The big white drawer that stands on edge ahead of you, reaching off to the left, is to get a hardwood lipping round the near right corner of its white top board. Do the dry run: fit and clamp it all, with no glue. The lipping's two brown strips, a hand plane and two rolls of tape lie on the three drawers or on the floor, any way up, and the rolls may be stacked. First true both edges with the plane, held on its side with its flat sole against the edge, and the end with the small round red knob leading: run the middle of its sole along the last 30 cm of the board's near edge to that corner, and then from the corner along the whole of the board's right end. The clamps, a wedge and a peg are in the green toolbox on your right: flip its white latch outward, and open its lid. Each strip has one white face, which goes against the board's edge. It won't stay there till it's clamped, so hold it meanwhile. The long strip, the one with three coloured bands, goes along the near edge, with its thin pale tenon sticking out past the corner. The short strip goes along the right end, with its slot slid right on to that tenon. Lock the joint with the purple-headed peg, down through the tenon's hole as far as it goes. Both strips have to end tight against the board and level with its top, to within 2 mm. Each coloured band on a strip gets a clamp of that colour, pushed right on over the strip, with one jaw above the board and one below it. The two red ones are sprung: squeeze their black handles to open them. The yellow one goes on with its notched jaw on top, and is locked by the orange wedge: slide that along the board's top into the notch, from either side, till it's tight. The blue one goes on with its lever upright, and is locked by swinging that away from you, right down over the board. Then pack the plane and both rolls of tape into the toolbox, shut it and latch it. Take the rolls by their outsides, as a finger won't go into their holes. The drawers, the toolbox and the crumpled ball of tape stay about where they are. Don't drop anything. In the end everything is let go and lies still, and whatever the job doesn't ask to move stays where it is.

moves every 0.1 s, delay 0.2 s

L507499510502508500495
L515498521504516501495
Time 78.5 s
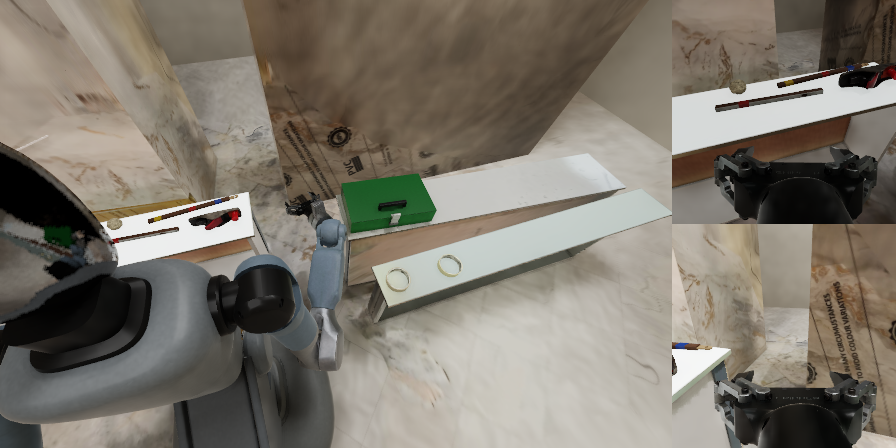C555 R457708429449532580585503553104e487699280 L315701330497557582600505500104e364669194

L517498527503518501491
L519498528502518500493e442499512
L519497530501518500490e438497516
L519499528499517500493
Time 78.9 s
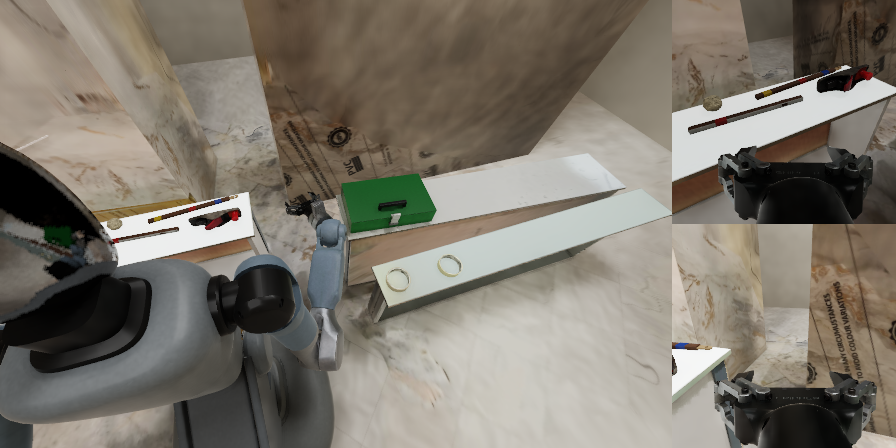C555 R457708429449532580585503553104e487699280 L323700340517553583597506476095e349670198

L520498529499516500491
L520498530500515500494
L520498529500514499491
L520498529499514499493e451491536
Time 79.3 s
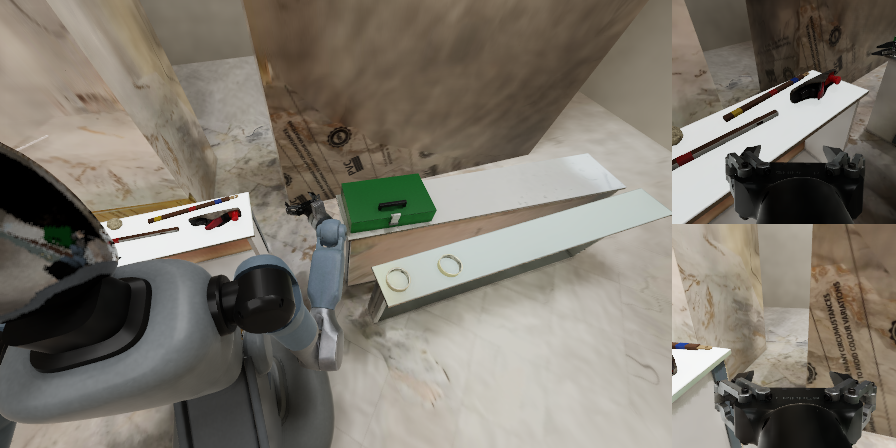C555 R457708429449532580585503553104e487699280 L331699352536554576589506454085e326670209

L520499529499513500491e452488538
L520501528499512501494
L522501528499512500492
L522500528499512500494
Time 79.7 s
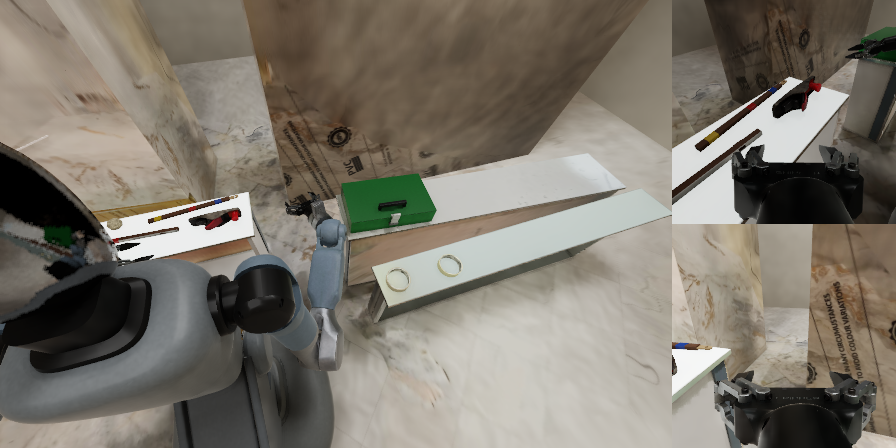C555 R457708429449532580585503553104e487699280 L340699363550555567579504438075e310668224

L521501528499511500491e475496546
L522501528499511500494e480497547
L522503528498511501493
L522502528498510501500
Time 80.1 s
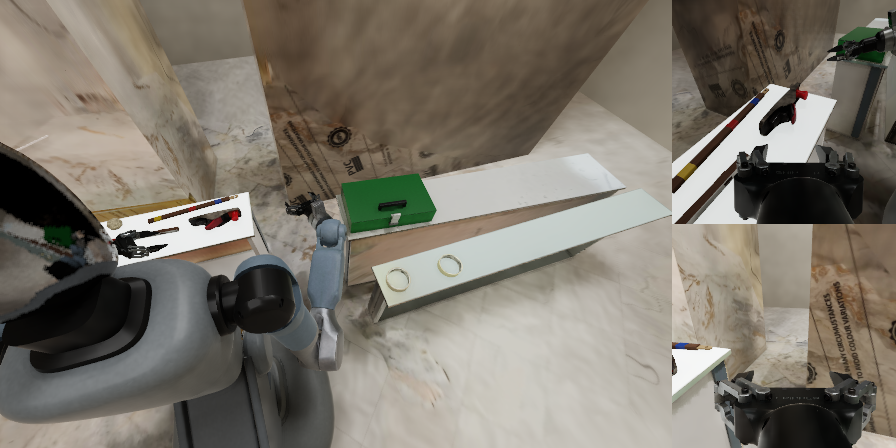C555 R457708429449532580585503553104e487699280 L348699373560555558569503427067e301668239

L523502528498510500500
L523503528499511500500
L523503528499511500500
L523504528499511501500
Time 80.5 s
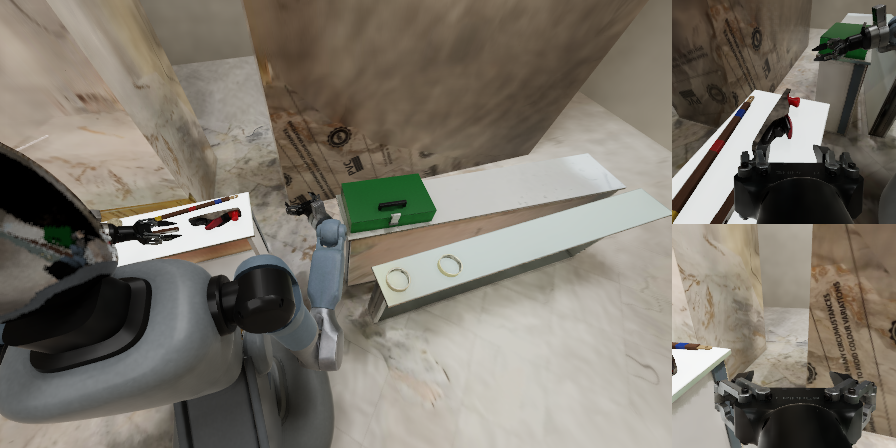C555 R457708429449532580585503553104e487699280 L359700385568557545555501416061e299670261

L513502518499507501500
L511502515499506500500e500494527
L512505516499507501500e501493530
L515504516499508501500
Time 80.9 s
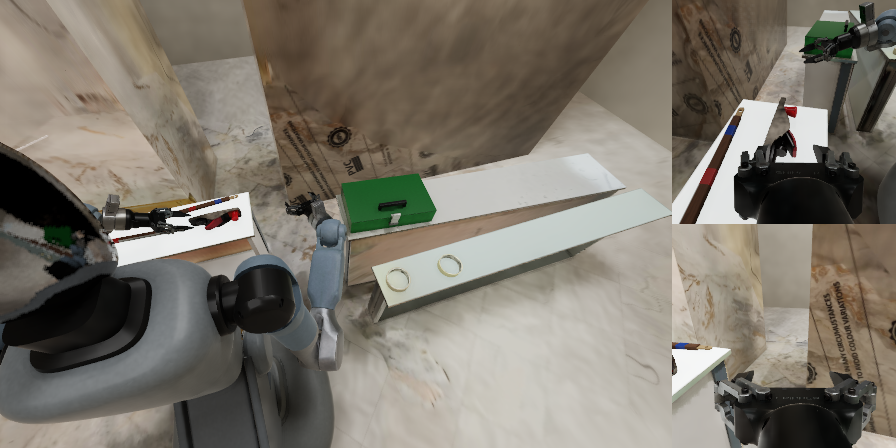C555 R457708429449532580585503553104e487699280 L365702393573558536544500410061e301671277

L508502510500504500500
L505502509500503500500
L506503508500504500500e500492516
L508502508500504500500e499491517
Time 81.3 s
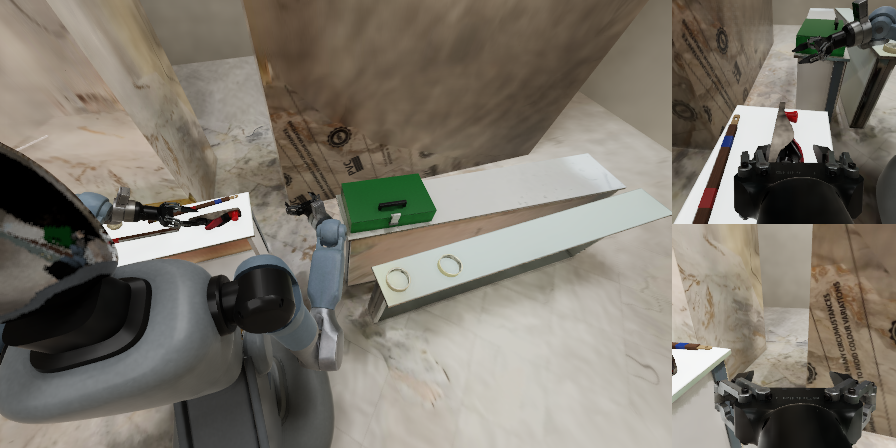C555 R457708429449532580585503553104e487699280 L369703397575559530537500407061e302669286

L505503507500503501500
L505502506
L505501505500503500500
L504501504e499492511
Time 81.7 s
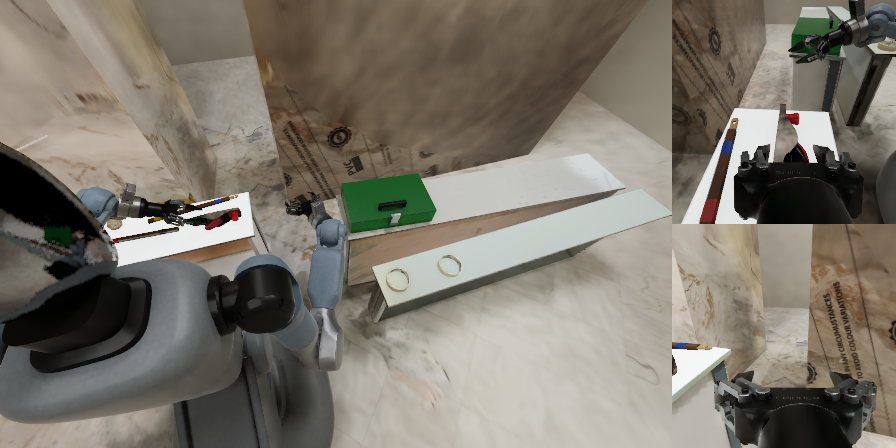C555 R457708429449532580585503553104e487699280 L372704400576559527533500406061e302667291

L504501505499502501500e498491510
L502503504499502501500
L502501503
hold
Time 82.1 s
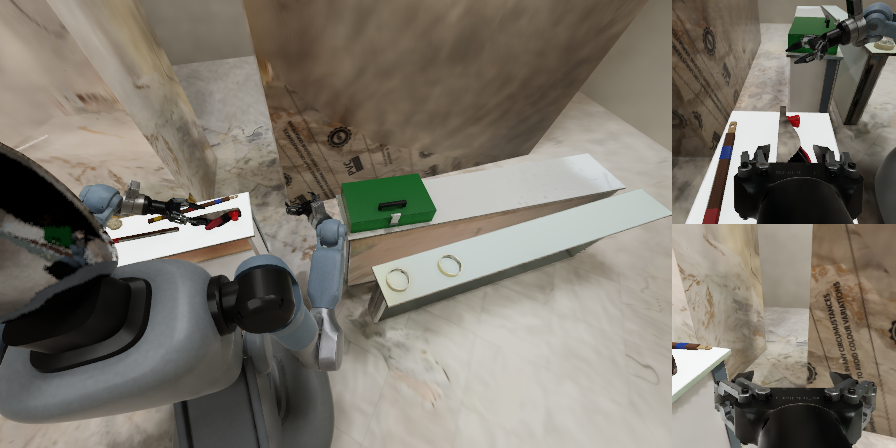C555 R457708429449532580585503553104e487699280 L373704402577560524530500405061e303665295

Le497496501
Le497496501
L498500500
hold
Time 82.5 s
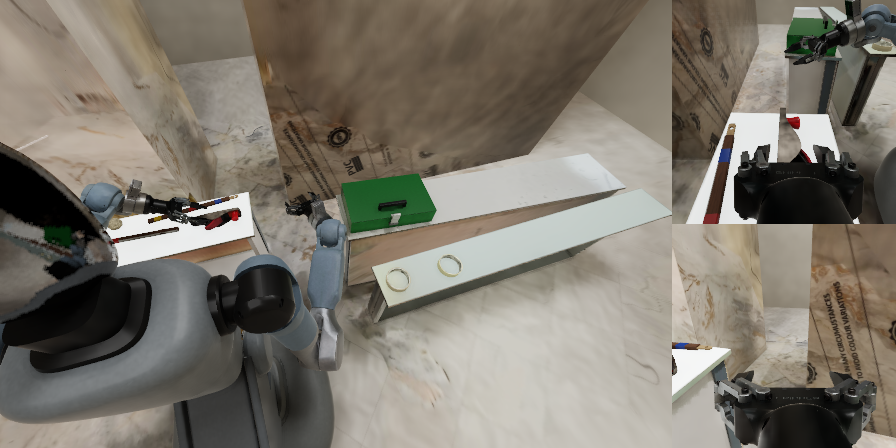C555 R457708429449532580585503553104e487699280 L374704402577559523529499404061e303664296

hold
hold
hold
hold
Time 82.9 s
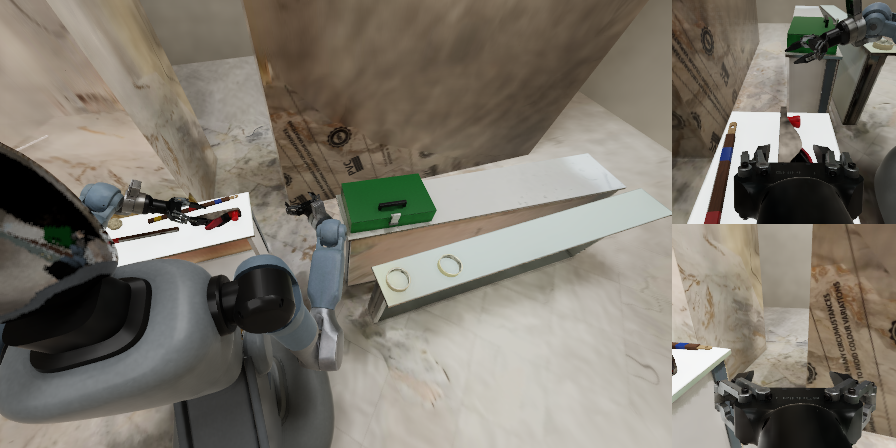C555 R457708429449532580585503553104e487699280 L374704402577560523529500404061e302664296

hold
L506507503500501500500
L511512504
L513513503500502500500
L510511502
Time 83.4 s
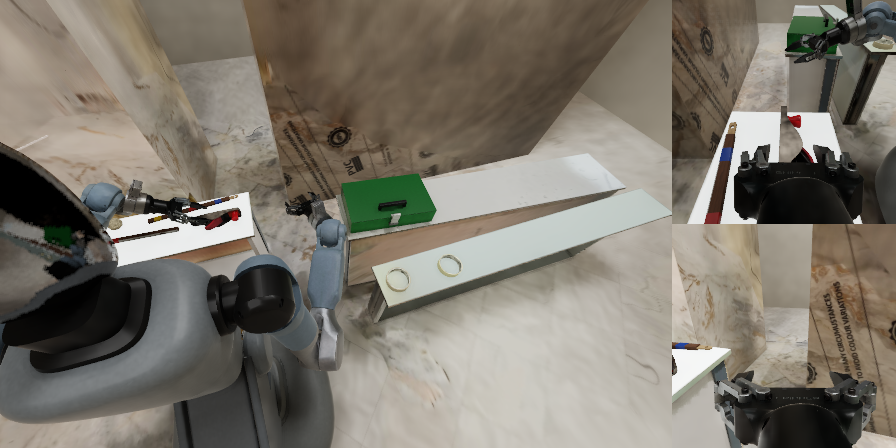C555 R457708429449532580585503553104e487699280 L376706403577560523528500404061e303664297

L509509502
L508507502
L507506501e500497503
L506506501e499496503
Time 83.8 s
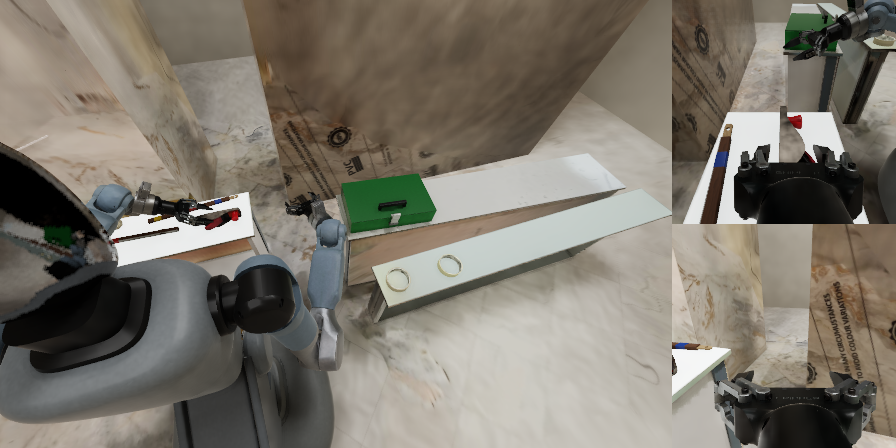C555 R457708429449532580585503553104e487699280 L379709404577560522527500404061e305665299

L504505501
L504504502
L505504501
L505503501
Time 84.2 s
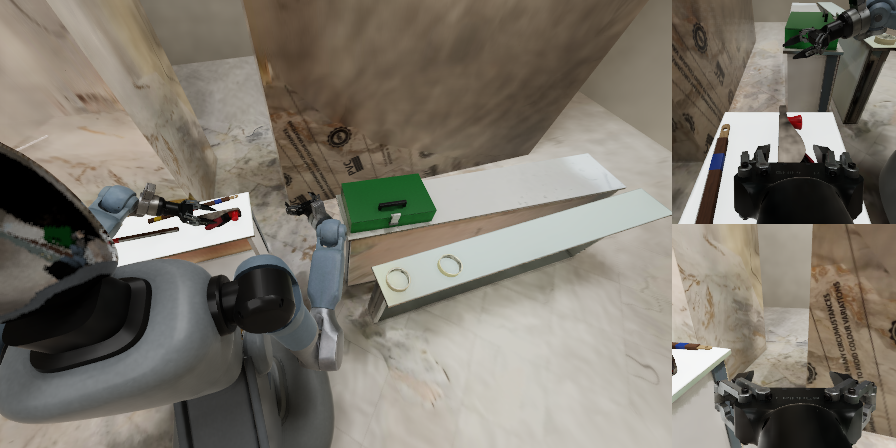C555 R457708429449532580585503553104e487699280 L381711404577560522527500404061e305665300

L503503500500500500460
L502502500500500500460
L502502499500500500460
L502501500500500500463
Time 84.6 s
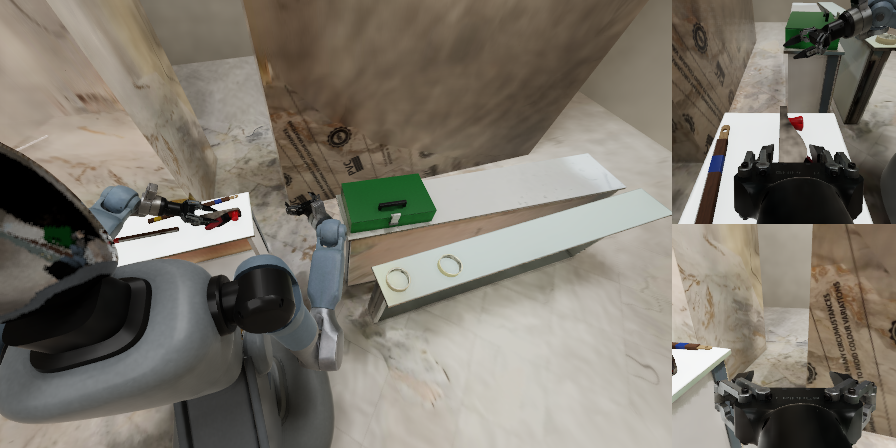C555 R457708429449532580585503553104e487699280 L382712405577560522527500404037e306665300

L501501500499500500463
L501501499499500500463
hold
hold
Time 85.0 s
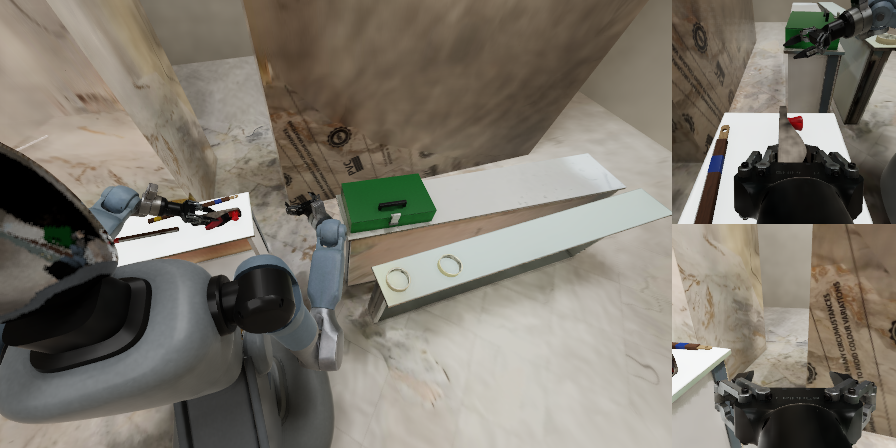C555 R457708429449532580585503553104e487699280 L382712405577560522528500404038e305665300

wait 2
L499488497
L498475495
L490474487
L485474484
L481481478501500499490
L482484475
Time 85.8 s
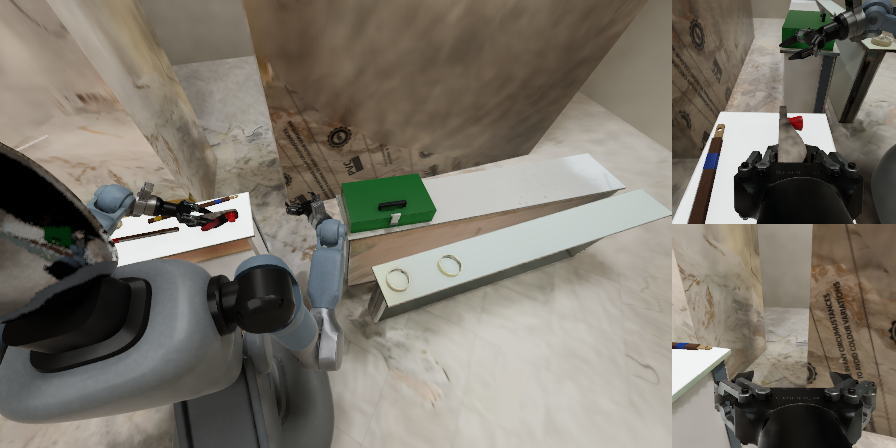C555 R457708429449532580585503553104e487699280 L378707399576561521528498404038e302663295

L483483475501501498490
L482484475
L481488476501500499490
L481489476e484484475
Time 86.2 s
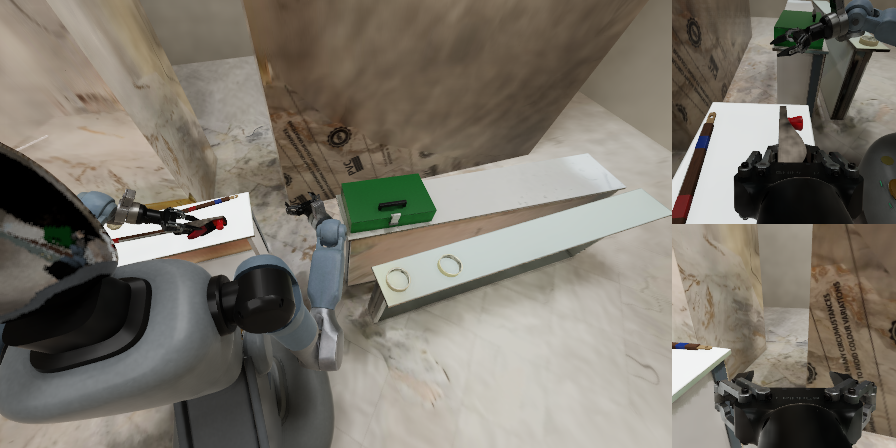C555 R457708429449532580585503553104e487699280 L371705389577561520527496404038e296661286

L482491476e485483474
L481495476
L482499476
L482498477
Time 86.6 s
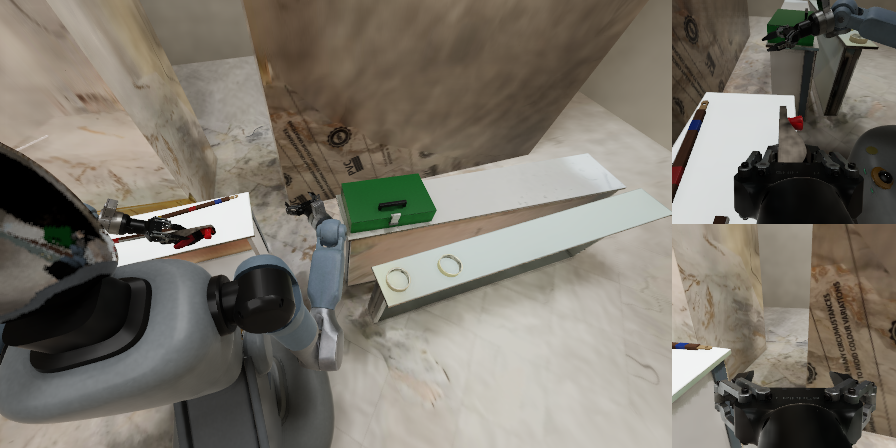C555 R457708429449532580585503553104e487699280 L363705378577561519528496404038e290655275

L481501479
L481503479
L482506480503500499490
L483506483504500499490
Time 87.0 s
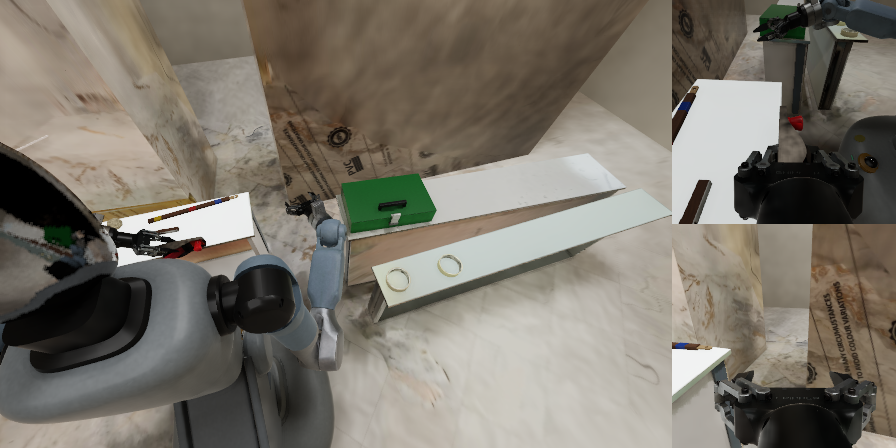C555 R457708429449532580585503553104e487699280 L356709367577561519527496404038e287651264

L489502491503499499490
L491502496
L492502499503500499490
L491504498
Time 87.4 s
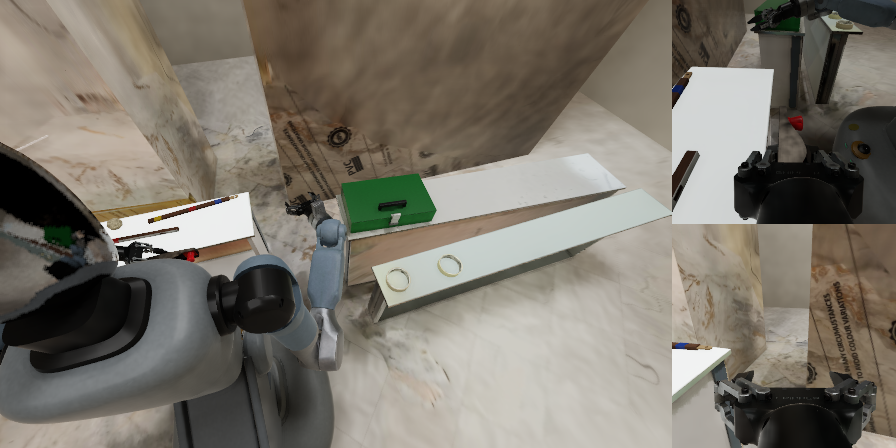C555 R457708429449532580585503553104e487699280 L350714359577561520527497404038e286647257

L493500501
L496500505
L497499508
L499499508
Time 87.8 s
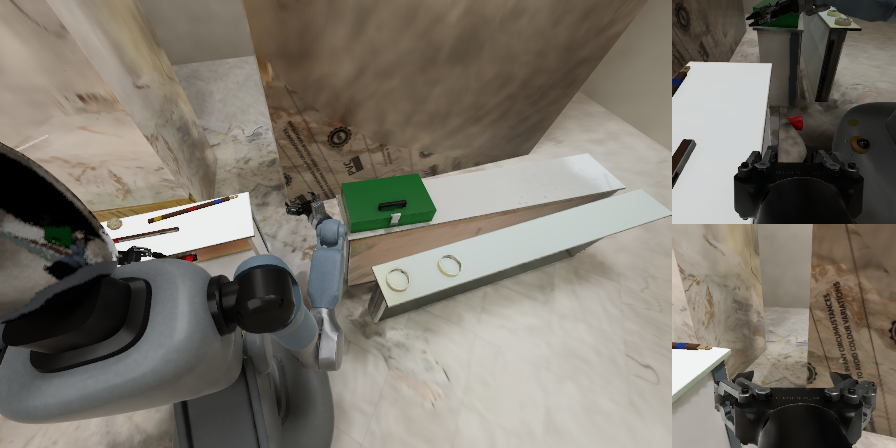C555 R457708429449532580585503553104e487699280 L347718358577561521527498404038e286648256

L499497508
L499497508
L500497508
L500496508
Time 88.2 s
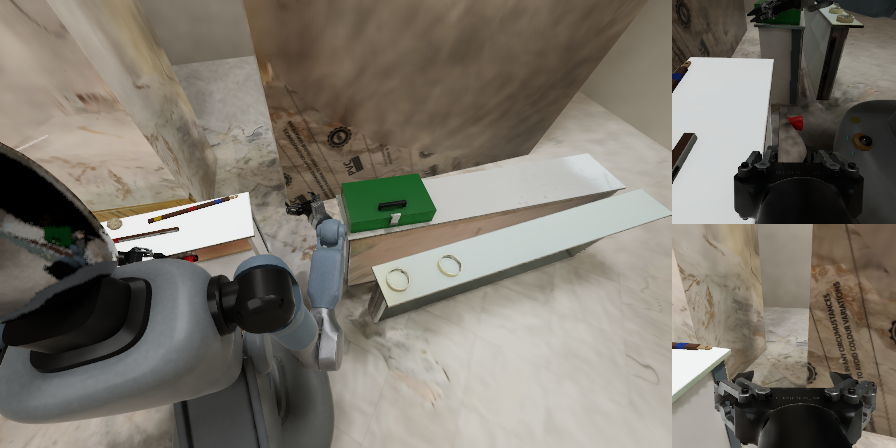C555 R457708429449532580585503553104e487699280 L346721358577561520527498404038e286649257

L500495508
L499493507
L500491506
L500491506
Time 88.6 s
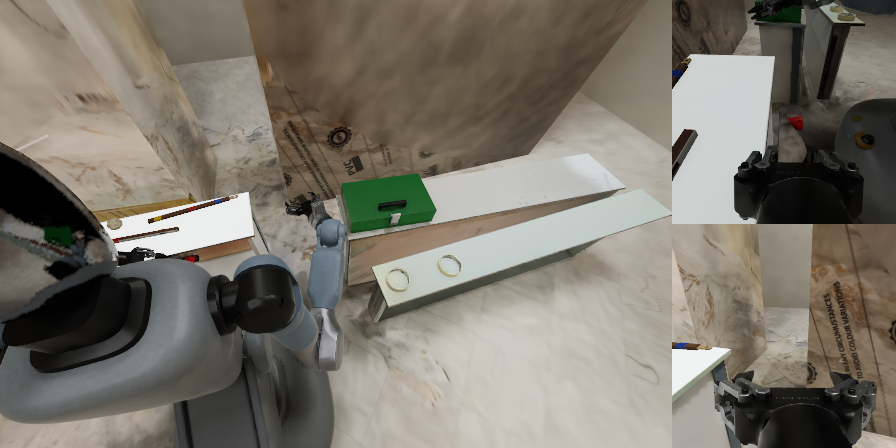C555 R457708429449532580585503553104e487699280 L346723359577561520528498404038e287650258

L500491506
L500492505
L500495503
L500497501
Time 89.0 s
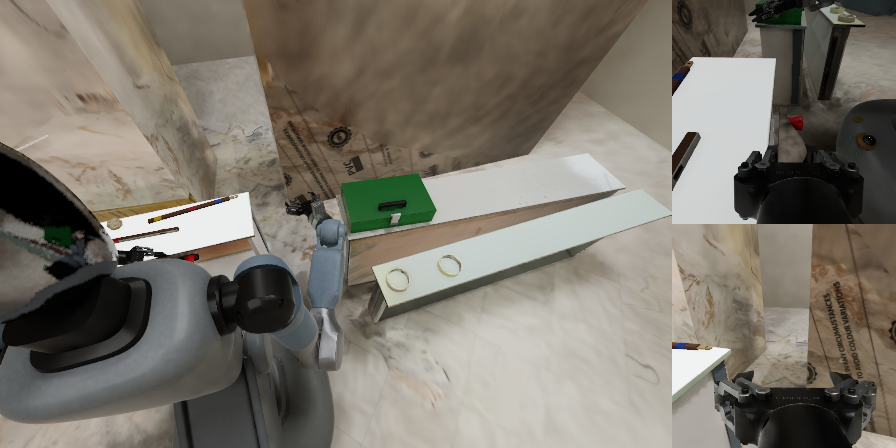C555 R457708429449532580585503553104e487699280 L346721360577560521527499404038e287650258

L500499501
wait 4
L500500502
L501500505
L501500506
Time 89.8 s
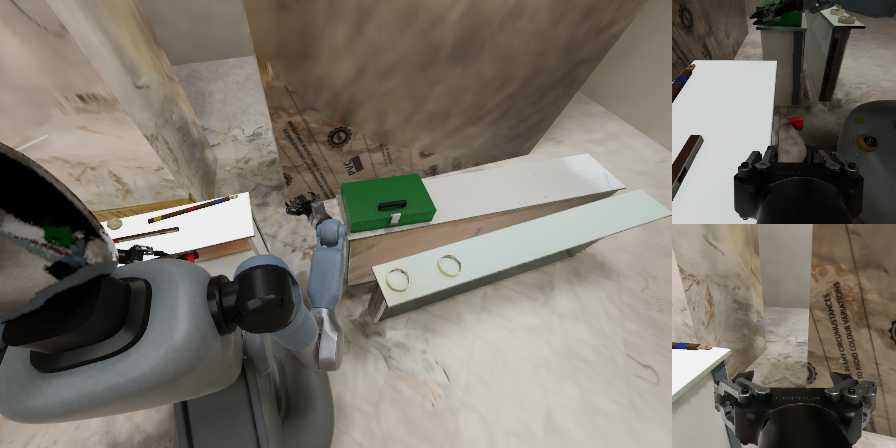C555 R457708429449532580585503553104e487699280 L346720361577560522527499404038e287650258

L500501505
L499502503
L499502503
L500501502
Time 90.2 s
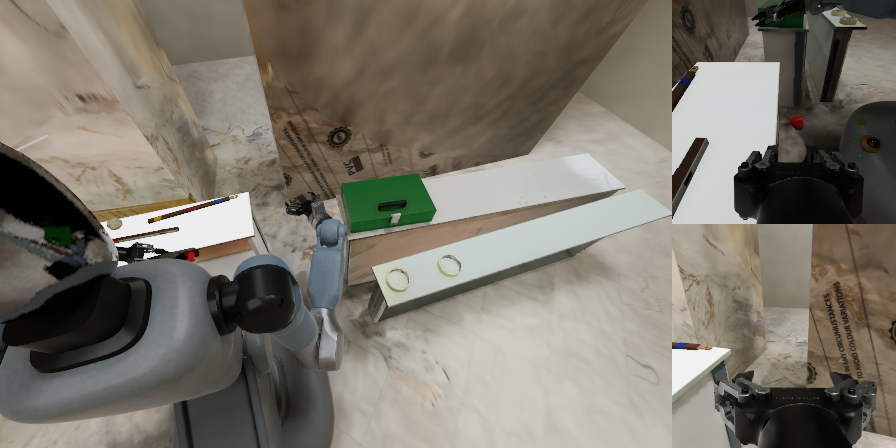C555 R457708429449532580585503553104e487699280 L346720363577560522527500404038e287651260

L499501503
L499502503
L500500500
L500500500
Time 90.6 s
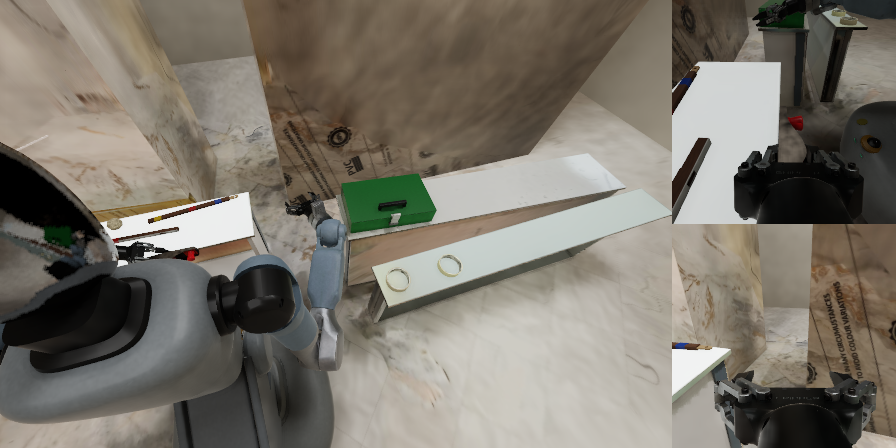C555 R457708429449532580585503553104e487699280 L346720364577560521527499404038e287652261

hold
hold
hold
L510501504
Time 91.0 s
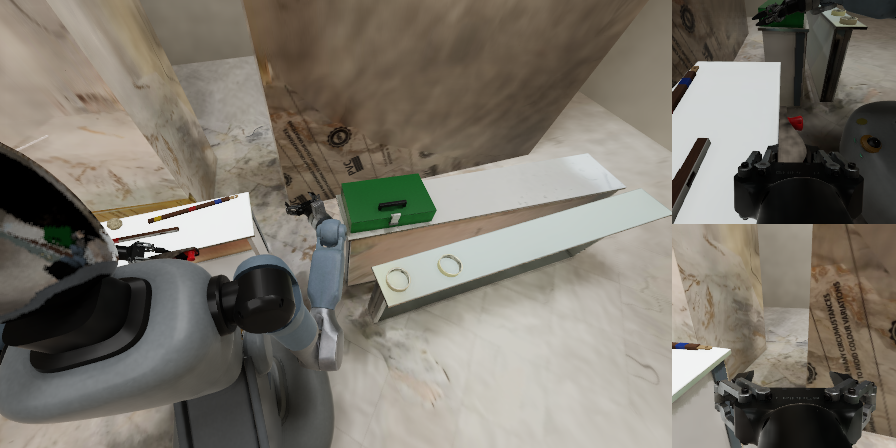C555 R457708429449532580585503553104e487699280 L346720364577560521527499404038e288652261

L520502507
L531501510
L534499510
L535498511
L536498511
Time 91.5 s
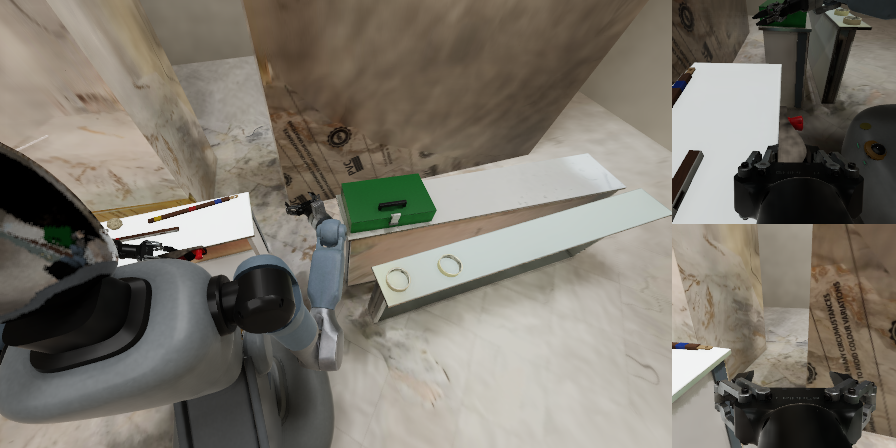C555 R457708429449532580585503553104e487699280 L356721367577560522528499404037e289655264

L536498510
L536498510
L536498510e513519512
L536498510e514520512
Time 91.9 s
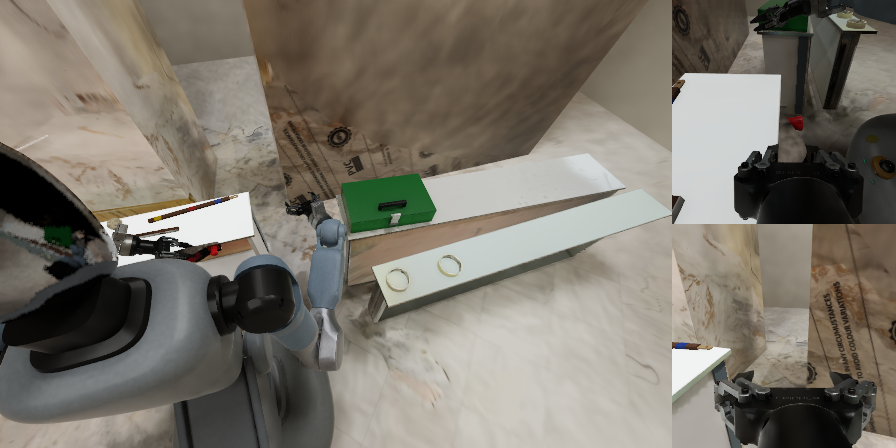C555 R457708429449532580585503553104e487699280 L370721371577560522528499404037e292660268

L537497510
L536499509
L537499509
L537498509
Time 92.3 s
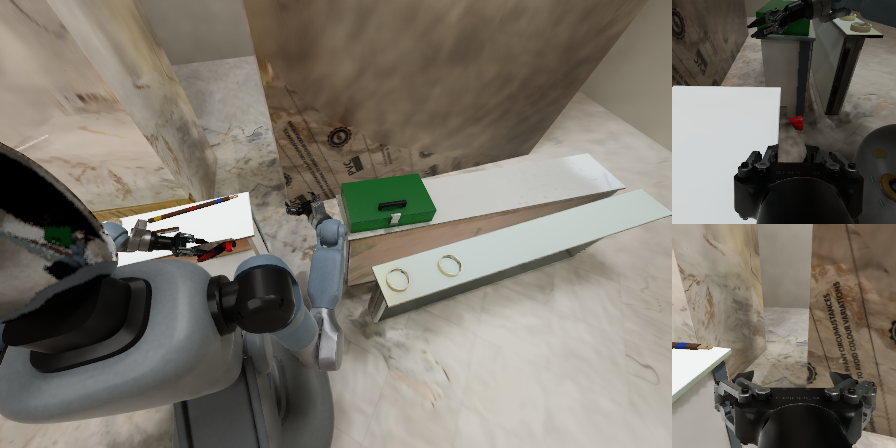C555 R457708429449532580585503553104e487699280 L383721375577560522528499404037e297667274

L537498509
L537498509
L537498509
L537499509
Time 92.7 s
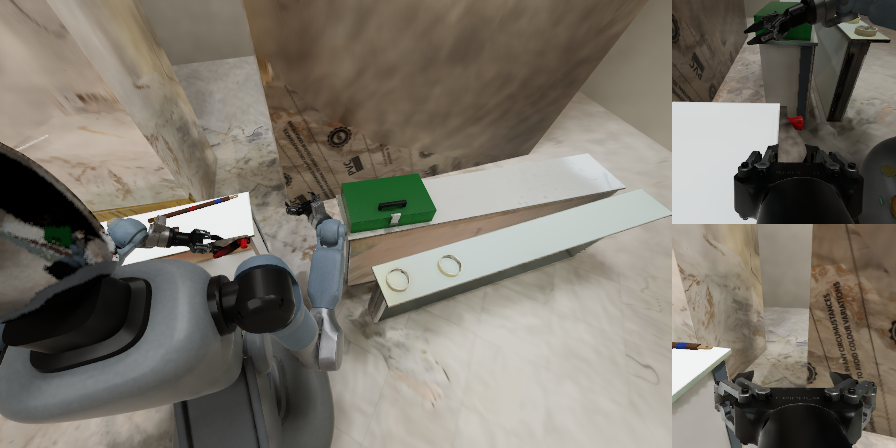C555 R457708429449532580585503553104e487699280 L397721379577560522528499404037e303672280

L536499509
L536499509
L536499509e522513517
L534499508e521512516
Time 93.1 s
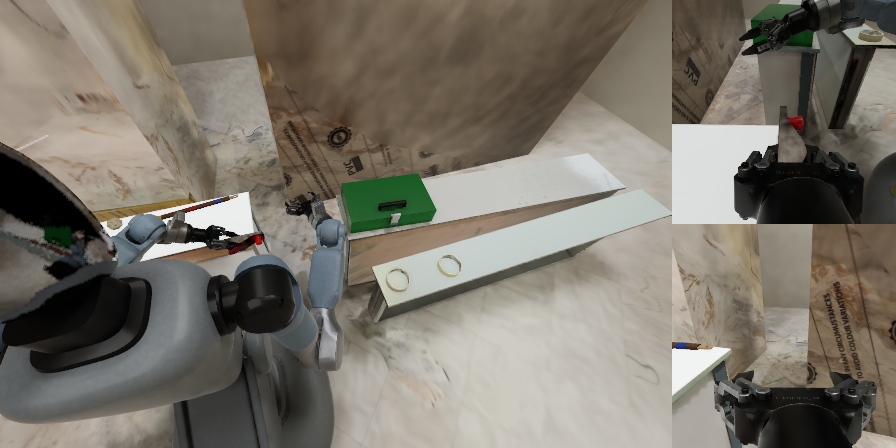C555 R457708429449532580585503553104e487699280 L409721383577560522528499404037e309676287

L523499505
L518500504
L518501505
L520499504
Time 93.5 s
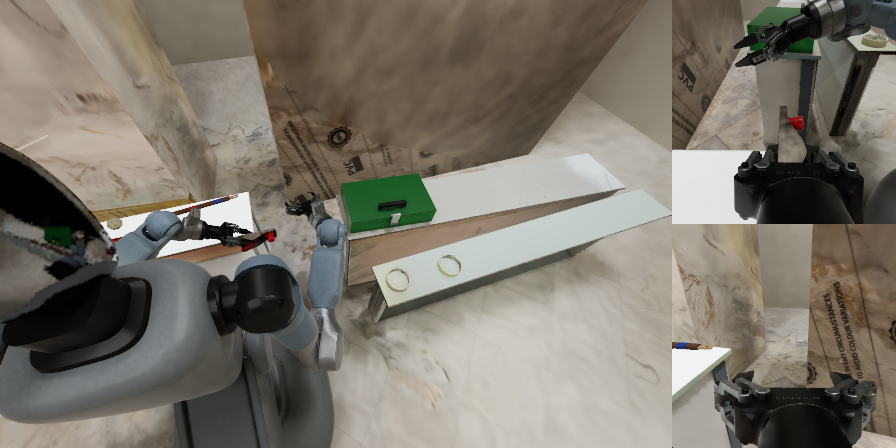C555 R457708429449532580585503553104e487699280 L420720385577560522528499404037e316679292

L517499503
L511499503
L508499498
L506499495
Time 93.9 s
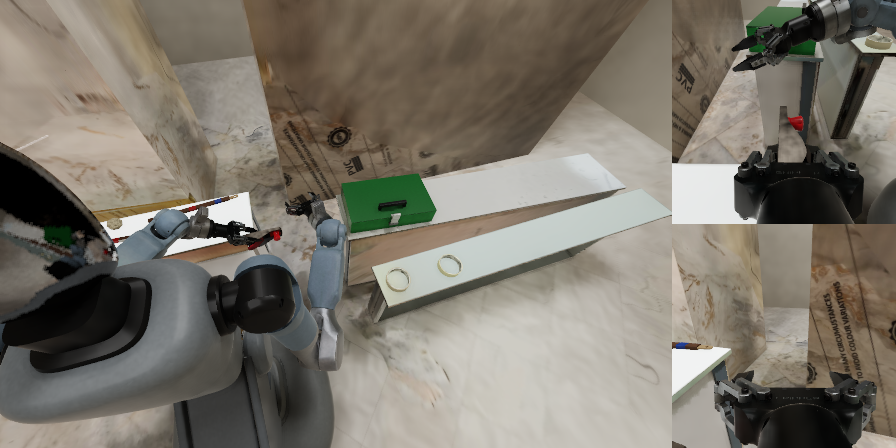C555 R457708429449532580585503553104e487699280 L426721387577560522528499404037e319680295

L507500493e495497500
L506500492e494496500
L505499493
L506498494
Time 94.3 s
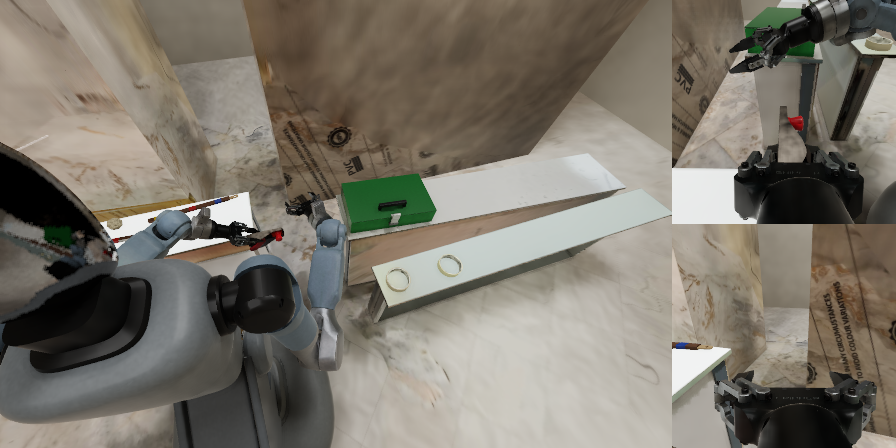C555 R457708429449532580585503553104e487699280 L427721385577560522528499404037e319680295

L506499494
L504500495
L503500497
L502500498
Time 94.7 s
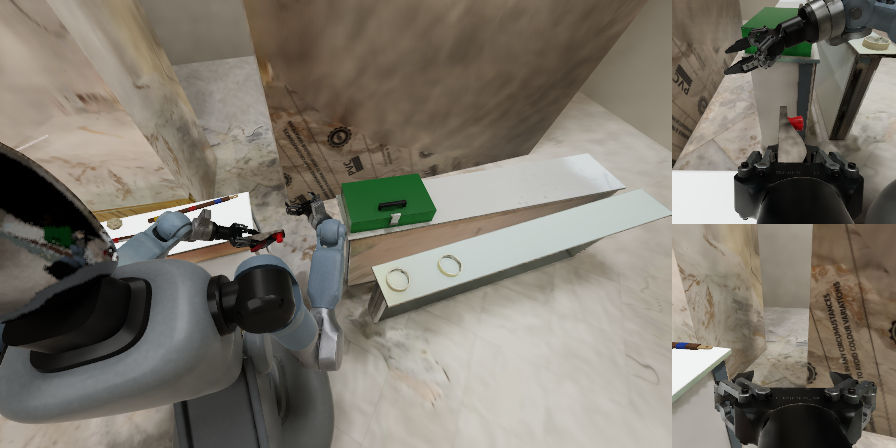C555 R457708429449532580585503553104e487699280 L428720384577560522528499404037e318680295

L503499498
L502500499
hold
hold
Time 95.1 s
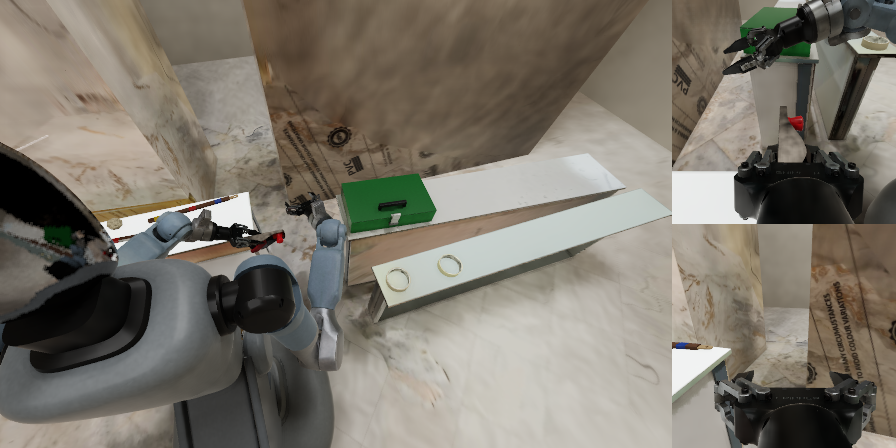C555 R457708429449532580585503553104e487699279 L429720384577560522528499404037e318681293

hold
R497506496504499503492 L498492495499496493490
R495512492508498506492 L494484490498492487490
R496520487505499508486e509495483 L487483490498489485490
R497519488502499508490e517493485 L484482495500489485490
R496517487499499508486 L482481498499488486490
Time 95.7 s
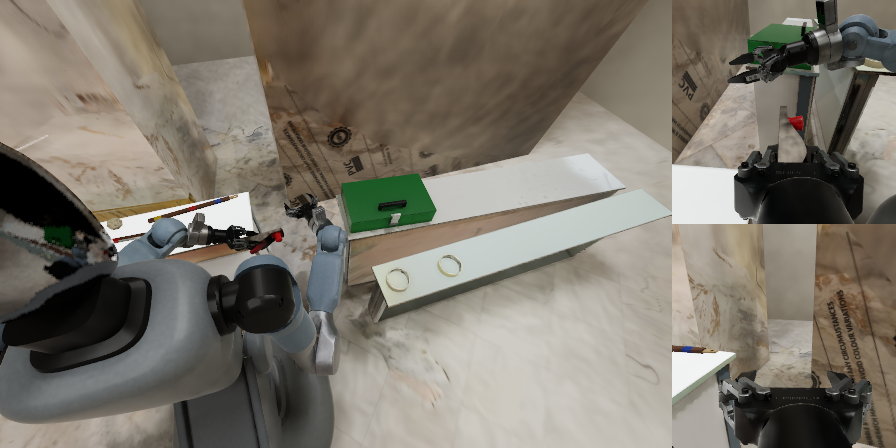C555 R456710427446520582584505554094e486699276 L427716381582549528536493407037e317683284

R497514487496499510490 L482482501498486488490
R496509488493501508487e514494489 L483482505497485490490
R498507490491503504492e520492489 L485482507496485491490e500502474
R492505488490501501489 L485484511495484493490e502502481
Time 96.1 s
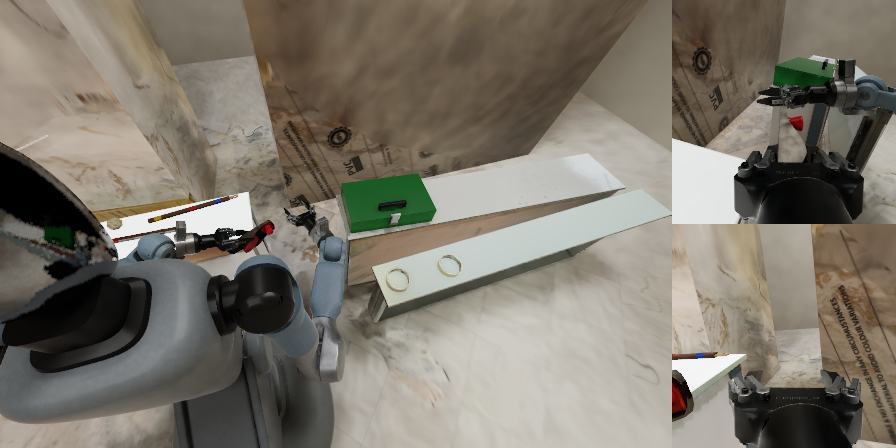C555 R455715423444517581582518554079e489697272 L419709383583535544552483416037e317686270

R491502490490502501492 L486486513495484494490
R490500491490504499490 L489487515494484495490
R488501490490504498493e513493492 L492488516493485496490
R487500489492504495494e519491493 L492489518493485497490e512507502
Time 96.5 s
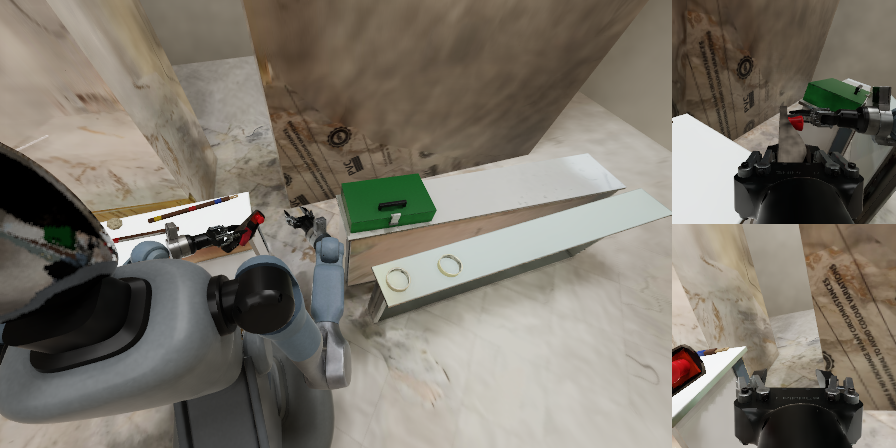C555 R452717419447530580585527546067e493695268 L413705389572534560569471434037e320689263

R487503487493504493500 L493489518493484498490e511506507
R484503486494505493500 L495492518494485501490
R485503487495505492500e505497495 L498491518494485501490
R484503485496505492500e511494495 L497493519495484502490
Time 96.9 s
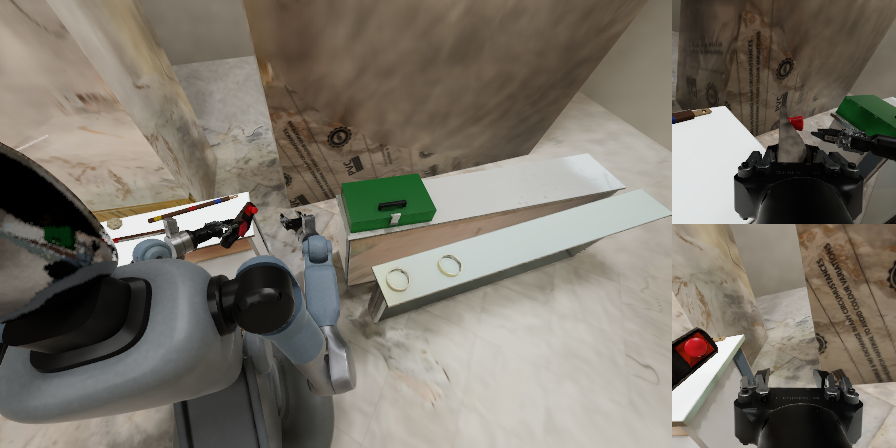C555 R449719415455541579589524538061e495693265 L408704396558540571581464454037e326692263

R485505482497504490500 L497495519496485504490e512503525
R484506481498504491500 L500496519497486505490e517504526
R485505482499505491500 L498497520498485507490
R486506481500505491500e507496495 L498499519498485509490
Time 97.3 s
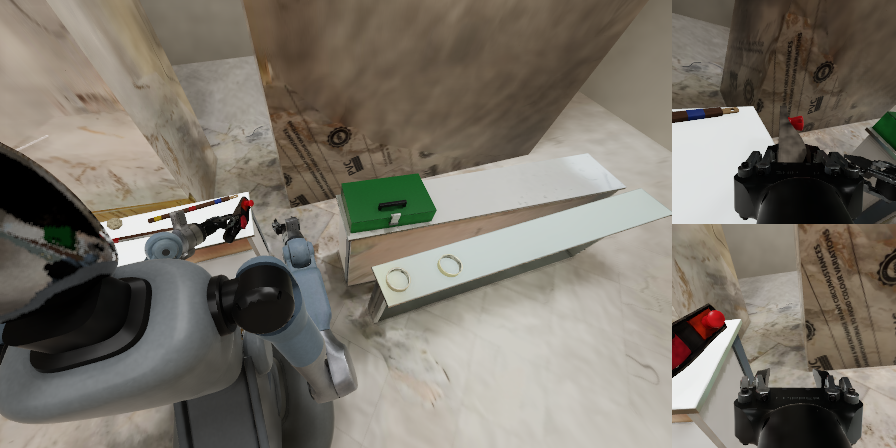C555 R443721409470551580595512528061e496692262 L405704405535550579592466481037e336696272

R485506480500504491500e513495499 L500501516498487510490e525502530
R490505487499501494500 L500501516498488512490e520498534
R493501494 L498500516498489513490
R500499500e518496509 L500498515497490514490
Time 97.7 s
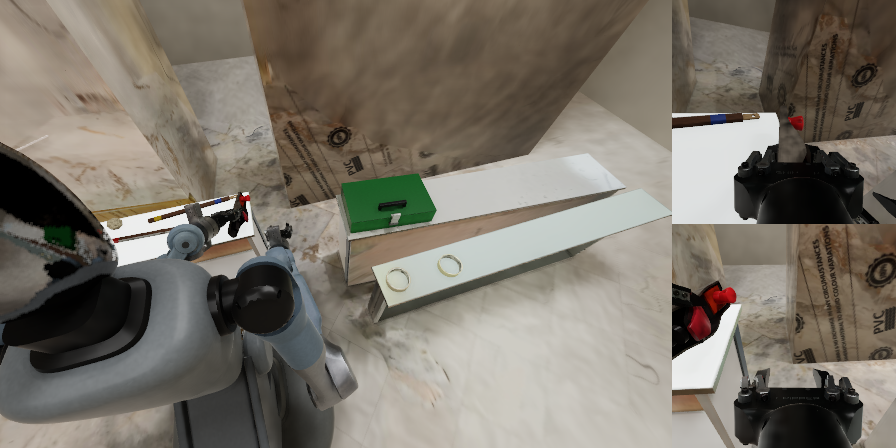C555 R439724402481555581598501522061e497691261 L403705411509557582598480503037e348698283

Re524495513 L498499514496490515490e524491537
L500503510498494511490e505490529
R498499500 L500507507500498506490
Re519495511 L498509503500500503490
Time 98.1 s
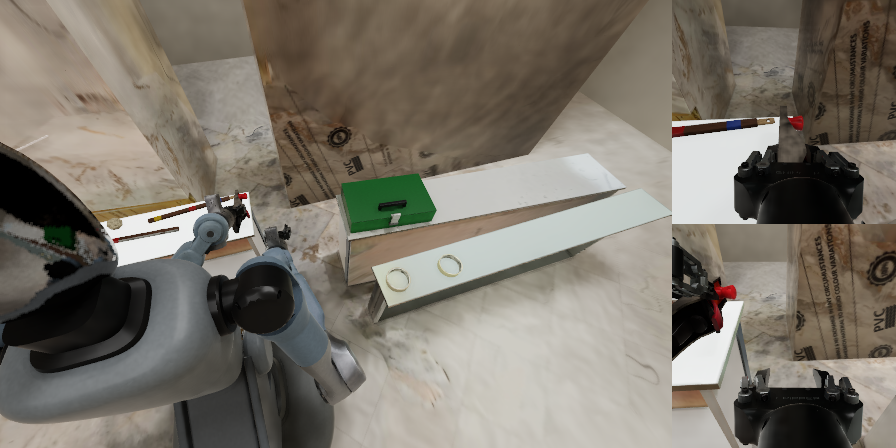C555 R439723402481555581598500522061e502690264 L403706416489561579598496517037e355696294

Re525493515 L496507502e483493510
L496504502e479490513
L495502503502500503490
L496501503502500503490
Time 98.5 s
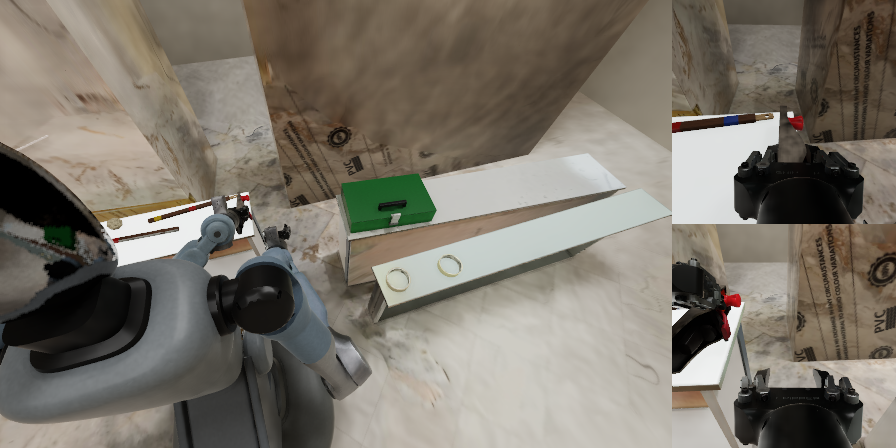C555 R439723402482555581598500522061e505689266 L403710416488561578598497517037e352694298

Re519494513 L498503502e484490512
Re521493514 L497504502e480487515
L495502503
L496502502
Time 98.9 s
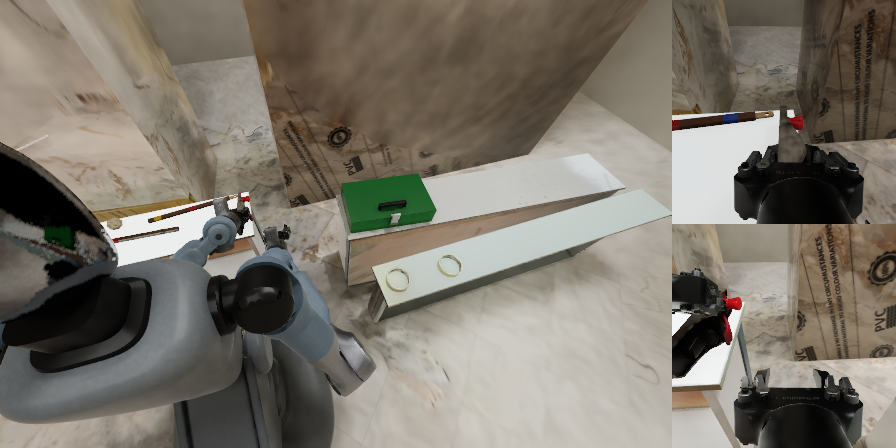C555 R439723402482555582598500522061e508689268 L403711416488560579598498517037e347691301

L496502501e495496505
L496502501e495496504
L496501501
L496501500
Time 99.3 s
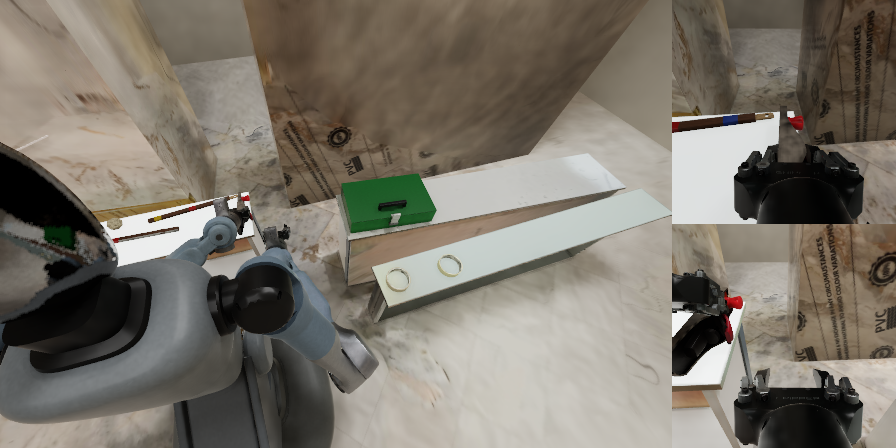C555 R439723402481555581598500522061e509688269 L403711417487560579598498517037e345689303

L497501500
L497501500
L498501500
hold
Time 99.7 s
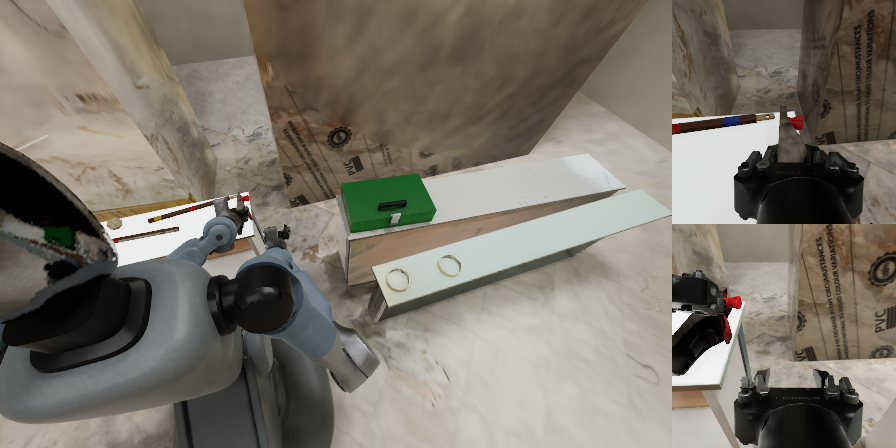C555 R439723402482555581598500522061e510688269 L403712417487560579599499517037e344689303

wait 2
L499501500499500500524
L500501500499500500524
L500501500500500500521
L501502499500500500507
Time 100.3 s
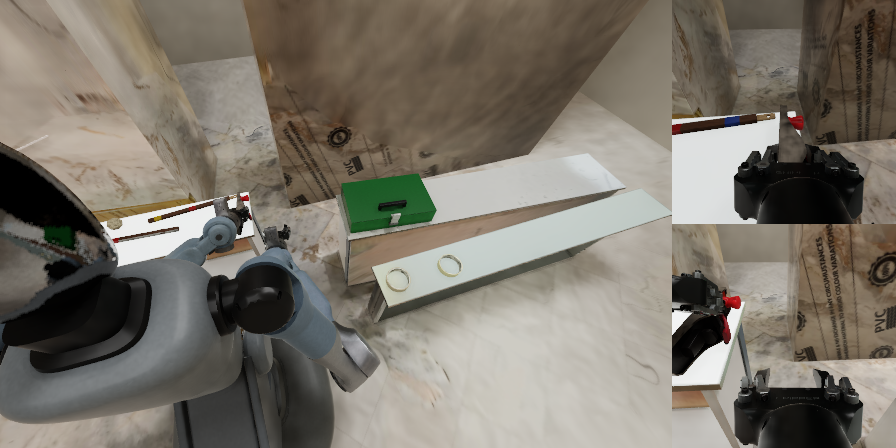C555 R439723402482555581598500522061e510688270 L402711417486560579598500517053e344689303

L502502499
L501502499
hold
hold
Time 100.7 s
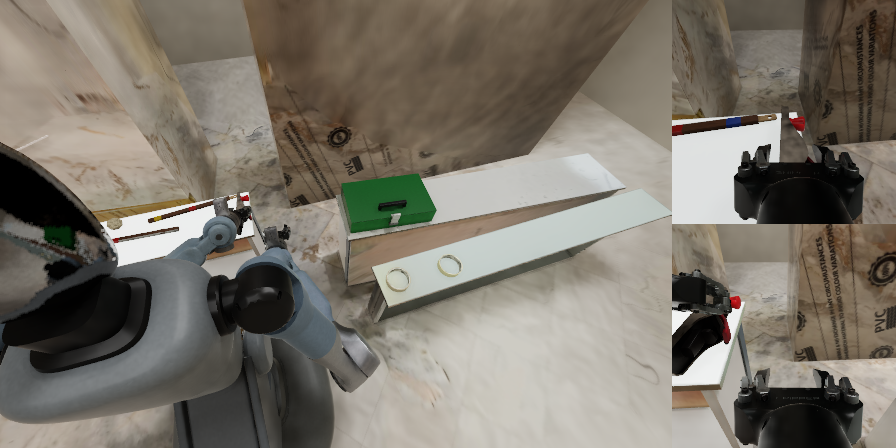C555 R439723402482555581598500522061e510688270 L402711417486560579598500518060e344689303

R491490509499501508500 L503486491
R481480518498502516500 L504471482
R479474522498503514500 L501472490501502495500e483492505
R479475519496503510500e484514529 L494483500502504492500e467486504
R478475517496503509500e487512533 L483487506503503494500
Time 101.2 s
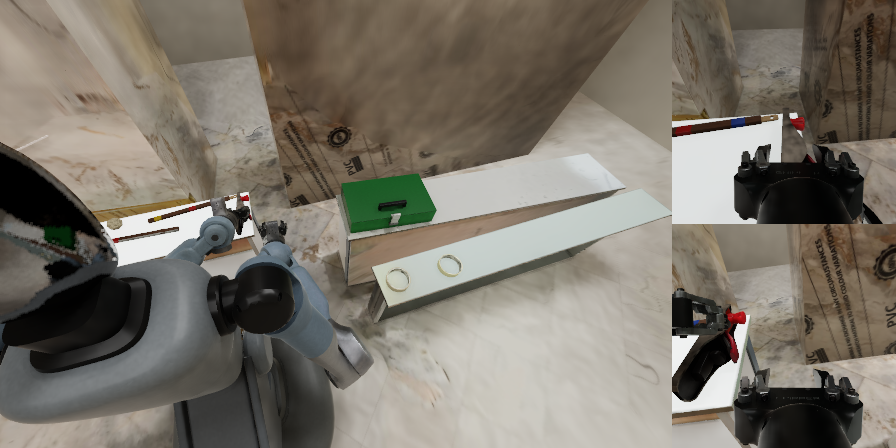C555 R433718407475554580597516519061e504692274 L404705412490561578599496516060e342688303

R476474513498503505500 L482490507501502492500
R472476508498504502500 L479491509500501489500e468486496
R471478506498503502500e474510530 L475491510500500490500e467484497
R470481502499502500500e487505536 L471487512499498490500
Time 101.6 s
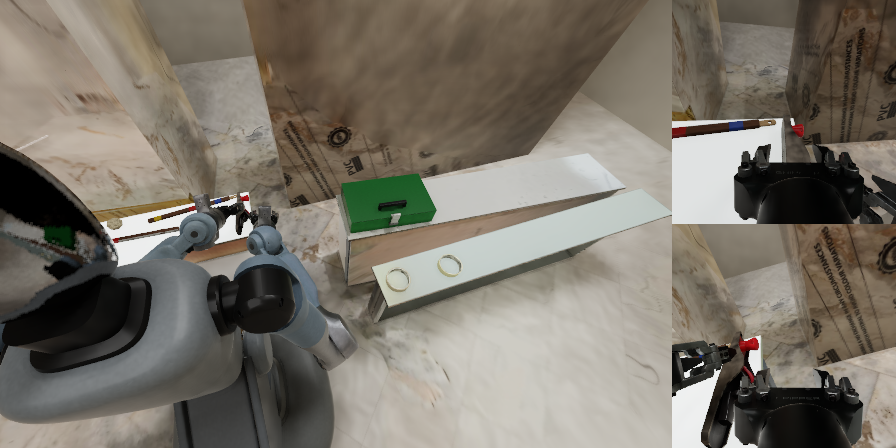C555 R424709412476557579596524512061e495697285 L397703414501562579598483512060e331684302

R473484499500501495500 L470486511497497488500
R478491497 L477488509499497493500
R482496495501499496500 L480489508499498494500e482487500
R484500493501499493500e503497523 L484492506498499492500e480485501
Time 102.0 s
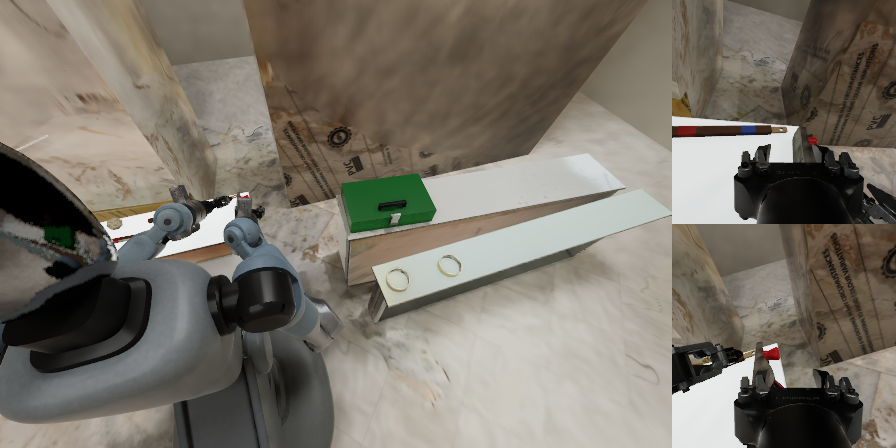C555 R413702412478558579597522510061e488699295 L387699418507563577594471516060e321680300

R481499492500498494500e506496528 L475489509499497494500
R487497496501498494500 L484493506499498495500
R489501495501497494500 L490495504
R492504495501497494500e508495518 L495498502e492491503
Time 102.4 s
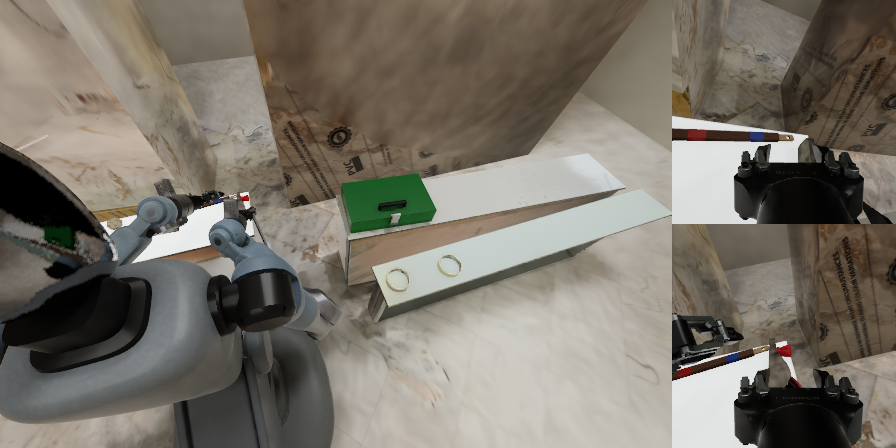C555 R408702410483559579598514511061e488699303 L381697420512565575591462518060e316676299

R495505496500498495500e513493522 L499498501e492490505
R496503497500498495500 L498498502
R495503497500498496500 L499499501
R495503497500498496500e509493518
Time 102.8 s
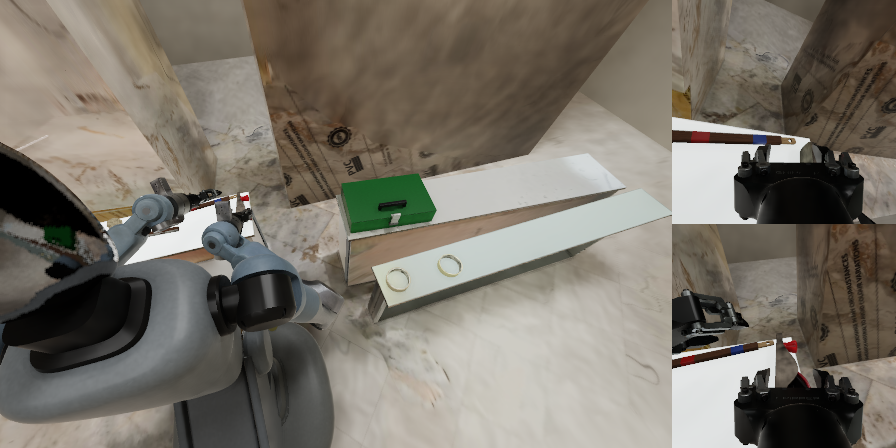C555 R406703408484560579599507514061e490697309 L381696420512565575590461518060e314674299

R496503497501498496500e511491523
R497501499501498496500 Le495493503
R498502498 Le495493503
Re502498505
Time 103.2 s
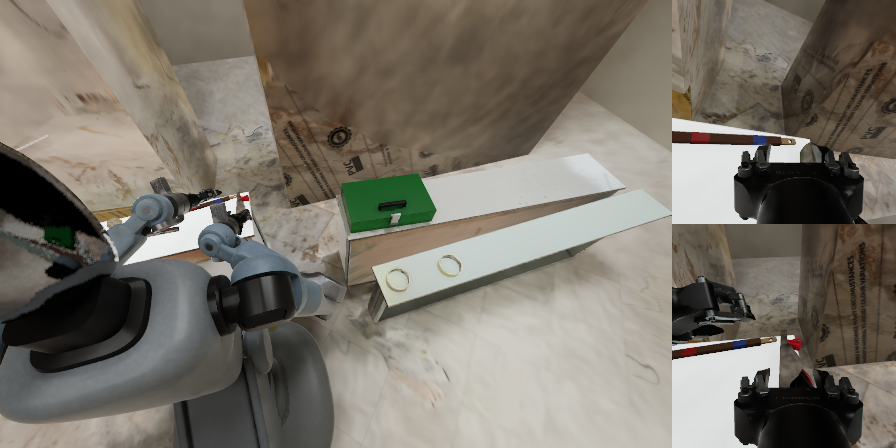C555 R404704407486560579599502517061e492695315 L380696420512564575590461519060e313674299

Re503498505
hold
hold
hold
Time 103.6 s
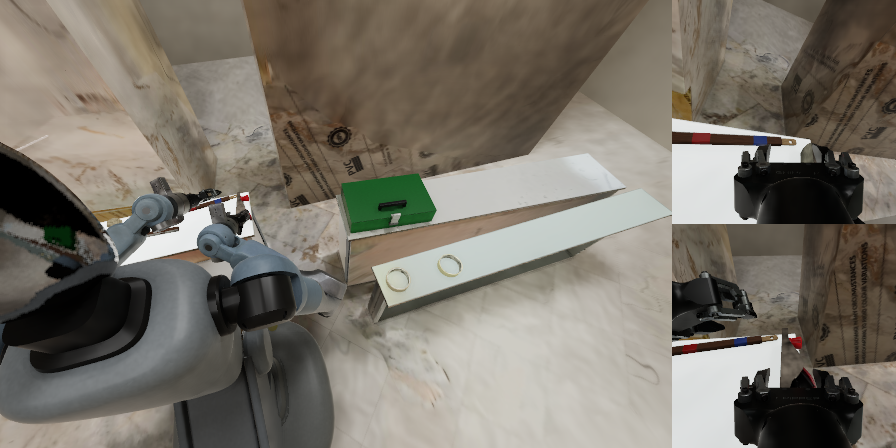C555 R404704407486561578598500517061e493695316 L380696420512564576590462518060e312672300

hold
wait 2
R499506509
R499510516501501500500
R502509516
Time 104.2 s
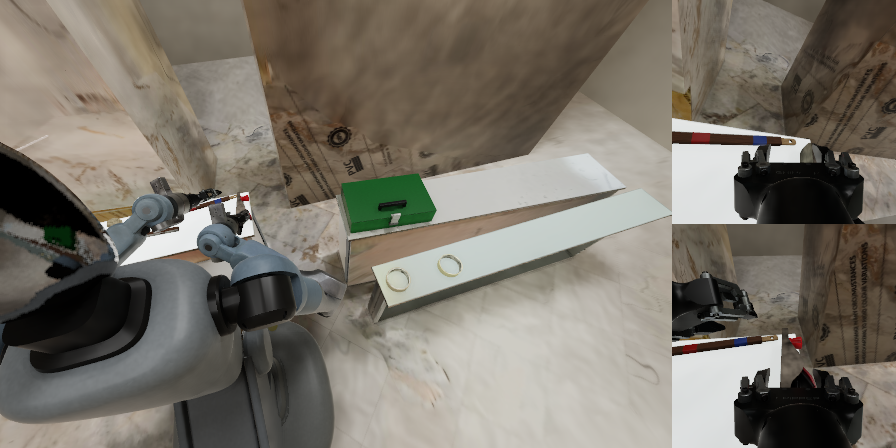C555 R403705407485561578598501518061e493694317 L380696420512564576590461518060e312672300

R501508513e506492517
R500506511e508490520
R500504511
R499505507
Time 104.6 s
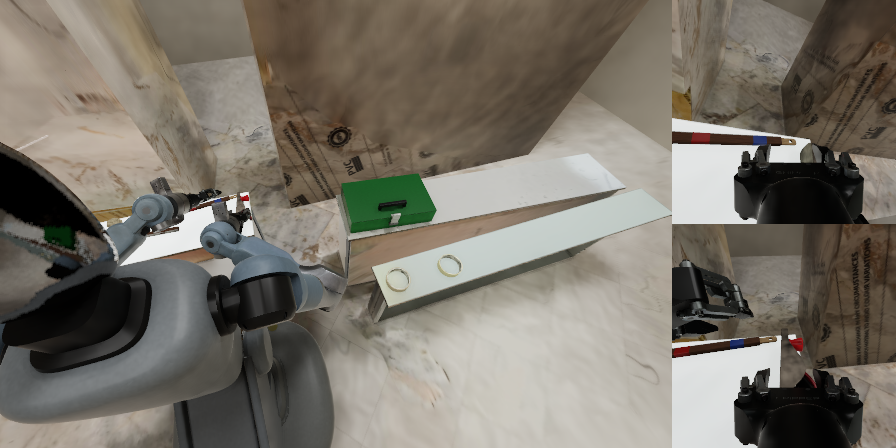C555 R403709413486560579599501517061e494693321 L380696420512564576590461518060e312672300

R500505506500501501500
R500504507e504494511
R500503507e504492514
R501503507
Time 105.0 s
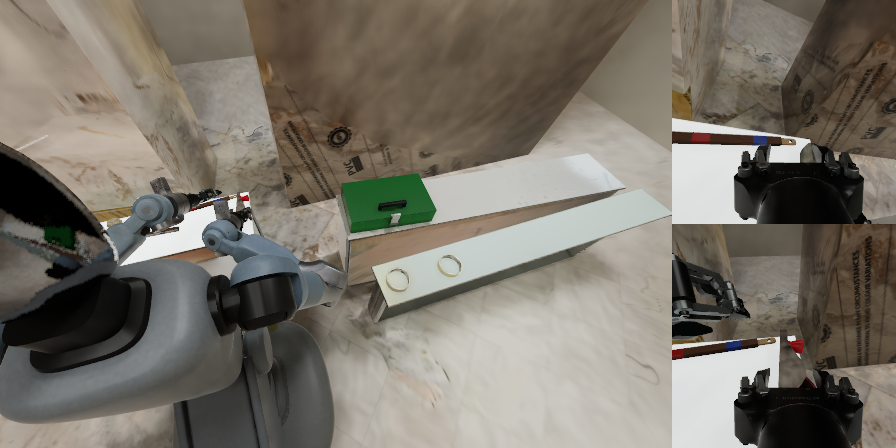C555 R403711415486560579599502516061e495691324 L380696420512564576590461518060e312672300

R500503503500500499460
R500501501500500500460
R500499501500500500460
R499500500499500500463
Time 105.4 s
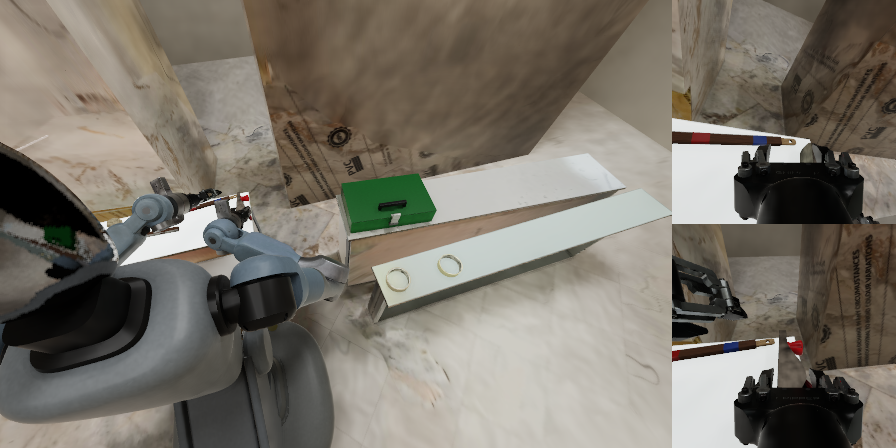C555 R403711417487560579599501516037e495690327 L380696420512564576590461518060e312672300

R499500500499500500463
R500500500500500500463
hold
hold
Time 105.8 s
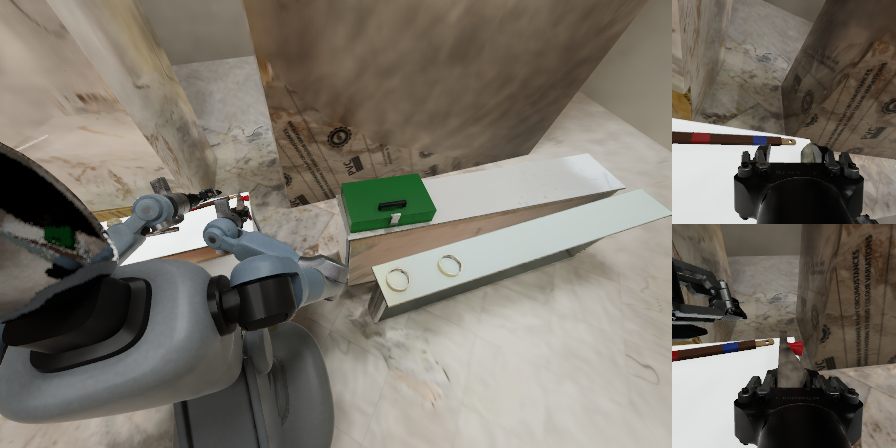C555 R403711417487560579599501516037e496689327 L380696420512564576590461518060e312672300

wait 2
R502488499500499501490
R504475497
R515478492502497502490
R524486488504495503490e547481494
R532496482502497500490e549478491
R527495479501497500490
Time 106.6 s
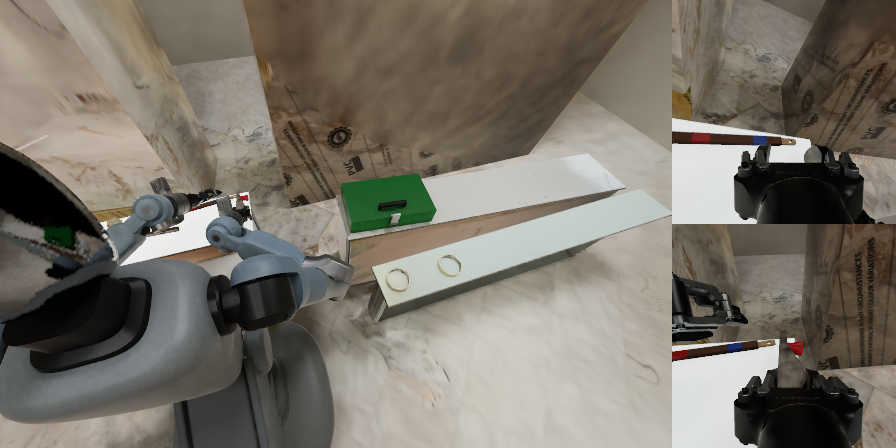C555 R406708414483561578598502520037e501687326 L380696420512564576590461518060e312672300

R522495477502497501490
R525498478
R524501478501499500490
R519503479501498500490
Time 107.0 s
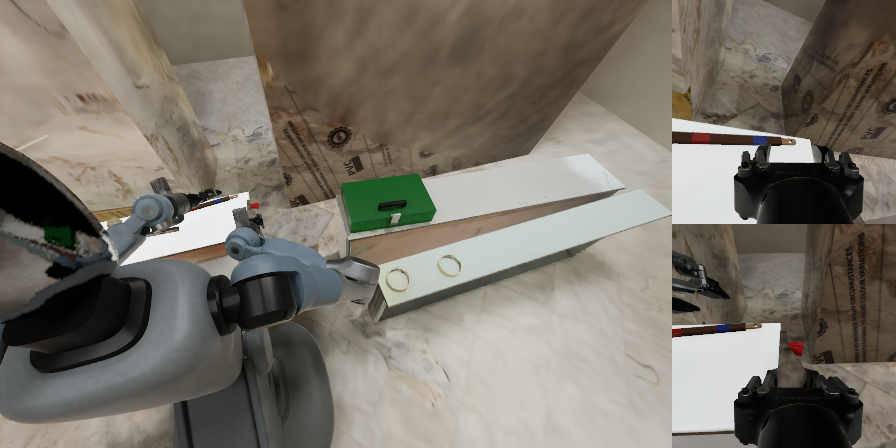C555 R420710403480561577597501524037e520678320 L380696420512564576590461518060e312672300

R512499489
R508500491502499500490
R506501491
R507504491501499500490
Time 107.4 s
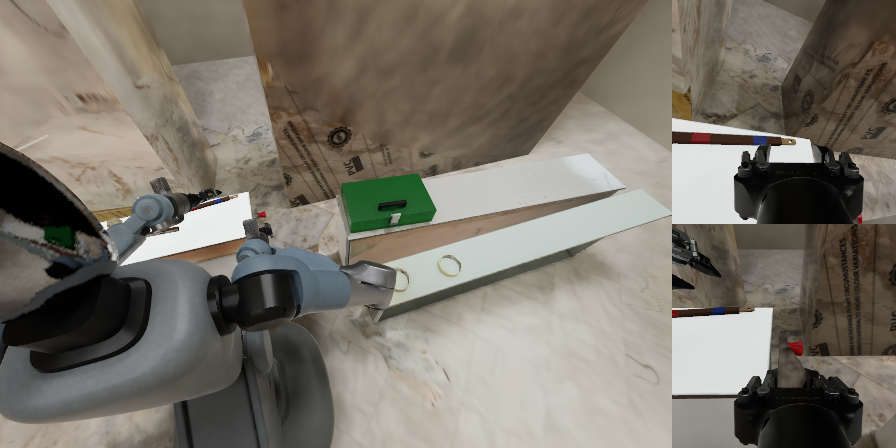C555 R425714396478561576596501527037e529672314 L380696420512564576590461518060e312672300

R503500495
R500498500
R496498502
R495500502
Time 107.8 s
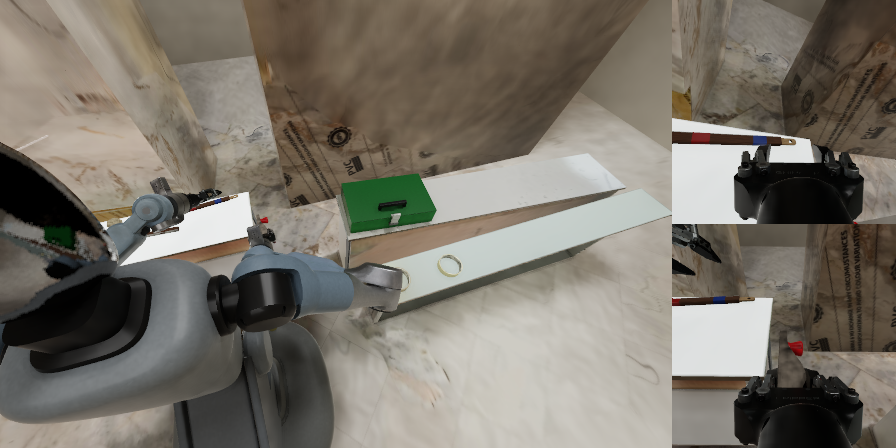C555 R427717393478562575596500528037e532670312 L380696420512564576590461518060e312672300

R496500503
R496500503
R496500503
R496499503
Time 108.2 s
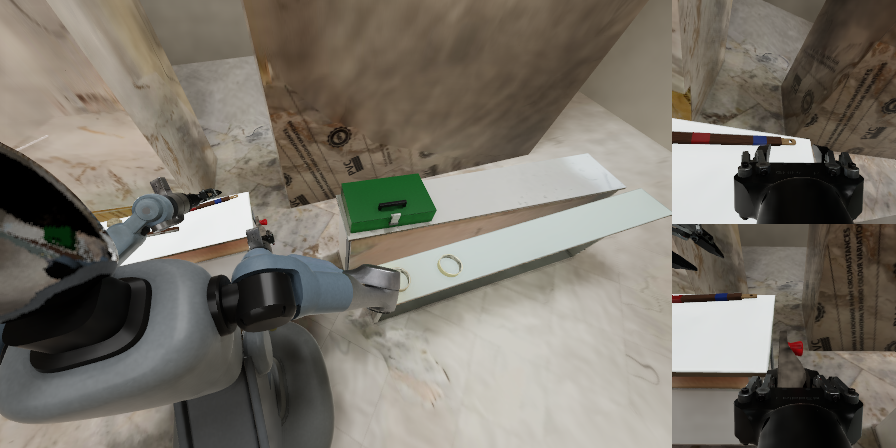C555 R426720392478562575596500528037e530672312 L380696420512564576590461518060e312672300

R498495504
R499493504
R499492504
R499492504
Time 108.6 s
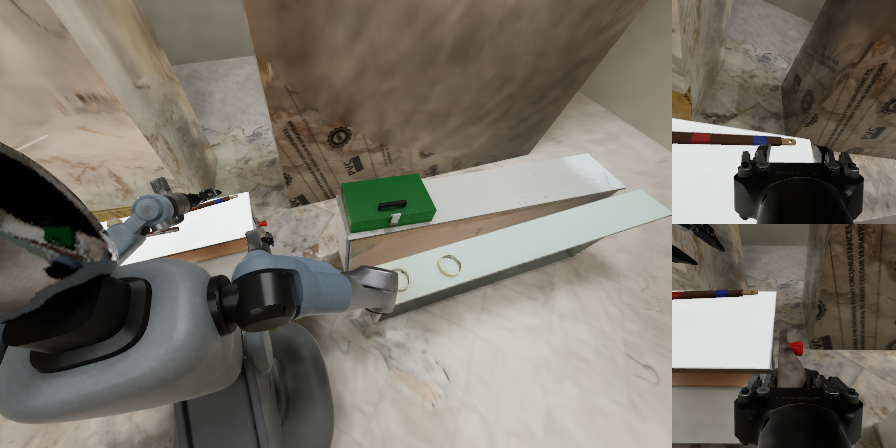C555 R425722392478562575596500528037e530673312 L380696420512564576590461518060e312672300

R499492504
R499494503
R500495503
R500497502
R500498501
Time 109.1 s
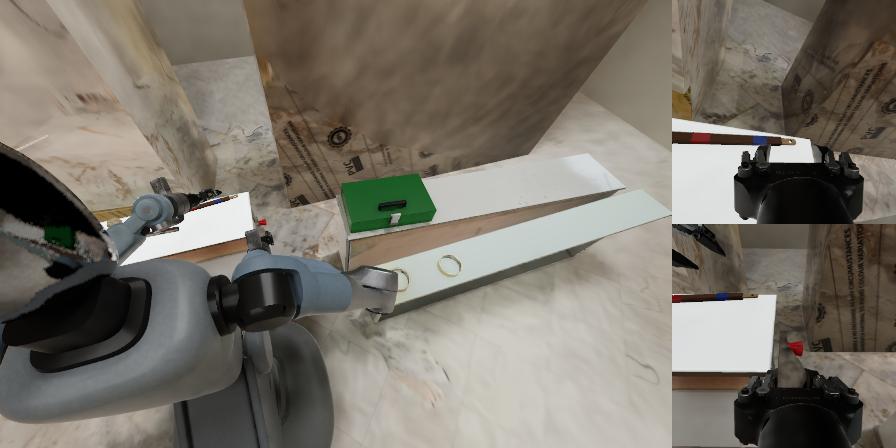C555 R425721392478561576596501528037e529673312 L380696420512564576590461518060e312672300

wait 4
R497499501
R494498501
R495499501
R497501499
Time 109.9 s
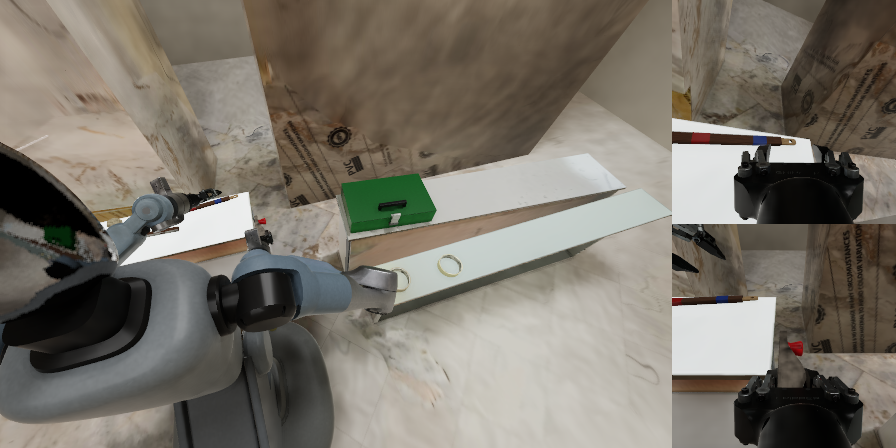C555 R424719393478560577596501527037e529674312 L380696420512564576590461518060e312672300

R497503498
R496503498
R497502498
R497502499
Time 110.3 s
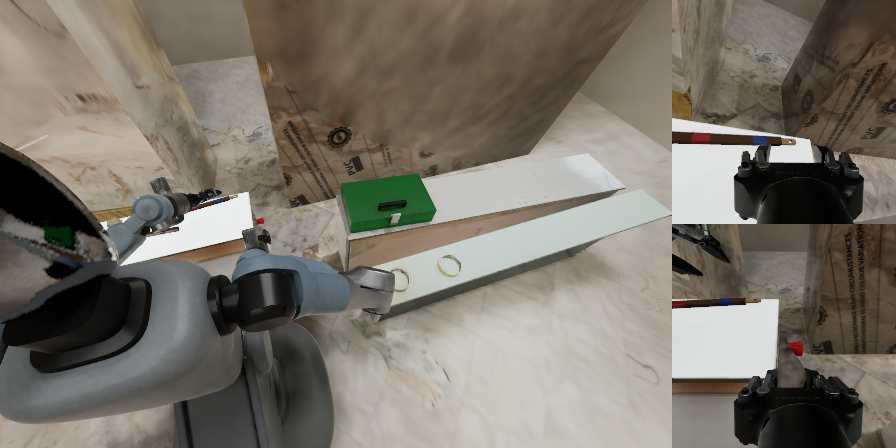C555 R422719393478560577596501527037e527675312 L380696420512564576590461518060e312672300

R496502498
R496502498
R495502497
R500500500500500500490
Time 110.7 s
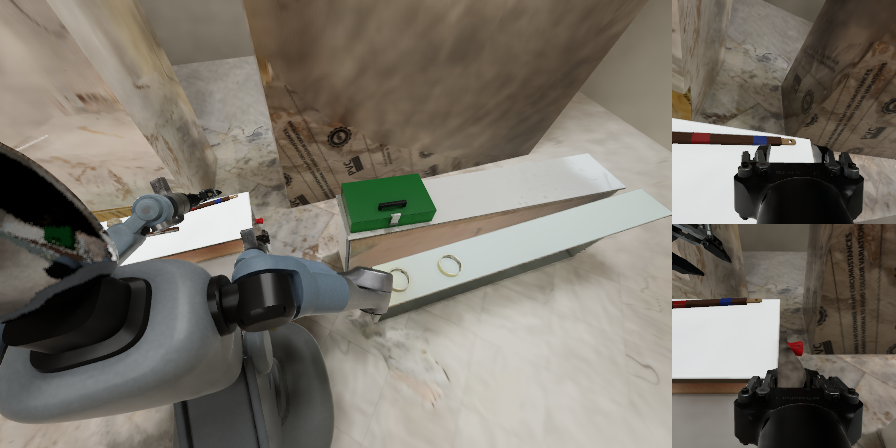C555 R422719393478560577596500527037e526676312 L380696420512564576590461518060e312672300

hold
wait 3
R496504509
R493507518499498500490
R490504528
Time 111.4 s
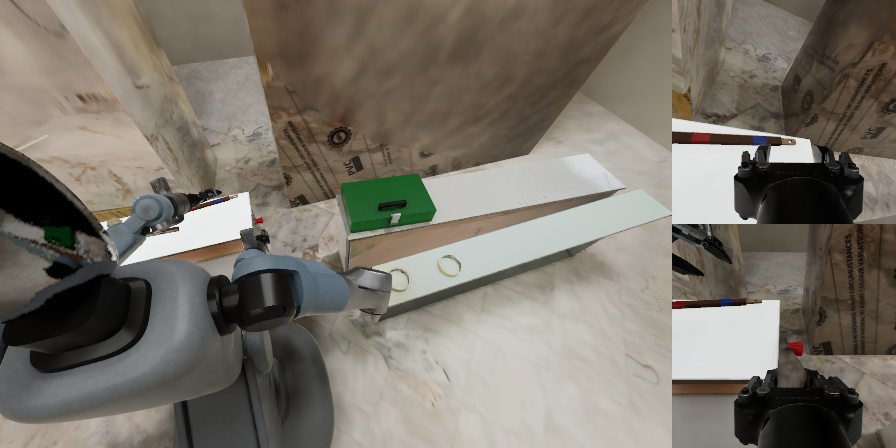C555 R422719393479560577596500527037e526676313 L380696420512564576590461518060e312672300

R489501532
R489499534
R489500533
R489500533
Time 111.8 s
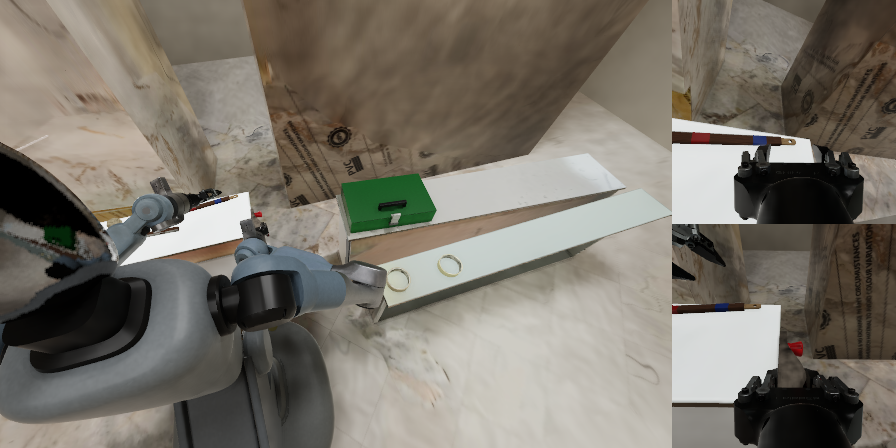C555 R418720404477561576596500528037e522678318 L380696420512564576590461518060e312672300

R489500533
R489500533
R489500533
R489500533
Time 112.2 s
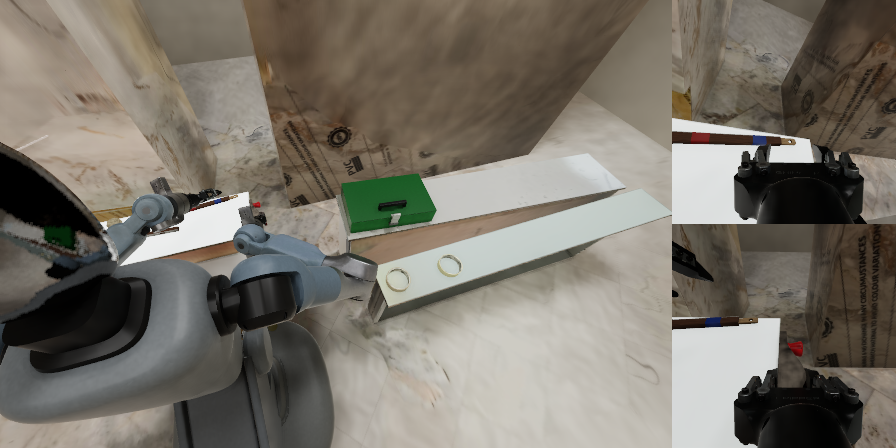C555 R414720417477560576596500528037e515680325 L380696420512564576590461518060e312672300

R489500534
R489500534e485495524
R490500533e485492525
R490499534
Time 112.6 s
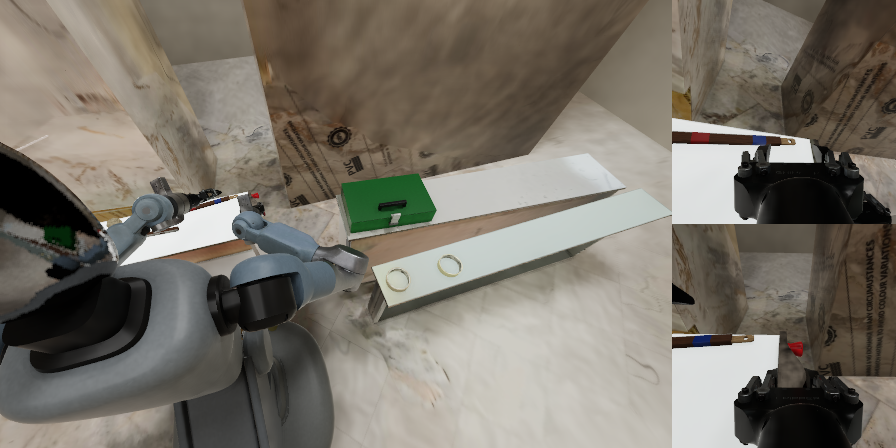C555 R410721432477561576596501528037e508680333 L380696420512564576590461518060e312672300

R489500534
R489501533
R490501531
R494500520e491490517
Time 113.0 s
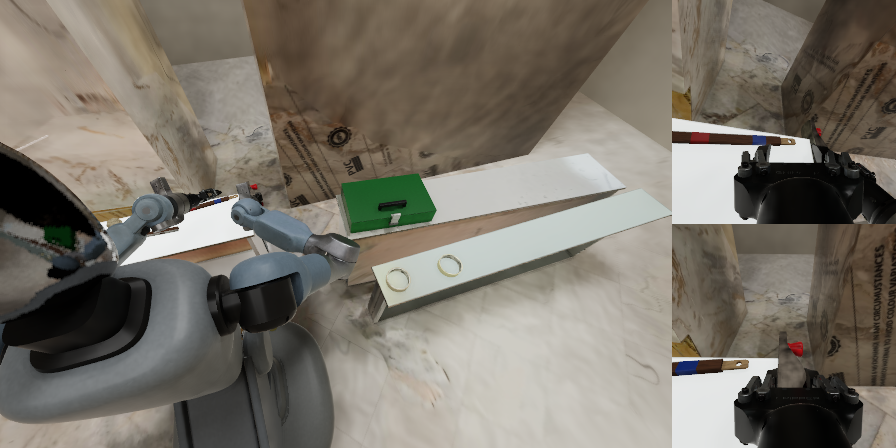C555 R406720445477560576596501528037e503677341 L380696420512564576590461518060e312672300

R495499517e494489517
R494500517
R494499518
R495499514
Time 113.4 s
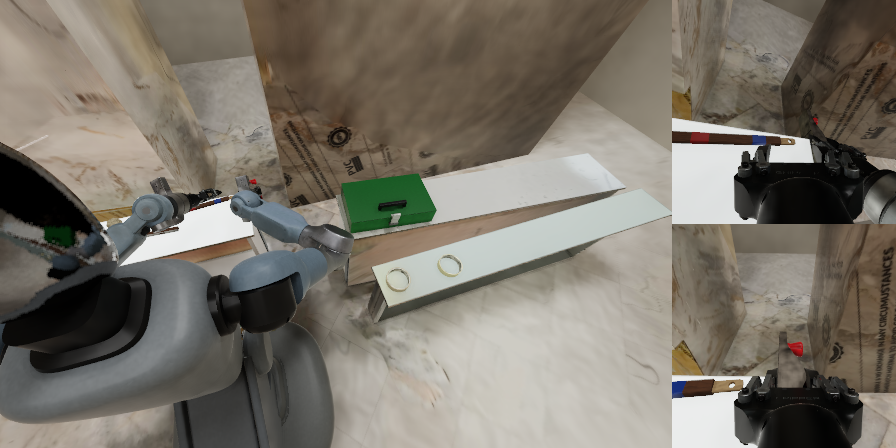C555 R404721453477561576596500528037e499675346 L380696420512564576590461518060e312672300

R497499510
R501498507e502490509
R504499505e505489508
R507498506
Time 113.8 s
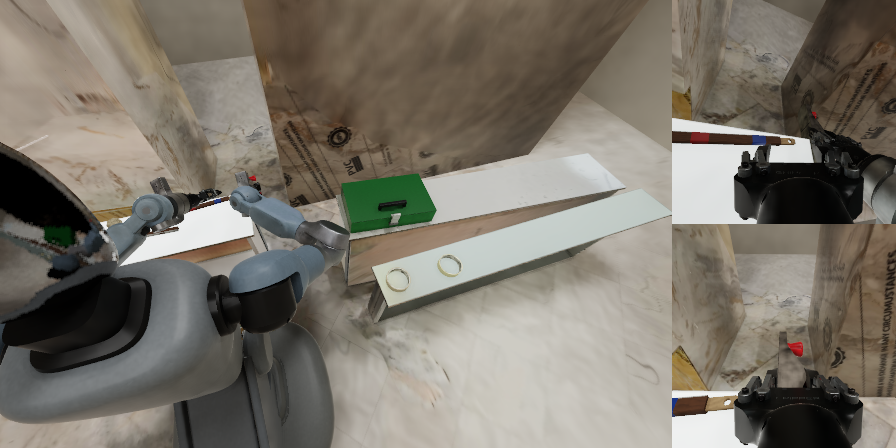C555 R403721457477561576596501528037e497674349 L380696420512564576590461518060e312672300

R507499506
R508499506
R506499505
R504498504
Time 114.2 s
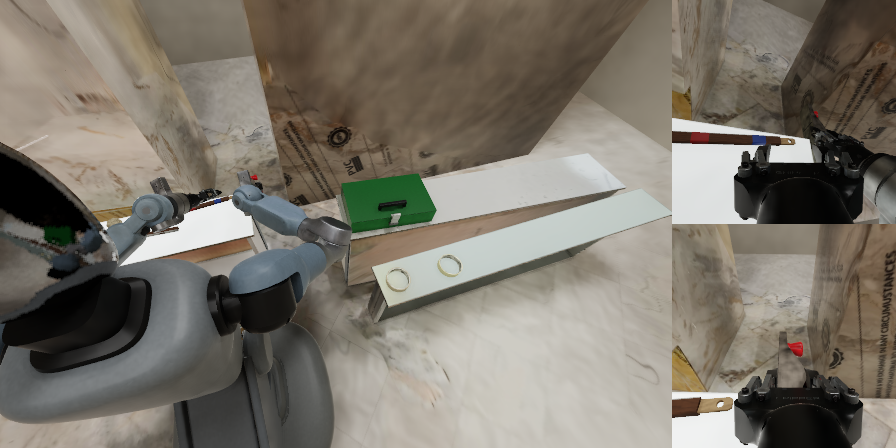C555 R405721458477561576596501529037e498671350 L380696420512564576590461518060e312672300

R502498503e502494505
R501498503e502494505
R502498503
R501498503
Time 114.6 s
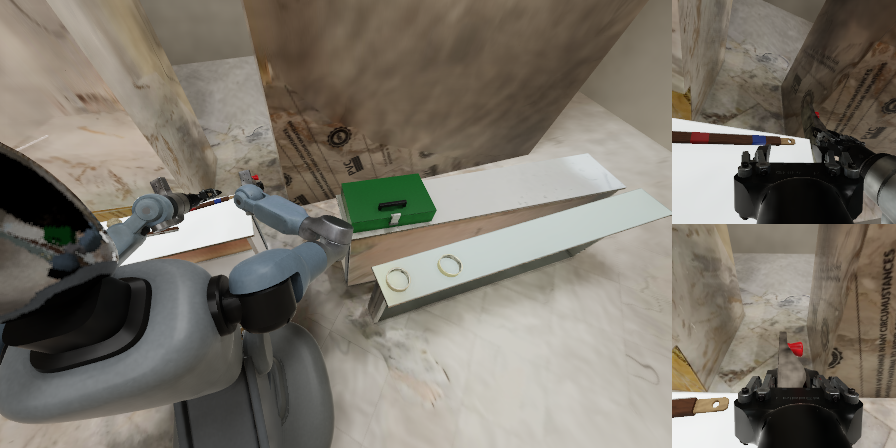C555 R406721458477561576596501529037e499670351 L380696420512564576590461518060e312672300

R501499502
hold
hold
hold
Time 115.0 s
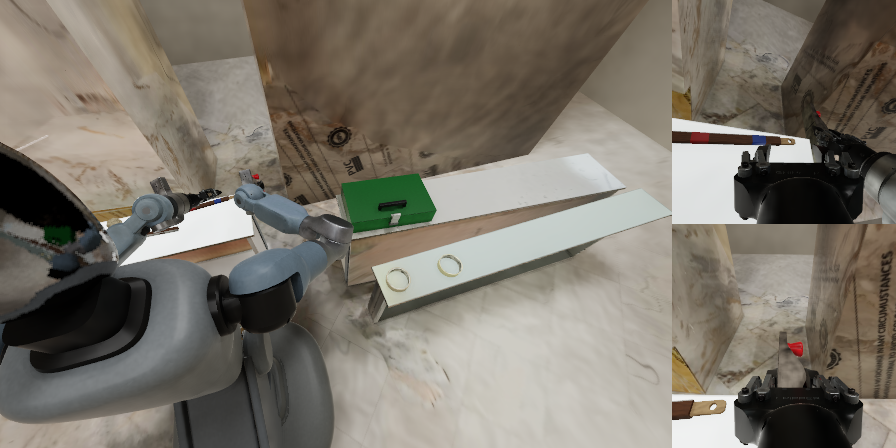C555 R406720459477561576596501528037e501669351 L380696420512564576590461518060e312672299

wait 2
R503485497501493498490 L498502493504502506500
R506471494502487497490 L497505486508504511500
R507474497502491498490 L501508486505504507500
R495478490502490499490 L501508485505505508496
R483479478501484500490e521477504 L496505485508505512500
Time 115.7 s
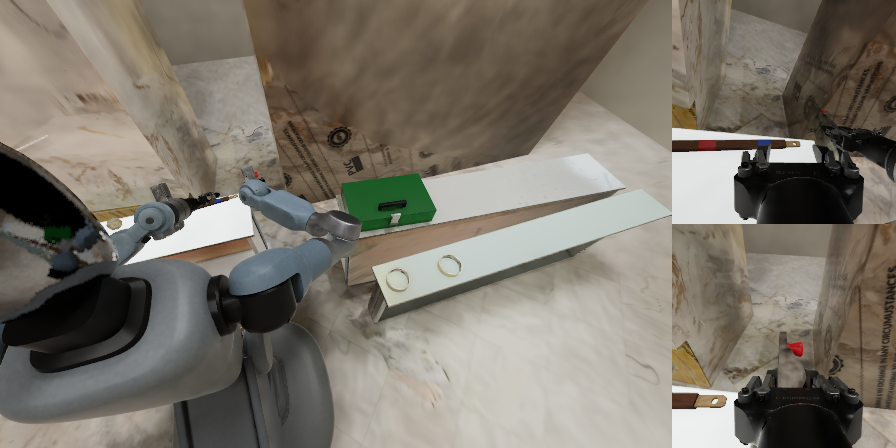C555 R409713458471560575592497538037e507664352 L379697417509560580594469512060e309672296

R489483486501489500490e516478506 L500508486504504508500
R488485488501492500490 L500507486505505508500
R481489481501490500490 L495505485509506513500
R476490474501487501490 L495512478508506515494
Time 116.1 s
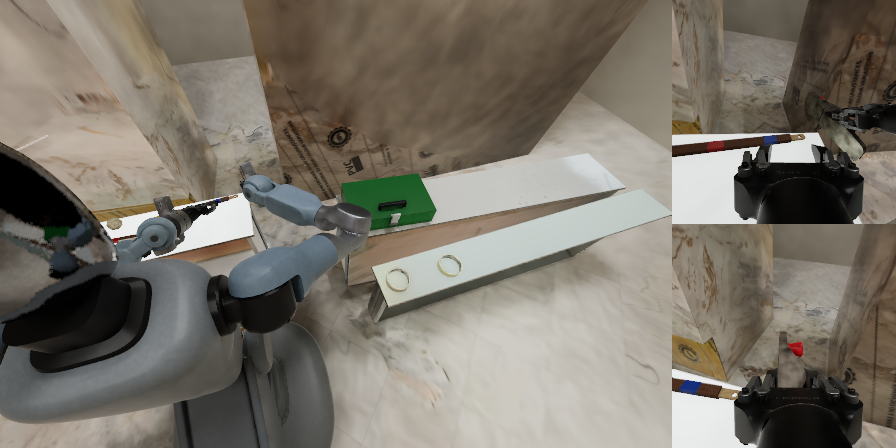C555 R404707452459559569585497553037e513657353 L377697413506551586598483504057e305670290

R478491475501488501490e507486504 L498511478508507514494
R479494477500489500490e505485506 L497510479508507514493
R477494477500489500490 L495511478508507514500
R476494476500489501490 L496510478508507513495
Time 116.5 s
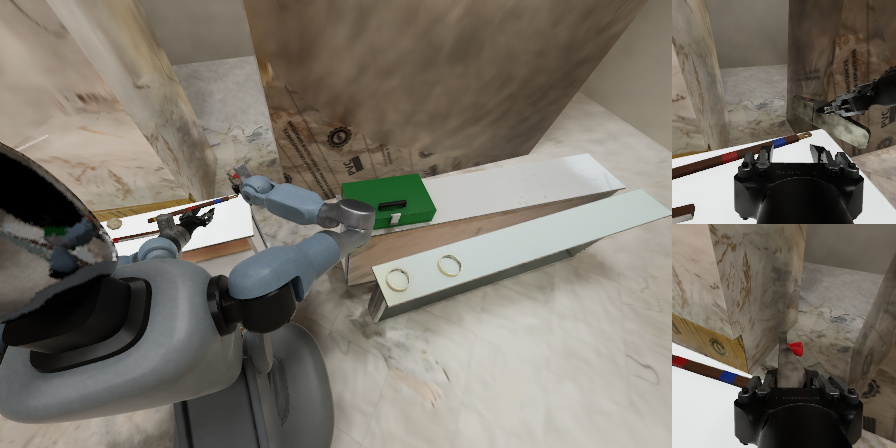C555 R395704443448559563576497565037e515654354 L375700406503541591600502495051e300668283

R478497476500489501490 L495511478508507514500e491494477
R479498476500489500490 L495510479508507514495e492494478
R479499476499490500490e498490507 L494512478507507514500
R478499475499490500490e496489508 L492511479508507514495
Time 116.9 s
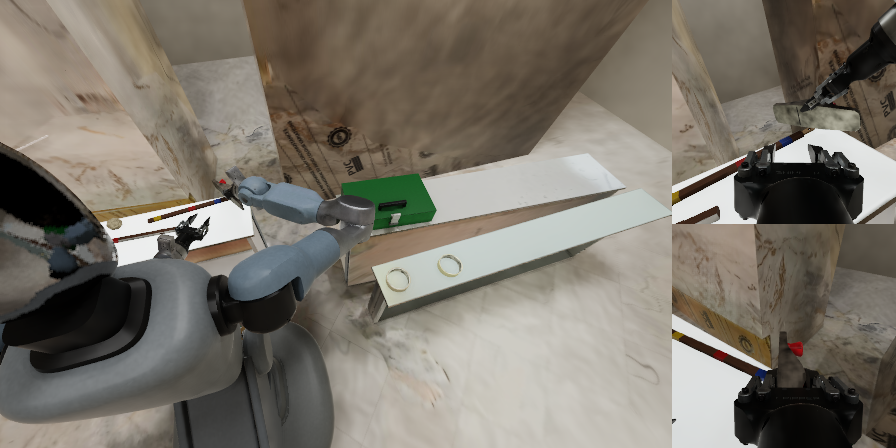C555 R385702432437558552563498578037e515650356 L372702397506528596595527486045e295664274

R477498474499489500490 L492511479508507514500
R477499474499489500490 L492512479508507514495
R478500473499490500490 L493511479508507514500
R479503472499490500490 L492512479508507514495
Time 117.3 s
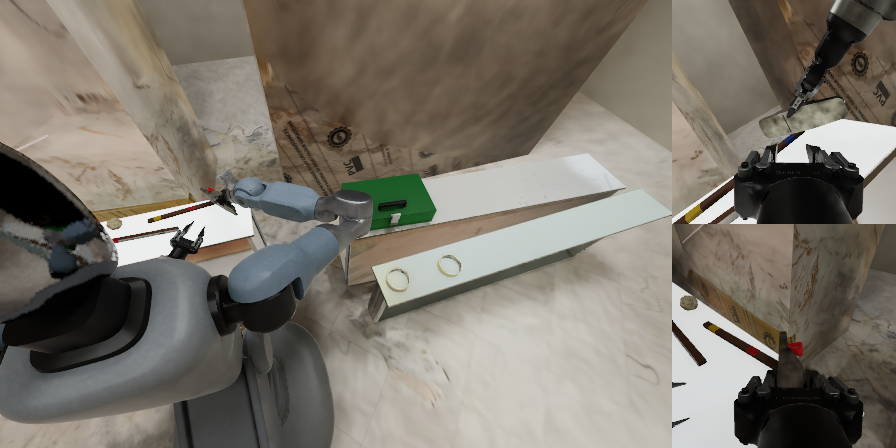C555 R376702422431559541551499586037e513648358 L370704389512515598586548482040e291659268

R479504472499489500490 L491511479508507514500
R481506474498490500490e492492509 L489511479508507515500
R484507478498492499490e491491510 L490510480508507515500
R490510487499495499490 L490511480508507514500e497493486
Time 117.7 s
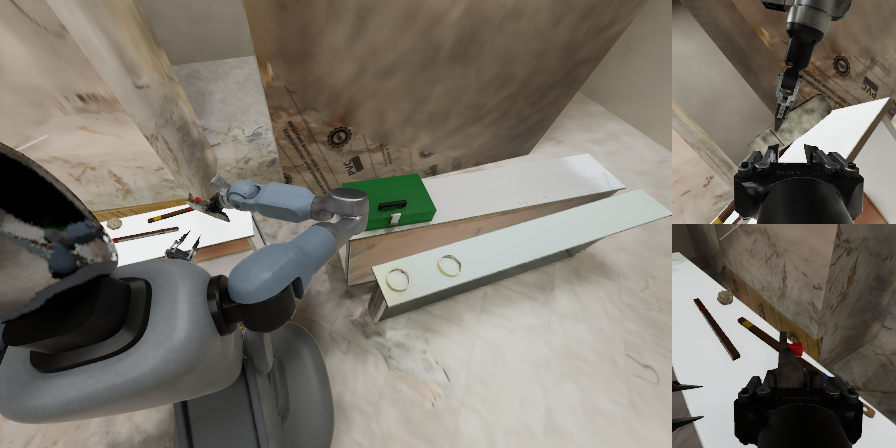C555 R368704411426560530537500593037e511647360 L367706381521506598571567481035e289655263

R494513493 L490510480508507514500e497494486
R498514498 L488511480508507514500
R499514498 L489509481509507513500
R499508498e498497502 L492508488505504508500
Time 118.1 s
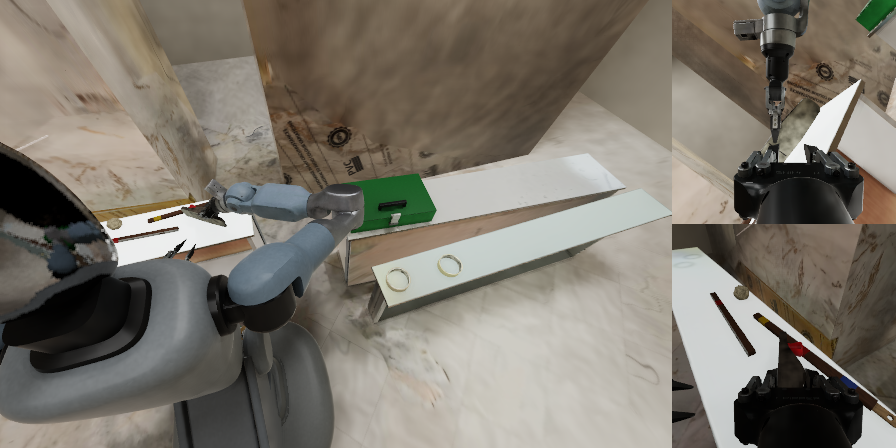C555 R365707408425561526533500594037e509646362 L365709374530499595556581483035e287652259

R499507498e499495503 L493507490503504507500
R499505499 L495504488505505509500
R500505500 L491505488505504509500
R499503499 L495503494503503505500
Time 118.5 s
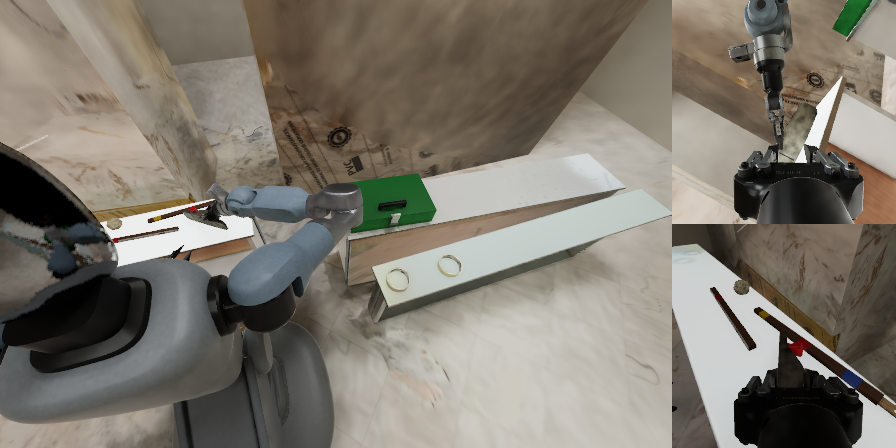C555 R366711407425561526533500594037e508645363 L362711367539495592541590487035e286649257

R499503499 L496503495503502504500
R499503498 L497502495504502504500
R499502498 L496504494502502504500
R499502497 L497503494502502504500
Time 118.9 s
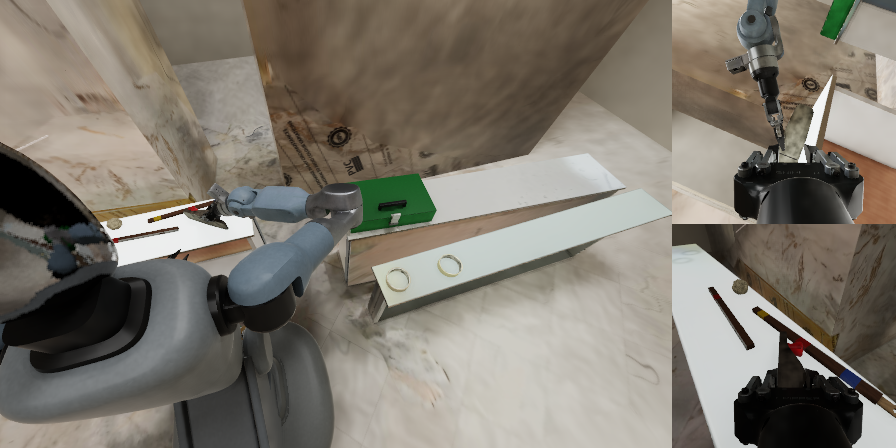C555 R365711408425561527533500594037e508645363 L361712365543493590535593490035e286648257

R499503497e499495503 L497502495502503504500
R500502498e499494503 L497502495503502504500
R501502499 L496502496503502504500
R501502499 L498502497
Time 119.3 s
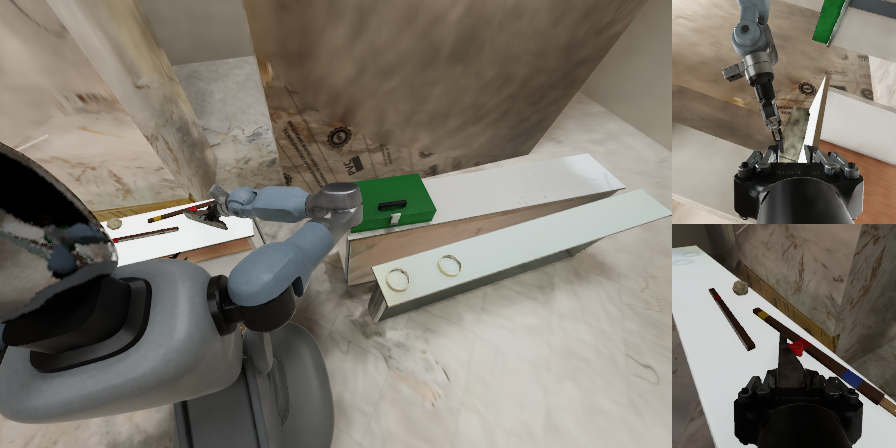C555 R365711407425560526533500594037e507645363 L360713363547493588530595492035e286647256

R501502499 L498501499
R501502500
R501502500
hold
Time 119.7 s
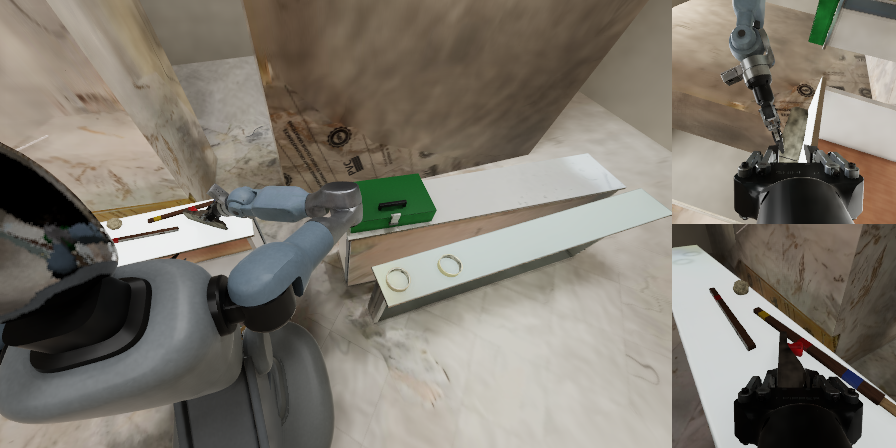C555 R365711407425560526533501594037e507644363 L359713362548493587527596493035e285647256

hold
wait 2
R501501500500499500521
R501501500500499500521
R501501500500500500518
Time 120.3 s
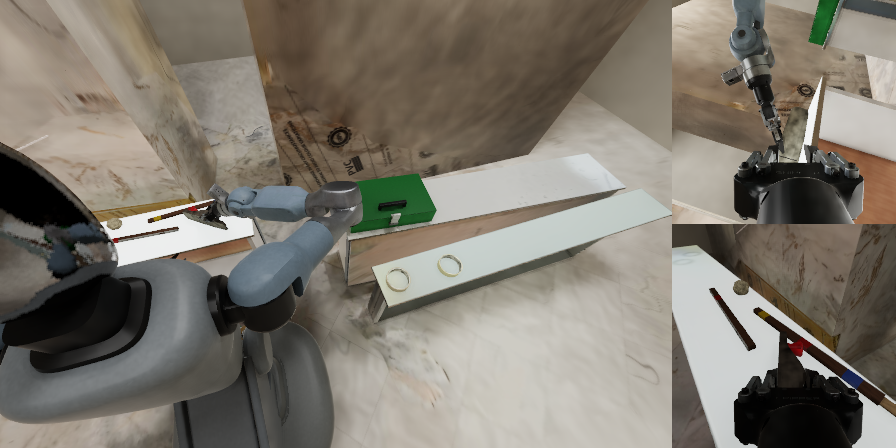C555 R365711407424560526533501594038e507644363 L359713362548493587527596493035e285647256

R501501500500500500506
hold
hold
hold
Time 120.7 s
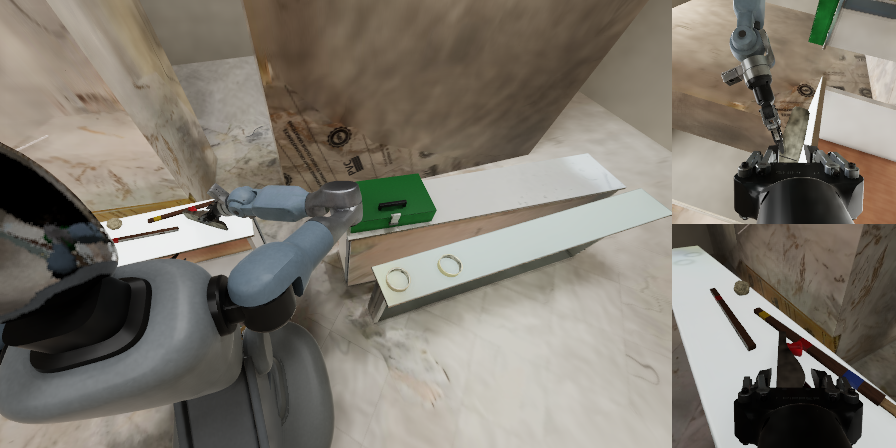C555 R365711407424560526532501595056e509643363 L359713362548493587527596493035e285647256

R508487497
R516473495
R517471501501494503500
R513477505501489506500
R518490516502487506496
R517494520504485506500
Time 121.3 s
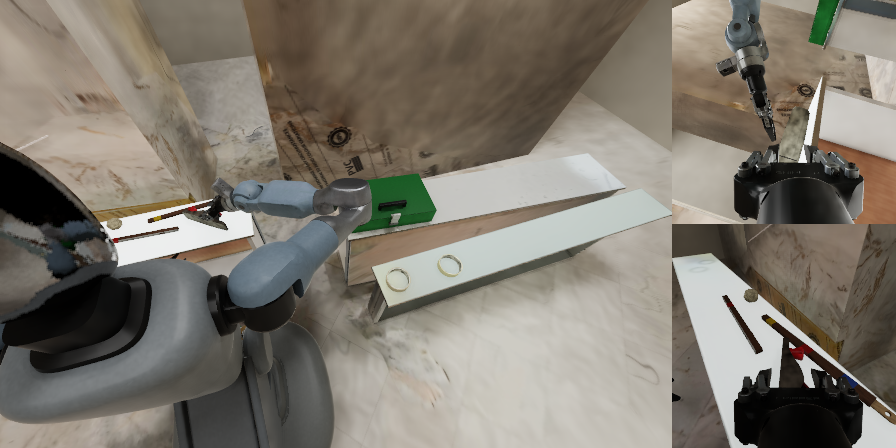C555 R370703405421558520526502597056e513639362 L359713362548493587527596493035e285647256

R517499523505485504494
R516500524506484503500
R512502524507484500494
R511505525508485498500
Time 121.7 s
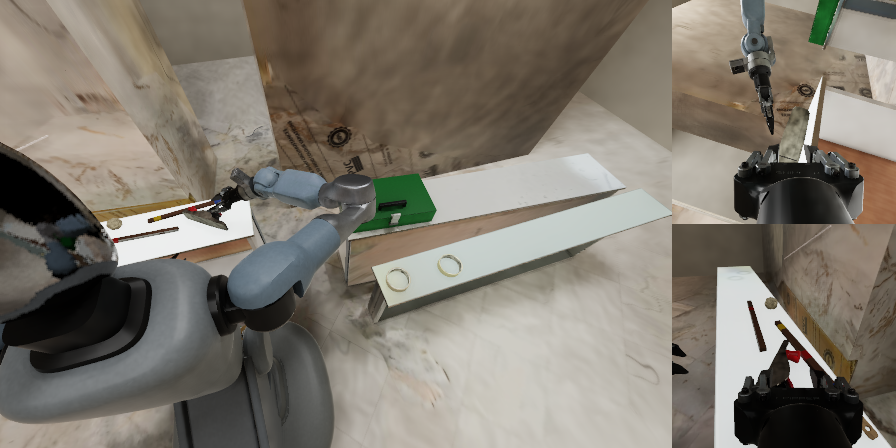C555 R377700411413549500498497600051e513636363 L359713362548493587527596493035e285647256

R505509525509486497493e471504515
R503515526509486495495e466506516
R496518526507489493493
R494519528506493492495
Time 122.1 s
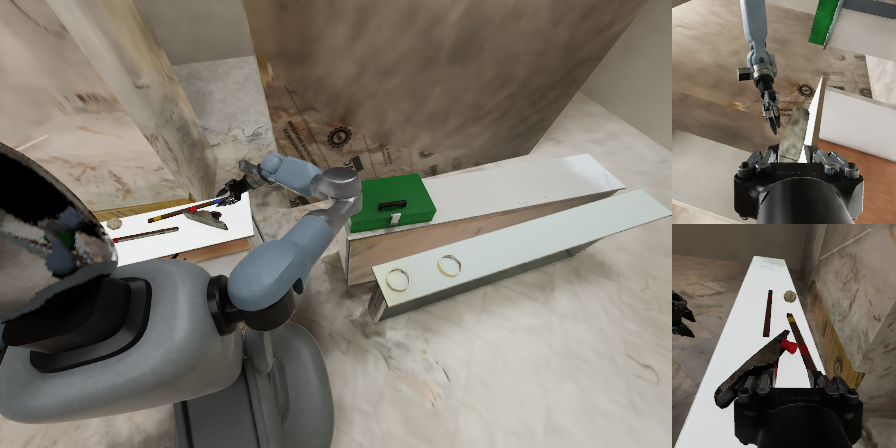C555 R380705418417554485473485595044e503636368 L359713362548493587527596493035e285647256

R495512520504496494500
R496509517500499493500
R494507515498500491500
R491504514498500492500
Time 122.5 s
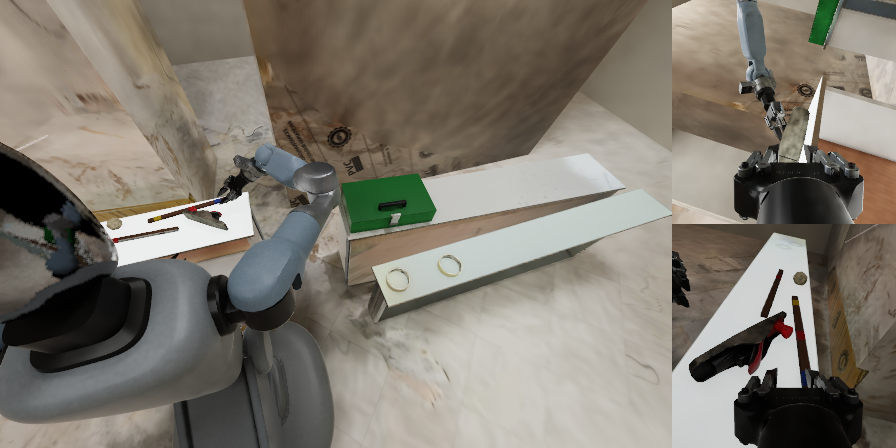C555 R378711426425563482465485592039e489636373 L359713362548493587527596493035e285647256

R494503512498500493500
R497502511498501493500
R496498510498501494500
R496495509497500494500
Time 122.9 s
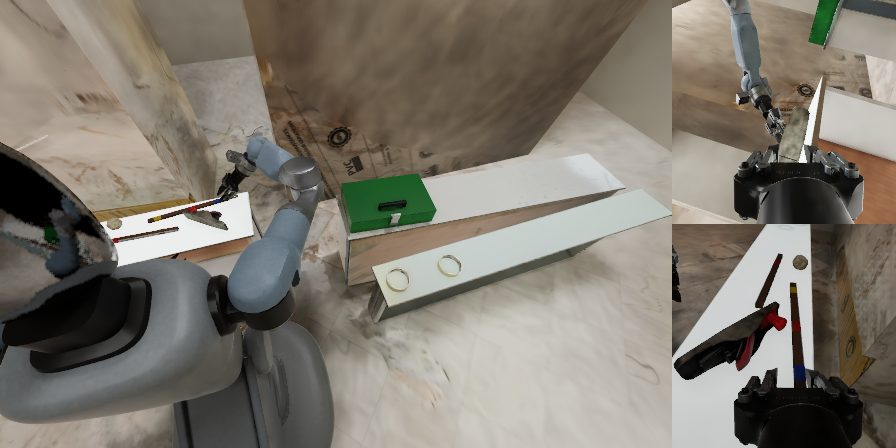C555 R375713429432570479463492593039e477635376 L359713362548493587527596493035e285647256

R496496509497500493500
R495496510498501493500
R497497508499501495500
R499498505
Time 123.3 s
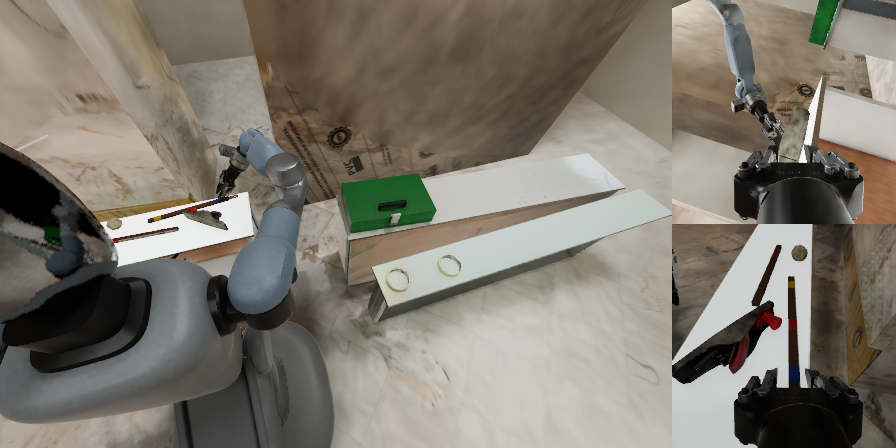C555 R373712432439576475462500592039e468633377 L359713362548493587527596493035e285647256

R501499503
hold
hold
hold
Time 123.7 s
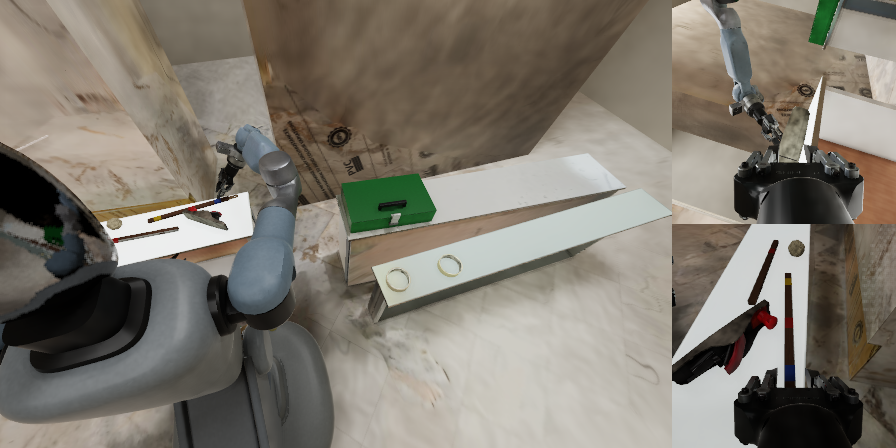C555 R373712433440577476462500593039e463632377 L359713362548493587527596493035e285647256

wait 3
R493507496
R488513494
R488515492
R491514494
R493511497
R493510496
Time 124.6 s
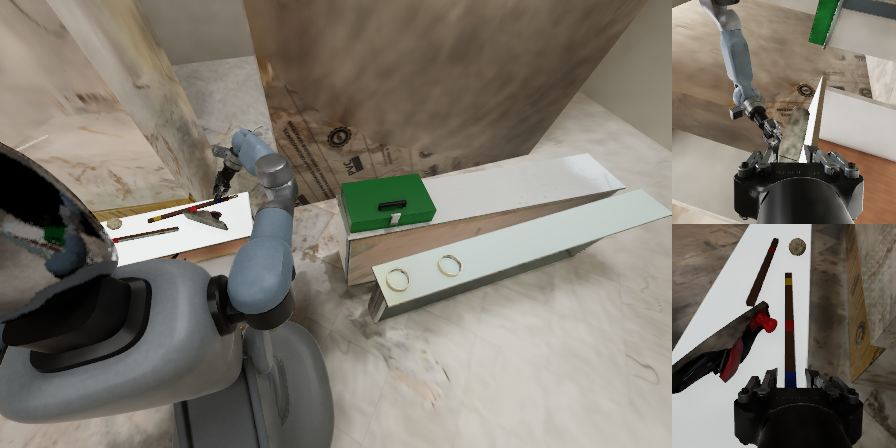C555 R369716431441577476463500593039e460634376 L359713362548493587527596493035e285647256

R495509497
R496508497
R498505498
R498505498
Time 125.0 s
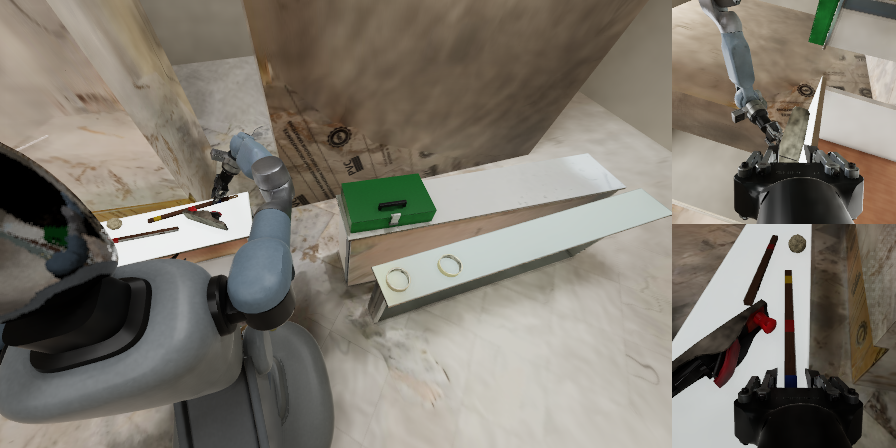C555 R366718430441577476462500593039e458635376 L359713362548493587527596493035e285647256

R496507498
R495508497
R497506498499500501460
R500503499500500501460
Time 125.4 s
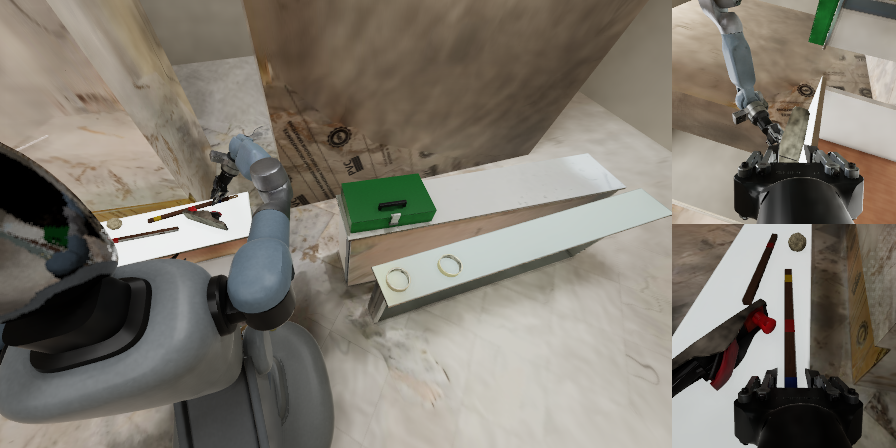C555 R365720429441577475462501593039e457636375 L359713362548493587527596493035e285647256

R501501500500501501473
R500501499500500500483
R500501499499500500483
R500501499499500500483
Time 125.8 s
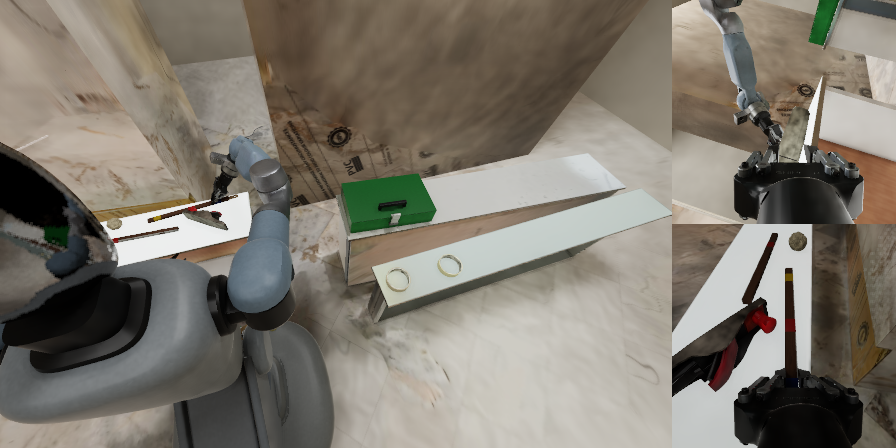C555 R365721429440576476463500593018e457637375 L359713362548493587527596493035e285647256

hold
hold
hold
hold
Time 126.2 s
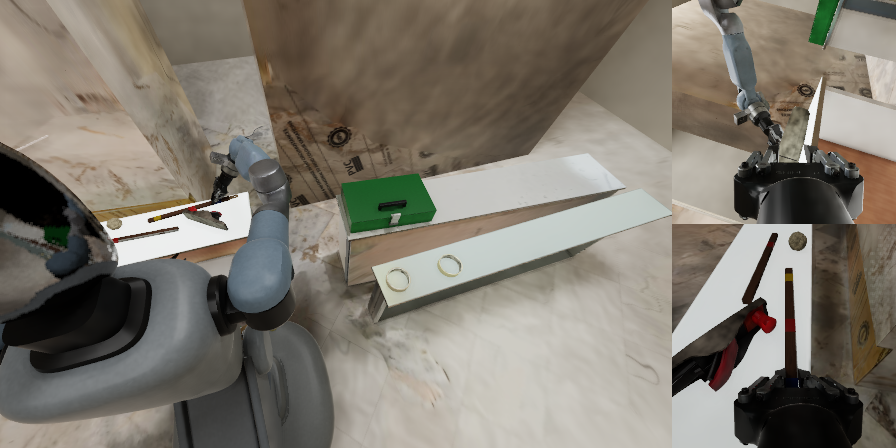C555 R365721429440576475463501593018e457636375 L359713362548493587527596493035e285646256

R500485499 L502500500500501502500
R500470499 L505501499500503505500
R499466502 L504500499500503505500
R500471498499502506490 L503500499501503505500
R505477493496504509490 L505500499501503507500
R515483488494507512490 L505500499501503508500
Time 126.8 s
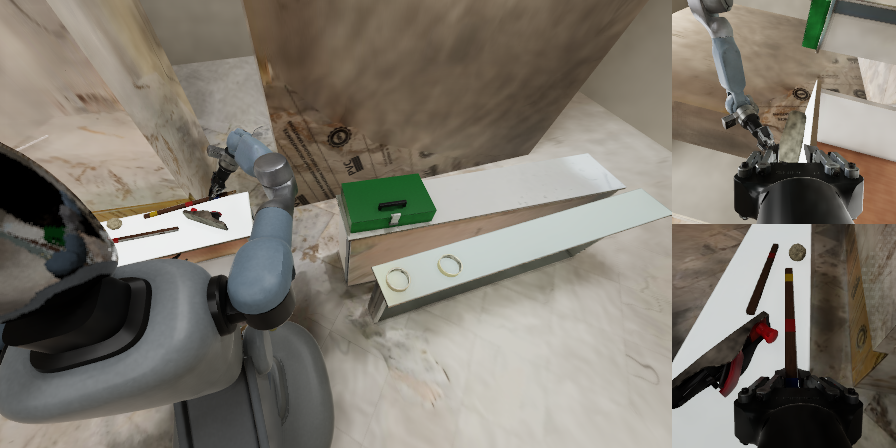C555 R365711428438574475464501593018e466634376 L361713361553495585521598493035e285645256

R514487481493507514490 L506499499501504508500
R518492473494505511490 L503500500500502505500
R517491470496504508490
R517488469497500502490
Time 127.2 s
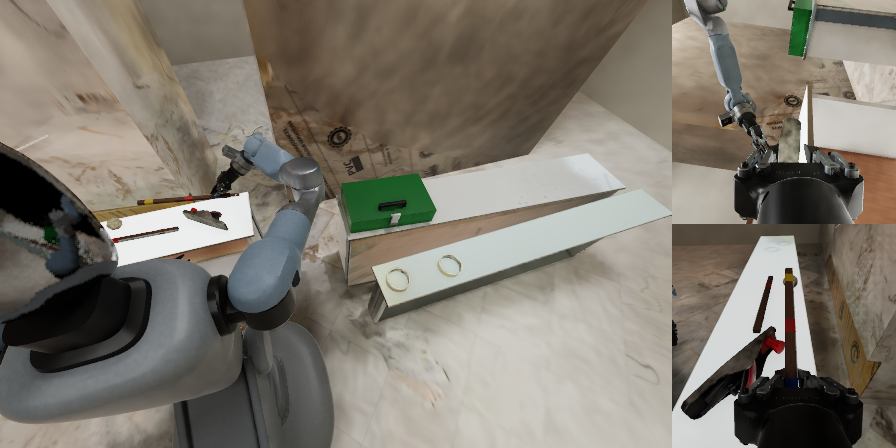C555 R372706423424560477474504596018e485636374 L363713361557500583510599493035e284643256

R518488469498497498490e531498490
R517486471501495495490e525493492
R519488473501495492490
R519490472501494491490
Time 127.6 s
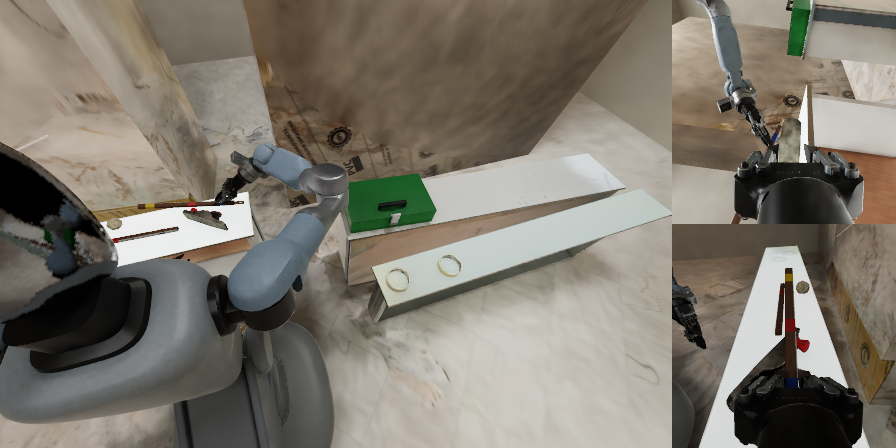C555 R381703412425561475473507596018e500635370 L363713361556500583510599493035e284643256

R519491472502494492490
R521496472502495493490
R521497472501495493490
R520501472501495493490
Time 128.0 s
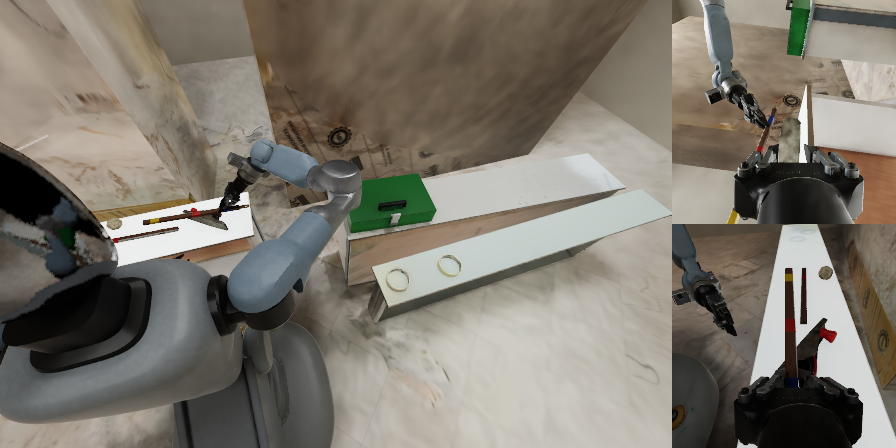C555 R389700400435570470467509594018e508631367 L363713361556500583510599493035e284643256

R519503473502496494490e516499490
R517509476502497494490e514503490
R511511480501498496490
R508511485501498497490
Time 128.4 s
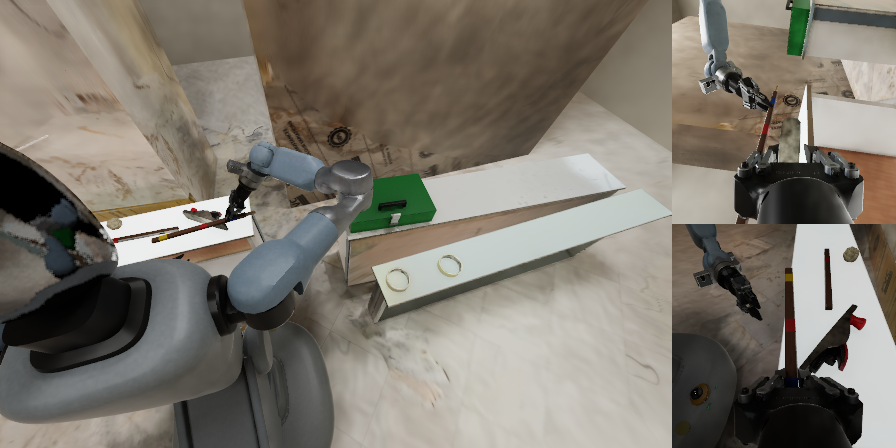C555 R397703390443576469463511592018e514629364 L363713361556500583510599493035e284643256

R506507493
R504507495501500498490
R504508495
R505509494501500498490
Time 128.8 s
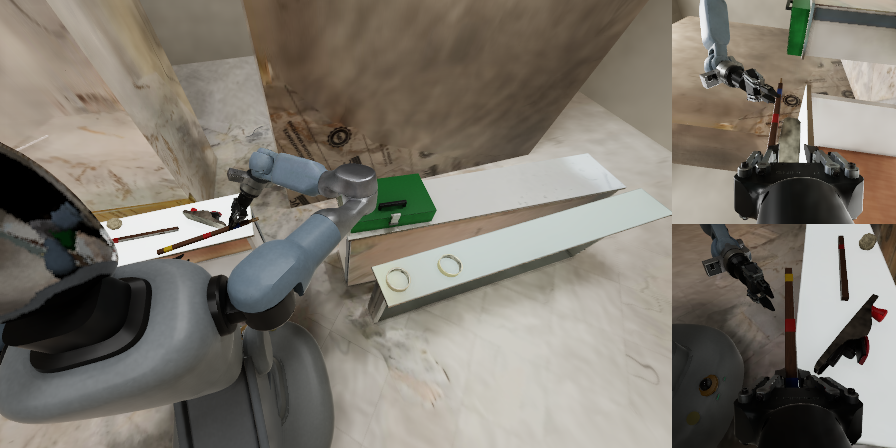C555 R399706386446578468462511592018e516629363 L363713361556500583510599493035e284643256

R504507496
R503505497
R503505498
R503505498501500498490
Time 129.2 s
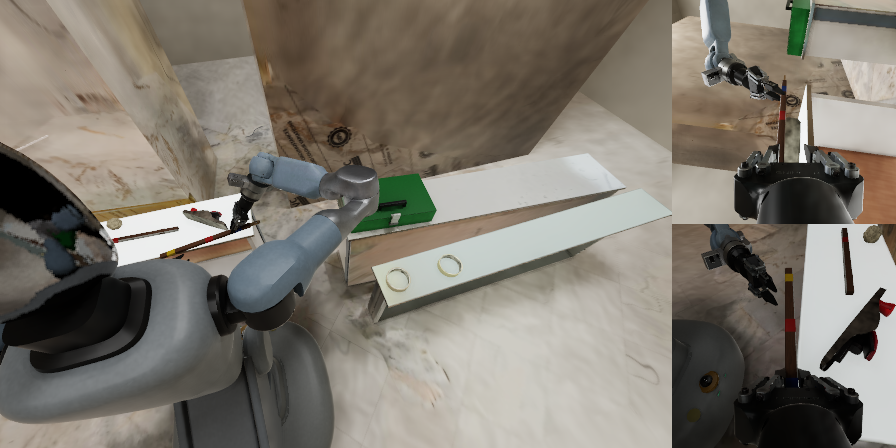C555 R400709383447579469462511592018e517630362 L363713361556500583510599493035e284643256

R503505498
R502504498
R502502500
hold
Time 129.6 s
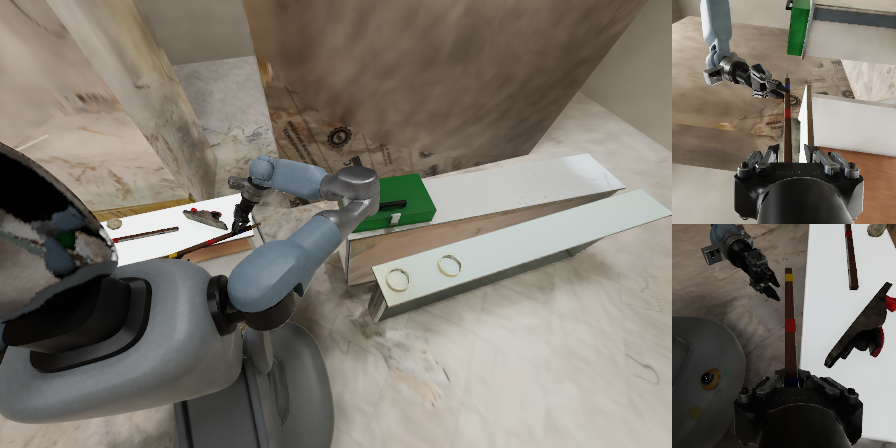C555 R401711382448580469462511592018e517630362 L363713361556500583510599493035e284643256

hold
hold
L504499507
L508499513
L510497515500501500500
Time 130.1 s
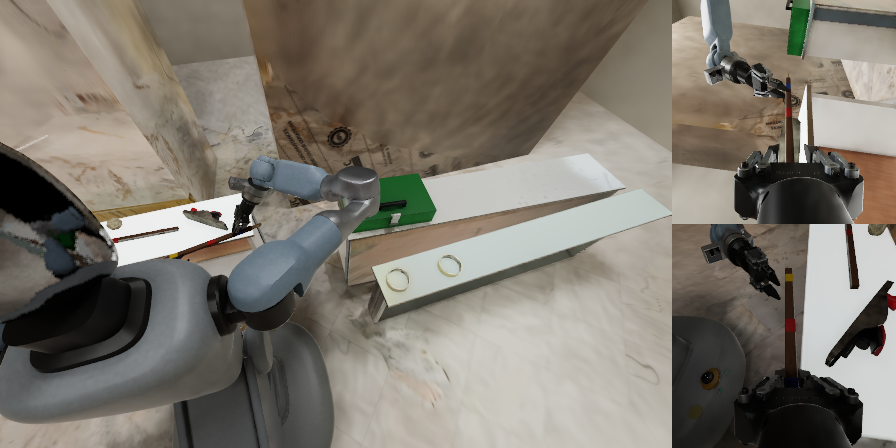C555 R401711382448580470462511592018e518630361 L363714361556501583510599492035e284643256

L508498512
L506498510
L506499508
L504499507
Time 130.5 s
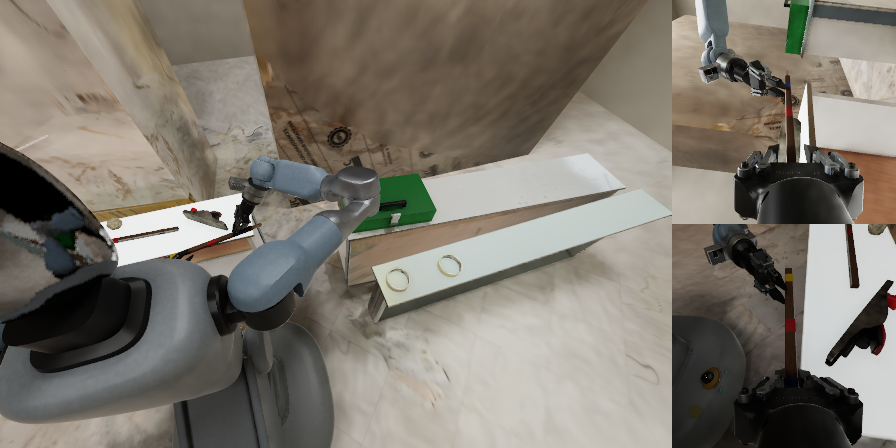C555 R402711382448580470462511592018e518630361 L366713366557501582509599492035e285644258

L503499506
L503499505
L504499506
L504500506
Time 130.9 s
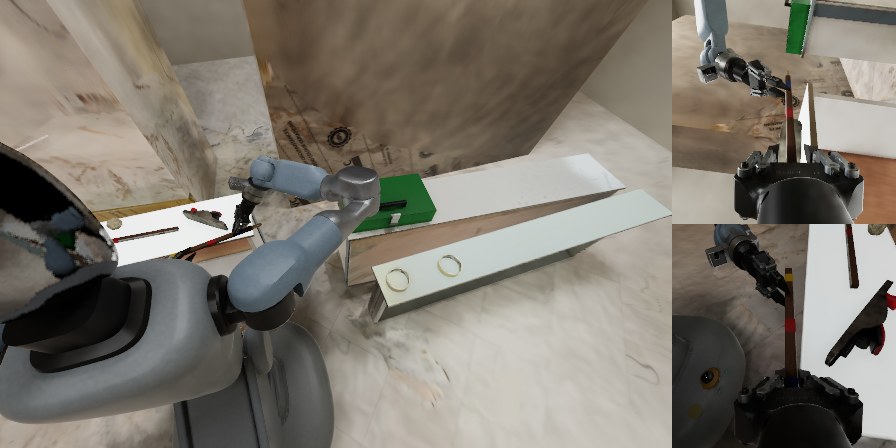C555 R402711382448580470462510592018e518630361 L367713368557501582509599492035e285646260

L503499505
L501500502500500501465
L501499501500500500465
L501499501501501500476
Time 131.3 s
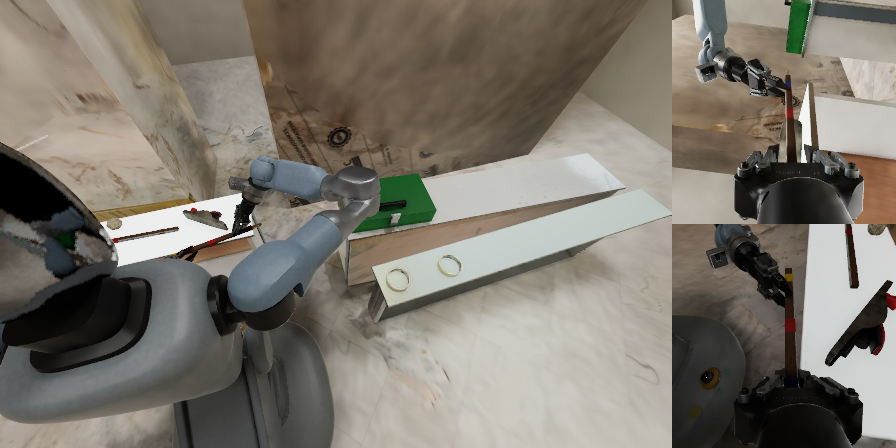C555 R402711382448580470462510592018e518630361 L368713370557501582509599492030e285647261

L500500500500500500488
L500501500500500500488
L501501500500500500488
hold
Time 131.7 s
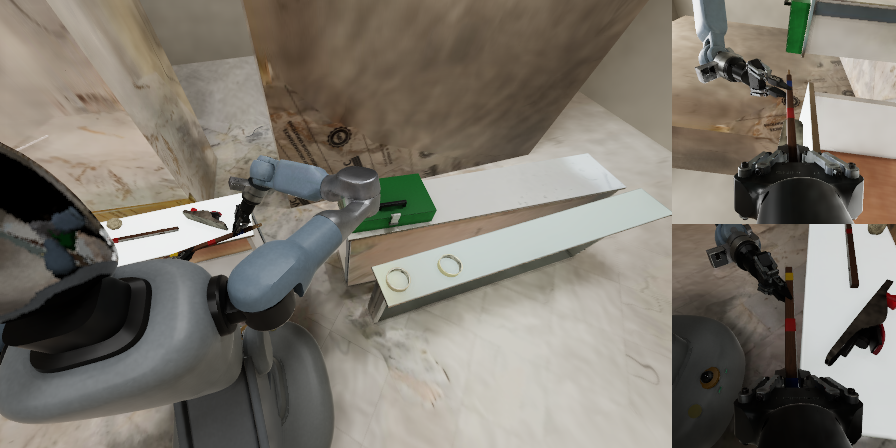C555 R402711383449580470462510592018e518630361 L368713370557501582509599493013e285647261

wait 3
R499500499500499500518
R499500499500499500518
R499500500500500500515
R501501500500500500505
hold
hold
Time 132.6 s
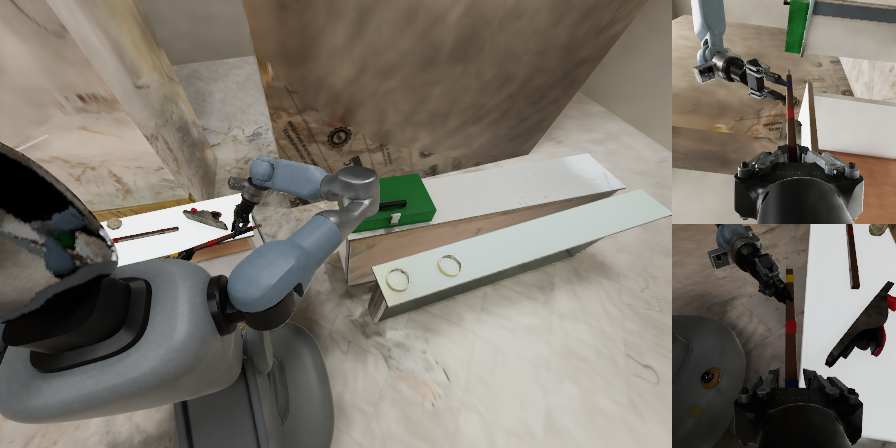C555 R401711382449580469462510592034e518629361 L368714370557501582509599492013e285647261

hold
R509489505
R517477509
R512479510
R514483507503503503500
R523485504504505505500
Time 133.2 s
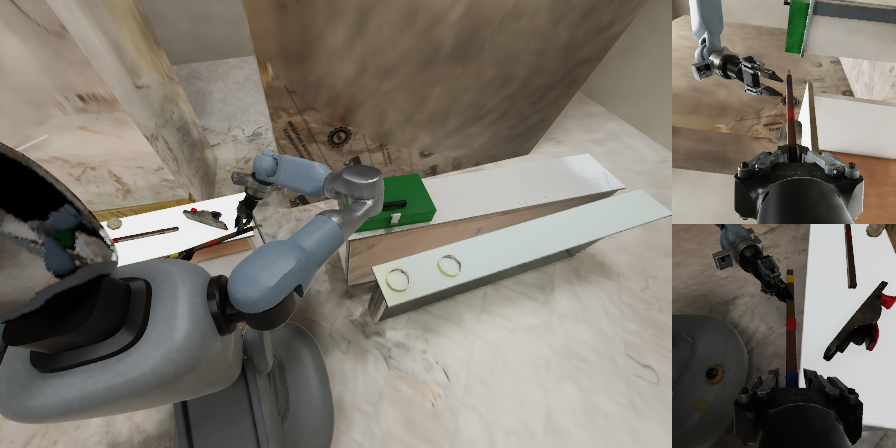C555 R406705385449580470462510592034e522627358 L369713370557501582509599492013e285647261

R531488505507507507500 L499500500501502501490
R531492501508507508500 L499502500503504503490
R533494498507507507500 L497503501503504504490
R532493498507506506500 L498504500503505503490
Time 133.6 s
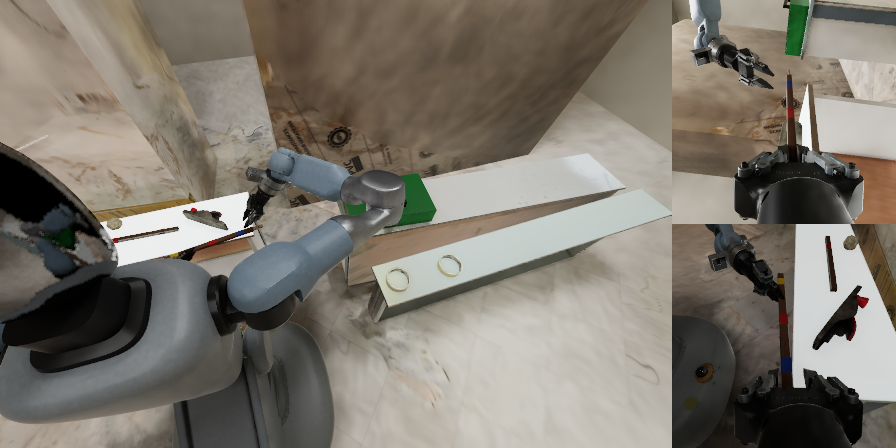C555 R418700388439577483471498596034e534624347 L369713370559501581507600494013e285647261

R531493498508505504500 L498505500503504503490
R531493499508505502500 L498507501502503503490
R532493499507505501500 L499508501501503502490
R533493500507504500500 L499509501501502502490
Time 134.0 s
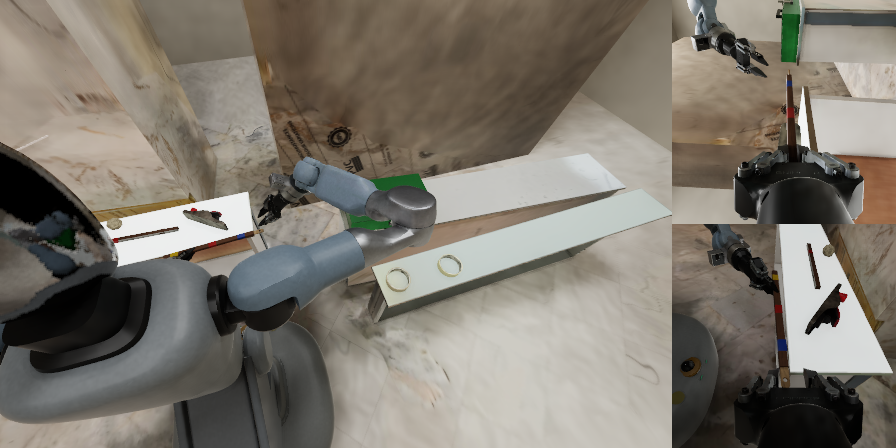C555 R431697389433574497480485597034e545619331 L368715370563500577502600498013e286648263

R532492501507504499500 L498511500501502502490
R531491502507503498500 L498511500
R531490503507502497500 L498507500
R531489505507503496500 L500503499
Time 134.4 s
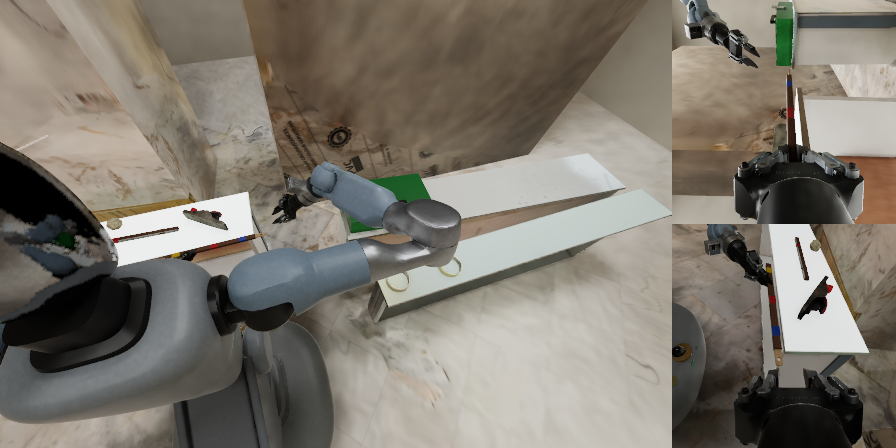C555 R445694389435575509485476596034e551614317 L368718371565500576500600499013e286649264

R531489507506502495500 L501502499
R530489507505501494500 L501502499
R530488511505500492500 L500502498
R531489514504500490500e501494495
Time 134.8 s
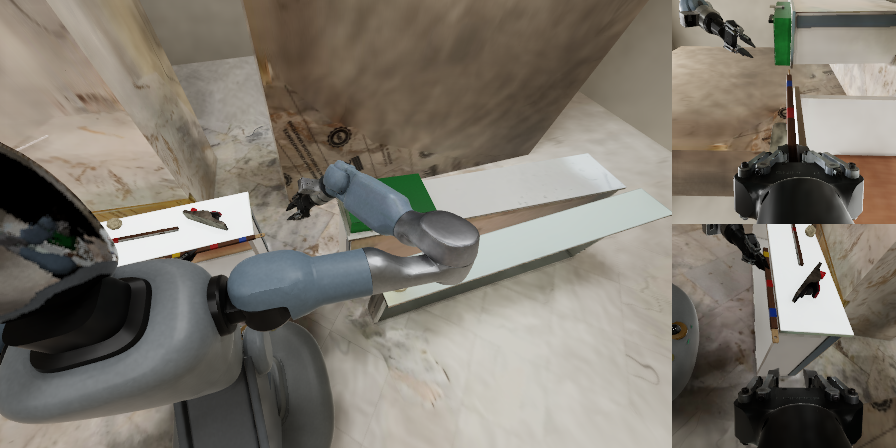C555 R458690392441579517485469594034e554611308 L368719371565501576500600499013e286650265

R530490517503500491496e500495500
R531495516502500491500
R532499516503501492500
R531501516504502493500
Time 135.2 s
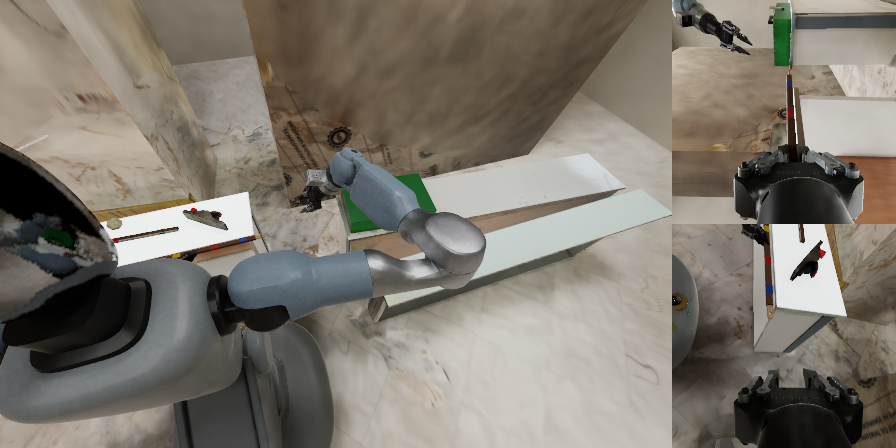C555 R471687397452585520480467592032e554609305 L368719370565501576500600499013e287650265

R532503511505503495500
R533503507506504496500
R535507500506505496500
R533507496506505496500
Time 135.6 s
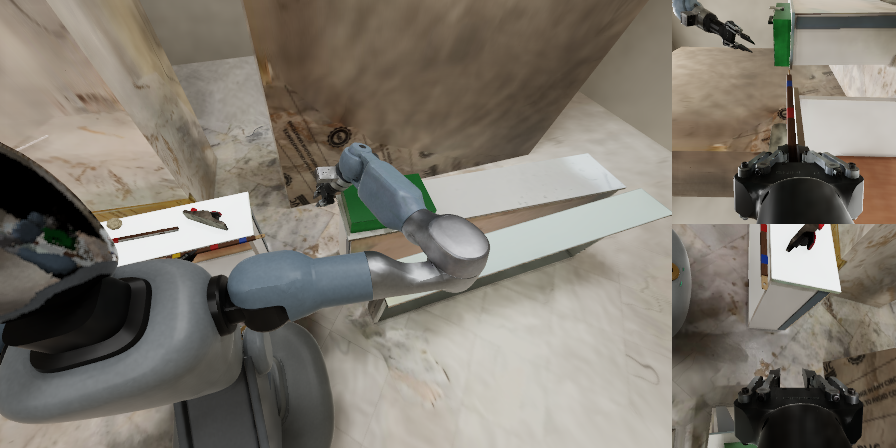C555 R484687403460587529481461590031e554607301 L368719370566501576500600499013e287650265

R534508493506504496500
R533507493506504496500
R534507492504504496500e497480478
R532506492504504496500e496480481
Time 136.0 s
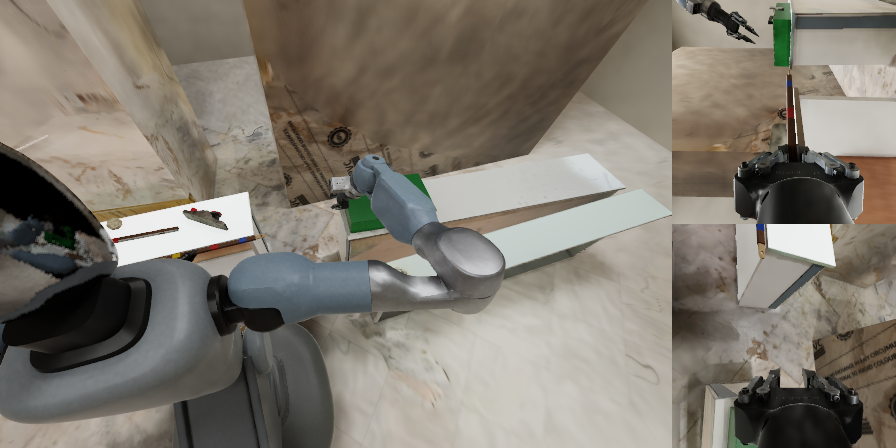C555 R499689402467585540485453587031e554601290 L368719370566501576500600499013e287650265

R534505493504504495500
R533504492504503496500
R534503492504503496500
R536504492504504496500
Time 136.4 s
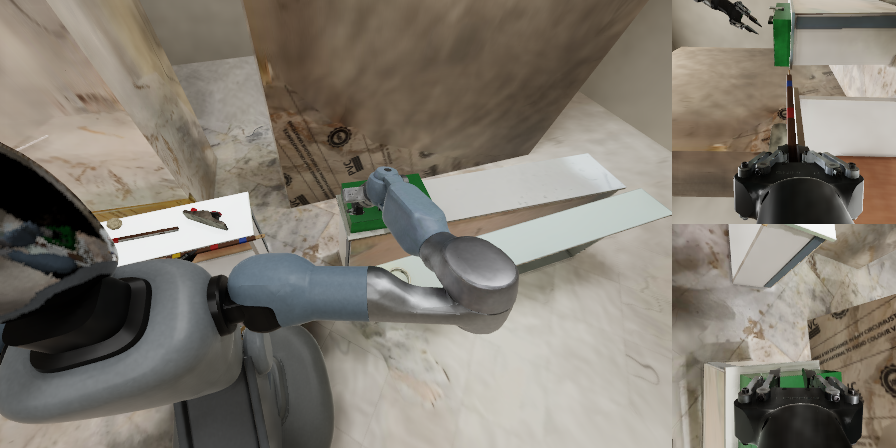C555 R512691399474584547486448584031e553595282 L368719370566501576500600499013e287650265

R535503492504504496500
R535503491503504495500
R535502492503504495500
R534502492504504496500
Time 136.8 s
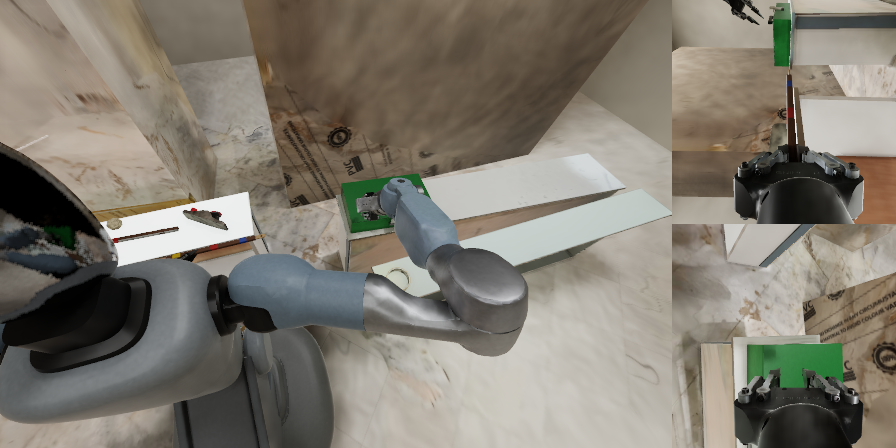C555 R525691397481583553488444582031e551592275 L368719370565501576500600499013e287650265

R535502492504504496500e494487491
R535501492503504495500e494487493
R533502491502503495500
R527501493503503497500
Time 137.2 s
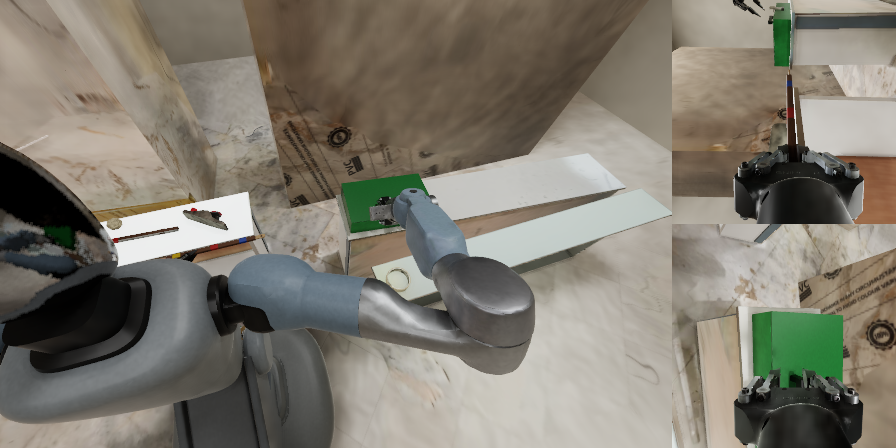C555 R541691394490580559488440579031e548588270 L368719370565501576500600499013e287650265

R522501494502502498500
R512501497
R511500498501501498500
R511500498502501498500
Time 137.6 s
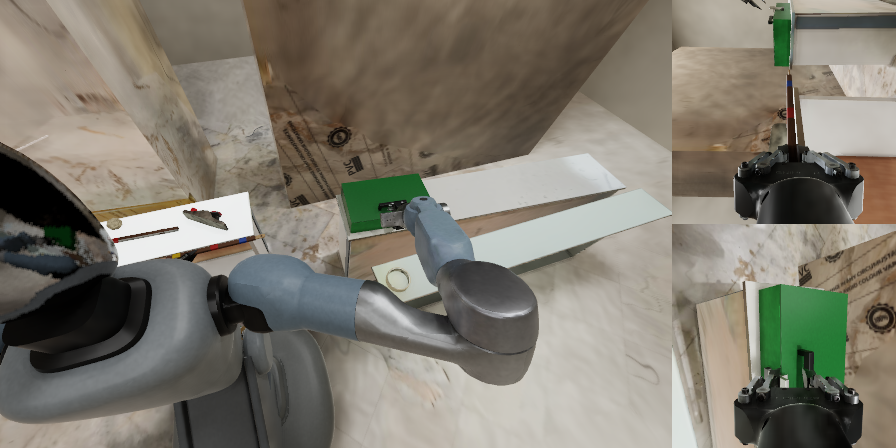C555 R549692392495579562488438578031e547586268 L368719370565501576500600499013e287650265

R512500498
R510500498501501499500
R507499499
R506500499501501499500
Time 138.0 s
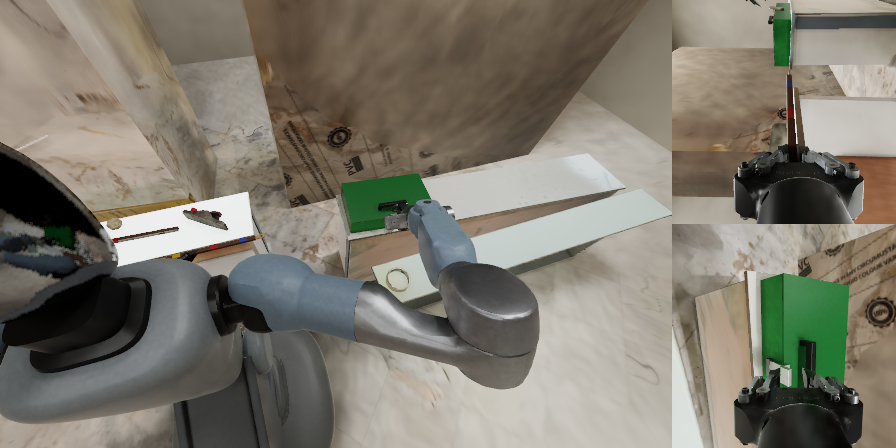C555 R553692391497577563488437577031e547586267 L368719370565501576500600499013e287650265

R506500499
R507500498
R507499499501501499500
R504499500
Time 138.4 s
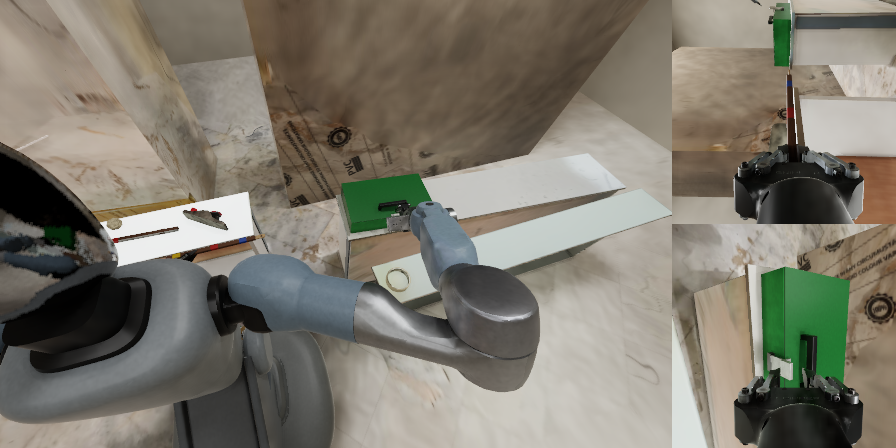C555 R555692390498577564488436576031e547585266 L368719370565501576500600499013e287650265

hold
hold
hold
hold
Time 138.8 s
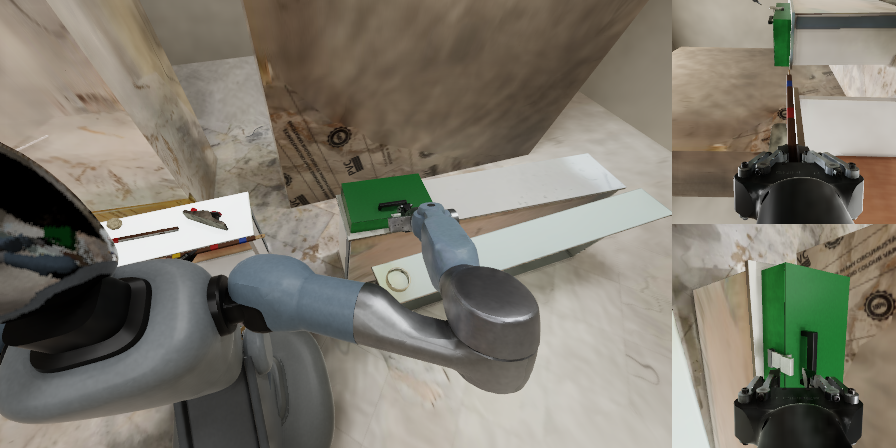C555 R557691390499576564488436576031e547586268 L368719370565501576500600499013e287650265

R502512509
R503524518500499500500
R502527519
R505523516
R505515505
R503509495
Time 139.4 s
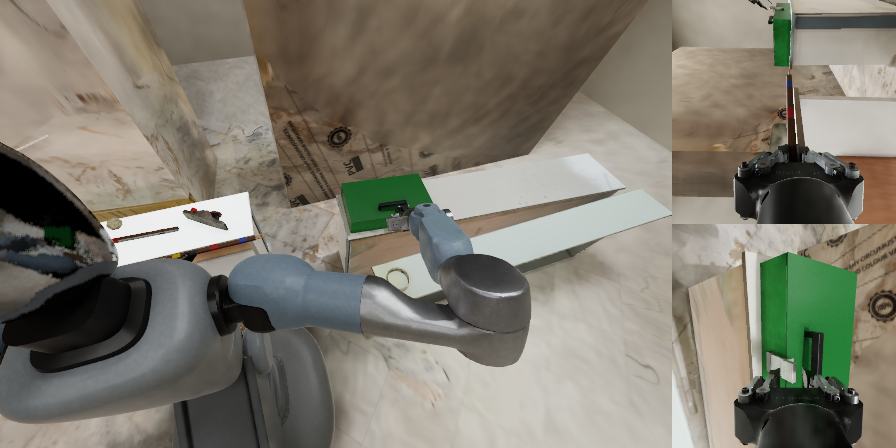C555 R557700396498576565487436576031e550589273 L368719370565501576500600499013e287650265

R504505486
R504504480
R504508477
R504511477
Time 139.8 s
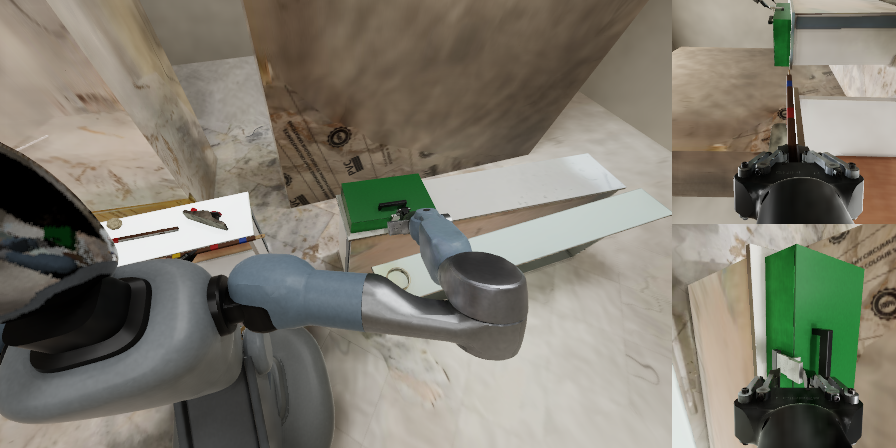C555 R559703394499576565487435575031e550590274 L368719370566501576500600499013e287650265

R502506482502501499500e496491495
R501499487505503498500e495491492
R500489494509506496500
R499480499513508494500
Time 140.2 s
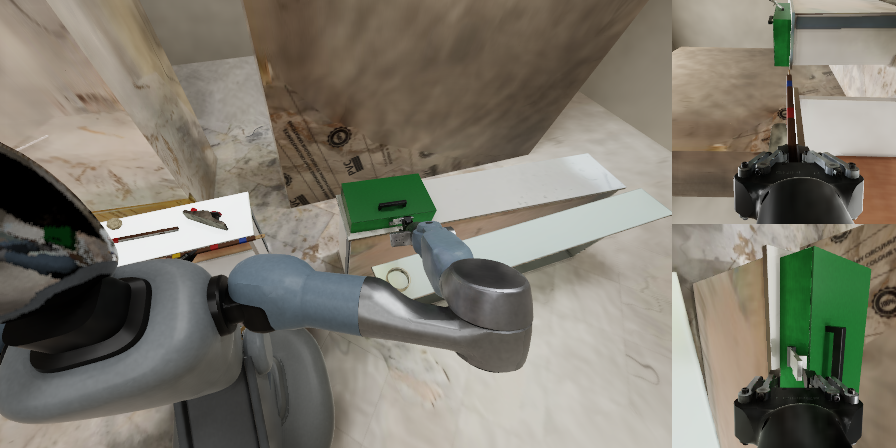C555 R560703388502573569488432572031e548587270 L368719370566501576500600499013e287650265

R490481509514506497500
R485487516514504499500
R484493521511502501500
R484499521508500502500
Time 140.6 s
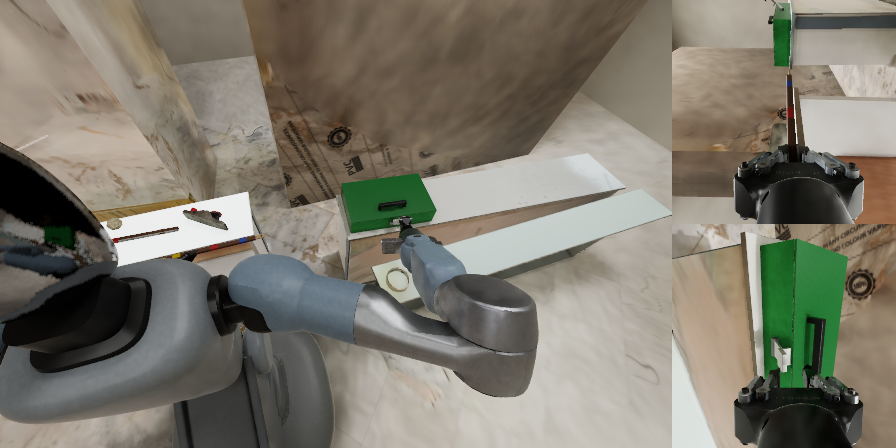C555 R560696391514557581490419558031e547588266 L368719370566501576500600499013e287650265

R488499520507500502500
R494501511503500501500
R496500509503500500500e503502510
R496500510503501500500e503503511
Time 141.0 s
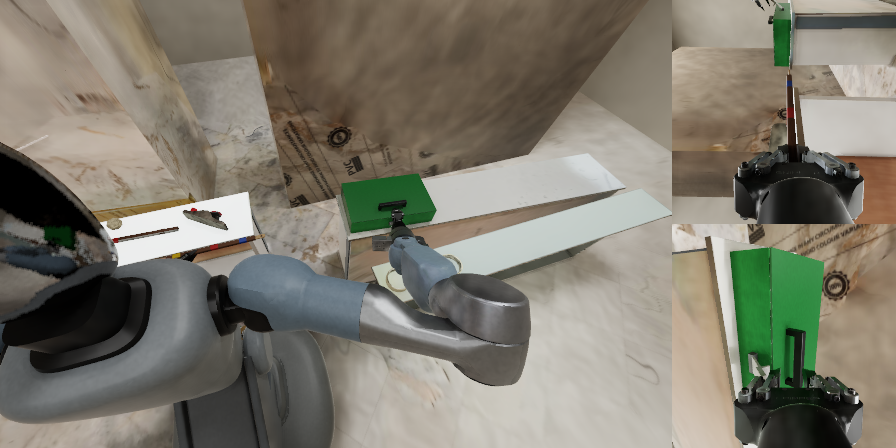C555 R555695397512550586491414551031e550593269 L368719370566501576500600499013e287650265

R494503508502500501500
R496501507502500501500
R497500507502500501500
R496500507503500501500
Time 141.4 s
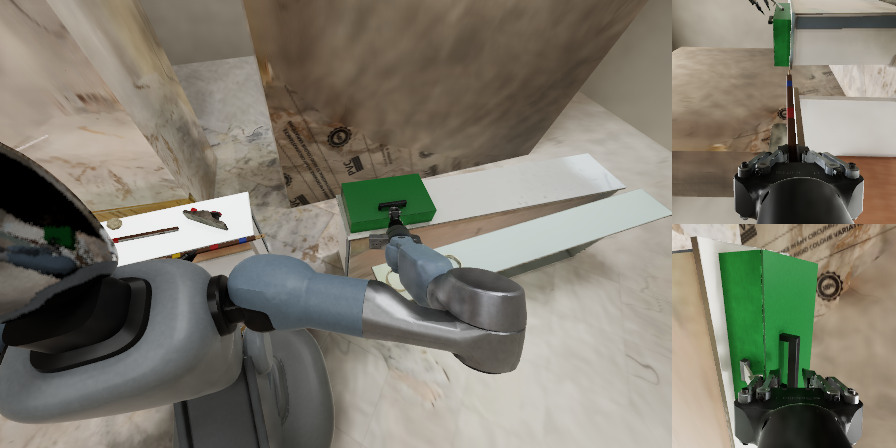C555 R553695401513546588492412547031e551594272 L368719370566501576500600499013e287650265

R497500507
R497501507502500501500
R499500505
hold
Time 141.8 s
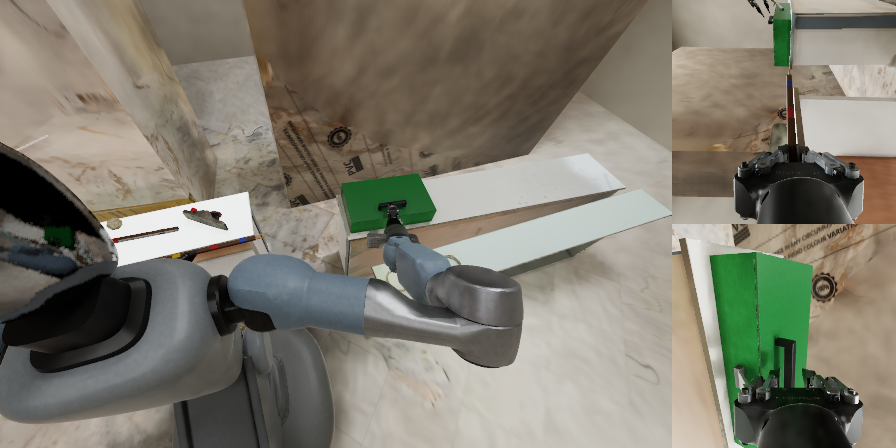C555 R551694404512543590493410544031e552596274 L368719370566501576500600499013e287650265

hold
hold
hold
hold
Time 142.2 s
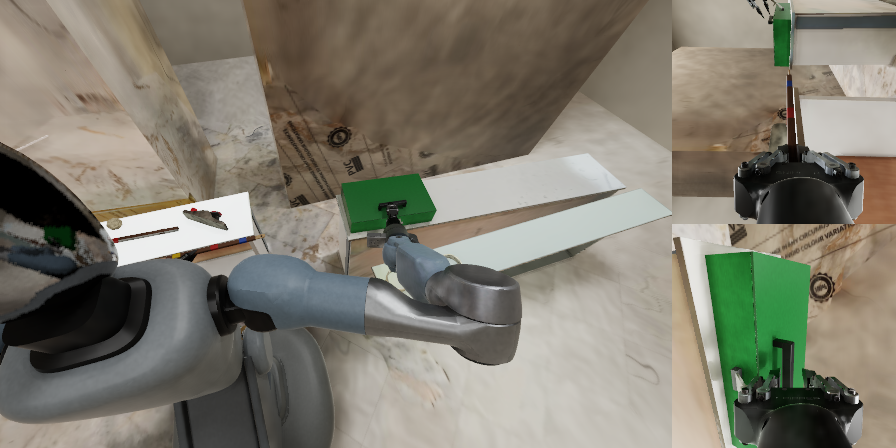C555 R551695404512542590493410543031e552597275 L368719370566501576500600499013e287650265

R500503505
R500505509
R501505512
R503505512
R503506512
R502506511
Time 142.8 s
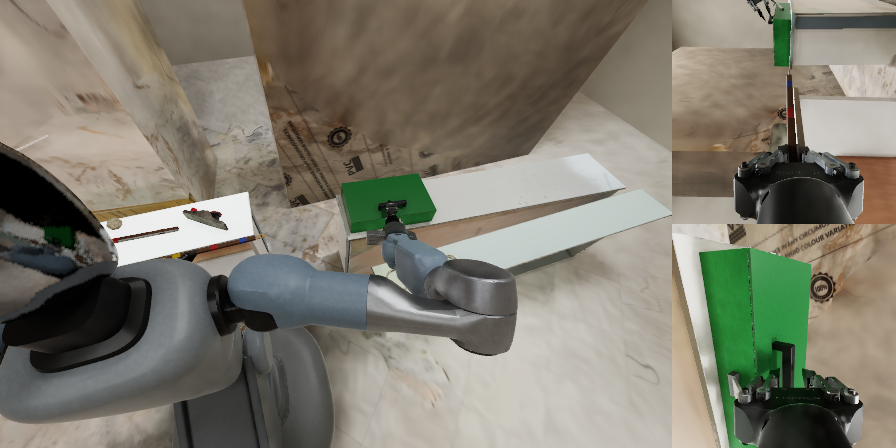C555 R551697409512542590493410543031e553599279 L368719370566501576500600499013e287650265

R501500509499501499500
R501495508498501499500
R498480510492500499500
R498469511486500498500
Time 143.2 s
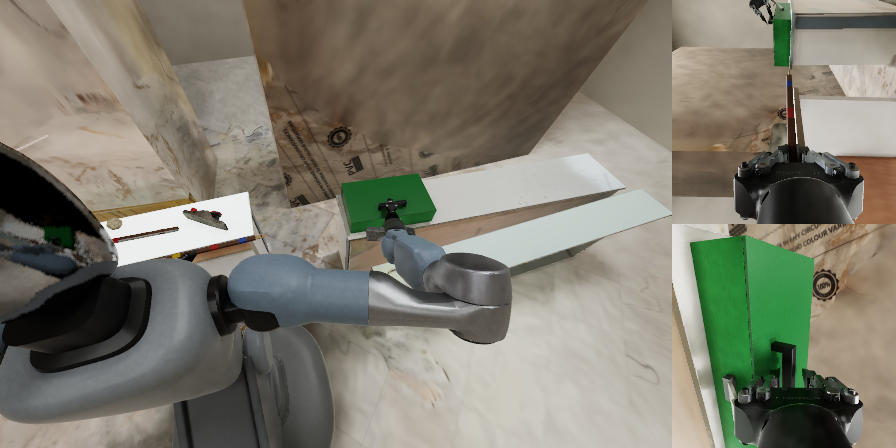C555 R552698412513544589493411545031e553600281 L368719370566501576500600499013e287650265

R496458517485499496500
R495458522485499496500
R495459526486499496500
R494462529486498496500e503504531
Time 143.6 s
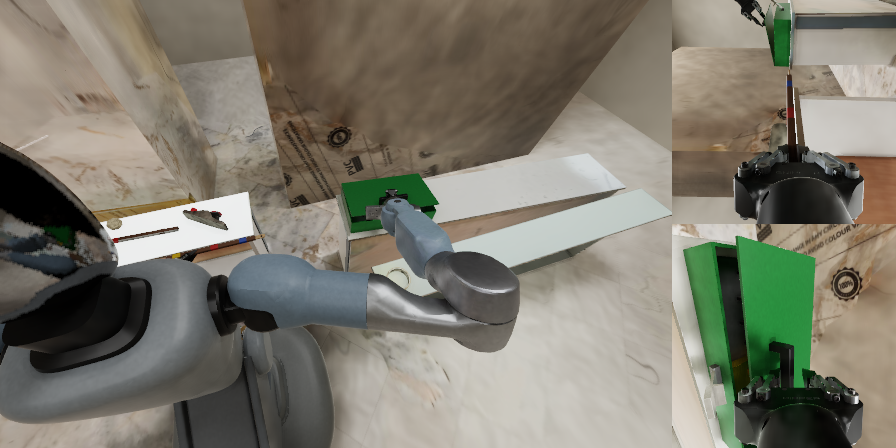C555 R552688415516566574491427568031e553598281 L368719370566501576500600499013e287650265

R494465531486498497500e504510542
R494468532485499497500
R495472534485499497500
R494474535486500497500
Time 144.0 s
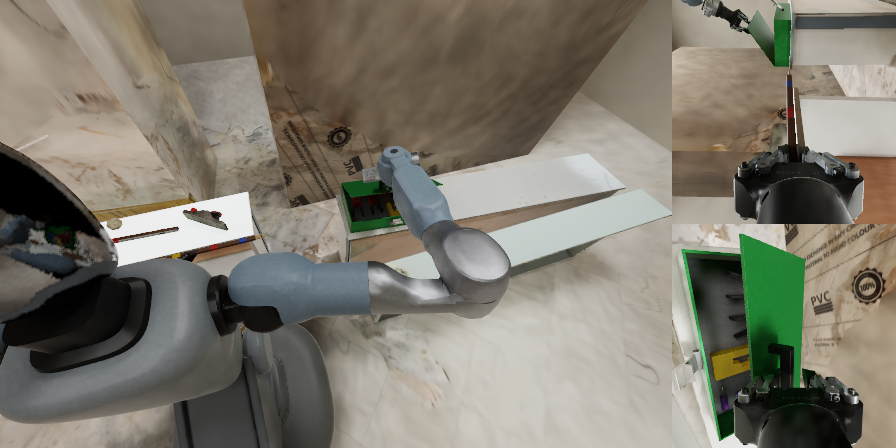C555 R550676425519581555486447584031e554603295 L368719370566501576500600499013e287650265

R494470515492500499500
R492462496498500501500
R496456482
R492458481
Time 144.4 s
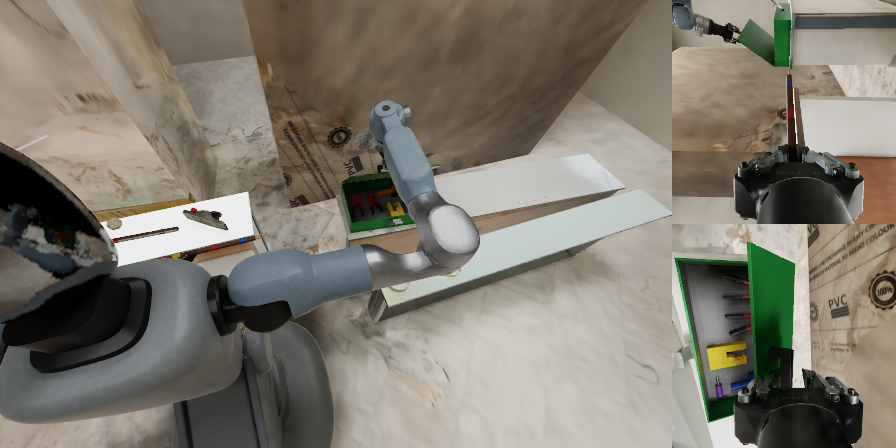C555 R547667431520588543485460590031e553611311 L368719370566501576500600499013e287650265

R499479477504500500500
R504500474507500501500
R511516467507500500500e500462440
R509520467507500500500e495463442
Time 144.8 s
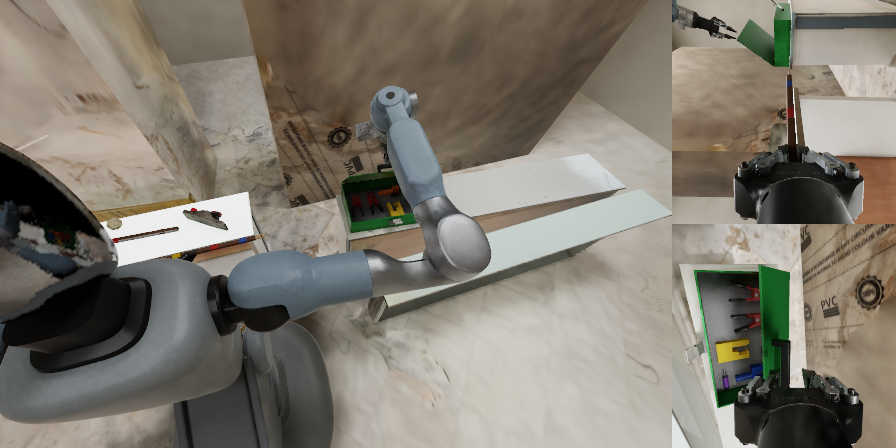C555 R546655422519586548486454588031e554606300 L368719370566501576500600499013e287650265

R510522465505500500500
R507522468506499501500
R503524484504499500500
R499528499501500500500
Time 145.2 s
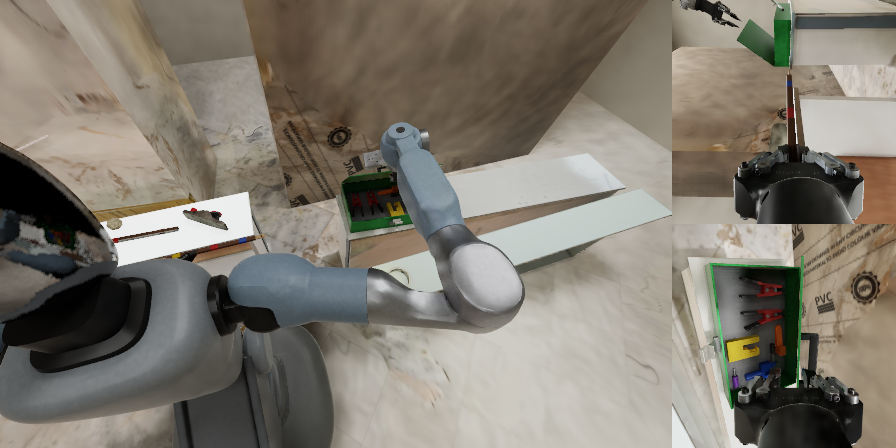C555 R551662410518579558486444581031e553596281 L368719370566501576500600499013e287650265

R495523513
R497517518500500500500
R497500525502500500500
R498488528503500500500
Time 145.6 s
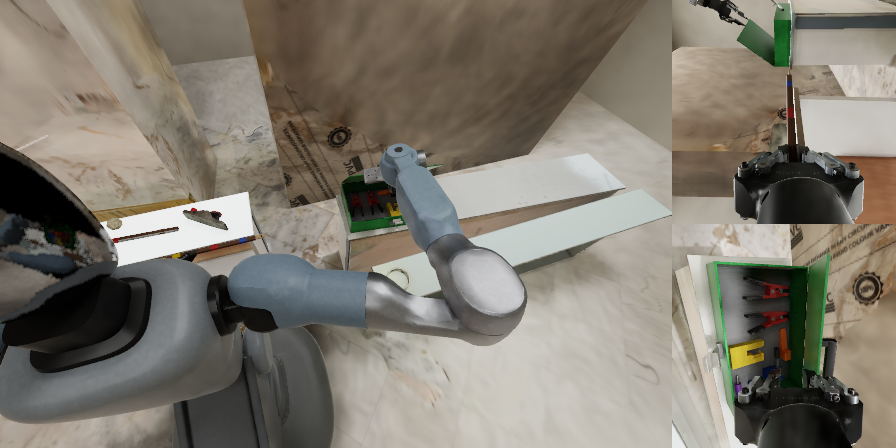C555 R549670412517579559487442581031e552596280 L368719370566501576500600499013e287650265

R497480530504500500500
R496480531504500500500
R495482533505500501500
R495484535506500501500
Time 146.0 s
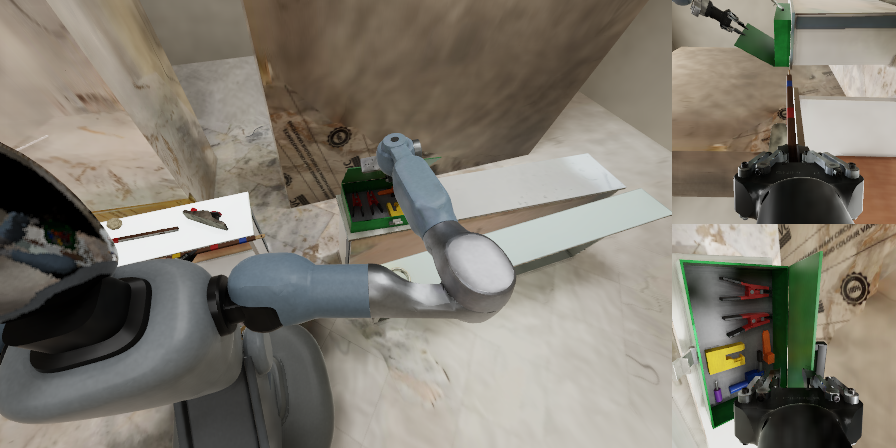C555 R547666425517576562487439578031e554600290 L368719370566501576500600499013e287650265

R496488535506500501500
R495491536506500501500
R496494533506501500500
R497496528505501500500
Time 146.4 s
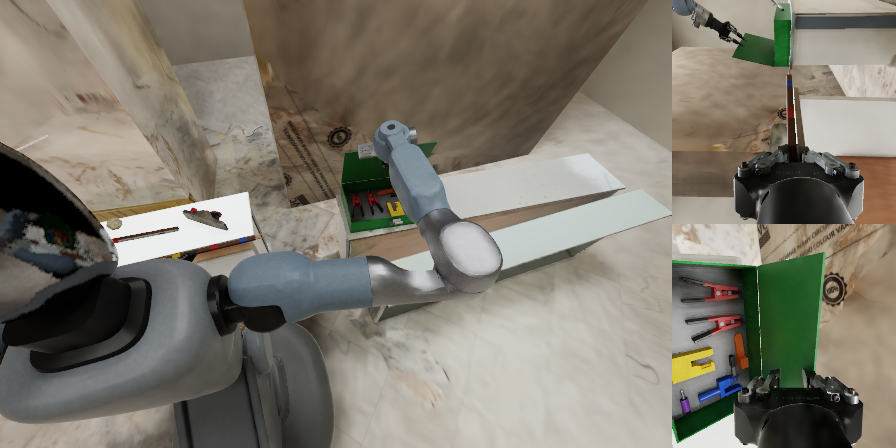C555 R545661439515572568488433573031e554605299 L368719370566501576500600499013e287650265

R497497522503500501500
R499498513
R500499510502500500500
R499499511
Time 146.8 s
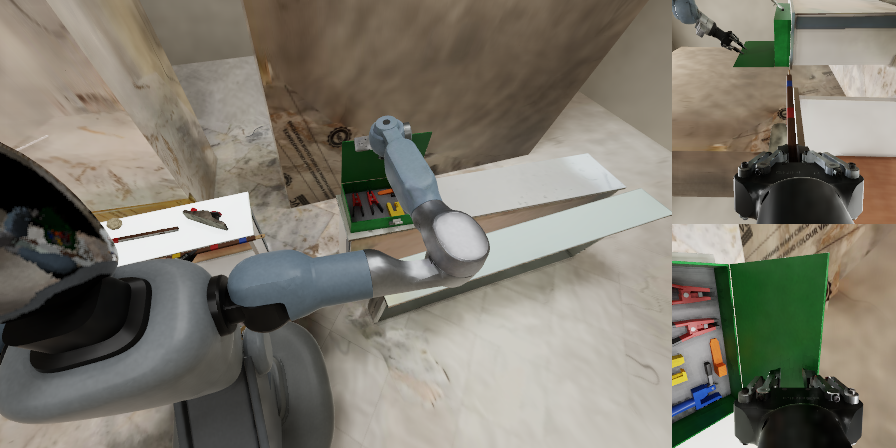C555 R543661448515569571489430570031e554609306 L368719370566501576500600499013e287650265

R498501511502500500500
R499500509
R500501507
R500501507501500499500
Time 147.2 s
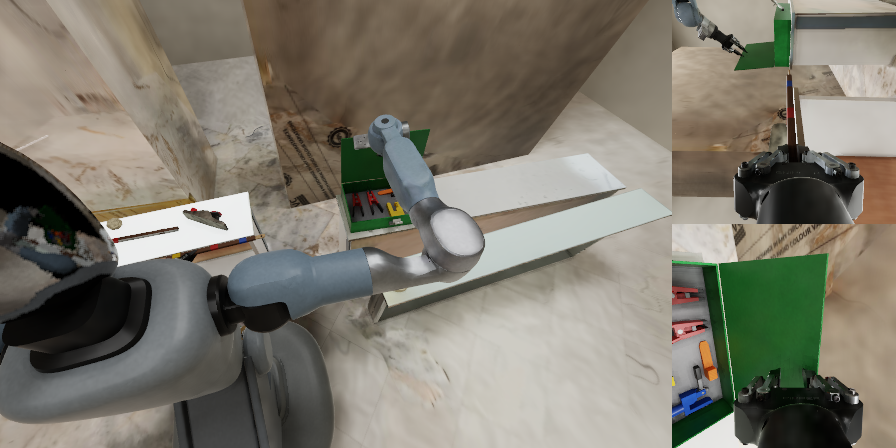C555 R543661452515567573489428568031e553610309 L368719370566501576500600499013e287650265

R500501508
R499501508502500500500
R500501504
hold
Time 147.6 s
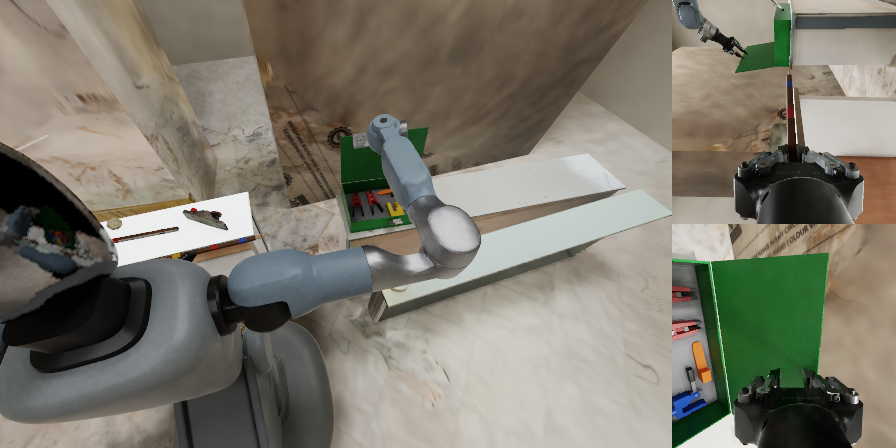C555 R542661455515566574489427567031e553611310 L368719370566501576500600499013e287650265

R501502499
R501502499
R501502499
hold
hold
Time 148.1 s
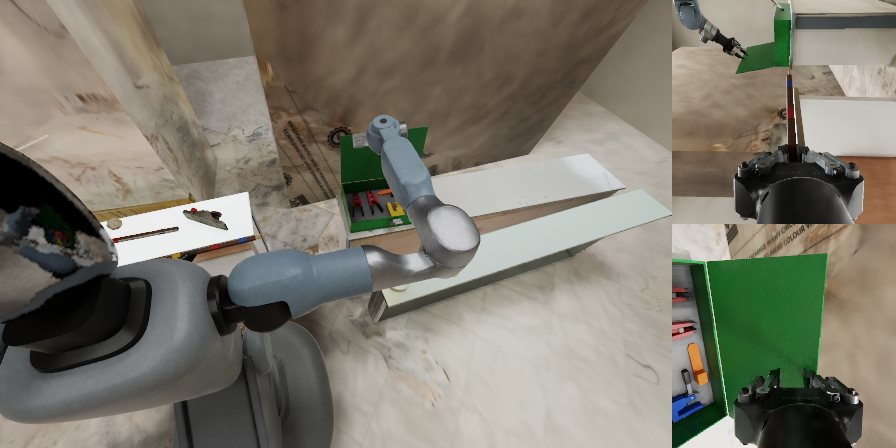C555 R542661455515565575489426566031e553611310 L368719370566501576500600499013e287650265

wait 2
R498487484499500500500
R496475468498499499500
R501483469494495497510
R504503474489491495510
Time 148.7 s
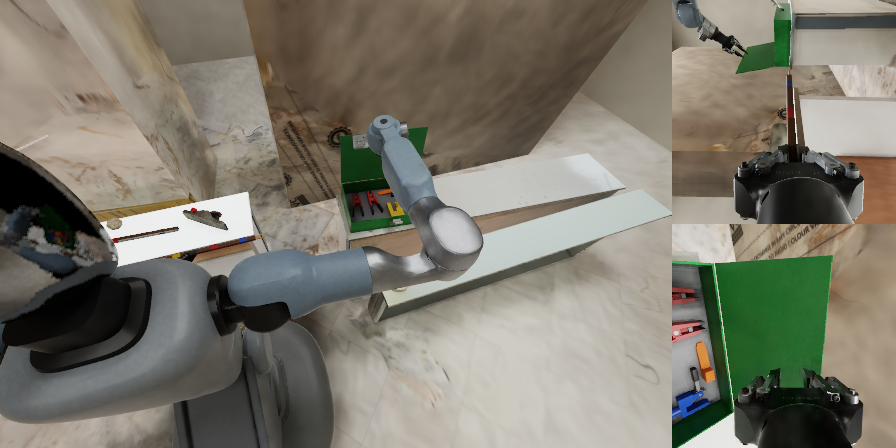C555 R543657448516567573489428568031e554609307 L368719370566501576500600499013e287650265

R510512476487491493519
R514511476486492493514
R508506487492495496509
R507504490494496497510
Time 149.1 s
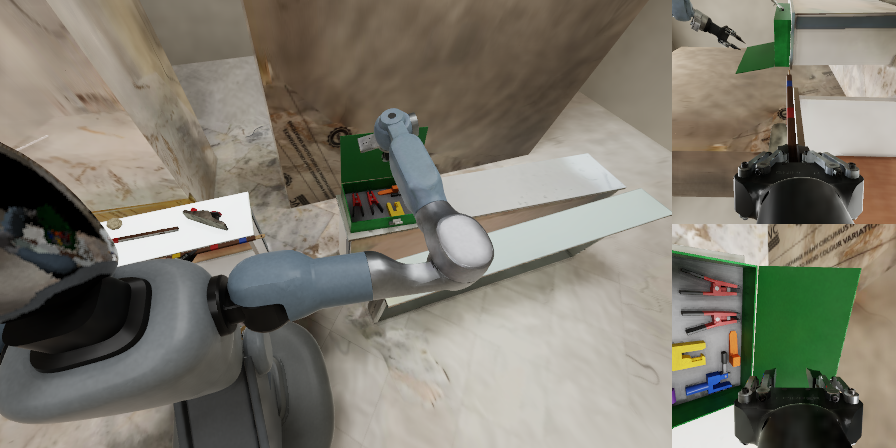C555 R545660438513577563475441577046e554607303 L368719370566501576500600499013e287650265

R507508486491494496508
R508507487492495496505
R504504494496497497500
R503503494496497498500
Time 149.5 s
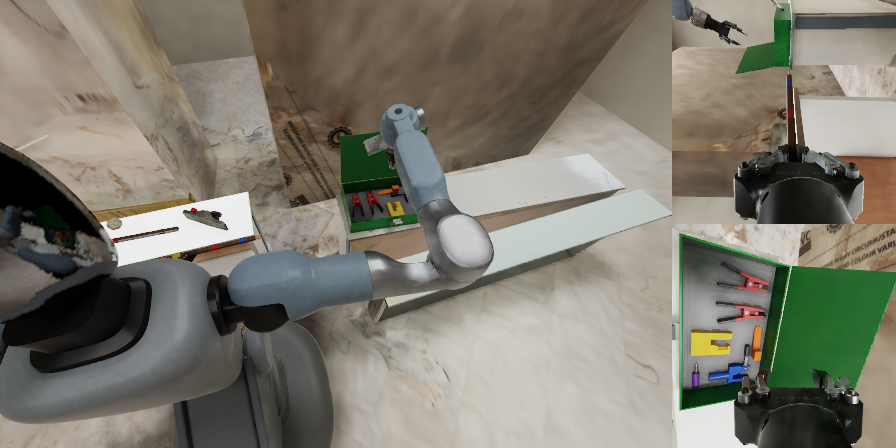C555 R549663432513584553466454582058e554607303 L368719370566501576500600499013e287650265

R503504493495497498500
R503503494496497498500
R502503495497497498500
R503503494497498498500
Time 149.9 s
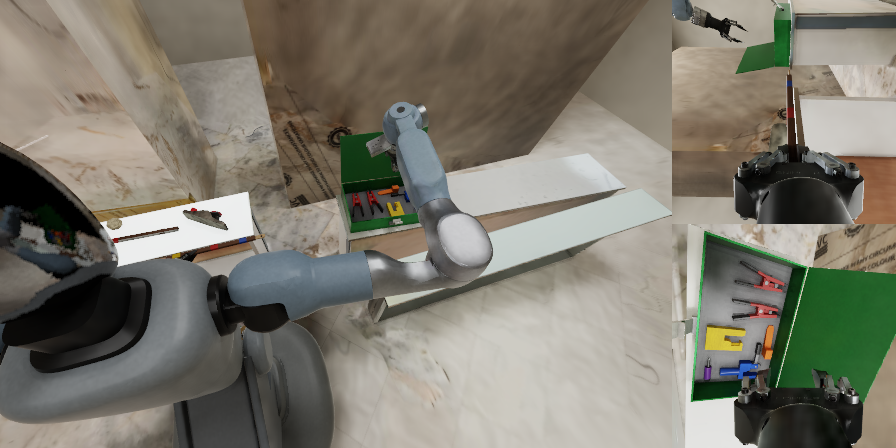C555 R550665429514586549462459583058e554607304 L368719370566501576500600499013e287650265

R503503494496498498500
R503502495496497498500
R501501498498498499500
hold
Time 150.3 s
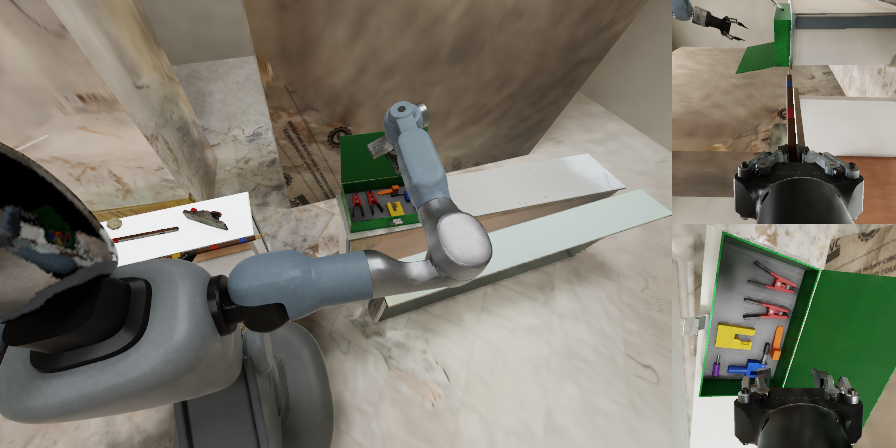C555 R551666427514588545459464584058e554608304 L368719370566501576500600499013e287650265

hold
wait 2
R496507497500505505500
R492514495500510512500
R492517492499513514500
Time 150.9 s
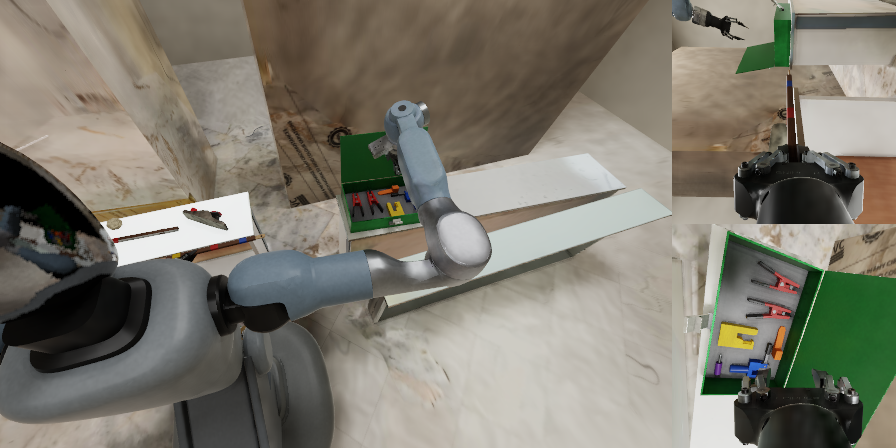C555 R550667426513589544461464585058e554608304 L368719370566501576500600499013e287650265

R495516492499514513500
R493515492499514513500
R494515492499514513500
R494514492499514513500
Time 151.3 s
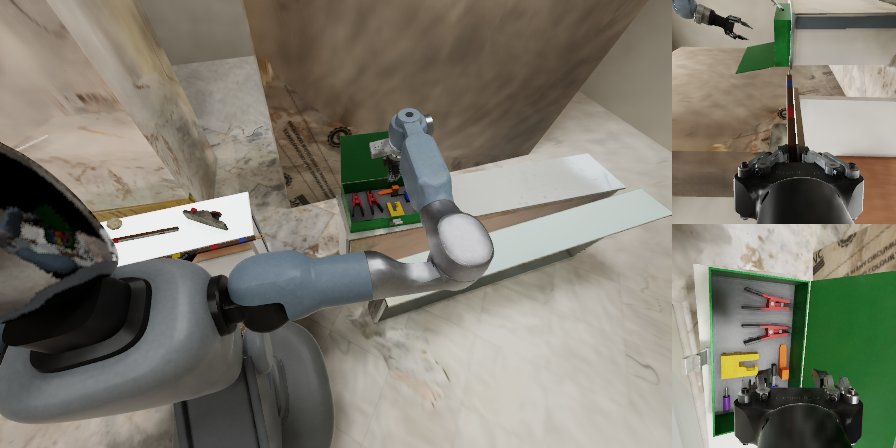C555 R546674423502591542486459590058e554606302 L368719370566501576500600499013e287650265

R494514491499515513500
R494513492499515513500
R493513491499514513500
R493513491499514512500
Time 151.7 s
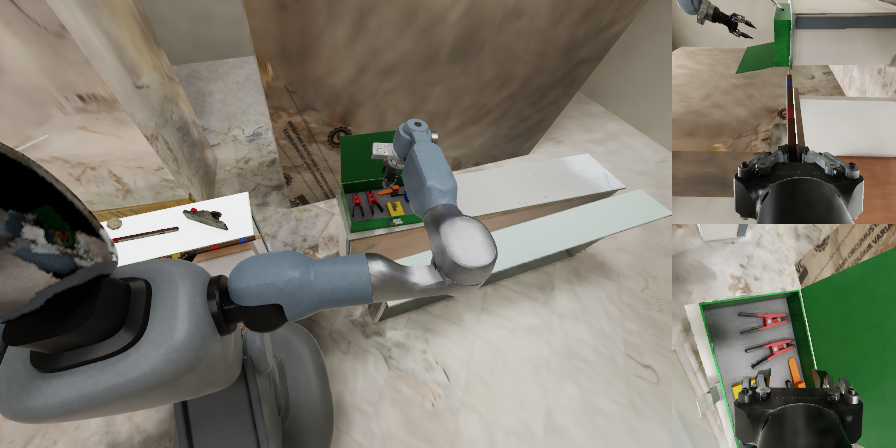C555 R543679421494591541511460591058e554605299 L368719370566501576500600499013e287650265

R494512491499515512500
R492512492499515512500
R494511491498514512500
R493511491498514512500
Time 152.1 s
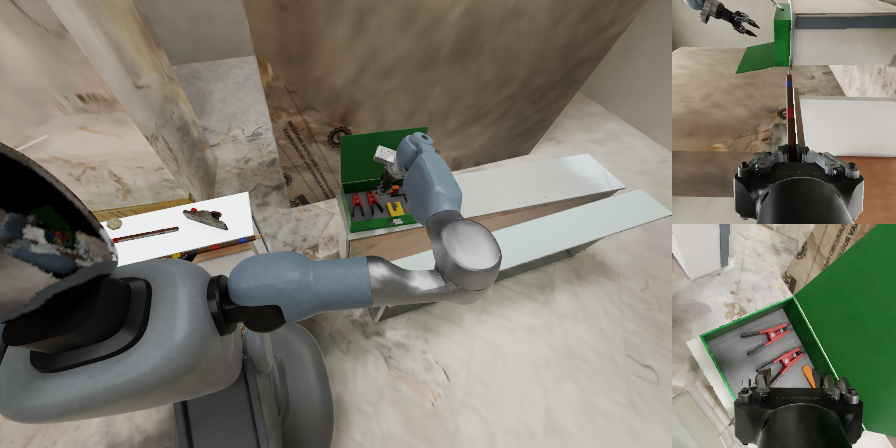C555 R540684417485589542540466585058e554603295 L368719370566501576500600499013e287650265

R494510491499515512500e499492491
R493511490498515512500e499492491
R495513488497515511500
R493513489498515511500
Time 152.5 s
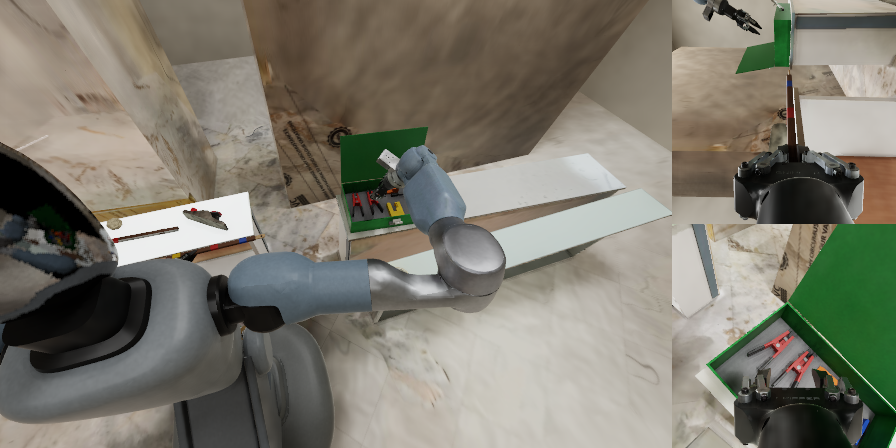C555 R536688414478587545563478575058e554601292 L368719370566501576500600499013e287650265

R493511490498515511500
R493511490498515511500
R493510490498516511500
R493511489497516511500
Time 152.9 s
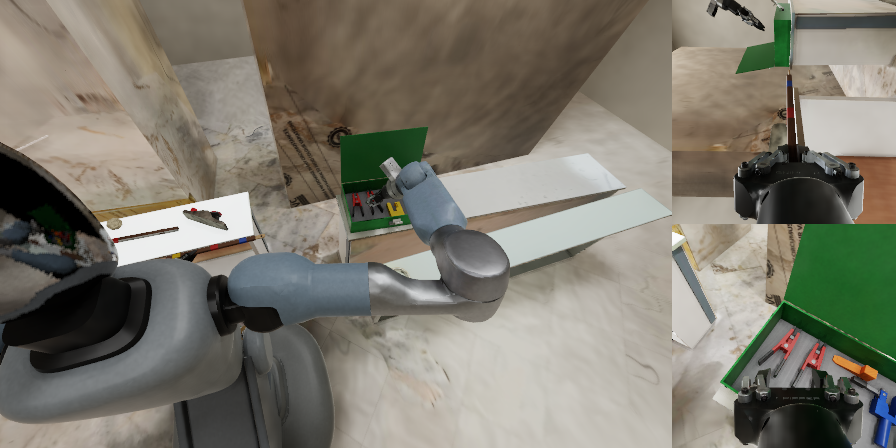C555 R534693411474584547579490561058e554600288 L368719370566501576500600499013e287650265

R492511489497515511500e498492494
R493512490498514511500e498490496
R496512490498512508500
R496510491498509506500
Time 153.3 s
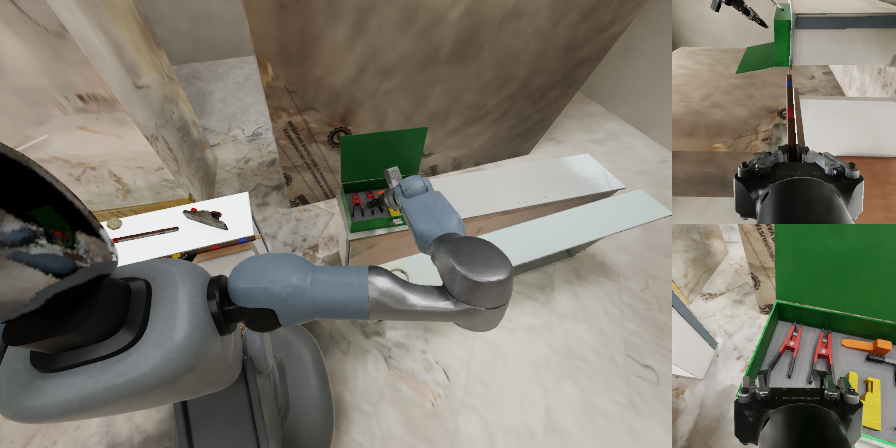C555 R530697407471581552592508539058e554599285 L368719370566501576500600499013e287650265

R496507494498507505500
R497506496499506505500
R497506496499506504500
R498506496499506504500e499494501
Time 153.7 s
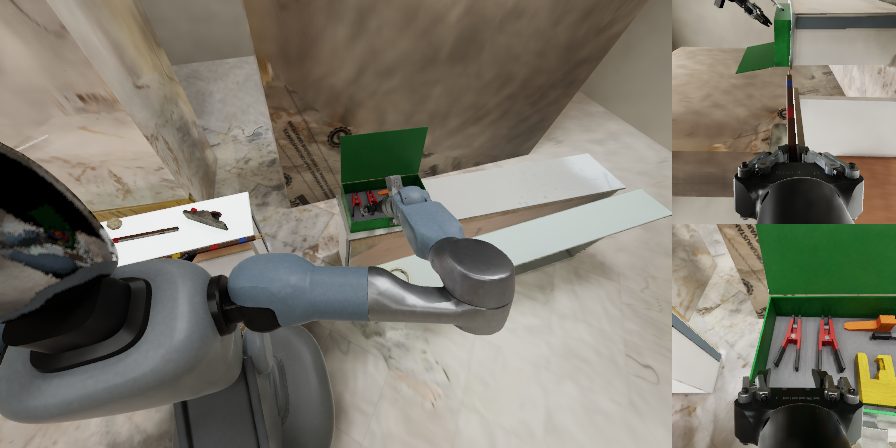C555 R529700404471580552595515528058e553597284 L368719370566501576500600499013e287650265

R497505497499506504500e499494502
R499505496499505502500
R498502498
R499501498
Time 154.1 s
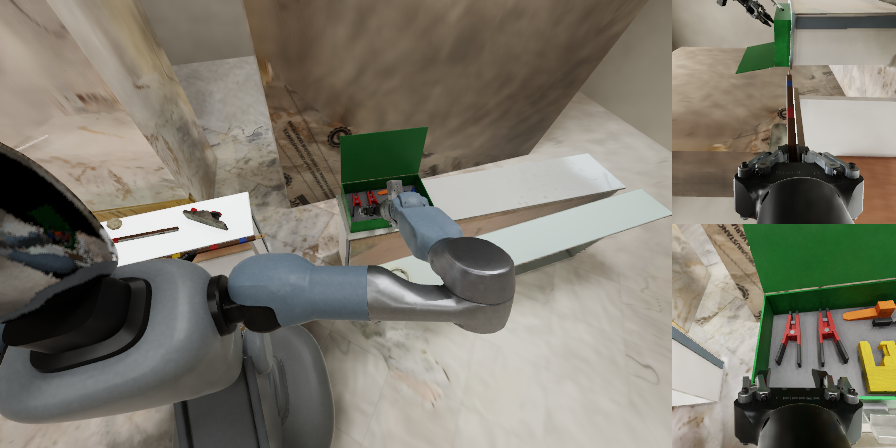C555 R528703403471579554596521520058e553596284 L368719370566501576500600499013e287650265

hold
hold
R497510507
R494520514
R490524516
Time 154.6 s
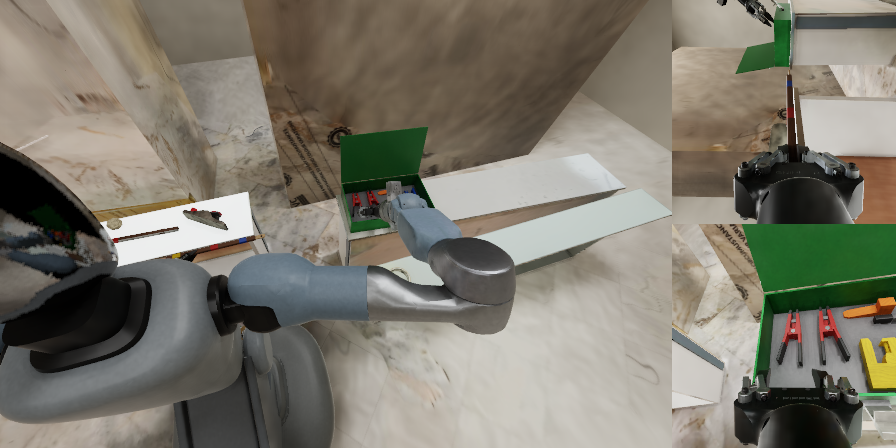C555 R528704404472579554596521519058e553597286 L368719370566501576500600499013e287650265

R494522514
R496516510
R497513508
R498511508
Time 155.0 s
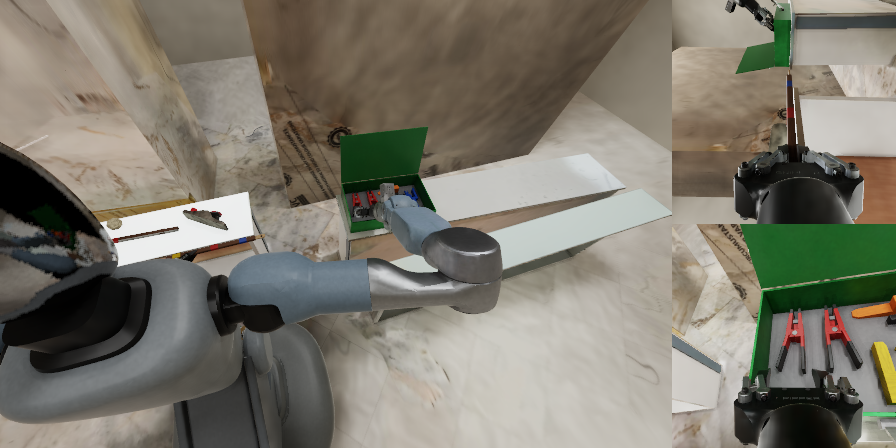C555 R524713410471579554596521519058e554601294 L368719370566501576500600499013e287650265

R497511507
R498509505
R498507504
R499505503
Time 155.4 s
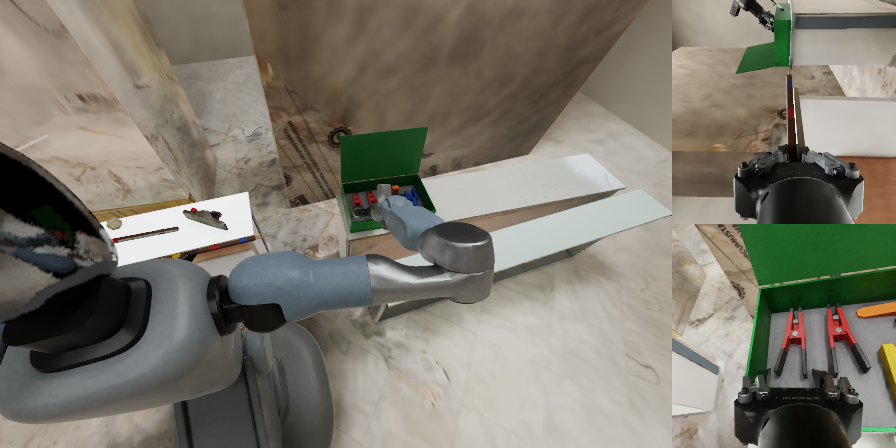C555 R523716412472579554596521519058e554603298 L368719370566501576500600499013e287650265

R499505503
R499506503
R498507504
R499505503
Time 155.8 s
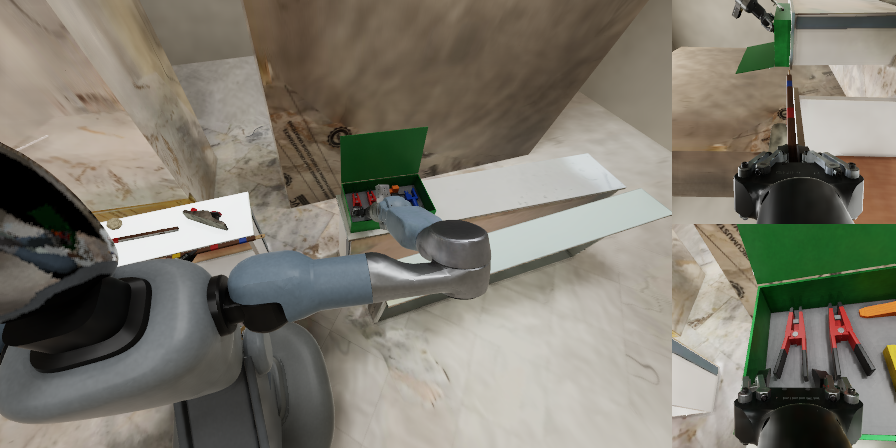C555 R522718414472579554596521519058e554605300 L368719370566501576500600499013e287650265

R500502501500499500460
R501501499499499500460
R500501499499500500460
R501502500500500500464
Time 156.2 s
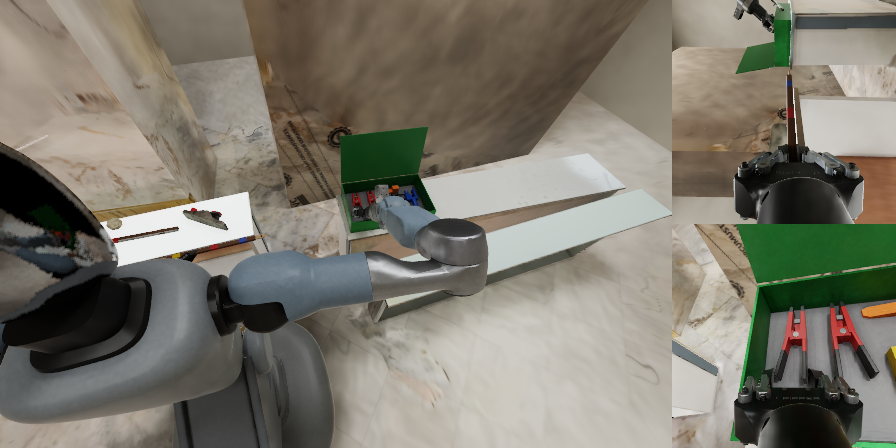C555 R522719415471579554596522520042e554605301 L368719370566501576500600499013e287650265

R501502499500500500464
R500502499499500500464
hold
hold
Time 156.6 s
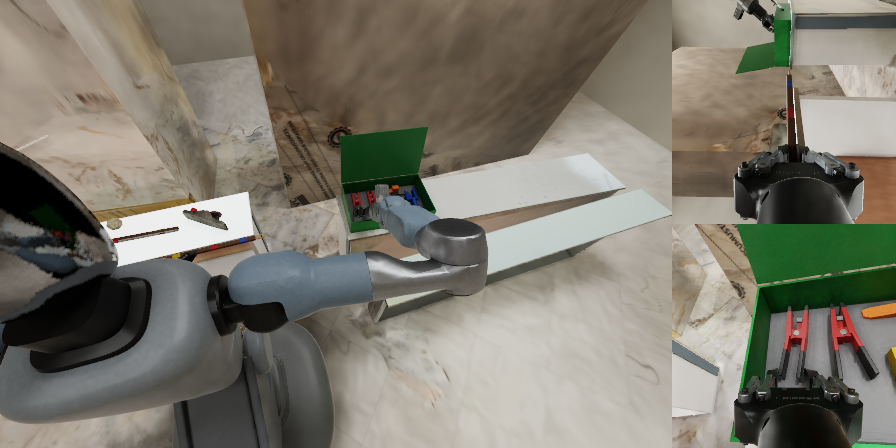C555 R522719415471579554596522520036e554605301 L368719370566501576500600499013e287650265

hold
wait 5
R501483499
R502464500
R502450505
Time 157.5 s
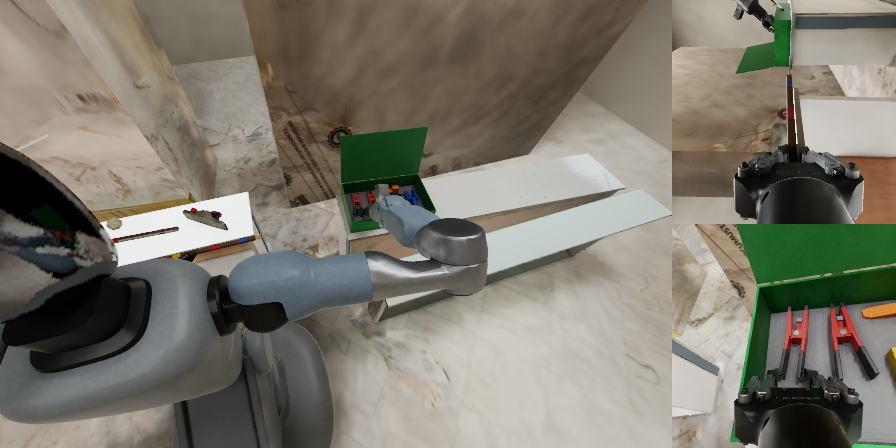C555 R522718413471580552596522519036e554605299 L368719370566501576500600499013e287650265

R498448506
R490460500503495500490
R483469496503490500490e498487490
R474483490502486500490e498487498
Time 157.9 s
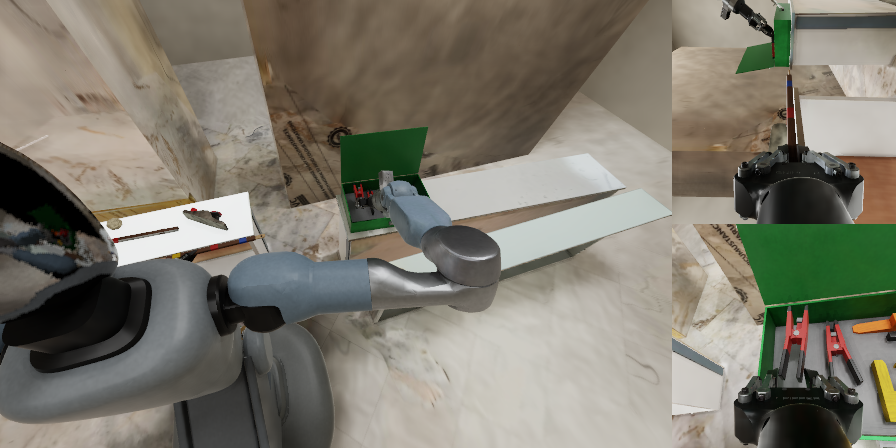C555 R523701414471580553595521522036e554601293 L368719370566501576500600499013e287650265

R471492488502483500490
R466499488502482500490
R467500492502482499490
R464502493502482500490
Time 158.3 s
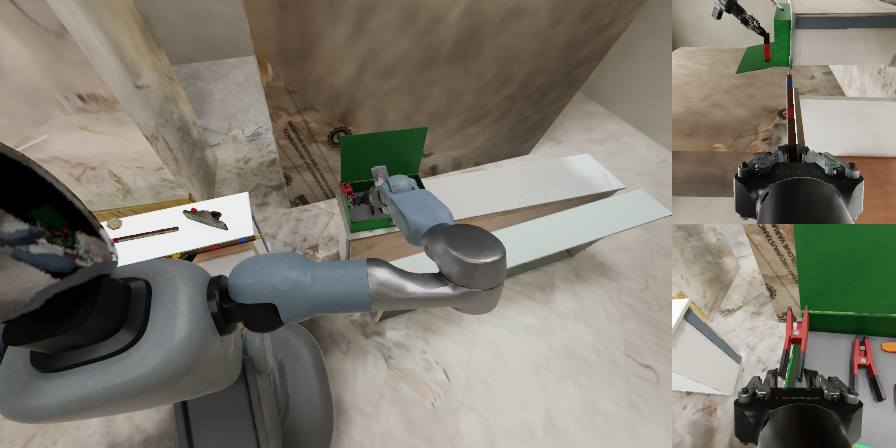C555 R512697409460579546588520543036e554599293 L368719370566501576500600499013e287650265

R465504495502482500490
R466506495502482500490
R467505496502482500490e499506520
R468506495502482500490e499507521
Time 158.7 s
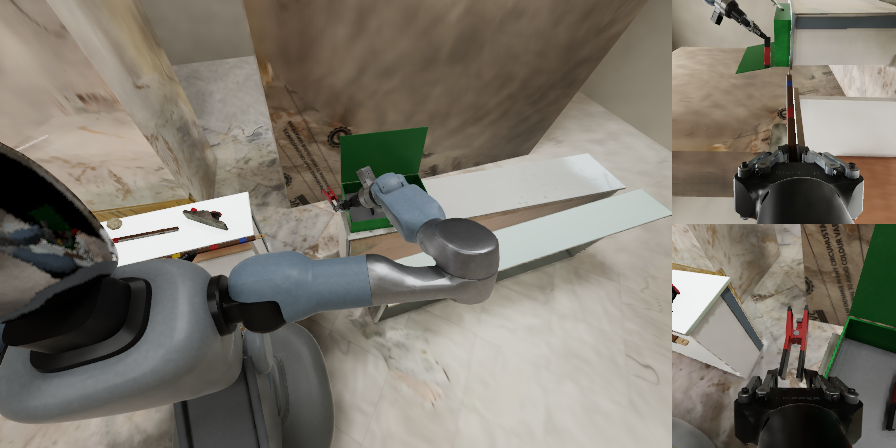C555 R499699406451579537576518563036e554601297 L368719370566501576500600499013e287650265

R468508495502482499490
R468508495502482499490
R467506496502482500490
R467506496502483500490
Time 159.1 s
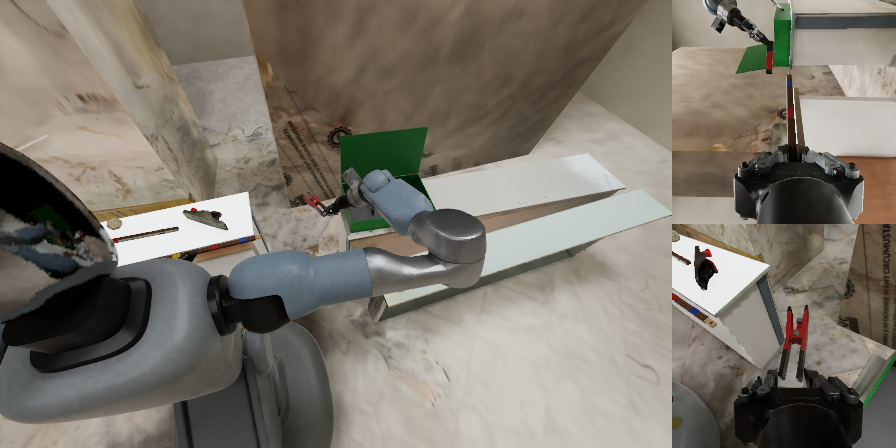C555 R485704403443579523554515583036e553606307 L368719370566501576500600499013e287650265

R467507496502483500490
R467506496502482501490
R467505497503482501490
R468505497503482500490
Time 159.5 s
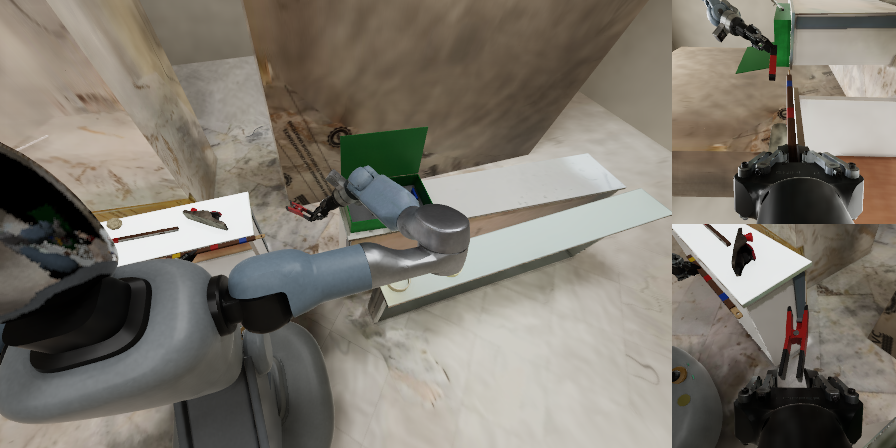C555 R473708400440579511534513593036e552613315 L368719370566501576500600499013e287650265

R468506496503482500490
R480501500502490501490
R483501500501491500490
R482502499502489500490
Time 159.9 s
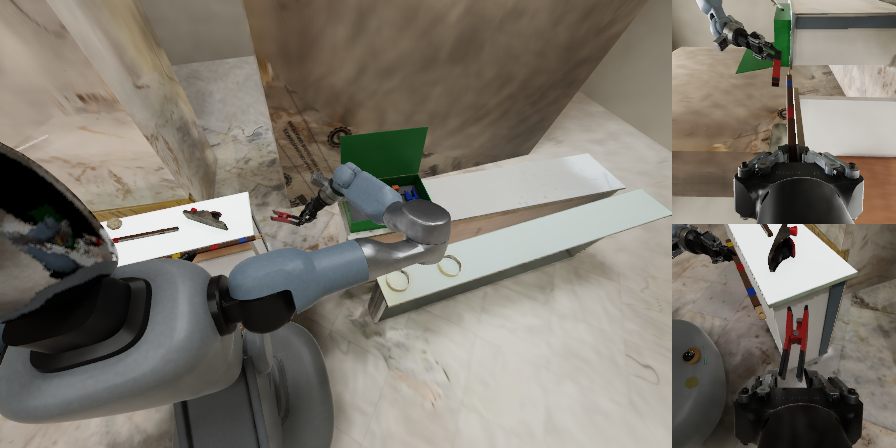C555 R460712397439579497509510599036e548622325 L368719370566501576500600499013e287650265

R476501498502489501490
R489500500501494500490
R491499500501495500490
R491501499501494500490
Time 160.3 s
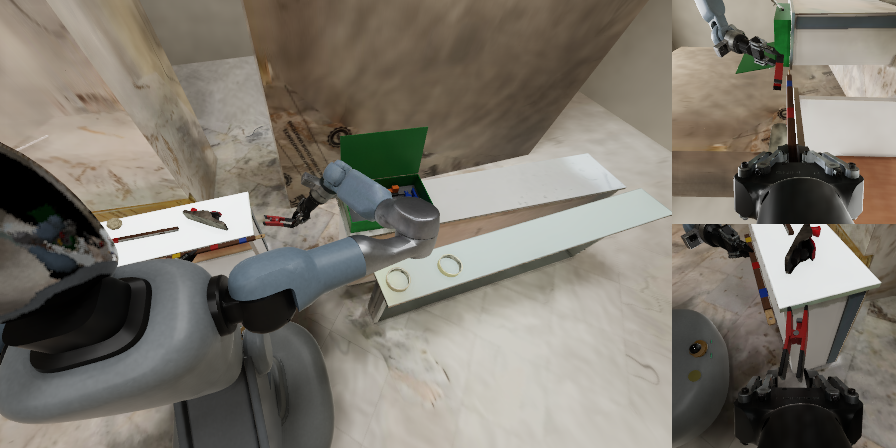C555 R454713396441580491497509600036e545626330 L368719370566501576500600499013e287650265

R488500498501493501490
R491500499501495500490
R493499500501496500490e496509504
R493499500501496500490e496509504
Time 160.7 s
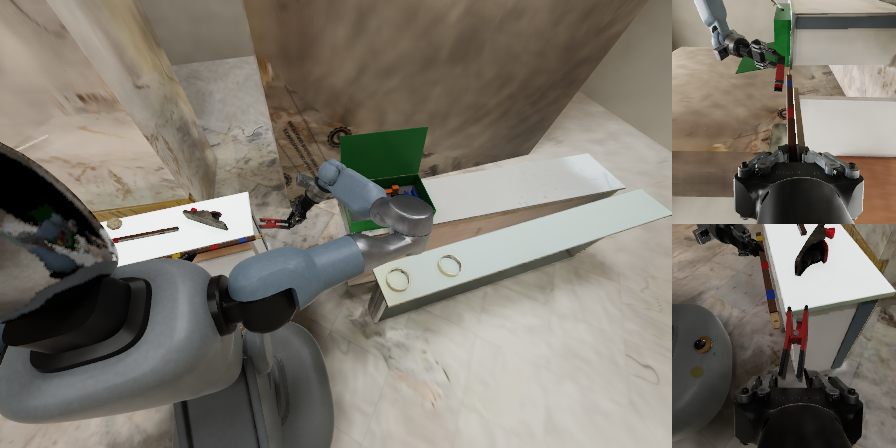C555 R451715396442580487489508599036e543628333 L368719370566501576500600499013e287650265

R492501499501496500490
R494501499500496500490
R496498500
R499497502
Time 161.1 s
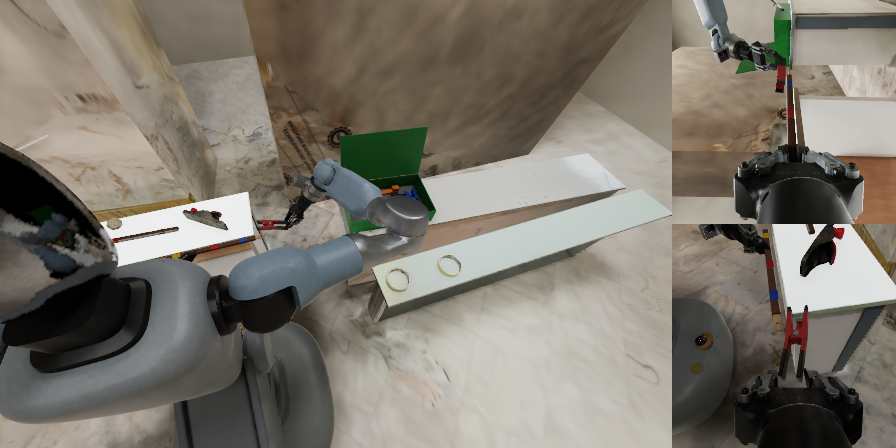C555 R448715395443581484484508598036e542631335 L368719370566501576500600499013e287650265

R500497501
R500498501
R499498501
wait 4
R491502491494503505490 L498506501
R482504482488507509490 L496513502501500500490
R480509477485509510490 L498513503
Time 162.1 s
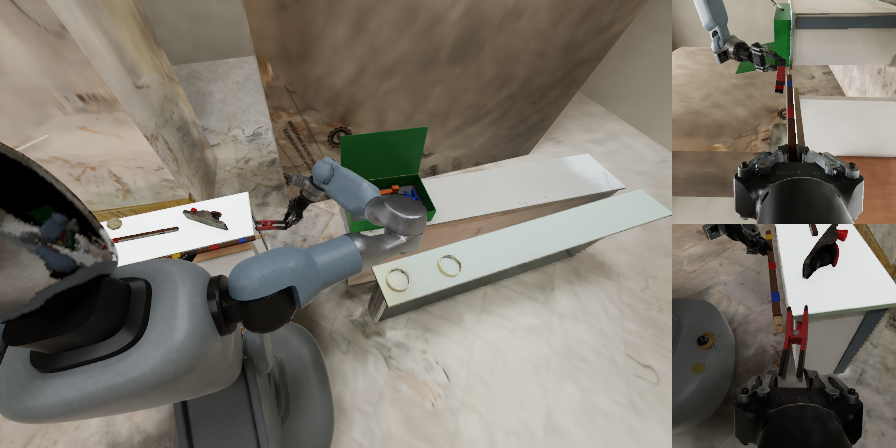C555 R447715395442579483484509598036e541632336 L367720370565501576500600499013e287650265

R481509477485509510490 L499509503
R482509478485508509490 L499503504
R482508478485508509490 L499500505
R481508478485509510490 L500499504
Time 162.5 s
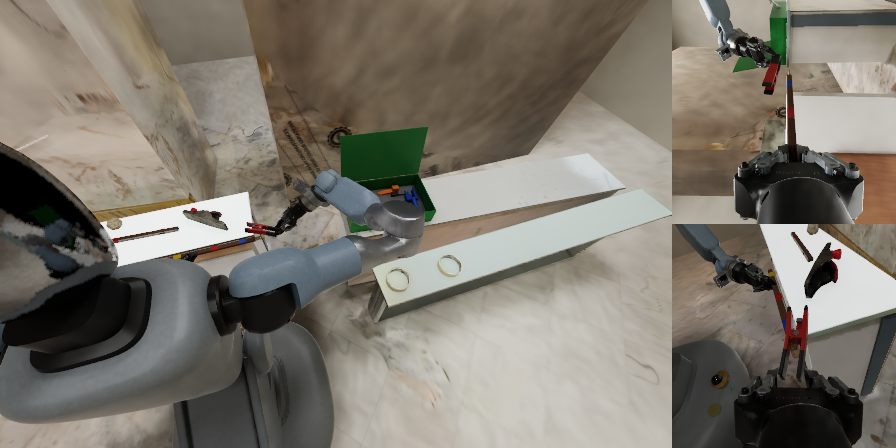C555 R437716386427564476493528596036e541635334 L366724371565501576500600499013e288652267

R482509477485509509490 L501498503
R482509476484508509490 L502499502
R481507477485508510490 L501499502
R482508477485509510490 L501498501
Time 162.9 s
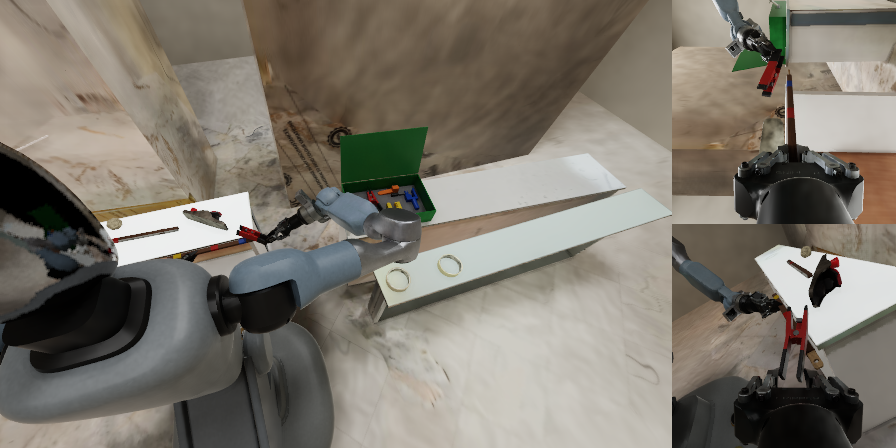C555 R428717378415546474499548588036e540640333 L366724372565500576500600500013e288653267

R483508476484509509490e499519488 L501498501
R482508476484508509490e498521488 L501499501
R481506477485508510490
R482506478486509510490
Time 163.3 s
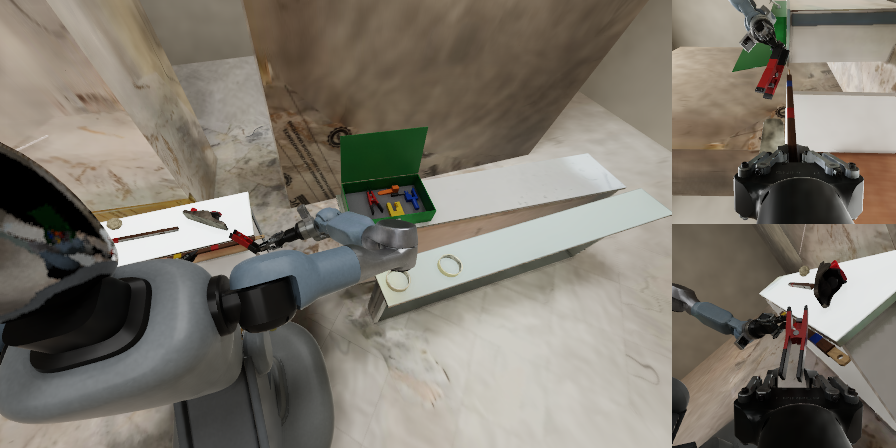C555 R420719369407528477501566576036e539647329 L366724372565500576500600500013e288653267

R483507477485509510490
R483507475484508510490
R482507476484508510490
R483506476485509510490
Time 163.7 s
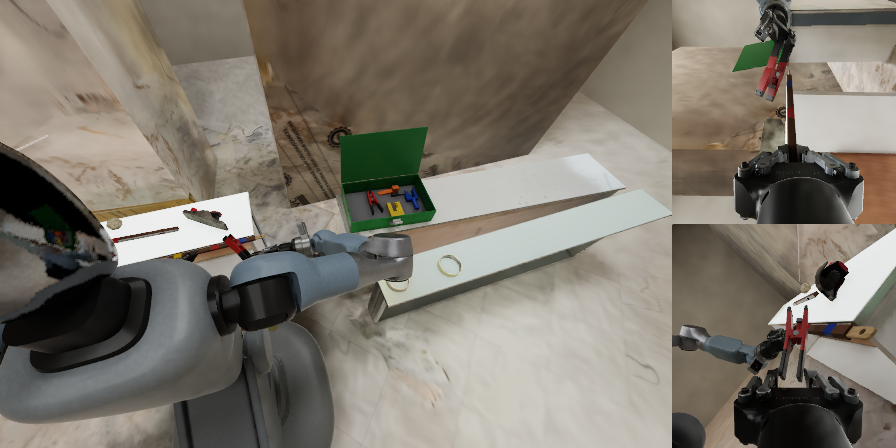C555 R413720361401509486499580561036e537655325 L366724373566500576500600500013e288653267

R483506476485509510490
R483507475485508510490
R482506476485508510490
R483506476485509510490e489527473
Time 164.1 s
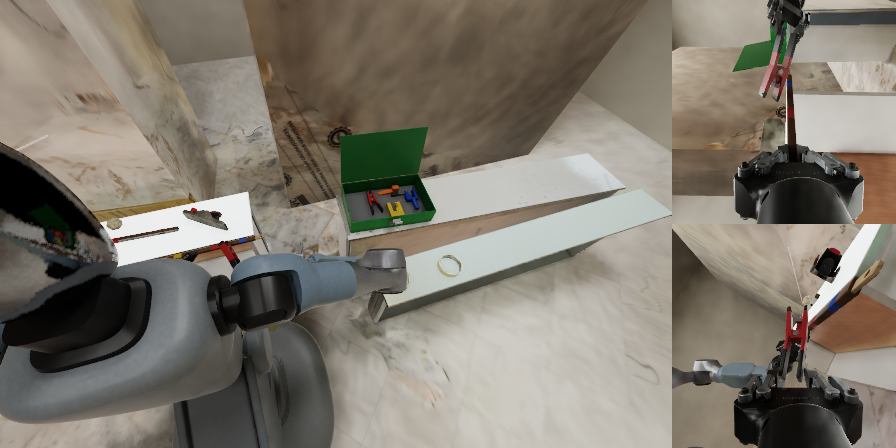C555 R405722353400492499492590544036e534664319 L366724373565500576500600500013e288653267

R484506476485509510490e487527470
R484506478484509510490
R484506479485509509490
R490504486491505505490
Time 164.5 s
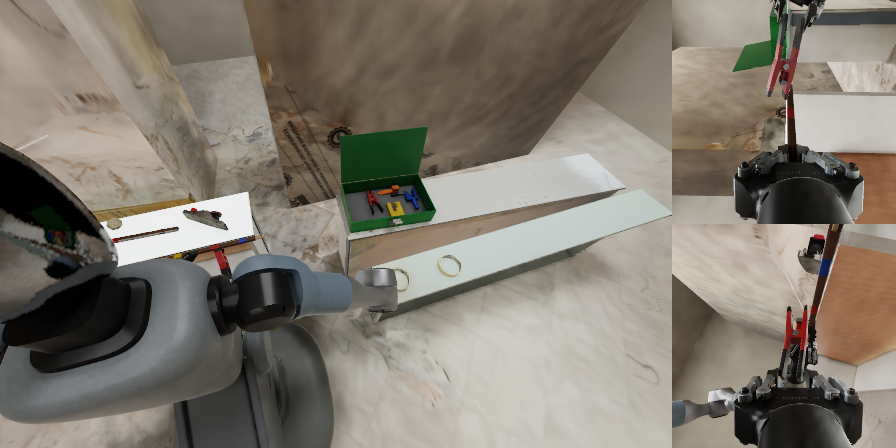C555 R398723345404478515483595525036e529674310 L366724373565500576500600500013e288653267

R492504488492504505490
R492503492492506506490
R489503486491505506490
R494503496494503503490
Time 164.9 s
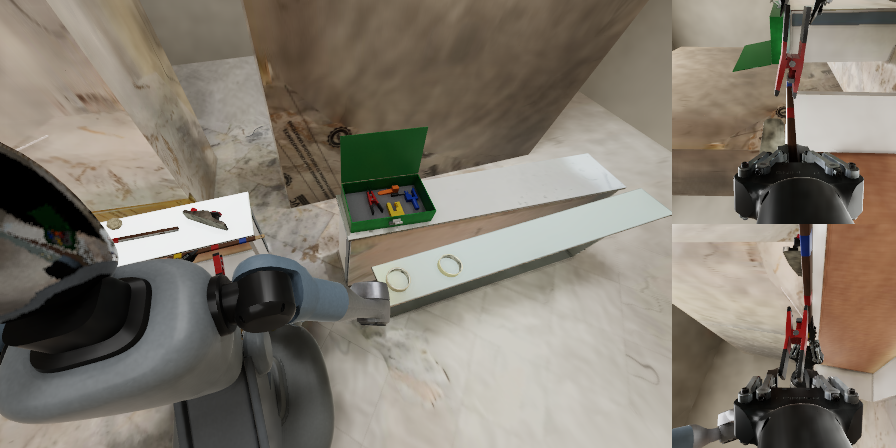C555 R393724340408472526475596515036e524680303 L366724373565500576500600500013e288653267

R497503504
R498502507
R497501506
R497500505
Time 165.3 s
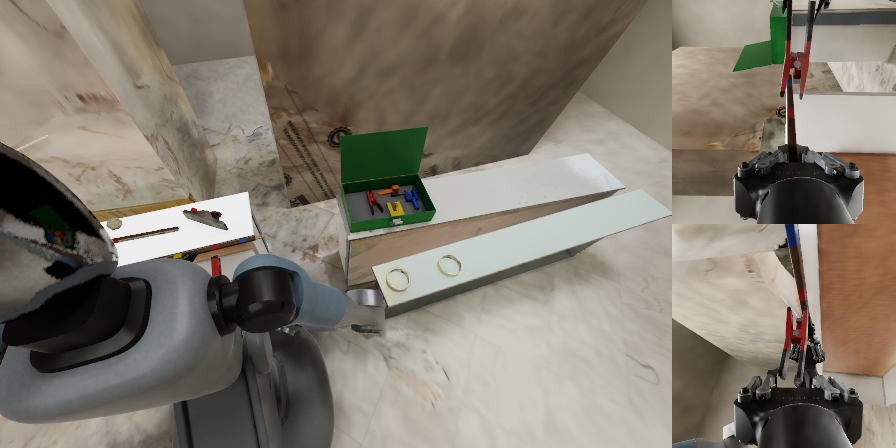C555 R391725340409471530473596511036e522683300 L366724373565500576500600500013e288653267

R498501505
R498501506499501501490
R498501505e497503496
R499500502
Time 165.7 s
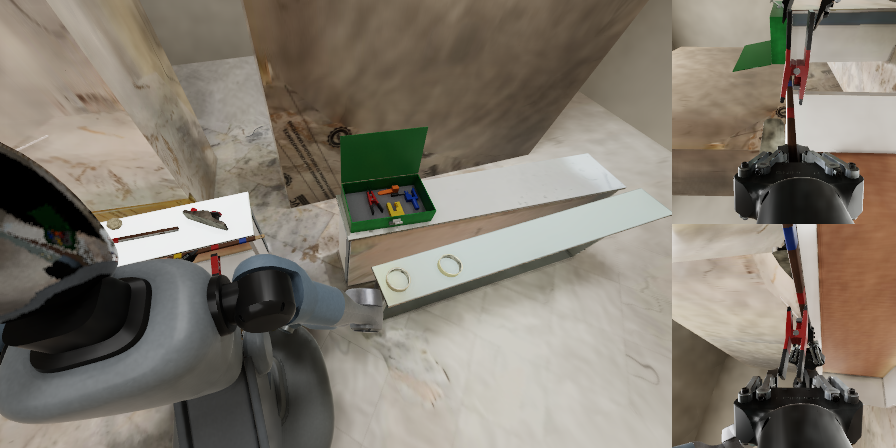C555 R390725342409471531473596511036e521683301 L366724373565500576500600500013e288653267

hold
R500502498
R500502498
R500502498
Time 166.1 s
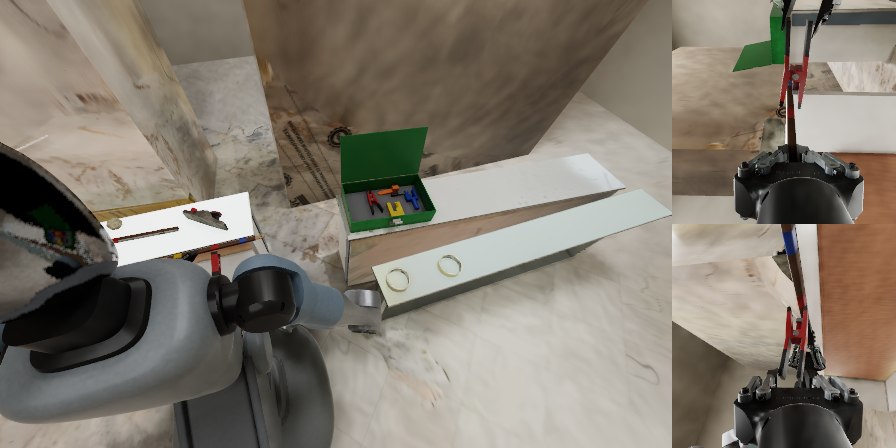C555 R390724343410470531472595512036e520684300 L366724373565500576500600500013e288653267

R500501498
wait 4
R500499503
R499499506499500499490
R499498507
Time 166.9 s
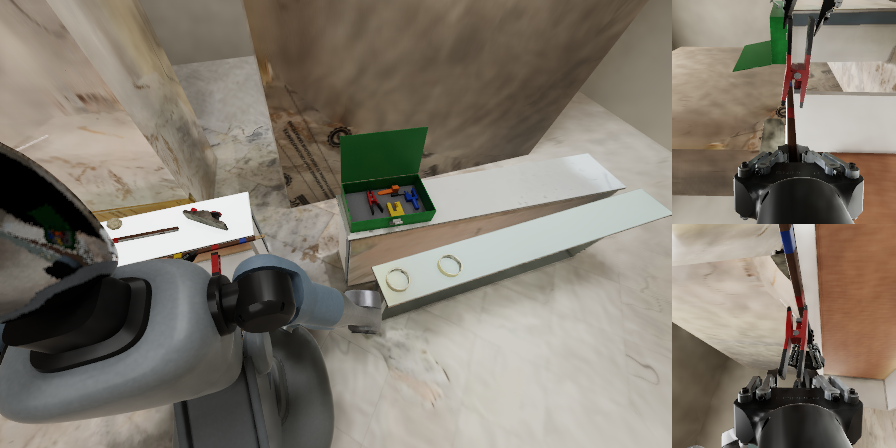C555 R390725343410471531473596511036e520684300 L366724373565500576500600500013e288653267

R500497509
R499498509
R499499510
R499500509
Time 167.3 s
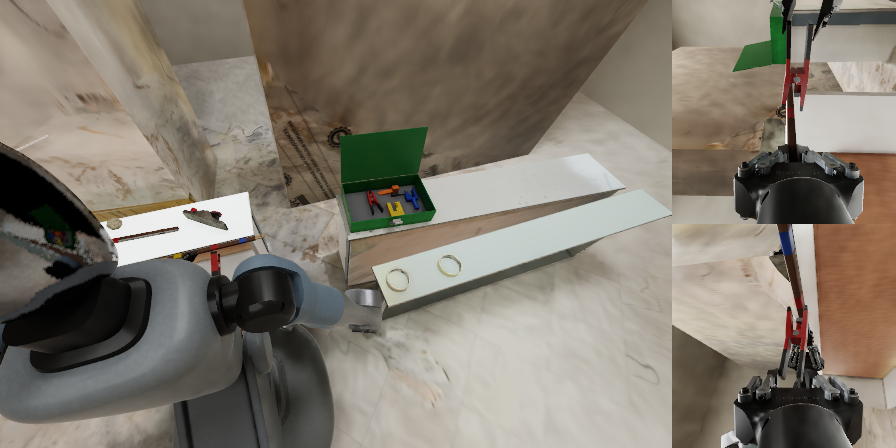C555 R389724345409472531473596510036e520684301 L366724373565500576500600500013e288653267

R499500510
R499500509
R498499509
R498499509
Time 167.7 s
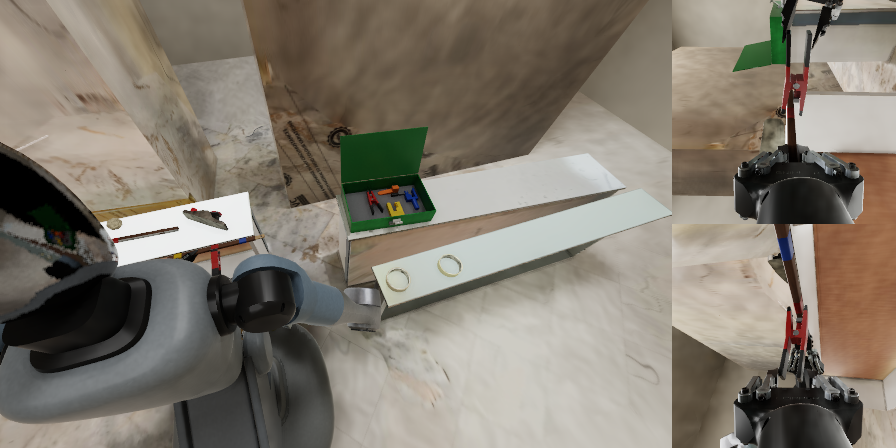C555 R389724347409472531474596510036e520684302 L366724373565500576500600500013e288653267

R498499509
R499500510
R498499510
R499499509
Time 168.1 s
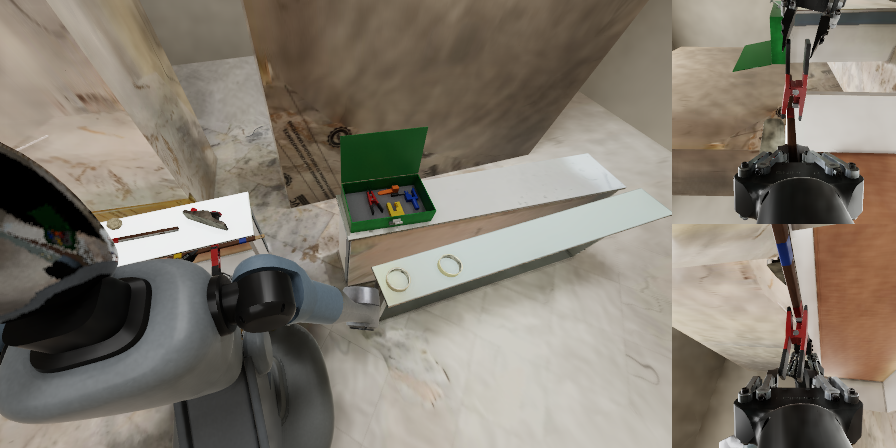C555 R388724350409472531474596510036e519684303 L366724373565500576500600500013e288653267

R498498509
R498498509
R499497508
R499498507
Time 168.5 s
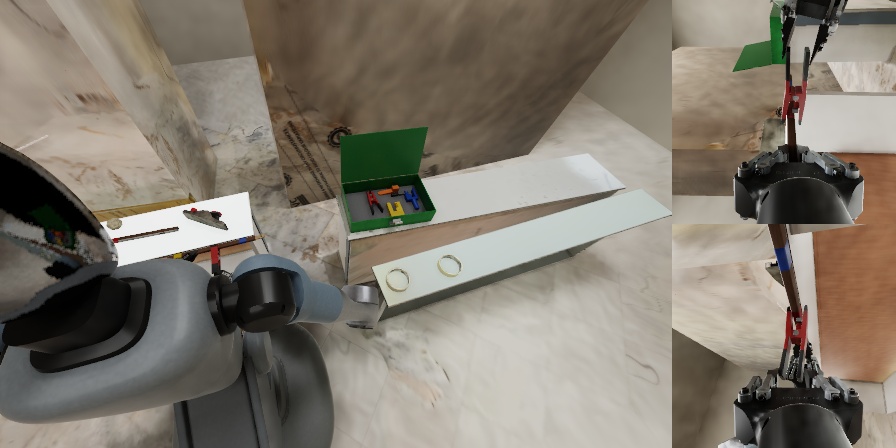C555 R387724352409472531474596510036e518685304 L366724373565500576500600500013e288653267

R499499507
R499499507
R499499507
R499499508
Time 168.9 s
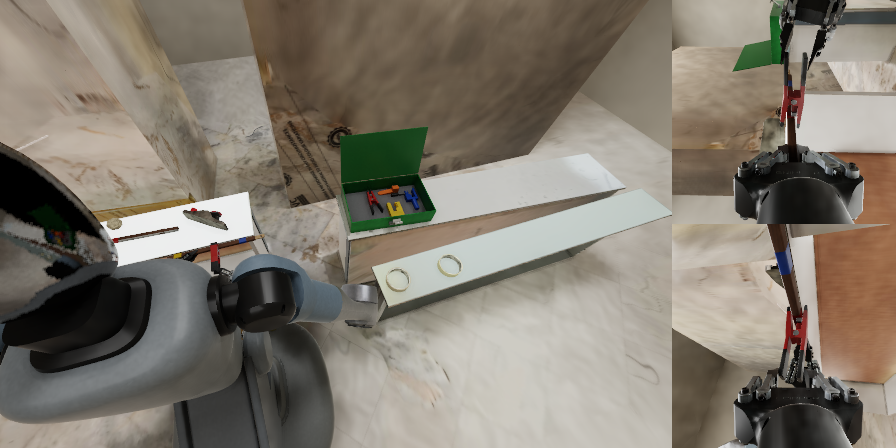C555 R387724354409472531474596510036e518685305 L366724373565500576500600500013e288653267

R499499508
R500499507
R500499505
R500499505
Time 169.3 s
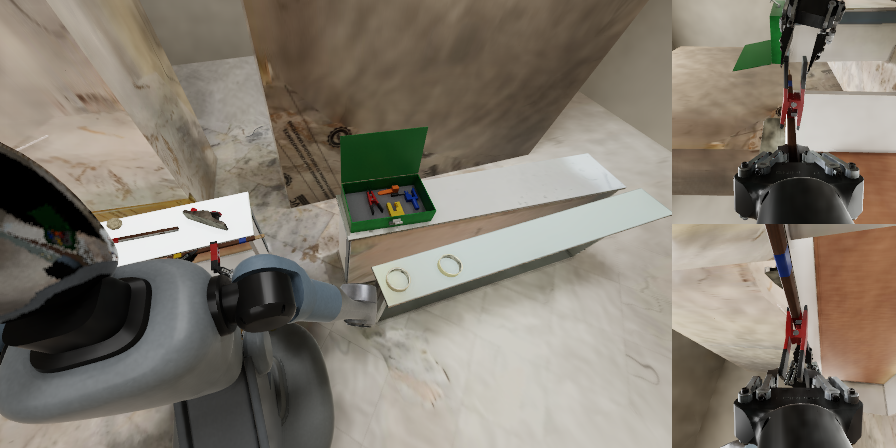C555 R386724355409472531474596510036e517685305 L366724373565500576500600500013e288653267

R501499505
R501499504
R501499504
R501499503
R501499503
R501500502
R500500500
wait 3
L500501500
R500500501 L500501501
R500500501500500500526
R500500501500500500526
R500500501500500500522
R499500498500499500507
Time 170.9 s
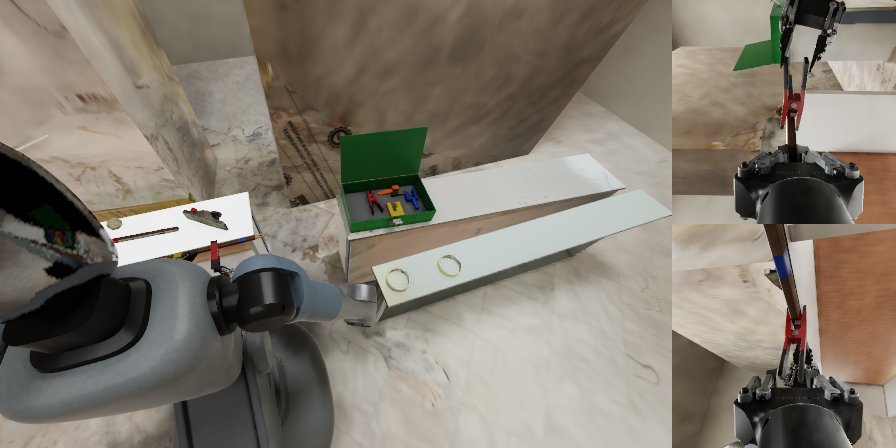C555 R386724356409472532474596510055e517685306 L366724373565500576500600500013e288653267

R499501497
R499501497
R499501497
R499500498
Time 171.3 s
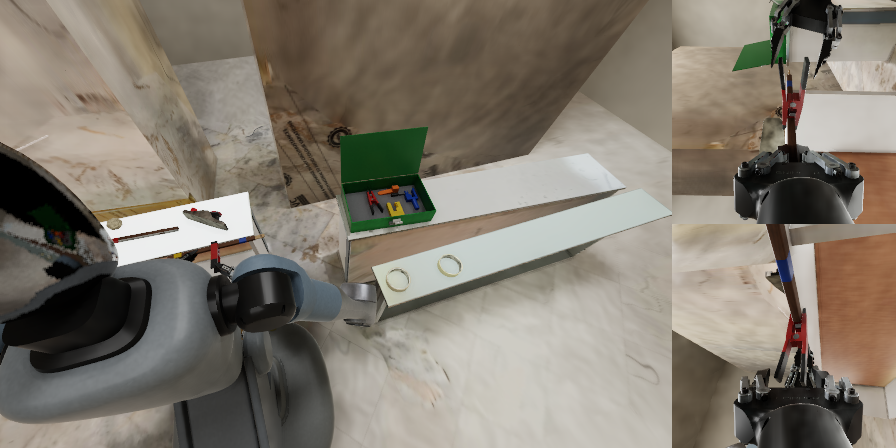C555 R386724356409472531473596510061e517685306 L366724373565500576500600500013e288653267

L500500500500500500520
L500500500500500500520
L500500501500500500516
L499500501500500500505
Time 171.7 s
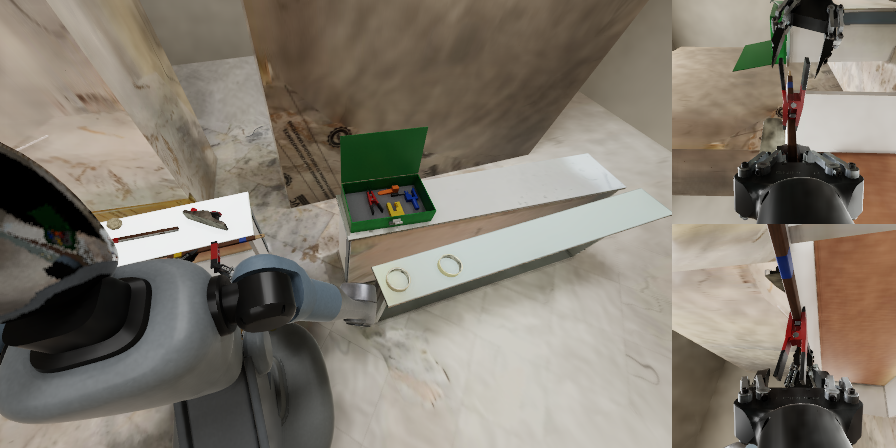C555 R386724356409472531473596510061e517685306 L366724373566500575500600500027e288653268

hold
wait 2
R513505495 L492500491
R527509490 L485500482
R530508492502499497500 L481503476
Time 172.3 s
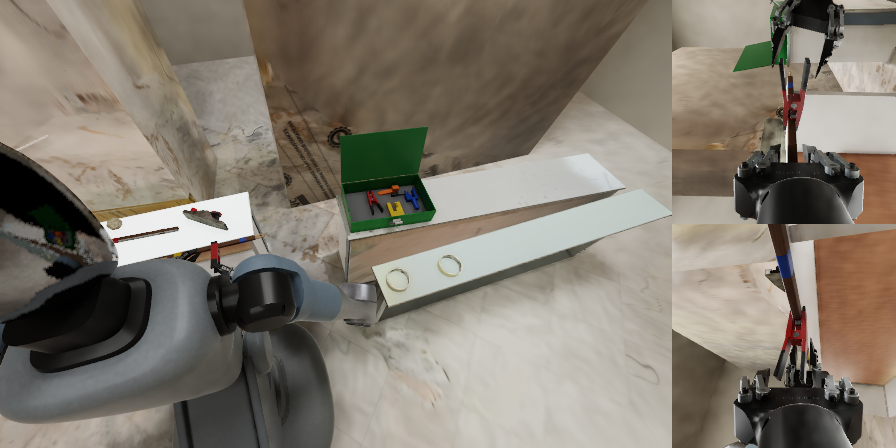C555 R387723356410470531472596510061e518684306 L365723372566499575501600501031e288652267

R524501497505498496500 L482503475
R513485509511496494500 L490503485
R506476518515495492500 L497503494
R501468524518495492495
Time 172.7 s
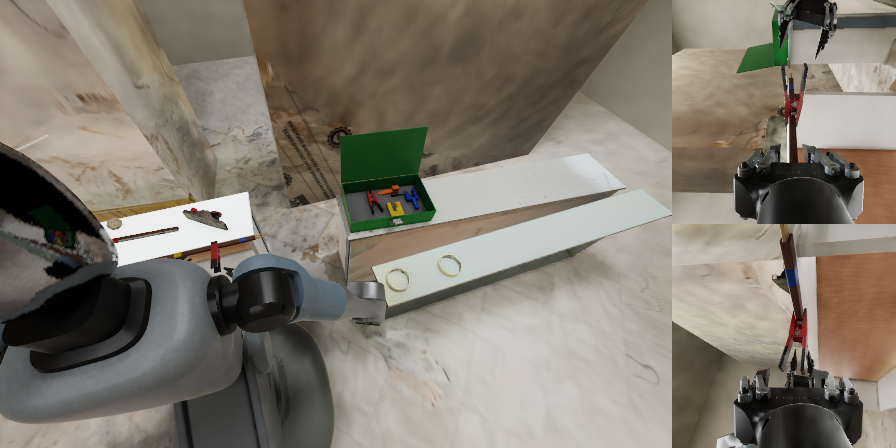C555 R397724353406475525478596516061e524679308 L358724364566500576500600500031e286649263

R496469520517494492495
R491470518517494492494e508485515
R488470517517493493500e505488514
R484472515516493493500
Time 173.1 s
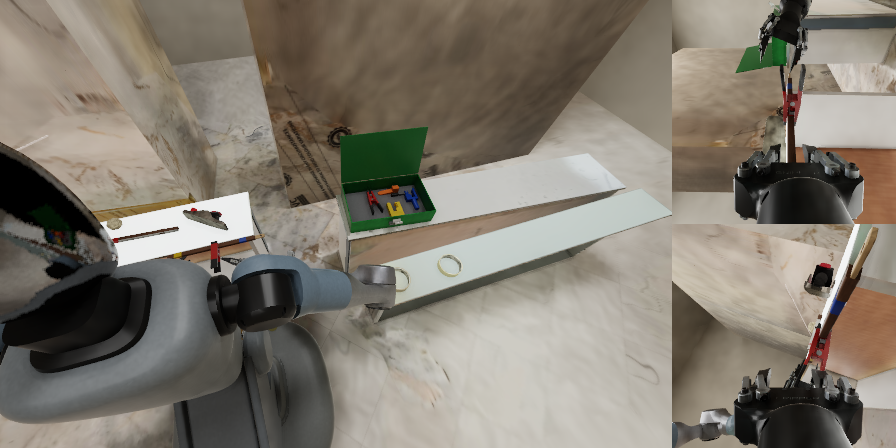C555 R395714361402483511489592538056e530671316 L358724364566500575500600500031e286649263

R480476514517494493500
R475479510517493493495
R472484509516492493495
R469486507516492493494
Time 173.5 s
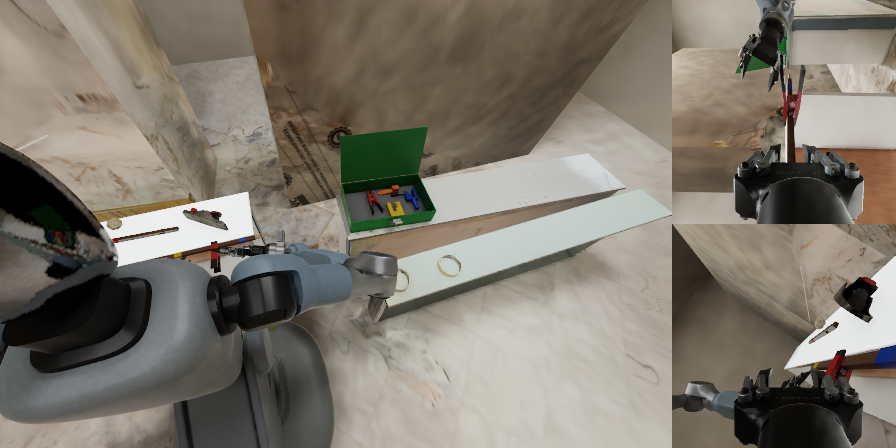C555 R389706365400492499493583556054e529668322 L359724364566500575500600500031e286649263

R467490506516493493500
R466492506516492493500
R465493506515492493500
R466496509515493493495e472507523
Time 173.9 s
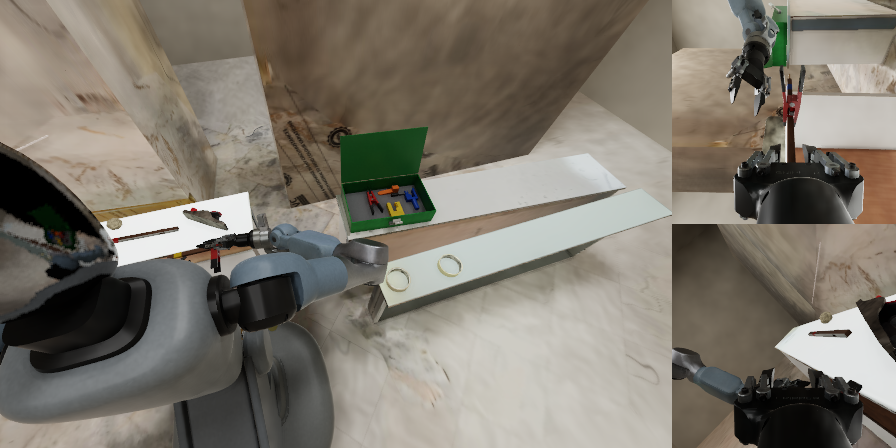C555 R374702367401507486494566575048e522669333 L359724364566500575500600500031e286649263

R466499510515492493495e469506524
R467500514515493493494
R468501516515493493500
R468504516514493492500
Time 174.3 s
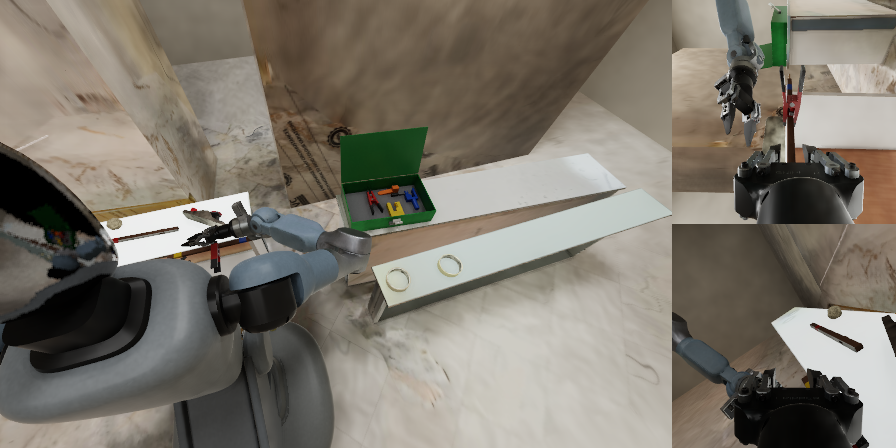C555 R360702371405522478491549587043e510670344 L359724364566500575500600500031e286649263

R468505517514493492500
R469505518514494492500
R470506519514494492500
R470507519514494491500
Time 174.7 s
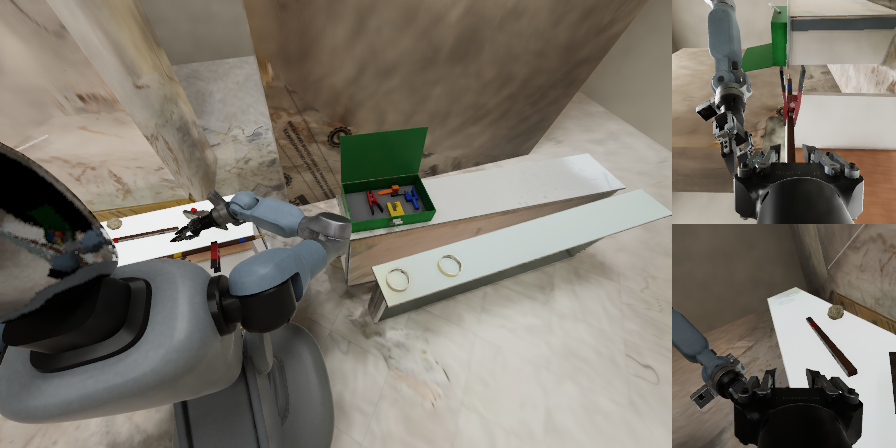C555 R347705377411539475487531594041e495667355 L359724364566500575500600500031e286649263

R471507520514494491500
R483503513508497495500
R487505513506498496500
R486510514508498494500
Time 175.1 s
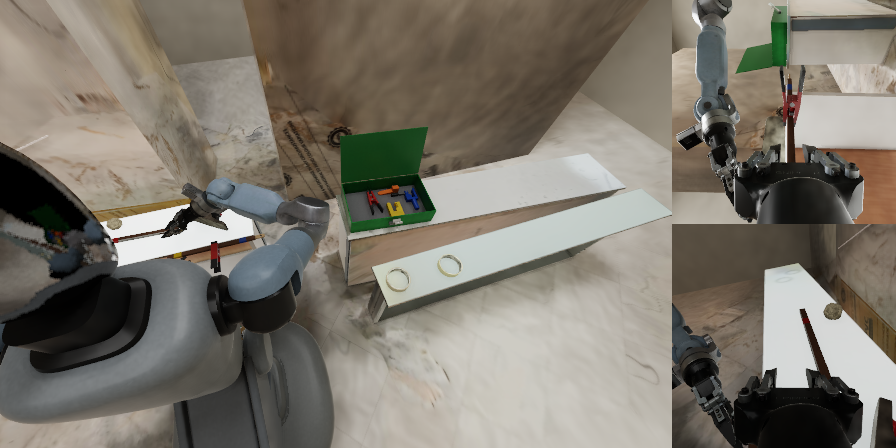C555 R336706383418552476482516597041e481661364 L359724364566500575500600500031e286649263

R482505513508497495500
R490502509504498497500
R494504509503499497500
R494505509504499497500
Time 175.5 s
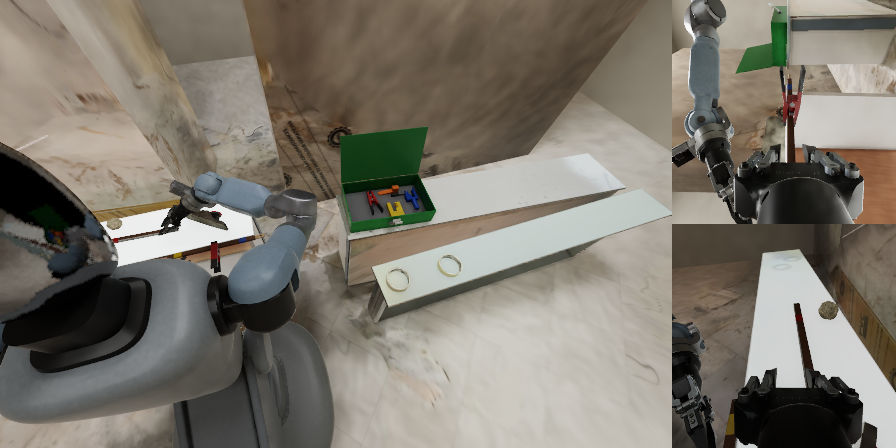C555 R331709387422559478479508597041e473657368 L359724364566500575500600500031e286649263

R493504507503499498500e488487507
R495504506503499498500e491488507
R496503506503499498500
R495501504
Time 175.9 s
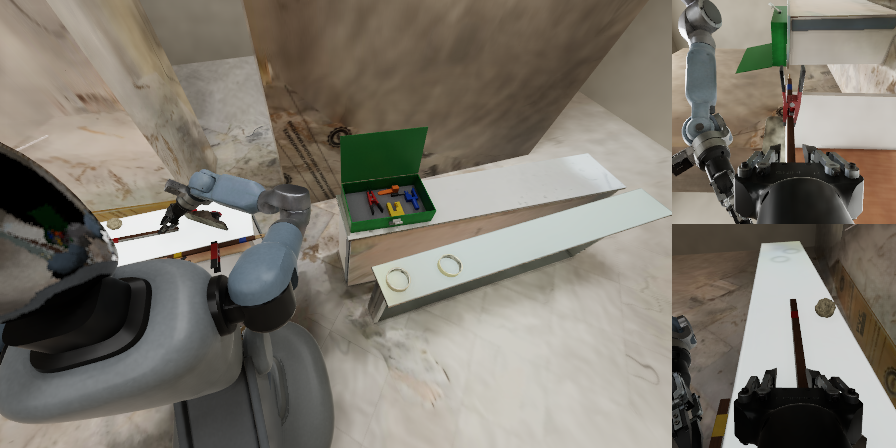C555 R329712390425563480478504597041e469654369 L359724364566500575500600500031e286649263

R496502504502499499500
R496503505
R495501504502499499500
R497501503e495492504
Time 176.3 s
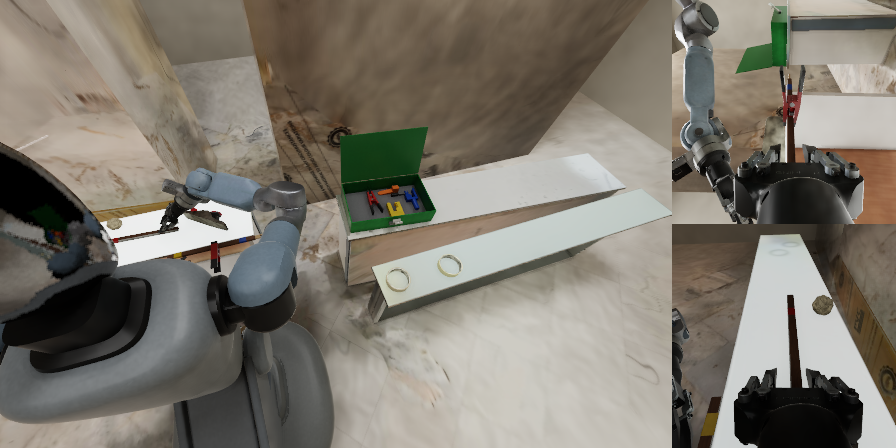C555 R327712391426565481477502597041e466652370 L359724364566500575500600500031e286649263

Re498493503
hold
hold
hold
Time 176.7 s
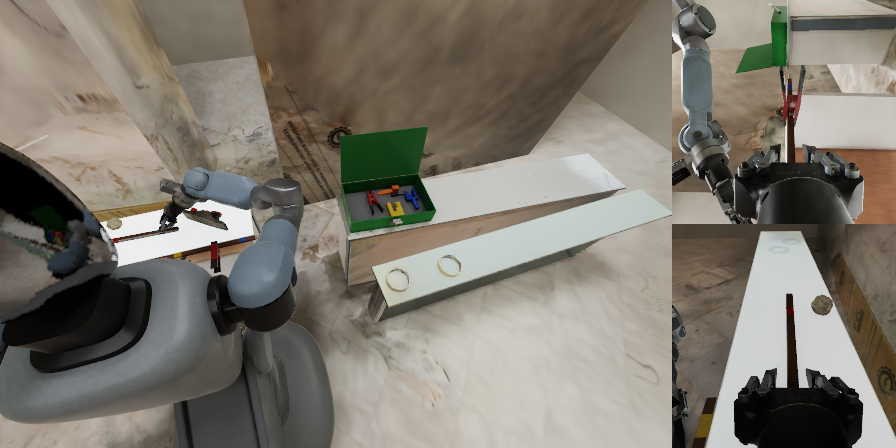C555 R326713392427566482477501597041e464650371 L359724364566500575500600500031e286649263

hold
R491505499
R484510498
R485512497
R491513499
R493512500
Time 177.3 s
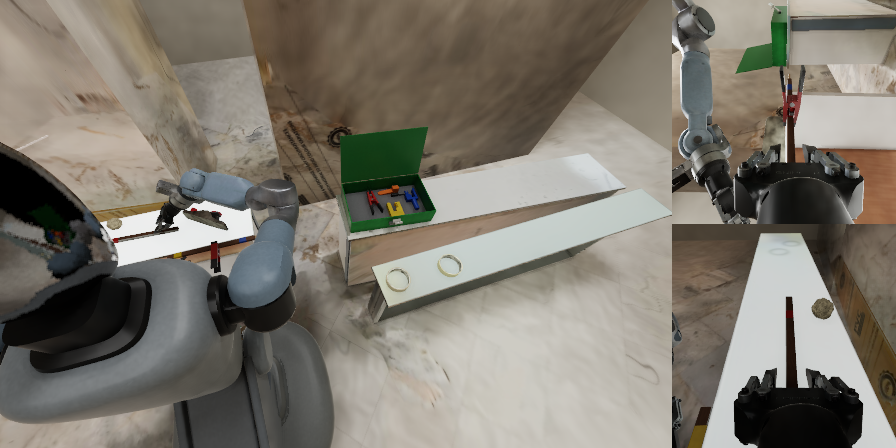C555 R321715391427565481476501597041e460651371 L359724364566500575500600500031e286649263

R493510498
R494509498
R495508499
R498506499
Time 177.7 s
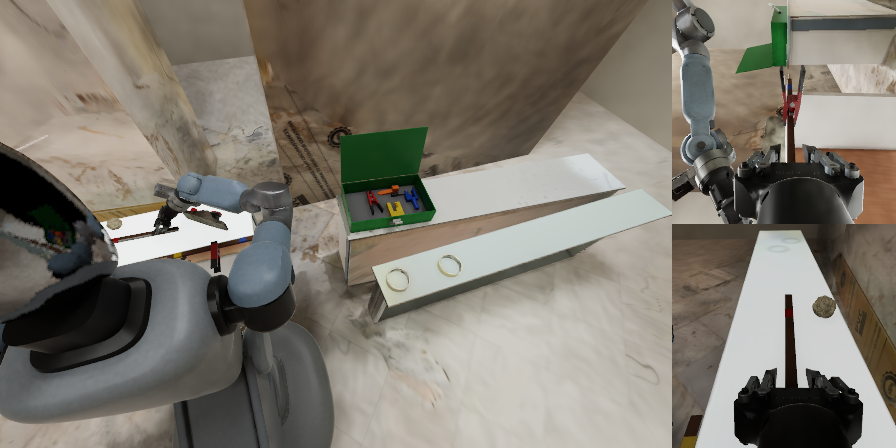C555 R318718391427565482477501597041e456652370 L359724364566500575500600500031e286649263

R498506499
R497507499
R495508498
R498506499500500500460
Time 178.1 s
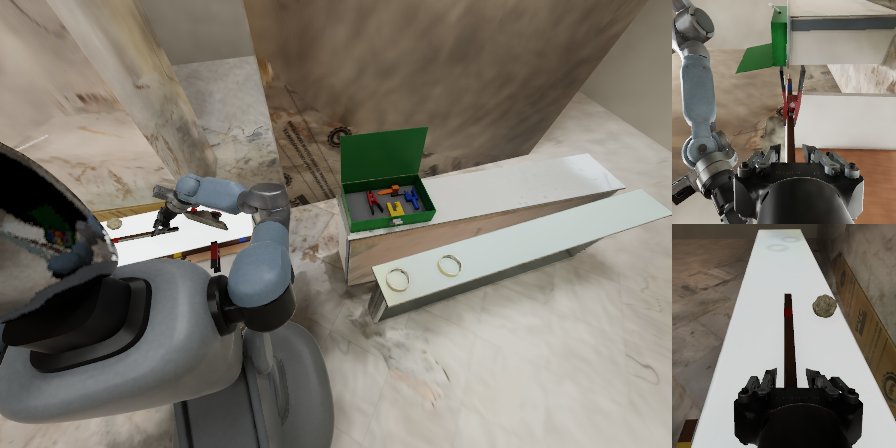C555 R317719391427565482477501597041e454652369 L359724364566500575500600500031e286649263

R500503500500500500460
R502503500500500499470
R502502500500500499483
R502502500500500499483
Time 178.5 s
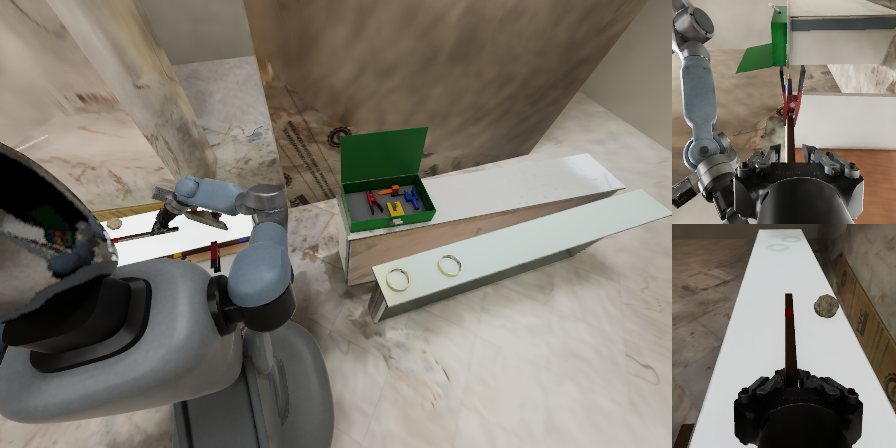C555 R315720390426565482476501597018e453653369 L359724364566500575500600500031e286649262

R502502500500500499483
R501502500
R501502500
R501502500
R501502500
R501502500
R501502500
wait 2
R501487500 L504497499496499495500
R502472500 L509494498492497490500
R499467501 L509495497493498491500
R504468501500503505490 L511493497492498489500
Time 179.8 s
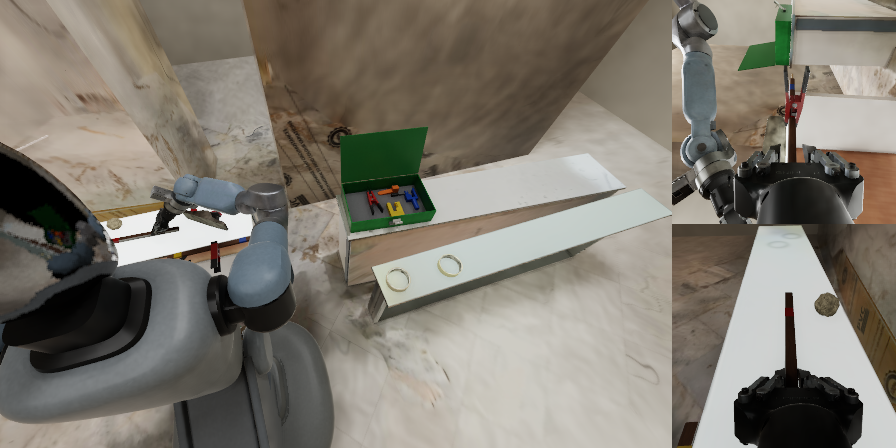C555 R317718390428567482477502597018e455652369 L360723364564499577508600494031e286649262

R514473501499506506490 L511492499489496487500
R523482502498507506490 L514489500488496485500
R522486498498507506490 L514488502489497484500
R523489498498508506490 L514487504490497484500
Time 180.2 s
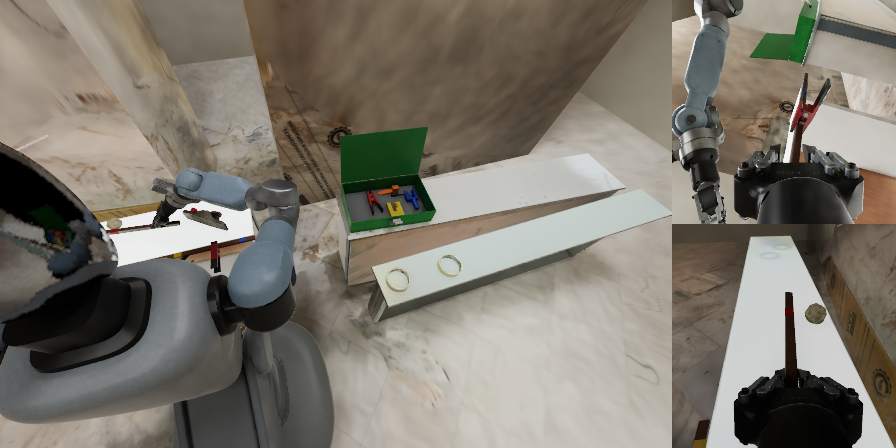C555 R323709393424564487484501599018e466652370 L365720364560499580526595481031e286648261

R523489498497508506490e538506493 L513487505489496485500
R523488498497508506490e537504492 L514486506489496485500
R524488499498509506490 L513485506490496484500
R524488498498509506490 L513486506490497484500e502504495
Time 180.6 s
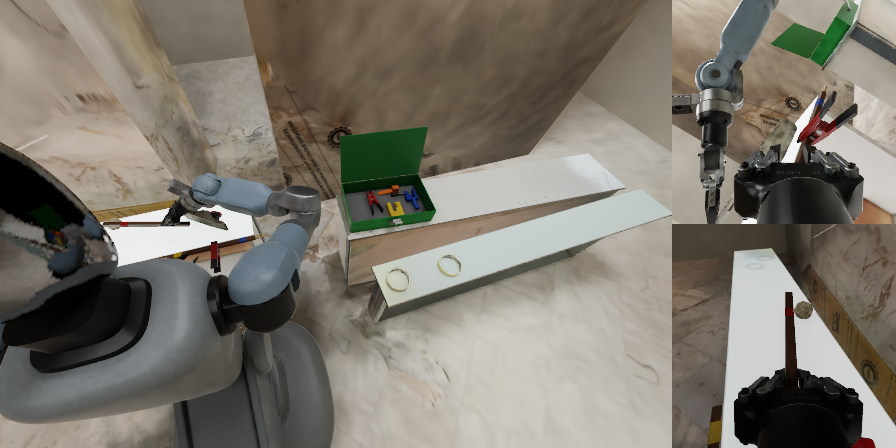C555 R334707394419559496497503600018e481656367 L369715366555500584548582469031e286648260

R524488498498509505490 L515487506490497484500e502505495
R523487499498510505490 L514486507490496484500
R523488499498510506490 L517487506490497484500
R524488499497510505490e531499486 L517488506491498483500
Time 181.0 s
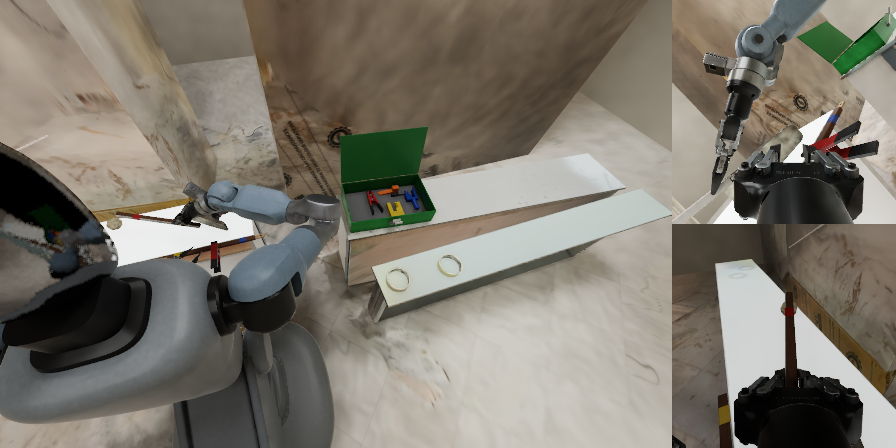C555 R345705395417555507512506599018e495658362 L374710369549501587568562461031e286649259

R524487500497511505490e530496487 L518489506491498483500
R524486501498511505490 L517491507490498484500
R524489499498511505490 L519491506490498484500
R524488500498512505490 L518491506491498484500
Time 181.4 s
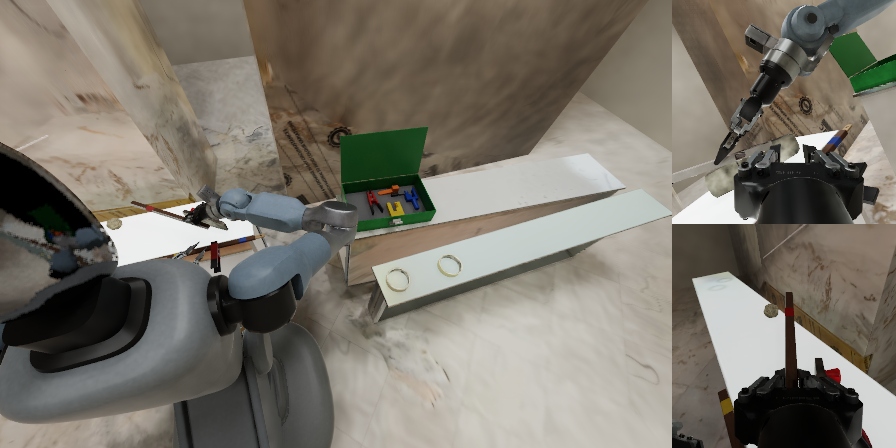C555 R355703396416552517525510596018e506659356 L379707371546502589581541457031e287651260

R524487500497512505490 L519492506491499483500
R524487501497512505490 L518493506491499483500e507513501
R525488502498512505490 L518493506491499483500e507514500
R525489502498512505490 L517495505491498483500
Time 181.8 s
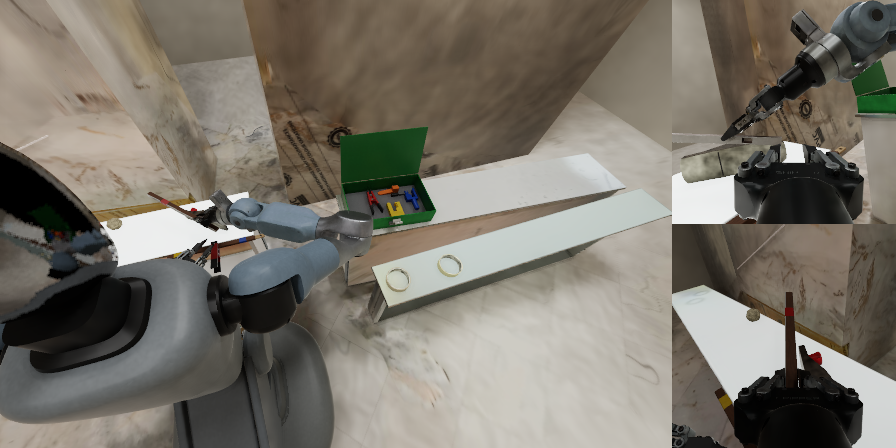C555 R366701397418549530541515590018e516660348 L386705373544505590589514456031e289655262

R526490502498513505490 L517494505491499483500
R526491503498513505490 L518494504491499483500
R525493503497513504490 L516494505491499483500
R525494506497513504490 L517494504491500483500
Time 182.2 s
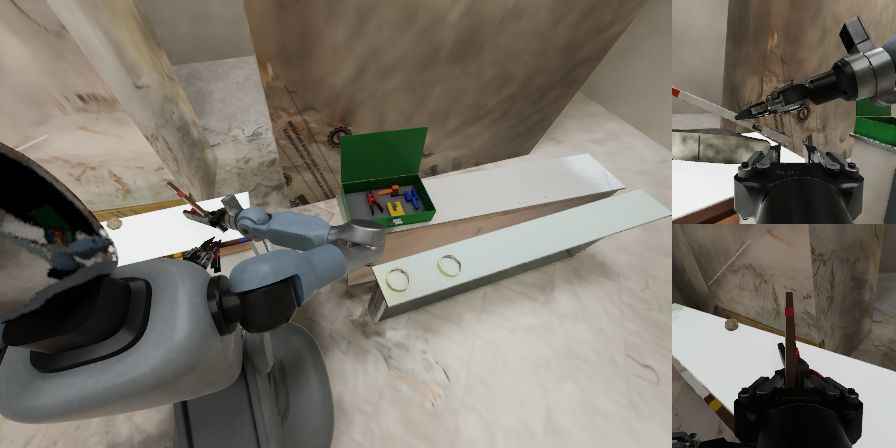C555 R379699398423546545558520579018e524660340 L393704376543507590589482459031e292660263

R525494506498513505490 L515495505492499483500e509514498
R527497507498514505490 L516494505492499483500e511516496
R526499506498514504490 L515496504491499483500
R526499507498514504490 L514497504491499483500
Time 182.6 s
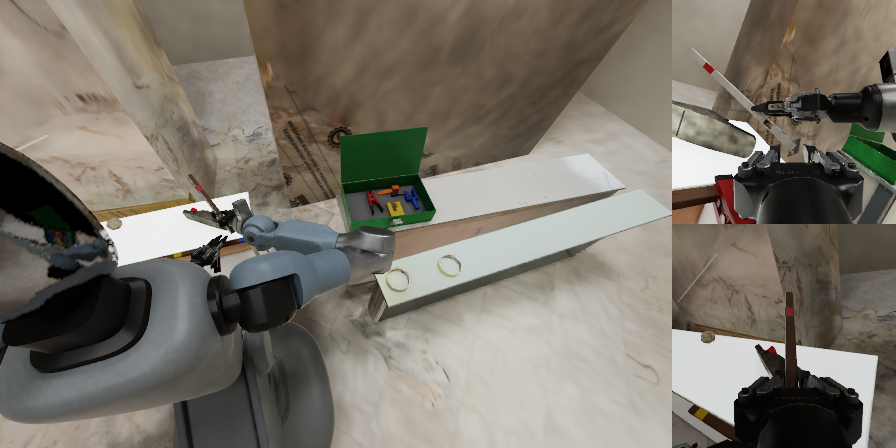C555 R389699401430544556570525567018e529659335 L398702377543508590583458464031e294664264

R526499508498514505490 L515497505491499483500
R526500509498514505490 L515498505491500483500
R524501508498513504490e504507485 L513499504492500484500e512515494
R515499505499508503490e502506489 L507500503495499491500e510513491
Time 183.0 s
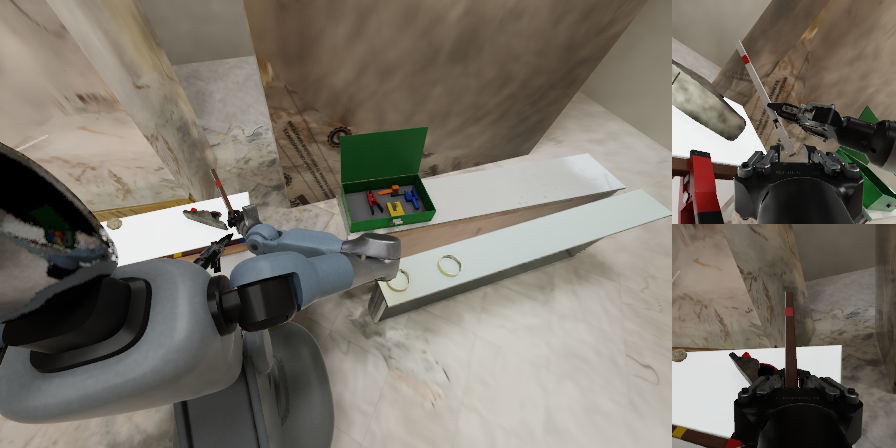C555 R401701404442543569581531549018e532660329 L405702379545510589567431474031e298669264

R512498504499507503490 L506503502495499492500
R514497506499508503490 L506503503495499491500
R512498505499507503490 L507503502496500492500
R510498504499506503490 L505503502497500493500
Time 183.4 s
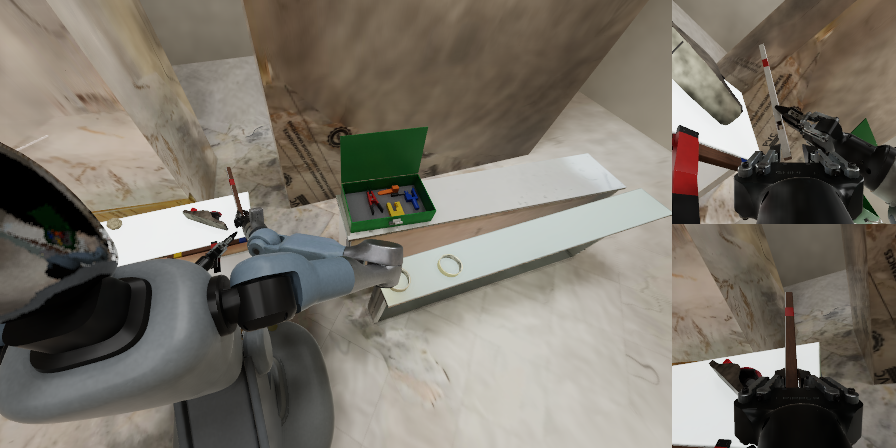C555 R407702406448543574585533541018e533661326 L408702380545511588558421480031e301673263

R507497503500504502490 L503502502498500496500e506507495
R502496502 L503503502498499496500e507508494
R501495502 L504504502497499494500
R500495502 L504504501497500494500
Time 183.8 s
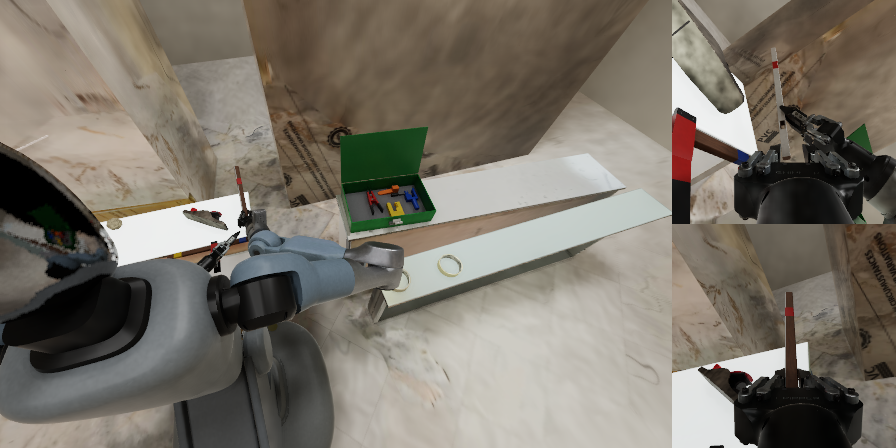C555 R410703407452543576587535535018e533662325 L410703381546511588551415484031e304676262

R500495502 L504503502497500494500
R500496502 L504504502497500494500
R500497501 L504503502497500495500
L502503501498500497500
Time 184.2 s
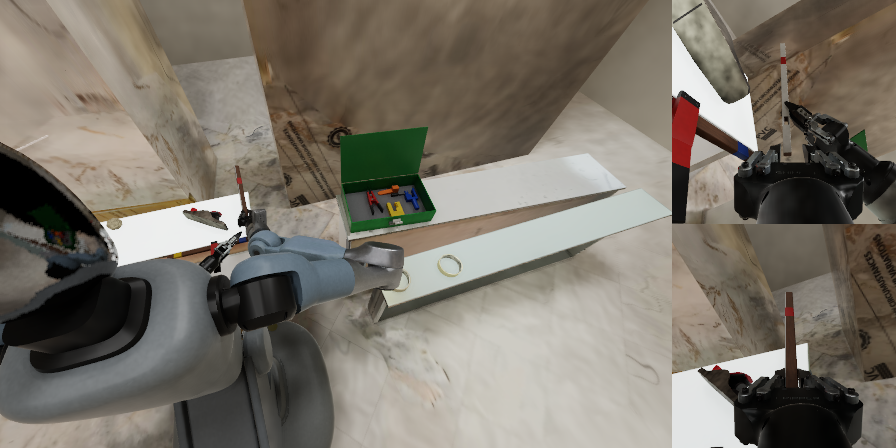C555 R410702407452543577587535535018e533662325 L412705381547511588542410488031e306677261

Le504504496
hold
hold
hold
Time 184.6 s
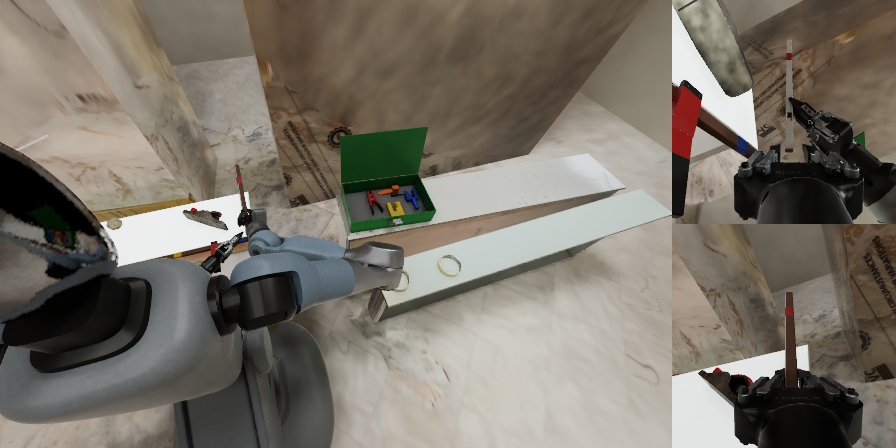C555 R410702407452542577587536535018e533662324 L412706381547511588540409490031e307679261

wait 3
L504501508
L507503514501500501500
L506503515
L504504512
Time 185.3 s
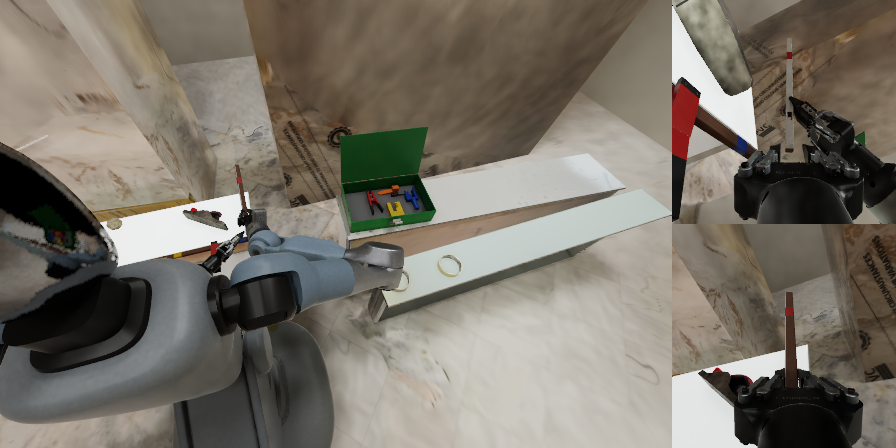C555 R410702407452542577587536534018e533662324 L414706384547510588540409489031e309680262

L504503510
L504502508
L503502507
L502502505501500500500
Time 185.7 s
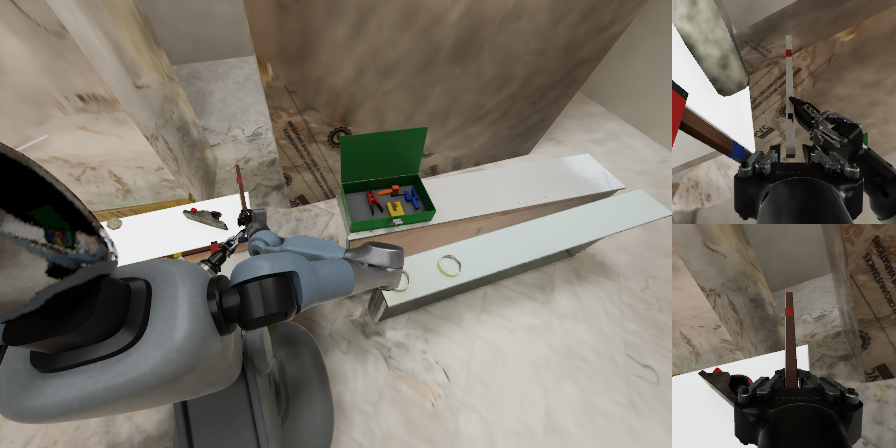C555 R410702407452542577587536534018e533662324 L416707388547510588541409489031e311682265

L501502505
L501502505
L502500506
L502500504
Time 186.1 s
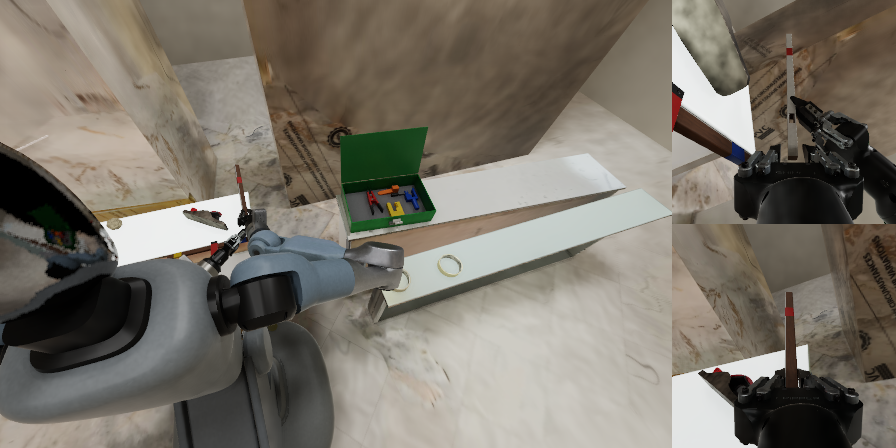C555 R410702407452542577587536534018e533662324 L417708390547510588541409488031e313683267

L501500502500500500468
L500500501500500500468
L500500501500500500479
L500500501500500500488
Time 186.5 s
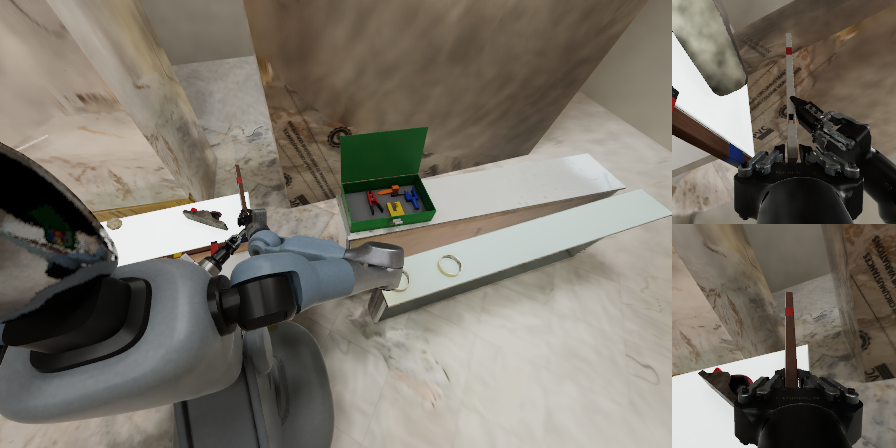C555 R410702407452542577587536534018e533662324 L418708390547510588541409488013e313684268

L499500501500500500488
L499500501500500500488
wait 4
R500500500500500500518
R500500500500500500518
R500500500500500500515
R500500500500500500505
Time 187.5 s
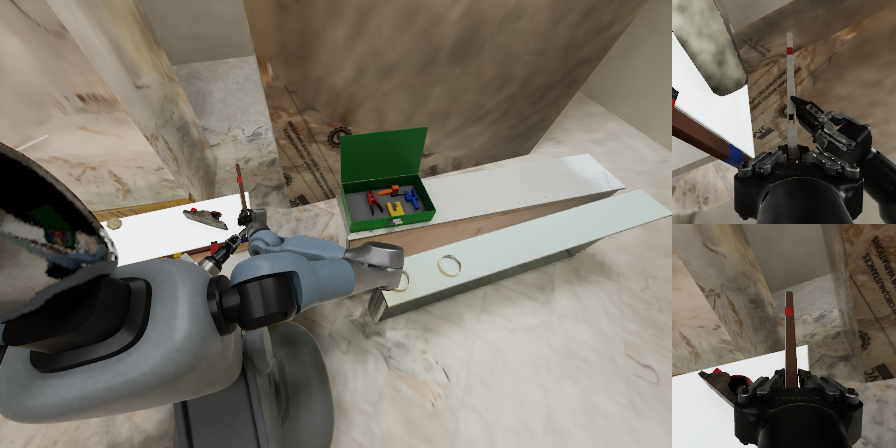C555 R410702407452542577587536534024e533662324 L417708391547510588541409488013e313684268

hold
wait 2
R507494489
R514489477
R520489478499500499500
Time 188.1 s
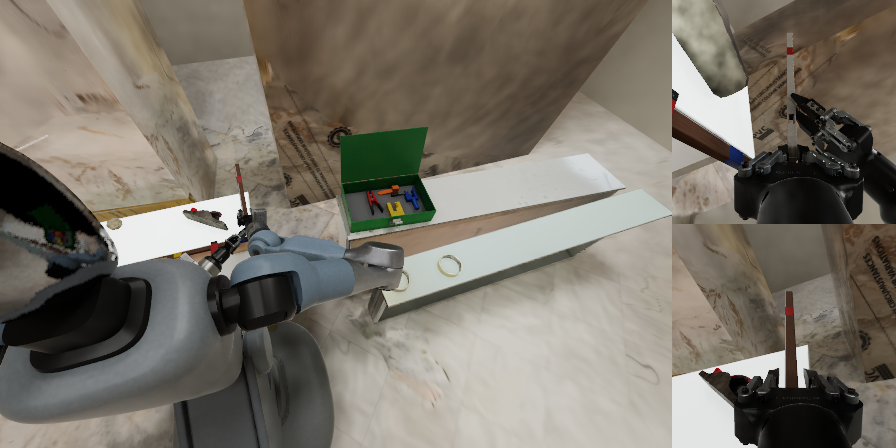C555 R411701406452542577587536534034e535660324 L417708391547509588541409488013e313684268

R523490485498499498500
R529494496498498497500 L507500496498500496490
R533497504498498497500 L514500493497501492490
R536500508497498496506 L519499491497502489490
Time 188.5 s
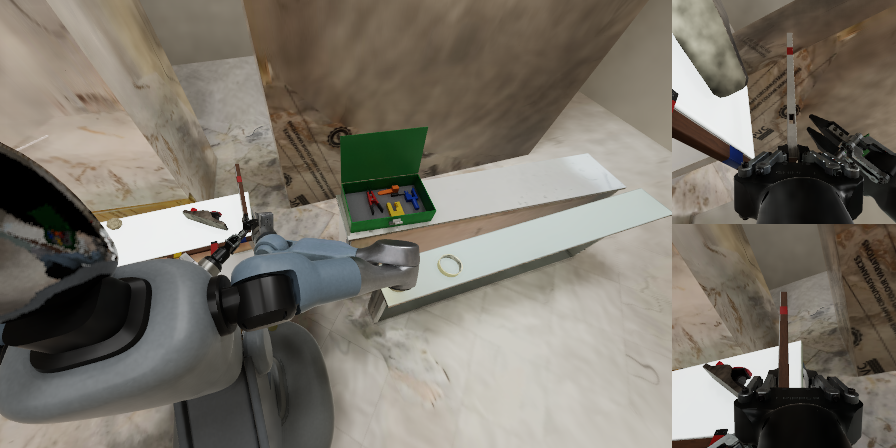C555 R420698399452546575587535535034e543647320 L418708390547510588539409489013e314685267

R536500508497498495506 L518500492496501489490
R537499509497498495507 L518501493496500490490
R537500508497498495500 L519500493496501490490
R538500508497498494500 L518502494496501490490
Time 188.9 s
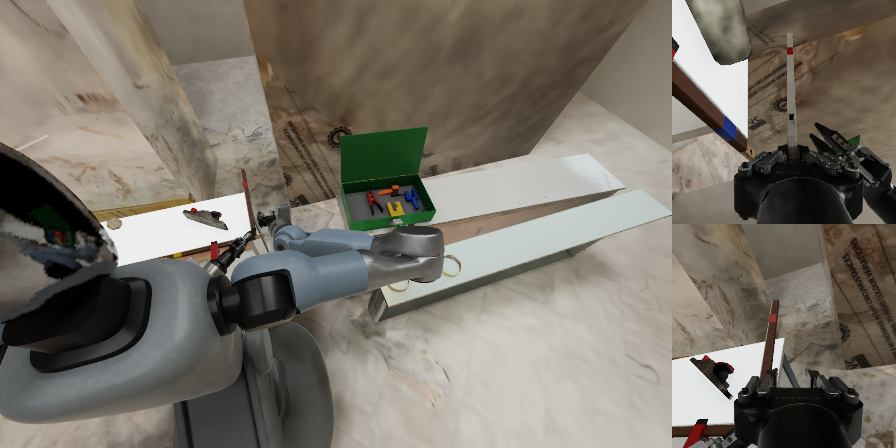C555 R435698401451552570587533536040e550628317 L425707387550507586525403493013e318687266

R537501507496498495500 L517503495497501490490e518511491
R537500509497499495505 L518505496497501489490e520512491
R538499509497499495505 L516508498496500489490
R537498508497499495505 L513511499497500492490
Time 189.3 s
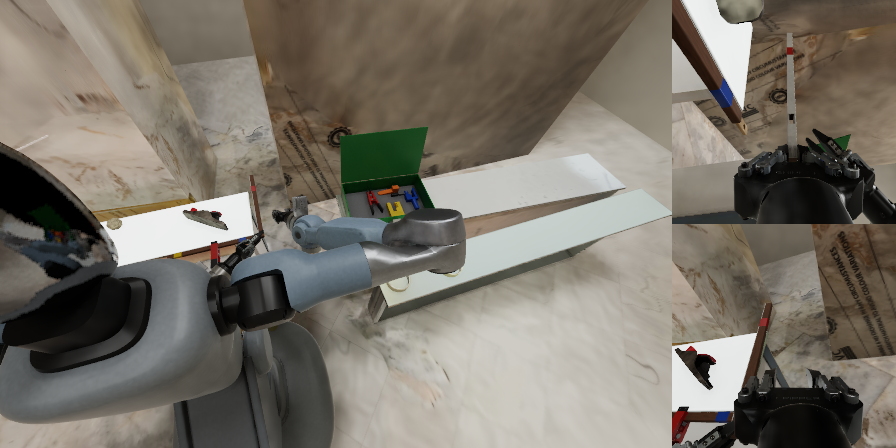C555 R449698403453559566588529537044e552609314 L433708384552503585509400497013e324691264

R539498509497499495500 L509514499499501494490
R538499507496499496500e493462496 L505518500499501497490
R539499508496499496500e492464497 L502521501
R539500507496499495505 L501520501
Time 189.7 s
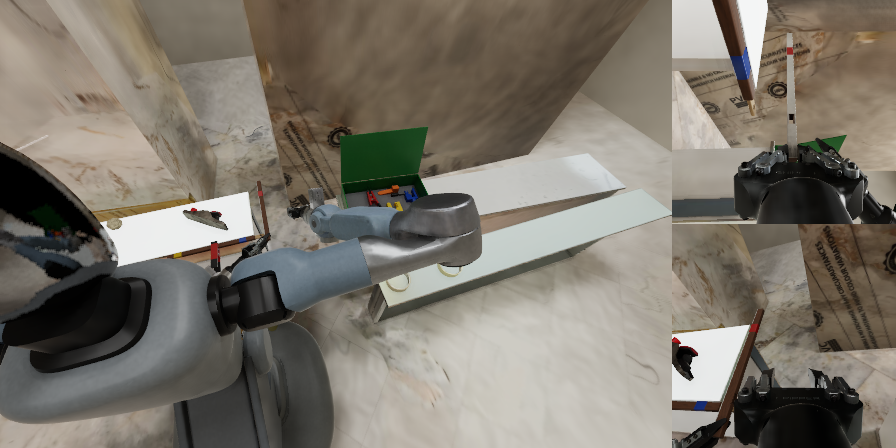C555 R461698405454564562589527538048e551596311 L437712384553500585501400499013e329694262

R539499507497499495505 L501522500e512505495
R539498506496499496506 L501523500e513506495
R540498506496499496500 L500522501
R540497507497500496500 L500513501
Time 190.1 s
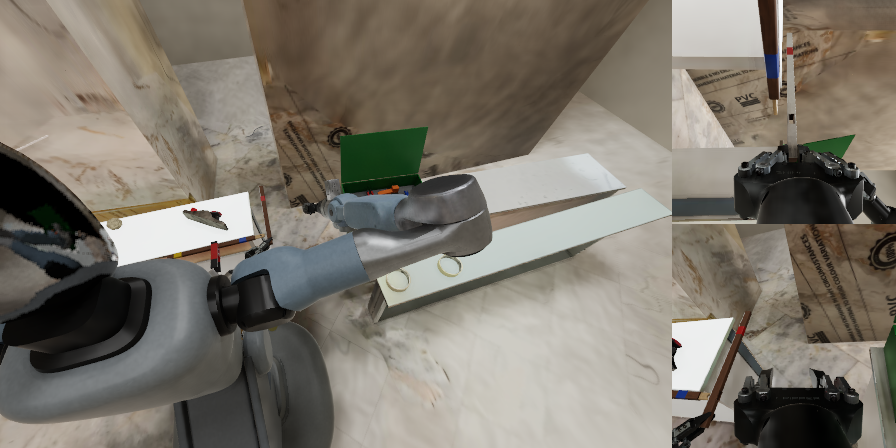C555 R477698407456571555589525539053e547583309 L437721384554500584500400500013e332695262

R539498506496500496500 L500505501
R539497506496500496505
R540496507497500496505
R540498505496499496505
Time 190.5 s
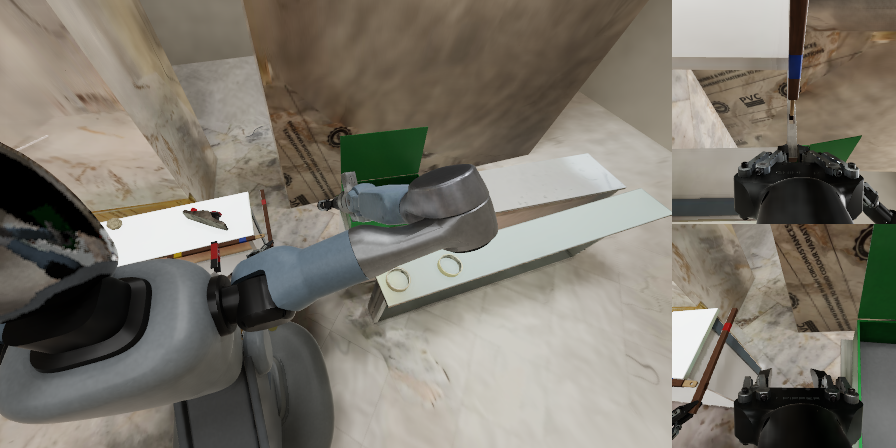C555 R490697408459575551589523538055e546578308 L437724384553501585501400500013e334696261

R540499504496499496500
R541499506496500496500
R541499505496500496500
R540499505496500496500
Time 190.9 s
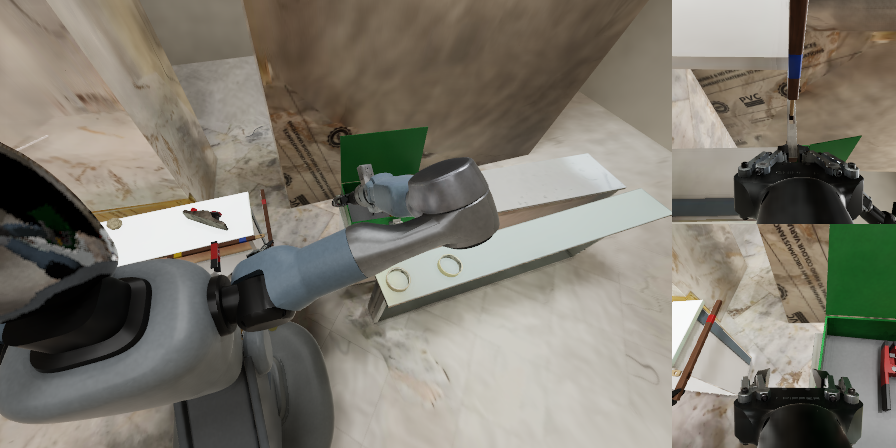C555 R506696410461581545590522539061e544575308 L437724384553500585501400500013e334696261

R540499505496500496500
R539501505496500496500
R539503504496500497500
R538506503496500497500
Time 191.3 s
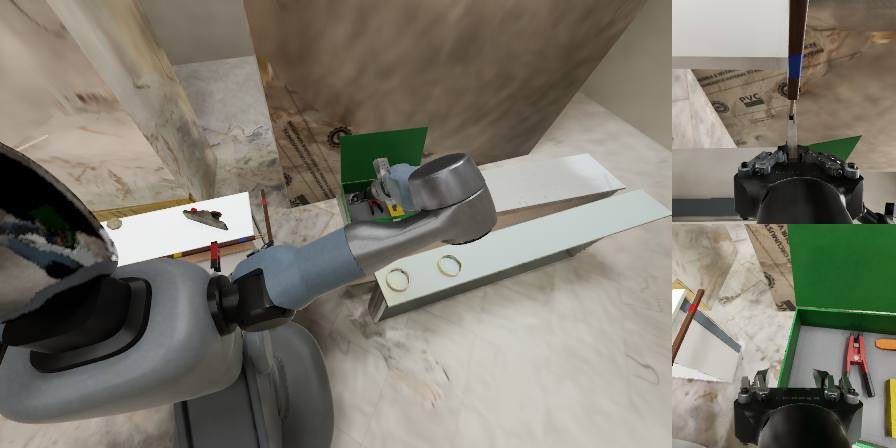C555 R521696411465585539590520538061e544575310 L437724384553500585501400500013e334696261

R539507504496501496500
R535507503497501497500
R530506503498501498500
R525506502498501498500
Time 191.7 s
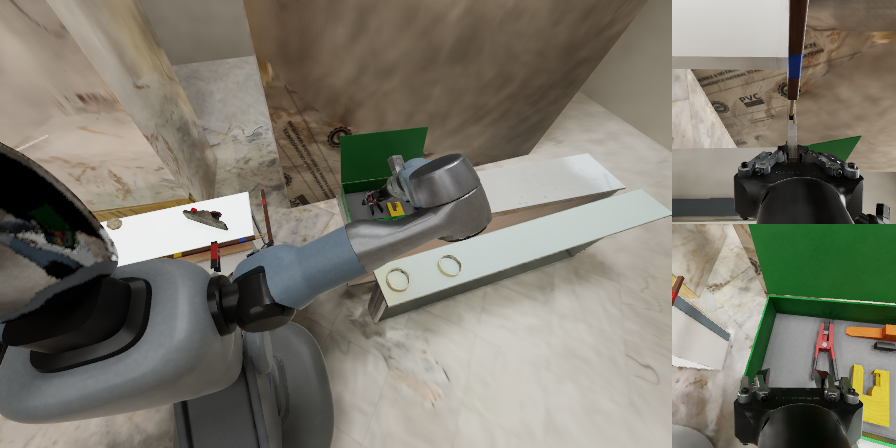C555 R535699411468588534591519537061e545578313 L437724384553500585501400500013e334696261

R514503502
R511503501499500499500
R511504500
R513504501498500499500
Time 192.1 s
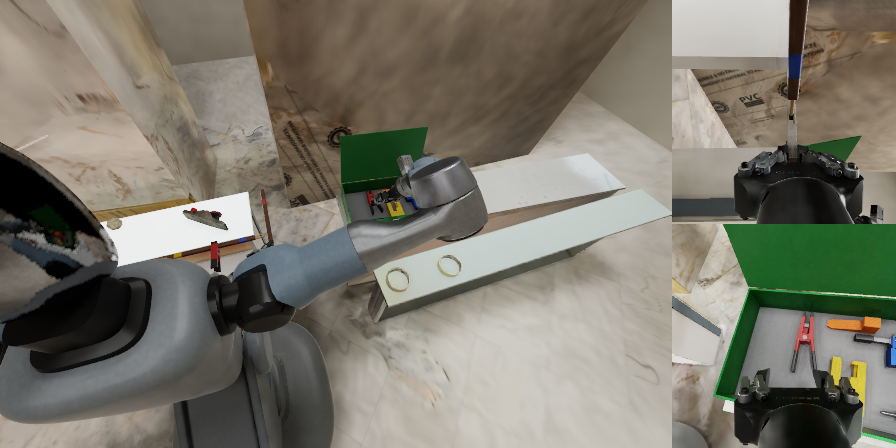C555 R541701412469589533591518536061e545581315 L437724384553500585501400500013e334696261

R511502501
R508501502
R507502501
R506502500
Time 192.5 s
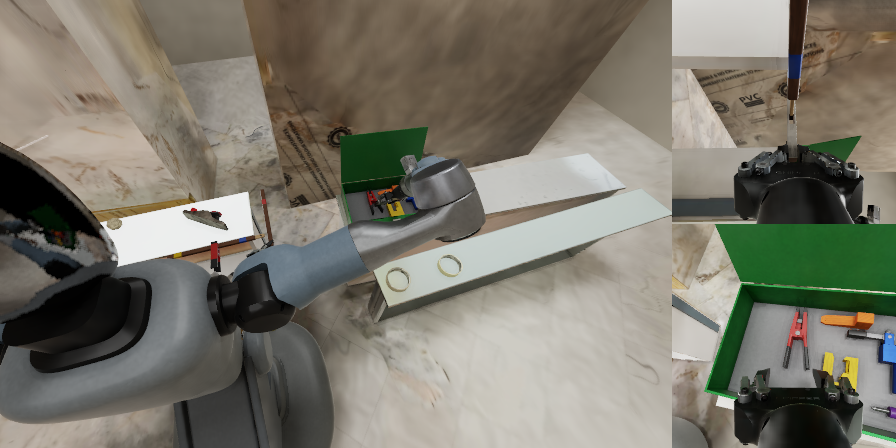C555 R545702412470590531591518536061e546583316 L437724384553500585501400500013e334696261

R507501501499500499500e497498506
R507501500e497498506
R505499501
R503499501
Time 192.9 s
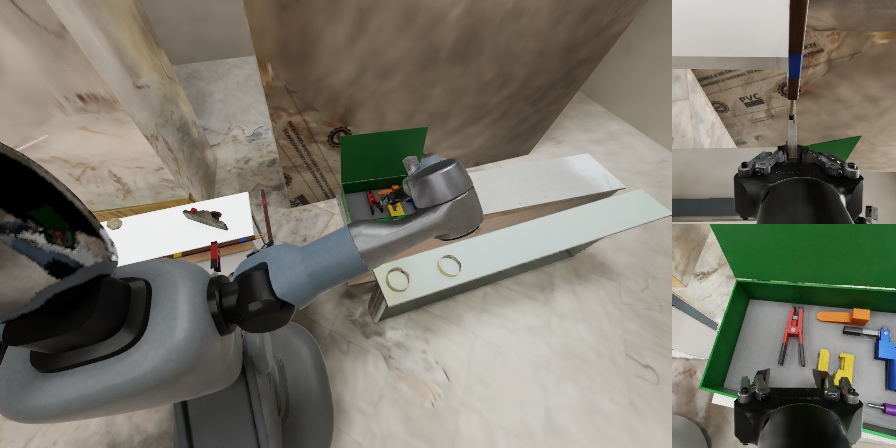C555 R548703411470591530592518536061e546584317 L437724384553500585501400500013e334696261

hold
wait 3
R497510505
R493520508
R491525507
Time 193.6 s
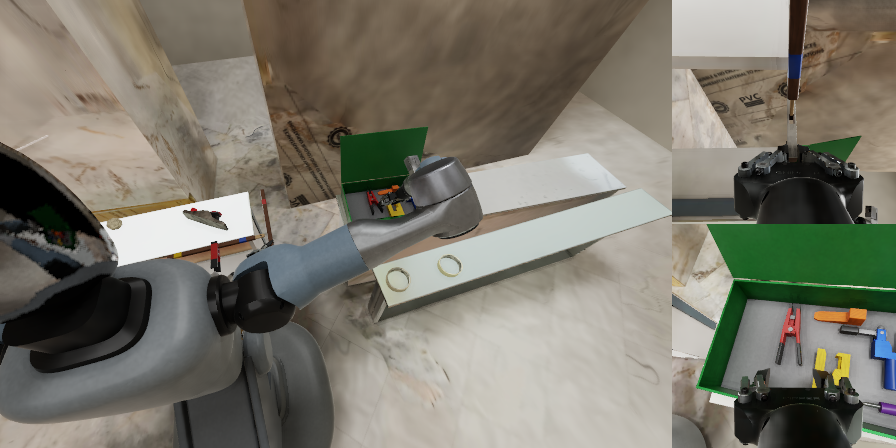C555 R548704412471591530592518536061e546585318 L437724384553500585501400500013e334696261

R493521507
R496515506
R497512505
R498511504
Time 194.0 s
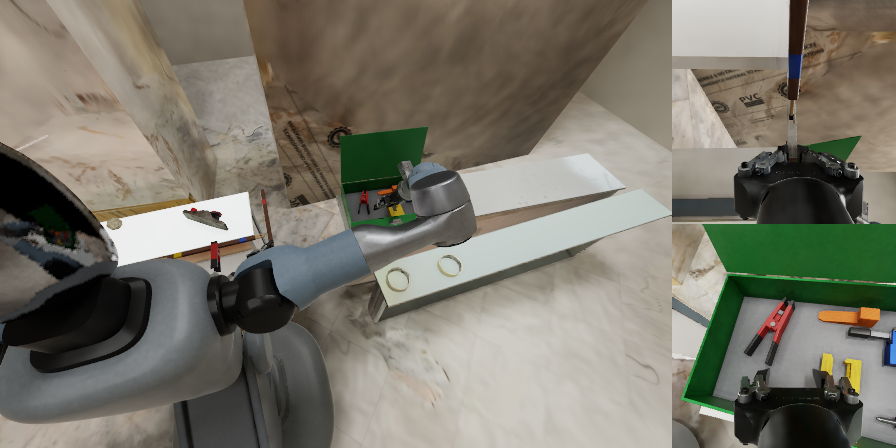C555 R545712415470591530591518536061e548593319 L437724384553500585500400500013e334696261

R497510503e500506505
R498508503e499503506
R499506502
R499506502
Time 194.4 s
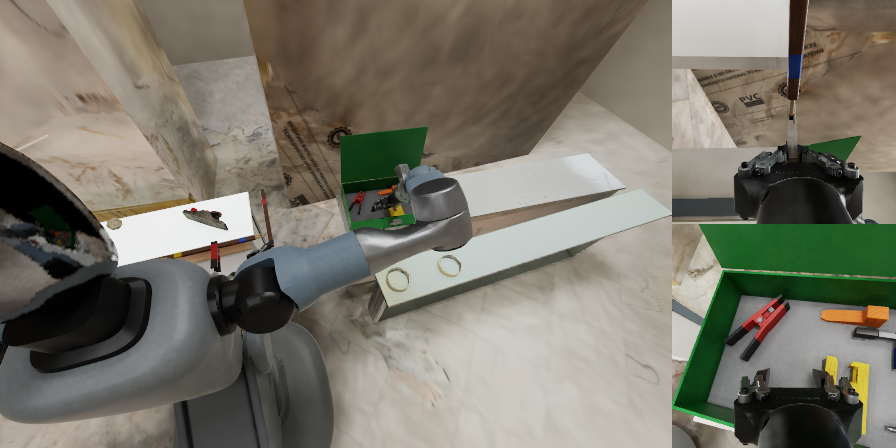C555 R543717417470591530591518536061e549598319 L437724384553500585500400500013e334696261

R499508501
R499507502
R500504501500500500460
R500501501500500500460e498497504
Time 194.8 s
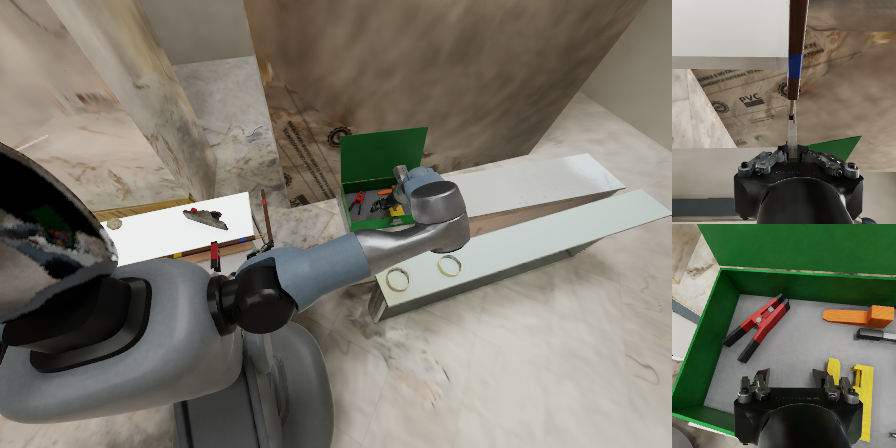C555 R543719417470591530591518536061e549600320 L437724384553500585500400500013e334696261

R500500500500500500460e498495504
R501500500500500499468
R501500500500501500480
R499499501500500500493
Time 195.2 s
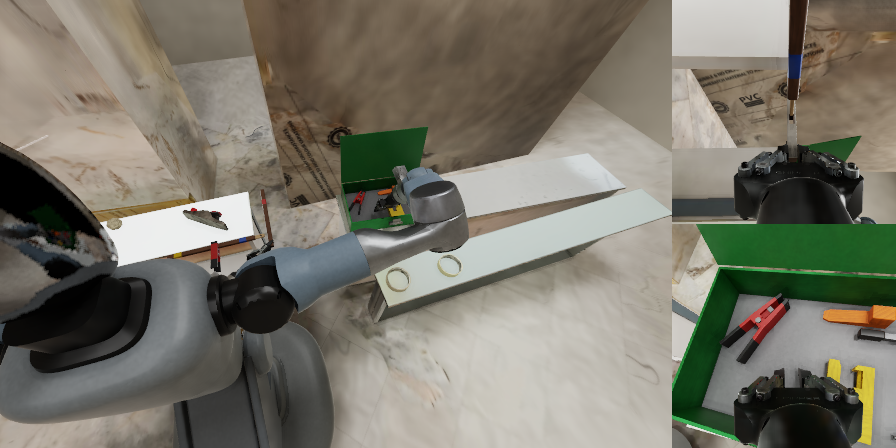C555 R543720417470591530591518536013e549601320 L437724384553500585500400500013e334696261

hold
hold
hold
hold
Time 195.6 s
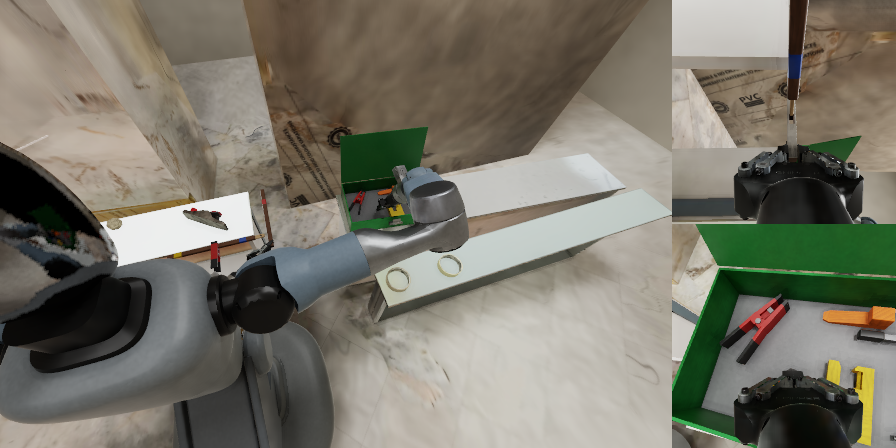C555 R543719418470591530591518536000e549600320 L437724384553500585500400500013e334696261

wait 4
R491485500
R482470499
R473472503
R468487502
R464498500
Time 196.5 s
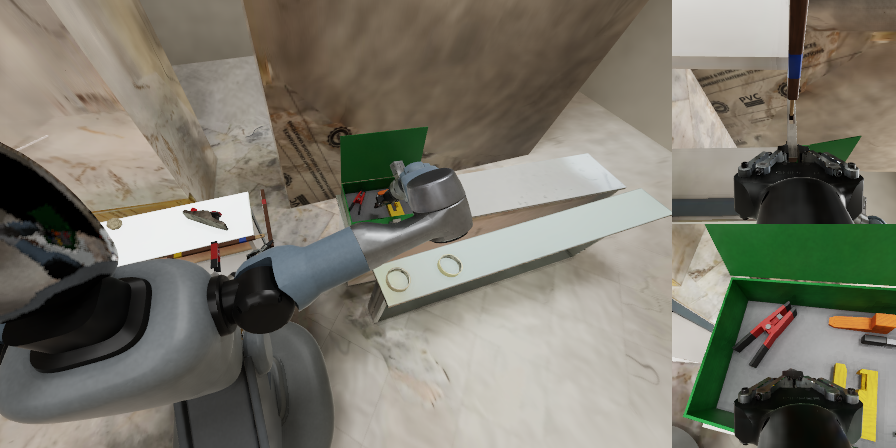C555 R538711418472591531592517536000e547592321 L437724384553500585500400500013e334696261

R464497503e494489506
R467499504e493491509
R473505502
R484514500
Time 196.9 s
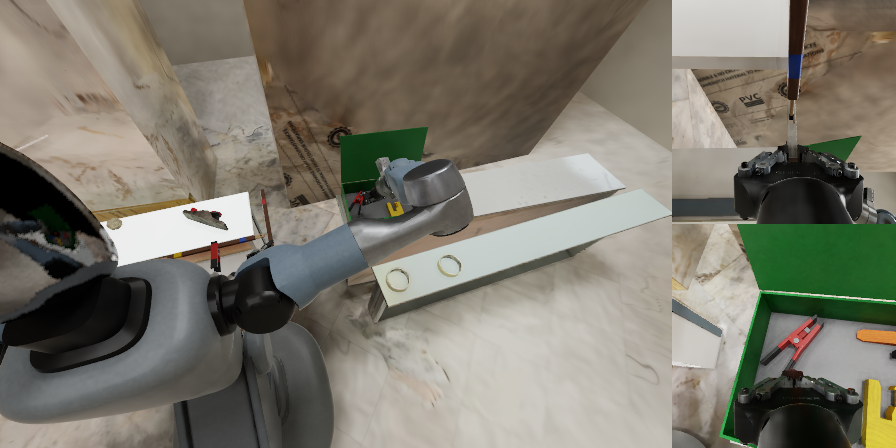C555 R525711419471591530592517536000e546589322 L437724384553500585500400500013e334696261

R493520499
R504518499e498506509
R508512501e495499510
R514504502
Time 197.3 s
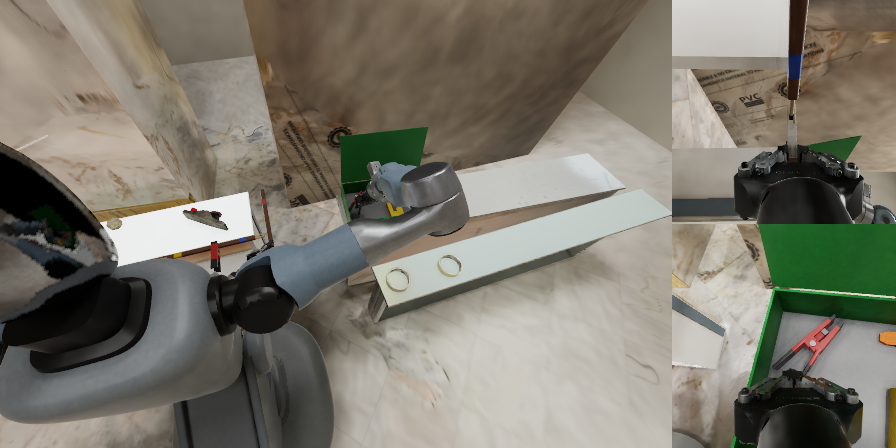C555 R521718418470591530591518536000e545592324 L437724384553500585500400500013e334696261

R516501500
R518499502
R518499503
R518500505
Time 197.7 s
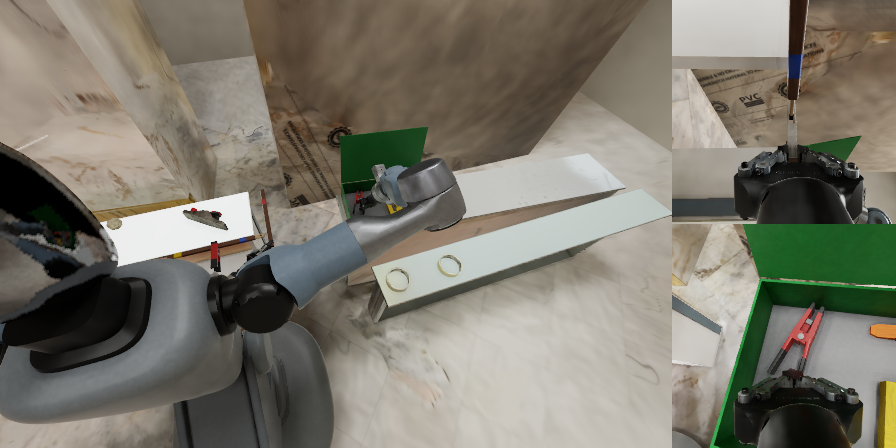C555 R526719418471591529591518536000e545592326 L437724384553500585500400500013e334696261

R518500505
R517499506e497501506
R517499506e497501506
R511485500501500499514
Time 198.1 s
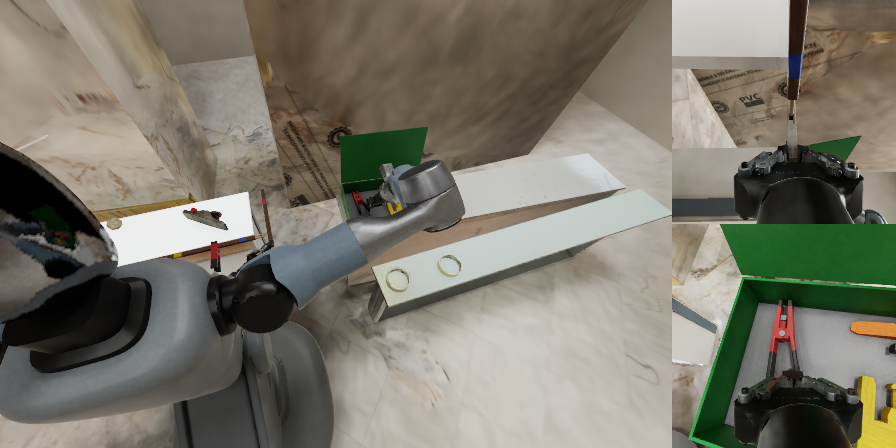C555 R533719420470591530591518536000e544592326 L437724384553500585500400500013e334696261

R505471495501499499506
R502468493502495498529
R504474491503492497525
R507479487502490496540
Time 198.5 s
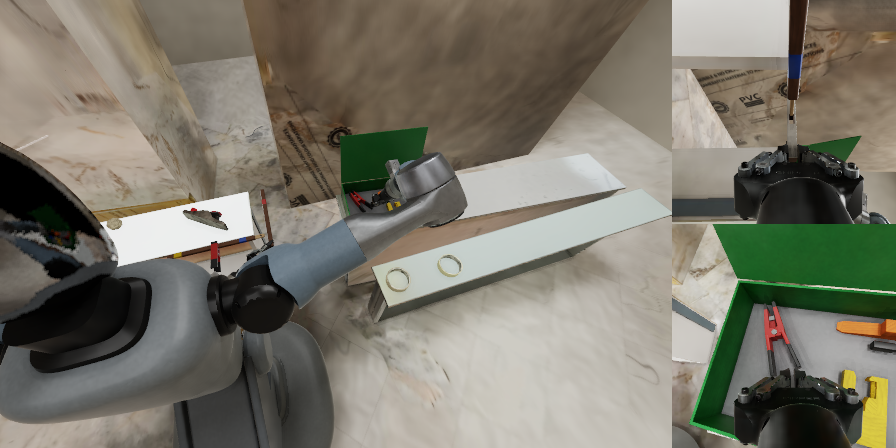C555 R537712418471591530591516538009e543587326 L437724384553500585500400500013e334696261

R508479487502490496536
R504486493502494497525
R501495498501498499510
hold
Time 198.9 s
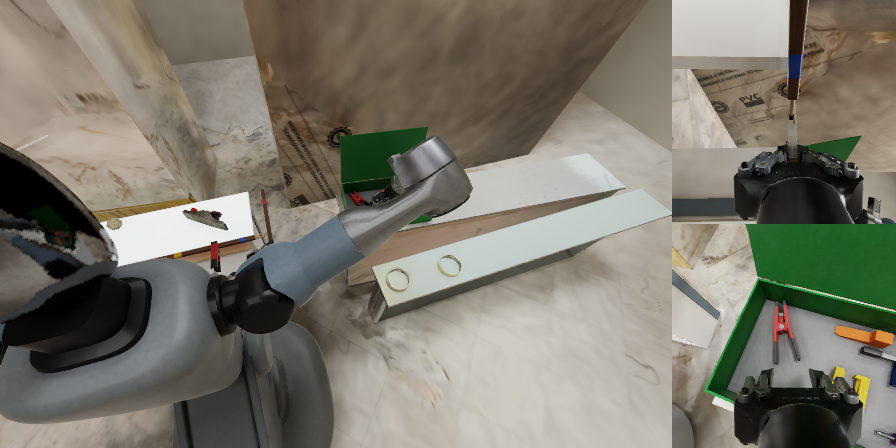C555 R539704414473592529586510549055e540578324 L437724384553500585500400500013e334696261

hold
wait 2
R494506505502494496500
R488512509502489491500
R483520509501490493500
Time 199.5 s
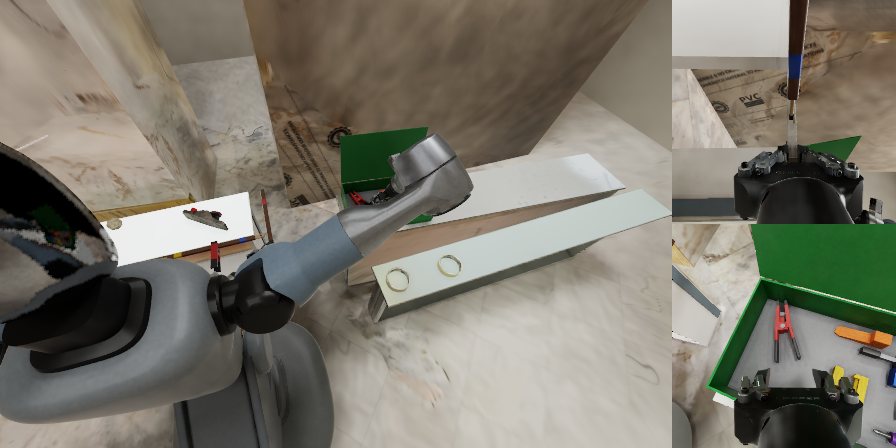C555 R540704414475592529584506553060e540577325 L437724384553500585500400500013e334696261

R487522508501494496500
R493517504
R495514504
R497513505
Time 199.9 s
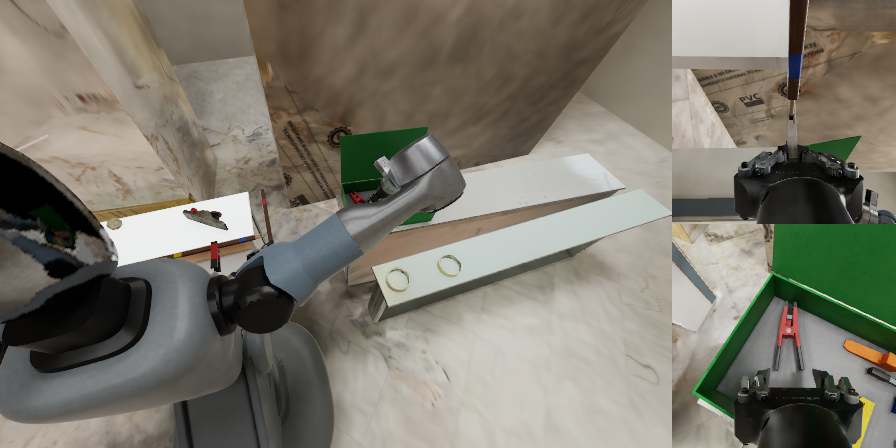C555 R535711417479594528579500561060e540581328 L437724384553500585500400500013e334696261

R498514503
R499511502
R499509502
R500506501e504509499
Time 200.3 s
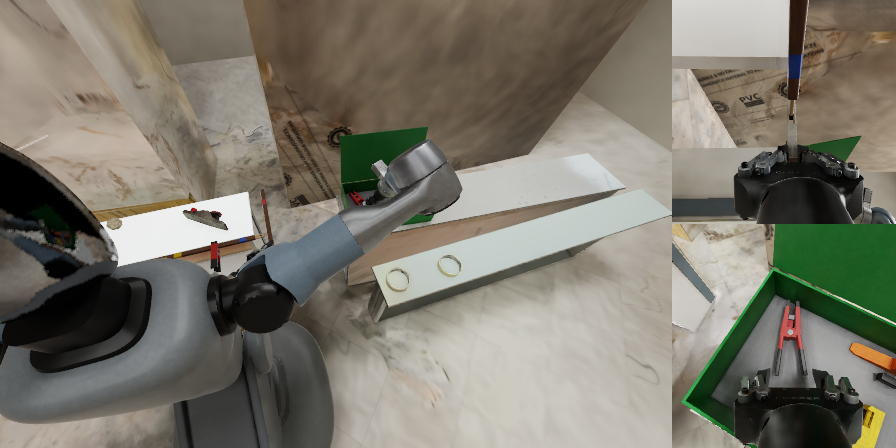C555 R533716419478593529579499561060e541585330 L437724384553500585500400500013e334696261

R500506501e504509499
R498506503
R499507503
R500507500
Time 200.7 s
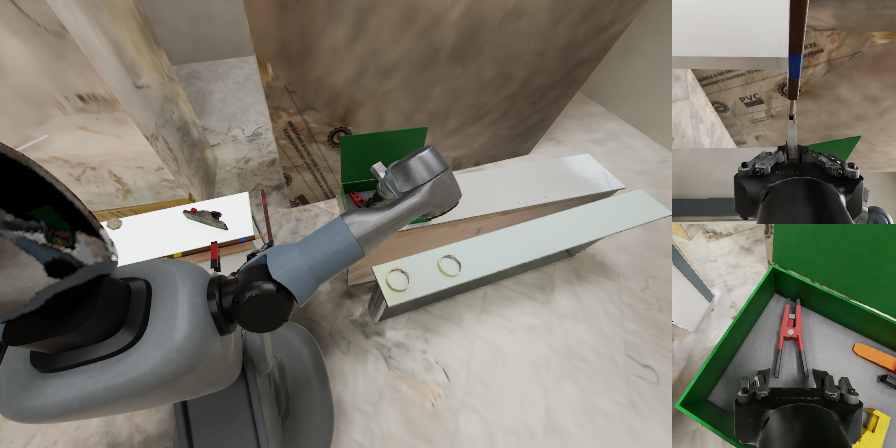C555 R533718420478593529579499561060e541588330 L437724384553500585500400500013e334696261

R501504499499500500460
R500502500499500500460
R501501500500500499460
R501501500500500499467
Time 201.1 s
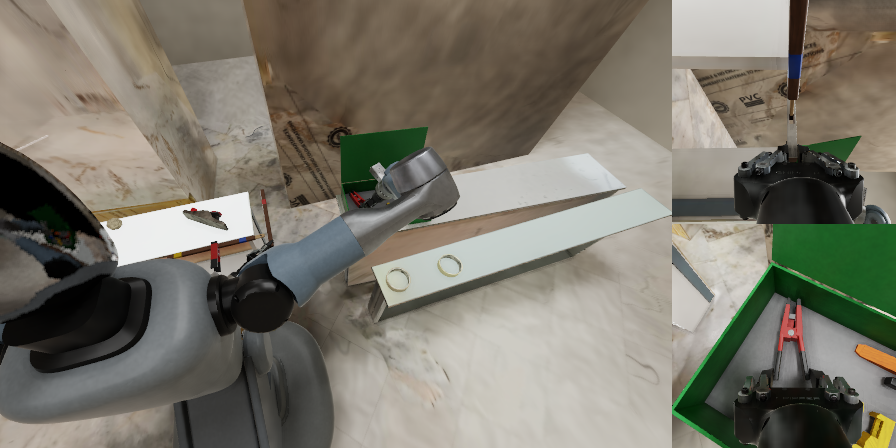C555 R532720420478594528579500562033e542589331 L437724384553500585500400500013e334696261

R501500500500500500469
R501501500500500500469
R501501500500500500469
hold
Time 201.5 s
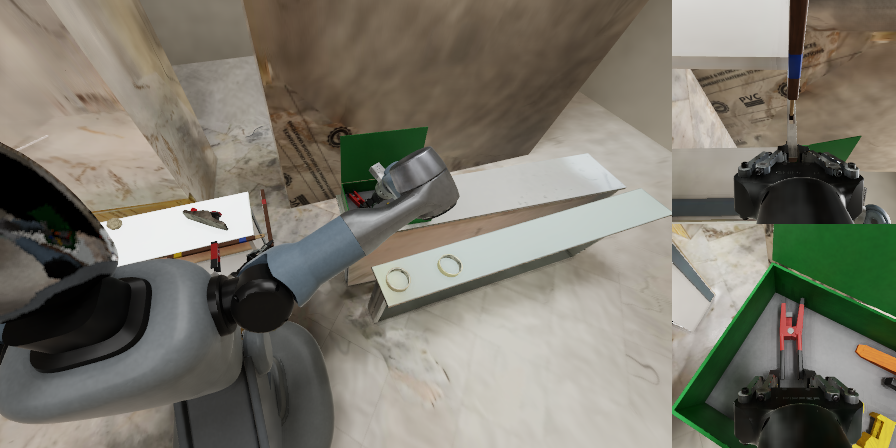C555 R532720420478594528579500562031e541588331 L437724384553500585500400500013e334696261

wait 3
R501481500
R501462500
R500449504
R499450502
R491464495503496501490e500480480
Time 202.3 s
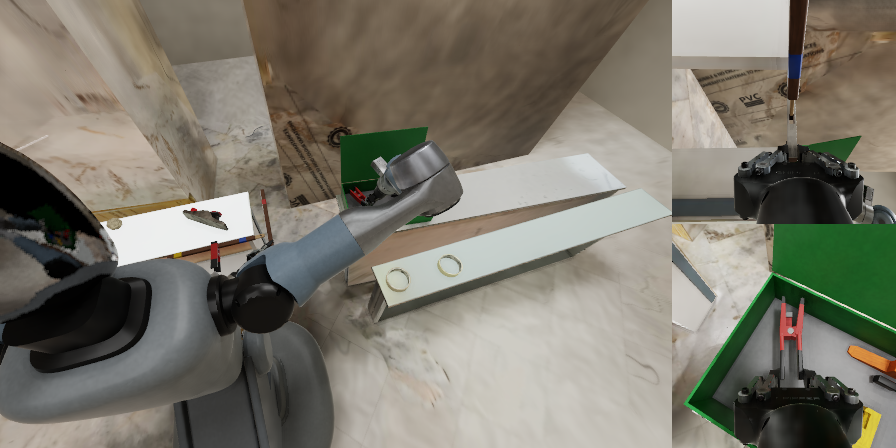C555 R533708420479594528579500562031e540582327 L437724384553500585500400500013e334696261

R481475491506492503490e503486476
R471487485508489505490
R469492483510487505490
R467496481510486505490
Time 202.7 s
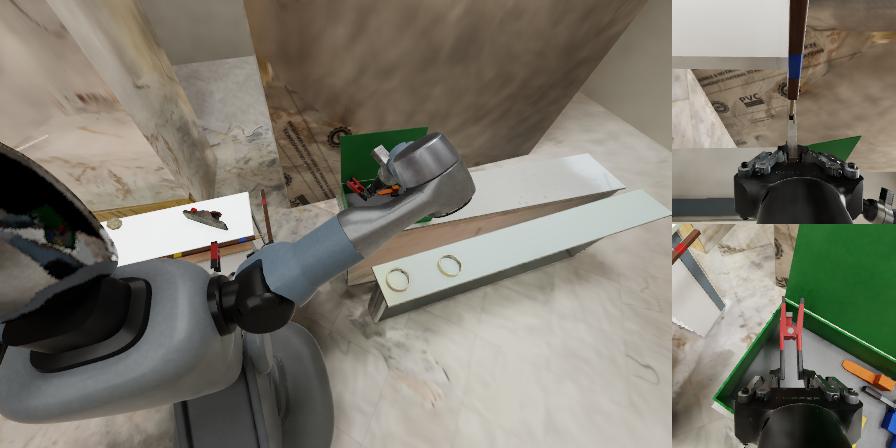C555 R527697417473591533572497569031e540575320 L437724384553500585500400500013e334696261

R466498481510486505490
R466500484510486506490
R466503485510486506490
R466507488510487505490
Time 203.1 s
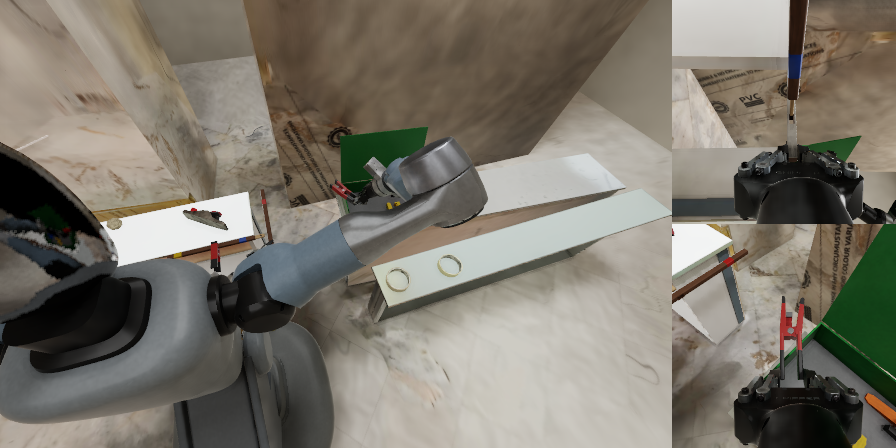C555 R516696412461584539559490580031e541573315 L437724384553500585500400500013e334696261

R465509489509486505490
R465511491509486504490e511523499
R468513494509487504490e512526500
R466512495509486503490
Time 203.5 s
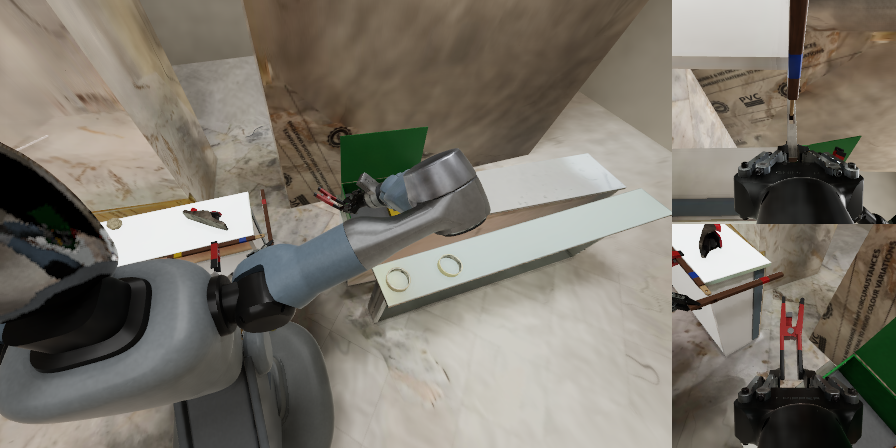C555 R501700406447574541540479589031e544579314 L437724384553500585500400500013e334696261

R468513497508486502490
R467513499508487501490
R468514499508487500490
R467512499507486500490
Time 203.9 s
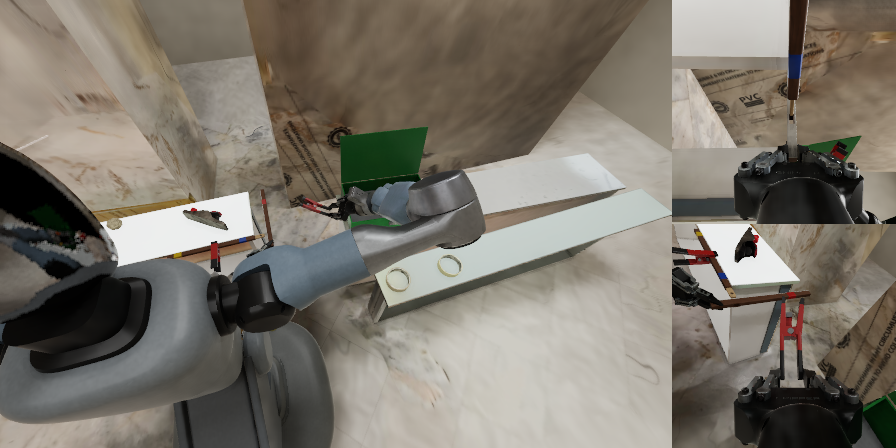C555 R488706405437568538521469593031e548591315 L437724384553500585500400500013e334696261

R468512501507486499490
R468512502507486497490
R467511502507486497490
R466506503508486496490
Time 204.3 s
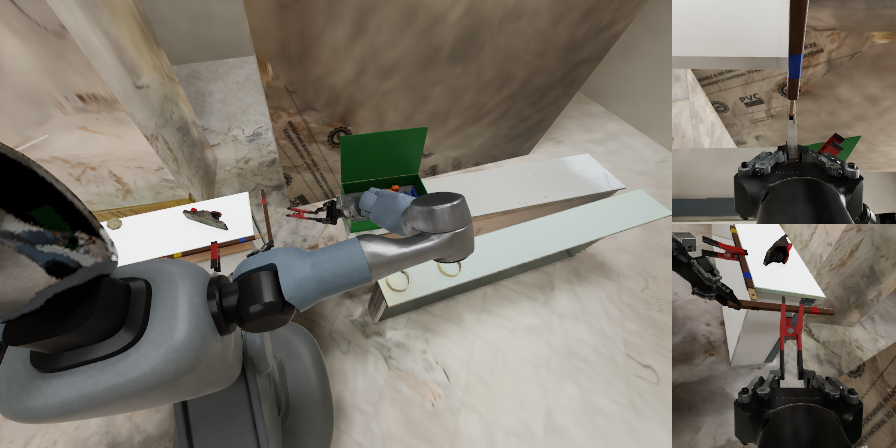C555 R476711404432566531503460592031e551604315 L437724384553500585500400500013e334696261

R468505504508486495490
R478499504505491498490
R482498504503493498490
R483500504504491495490
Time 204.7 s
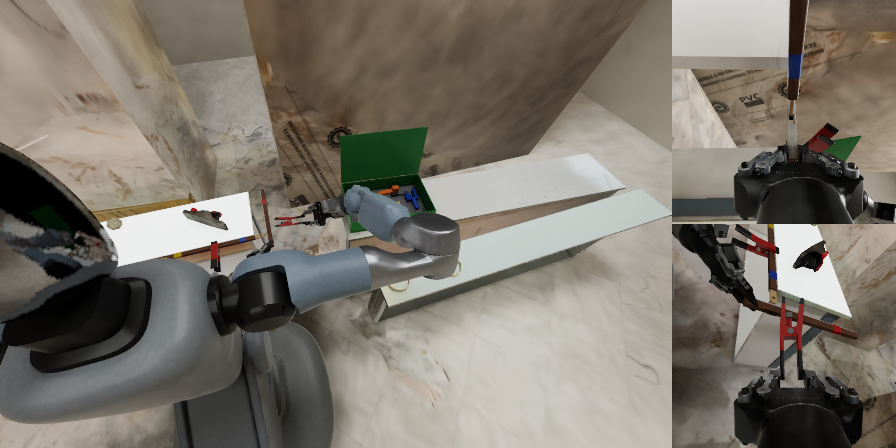C555 R463716404430568523481452586031e551623316 L437724384553500585500400500013e334696261

R479498504504491496490
R487497504503494498490
R489497503503495499490
R490499502503495497490
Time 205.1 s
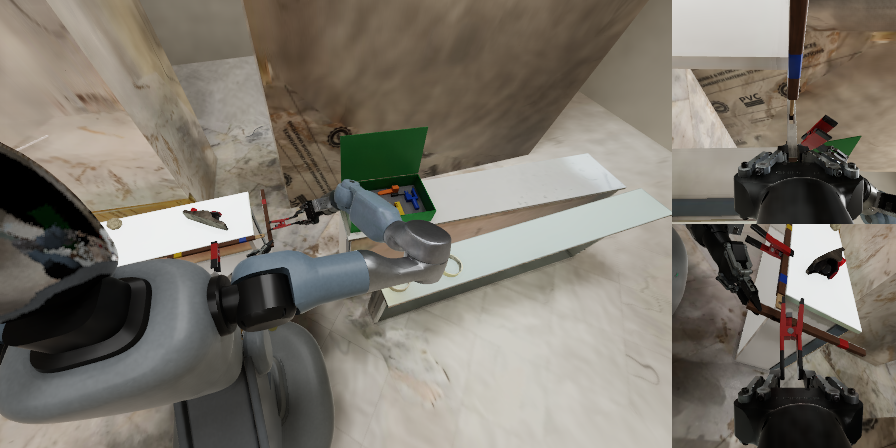C555 R457717404432571518469450581031e550631317 L437724384553500585500400500013e334696261

R489498501502496498490
R490497501501496498490
R492499501501496498490
R492498502502496498490
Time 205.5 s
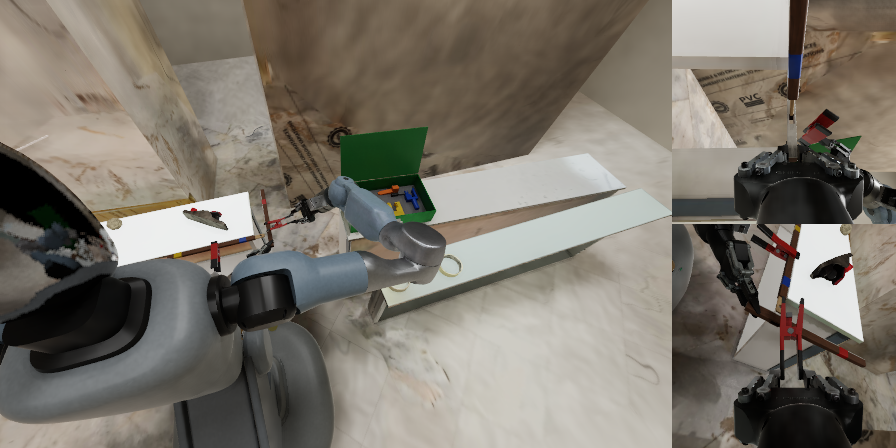C555 R453717404434574516461449577031e548636319 L437724384553500585500400500013e334696261

R493500501502496498490
R494499501501497499490
R497499500
hold
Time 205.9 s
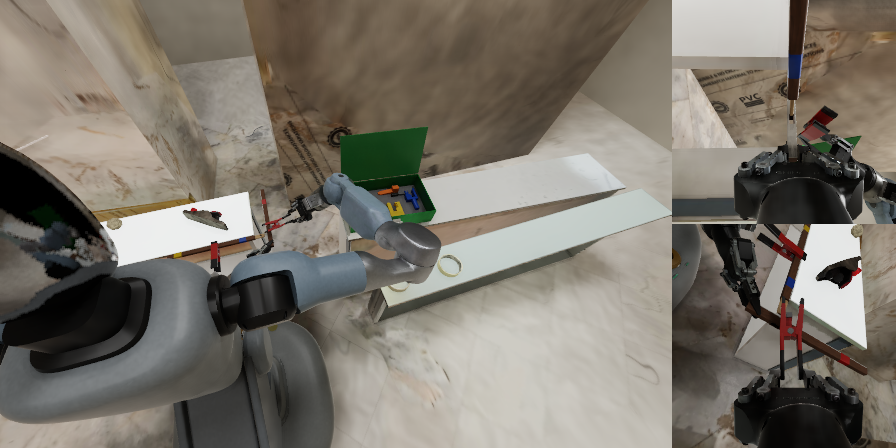C555 R451717405435575514456448573031e547639320 L437724384553500585500400500013e334696261

hold
hold
L498500499500499499490
L495500499
L494501499
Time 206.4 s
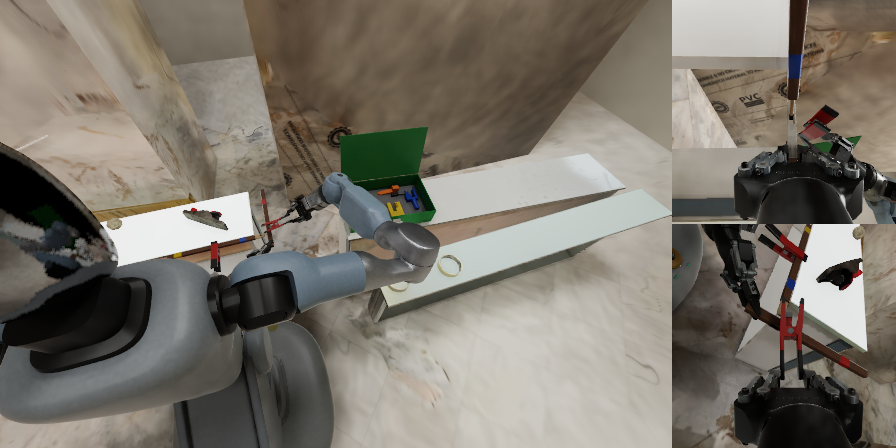C555 R451716405435575514456448573031e546639321 L437724384553500585500400500013e334696261

L492501499
L492501498
L492501497
R494505512505503502490 L492500497
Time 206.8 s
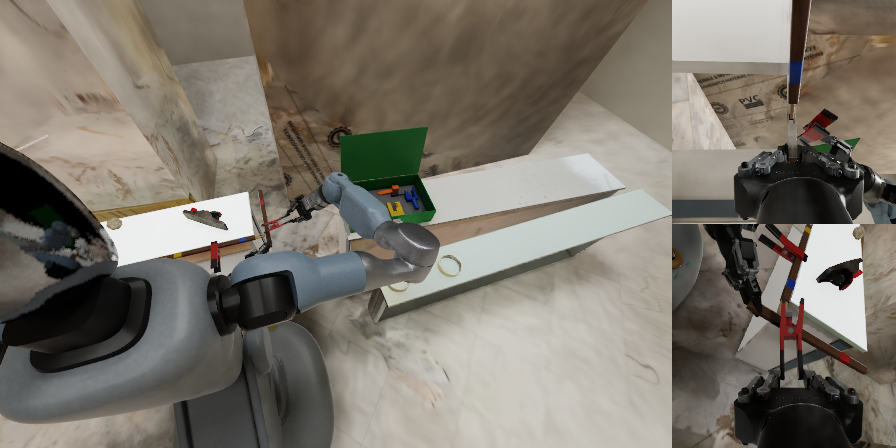C555 R451716405435575514456448573031e546640321 L435724384553500585500400500013e333696260

R488509524510505504490 L492500498
R489512525512508505490 L489500497
R494510525514509505490 L486501496
R497508521515509505490 L485501495e494496489
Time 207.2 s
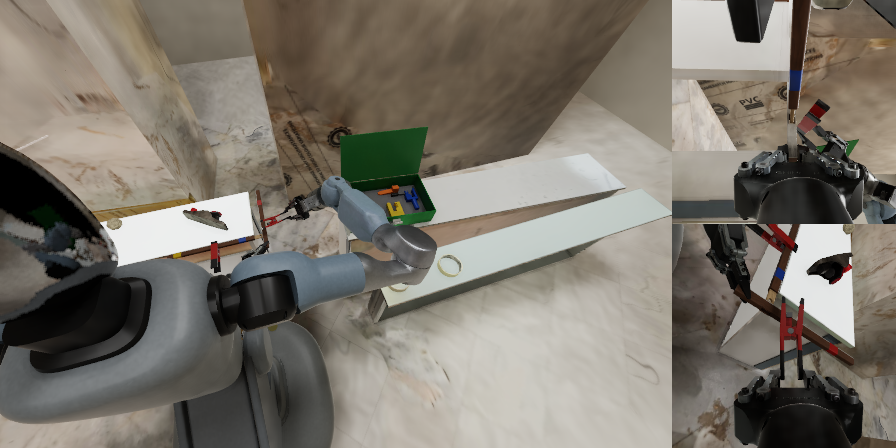C555 R447718414433569528464436568031e545643320 L431724383553500585499400500013e331694259

R497506519515509505490 L485500495e494496489
R497507518515508505490 L487500496
R497506519515508506490e493525487 L491500497
R499507519515508506490e490529487 L496500498
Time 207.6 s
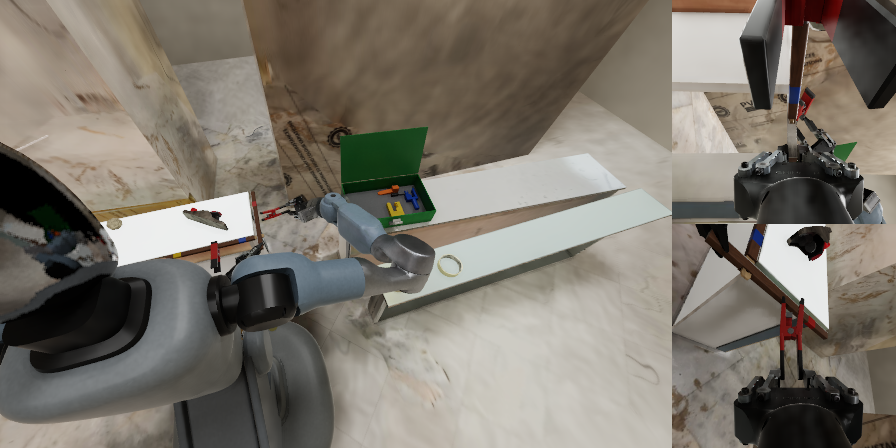C555 R445720424433554551477419554031e544649316 L426725381553500585500400500013e328693256

R500507519516508505490 L498500499
R500507520516508505490
R500508519515508505490
R502510519516507505490
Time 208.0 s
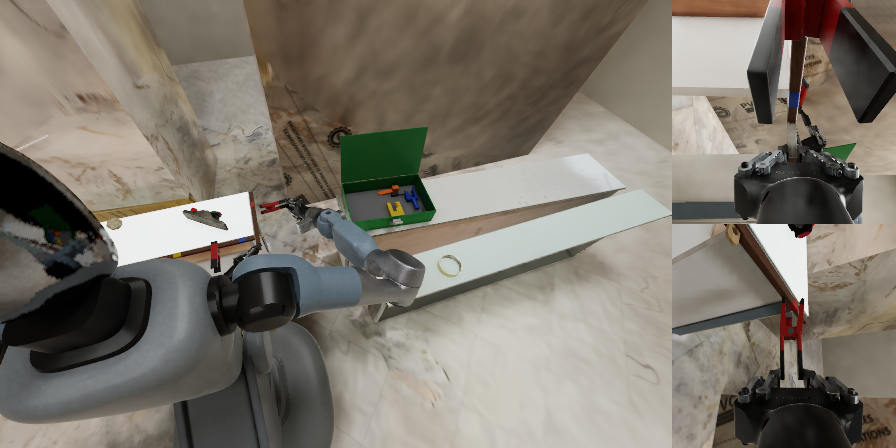C555 R444721432436533569489407535031e539660312 L425724381553500585500400500013e327693255

R504510519516506505490
R507511518515504505490
R509509517514503504490
R509508512509502503490
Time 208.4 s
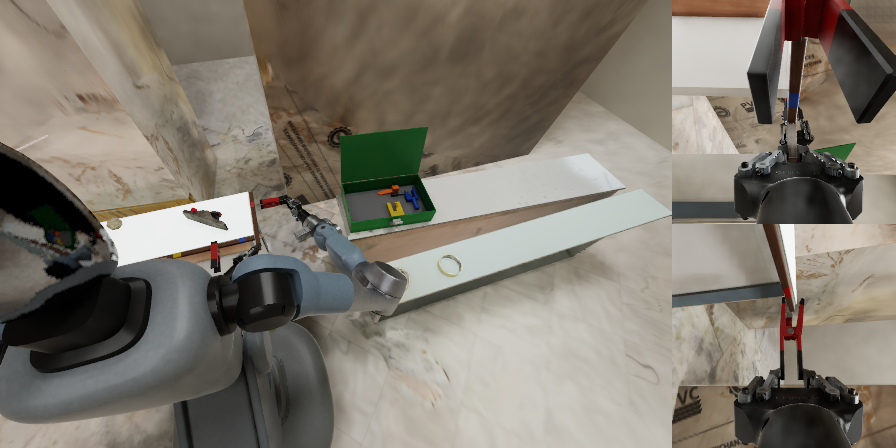C555 R444723439440510579499401512031e530672311 L425724381553500585500400500013e327693255

R501506505503501501490
R496501501
R492499499
R493499499501500500490
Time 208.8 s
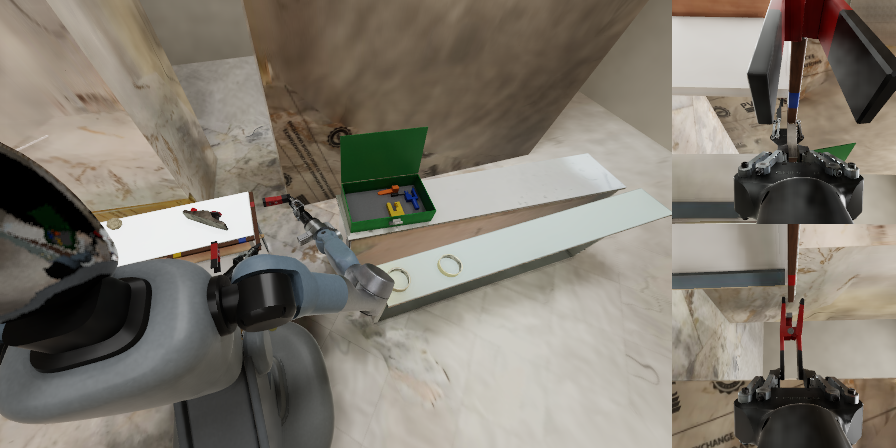C555 R444726442441503581501400504031e525677313 L425724381553500585500400500013e327693255

R494499499
R495499499
R494499499501500501490
R494499499
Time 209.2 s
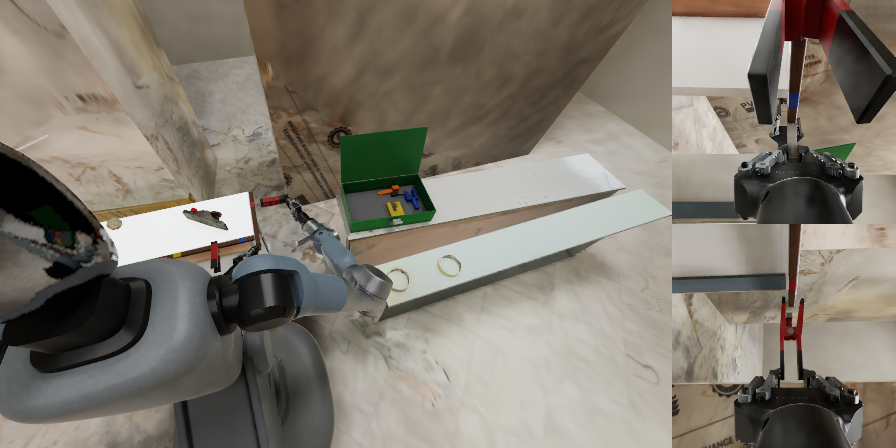C555 R442726442441502581501400503031e524678313 L425724381553500585500400500013e327693255

R497499500
hold
hold
hold
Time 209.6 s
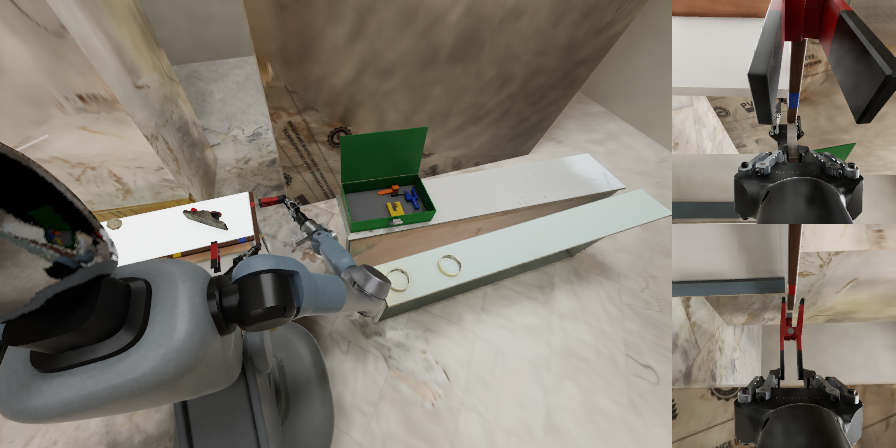C555 R440726441441501580502400503031e523679313 L425724381553500585500400500013e327693255

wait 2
R497499499
R495499498
R494500497
R494501497
R493502496
R493502496
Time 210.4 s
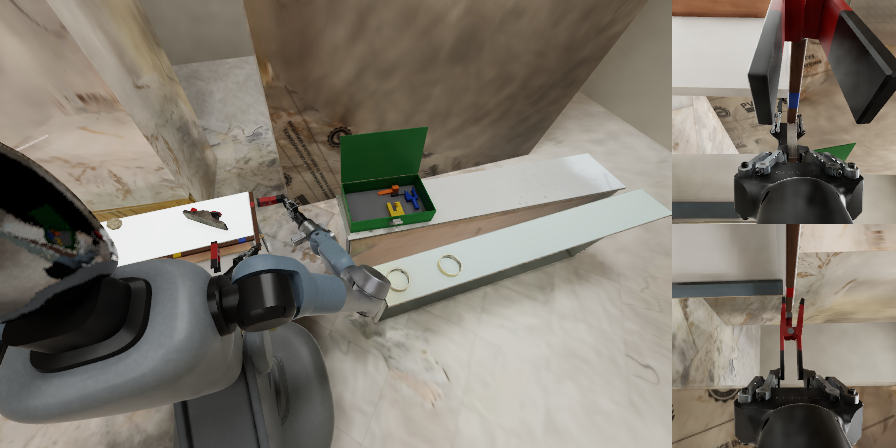C555 R438725441441500581502400502031e522679313 L425724381553500585500400500013e327693255

R494503496
R494503497
R494503497
R494502496
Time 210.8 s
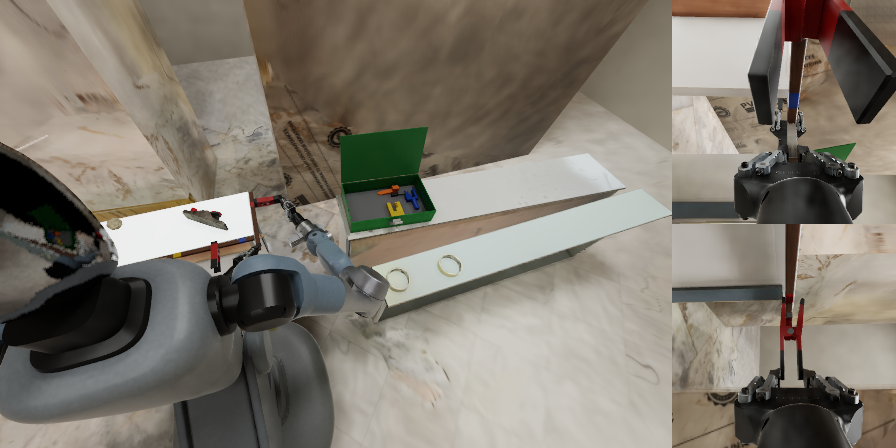C555 R436725440441500581502400502031e522680312 L425724381553500585500400500013e327693255

R494501497
R494502497
R494502496
R493501496
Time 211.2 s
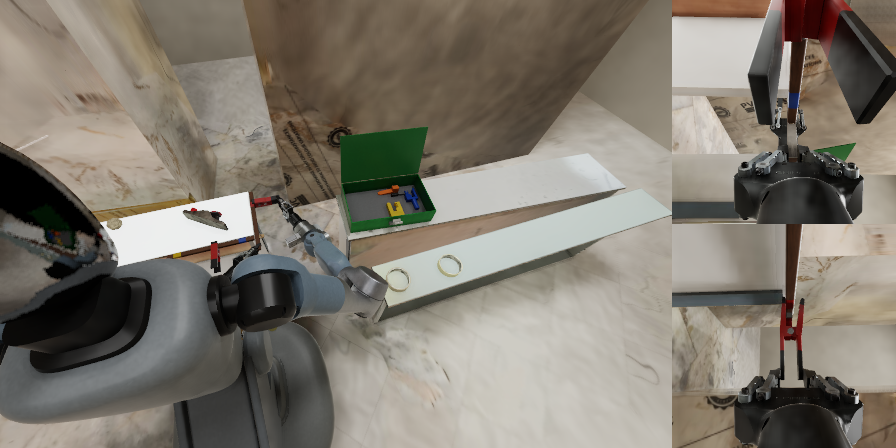C555 R433725439441500580502400502031e521681312 L425724381553500585500400500013e327693255

R494501497
R494500497
R494499497
R494499497
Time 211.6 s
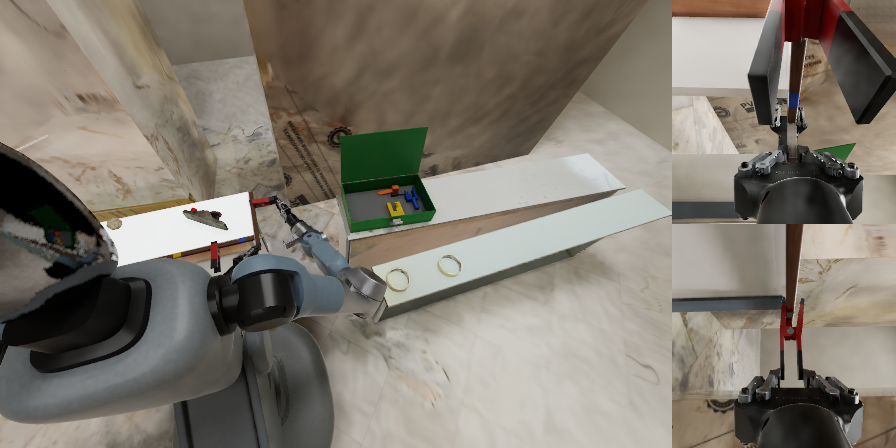C555 R431725439441501581502400502031e520681312 L425724381553500585500400500013e327693255

R494499497
R495499497
R494500497
R494500496
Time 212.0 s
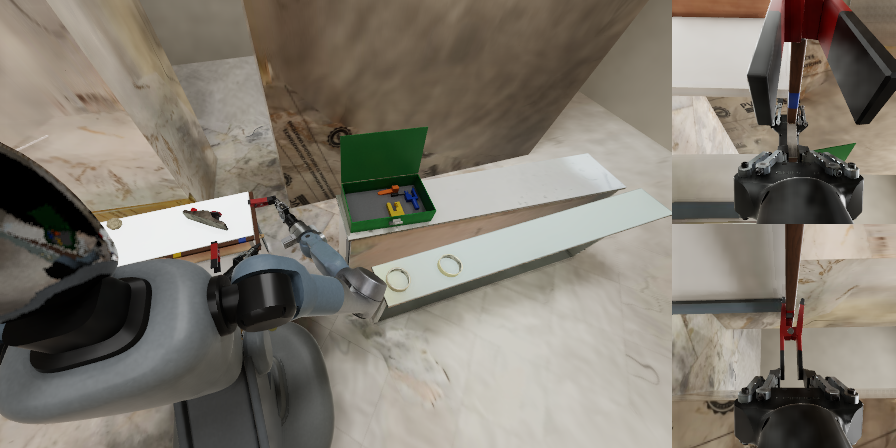C555 R430724438441501581502400503031e520682312 L425724381553500585499400500013e327693255

R493500496
R493500497
R495500497
R495500497
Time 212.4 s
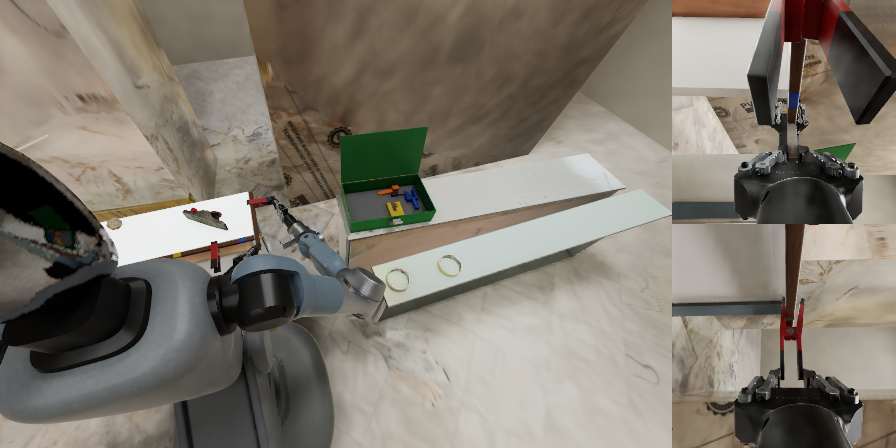C555 R429724438441501581502400503031e520682312 L425724381553500585499400500013e327693255

R500500500500500500490
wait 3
R498500499500500500507
R497500499 L501500500
R497500499500500500531
R498500499500499500531
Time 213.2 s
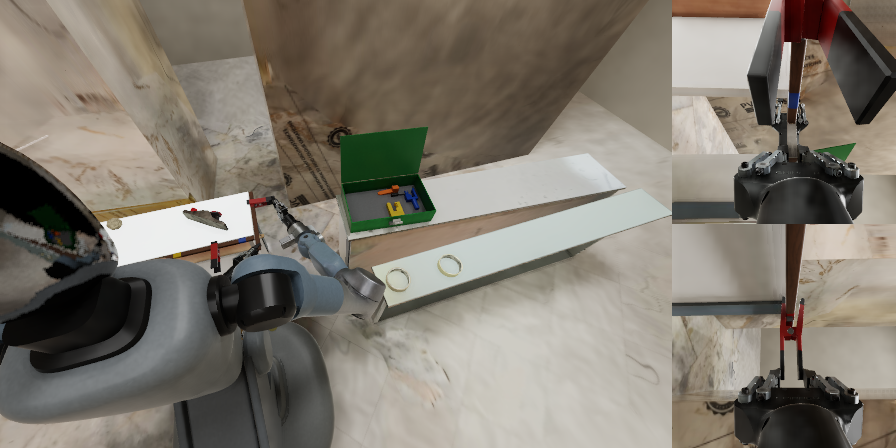C555 R429724438442501581502400502031e519682312 L425724381553500585499400500013e327693255

R498500499500499500520
R501501500500500500505
R502502500
R501502500
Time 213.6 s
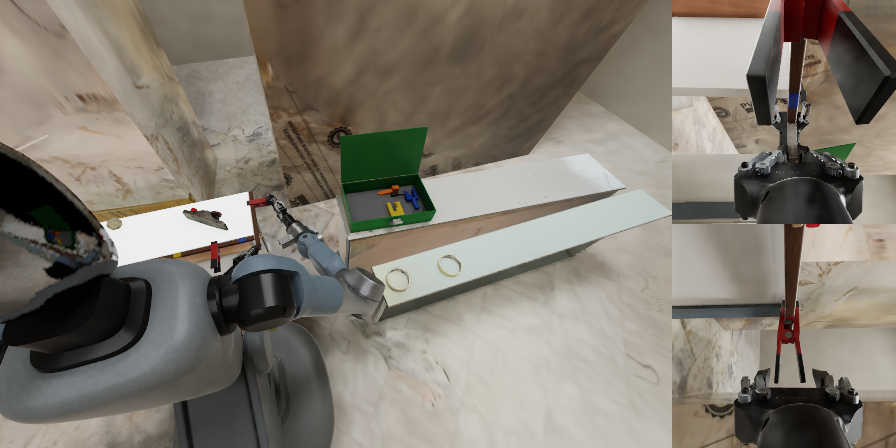C555 R427724438441500581502400502060e519682312 L425724381553500585500400500013e327693255

hold
L500500500500499500520
L500500500500499500520
L501499499500500500516
L501499499500500500505
hold
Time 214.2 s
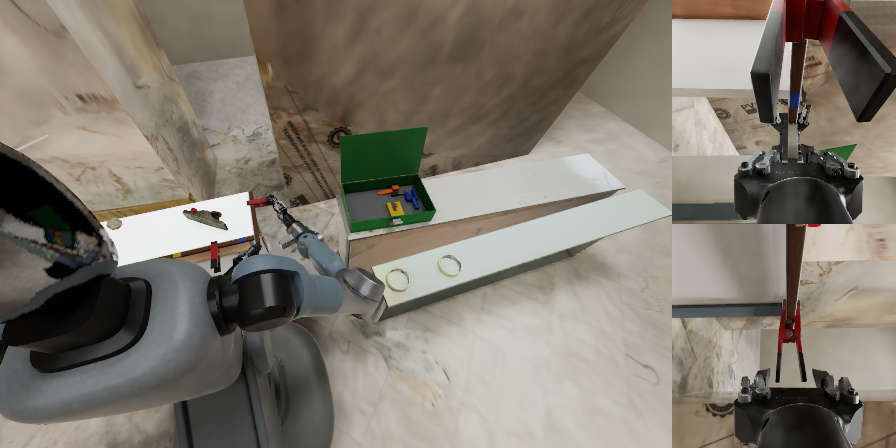C555 R428724438441501581502400502060e519682312 L425725381552500585500400500030e327693255

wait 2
R510500489 L493499489
R519500477 L485500477
R527499477498502501500 L479500473498500502500
R526494482496503503500 L479497476496499503500
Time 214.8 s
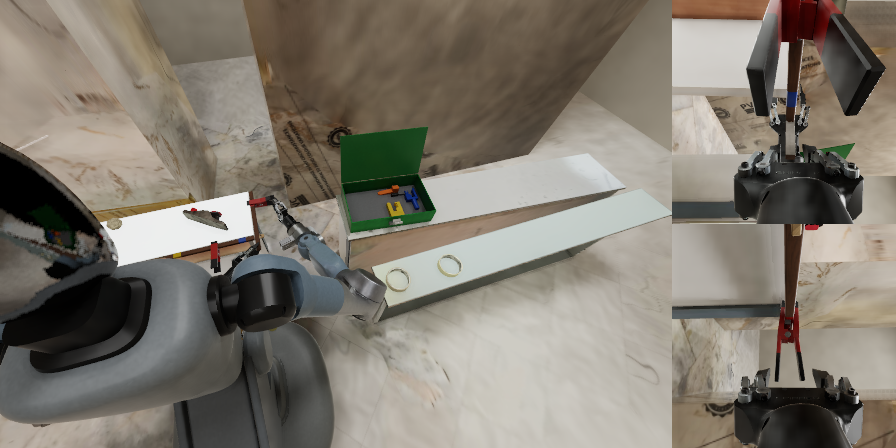C555 R431724434441501581502400502060e522680309 L422724377552500585500400500031e325691252

R529488490494505505500 L486491488495498504495
R532486497492506507500 L494490496494499504495
R531484499492507508500 L497486501494499504492e495495494
R531483499492507508500 L495488502494498505495e496496495
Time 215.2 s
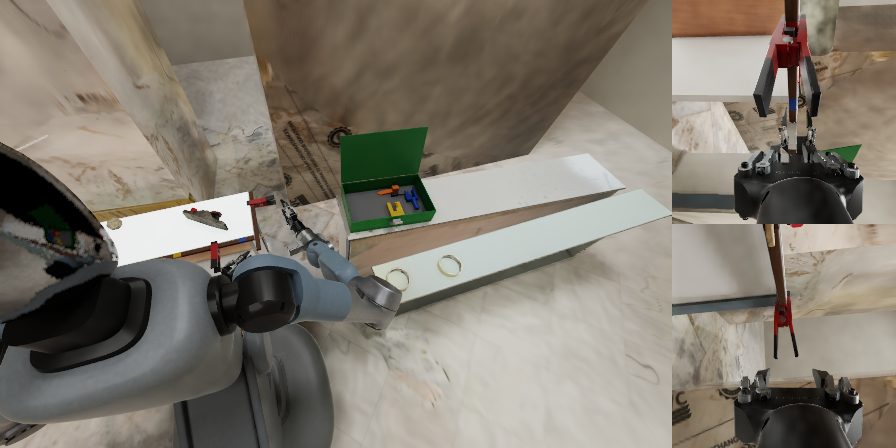C555 R444721430448504585510401511060e531674302 L417723370550510586506400508028e318686246

R531484498492506508494 L497486503494498504493
R532484499493506507494 L499487505494498504495
R531484499493507507494e513484484 L500484508495498504493
R531485498492507508500e513483484 L501484508495498504495
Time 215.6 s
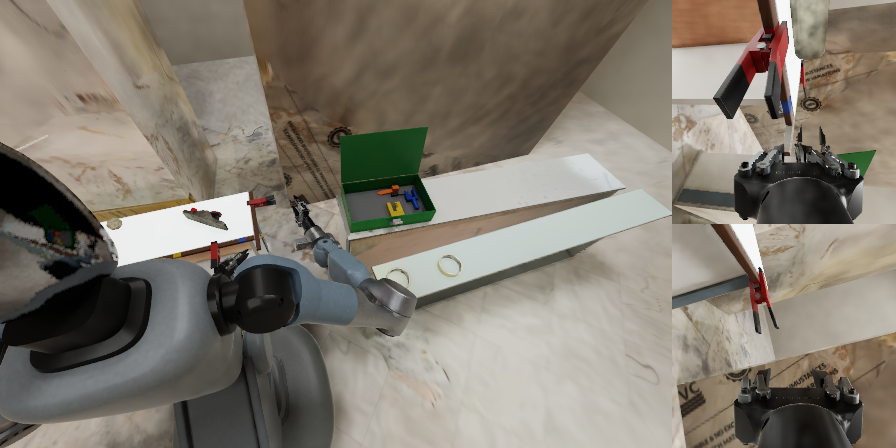C555 R456716430455508589522404520058e536668297 L415720371547521586512402518021e317684245

R531484498492506508500 L503484508495498504493
R531484499493506507500 L503484509495498504495
R531484499493506507495 L504483509495498504494
R531486498492506507495 L504483509495498504500
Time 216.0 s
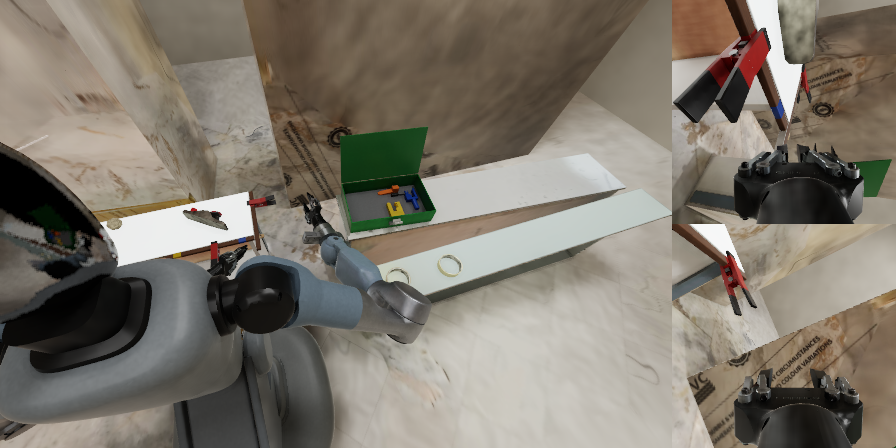C555 R471710430464514592537411528054e543659291 L415716374542534584518406528012e317686250

R532485498493506507495 L505483509495498504500
R531485498493506507500e508483485 L504484509494497504500
R531486498493506507500e506485483 L506483508495497503500e518512519
R532485498493507508500 L506483507496497503500e521513519
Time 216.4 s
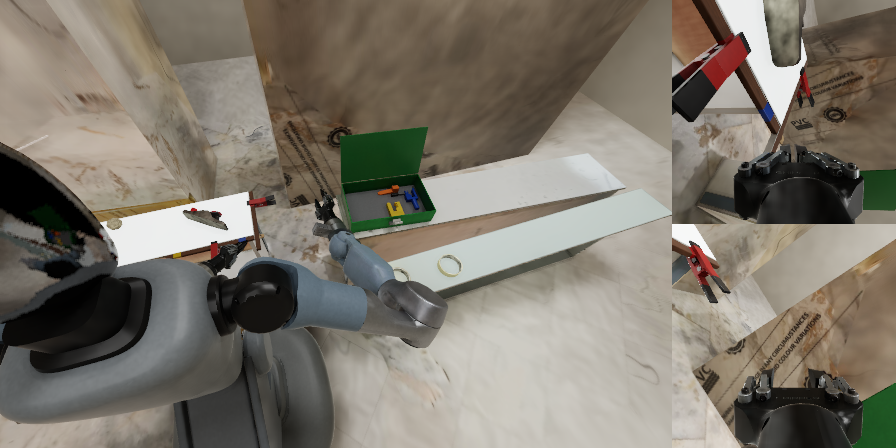C555 R485705429471522593549420534048e547651287 L416711377536545582524411538007e321689258

R532487498493507507495 L505485507495496504492
R532485498494506507495 L505484508495496504492
R532486497494506507495 L508483507495496503500
R534488497493506507500 L507484506495495503500e531511523
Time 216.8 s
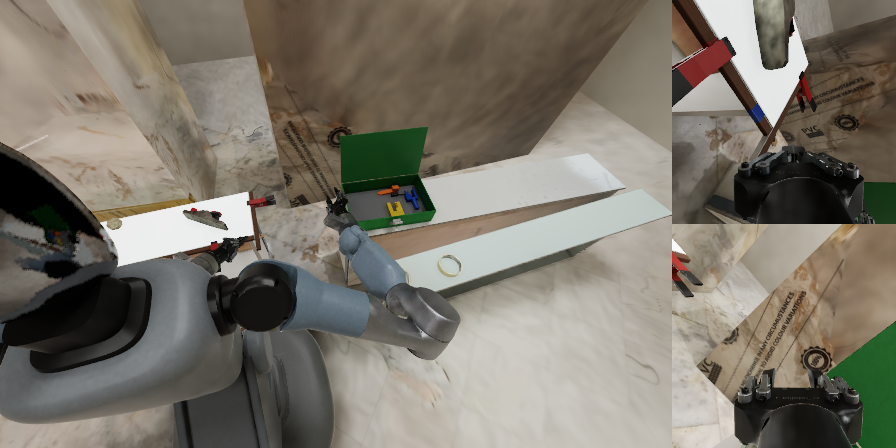C555 R498699428478529593562430536044e549646280 L418706380528553580527416547000e329694266

R534489497493506506500 L508484506496495503500e533510521
R535488497494506506500 L507486505495496503500
R534491496494506506495e495503484 L504492504497498502500
R536492496493507506495e495504486 L502495504
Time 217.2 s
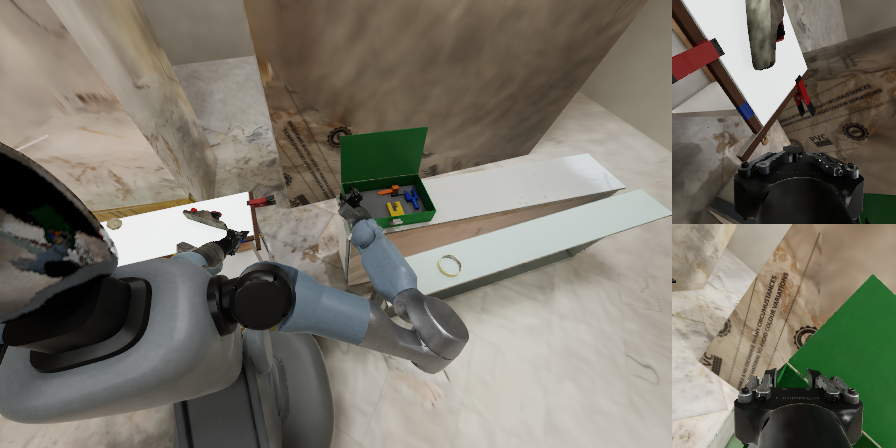C555 R512695427483536591571441537042e549643274 L420701381519561577527421556000e339697275

R536494496493507506495
R536494496494506505500 Le504502496
R537498495493506505500 Le504502496
R538499495493507505500
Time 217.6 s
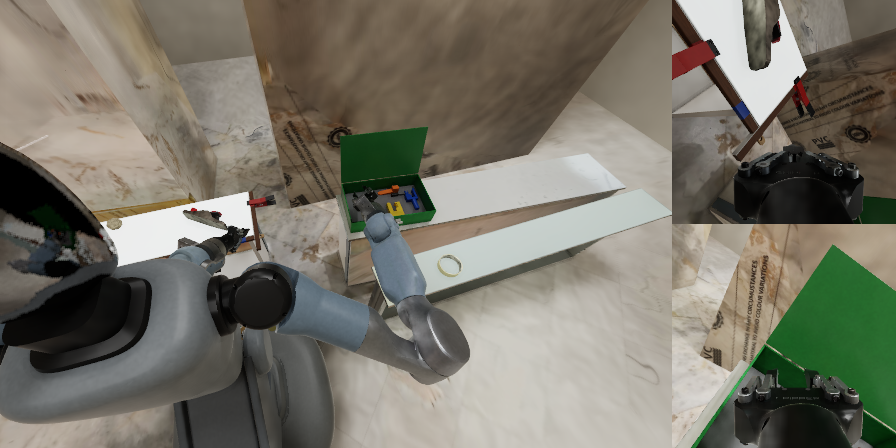C555 R526694425487545589580451536037e547644270 L420699383519561577527421555000e342697279

R537499495493507505500
R537501494493506505500
R537501494493506505500
R537502494492507505500
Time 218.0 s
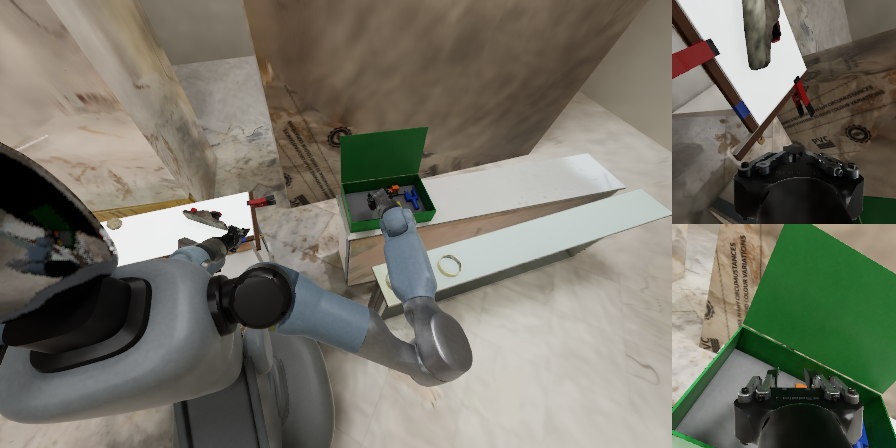C555 R541694422491553584586462533036e548642269 L421700382519561577527422556000e343697278

R536502495493507504500
R536503495493506504500e503497507
R536505494492506505500
R537504495493507504500
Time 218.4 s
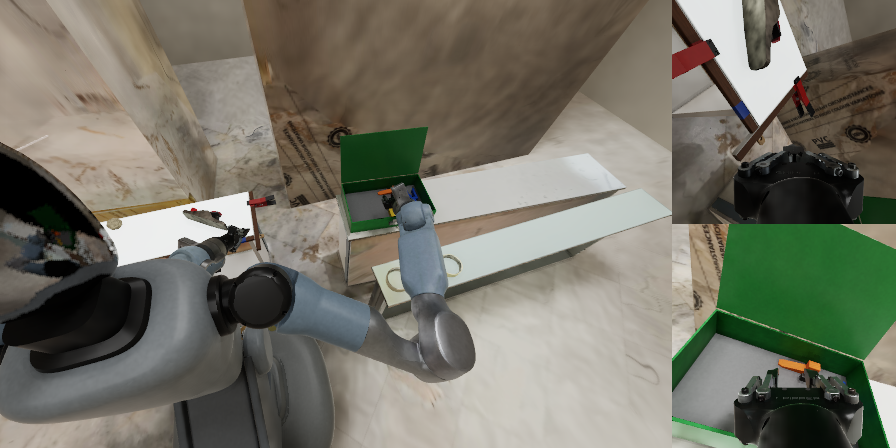C555 R553696420495561579591470529036e548641270 L421700383519561577527422556000e343697278

R536504496493507504500
R535507494492507504500
R533507494493507503500
R527506495495505503500e507482511
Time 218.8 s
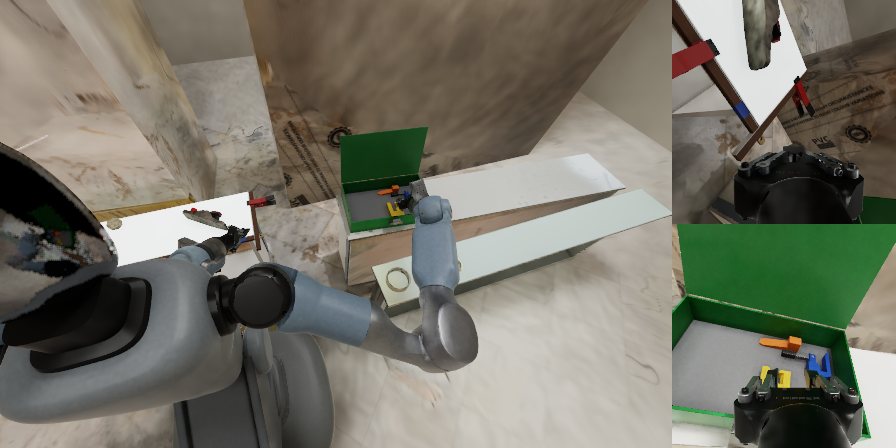C555 R569699417498571571596480522036e550637274 L421700383519561577527422556000e343698278

R522505496496504502500e506480510
R514503498497502500500
R510503498497502501500
R509502498498502501500
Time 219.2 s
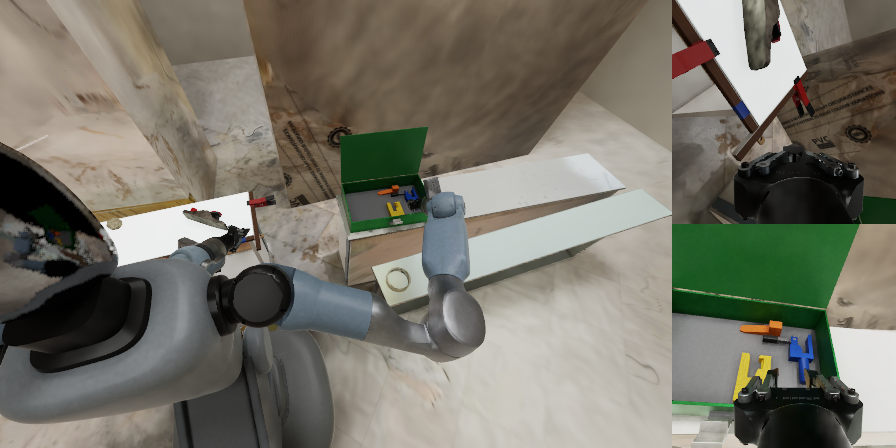C555 R577701415500574567597484517036e552633277 L421700383519561577527422556000e343698278

R510502499498502501500
R508502499e504485507
R506501500498501501500e504483507
R507502498
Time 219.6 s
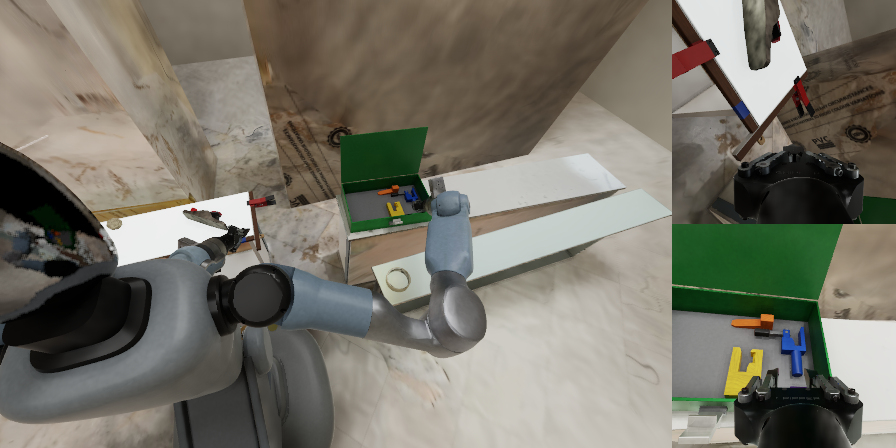C555 R581702414500576564598487515036e553631279 L421700383519561577527422556000e343698278

R506501499499501500500
R505501500499501501500
R504501500e502489506
R502501500e502487505
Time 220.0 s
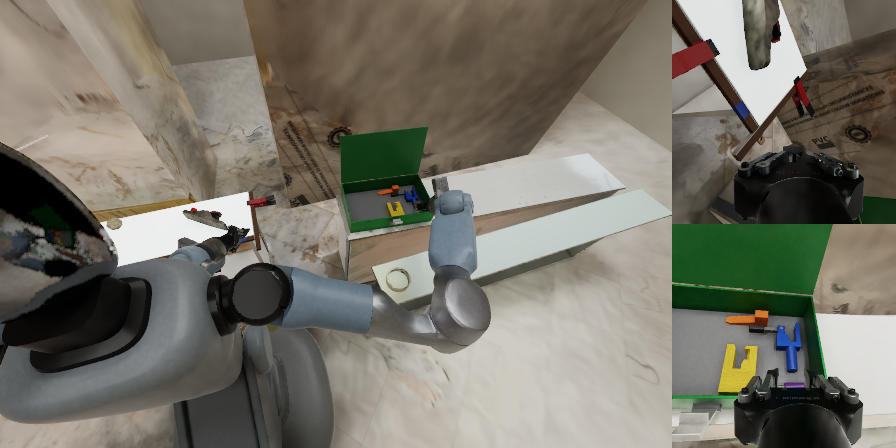C555 R584703413501578563598488513036e554627281 L421700383519561577527422556000e343698278

hold
hold
R499498503
R499498503
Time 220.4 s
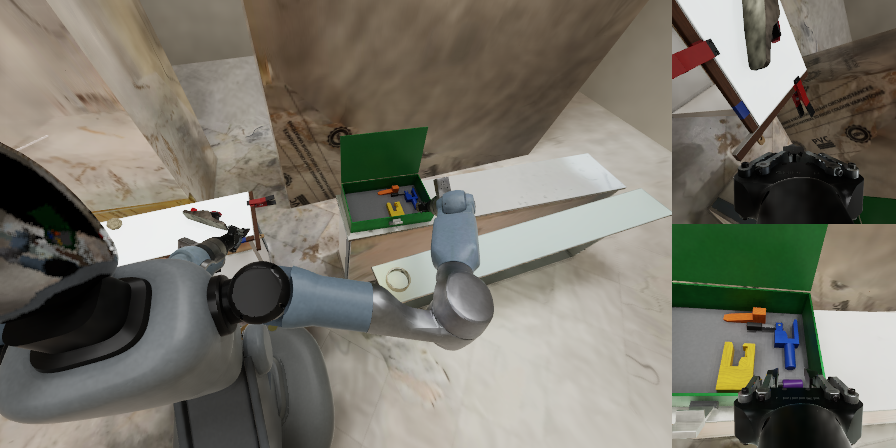C555 R585704413501579562598488513036e554624282 L421700383519561577527422556000e343698278

R499498502
hold
hold
hold
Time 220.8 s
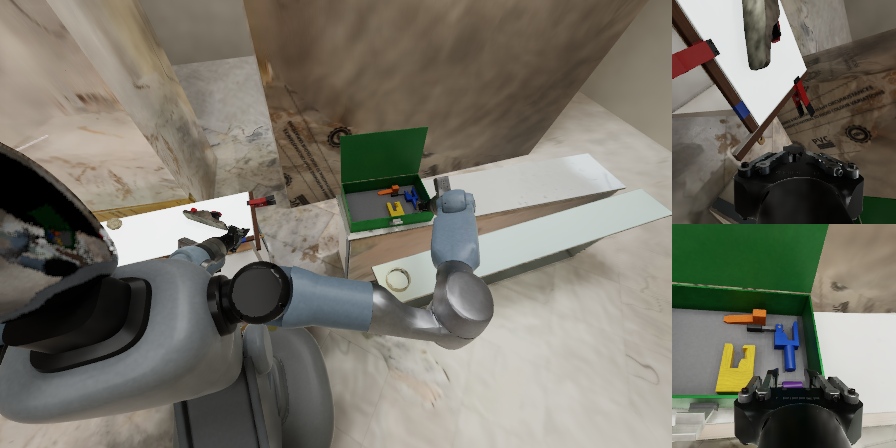C555 R585703413501578562598488513036e554624284 L421700383519561577527422556000e343698278

hold
R500510509
R501519518499498500500
R501523520
R504521517
R504517510
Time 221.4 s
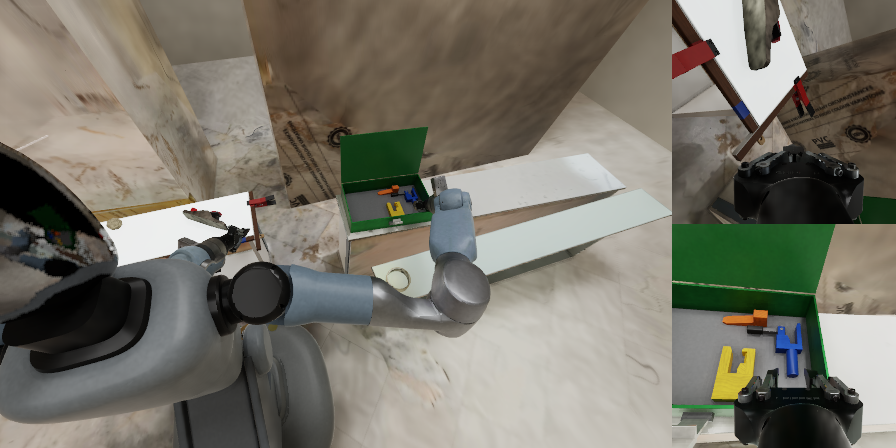C555 R584709420499578562598489516036e555623290 L421700383519561577527422556000e343698278

R504513508
R503512508
R502510507
R502509505
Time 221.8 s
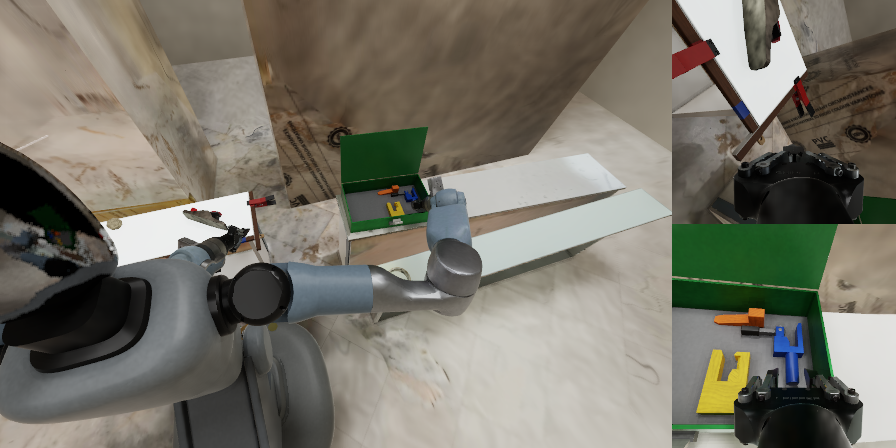C555 R585715424499579562598489515036e555621298 L421700383519561577527422556000e343698278

R502507504
R502504503
R502504503
R501505504
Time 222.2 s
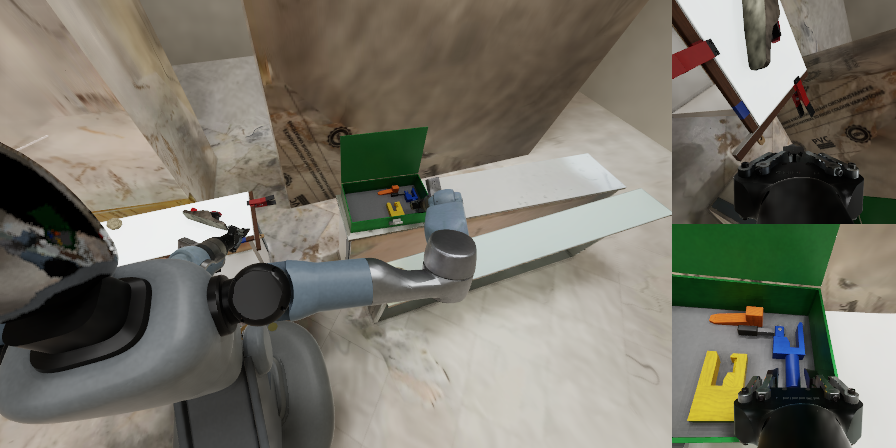C555 R585718426499579562598489515036e554619303 L421700383519561577527422556000e343698278

R501506505
R501504504
R502502501500500499463
R502501499500500500463
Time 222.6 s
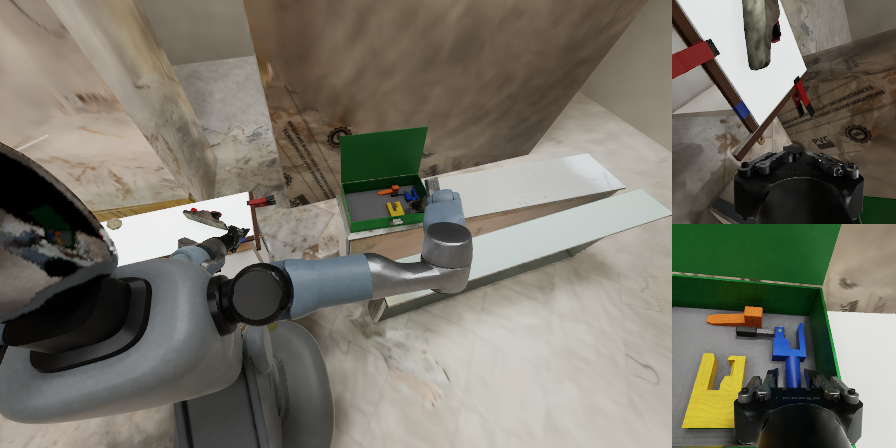C555 R585720428499579562598489515036e554617307 L421700383519561577527422556000e343698278

R501500499500500500475
R501500499500500500480
R501501499500500500480
R501501499500500500480
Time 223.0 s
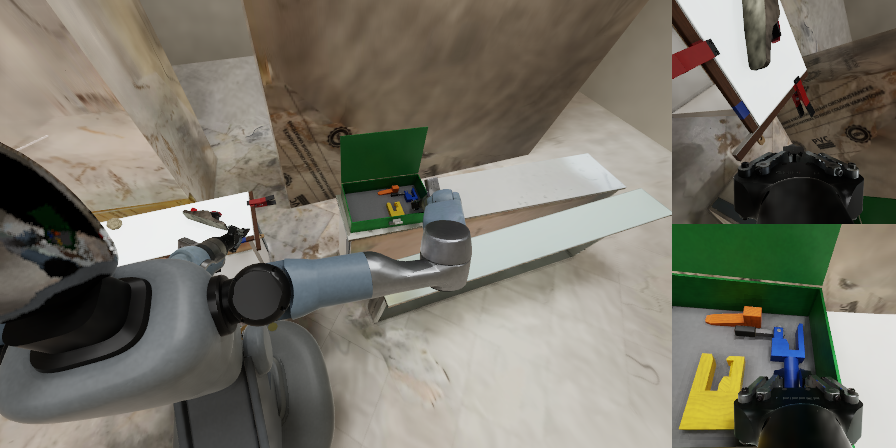C555 R585720428499579562598488515021e554617307 L421700383519561577527422556000e343698278

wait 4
R500481500
R499461500
R495447507503501502490
R490444510503499502490
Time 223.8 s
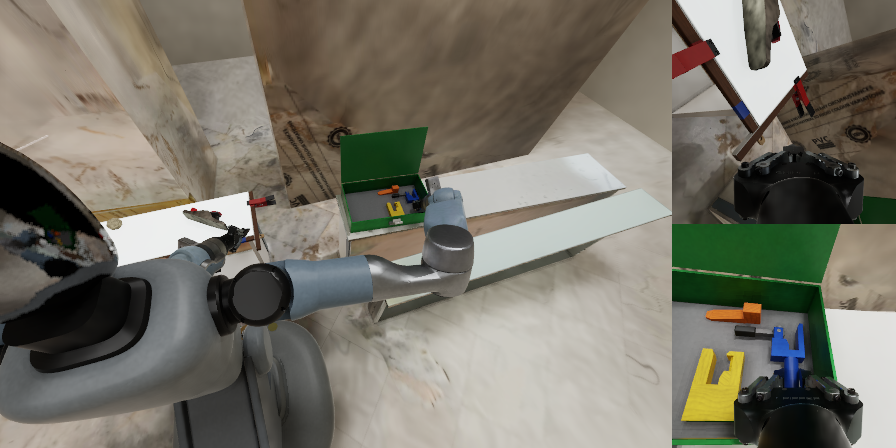C555 R586717425501580560598488516021e554619304 L421700383519561577527422556000e343698278

R483459502504497503490
R477473496506496505490
R471488487505495507490
R468490486506493508490
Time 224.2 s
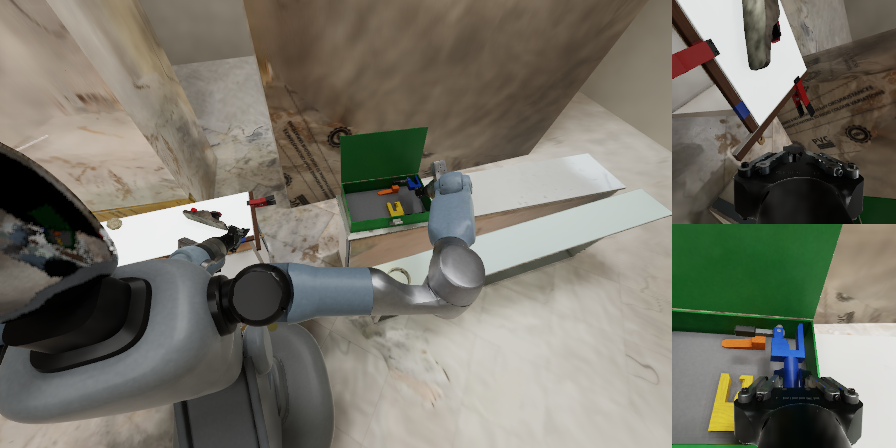C555 R581699425495577563598491518021e555624293 L421700383519561577527422556000e343698278

R466492486506493509490
R468494485506494508490
R466494485505494508490
R466495484504494508490e497501480
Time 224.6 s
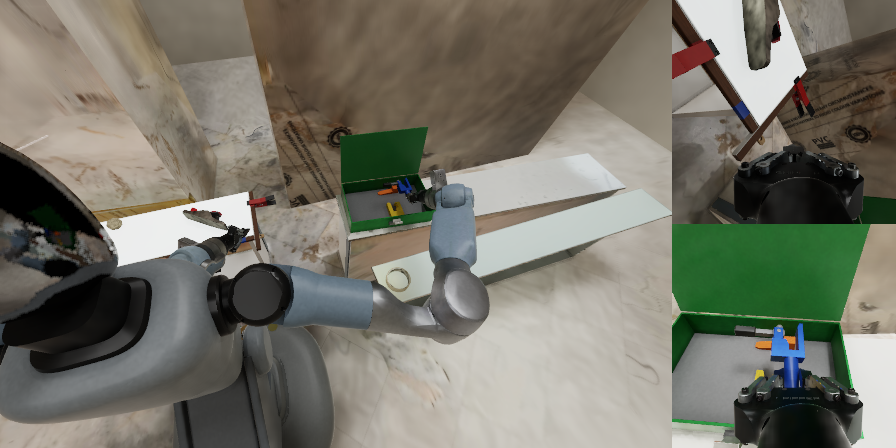C555 R569697419481571568597501526021e554627282 L421700383519561577527422556000e343698278

R466495485504494508490e497500482
R467496484503495507490
R468496484502495507490
R466496484501495508490
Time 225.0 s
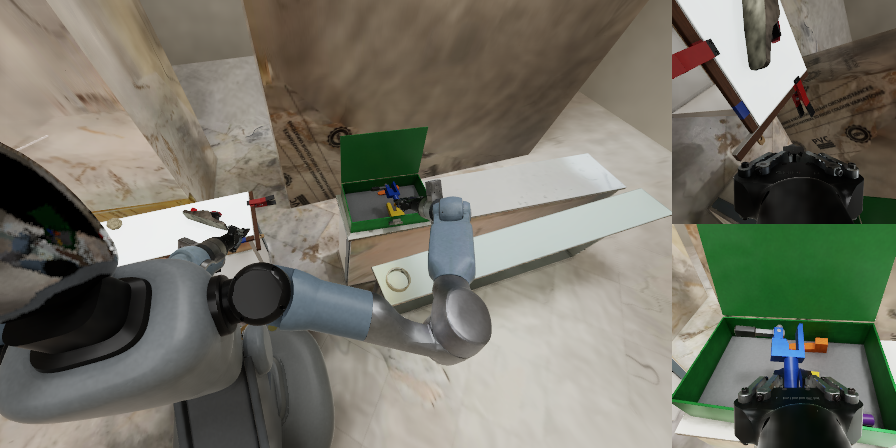C555 R556696411469565569594511533021e552629274 L421700383519561577527422556000e343698278

R466497484501496508490
R467498483500496508490
R466498483500496508490
R467498483500497507490
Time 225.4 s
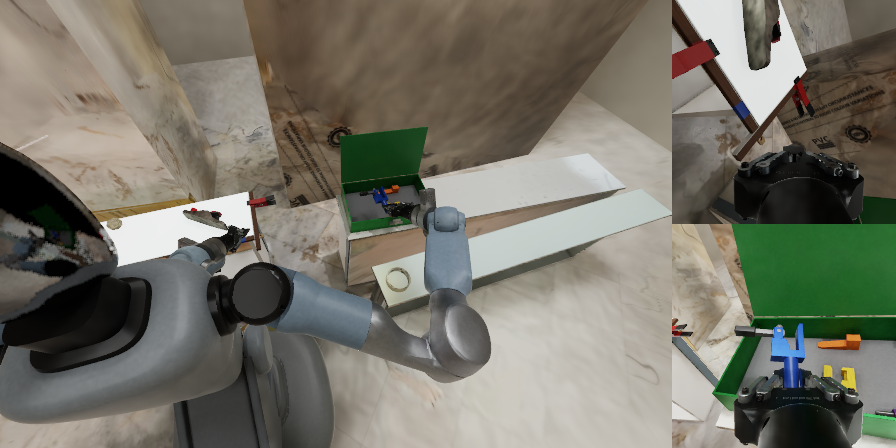C555 R543696404458561567590521538021e550631268 L421700383519561577527422556000e343698278

R466499482499497508490
R466499483498496508490
R467500483498497508490
R467500482498497508490
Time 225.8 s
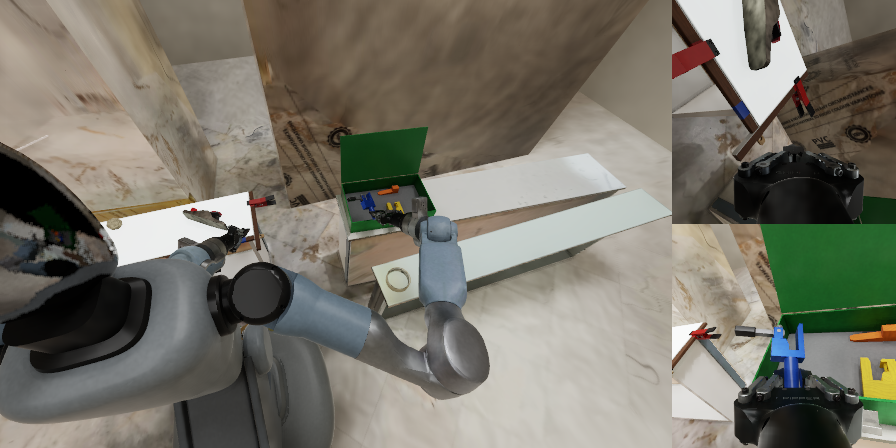C555 R530696397448557564586531541021e548632262 L421700383519561577527422556000e343698278

R467501482498497508490e498494490
R467500483498497508490e498492492
R468503482497498507490
R468503482497498508490
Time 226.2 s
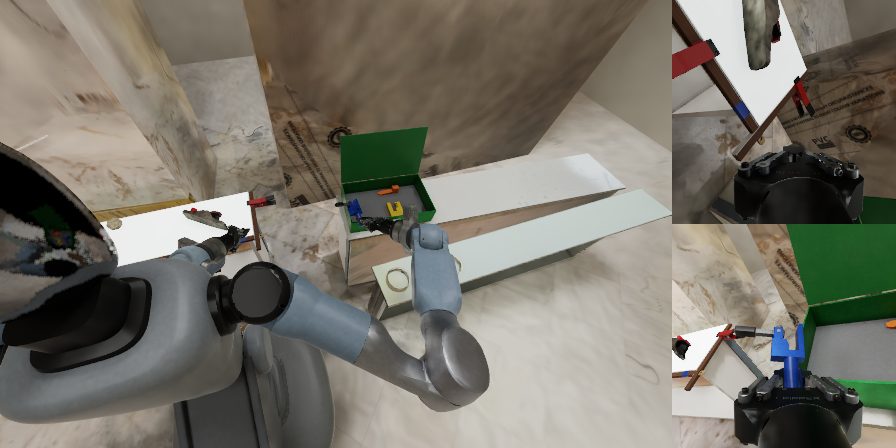C555 R518697390440553560580542543021e547632258 L421700383519561577527422556000e343698278

R467504482496498508490
R468504483496498508490
R467504483496498508490
R468505483496498508490e501493498
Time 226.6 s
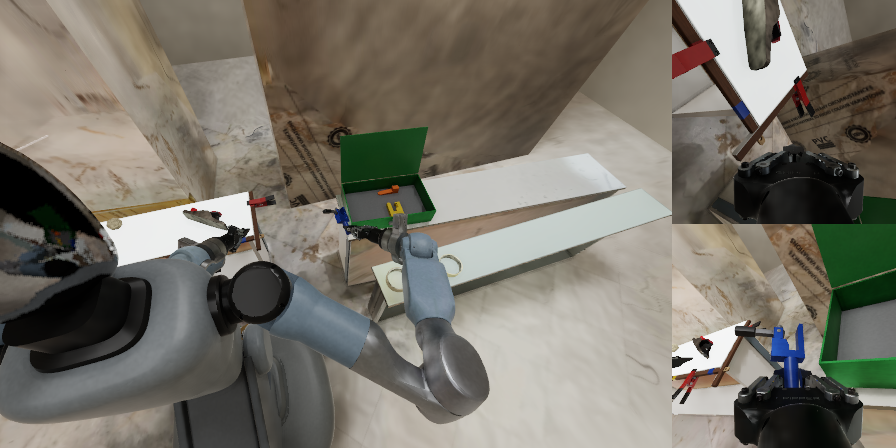C555 R505700382433549556574553542021e546631255 L421700383519561577527422556000e343698278

R468504483496498508490e502491499
R468506482495498508490
R467506483495499508490
R468506483495499508490
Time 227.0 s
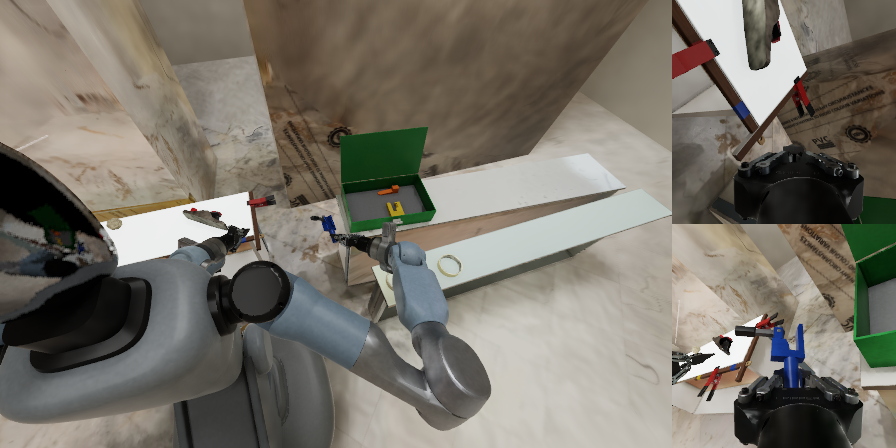C555 R493702375427545551566564539021e545630254 L421700383519561577527422556000e343698278

R468504484495499509490
R468504484495499509490e502497503
R468505484495499508490e503497505
R468507483495498508490
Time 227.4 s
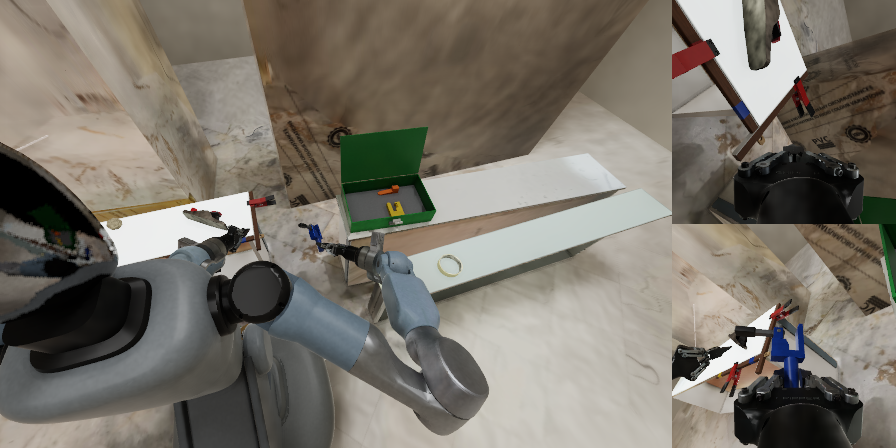C555 R481706368421540548558574534021e545631253 L421700383519561577527422556000e343698278

R468506484495499508490
R468505485495499508490
R467504486495499509490
R468505486495500508490
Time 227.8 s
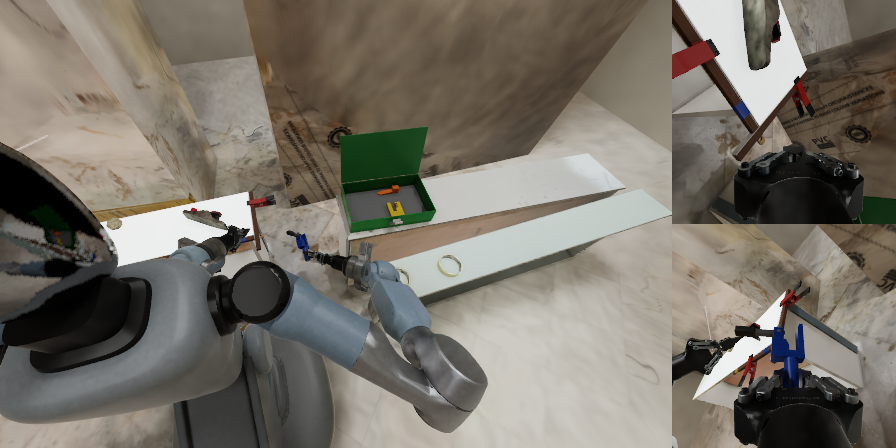C555 R468710361417535543549582528021e545632254 L421700383519561577527422556000e343698278

R468505487496500508490
R467504487495500509490
R467505489495500508490
R467505490495500508490
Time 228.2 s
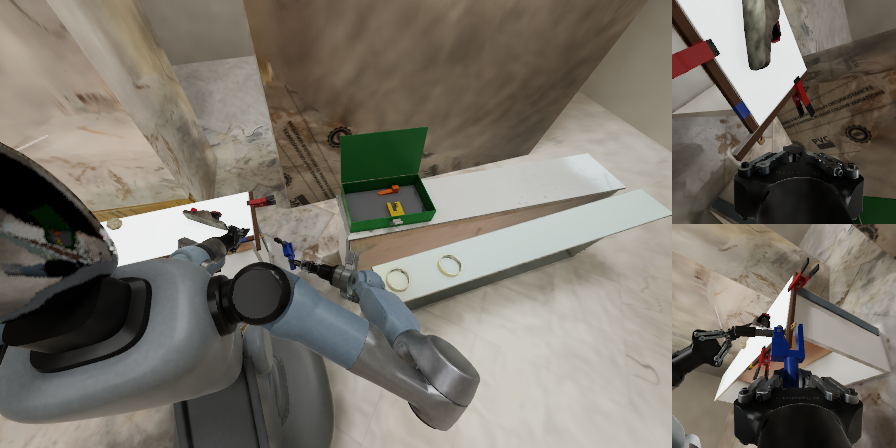C555 R456713355413529540540589521021e544637255 L421700383519561577527422556000e343698278

R467504492495500508490
R467505493495501508490
R466506495495501508490
R466506497495500508490e492525507
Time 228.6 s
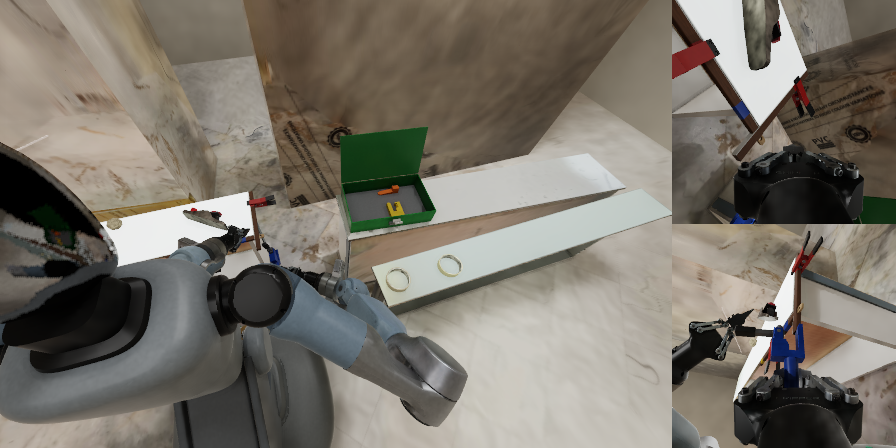C555 R442717350411523538530594514021e542645256 L421700383519561577527422556000e343698278

R466505501496500507490e492526510
R467506504496500507490
R466505508496501507490
R468506510497501506490
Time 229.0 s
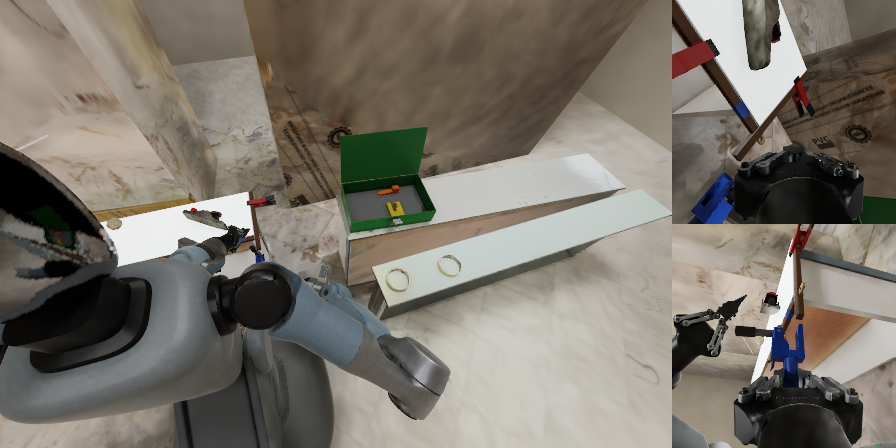C555 R429720349409517537520598507021e538655258 L421700383519561577527422556000e343698278

R480501507498500504490
R484501508498500503490e496512512
R483502509498500503490e496513514
R482502508499500503490
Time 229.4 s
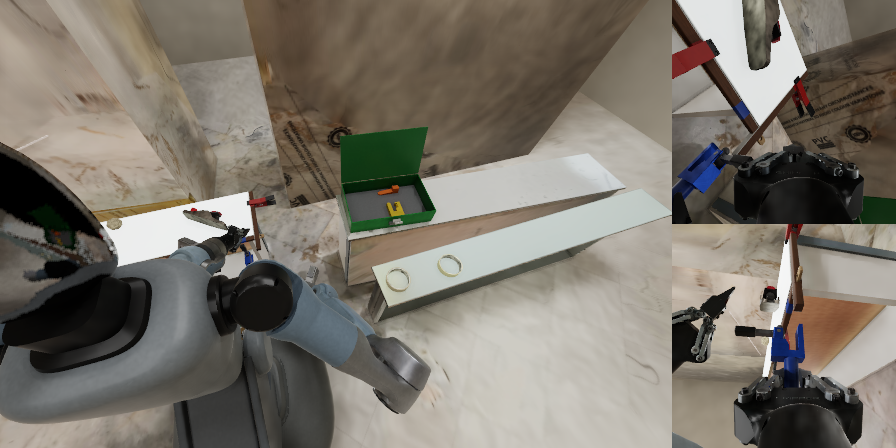C555 R419723352408513537515599502021e533664261 L421700383519561577527422556000e343698278

R489500507
R493499508
R496498511
R496497511e503503513
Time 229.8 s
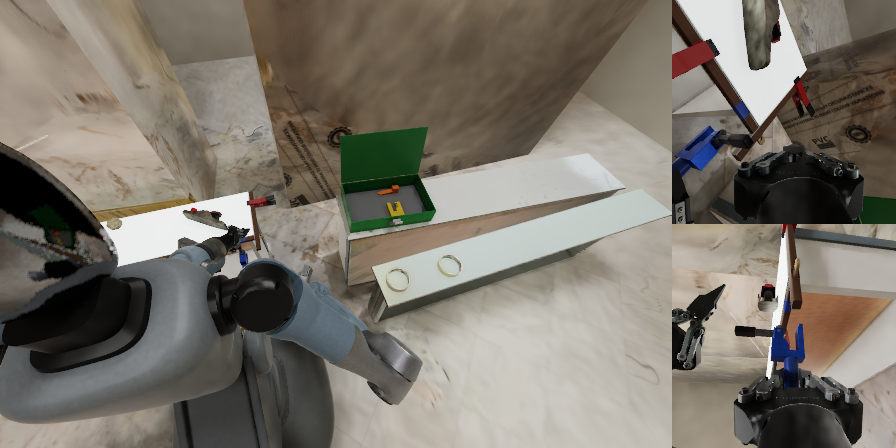C555 R414724354408512536513599501021e531668264 L421700383519561577527422556000e343698278

R497498509e504501514
R497499508500500501490
R497498509
R497498509
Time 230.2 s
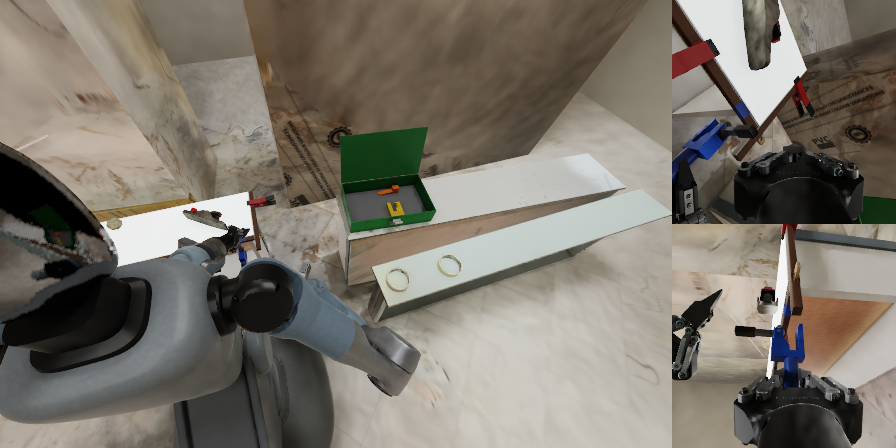C555 R412724357408511536512599500021e531670268 L421700383519561577527422556000e343698278

R498497507
R499497504e504498507
R500497502e504497506
R500498502
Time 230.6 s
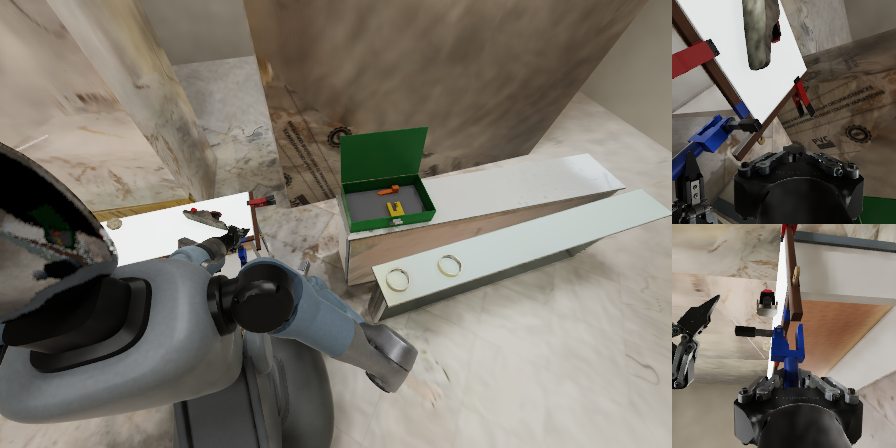C555 R411724359408511537511599500021e531671269 L421700383519561577527422556000e343698278

R500497502
R500497502
R500497502
R500498502
R500498502
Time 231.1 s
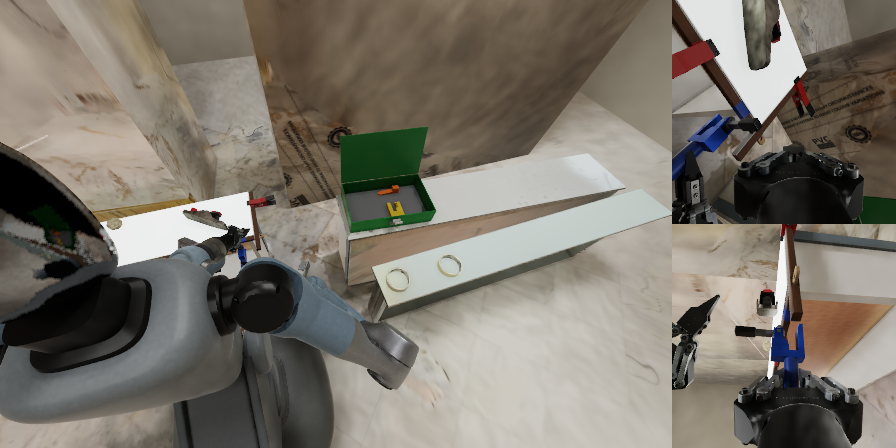C555 R411724359407511536511599500021e532671270 L421700383519561577527422556000e343698278

R501499501
hold
hold
hold
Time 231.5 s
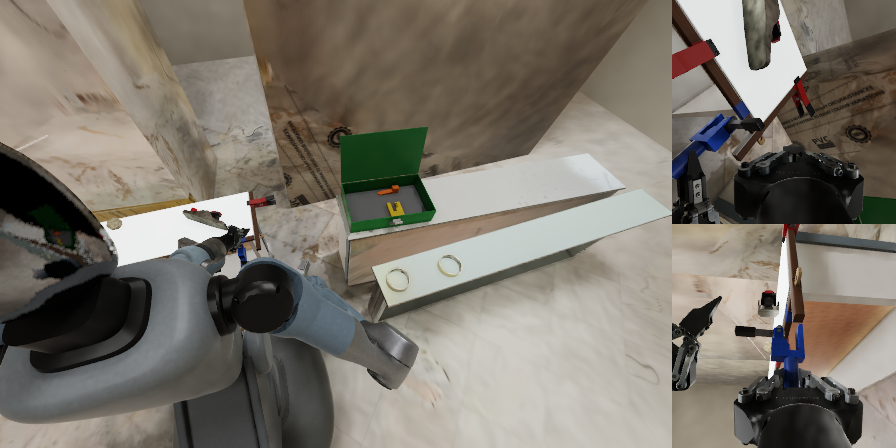C555 R411723360408510537511599500021e532671271 L421700383519561577527422556000e343698278

R500501503
R500501506501500500490
R499501506
R498501504
R498501504
R498502504501500500490e502501508
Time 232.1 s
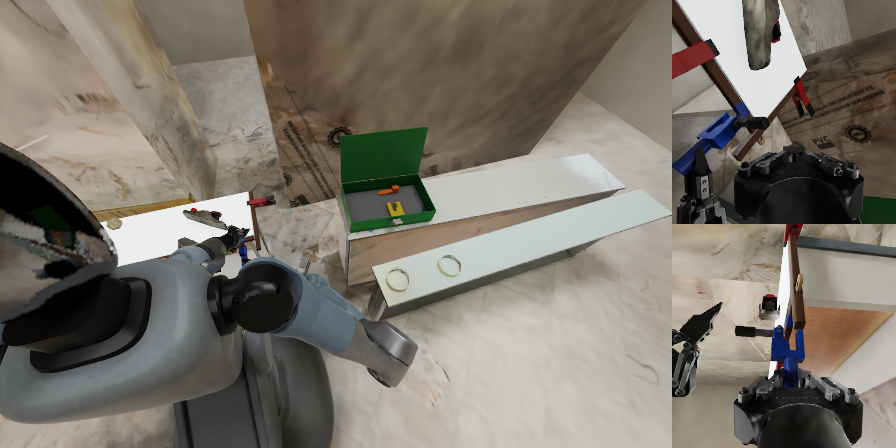C555 R412723362408510537511599502021e531672272 L421700383519561577527422556000e343698278

R498502505e502501509
R498502505
R498501505
R498501505
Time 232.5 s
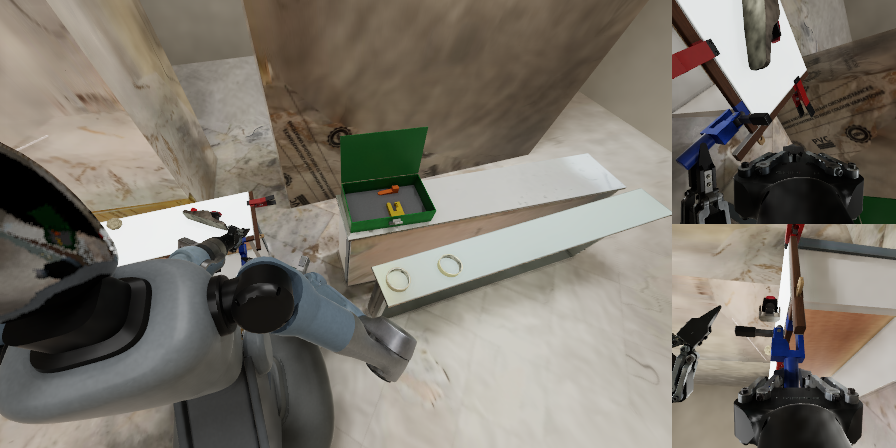C555 R411724364408509537511599503021e531672274 L421700383519561577527422556000e343698278

R497501505
R497501505
R497501505e501501508
R497501505e502500510
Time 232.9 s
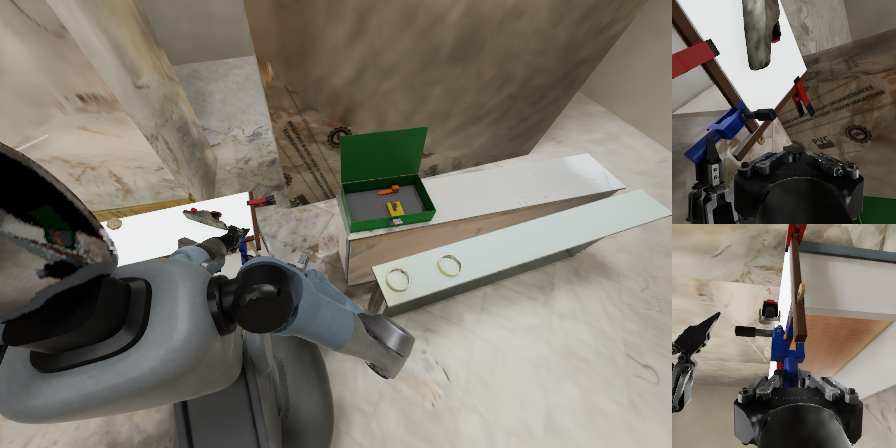C555 R410723367408509537511599503021e531673276 L421700383519561577527422556000e343698278

R498501505
R498501505
R498501506
R498501505
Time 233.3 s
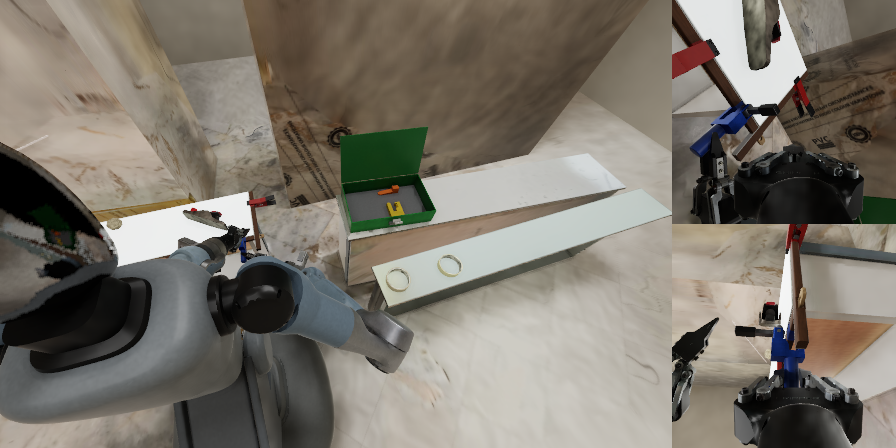C555 R409723369408509538511599503021e531674279 L421700383519561577527422556000e343698278

R498501504
R497500505
R497500504e502500508
R497500505e502499509
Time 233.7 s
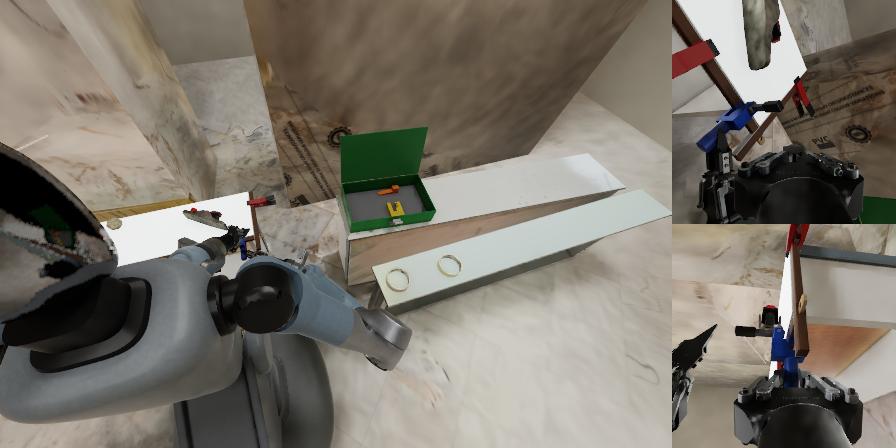C555 R409723372408509537511599503021e530675281 L421700383519561577527422556000e343698278

R498500506
R498500505
R498500505
R498500506
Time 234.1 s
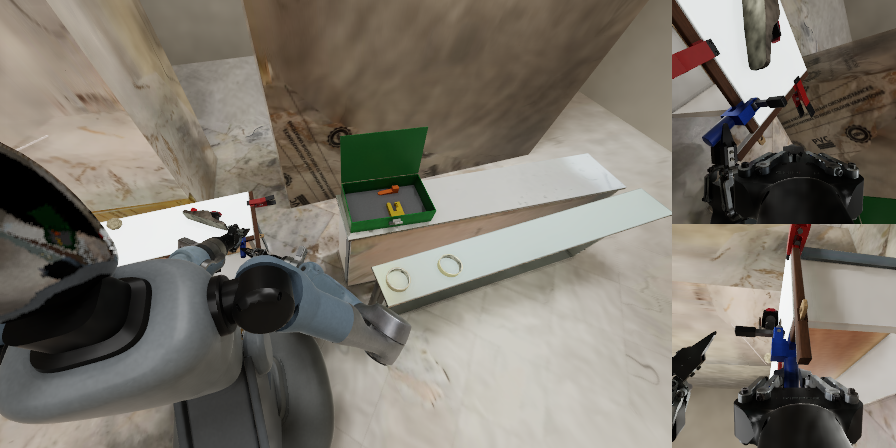C555 R408723374408509538511599503021e530675283 L421700383519561577527422556000e343698278

R498500505
R497500503
R497500503e502499507
R498500503e502498508
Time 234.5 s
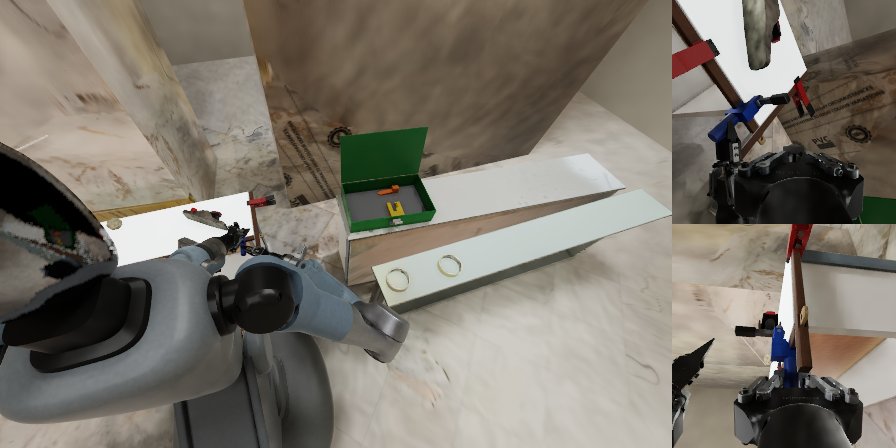C555 R408723376408510537511599503021e530675285 L421700383519561577527422556000e343698278

R499500505
R500500500
R500500500
hold
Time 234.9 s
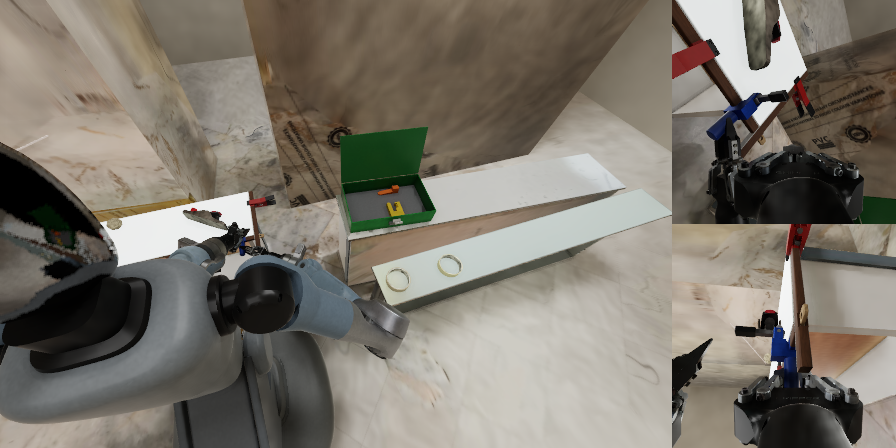C555 R407723376407510537511599502021e530675286 L421700383519561577527422556000e343698278

hold
hold
L488506500499501500500
L476512501498502500500
L467516500500500500500
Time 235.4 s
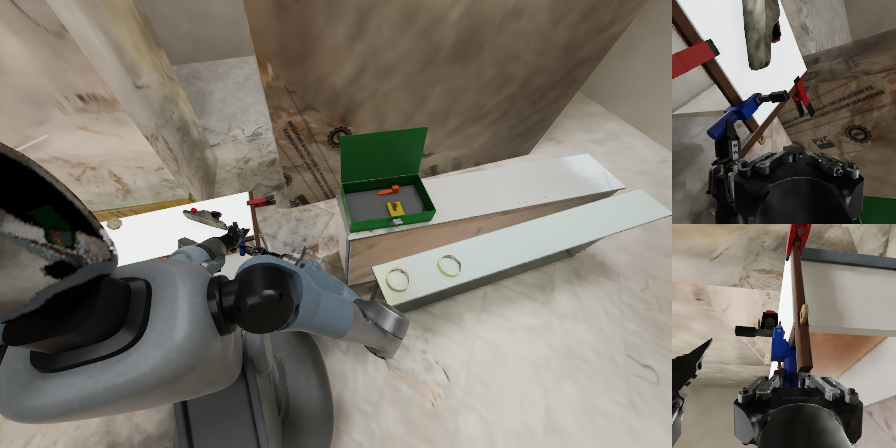C555 R407723376408509537511599502021e530675286 L420700382520562576527422556000e340697276

L469515498502498500500
L475511502500497501500
L481503511499497501500
L487497518499497501500
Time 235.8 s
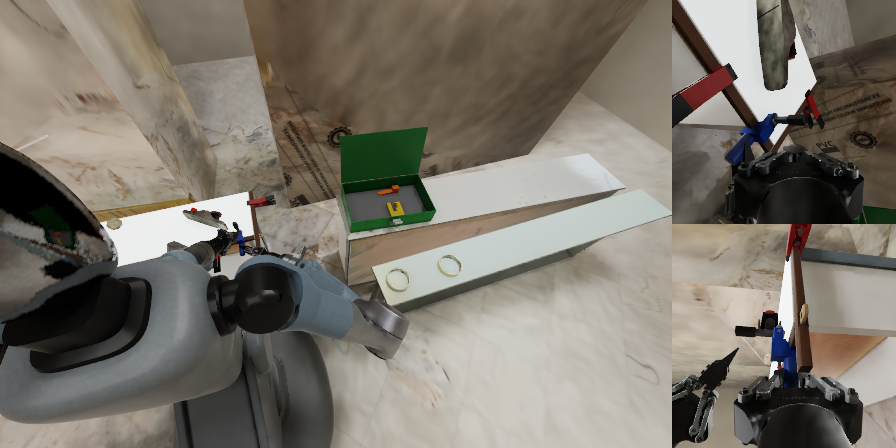C555 R407723376408509537511599502021e530675286 L408706383519562577527422556000e333695271

L491495520499497500500e509502514
L494495520499498500500e510502515
L493499520499497500500
L493502521499497501500
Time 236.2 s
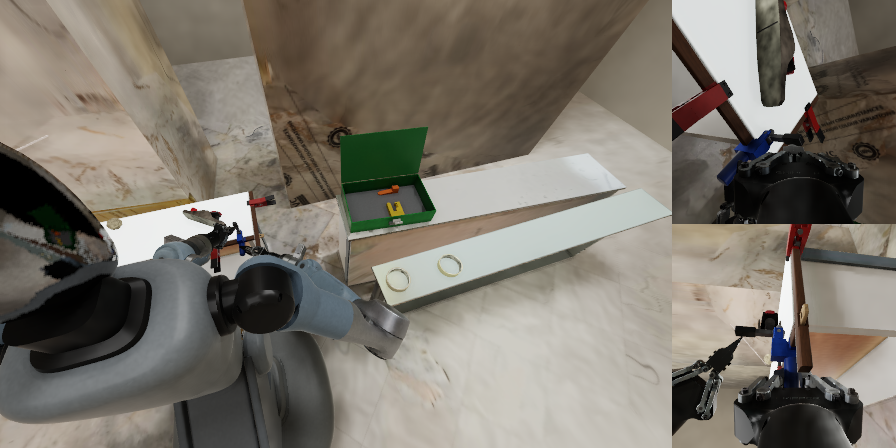C555 R407723376408509537511599502021e530675286 L404705390516563576525423559000e335695275

L494505520499497501500
L494508518499497500500
L494510517499498500500e498496513
L495511514498498501500e496496513
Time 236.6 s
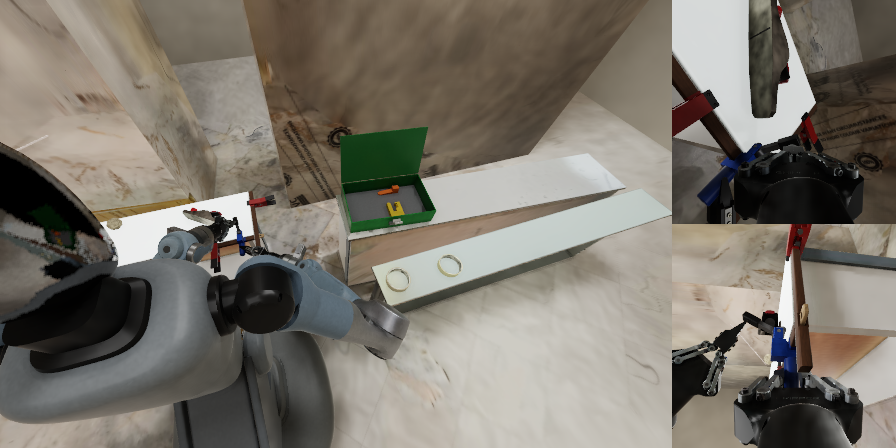C555 R407723376408509537511599502021e530675286 L402707397513564576523424561000e337695280

L495511511499497501500
L496512508499497500500
L497513507498497501500
L498509504
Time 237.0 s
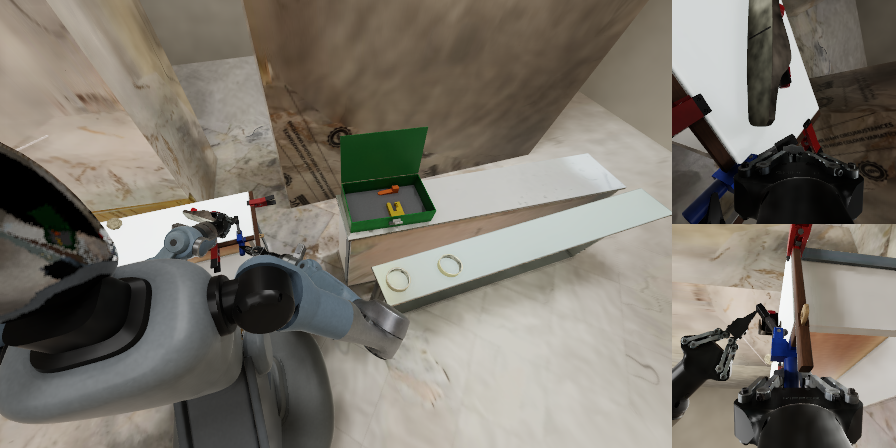C555 R407723376408509537511599502021e530675286 L401710402510565575521425562000e337695283

L498508502
L498509502e494498501
L498510502e493497500
L497507501
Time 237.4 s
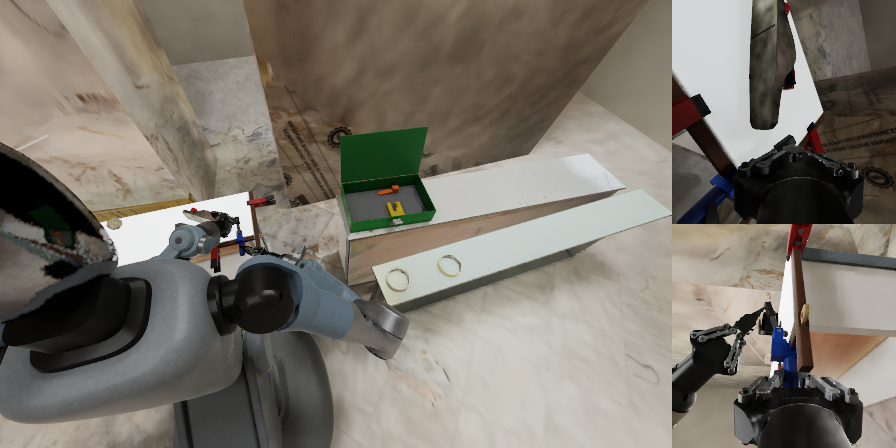C555 R407723376408509537511599502021e530675286 L401713404509566575520425563000e338695284

L498506500
L498507500
L497508501
L497509500
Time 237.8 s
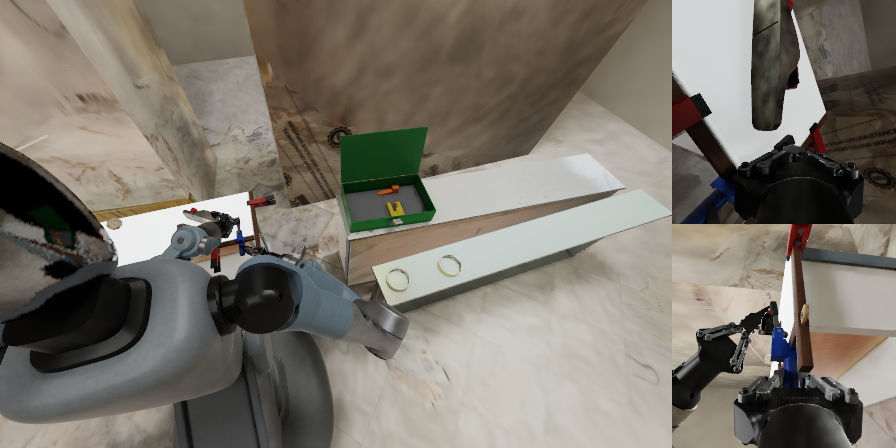C555 R407723376408509537511599502021e530675286 L401715404509566575521425563000e337694284

L498508500
L498505499
L498503499
L499503499
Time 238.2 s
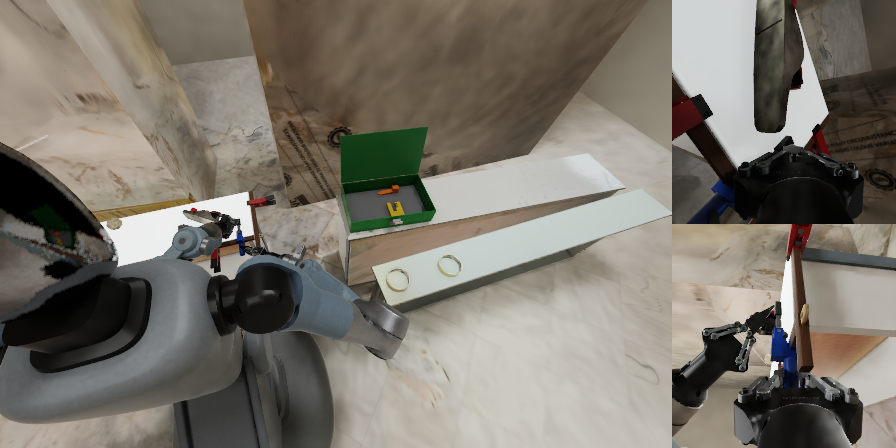C555 R407723376408509537511599502021e530675286 L400717405508566575521426564000e337694284

L499503499
L499503499
L499502499
hold
hold
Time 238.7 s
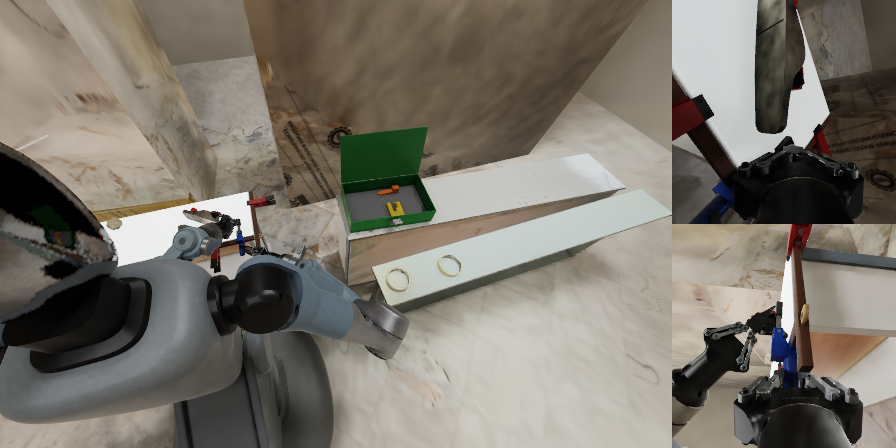C555 R407723376408509537511599502021e530675286 L400717405508566574521426564000e337694284

hold
R500500500500499500520
R500500500500499500520
R500500500500499500517
R500501498499499500505
hold
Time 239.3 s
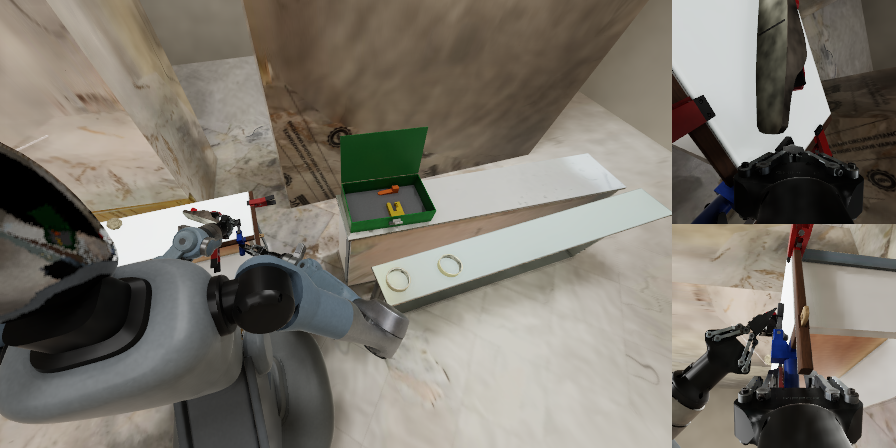C555 R407723376408509537511599503038e530675286 L400717404508566574521426564000e337694284

hold
hold
R513499494 L500487495
R526498488 L499474491
R533499489502498498500 L499463492
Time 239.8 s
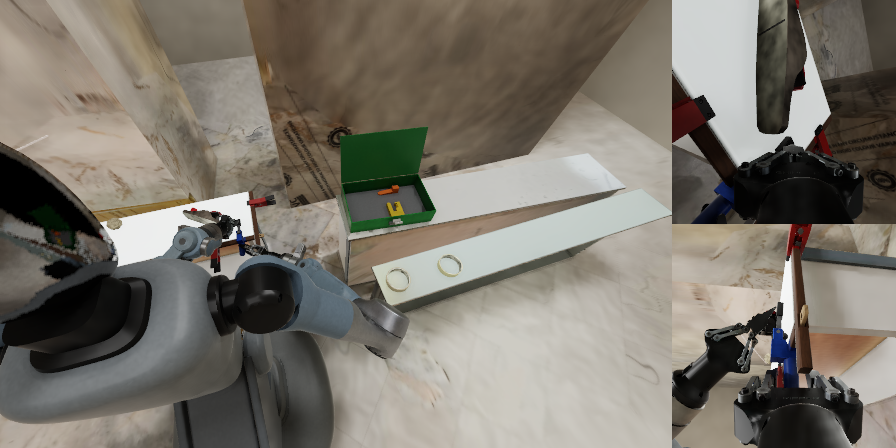C555 R409722375407509536510599502039e532673286 L400717403508568573521427565000e337694284

R532499493504496497500 L498462492
R532500501508492494500 L499475496
R532502505511489492500 L500488501
R532500510512489491500 L499497502
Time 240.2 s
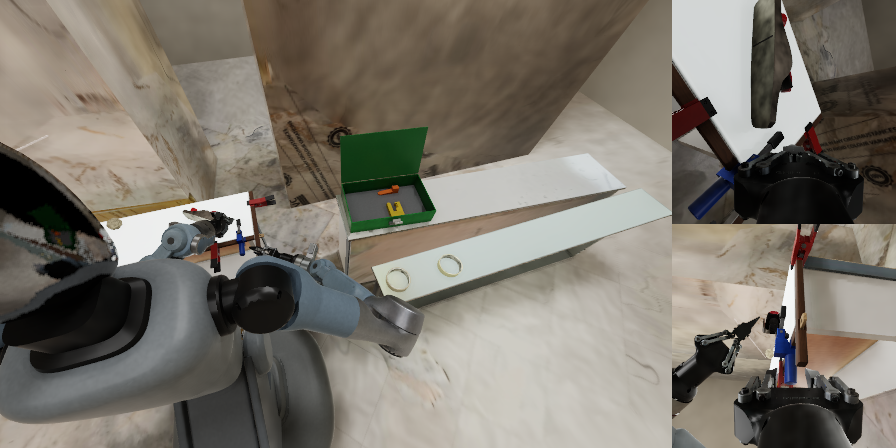C555 R421722372405511530514599510039e539664288 L400705399508567574521426564000e336693286

R532500510512489491500 L499497502
R530499509512488491500 L499497502
R530499510511488491500e510475528 L499497502
R530497508510488491500e510472527 L499498501
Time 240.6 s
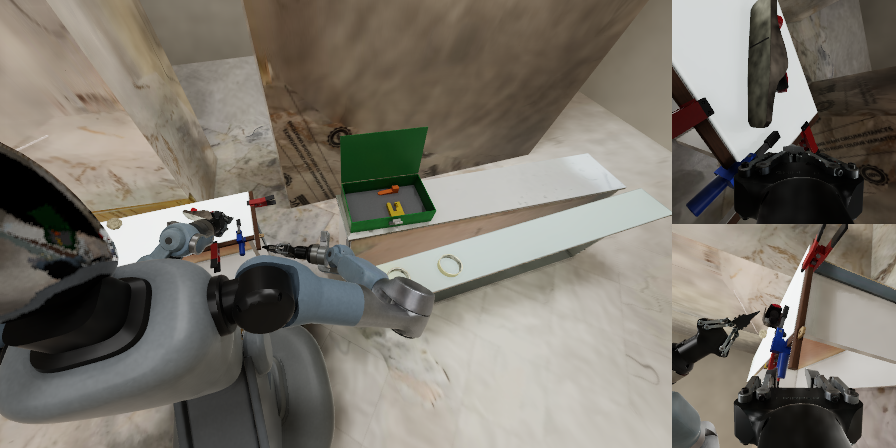C555 R434721375403519516523593530039e545655297 L400705399508567574521426564000e335693286

R531497507510488489500 L500498501
R531494506510488489500
R531492505509488489500
R532492505509488489500
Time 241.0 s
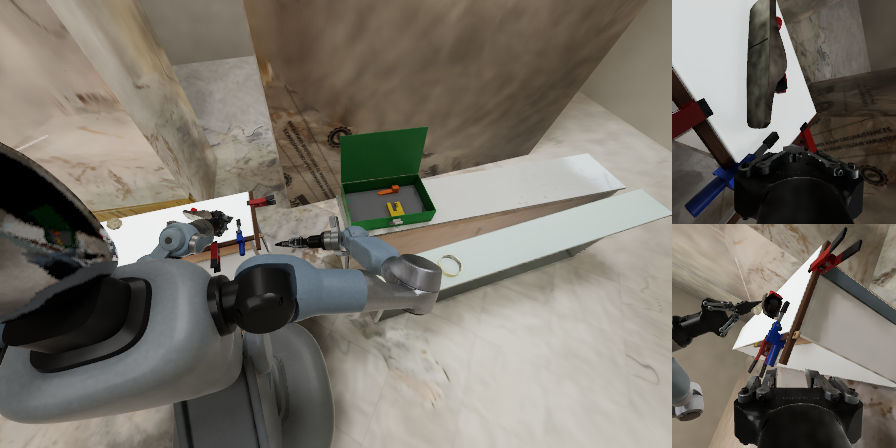C555 R447719377405531502528583548039e548644306 L400705400508567574521426564000e335693286

R532491505509489489500
R533490505508490489496
R533489504508490489500
R532488506509491490500
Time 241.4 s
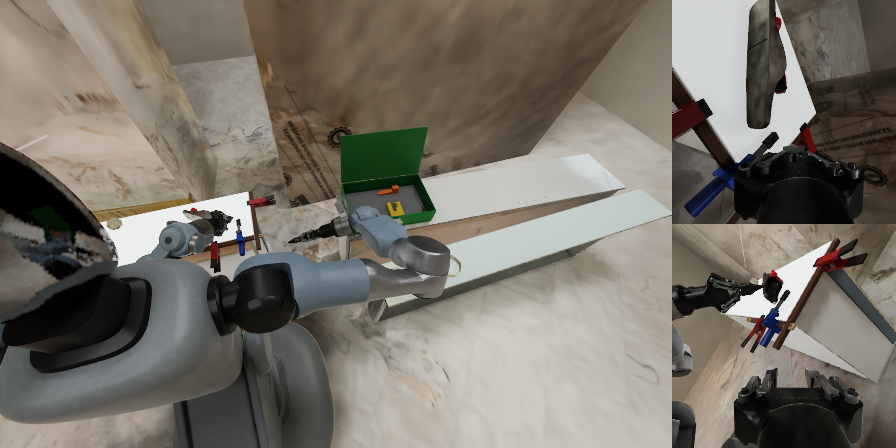C555 R460716378412547491532571562038e551633311 L400705400508567574521426564000e335693286

R532488505509491490500
R532488503508492490500
R532487502508493490500
R532489500508493490500
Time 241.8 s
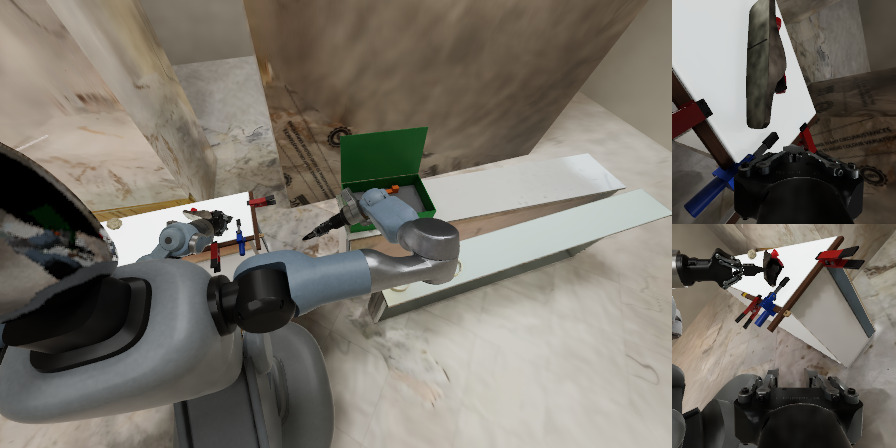C555 R474711381421561487533558575036e552618314 L400705400508567574521426564000e335693286

R532490499508493490500
R532491498508493490500
R533490498509493490500
R532489499509494491500
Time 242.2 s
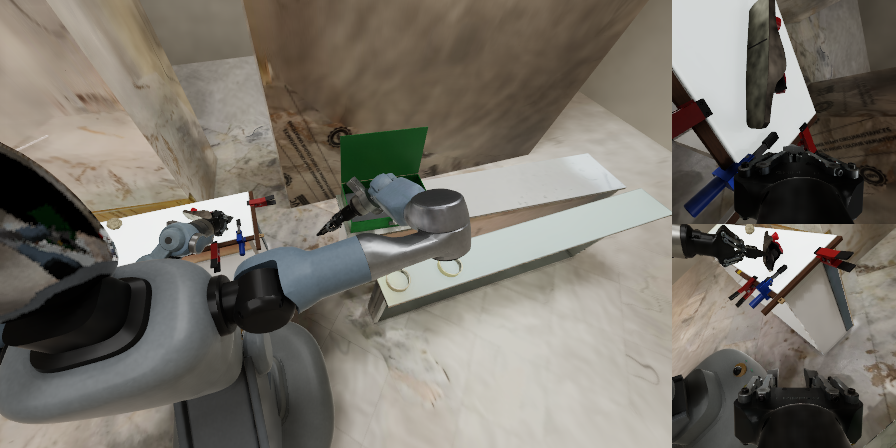C555 R487706381433573488532543585036e549598317 L400705400508567574521426564000e335693287

R532489500509494491500
R532490501509494492495
R532490502509494492495
R533492503509494492500
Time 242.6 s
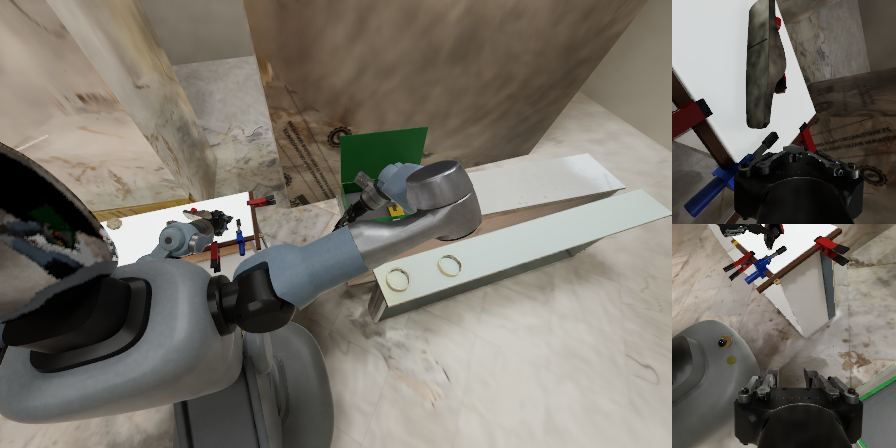C555 R501701382443582494528526592034e545583317 L400705400508567574521426564000e335693287

R533492504509494492500
R533493505509494492500
R533492507509494492500
R533494508508494492500
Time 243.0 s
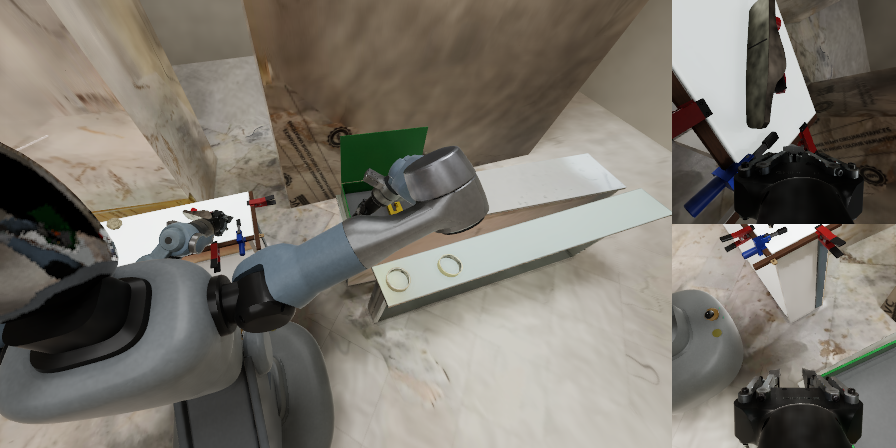C555 R514698384454589501521511597031e542575314 L400705400508567574521426564000e335693287

R534495510507494492500e501498493
R533495511506494492500e502501495
R532495513506494493500
R532496514505494492500
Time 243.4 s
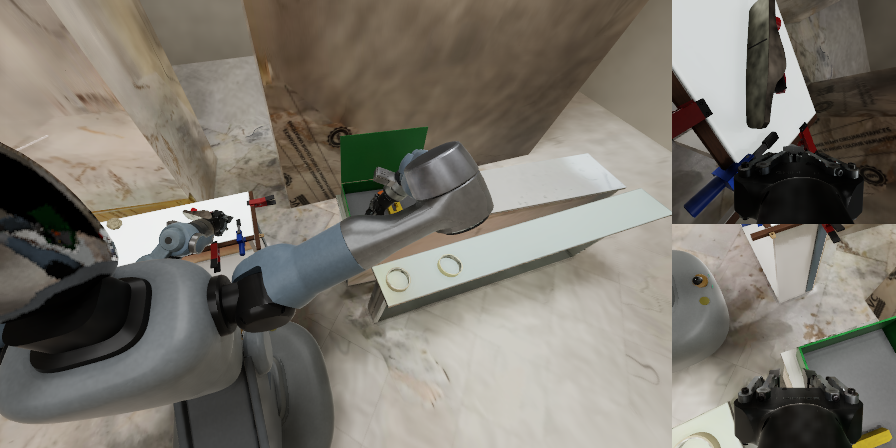C555 R528695387464593506513498599031e541572312 L400705400508567574521426564000e335693287

R532497515505494491500
R531498515503494492500
R531499514502495492500
R532501515501495491500
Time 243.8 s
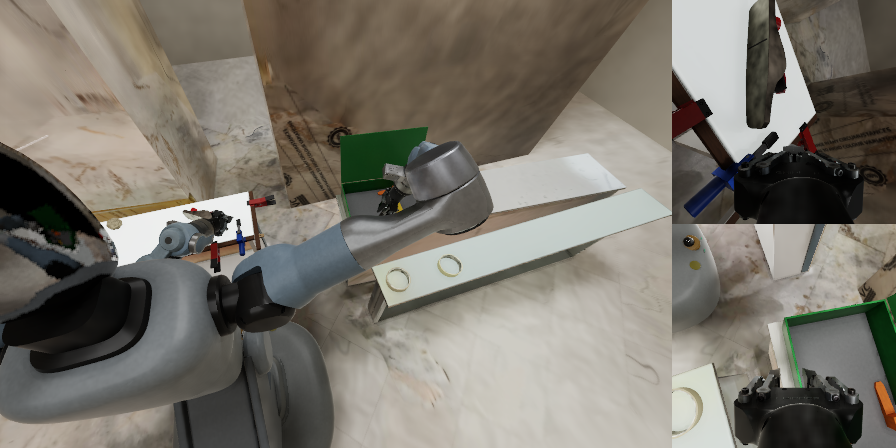C555 R542694393475596509503491600031e542573313 L400705400508567574521426564000e335693287

R531503515500495490500
R531506515499495490500
R530507515498496490500
R530509515497496490500e504521515
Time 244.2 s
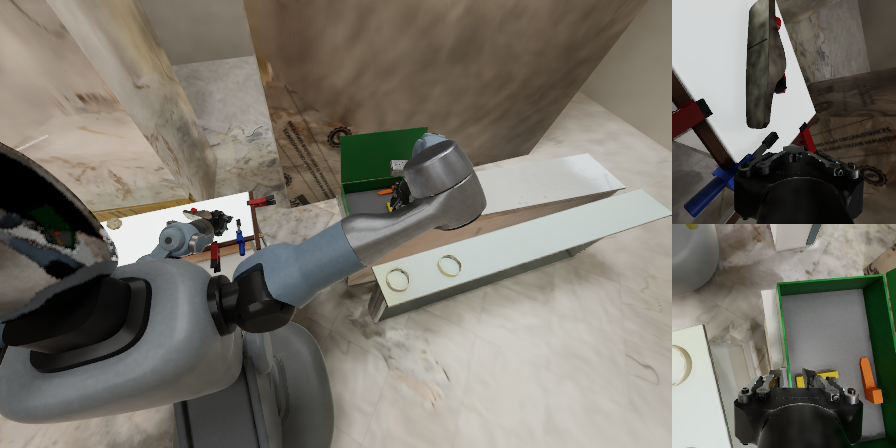C555 R555694399489599509494491599031e542577318 L400705400508567574521426564000e335693287

R530510515497496490500e503523517
R530511516496497490500
R531511515494497489500
R528511514493497489500
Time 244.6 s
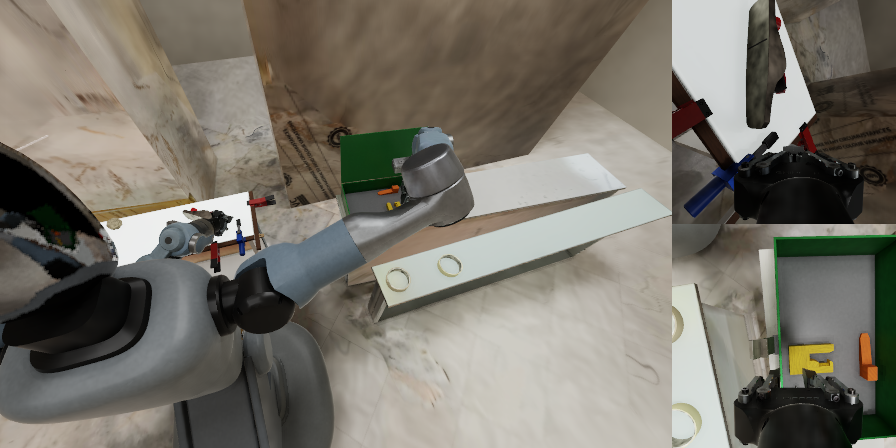C555 R567698406503600503487497599031e542583326 L400705400508567574521426564000e335693287

R525509511493497489500
R520506509495497491500
R512505504497499496500
R510504503497499497500
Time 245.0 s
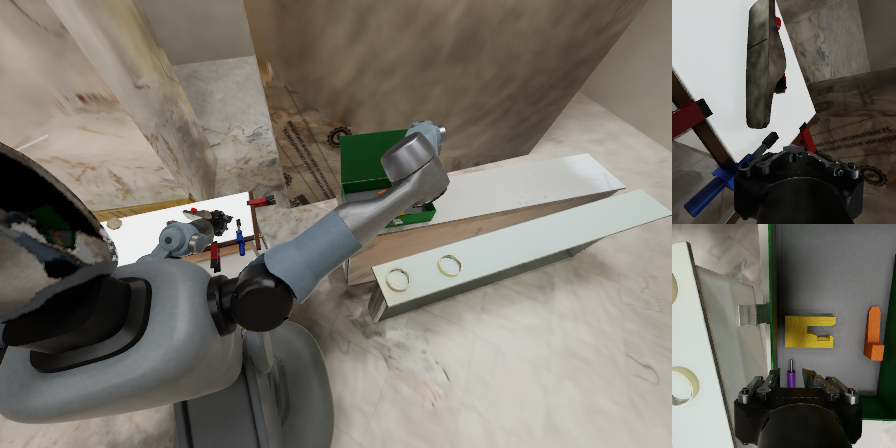C555 R577701411518598496483507598031e536587338 L400705400508567574521426564000e335693287

R510504503497499496500
R509503504497499496500
R508503503497499497500
R507503503498499497500
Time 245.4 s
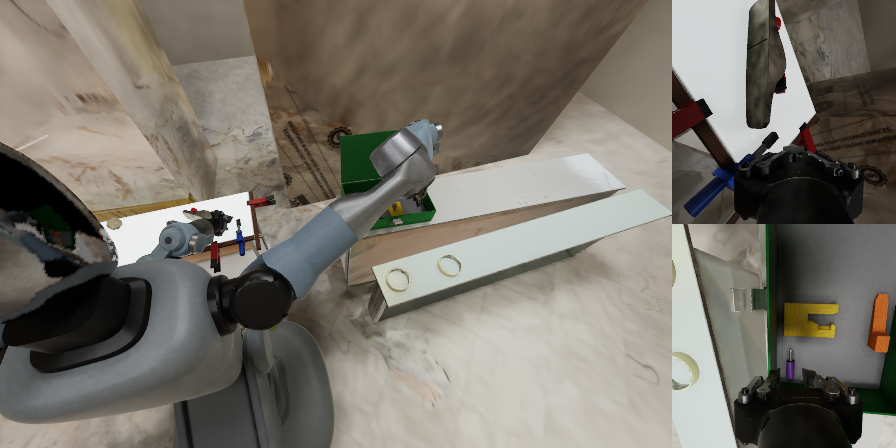C555 R581702412522597492483512598031e533589344 L400705400508567574521426564000e335693287

R506503502498499497500
R505503502498499498500
R505502502498499498500e498507504
R506502501e499506504
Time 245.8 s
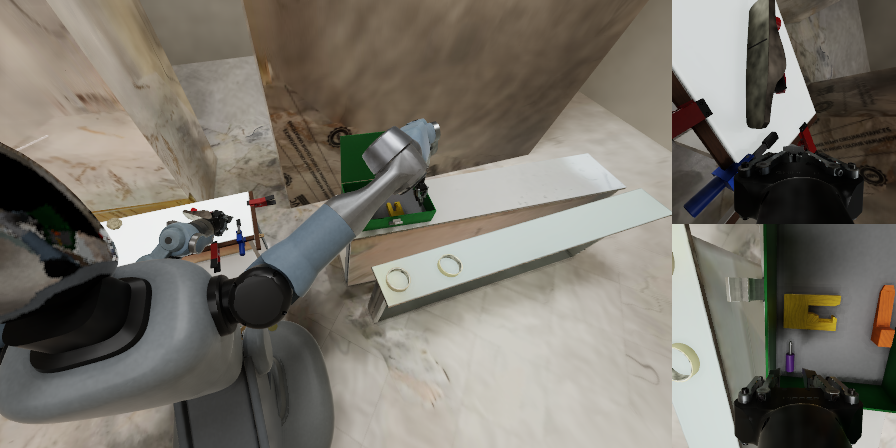C555 R583703414526596490482515597031e530591348 L400705400508567574521426564000e335693287

R503503500
R502502499
hold
hold
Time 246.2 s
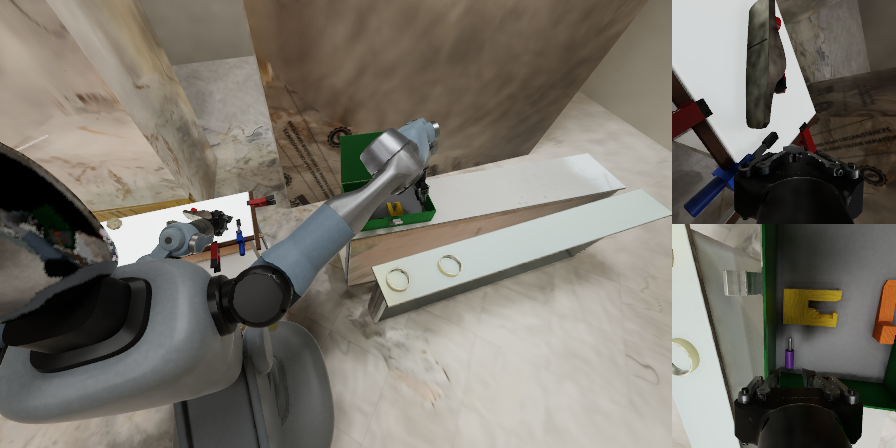C555 R584703414528596489482516597031e530593349 L400705400508567574521426564000e335693287

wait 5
R504513499500501499492
R507523498500501499492
R507521495499501499495
R506516497
R505515499
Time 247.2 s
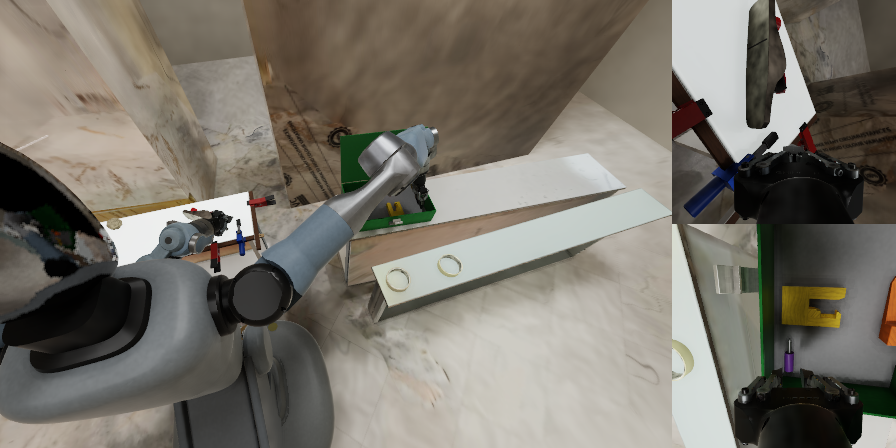C555 R586709414528595489482517597025e529596351 L400705400508567574521426564000e335693287

R505514498
R505511498
R504509499
R502506500500501500500
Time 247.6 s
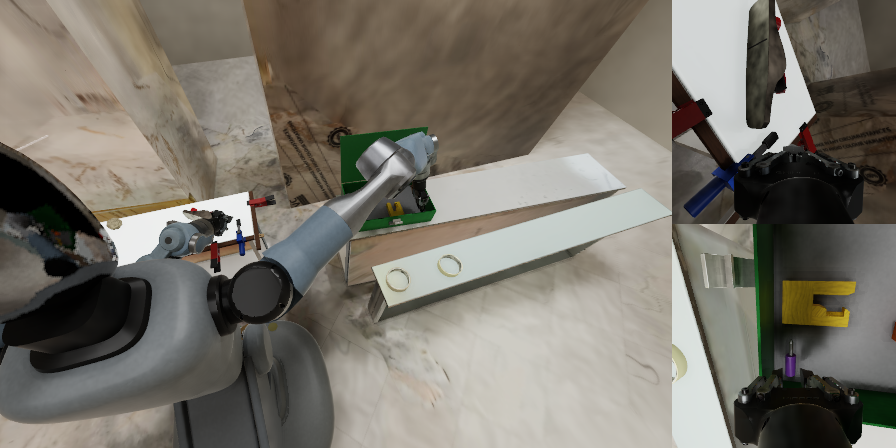C555 R588715413528595488483517597024e528601353 L400705400508567574521426564000e335693287

R501505500
R502506500
R503507499
R502507499e503507498
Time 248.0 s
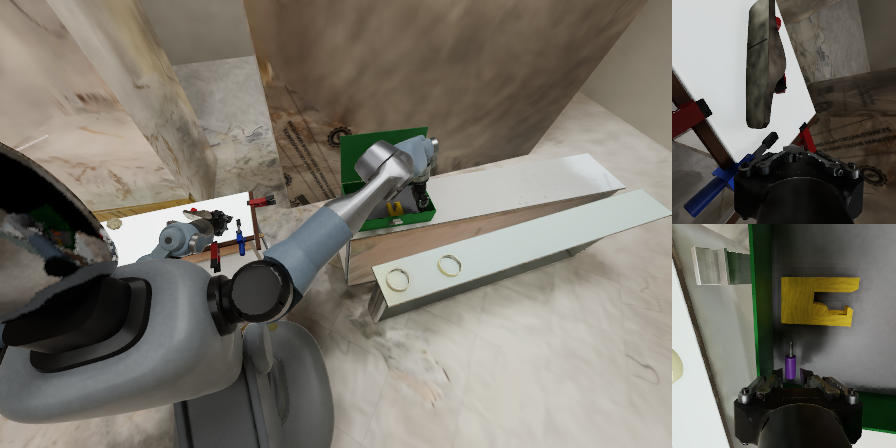C555 R589718413528595488484517597024e528603354 L400705400508567574521426564000e335693287

R501504500500500500475e504504497
R501501499500501500475
R503499498500501500484
R502500498500500500484
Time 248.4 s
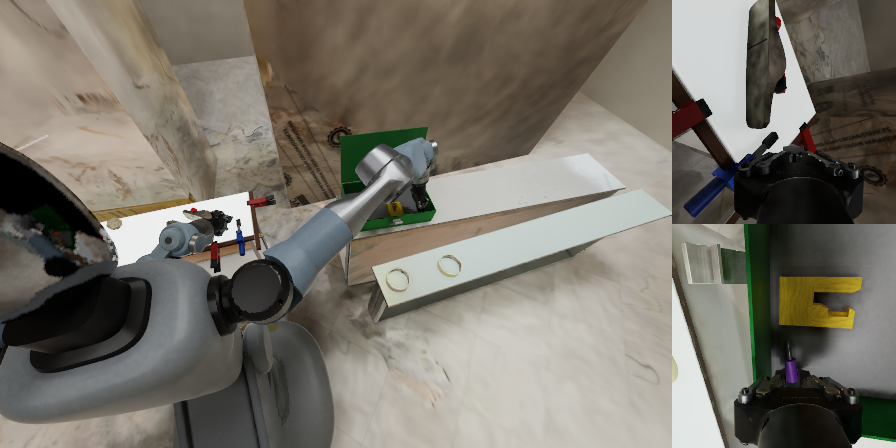C555 R589720413528595488483517597017e528605353 L400705400508567574521426564000e335693287

R502500498500500500484
hold
hold
hold
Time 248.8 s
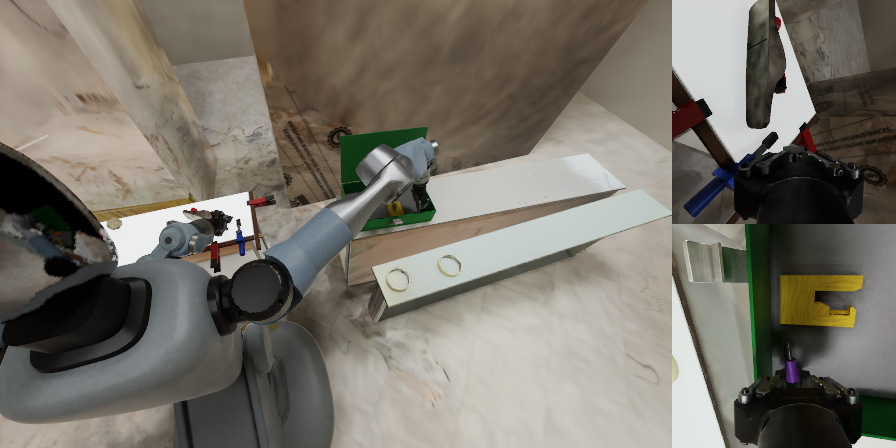C555 R589719413528595488484517597017e529604353 L400705400508567574521426564000e335693286

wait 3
R499485501 L504501495500503501500
R498470501 L508503490500507503500
R497469504 L508504488500507503500
R496470503 L508505488499507503500
R497467502 L510505487499508503500
R497470504 L507504489499507503500
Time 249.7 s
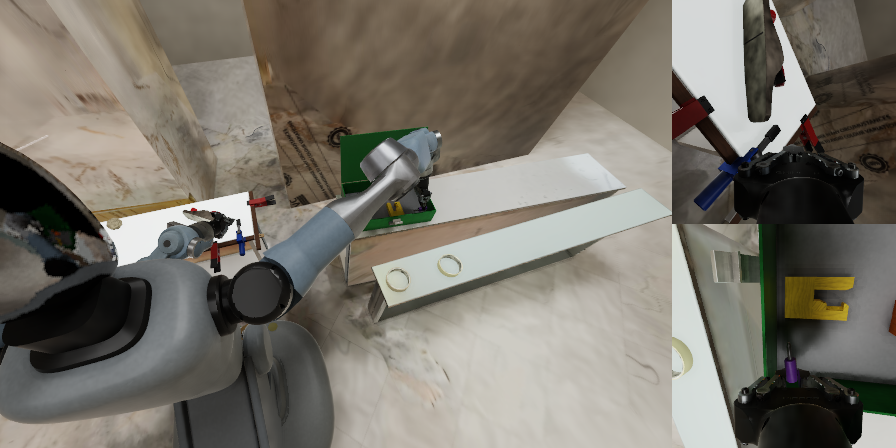C555 R589709413528595488483517597017e530599350 L403705397512567574528426562000e333692285

R488479509501500503490 L508504488500508504500e487493502
R480484512502499505490 L510505485500510505500e485492502
R472488518503498507490e500498499 L511505484500511505500
R467493520503497509490 L511505485500511505500
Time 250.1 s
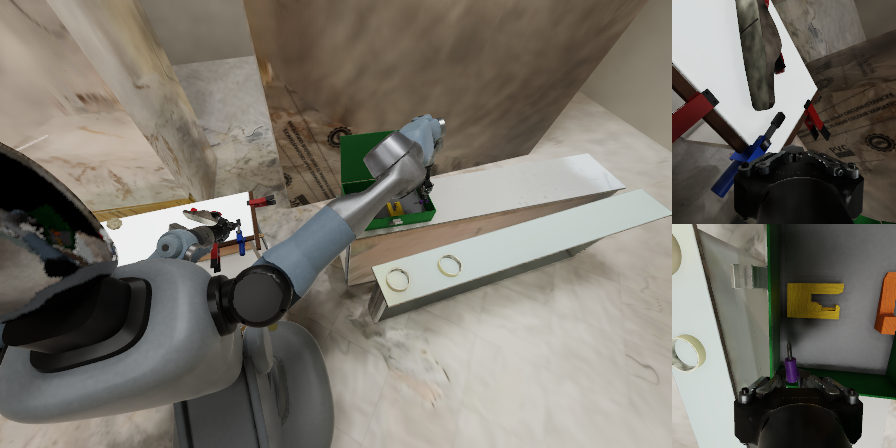C555 R586699414526596488483516597017e531594348 L407707392517568571538429558000e330691285

R467497519503497510490 L511506485500511505500
R469498517503498509490 L511506484500512505500
R468497517504497509490 L511506484500512504500
R467498516504496509490 L511506485500511504500
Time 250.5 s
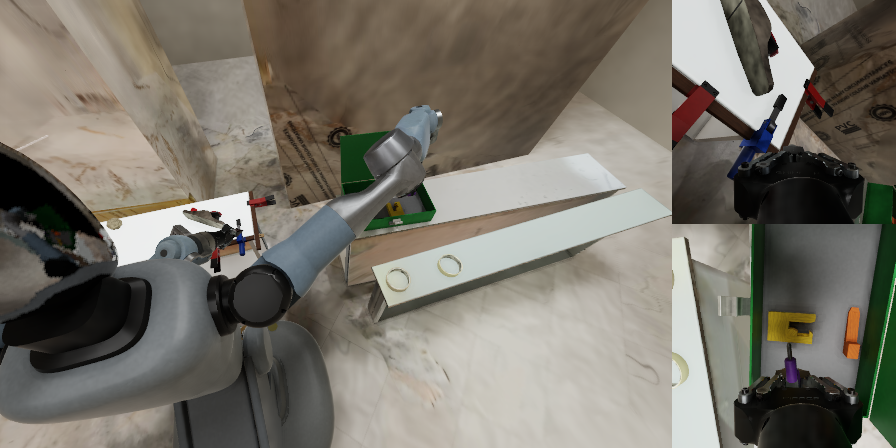C555 R572696422512599494477509597017e531593348 L412709385525569568554432550000e325688285

R465498515505496509490 L511508486500511505500
R465498514506495509490 L511508486501511504500
R464497512508494510490 L510508486501511504500
R464497510509493510490 L511509485500512504500
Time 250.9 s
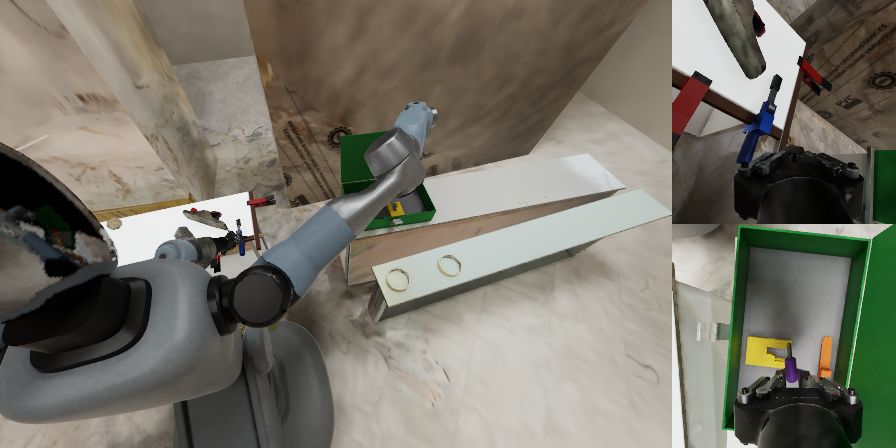C555 R559695428500600501471499596017e533593346 L417711379532570564565435539000e322687285

R463497506511492509490 L512509486501512504500
R462497504512491508490e528510463 L510510486501511505500
R462497498514492508490e533523453 L510511486501511505500
R462495498516492508490 L510511488501511504500
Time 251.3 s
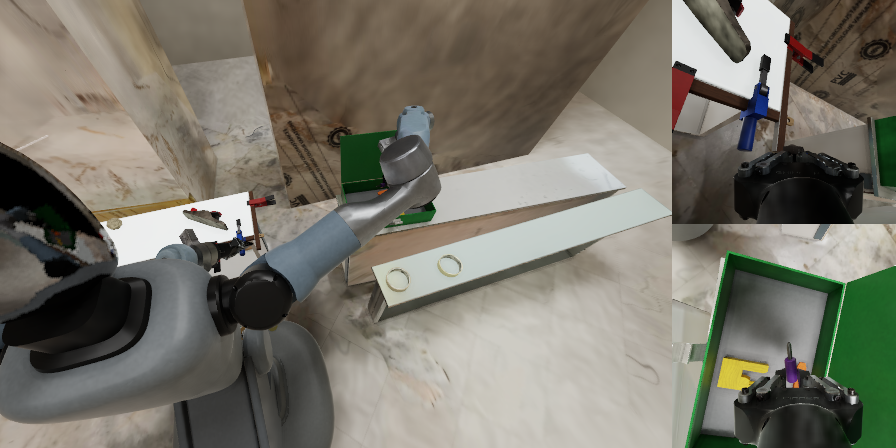C555 R546695430488598515462482590017e540596334 L423714373538571559574439527000e319685285

R461495495517491507490 L509513489501511504500
R461495494518491506490 L509514489501511504500
R458494495519492506490 L509515490501511504500
R457489498521492505490 L509515490501511504500
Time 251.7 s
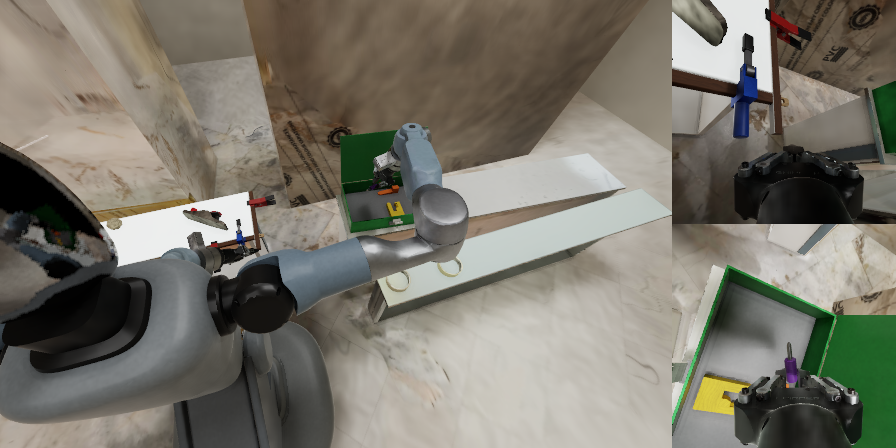C555 R535696427479592534454460579017e550617314 L428718368544572553580442512000e318683286

R462490495520491503490 L503510494500506503500
R464497490518491502490e487542461 L498505498
R464499489518492501490e487533461 L497503500
R464501487517492500490 L498503500
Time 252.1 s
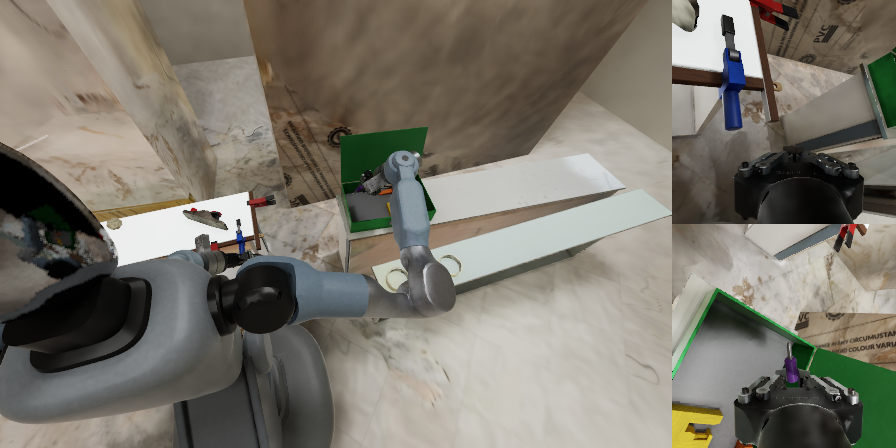C555 R520694425469578555448438559016e547650296 L431721366547573550583444504000e317682287

R464501486517492500490 L498503500
R463500487518492500490 L498502500
R463501487517492500490e489509464
R463500487516492500490e496496466
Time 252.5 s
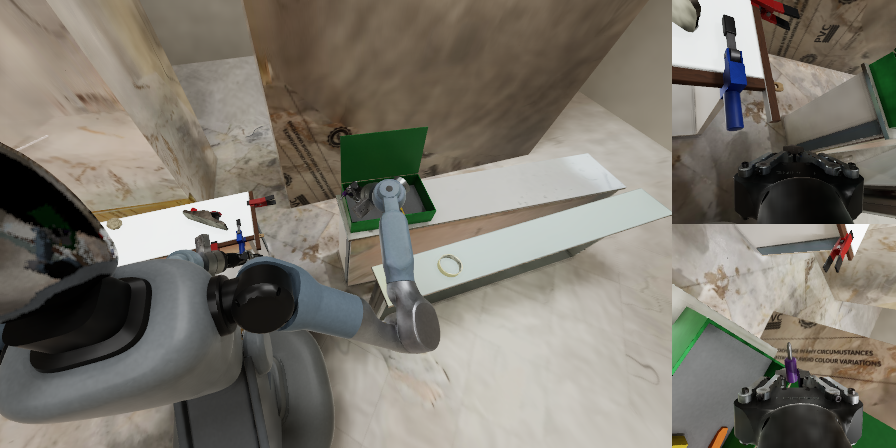C555 R507694421463561570442426534016e540662281 L430722366547573550583445504000e317682287

R466505484515492498490
R465505484515492499490
R465503486516491500490e497493477
R466503486516491500490e506484482
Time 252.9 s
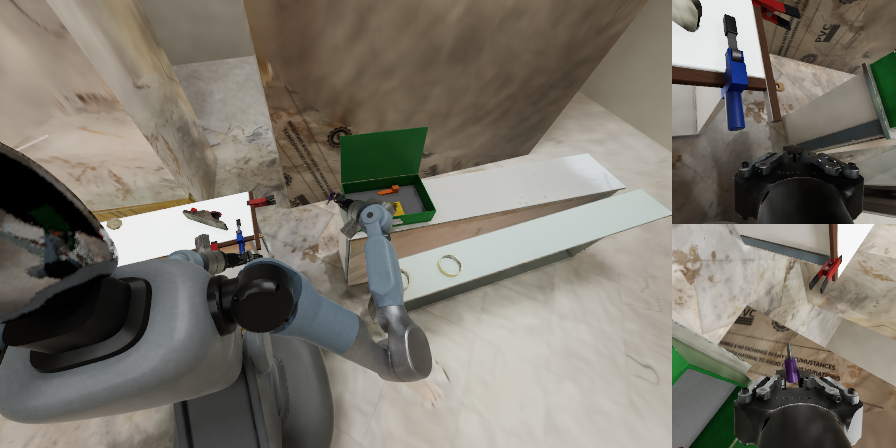C555 R494694417457546577438422511016e535666270 L430722366546573550583445504000e317682287

R468508483514491498490
R467506485515492498490
R467505486516492498490
R467506486516492499490
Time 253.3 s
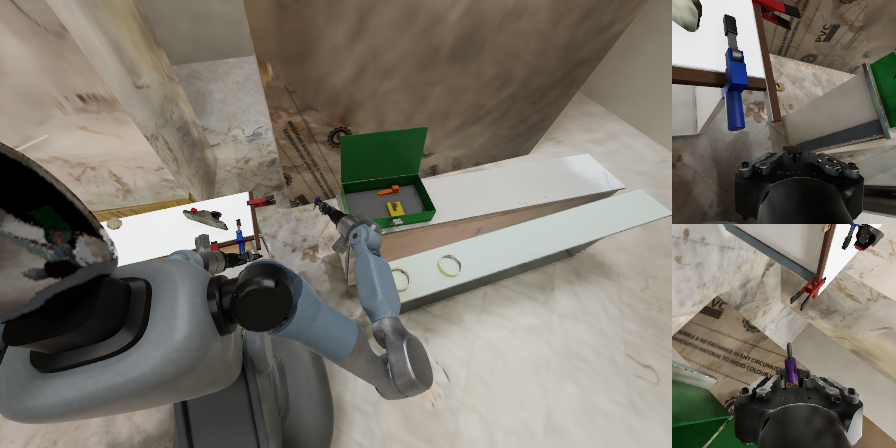C555 R479695411446525580437425481016e533665263 L430722366546573550583445504000e317682287

R468506487515492499490e498503501
R468505487515492498490e499504505
R468505487516491497490
R469505488516491497490
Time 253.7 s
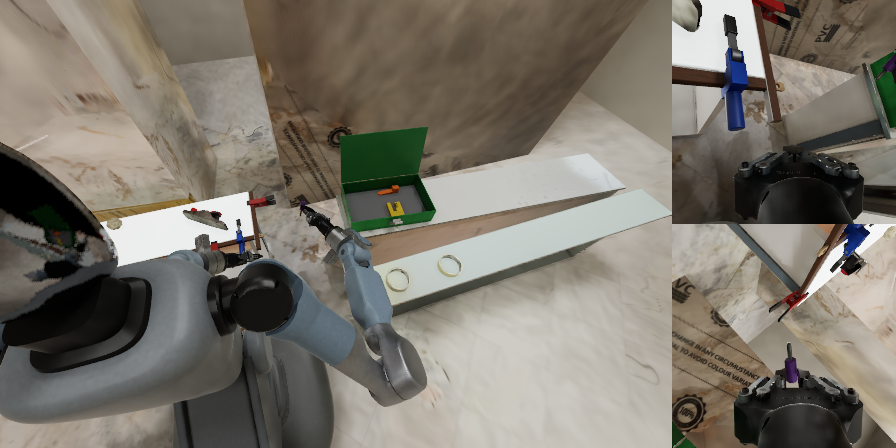C555 R465696405436508577438435456016e530668262 L430722366546573550583445504000e317682287

R470506489516492497490
R469505489517492498490
R468506490516492498490
R469507490516492497490
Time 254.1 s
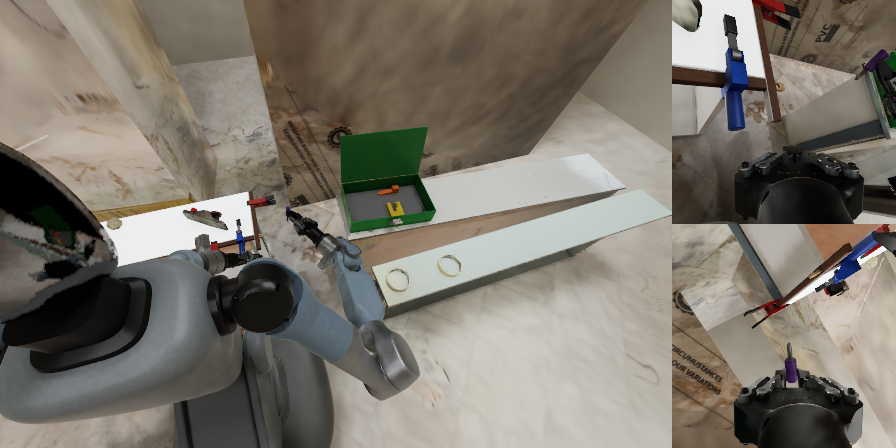C555 R453697400428494569442450436016e528672265 L430722366546573550583445504000e317682287

R469505490516492497490
R469506491516492497490
R469505491516492496490e491514521
R471505491516492496490e489513520
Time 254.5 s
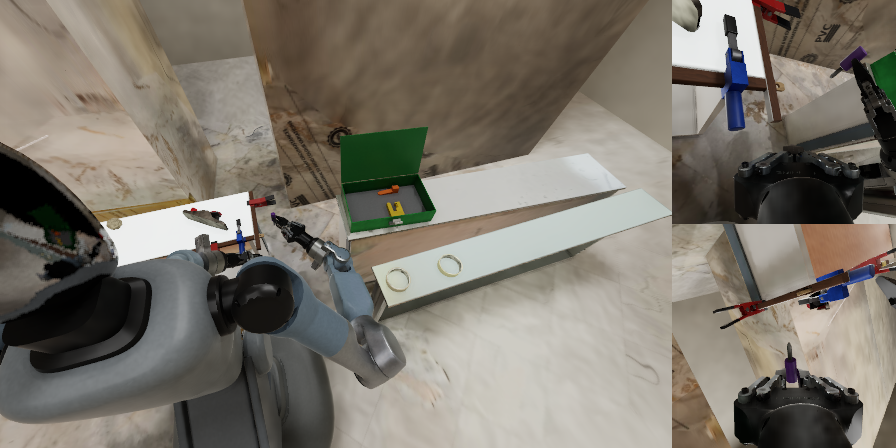C555 R437699395418481555451473417016e523680272 L430722366546573550583445504000e317682287

R483503495510495498490
R486505498507497499490
R484506495509496498490
R483505495509495498490
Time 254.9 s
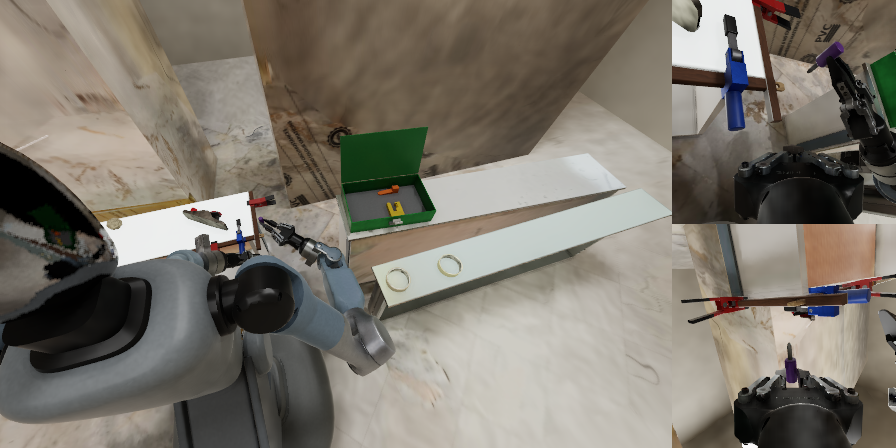C555 R428701392413476544457490410016e518685278 L430722366546573550583445504000e317682287

R492503498505498499490e483512501
R498506500e481512495
R501509501
R502510501500500499490
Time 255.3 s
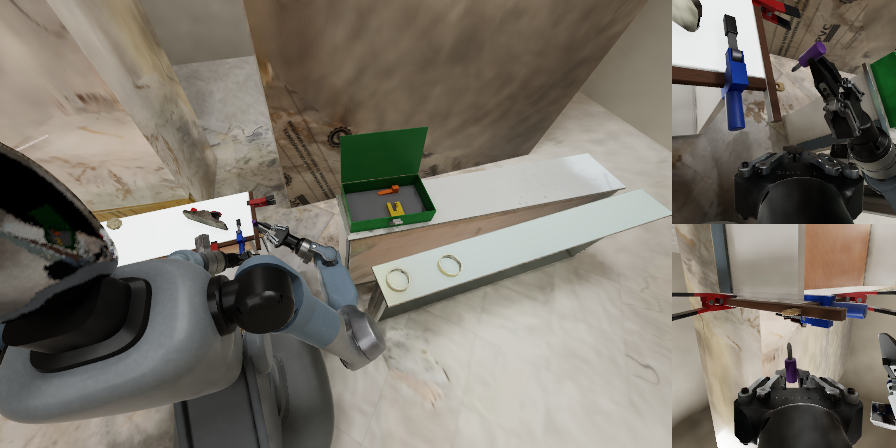C555 R423703390411474538461498408016e514688280 L430722366546573550583445504000e317682287

R500508501
R500507500e484509498
R500506500501500500490e480510496
R501505502
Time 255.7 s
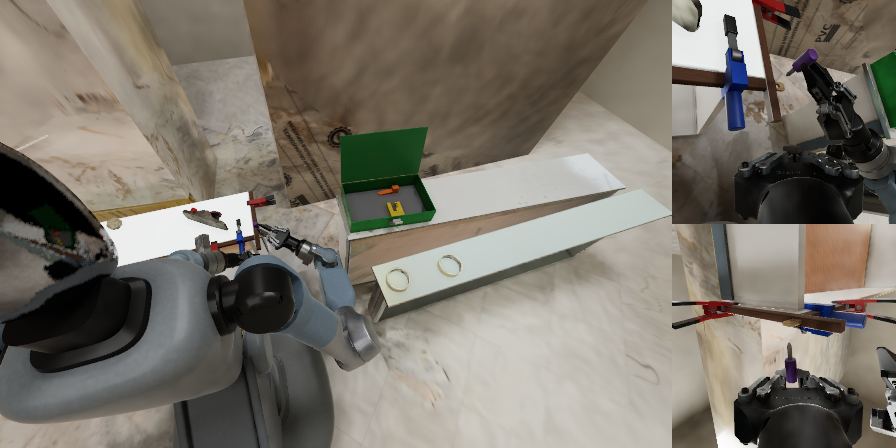C555 R423707390411475537462498408016e510690280 L430722366546573550583445504000e317682287

R502505502
R501504500
R501502500e490505499
Re490504499
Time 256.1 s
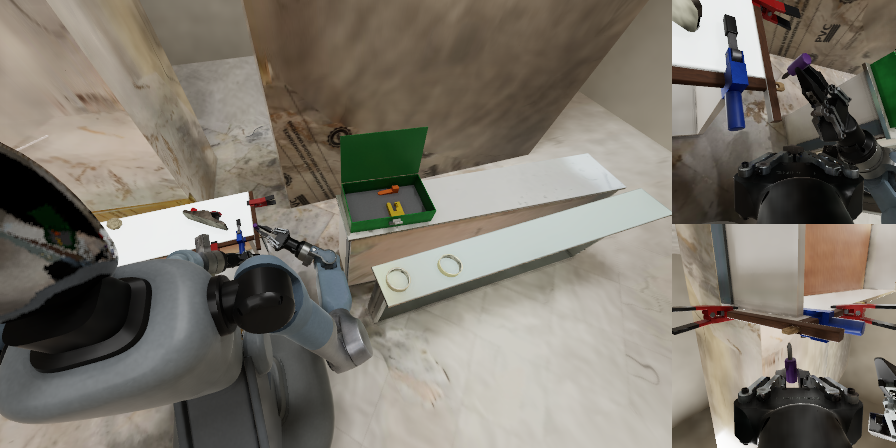C555 R423709390411475538461499408016e506692279 L430722366546573550583445504000e317682287

R502499502
R502500501
hold
hold
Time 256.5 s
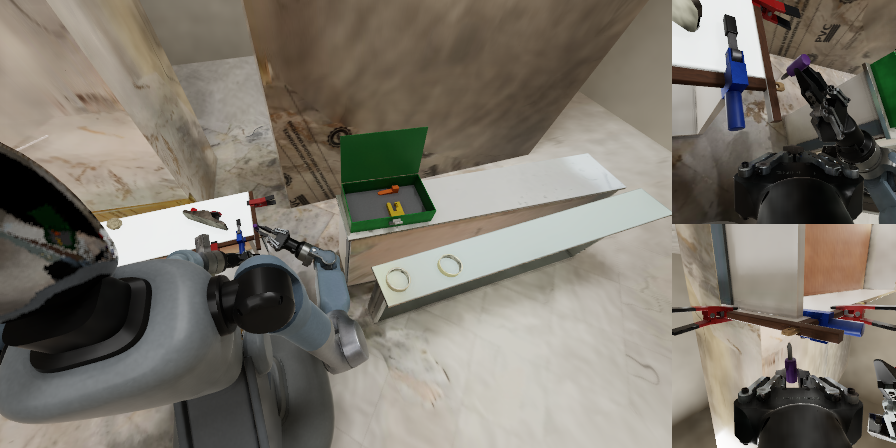C555 R423709390411475538461499408016e504693278 L430722366546573550583445504000e317682287

hold
R501503500498499501490
R502506500495499502490
R501506500494499501490
R500507499497499500490
R500507499499500500490e494503499
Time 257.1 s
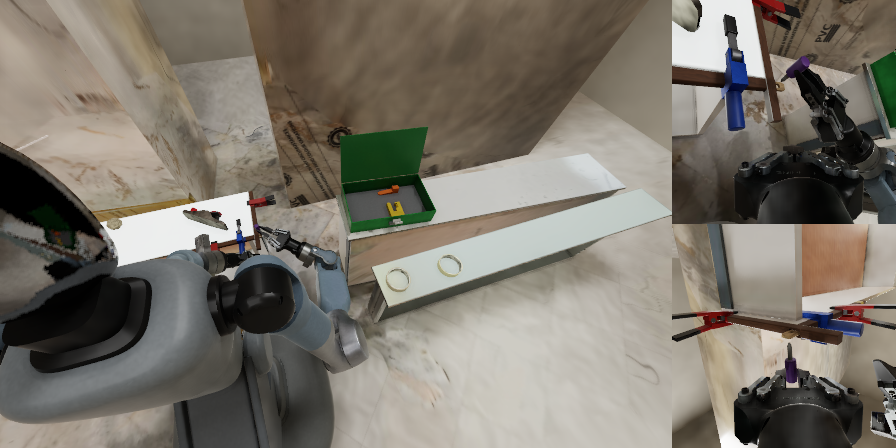C555 R423710390411475538462493408016e504693279 L430722366546573550583445504000e317682287

R500506499e492503498
R500506500
R500507501
R499506500
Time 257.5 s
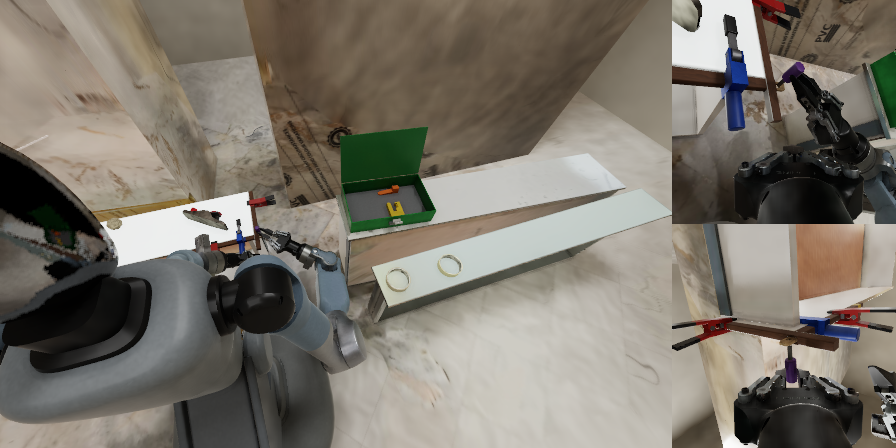C555 R424713390411476538462492408016e502694279 L430722366546573550583445504000e317682287

R500507500
R500508500
R500507500
R500506500
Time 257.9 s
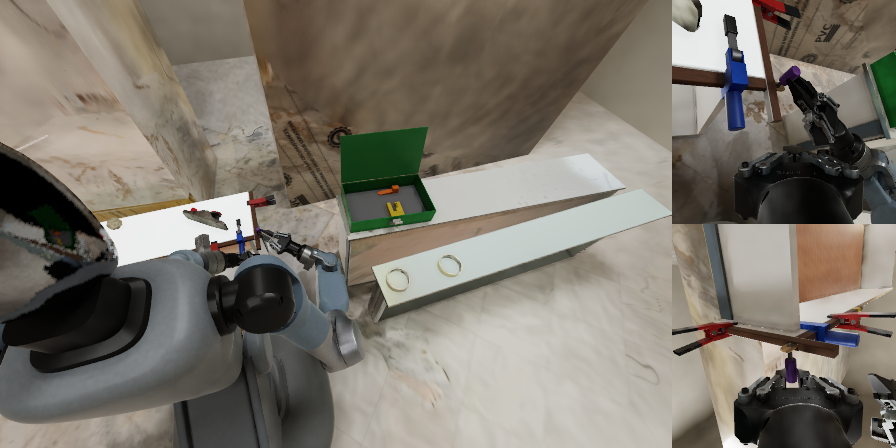C555 R424715390411476538462493408016e502694279 L430722366546573550583445504000e317682287

R499505500
R499504500
R499504500
R499504500
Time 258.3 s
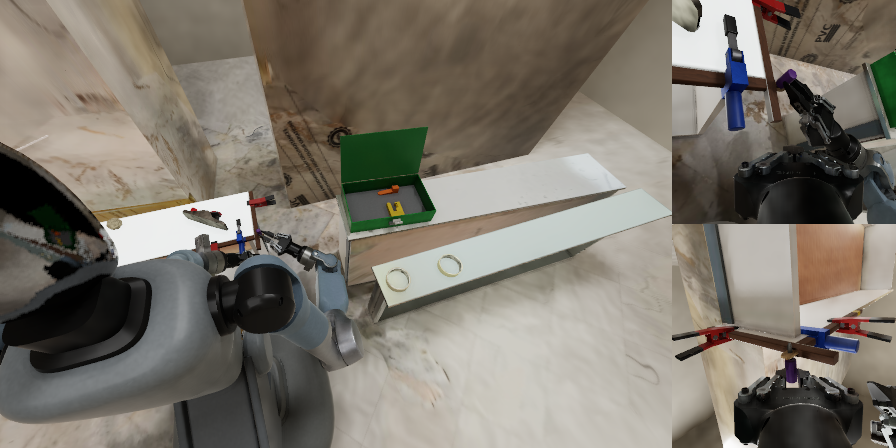C555 R424717390411476538462493408016e501695280 L430722366546573550583445504000e317682287

R499505500
R500500500
R500500500
hold
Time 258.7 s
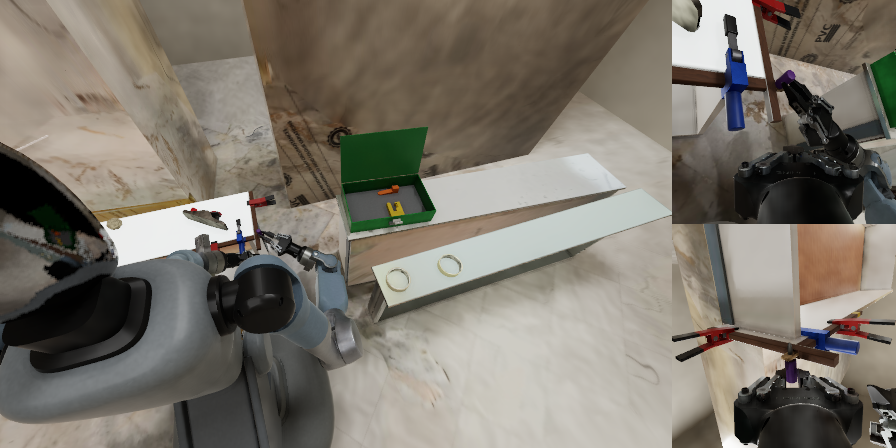C555 R424718390411475538462493408016e501695281 L430722366546573550583445504000e317682287

hold
hold
R500501500501500500520
R500501500501500500520
R500500500500500500516
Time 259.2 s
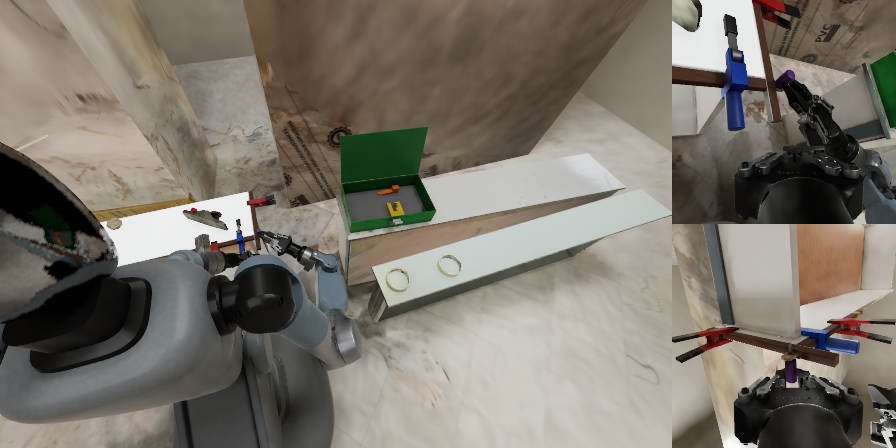C555 R424718390411475538462493408017e501695280 L430722366546573550583445504000e317682287

R499499500500500500505
hold
hold
hold
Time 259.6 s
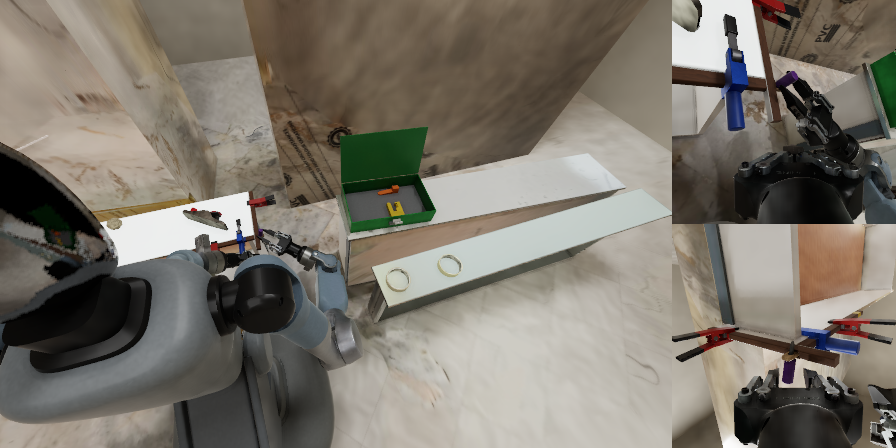C555 R424718390411475538462493408034e501694280 L430722366546573550583445504000e317682287

R511490496499500500500
R523480493498499499500
R527476504493499496500
R523476515487498493500
R519474520486497492508
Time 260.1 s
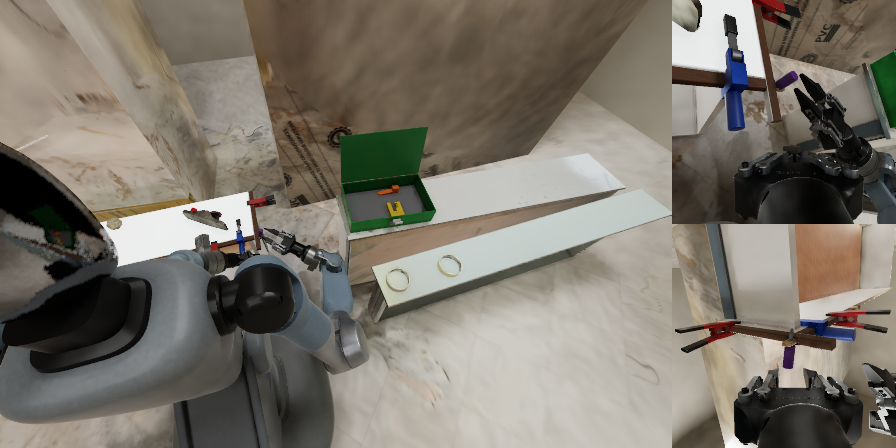C555 R431713390410480539463488408034e508691279 L430722366546573550583445504000e317682287

R519475522486497491508
R517479523486496490508e537476525
R517480525487495490500e535475533
R516482527488495490505
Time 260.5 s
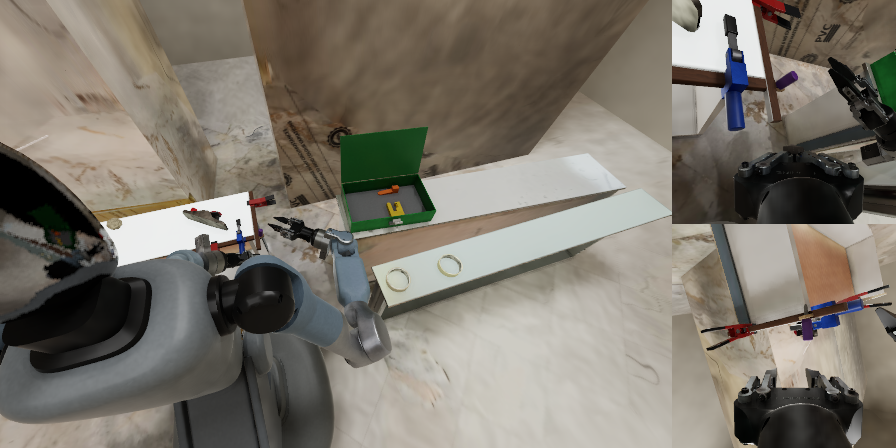C555 R439705399407501537464471411042e521683285 L430722366546573550583445504000e317682287

R516486527489495491500
R519489527489494491505
R521491527489494491500
R524492527490496491505
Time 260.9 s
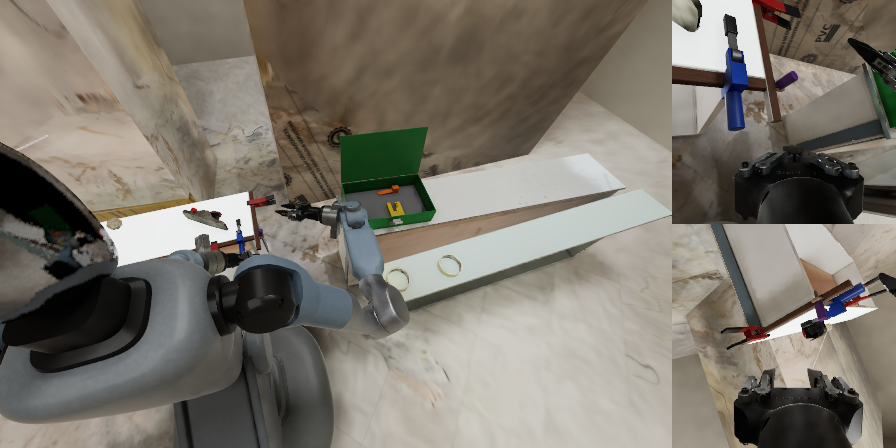C555 R446700409406520527467460415047e531674300 L430722366546573550583445504000e317682287

R526494526491496491500
R529496523491497491505e513463539
R530496522492498492500e512461536
R533499518493498491505
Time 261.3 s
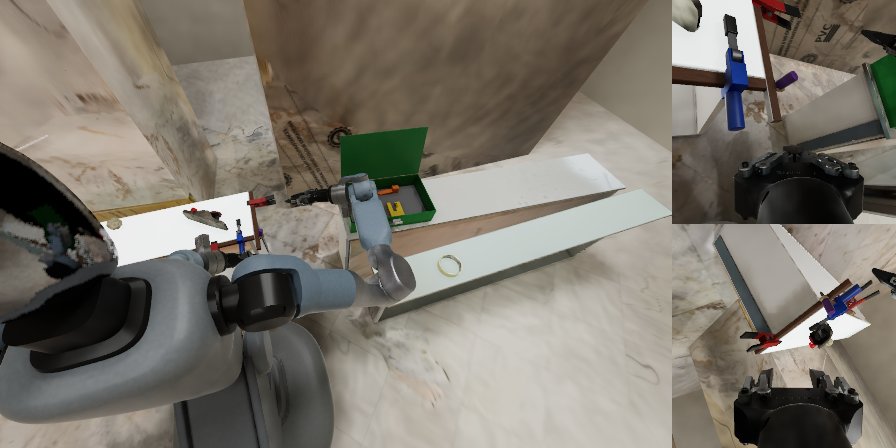C555 R456697419408535517467452419053e535663317 L430722366546573550583445504000e317682287

R533499516493499491500
R535497513494501492505
R536496510495502492500e510468511
R536498506496503492505e513465506
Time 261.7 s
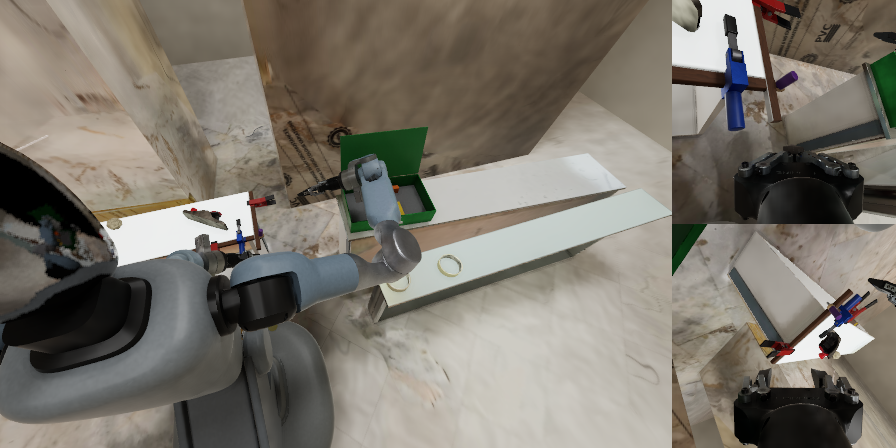C555 R469696424413547511463449423058e539651327 L430722366546573550583445504000e317682287

R537498504497503492500
R535499501497503493505
R535498499498504493500
R536497497499505493500e513472491
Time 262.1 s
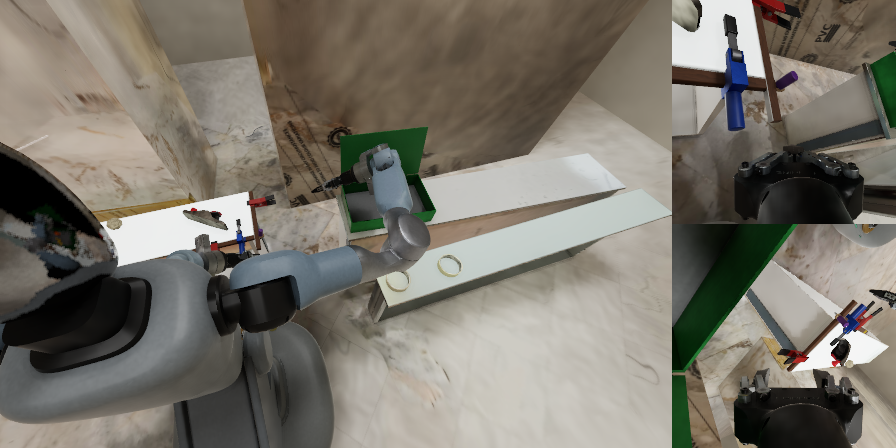C555 R483696425419557511454449427063e543640328 L430722366546573550583445504000e317682287

R536498495498505494500e513470489
R536499493499505494500
R534498494500506494500
R535500492499506494505
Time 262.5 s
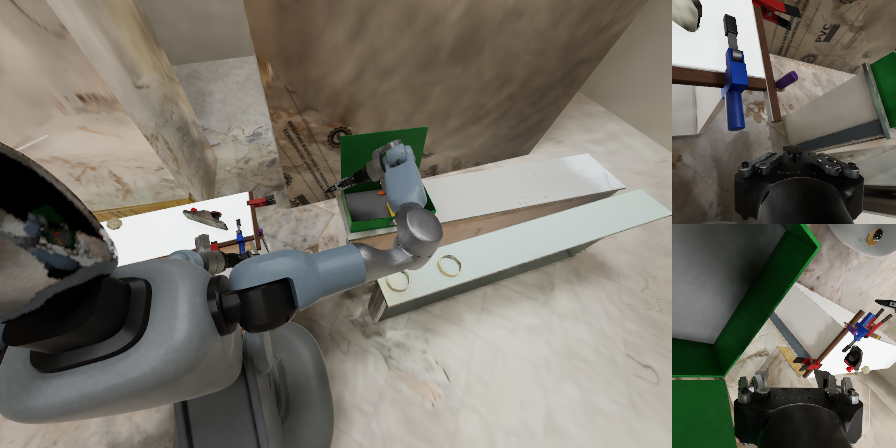C555 R497694424425564516445452432065e547631324 L430722366546573550583445504000e317682287

R533500491499506495505
R534501492499507494500
R535501491499508493500
R534502491500508493500
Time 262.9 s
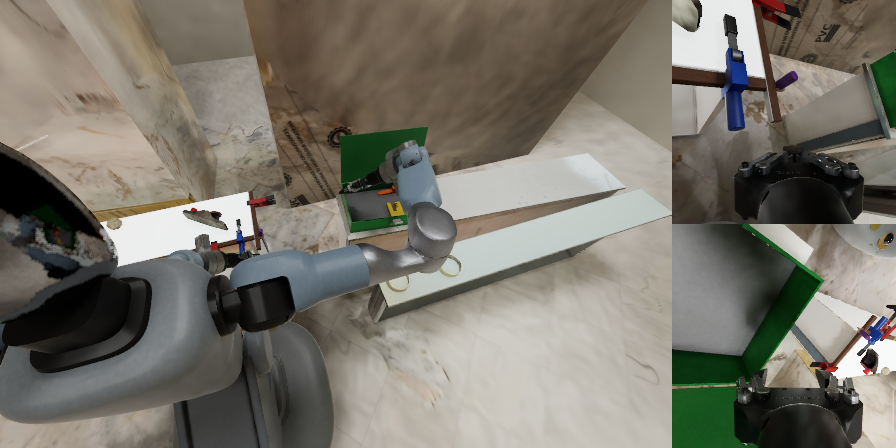C555 R512694421432570523434457438069e550620318 L430722366546573550583445504000e317682287

R534504489499507492500
R533505489498507493500
R534505491499508493500
R535507491499508492500
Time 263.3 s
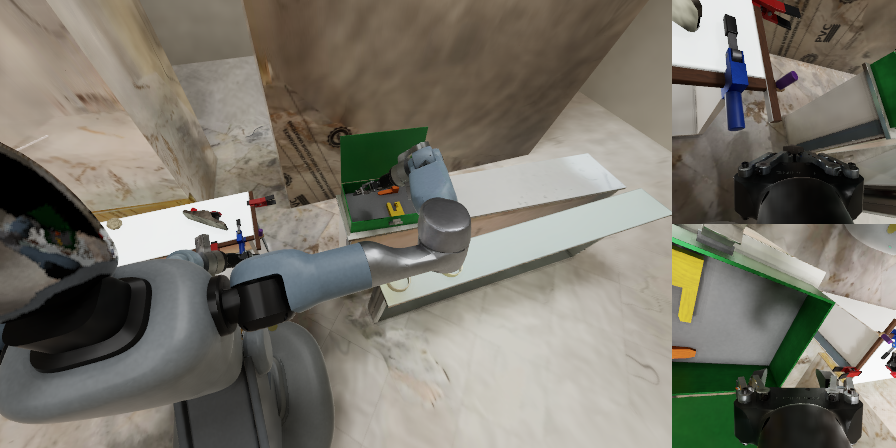C555 R526694419442576530424463447069e552608313 L430722366546573550583445504000e317682287

R534507490498508492500
R533508491498508492500
R533508492498508492500
R533509492498508493500
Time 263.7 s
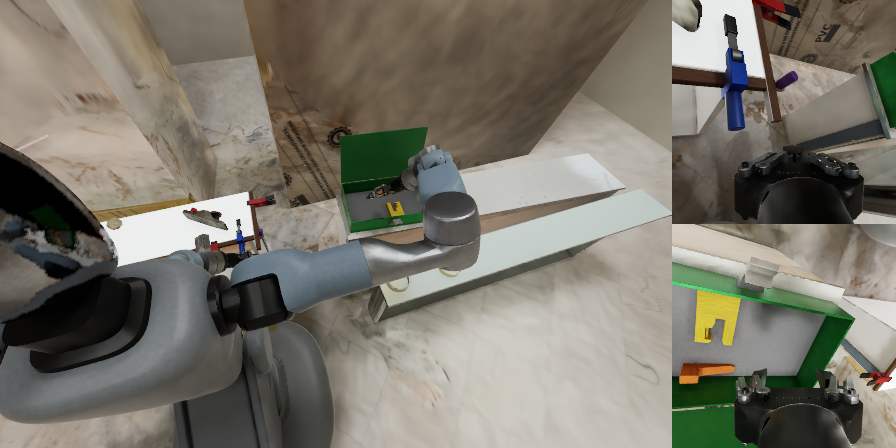C555 R541696416456582535414472457069e552599310 L430722366546573550583445504000e317682287

R533509492498509493500
R520506494499506495500e497488501
R516505494499504496500e497489502
R519507495498504495500
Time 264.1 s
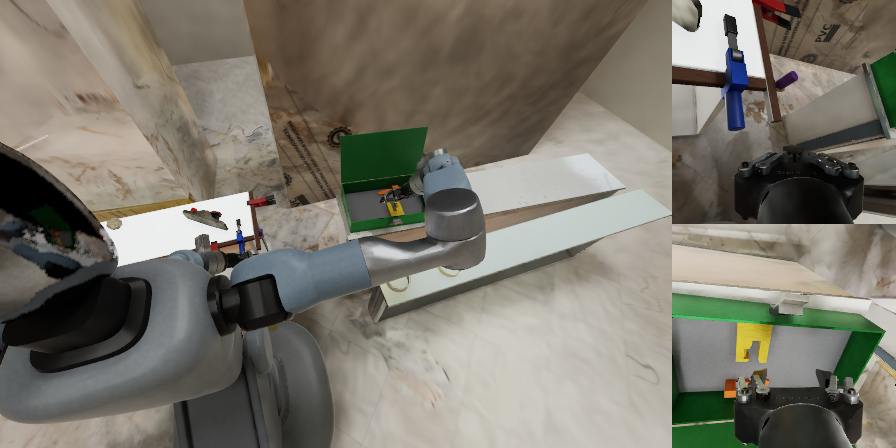C555 R552699414468587538408480468069e551595309 L430722366546573550583445504000e317682287

R521506495499505495500
R513503497499503498500
R509503497499502498500
R510503498500503497500e498494502
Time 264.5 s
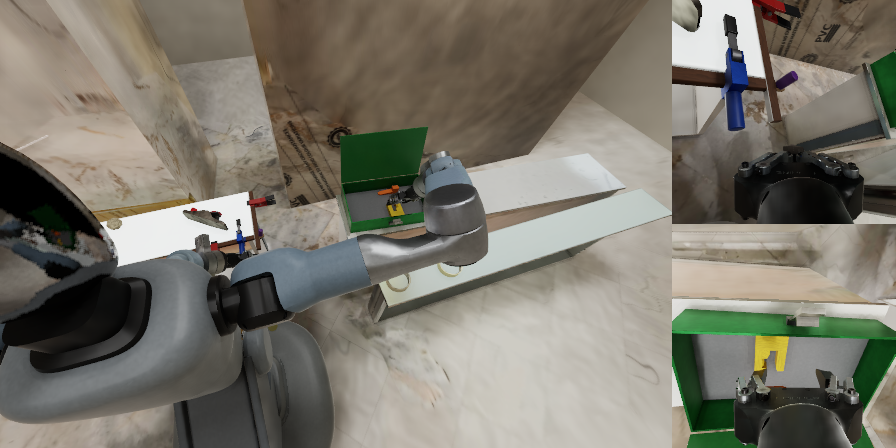C555 R559701412474589538405484472069e550592309 L430722366546573550583445504000e317682287

R510504496499503498500e497492503
R509503496499502498500
R508502499500502498500
R508501499500502498500
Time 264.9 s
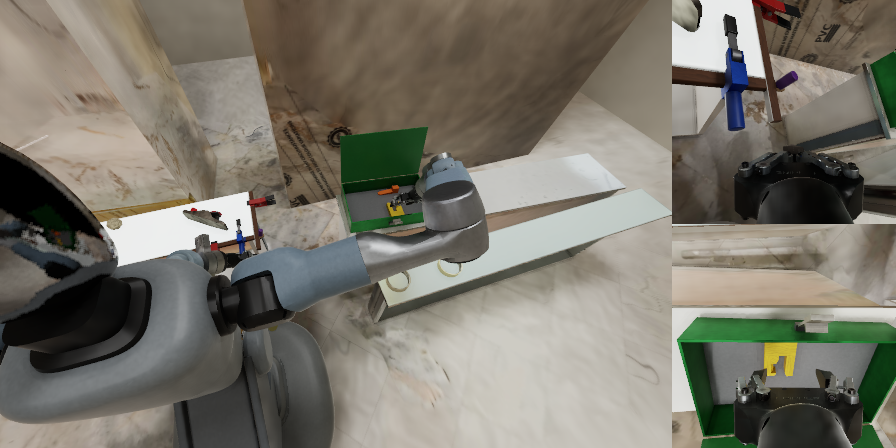C555 R563703411478590538404487476069e550591310 L430722366546573550583445504000e317682287

R507502498
R507502498499502498500
R505502498
R500501499
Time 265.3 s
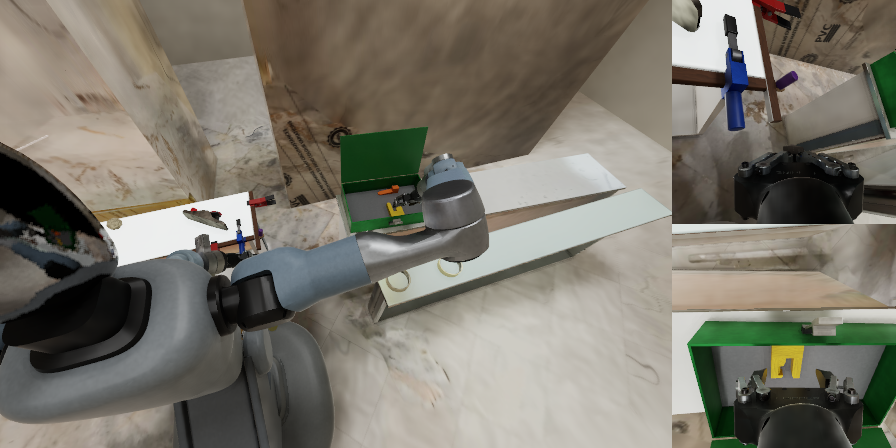C555 R565703411481590539403489478069e550590310 L430722366546573550583445504000e317682287

hold
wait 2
R498510503
R496520508
R494526509
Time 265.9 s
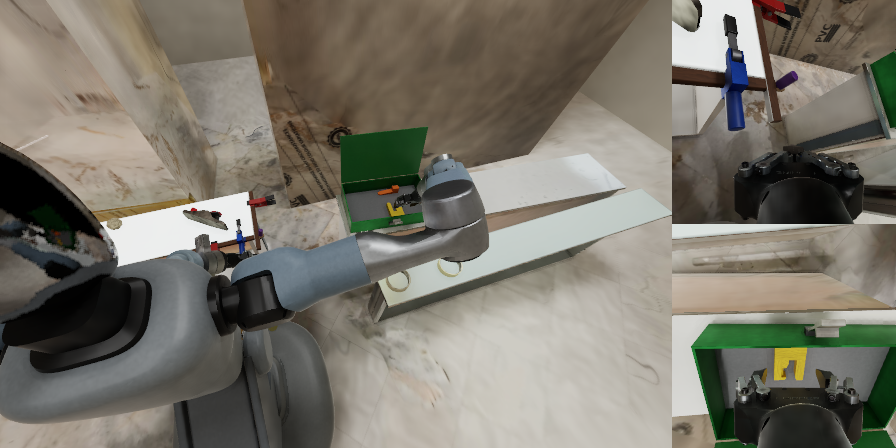C555 R566704411483591539403490479069e550591310 L430722366546573550583445504000e317682287

R496521508
R498515507501499500500
R499512505
R499511505
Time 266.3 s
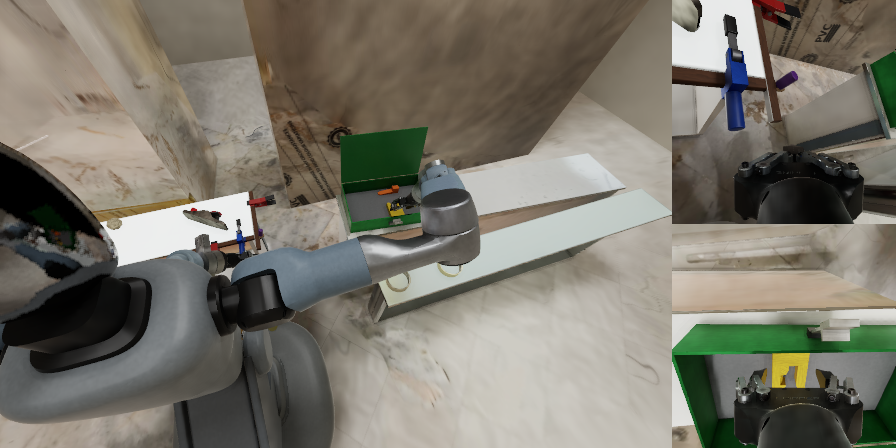C555 R564714414482591538403490479069e551600313 L430722366546573550583445504000e317682287

R498509504
R498508503
R500506502
R499507503
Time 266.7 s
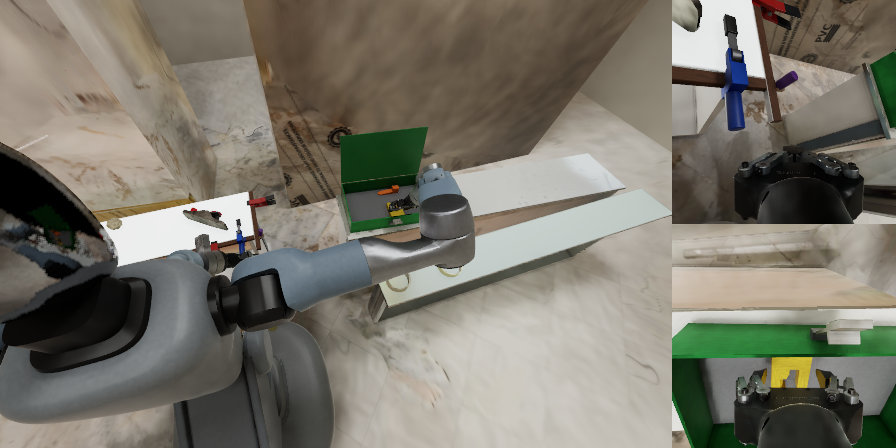C555 R563717416482590539403490478069e552604314 L430722366546573550583445504000e317682287

R499507503
R499506503
R500503502500500500460
R500500502500500501460
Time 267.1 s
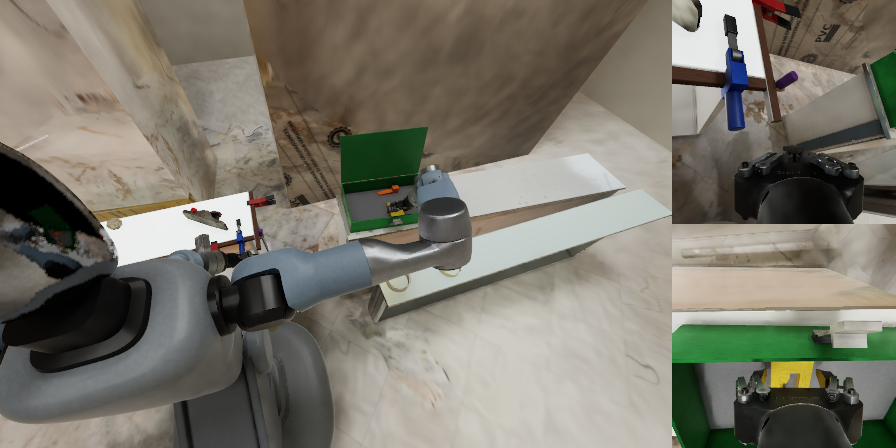C555 R563720417482591538403490478069e552607314 L430722366546573550583445504000e317682287

R498500501500500501460
R498501501500500500460
R498501500500500500460
R498501500500500500460
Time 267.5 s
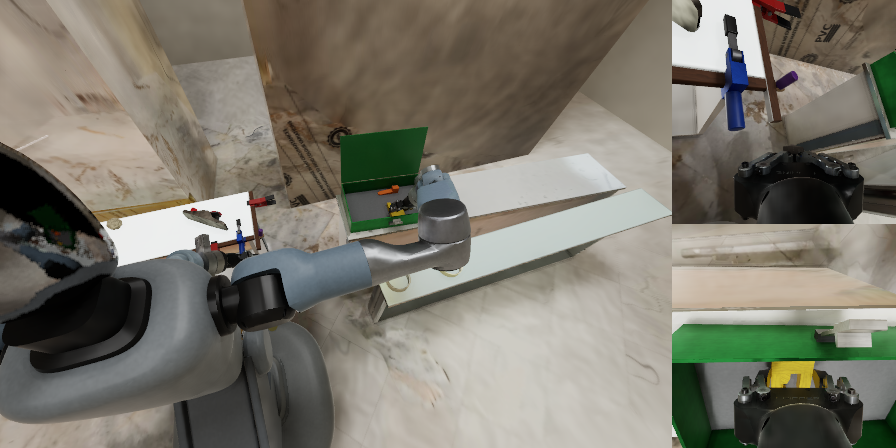C555 R563720417482591539403490478057e552608314 L430722366546573550583445504000e317682287

hold
hold
hold
hold
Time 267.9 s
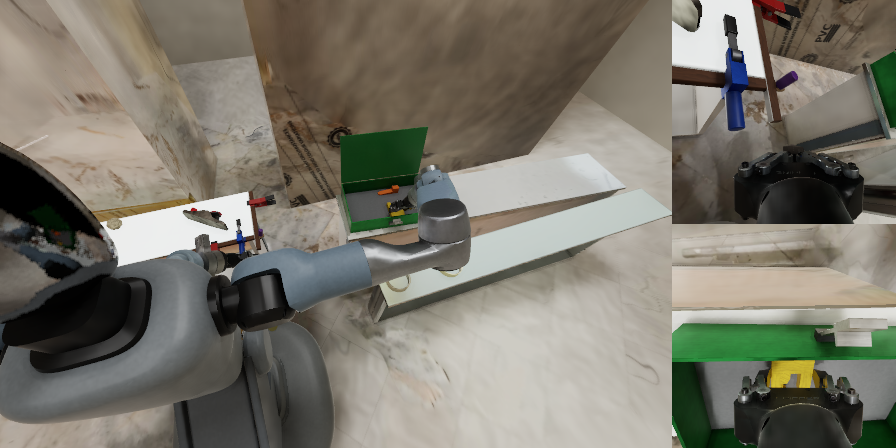C555 R563720417482590539403490478057e552606314 L430722366546573550583445504000e315681286

R499485500 L497498497505505499514
R499470500 L493496495509509499506
R502466503 L491498493507509499500
R502467503 L494497493507509499500
R499465502 L492496494510510500500
R502466504 L493497494508509500505
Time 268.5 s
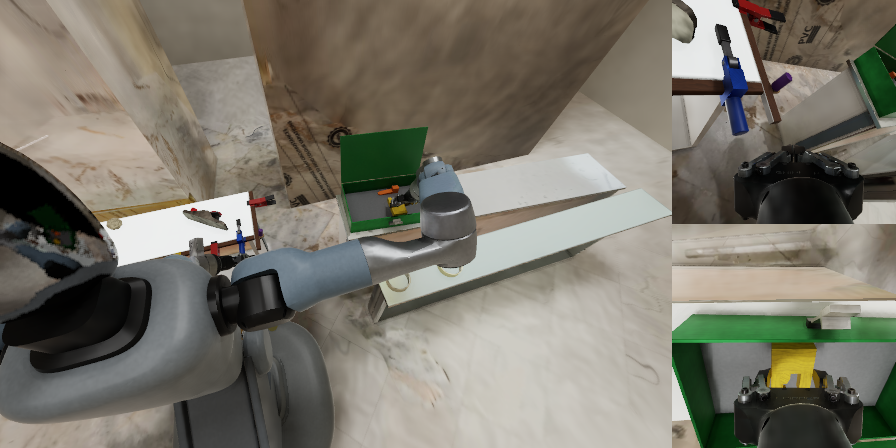C555 R562710417481591538403489478057e551599312 L427720365554566552582444487003e308677282

R492472502504504500490e492465496 L492497493509510500507
R482477498505508501490e490456491 L491494494512512501506
R476486491505510500490 L489497492512512502506
R467493491507512502490 L492496493513513502500e486485486
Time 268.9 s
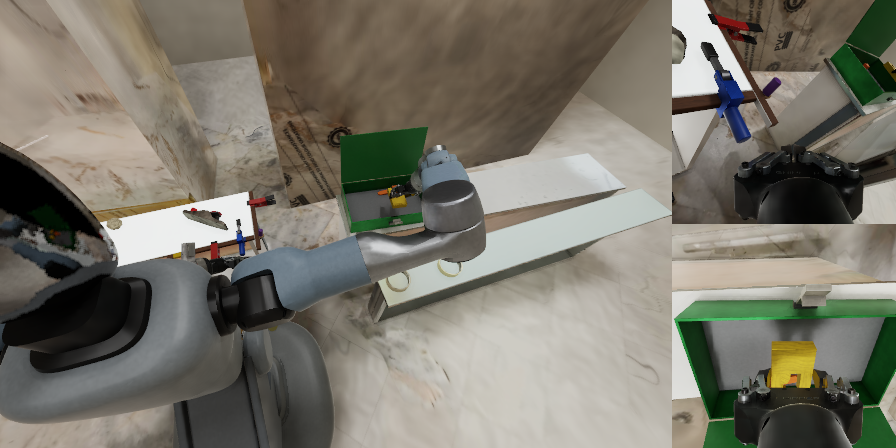C555 R560698418483589543402489483057e550590310 L424719363561559552579447469006e301671277

R462495491508513504490 L493498493514512503505e489487487
R462496492508513505490 L493500493513511504500
R462497492506513505490 L494500492512512504505
R463497492506513505490 L494499495513512504500
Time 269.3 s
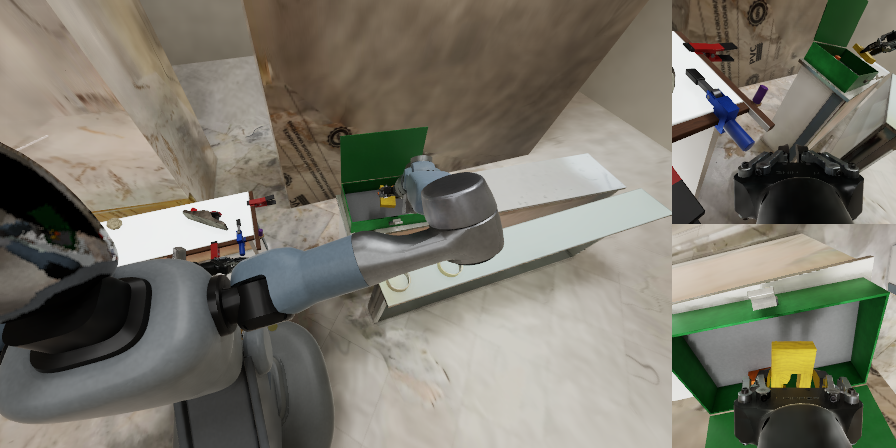C555 R547695415490582556401485504057e547579302 L421717359569551551572461442013e295663272

R463496492505513506490 L495501496514511505500
R464498490504513506490e497493494 L496501496514511505500
R465496491503512506490e497494496 L497501496513511505505
R465497488501511507490 L497502497513511506505
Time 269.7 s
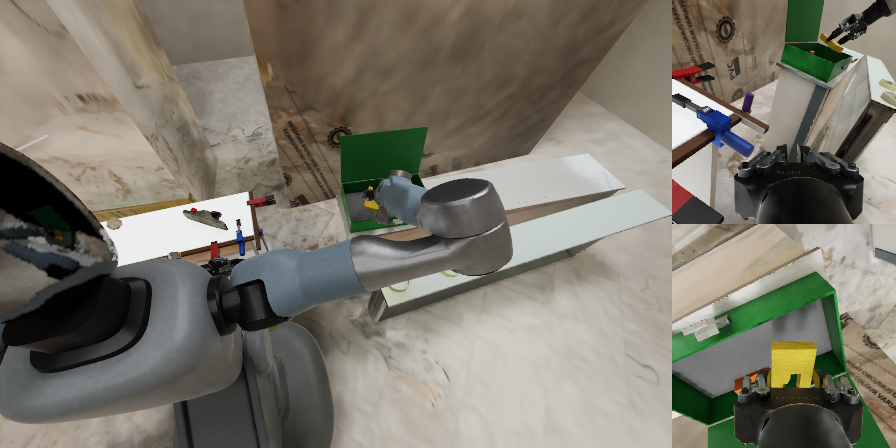C555 R533694412496577564406476523057e546576298 L419716357575545549562479424016e292659271

R466496489500511507490 L498503496513511507506e499498499
R467495489499511507490 L498503497513511507500e499499499
R466496489497510509490 L500502498513511506500
R465498488496510509490 L500503499513511506500
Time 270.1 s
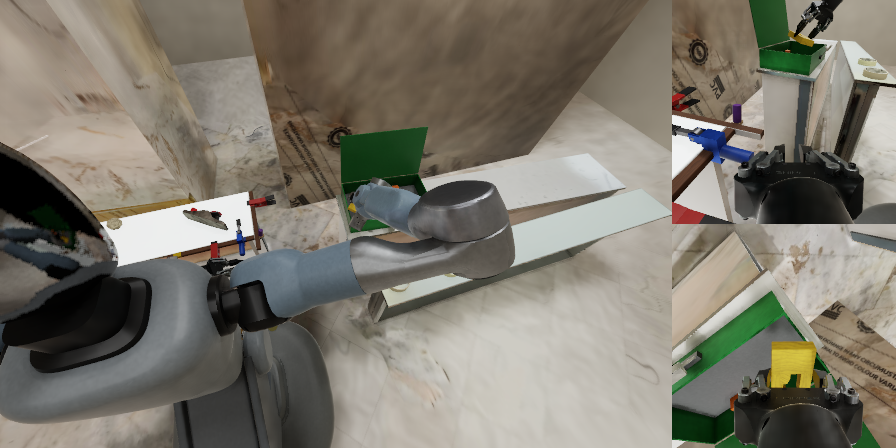C555 R520694407500577564414467540057e546576296 L419717356578543545549501413022e290657271

R468499489495510509490 L501504499512511507505
R467501488493509510490 L502504499512511508505
R470504489492509510490 L504503499513511507505
R471507489491509511490 L505504499513511507500
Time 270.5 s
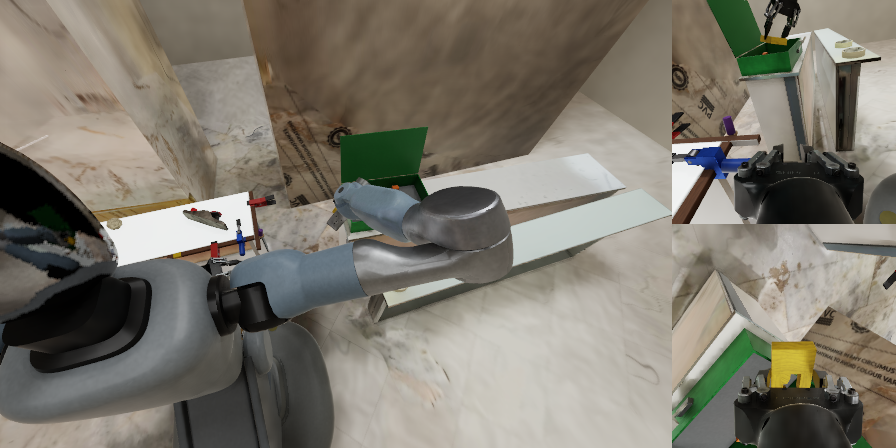C555 R506695400497583556427460556057e548580297 L418719355580544540533523408026e290656273

R474511490490509511490 L505505500513511508500
R476513491489509510490 L506504501513511509500
R478515492488509509490 L507505501512511509505e505506508
R480516493488509509490 L508505501512510509505e506507508
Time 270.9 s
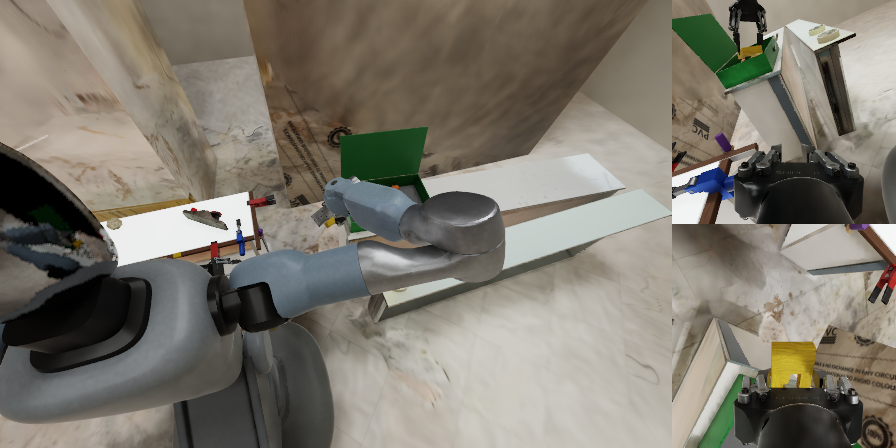C555 R495700395491589544441459570057e550586300 L420721355581546537517541410029e291655276

R481519492487509509490 L509505503512509509505
R481521491487508508490 L510505503512510510500
R481522491486508507490 L511505504512510510500
R482522491485508506490 L511506504512509511500
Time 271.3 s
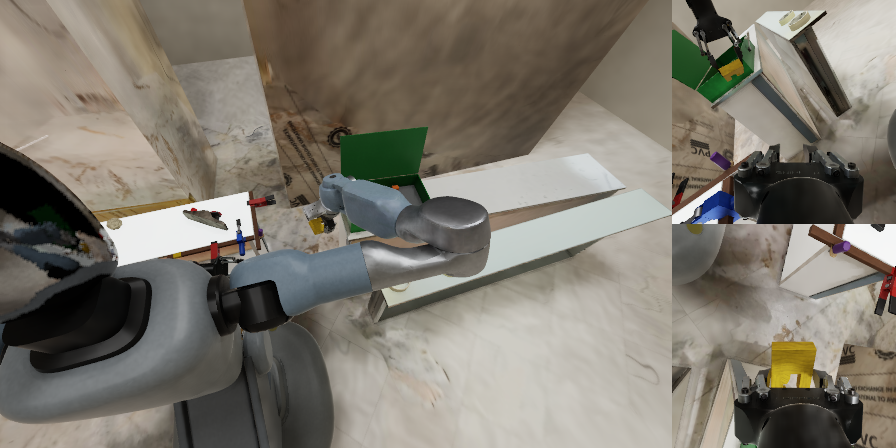C555 R484709389481595525457469585057e552600308 L423723356579552533495560420034e293657282

R482523492486508505490 L513506504512508512500
R482523492486508504490 L515504505511508512500
R482523491485507503490 L518504505511508512500
R481523492485507503490 L518504507511507513500e516509524
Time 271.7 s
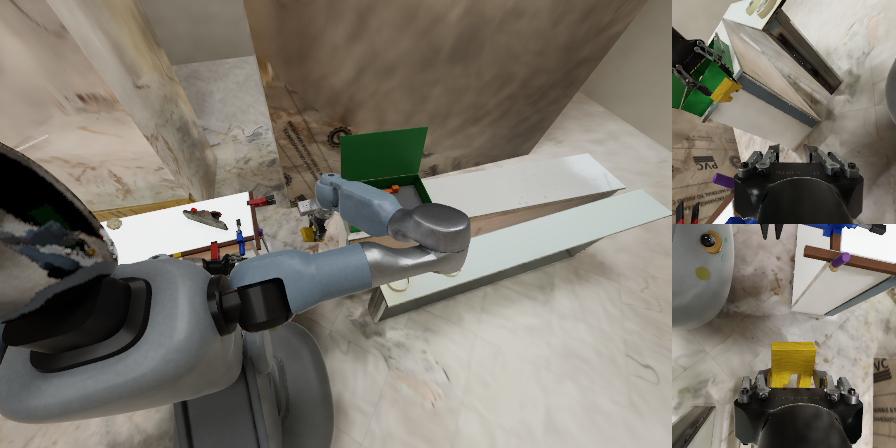C555 R475719383475597506468486594057e551615316 L427727359573560534474570433035e296659290

R481522493485507502490 L520504506510506514500e520510527
R482523493485507501490 L522503508509505514500
R482524493485507500490 L524502508509504515500
R483524493485507499490e481538518 L523502510509503516500
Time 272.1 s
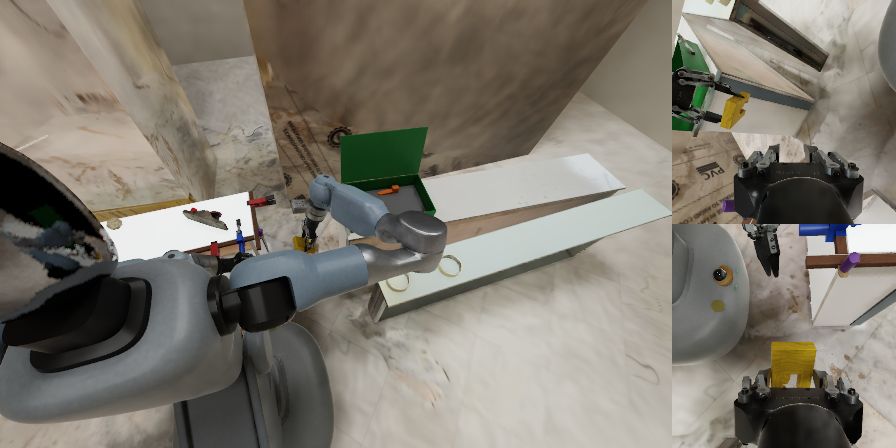C555 R466728378472595486477507597058e547632324 L433729363562568538454571447035e304661301

R491514498492504499490 L516501504504502509500
R492512499494504499490 L514501505503501508500e523508517
R492514496492504498490 L512504508504500511500e529510519
R489516494491504499490 L520499505504501509500
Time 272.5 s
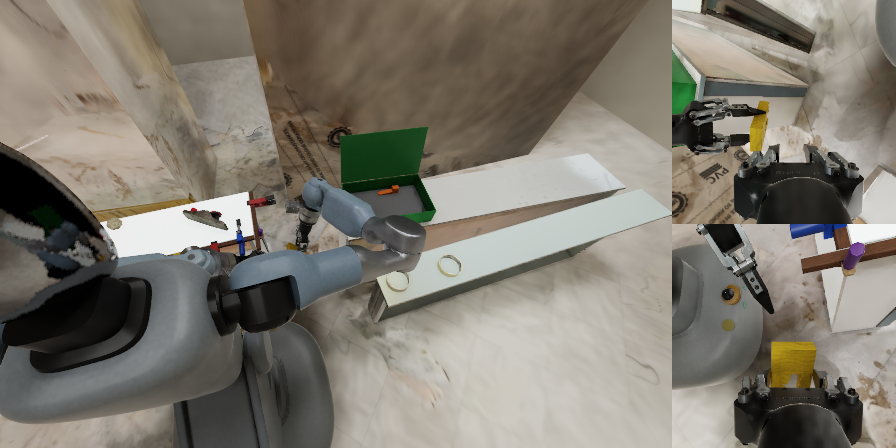C555 R460735375471592474484522596058e540644330 L438731366549575544441566454035e315662314

R496509500495503499490 L510500503502500506500
R498507500496502499490e495497511 L504500501e507511496
R496507499496502499490e495495512 Le502516487
R497507499496502499490 L501501498
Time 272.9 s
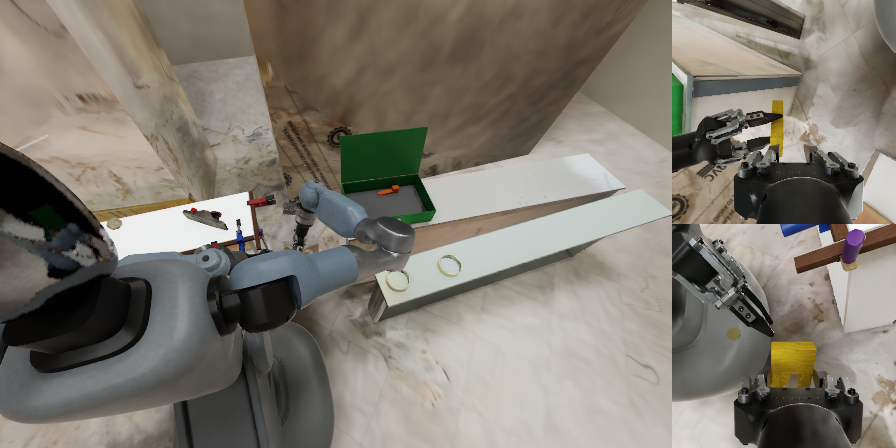C555 R456740373471589466487531594058e537648333 L444730368543578546435562456035e322664319

R497506500496502499490
R498505500497502499490
R499504501498502499490e497495508 Le501514487
R499504500498501499490e498493509 Le502517484
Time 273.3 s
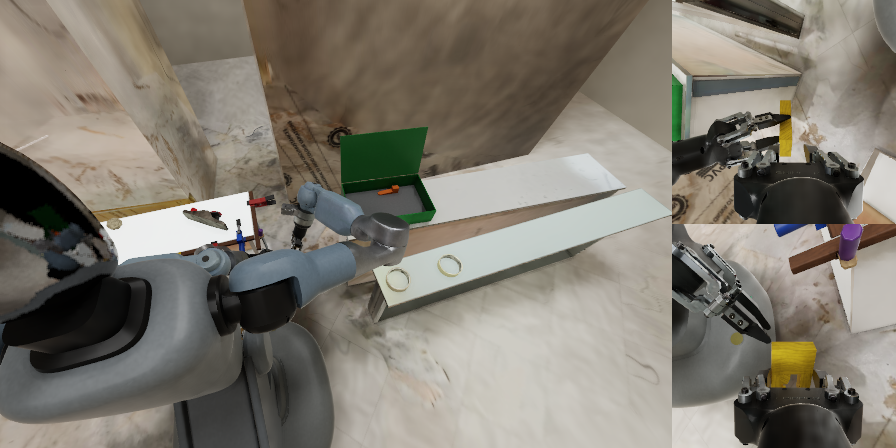C555 R453743371471587461489537592058e534648337 L444730368543578546435562456035e323668316

R501504501498501499490 L500502497
R499504501498502499490
R500502501
Le501508492
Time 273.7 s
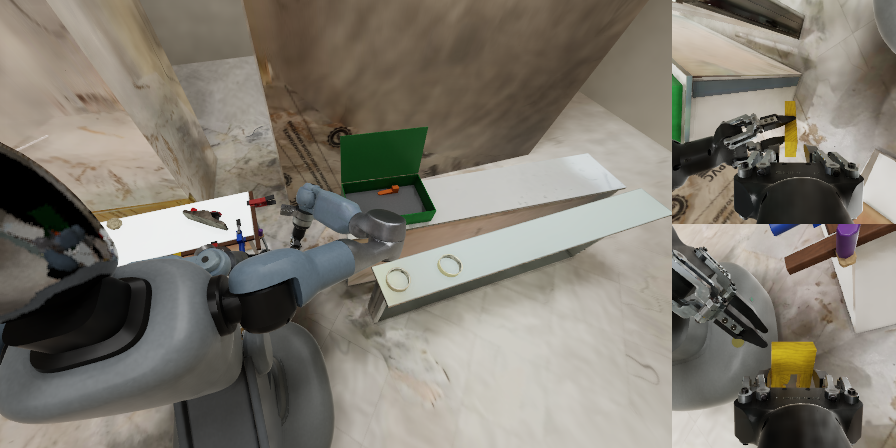C555 R452744371471586459491540591057e533648339 L444731367543578546435562456035e324671313

R502499502 Le501508492
R502499502
hold
hold
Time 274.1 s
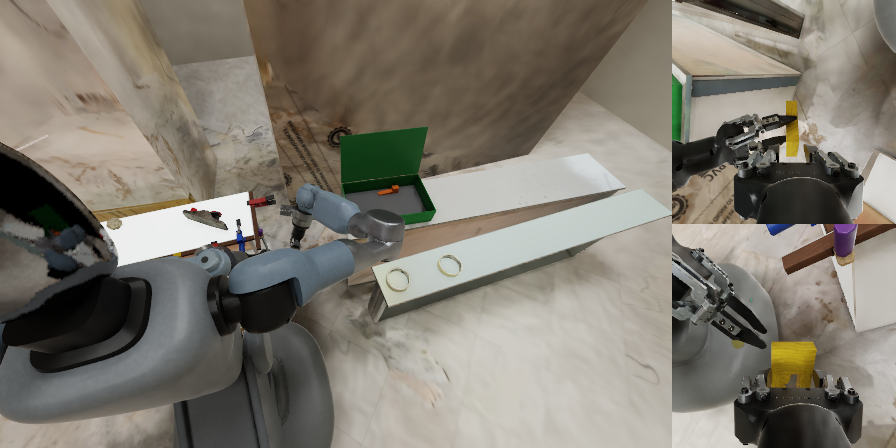C555 R452744371471586459491540591057e533648339 L444731367543578546435562456035e324673312

hold
hold
hold
hold
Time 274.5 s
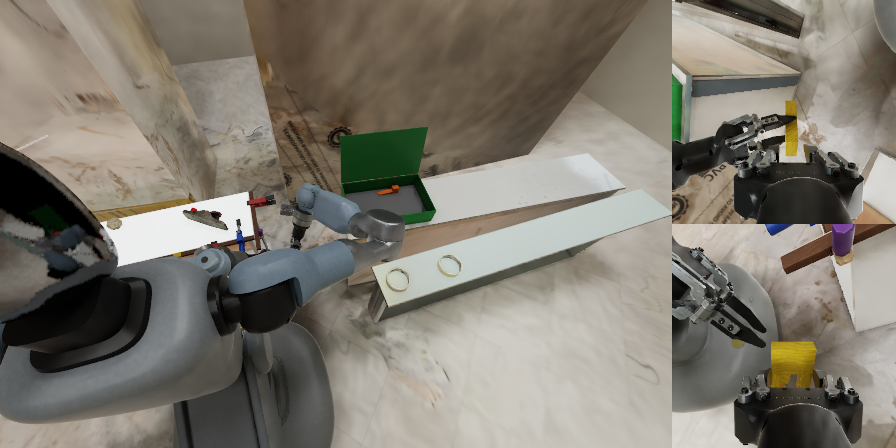C555 R452744371471586459491540591057e533648339 L444731367543578546435562456035e324673312

L504508504502501500500
L507514508
L507516506501501500500
L506511506502501500500e507512491
L505510504e507513489
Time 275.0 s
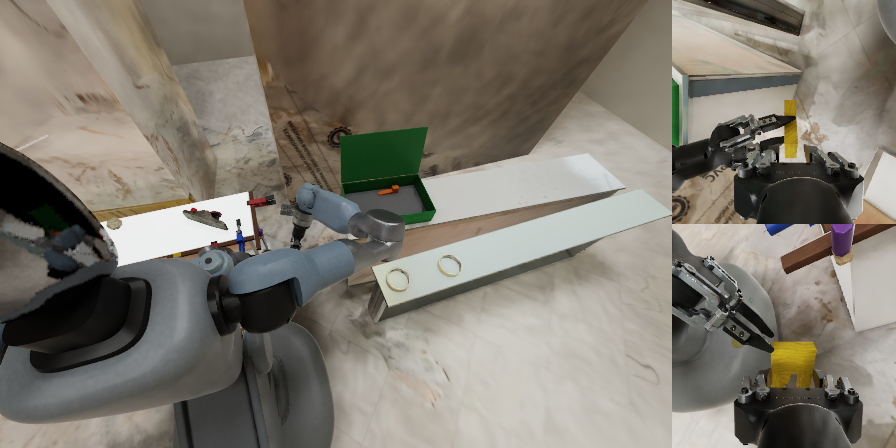C555 R453744371471586459491540591057e533648339 L445734370543577547434563458035e325675311

L505509502
L504506504501500499500
L504504504
L504505502
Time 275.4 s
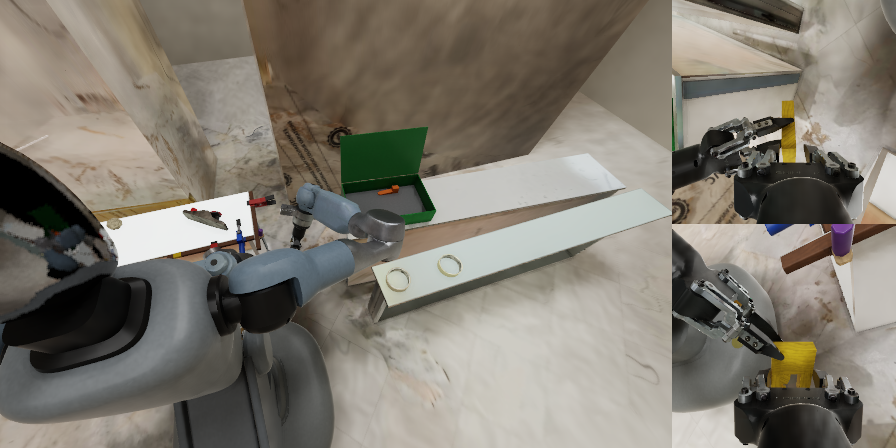C555 R453744371471586459491540591057e533648339 L447738372544576549434564460035e328678309

L505504502
L505504503e506507496
L504503502e505507495
L502502500500500500465
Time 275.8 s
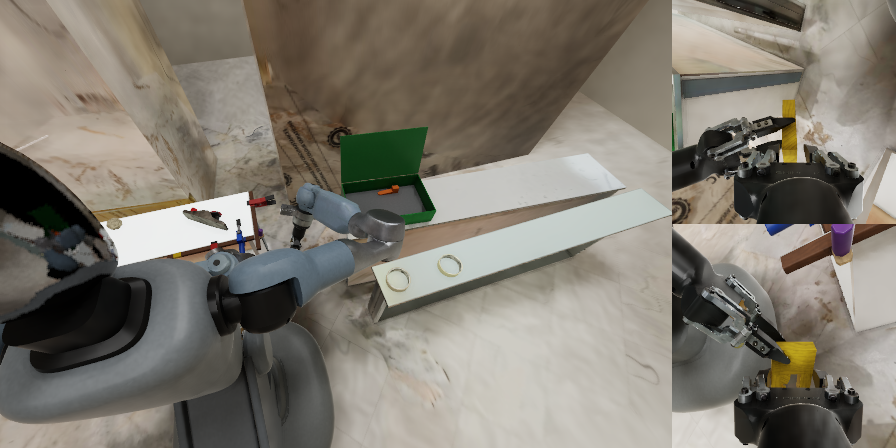C555 R453744371471586459491540591057e533648339 L448739373544575549434564460035e329679308

L501500500500500500465
L501501500499500500477
L500501499499500500480
L500501499500500500480
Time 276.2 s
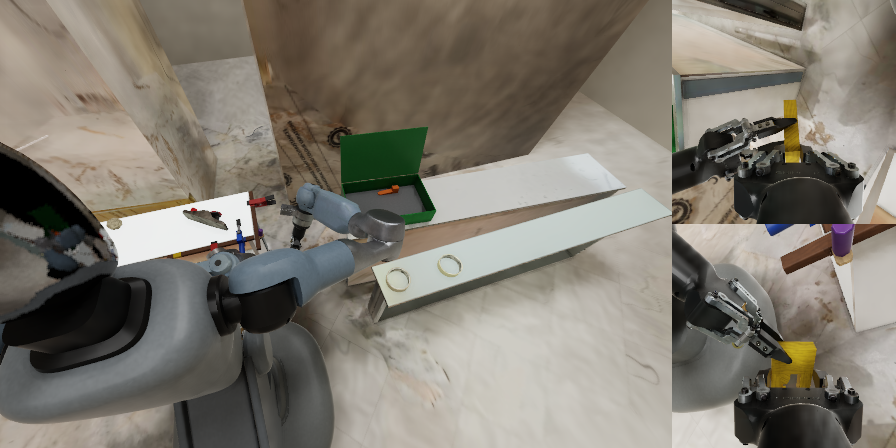C555 R452744371471586459491541591058e533648339 L448739373544575549435564460021e329680307

L500501499500500500480
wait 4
R500500500500500500518
R500500500500500500518
R500500500500500500516
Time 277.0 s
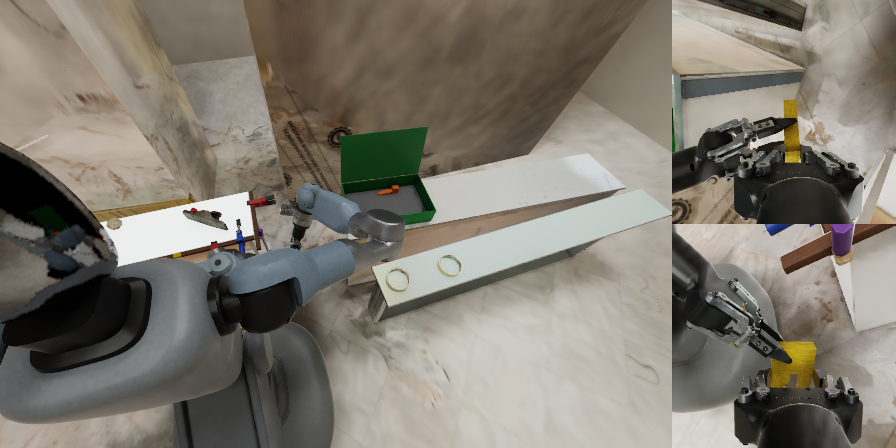C555 R453744371471586459492541591058e533648339 L448740373544575549435564460021e329680307

R500500500500500500505 L500498503
L500498503
L500498502
L501498502
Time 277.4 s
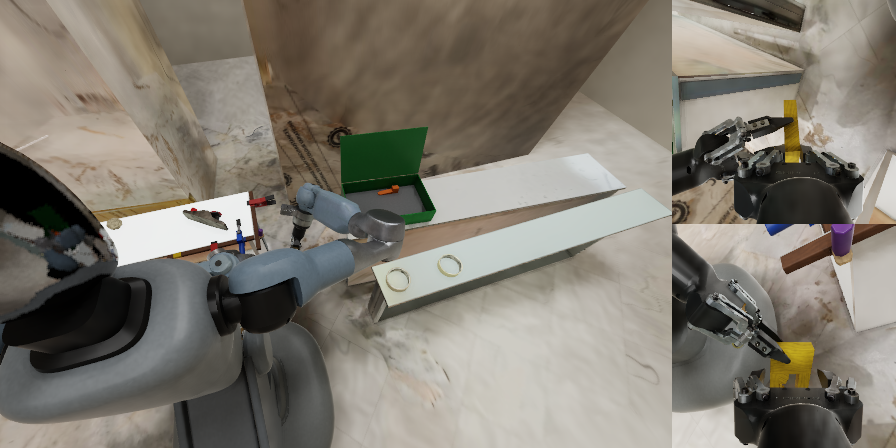C555 R453744371471586459492540591074e533648339 L448740372544576549434564460020e329680307

R504488506 L501499501
R509475512
R508478512
R513481511504498499500
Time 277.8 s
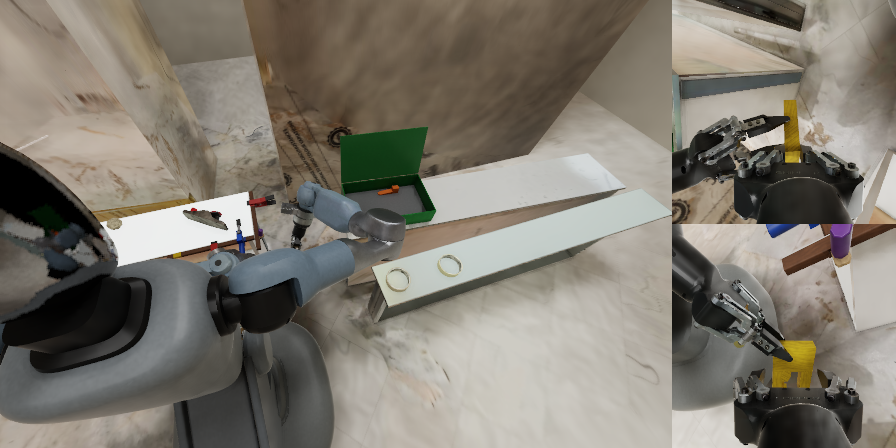C555 R454741372471586458491541591074e533646339 L448740373544575549434564460020e329680307

R520480510507496497500e513473497
R518481510507497498500e512472497
R519482508508496497492 L490499494498496494490
R524483508510496495492 L480499488495492488490
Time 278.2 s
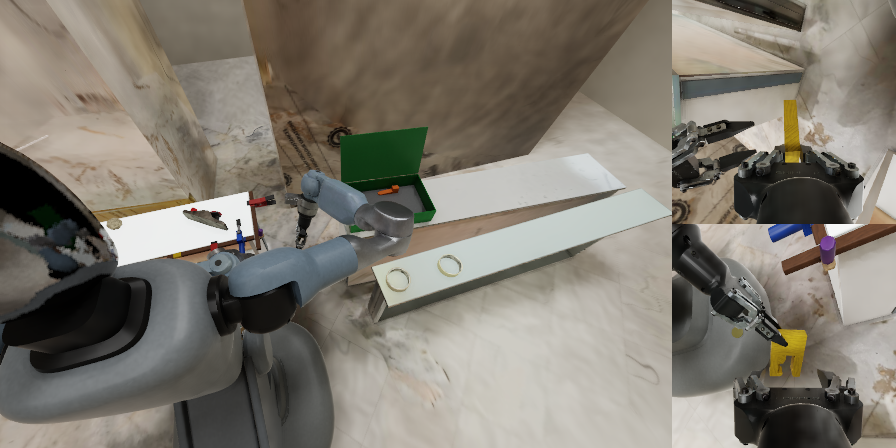C555 R461733378474590464490535593074e537639338 L448740373544575549434564460020e329680306

R516487506507497497495 L480502489495494492490
R515486505507496497494 L483499490496494492490e485508466
R521483508509495495495 L482496488496492488490e482508457
R517485507507497497500 L482502487495493491490
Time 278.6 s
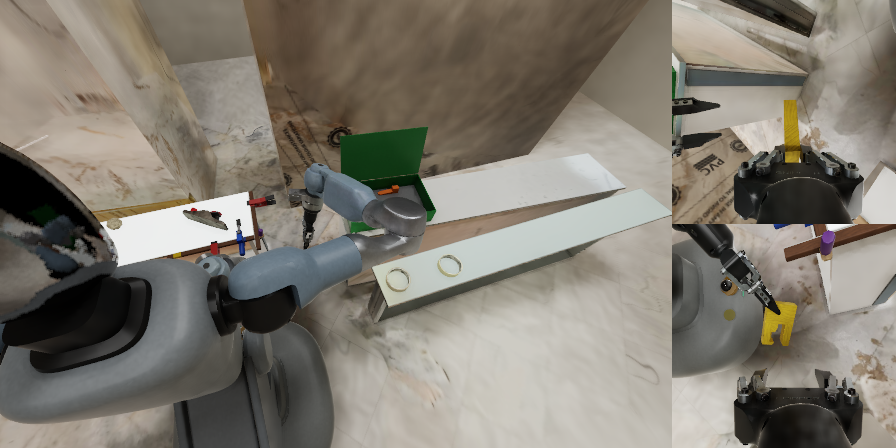C555 R470726381481595475487523596066e542630334 L442739370550571549448570452020e321682296

R515485506507497497494e508483490 L483500488496493492490
R523483509509496495495e510480487 L480496487496491489490
R519485508507497496500 L480501487496493492490
R517486506507497496494 L482500488496492492490
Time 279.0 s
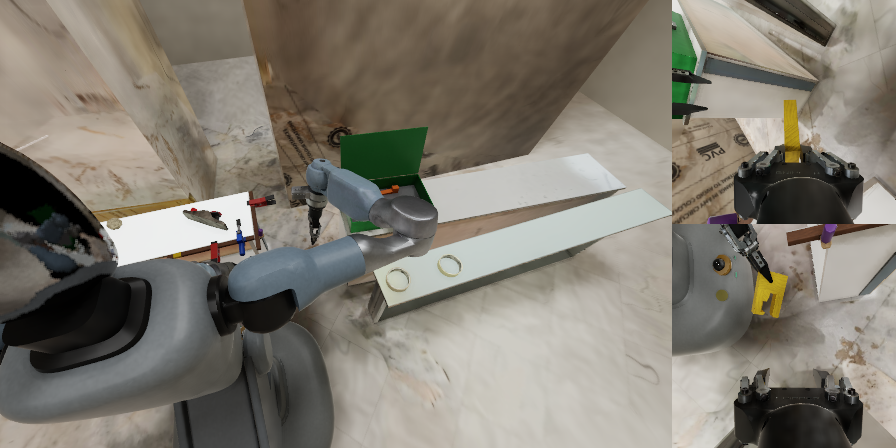C555 R479719386489598486484512598059e546624329 L434739364555567551465573442020e315683282

R522483508509496495494 L480497487496490489490
R518485507507497496500 L480500487496492492490
R517485508506497496494 L481499486496492492490e491495465
R523483510508496495495 L479496485496490490490e491493459
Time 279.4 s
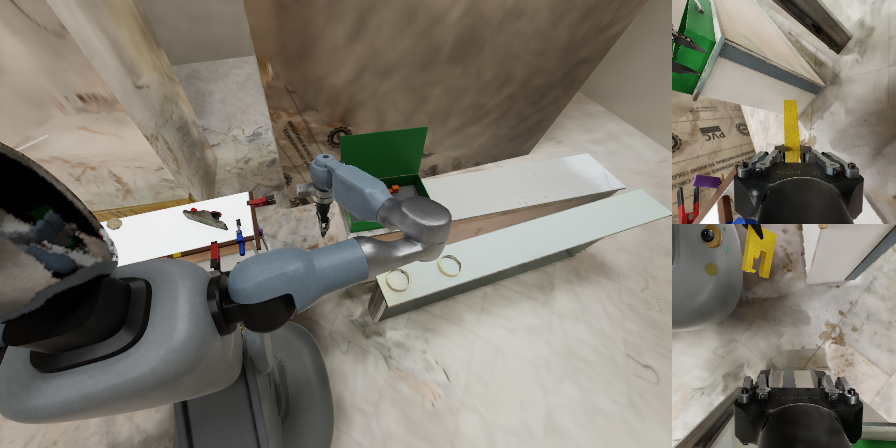C555 R488713389495600497481502598053e549619324 L426739360556563554481573434020e310681269

R519486509507497496500 L481501485496492493490
R516487508506498496495 L480499486496491492490
R520485511507497494495 L475496484495487489490
R523484513507497494493 L469500479494485490490
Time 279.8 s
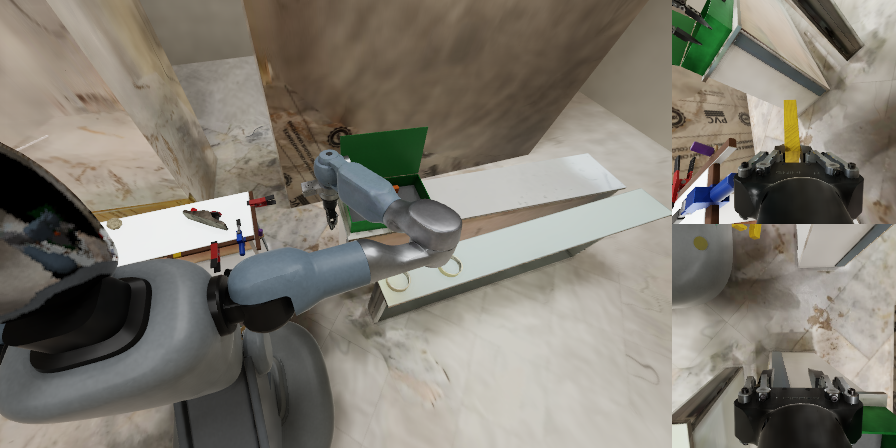C555 R495708393501600505477495597048e551616319 L420737356557559557497571430020e307678257

R520486511506497495495 L471498479494485490490
R520488511506498495494 L472498480494485490490
R519489512506498494500 L472499481494485491490
R518491513505498494495 L473500481494485491490
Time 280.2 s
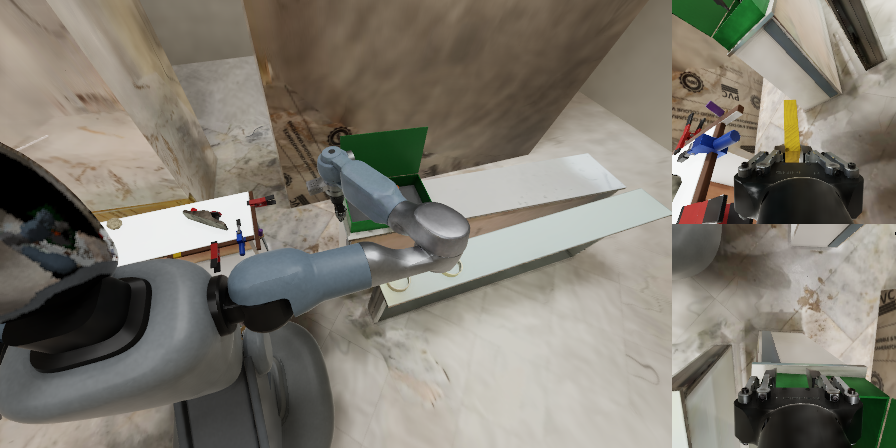C555 R506701399510598517473487595040e552613315 L407736348552554566527563427020e302670242

R518492513504499494500 L473500481494485491490e499481469
R520493514504499494494 L473502482494485491490e501482470
R520494514504499494500 L474503483494484491490
R520496515504500493494 L475504484495484491490
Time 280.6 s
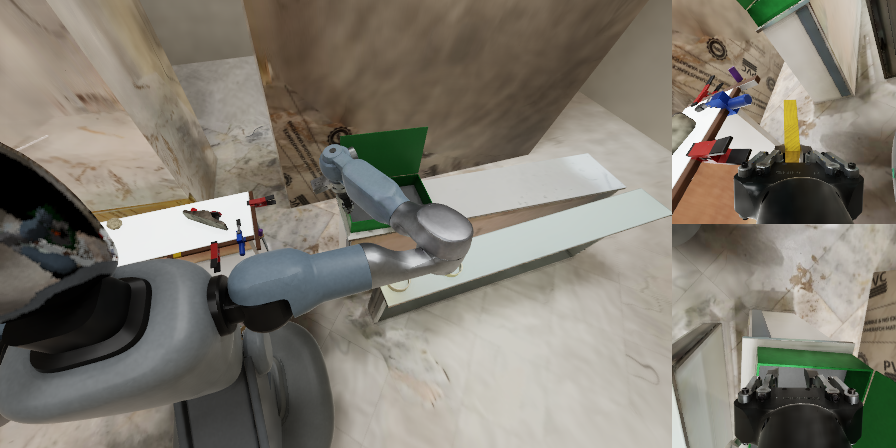C555 R514698404519595524469483594035e552613314 L395736342544554572551552431020e301663230

R520497516504500493500 L477503484495485491490
R518499515503500493500 L476505486495485491490
R519501515503500493500 L476504488496485491490
R518504515502500493500 L476504491496484491490
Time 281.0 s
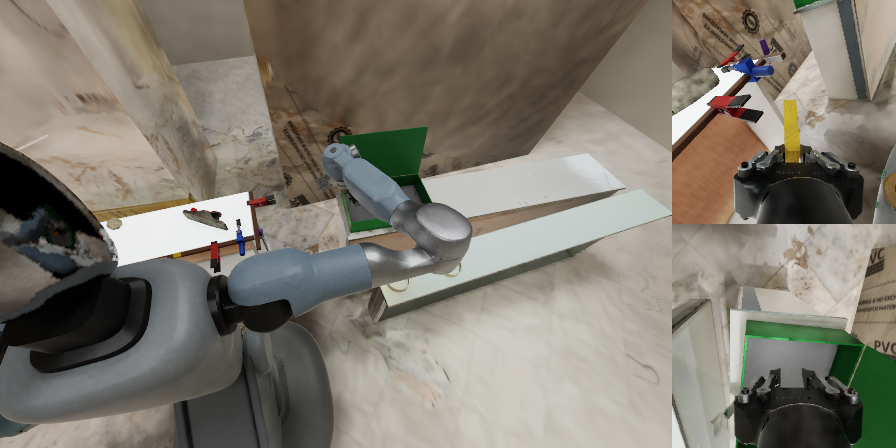C555 R523695412529591530467480592029e552613315 L385737336533553578572538443020e301657222

R519504515502500492500 L476503494496484491490
R518505515502500492500 L478499499496484492490
R518506515502501492500 L478496502496484492490
R518507515502502492500 L480492504496484492490
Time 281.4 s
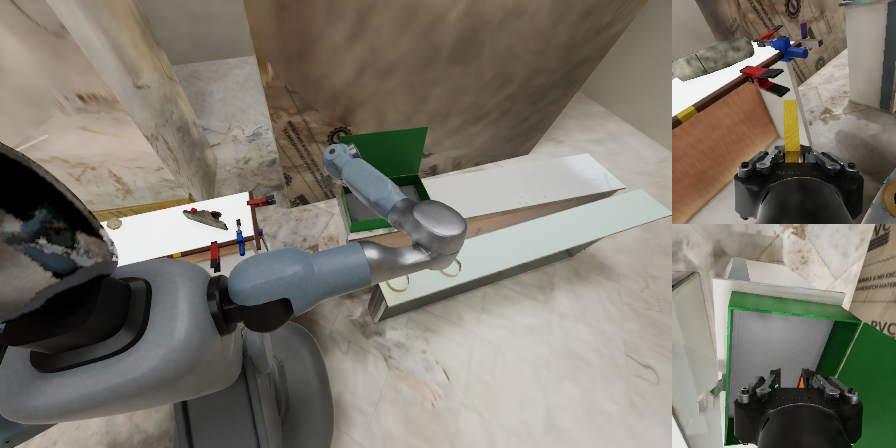C555 R531695419539585535464479591029e551615318 L375738334521555581588525460020e303654217

R518508515502501492500 L480490506496483493490e514503485
R519510515502501492500 L482487507495483493490e517507484
R519510515502502492500 L482486507495483493490
R518511515501502491500 L483483508495483494490
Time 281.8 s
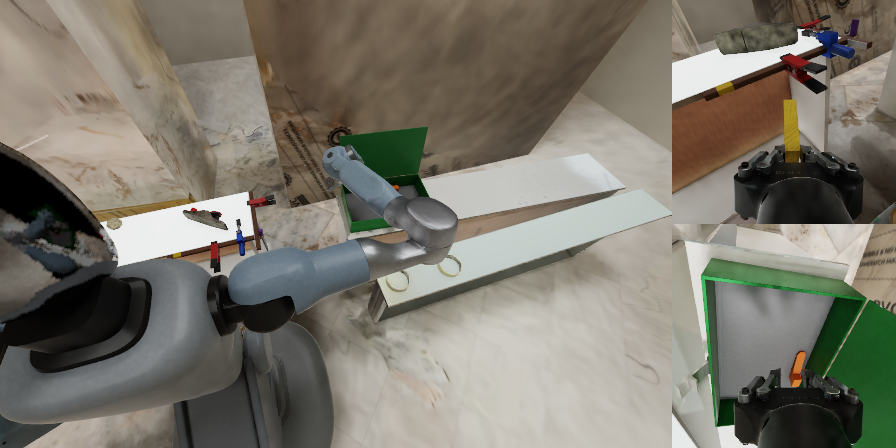C555 R539697426550578538464480591029e549619323 L367736336507559580598513482020e307655213

R517512514501503491500 L484483508494483494490
R517513514501503491500 L487481508495484494490
R518513514501503491500 L487479509496483495490
R517513513501503491500 L489480508496485496490
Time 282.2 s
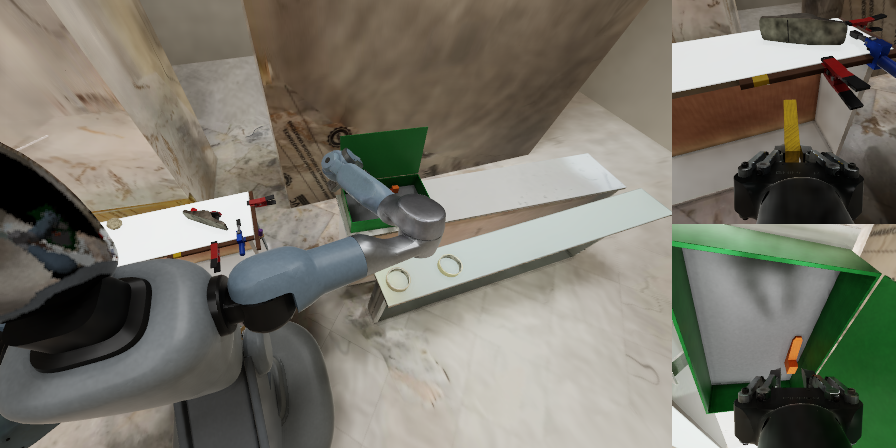C555 R546700433561569538464481591029e546623329 L359730338493567574600504506020e316662209

R514512510500502492500e491517512 L493482509497488496490
R512510508500502494500e492515509 L493486508498490497490e510520513
R506508503500501497500 L497491505500495499490e491508515
R502504499 L499494508501499500490
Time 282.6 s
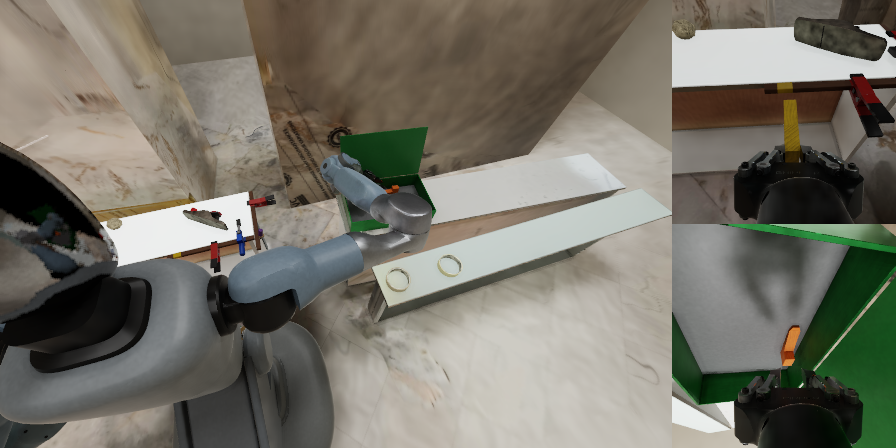C555 R552703439569561538464484592029e543628334 L355725340483572567597499526020e326671210

R499503498 L499498508
R499503499 L496498509e485503517
R500503499 L496499507e479500520
R500503499 L497498507500500501490
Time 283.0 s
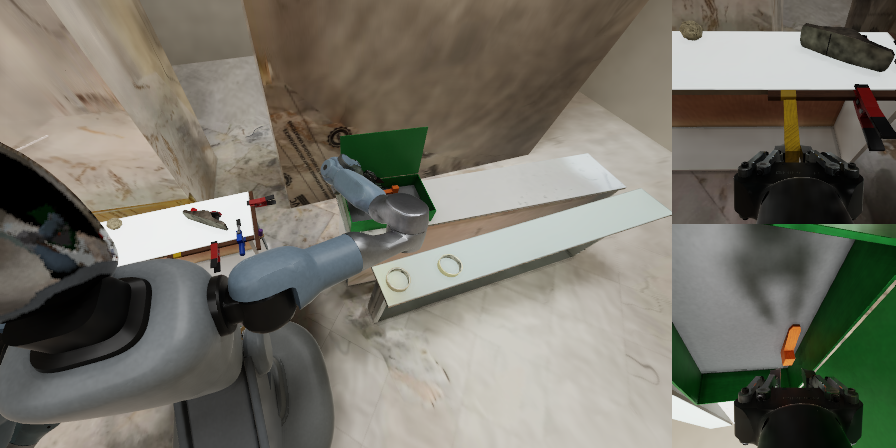C555 R553703439570561538465484592029e542629335 L355723343482572567596498527020e323674215

R499502499 L498499506
L498499506e486500517
L498499505500499500490e481498519
L498499504
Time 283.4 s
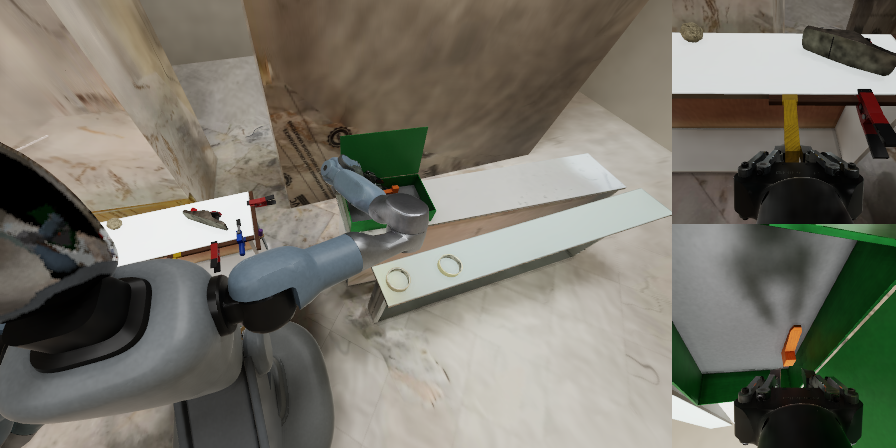C555 R553704439570561538465484592029e542629335 L354723345482572567596498528020e319674219

hold
hold
hold
hold
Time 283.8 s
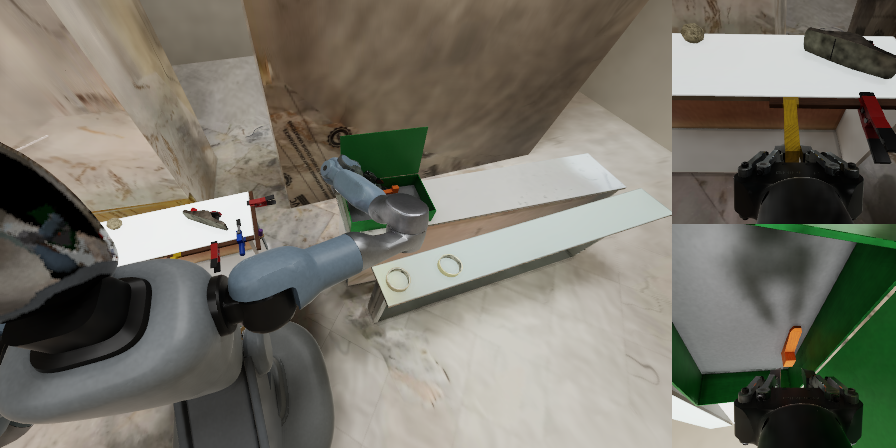C555 R552704439570561538465484592029e542629335 L354723346481572567596499528020e315674223

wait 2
R510508505
R519517510
R525521509
R524518508
R518513506
R514511504
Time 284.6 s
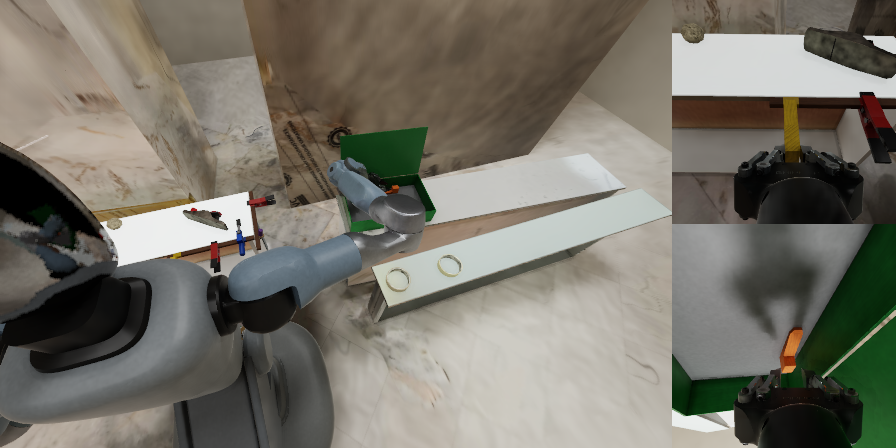C555 R560711443570561538464484592029e541631337 L354723346481572567596499528020e315673223

R511510505
R511509504
R509507503
R507506502
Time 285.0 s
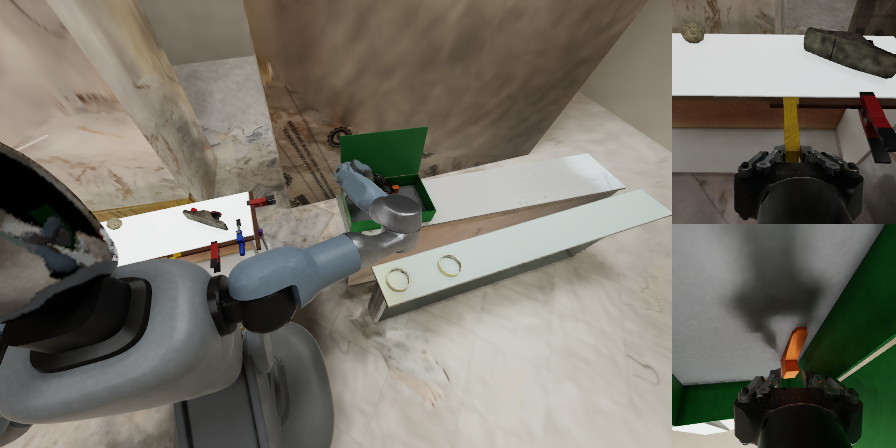C555 R564714445570560538464484592029e540633338 L354723346481572567596499528020e315673223

R505505502
R505505502
R505505502
R506505502
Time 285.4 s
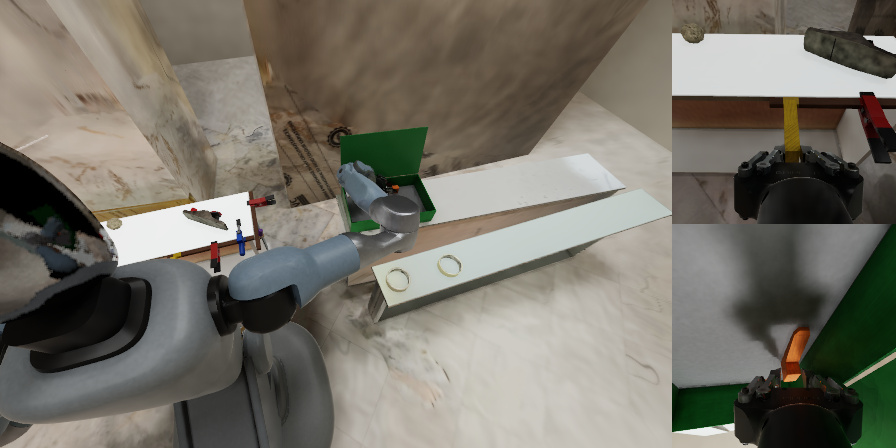C555 R567717446570560538464484592029e539634338 L354723346481572567596499528020e315673223

R504504502
R503502500500500500470
R501501500500500501470
R500501500499500501479
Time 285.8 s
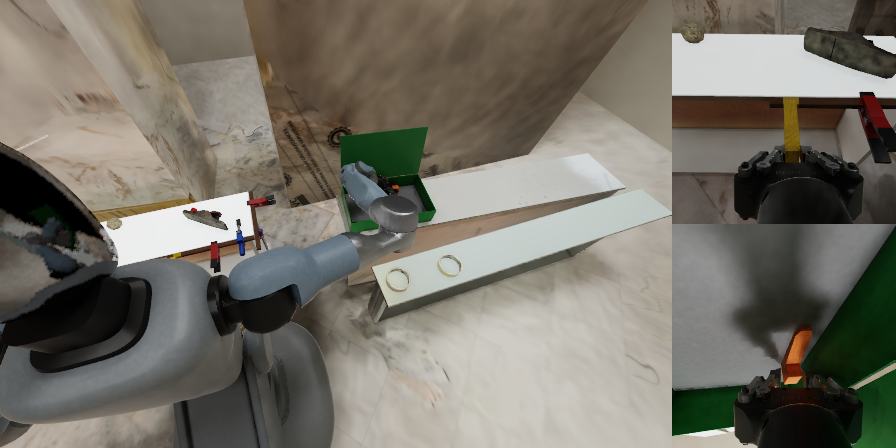C555 R568718447570560538464484592025e538635339 L354723346481572567596499528020e315673223

R500501499499500500479
R500501499500500500479
hold
hold
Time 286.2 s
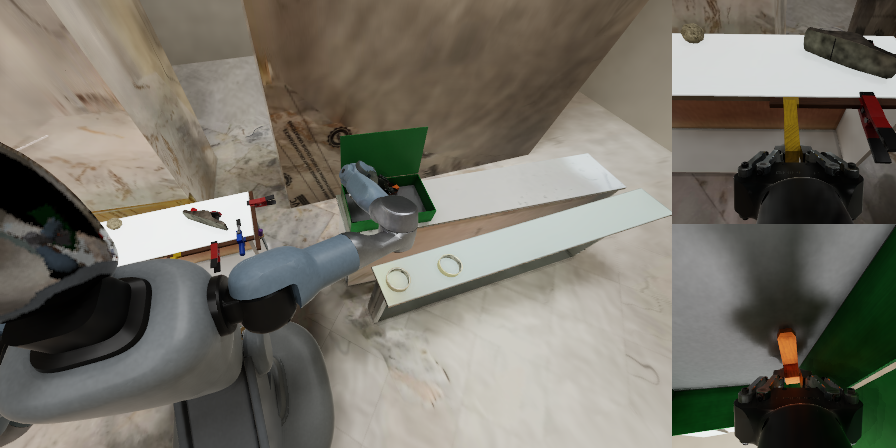C555 R568718447570560538464484592021e538635339 L354723346481572567596499528020e315673223

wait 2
R500481499
R499461498
R499446502
R497446503
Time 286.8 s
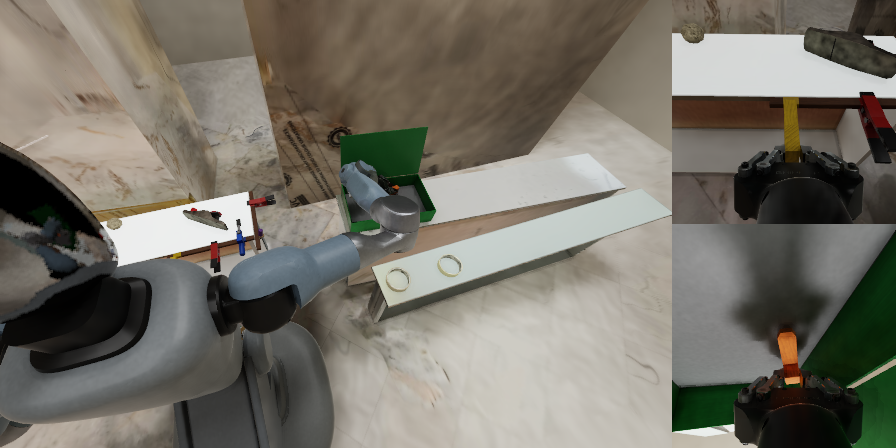C555 R568712445570561536465486592021e540632337 L354723346481572567596499528020e315673223

R487461500501494500490
R477474498501490500490
R468486495501487500490
R464492494501485501490
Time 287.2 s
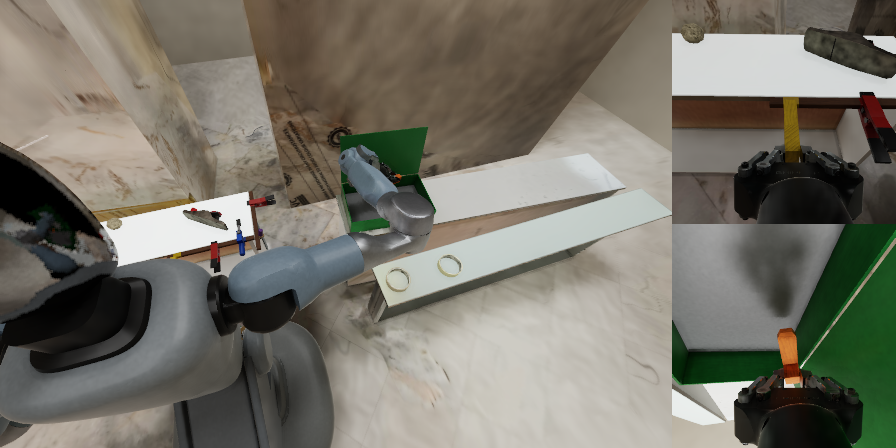C555 R564697444568561541459485590021e544625331 L354723346481572567596499528020e315673223

R464495491500484500490
R464495491500484500490
R463496491500484500490
R464496491500485500490
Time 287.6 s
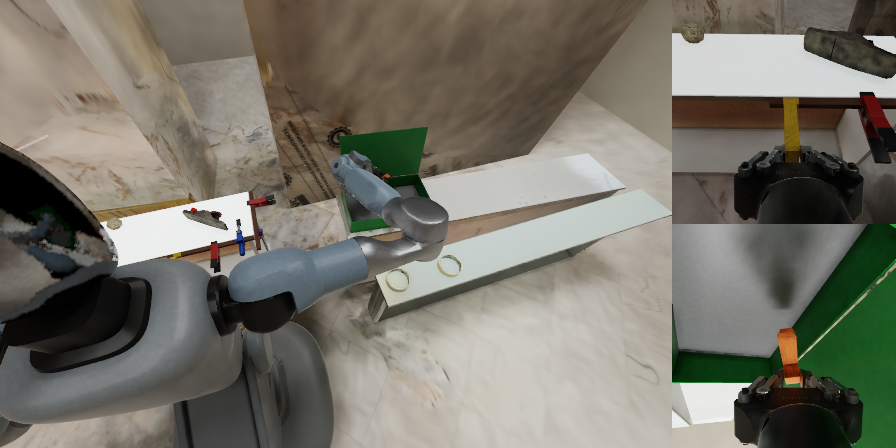C555 R550695441556562555440485579021e549620324 L354723346481572567596499528020e315673223

R464497491500485500490
R465496491500485499490
R466497490500485499490
R464497490500485500490
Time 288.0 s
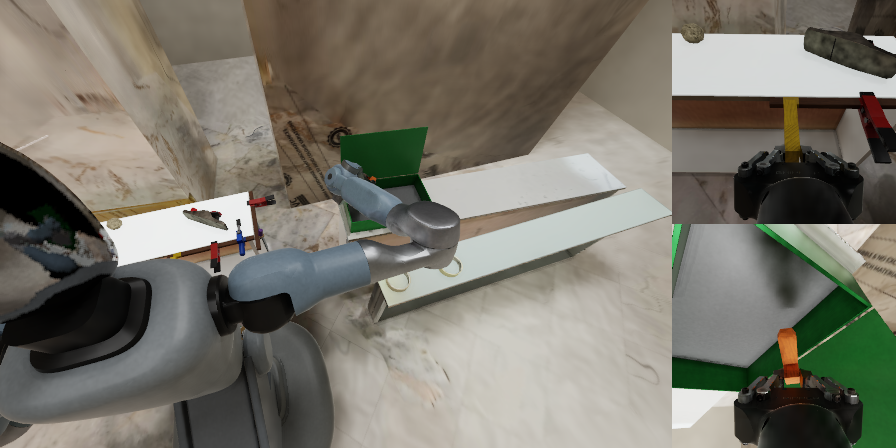C555 R537695437545563564427485566021e551616318 L354723346481572567596499528020e315673223

R465498490500486500490
R465497490500486500490
R466498490500486500490
R466497490501486499490
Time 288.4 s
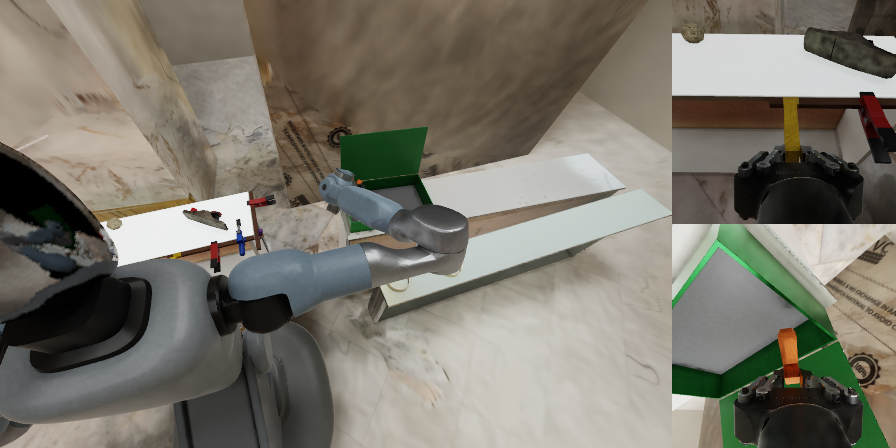C555 R523695433530563571415485550021e552612314 L354723346481572567596499528020e315673223

R465499489501486499490
R465499489500485500490
R466499490500485500490
R467498490500486500490
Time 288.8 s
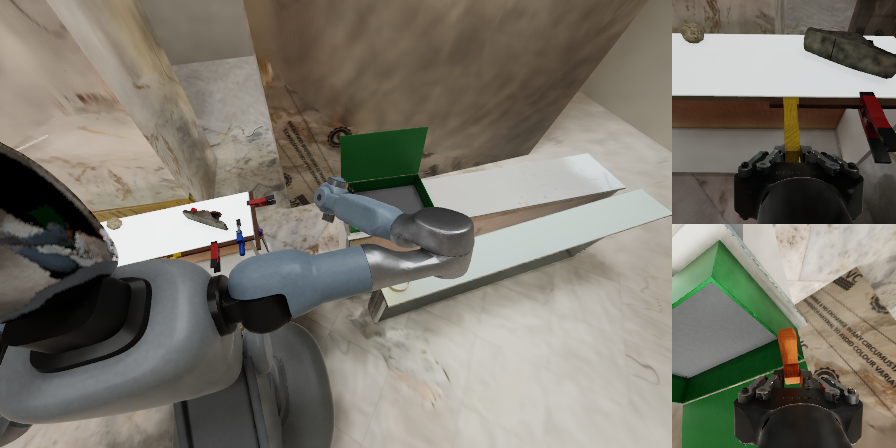C555 R506695427513564576405485528021e553610310 L354723346481572567596499528020e315673223

R466499489500486500490
R467498490501486499490
R467500489500486499490
R466500489500486500490e499494502
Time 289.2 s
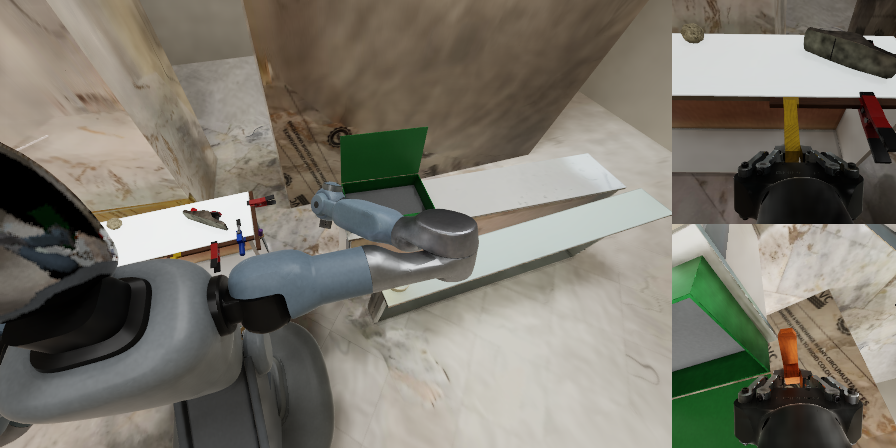C555 R492695423497564577401485509021e553608309 L354723346481572567596499528020e315673223

R467499490501486500490e499495503
R467500489500486500490
R466500490500487500490
R465498491501486500490
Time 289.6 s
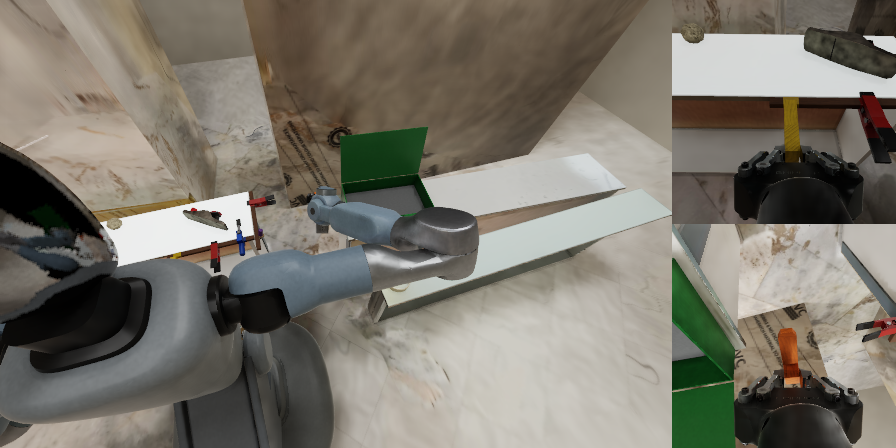C555 R478697417481565574402485488021e553607309 L354723346481572567596499528020e315673223

R464499490501485500490
R466499491501486500490
R465499490501486501490
R466499490501486501490
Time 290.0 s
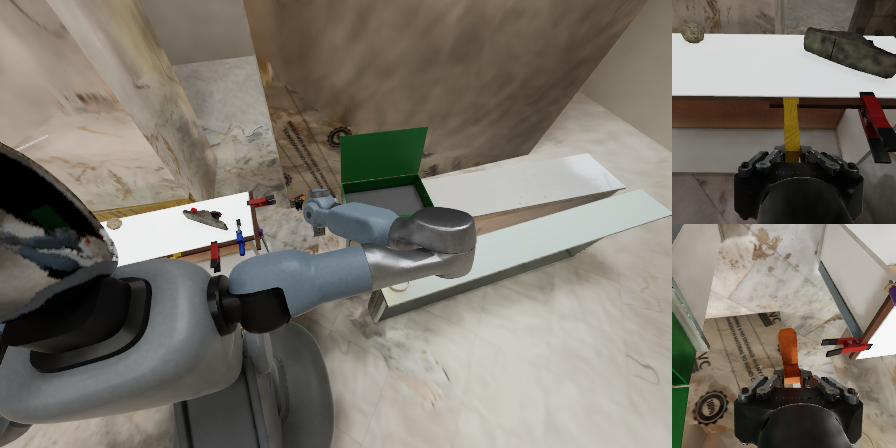C555 R464698413467565568406485469021e553609311 L354723346481572567596499528020e315673223

R466500490501487500490
R466499491501487500490
R465499491501486501490
R467498493502486501490
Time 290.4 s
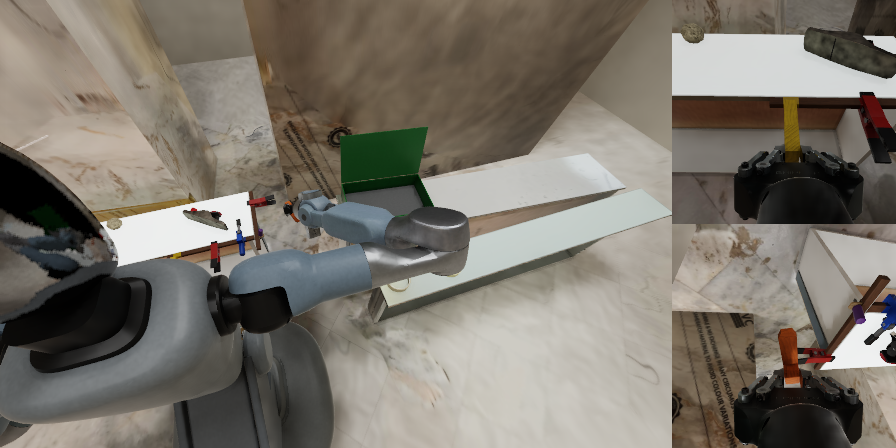C555 R450699407453565560414484451021e552613315 L354723346481572567596499528020e315673223

R467498493502487501490
R467498493502487501490
R466498493502487501490
R467499494502488501490
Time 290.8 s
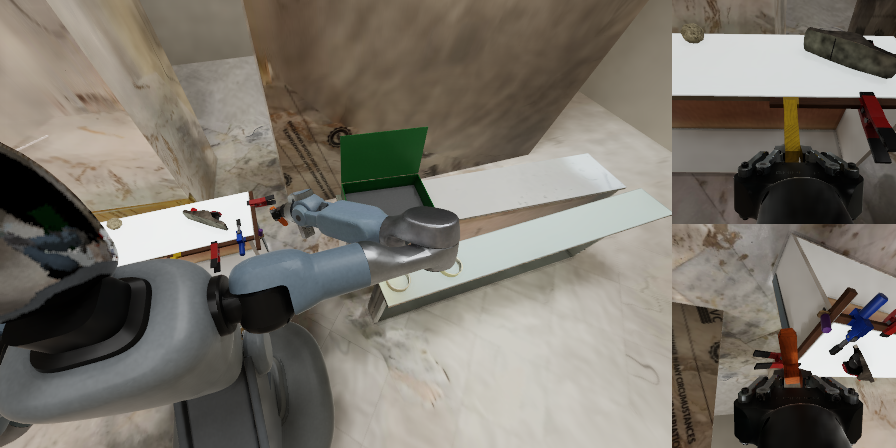C555 R435700402441564549426483434021e550619320 L354723346481572567596499528020e315673223

R466499493502487501490
R466499493502487501490e491526514
R467499494502488502490e489527514
R467500492501488502490
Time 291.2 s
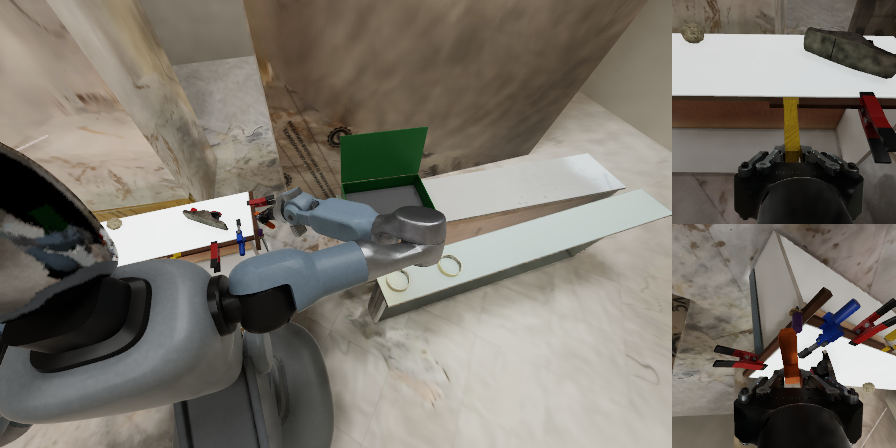C555 R421701397432563538441483421021e547627326 L354723346481572567596499528020e315673223

R468501492501488501490
R467499494502488501490
R467500494502489501490
R467500494502489501490
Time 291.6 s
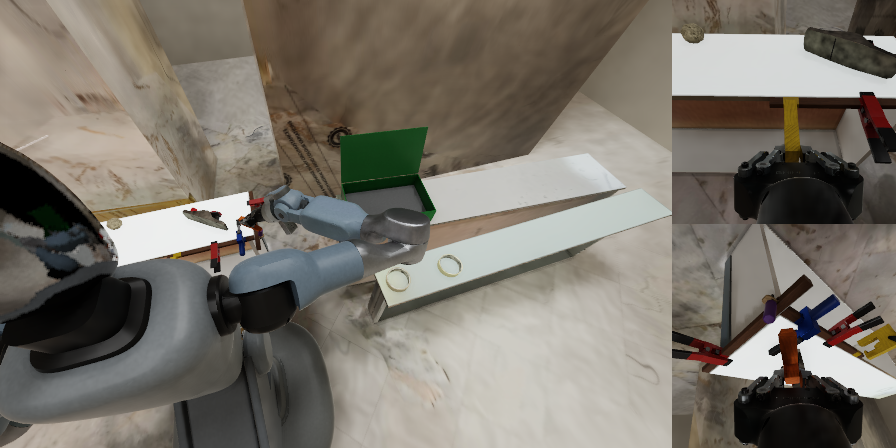C555 R409702392426561526454482413021e542636331 L354723346481572567596499528020e315673223

R467500494501489501490
R467500495501489501490
R466500495502489501490
R466501494502489501490
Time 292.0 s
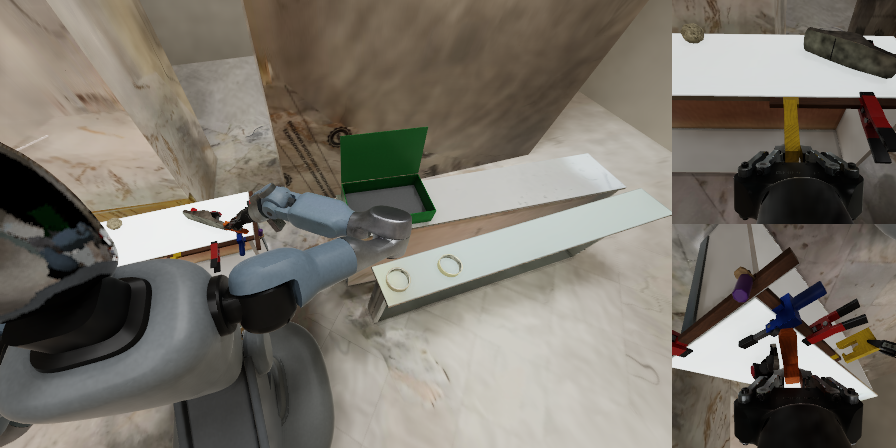C555 R393703387421560512472482406021e533644341 L354723346481572567596499528020e315673223

R466501494502490501490e475504525
R467501495502490501490e474501526
R467499496502490501490
R466500496502490500490
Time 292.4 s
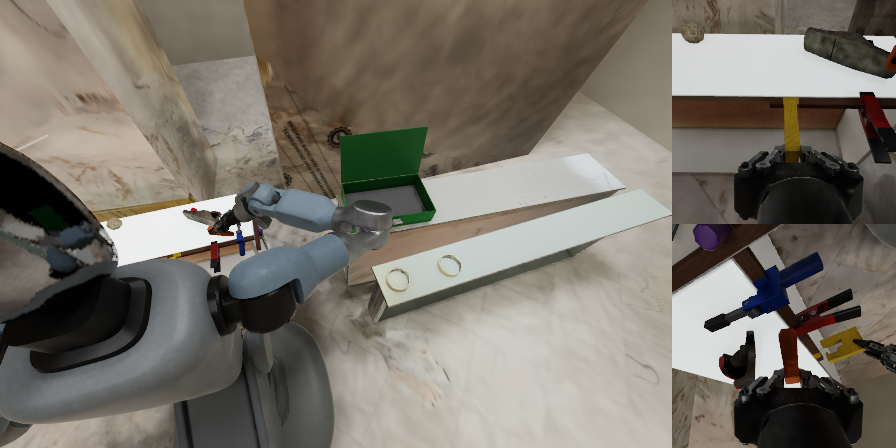C555 R379704382419559499488482402021e523648350 L354723346481572567596499528020e315673223

R466500496502490500490
R466500496502491500490
R467500497502491500490e467495522
R466500495502491500490e466492523
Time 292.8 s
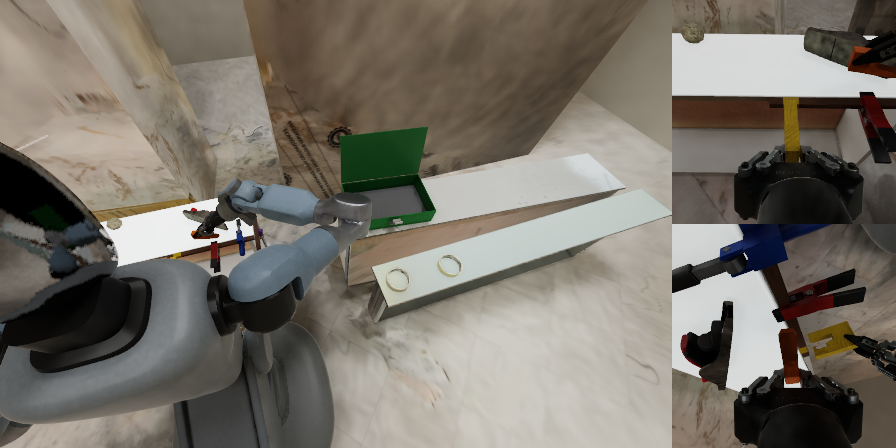C555 R365705378420559488503483401021e510650359 L354723346481572567596499528020e315673223

R466500497502492500490
R466500495502492500490
R466500496503492500490
R465499496502491500490
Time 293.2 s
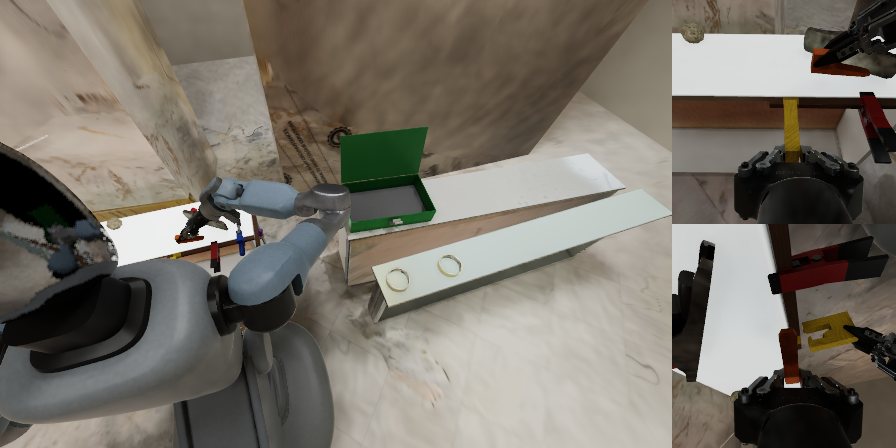C555 R351706373422559478516484403021e495649367 L354723346481572567596499528020e315673223

R465499495502492500490e460489515
R466499497503493500490e460487513
R467500496503492499490
R466500496502492499490
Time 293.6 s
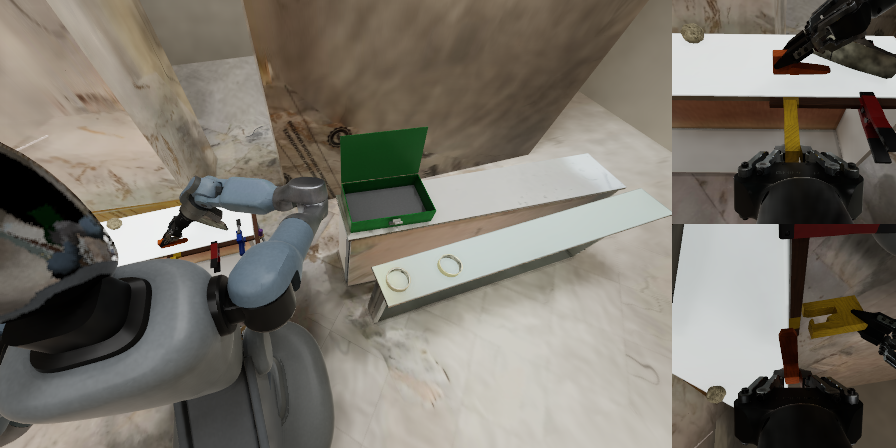C555 R337706369426560469528485405021e479647371 L354723346481572567596499528020e315673223

R466500497502493500490
R469500498502494500490
R480500501502497499490
R487506504502498500490
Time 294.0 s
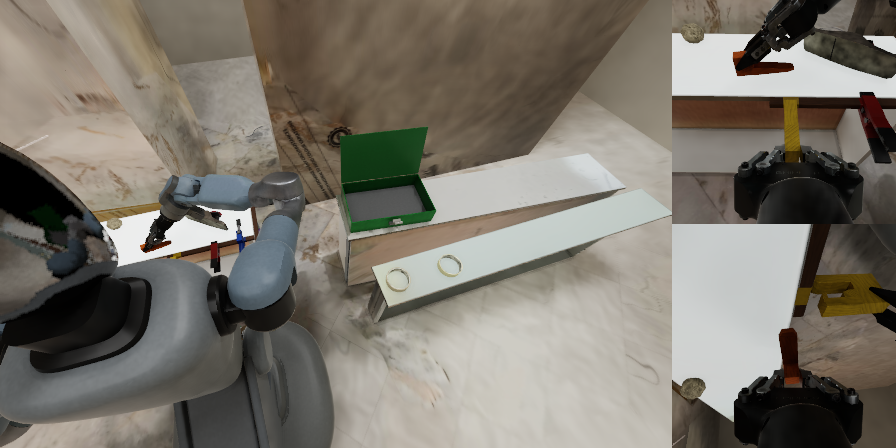C555 R324707364431560461538485409021e464645373 L354723346481572567596499528020e315673223

R490512503502497500490
R492511501
R497510502
R500510504
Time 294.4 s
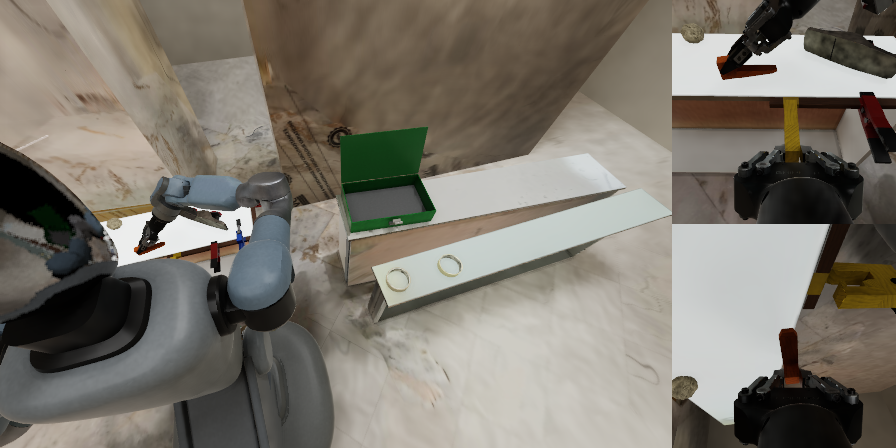C555 R319710364432561460541486410021e456645373 L354723346481572567596499528020e315673223

R500509503
R500507502
R500506502
R500507502
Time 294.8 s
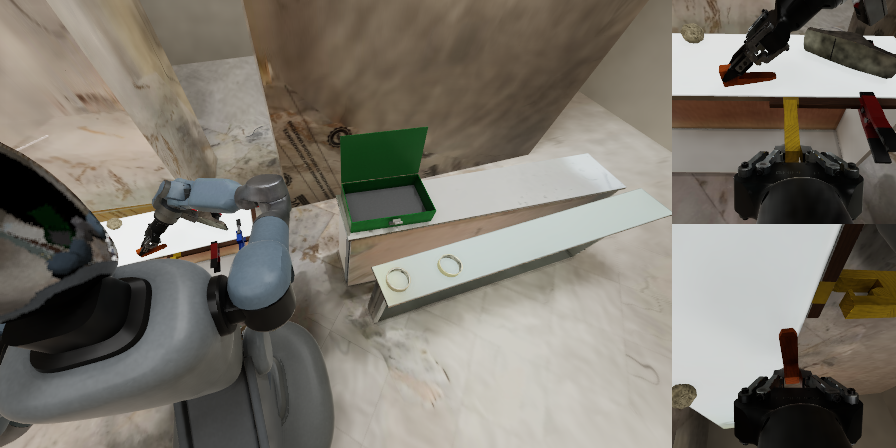C555 R320714364432561460541487410021e455646372 L354723346481572567596499528020e315673223

R500507502
R500505501
R500502502
R499500502
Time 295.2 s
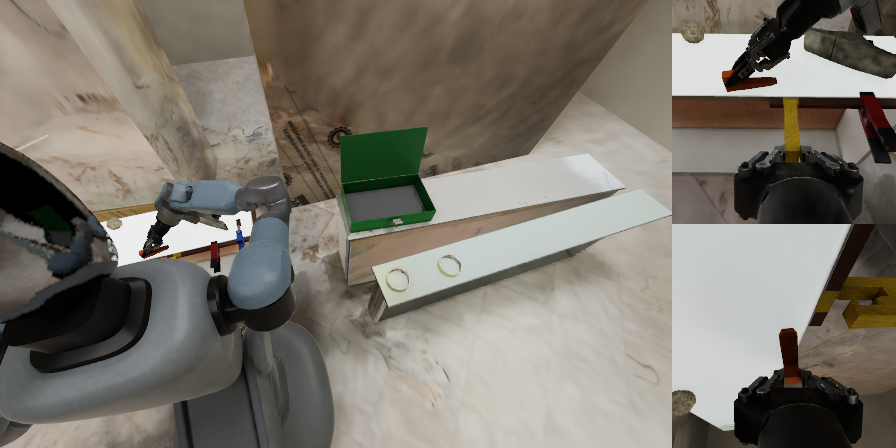C555 R320717364432562460541486410021e455647372 L354723346481572567596499528020e315673223

R499499502
R499499501
R499499501
R499499501
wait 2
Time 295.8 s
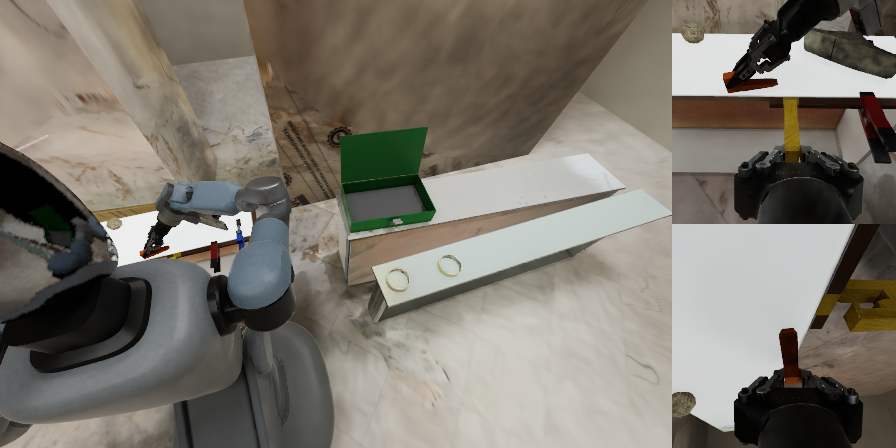C555 R320717365432562460541487410021e455648371 L354723346481572567596499528020e315674224

hold
R499499501500503500490 L500499502499500500490
R499499501500505500490 L500498504498500500490
R501500499499505500490 L499496507498500500490e492504518
R502501498499503500490 L499497505e486499519
R501501498500504500490 L498497506
R501501500500506500490 L500499505
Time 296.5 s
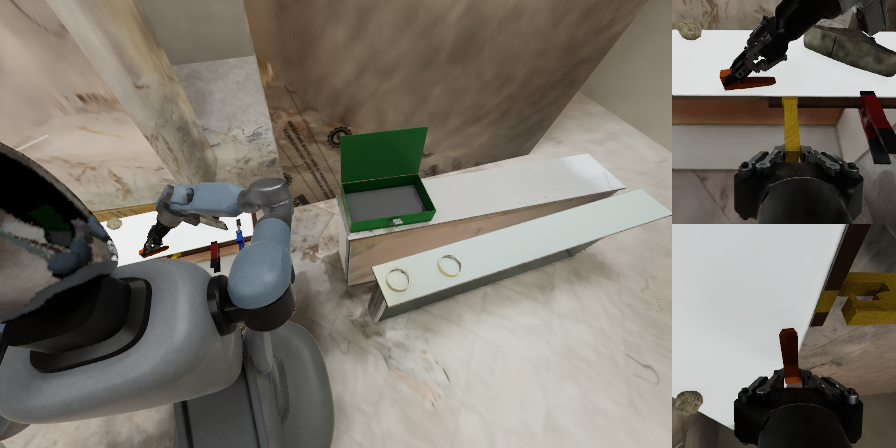C555 R319717365430562464536488408021e457649371 L353723348482574565596500528020e314675227

R502501498499505500490 L499500506e491499513
R501501498499503499490 L499500504e488496514
R501501498499503499490 L497499505
R500500499499505500490 L499500505
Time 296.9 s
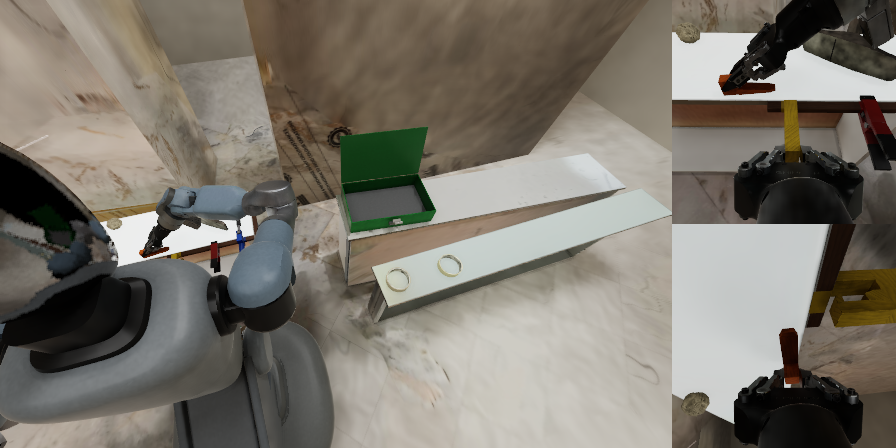C555 R320717365428562469530488405021e460651371 L353722349482574565596499528020e311674231

R501501499499505500490 L498500506
R502501498 L499500504e492498511
R501500499500502500490 L499499505e490496513
R501501500500503500490e504496502 L498499506
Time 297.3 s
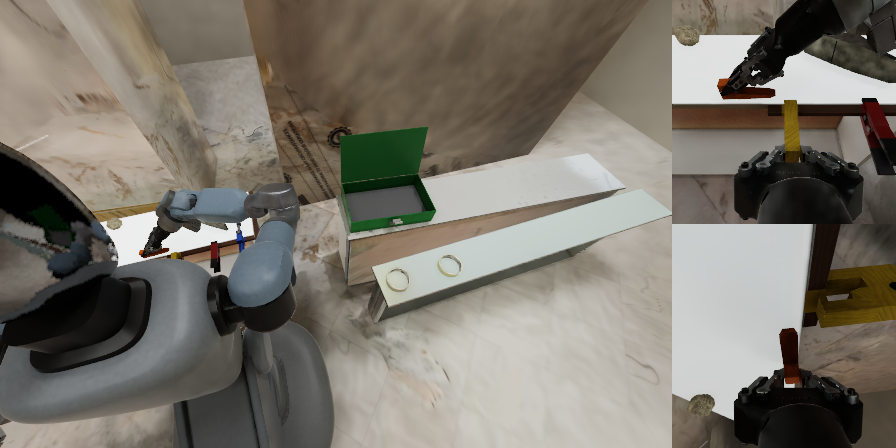C555 R319717365426562473525487404021e462652370 L353722351482574565596499528020e309674234

R502501499499503500490e504496502 L498499506
R502501500 L499500504
L499499504
L499499505e494498511
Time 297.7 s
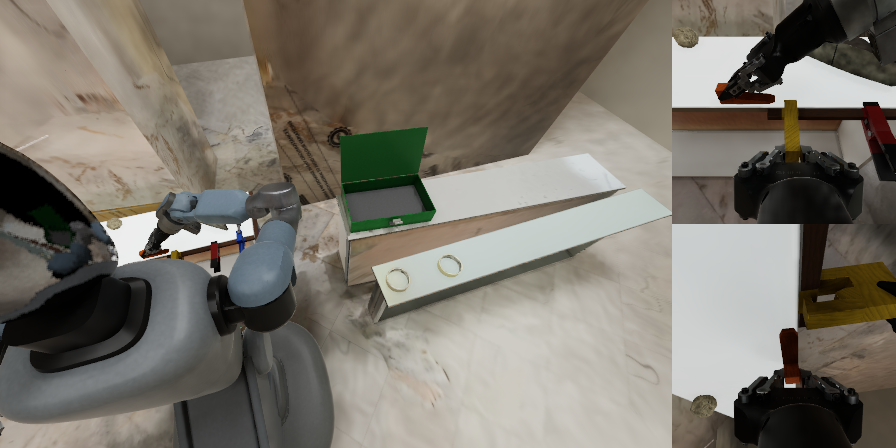C555 R319717365425561475521487403021e463652370 L352722353481574565596500527020e306673237

L498499507e492497513
L497499505
L498500504
Re500493503 L499500504
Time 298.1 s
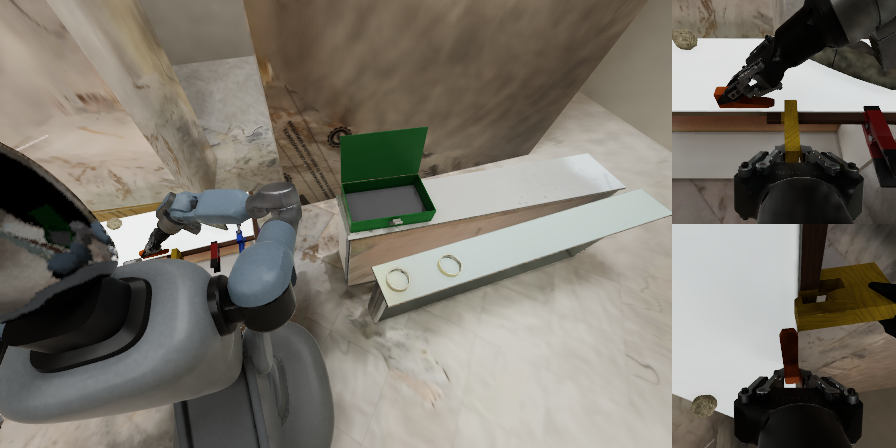C555 R319717365425561475521487403021e463651370 L351722355482574565596500527020e305672240

Re500492504 L499499506
L499499505e495498509
L498499505e493496510
L498499505
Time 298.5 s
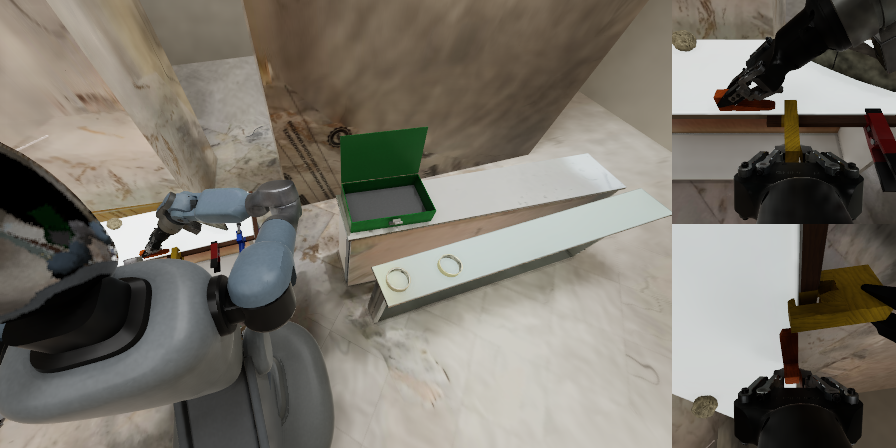C555 R320717365425562475521487403021e463650371 L351722357482574565596499528020e304672242

L498499506
L499500504
L499500505
L500500506e496498509
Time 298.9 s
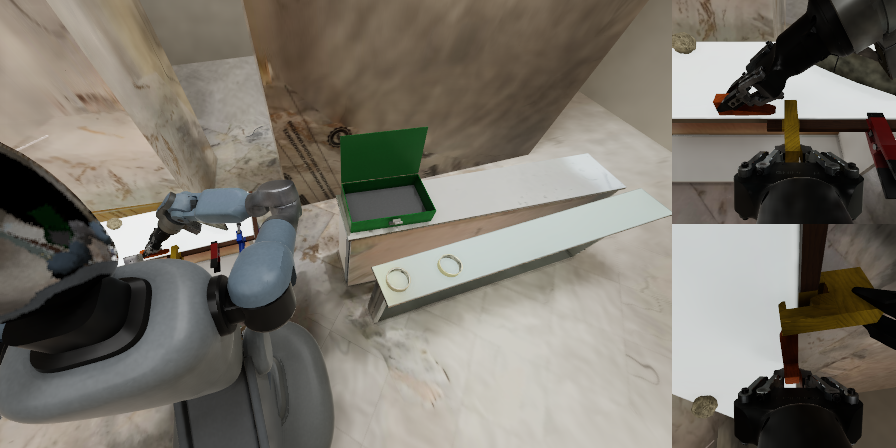C555 R320717365425562475521487403021e463650371 L350722358481574565596500528020e303671244

L500499505e495497510
L498499504
Re499494503 L498500504
Re499494503 L498500504
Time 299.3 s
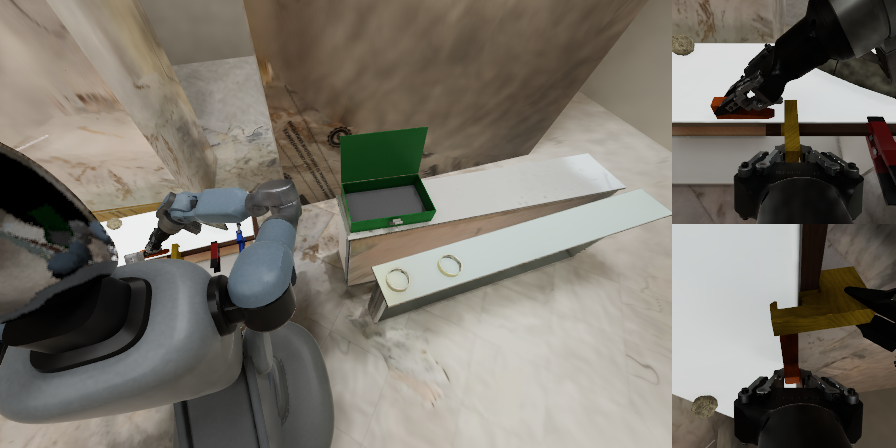C555 R320717365425561475521487403021e463650371 L350722360482574565596500527020e302671246

L499499504
L500500500
R500500500
hold
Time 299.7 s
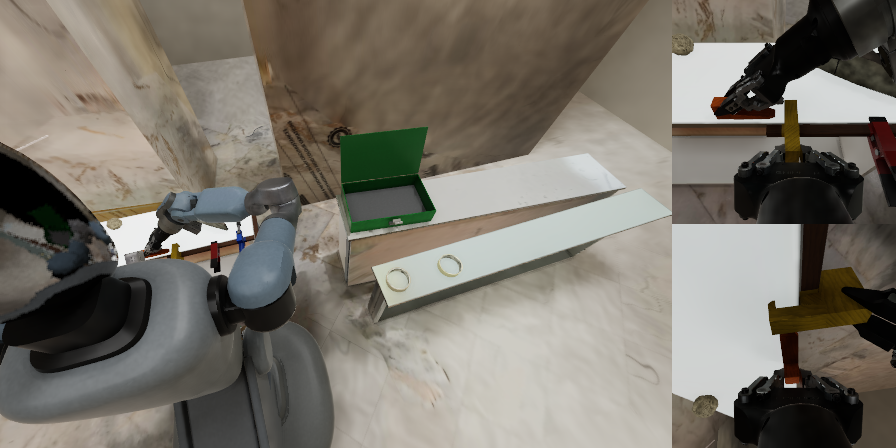C555 R320717365425561476521487403021e462648372 L350722360482574565596500527020e301671247

hold
hold
hold
hold
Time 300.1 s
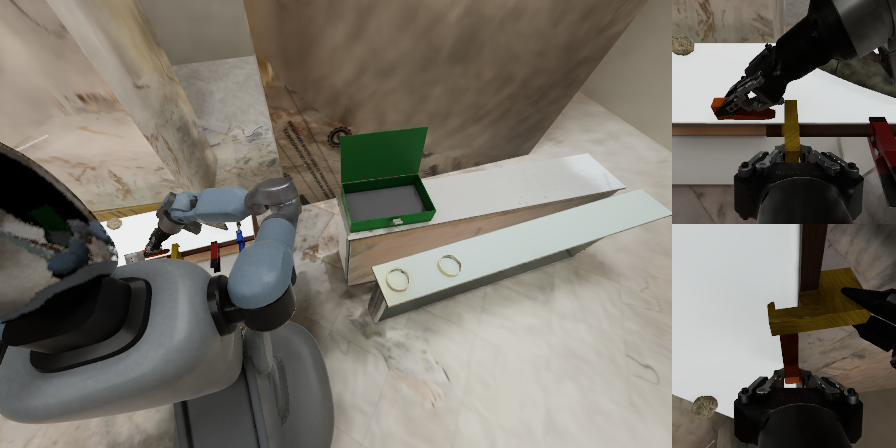C555 R320717365425562475521487403021e463648372 L350722360481574565596500527020e302671247

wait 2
R501502500
R503504500501500500490 L500499500499501501490
R504505500
R504505499
R504504499500499501490 Le494494505
R505504500 Le493494506
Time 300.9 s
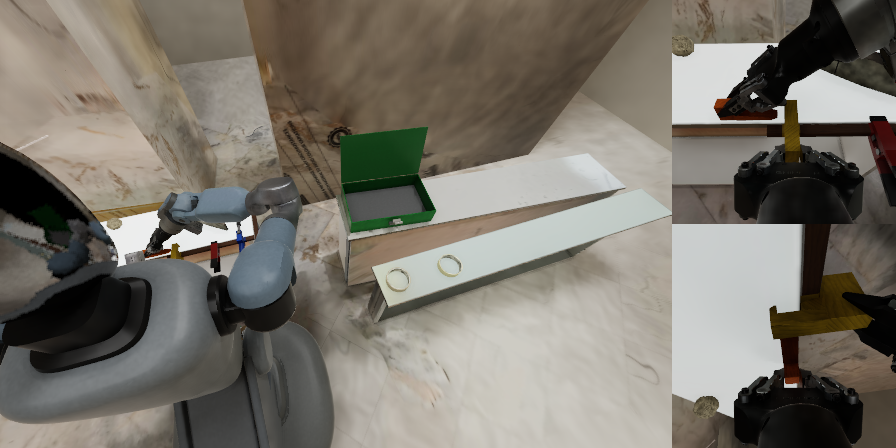C555 R321718365425562476521488403021e463648372 L350722360481574565596501527020e301671247

R507505501
R507503500
R507502500
R507502500
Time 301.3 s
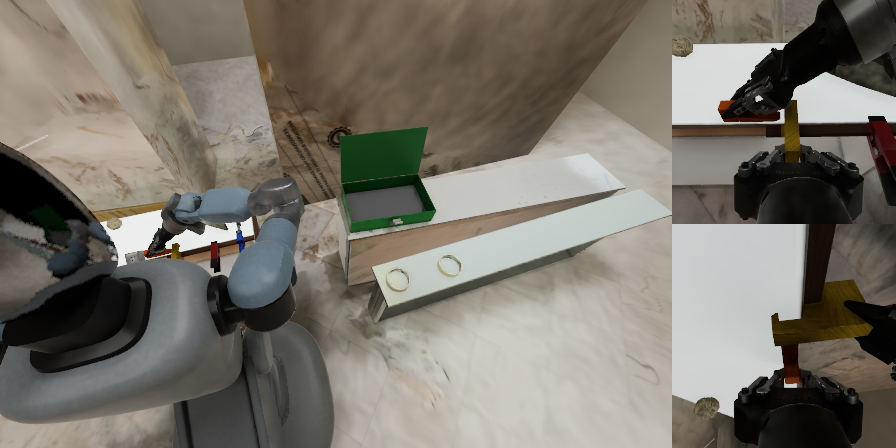C555 R322719366424561476522488403021e465648372 L350722360482574565596501527020e300670248

R505502500
R505502500
R506502500 Le495495503
R507502501 Le495494504
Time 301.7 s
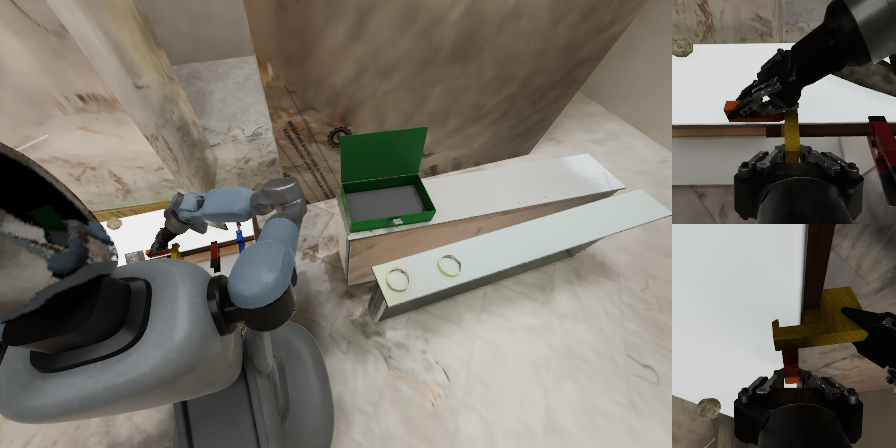C555 R324719366424561475522488403021e467648372 L350722360481574565596501527020e300669249

R506502500
R506502500
R507502500
R507502501
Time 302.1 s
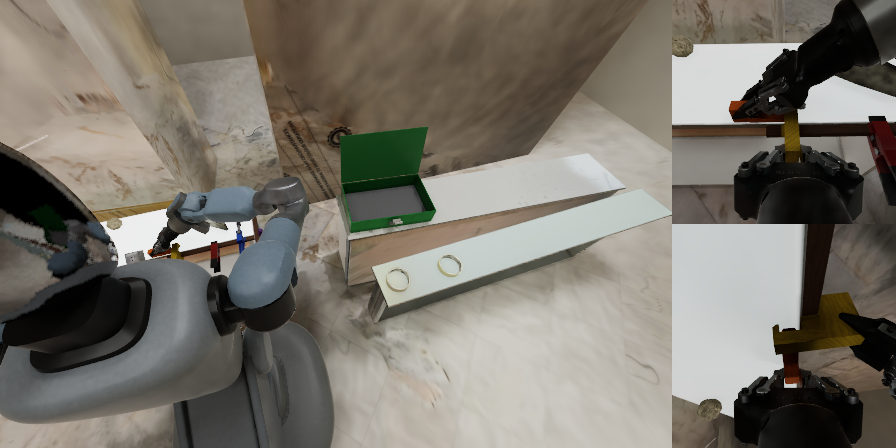C555 R326719367424561475522488403021e468648372 L350722360481574565596501527020e299669250

R506502501
R506502501
R507502501
R507502501
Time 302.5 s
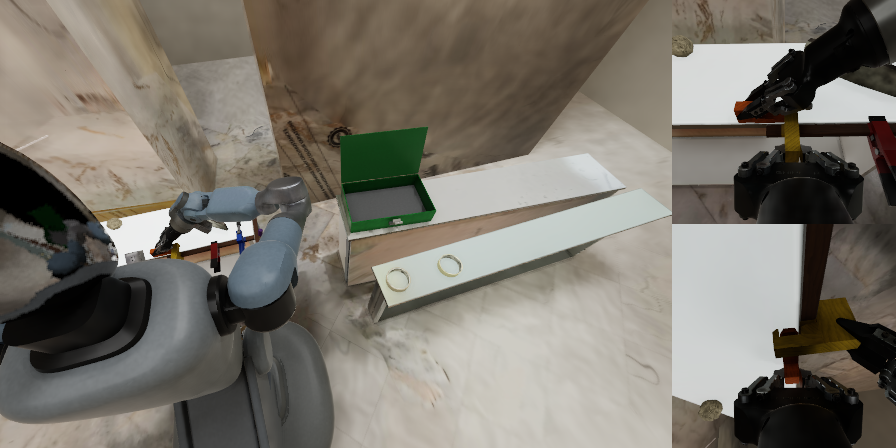C555 R328719367424560475522488403021e470648372 L350722360481574565596501527020e299669250

R506502501
R506502501
R507502501
R507502502
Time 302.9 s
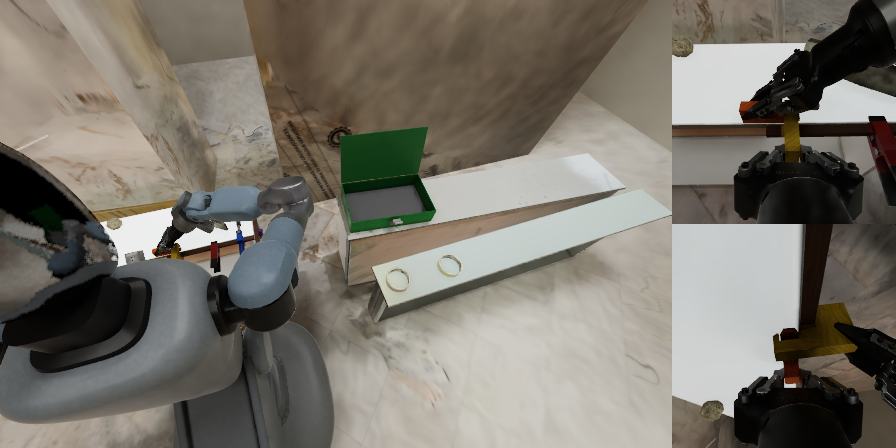C555 R330719368424560475522488403021e472648372 L350722360481574565596501527020e299668250

R506502502 Le496496502
R506503502 Le496496502
R507503502
R508503502
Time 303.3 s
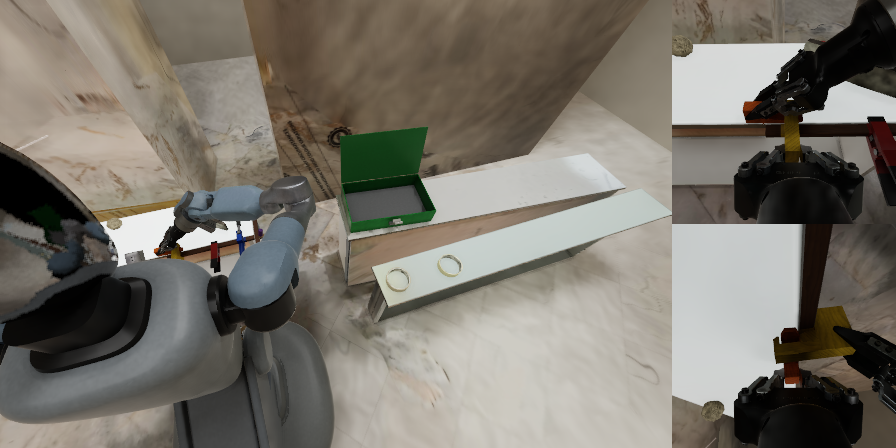C555 R331719368424560475522488403021e473647372 L350722361482574565596501526020e298668250

R509503503
R509503503
R500500500500500500490 L500500500
R500500500
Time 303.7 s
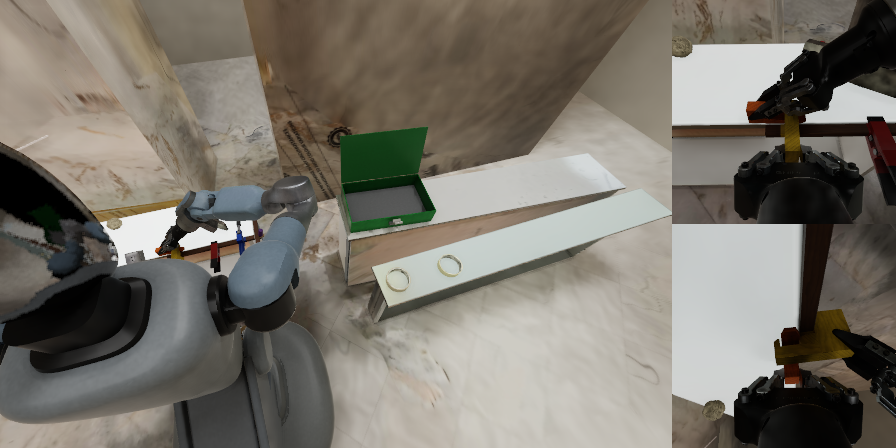C555 R332718368424560475522488403020e474647372 L350722361482574565596501526020e298668251

hold
hold
R501500500500500500520 L500500500500500500520
R501500500500500500520 L500500500500500500520
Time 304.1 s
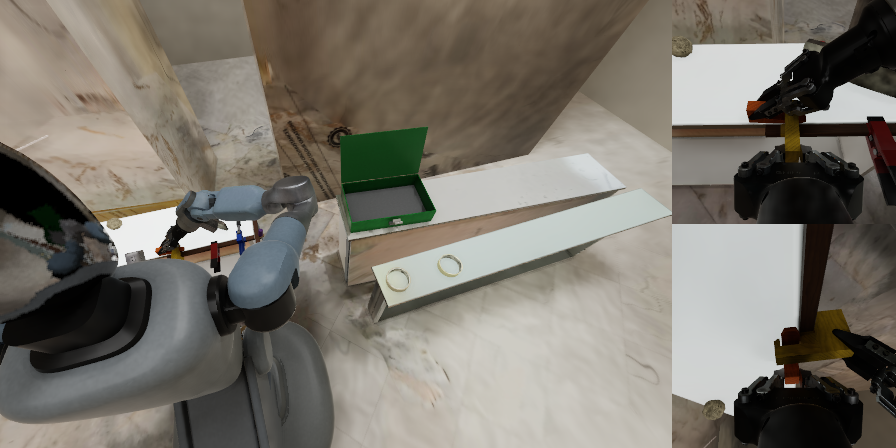C555 R332718368424560475522488403020e475647372 L350722361482574565596501526020e298668251

R501500500500500500517 L500500500500500500517
R500501500500500500505 L502500500500501499506
R500501500
hold
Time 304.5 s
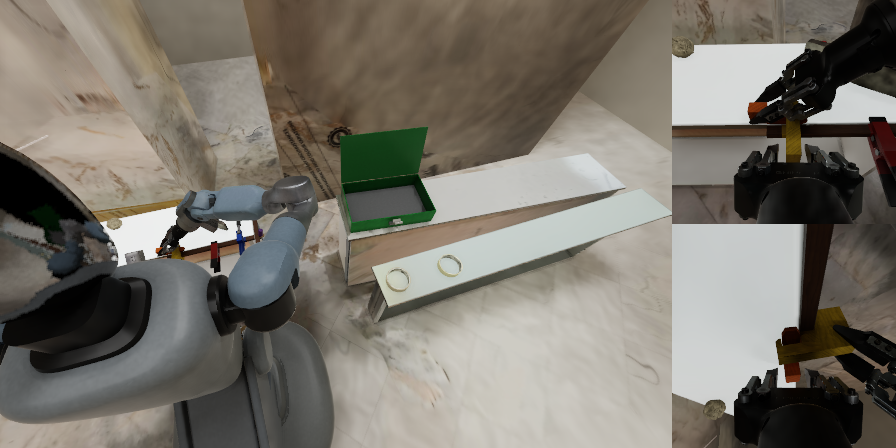C555 R332718369424560475522488403038e475647372 L350722361481574564596501527038e298668251

hold
hold
R507486502 L504489491
R514471504 L506478481
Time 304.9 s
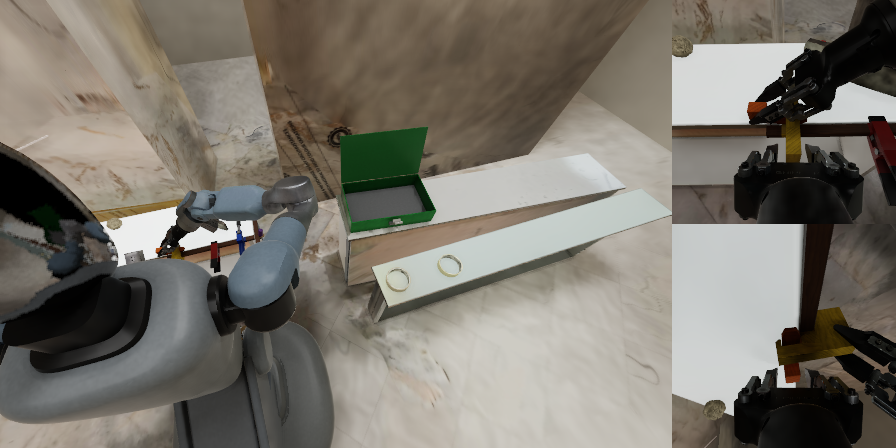C555 R333718369424560475522488403039e476647372 L350722361482574565596501526039e297667250

R516471508500504503500 L505481486
R515480508500508506500 L503488494498501498500
R520493510499511507507 L496498505496501498508
R522495512500513507507 L492502516496500498508
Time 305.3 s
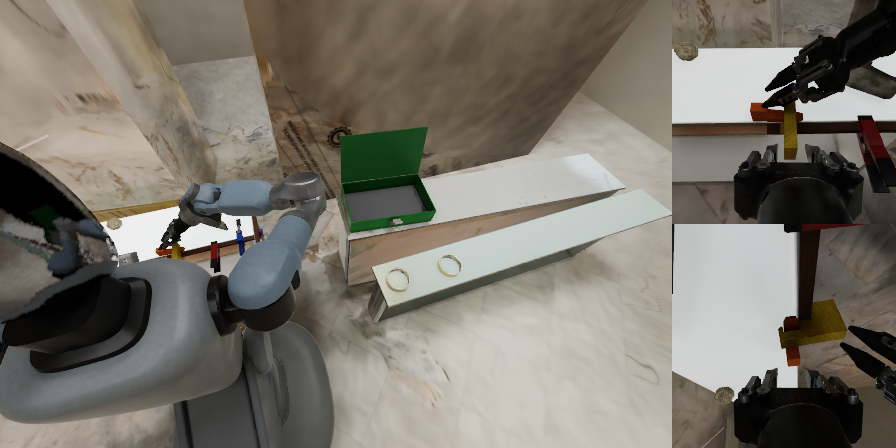C555 R339710373420557481516490402039e485645371 L352716355484576563597499526039e296665250

R524494516501512504509 L489501518496500497517
R523490515501509501506 L488496517496500496514e490487514
R522487520502509500508 L483488514496499497527e485479515
R523488520502509500506 L481482514496499498521
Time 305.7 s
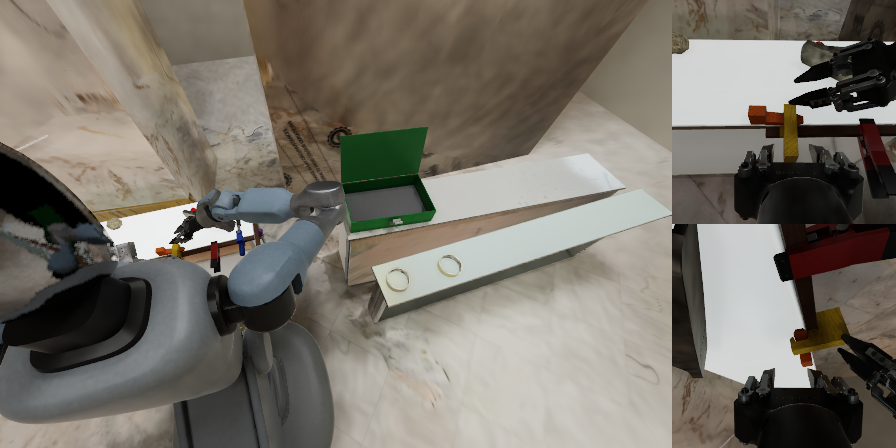C555 R349707380415553496500492400048e499647366 L350716360489581558597495525056e295663254

R524489519502508499508 L481484513501499502523
R524490520502508499506 L481488513507498505514e493487501
R523490521503508499505 L490497505508498505513e494488496
R524491522503509499500 L494499501508499506507
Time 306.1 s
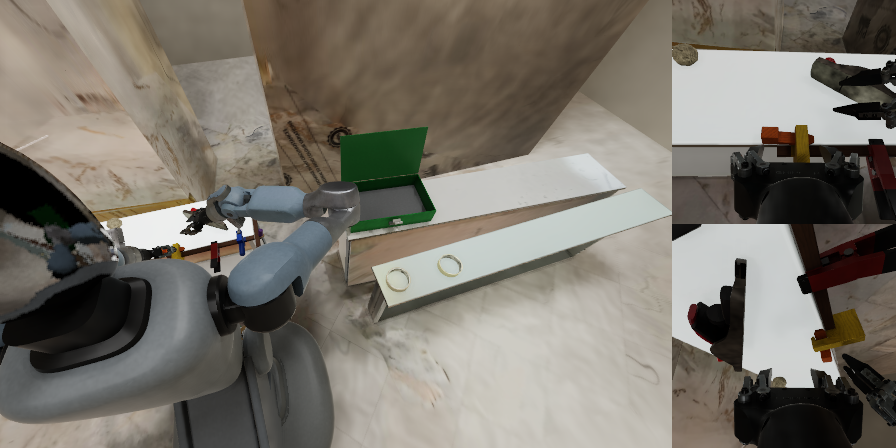C555 R359703389416554509487495401057e507644363 L342710366487580559596496527085e291658257

R513495511501505499500 L500502497503500503500
R512498509500504499500 L503505494503501501500
R514499512501505499500 L503503495506500502500
R516500515501506499500 L505506491504500502500
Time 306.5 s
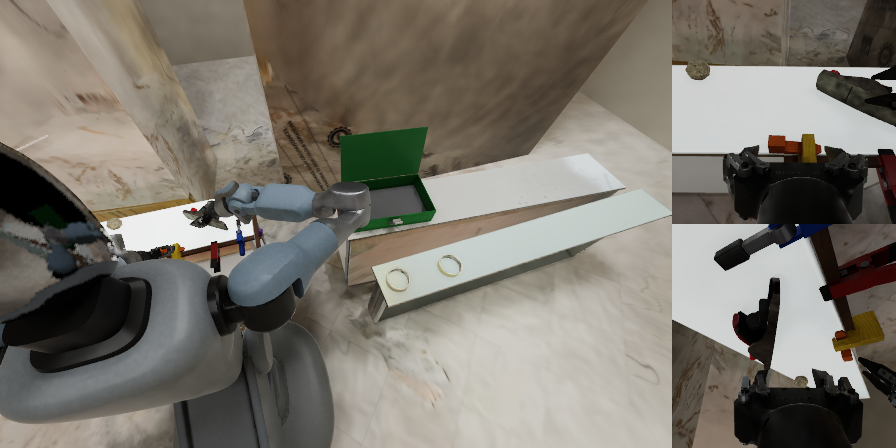C555 R365701396418554517478498402059e513642361 L341709367482574565596499528091e290656255

R508501506 L505505494
R506503504500502500500 L503503497
R507505505500502500500
R508505506500503500500
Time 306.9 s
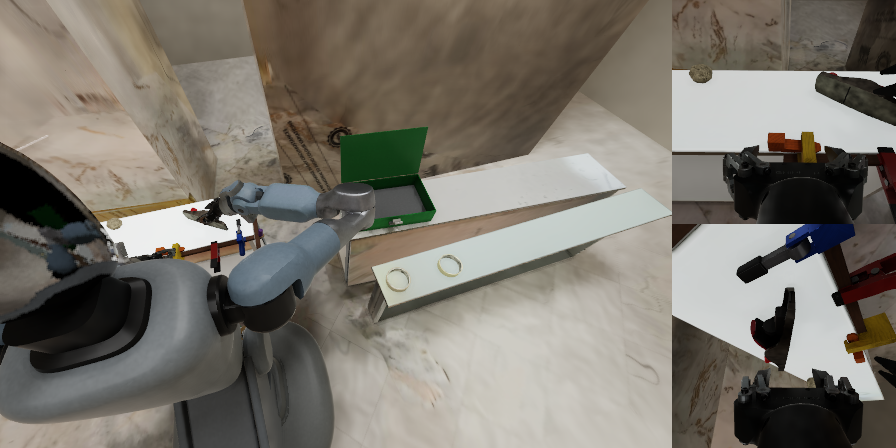C555 R370701400420555523472499404059e516642359 L342710365480570569596500528091e290656253

R506504506
R504504504500502499500
R504503504
R504503503
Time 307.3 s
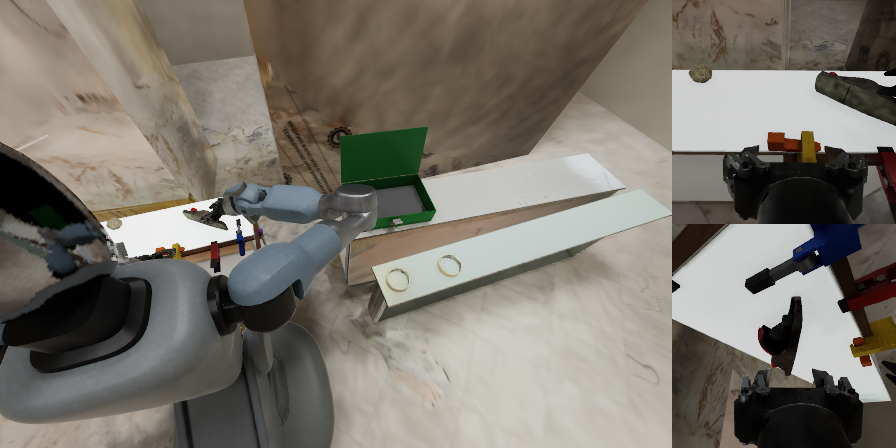C555 R373703402421555525469500405059e517642358 L342710365480570569596500528091e290656253

R504504503500502500500
R504504504
R502502500
hold
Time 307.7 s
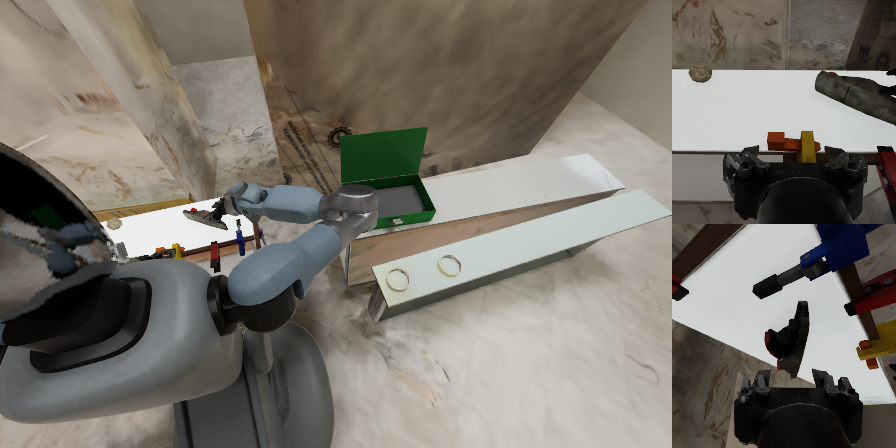C555 R374704404421556527467500406059e517642358 L342710365480570569596500528091e290656253

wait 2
R492506503 L498507506
R486510505 L497513511
R486511504 L495513510
R489509505 L496509508
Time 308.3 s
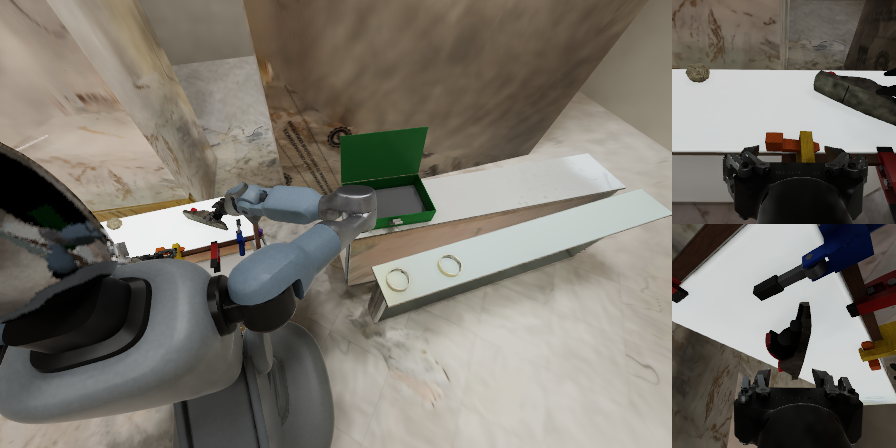C555 R373705405421555527467500406059e516643358 L342712366481570569596499528091e290656253

R490508505 L497507507
R491507504 L497507506
R494506503 L497505505
R495504502 L497504505
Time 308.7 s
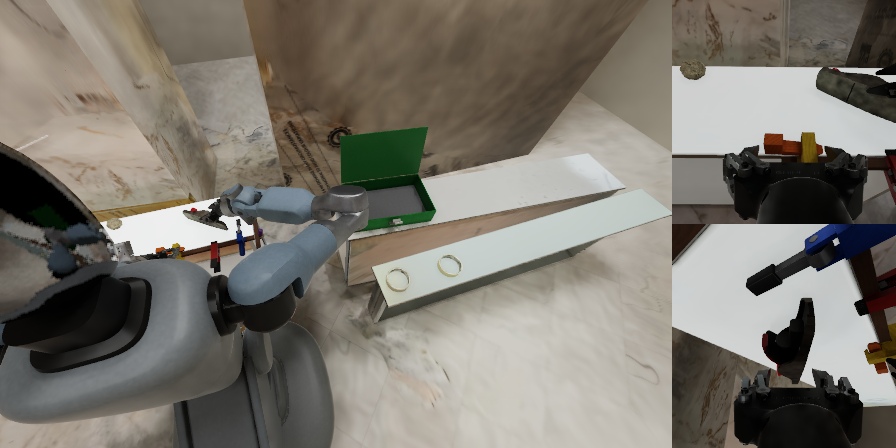C555 R368709406421555527467500406059e511645361 L341716369481570569596499528091e291659254

R496503502 L498502504
R496503502 L498502503
R495504501 L498503504
R495504501 L498504504
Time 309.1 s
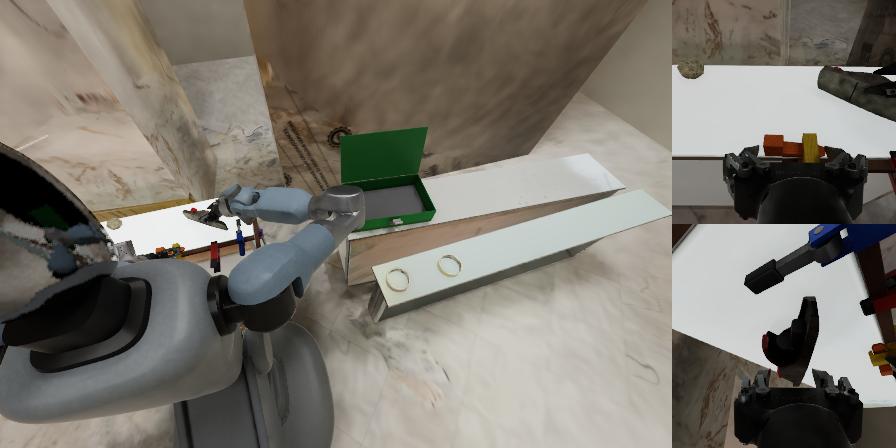C555 R366710407421556527467500406059e509646361 L341717370481570569596499528091e292659255

R495504501 L498503504
R497502501500500500460 L498501503500501501460
R499501499500500500460 L498500502500501501460
R500501500500500500460 L498500500500500500460
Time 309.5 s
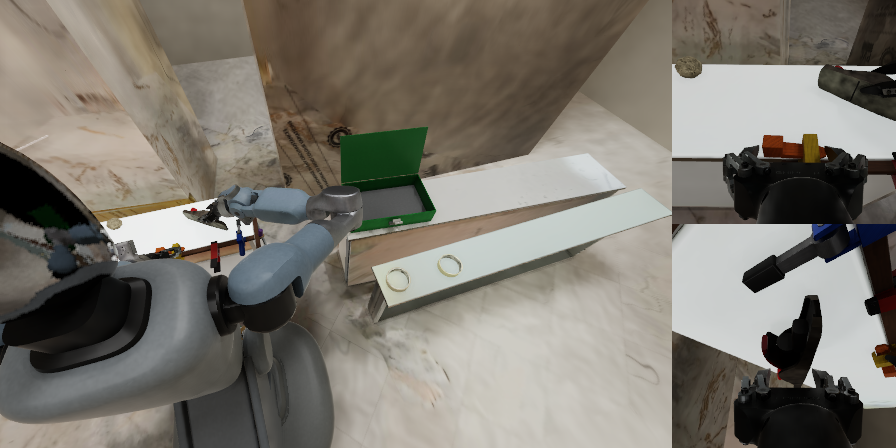C555 R365711408421556527467500406054e508647362 L340719371481570569596499528086e292660255

R500501500500500500463 L499501499500500500460
R500500500500500500463 L499501499500500500460
R500500500500500500463 L499501499500499500460
hold
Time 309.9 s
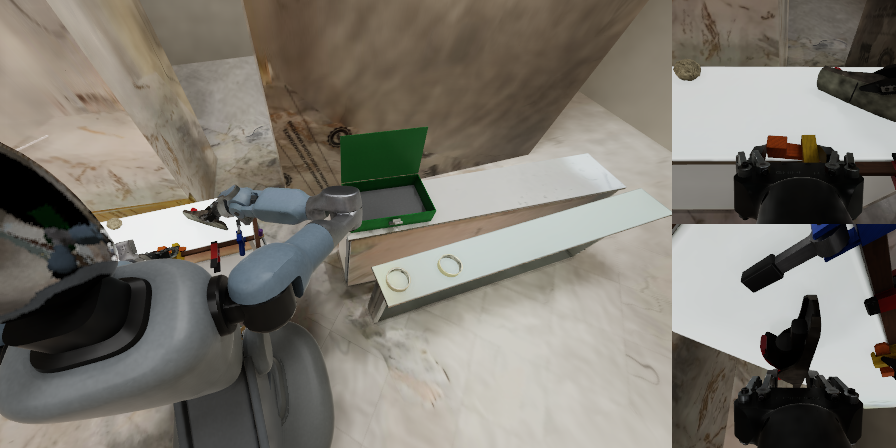C555 R365711408421555527467500406037e508647362 L340718372481569569596500527069e292660255

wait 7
R500485500
R500470500 L500501500
R498464502 L501501500
R496460510507504503490 L502501500
R499464514511508503490 L502501500
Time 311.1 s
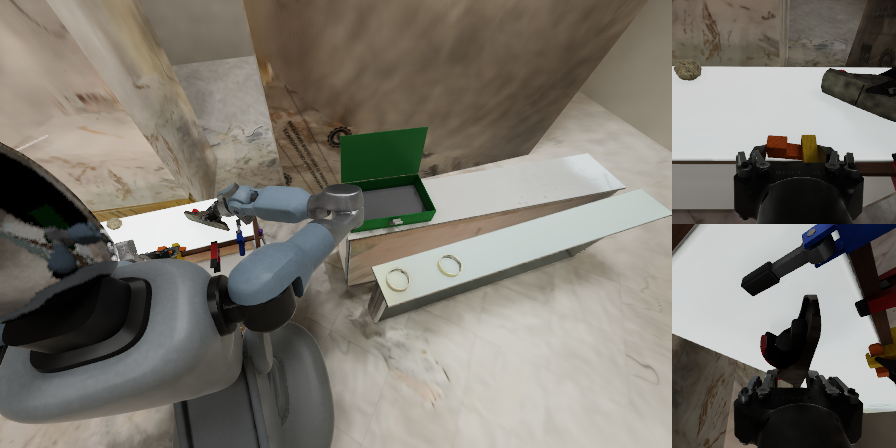C555 R366707406423558526467499406037e509646362 L340718372480569569596499528069e292660255

R504473513513510503490 L501501499
R505480512515511503490 L500501499
R508481512514513504490 L499501499
R509481511513514504490 L498501499
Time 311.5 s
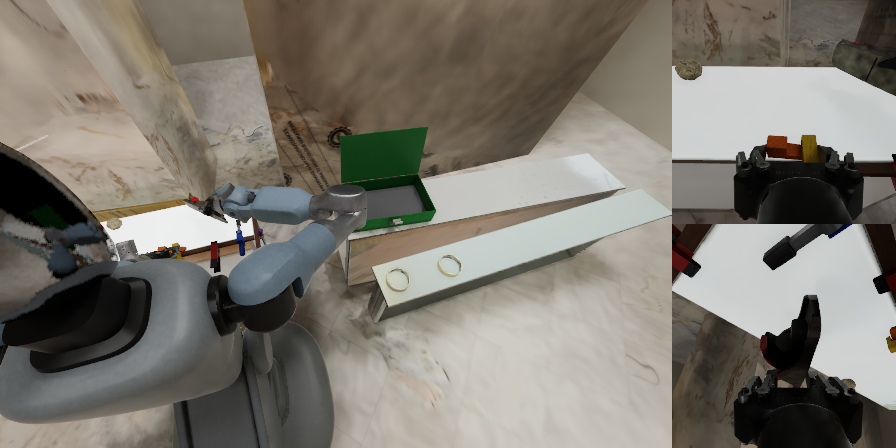C555 R370700413428551548453515413037e510647360 L340718372480569569596499528069e292660256

R511480510512515504490 L499501499
R512477510512515505490 L501501499
R516476509510516505490 L502501500
R520475510509517506490 L502501500
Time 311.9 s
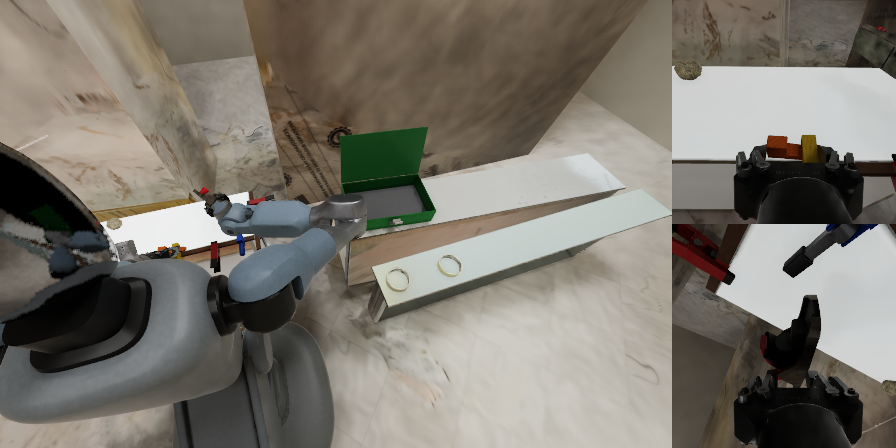C555 R377697418441540570434527430037e510653357 L340718372481569569596499528069e292660255

R522474509508516506490 L501501500
R525475508507516506490 L500501499
R527474508506516507490 L499501499
R528475507505516508490 L498501499
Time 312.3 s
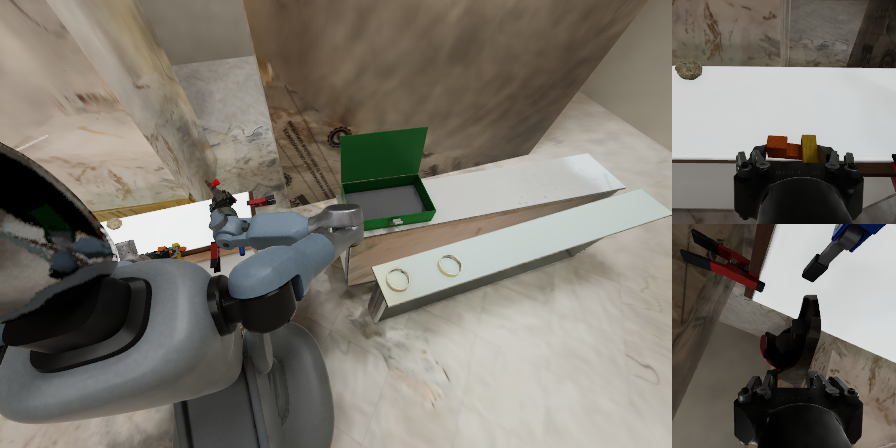C555 R389692421459530586418529451037e509659354 L340718372480569569596499528069e292660256

R530476506504515507490 L499501499
R531477506504514507490 L500501499
R532478505503513507490e505515484 L501501500
R533479505503512506490e506516482 L502501500
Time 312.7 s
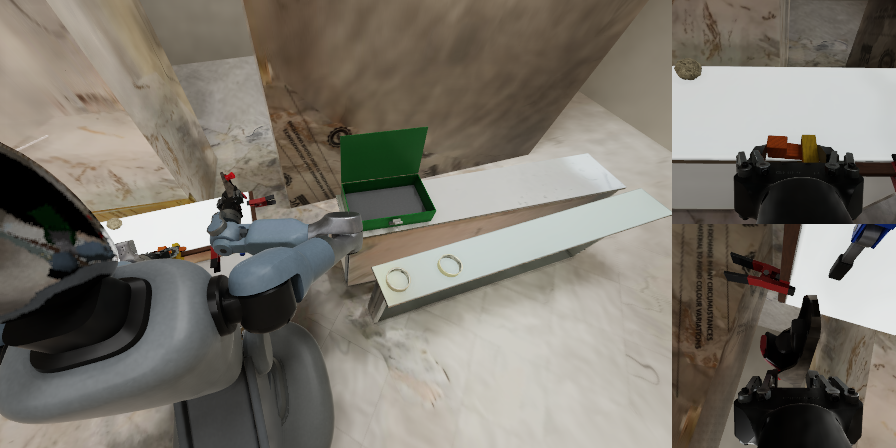C555 R402687423477524594407523471037e509664350 L340718372481569569596499528069e292660255

R535479505503512506490
R535479505503512506490 L500501499
R535480504503511506490 L499501499
R535482503502510505490e508513480 L498501499
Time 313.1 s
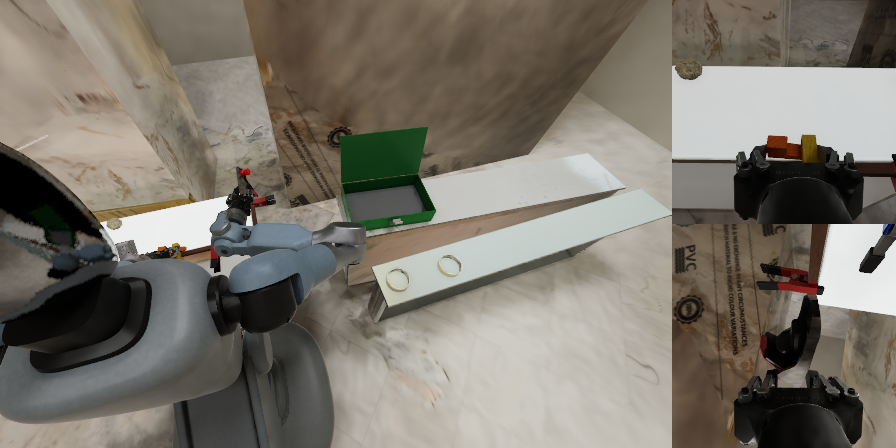C555 R416683424492522597402517488037e512668344 L340718372480569569596499528069e292660256

R536482503502510505490e508516476 L499501499
R537482503503510505490 L500501499
R536482503503510504490 L501501500
R537482503503510504490e507509480 L502501500
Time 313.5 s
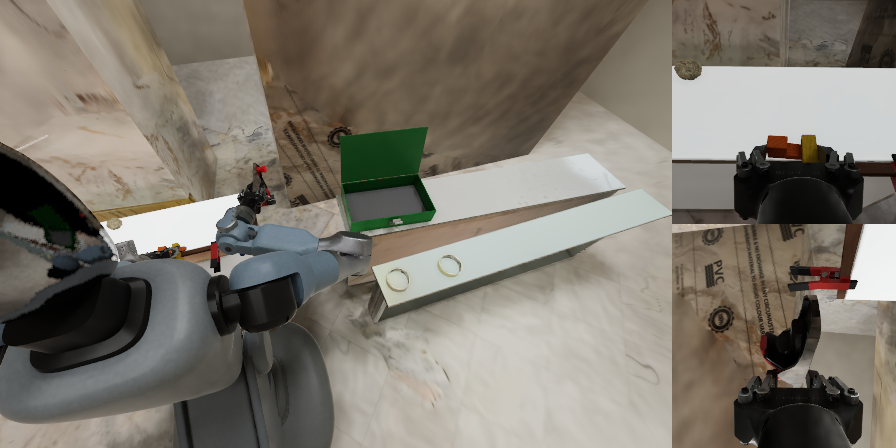C555 R429681424503522597401512500037e515671338 L340718372481569569596499528069e292660255

R536483502503509504490e507512475 L501501500
R538485501503509503490 L500501499
R538485501503509503490 L499501499
R538484501503509503490e507507478 L498501499
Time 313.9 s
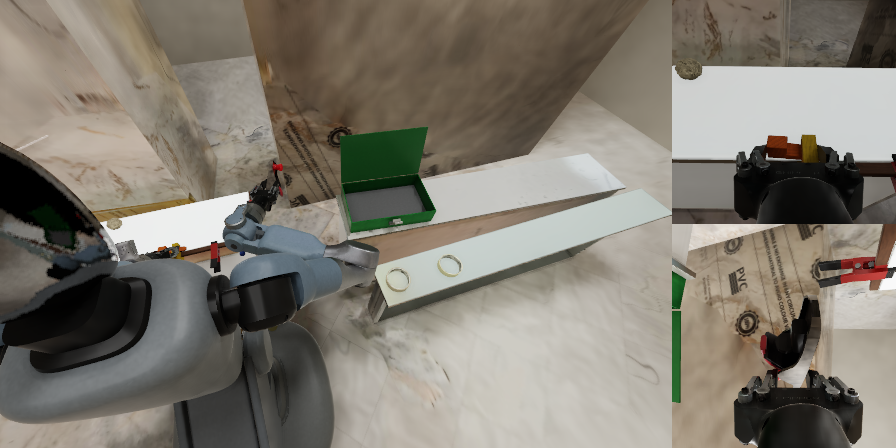C555 R445678424516522596401508515037e519674329 L341718372480569569596499528069e292660256

R537486499503508502490e505510475 L499501499
R538486499503508502490 L500501499
R538486499503508502490 L501501500
R539485500504509502490e504506479 L502501500e504506499
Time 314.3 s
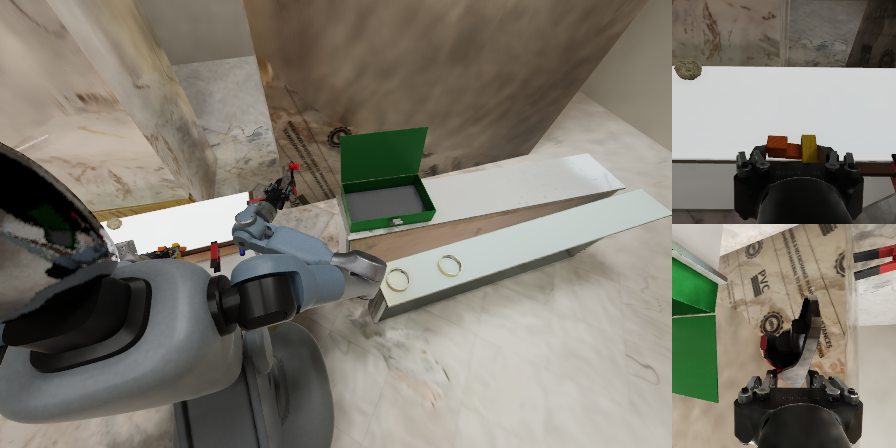C555 R460677424526522594404505526037e522676321 L340718372481569569596499528069e292660255

R538487500503509501490e499511476 L501501500e503505497
R538489499503509501490 L500501499
R539488499503509501490
R539488498503509500490e498508481
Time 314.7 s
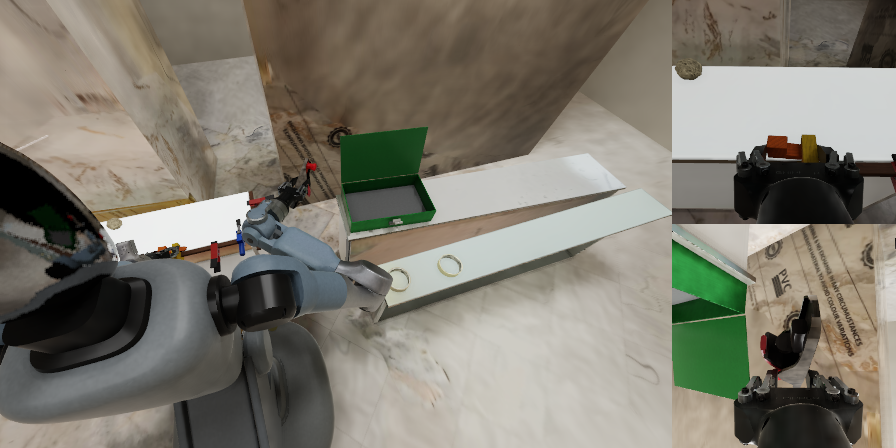C555 R475676423537521590407503537037e524678314 L341718372480569569596499528069e293661255

R539488499504510500490e493514477
R540491498503510500490
R540491499503510500490
R540490500503510500490e491511485
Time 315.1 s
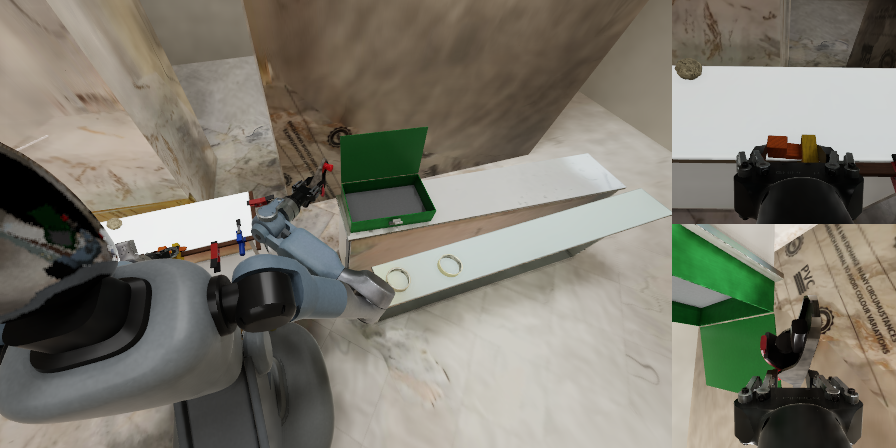C555 R487675422547520586412502547037e523680307 L341718372480569569596499528069e293661255

R540491501503510499490e484517483
R541493501502511500490
R541493502502511500490
R540493503502511499490e484512495
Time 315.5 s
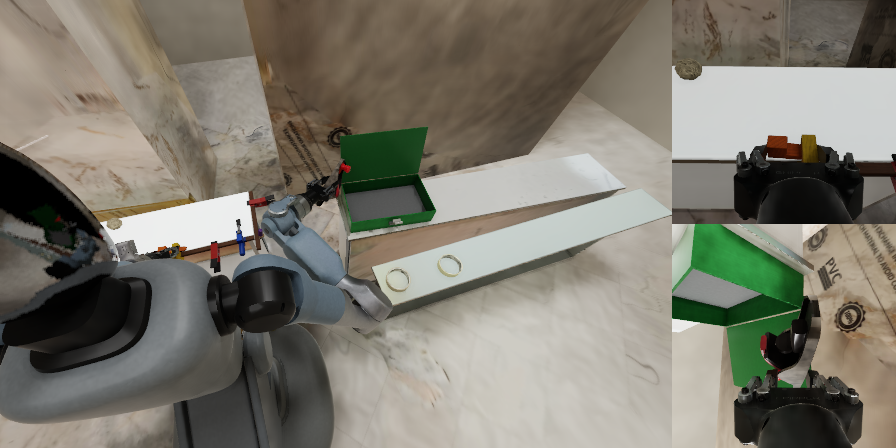C555 R502675422558519579419501559037e521683302 L341718372480569569596499528069e293661255

R540493503502511500490e478516495
R540495502502511500490
R541493503502511500490
R540492503502511500490e479512505
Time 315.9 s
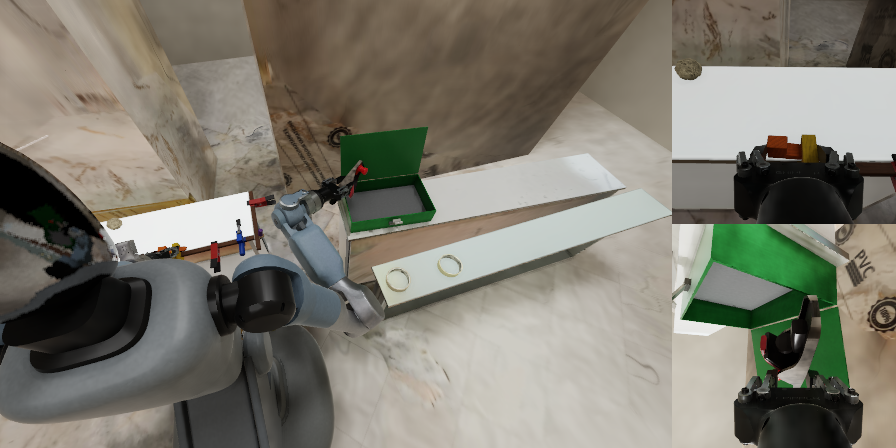C555 R519677423569520569429501571037e514688300 L341718372480569569596499528068e293661255

R540494503502512501490e472515506
R540497502501512502490
R541495501500512502490
R540495500500512503490e476508518
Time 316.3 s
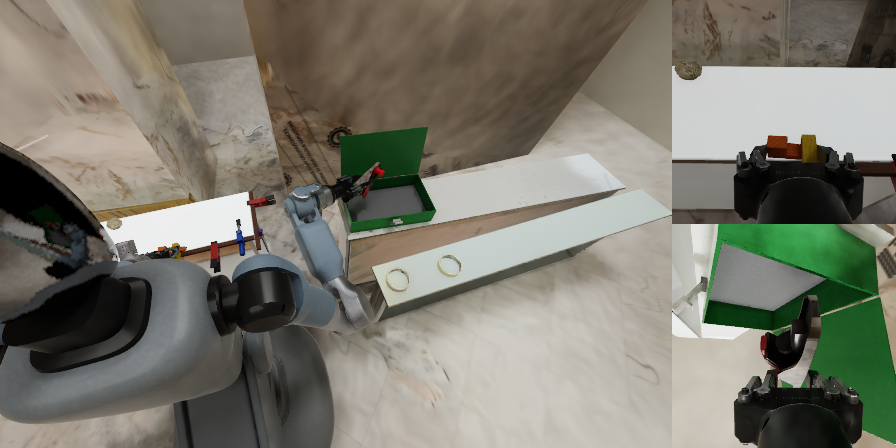C555 R534679424579522558441500580037e507692303 L341718372480569569596499528068e293661255

R538498500499513504490e468510522
R538500498499514506490
R537499496499514506490
R535500495498514507490e474500533
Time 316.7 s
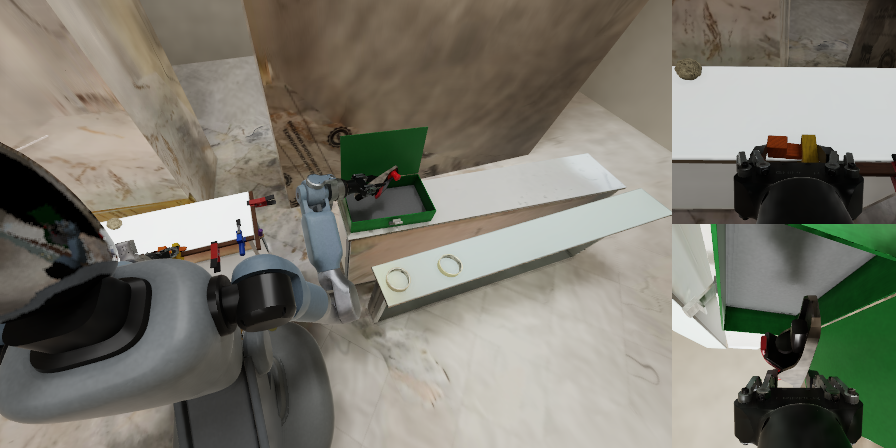C555 R546681423585529545453500588037e499694309 L341718372480569569596499528068e293661255

R529503493498515509490e466499536
R525504491499515511490
R523504489499515511490
R521505489498515512490e466487543
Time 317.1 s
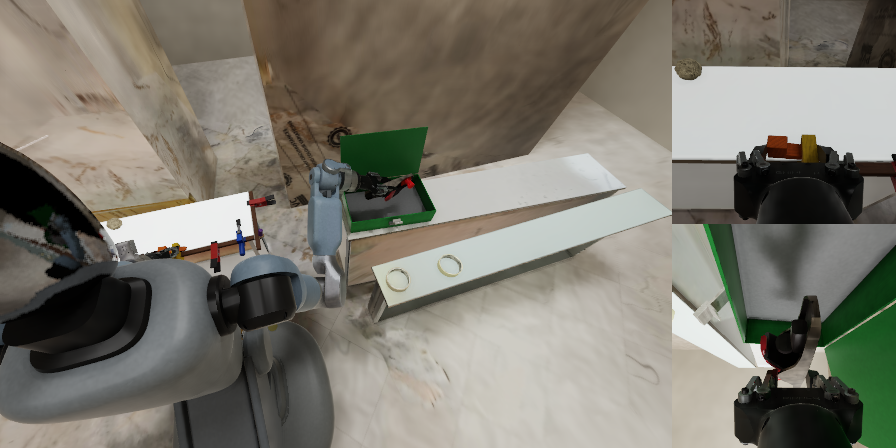C555 R560685420587543523474500597037e488693323 L341718372480569569596499528068e293661255

R515511492499512510490e468489534
R510517495500509508490
R506525497500505503490
R504524499
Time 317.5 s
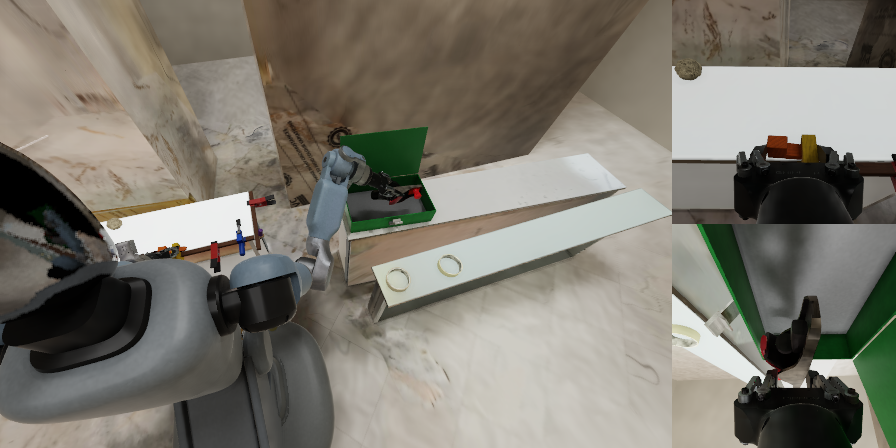C555 R566692417583556508491500600037e479690334 L341718372480569569596499528068e293661255

R502517499
R503511498e492502497
R503508500e492502499
R502510499
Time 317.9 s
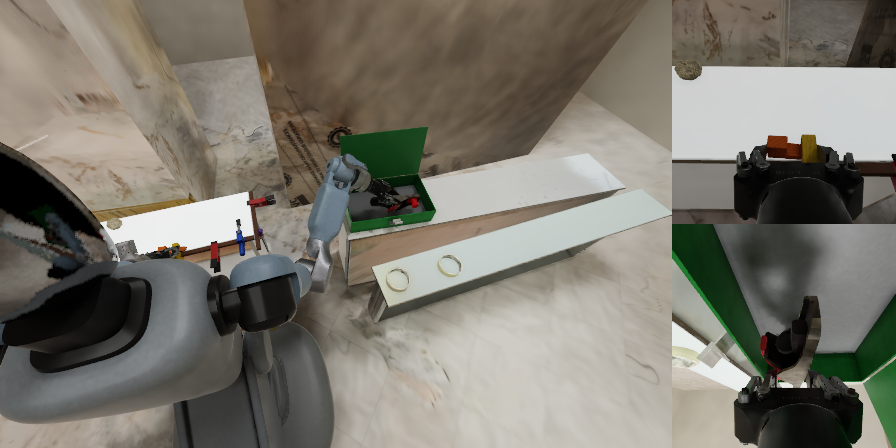C555 R566702416583556506492500600037e478691332 L341718372480569569596499528068e293661255

R503506500
R504500499
R503499500
R503499500
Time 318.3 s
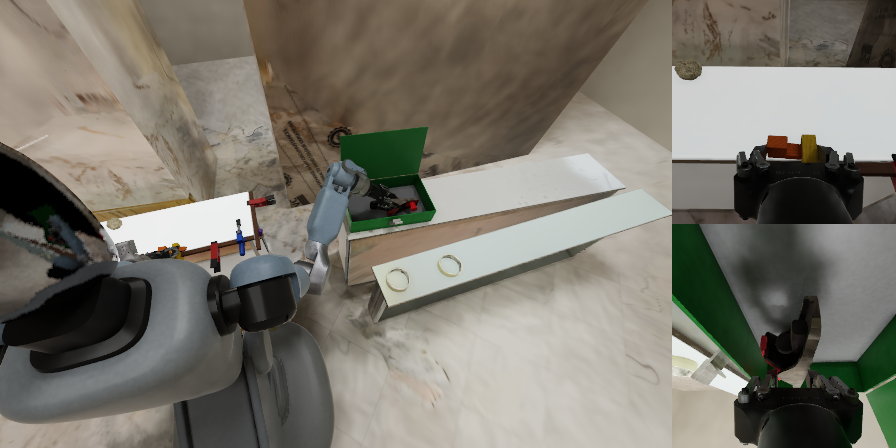C555 R566707416582557506492500600037e477692331 L341718372480569569596499528068e293661255

R503500499
R503496499
R503496500
R503497500
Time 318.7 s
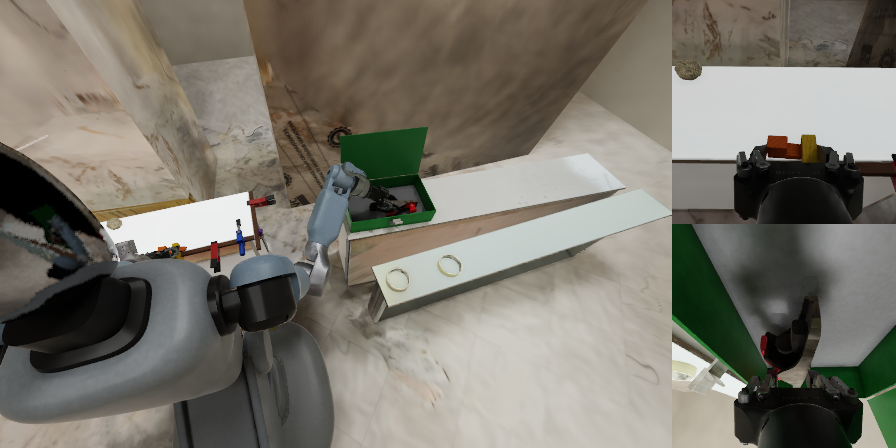C555 R566710416582557506492500600037e477692330 L341718372480569569596499528068e293661255

R503499500
R503497500
R503497500
R502497500
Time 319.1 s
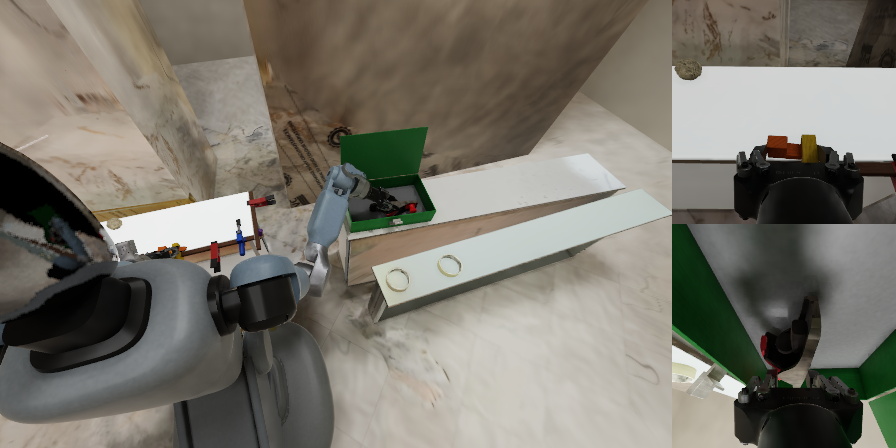C555 R566710416582556506493500600037e477692330 L341718372480569569596499528068e293661255

R502497500
R502497500
R502497500
R502497500
R502497500
R502497500
R502497500500500500519
R501497500500500500519
R500498500500500500517
R496506500499500501506
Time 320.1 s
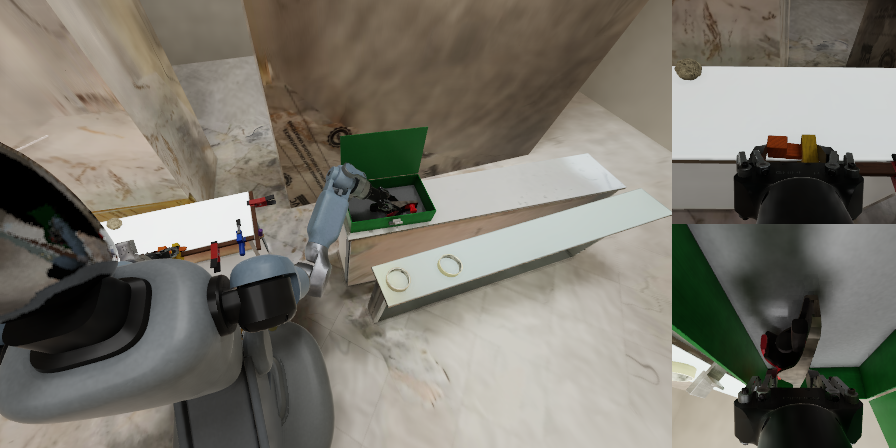C555 R568708416583555506493499600050e477692330 L341718372480569569596499528068e293661255

R497506500
R498504501
R498501501
hold
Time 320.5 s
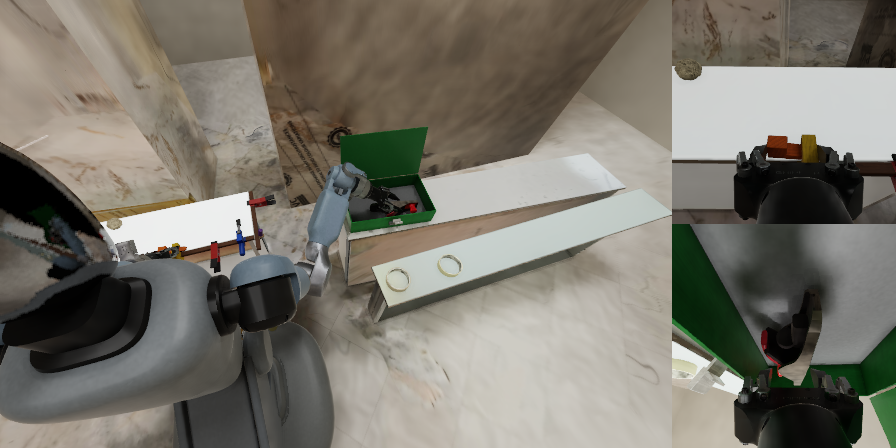C555 R567709416583555506493500600055e477692330 L341718372480569569596499528068e293661255

R499490500 L501501500
R500478500 L502501500
R501470501 L501500500
R502472501 L500500500
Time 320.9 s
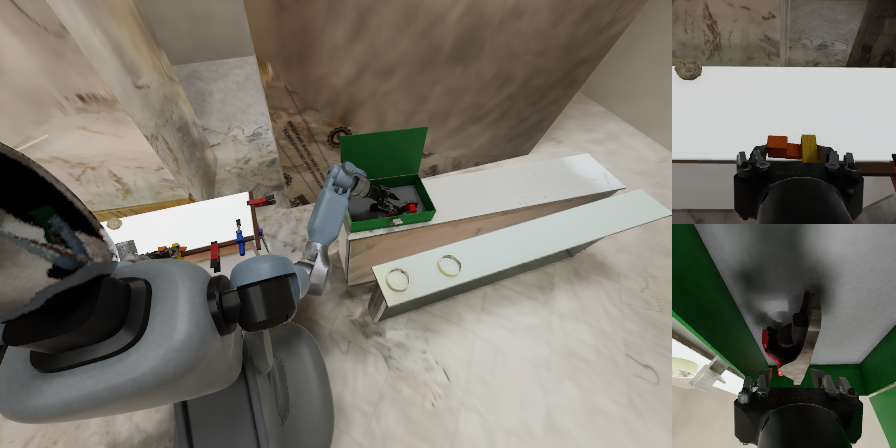C555 R566706416583556505493501600055e477692332 L341718372480569569596500528068e293661255

R502482500 L500501500
R501492500 L499501499
R501498499 L498500499
L499500499
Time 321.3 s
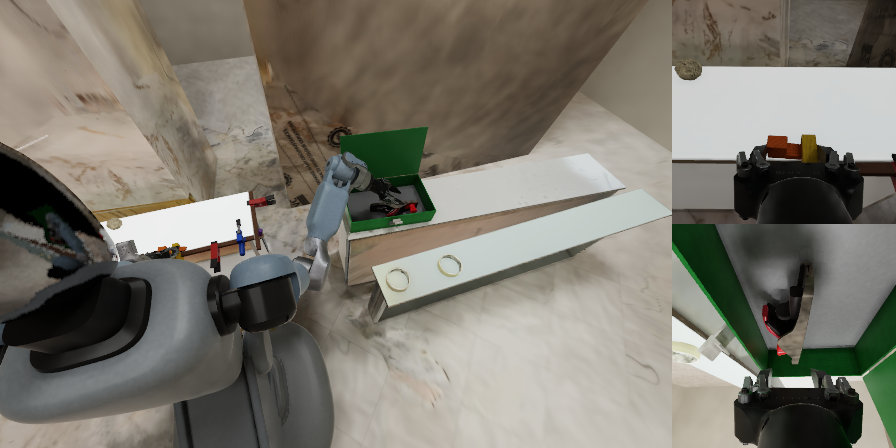C555 R566699416583556506493500600055e476690334 L341718372480569569596500528068e293661255

L500501500
L501501500
L502500500
L501500500
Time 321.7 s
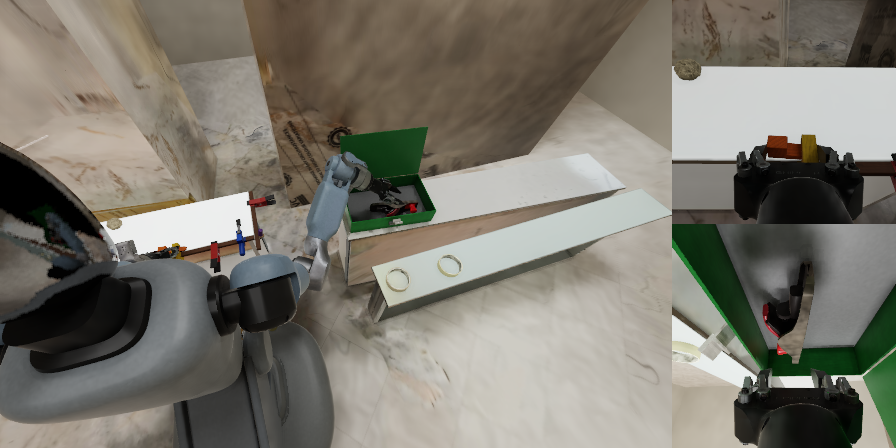C555 R566698416583556506493500600055e476690334 L341718372480569569596499528068e293661255

L499501500
L498501500
L498500499
L499500499
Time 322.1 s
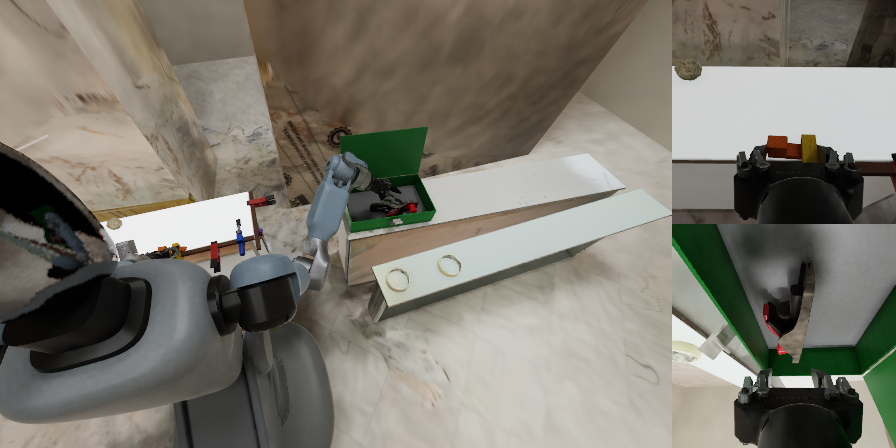C555 R567698416583556506493500600055e476690334 L341718372481569569596499527068e293661255

L500501500
L501501500
L502500500
L501500500
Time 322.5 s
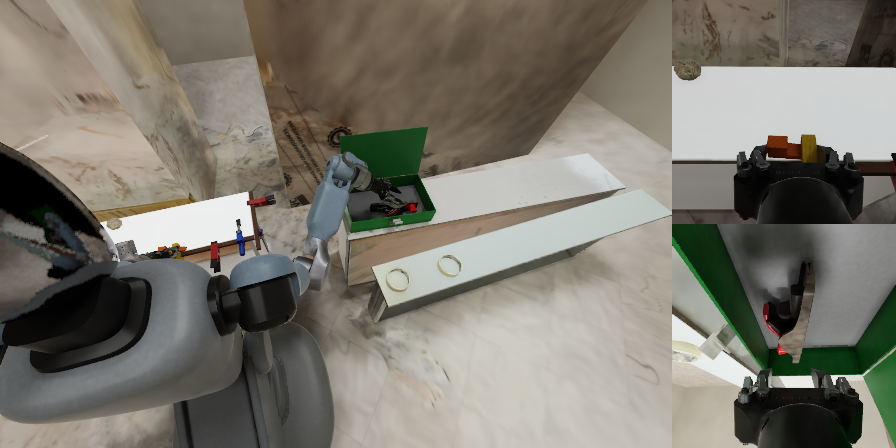C555 R567698416583556506493500600055e476690334 L341718372480569569596499528068e293661255

L499501500
L498501500
L497500499
L499500499
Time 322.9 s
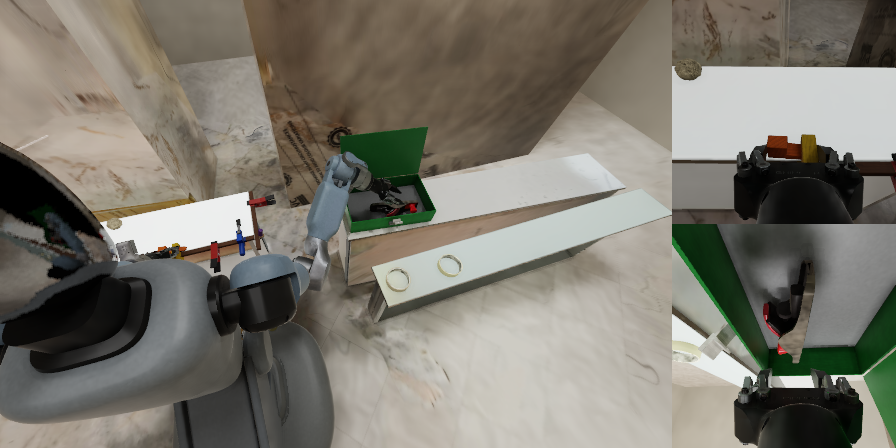C555 R567698416583556506493500600055e476690334 L341718372480569569596500528068e293661255

L500501500
L501501500
L502500501
L501500500
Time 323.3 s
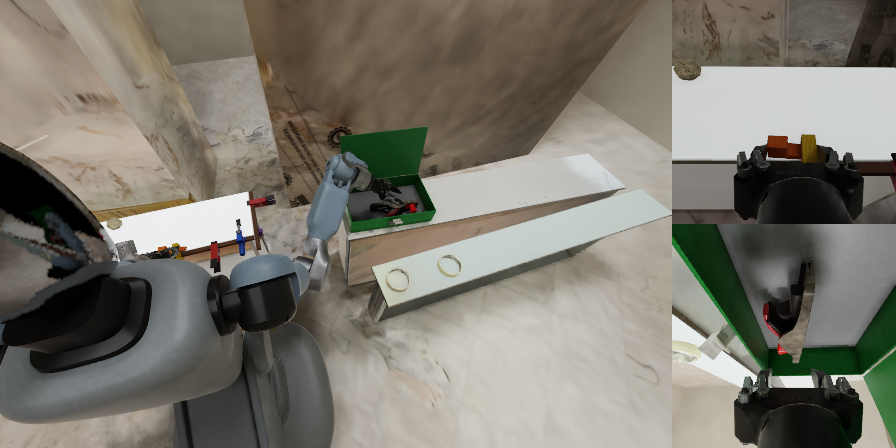C555 R567698416583556506493500600055e476690334 L341718372481569569596499527068e293661255

L499501500
L498501500
L497500499
L499500500
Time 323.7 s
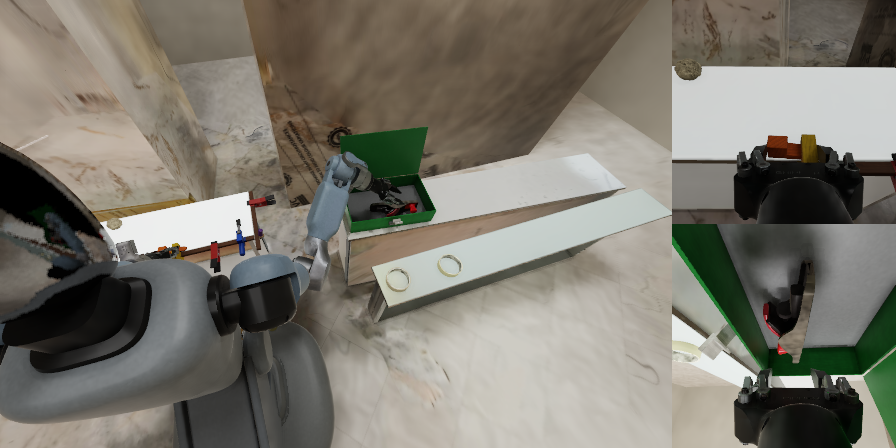C555 R567698416583556506493500600055e476690334 L341718372481569569596500527068e293661255

L500501500
L501501500
L502500501
L501500500
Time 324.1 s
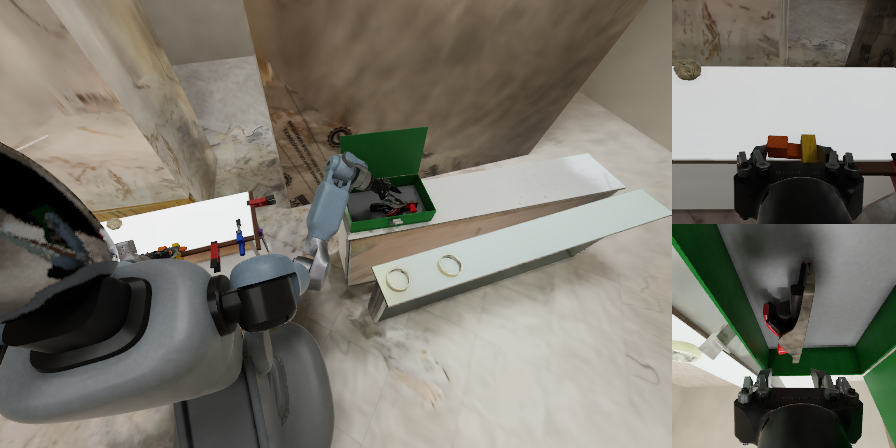C555 R567698416583556506493500600055e476690334 L341718372481569569596499527068e293661255

L499501500e502503496
Le502502496
hold
hold
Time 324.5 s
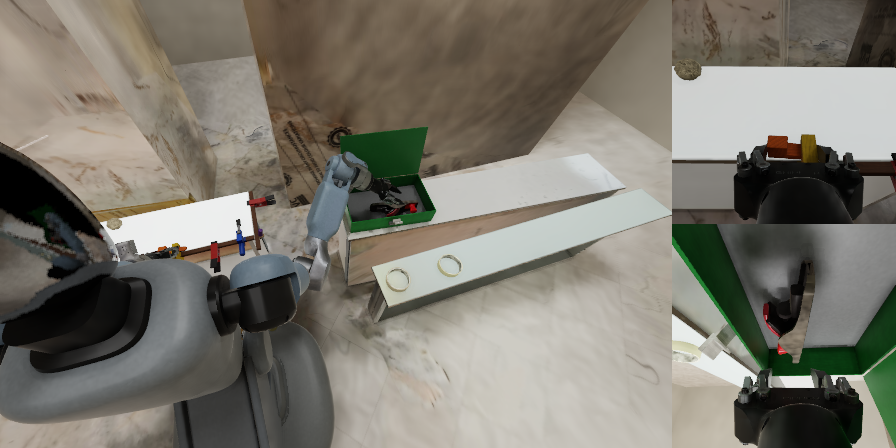C555 R567698416583556506493500600055e476690334 L341718372480569569596500528068e293662254

hold
L501500500
L502500501
R509498490504496497506 L500501500
R519496481507493493506 L499501500
R522498470507495492510 L498500500
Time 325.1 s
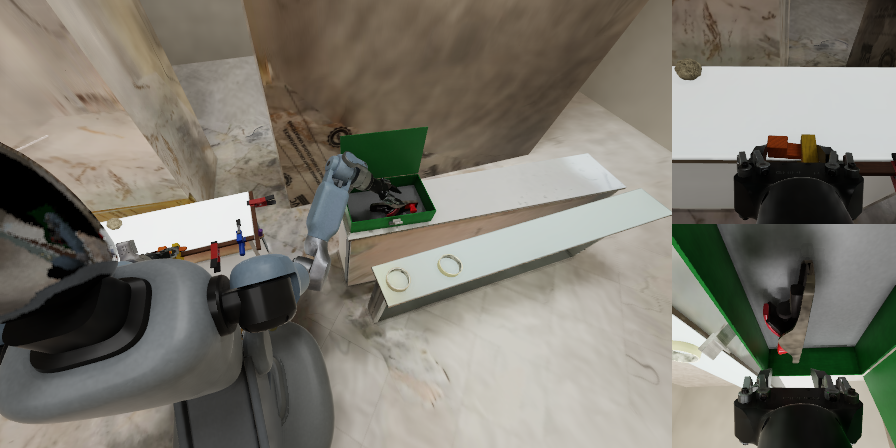C555 R567698416583555510490497599057e478692330 L341718372480569569596500528068e294662254

R518498469507496493507 L497500500
R515500469506495494511 L499501500
R513504468505495496508 L500500500
R513505467505495497511e521504442 L501500500
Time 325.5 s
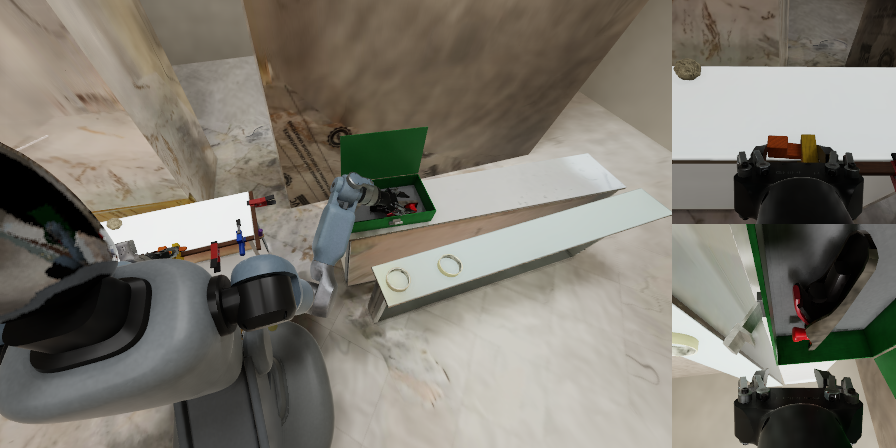C555 R575697405587544521482489598068e484698311 L341718372481569569596499527068e294662254

R513505467504495498508e526499440 L502501501
R514504467502494498511 L500501500
R512504468502494500507 L499500500
R512506466501495502510 L498500500
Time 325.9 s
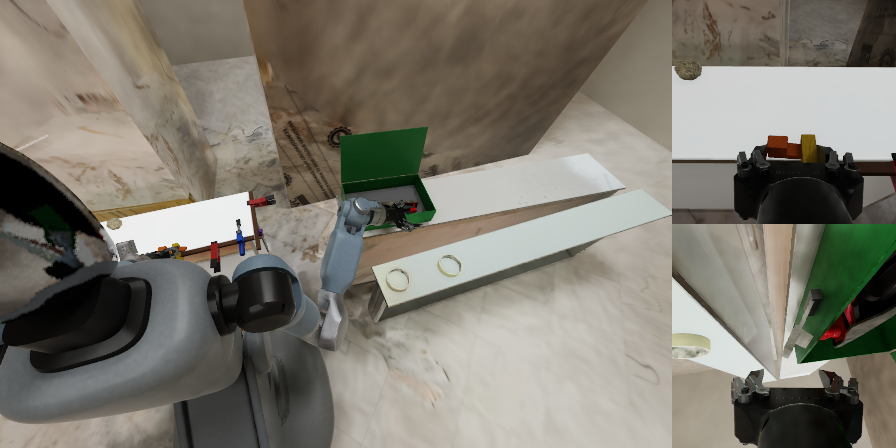C555 R580699394586541530475483595079e490699292 L341718372480569569596500528068e294662254

R512507466499495502508e521485450 L497500500
R511508466498496503511e526481451 L499500500
R513507466497496503508 L500500500
R512508468496496505511 L501500501
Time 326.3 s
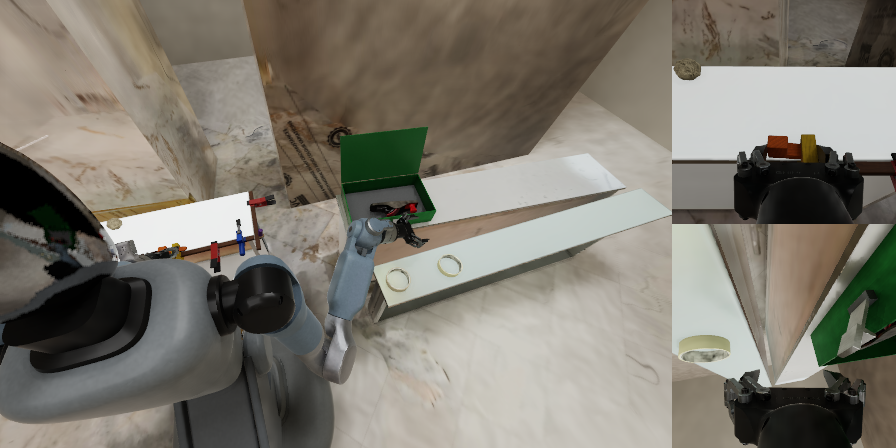C555 R585703380581545538467481593092e496695271 L341718372481569569596499527067e294662254

R512510467494498507508e519480468 L502500501
R512510468493499508505e527476471 L500500500
R515508468492499507500 L499500500
R510505480495500504500
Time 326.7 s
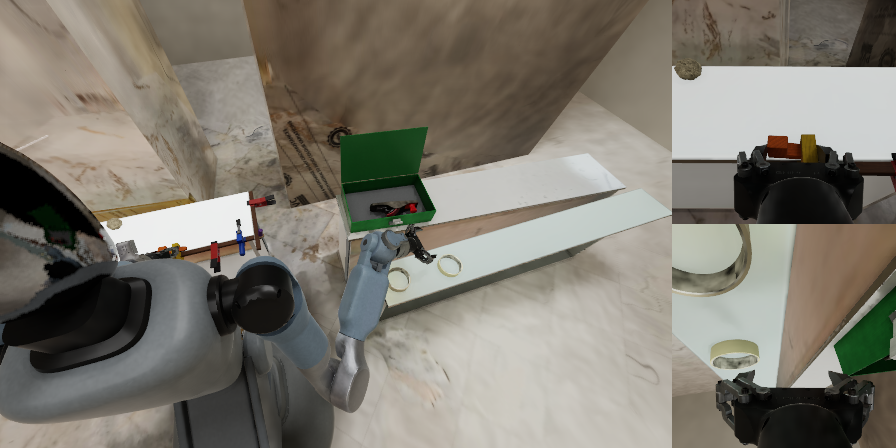C555 R589707368574556538465484592102e503688259 L341718372480569569596500528067e294662254

R509505483495501503500e523480487 L499500500
R508508483493500506500e530473485 L498500500
R512506479492501504500 L498500500
R508504486495501503500 L498500500
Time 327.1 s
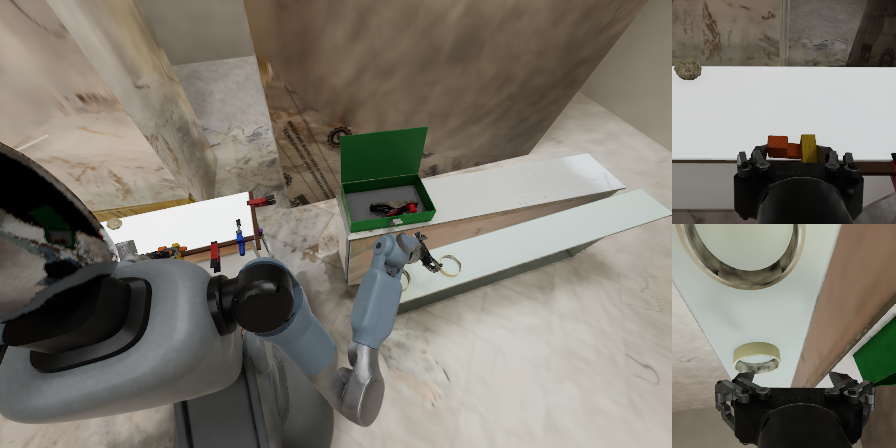C555 R592709361569565533466489593102e510681254 L341718372481569569596500527067e294662254

R505504489495501503500e521479492
R506503489495501503500e527472491
R507503489494501502500 L499500500
R506504490496502502500
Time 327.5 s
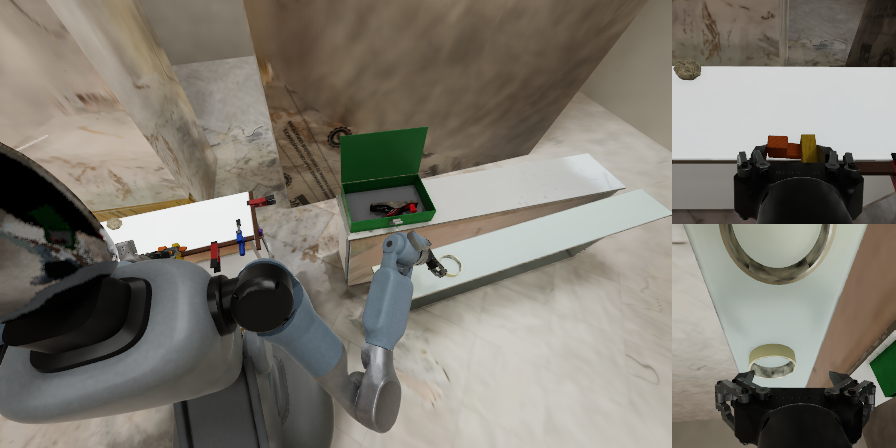C555 R594710356566570528467493594102e518674252 L341718372481569569596499527067e294662254

R505503493497501502500e517480495
R504503493497501502500e520474493
R505502491496501501500
R504504491496501501500 L500500500
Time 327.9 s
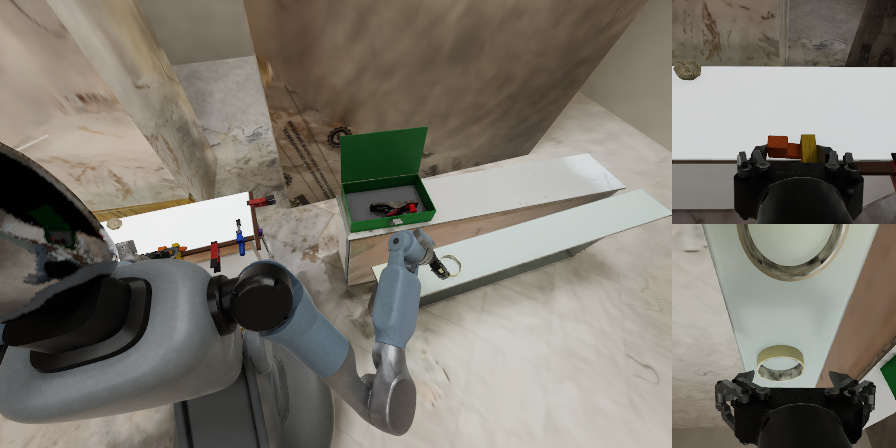C555 R596711354564573524469497595102e524668251 L341718372481569569596499527067e294662254

R504502494e512483497
R502501497e511484496
R501501497
R500502498
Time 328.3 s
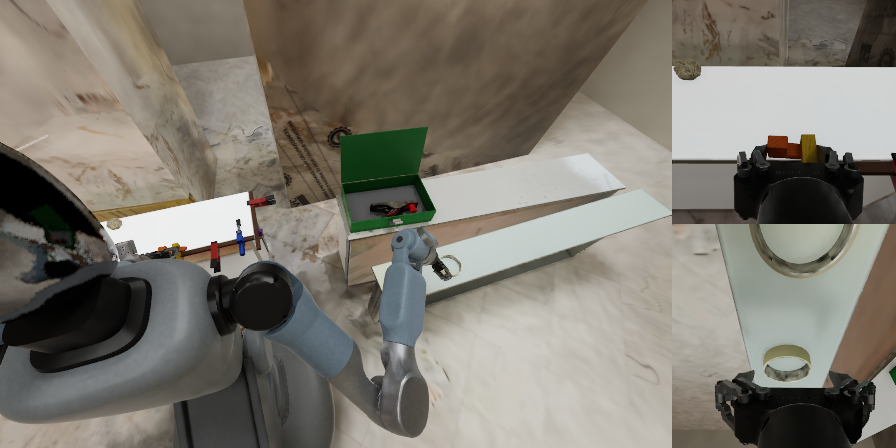C555 R597711352563575521469499595102e528662250 L341718372481569569596500527067e294662254

R500502498
R500502498
R500501499
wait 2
R510507502500498501500
R518512503500496501500
R518510500
R513509500e511486502
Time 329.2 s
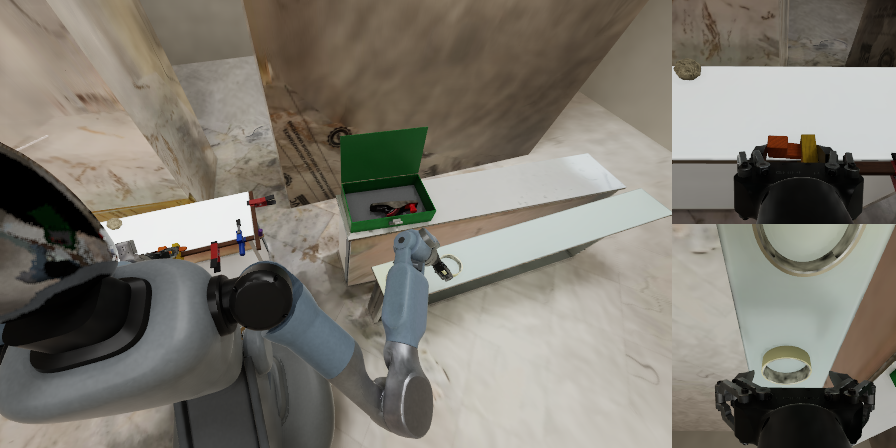C555 R600714353562575523466499594102e530660250 L341718372481569569596500527067e294662254

R510509503e512486503
R509510501
R507509501
R506506502
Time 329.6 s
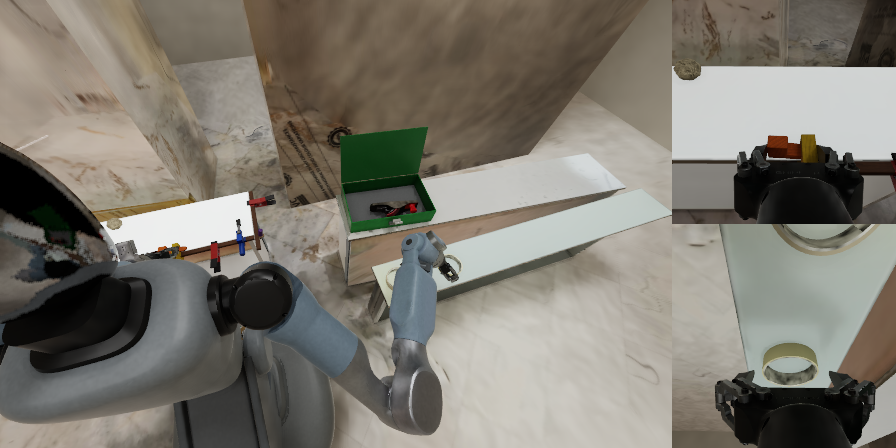C555 R604718354562575523466499594102e533656250 L341718372481569569596500527067e294662254

R504503503
R503503503
R504504504e505495503
R505504504e505495503
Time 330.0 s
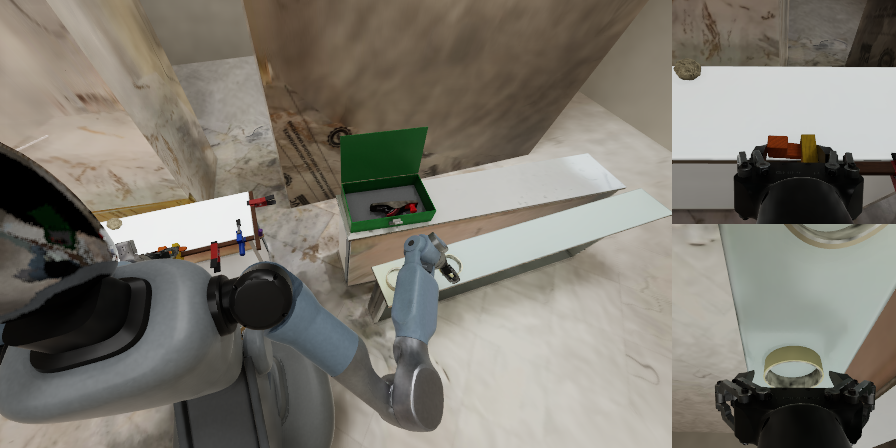C555 R606721354562575522466500594102e534656251 L341718372481569569596500527067e294662254

R503503501
R501502500500499500460
R500500501500499500460
R501500499499500499460
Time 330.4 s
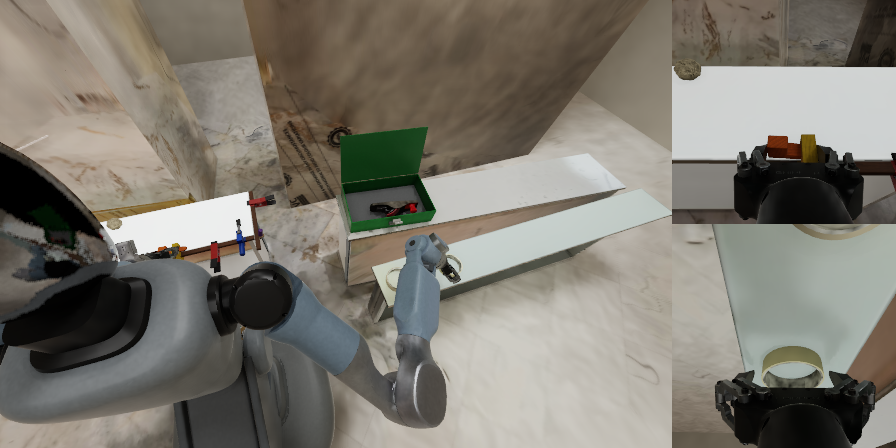C555 R607722355562575523466499594098e535655252 L341718372481569569596500527067e294662254

R501500500499500499460
R500500501500500500460
R500500500500500500460
hold
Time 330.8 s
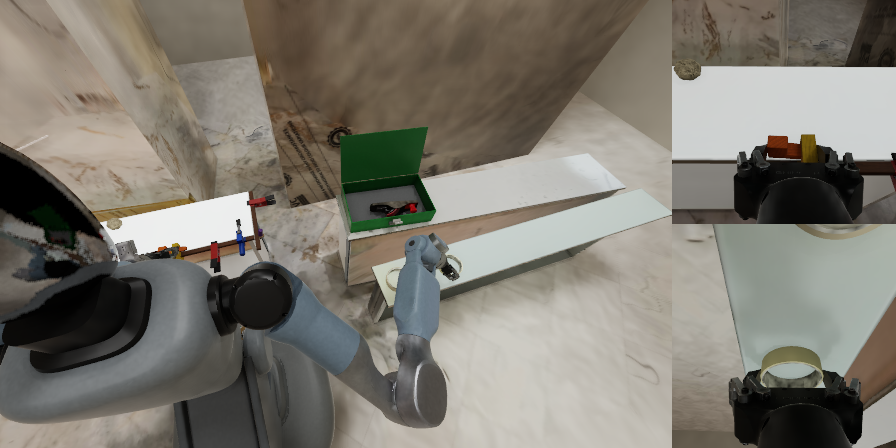C555 R607722355562575523466500594081e535655252 L341718372481569569596500527067e294662254

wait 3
L499500500500500500519
L499500500500500500519
L499500501500500500517
L499497503501500500506
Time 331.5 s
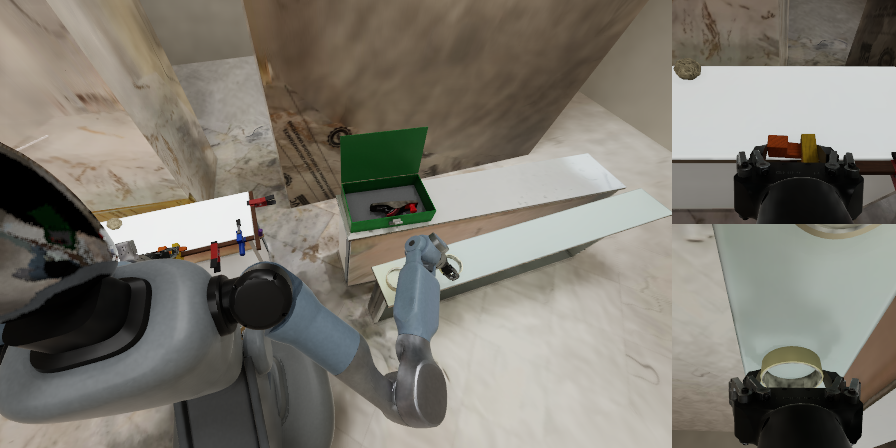C555 R607722355562575523466500594081e535655252 L341719371481570569596500527080e294662254

L500497503
L500497503
L500497502
hold
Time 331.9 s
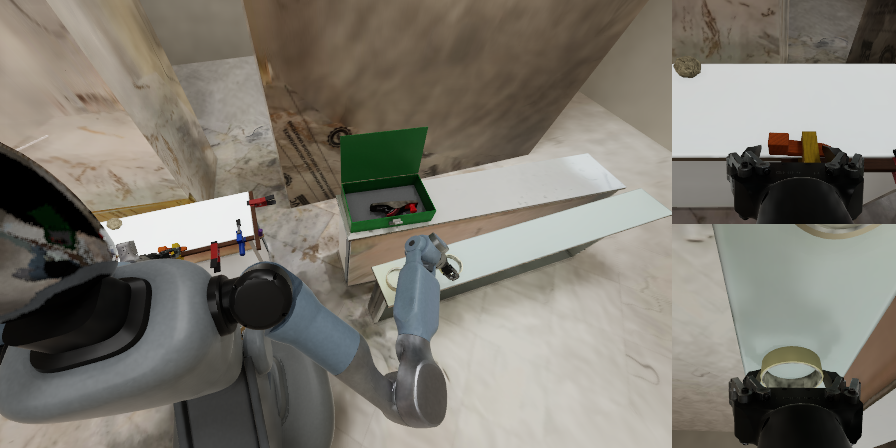C555 R607722355562575523466500594081e535655252 L340719371481570569596500527085e293662254

R499481501 L503490491
R499462501 L506480482
R493459511502493498490 L508476476
R487469518503488498490e506477489 L508476476
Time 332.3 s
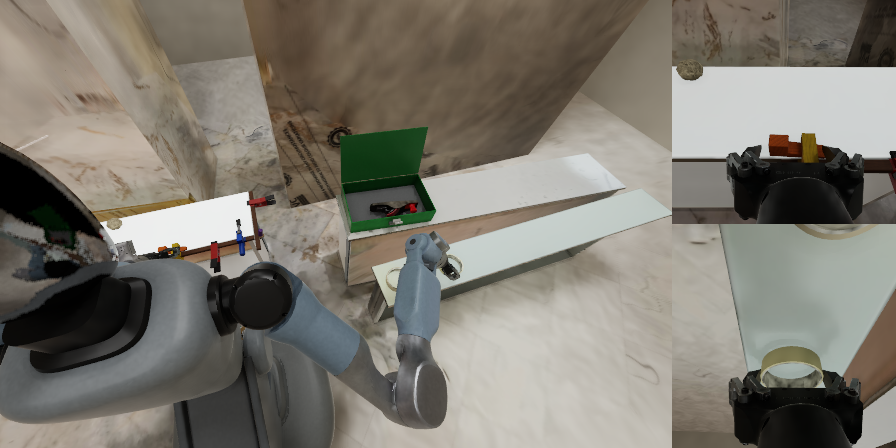C555 R607715354562576522466500594081e535653251 L341715368480570569596500527085e292660253

R480480520503485498490e506473487 L505486485
R478484524502483497490 L503496495e502502496
R475487525502482497490 L500501498e503504497
R476487524503482497490 L500501498
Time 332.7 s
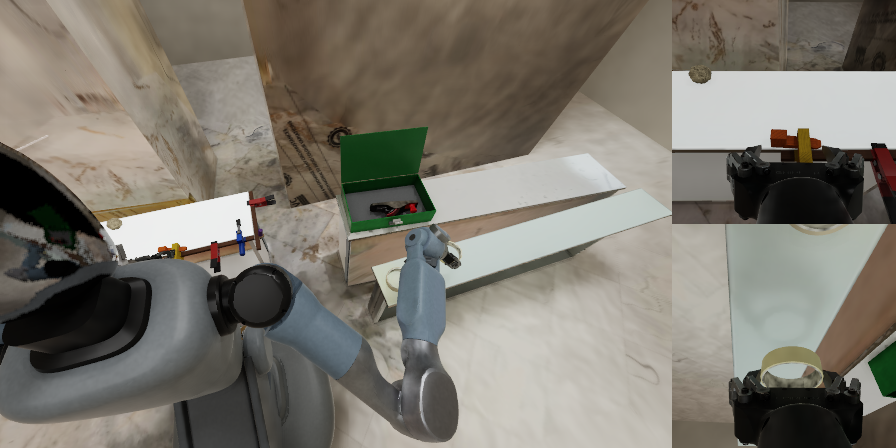C555 R601706362558573536450498587081e537646248 L343709363481569569596500527085e291656250

R476487523502483497490e507469493
R476488522502483498490e510464497
R475487524501482498490
R476488522501483498490
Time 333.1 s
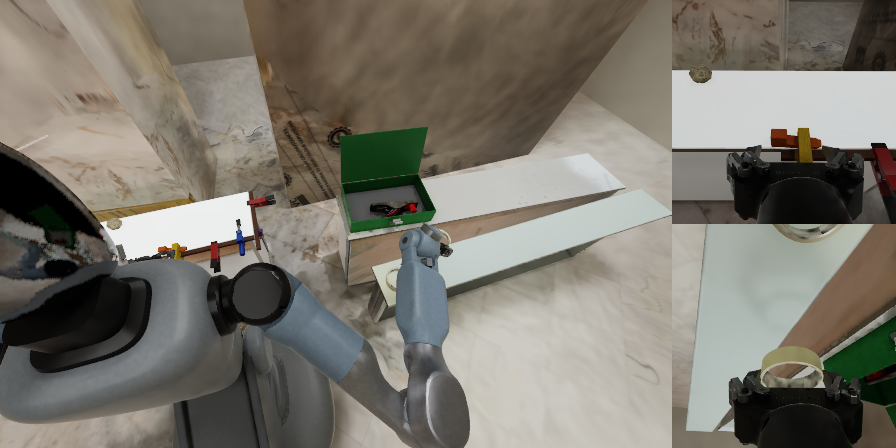C555 R591701372550569553429497571081e538639245 L343709362481569569596499527085e291657249

R474488525502483498490
R475489523501483498490e510472506
R474490523500483498490e512468510
R475491523500483498490
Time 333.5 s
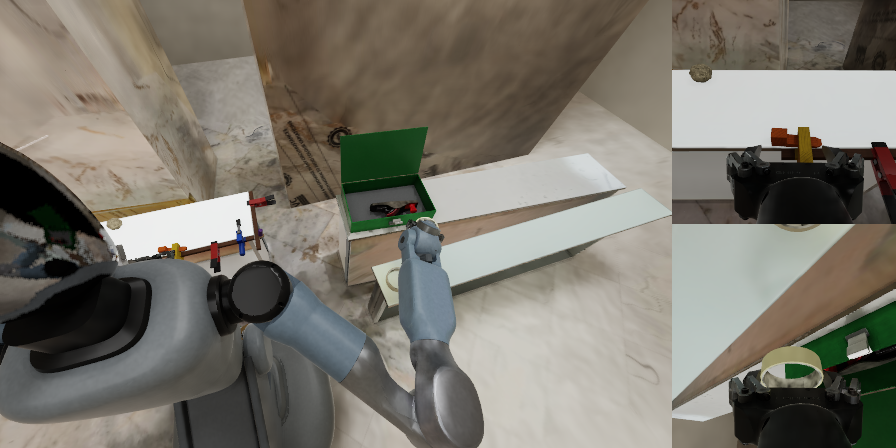C555 R580696382536566565414497551081e541631246 L343709362481570569596500527085e291657249

R475493523500483499490
R475494523500483499490
R474496523499483499490e512478521
R474498522498484499490e513477524
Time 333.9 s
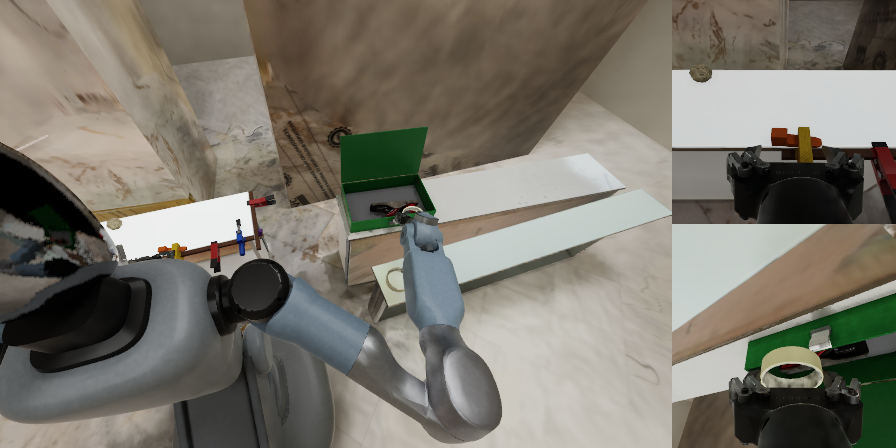C555 R567693393517566574403499524081e546621252 L343709362481570569596500527085e291657249

R475500523498483498490
R474501523498483499490
R474501523498484499490
R474502523498484499490
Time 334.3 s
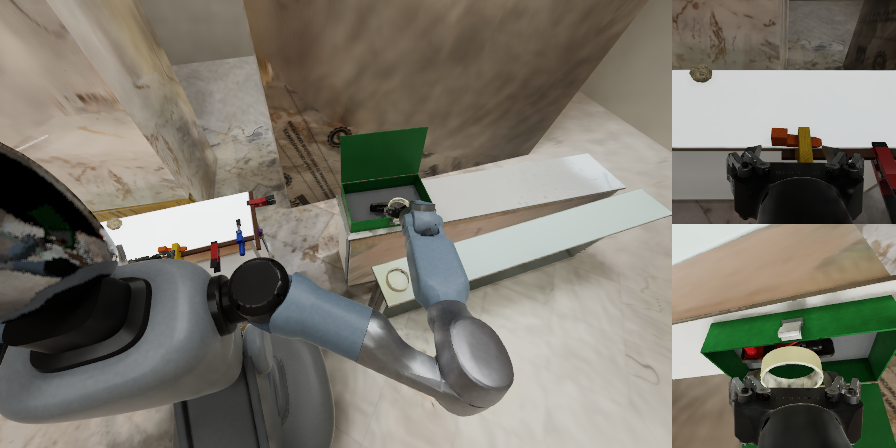C555 R556692402499567574400500499081e550615261 L343709362481570569596500527085e291657249

R474504522497483499490
R475504523497483499490
R475504523498484499490
R474505523498484499490
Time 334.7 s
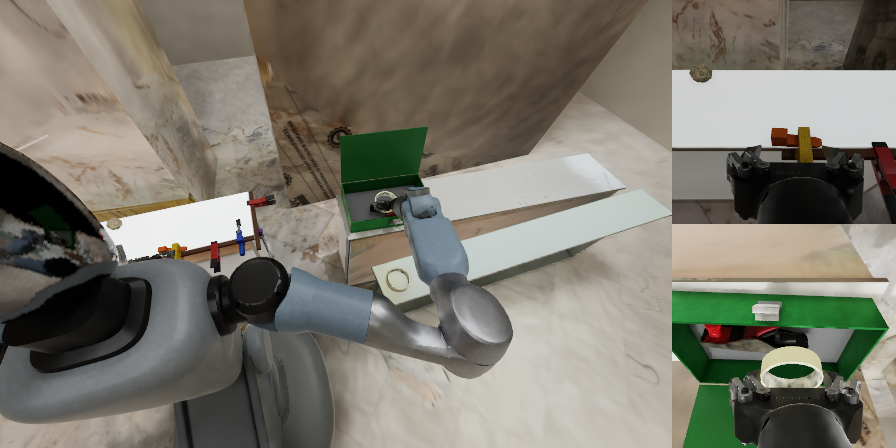C555 R544694412482570569403501475081e553613274 L343709362481570569596500527085e291657249

R474506522498484499490
R474505523498484499490
R474506522497484499490
R474505523497484499490
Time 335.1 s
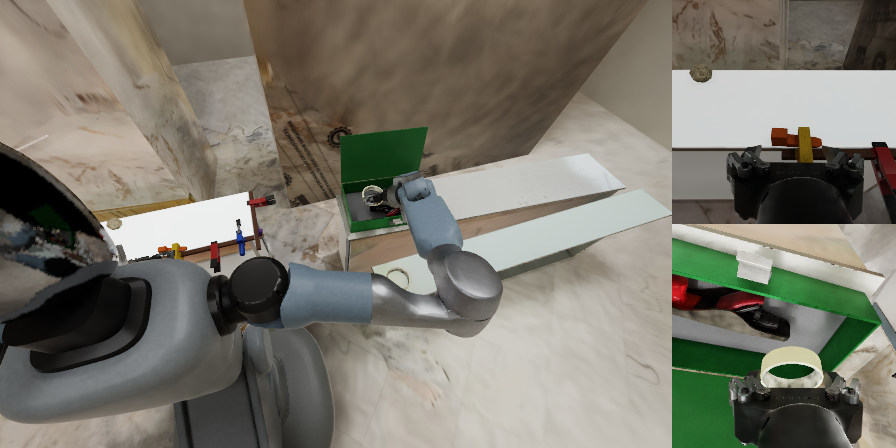C555 R532696420468573560412501452081e555612290 L343709362481570569596500527085e291657249

R481512518498487499490
R487519514499491500490
R496530505499496500490
R499532501
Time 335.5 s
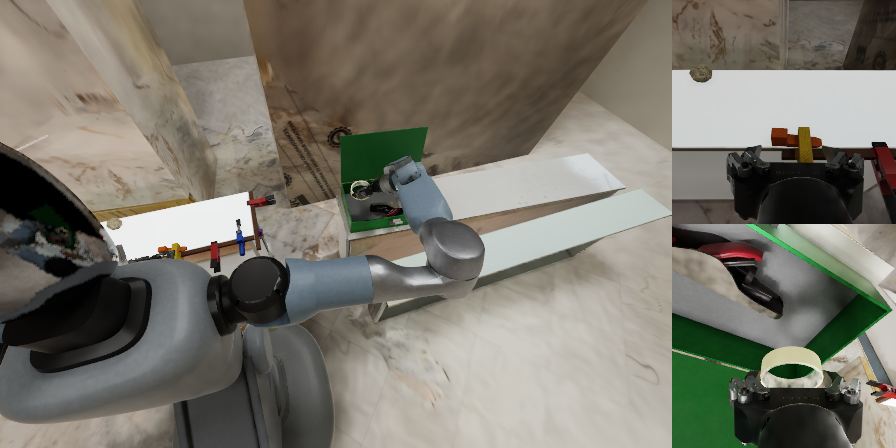C555 R523700428457575551423500436081e554613304 L343709362481570569596500527085e291657249

R501525497
R499519498
R499518500
R499518499
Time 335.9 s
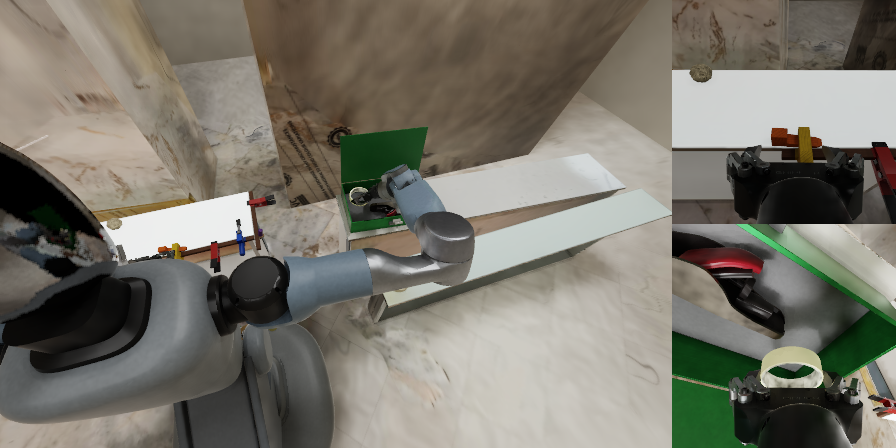C555 R523710428457575551423500436081e553613310 L343709362481570569596500527085e291657249

R500514499
R499508500
R499507500
R498507500 Le503504499
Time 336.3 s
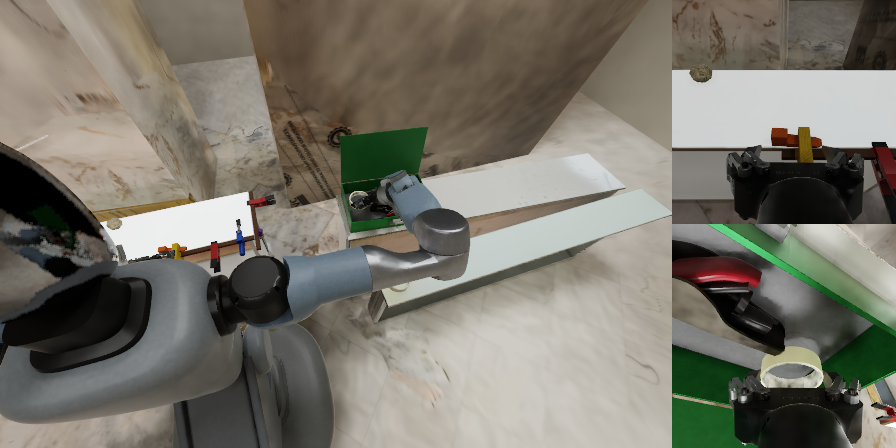C555 R524715428457575551423500436081e553613312 L343709362481570569596500527085e291657249

R499508499 Le503504499
R498505500
R499505500
R498506500
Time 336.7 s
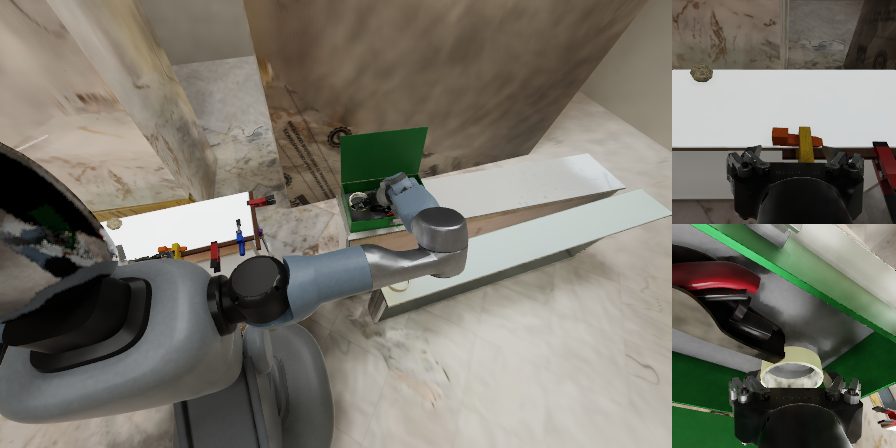C555 R524717428457575551423500436081e552613313 L343709362481570569596500527085e292658249

R499508499
R498506500
R499504500
R498501500
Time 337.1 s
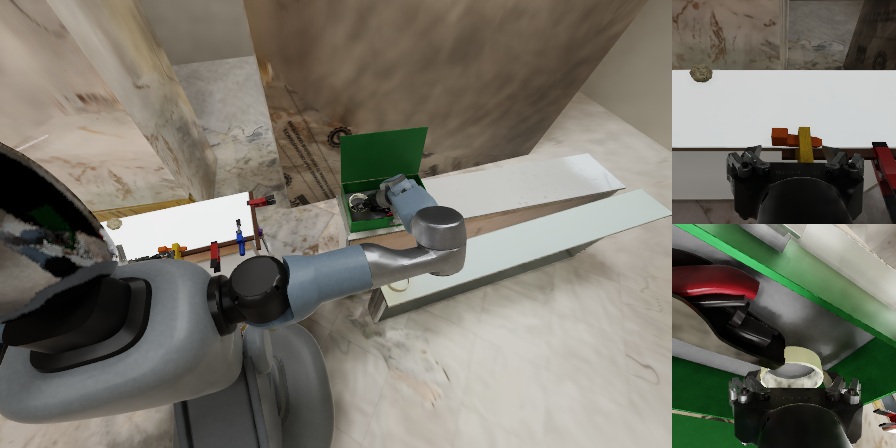C555 R524719428457575551424500436081e552613314 L343709362481570569596500527085e292658249

hold
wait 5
R499500500500500500517
R500500500500500500517
R500500500500500500515
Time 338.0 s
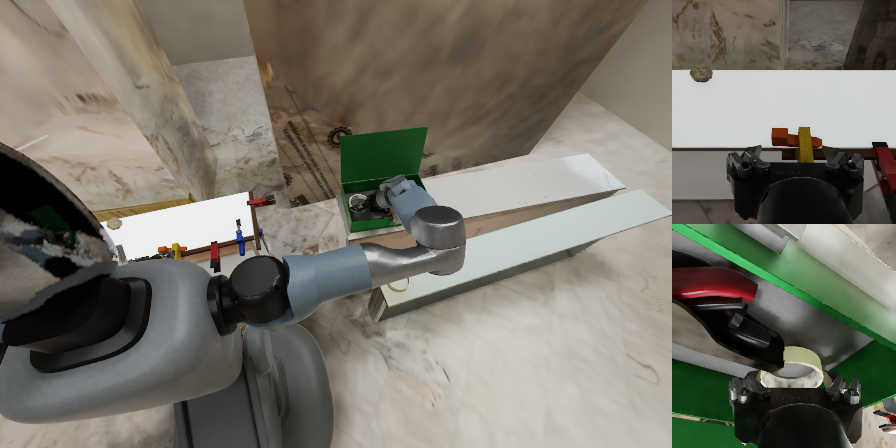C555 R523720428457575550424500436082e552614315 L343709362481570569596500527085e292658249

R500500500500500500505
hold
hold
hold
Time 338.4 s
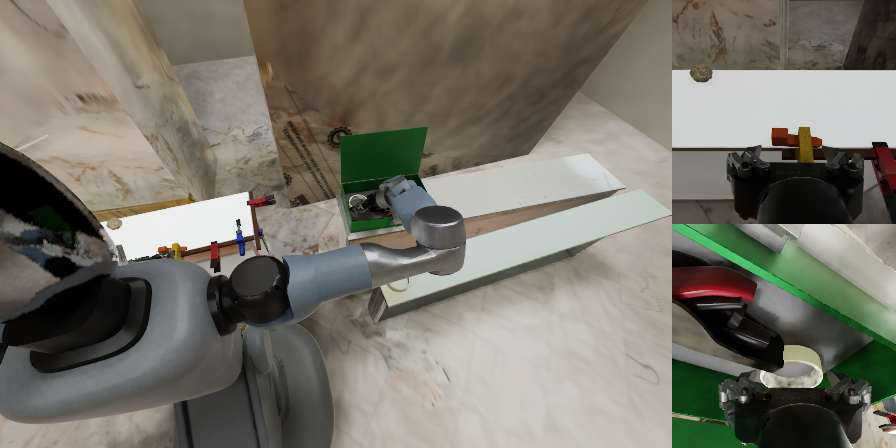C555 R523720428457575550424500436097e552613313 L343709362481570569596500527085e292658249

R500483500
R500467500
R501456503
R499457502
R503467492501499500500
R507478481501497500500
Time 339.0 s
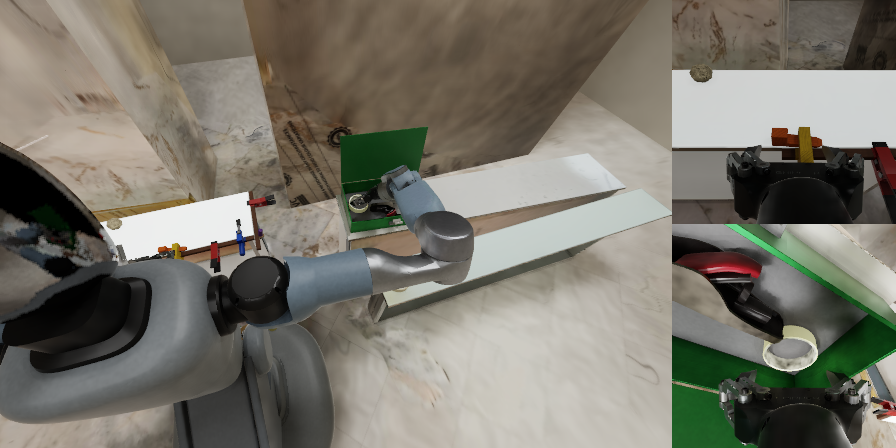C555 R523706428457575550424499436097e554613307 L343709362481570569596500527085e292658249

R513488472501497500500
R513491470501497500500
R514494468501497500500e502505468
R513496468501497500500e501506469
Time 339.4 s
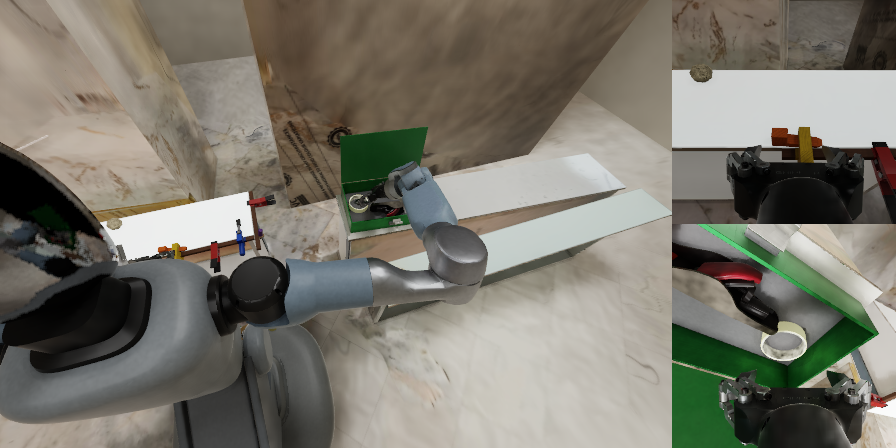C555 R528699418455575549426500432097e555613296 L343709362481570569596500527085e292658249

R513496468501497501500
R512496468500497500500
R514497468500497499500
R513497467500497500500
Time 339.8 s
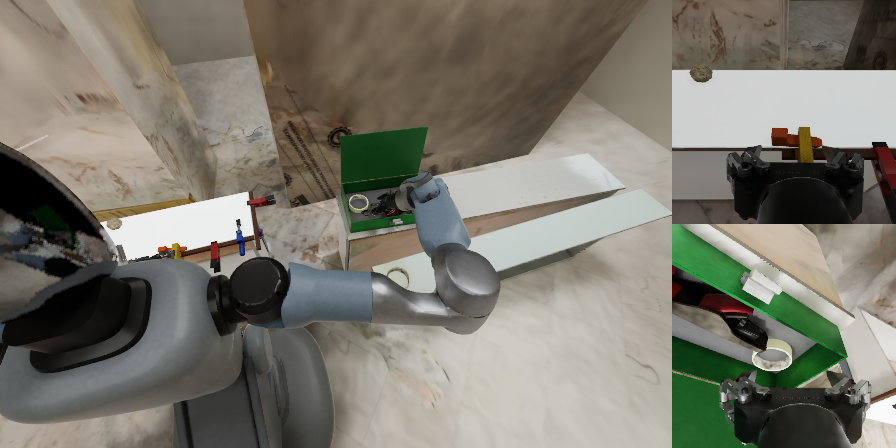C555 R533698404452574547430500429097e555613284 L343709362481570569596500527085e292658249

R514498466500497500500
R515499467500497499500
R514500467500497499500
R514500467
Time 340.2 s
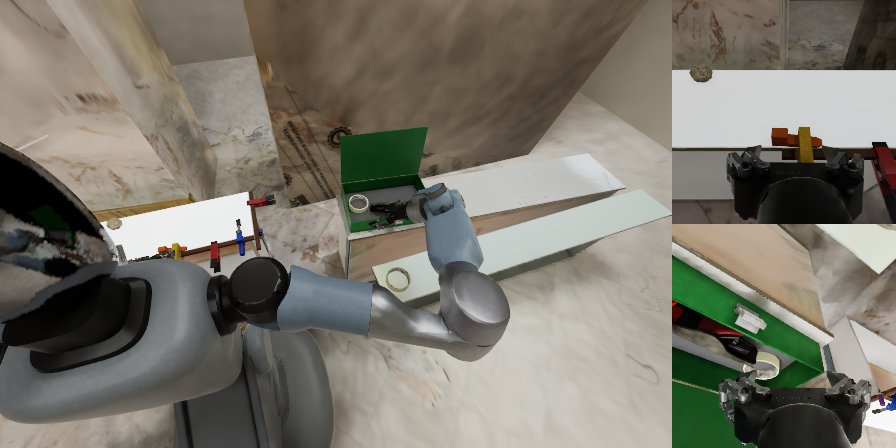C555 R537697392450574545433500426097e554612275 L343709362481570569596500527085e292658249

R514501466500498499505
R514502466500497499505
R514505467499497499500
R516508467499498499500
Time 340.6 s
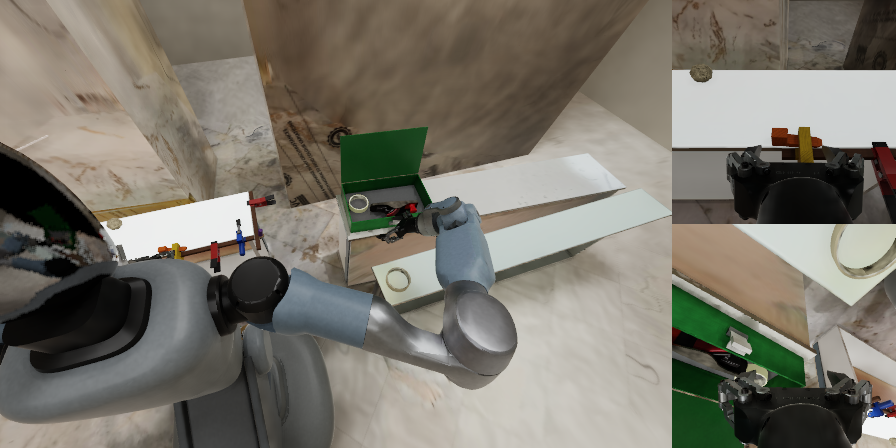C555 R543696379449574544436501423099e552611266 L343709362481570569596500527085e292658249

R516510467499498499500e495502485
R516512466498498499500
R515512469499497499500
R515514469499497499500
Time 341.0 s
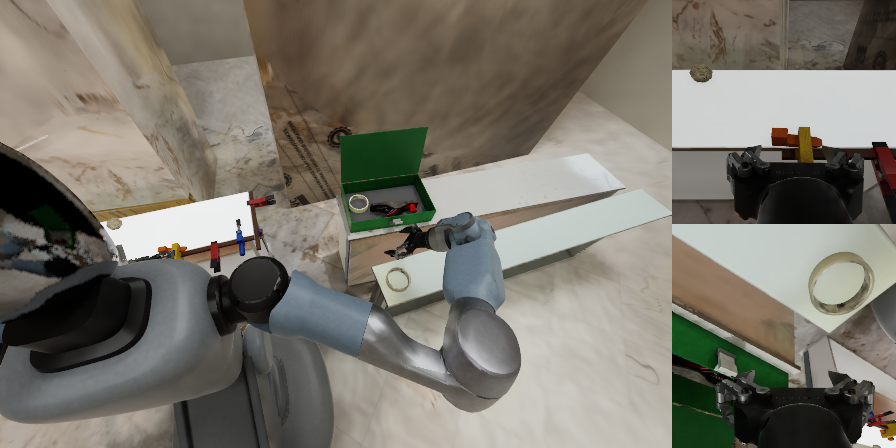C555 R549700364448576540440501420101e549610259 L343709362481570569596500527085e292658249

R516515469498498499500
R516515469498498499500
R510509481
R509508483
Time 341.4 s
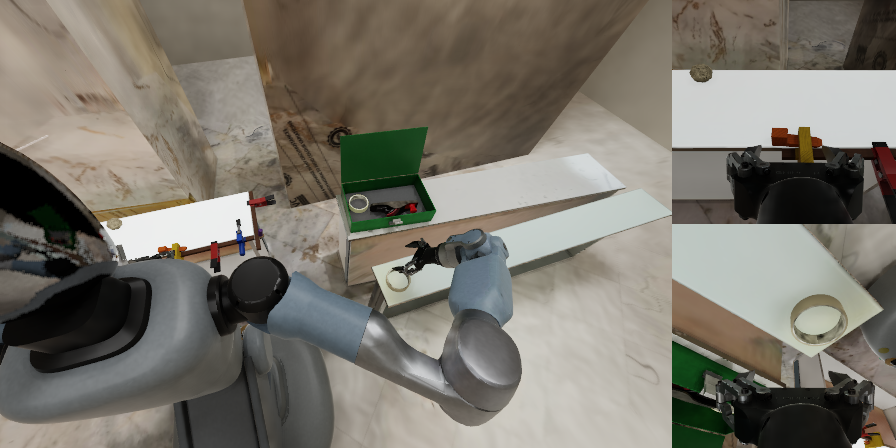C555 R554705352447577536444501417101e548610256 L343709362481570569596500527085e292658249

R508508482500499500500
R510510479499499500500e499494499
R506506489e501494502
R505506490499499499500
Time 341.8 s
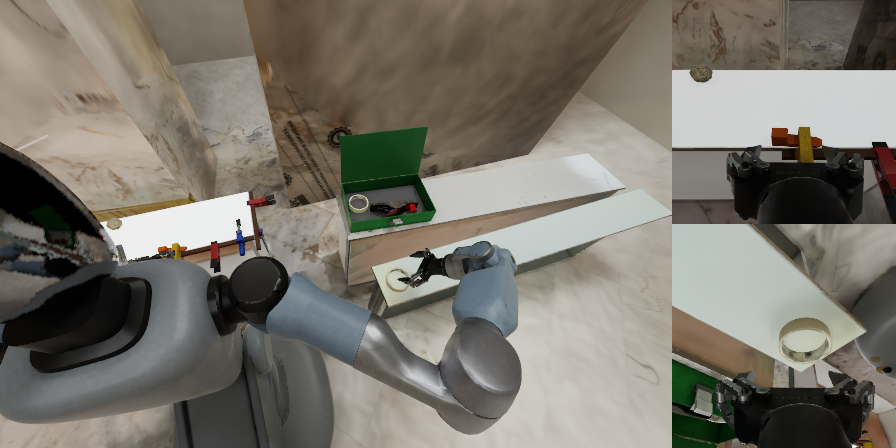C555 R558708345447577535445501416101e547610255 L343709362481570569596500527085e292658249

R504505490
R505506489
R505505490
R504504492499499500500
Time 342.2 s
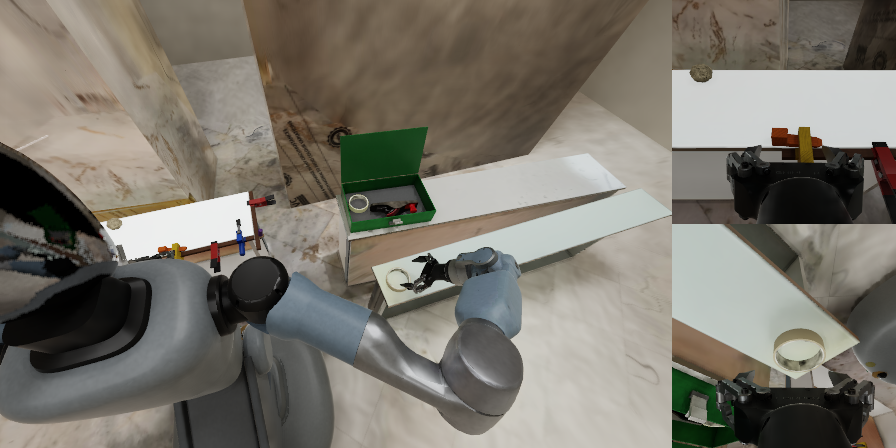C555 R559710342447577534446500416101e547609255 L343709362481570569596500527085e292658249

R504504492
R503504493
R503504493
R502503495
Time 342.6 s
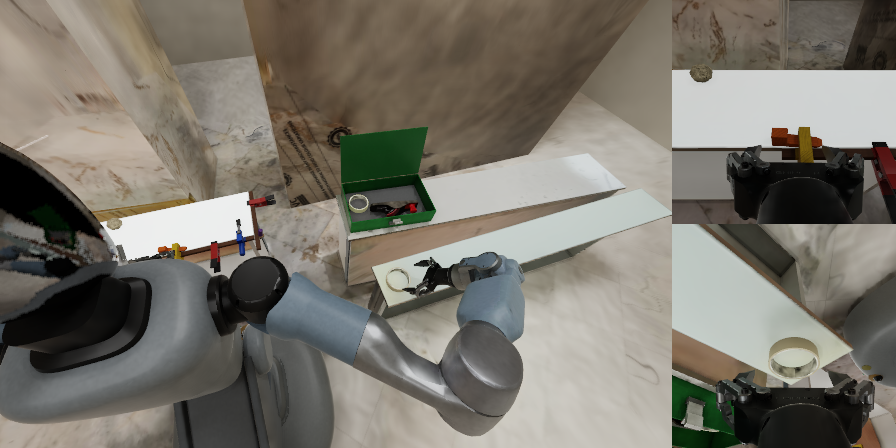C555 R560711339446578533447500415101e547609254 L343709362481570569596500527085e292658249

R501502497
hold
hold
hold
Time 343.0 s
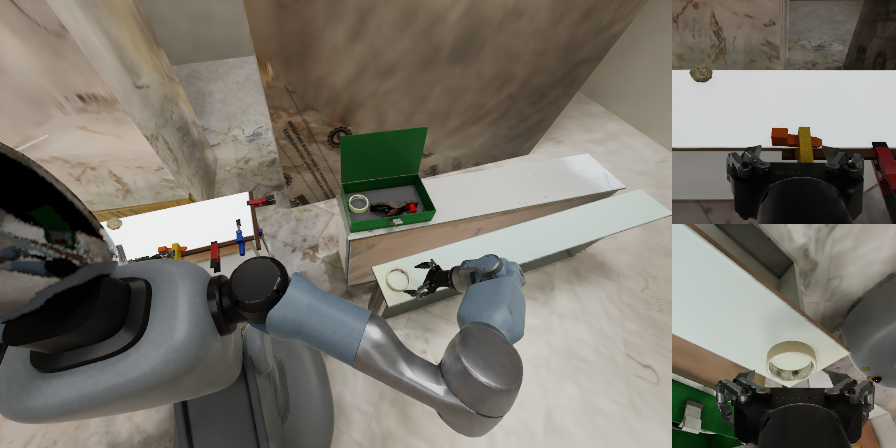C555 R561712338447578533447500415101e547610254 L343709362481570569596500527085e292658249

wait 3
R495508503
R490514506
R489513506
R491510505499499500500
R493510504
R493508505
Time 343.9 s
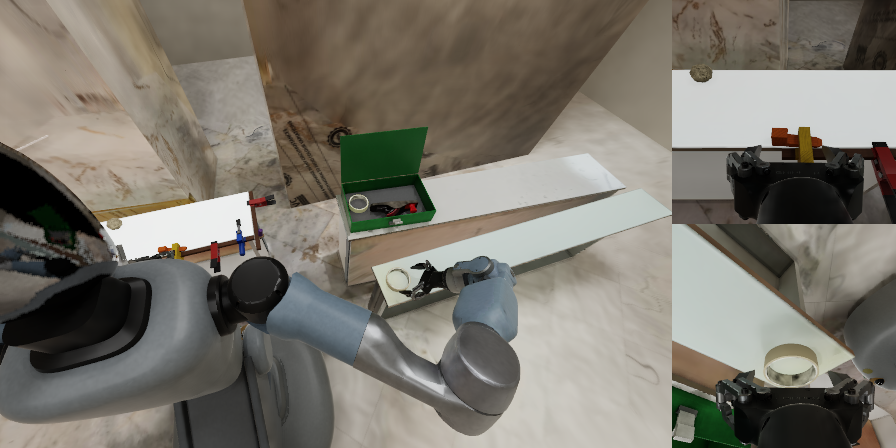C555 R558716339447578533447500415101e547611255 L343709362481570569596500527085e292658249

R495507504
R496506503
R496506503
R496506503
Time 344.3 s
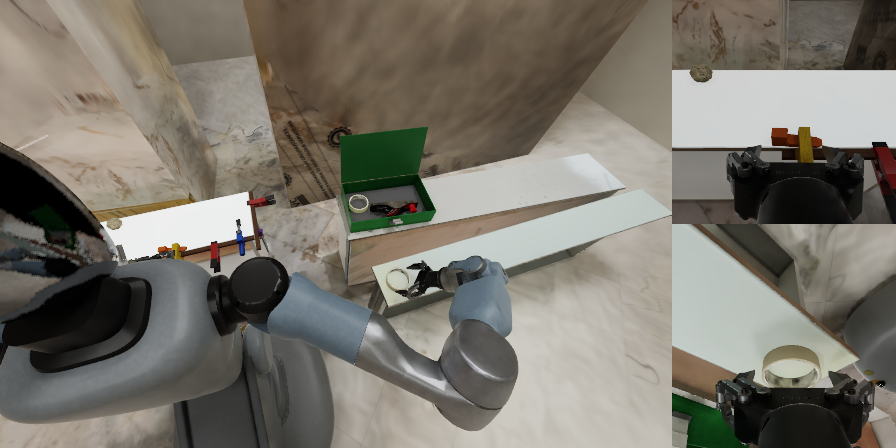C555 R556719341447578533448500415101e548612256 L343709362481570569596500527085e292658249

R496505503
R497503502500500500460
R499501501500500500460
R500500501500500500460
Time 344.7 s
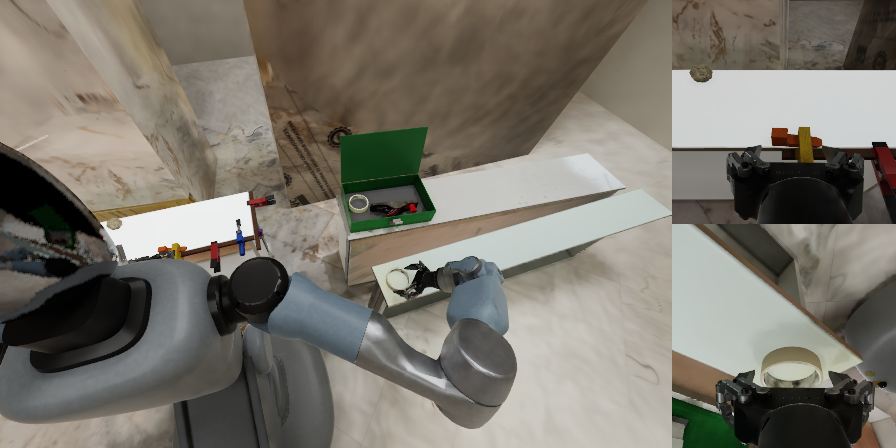C555 R554722341447578533448500415092e548613257 L343709362481570569596500527085e292658249

R500500501500500500460
R500500501500500500460
R500500501500500500460
hold
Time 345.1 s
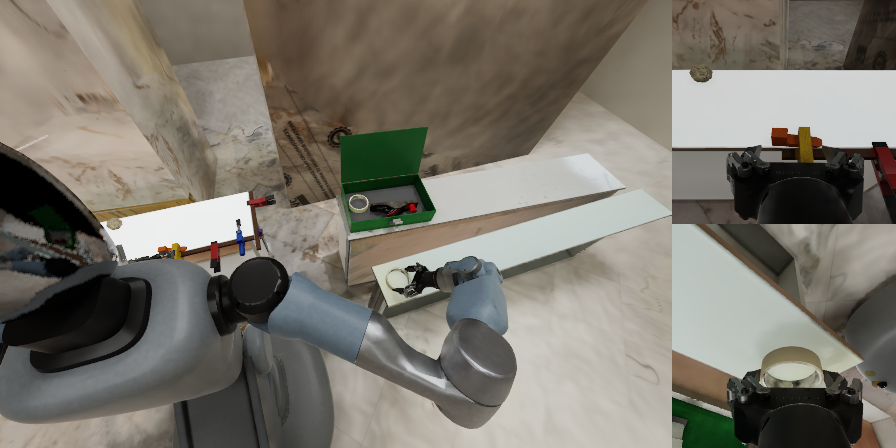C555 R554722341446578533448500415084e548612256 L343709362481570569596500527085e292658249

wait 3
R500481500
R500462501
R502464512503504500490
R503475521506508500490
R503483527507510500490
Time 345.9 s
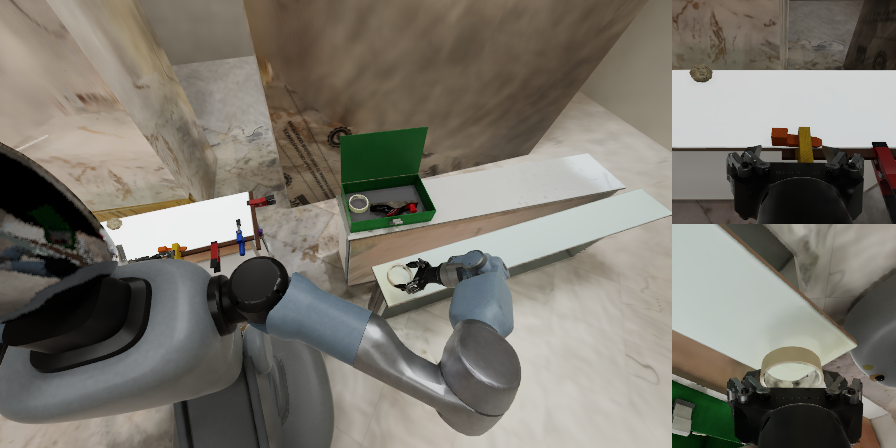C555 R555711344447577535446501416084e547610254 L343709362481570569596500527085e292658249

R504487531506511501490
R503486533505510501490
R505484533504510501490
R505483533503509502490
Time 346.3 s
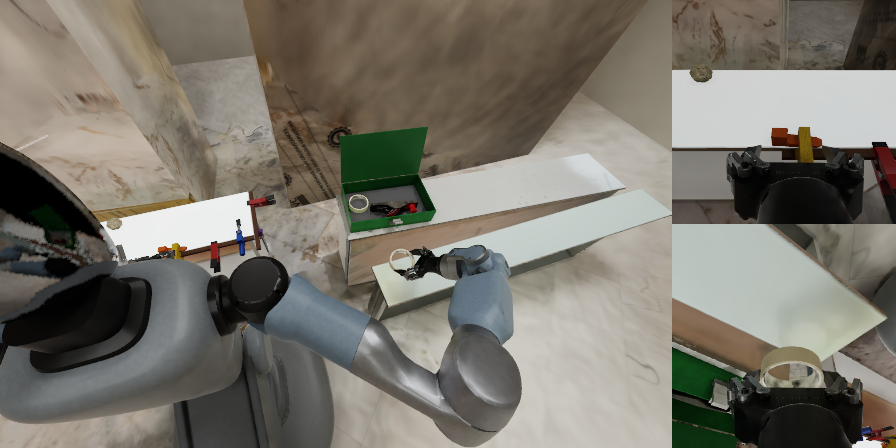C555 R557706355454574549433507426084e546610252 L343709362481570569596500527085e292658249

R505483532502509502490
R506483533501509501490
R505483533501508501490
R505484534501507501490
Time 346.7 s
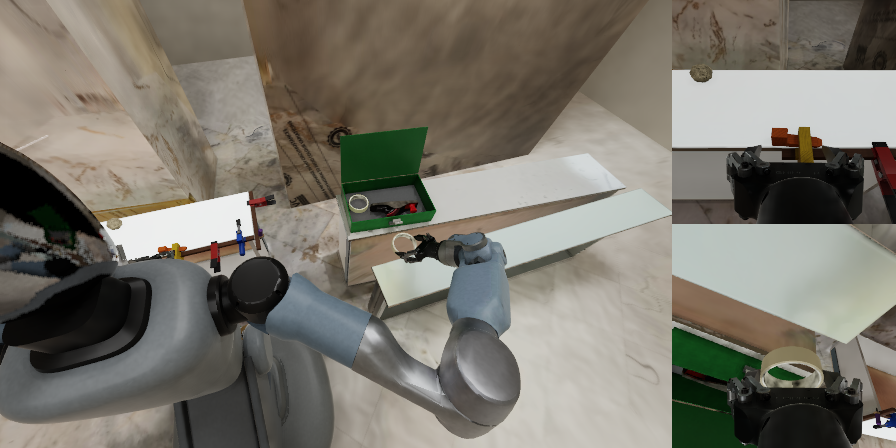C555 R559700367459572556424507435084e547611254 L343709362481570569596500527085e292658249

R507486533500508501490
R507489534500508501490
R507491534500508501490
R507494535500508501490
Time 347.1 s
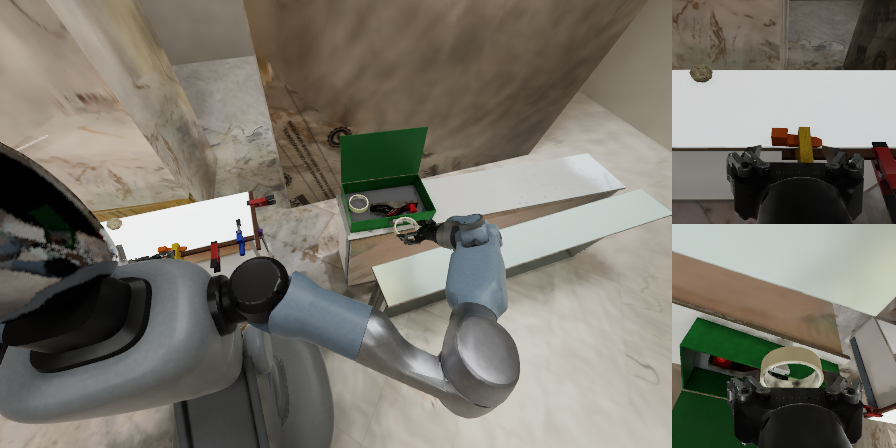C555 R562694382465571561416505446084e550612260 L343709362481570569596500527085e292658249

R508495535500508501490
R508498535500508501490
R508499535500508501490
R507501535500508501490
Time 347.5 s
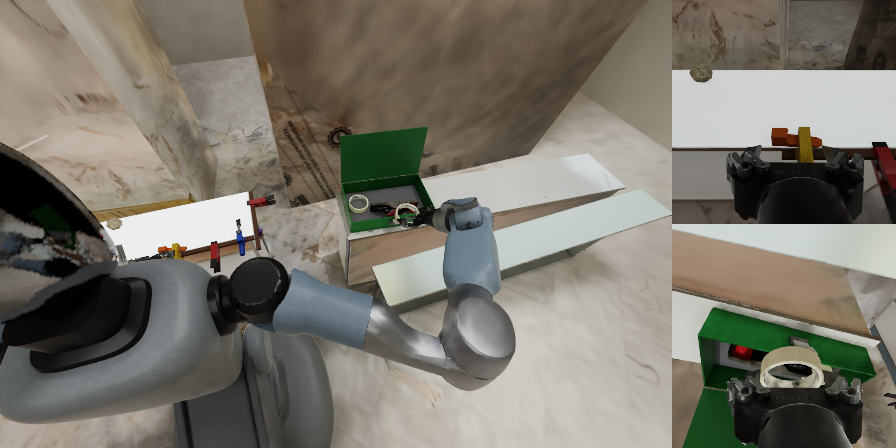C555 R566693397472571564410504457084e552614269 L343709362481570569596500527085e292658249

R508502534500508501490
R507503534499508501490
R508504534498509500490
R507504534498509500490
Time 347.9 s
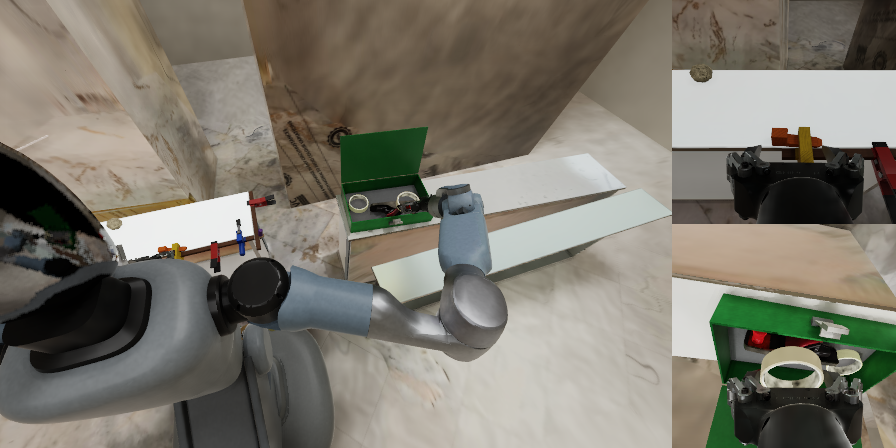C555 R568694409478571566406502466084e554615278 L343709362481570569596500527085e292658249

R507504534498509501490
R507505534498509501490
R508505534497510500490
R507505533496510500490
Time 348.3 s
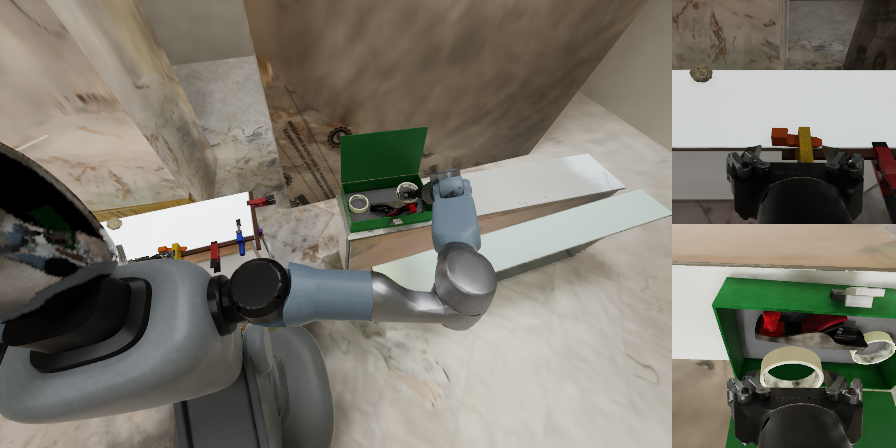C555 R571695423486573567402501479084e555616291 L343709362481570569596500527085e292658249

R506504534496510500490
R506512525496508500490
R505520516497505499490
R507530505498503499490
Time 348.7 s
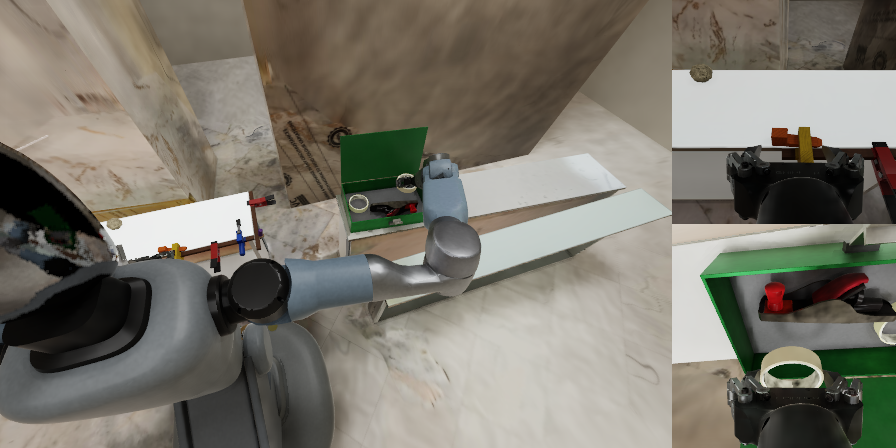C555 R572698439495577564400499494084e554615307 L343709362481570569596500527085e292658249

R504532500
R504524496
R503519497
R501518499
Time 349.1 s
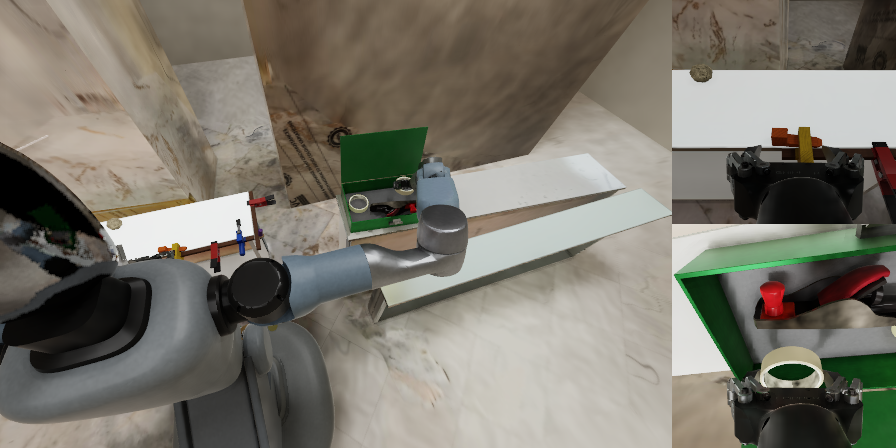C555 R574709440497578562400500496084e552614315 L343709362481570569596500527085e292658249

R501518498
R502514498
R502508499
R501507499
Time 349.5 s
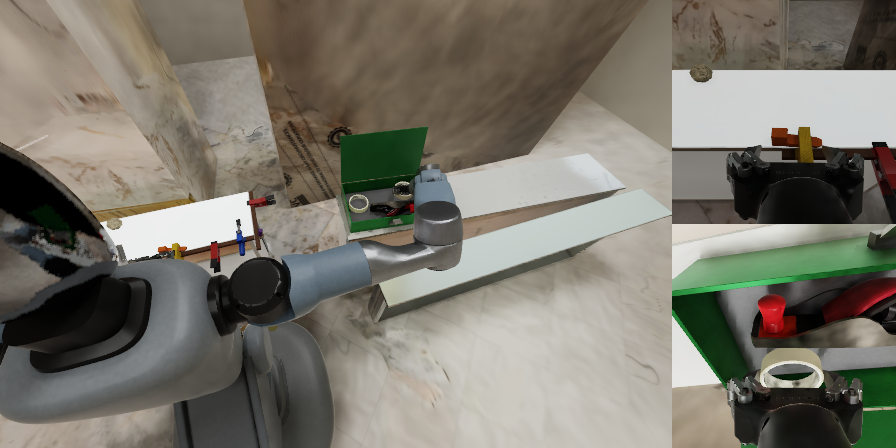C555 R574714440497578562400500496084e551614317 L343709362481570569596500527085e292658249

R501507499
R500508499
R501508499
R501508499
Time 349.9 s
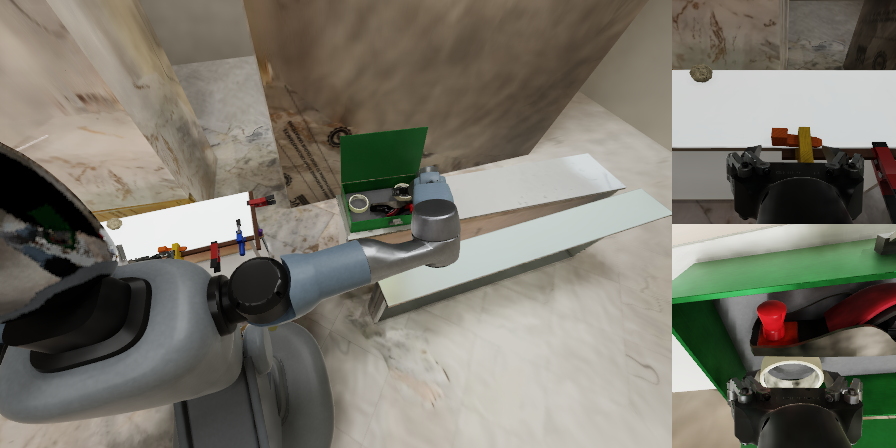C555 R574717440498578562400500496084e551614319 L343709362481570569596500527085e292658249

R501508498
R500505499
R500502499
hold
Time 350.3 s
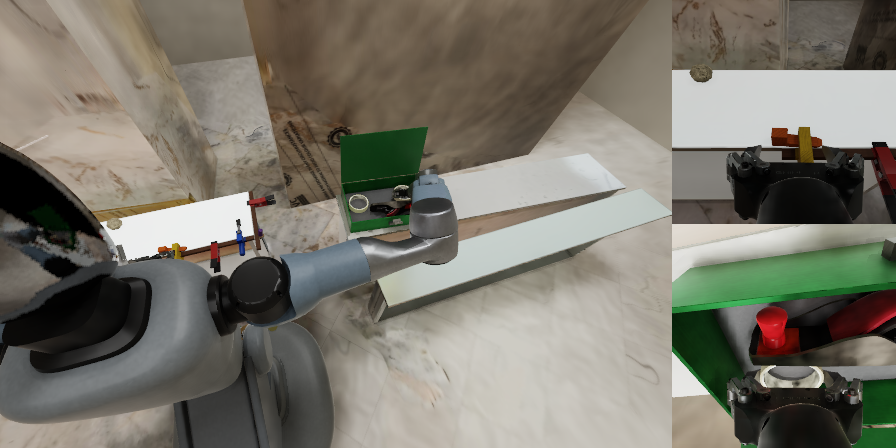C555 R574720440498578562400500496084e550614320 L343709362481570569596500527085e292658249

hold
R500501500500500500514
R500501500500500500514
R500500500500500500512
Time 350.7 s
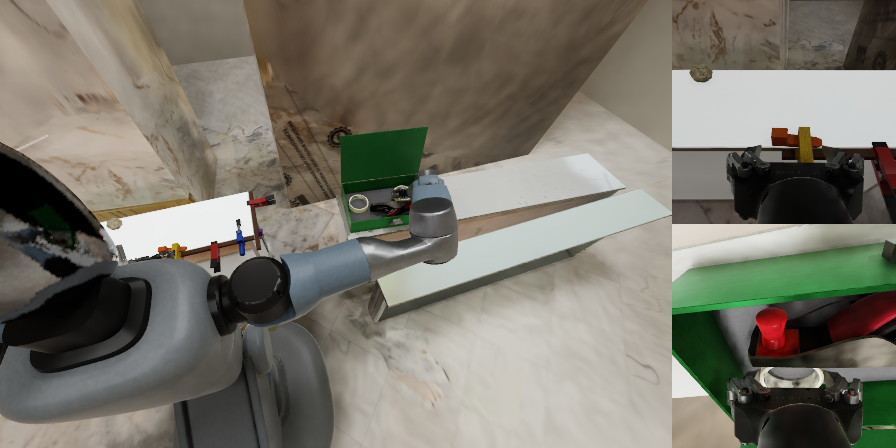C555 R574720440498578562400500496085e550614321 L343709362481570569596500527085e292658249

R500500500500500500505
hold
hold
hold
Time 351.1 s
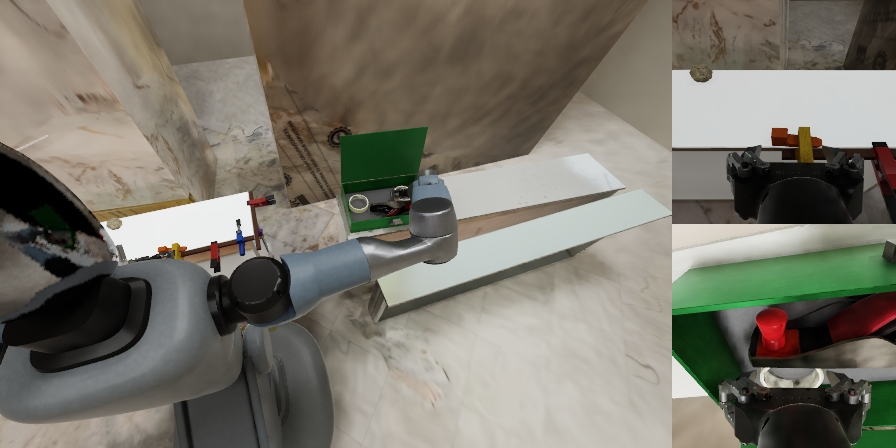C555 R574720440498578562400500496097e551614319 L343709362481570569596500527085e292658249

R500483500
R500466500
R500455503
R497456503
R489464501507503503495
R483471498512507505495
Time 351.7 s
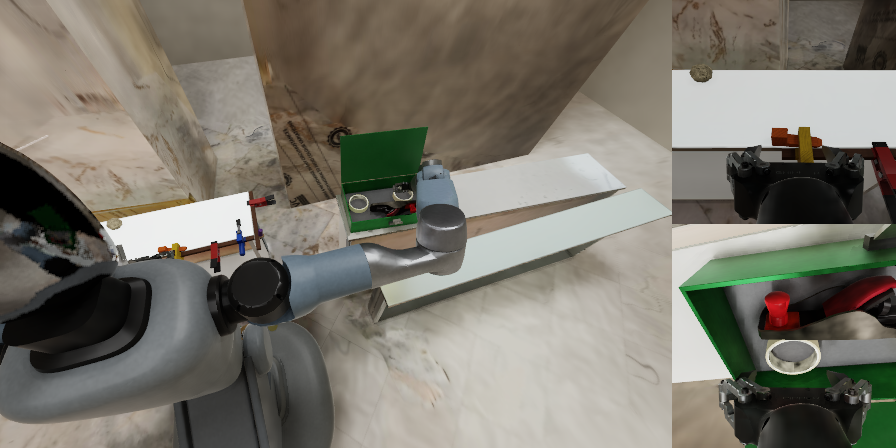C555 R575706439498579561400500497097e553614311 L343709362481570569596500527085e292658249

R475478493512509507489
R468477495513510508492
R464476496511511509487
R463476495508512511491
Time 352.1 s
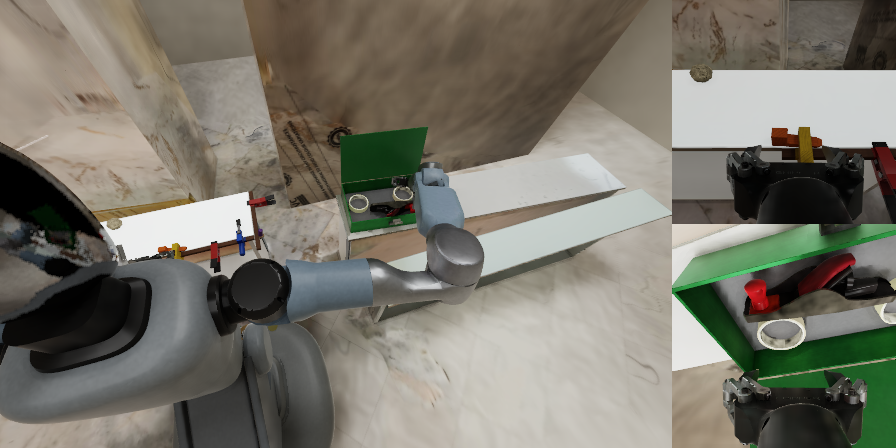C555 R568695438502567575401492511087e555616298 L343709362481570569596500527085e292658249

R462474498507512512486
R464473499506513512491
R465475500506513512487
R464475501506512513491
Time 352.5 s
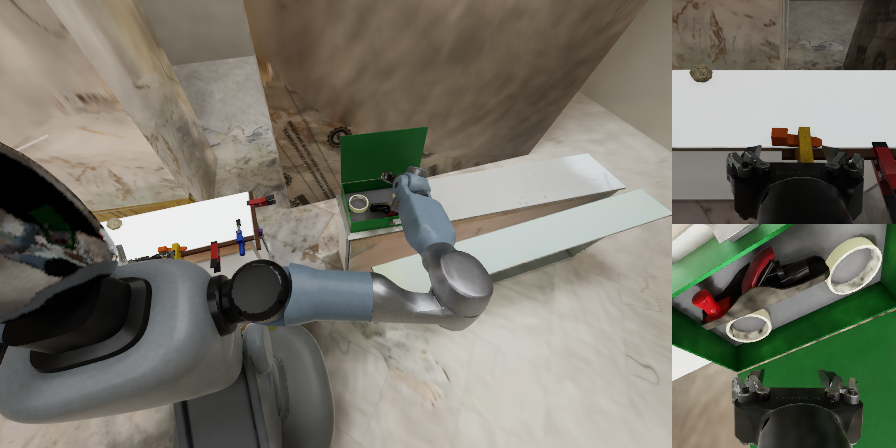C555 R556686435509560579408474530072e555620289 L343709362481570569596500527085e292658249

R466477501505512514487
R467478502504512514491e499511502
R468477503503511514488e499510507
R467476505502511515492
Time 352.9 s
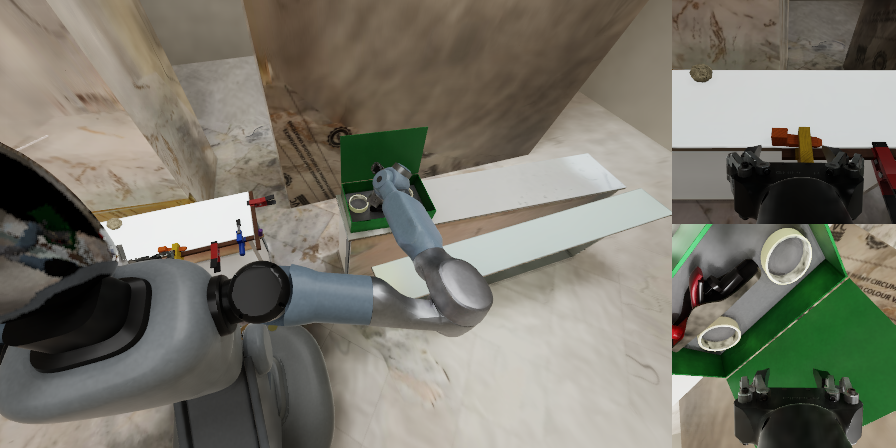C555 R545678436513557581421457543060e555622288 L343709362481570569596500527085e292658249

R468475507501511515489
R468473508500511514492
R469473508497511514495
R468471510495510514500
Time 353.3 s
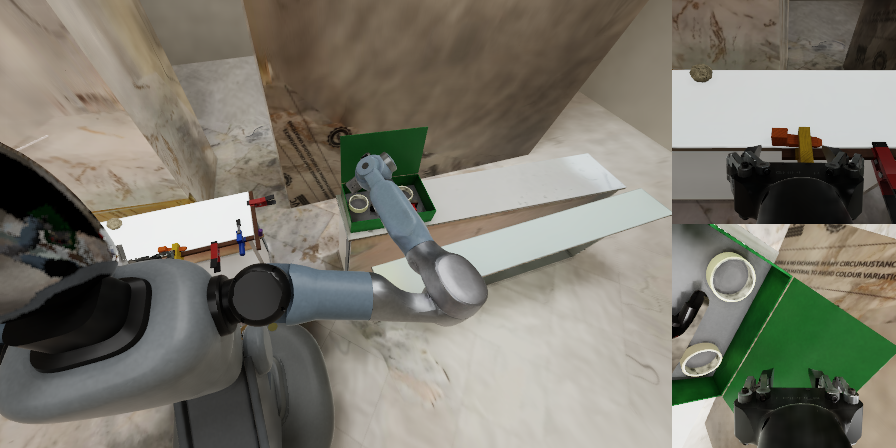C555 R533670437515559579441441555047e555623293 L343709362481570569596500527085e292658249

R470470512493510512500
R471471513491511511500
R472472516490511509500
R474473518488511506500
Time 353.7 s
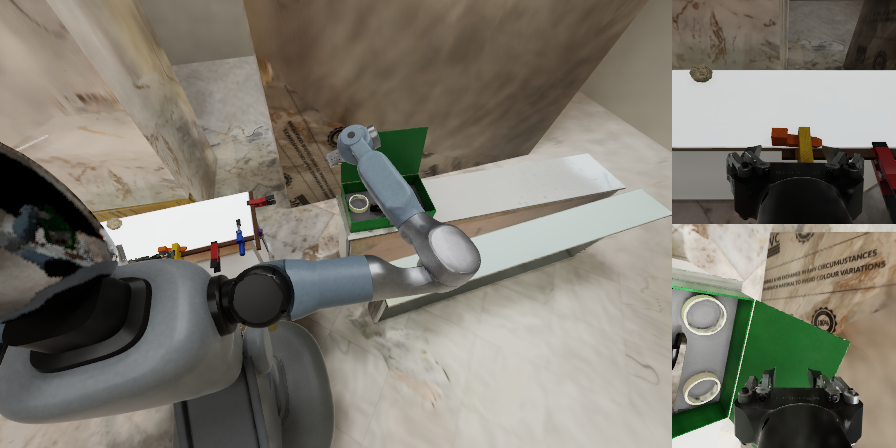C555 R518659440514572568467439572044e552615312 L343709362481570569596500527085e292658249

R475475517487512504500
R476475517487513502500
R487485511492508501500
R498492507e493487508
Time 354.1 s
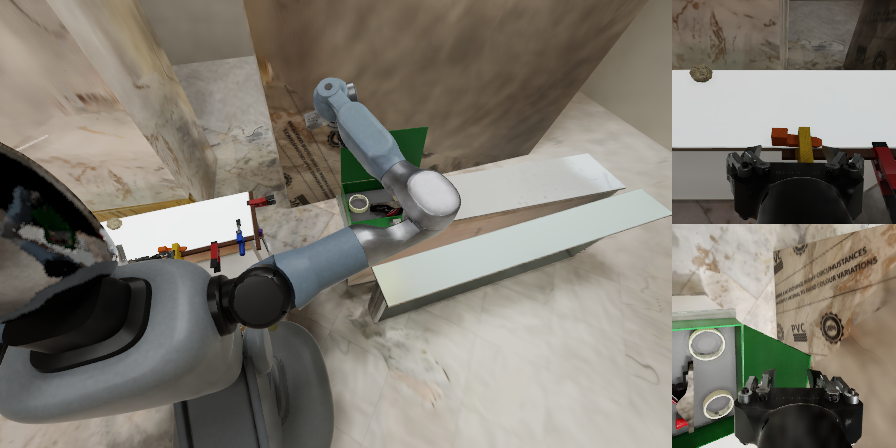C555 R508651445518584552482451585044e546604330 L343709362481570569596500527085e292658249

R505500500e500495498
R502498501
R500498501
hold
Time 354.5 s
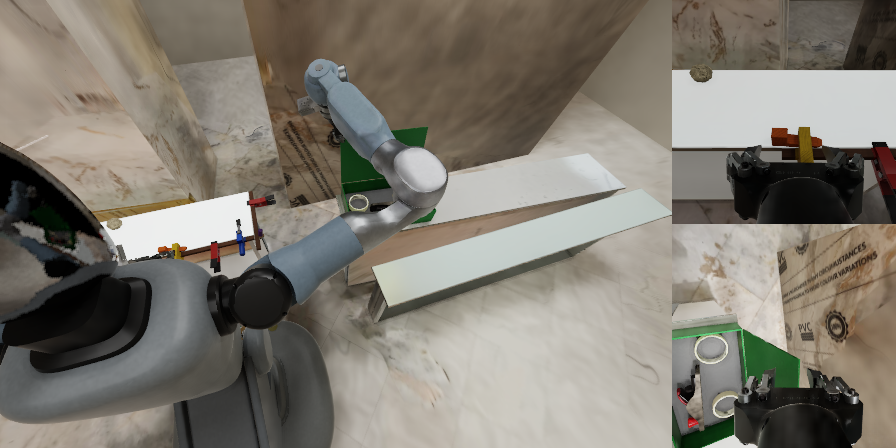C555 R506649447520586547486455588044e541597337 L343709362481570569596500527085e292658249

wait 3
R503512507
R505524514
R507528506
R507522498500500500500
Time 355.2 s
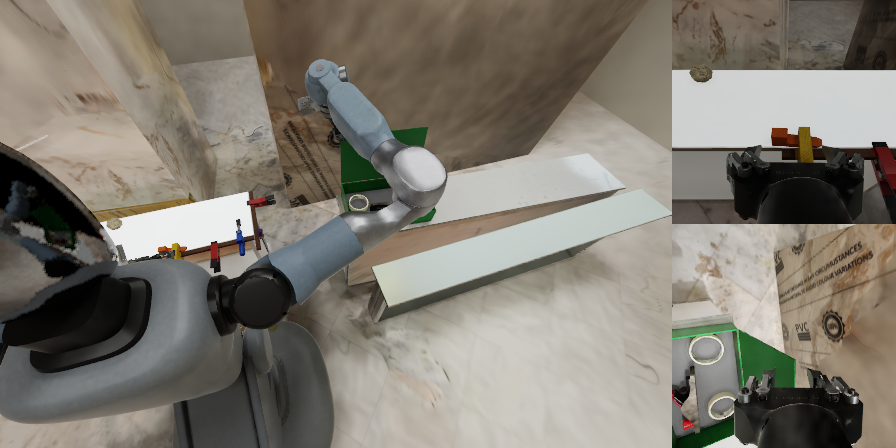C555 R506650450519585549486453587044e541598337 L343709362481570569596500527085e292658249

R506511485503500500500
R506504473503500500500
R504502466505499501500
R504505464507500502500
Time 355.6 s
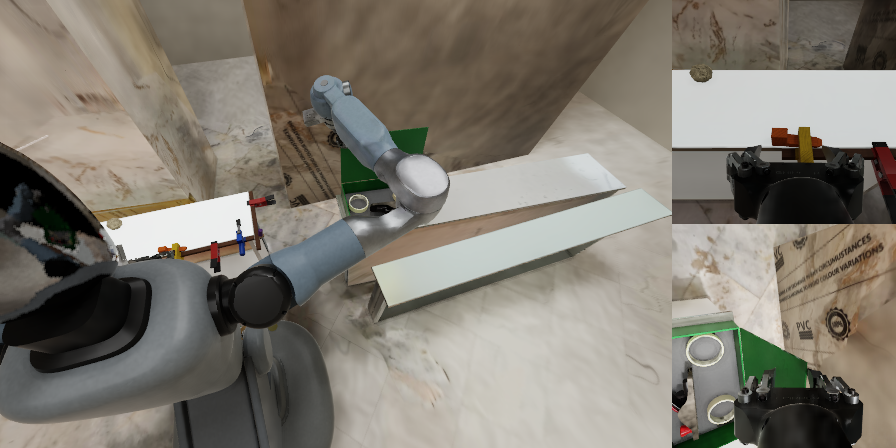C555 R510656447520583551486450586044e544603331 L343709362481570569596500527085e292658249

R503509463508500502500
R502512463508499502500
R502514464508499502500
R501514465508499502500
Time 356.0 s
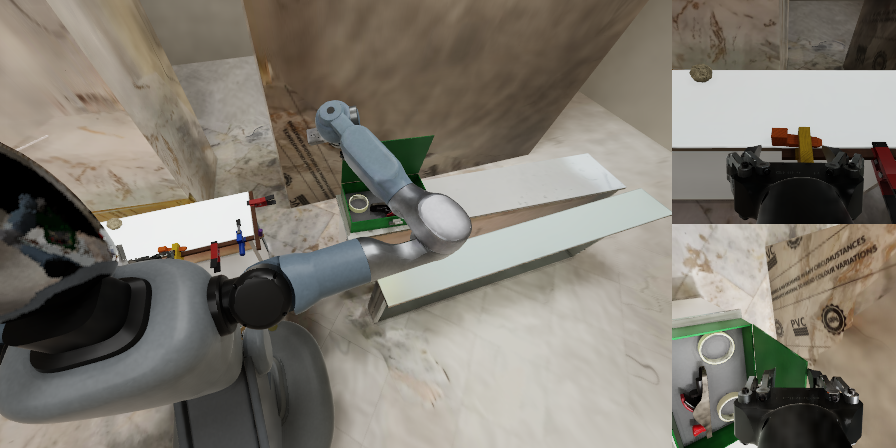C555 R513658433518577562488440579044e552614314 L343709362481570569596500527085e292658249

R501517466508499502500
R501520467508499502500e497545448
R501523468508499501500e492546446
R498522471509499502500
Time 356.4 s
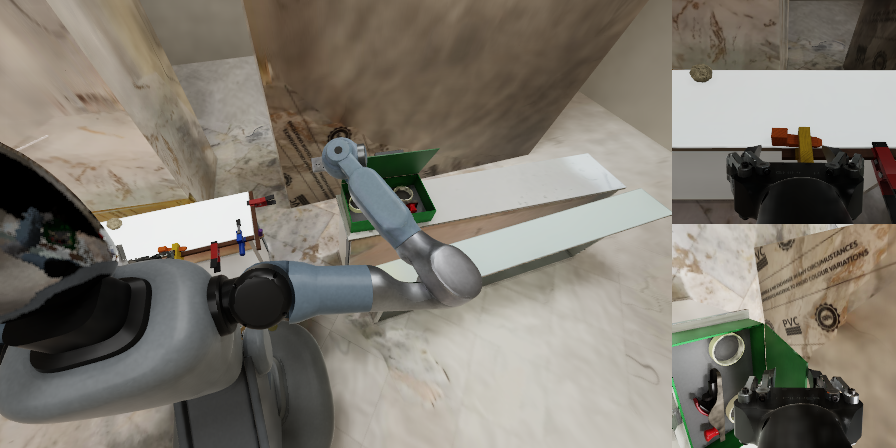C555 R515663422517569570489431571044e554627296 L343709362481570569596500527085e292658249

R499523472509499502500
R500527472508499502500
R500528475507500502500
R500527478507500502500e471525450
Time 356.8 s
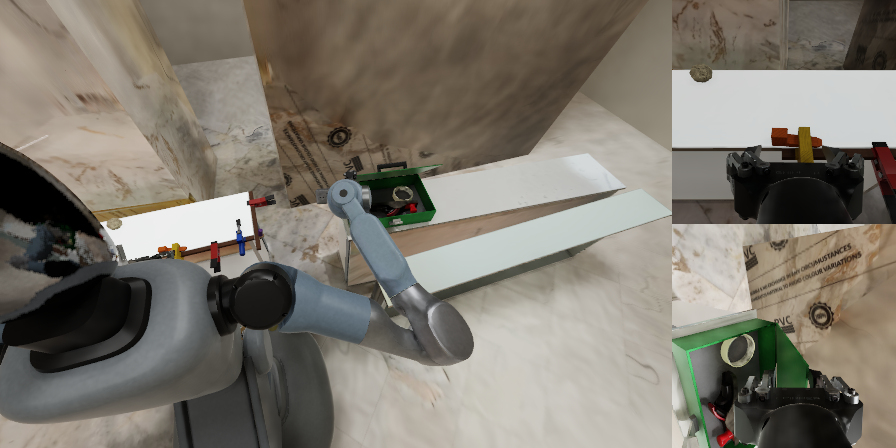C555 R516672410515557581490420559044e547644270 L343709362481570569596500527085e292658249

R500526482510499502500e467525451
R500525485512500503500
R501528486510500503500
R501529487509500503500
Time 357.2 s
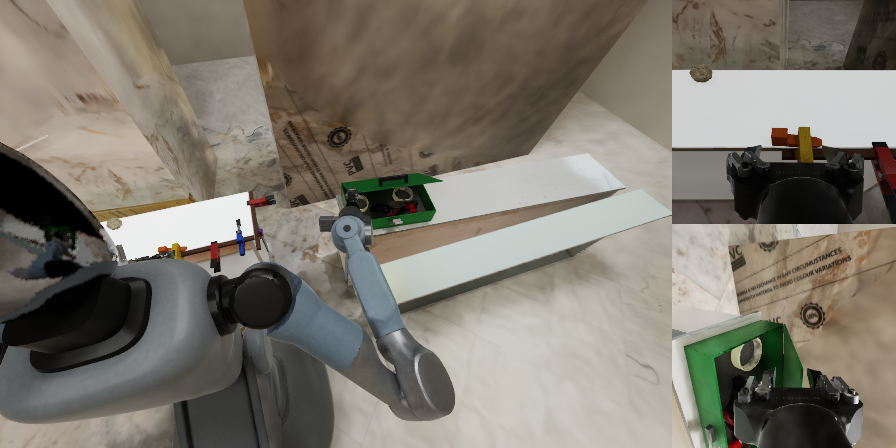C555 R517681404513544589492411545044e536652251 L343709362481570569596500527085e292658249

R503528488507501502500
R502528488505501502500
R501522492504500501500
R502519494503500501500
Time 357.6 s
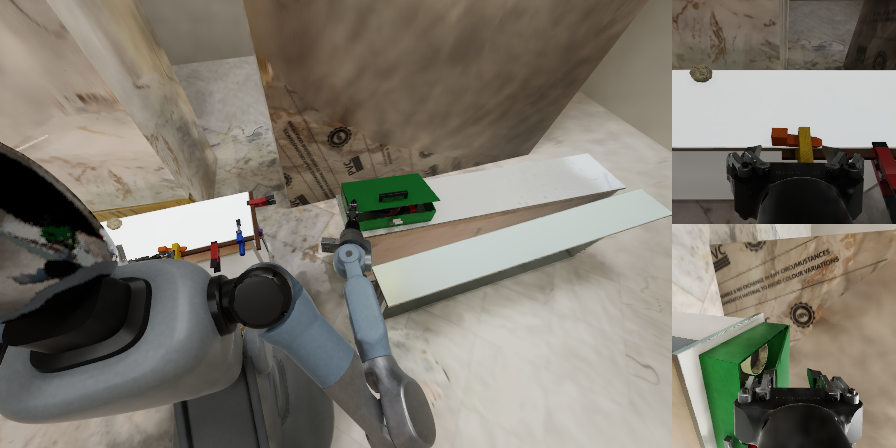C555 R517690400512532594495406533044e526656241 L343709362481570569596500527085e292658249

R502515496503500501500
R501515497503500500500
R500508490
R499502485
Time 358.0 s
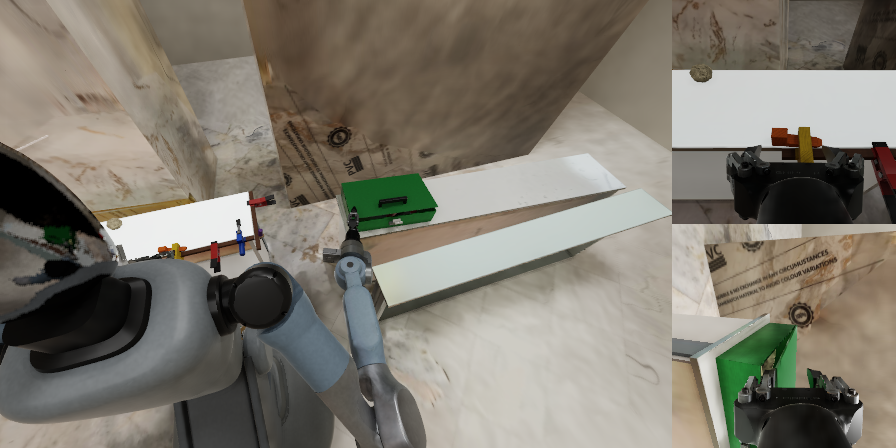C555 R517697398512527595495404528044e522657237 L343709362481570569596500527085e292658249

R498498484
R498497491
R499497493
R499497492
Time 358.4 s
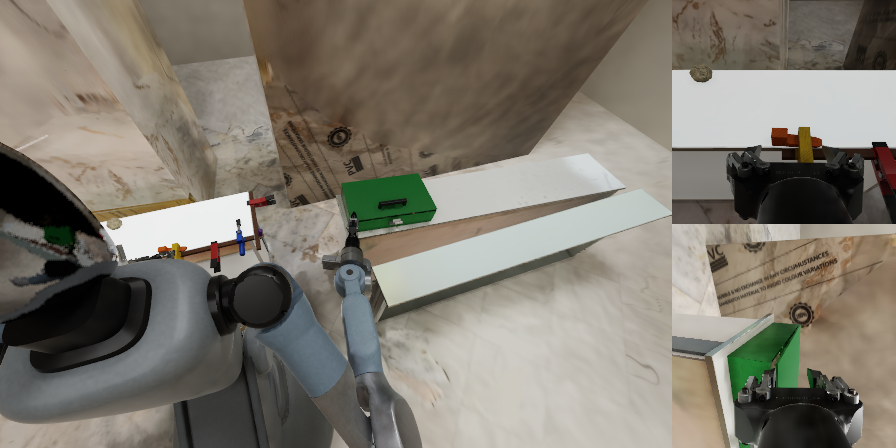C555 R517697393512528595496404528044e520655233 L343709362481570569596500527085e292658249

R499498491
R499498491
R499498492
R499499492501500500500
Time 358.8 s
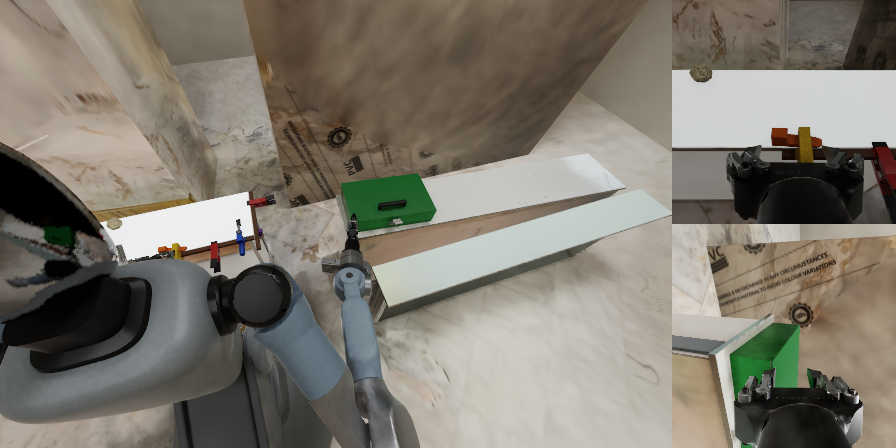C555 R517696390512527596496404528044e519653231 L343709362481570569596500527085e292658249

R499499494
R499501496
hold
hold
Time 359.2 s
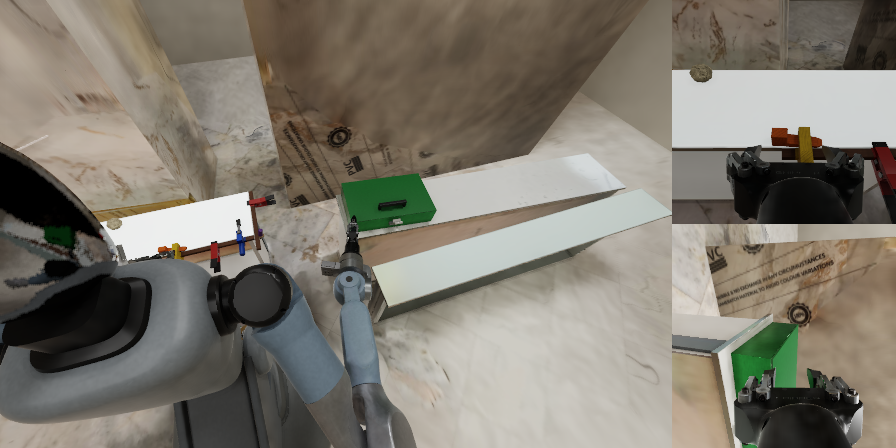C555 R517696388512526596496404527044e517651229 L343709362481570569596500527085e292658249

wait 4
R513501495500500500484
R526501490500500500484
R536503487499501500475
R535503487499501500483
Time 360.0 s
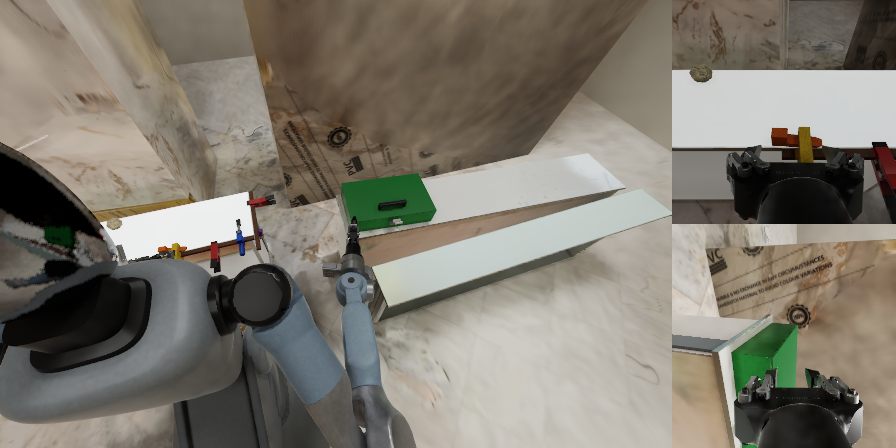C555 R520695386511526596496404527032e517649227 L343709362481570569596500527085e292658249

R535504489499501499474
R535506491499501499482
R534509495500501500492
R534510498
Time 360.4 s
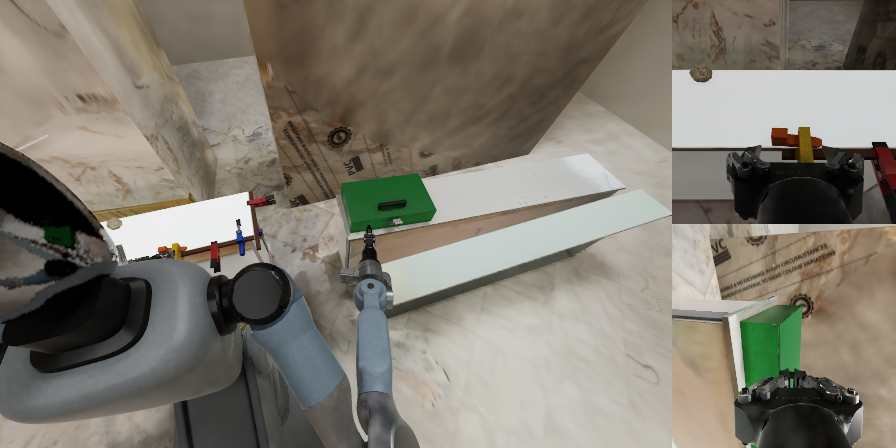C555 R533697382511527596496404527000e518645226 L343709362481570569596500527085e292658249

R534513500
R534513503
R531513504
R527511504
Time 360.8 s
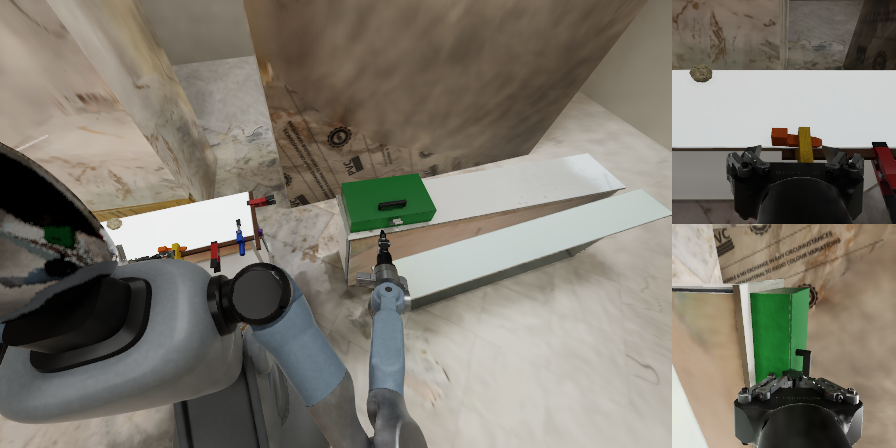C555 R545702381511527596496404527000e520645228 L343709362481570569596500527086e292658249

R522509503
R513504502
R511503503
R510503503
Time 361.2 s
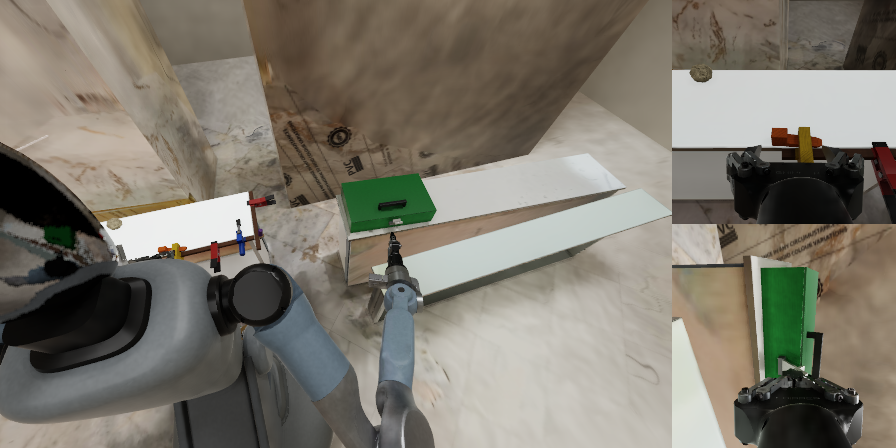C555 R553706382512527596496404528000e523647231 L343709362481570569596500527086e292658249

R511503503
R510503502
R509502503
R508502503
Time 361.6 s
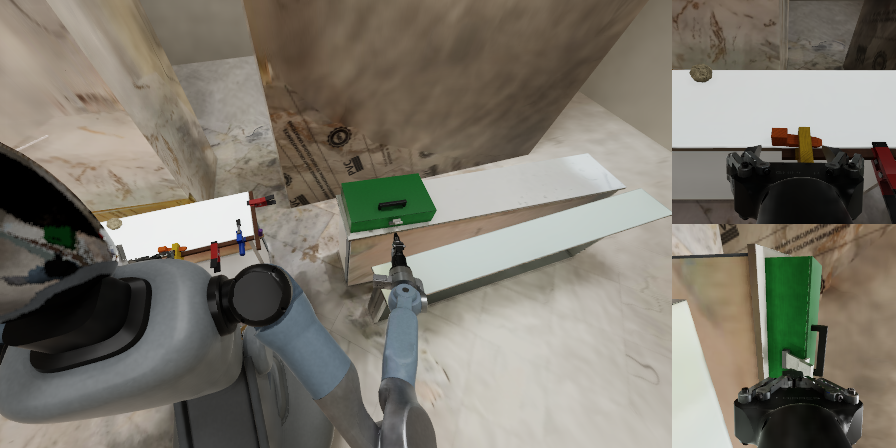C555 R557707383511527596496404528000e524648233 L343709362481570569596500527086e292658249

R508501503
R507501502
R505500502
R502499502
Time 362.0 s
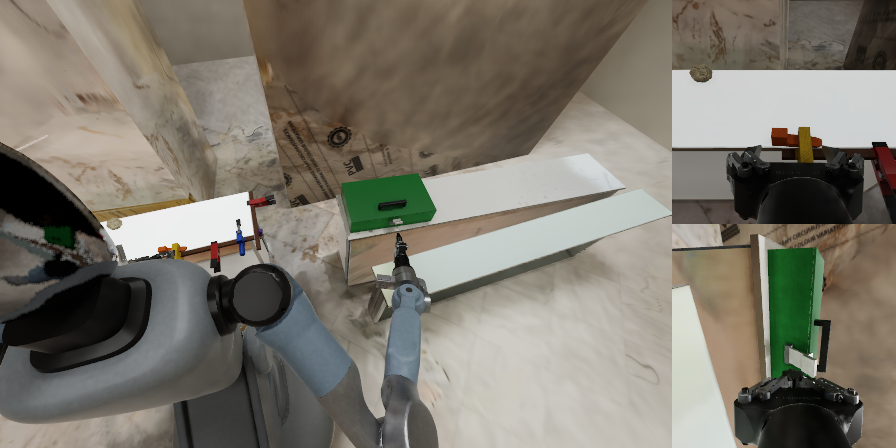C555 R559709383511527596496404528000e525648234 L343709362481570569596500527086e292658249

R501498503
R501498502
R501499501
hold
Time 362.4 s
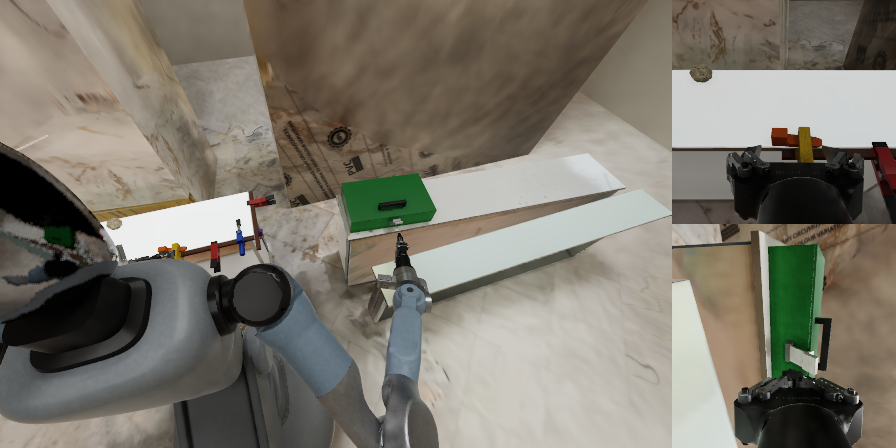C555 R560709383511527596496404527000e525649234 L343709362481570569596500527086e292658249

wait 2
R500497503
R499496505
R498496505
R499496505
R499495506
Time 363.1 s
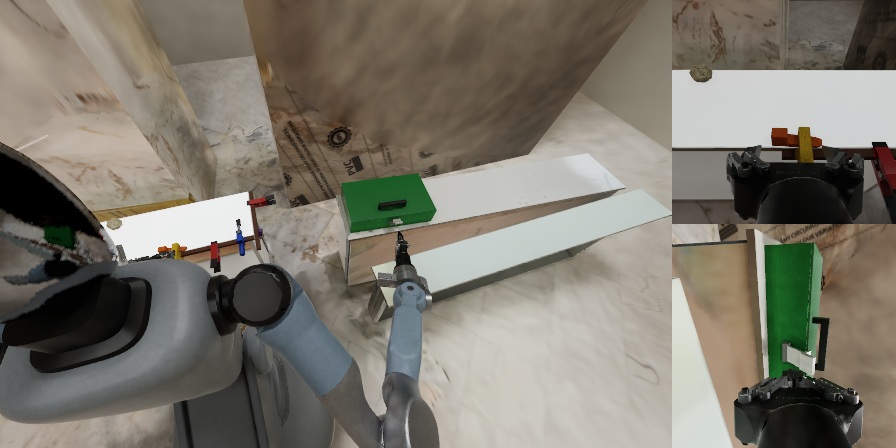C555 R560707385511527596496404527000e525649235 L343709362481570569596500527086e292658249

R499495505
R499496505
R499496505
R499496505
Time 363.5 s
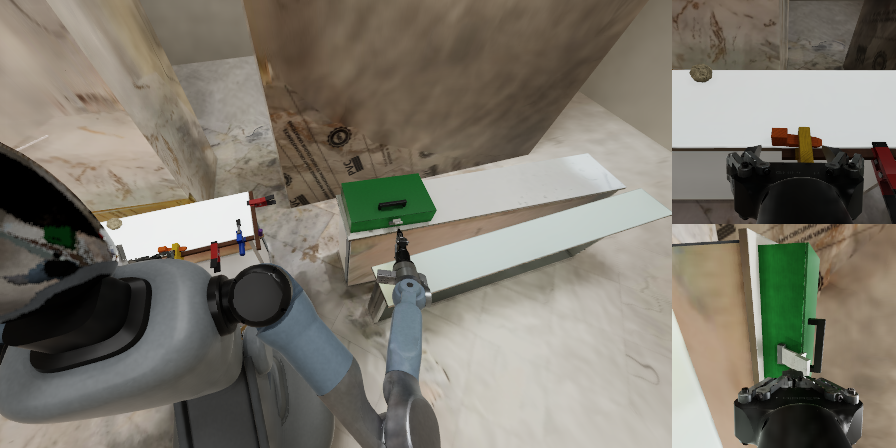C555 R559706386511527596496404527000e526649235 L343709362481570569596500527086e292658249

R499496505
R499496505
R499496505
R499496505
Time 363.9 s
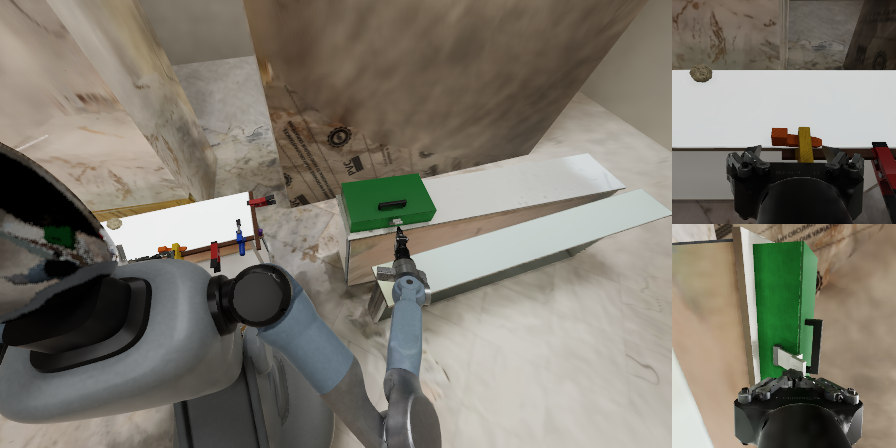C555 R559704388511527596496404527000e527649236 L343709362481570569596500527086e292658249

R499496506
R499496505
R499495506
R498495507
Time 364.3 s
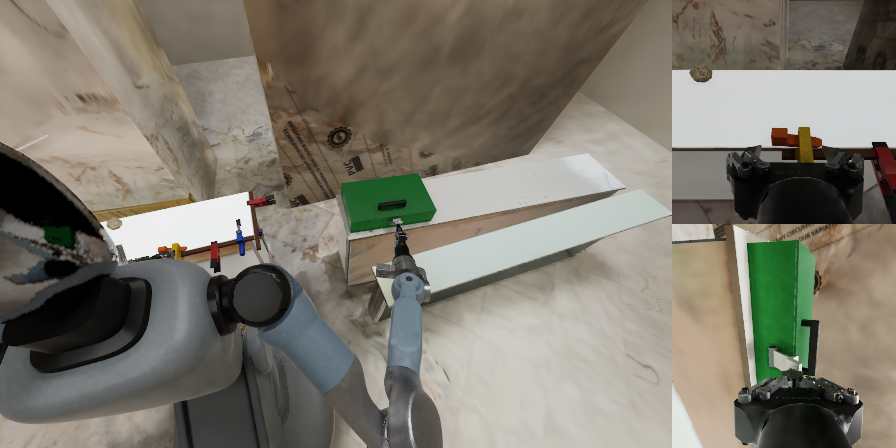C555 R559703390512527596496404528000e527649237 L343709362481570569596500527086e292658249

R498495506
R498496506
R498496507
R499496507
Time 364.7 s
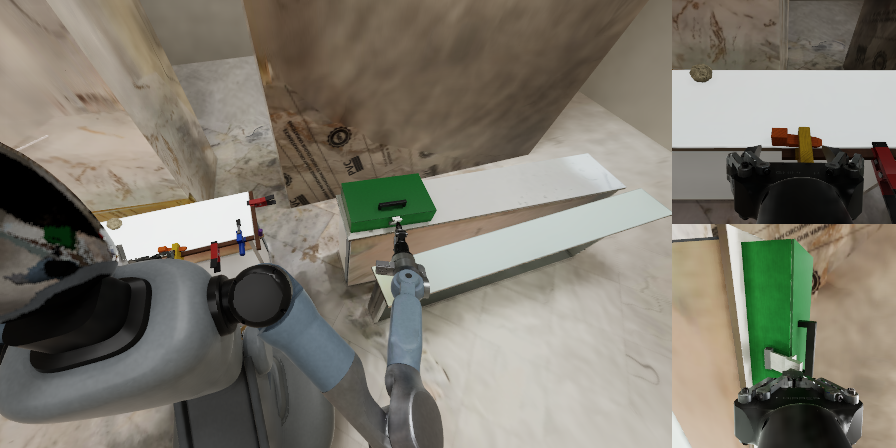C555 R558702392512527596496404528000e528650238 L343709362481570569596500527086e292658249

R499497507
R498497507
R499497506
R499498505
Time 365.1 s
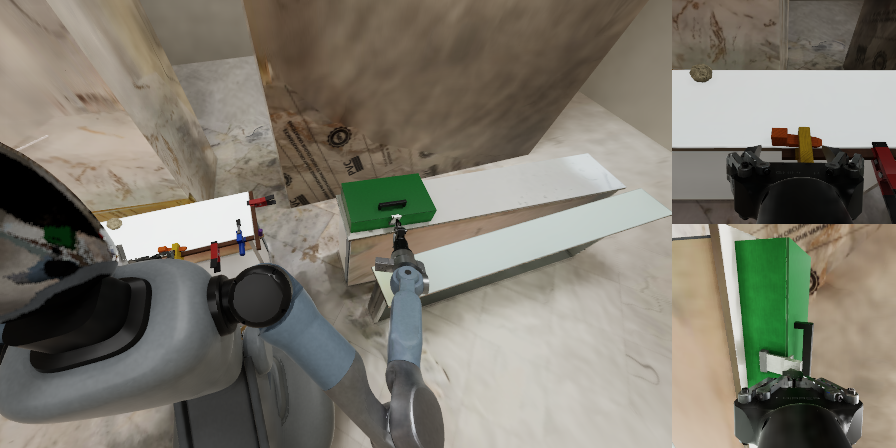C555 R558701395512527596496404527000e529650240 L343709362481570569596500527086e292658249

R498499505
R498500505
R500500500
R500500500
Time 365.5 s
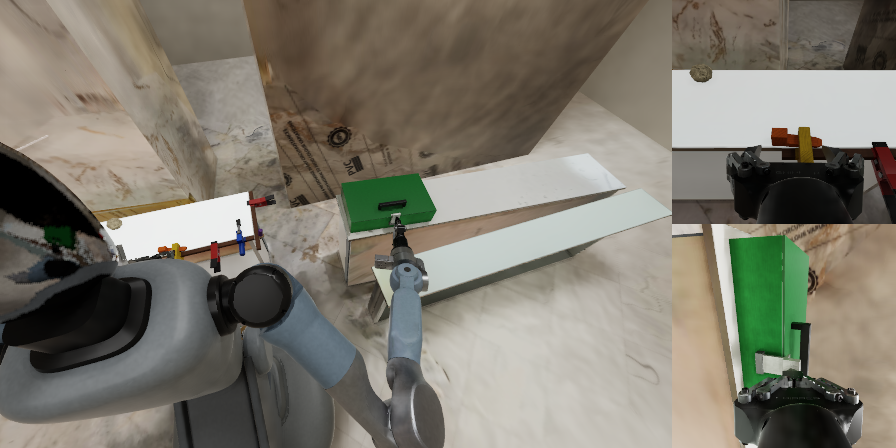C555 R558701396512527596496404527000e530651241 L343709362481570569596500527086e292658249

hold
hold
hold
R498496489500500500514
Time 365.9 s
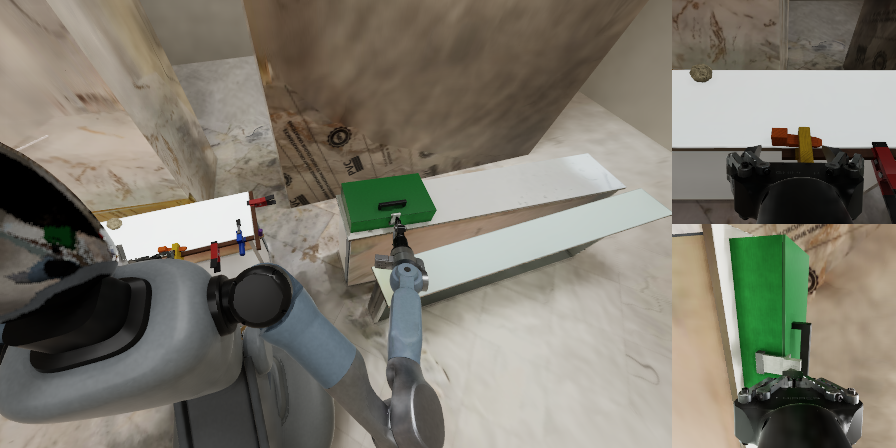C555 R558701396512527596496404527000e529650239 L343709362481570569596500527086e292658249

R497492477500500500511
R498492472499501500538
R498492477500500500531
R497492483500500500521
R500497489499500500506
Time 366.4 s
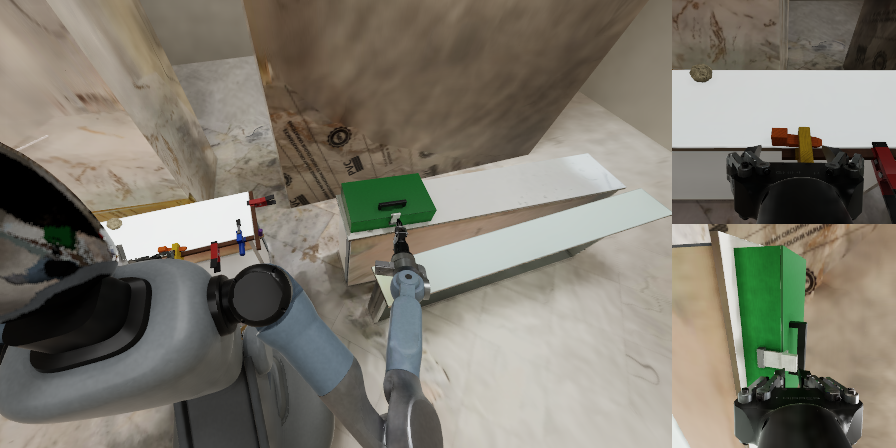C555 R557697388511526596496404527034e526646234 L343709362481570569596500527086e292658249

R499497491499500500531
R500497490500500500530
R499498490500500500521
R500498491499501500506
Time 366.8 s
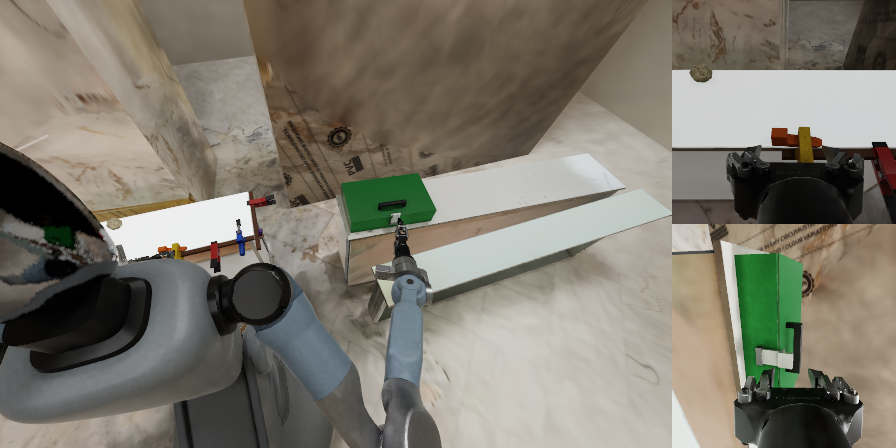C555 R557695384511526596496404527064e524644231 L343709362481570569596500527086e292658249

R499498492
R500498492
R500498492
R500499494
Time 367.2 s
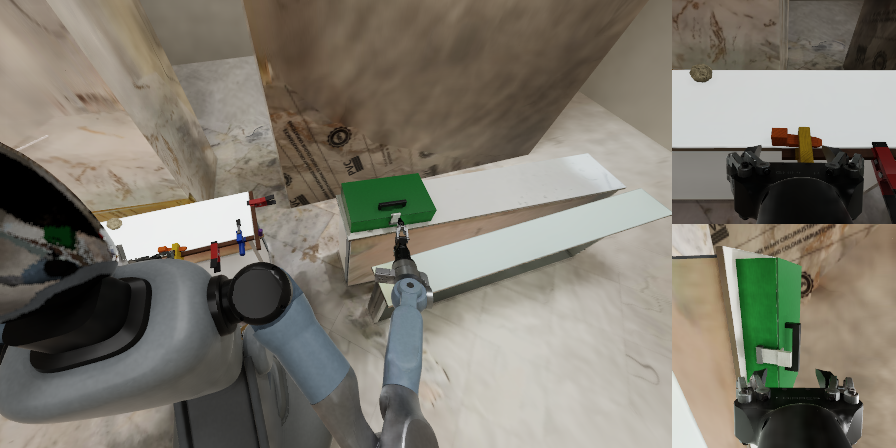C555 R556694381512527596497404527069e522642228 L343709362481570569596500527086e292658249

R500500496
R500500498
hold
R500501498
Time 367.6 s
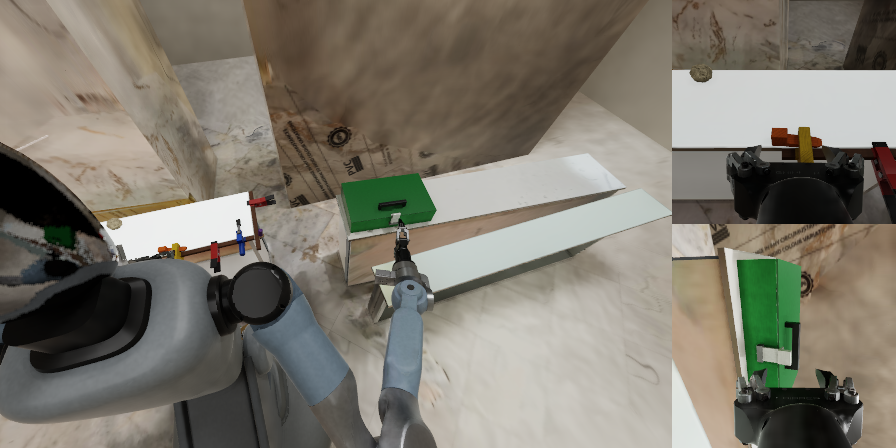C555 R556693380512527596497404527069e521641227 L343709362481570569596500527086e292658249

R501502498
hold
hold
hold
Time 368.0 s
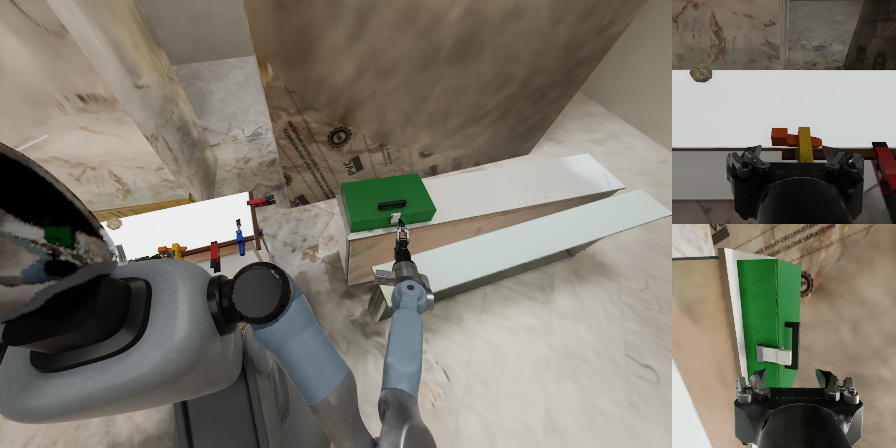C555 R556693380512527596497404527069e521641227 L343709362481570569596500527086e292658249

hold
hold
hold
hold
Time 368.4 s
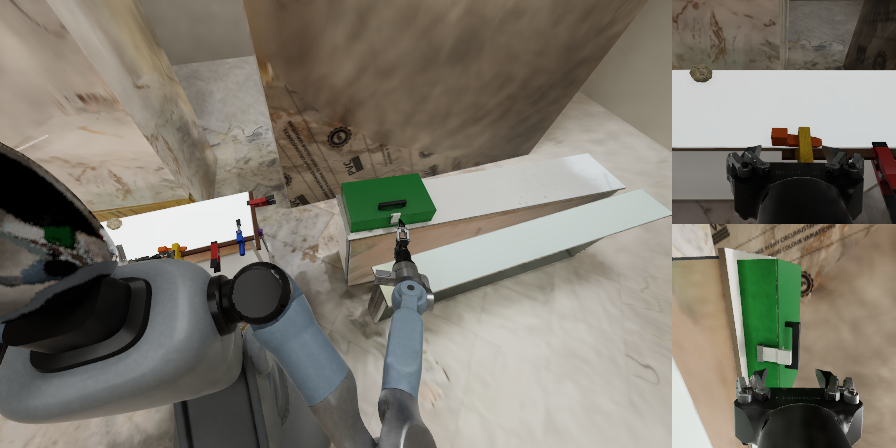C555 R556693380512527596497404528069e521641227 L343709362481570569596500527086e292658249

hold
hold
hold
hold
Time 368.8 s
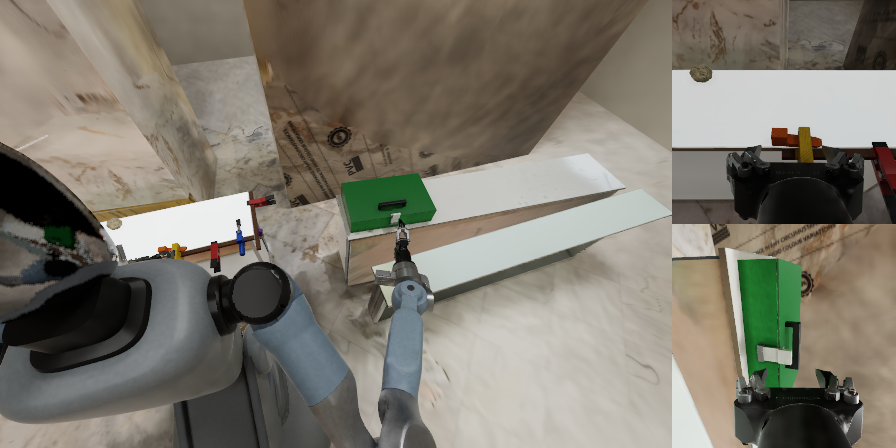C555 R556693380512527596497404528069e521641227 L343709362481570569596500527086e292658249

hold
hold
hold
hold
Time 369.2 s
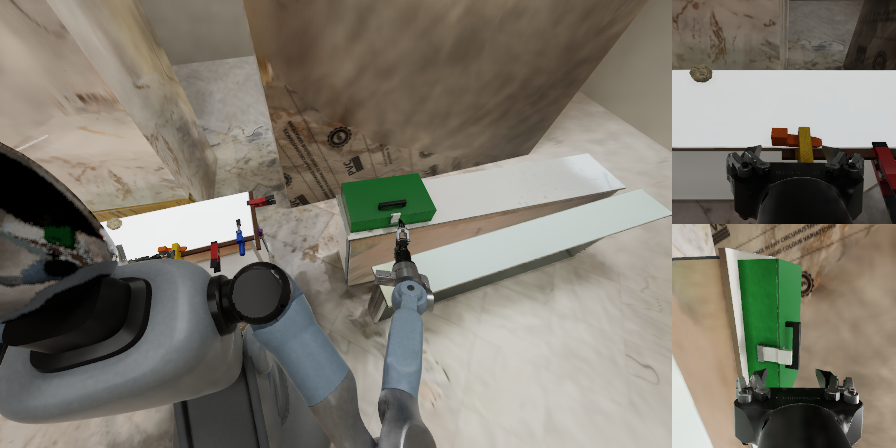C555 R556693380512527596497404528069e521641227 L343709362481570569596500527086e292658249

done
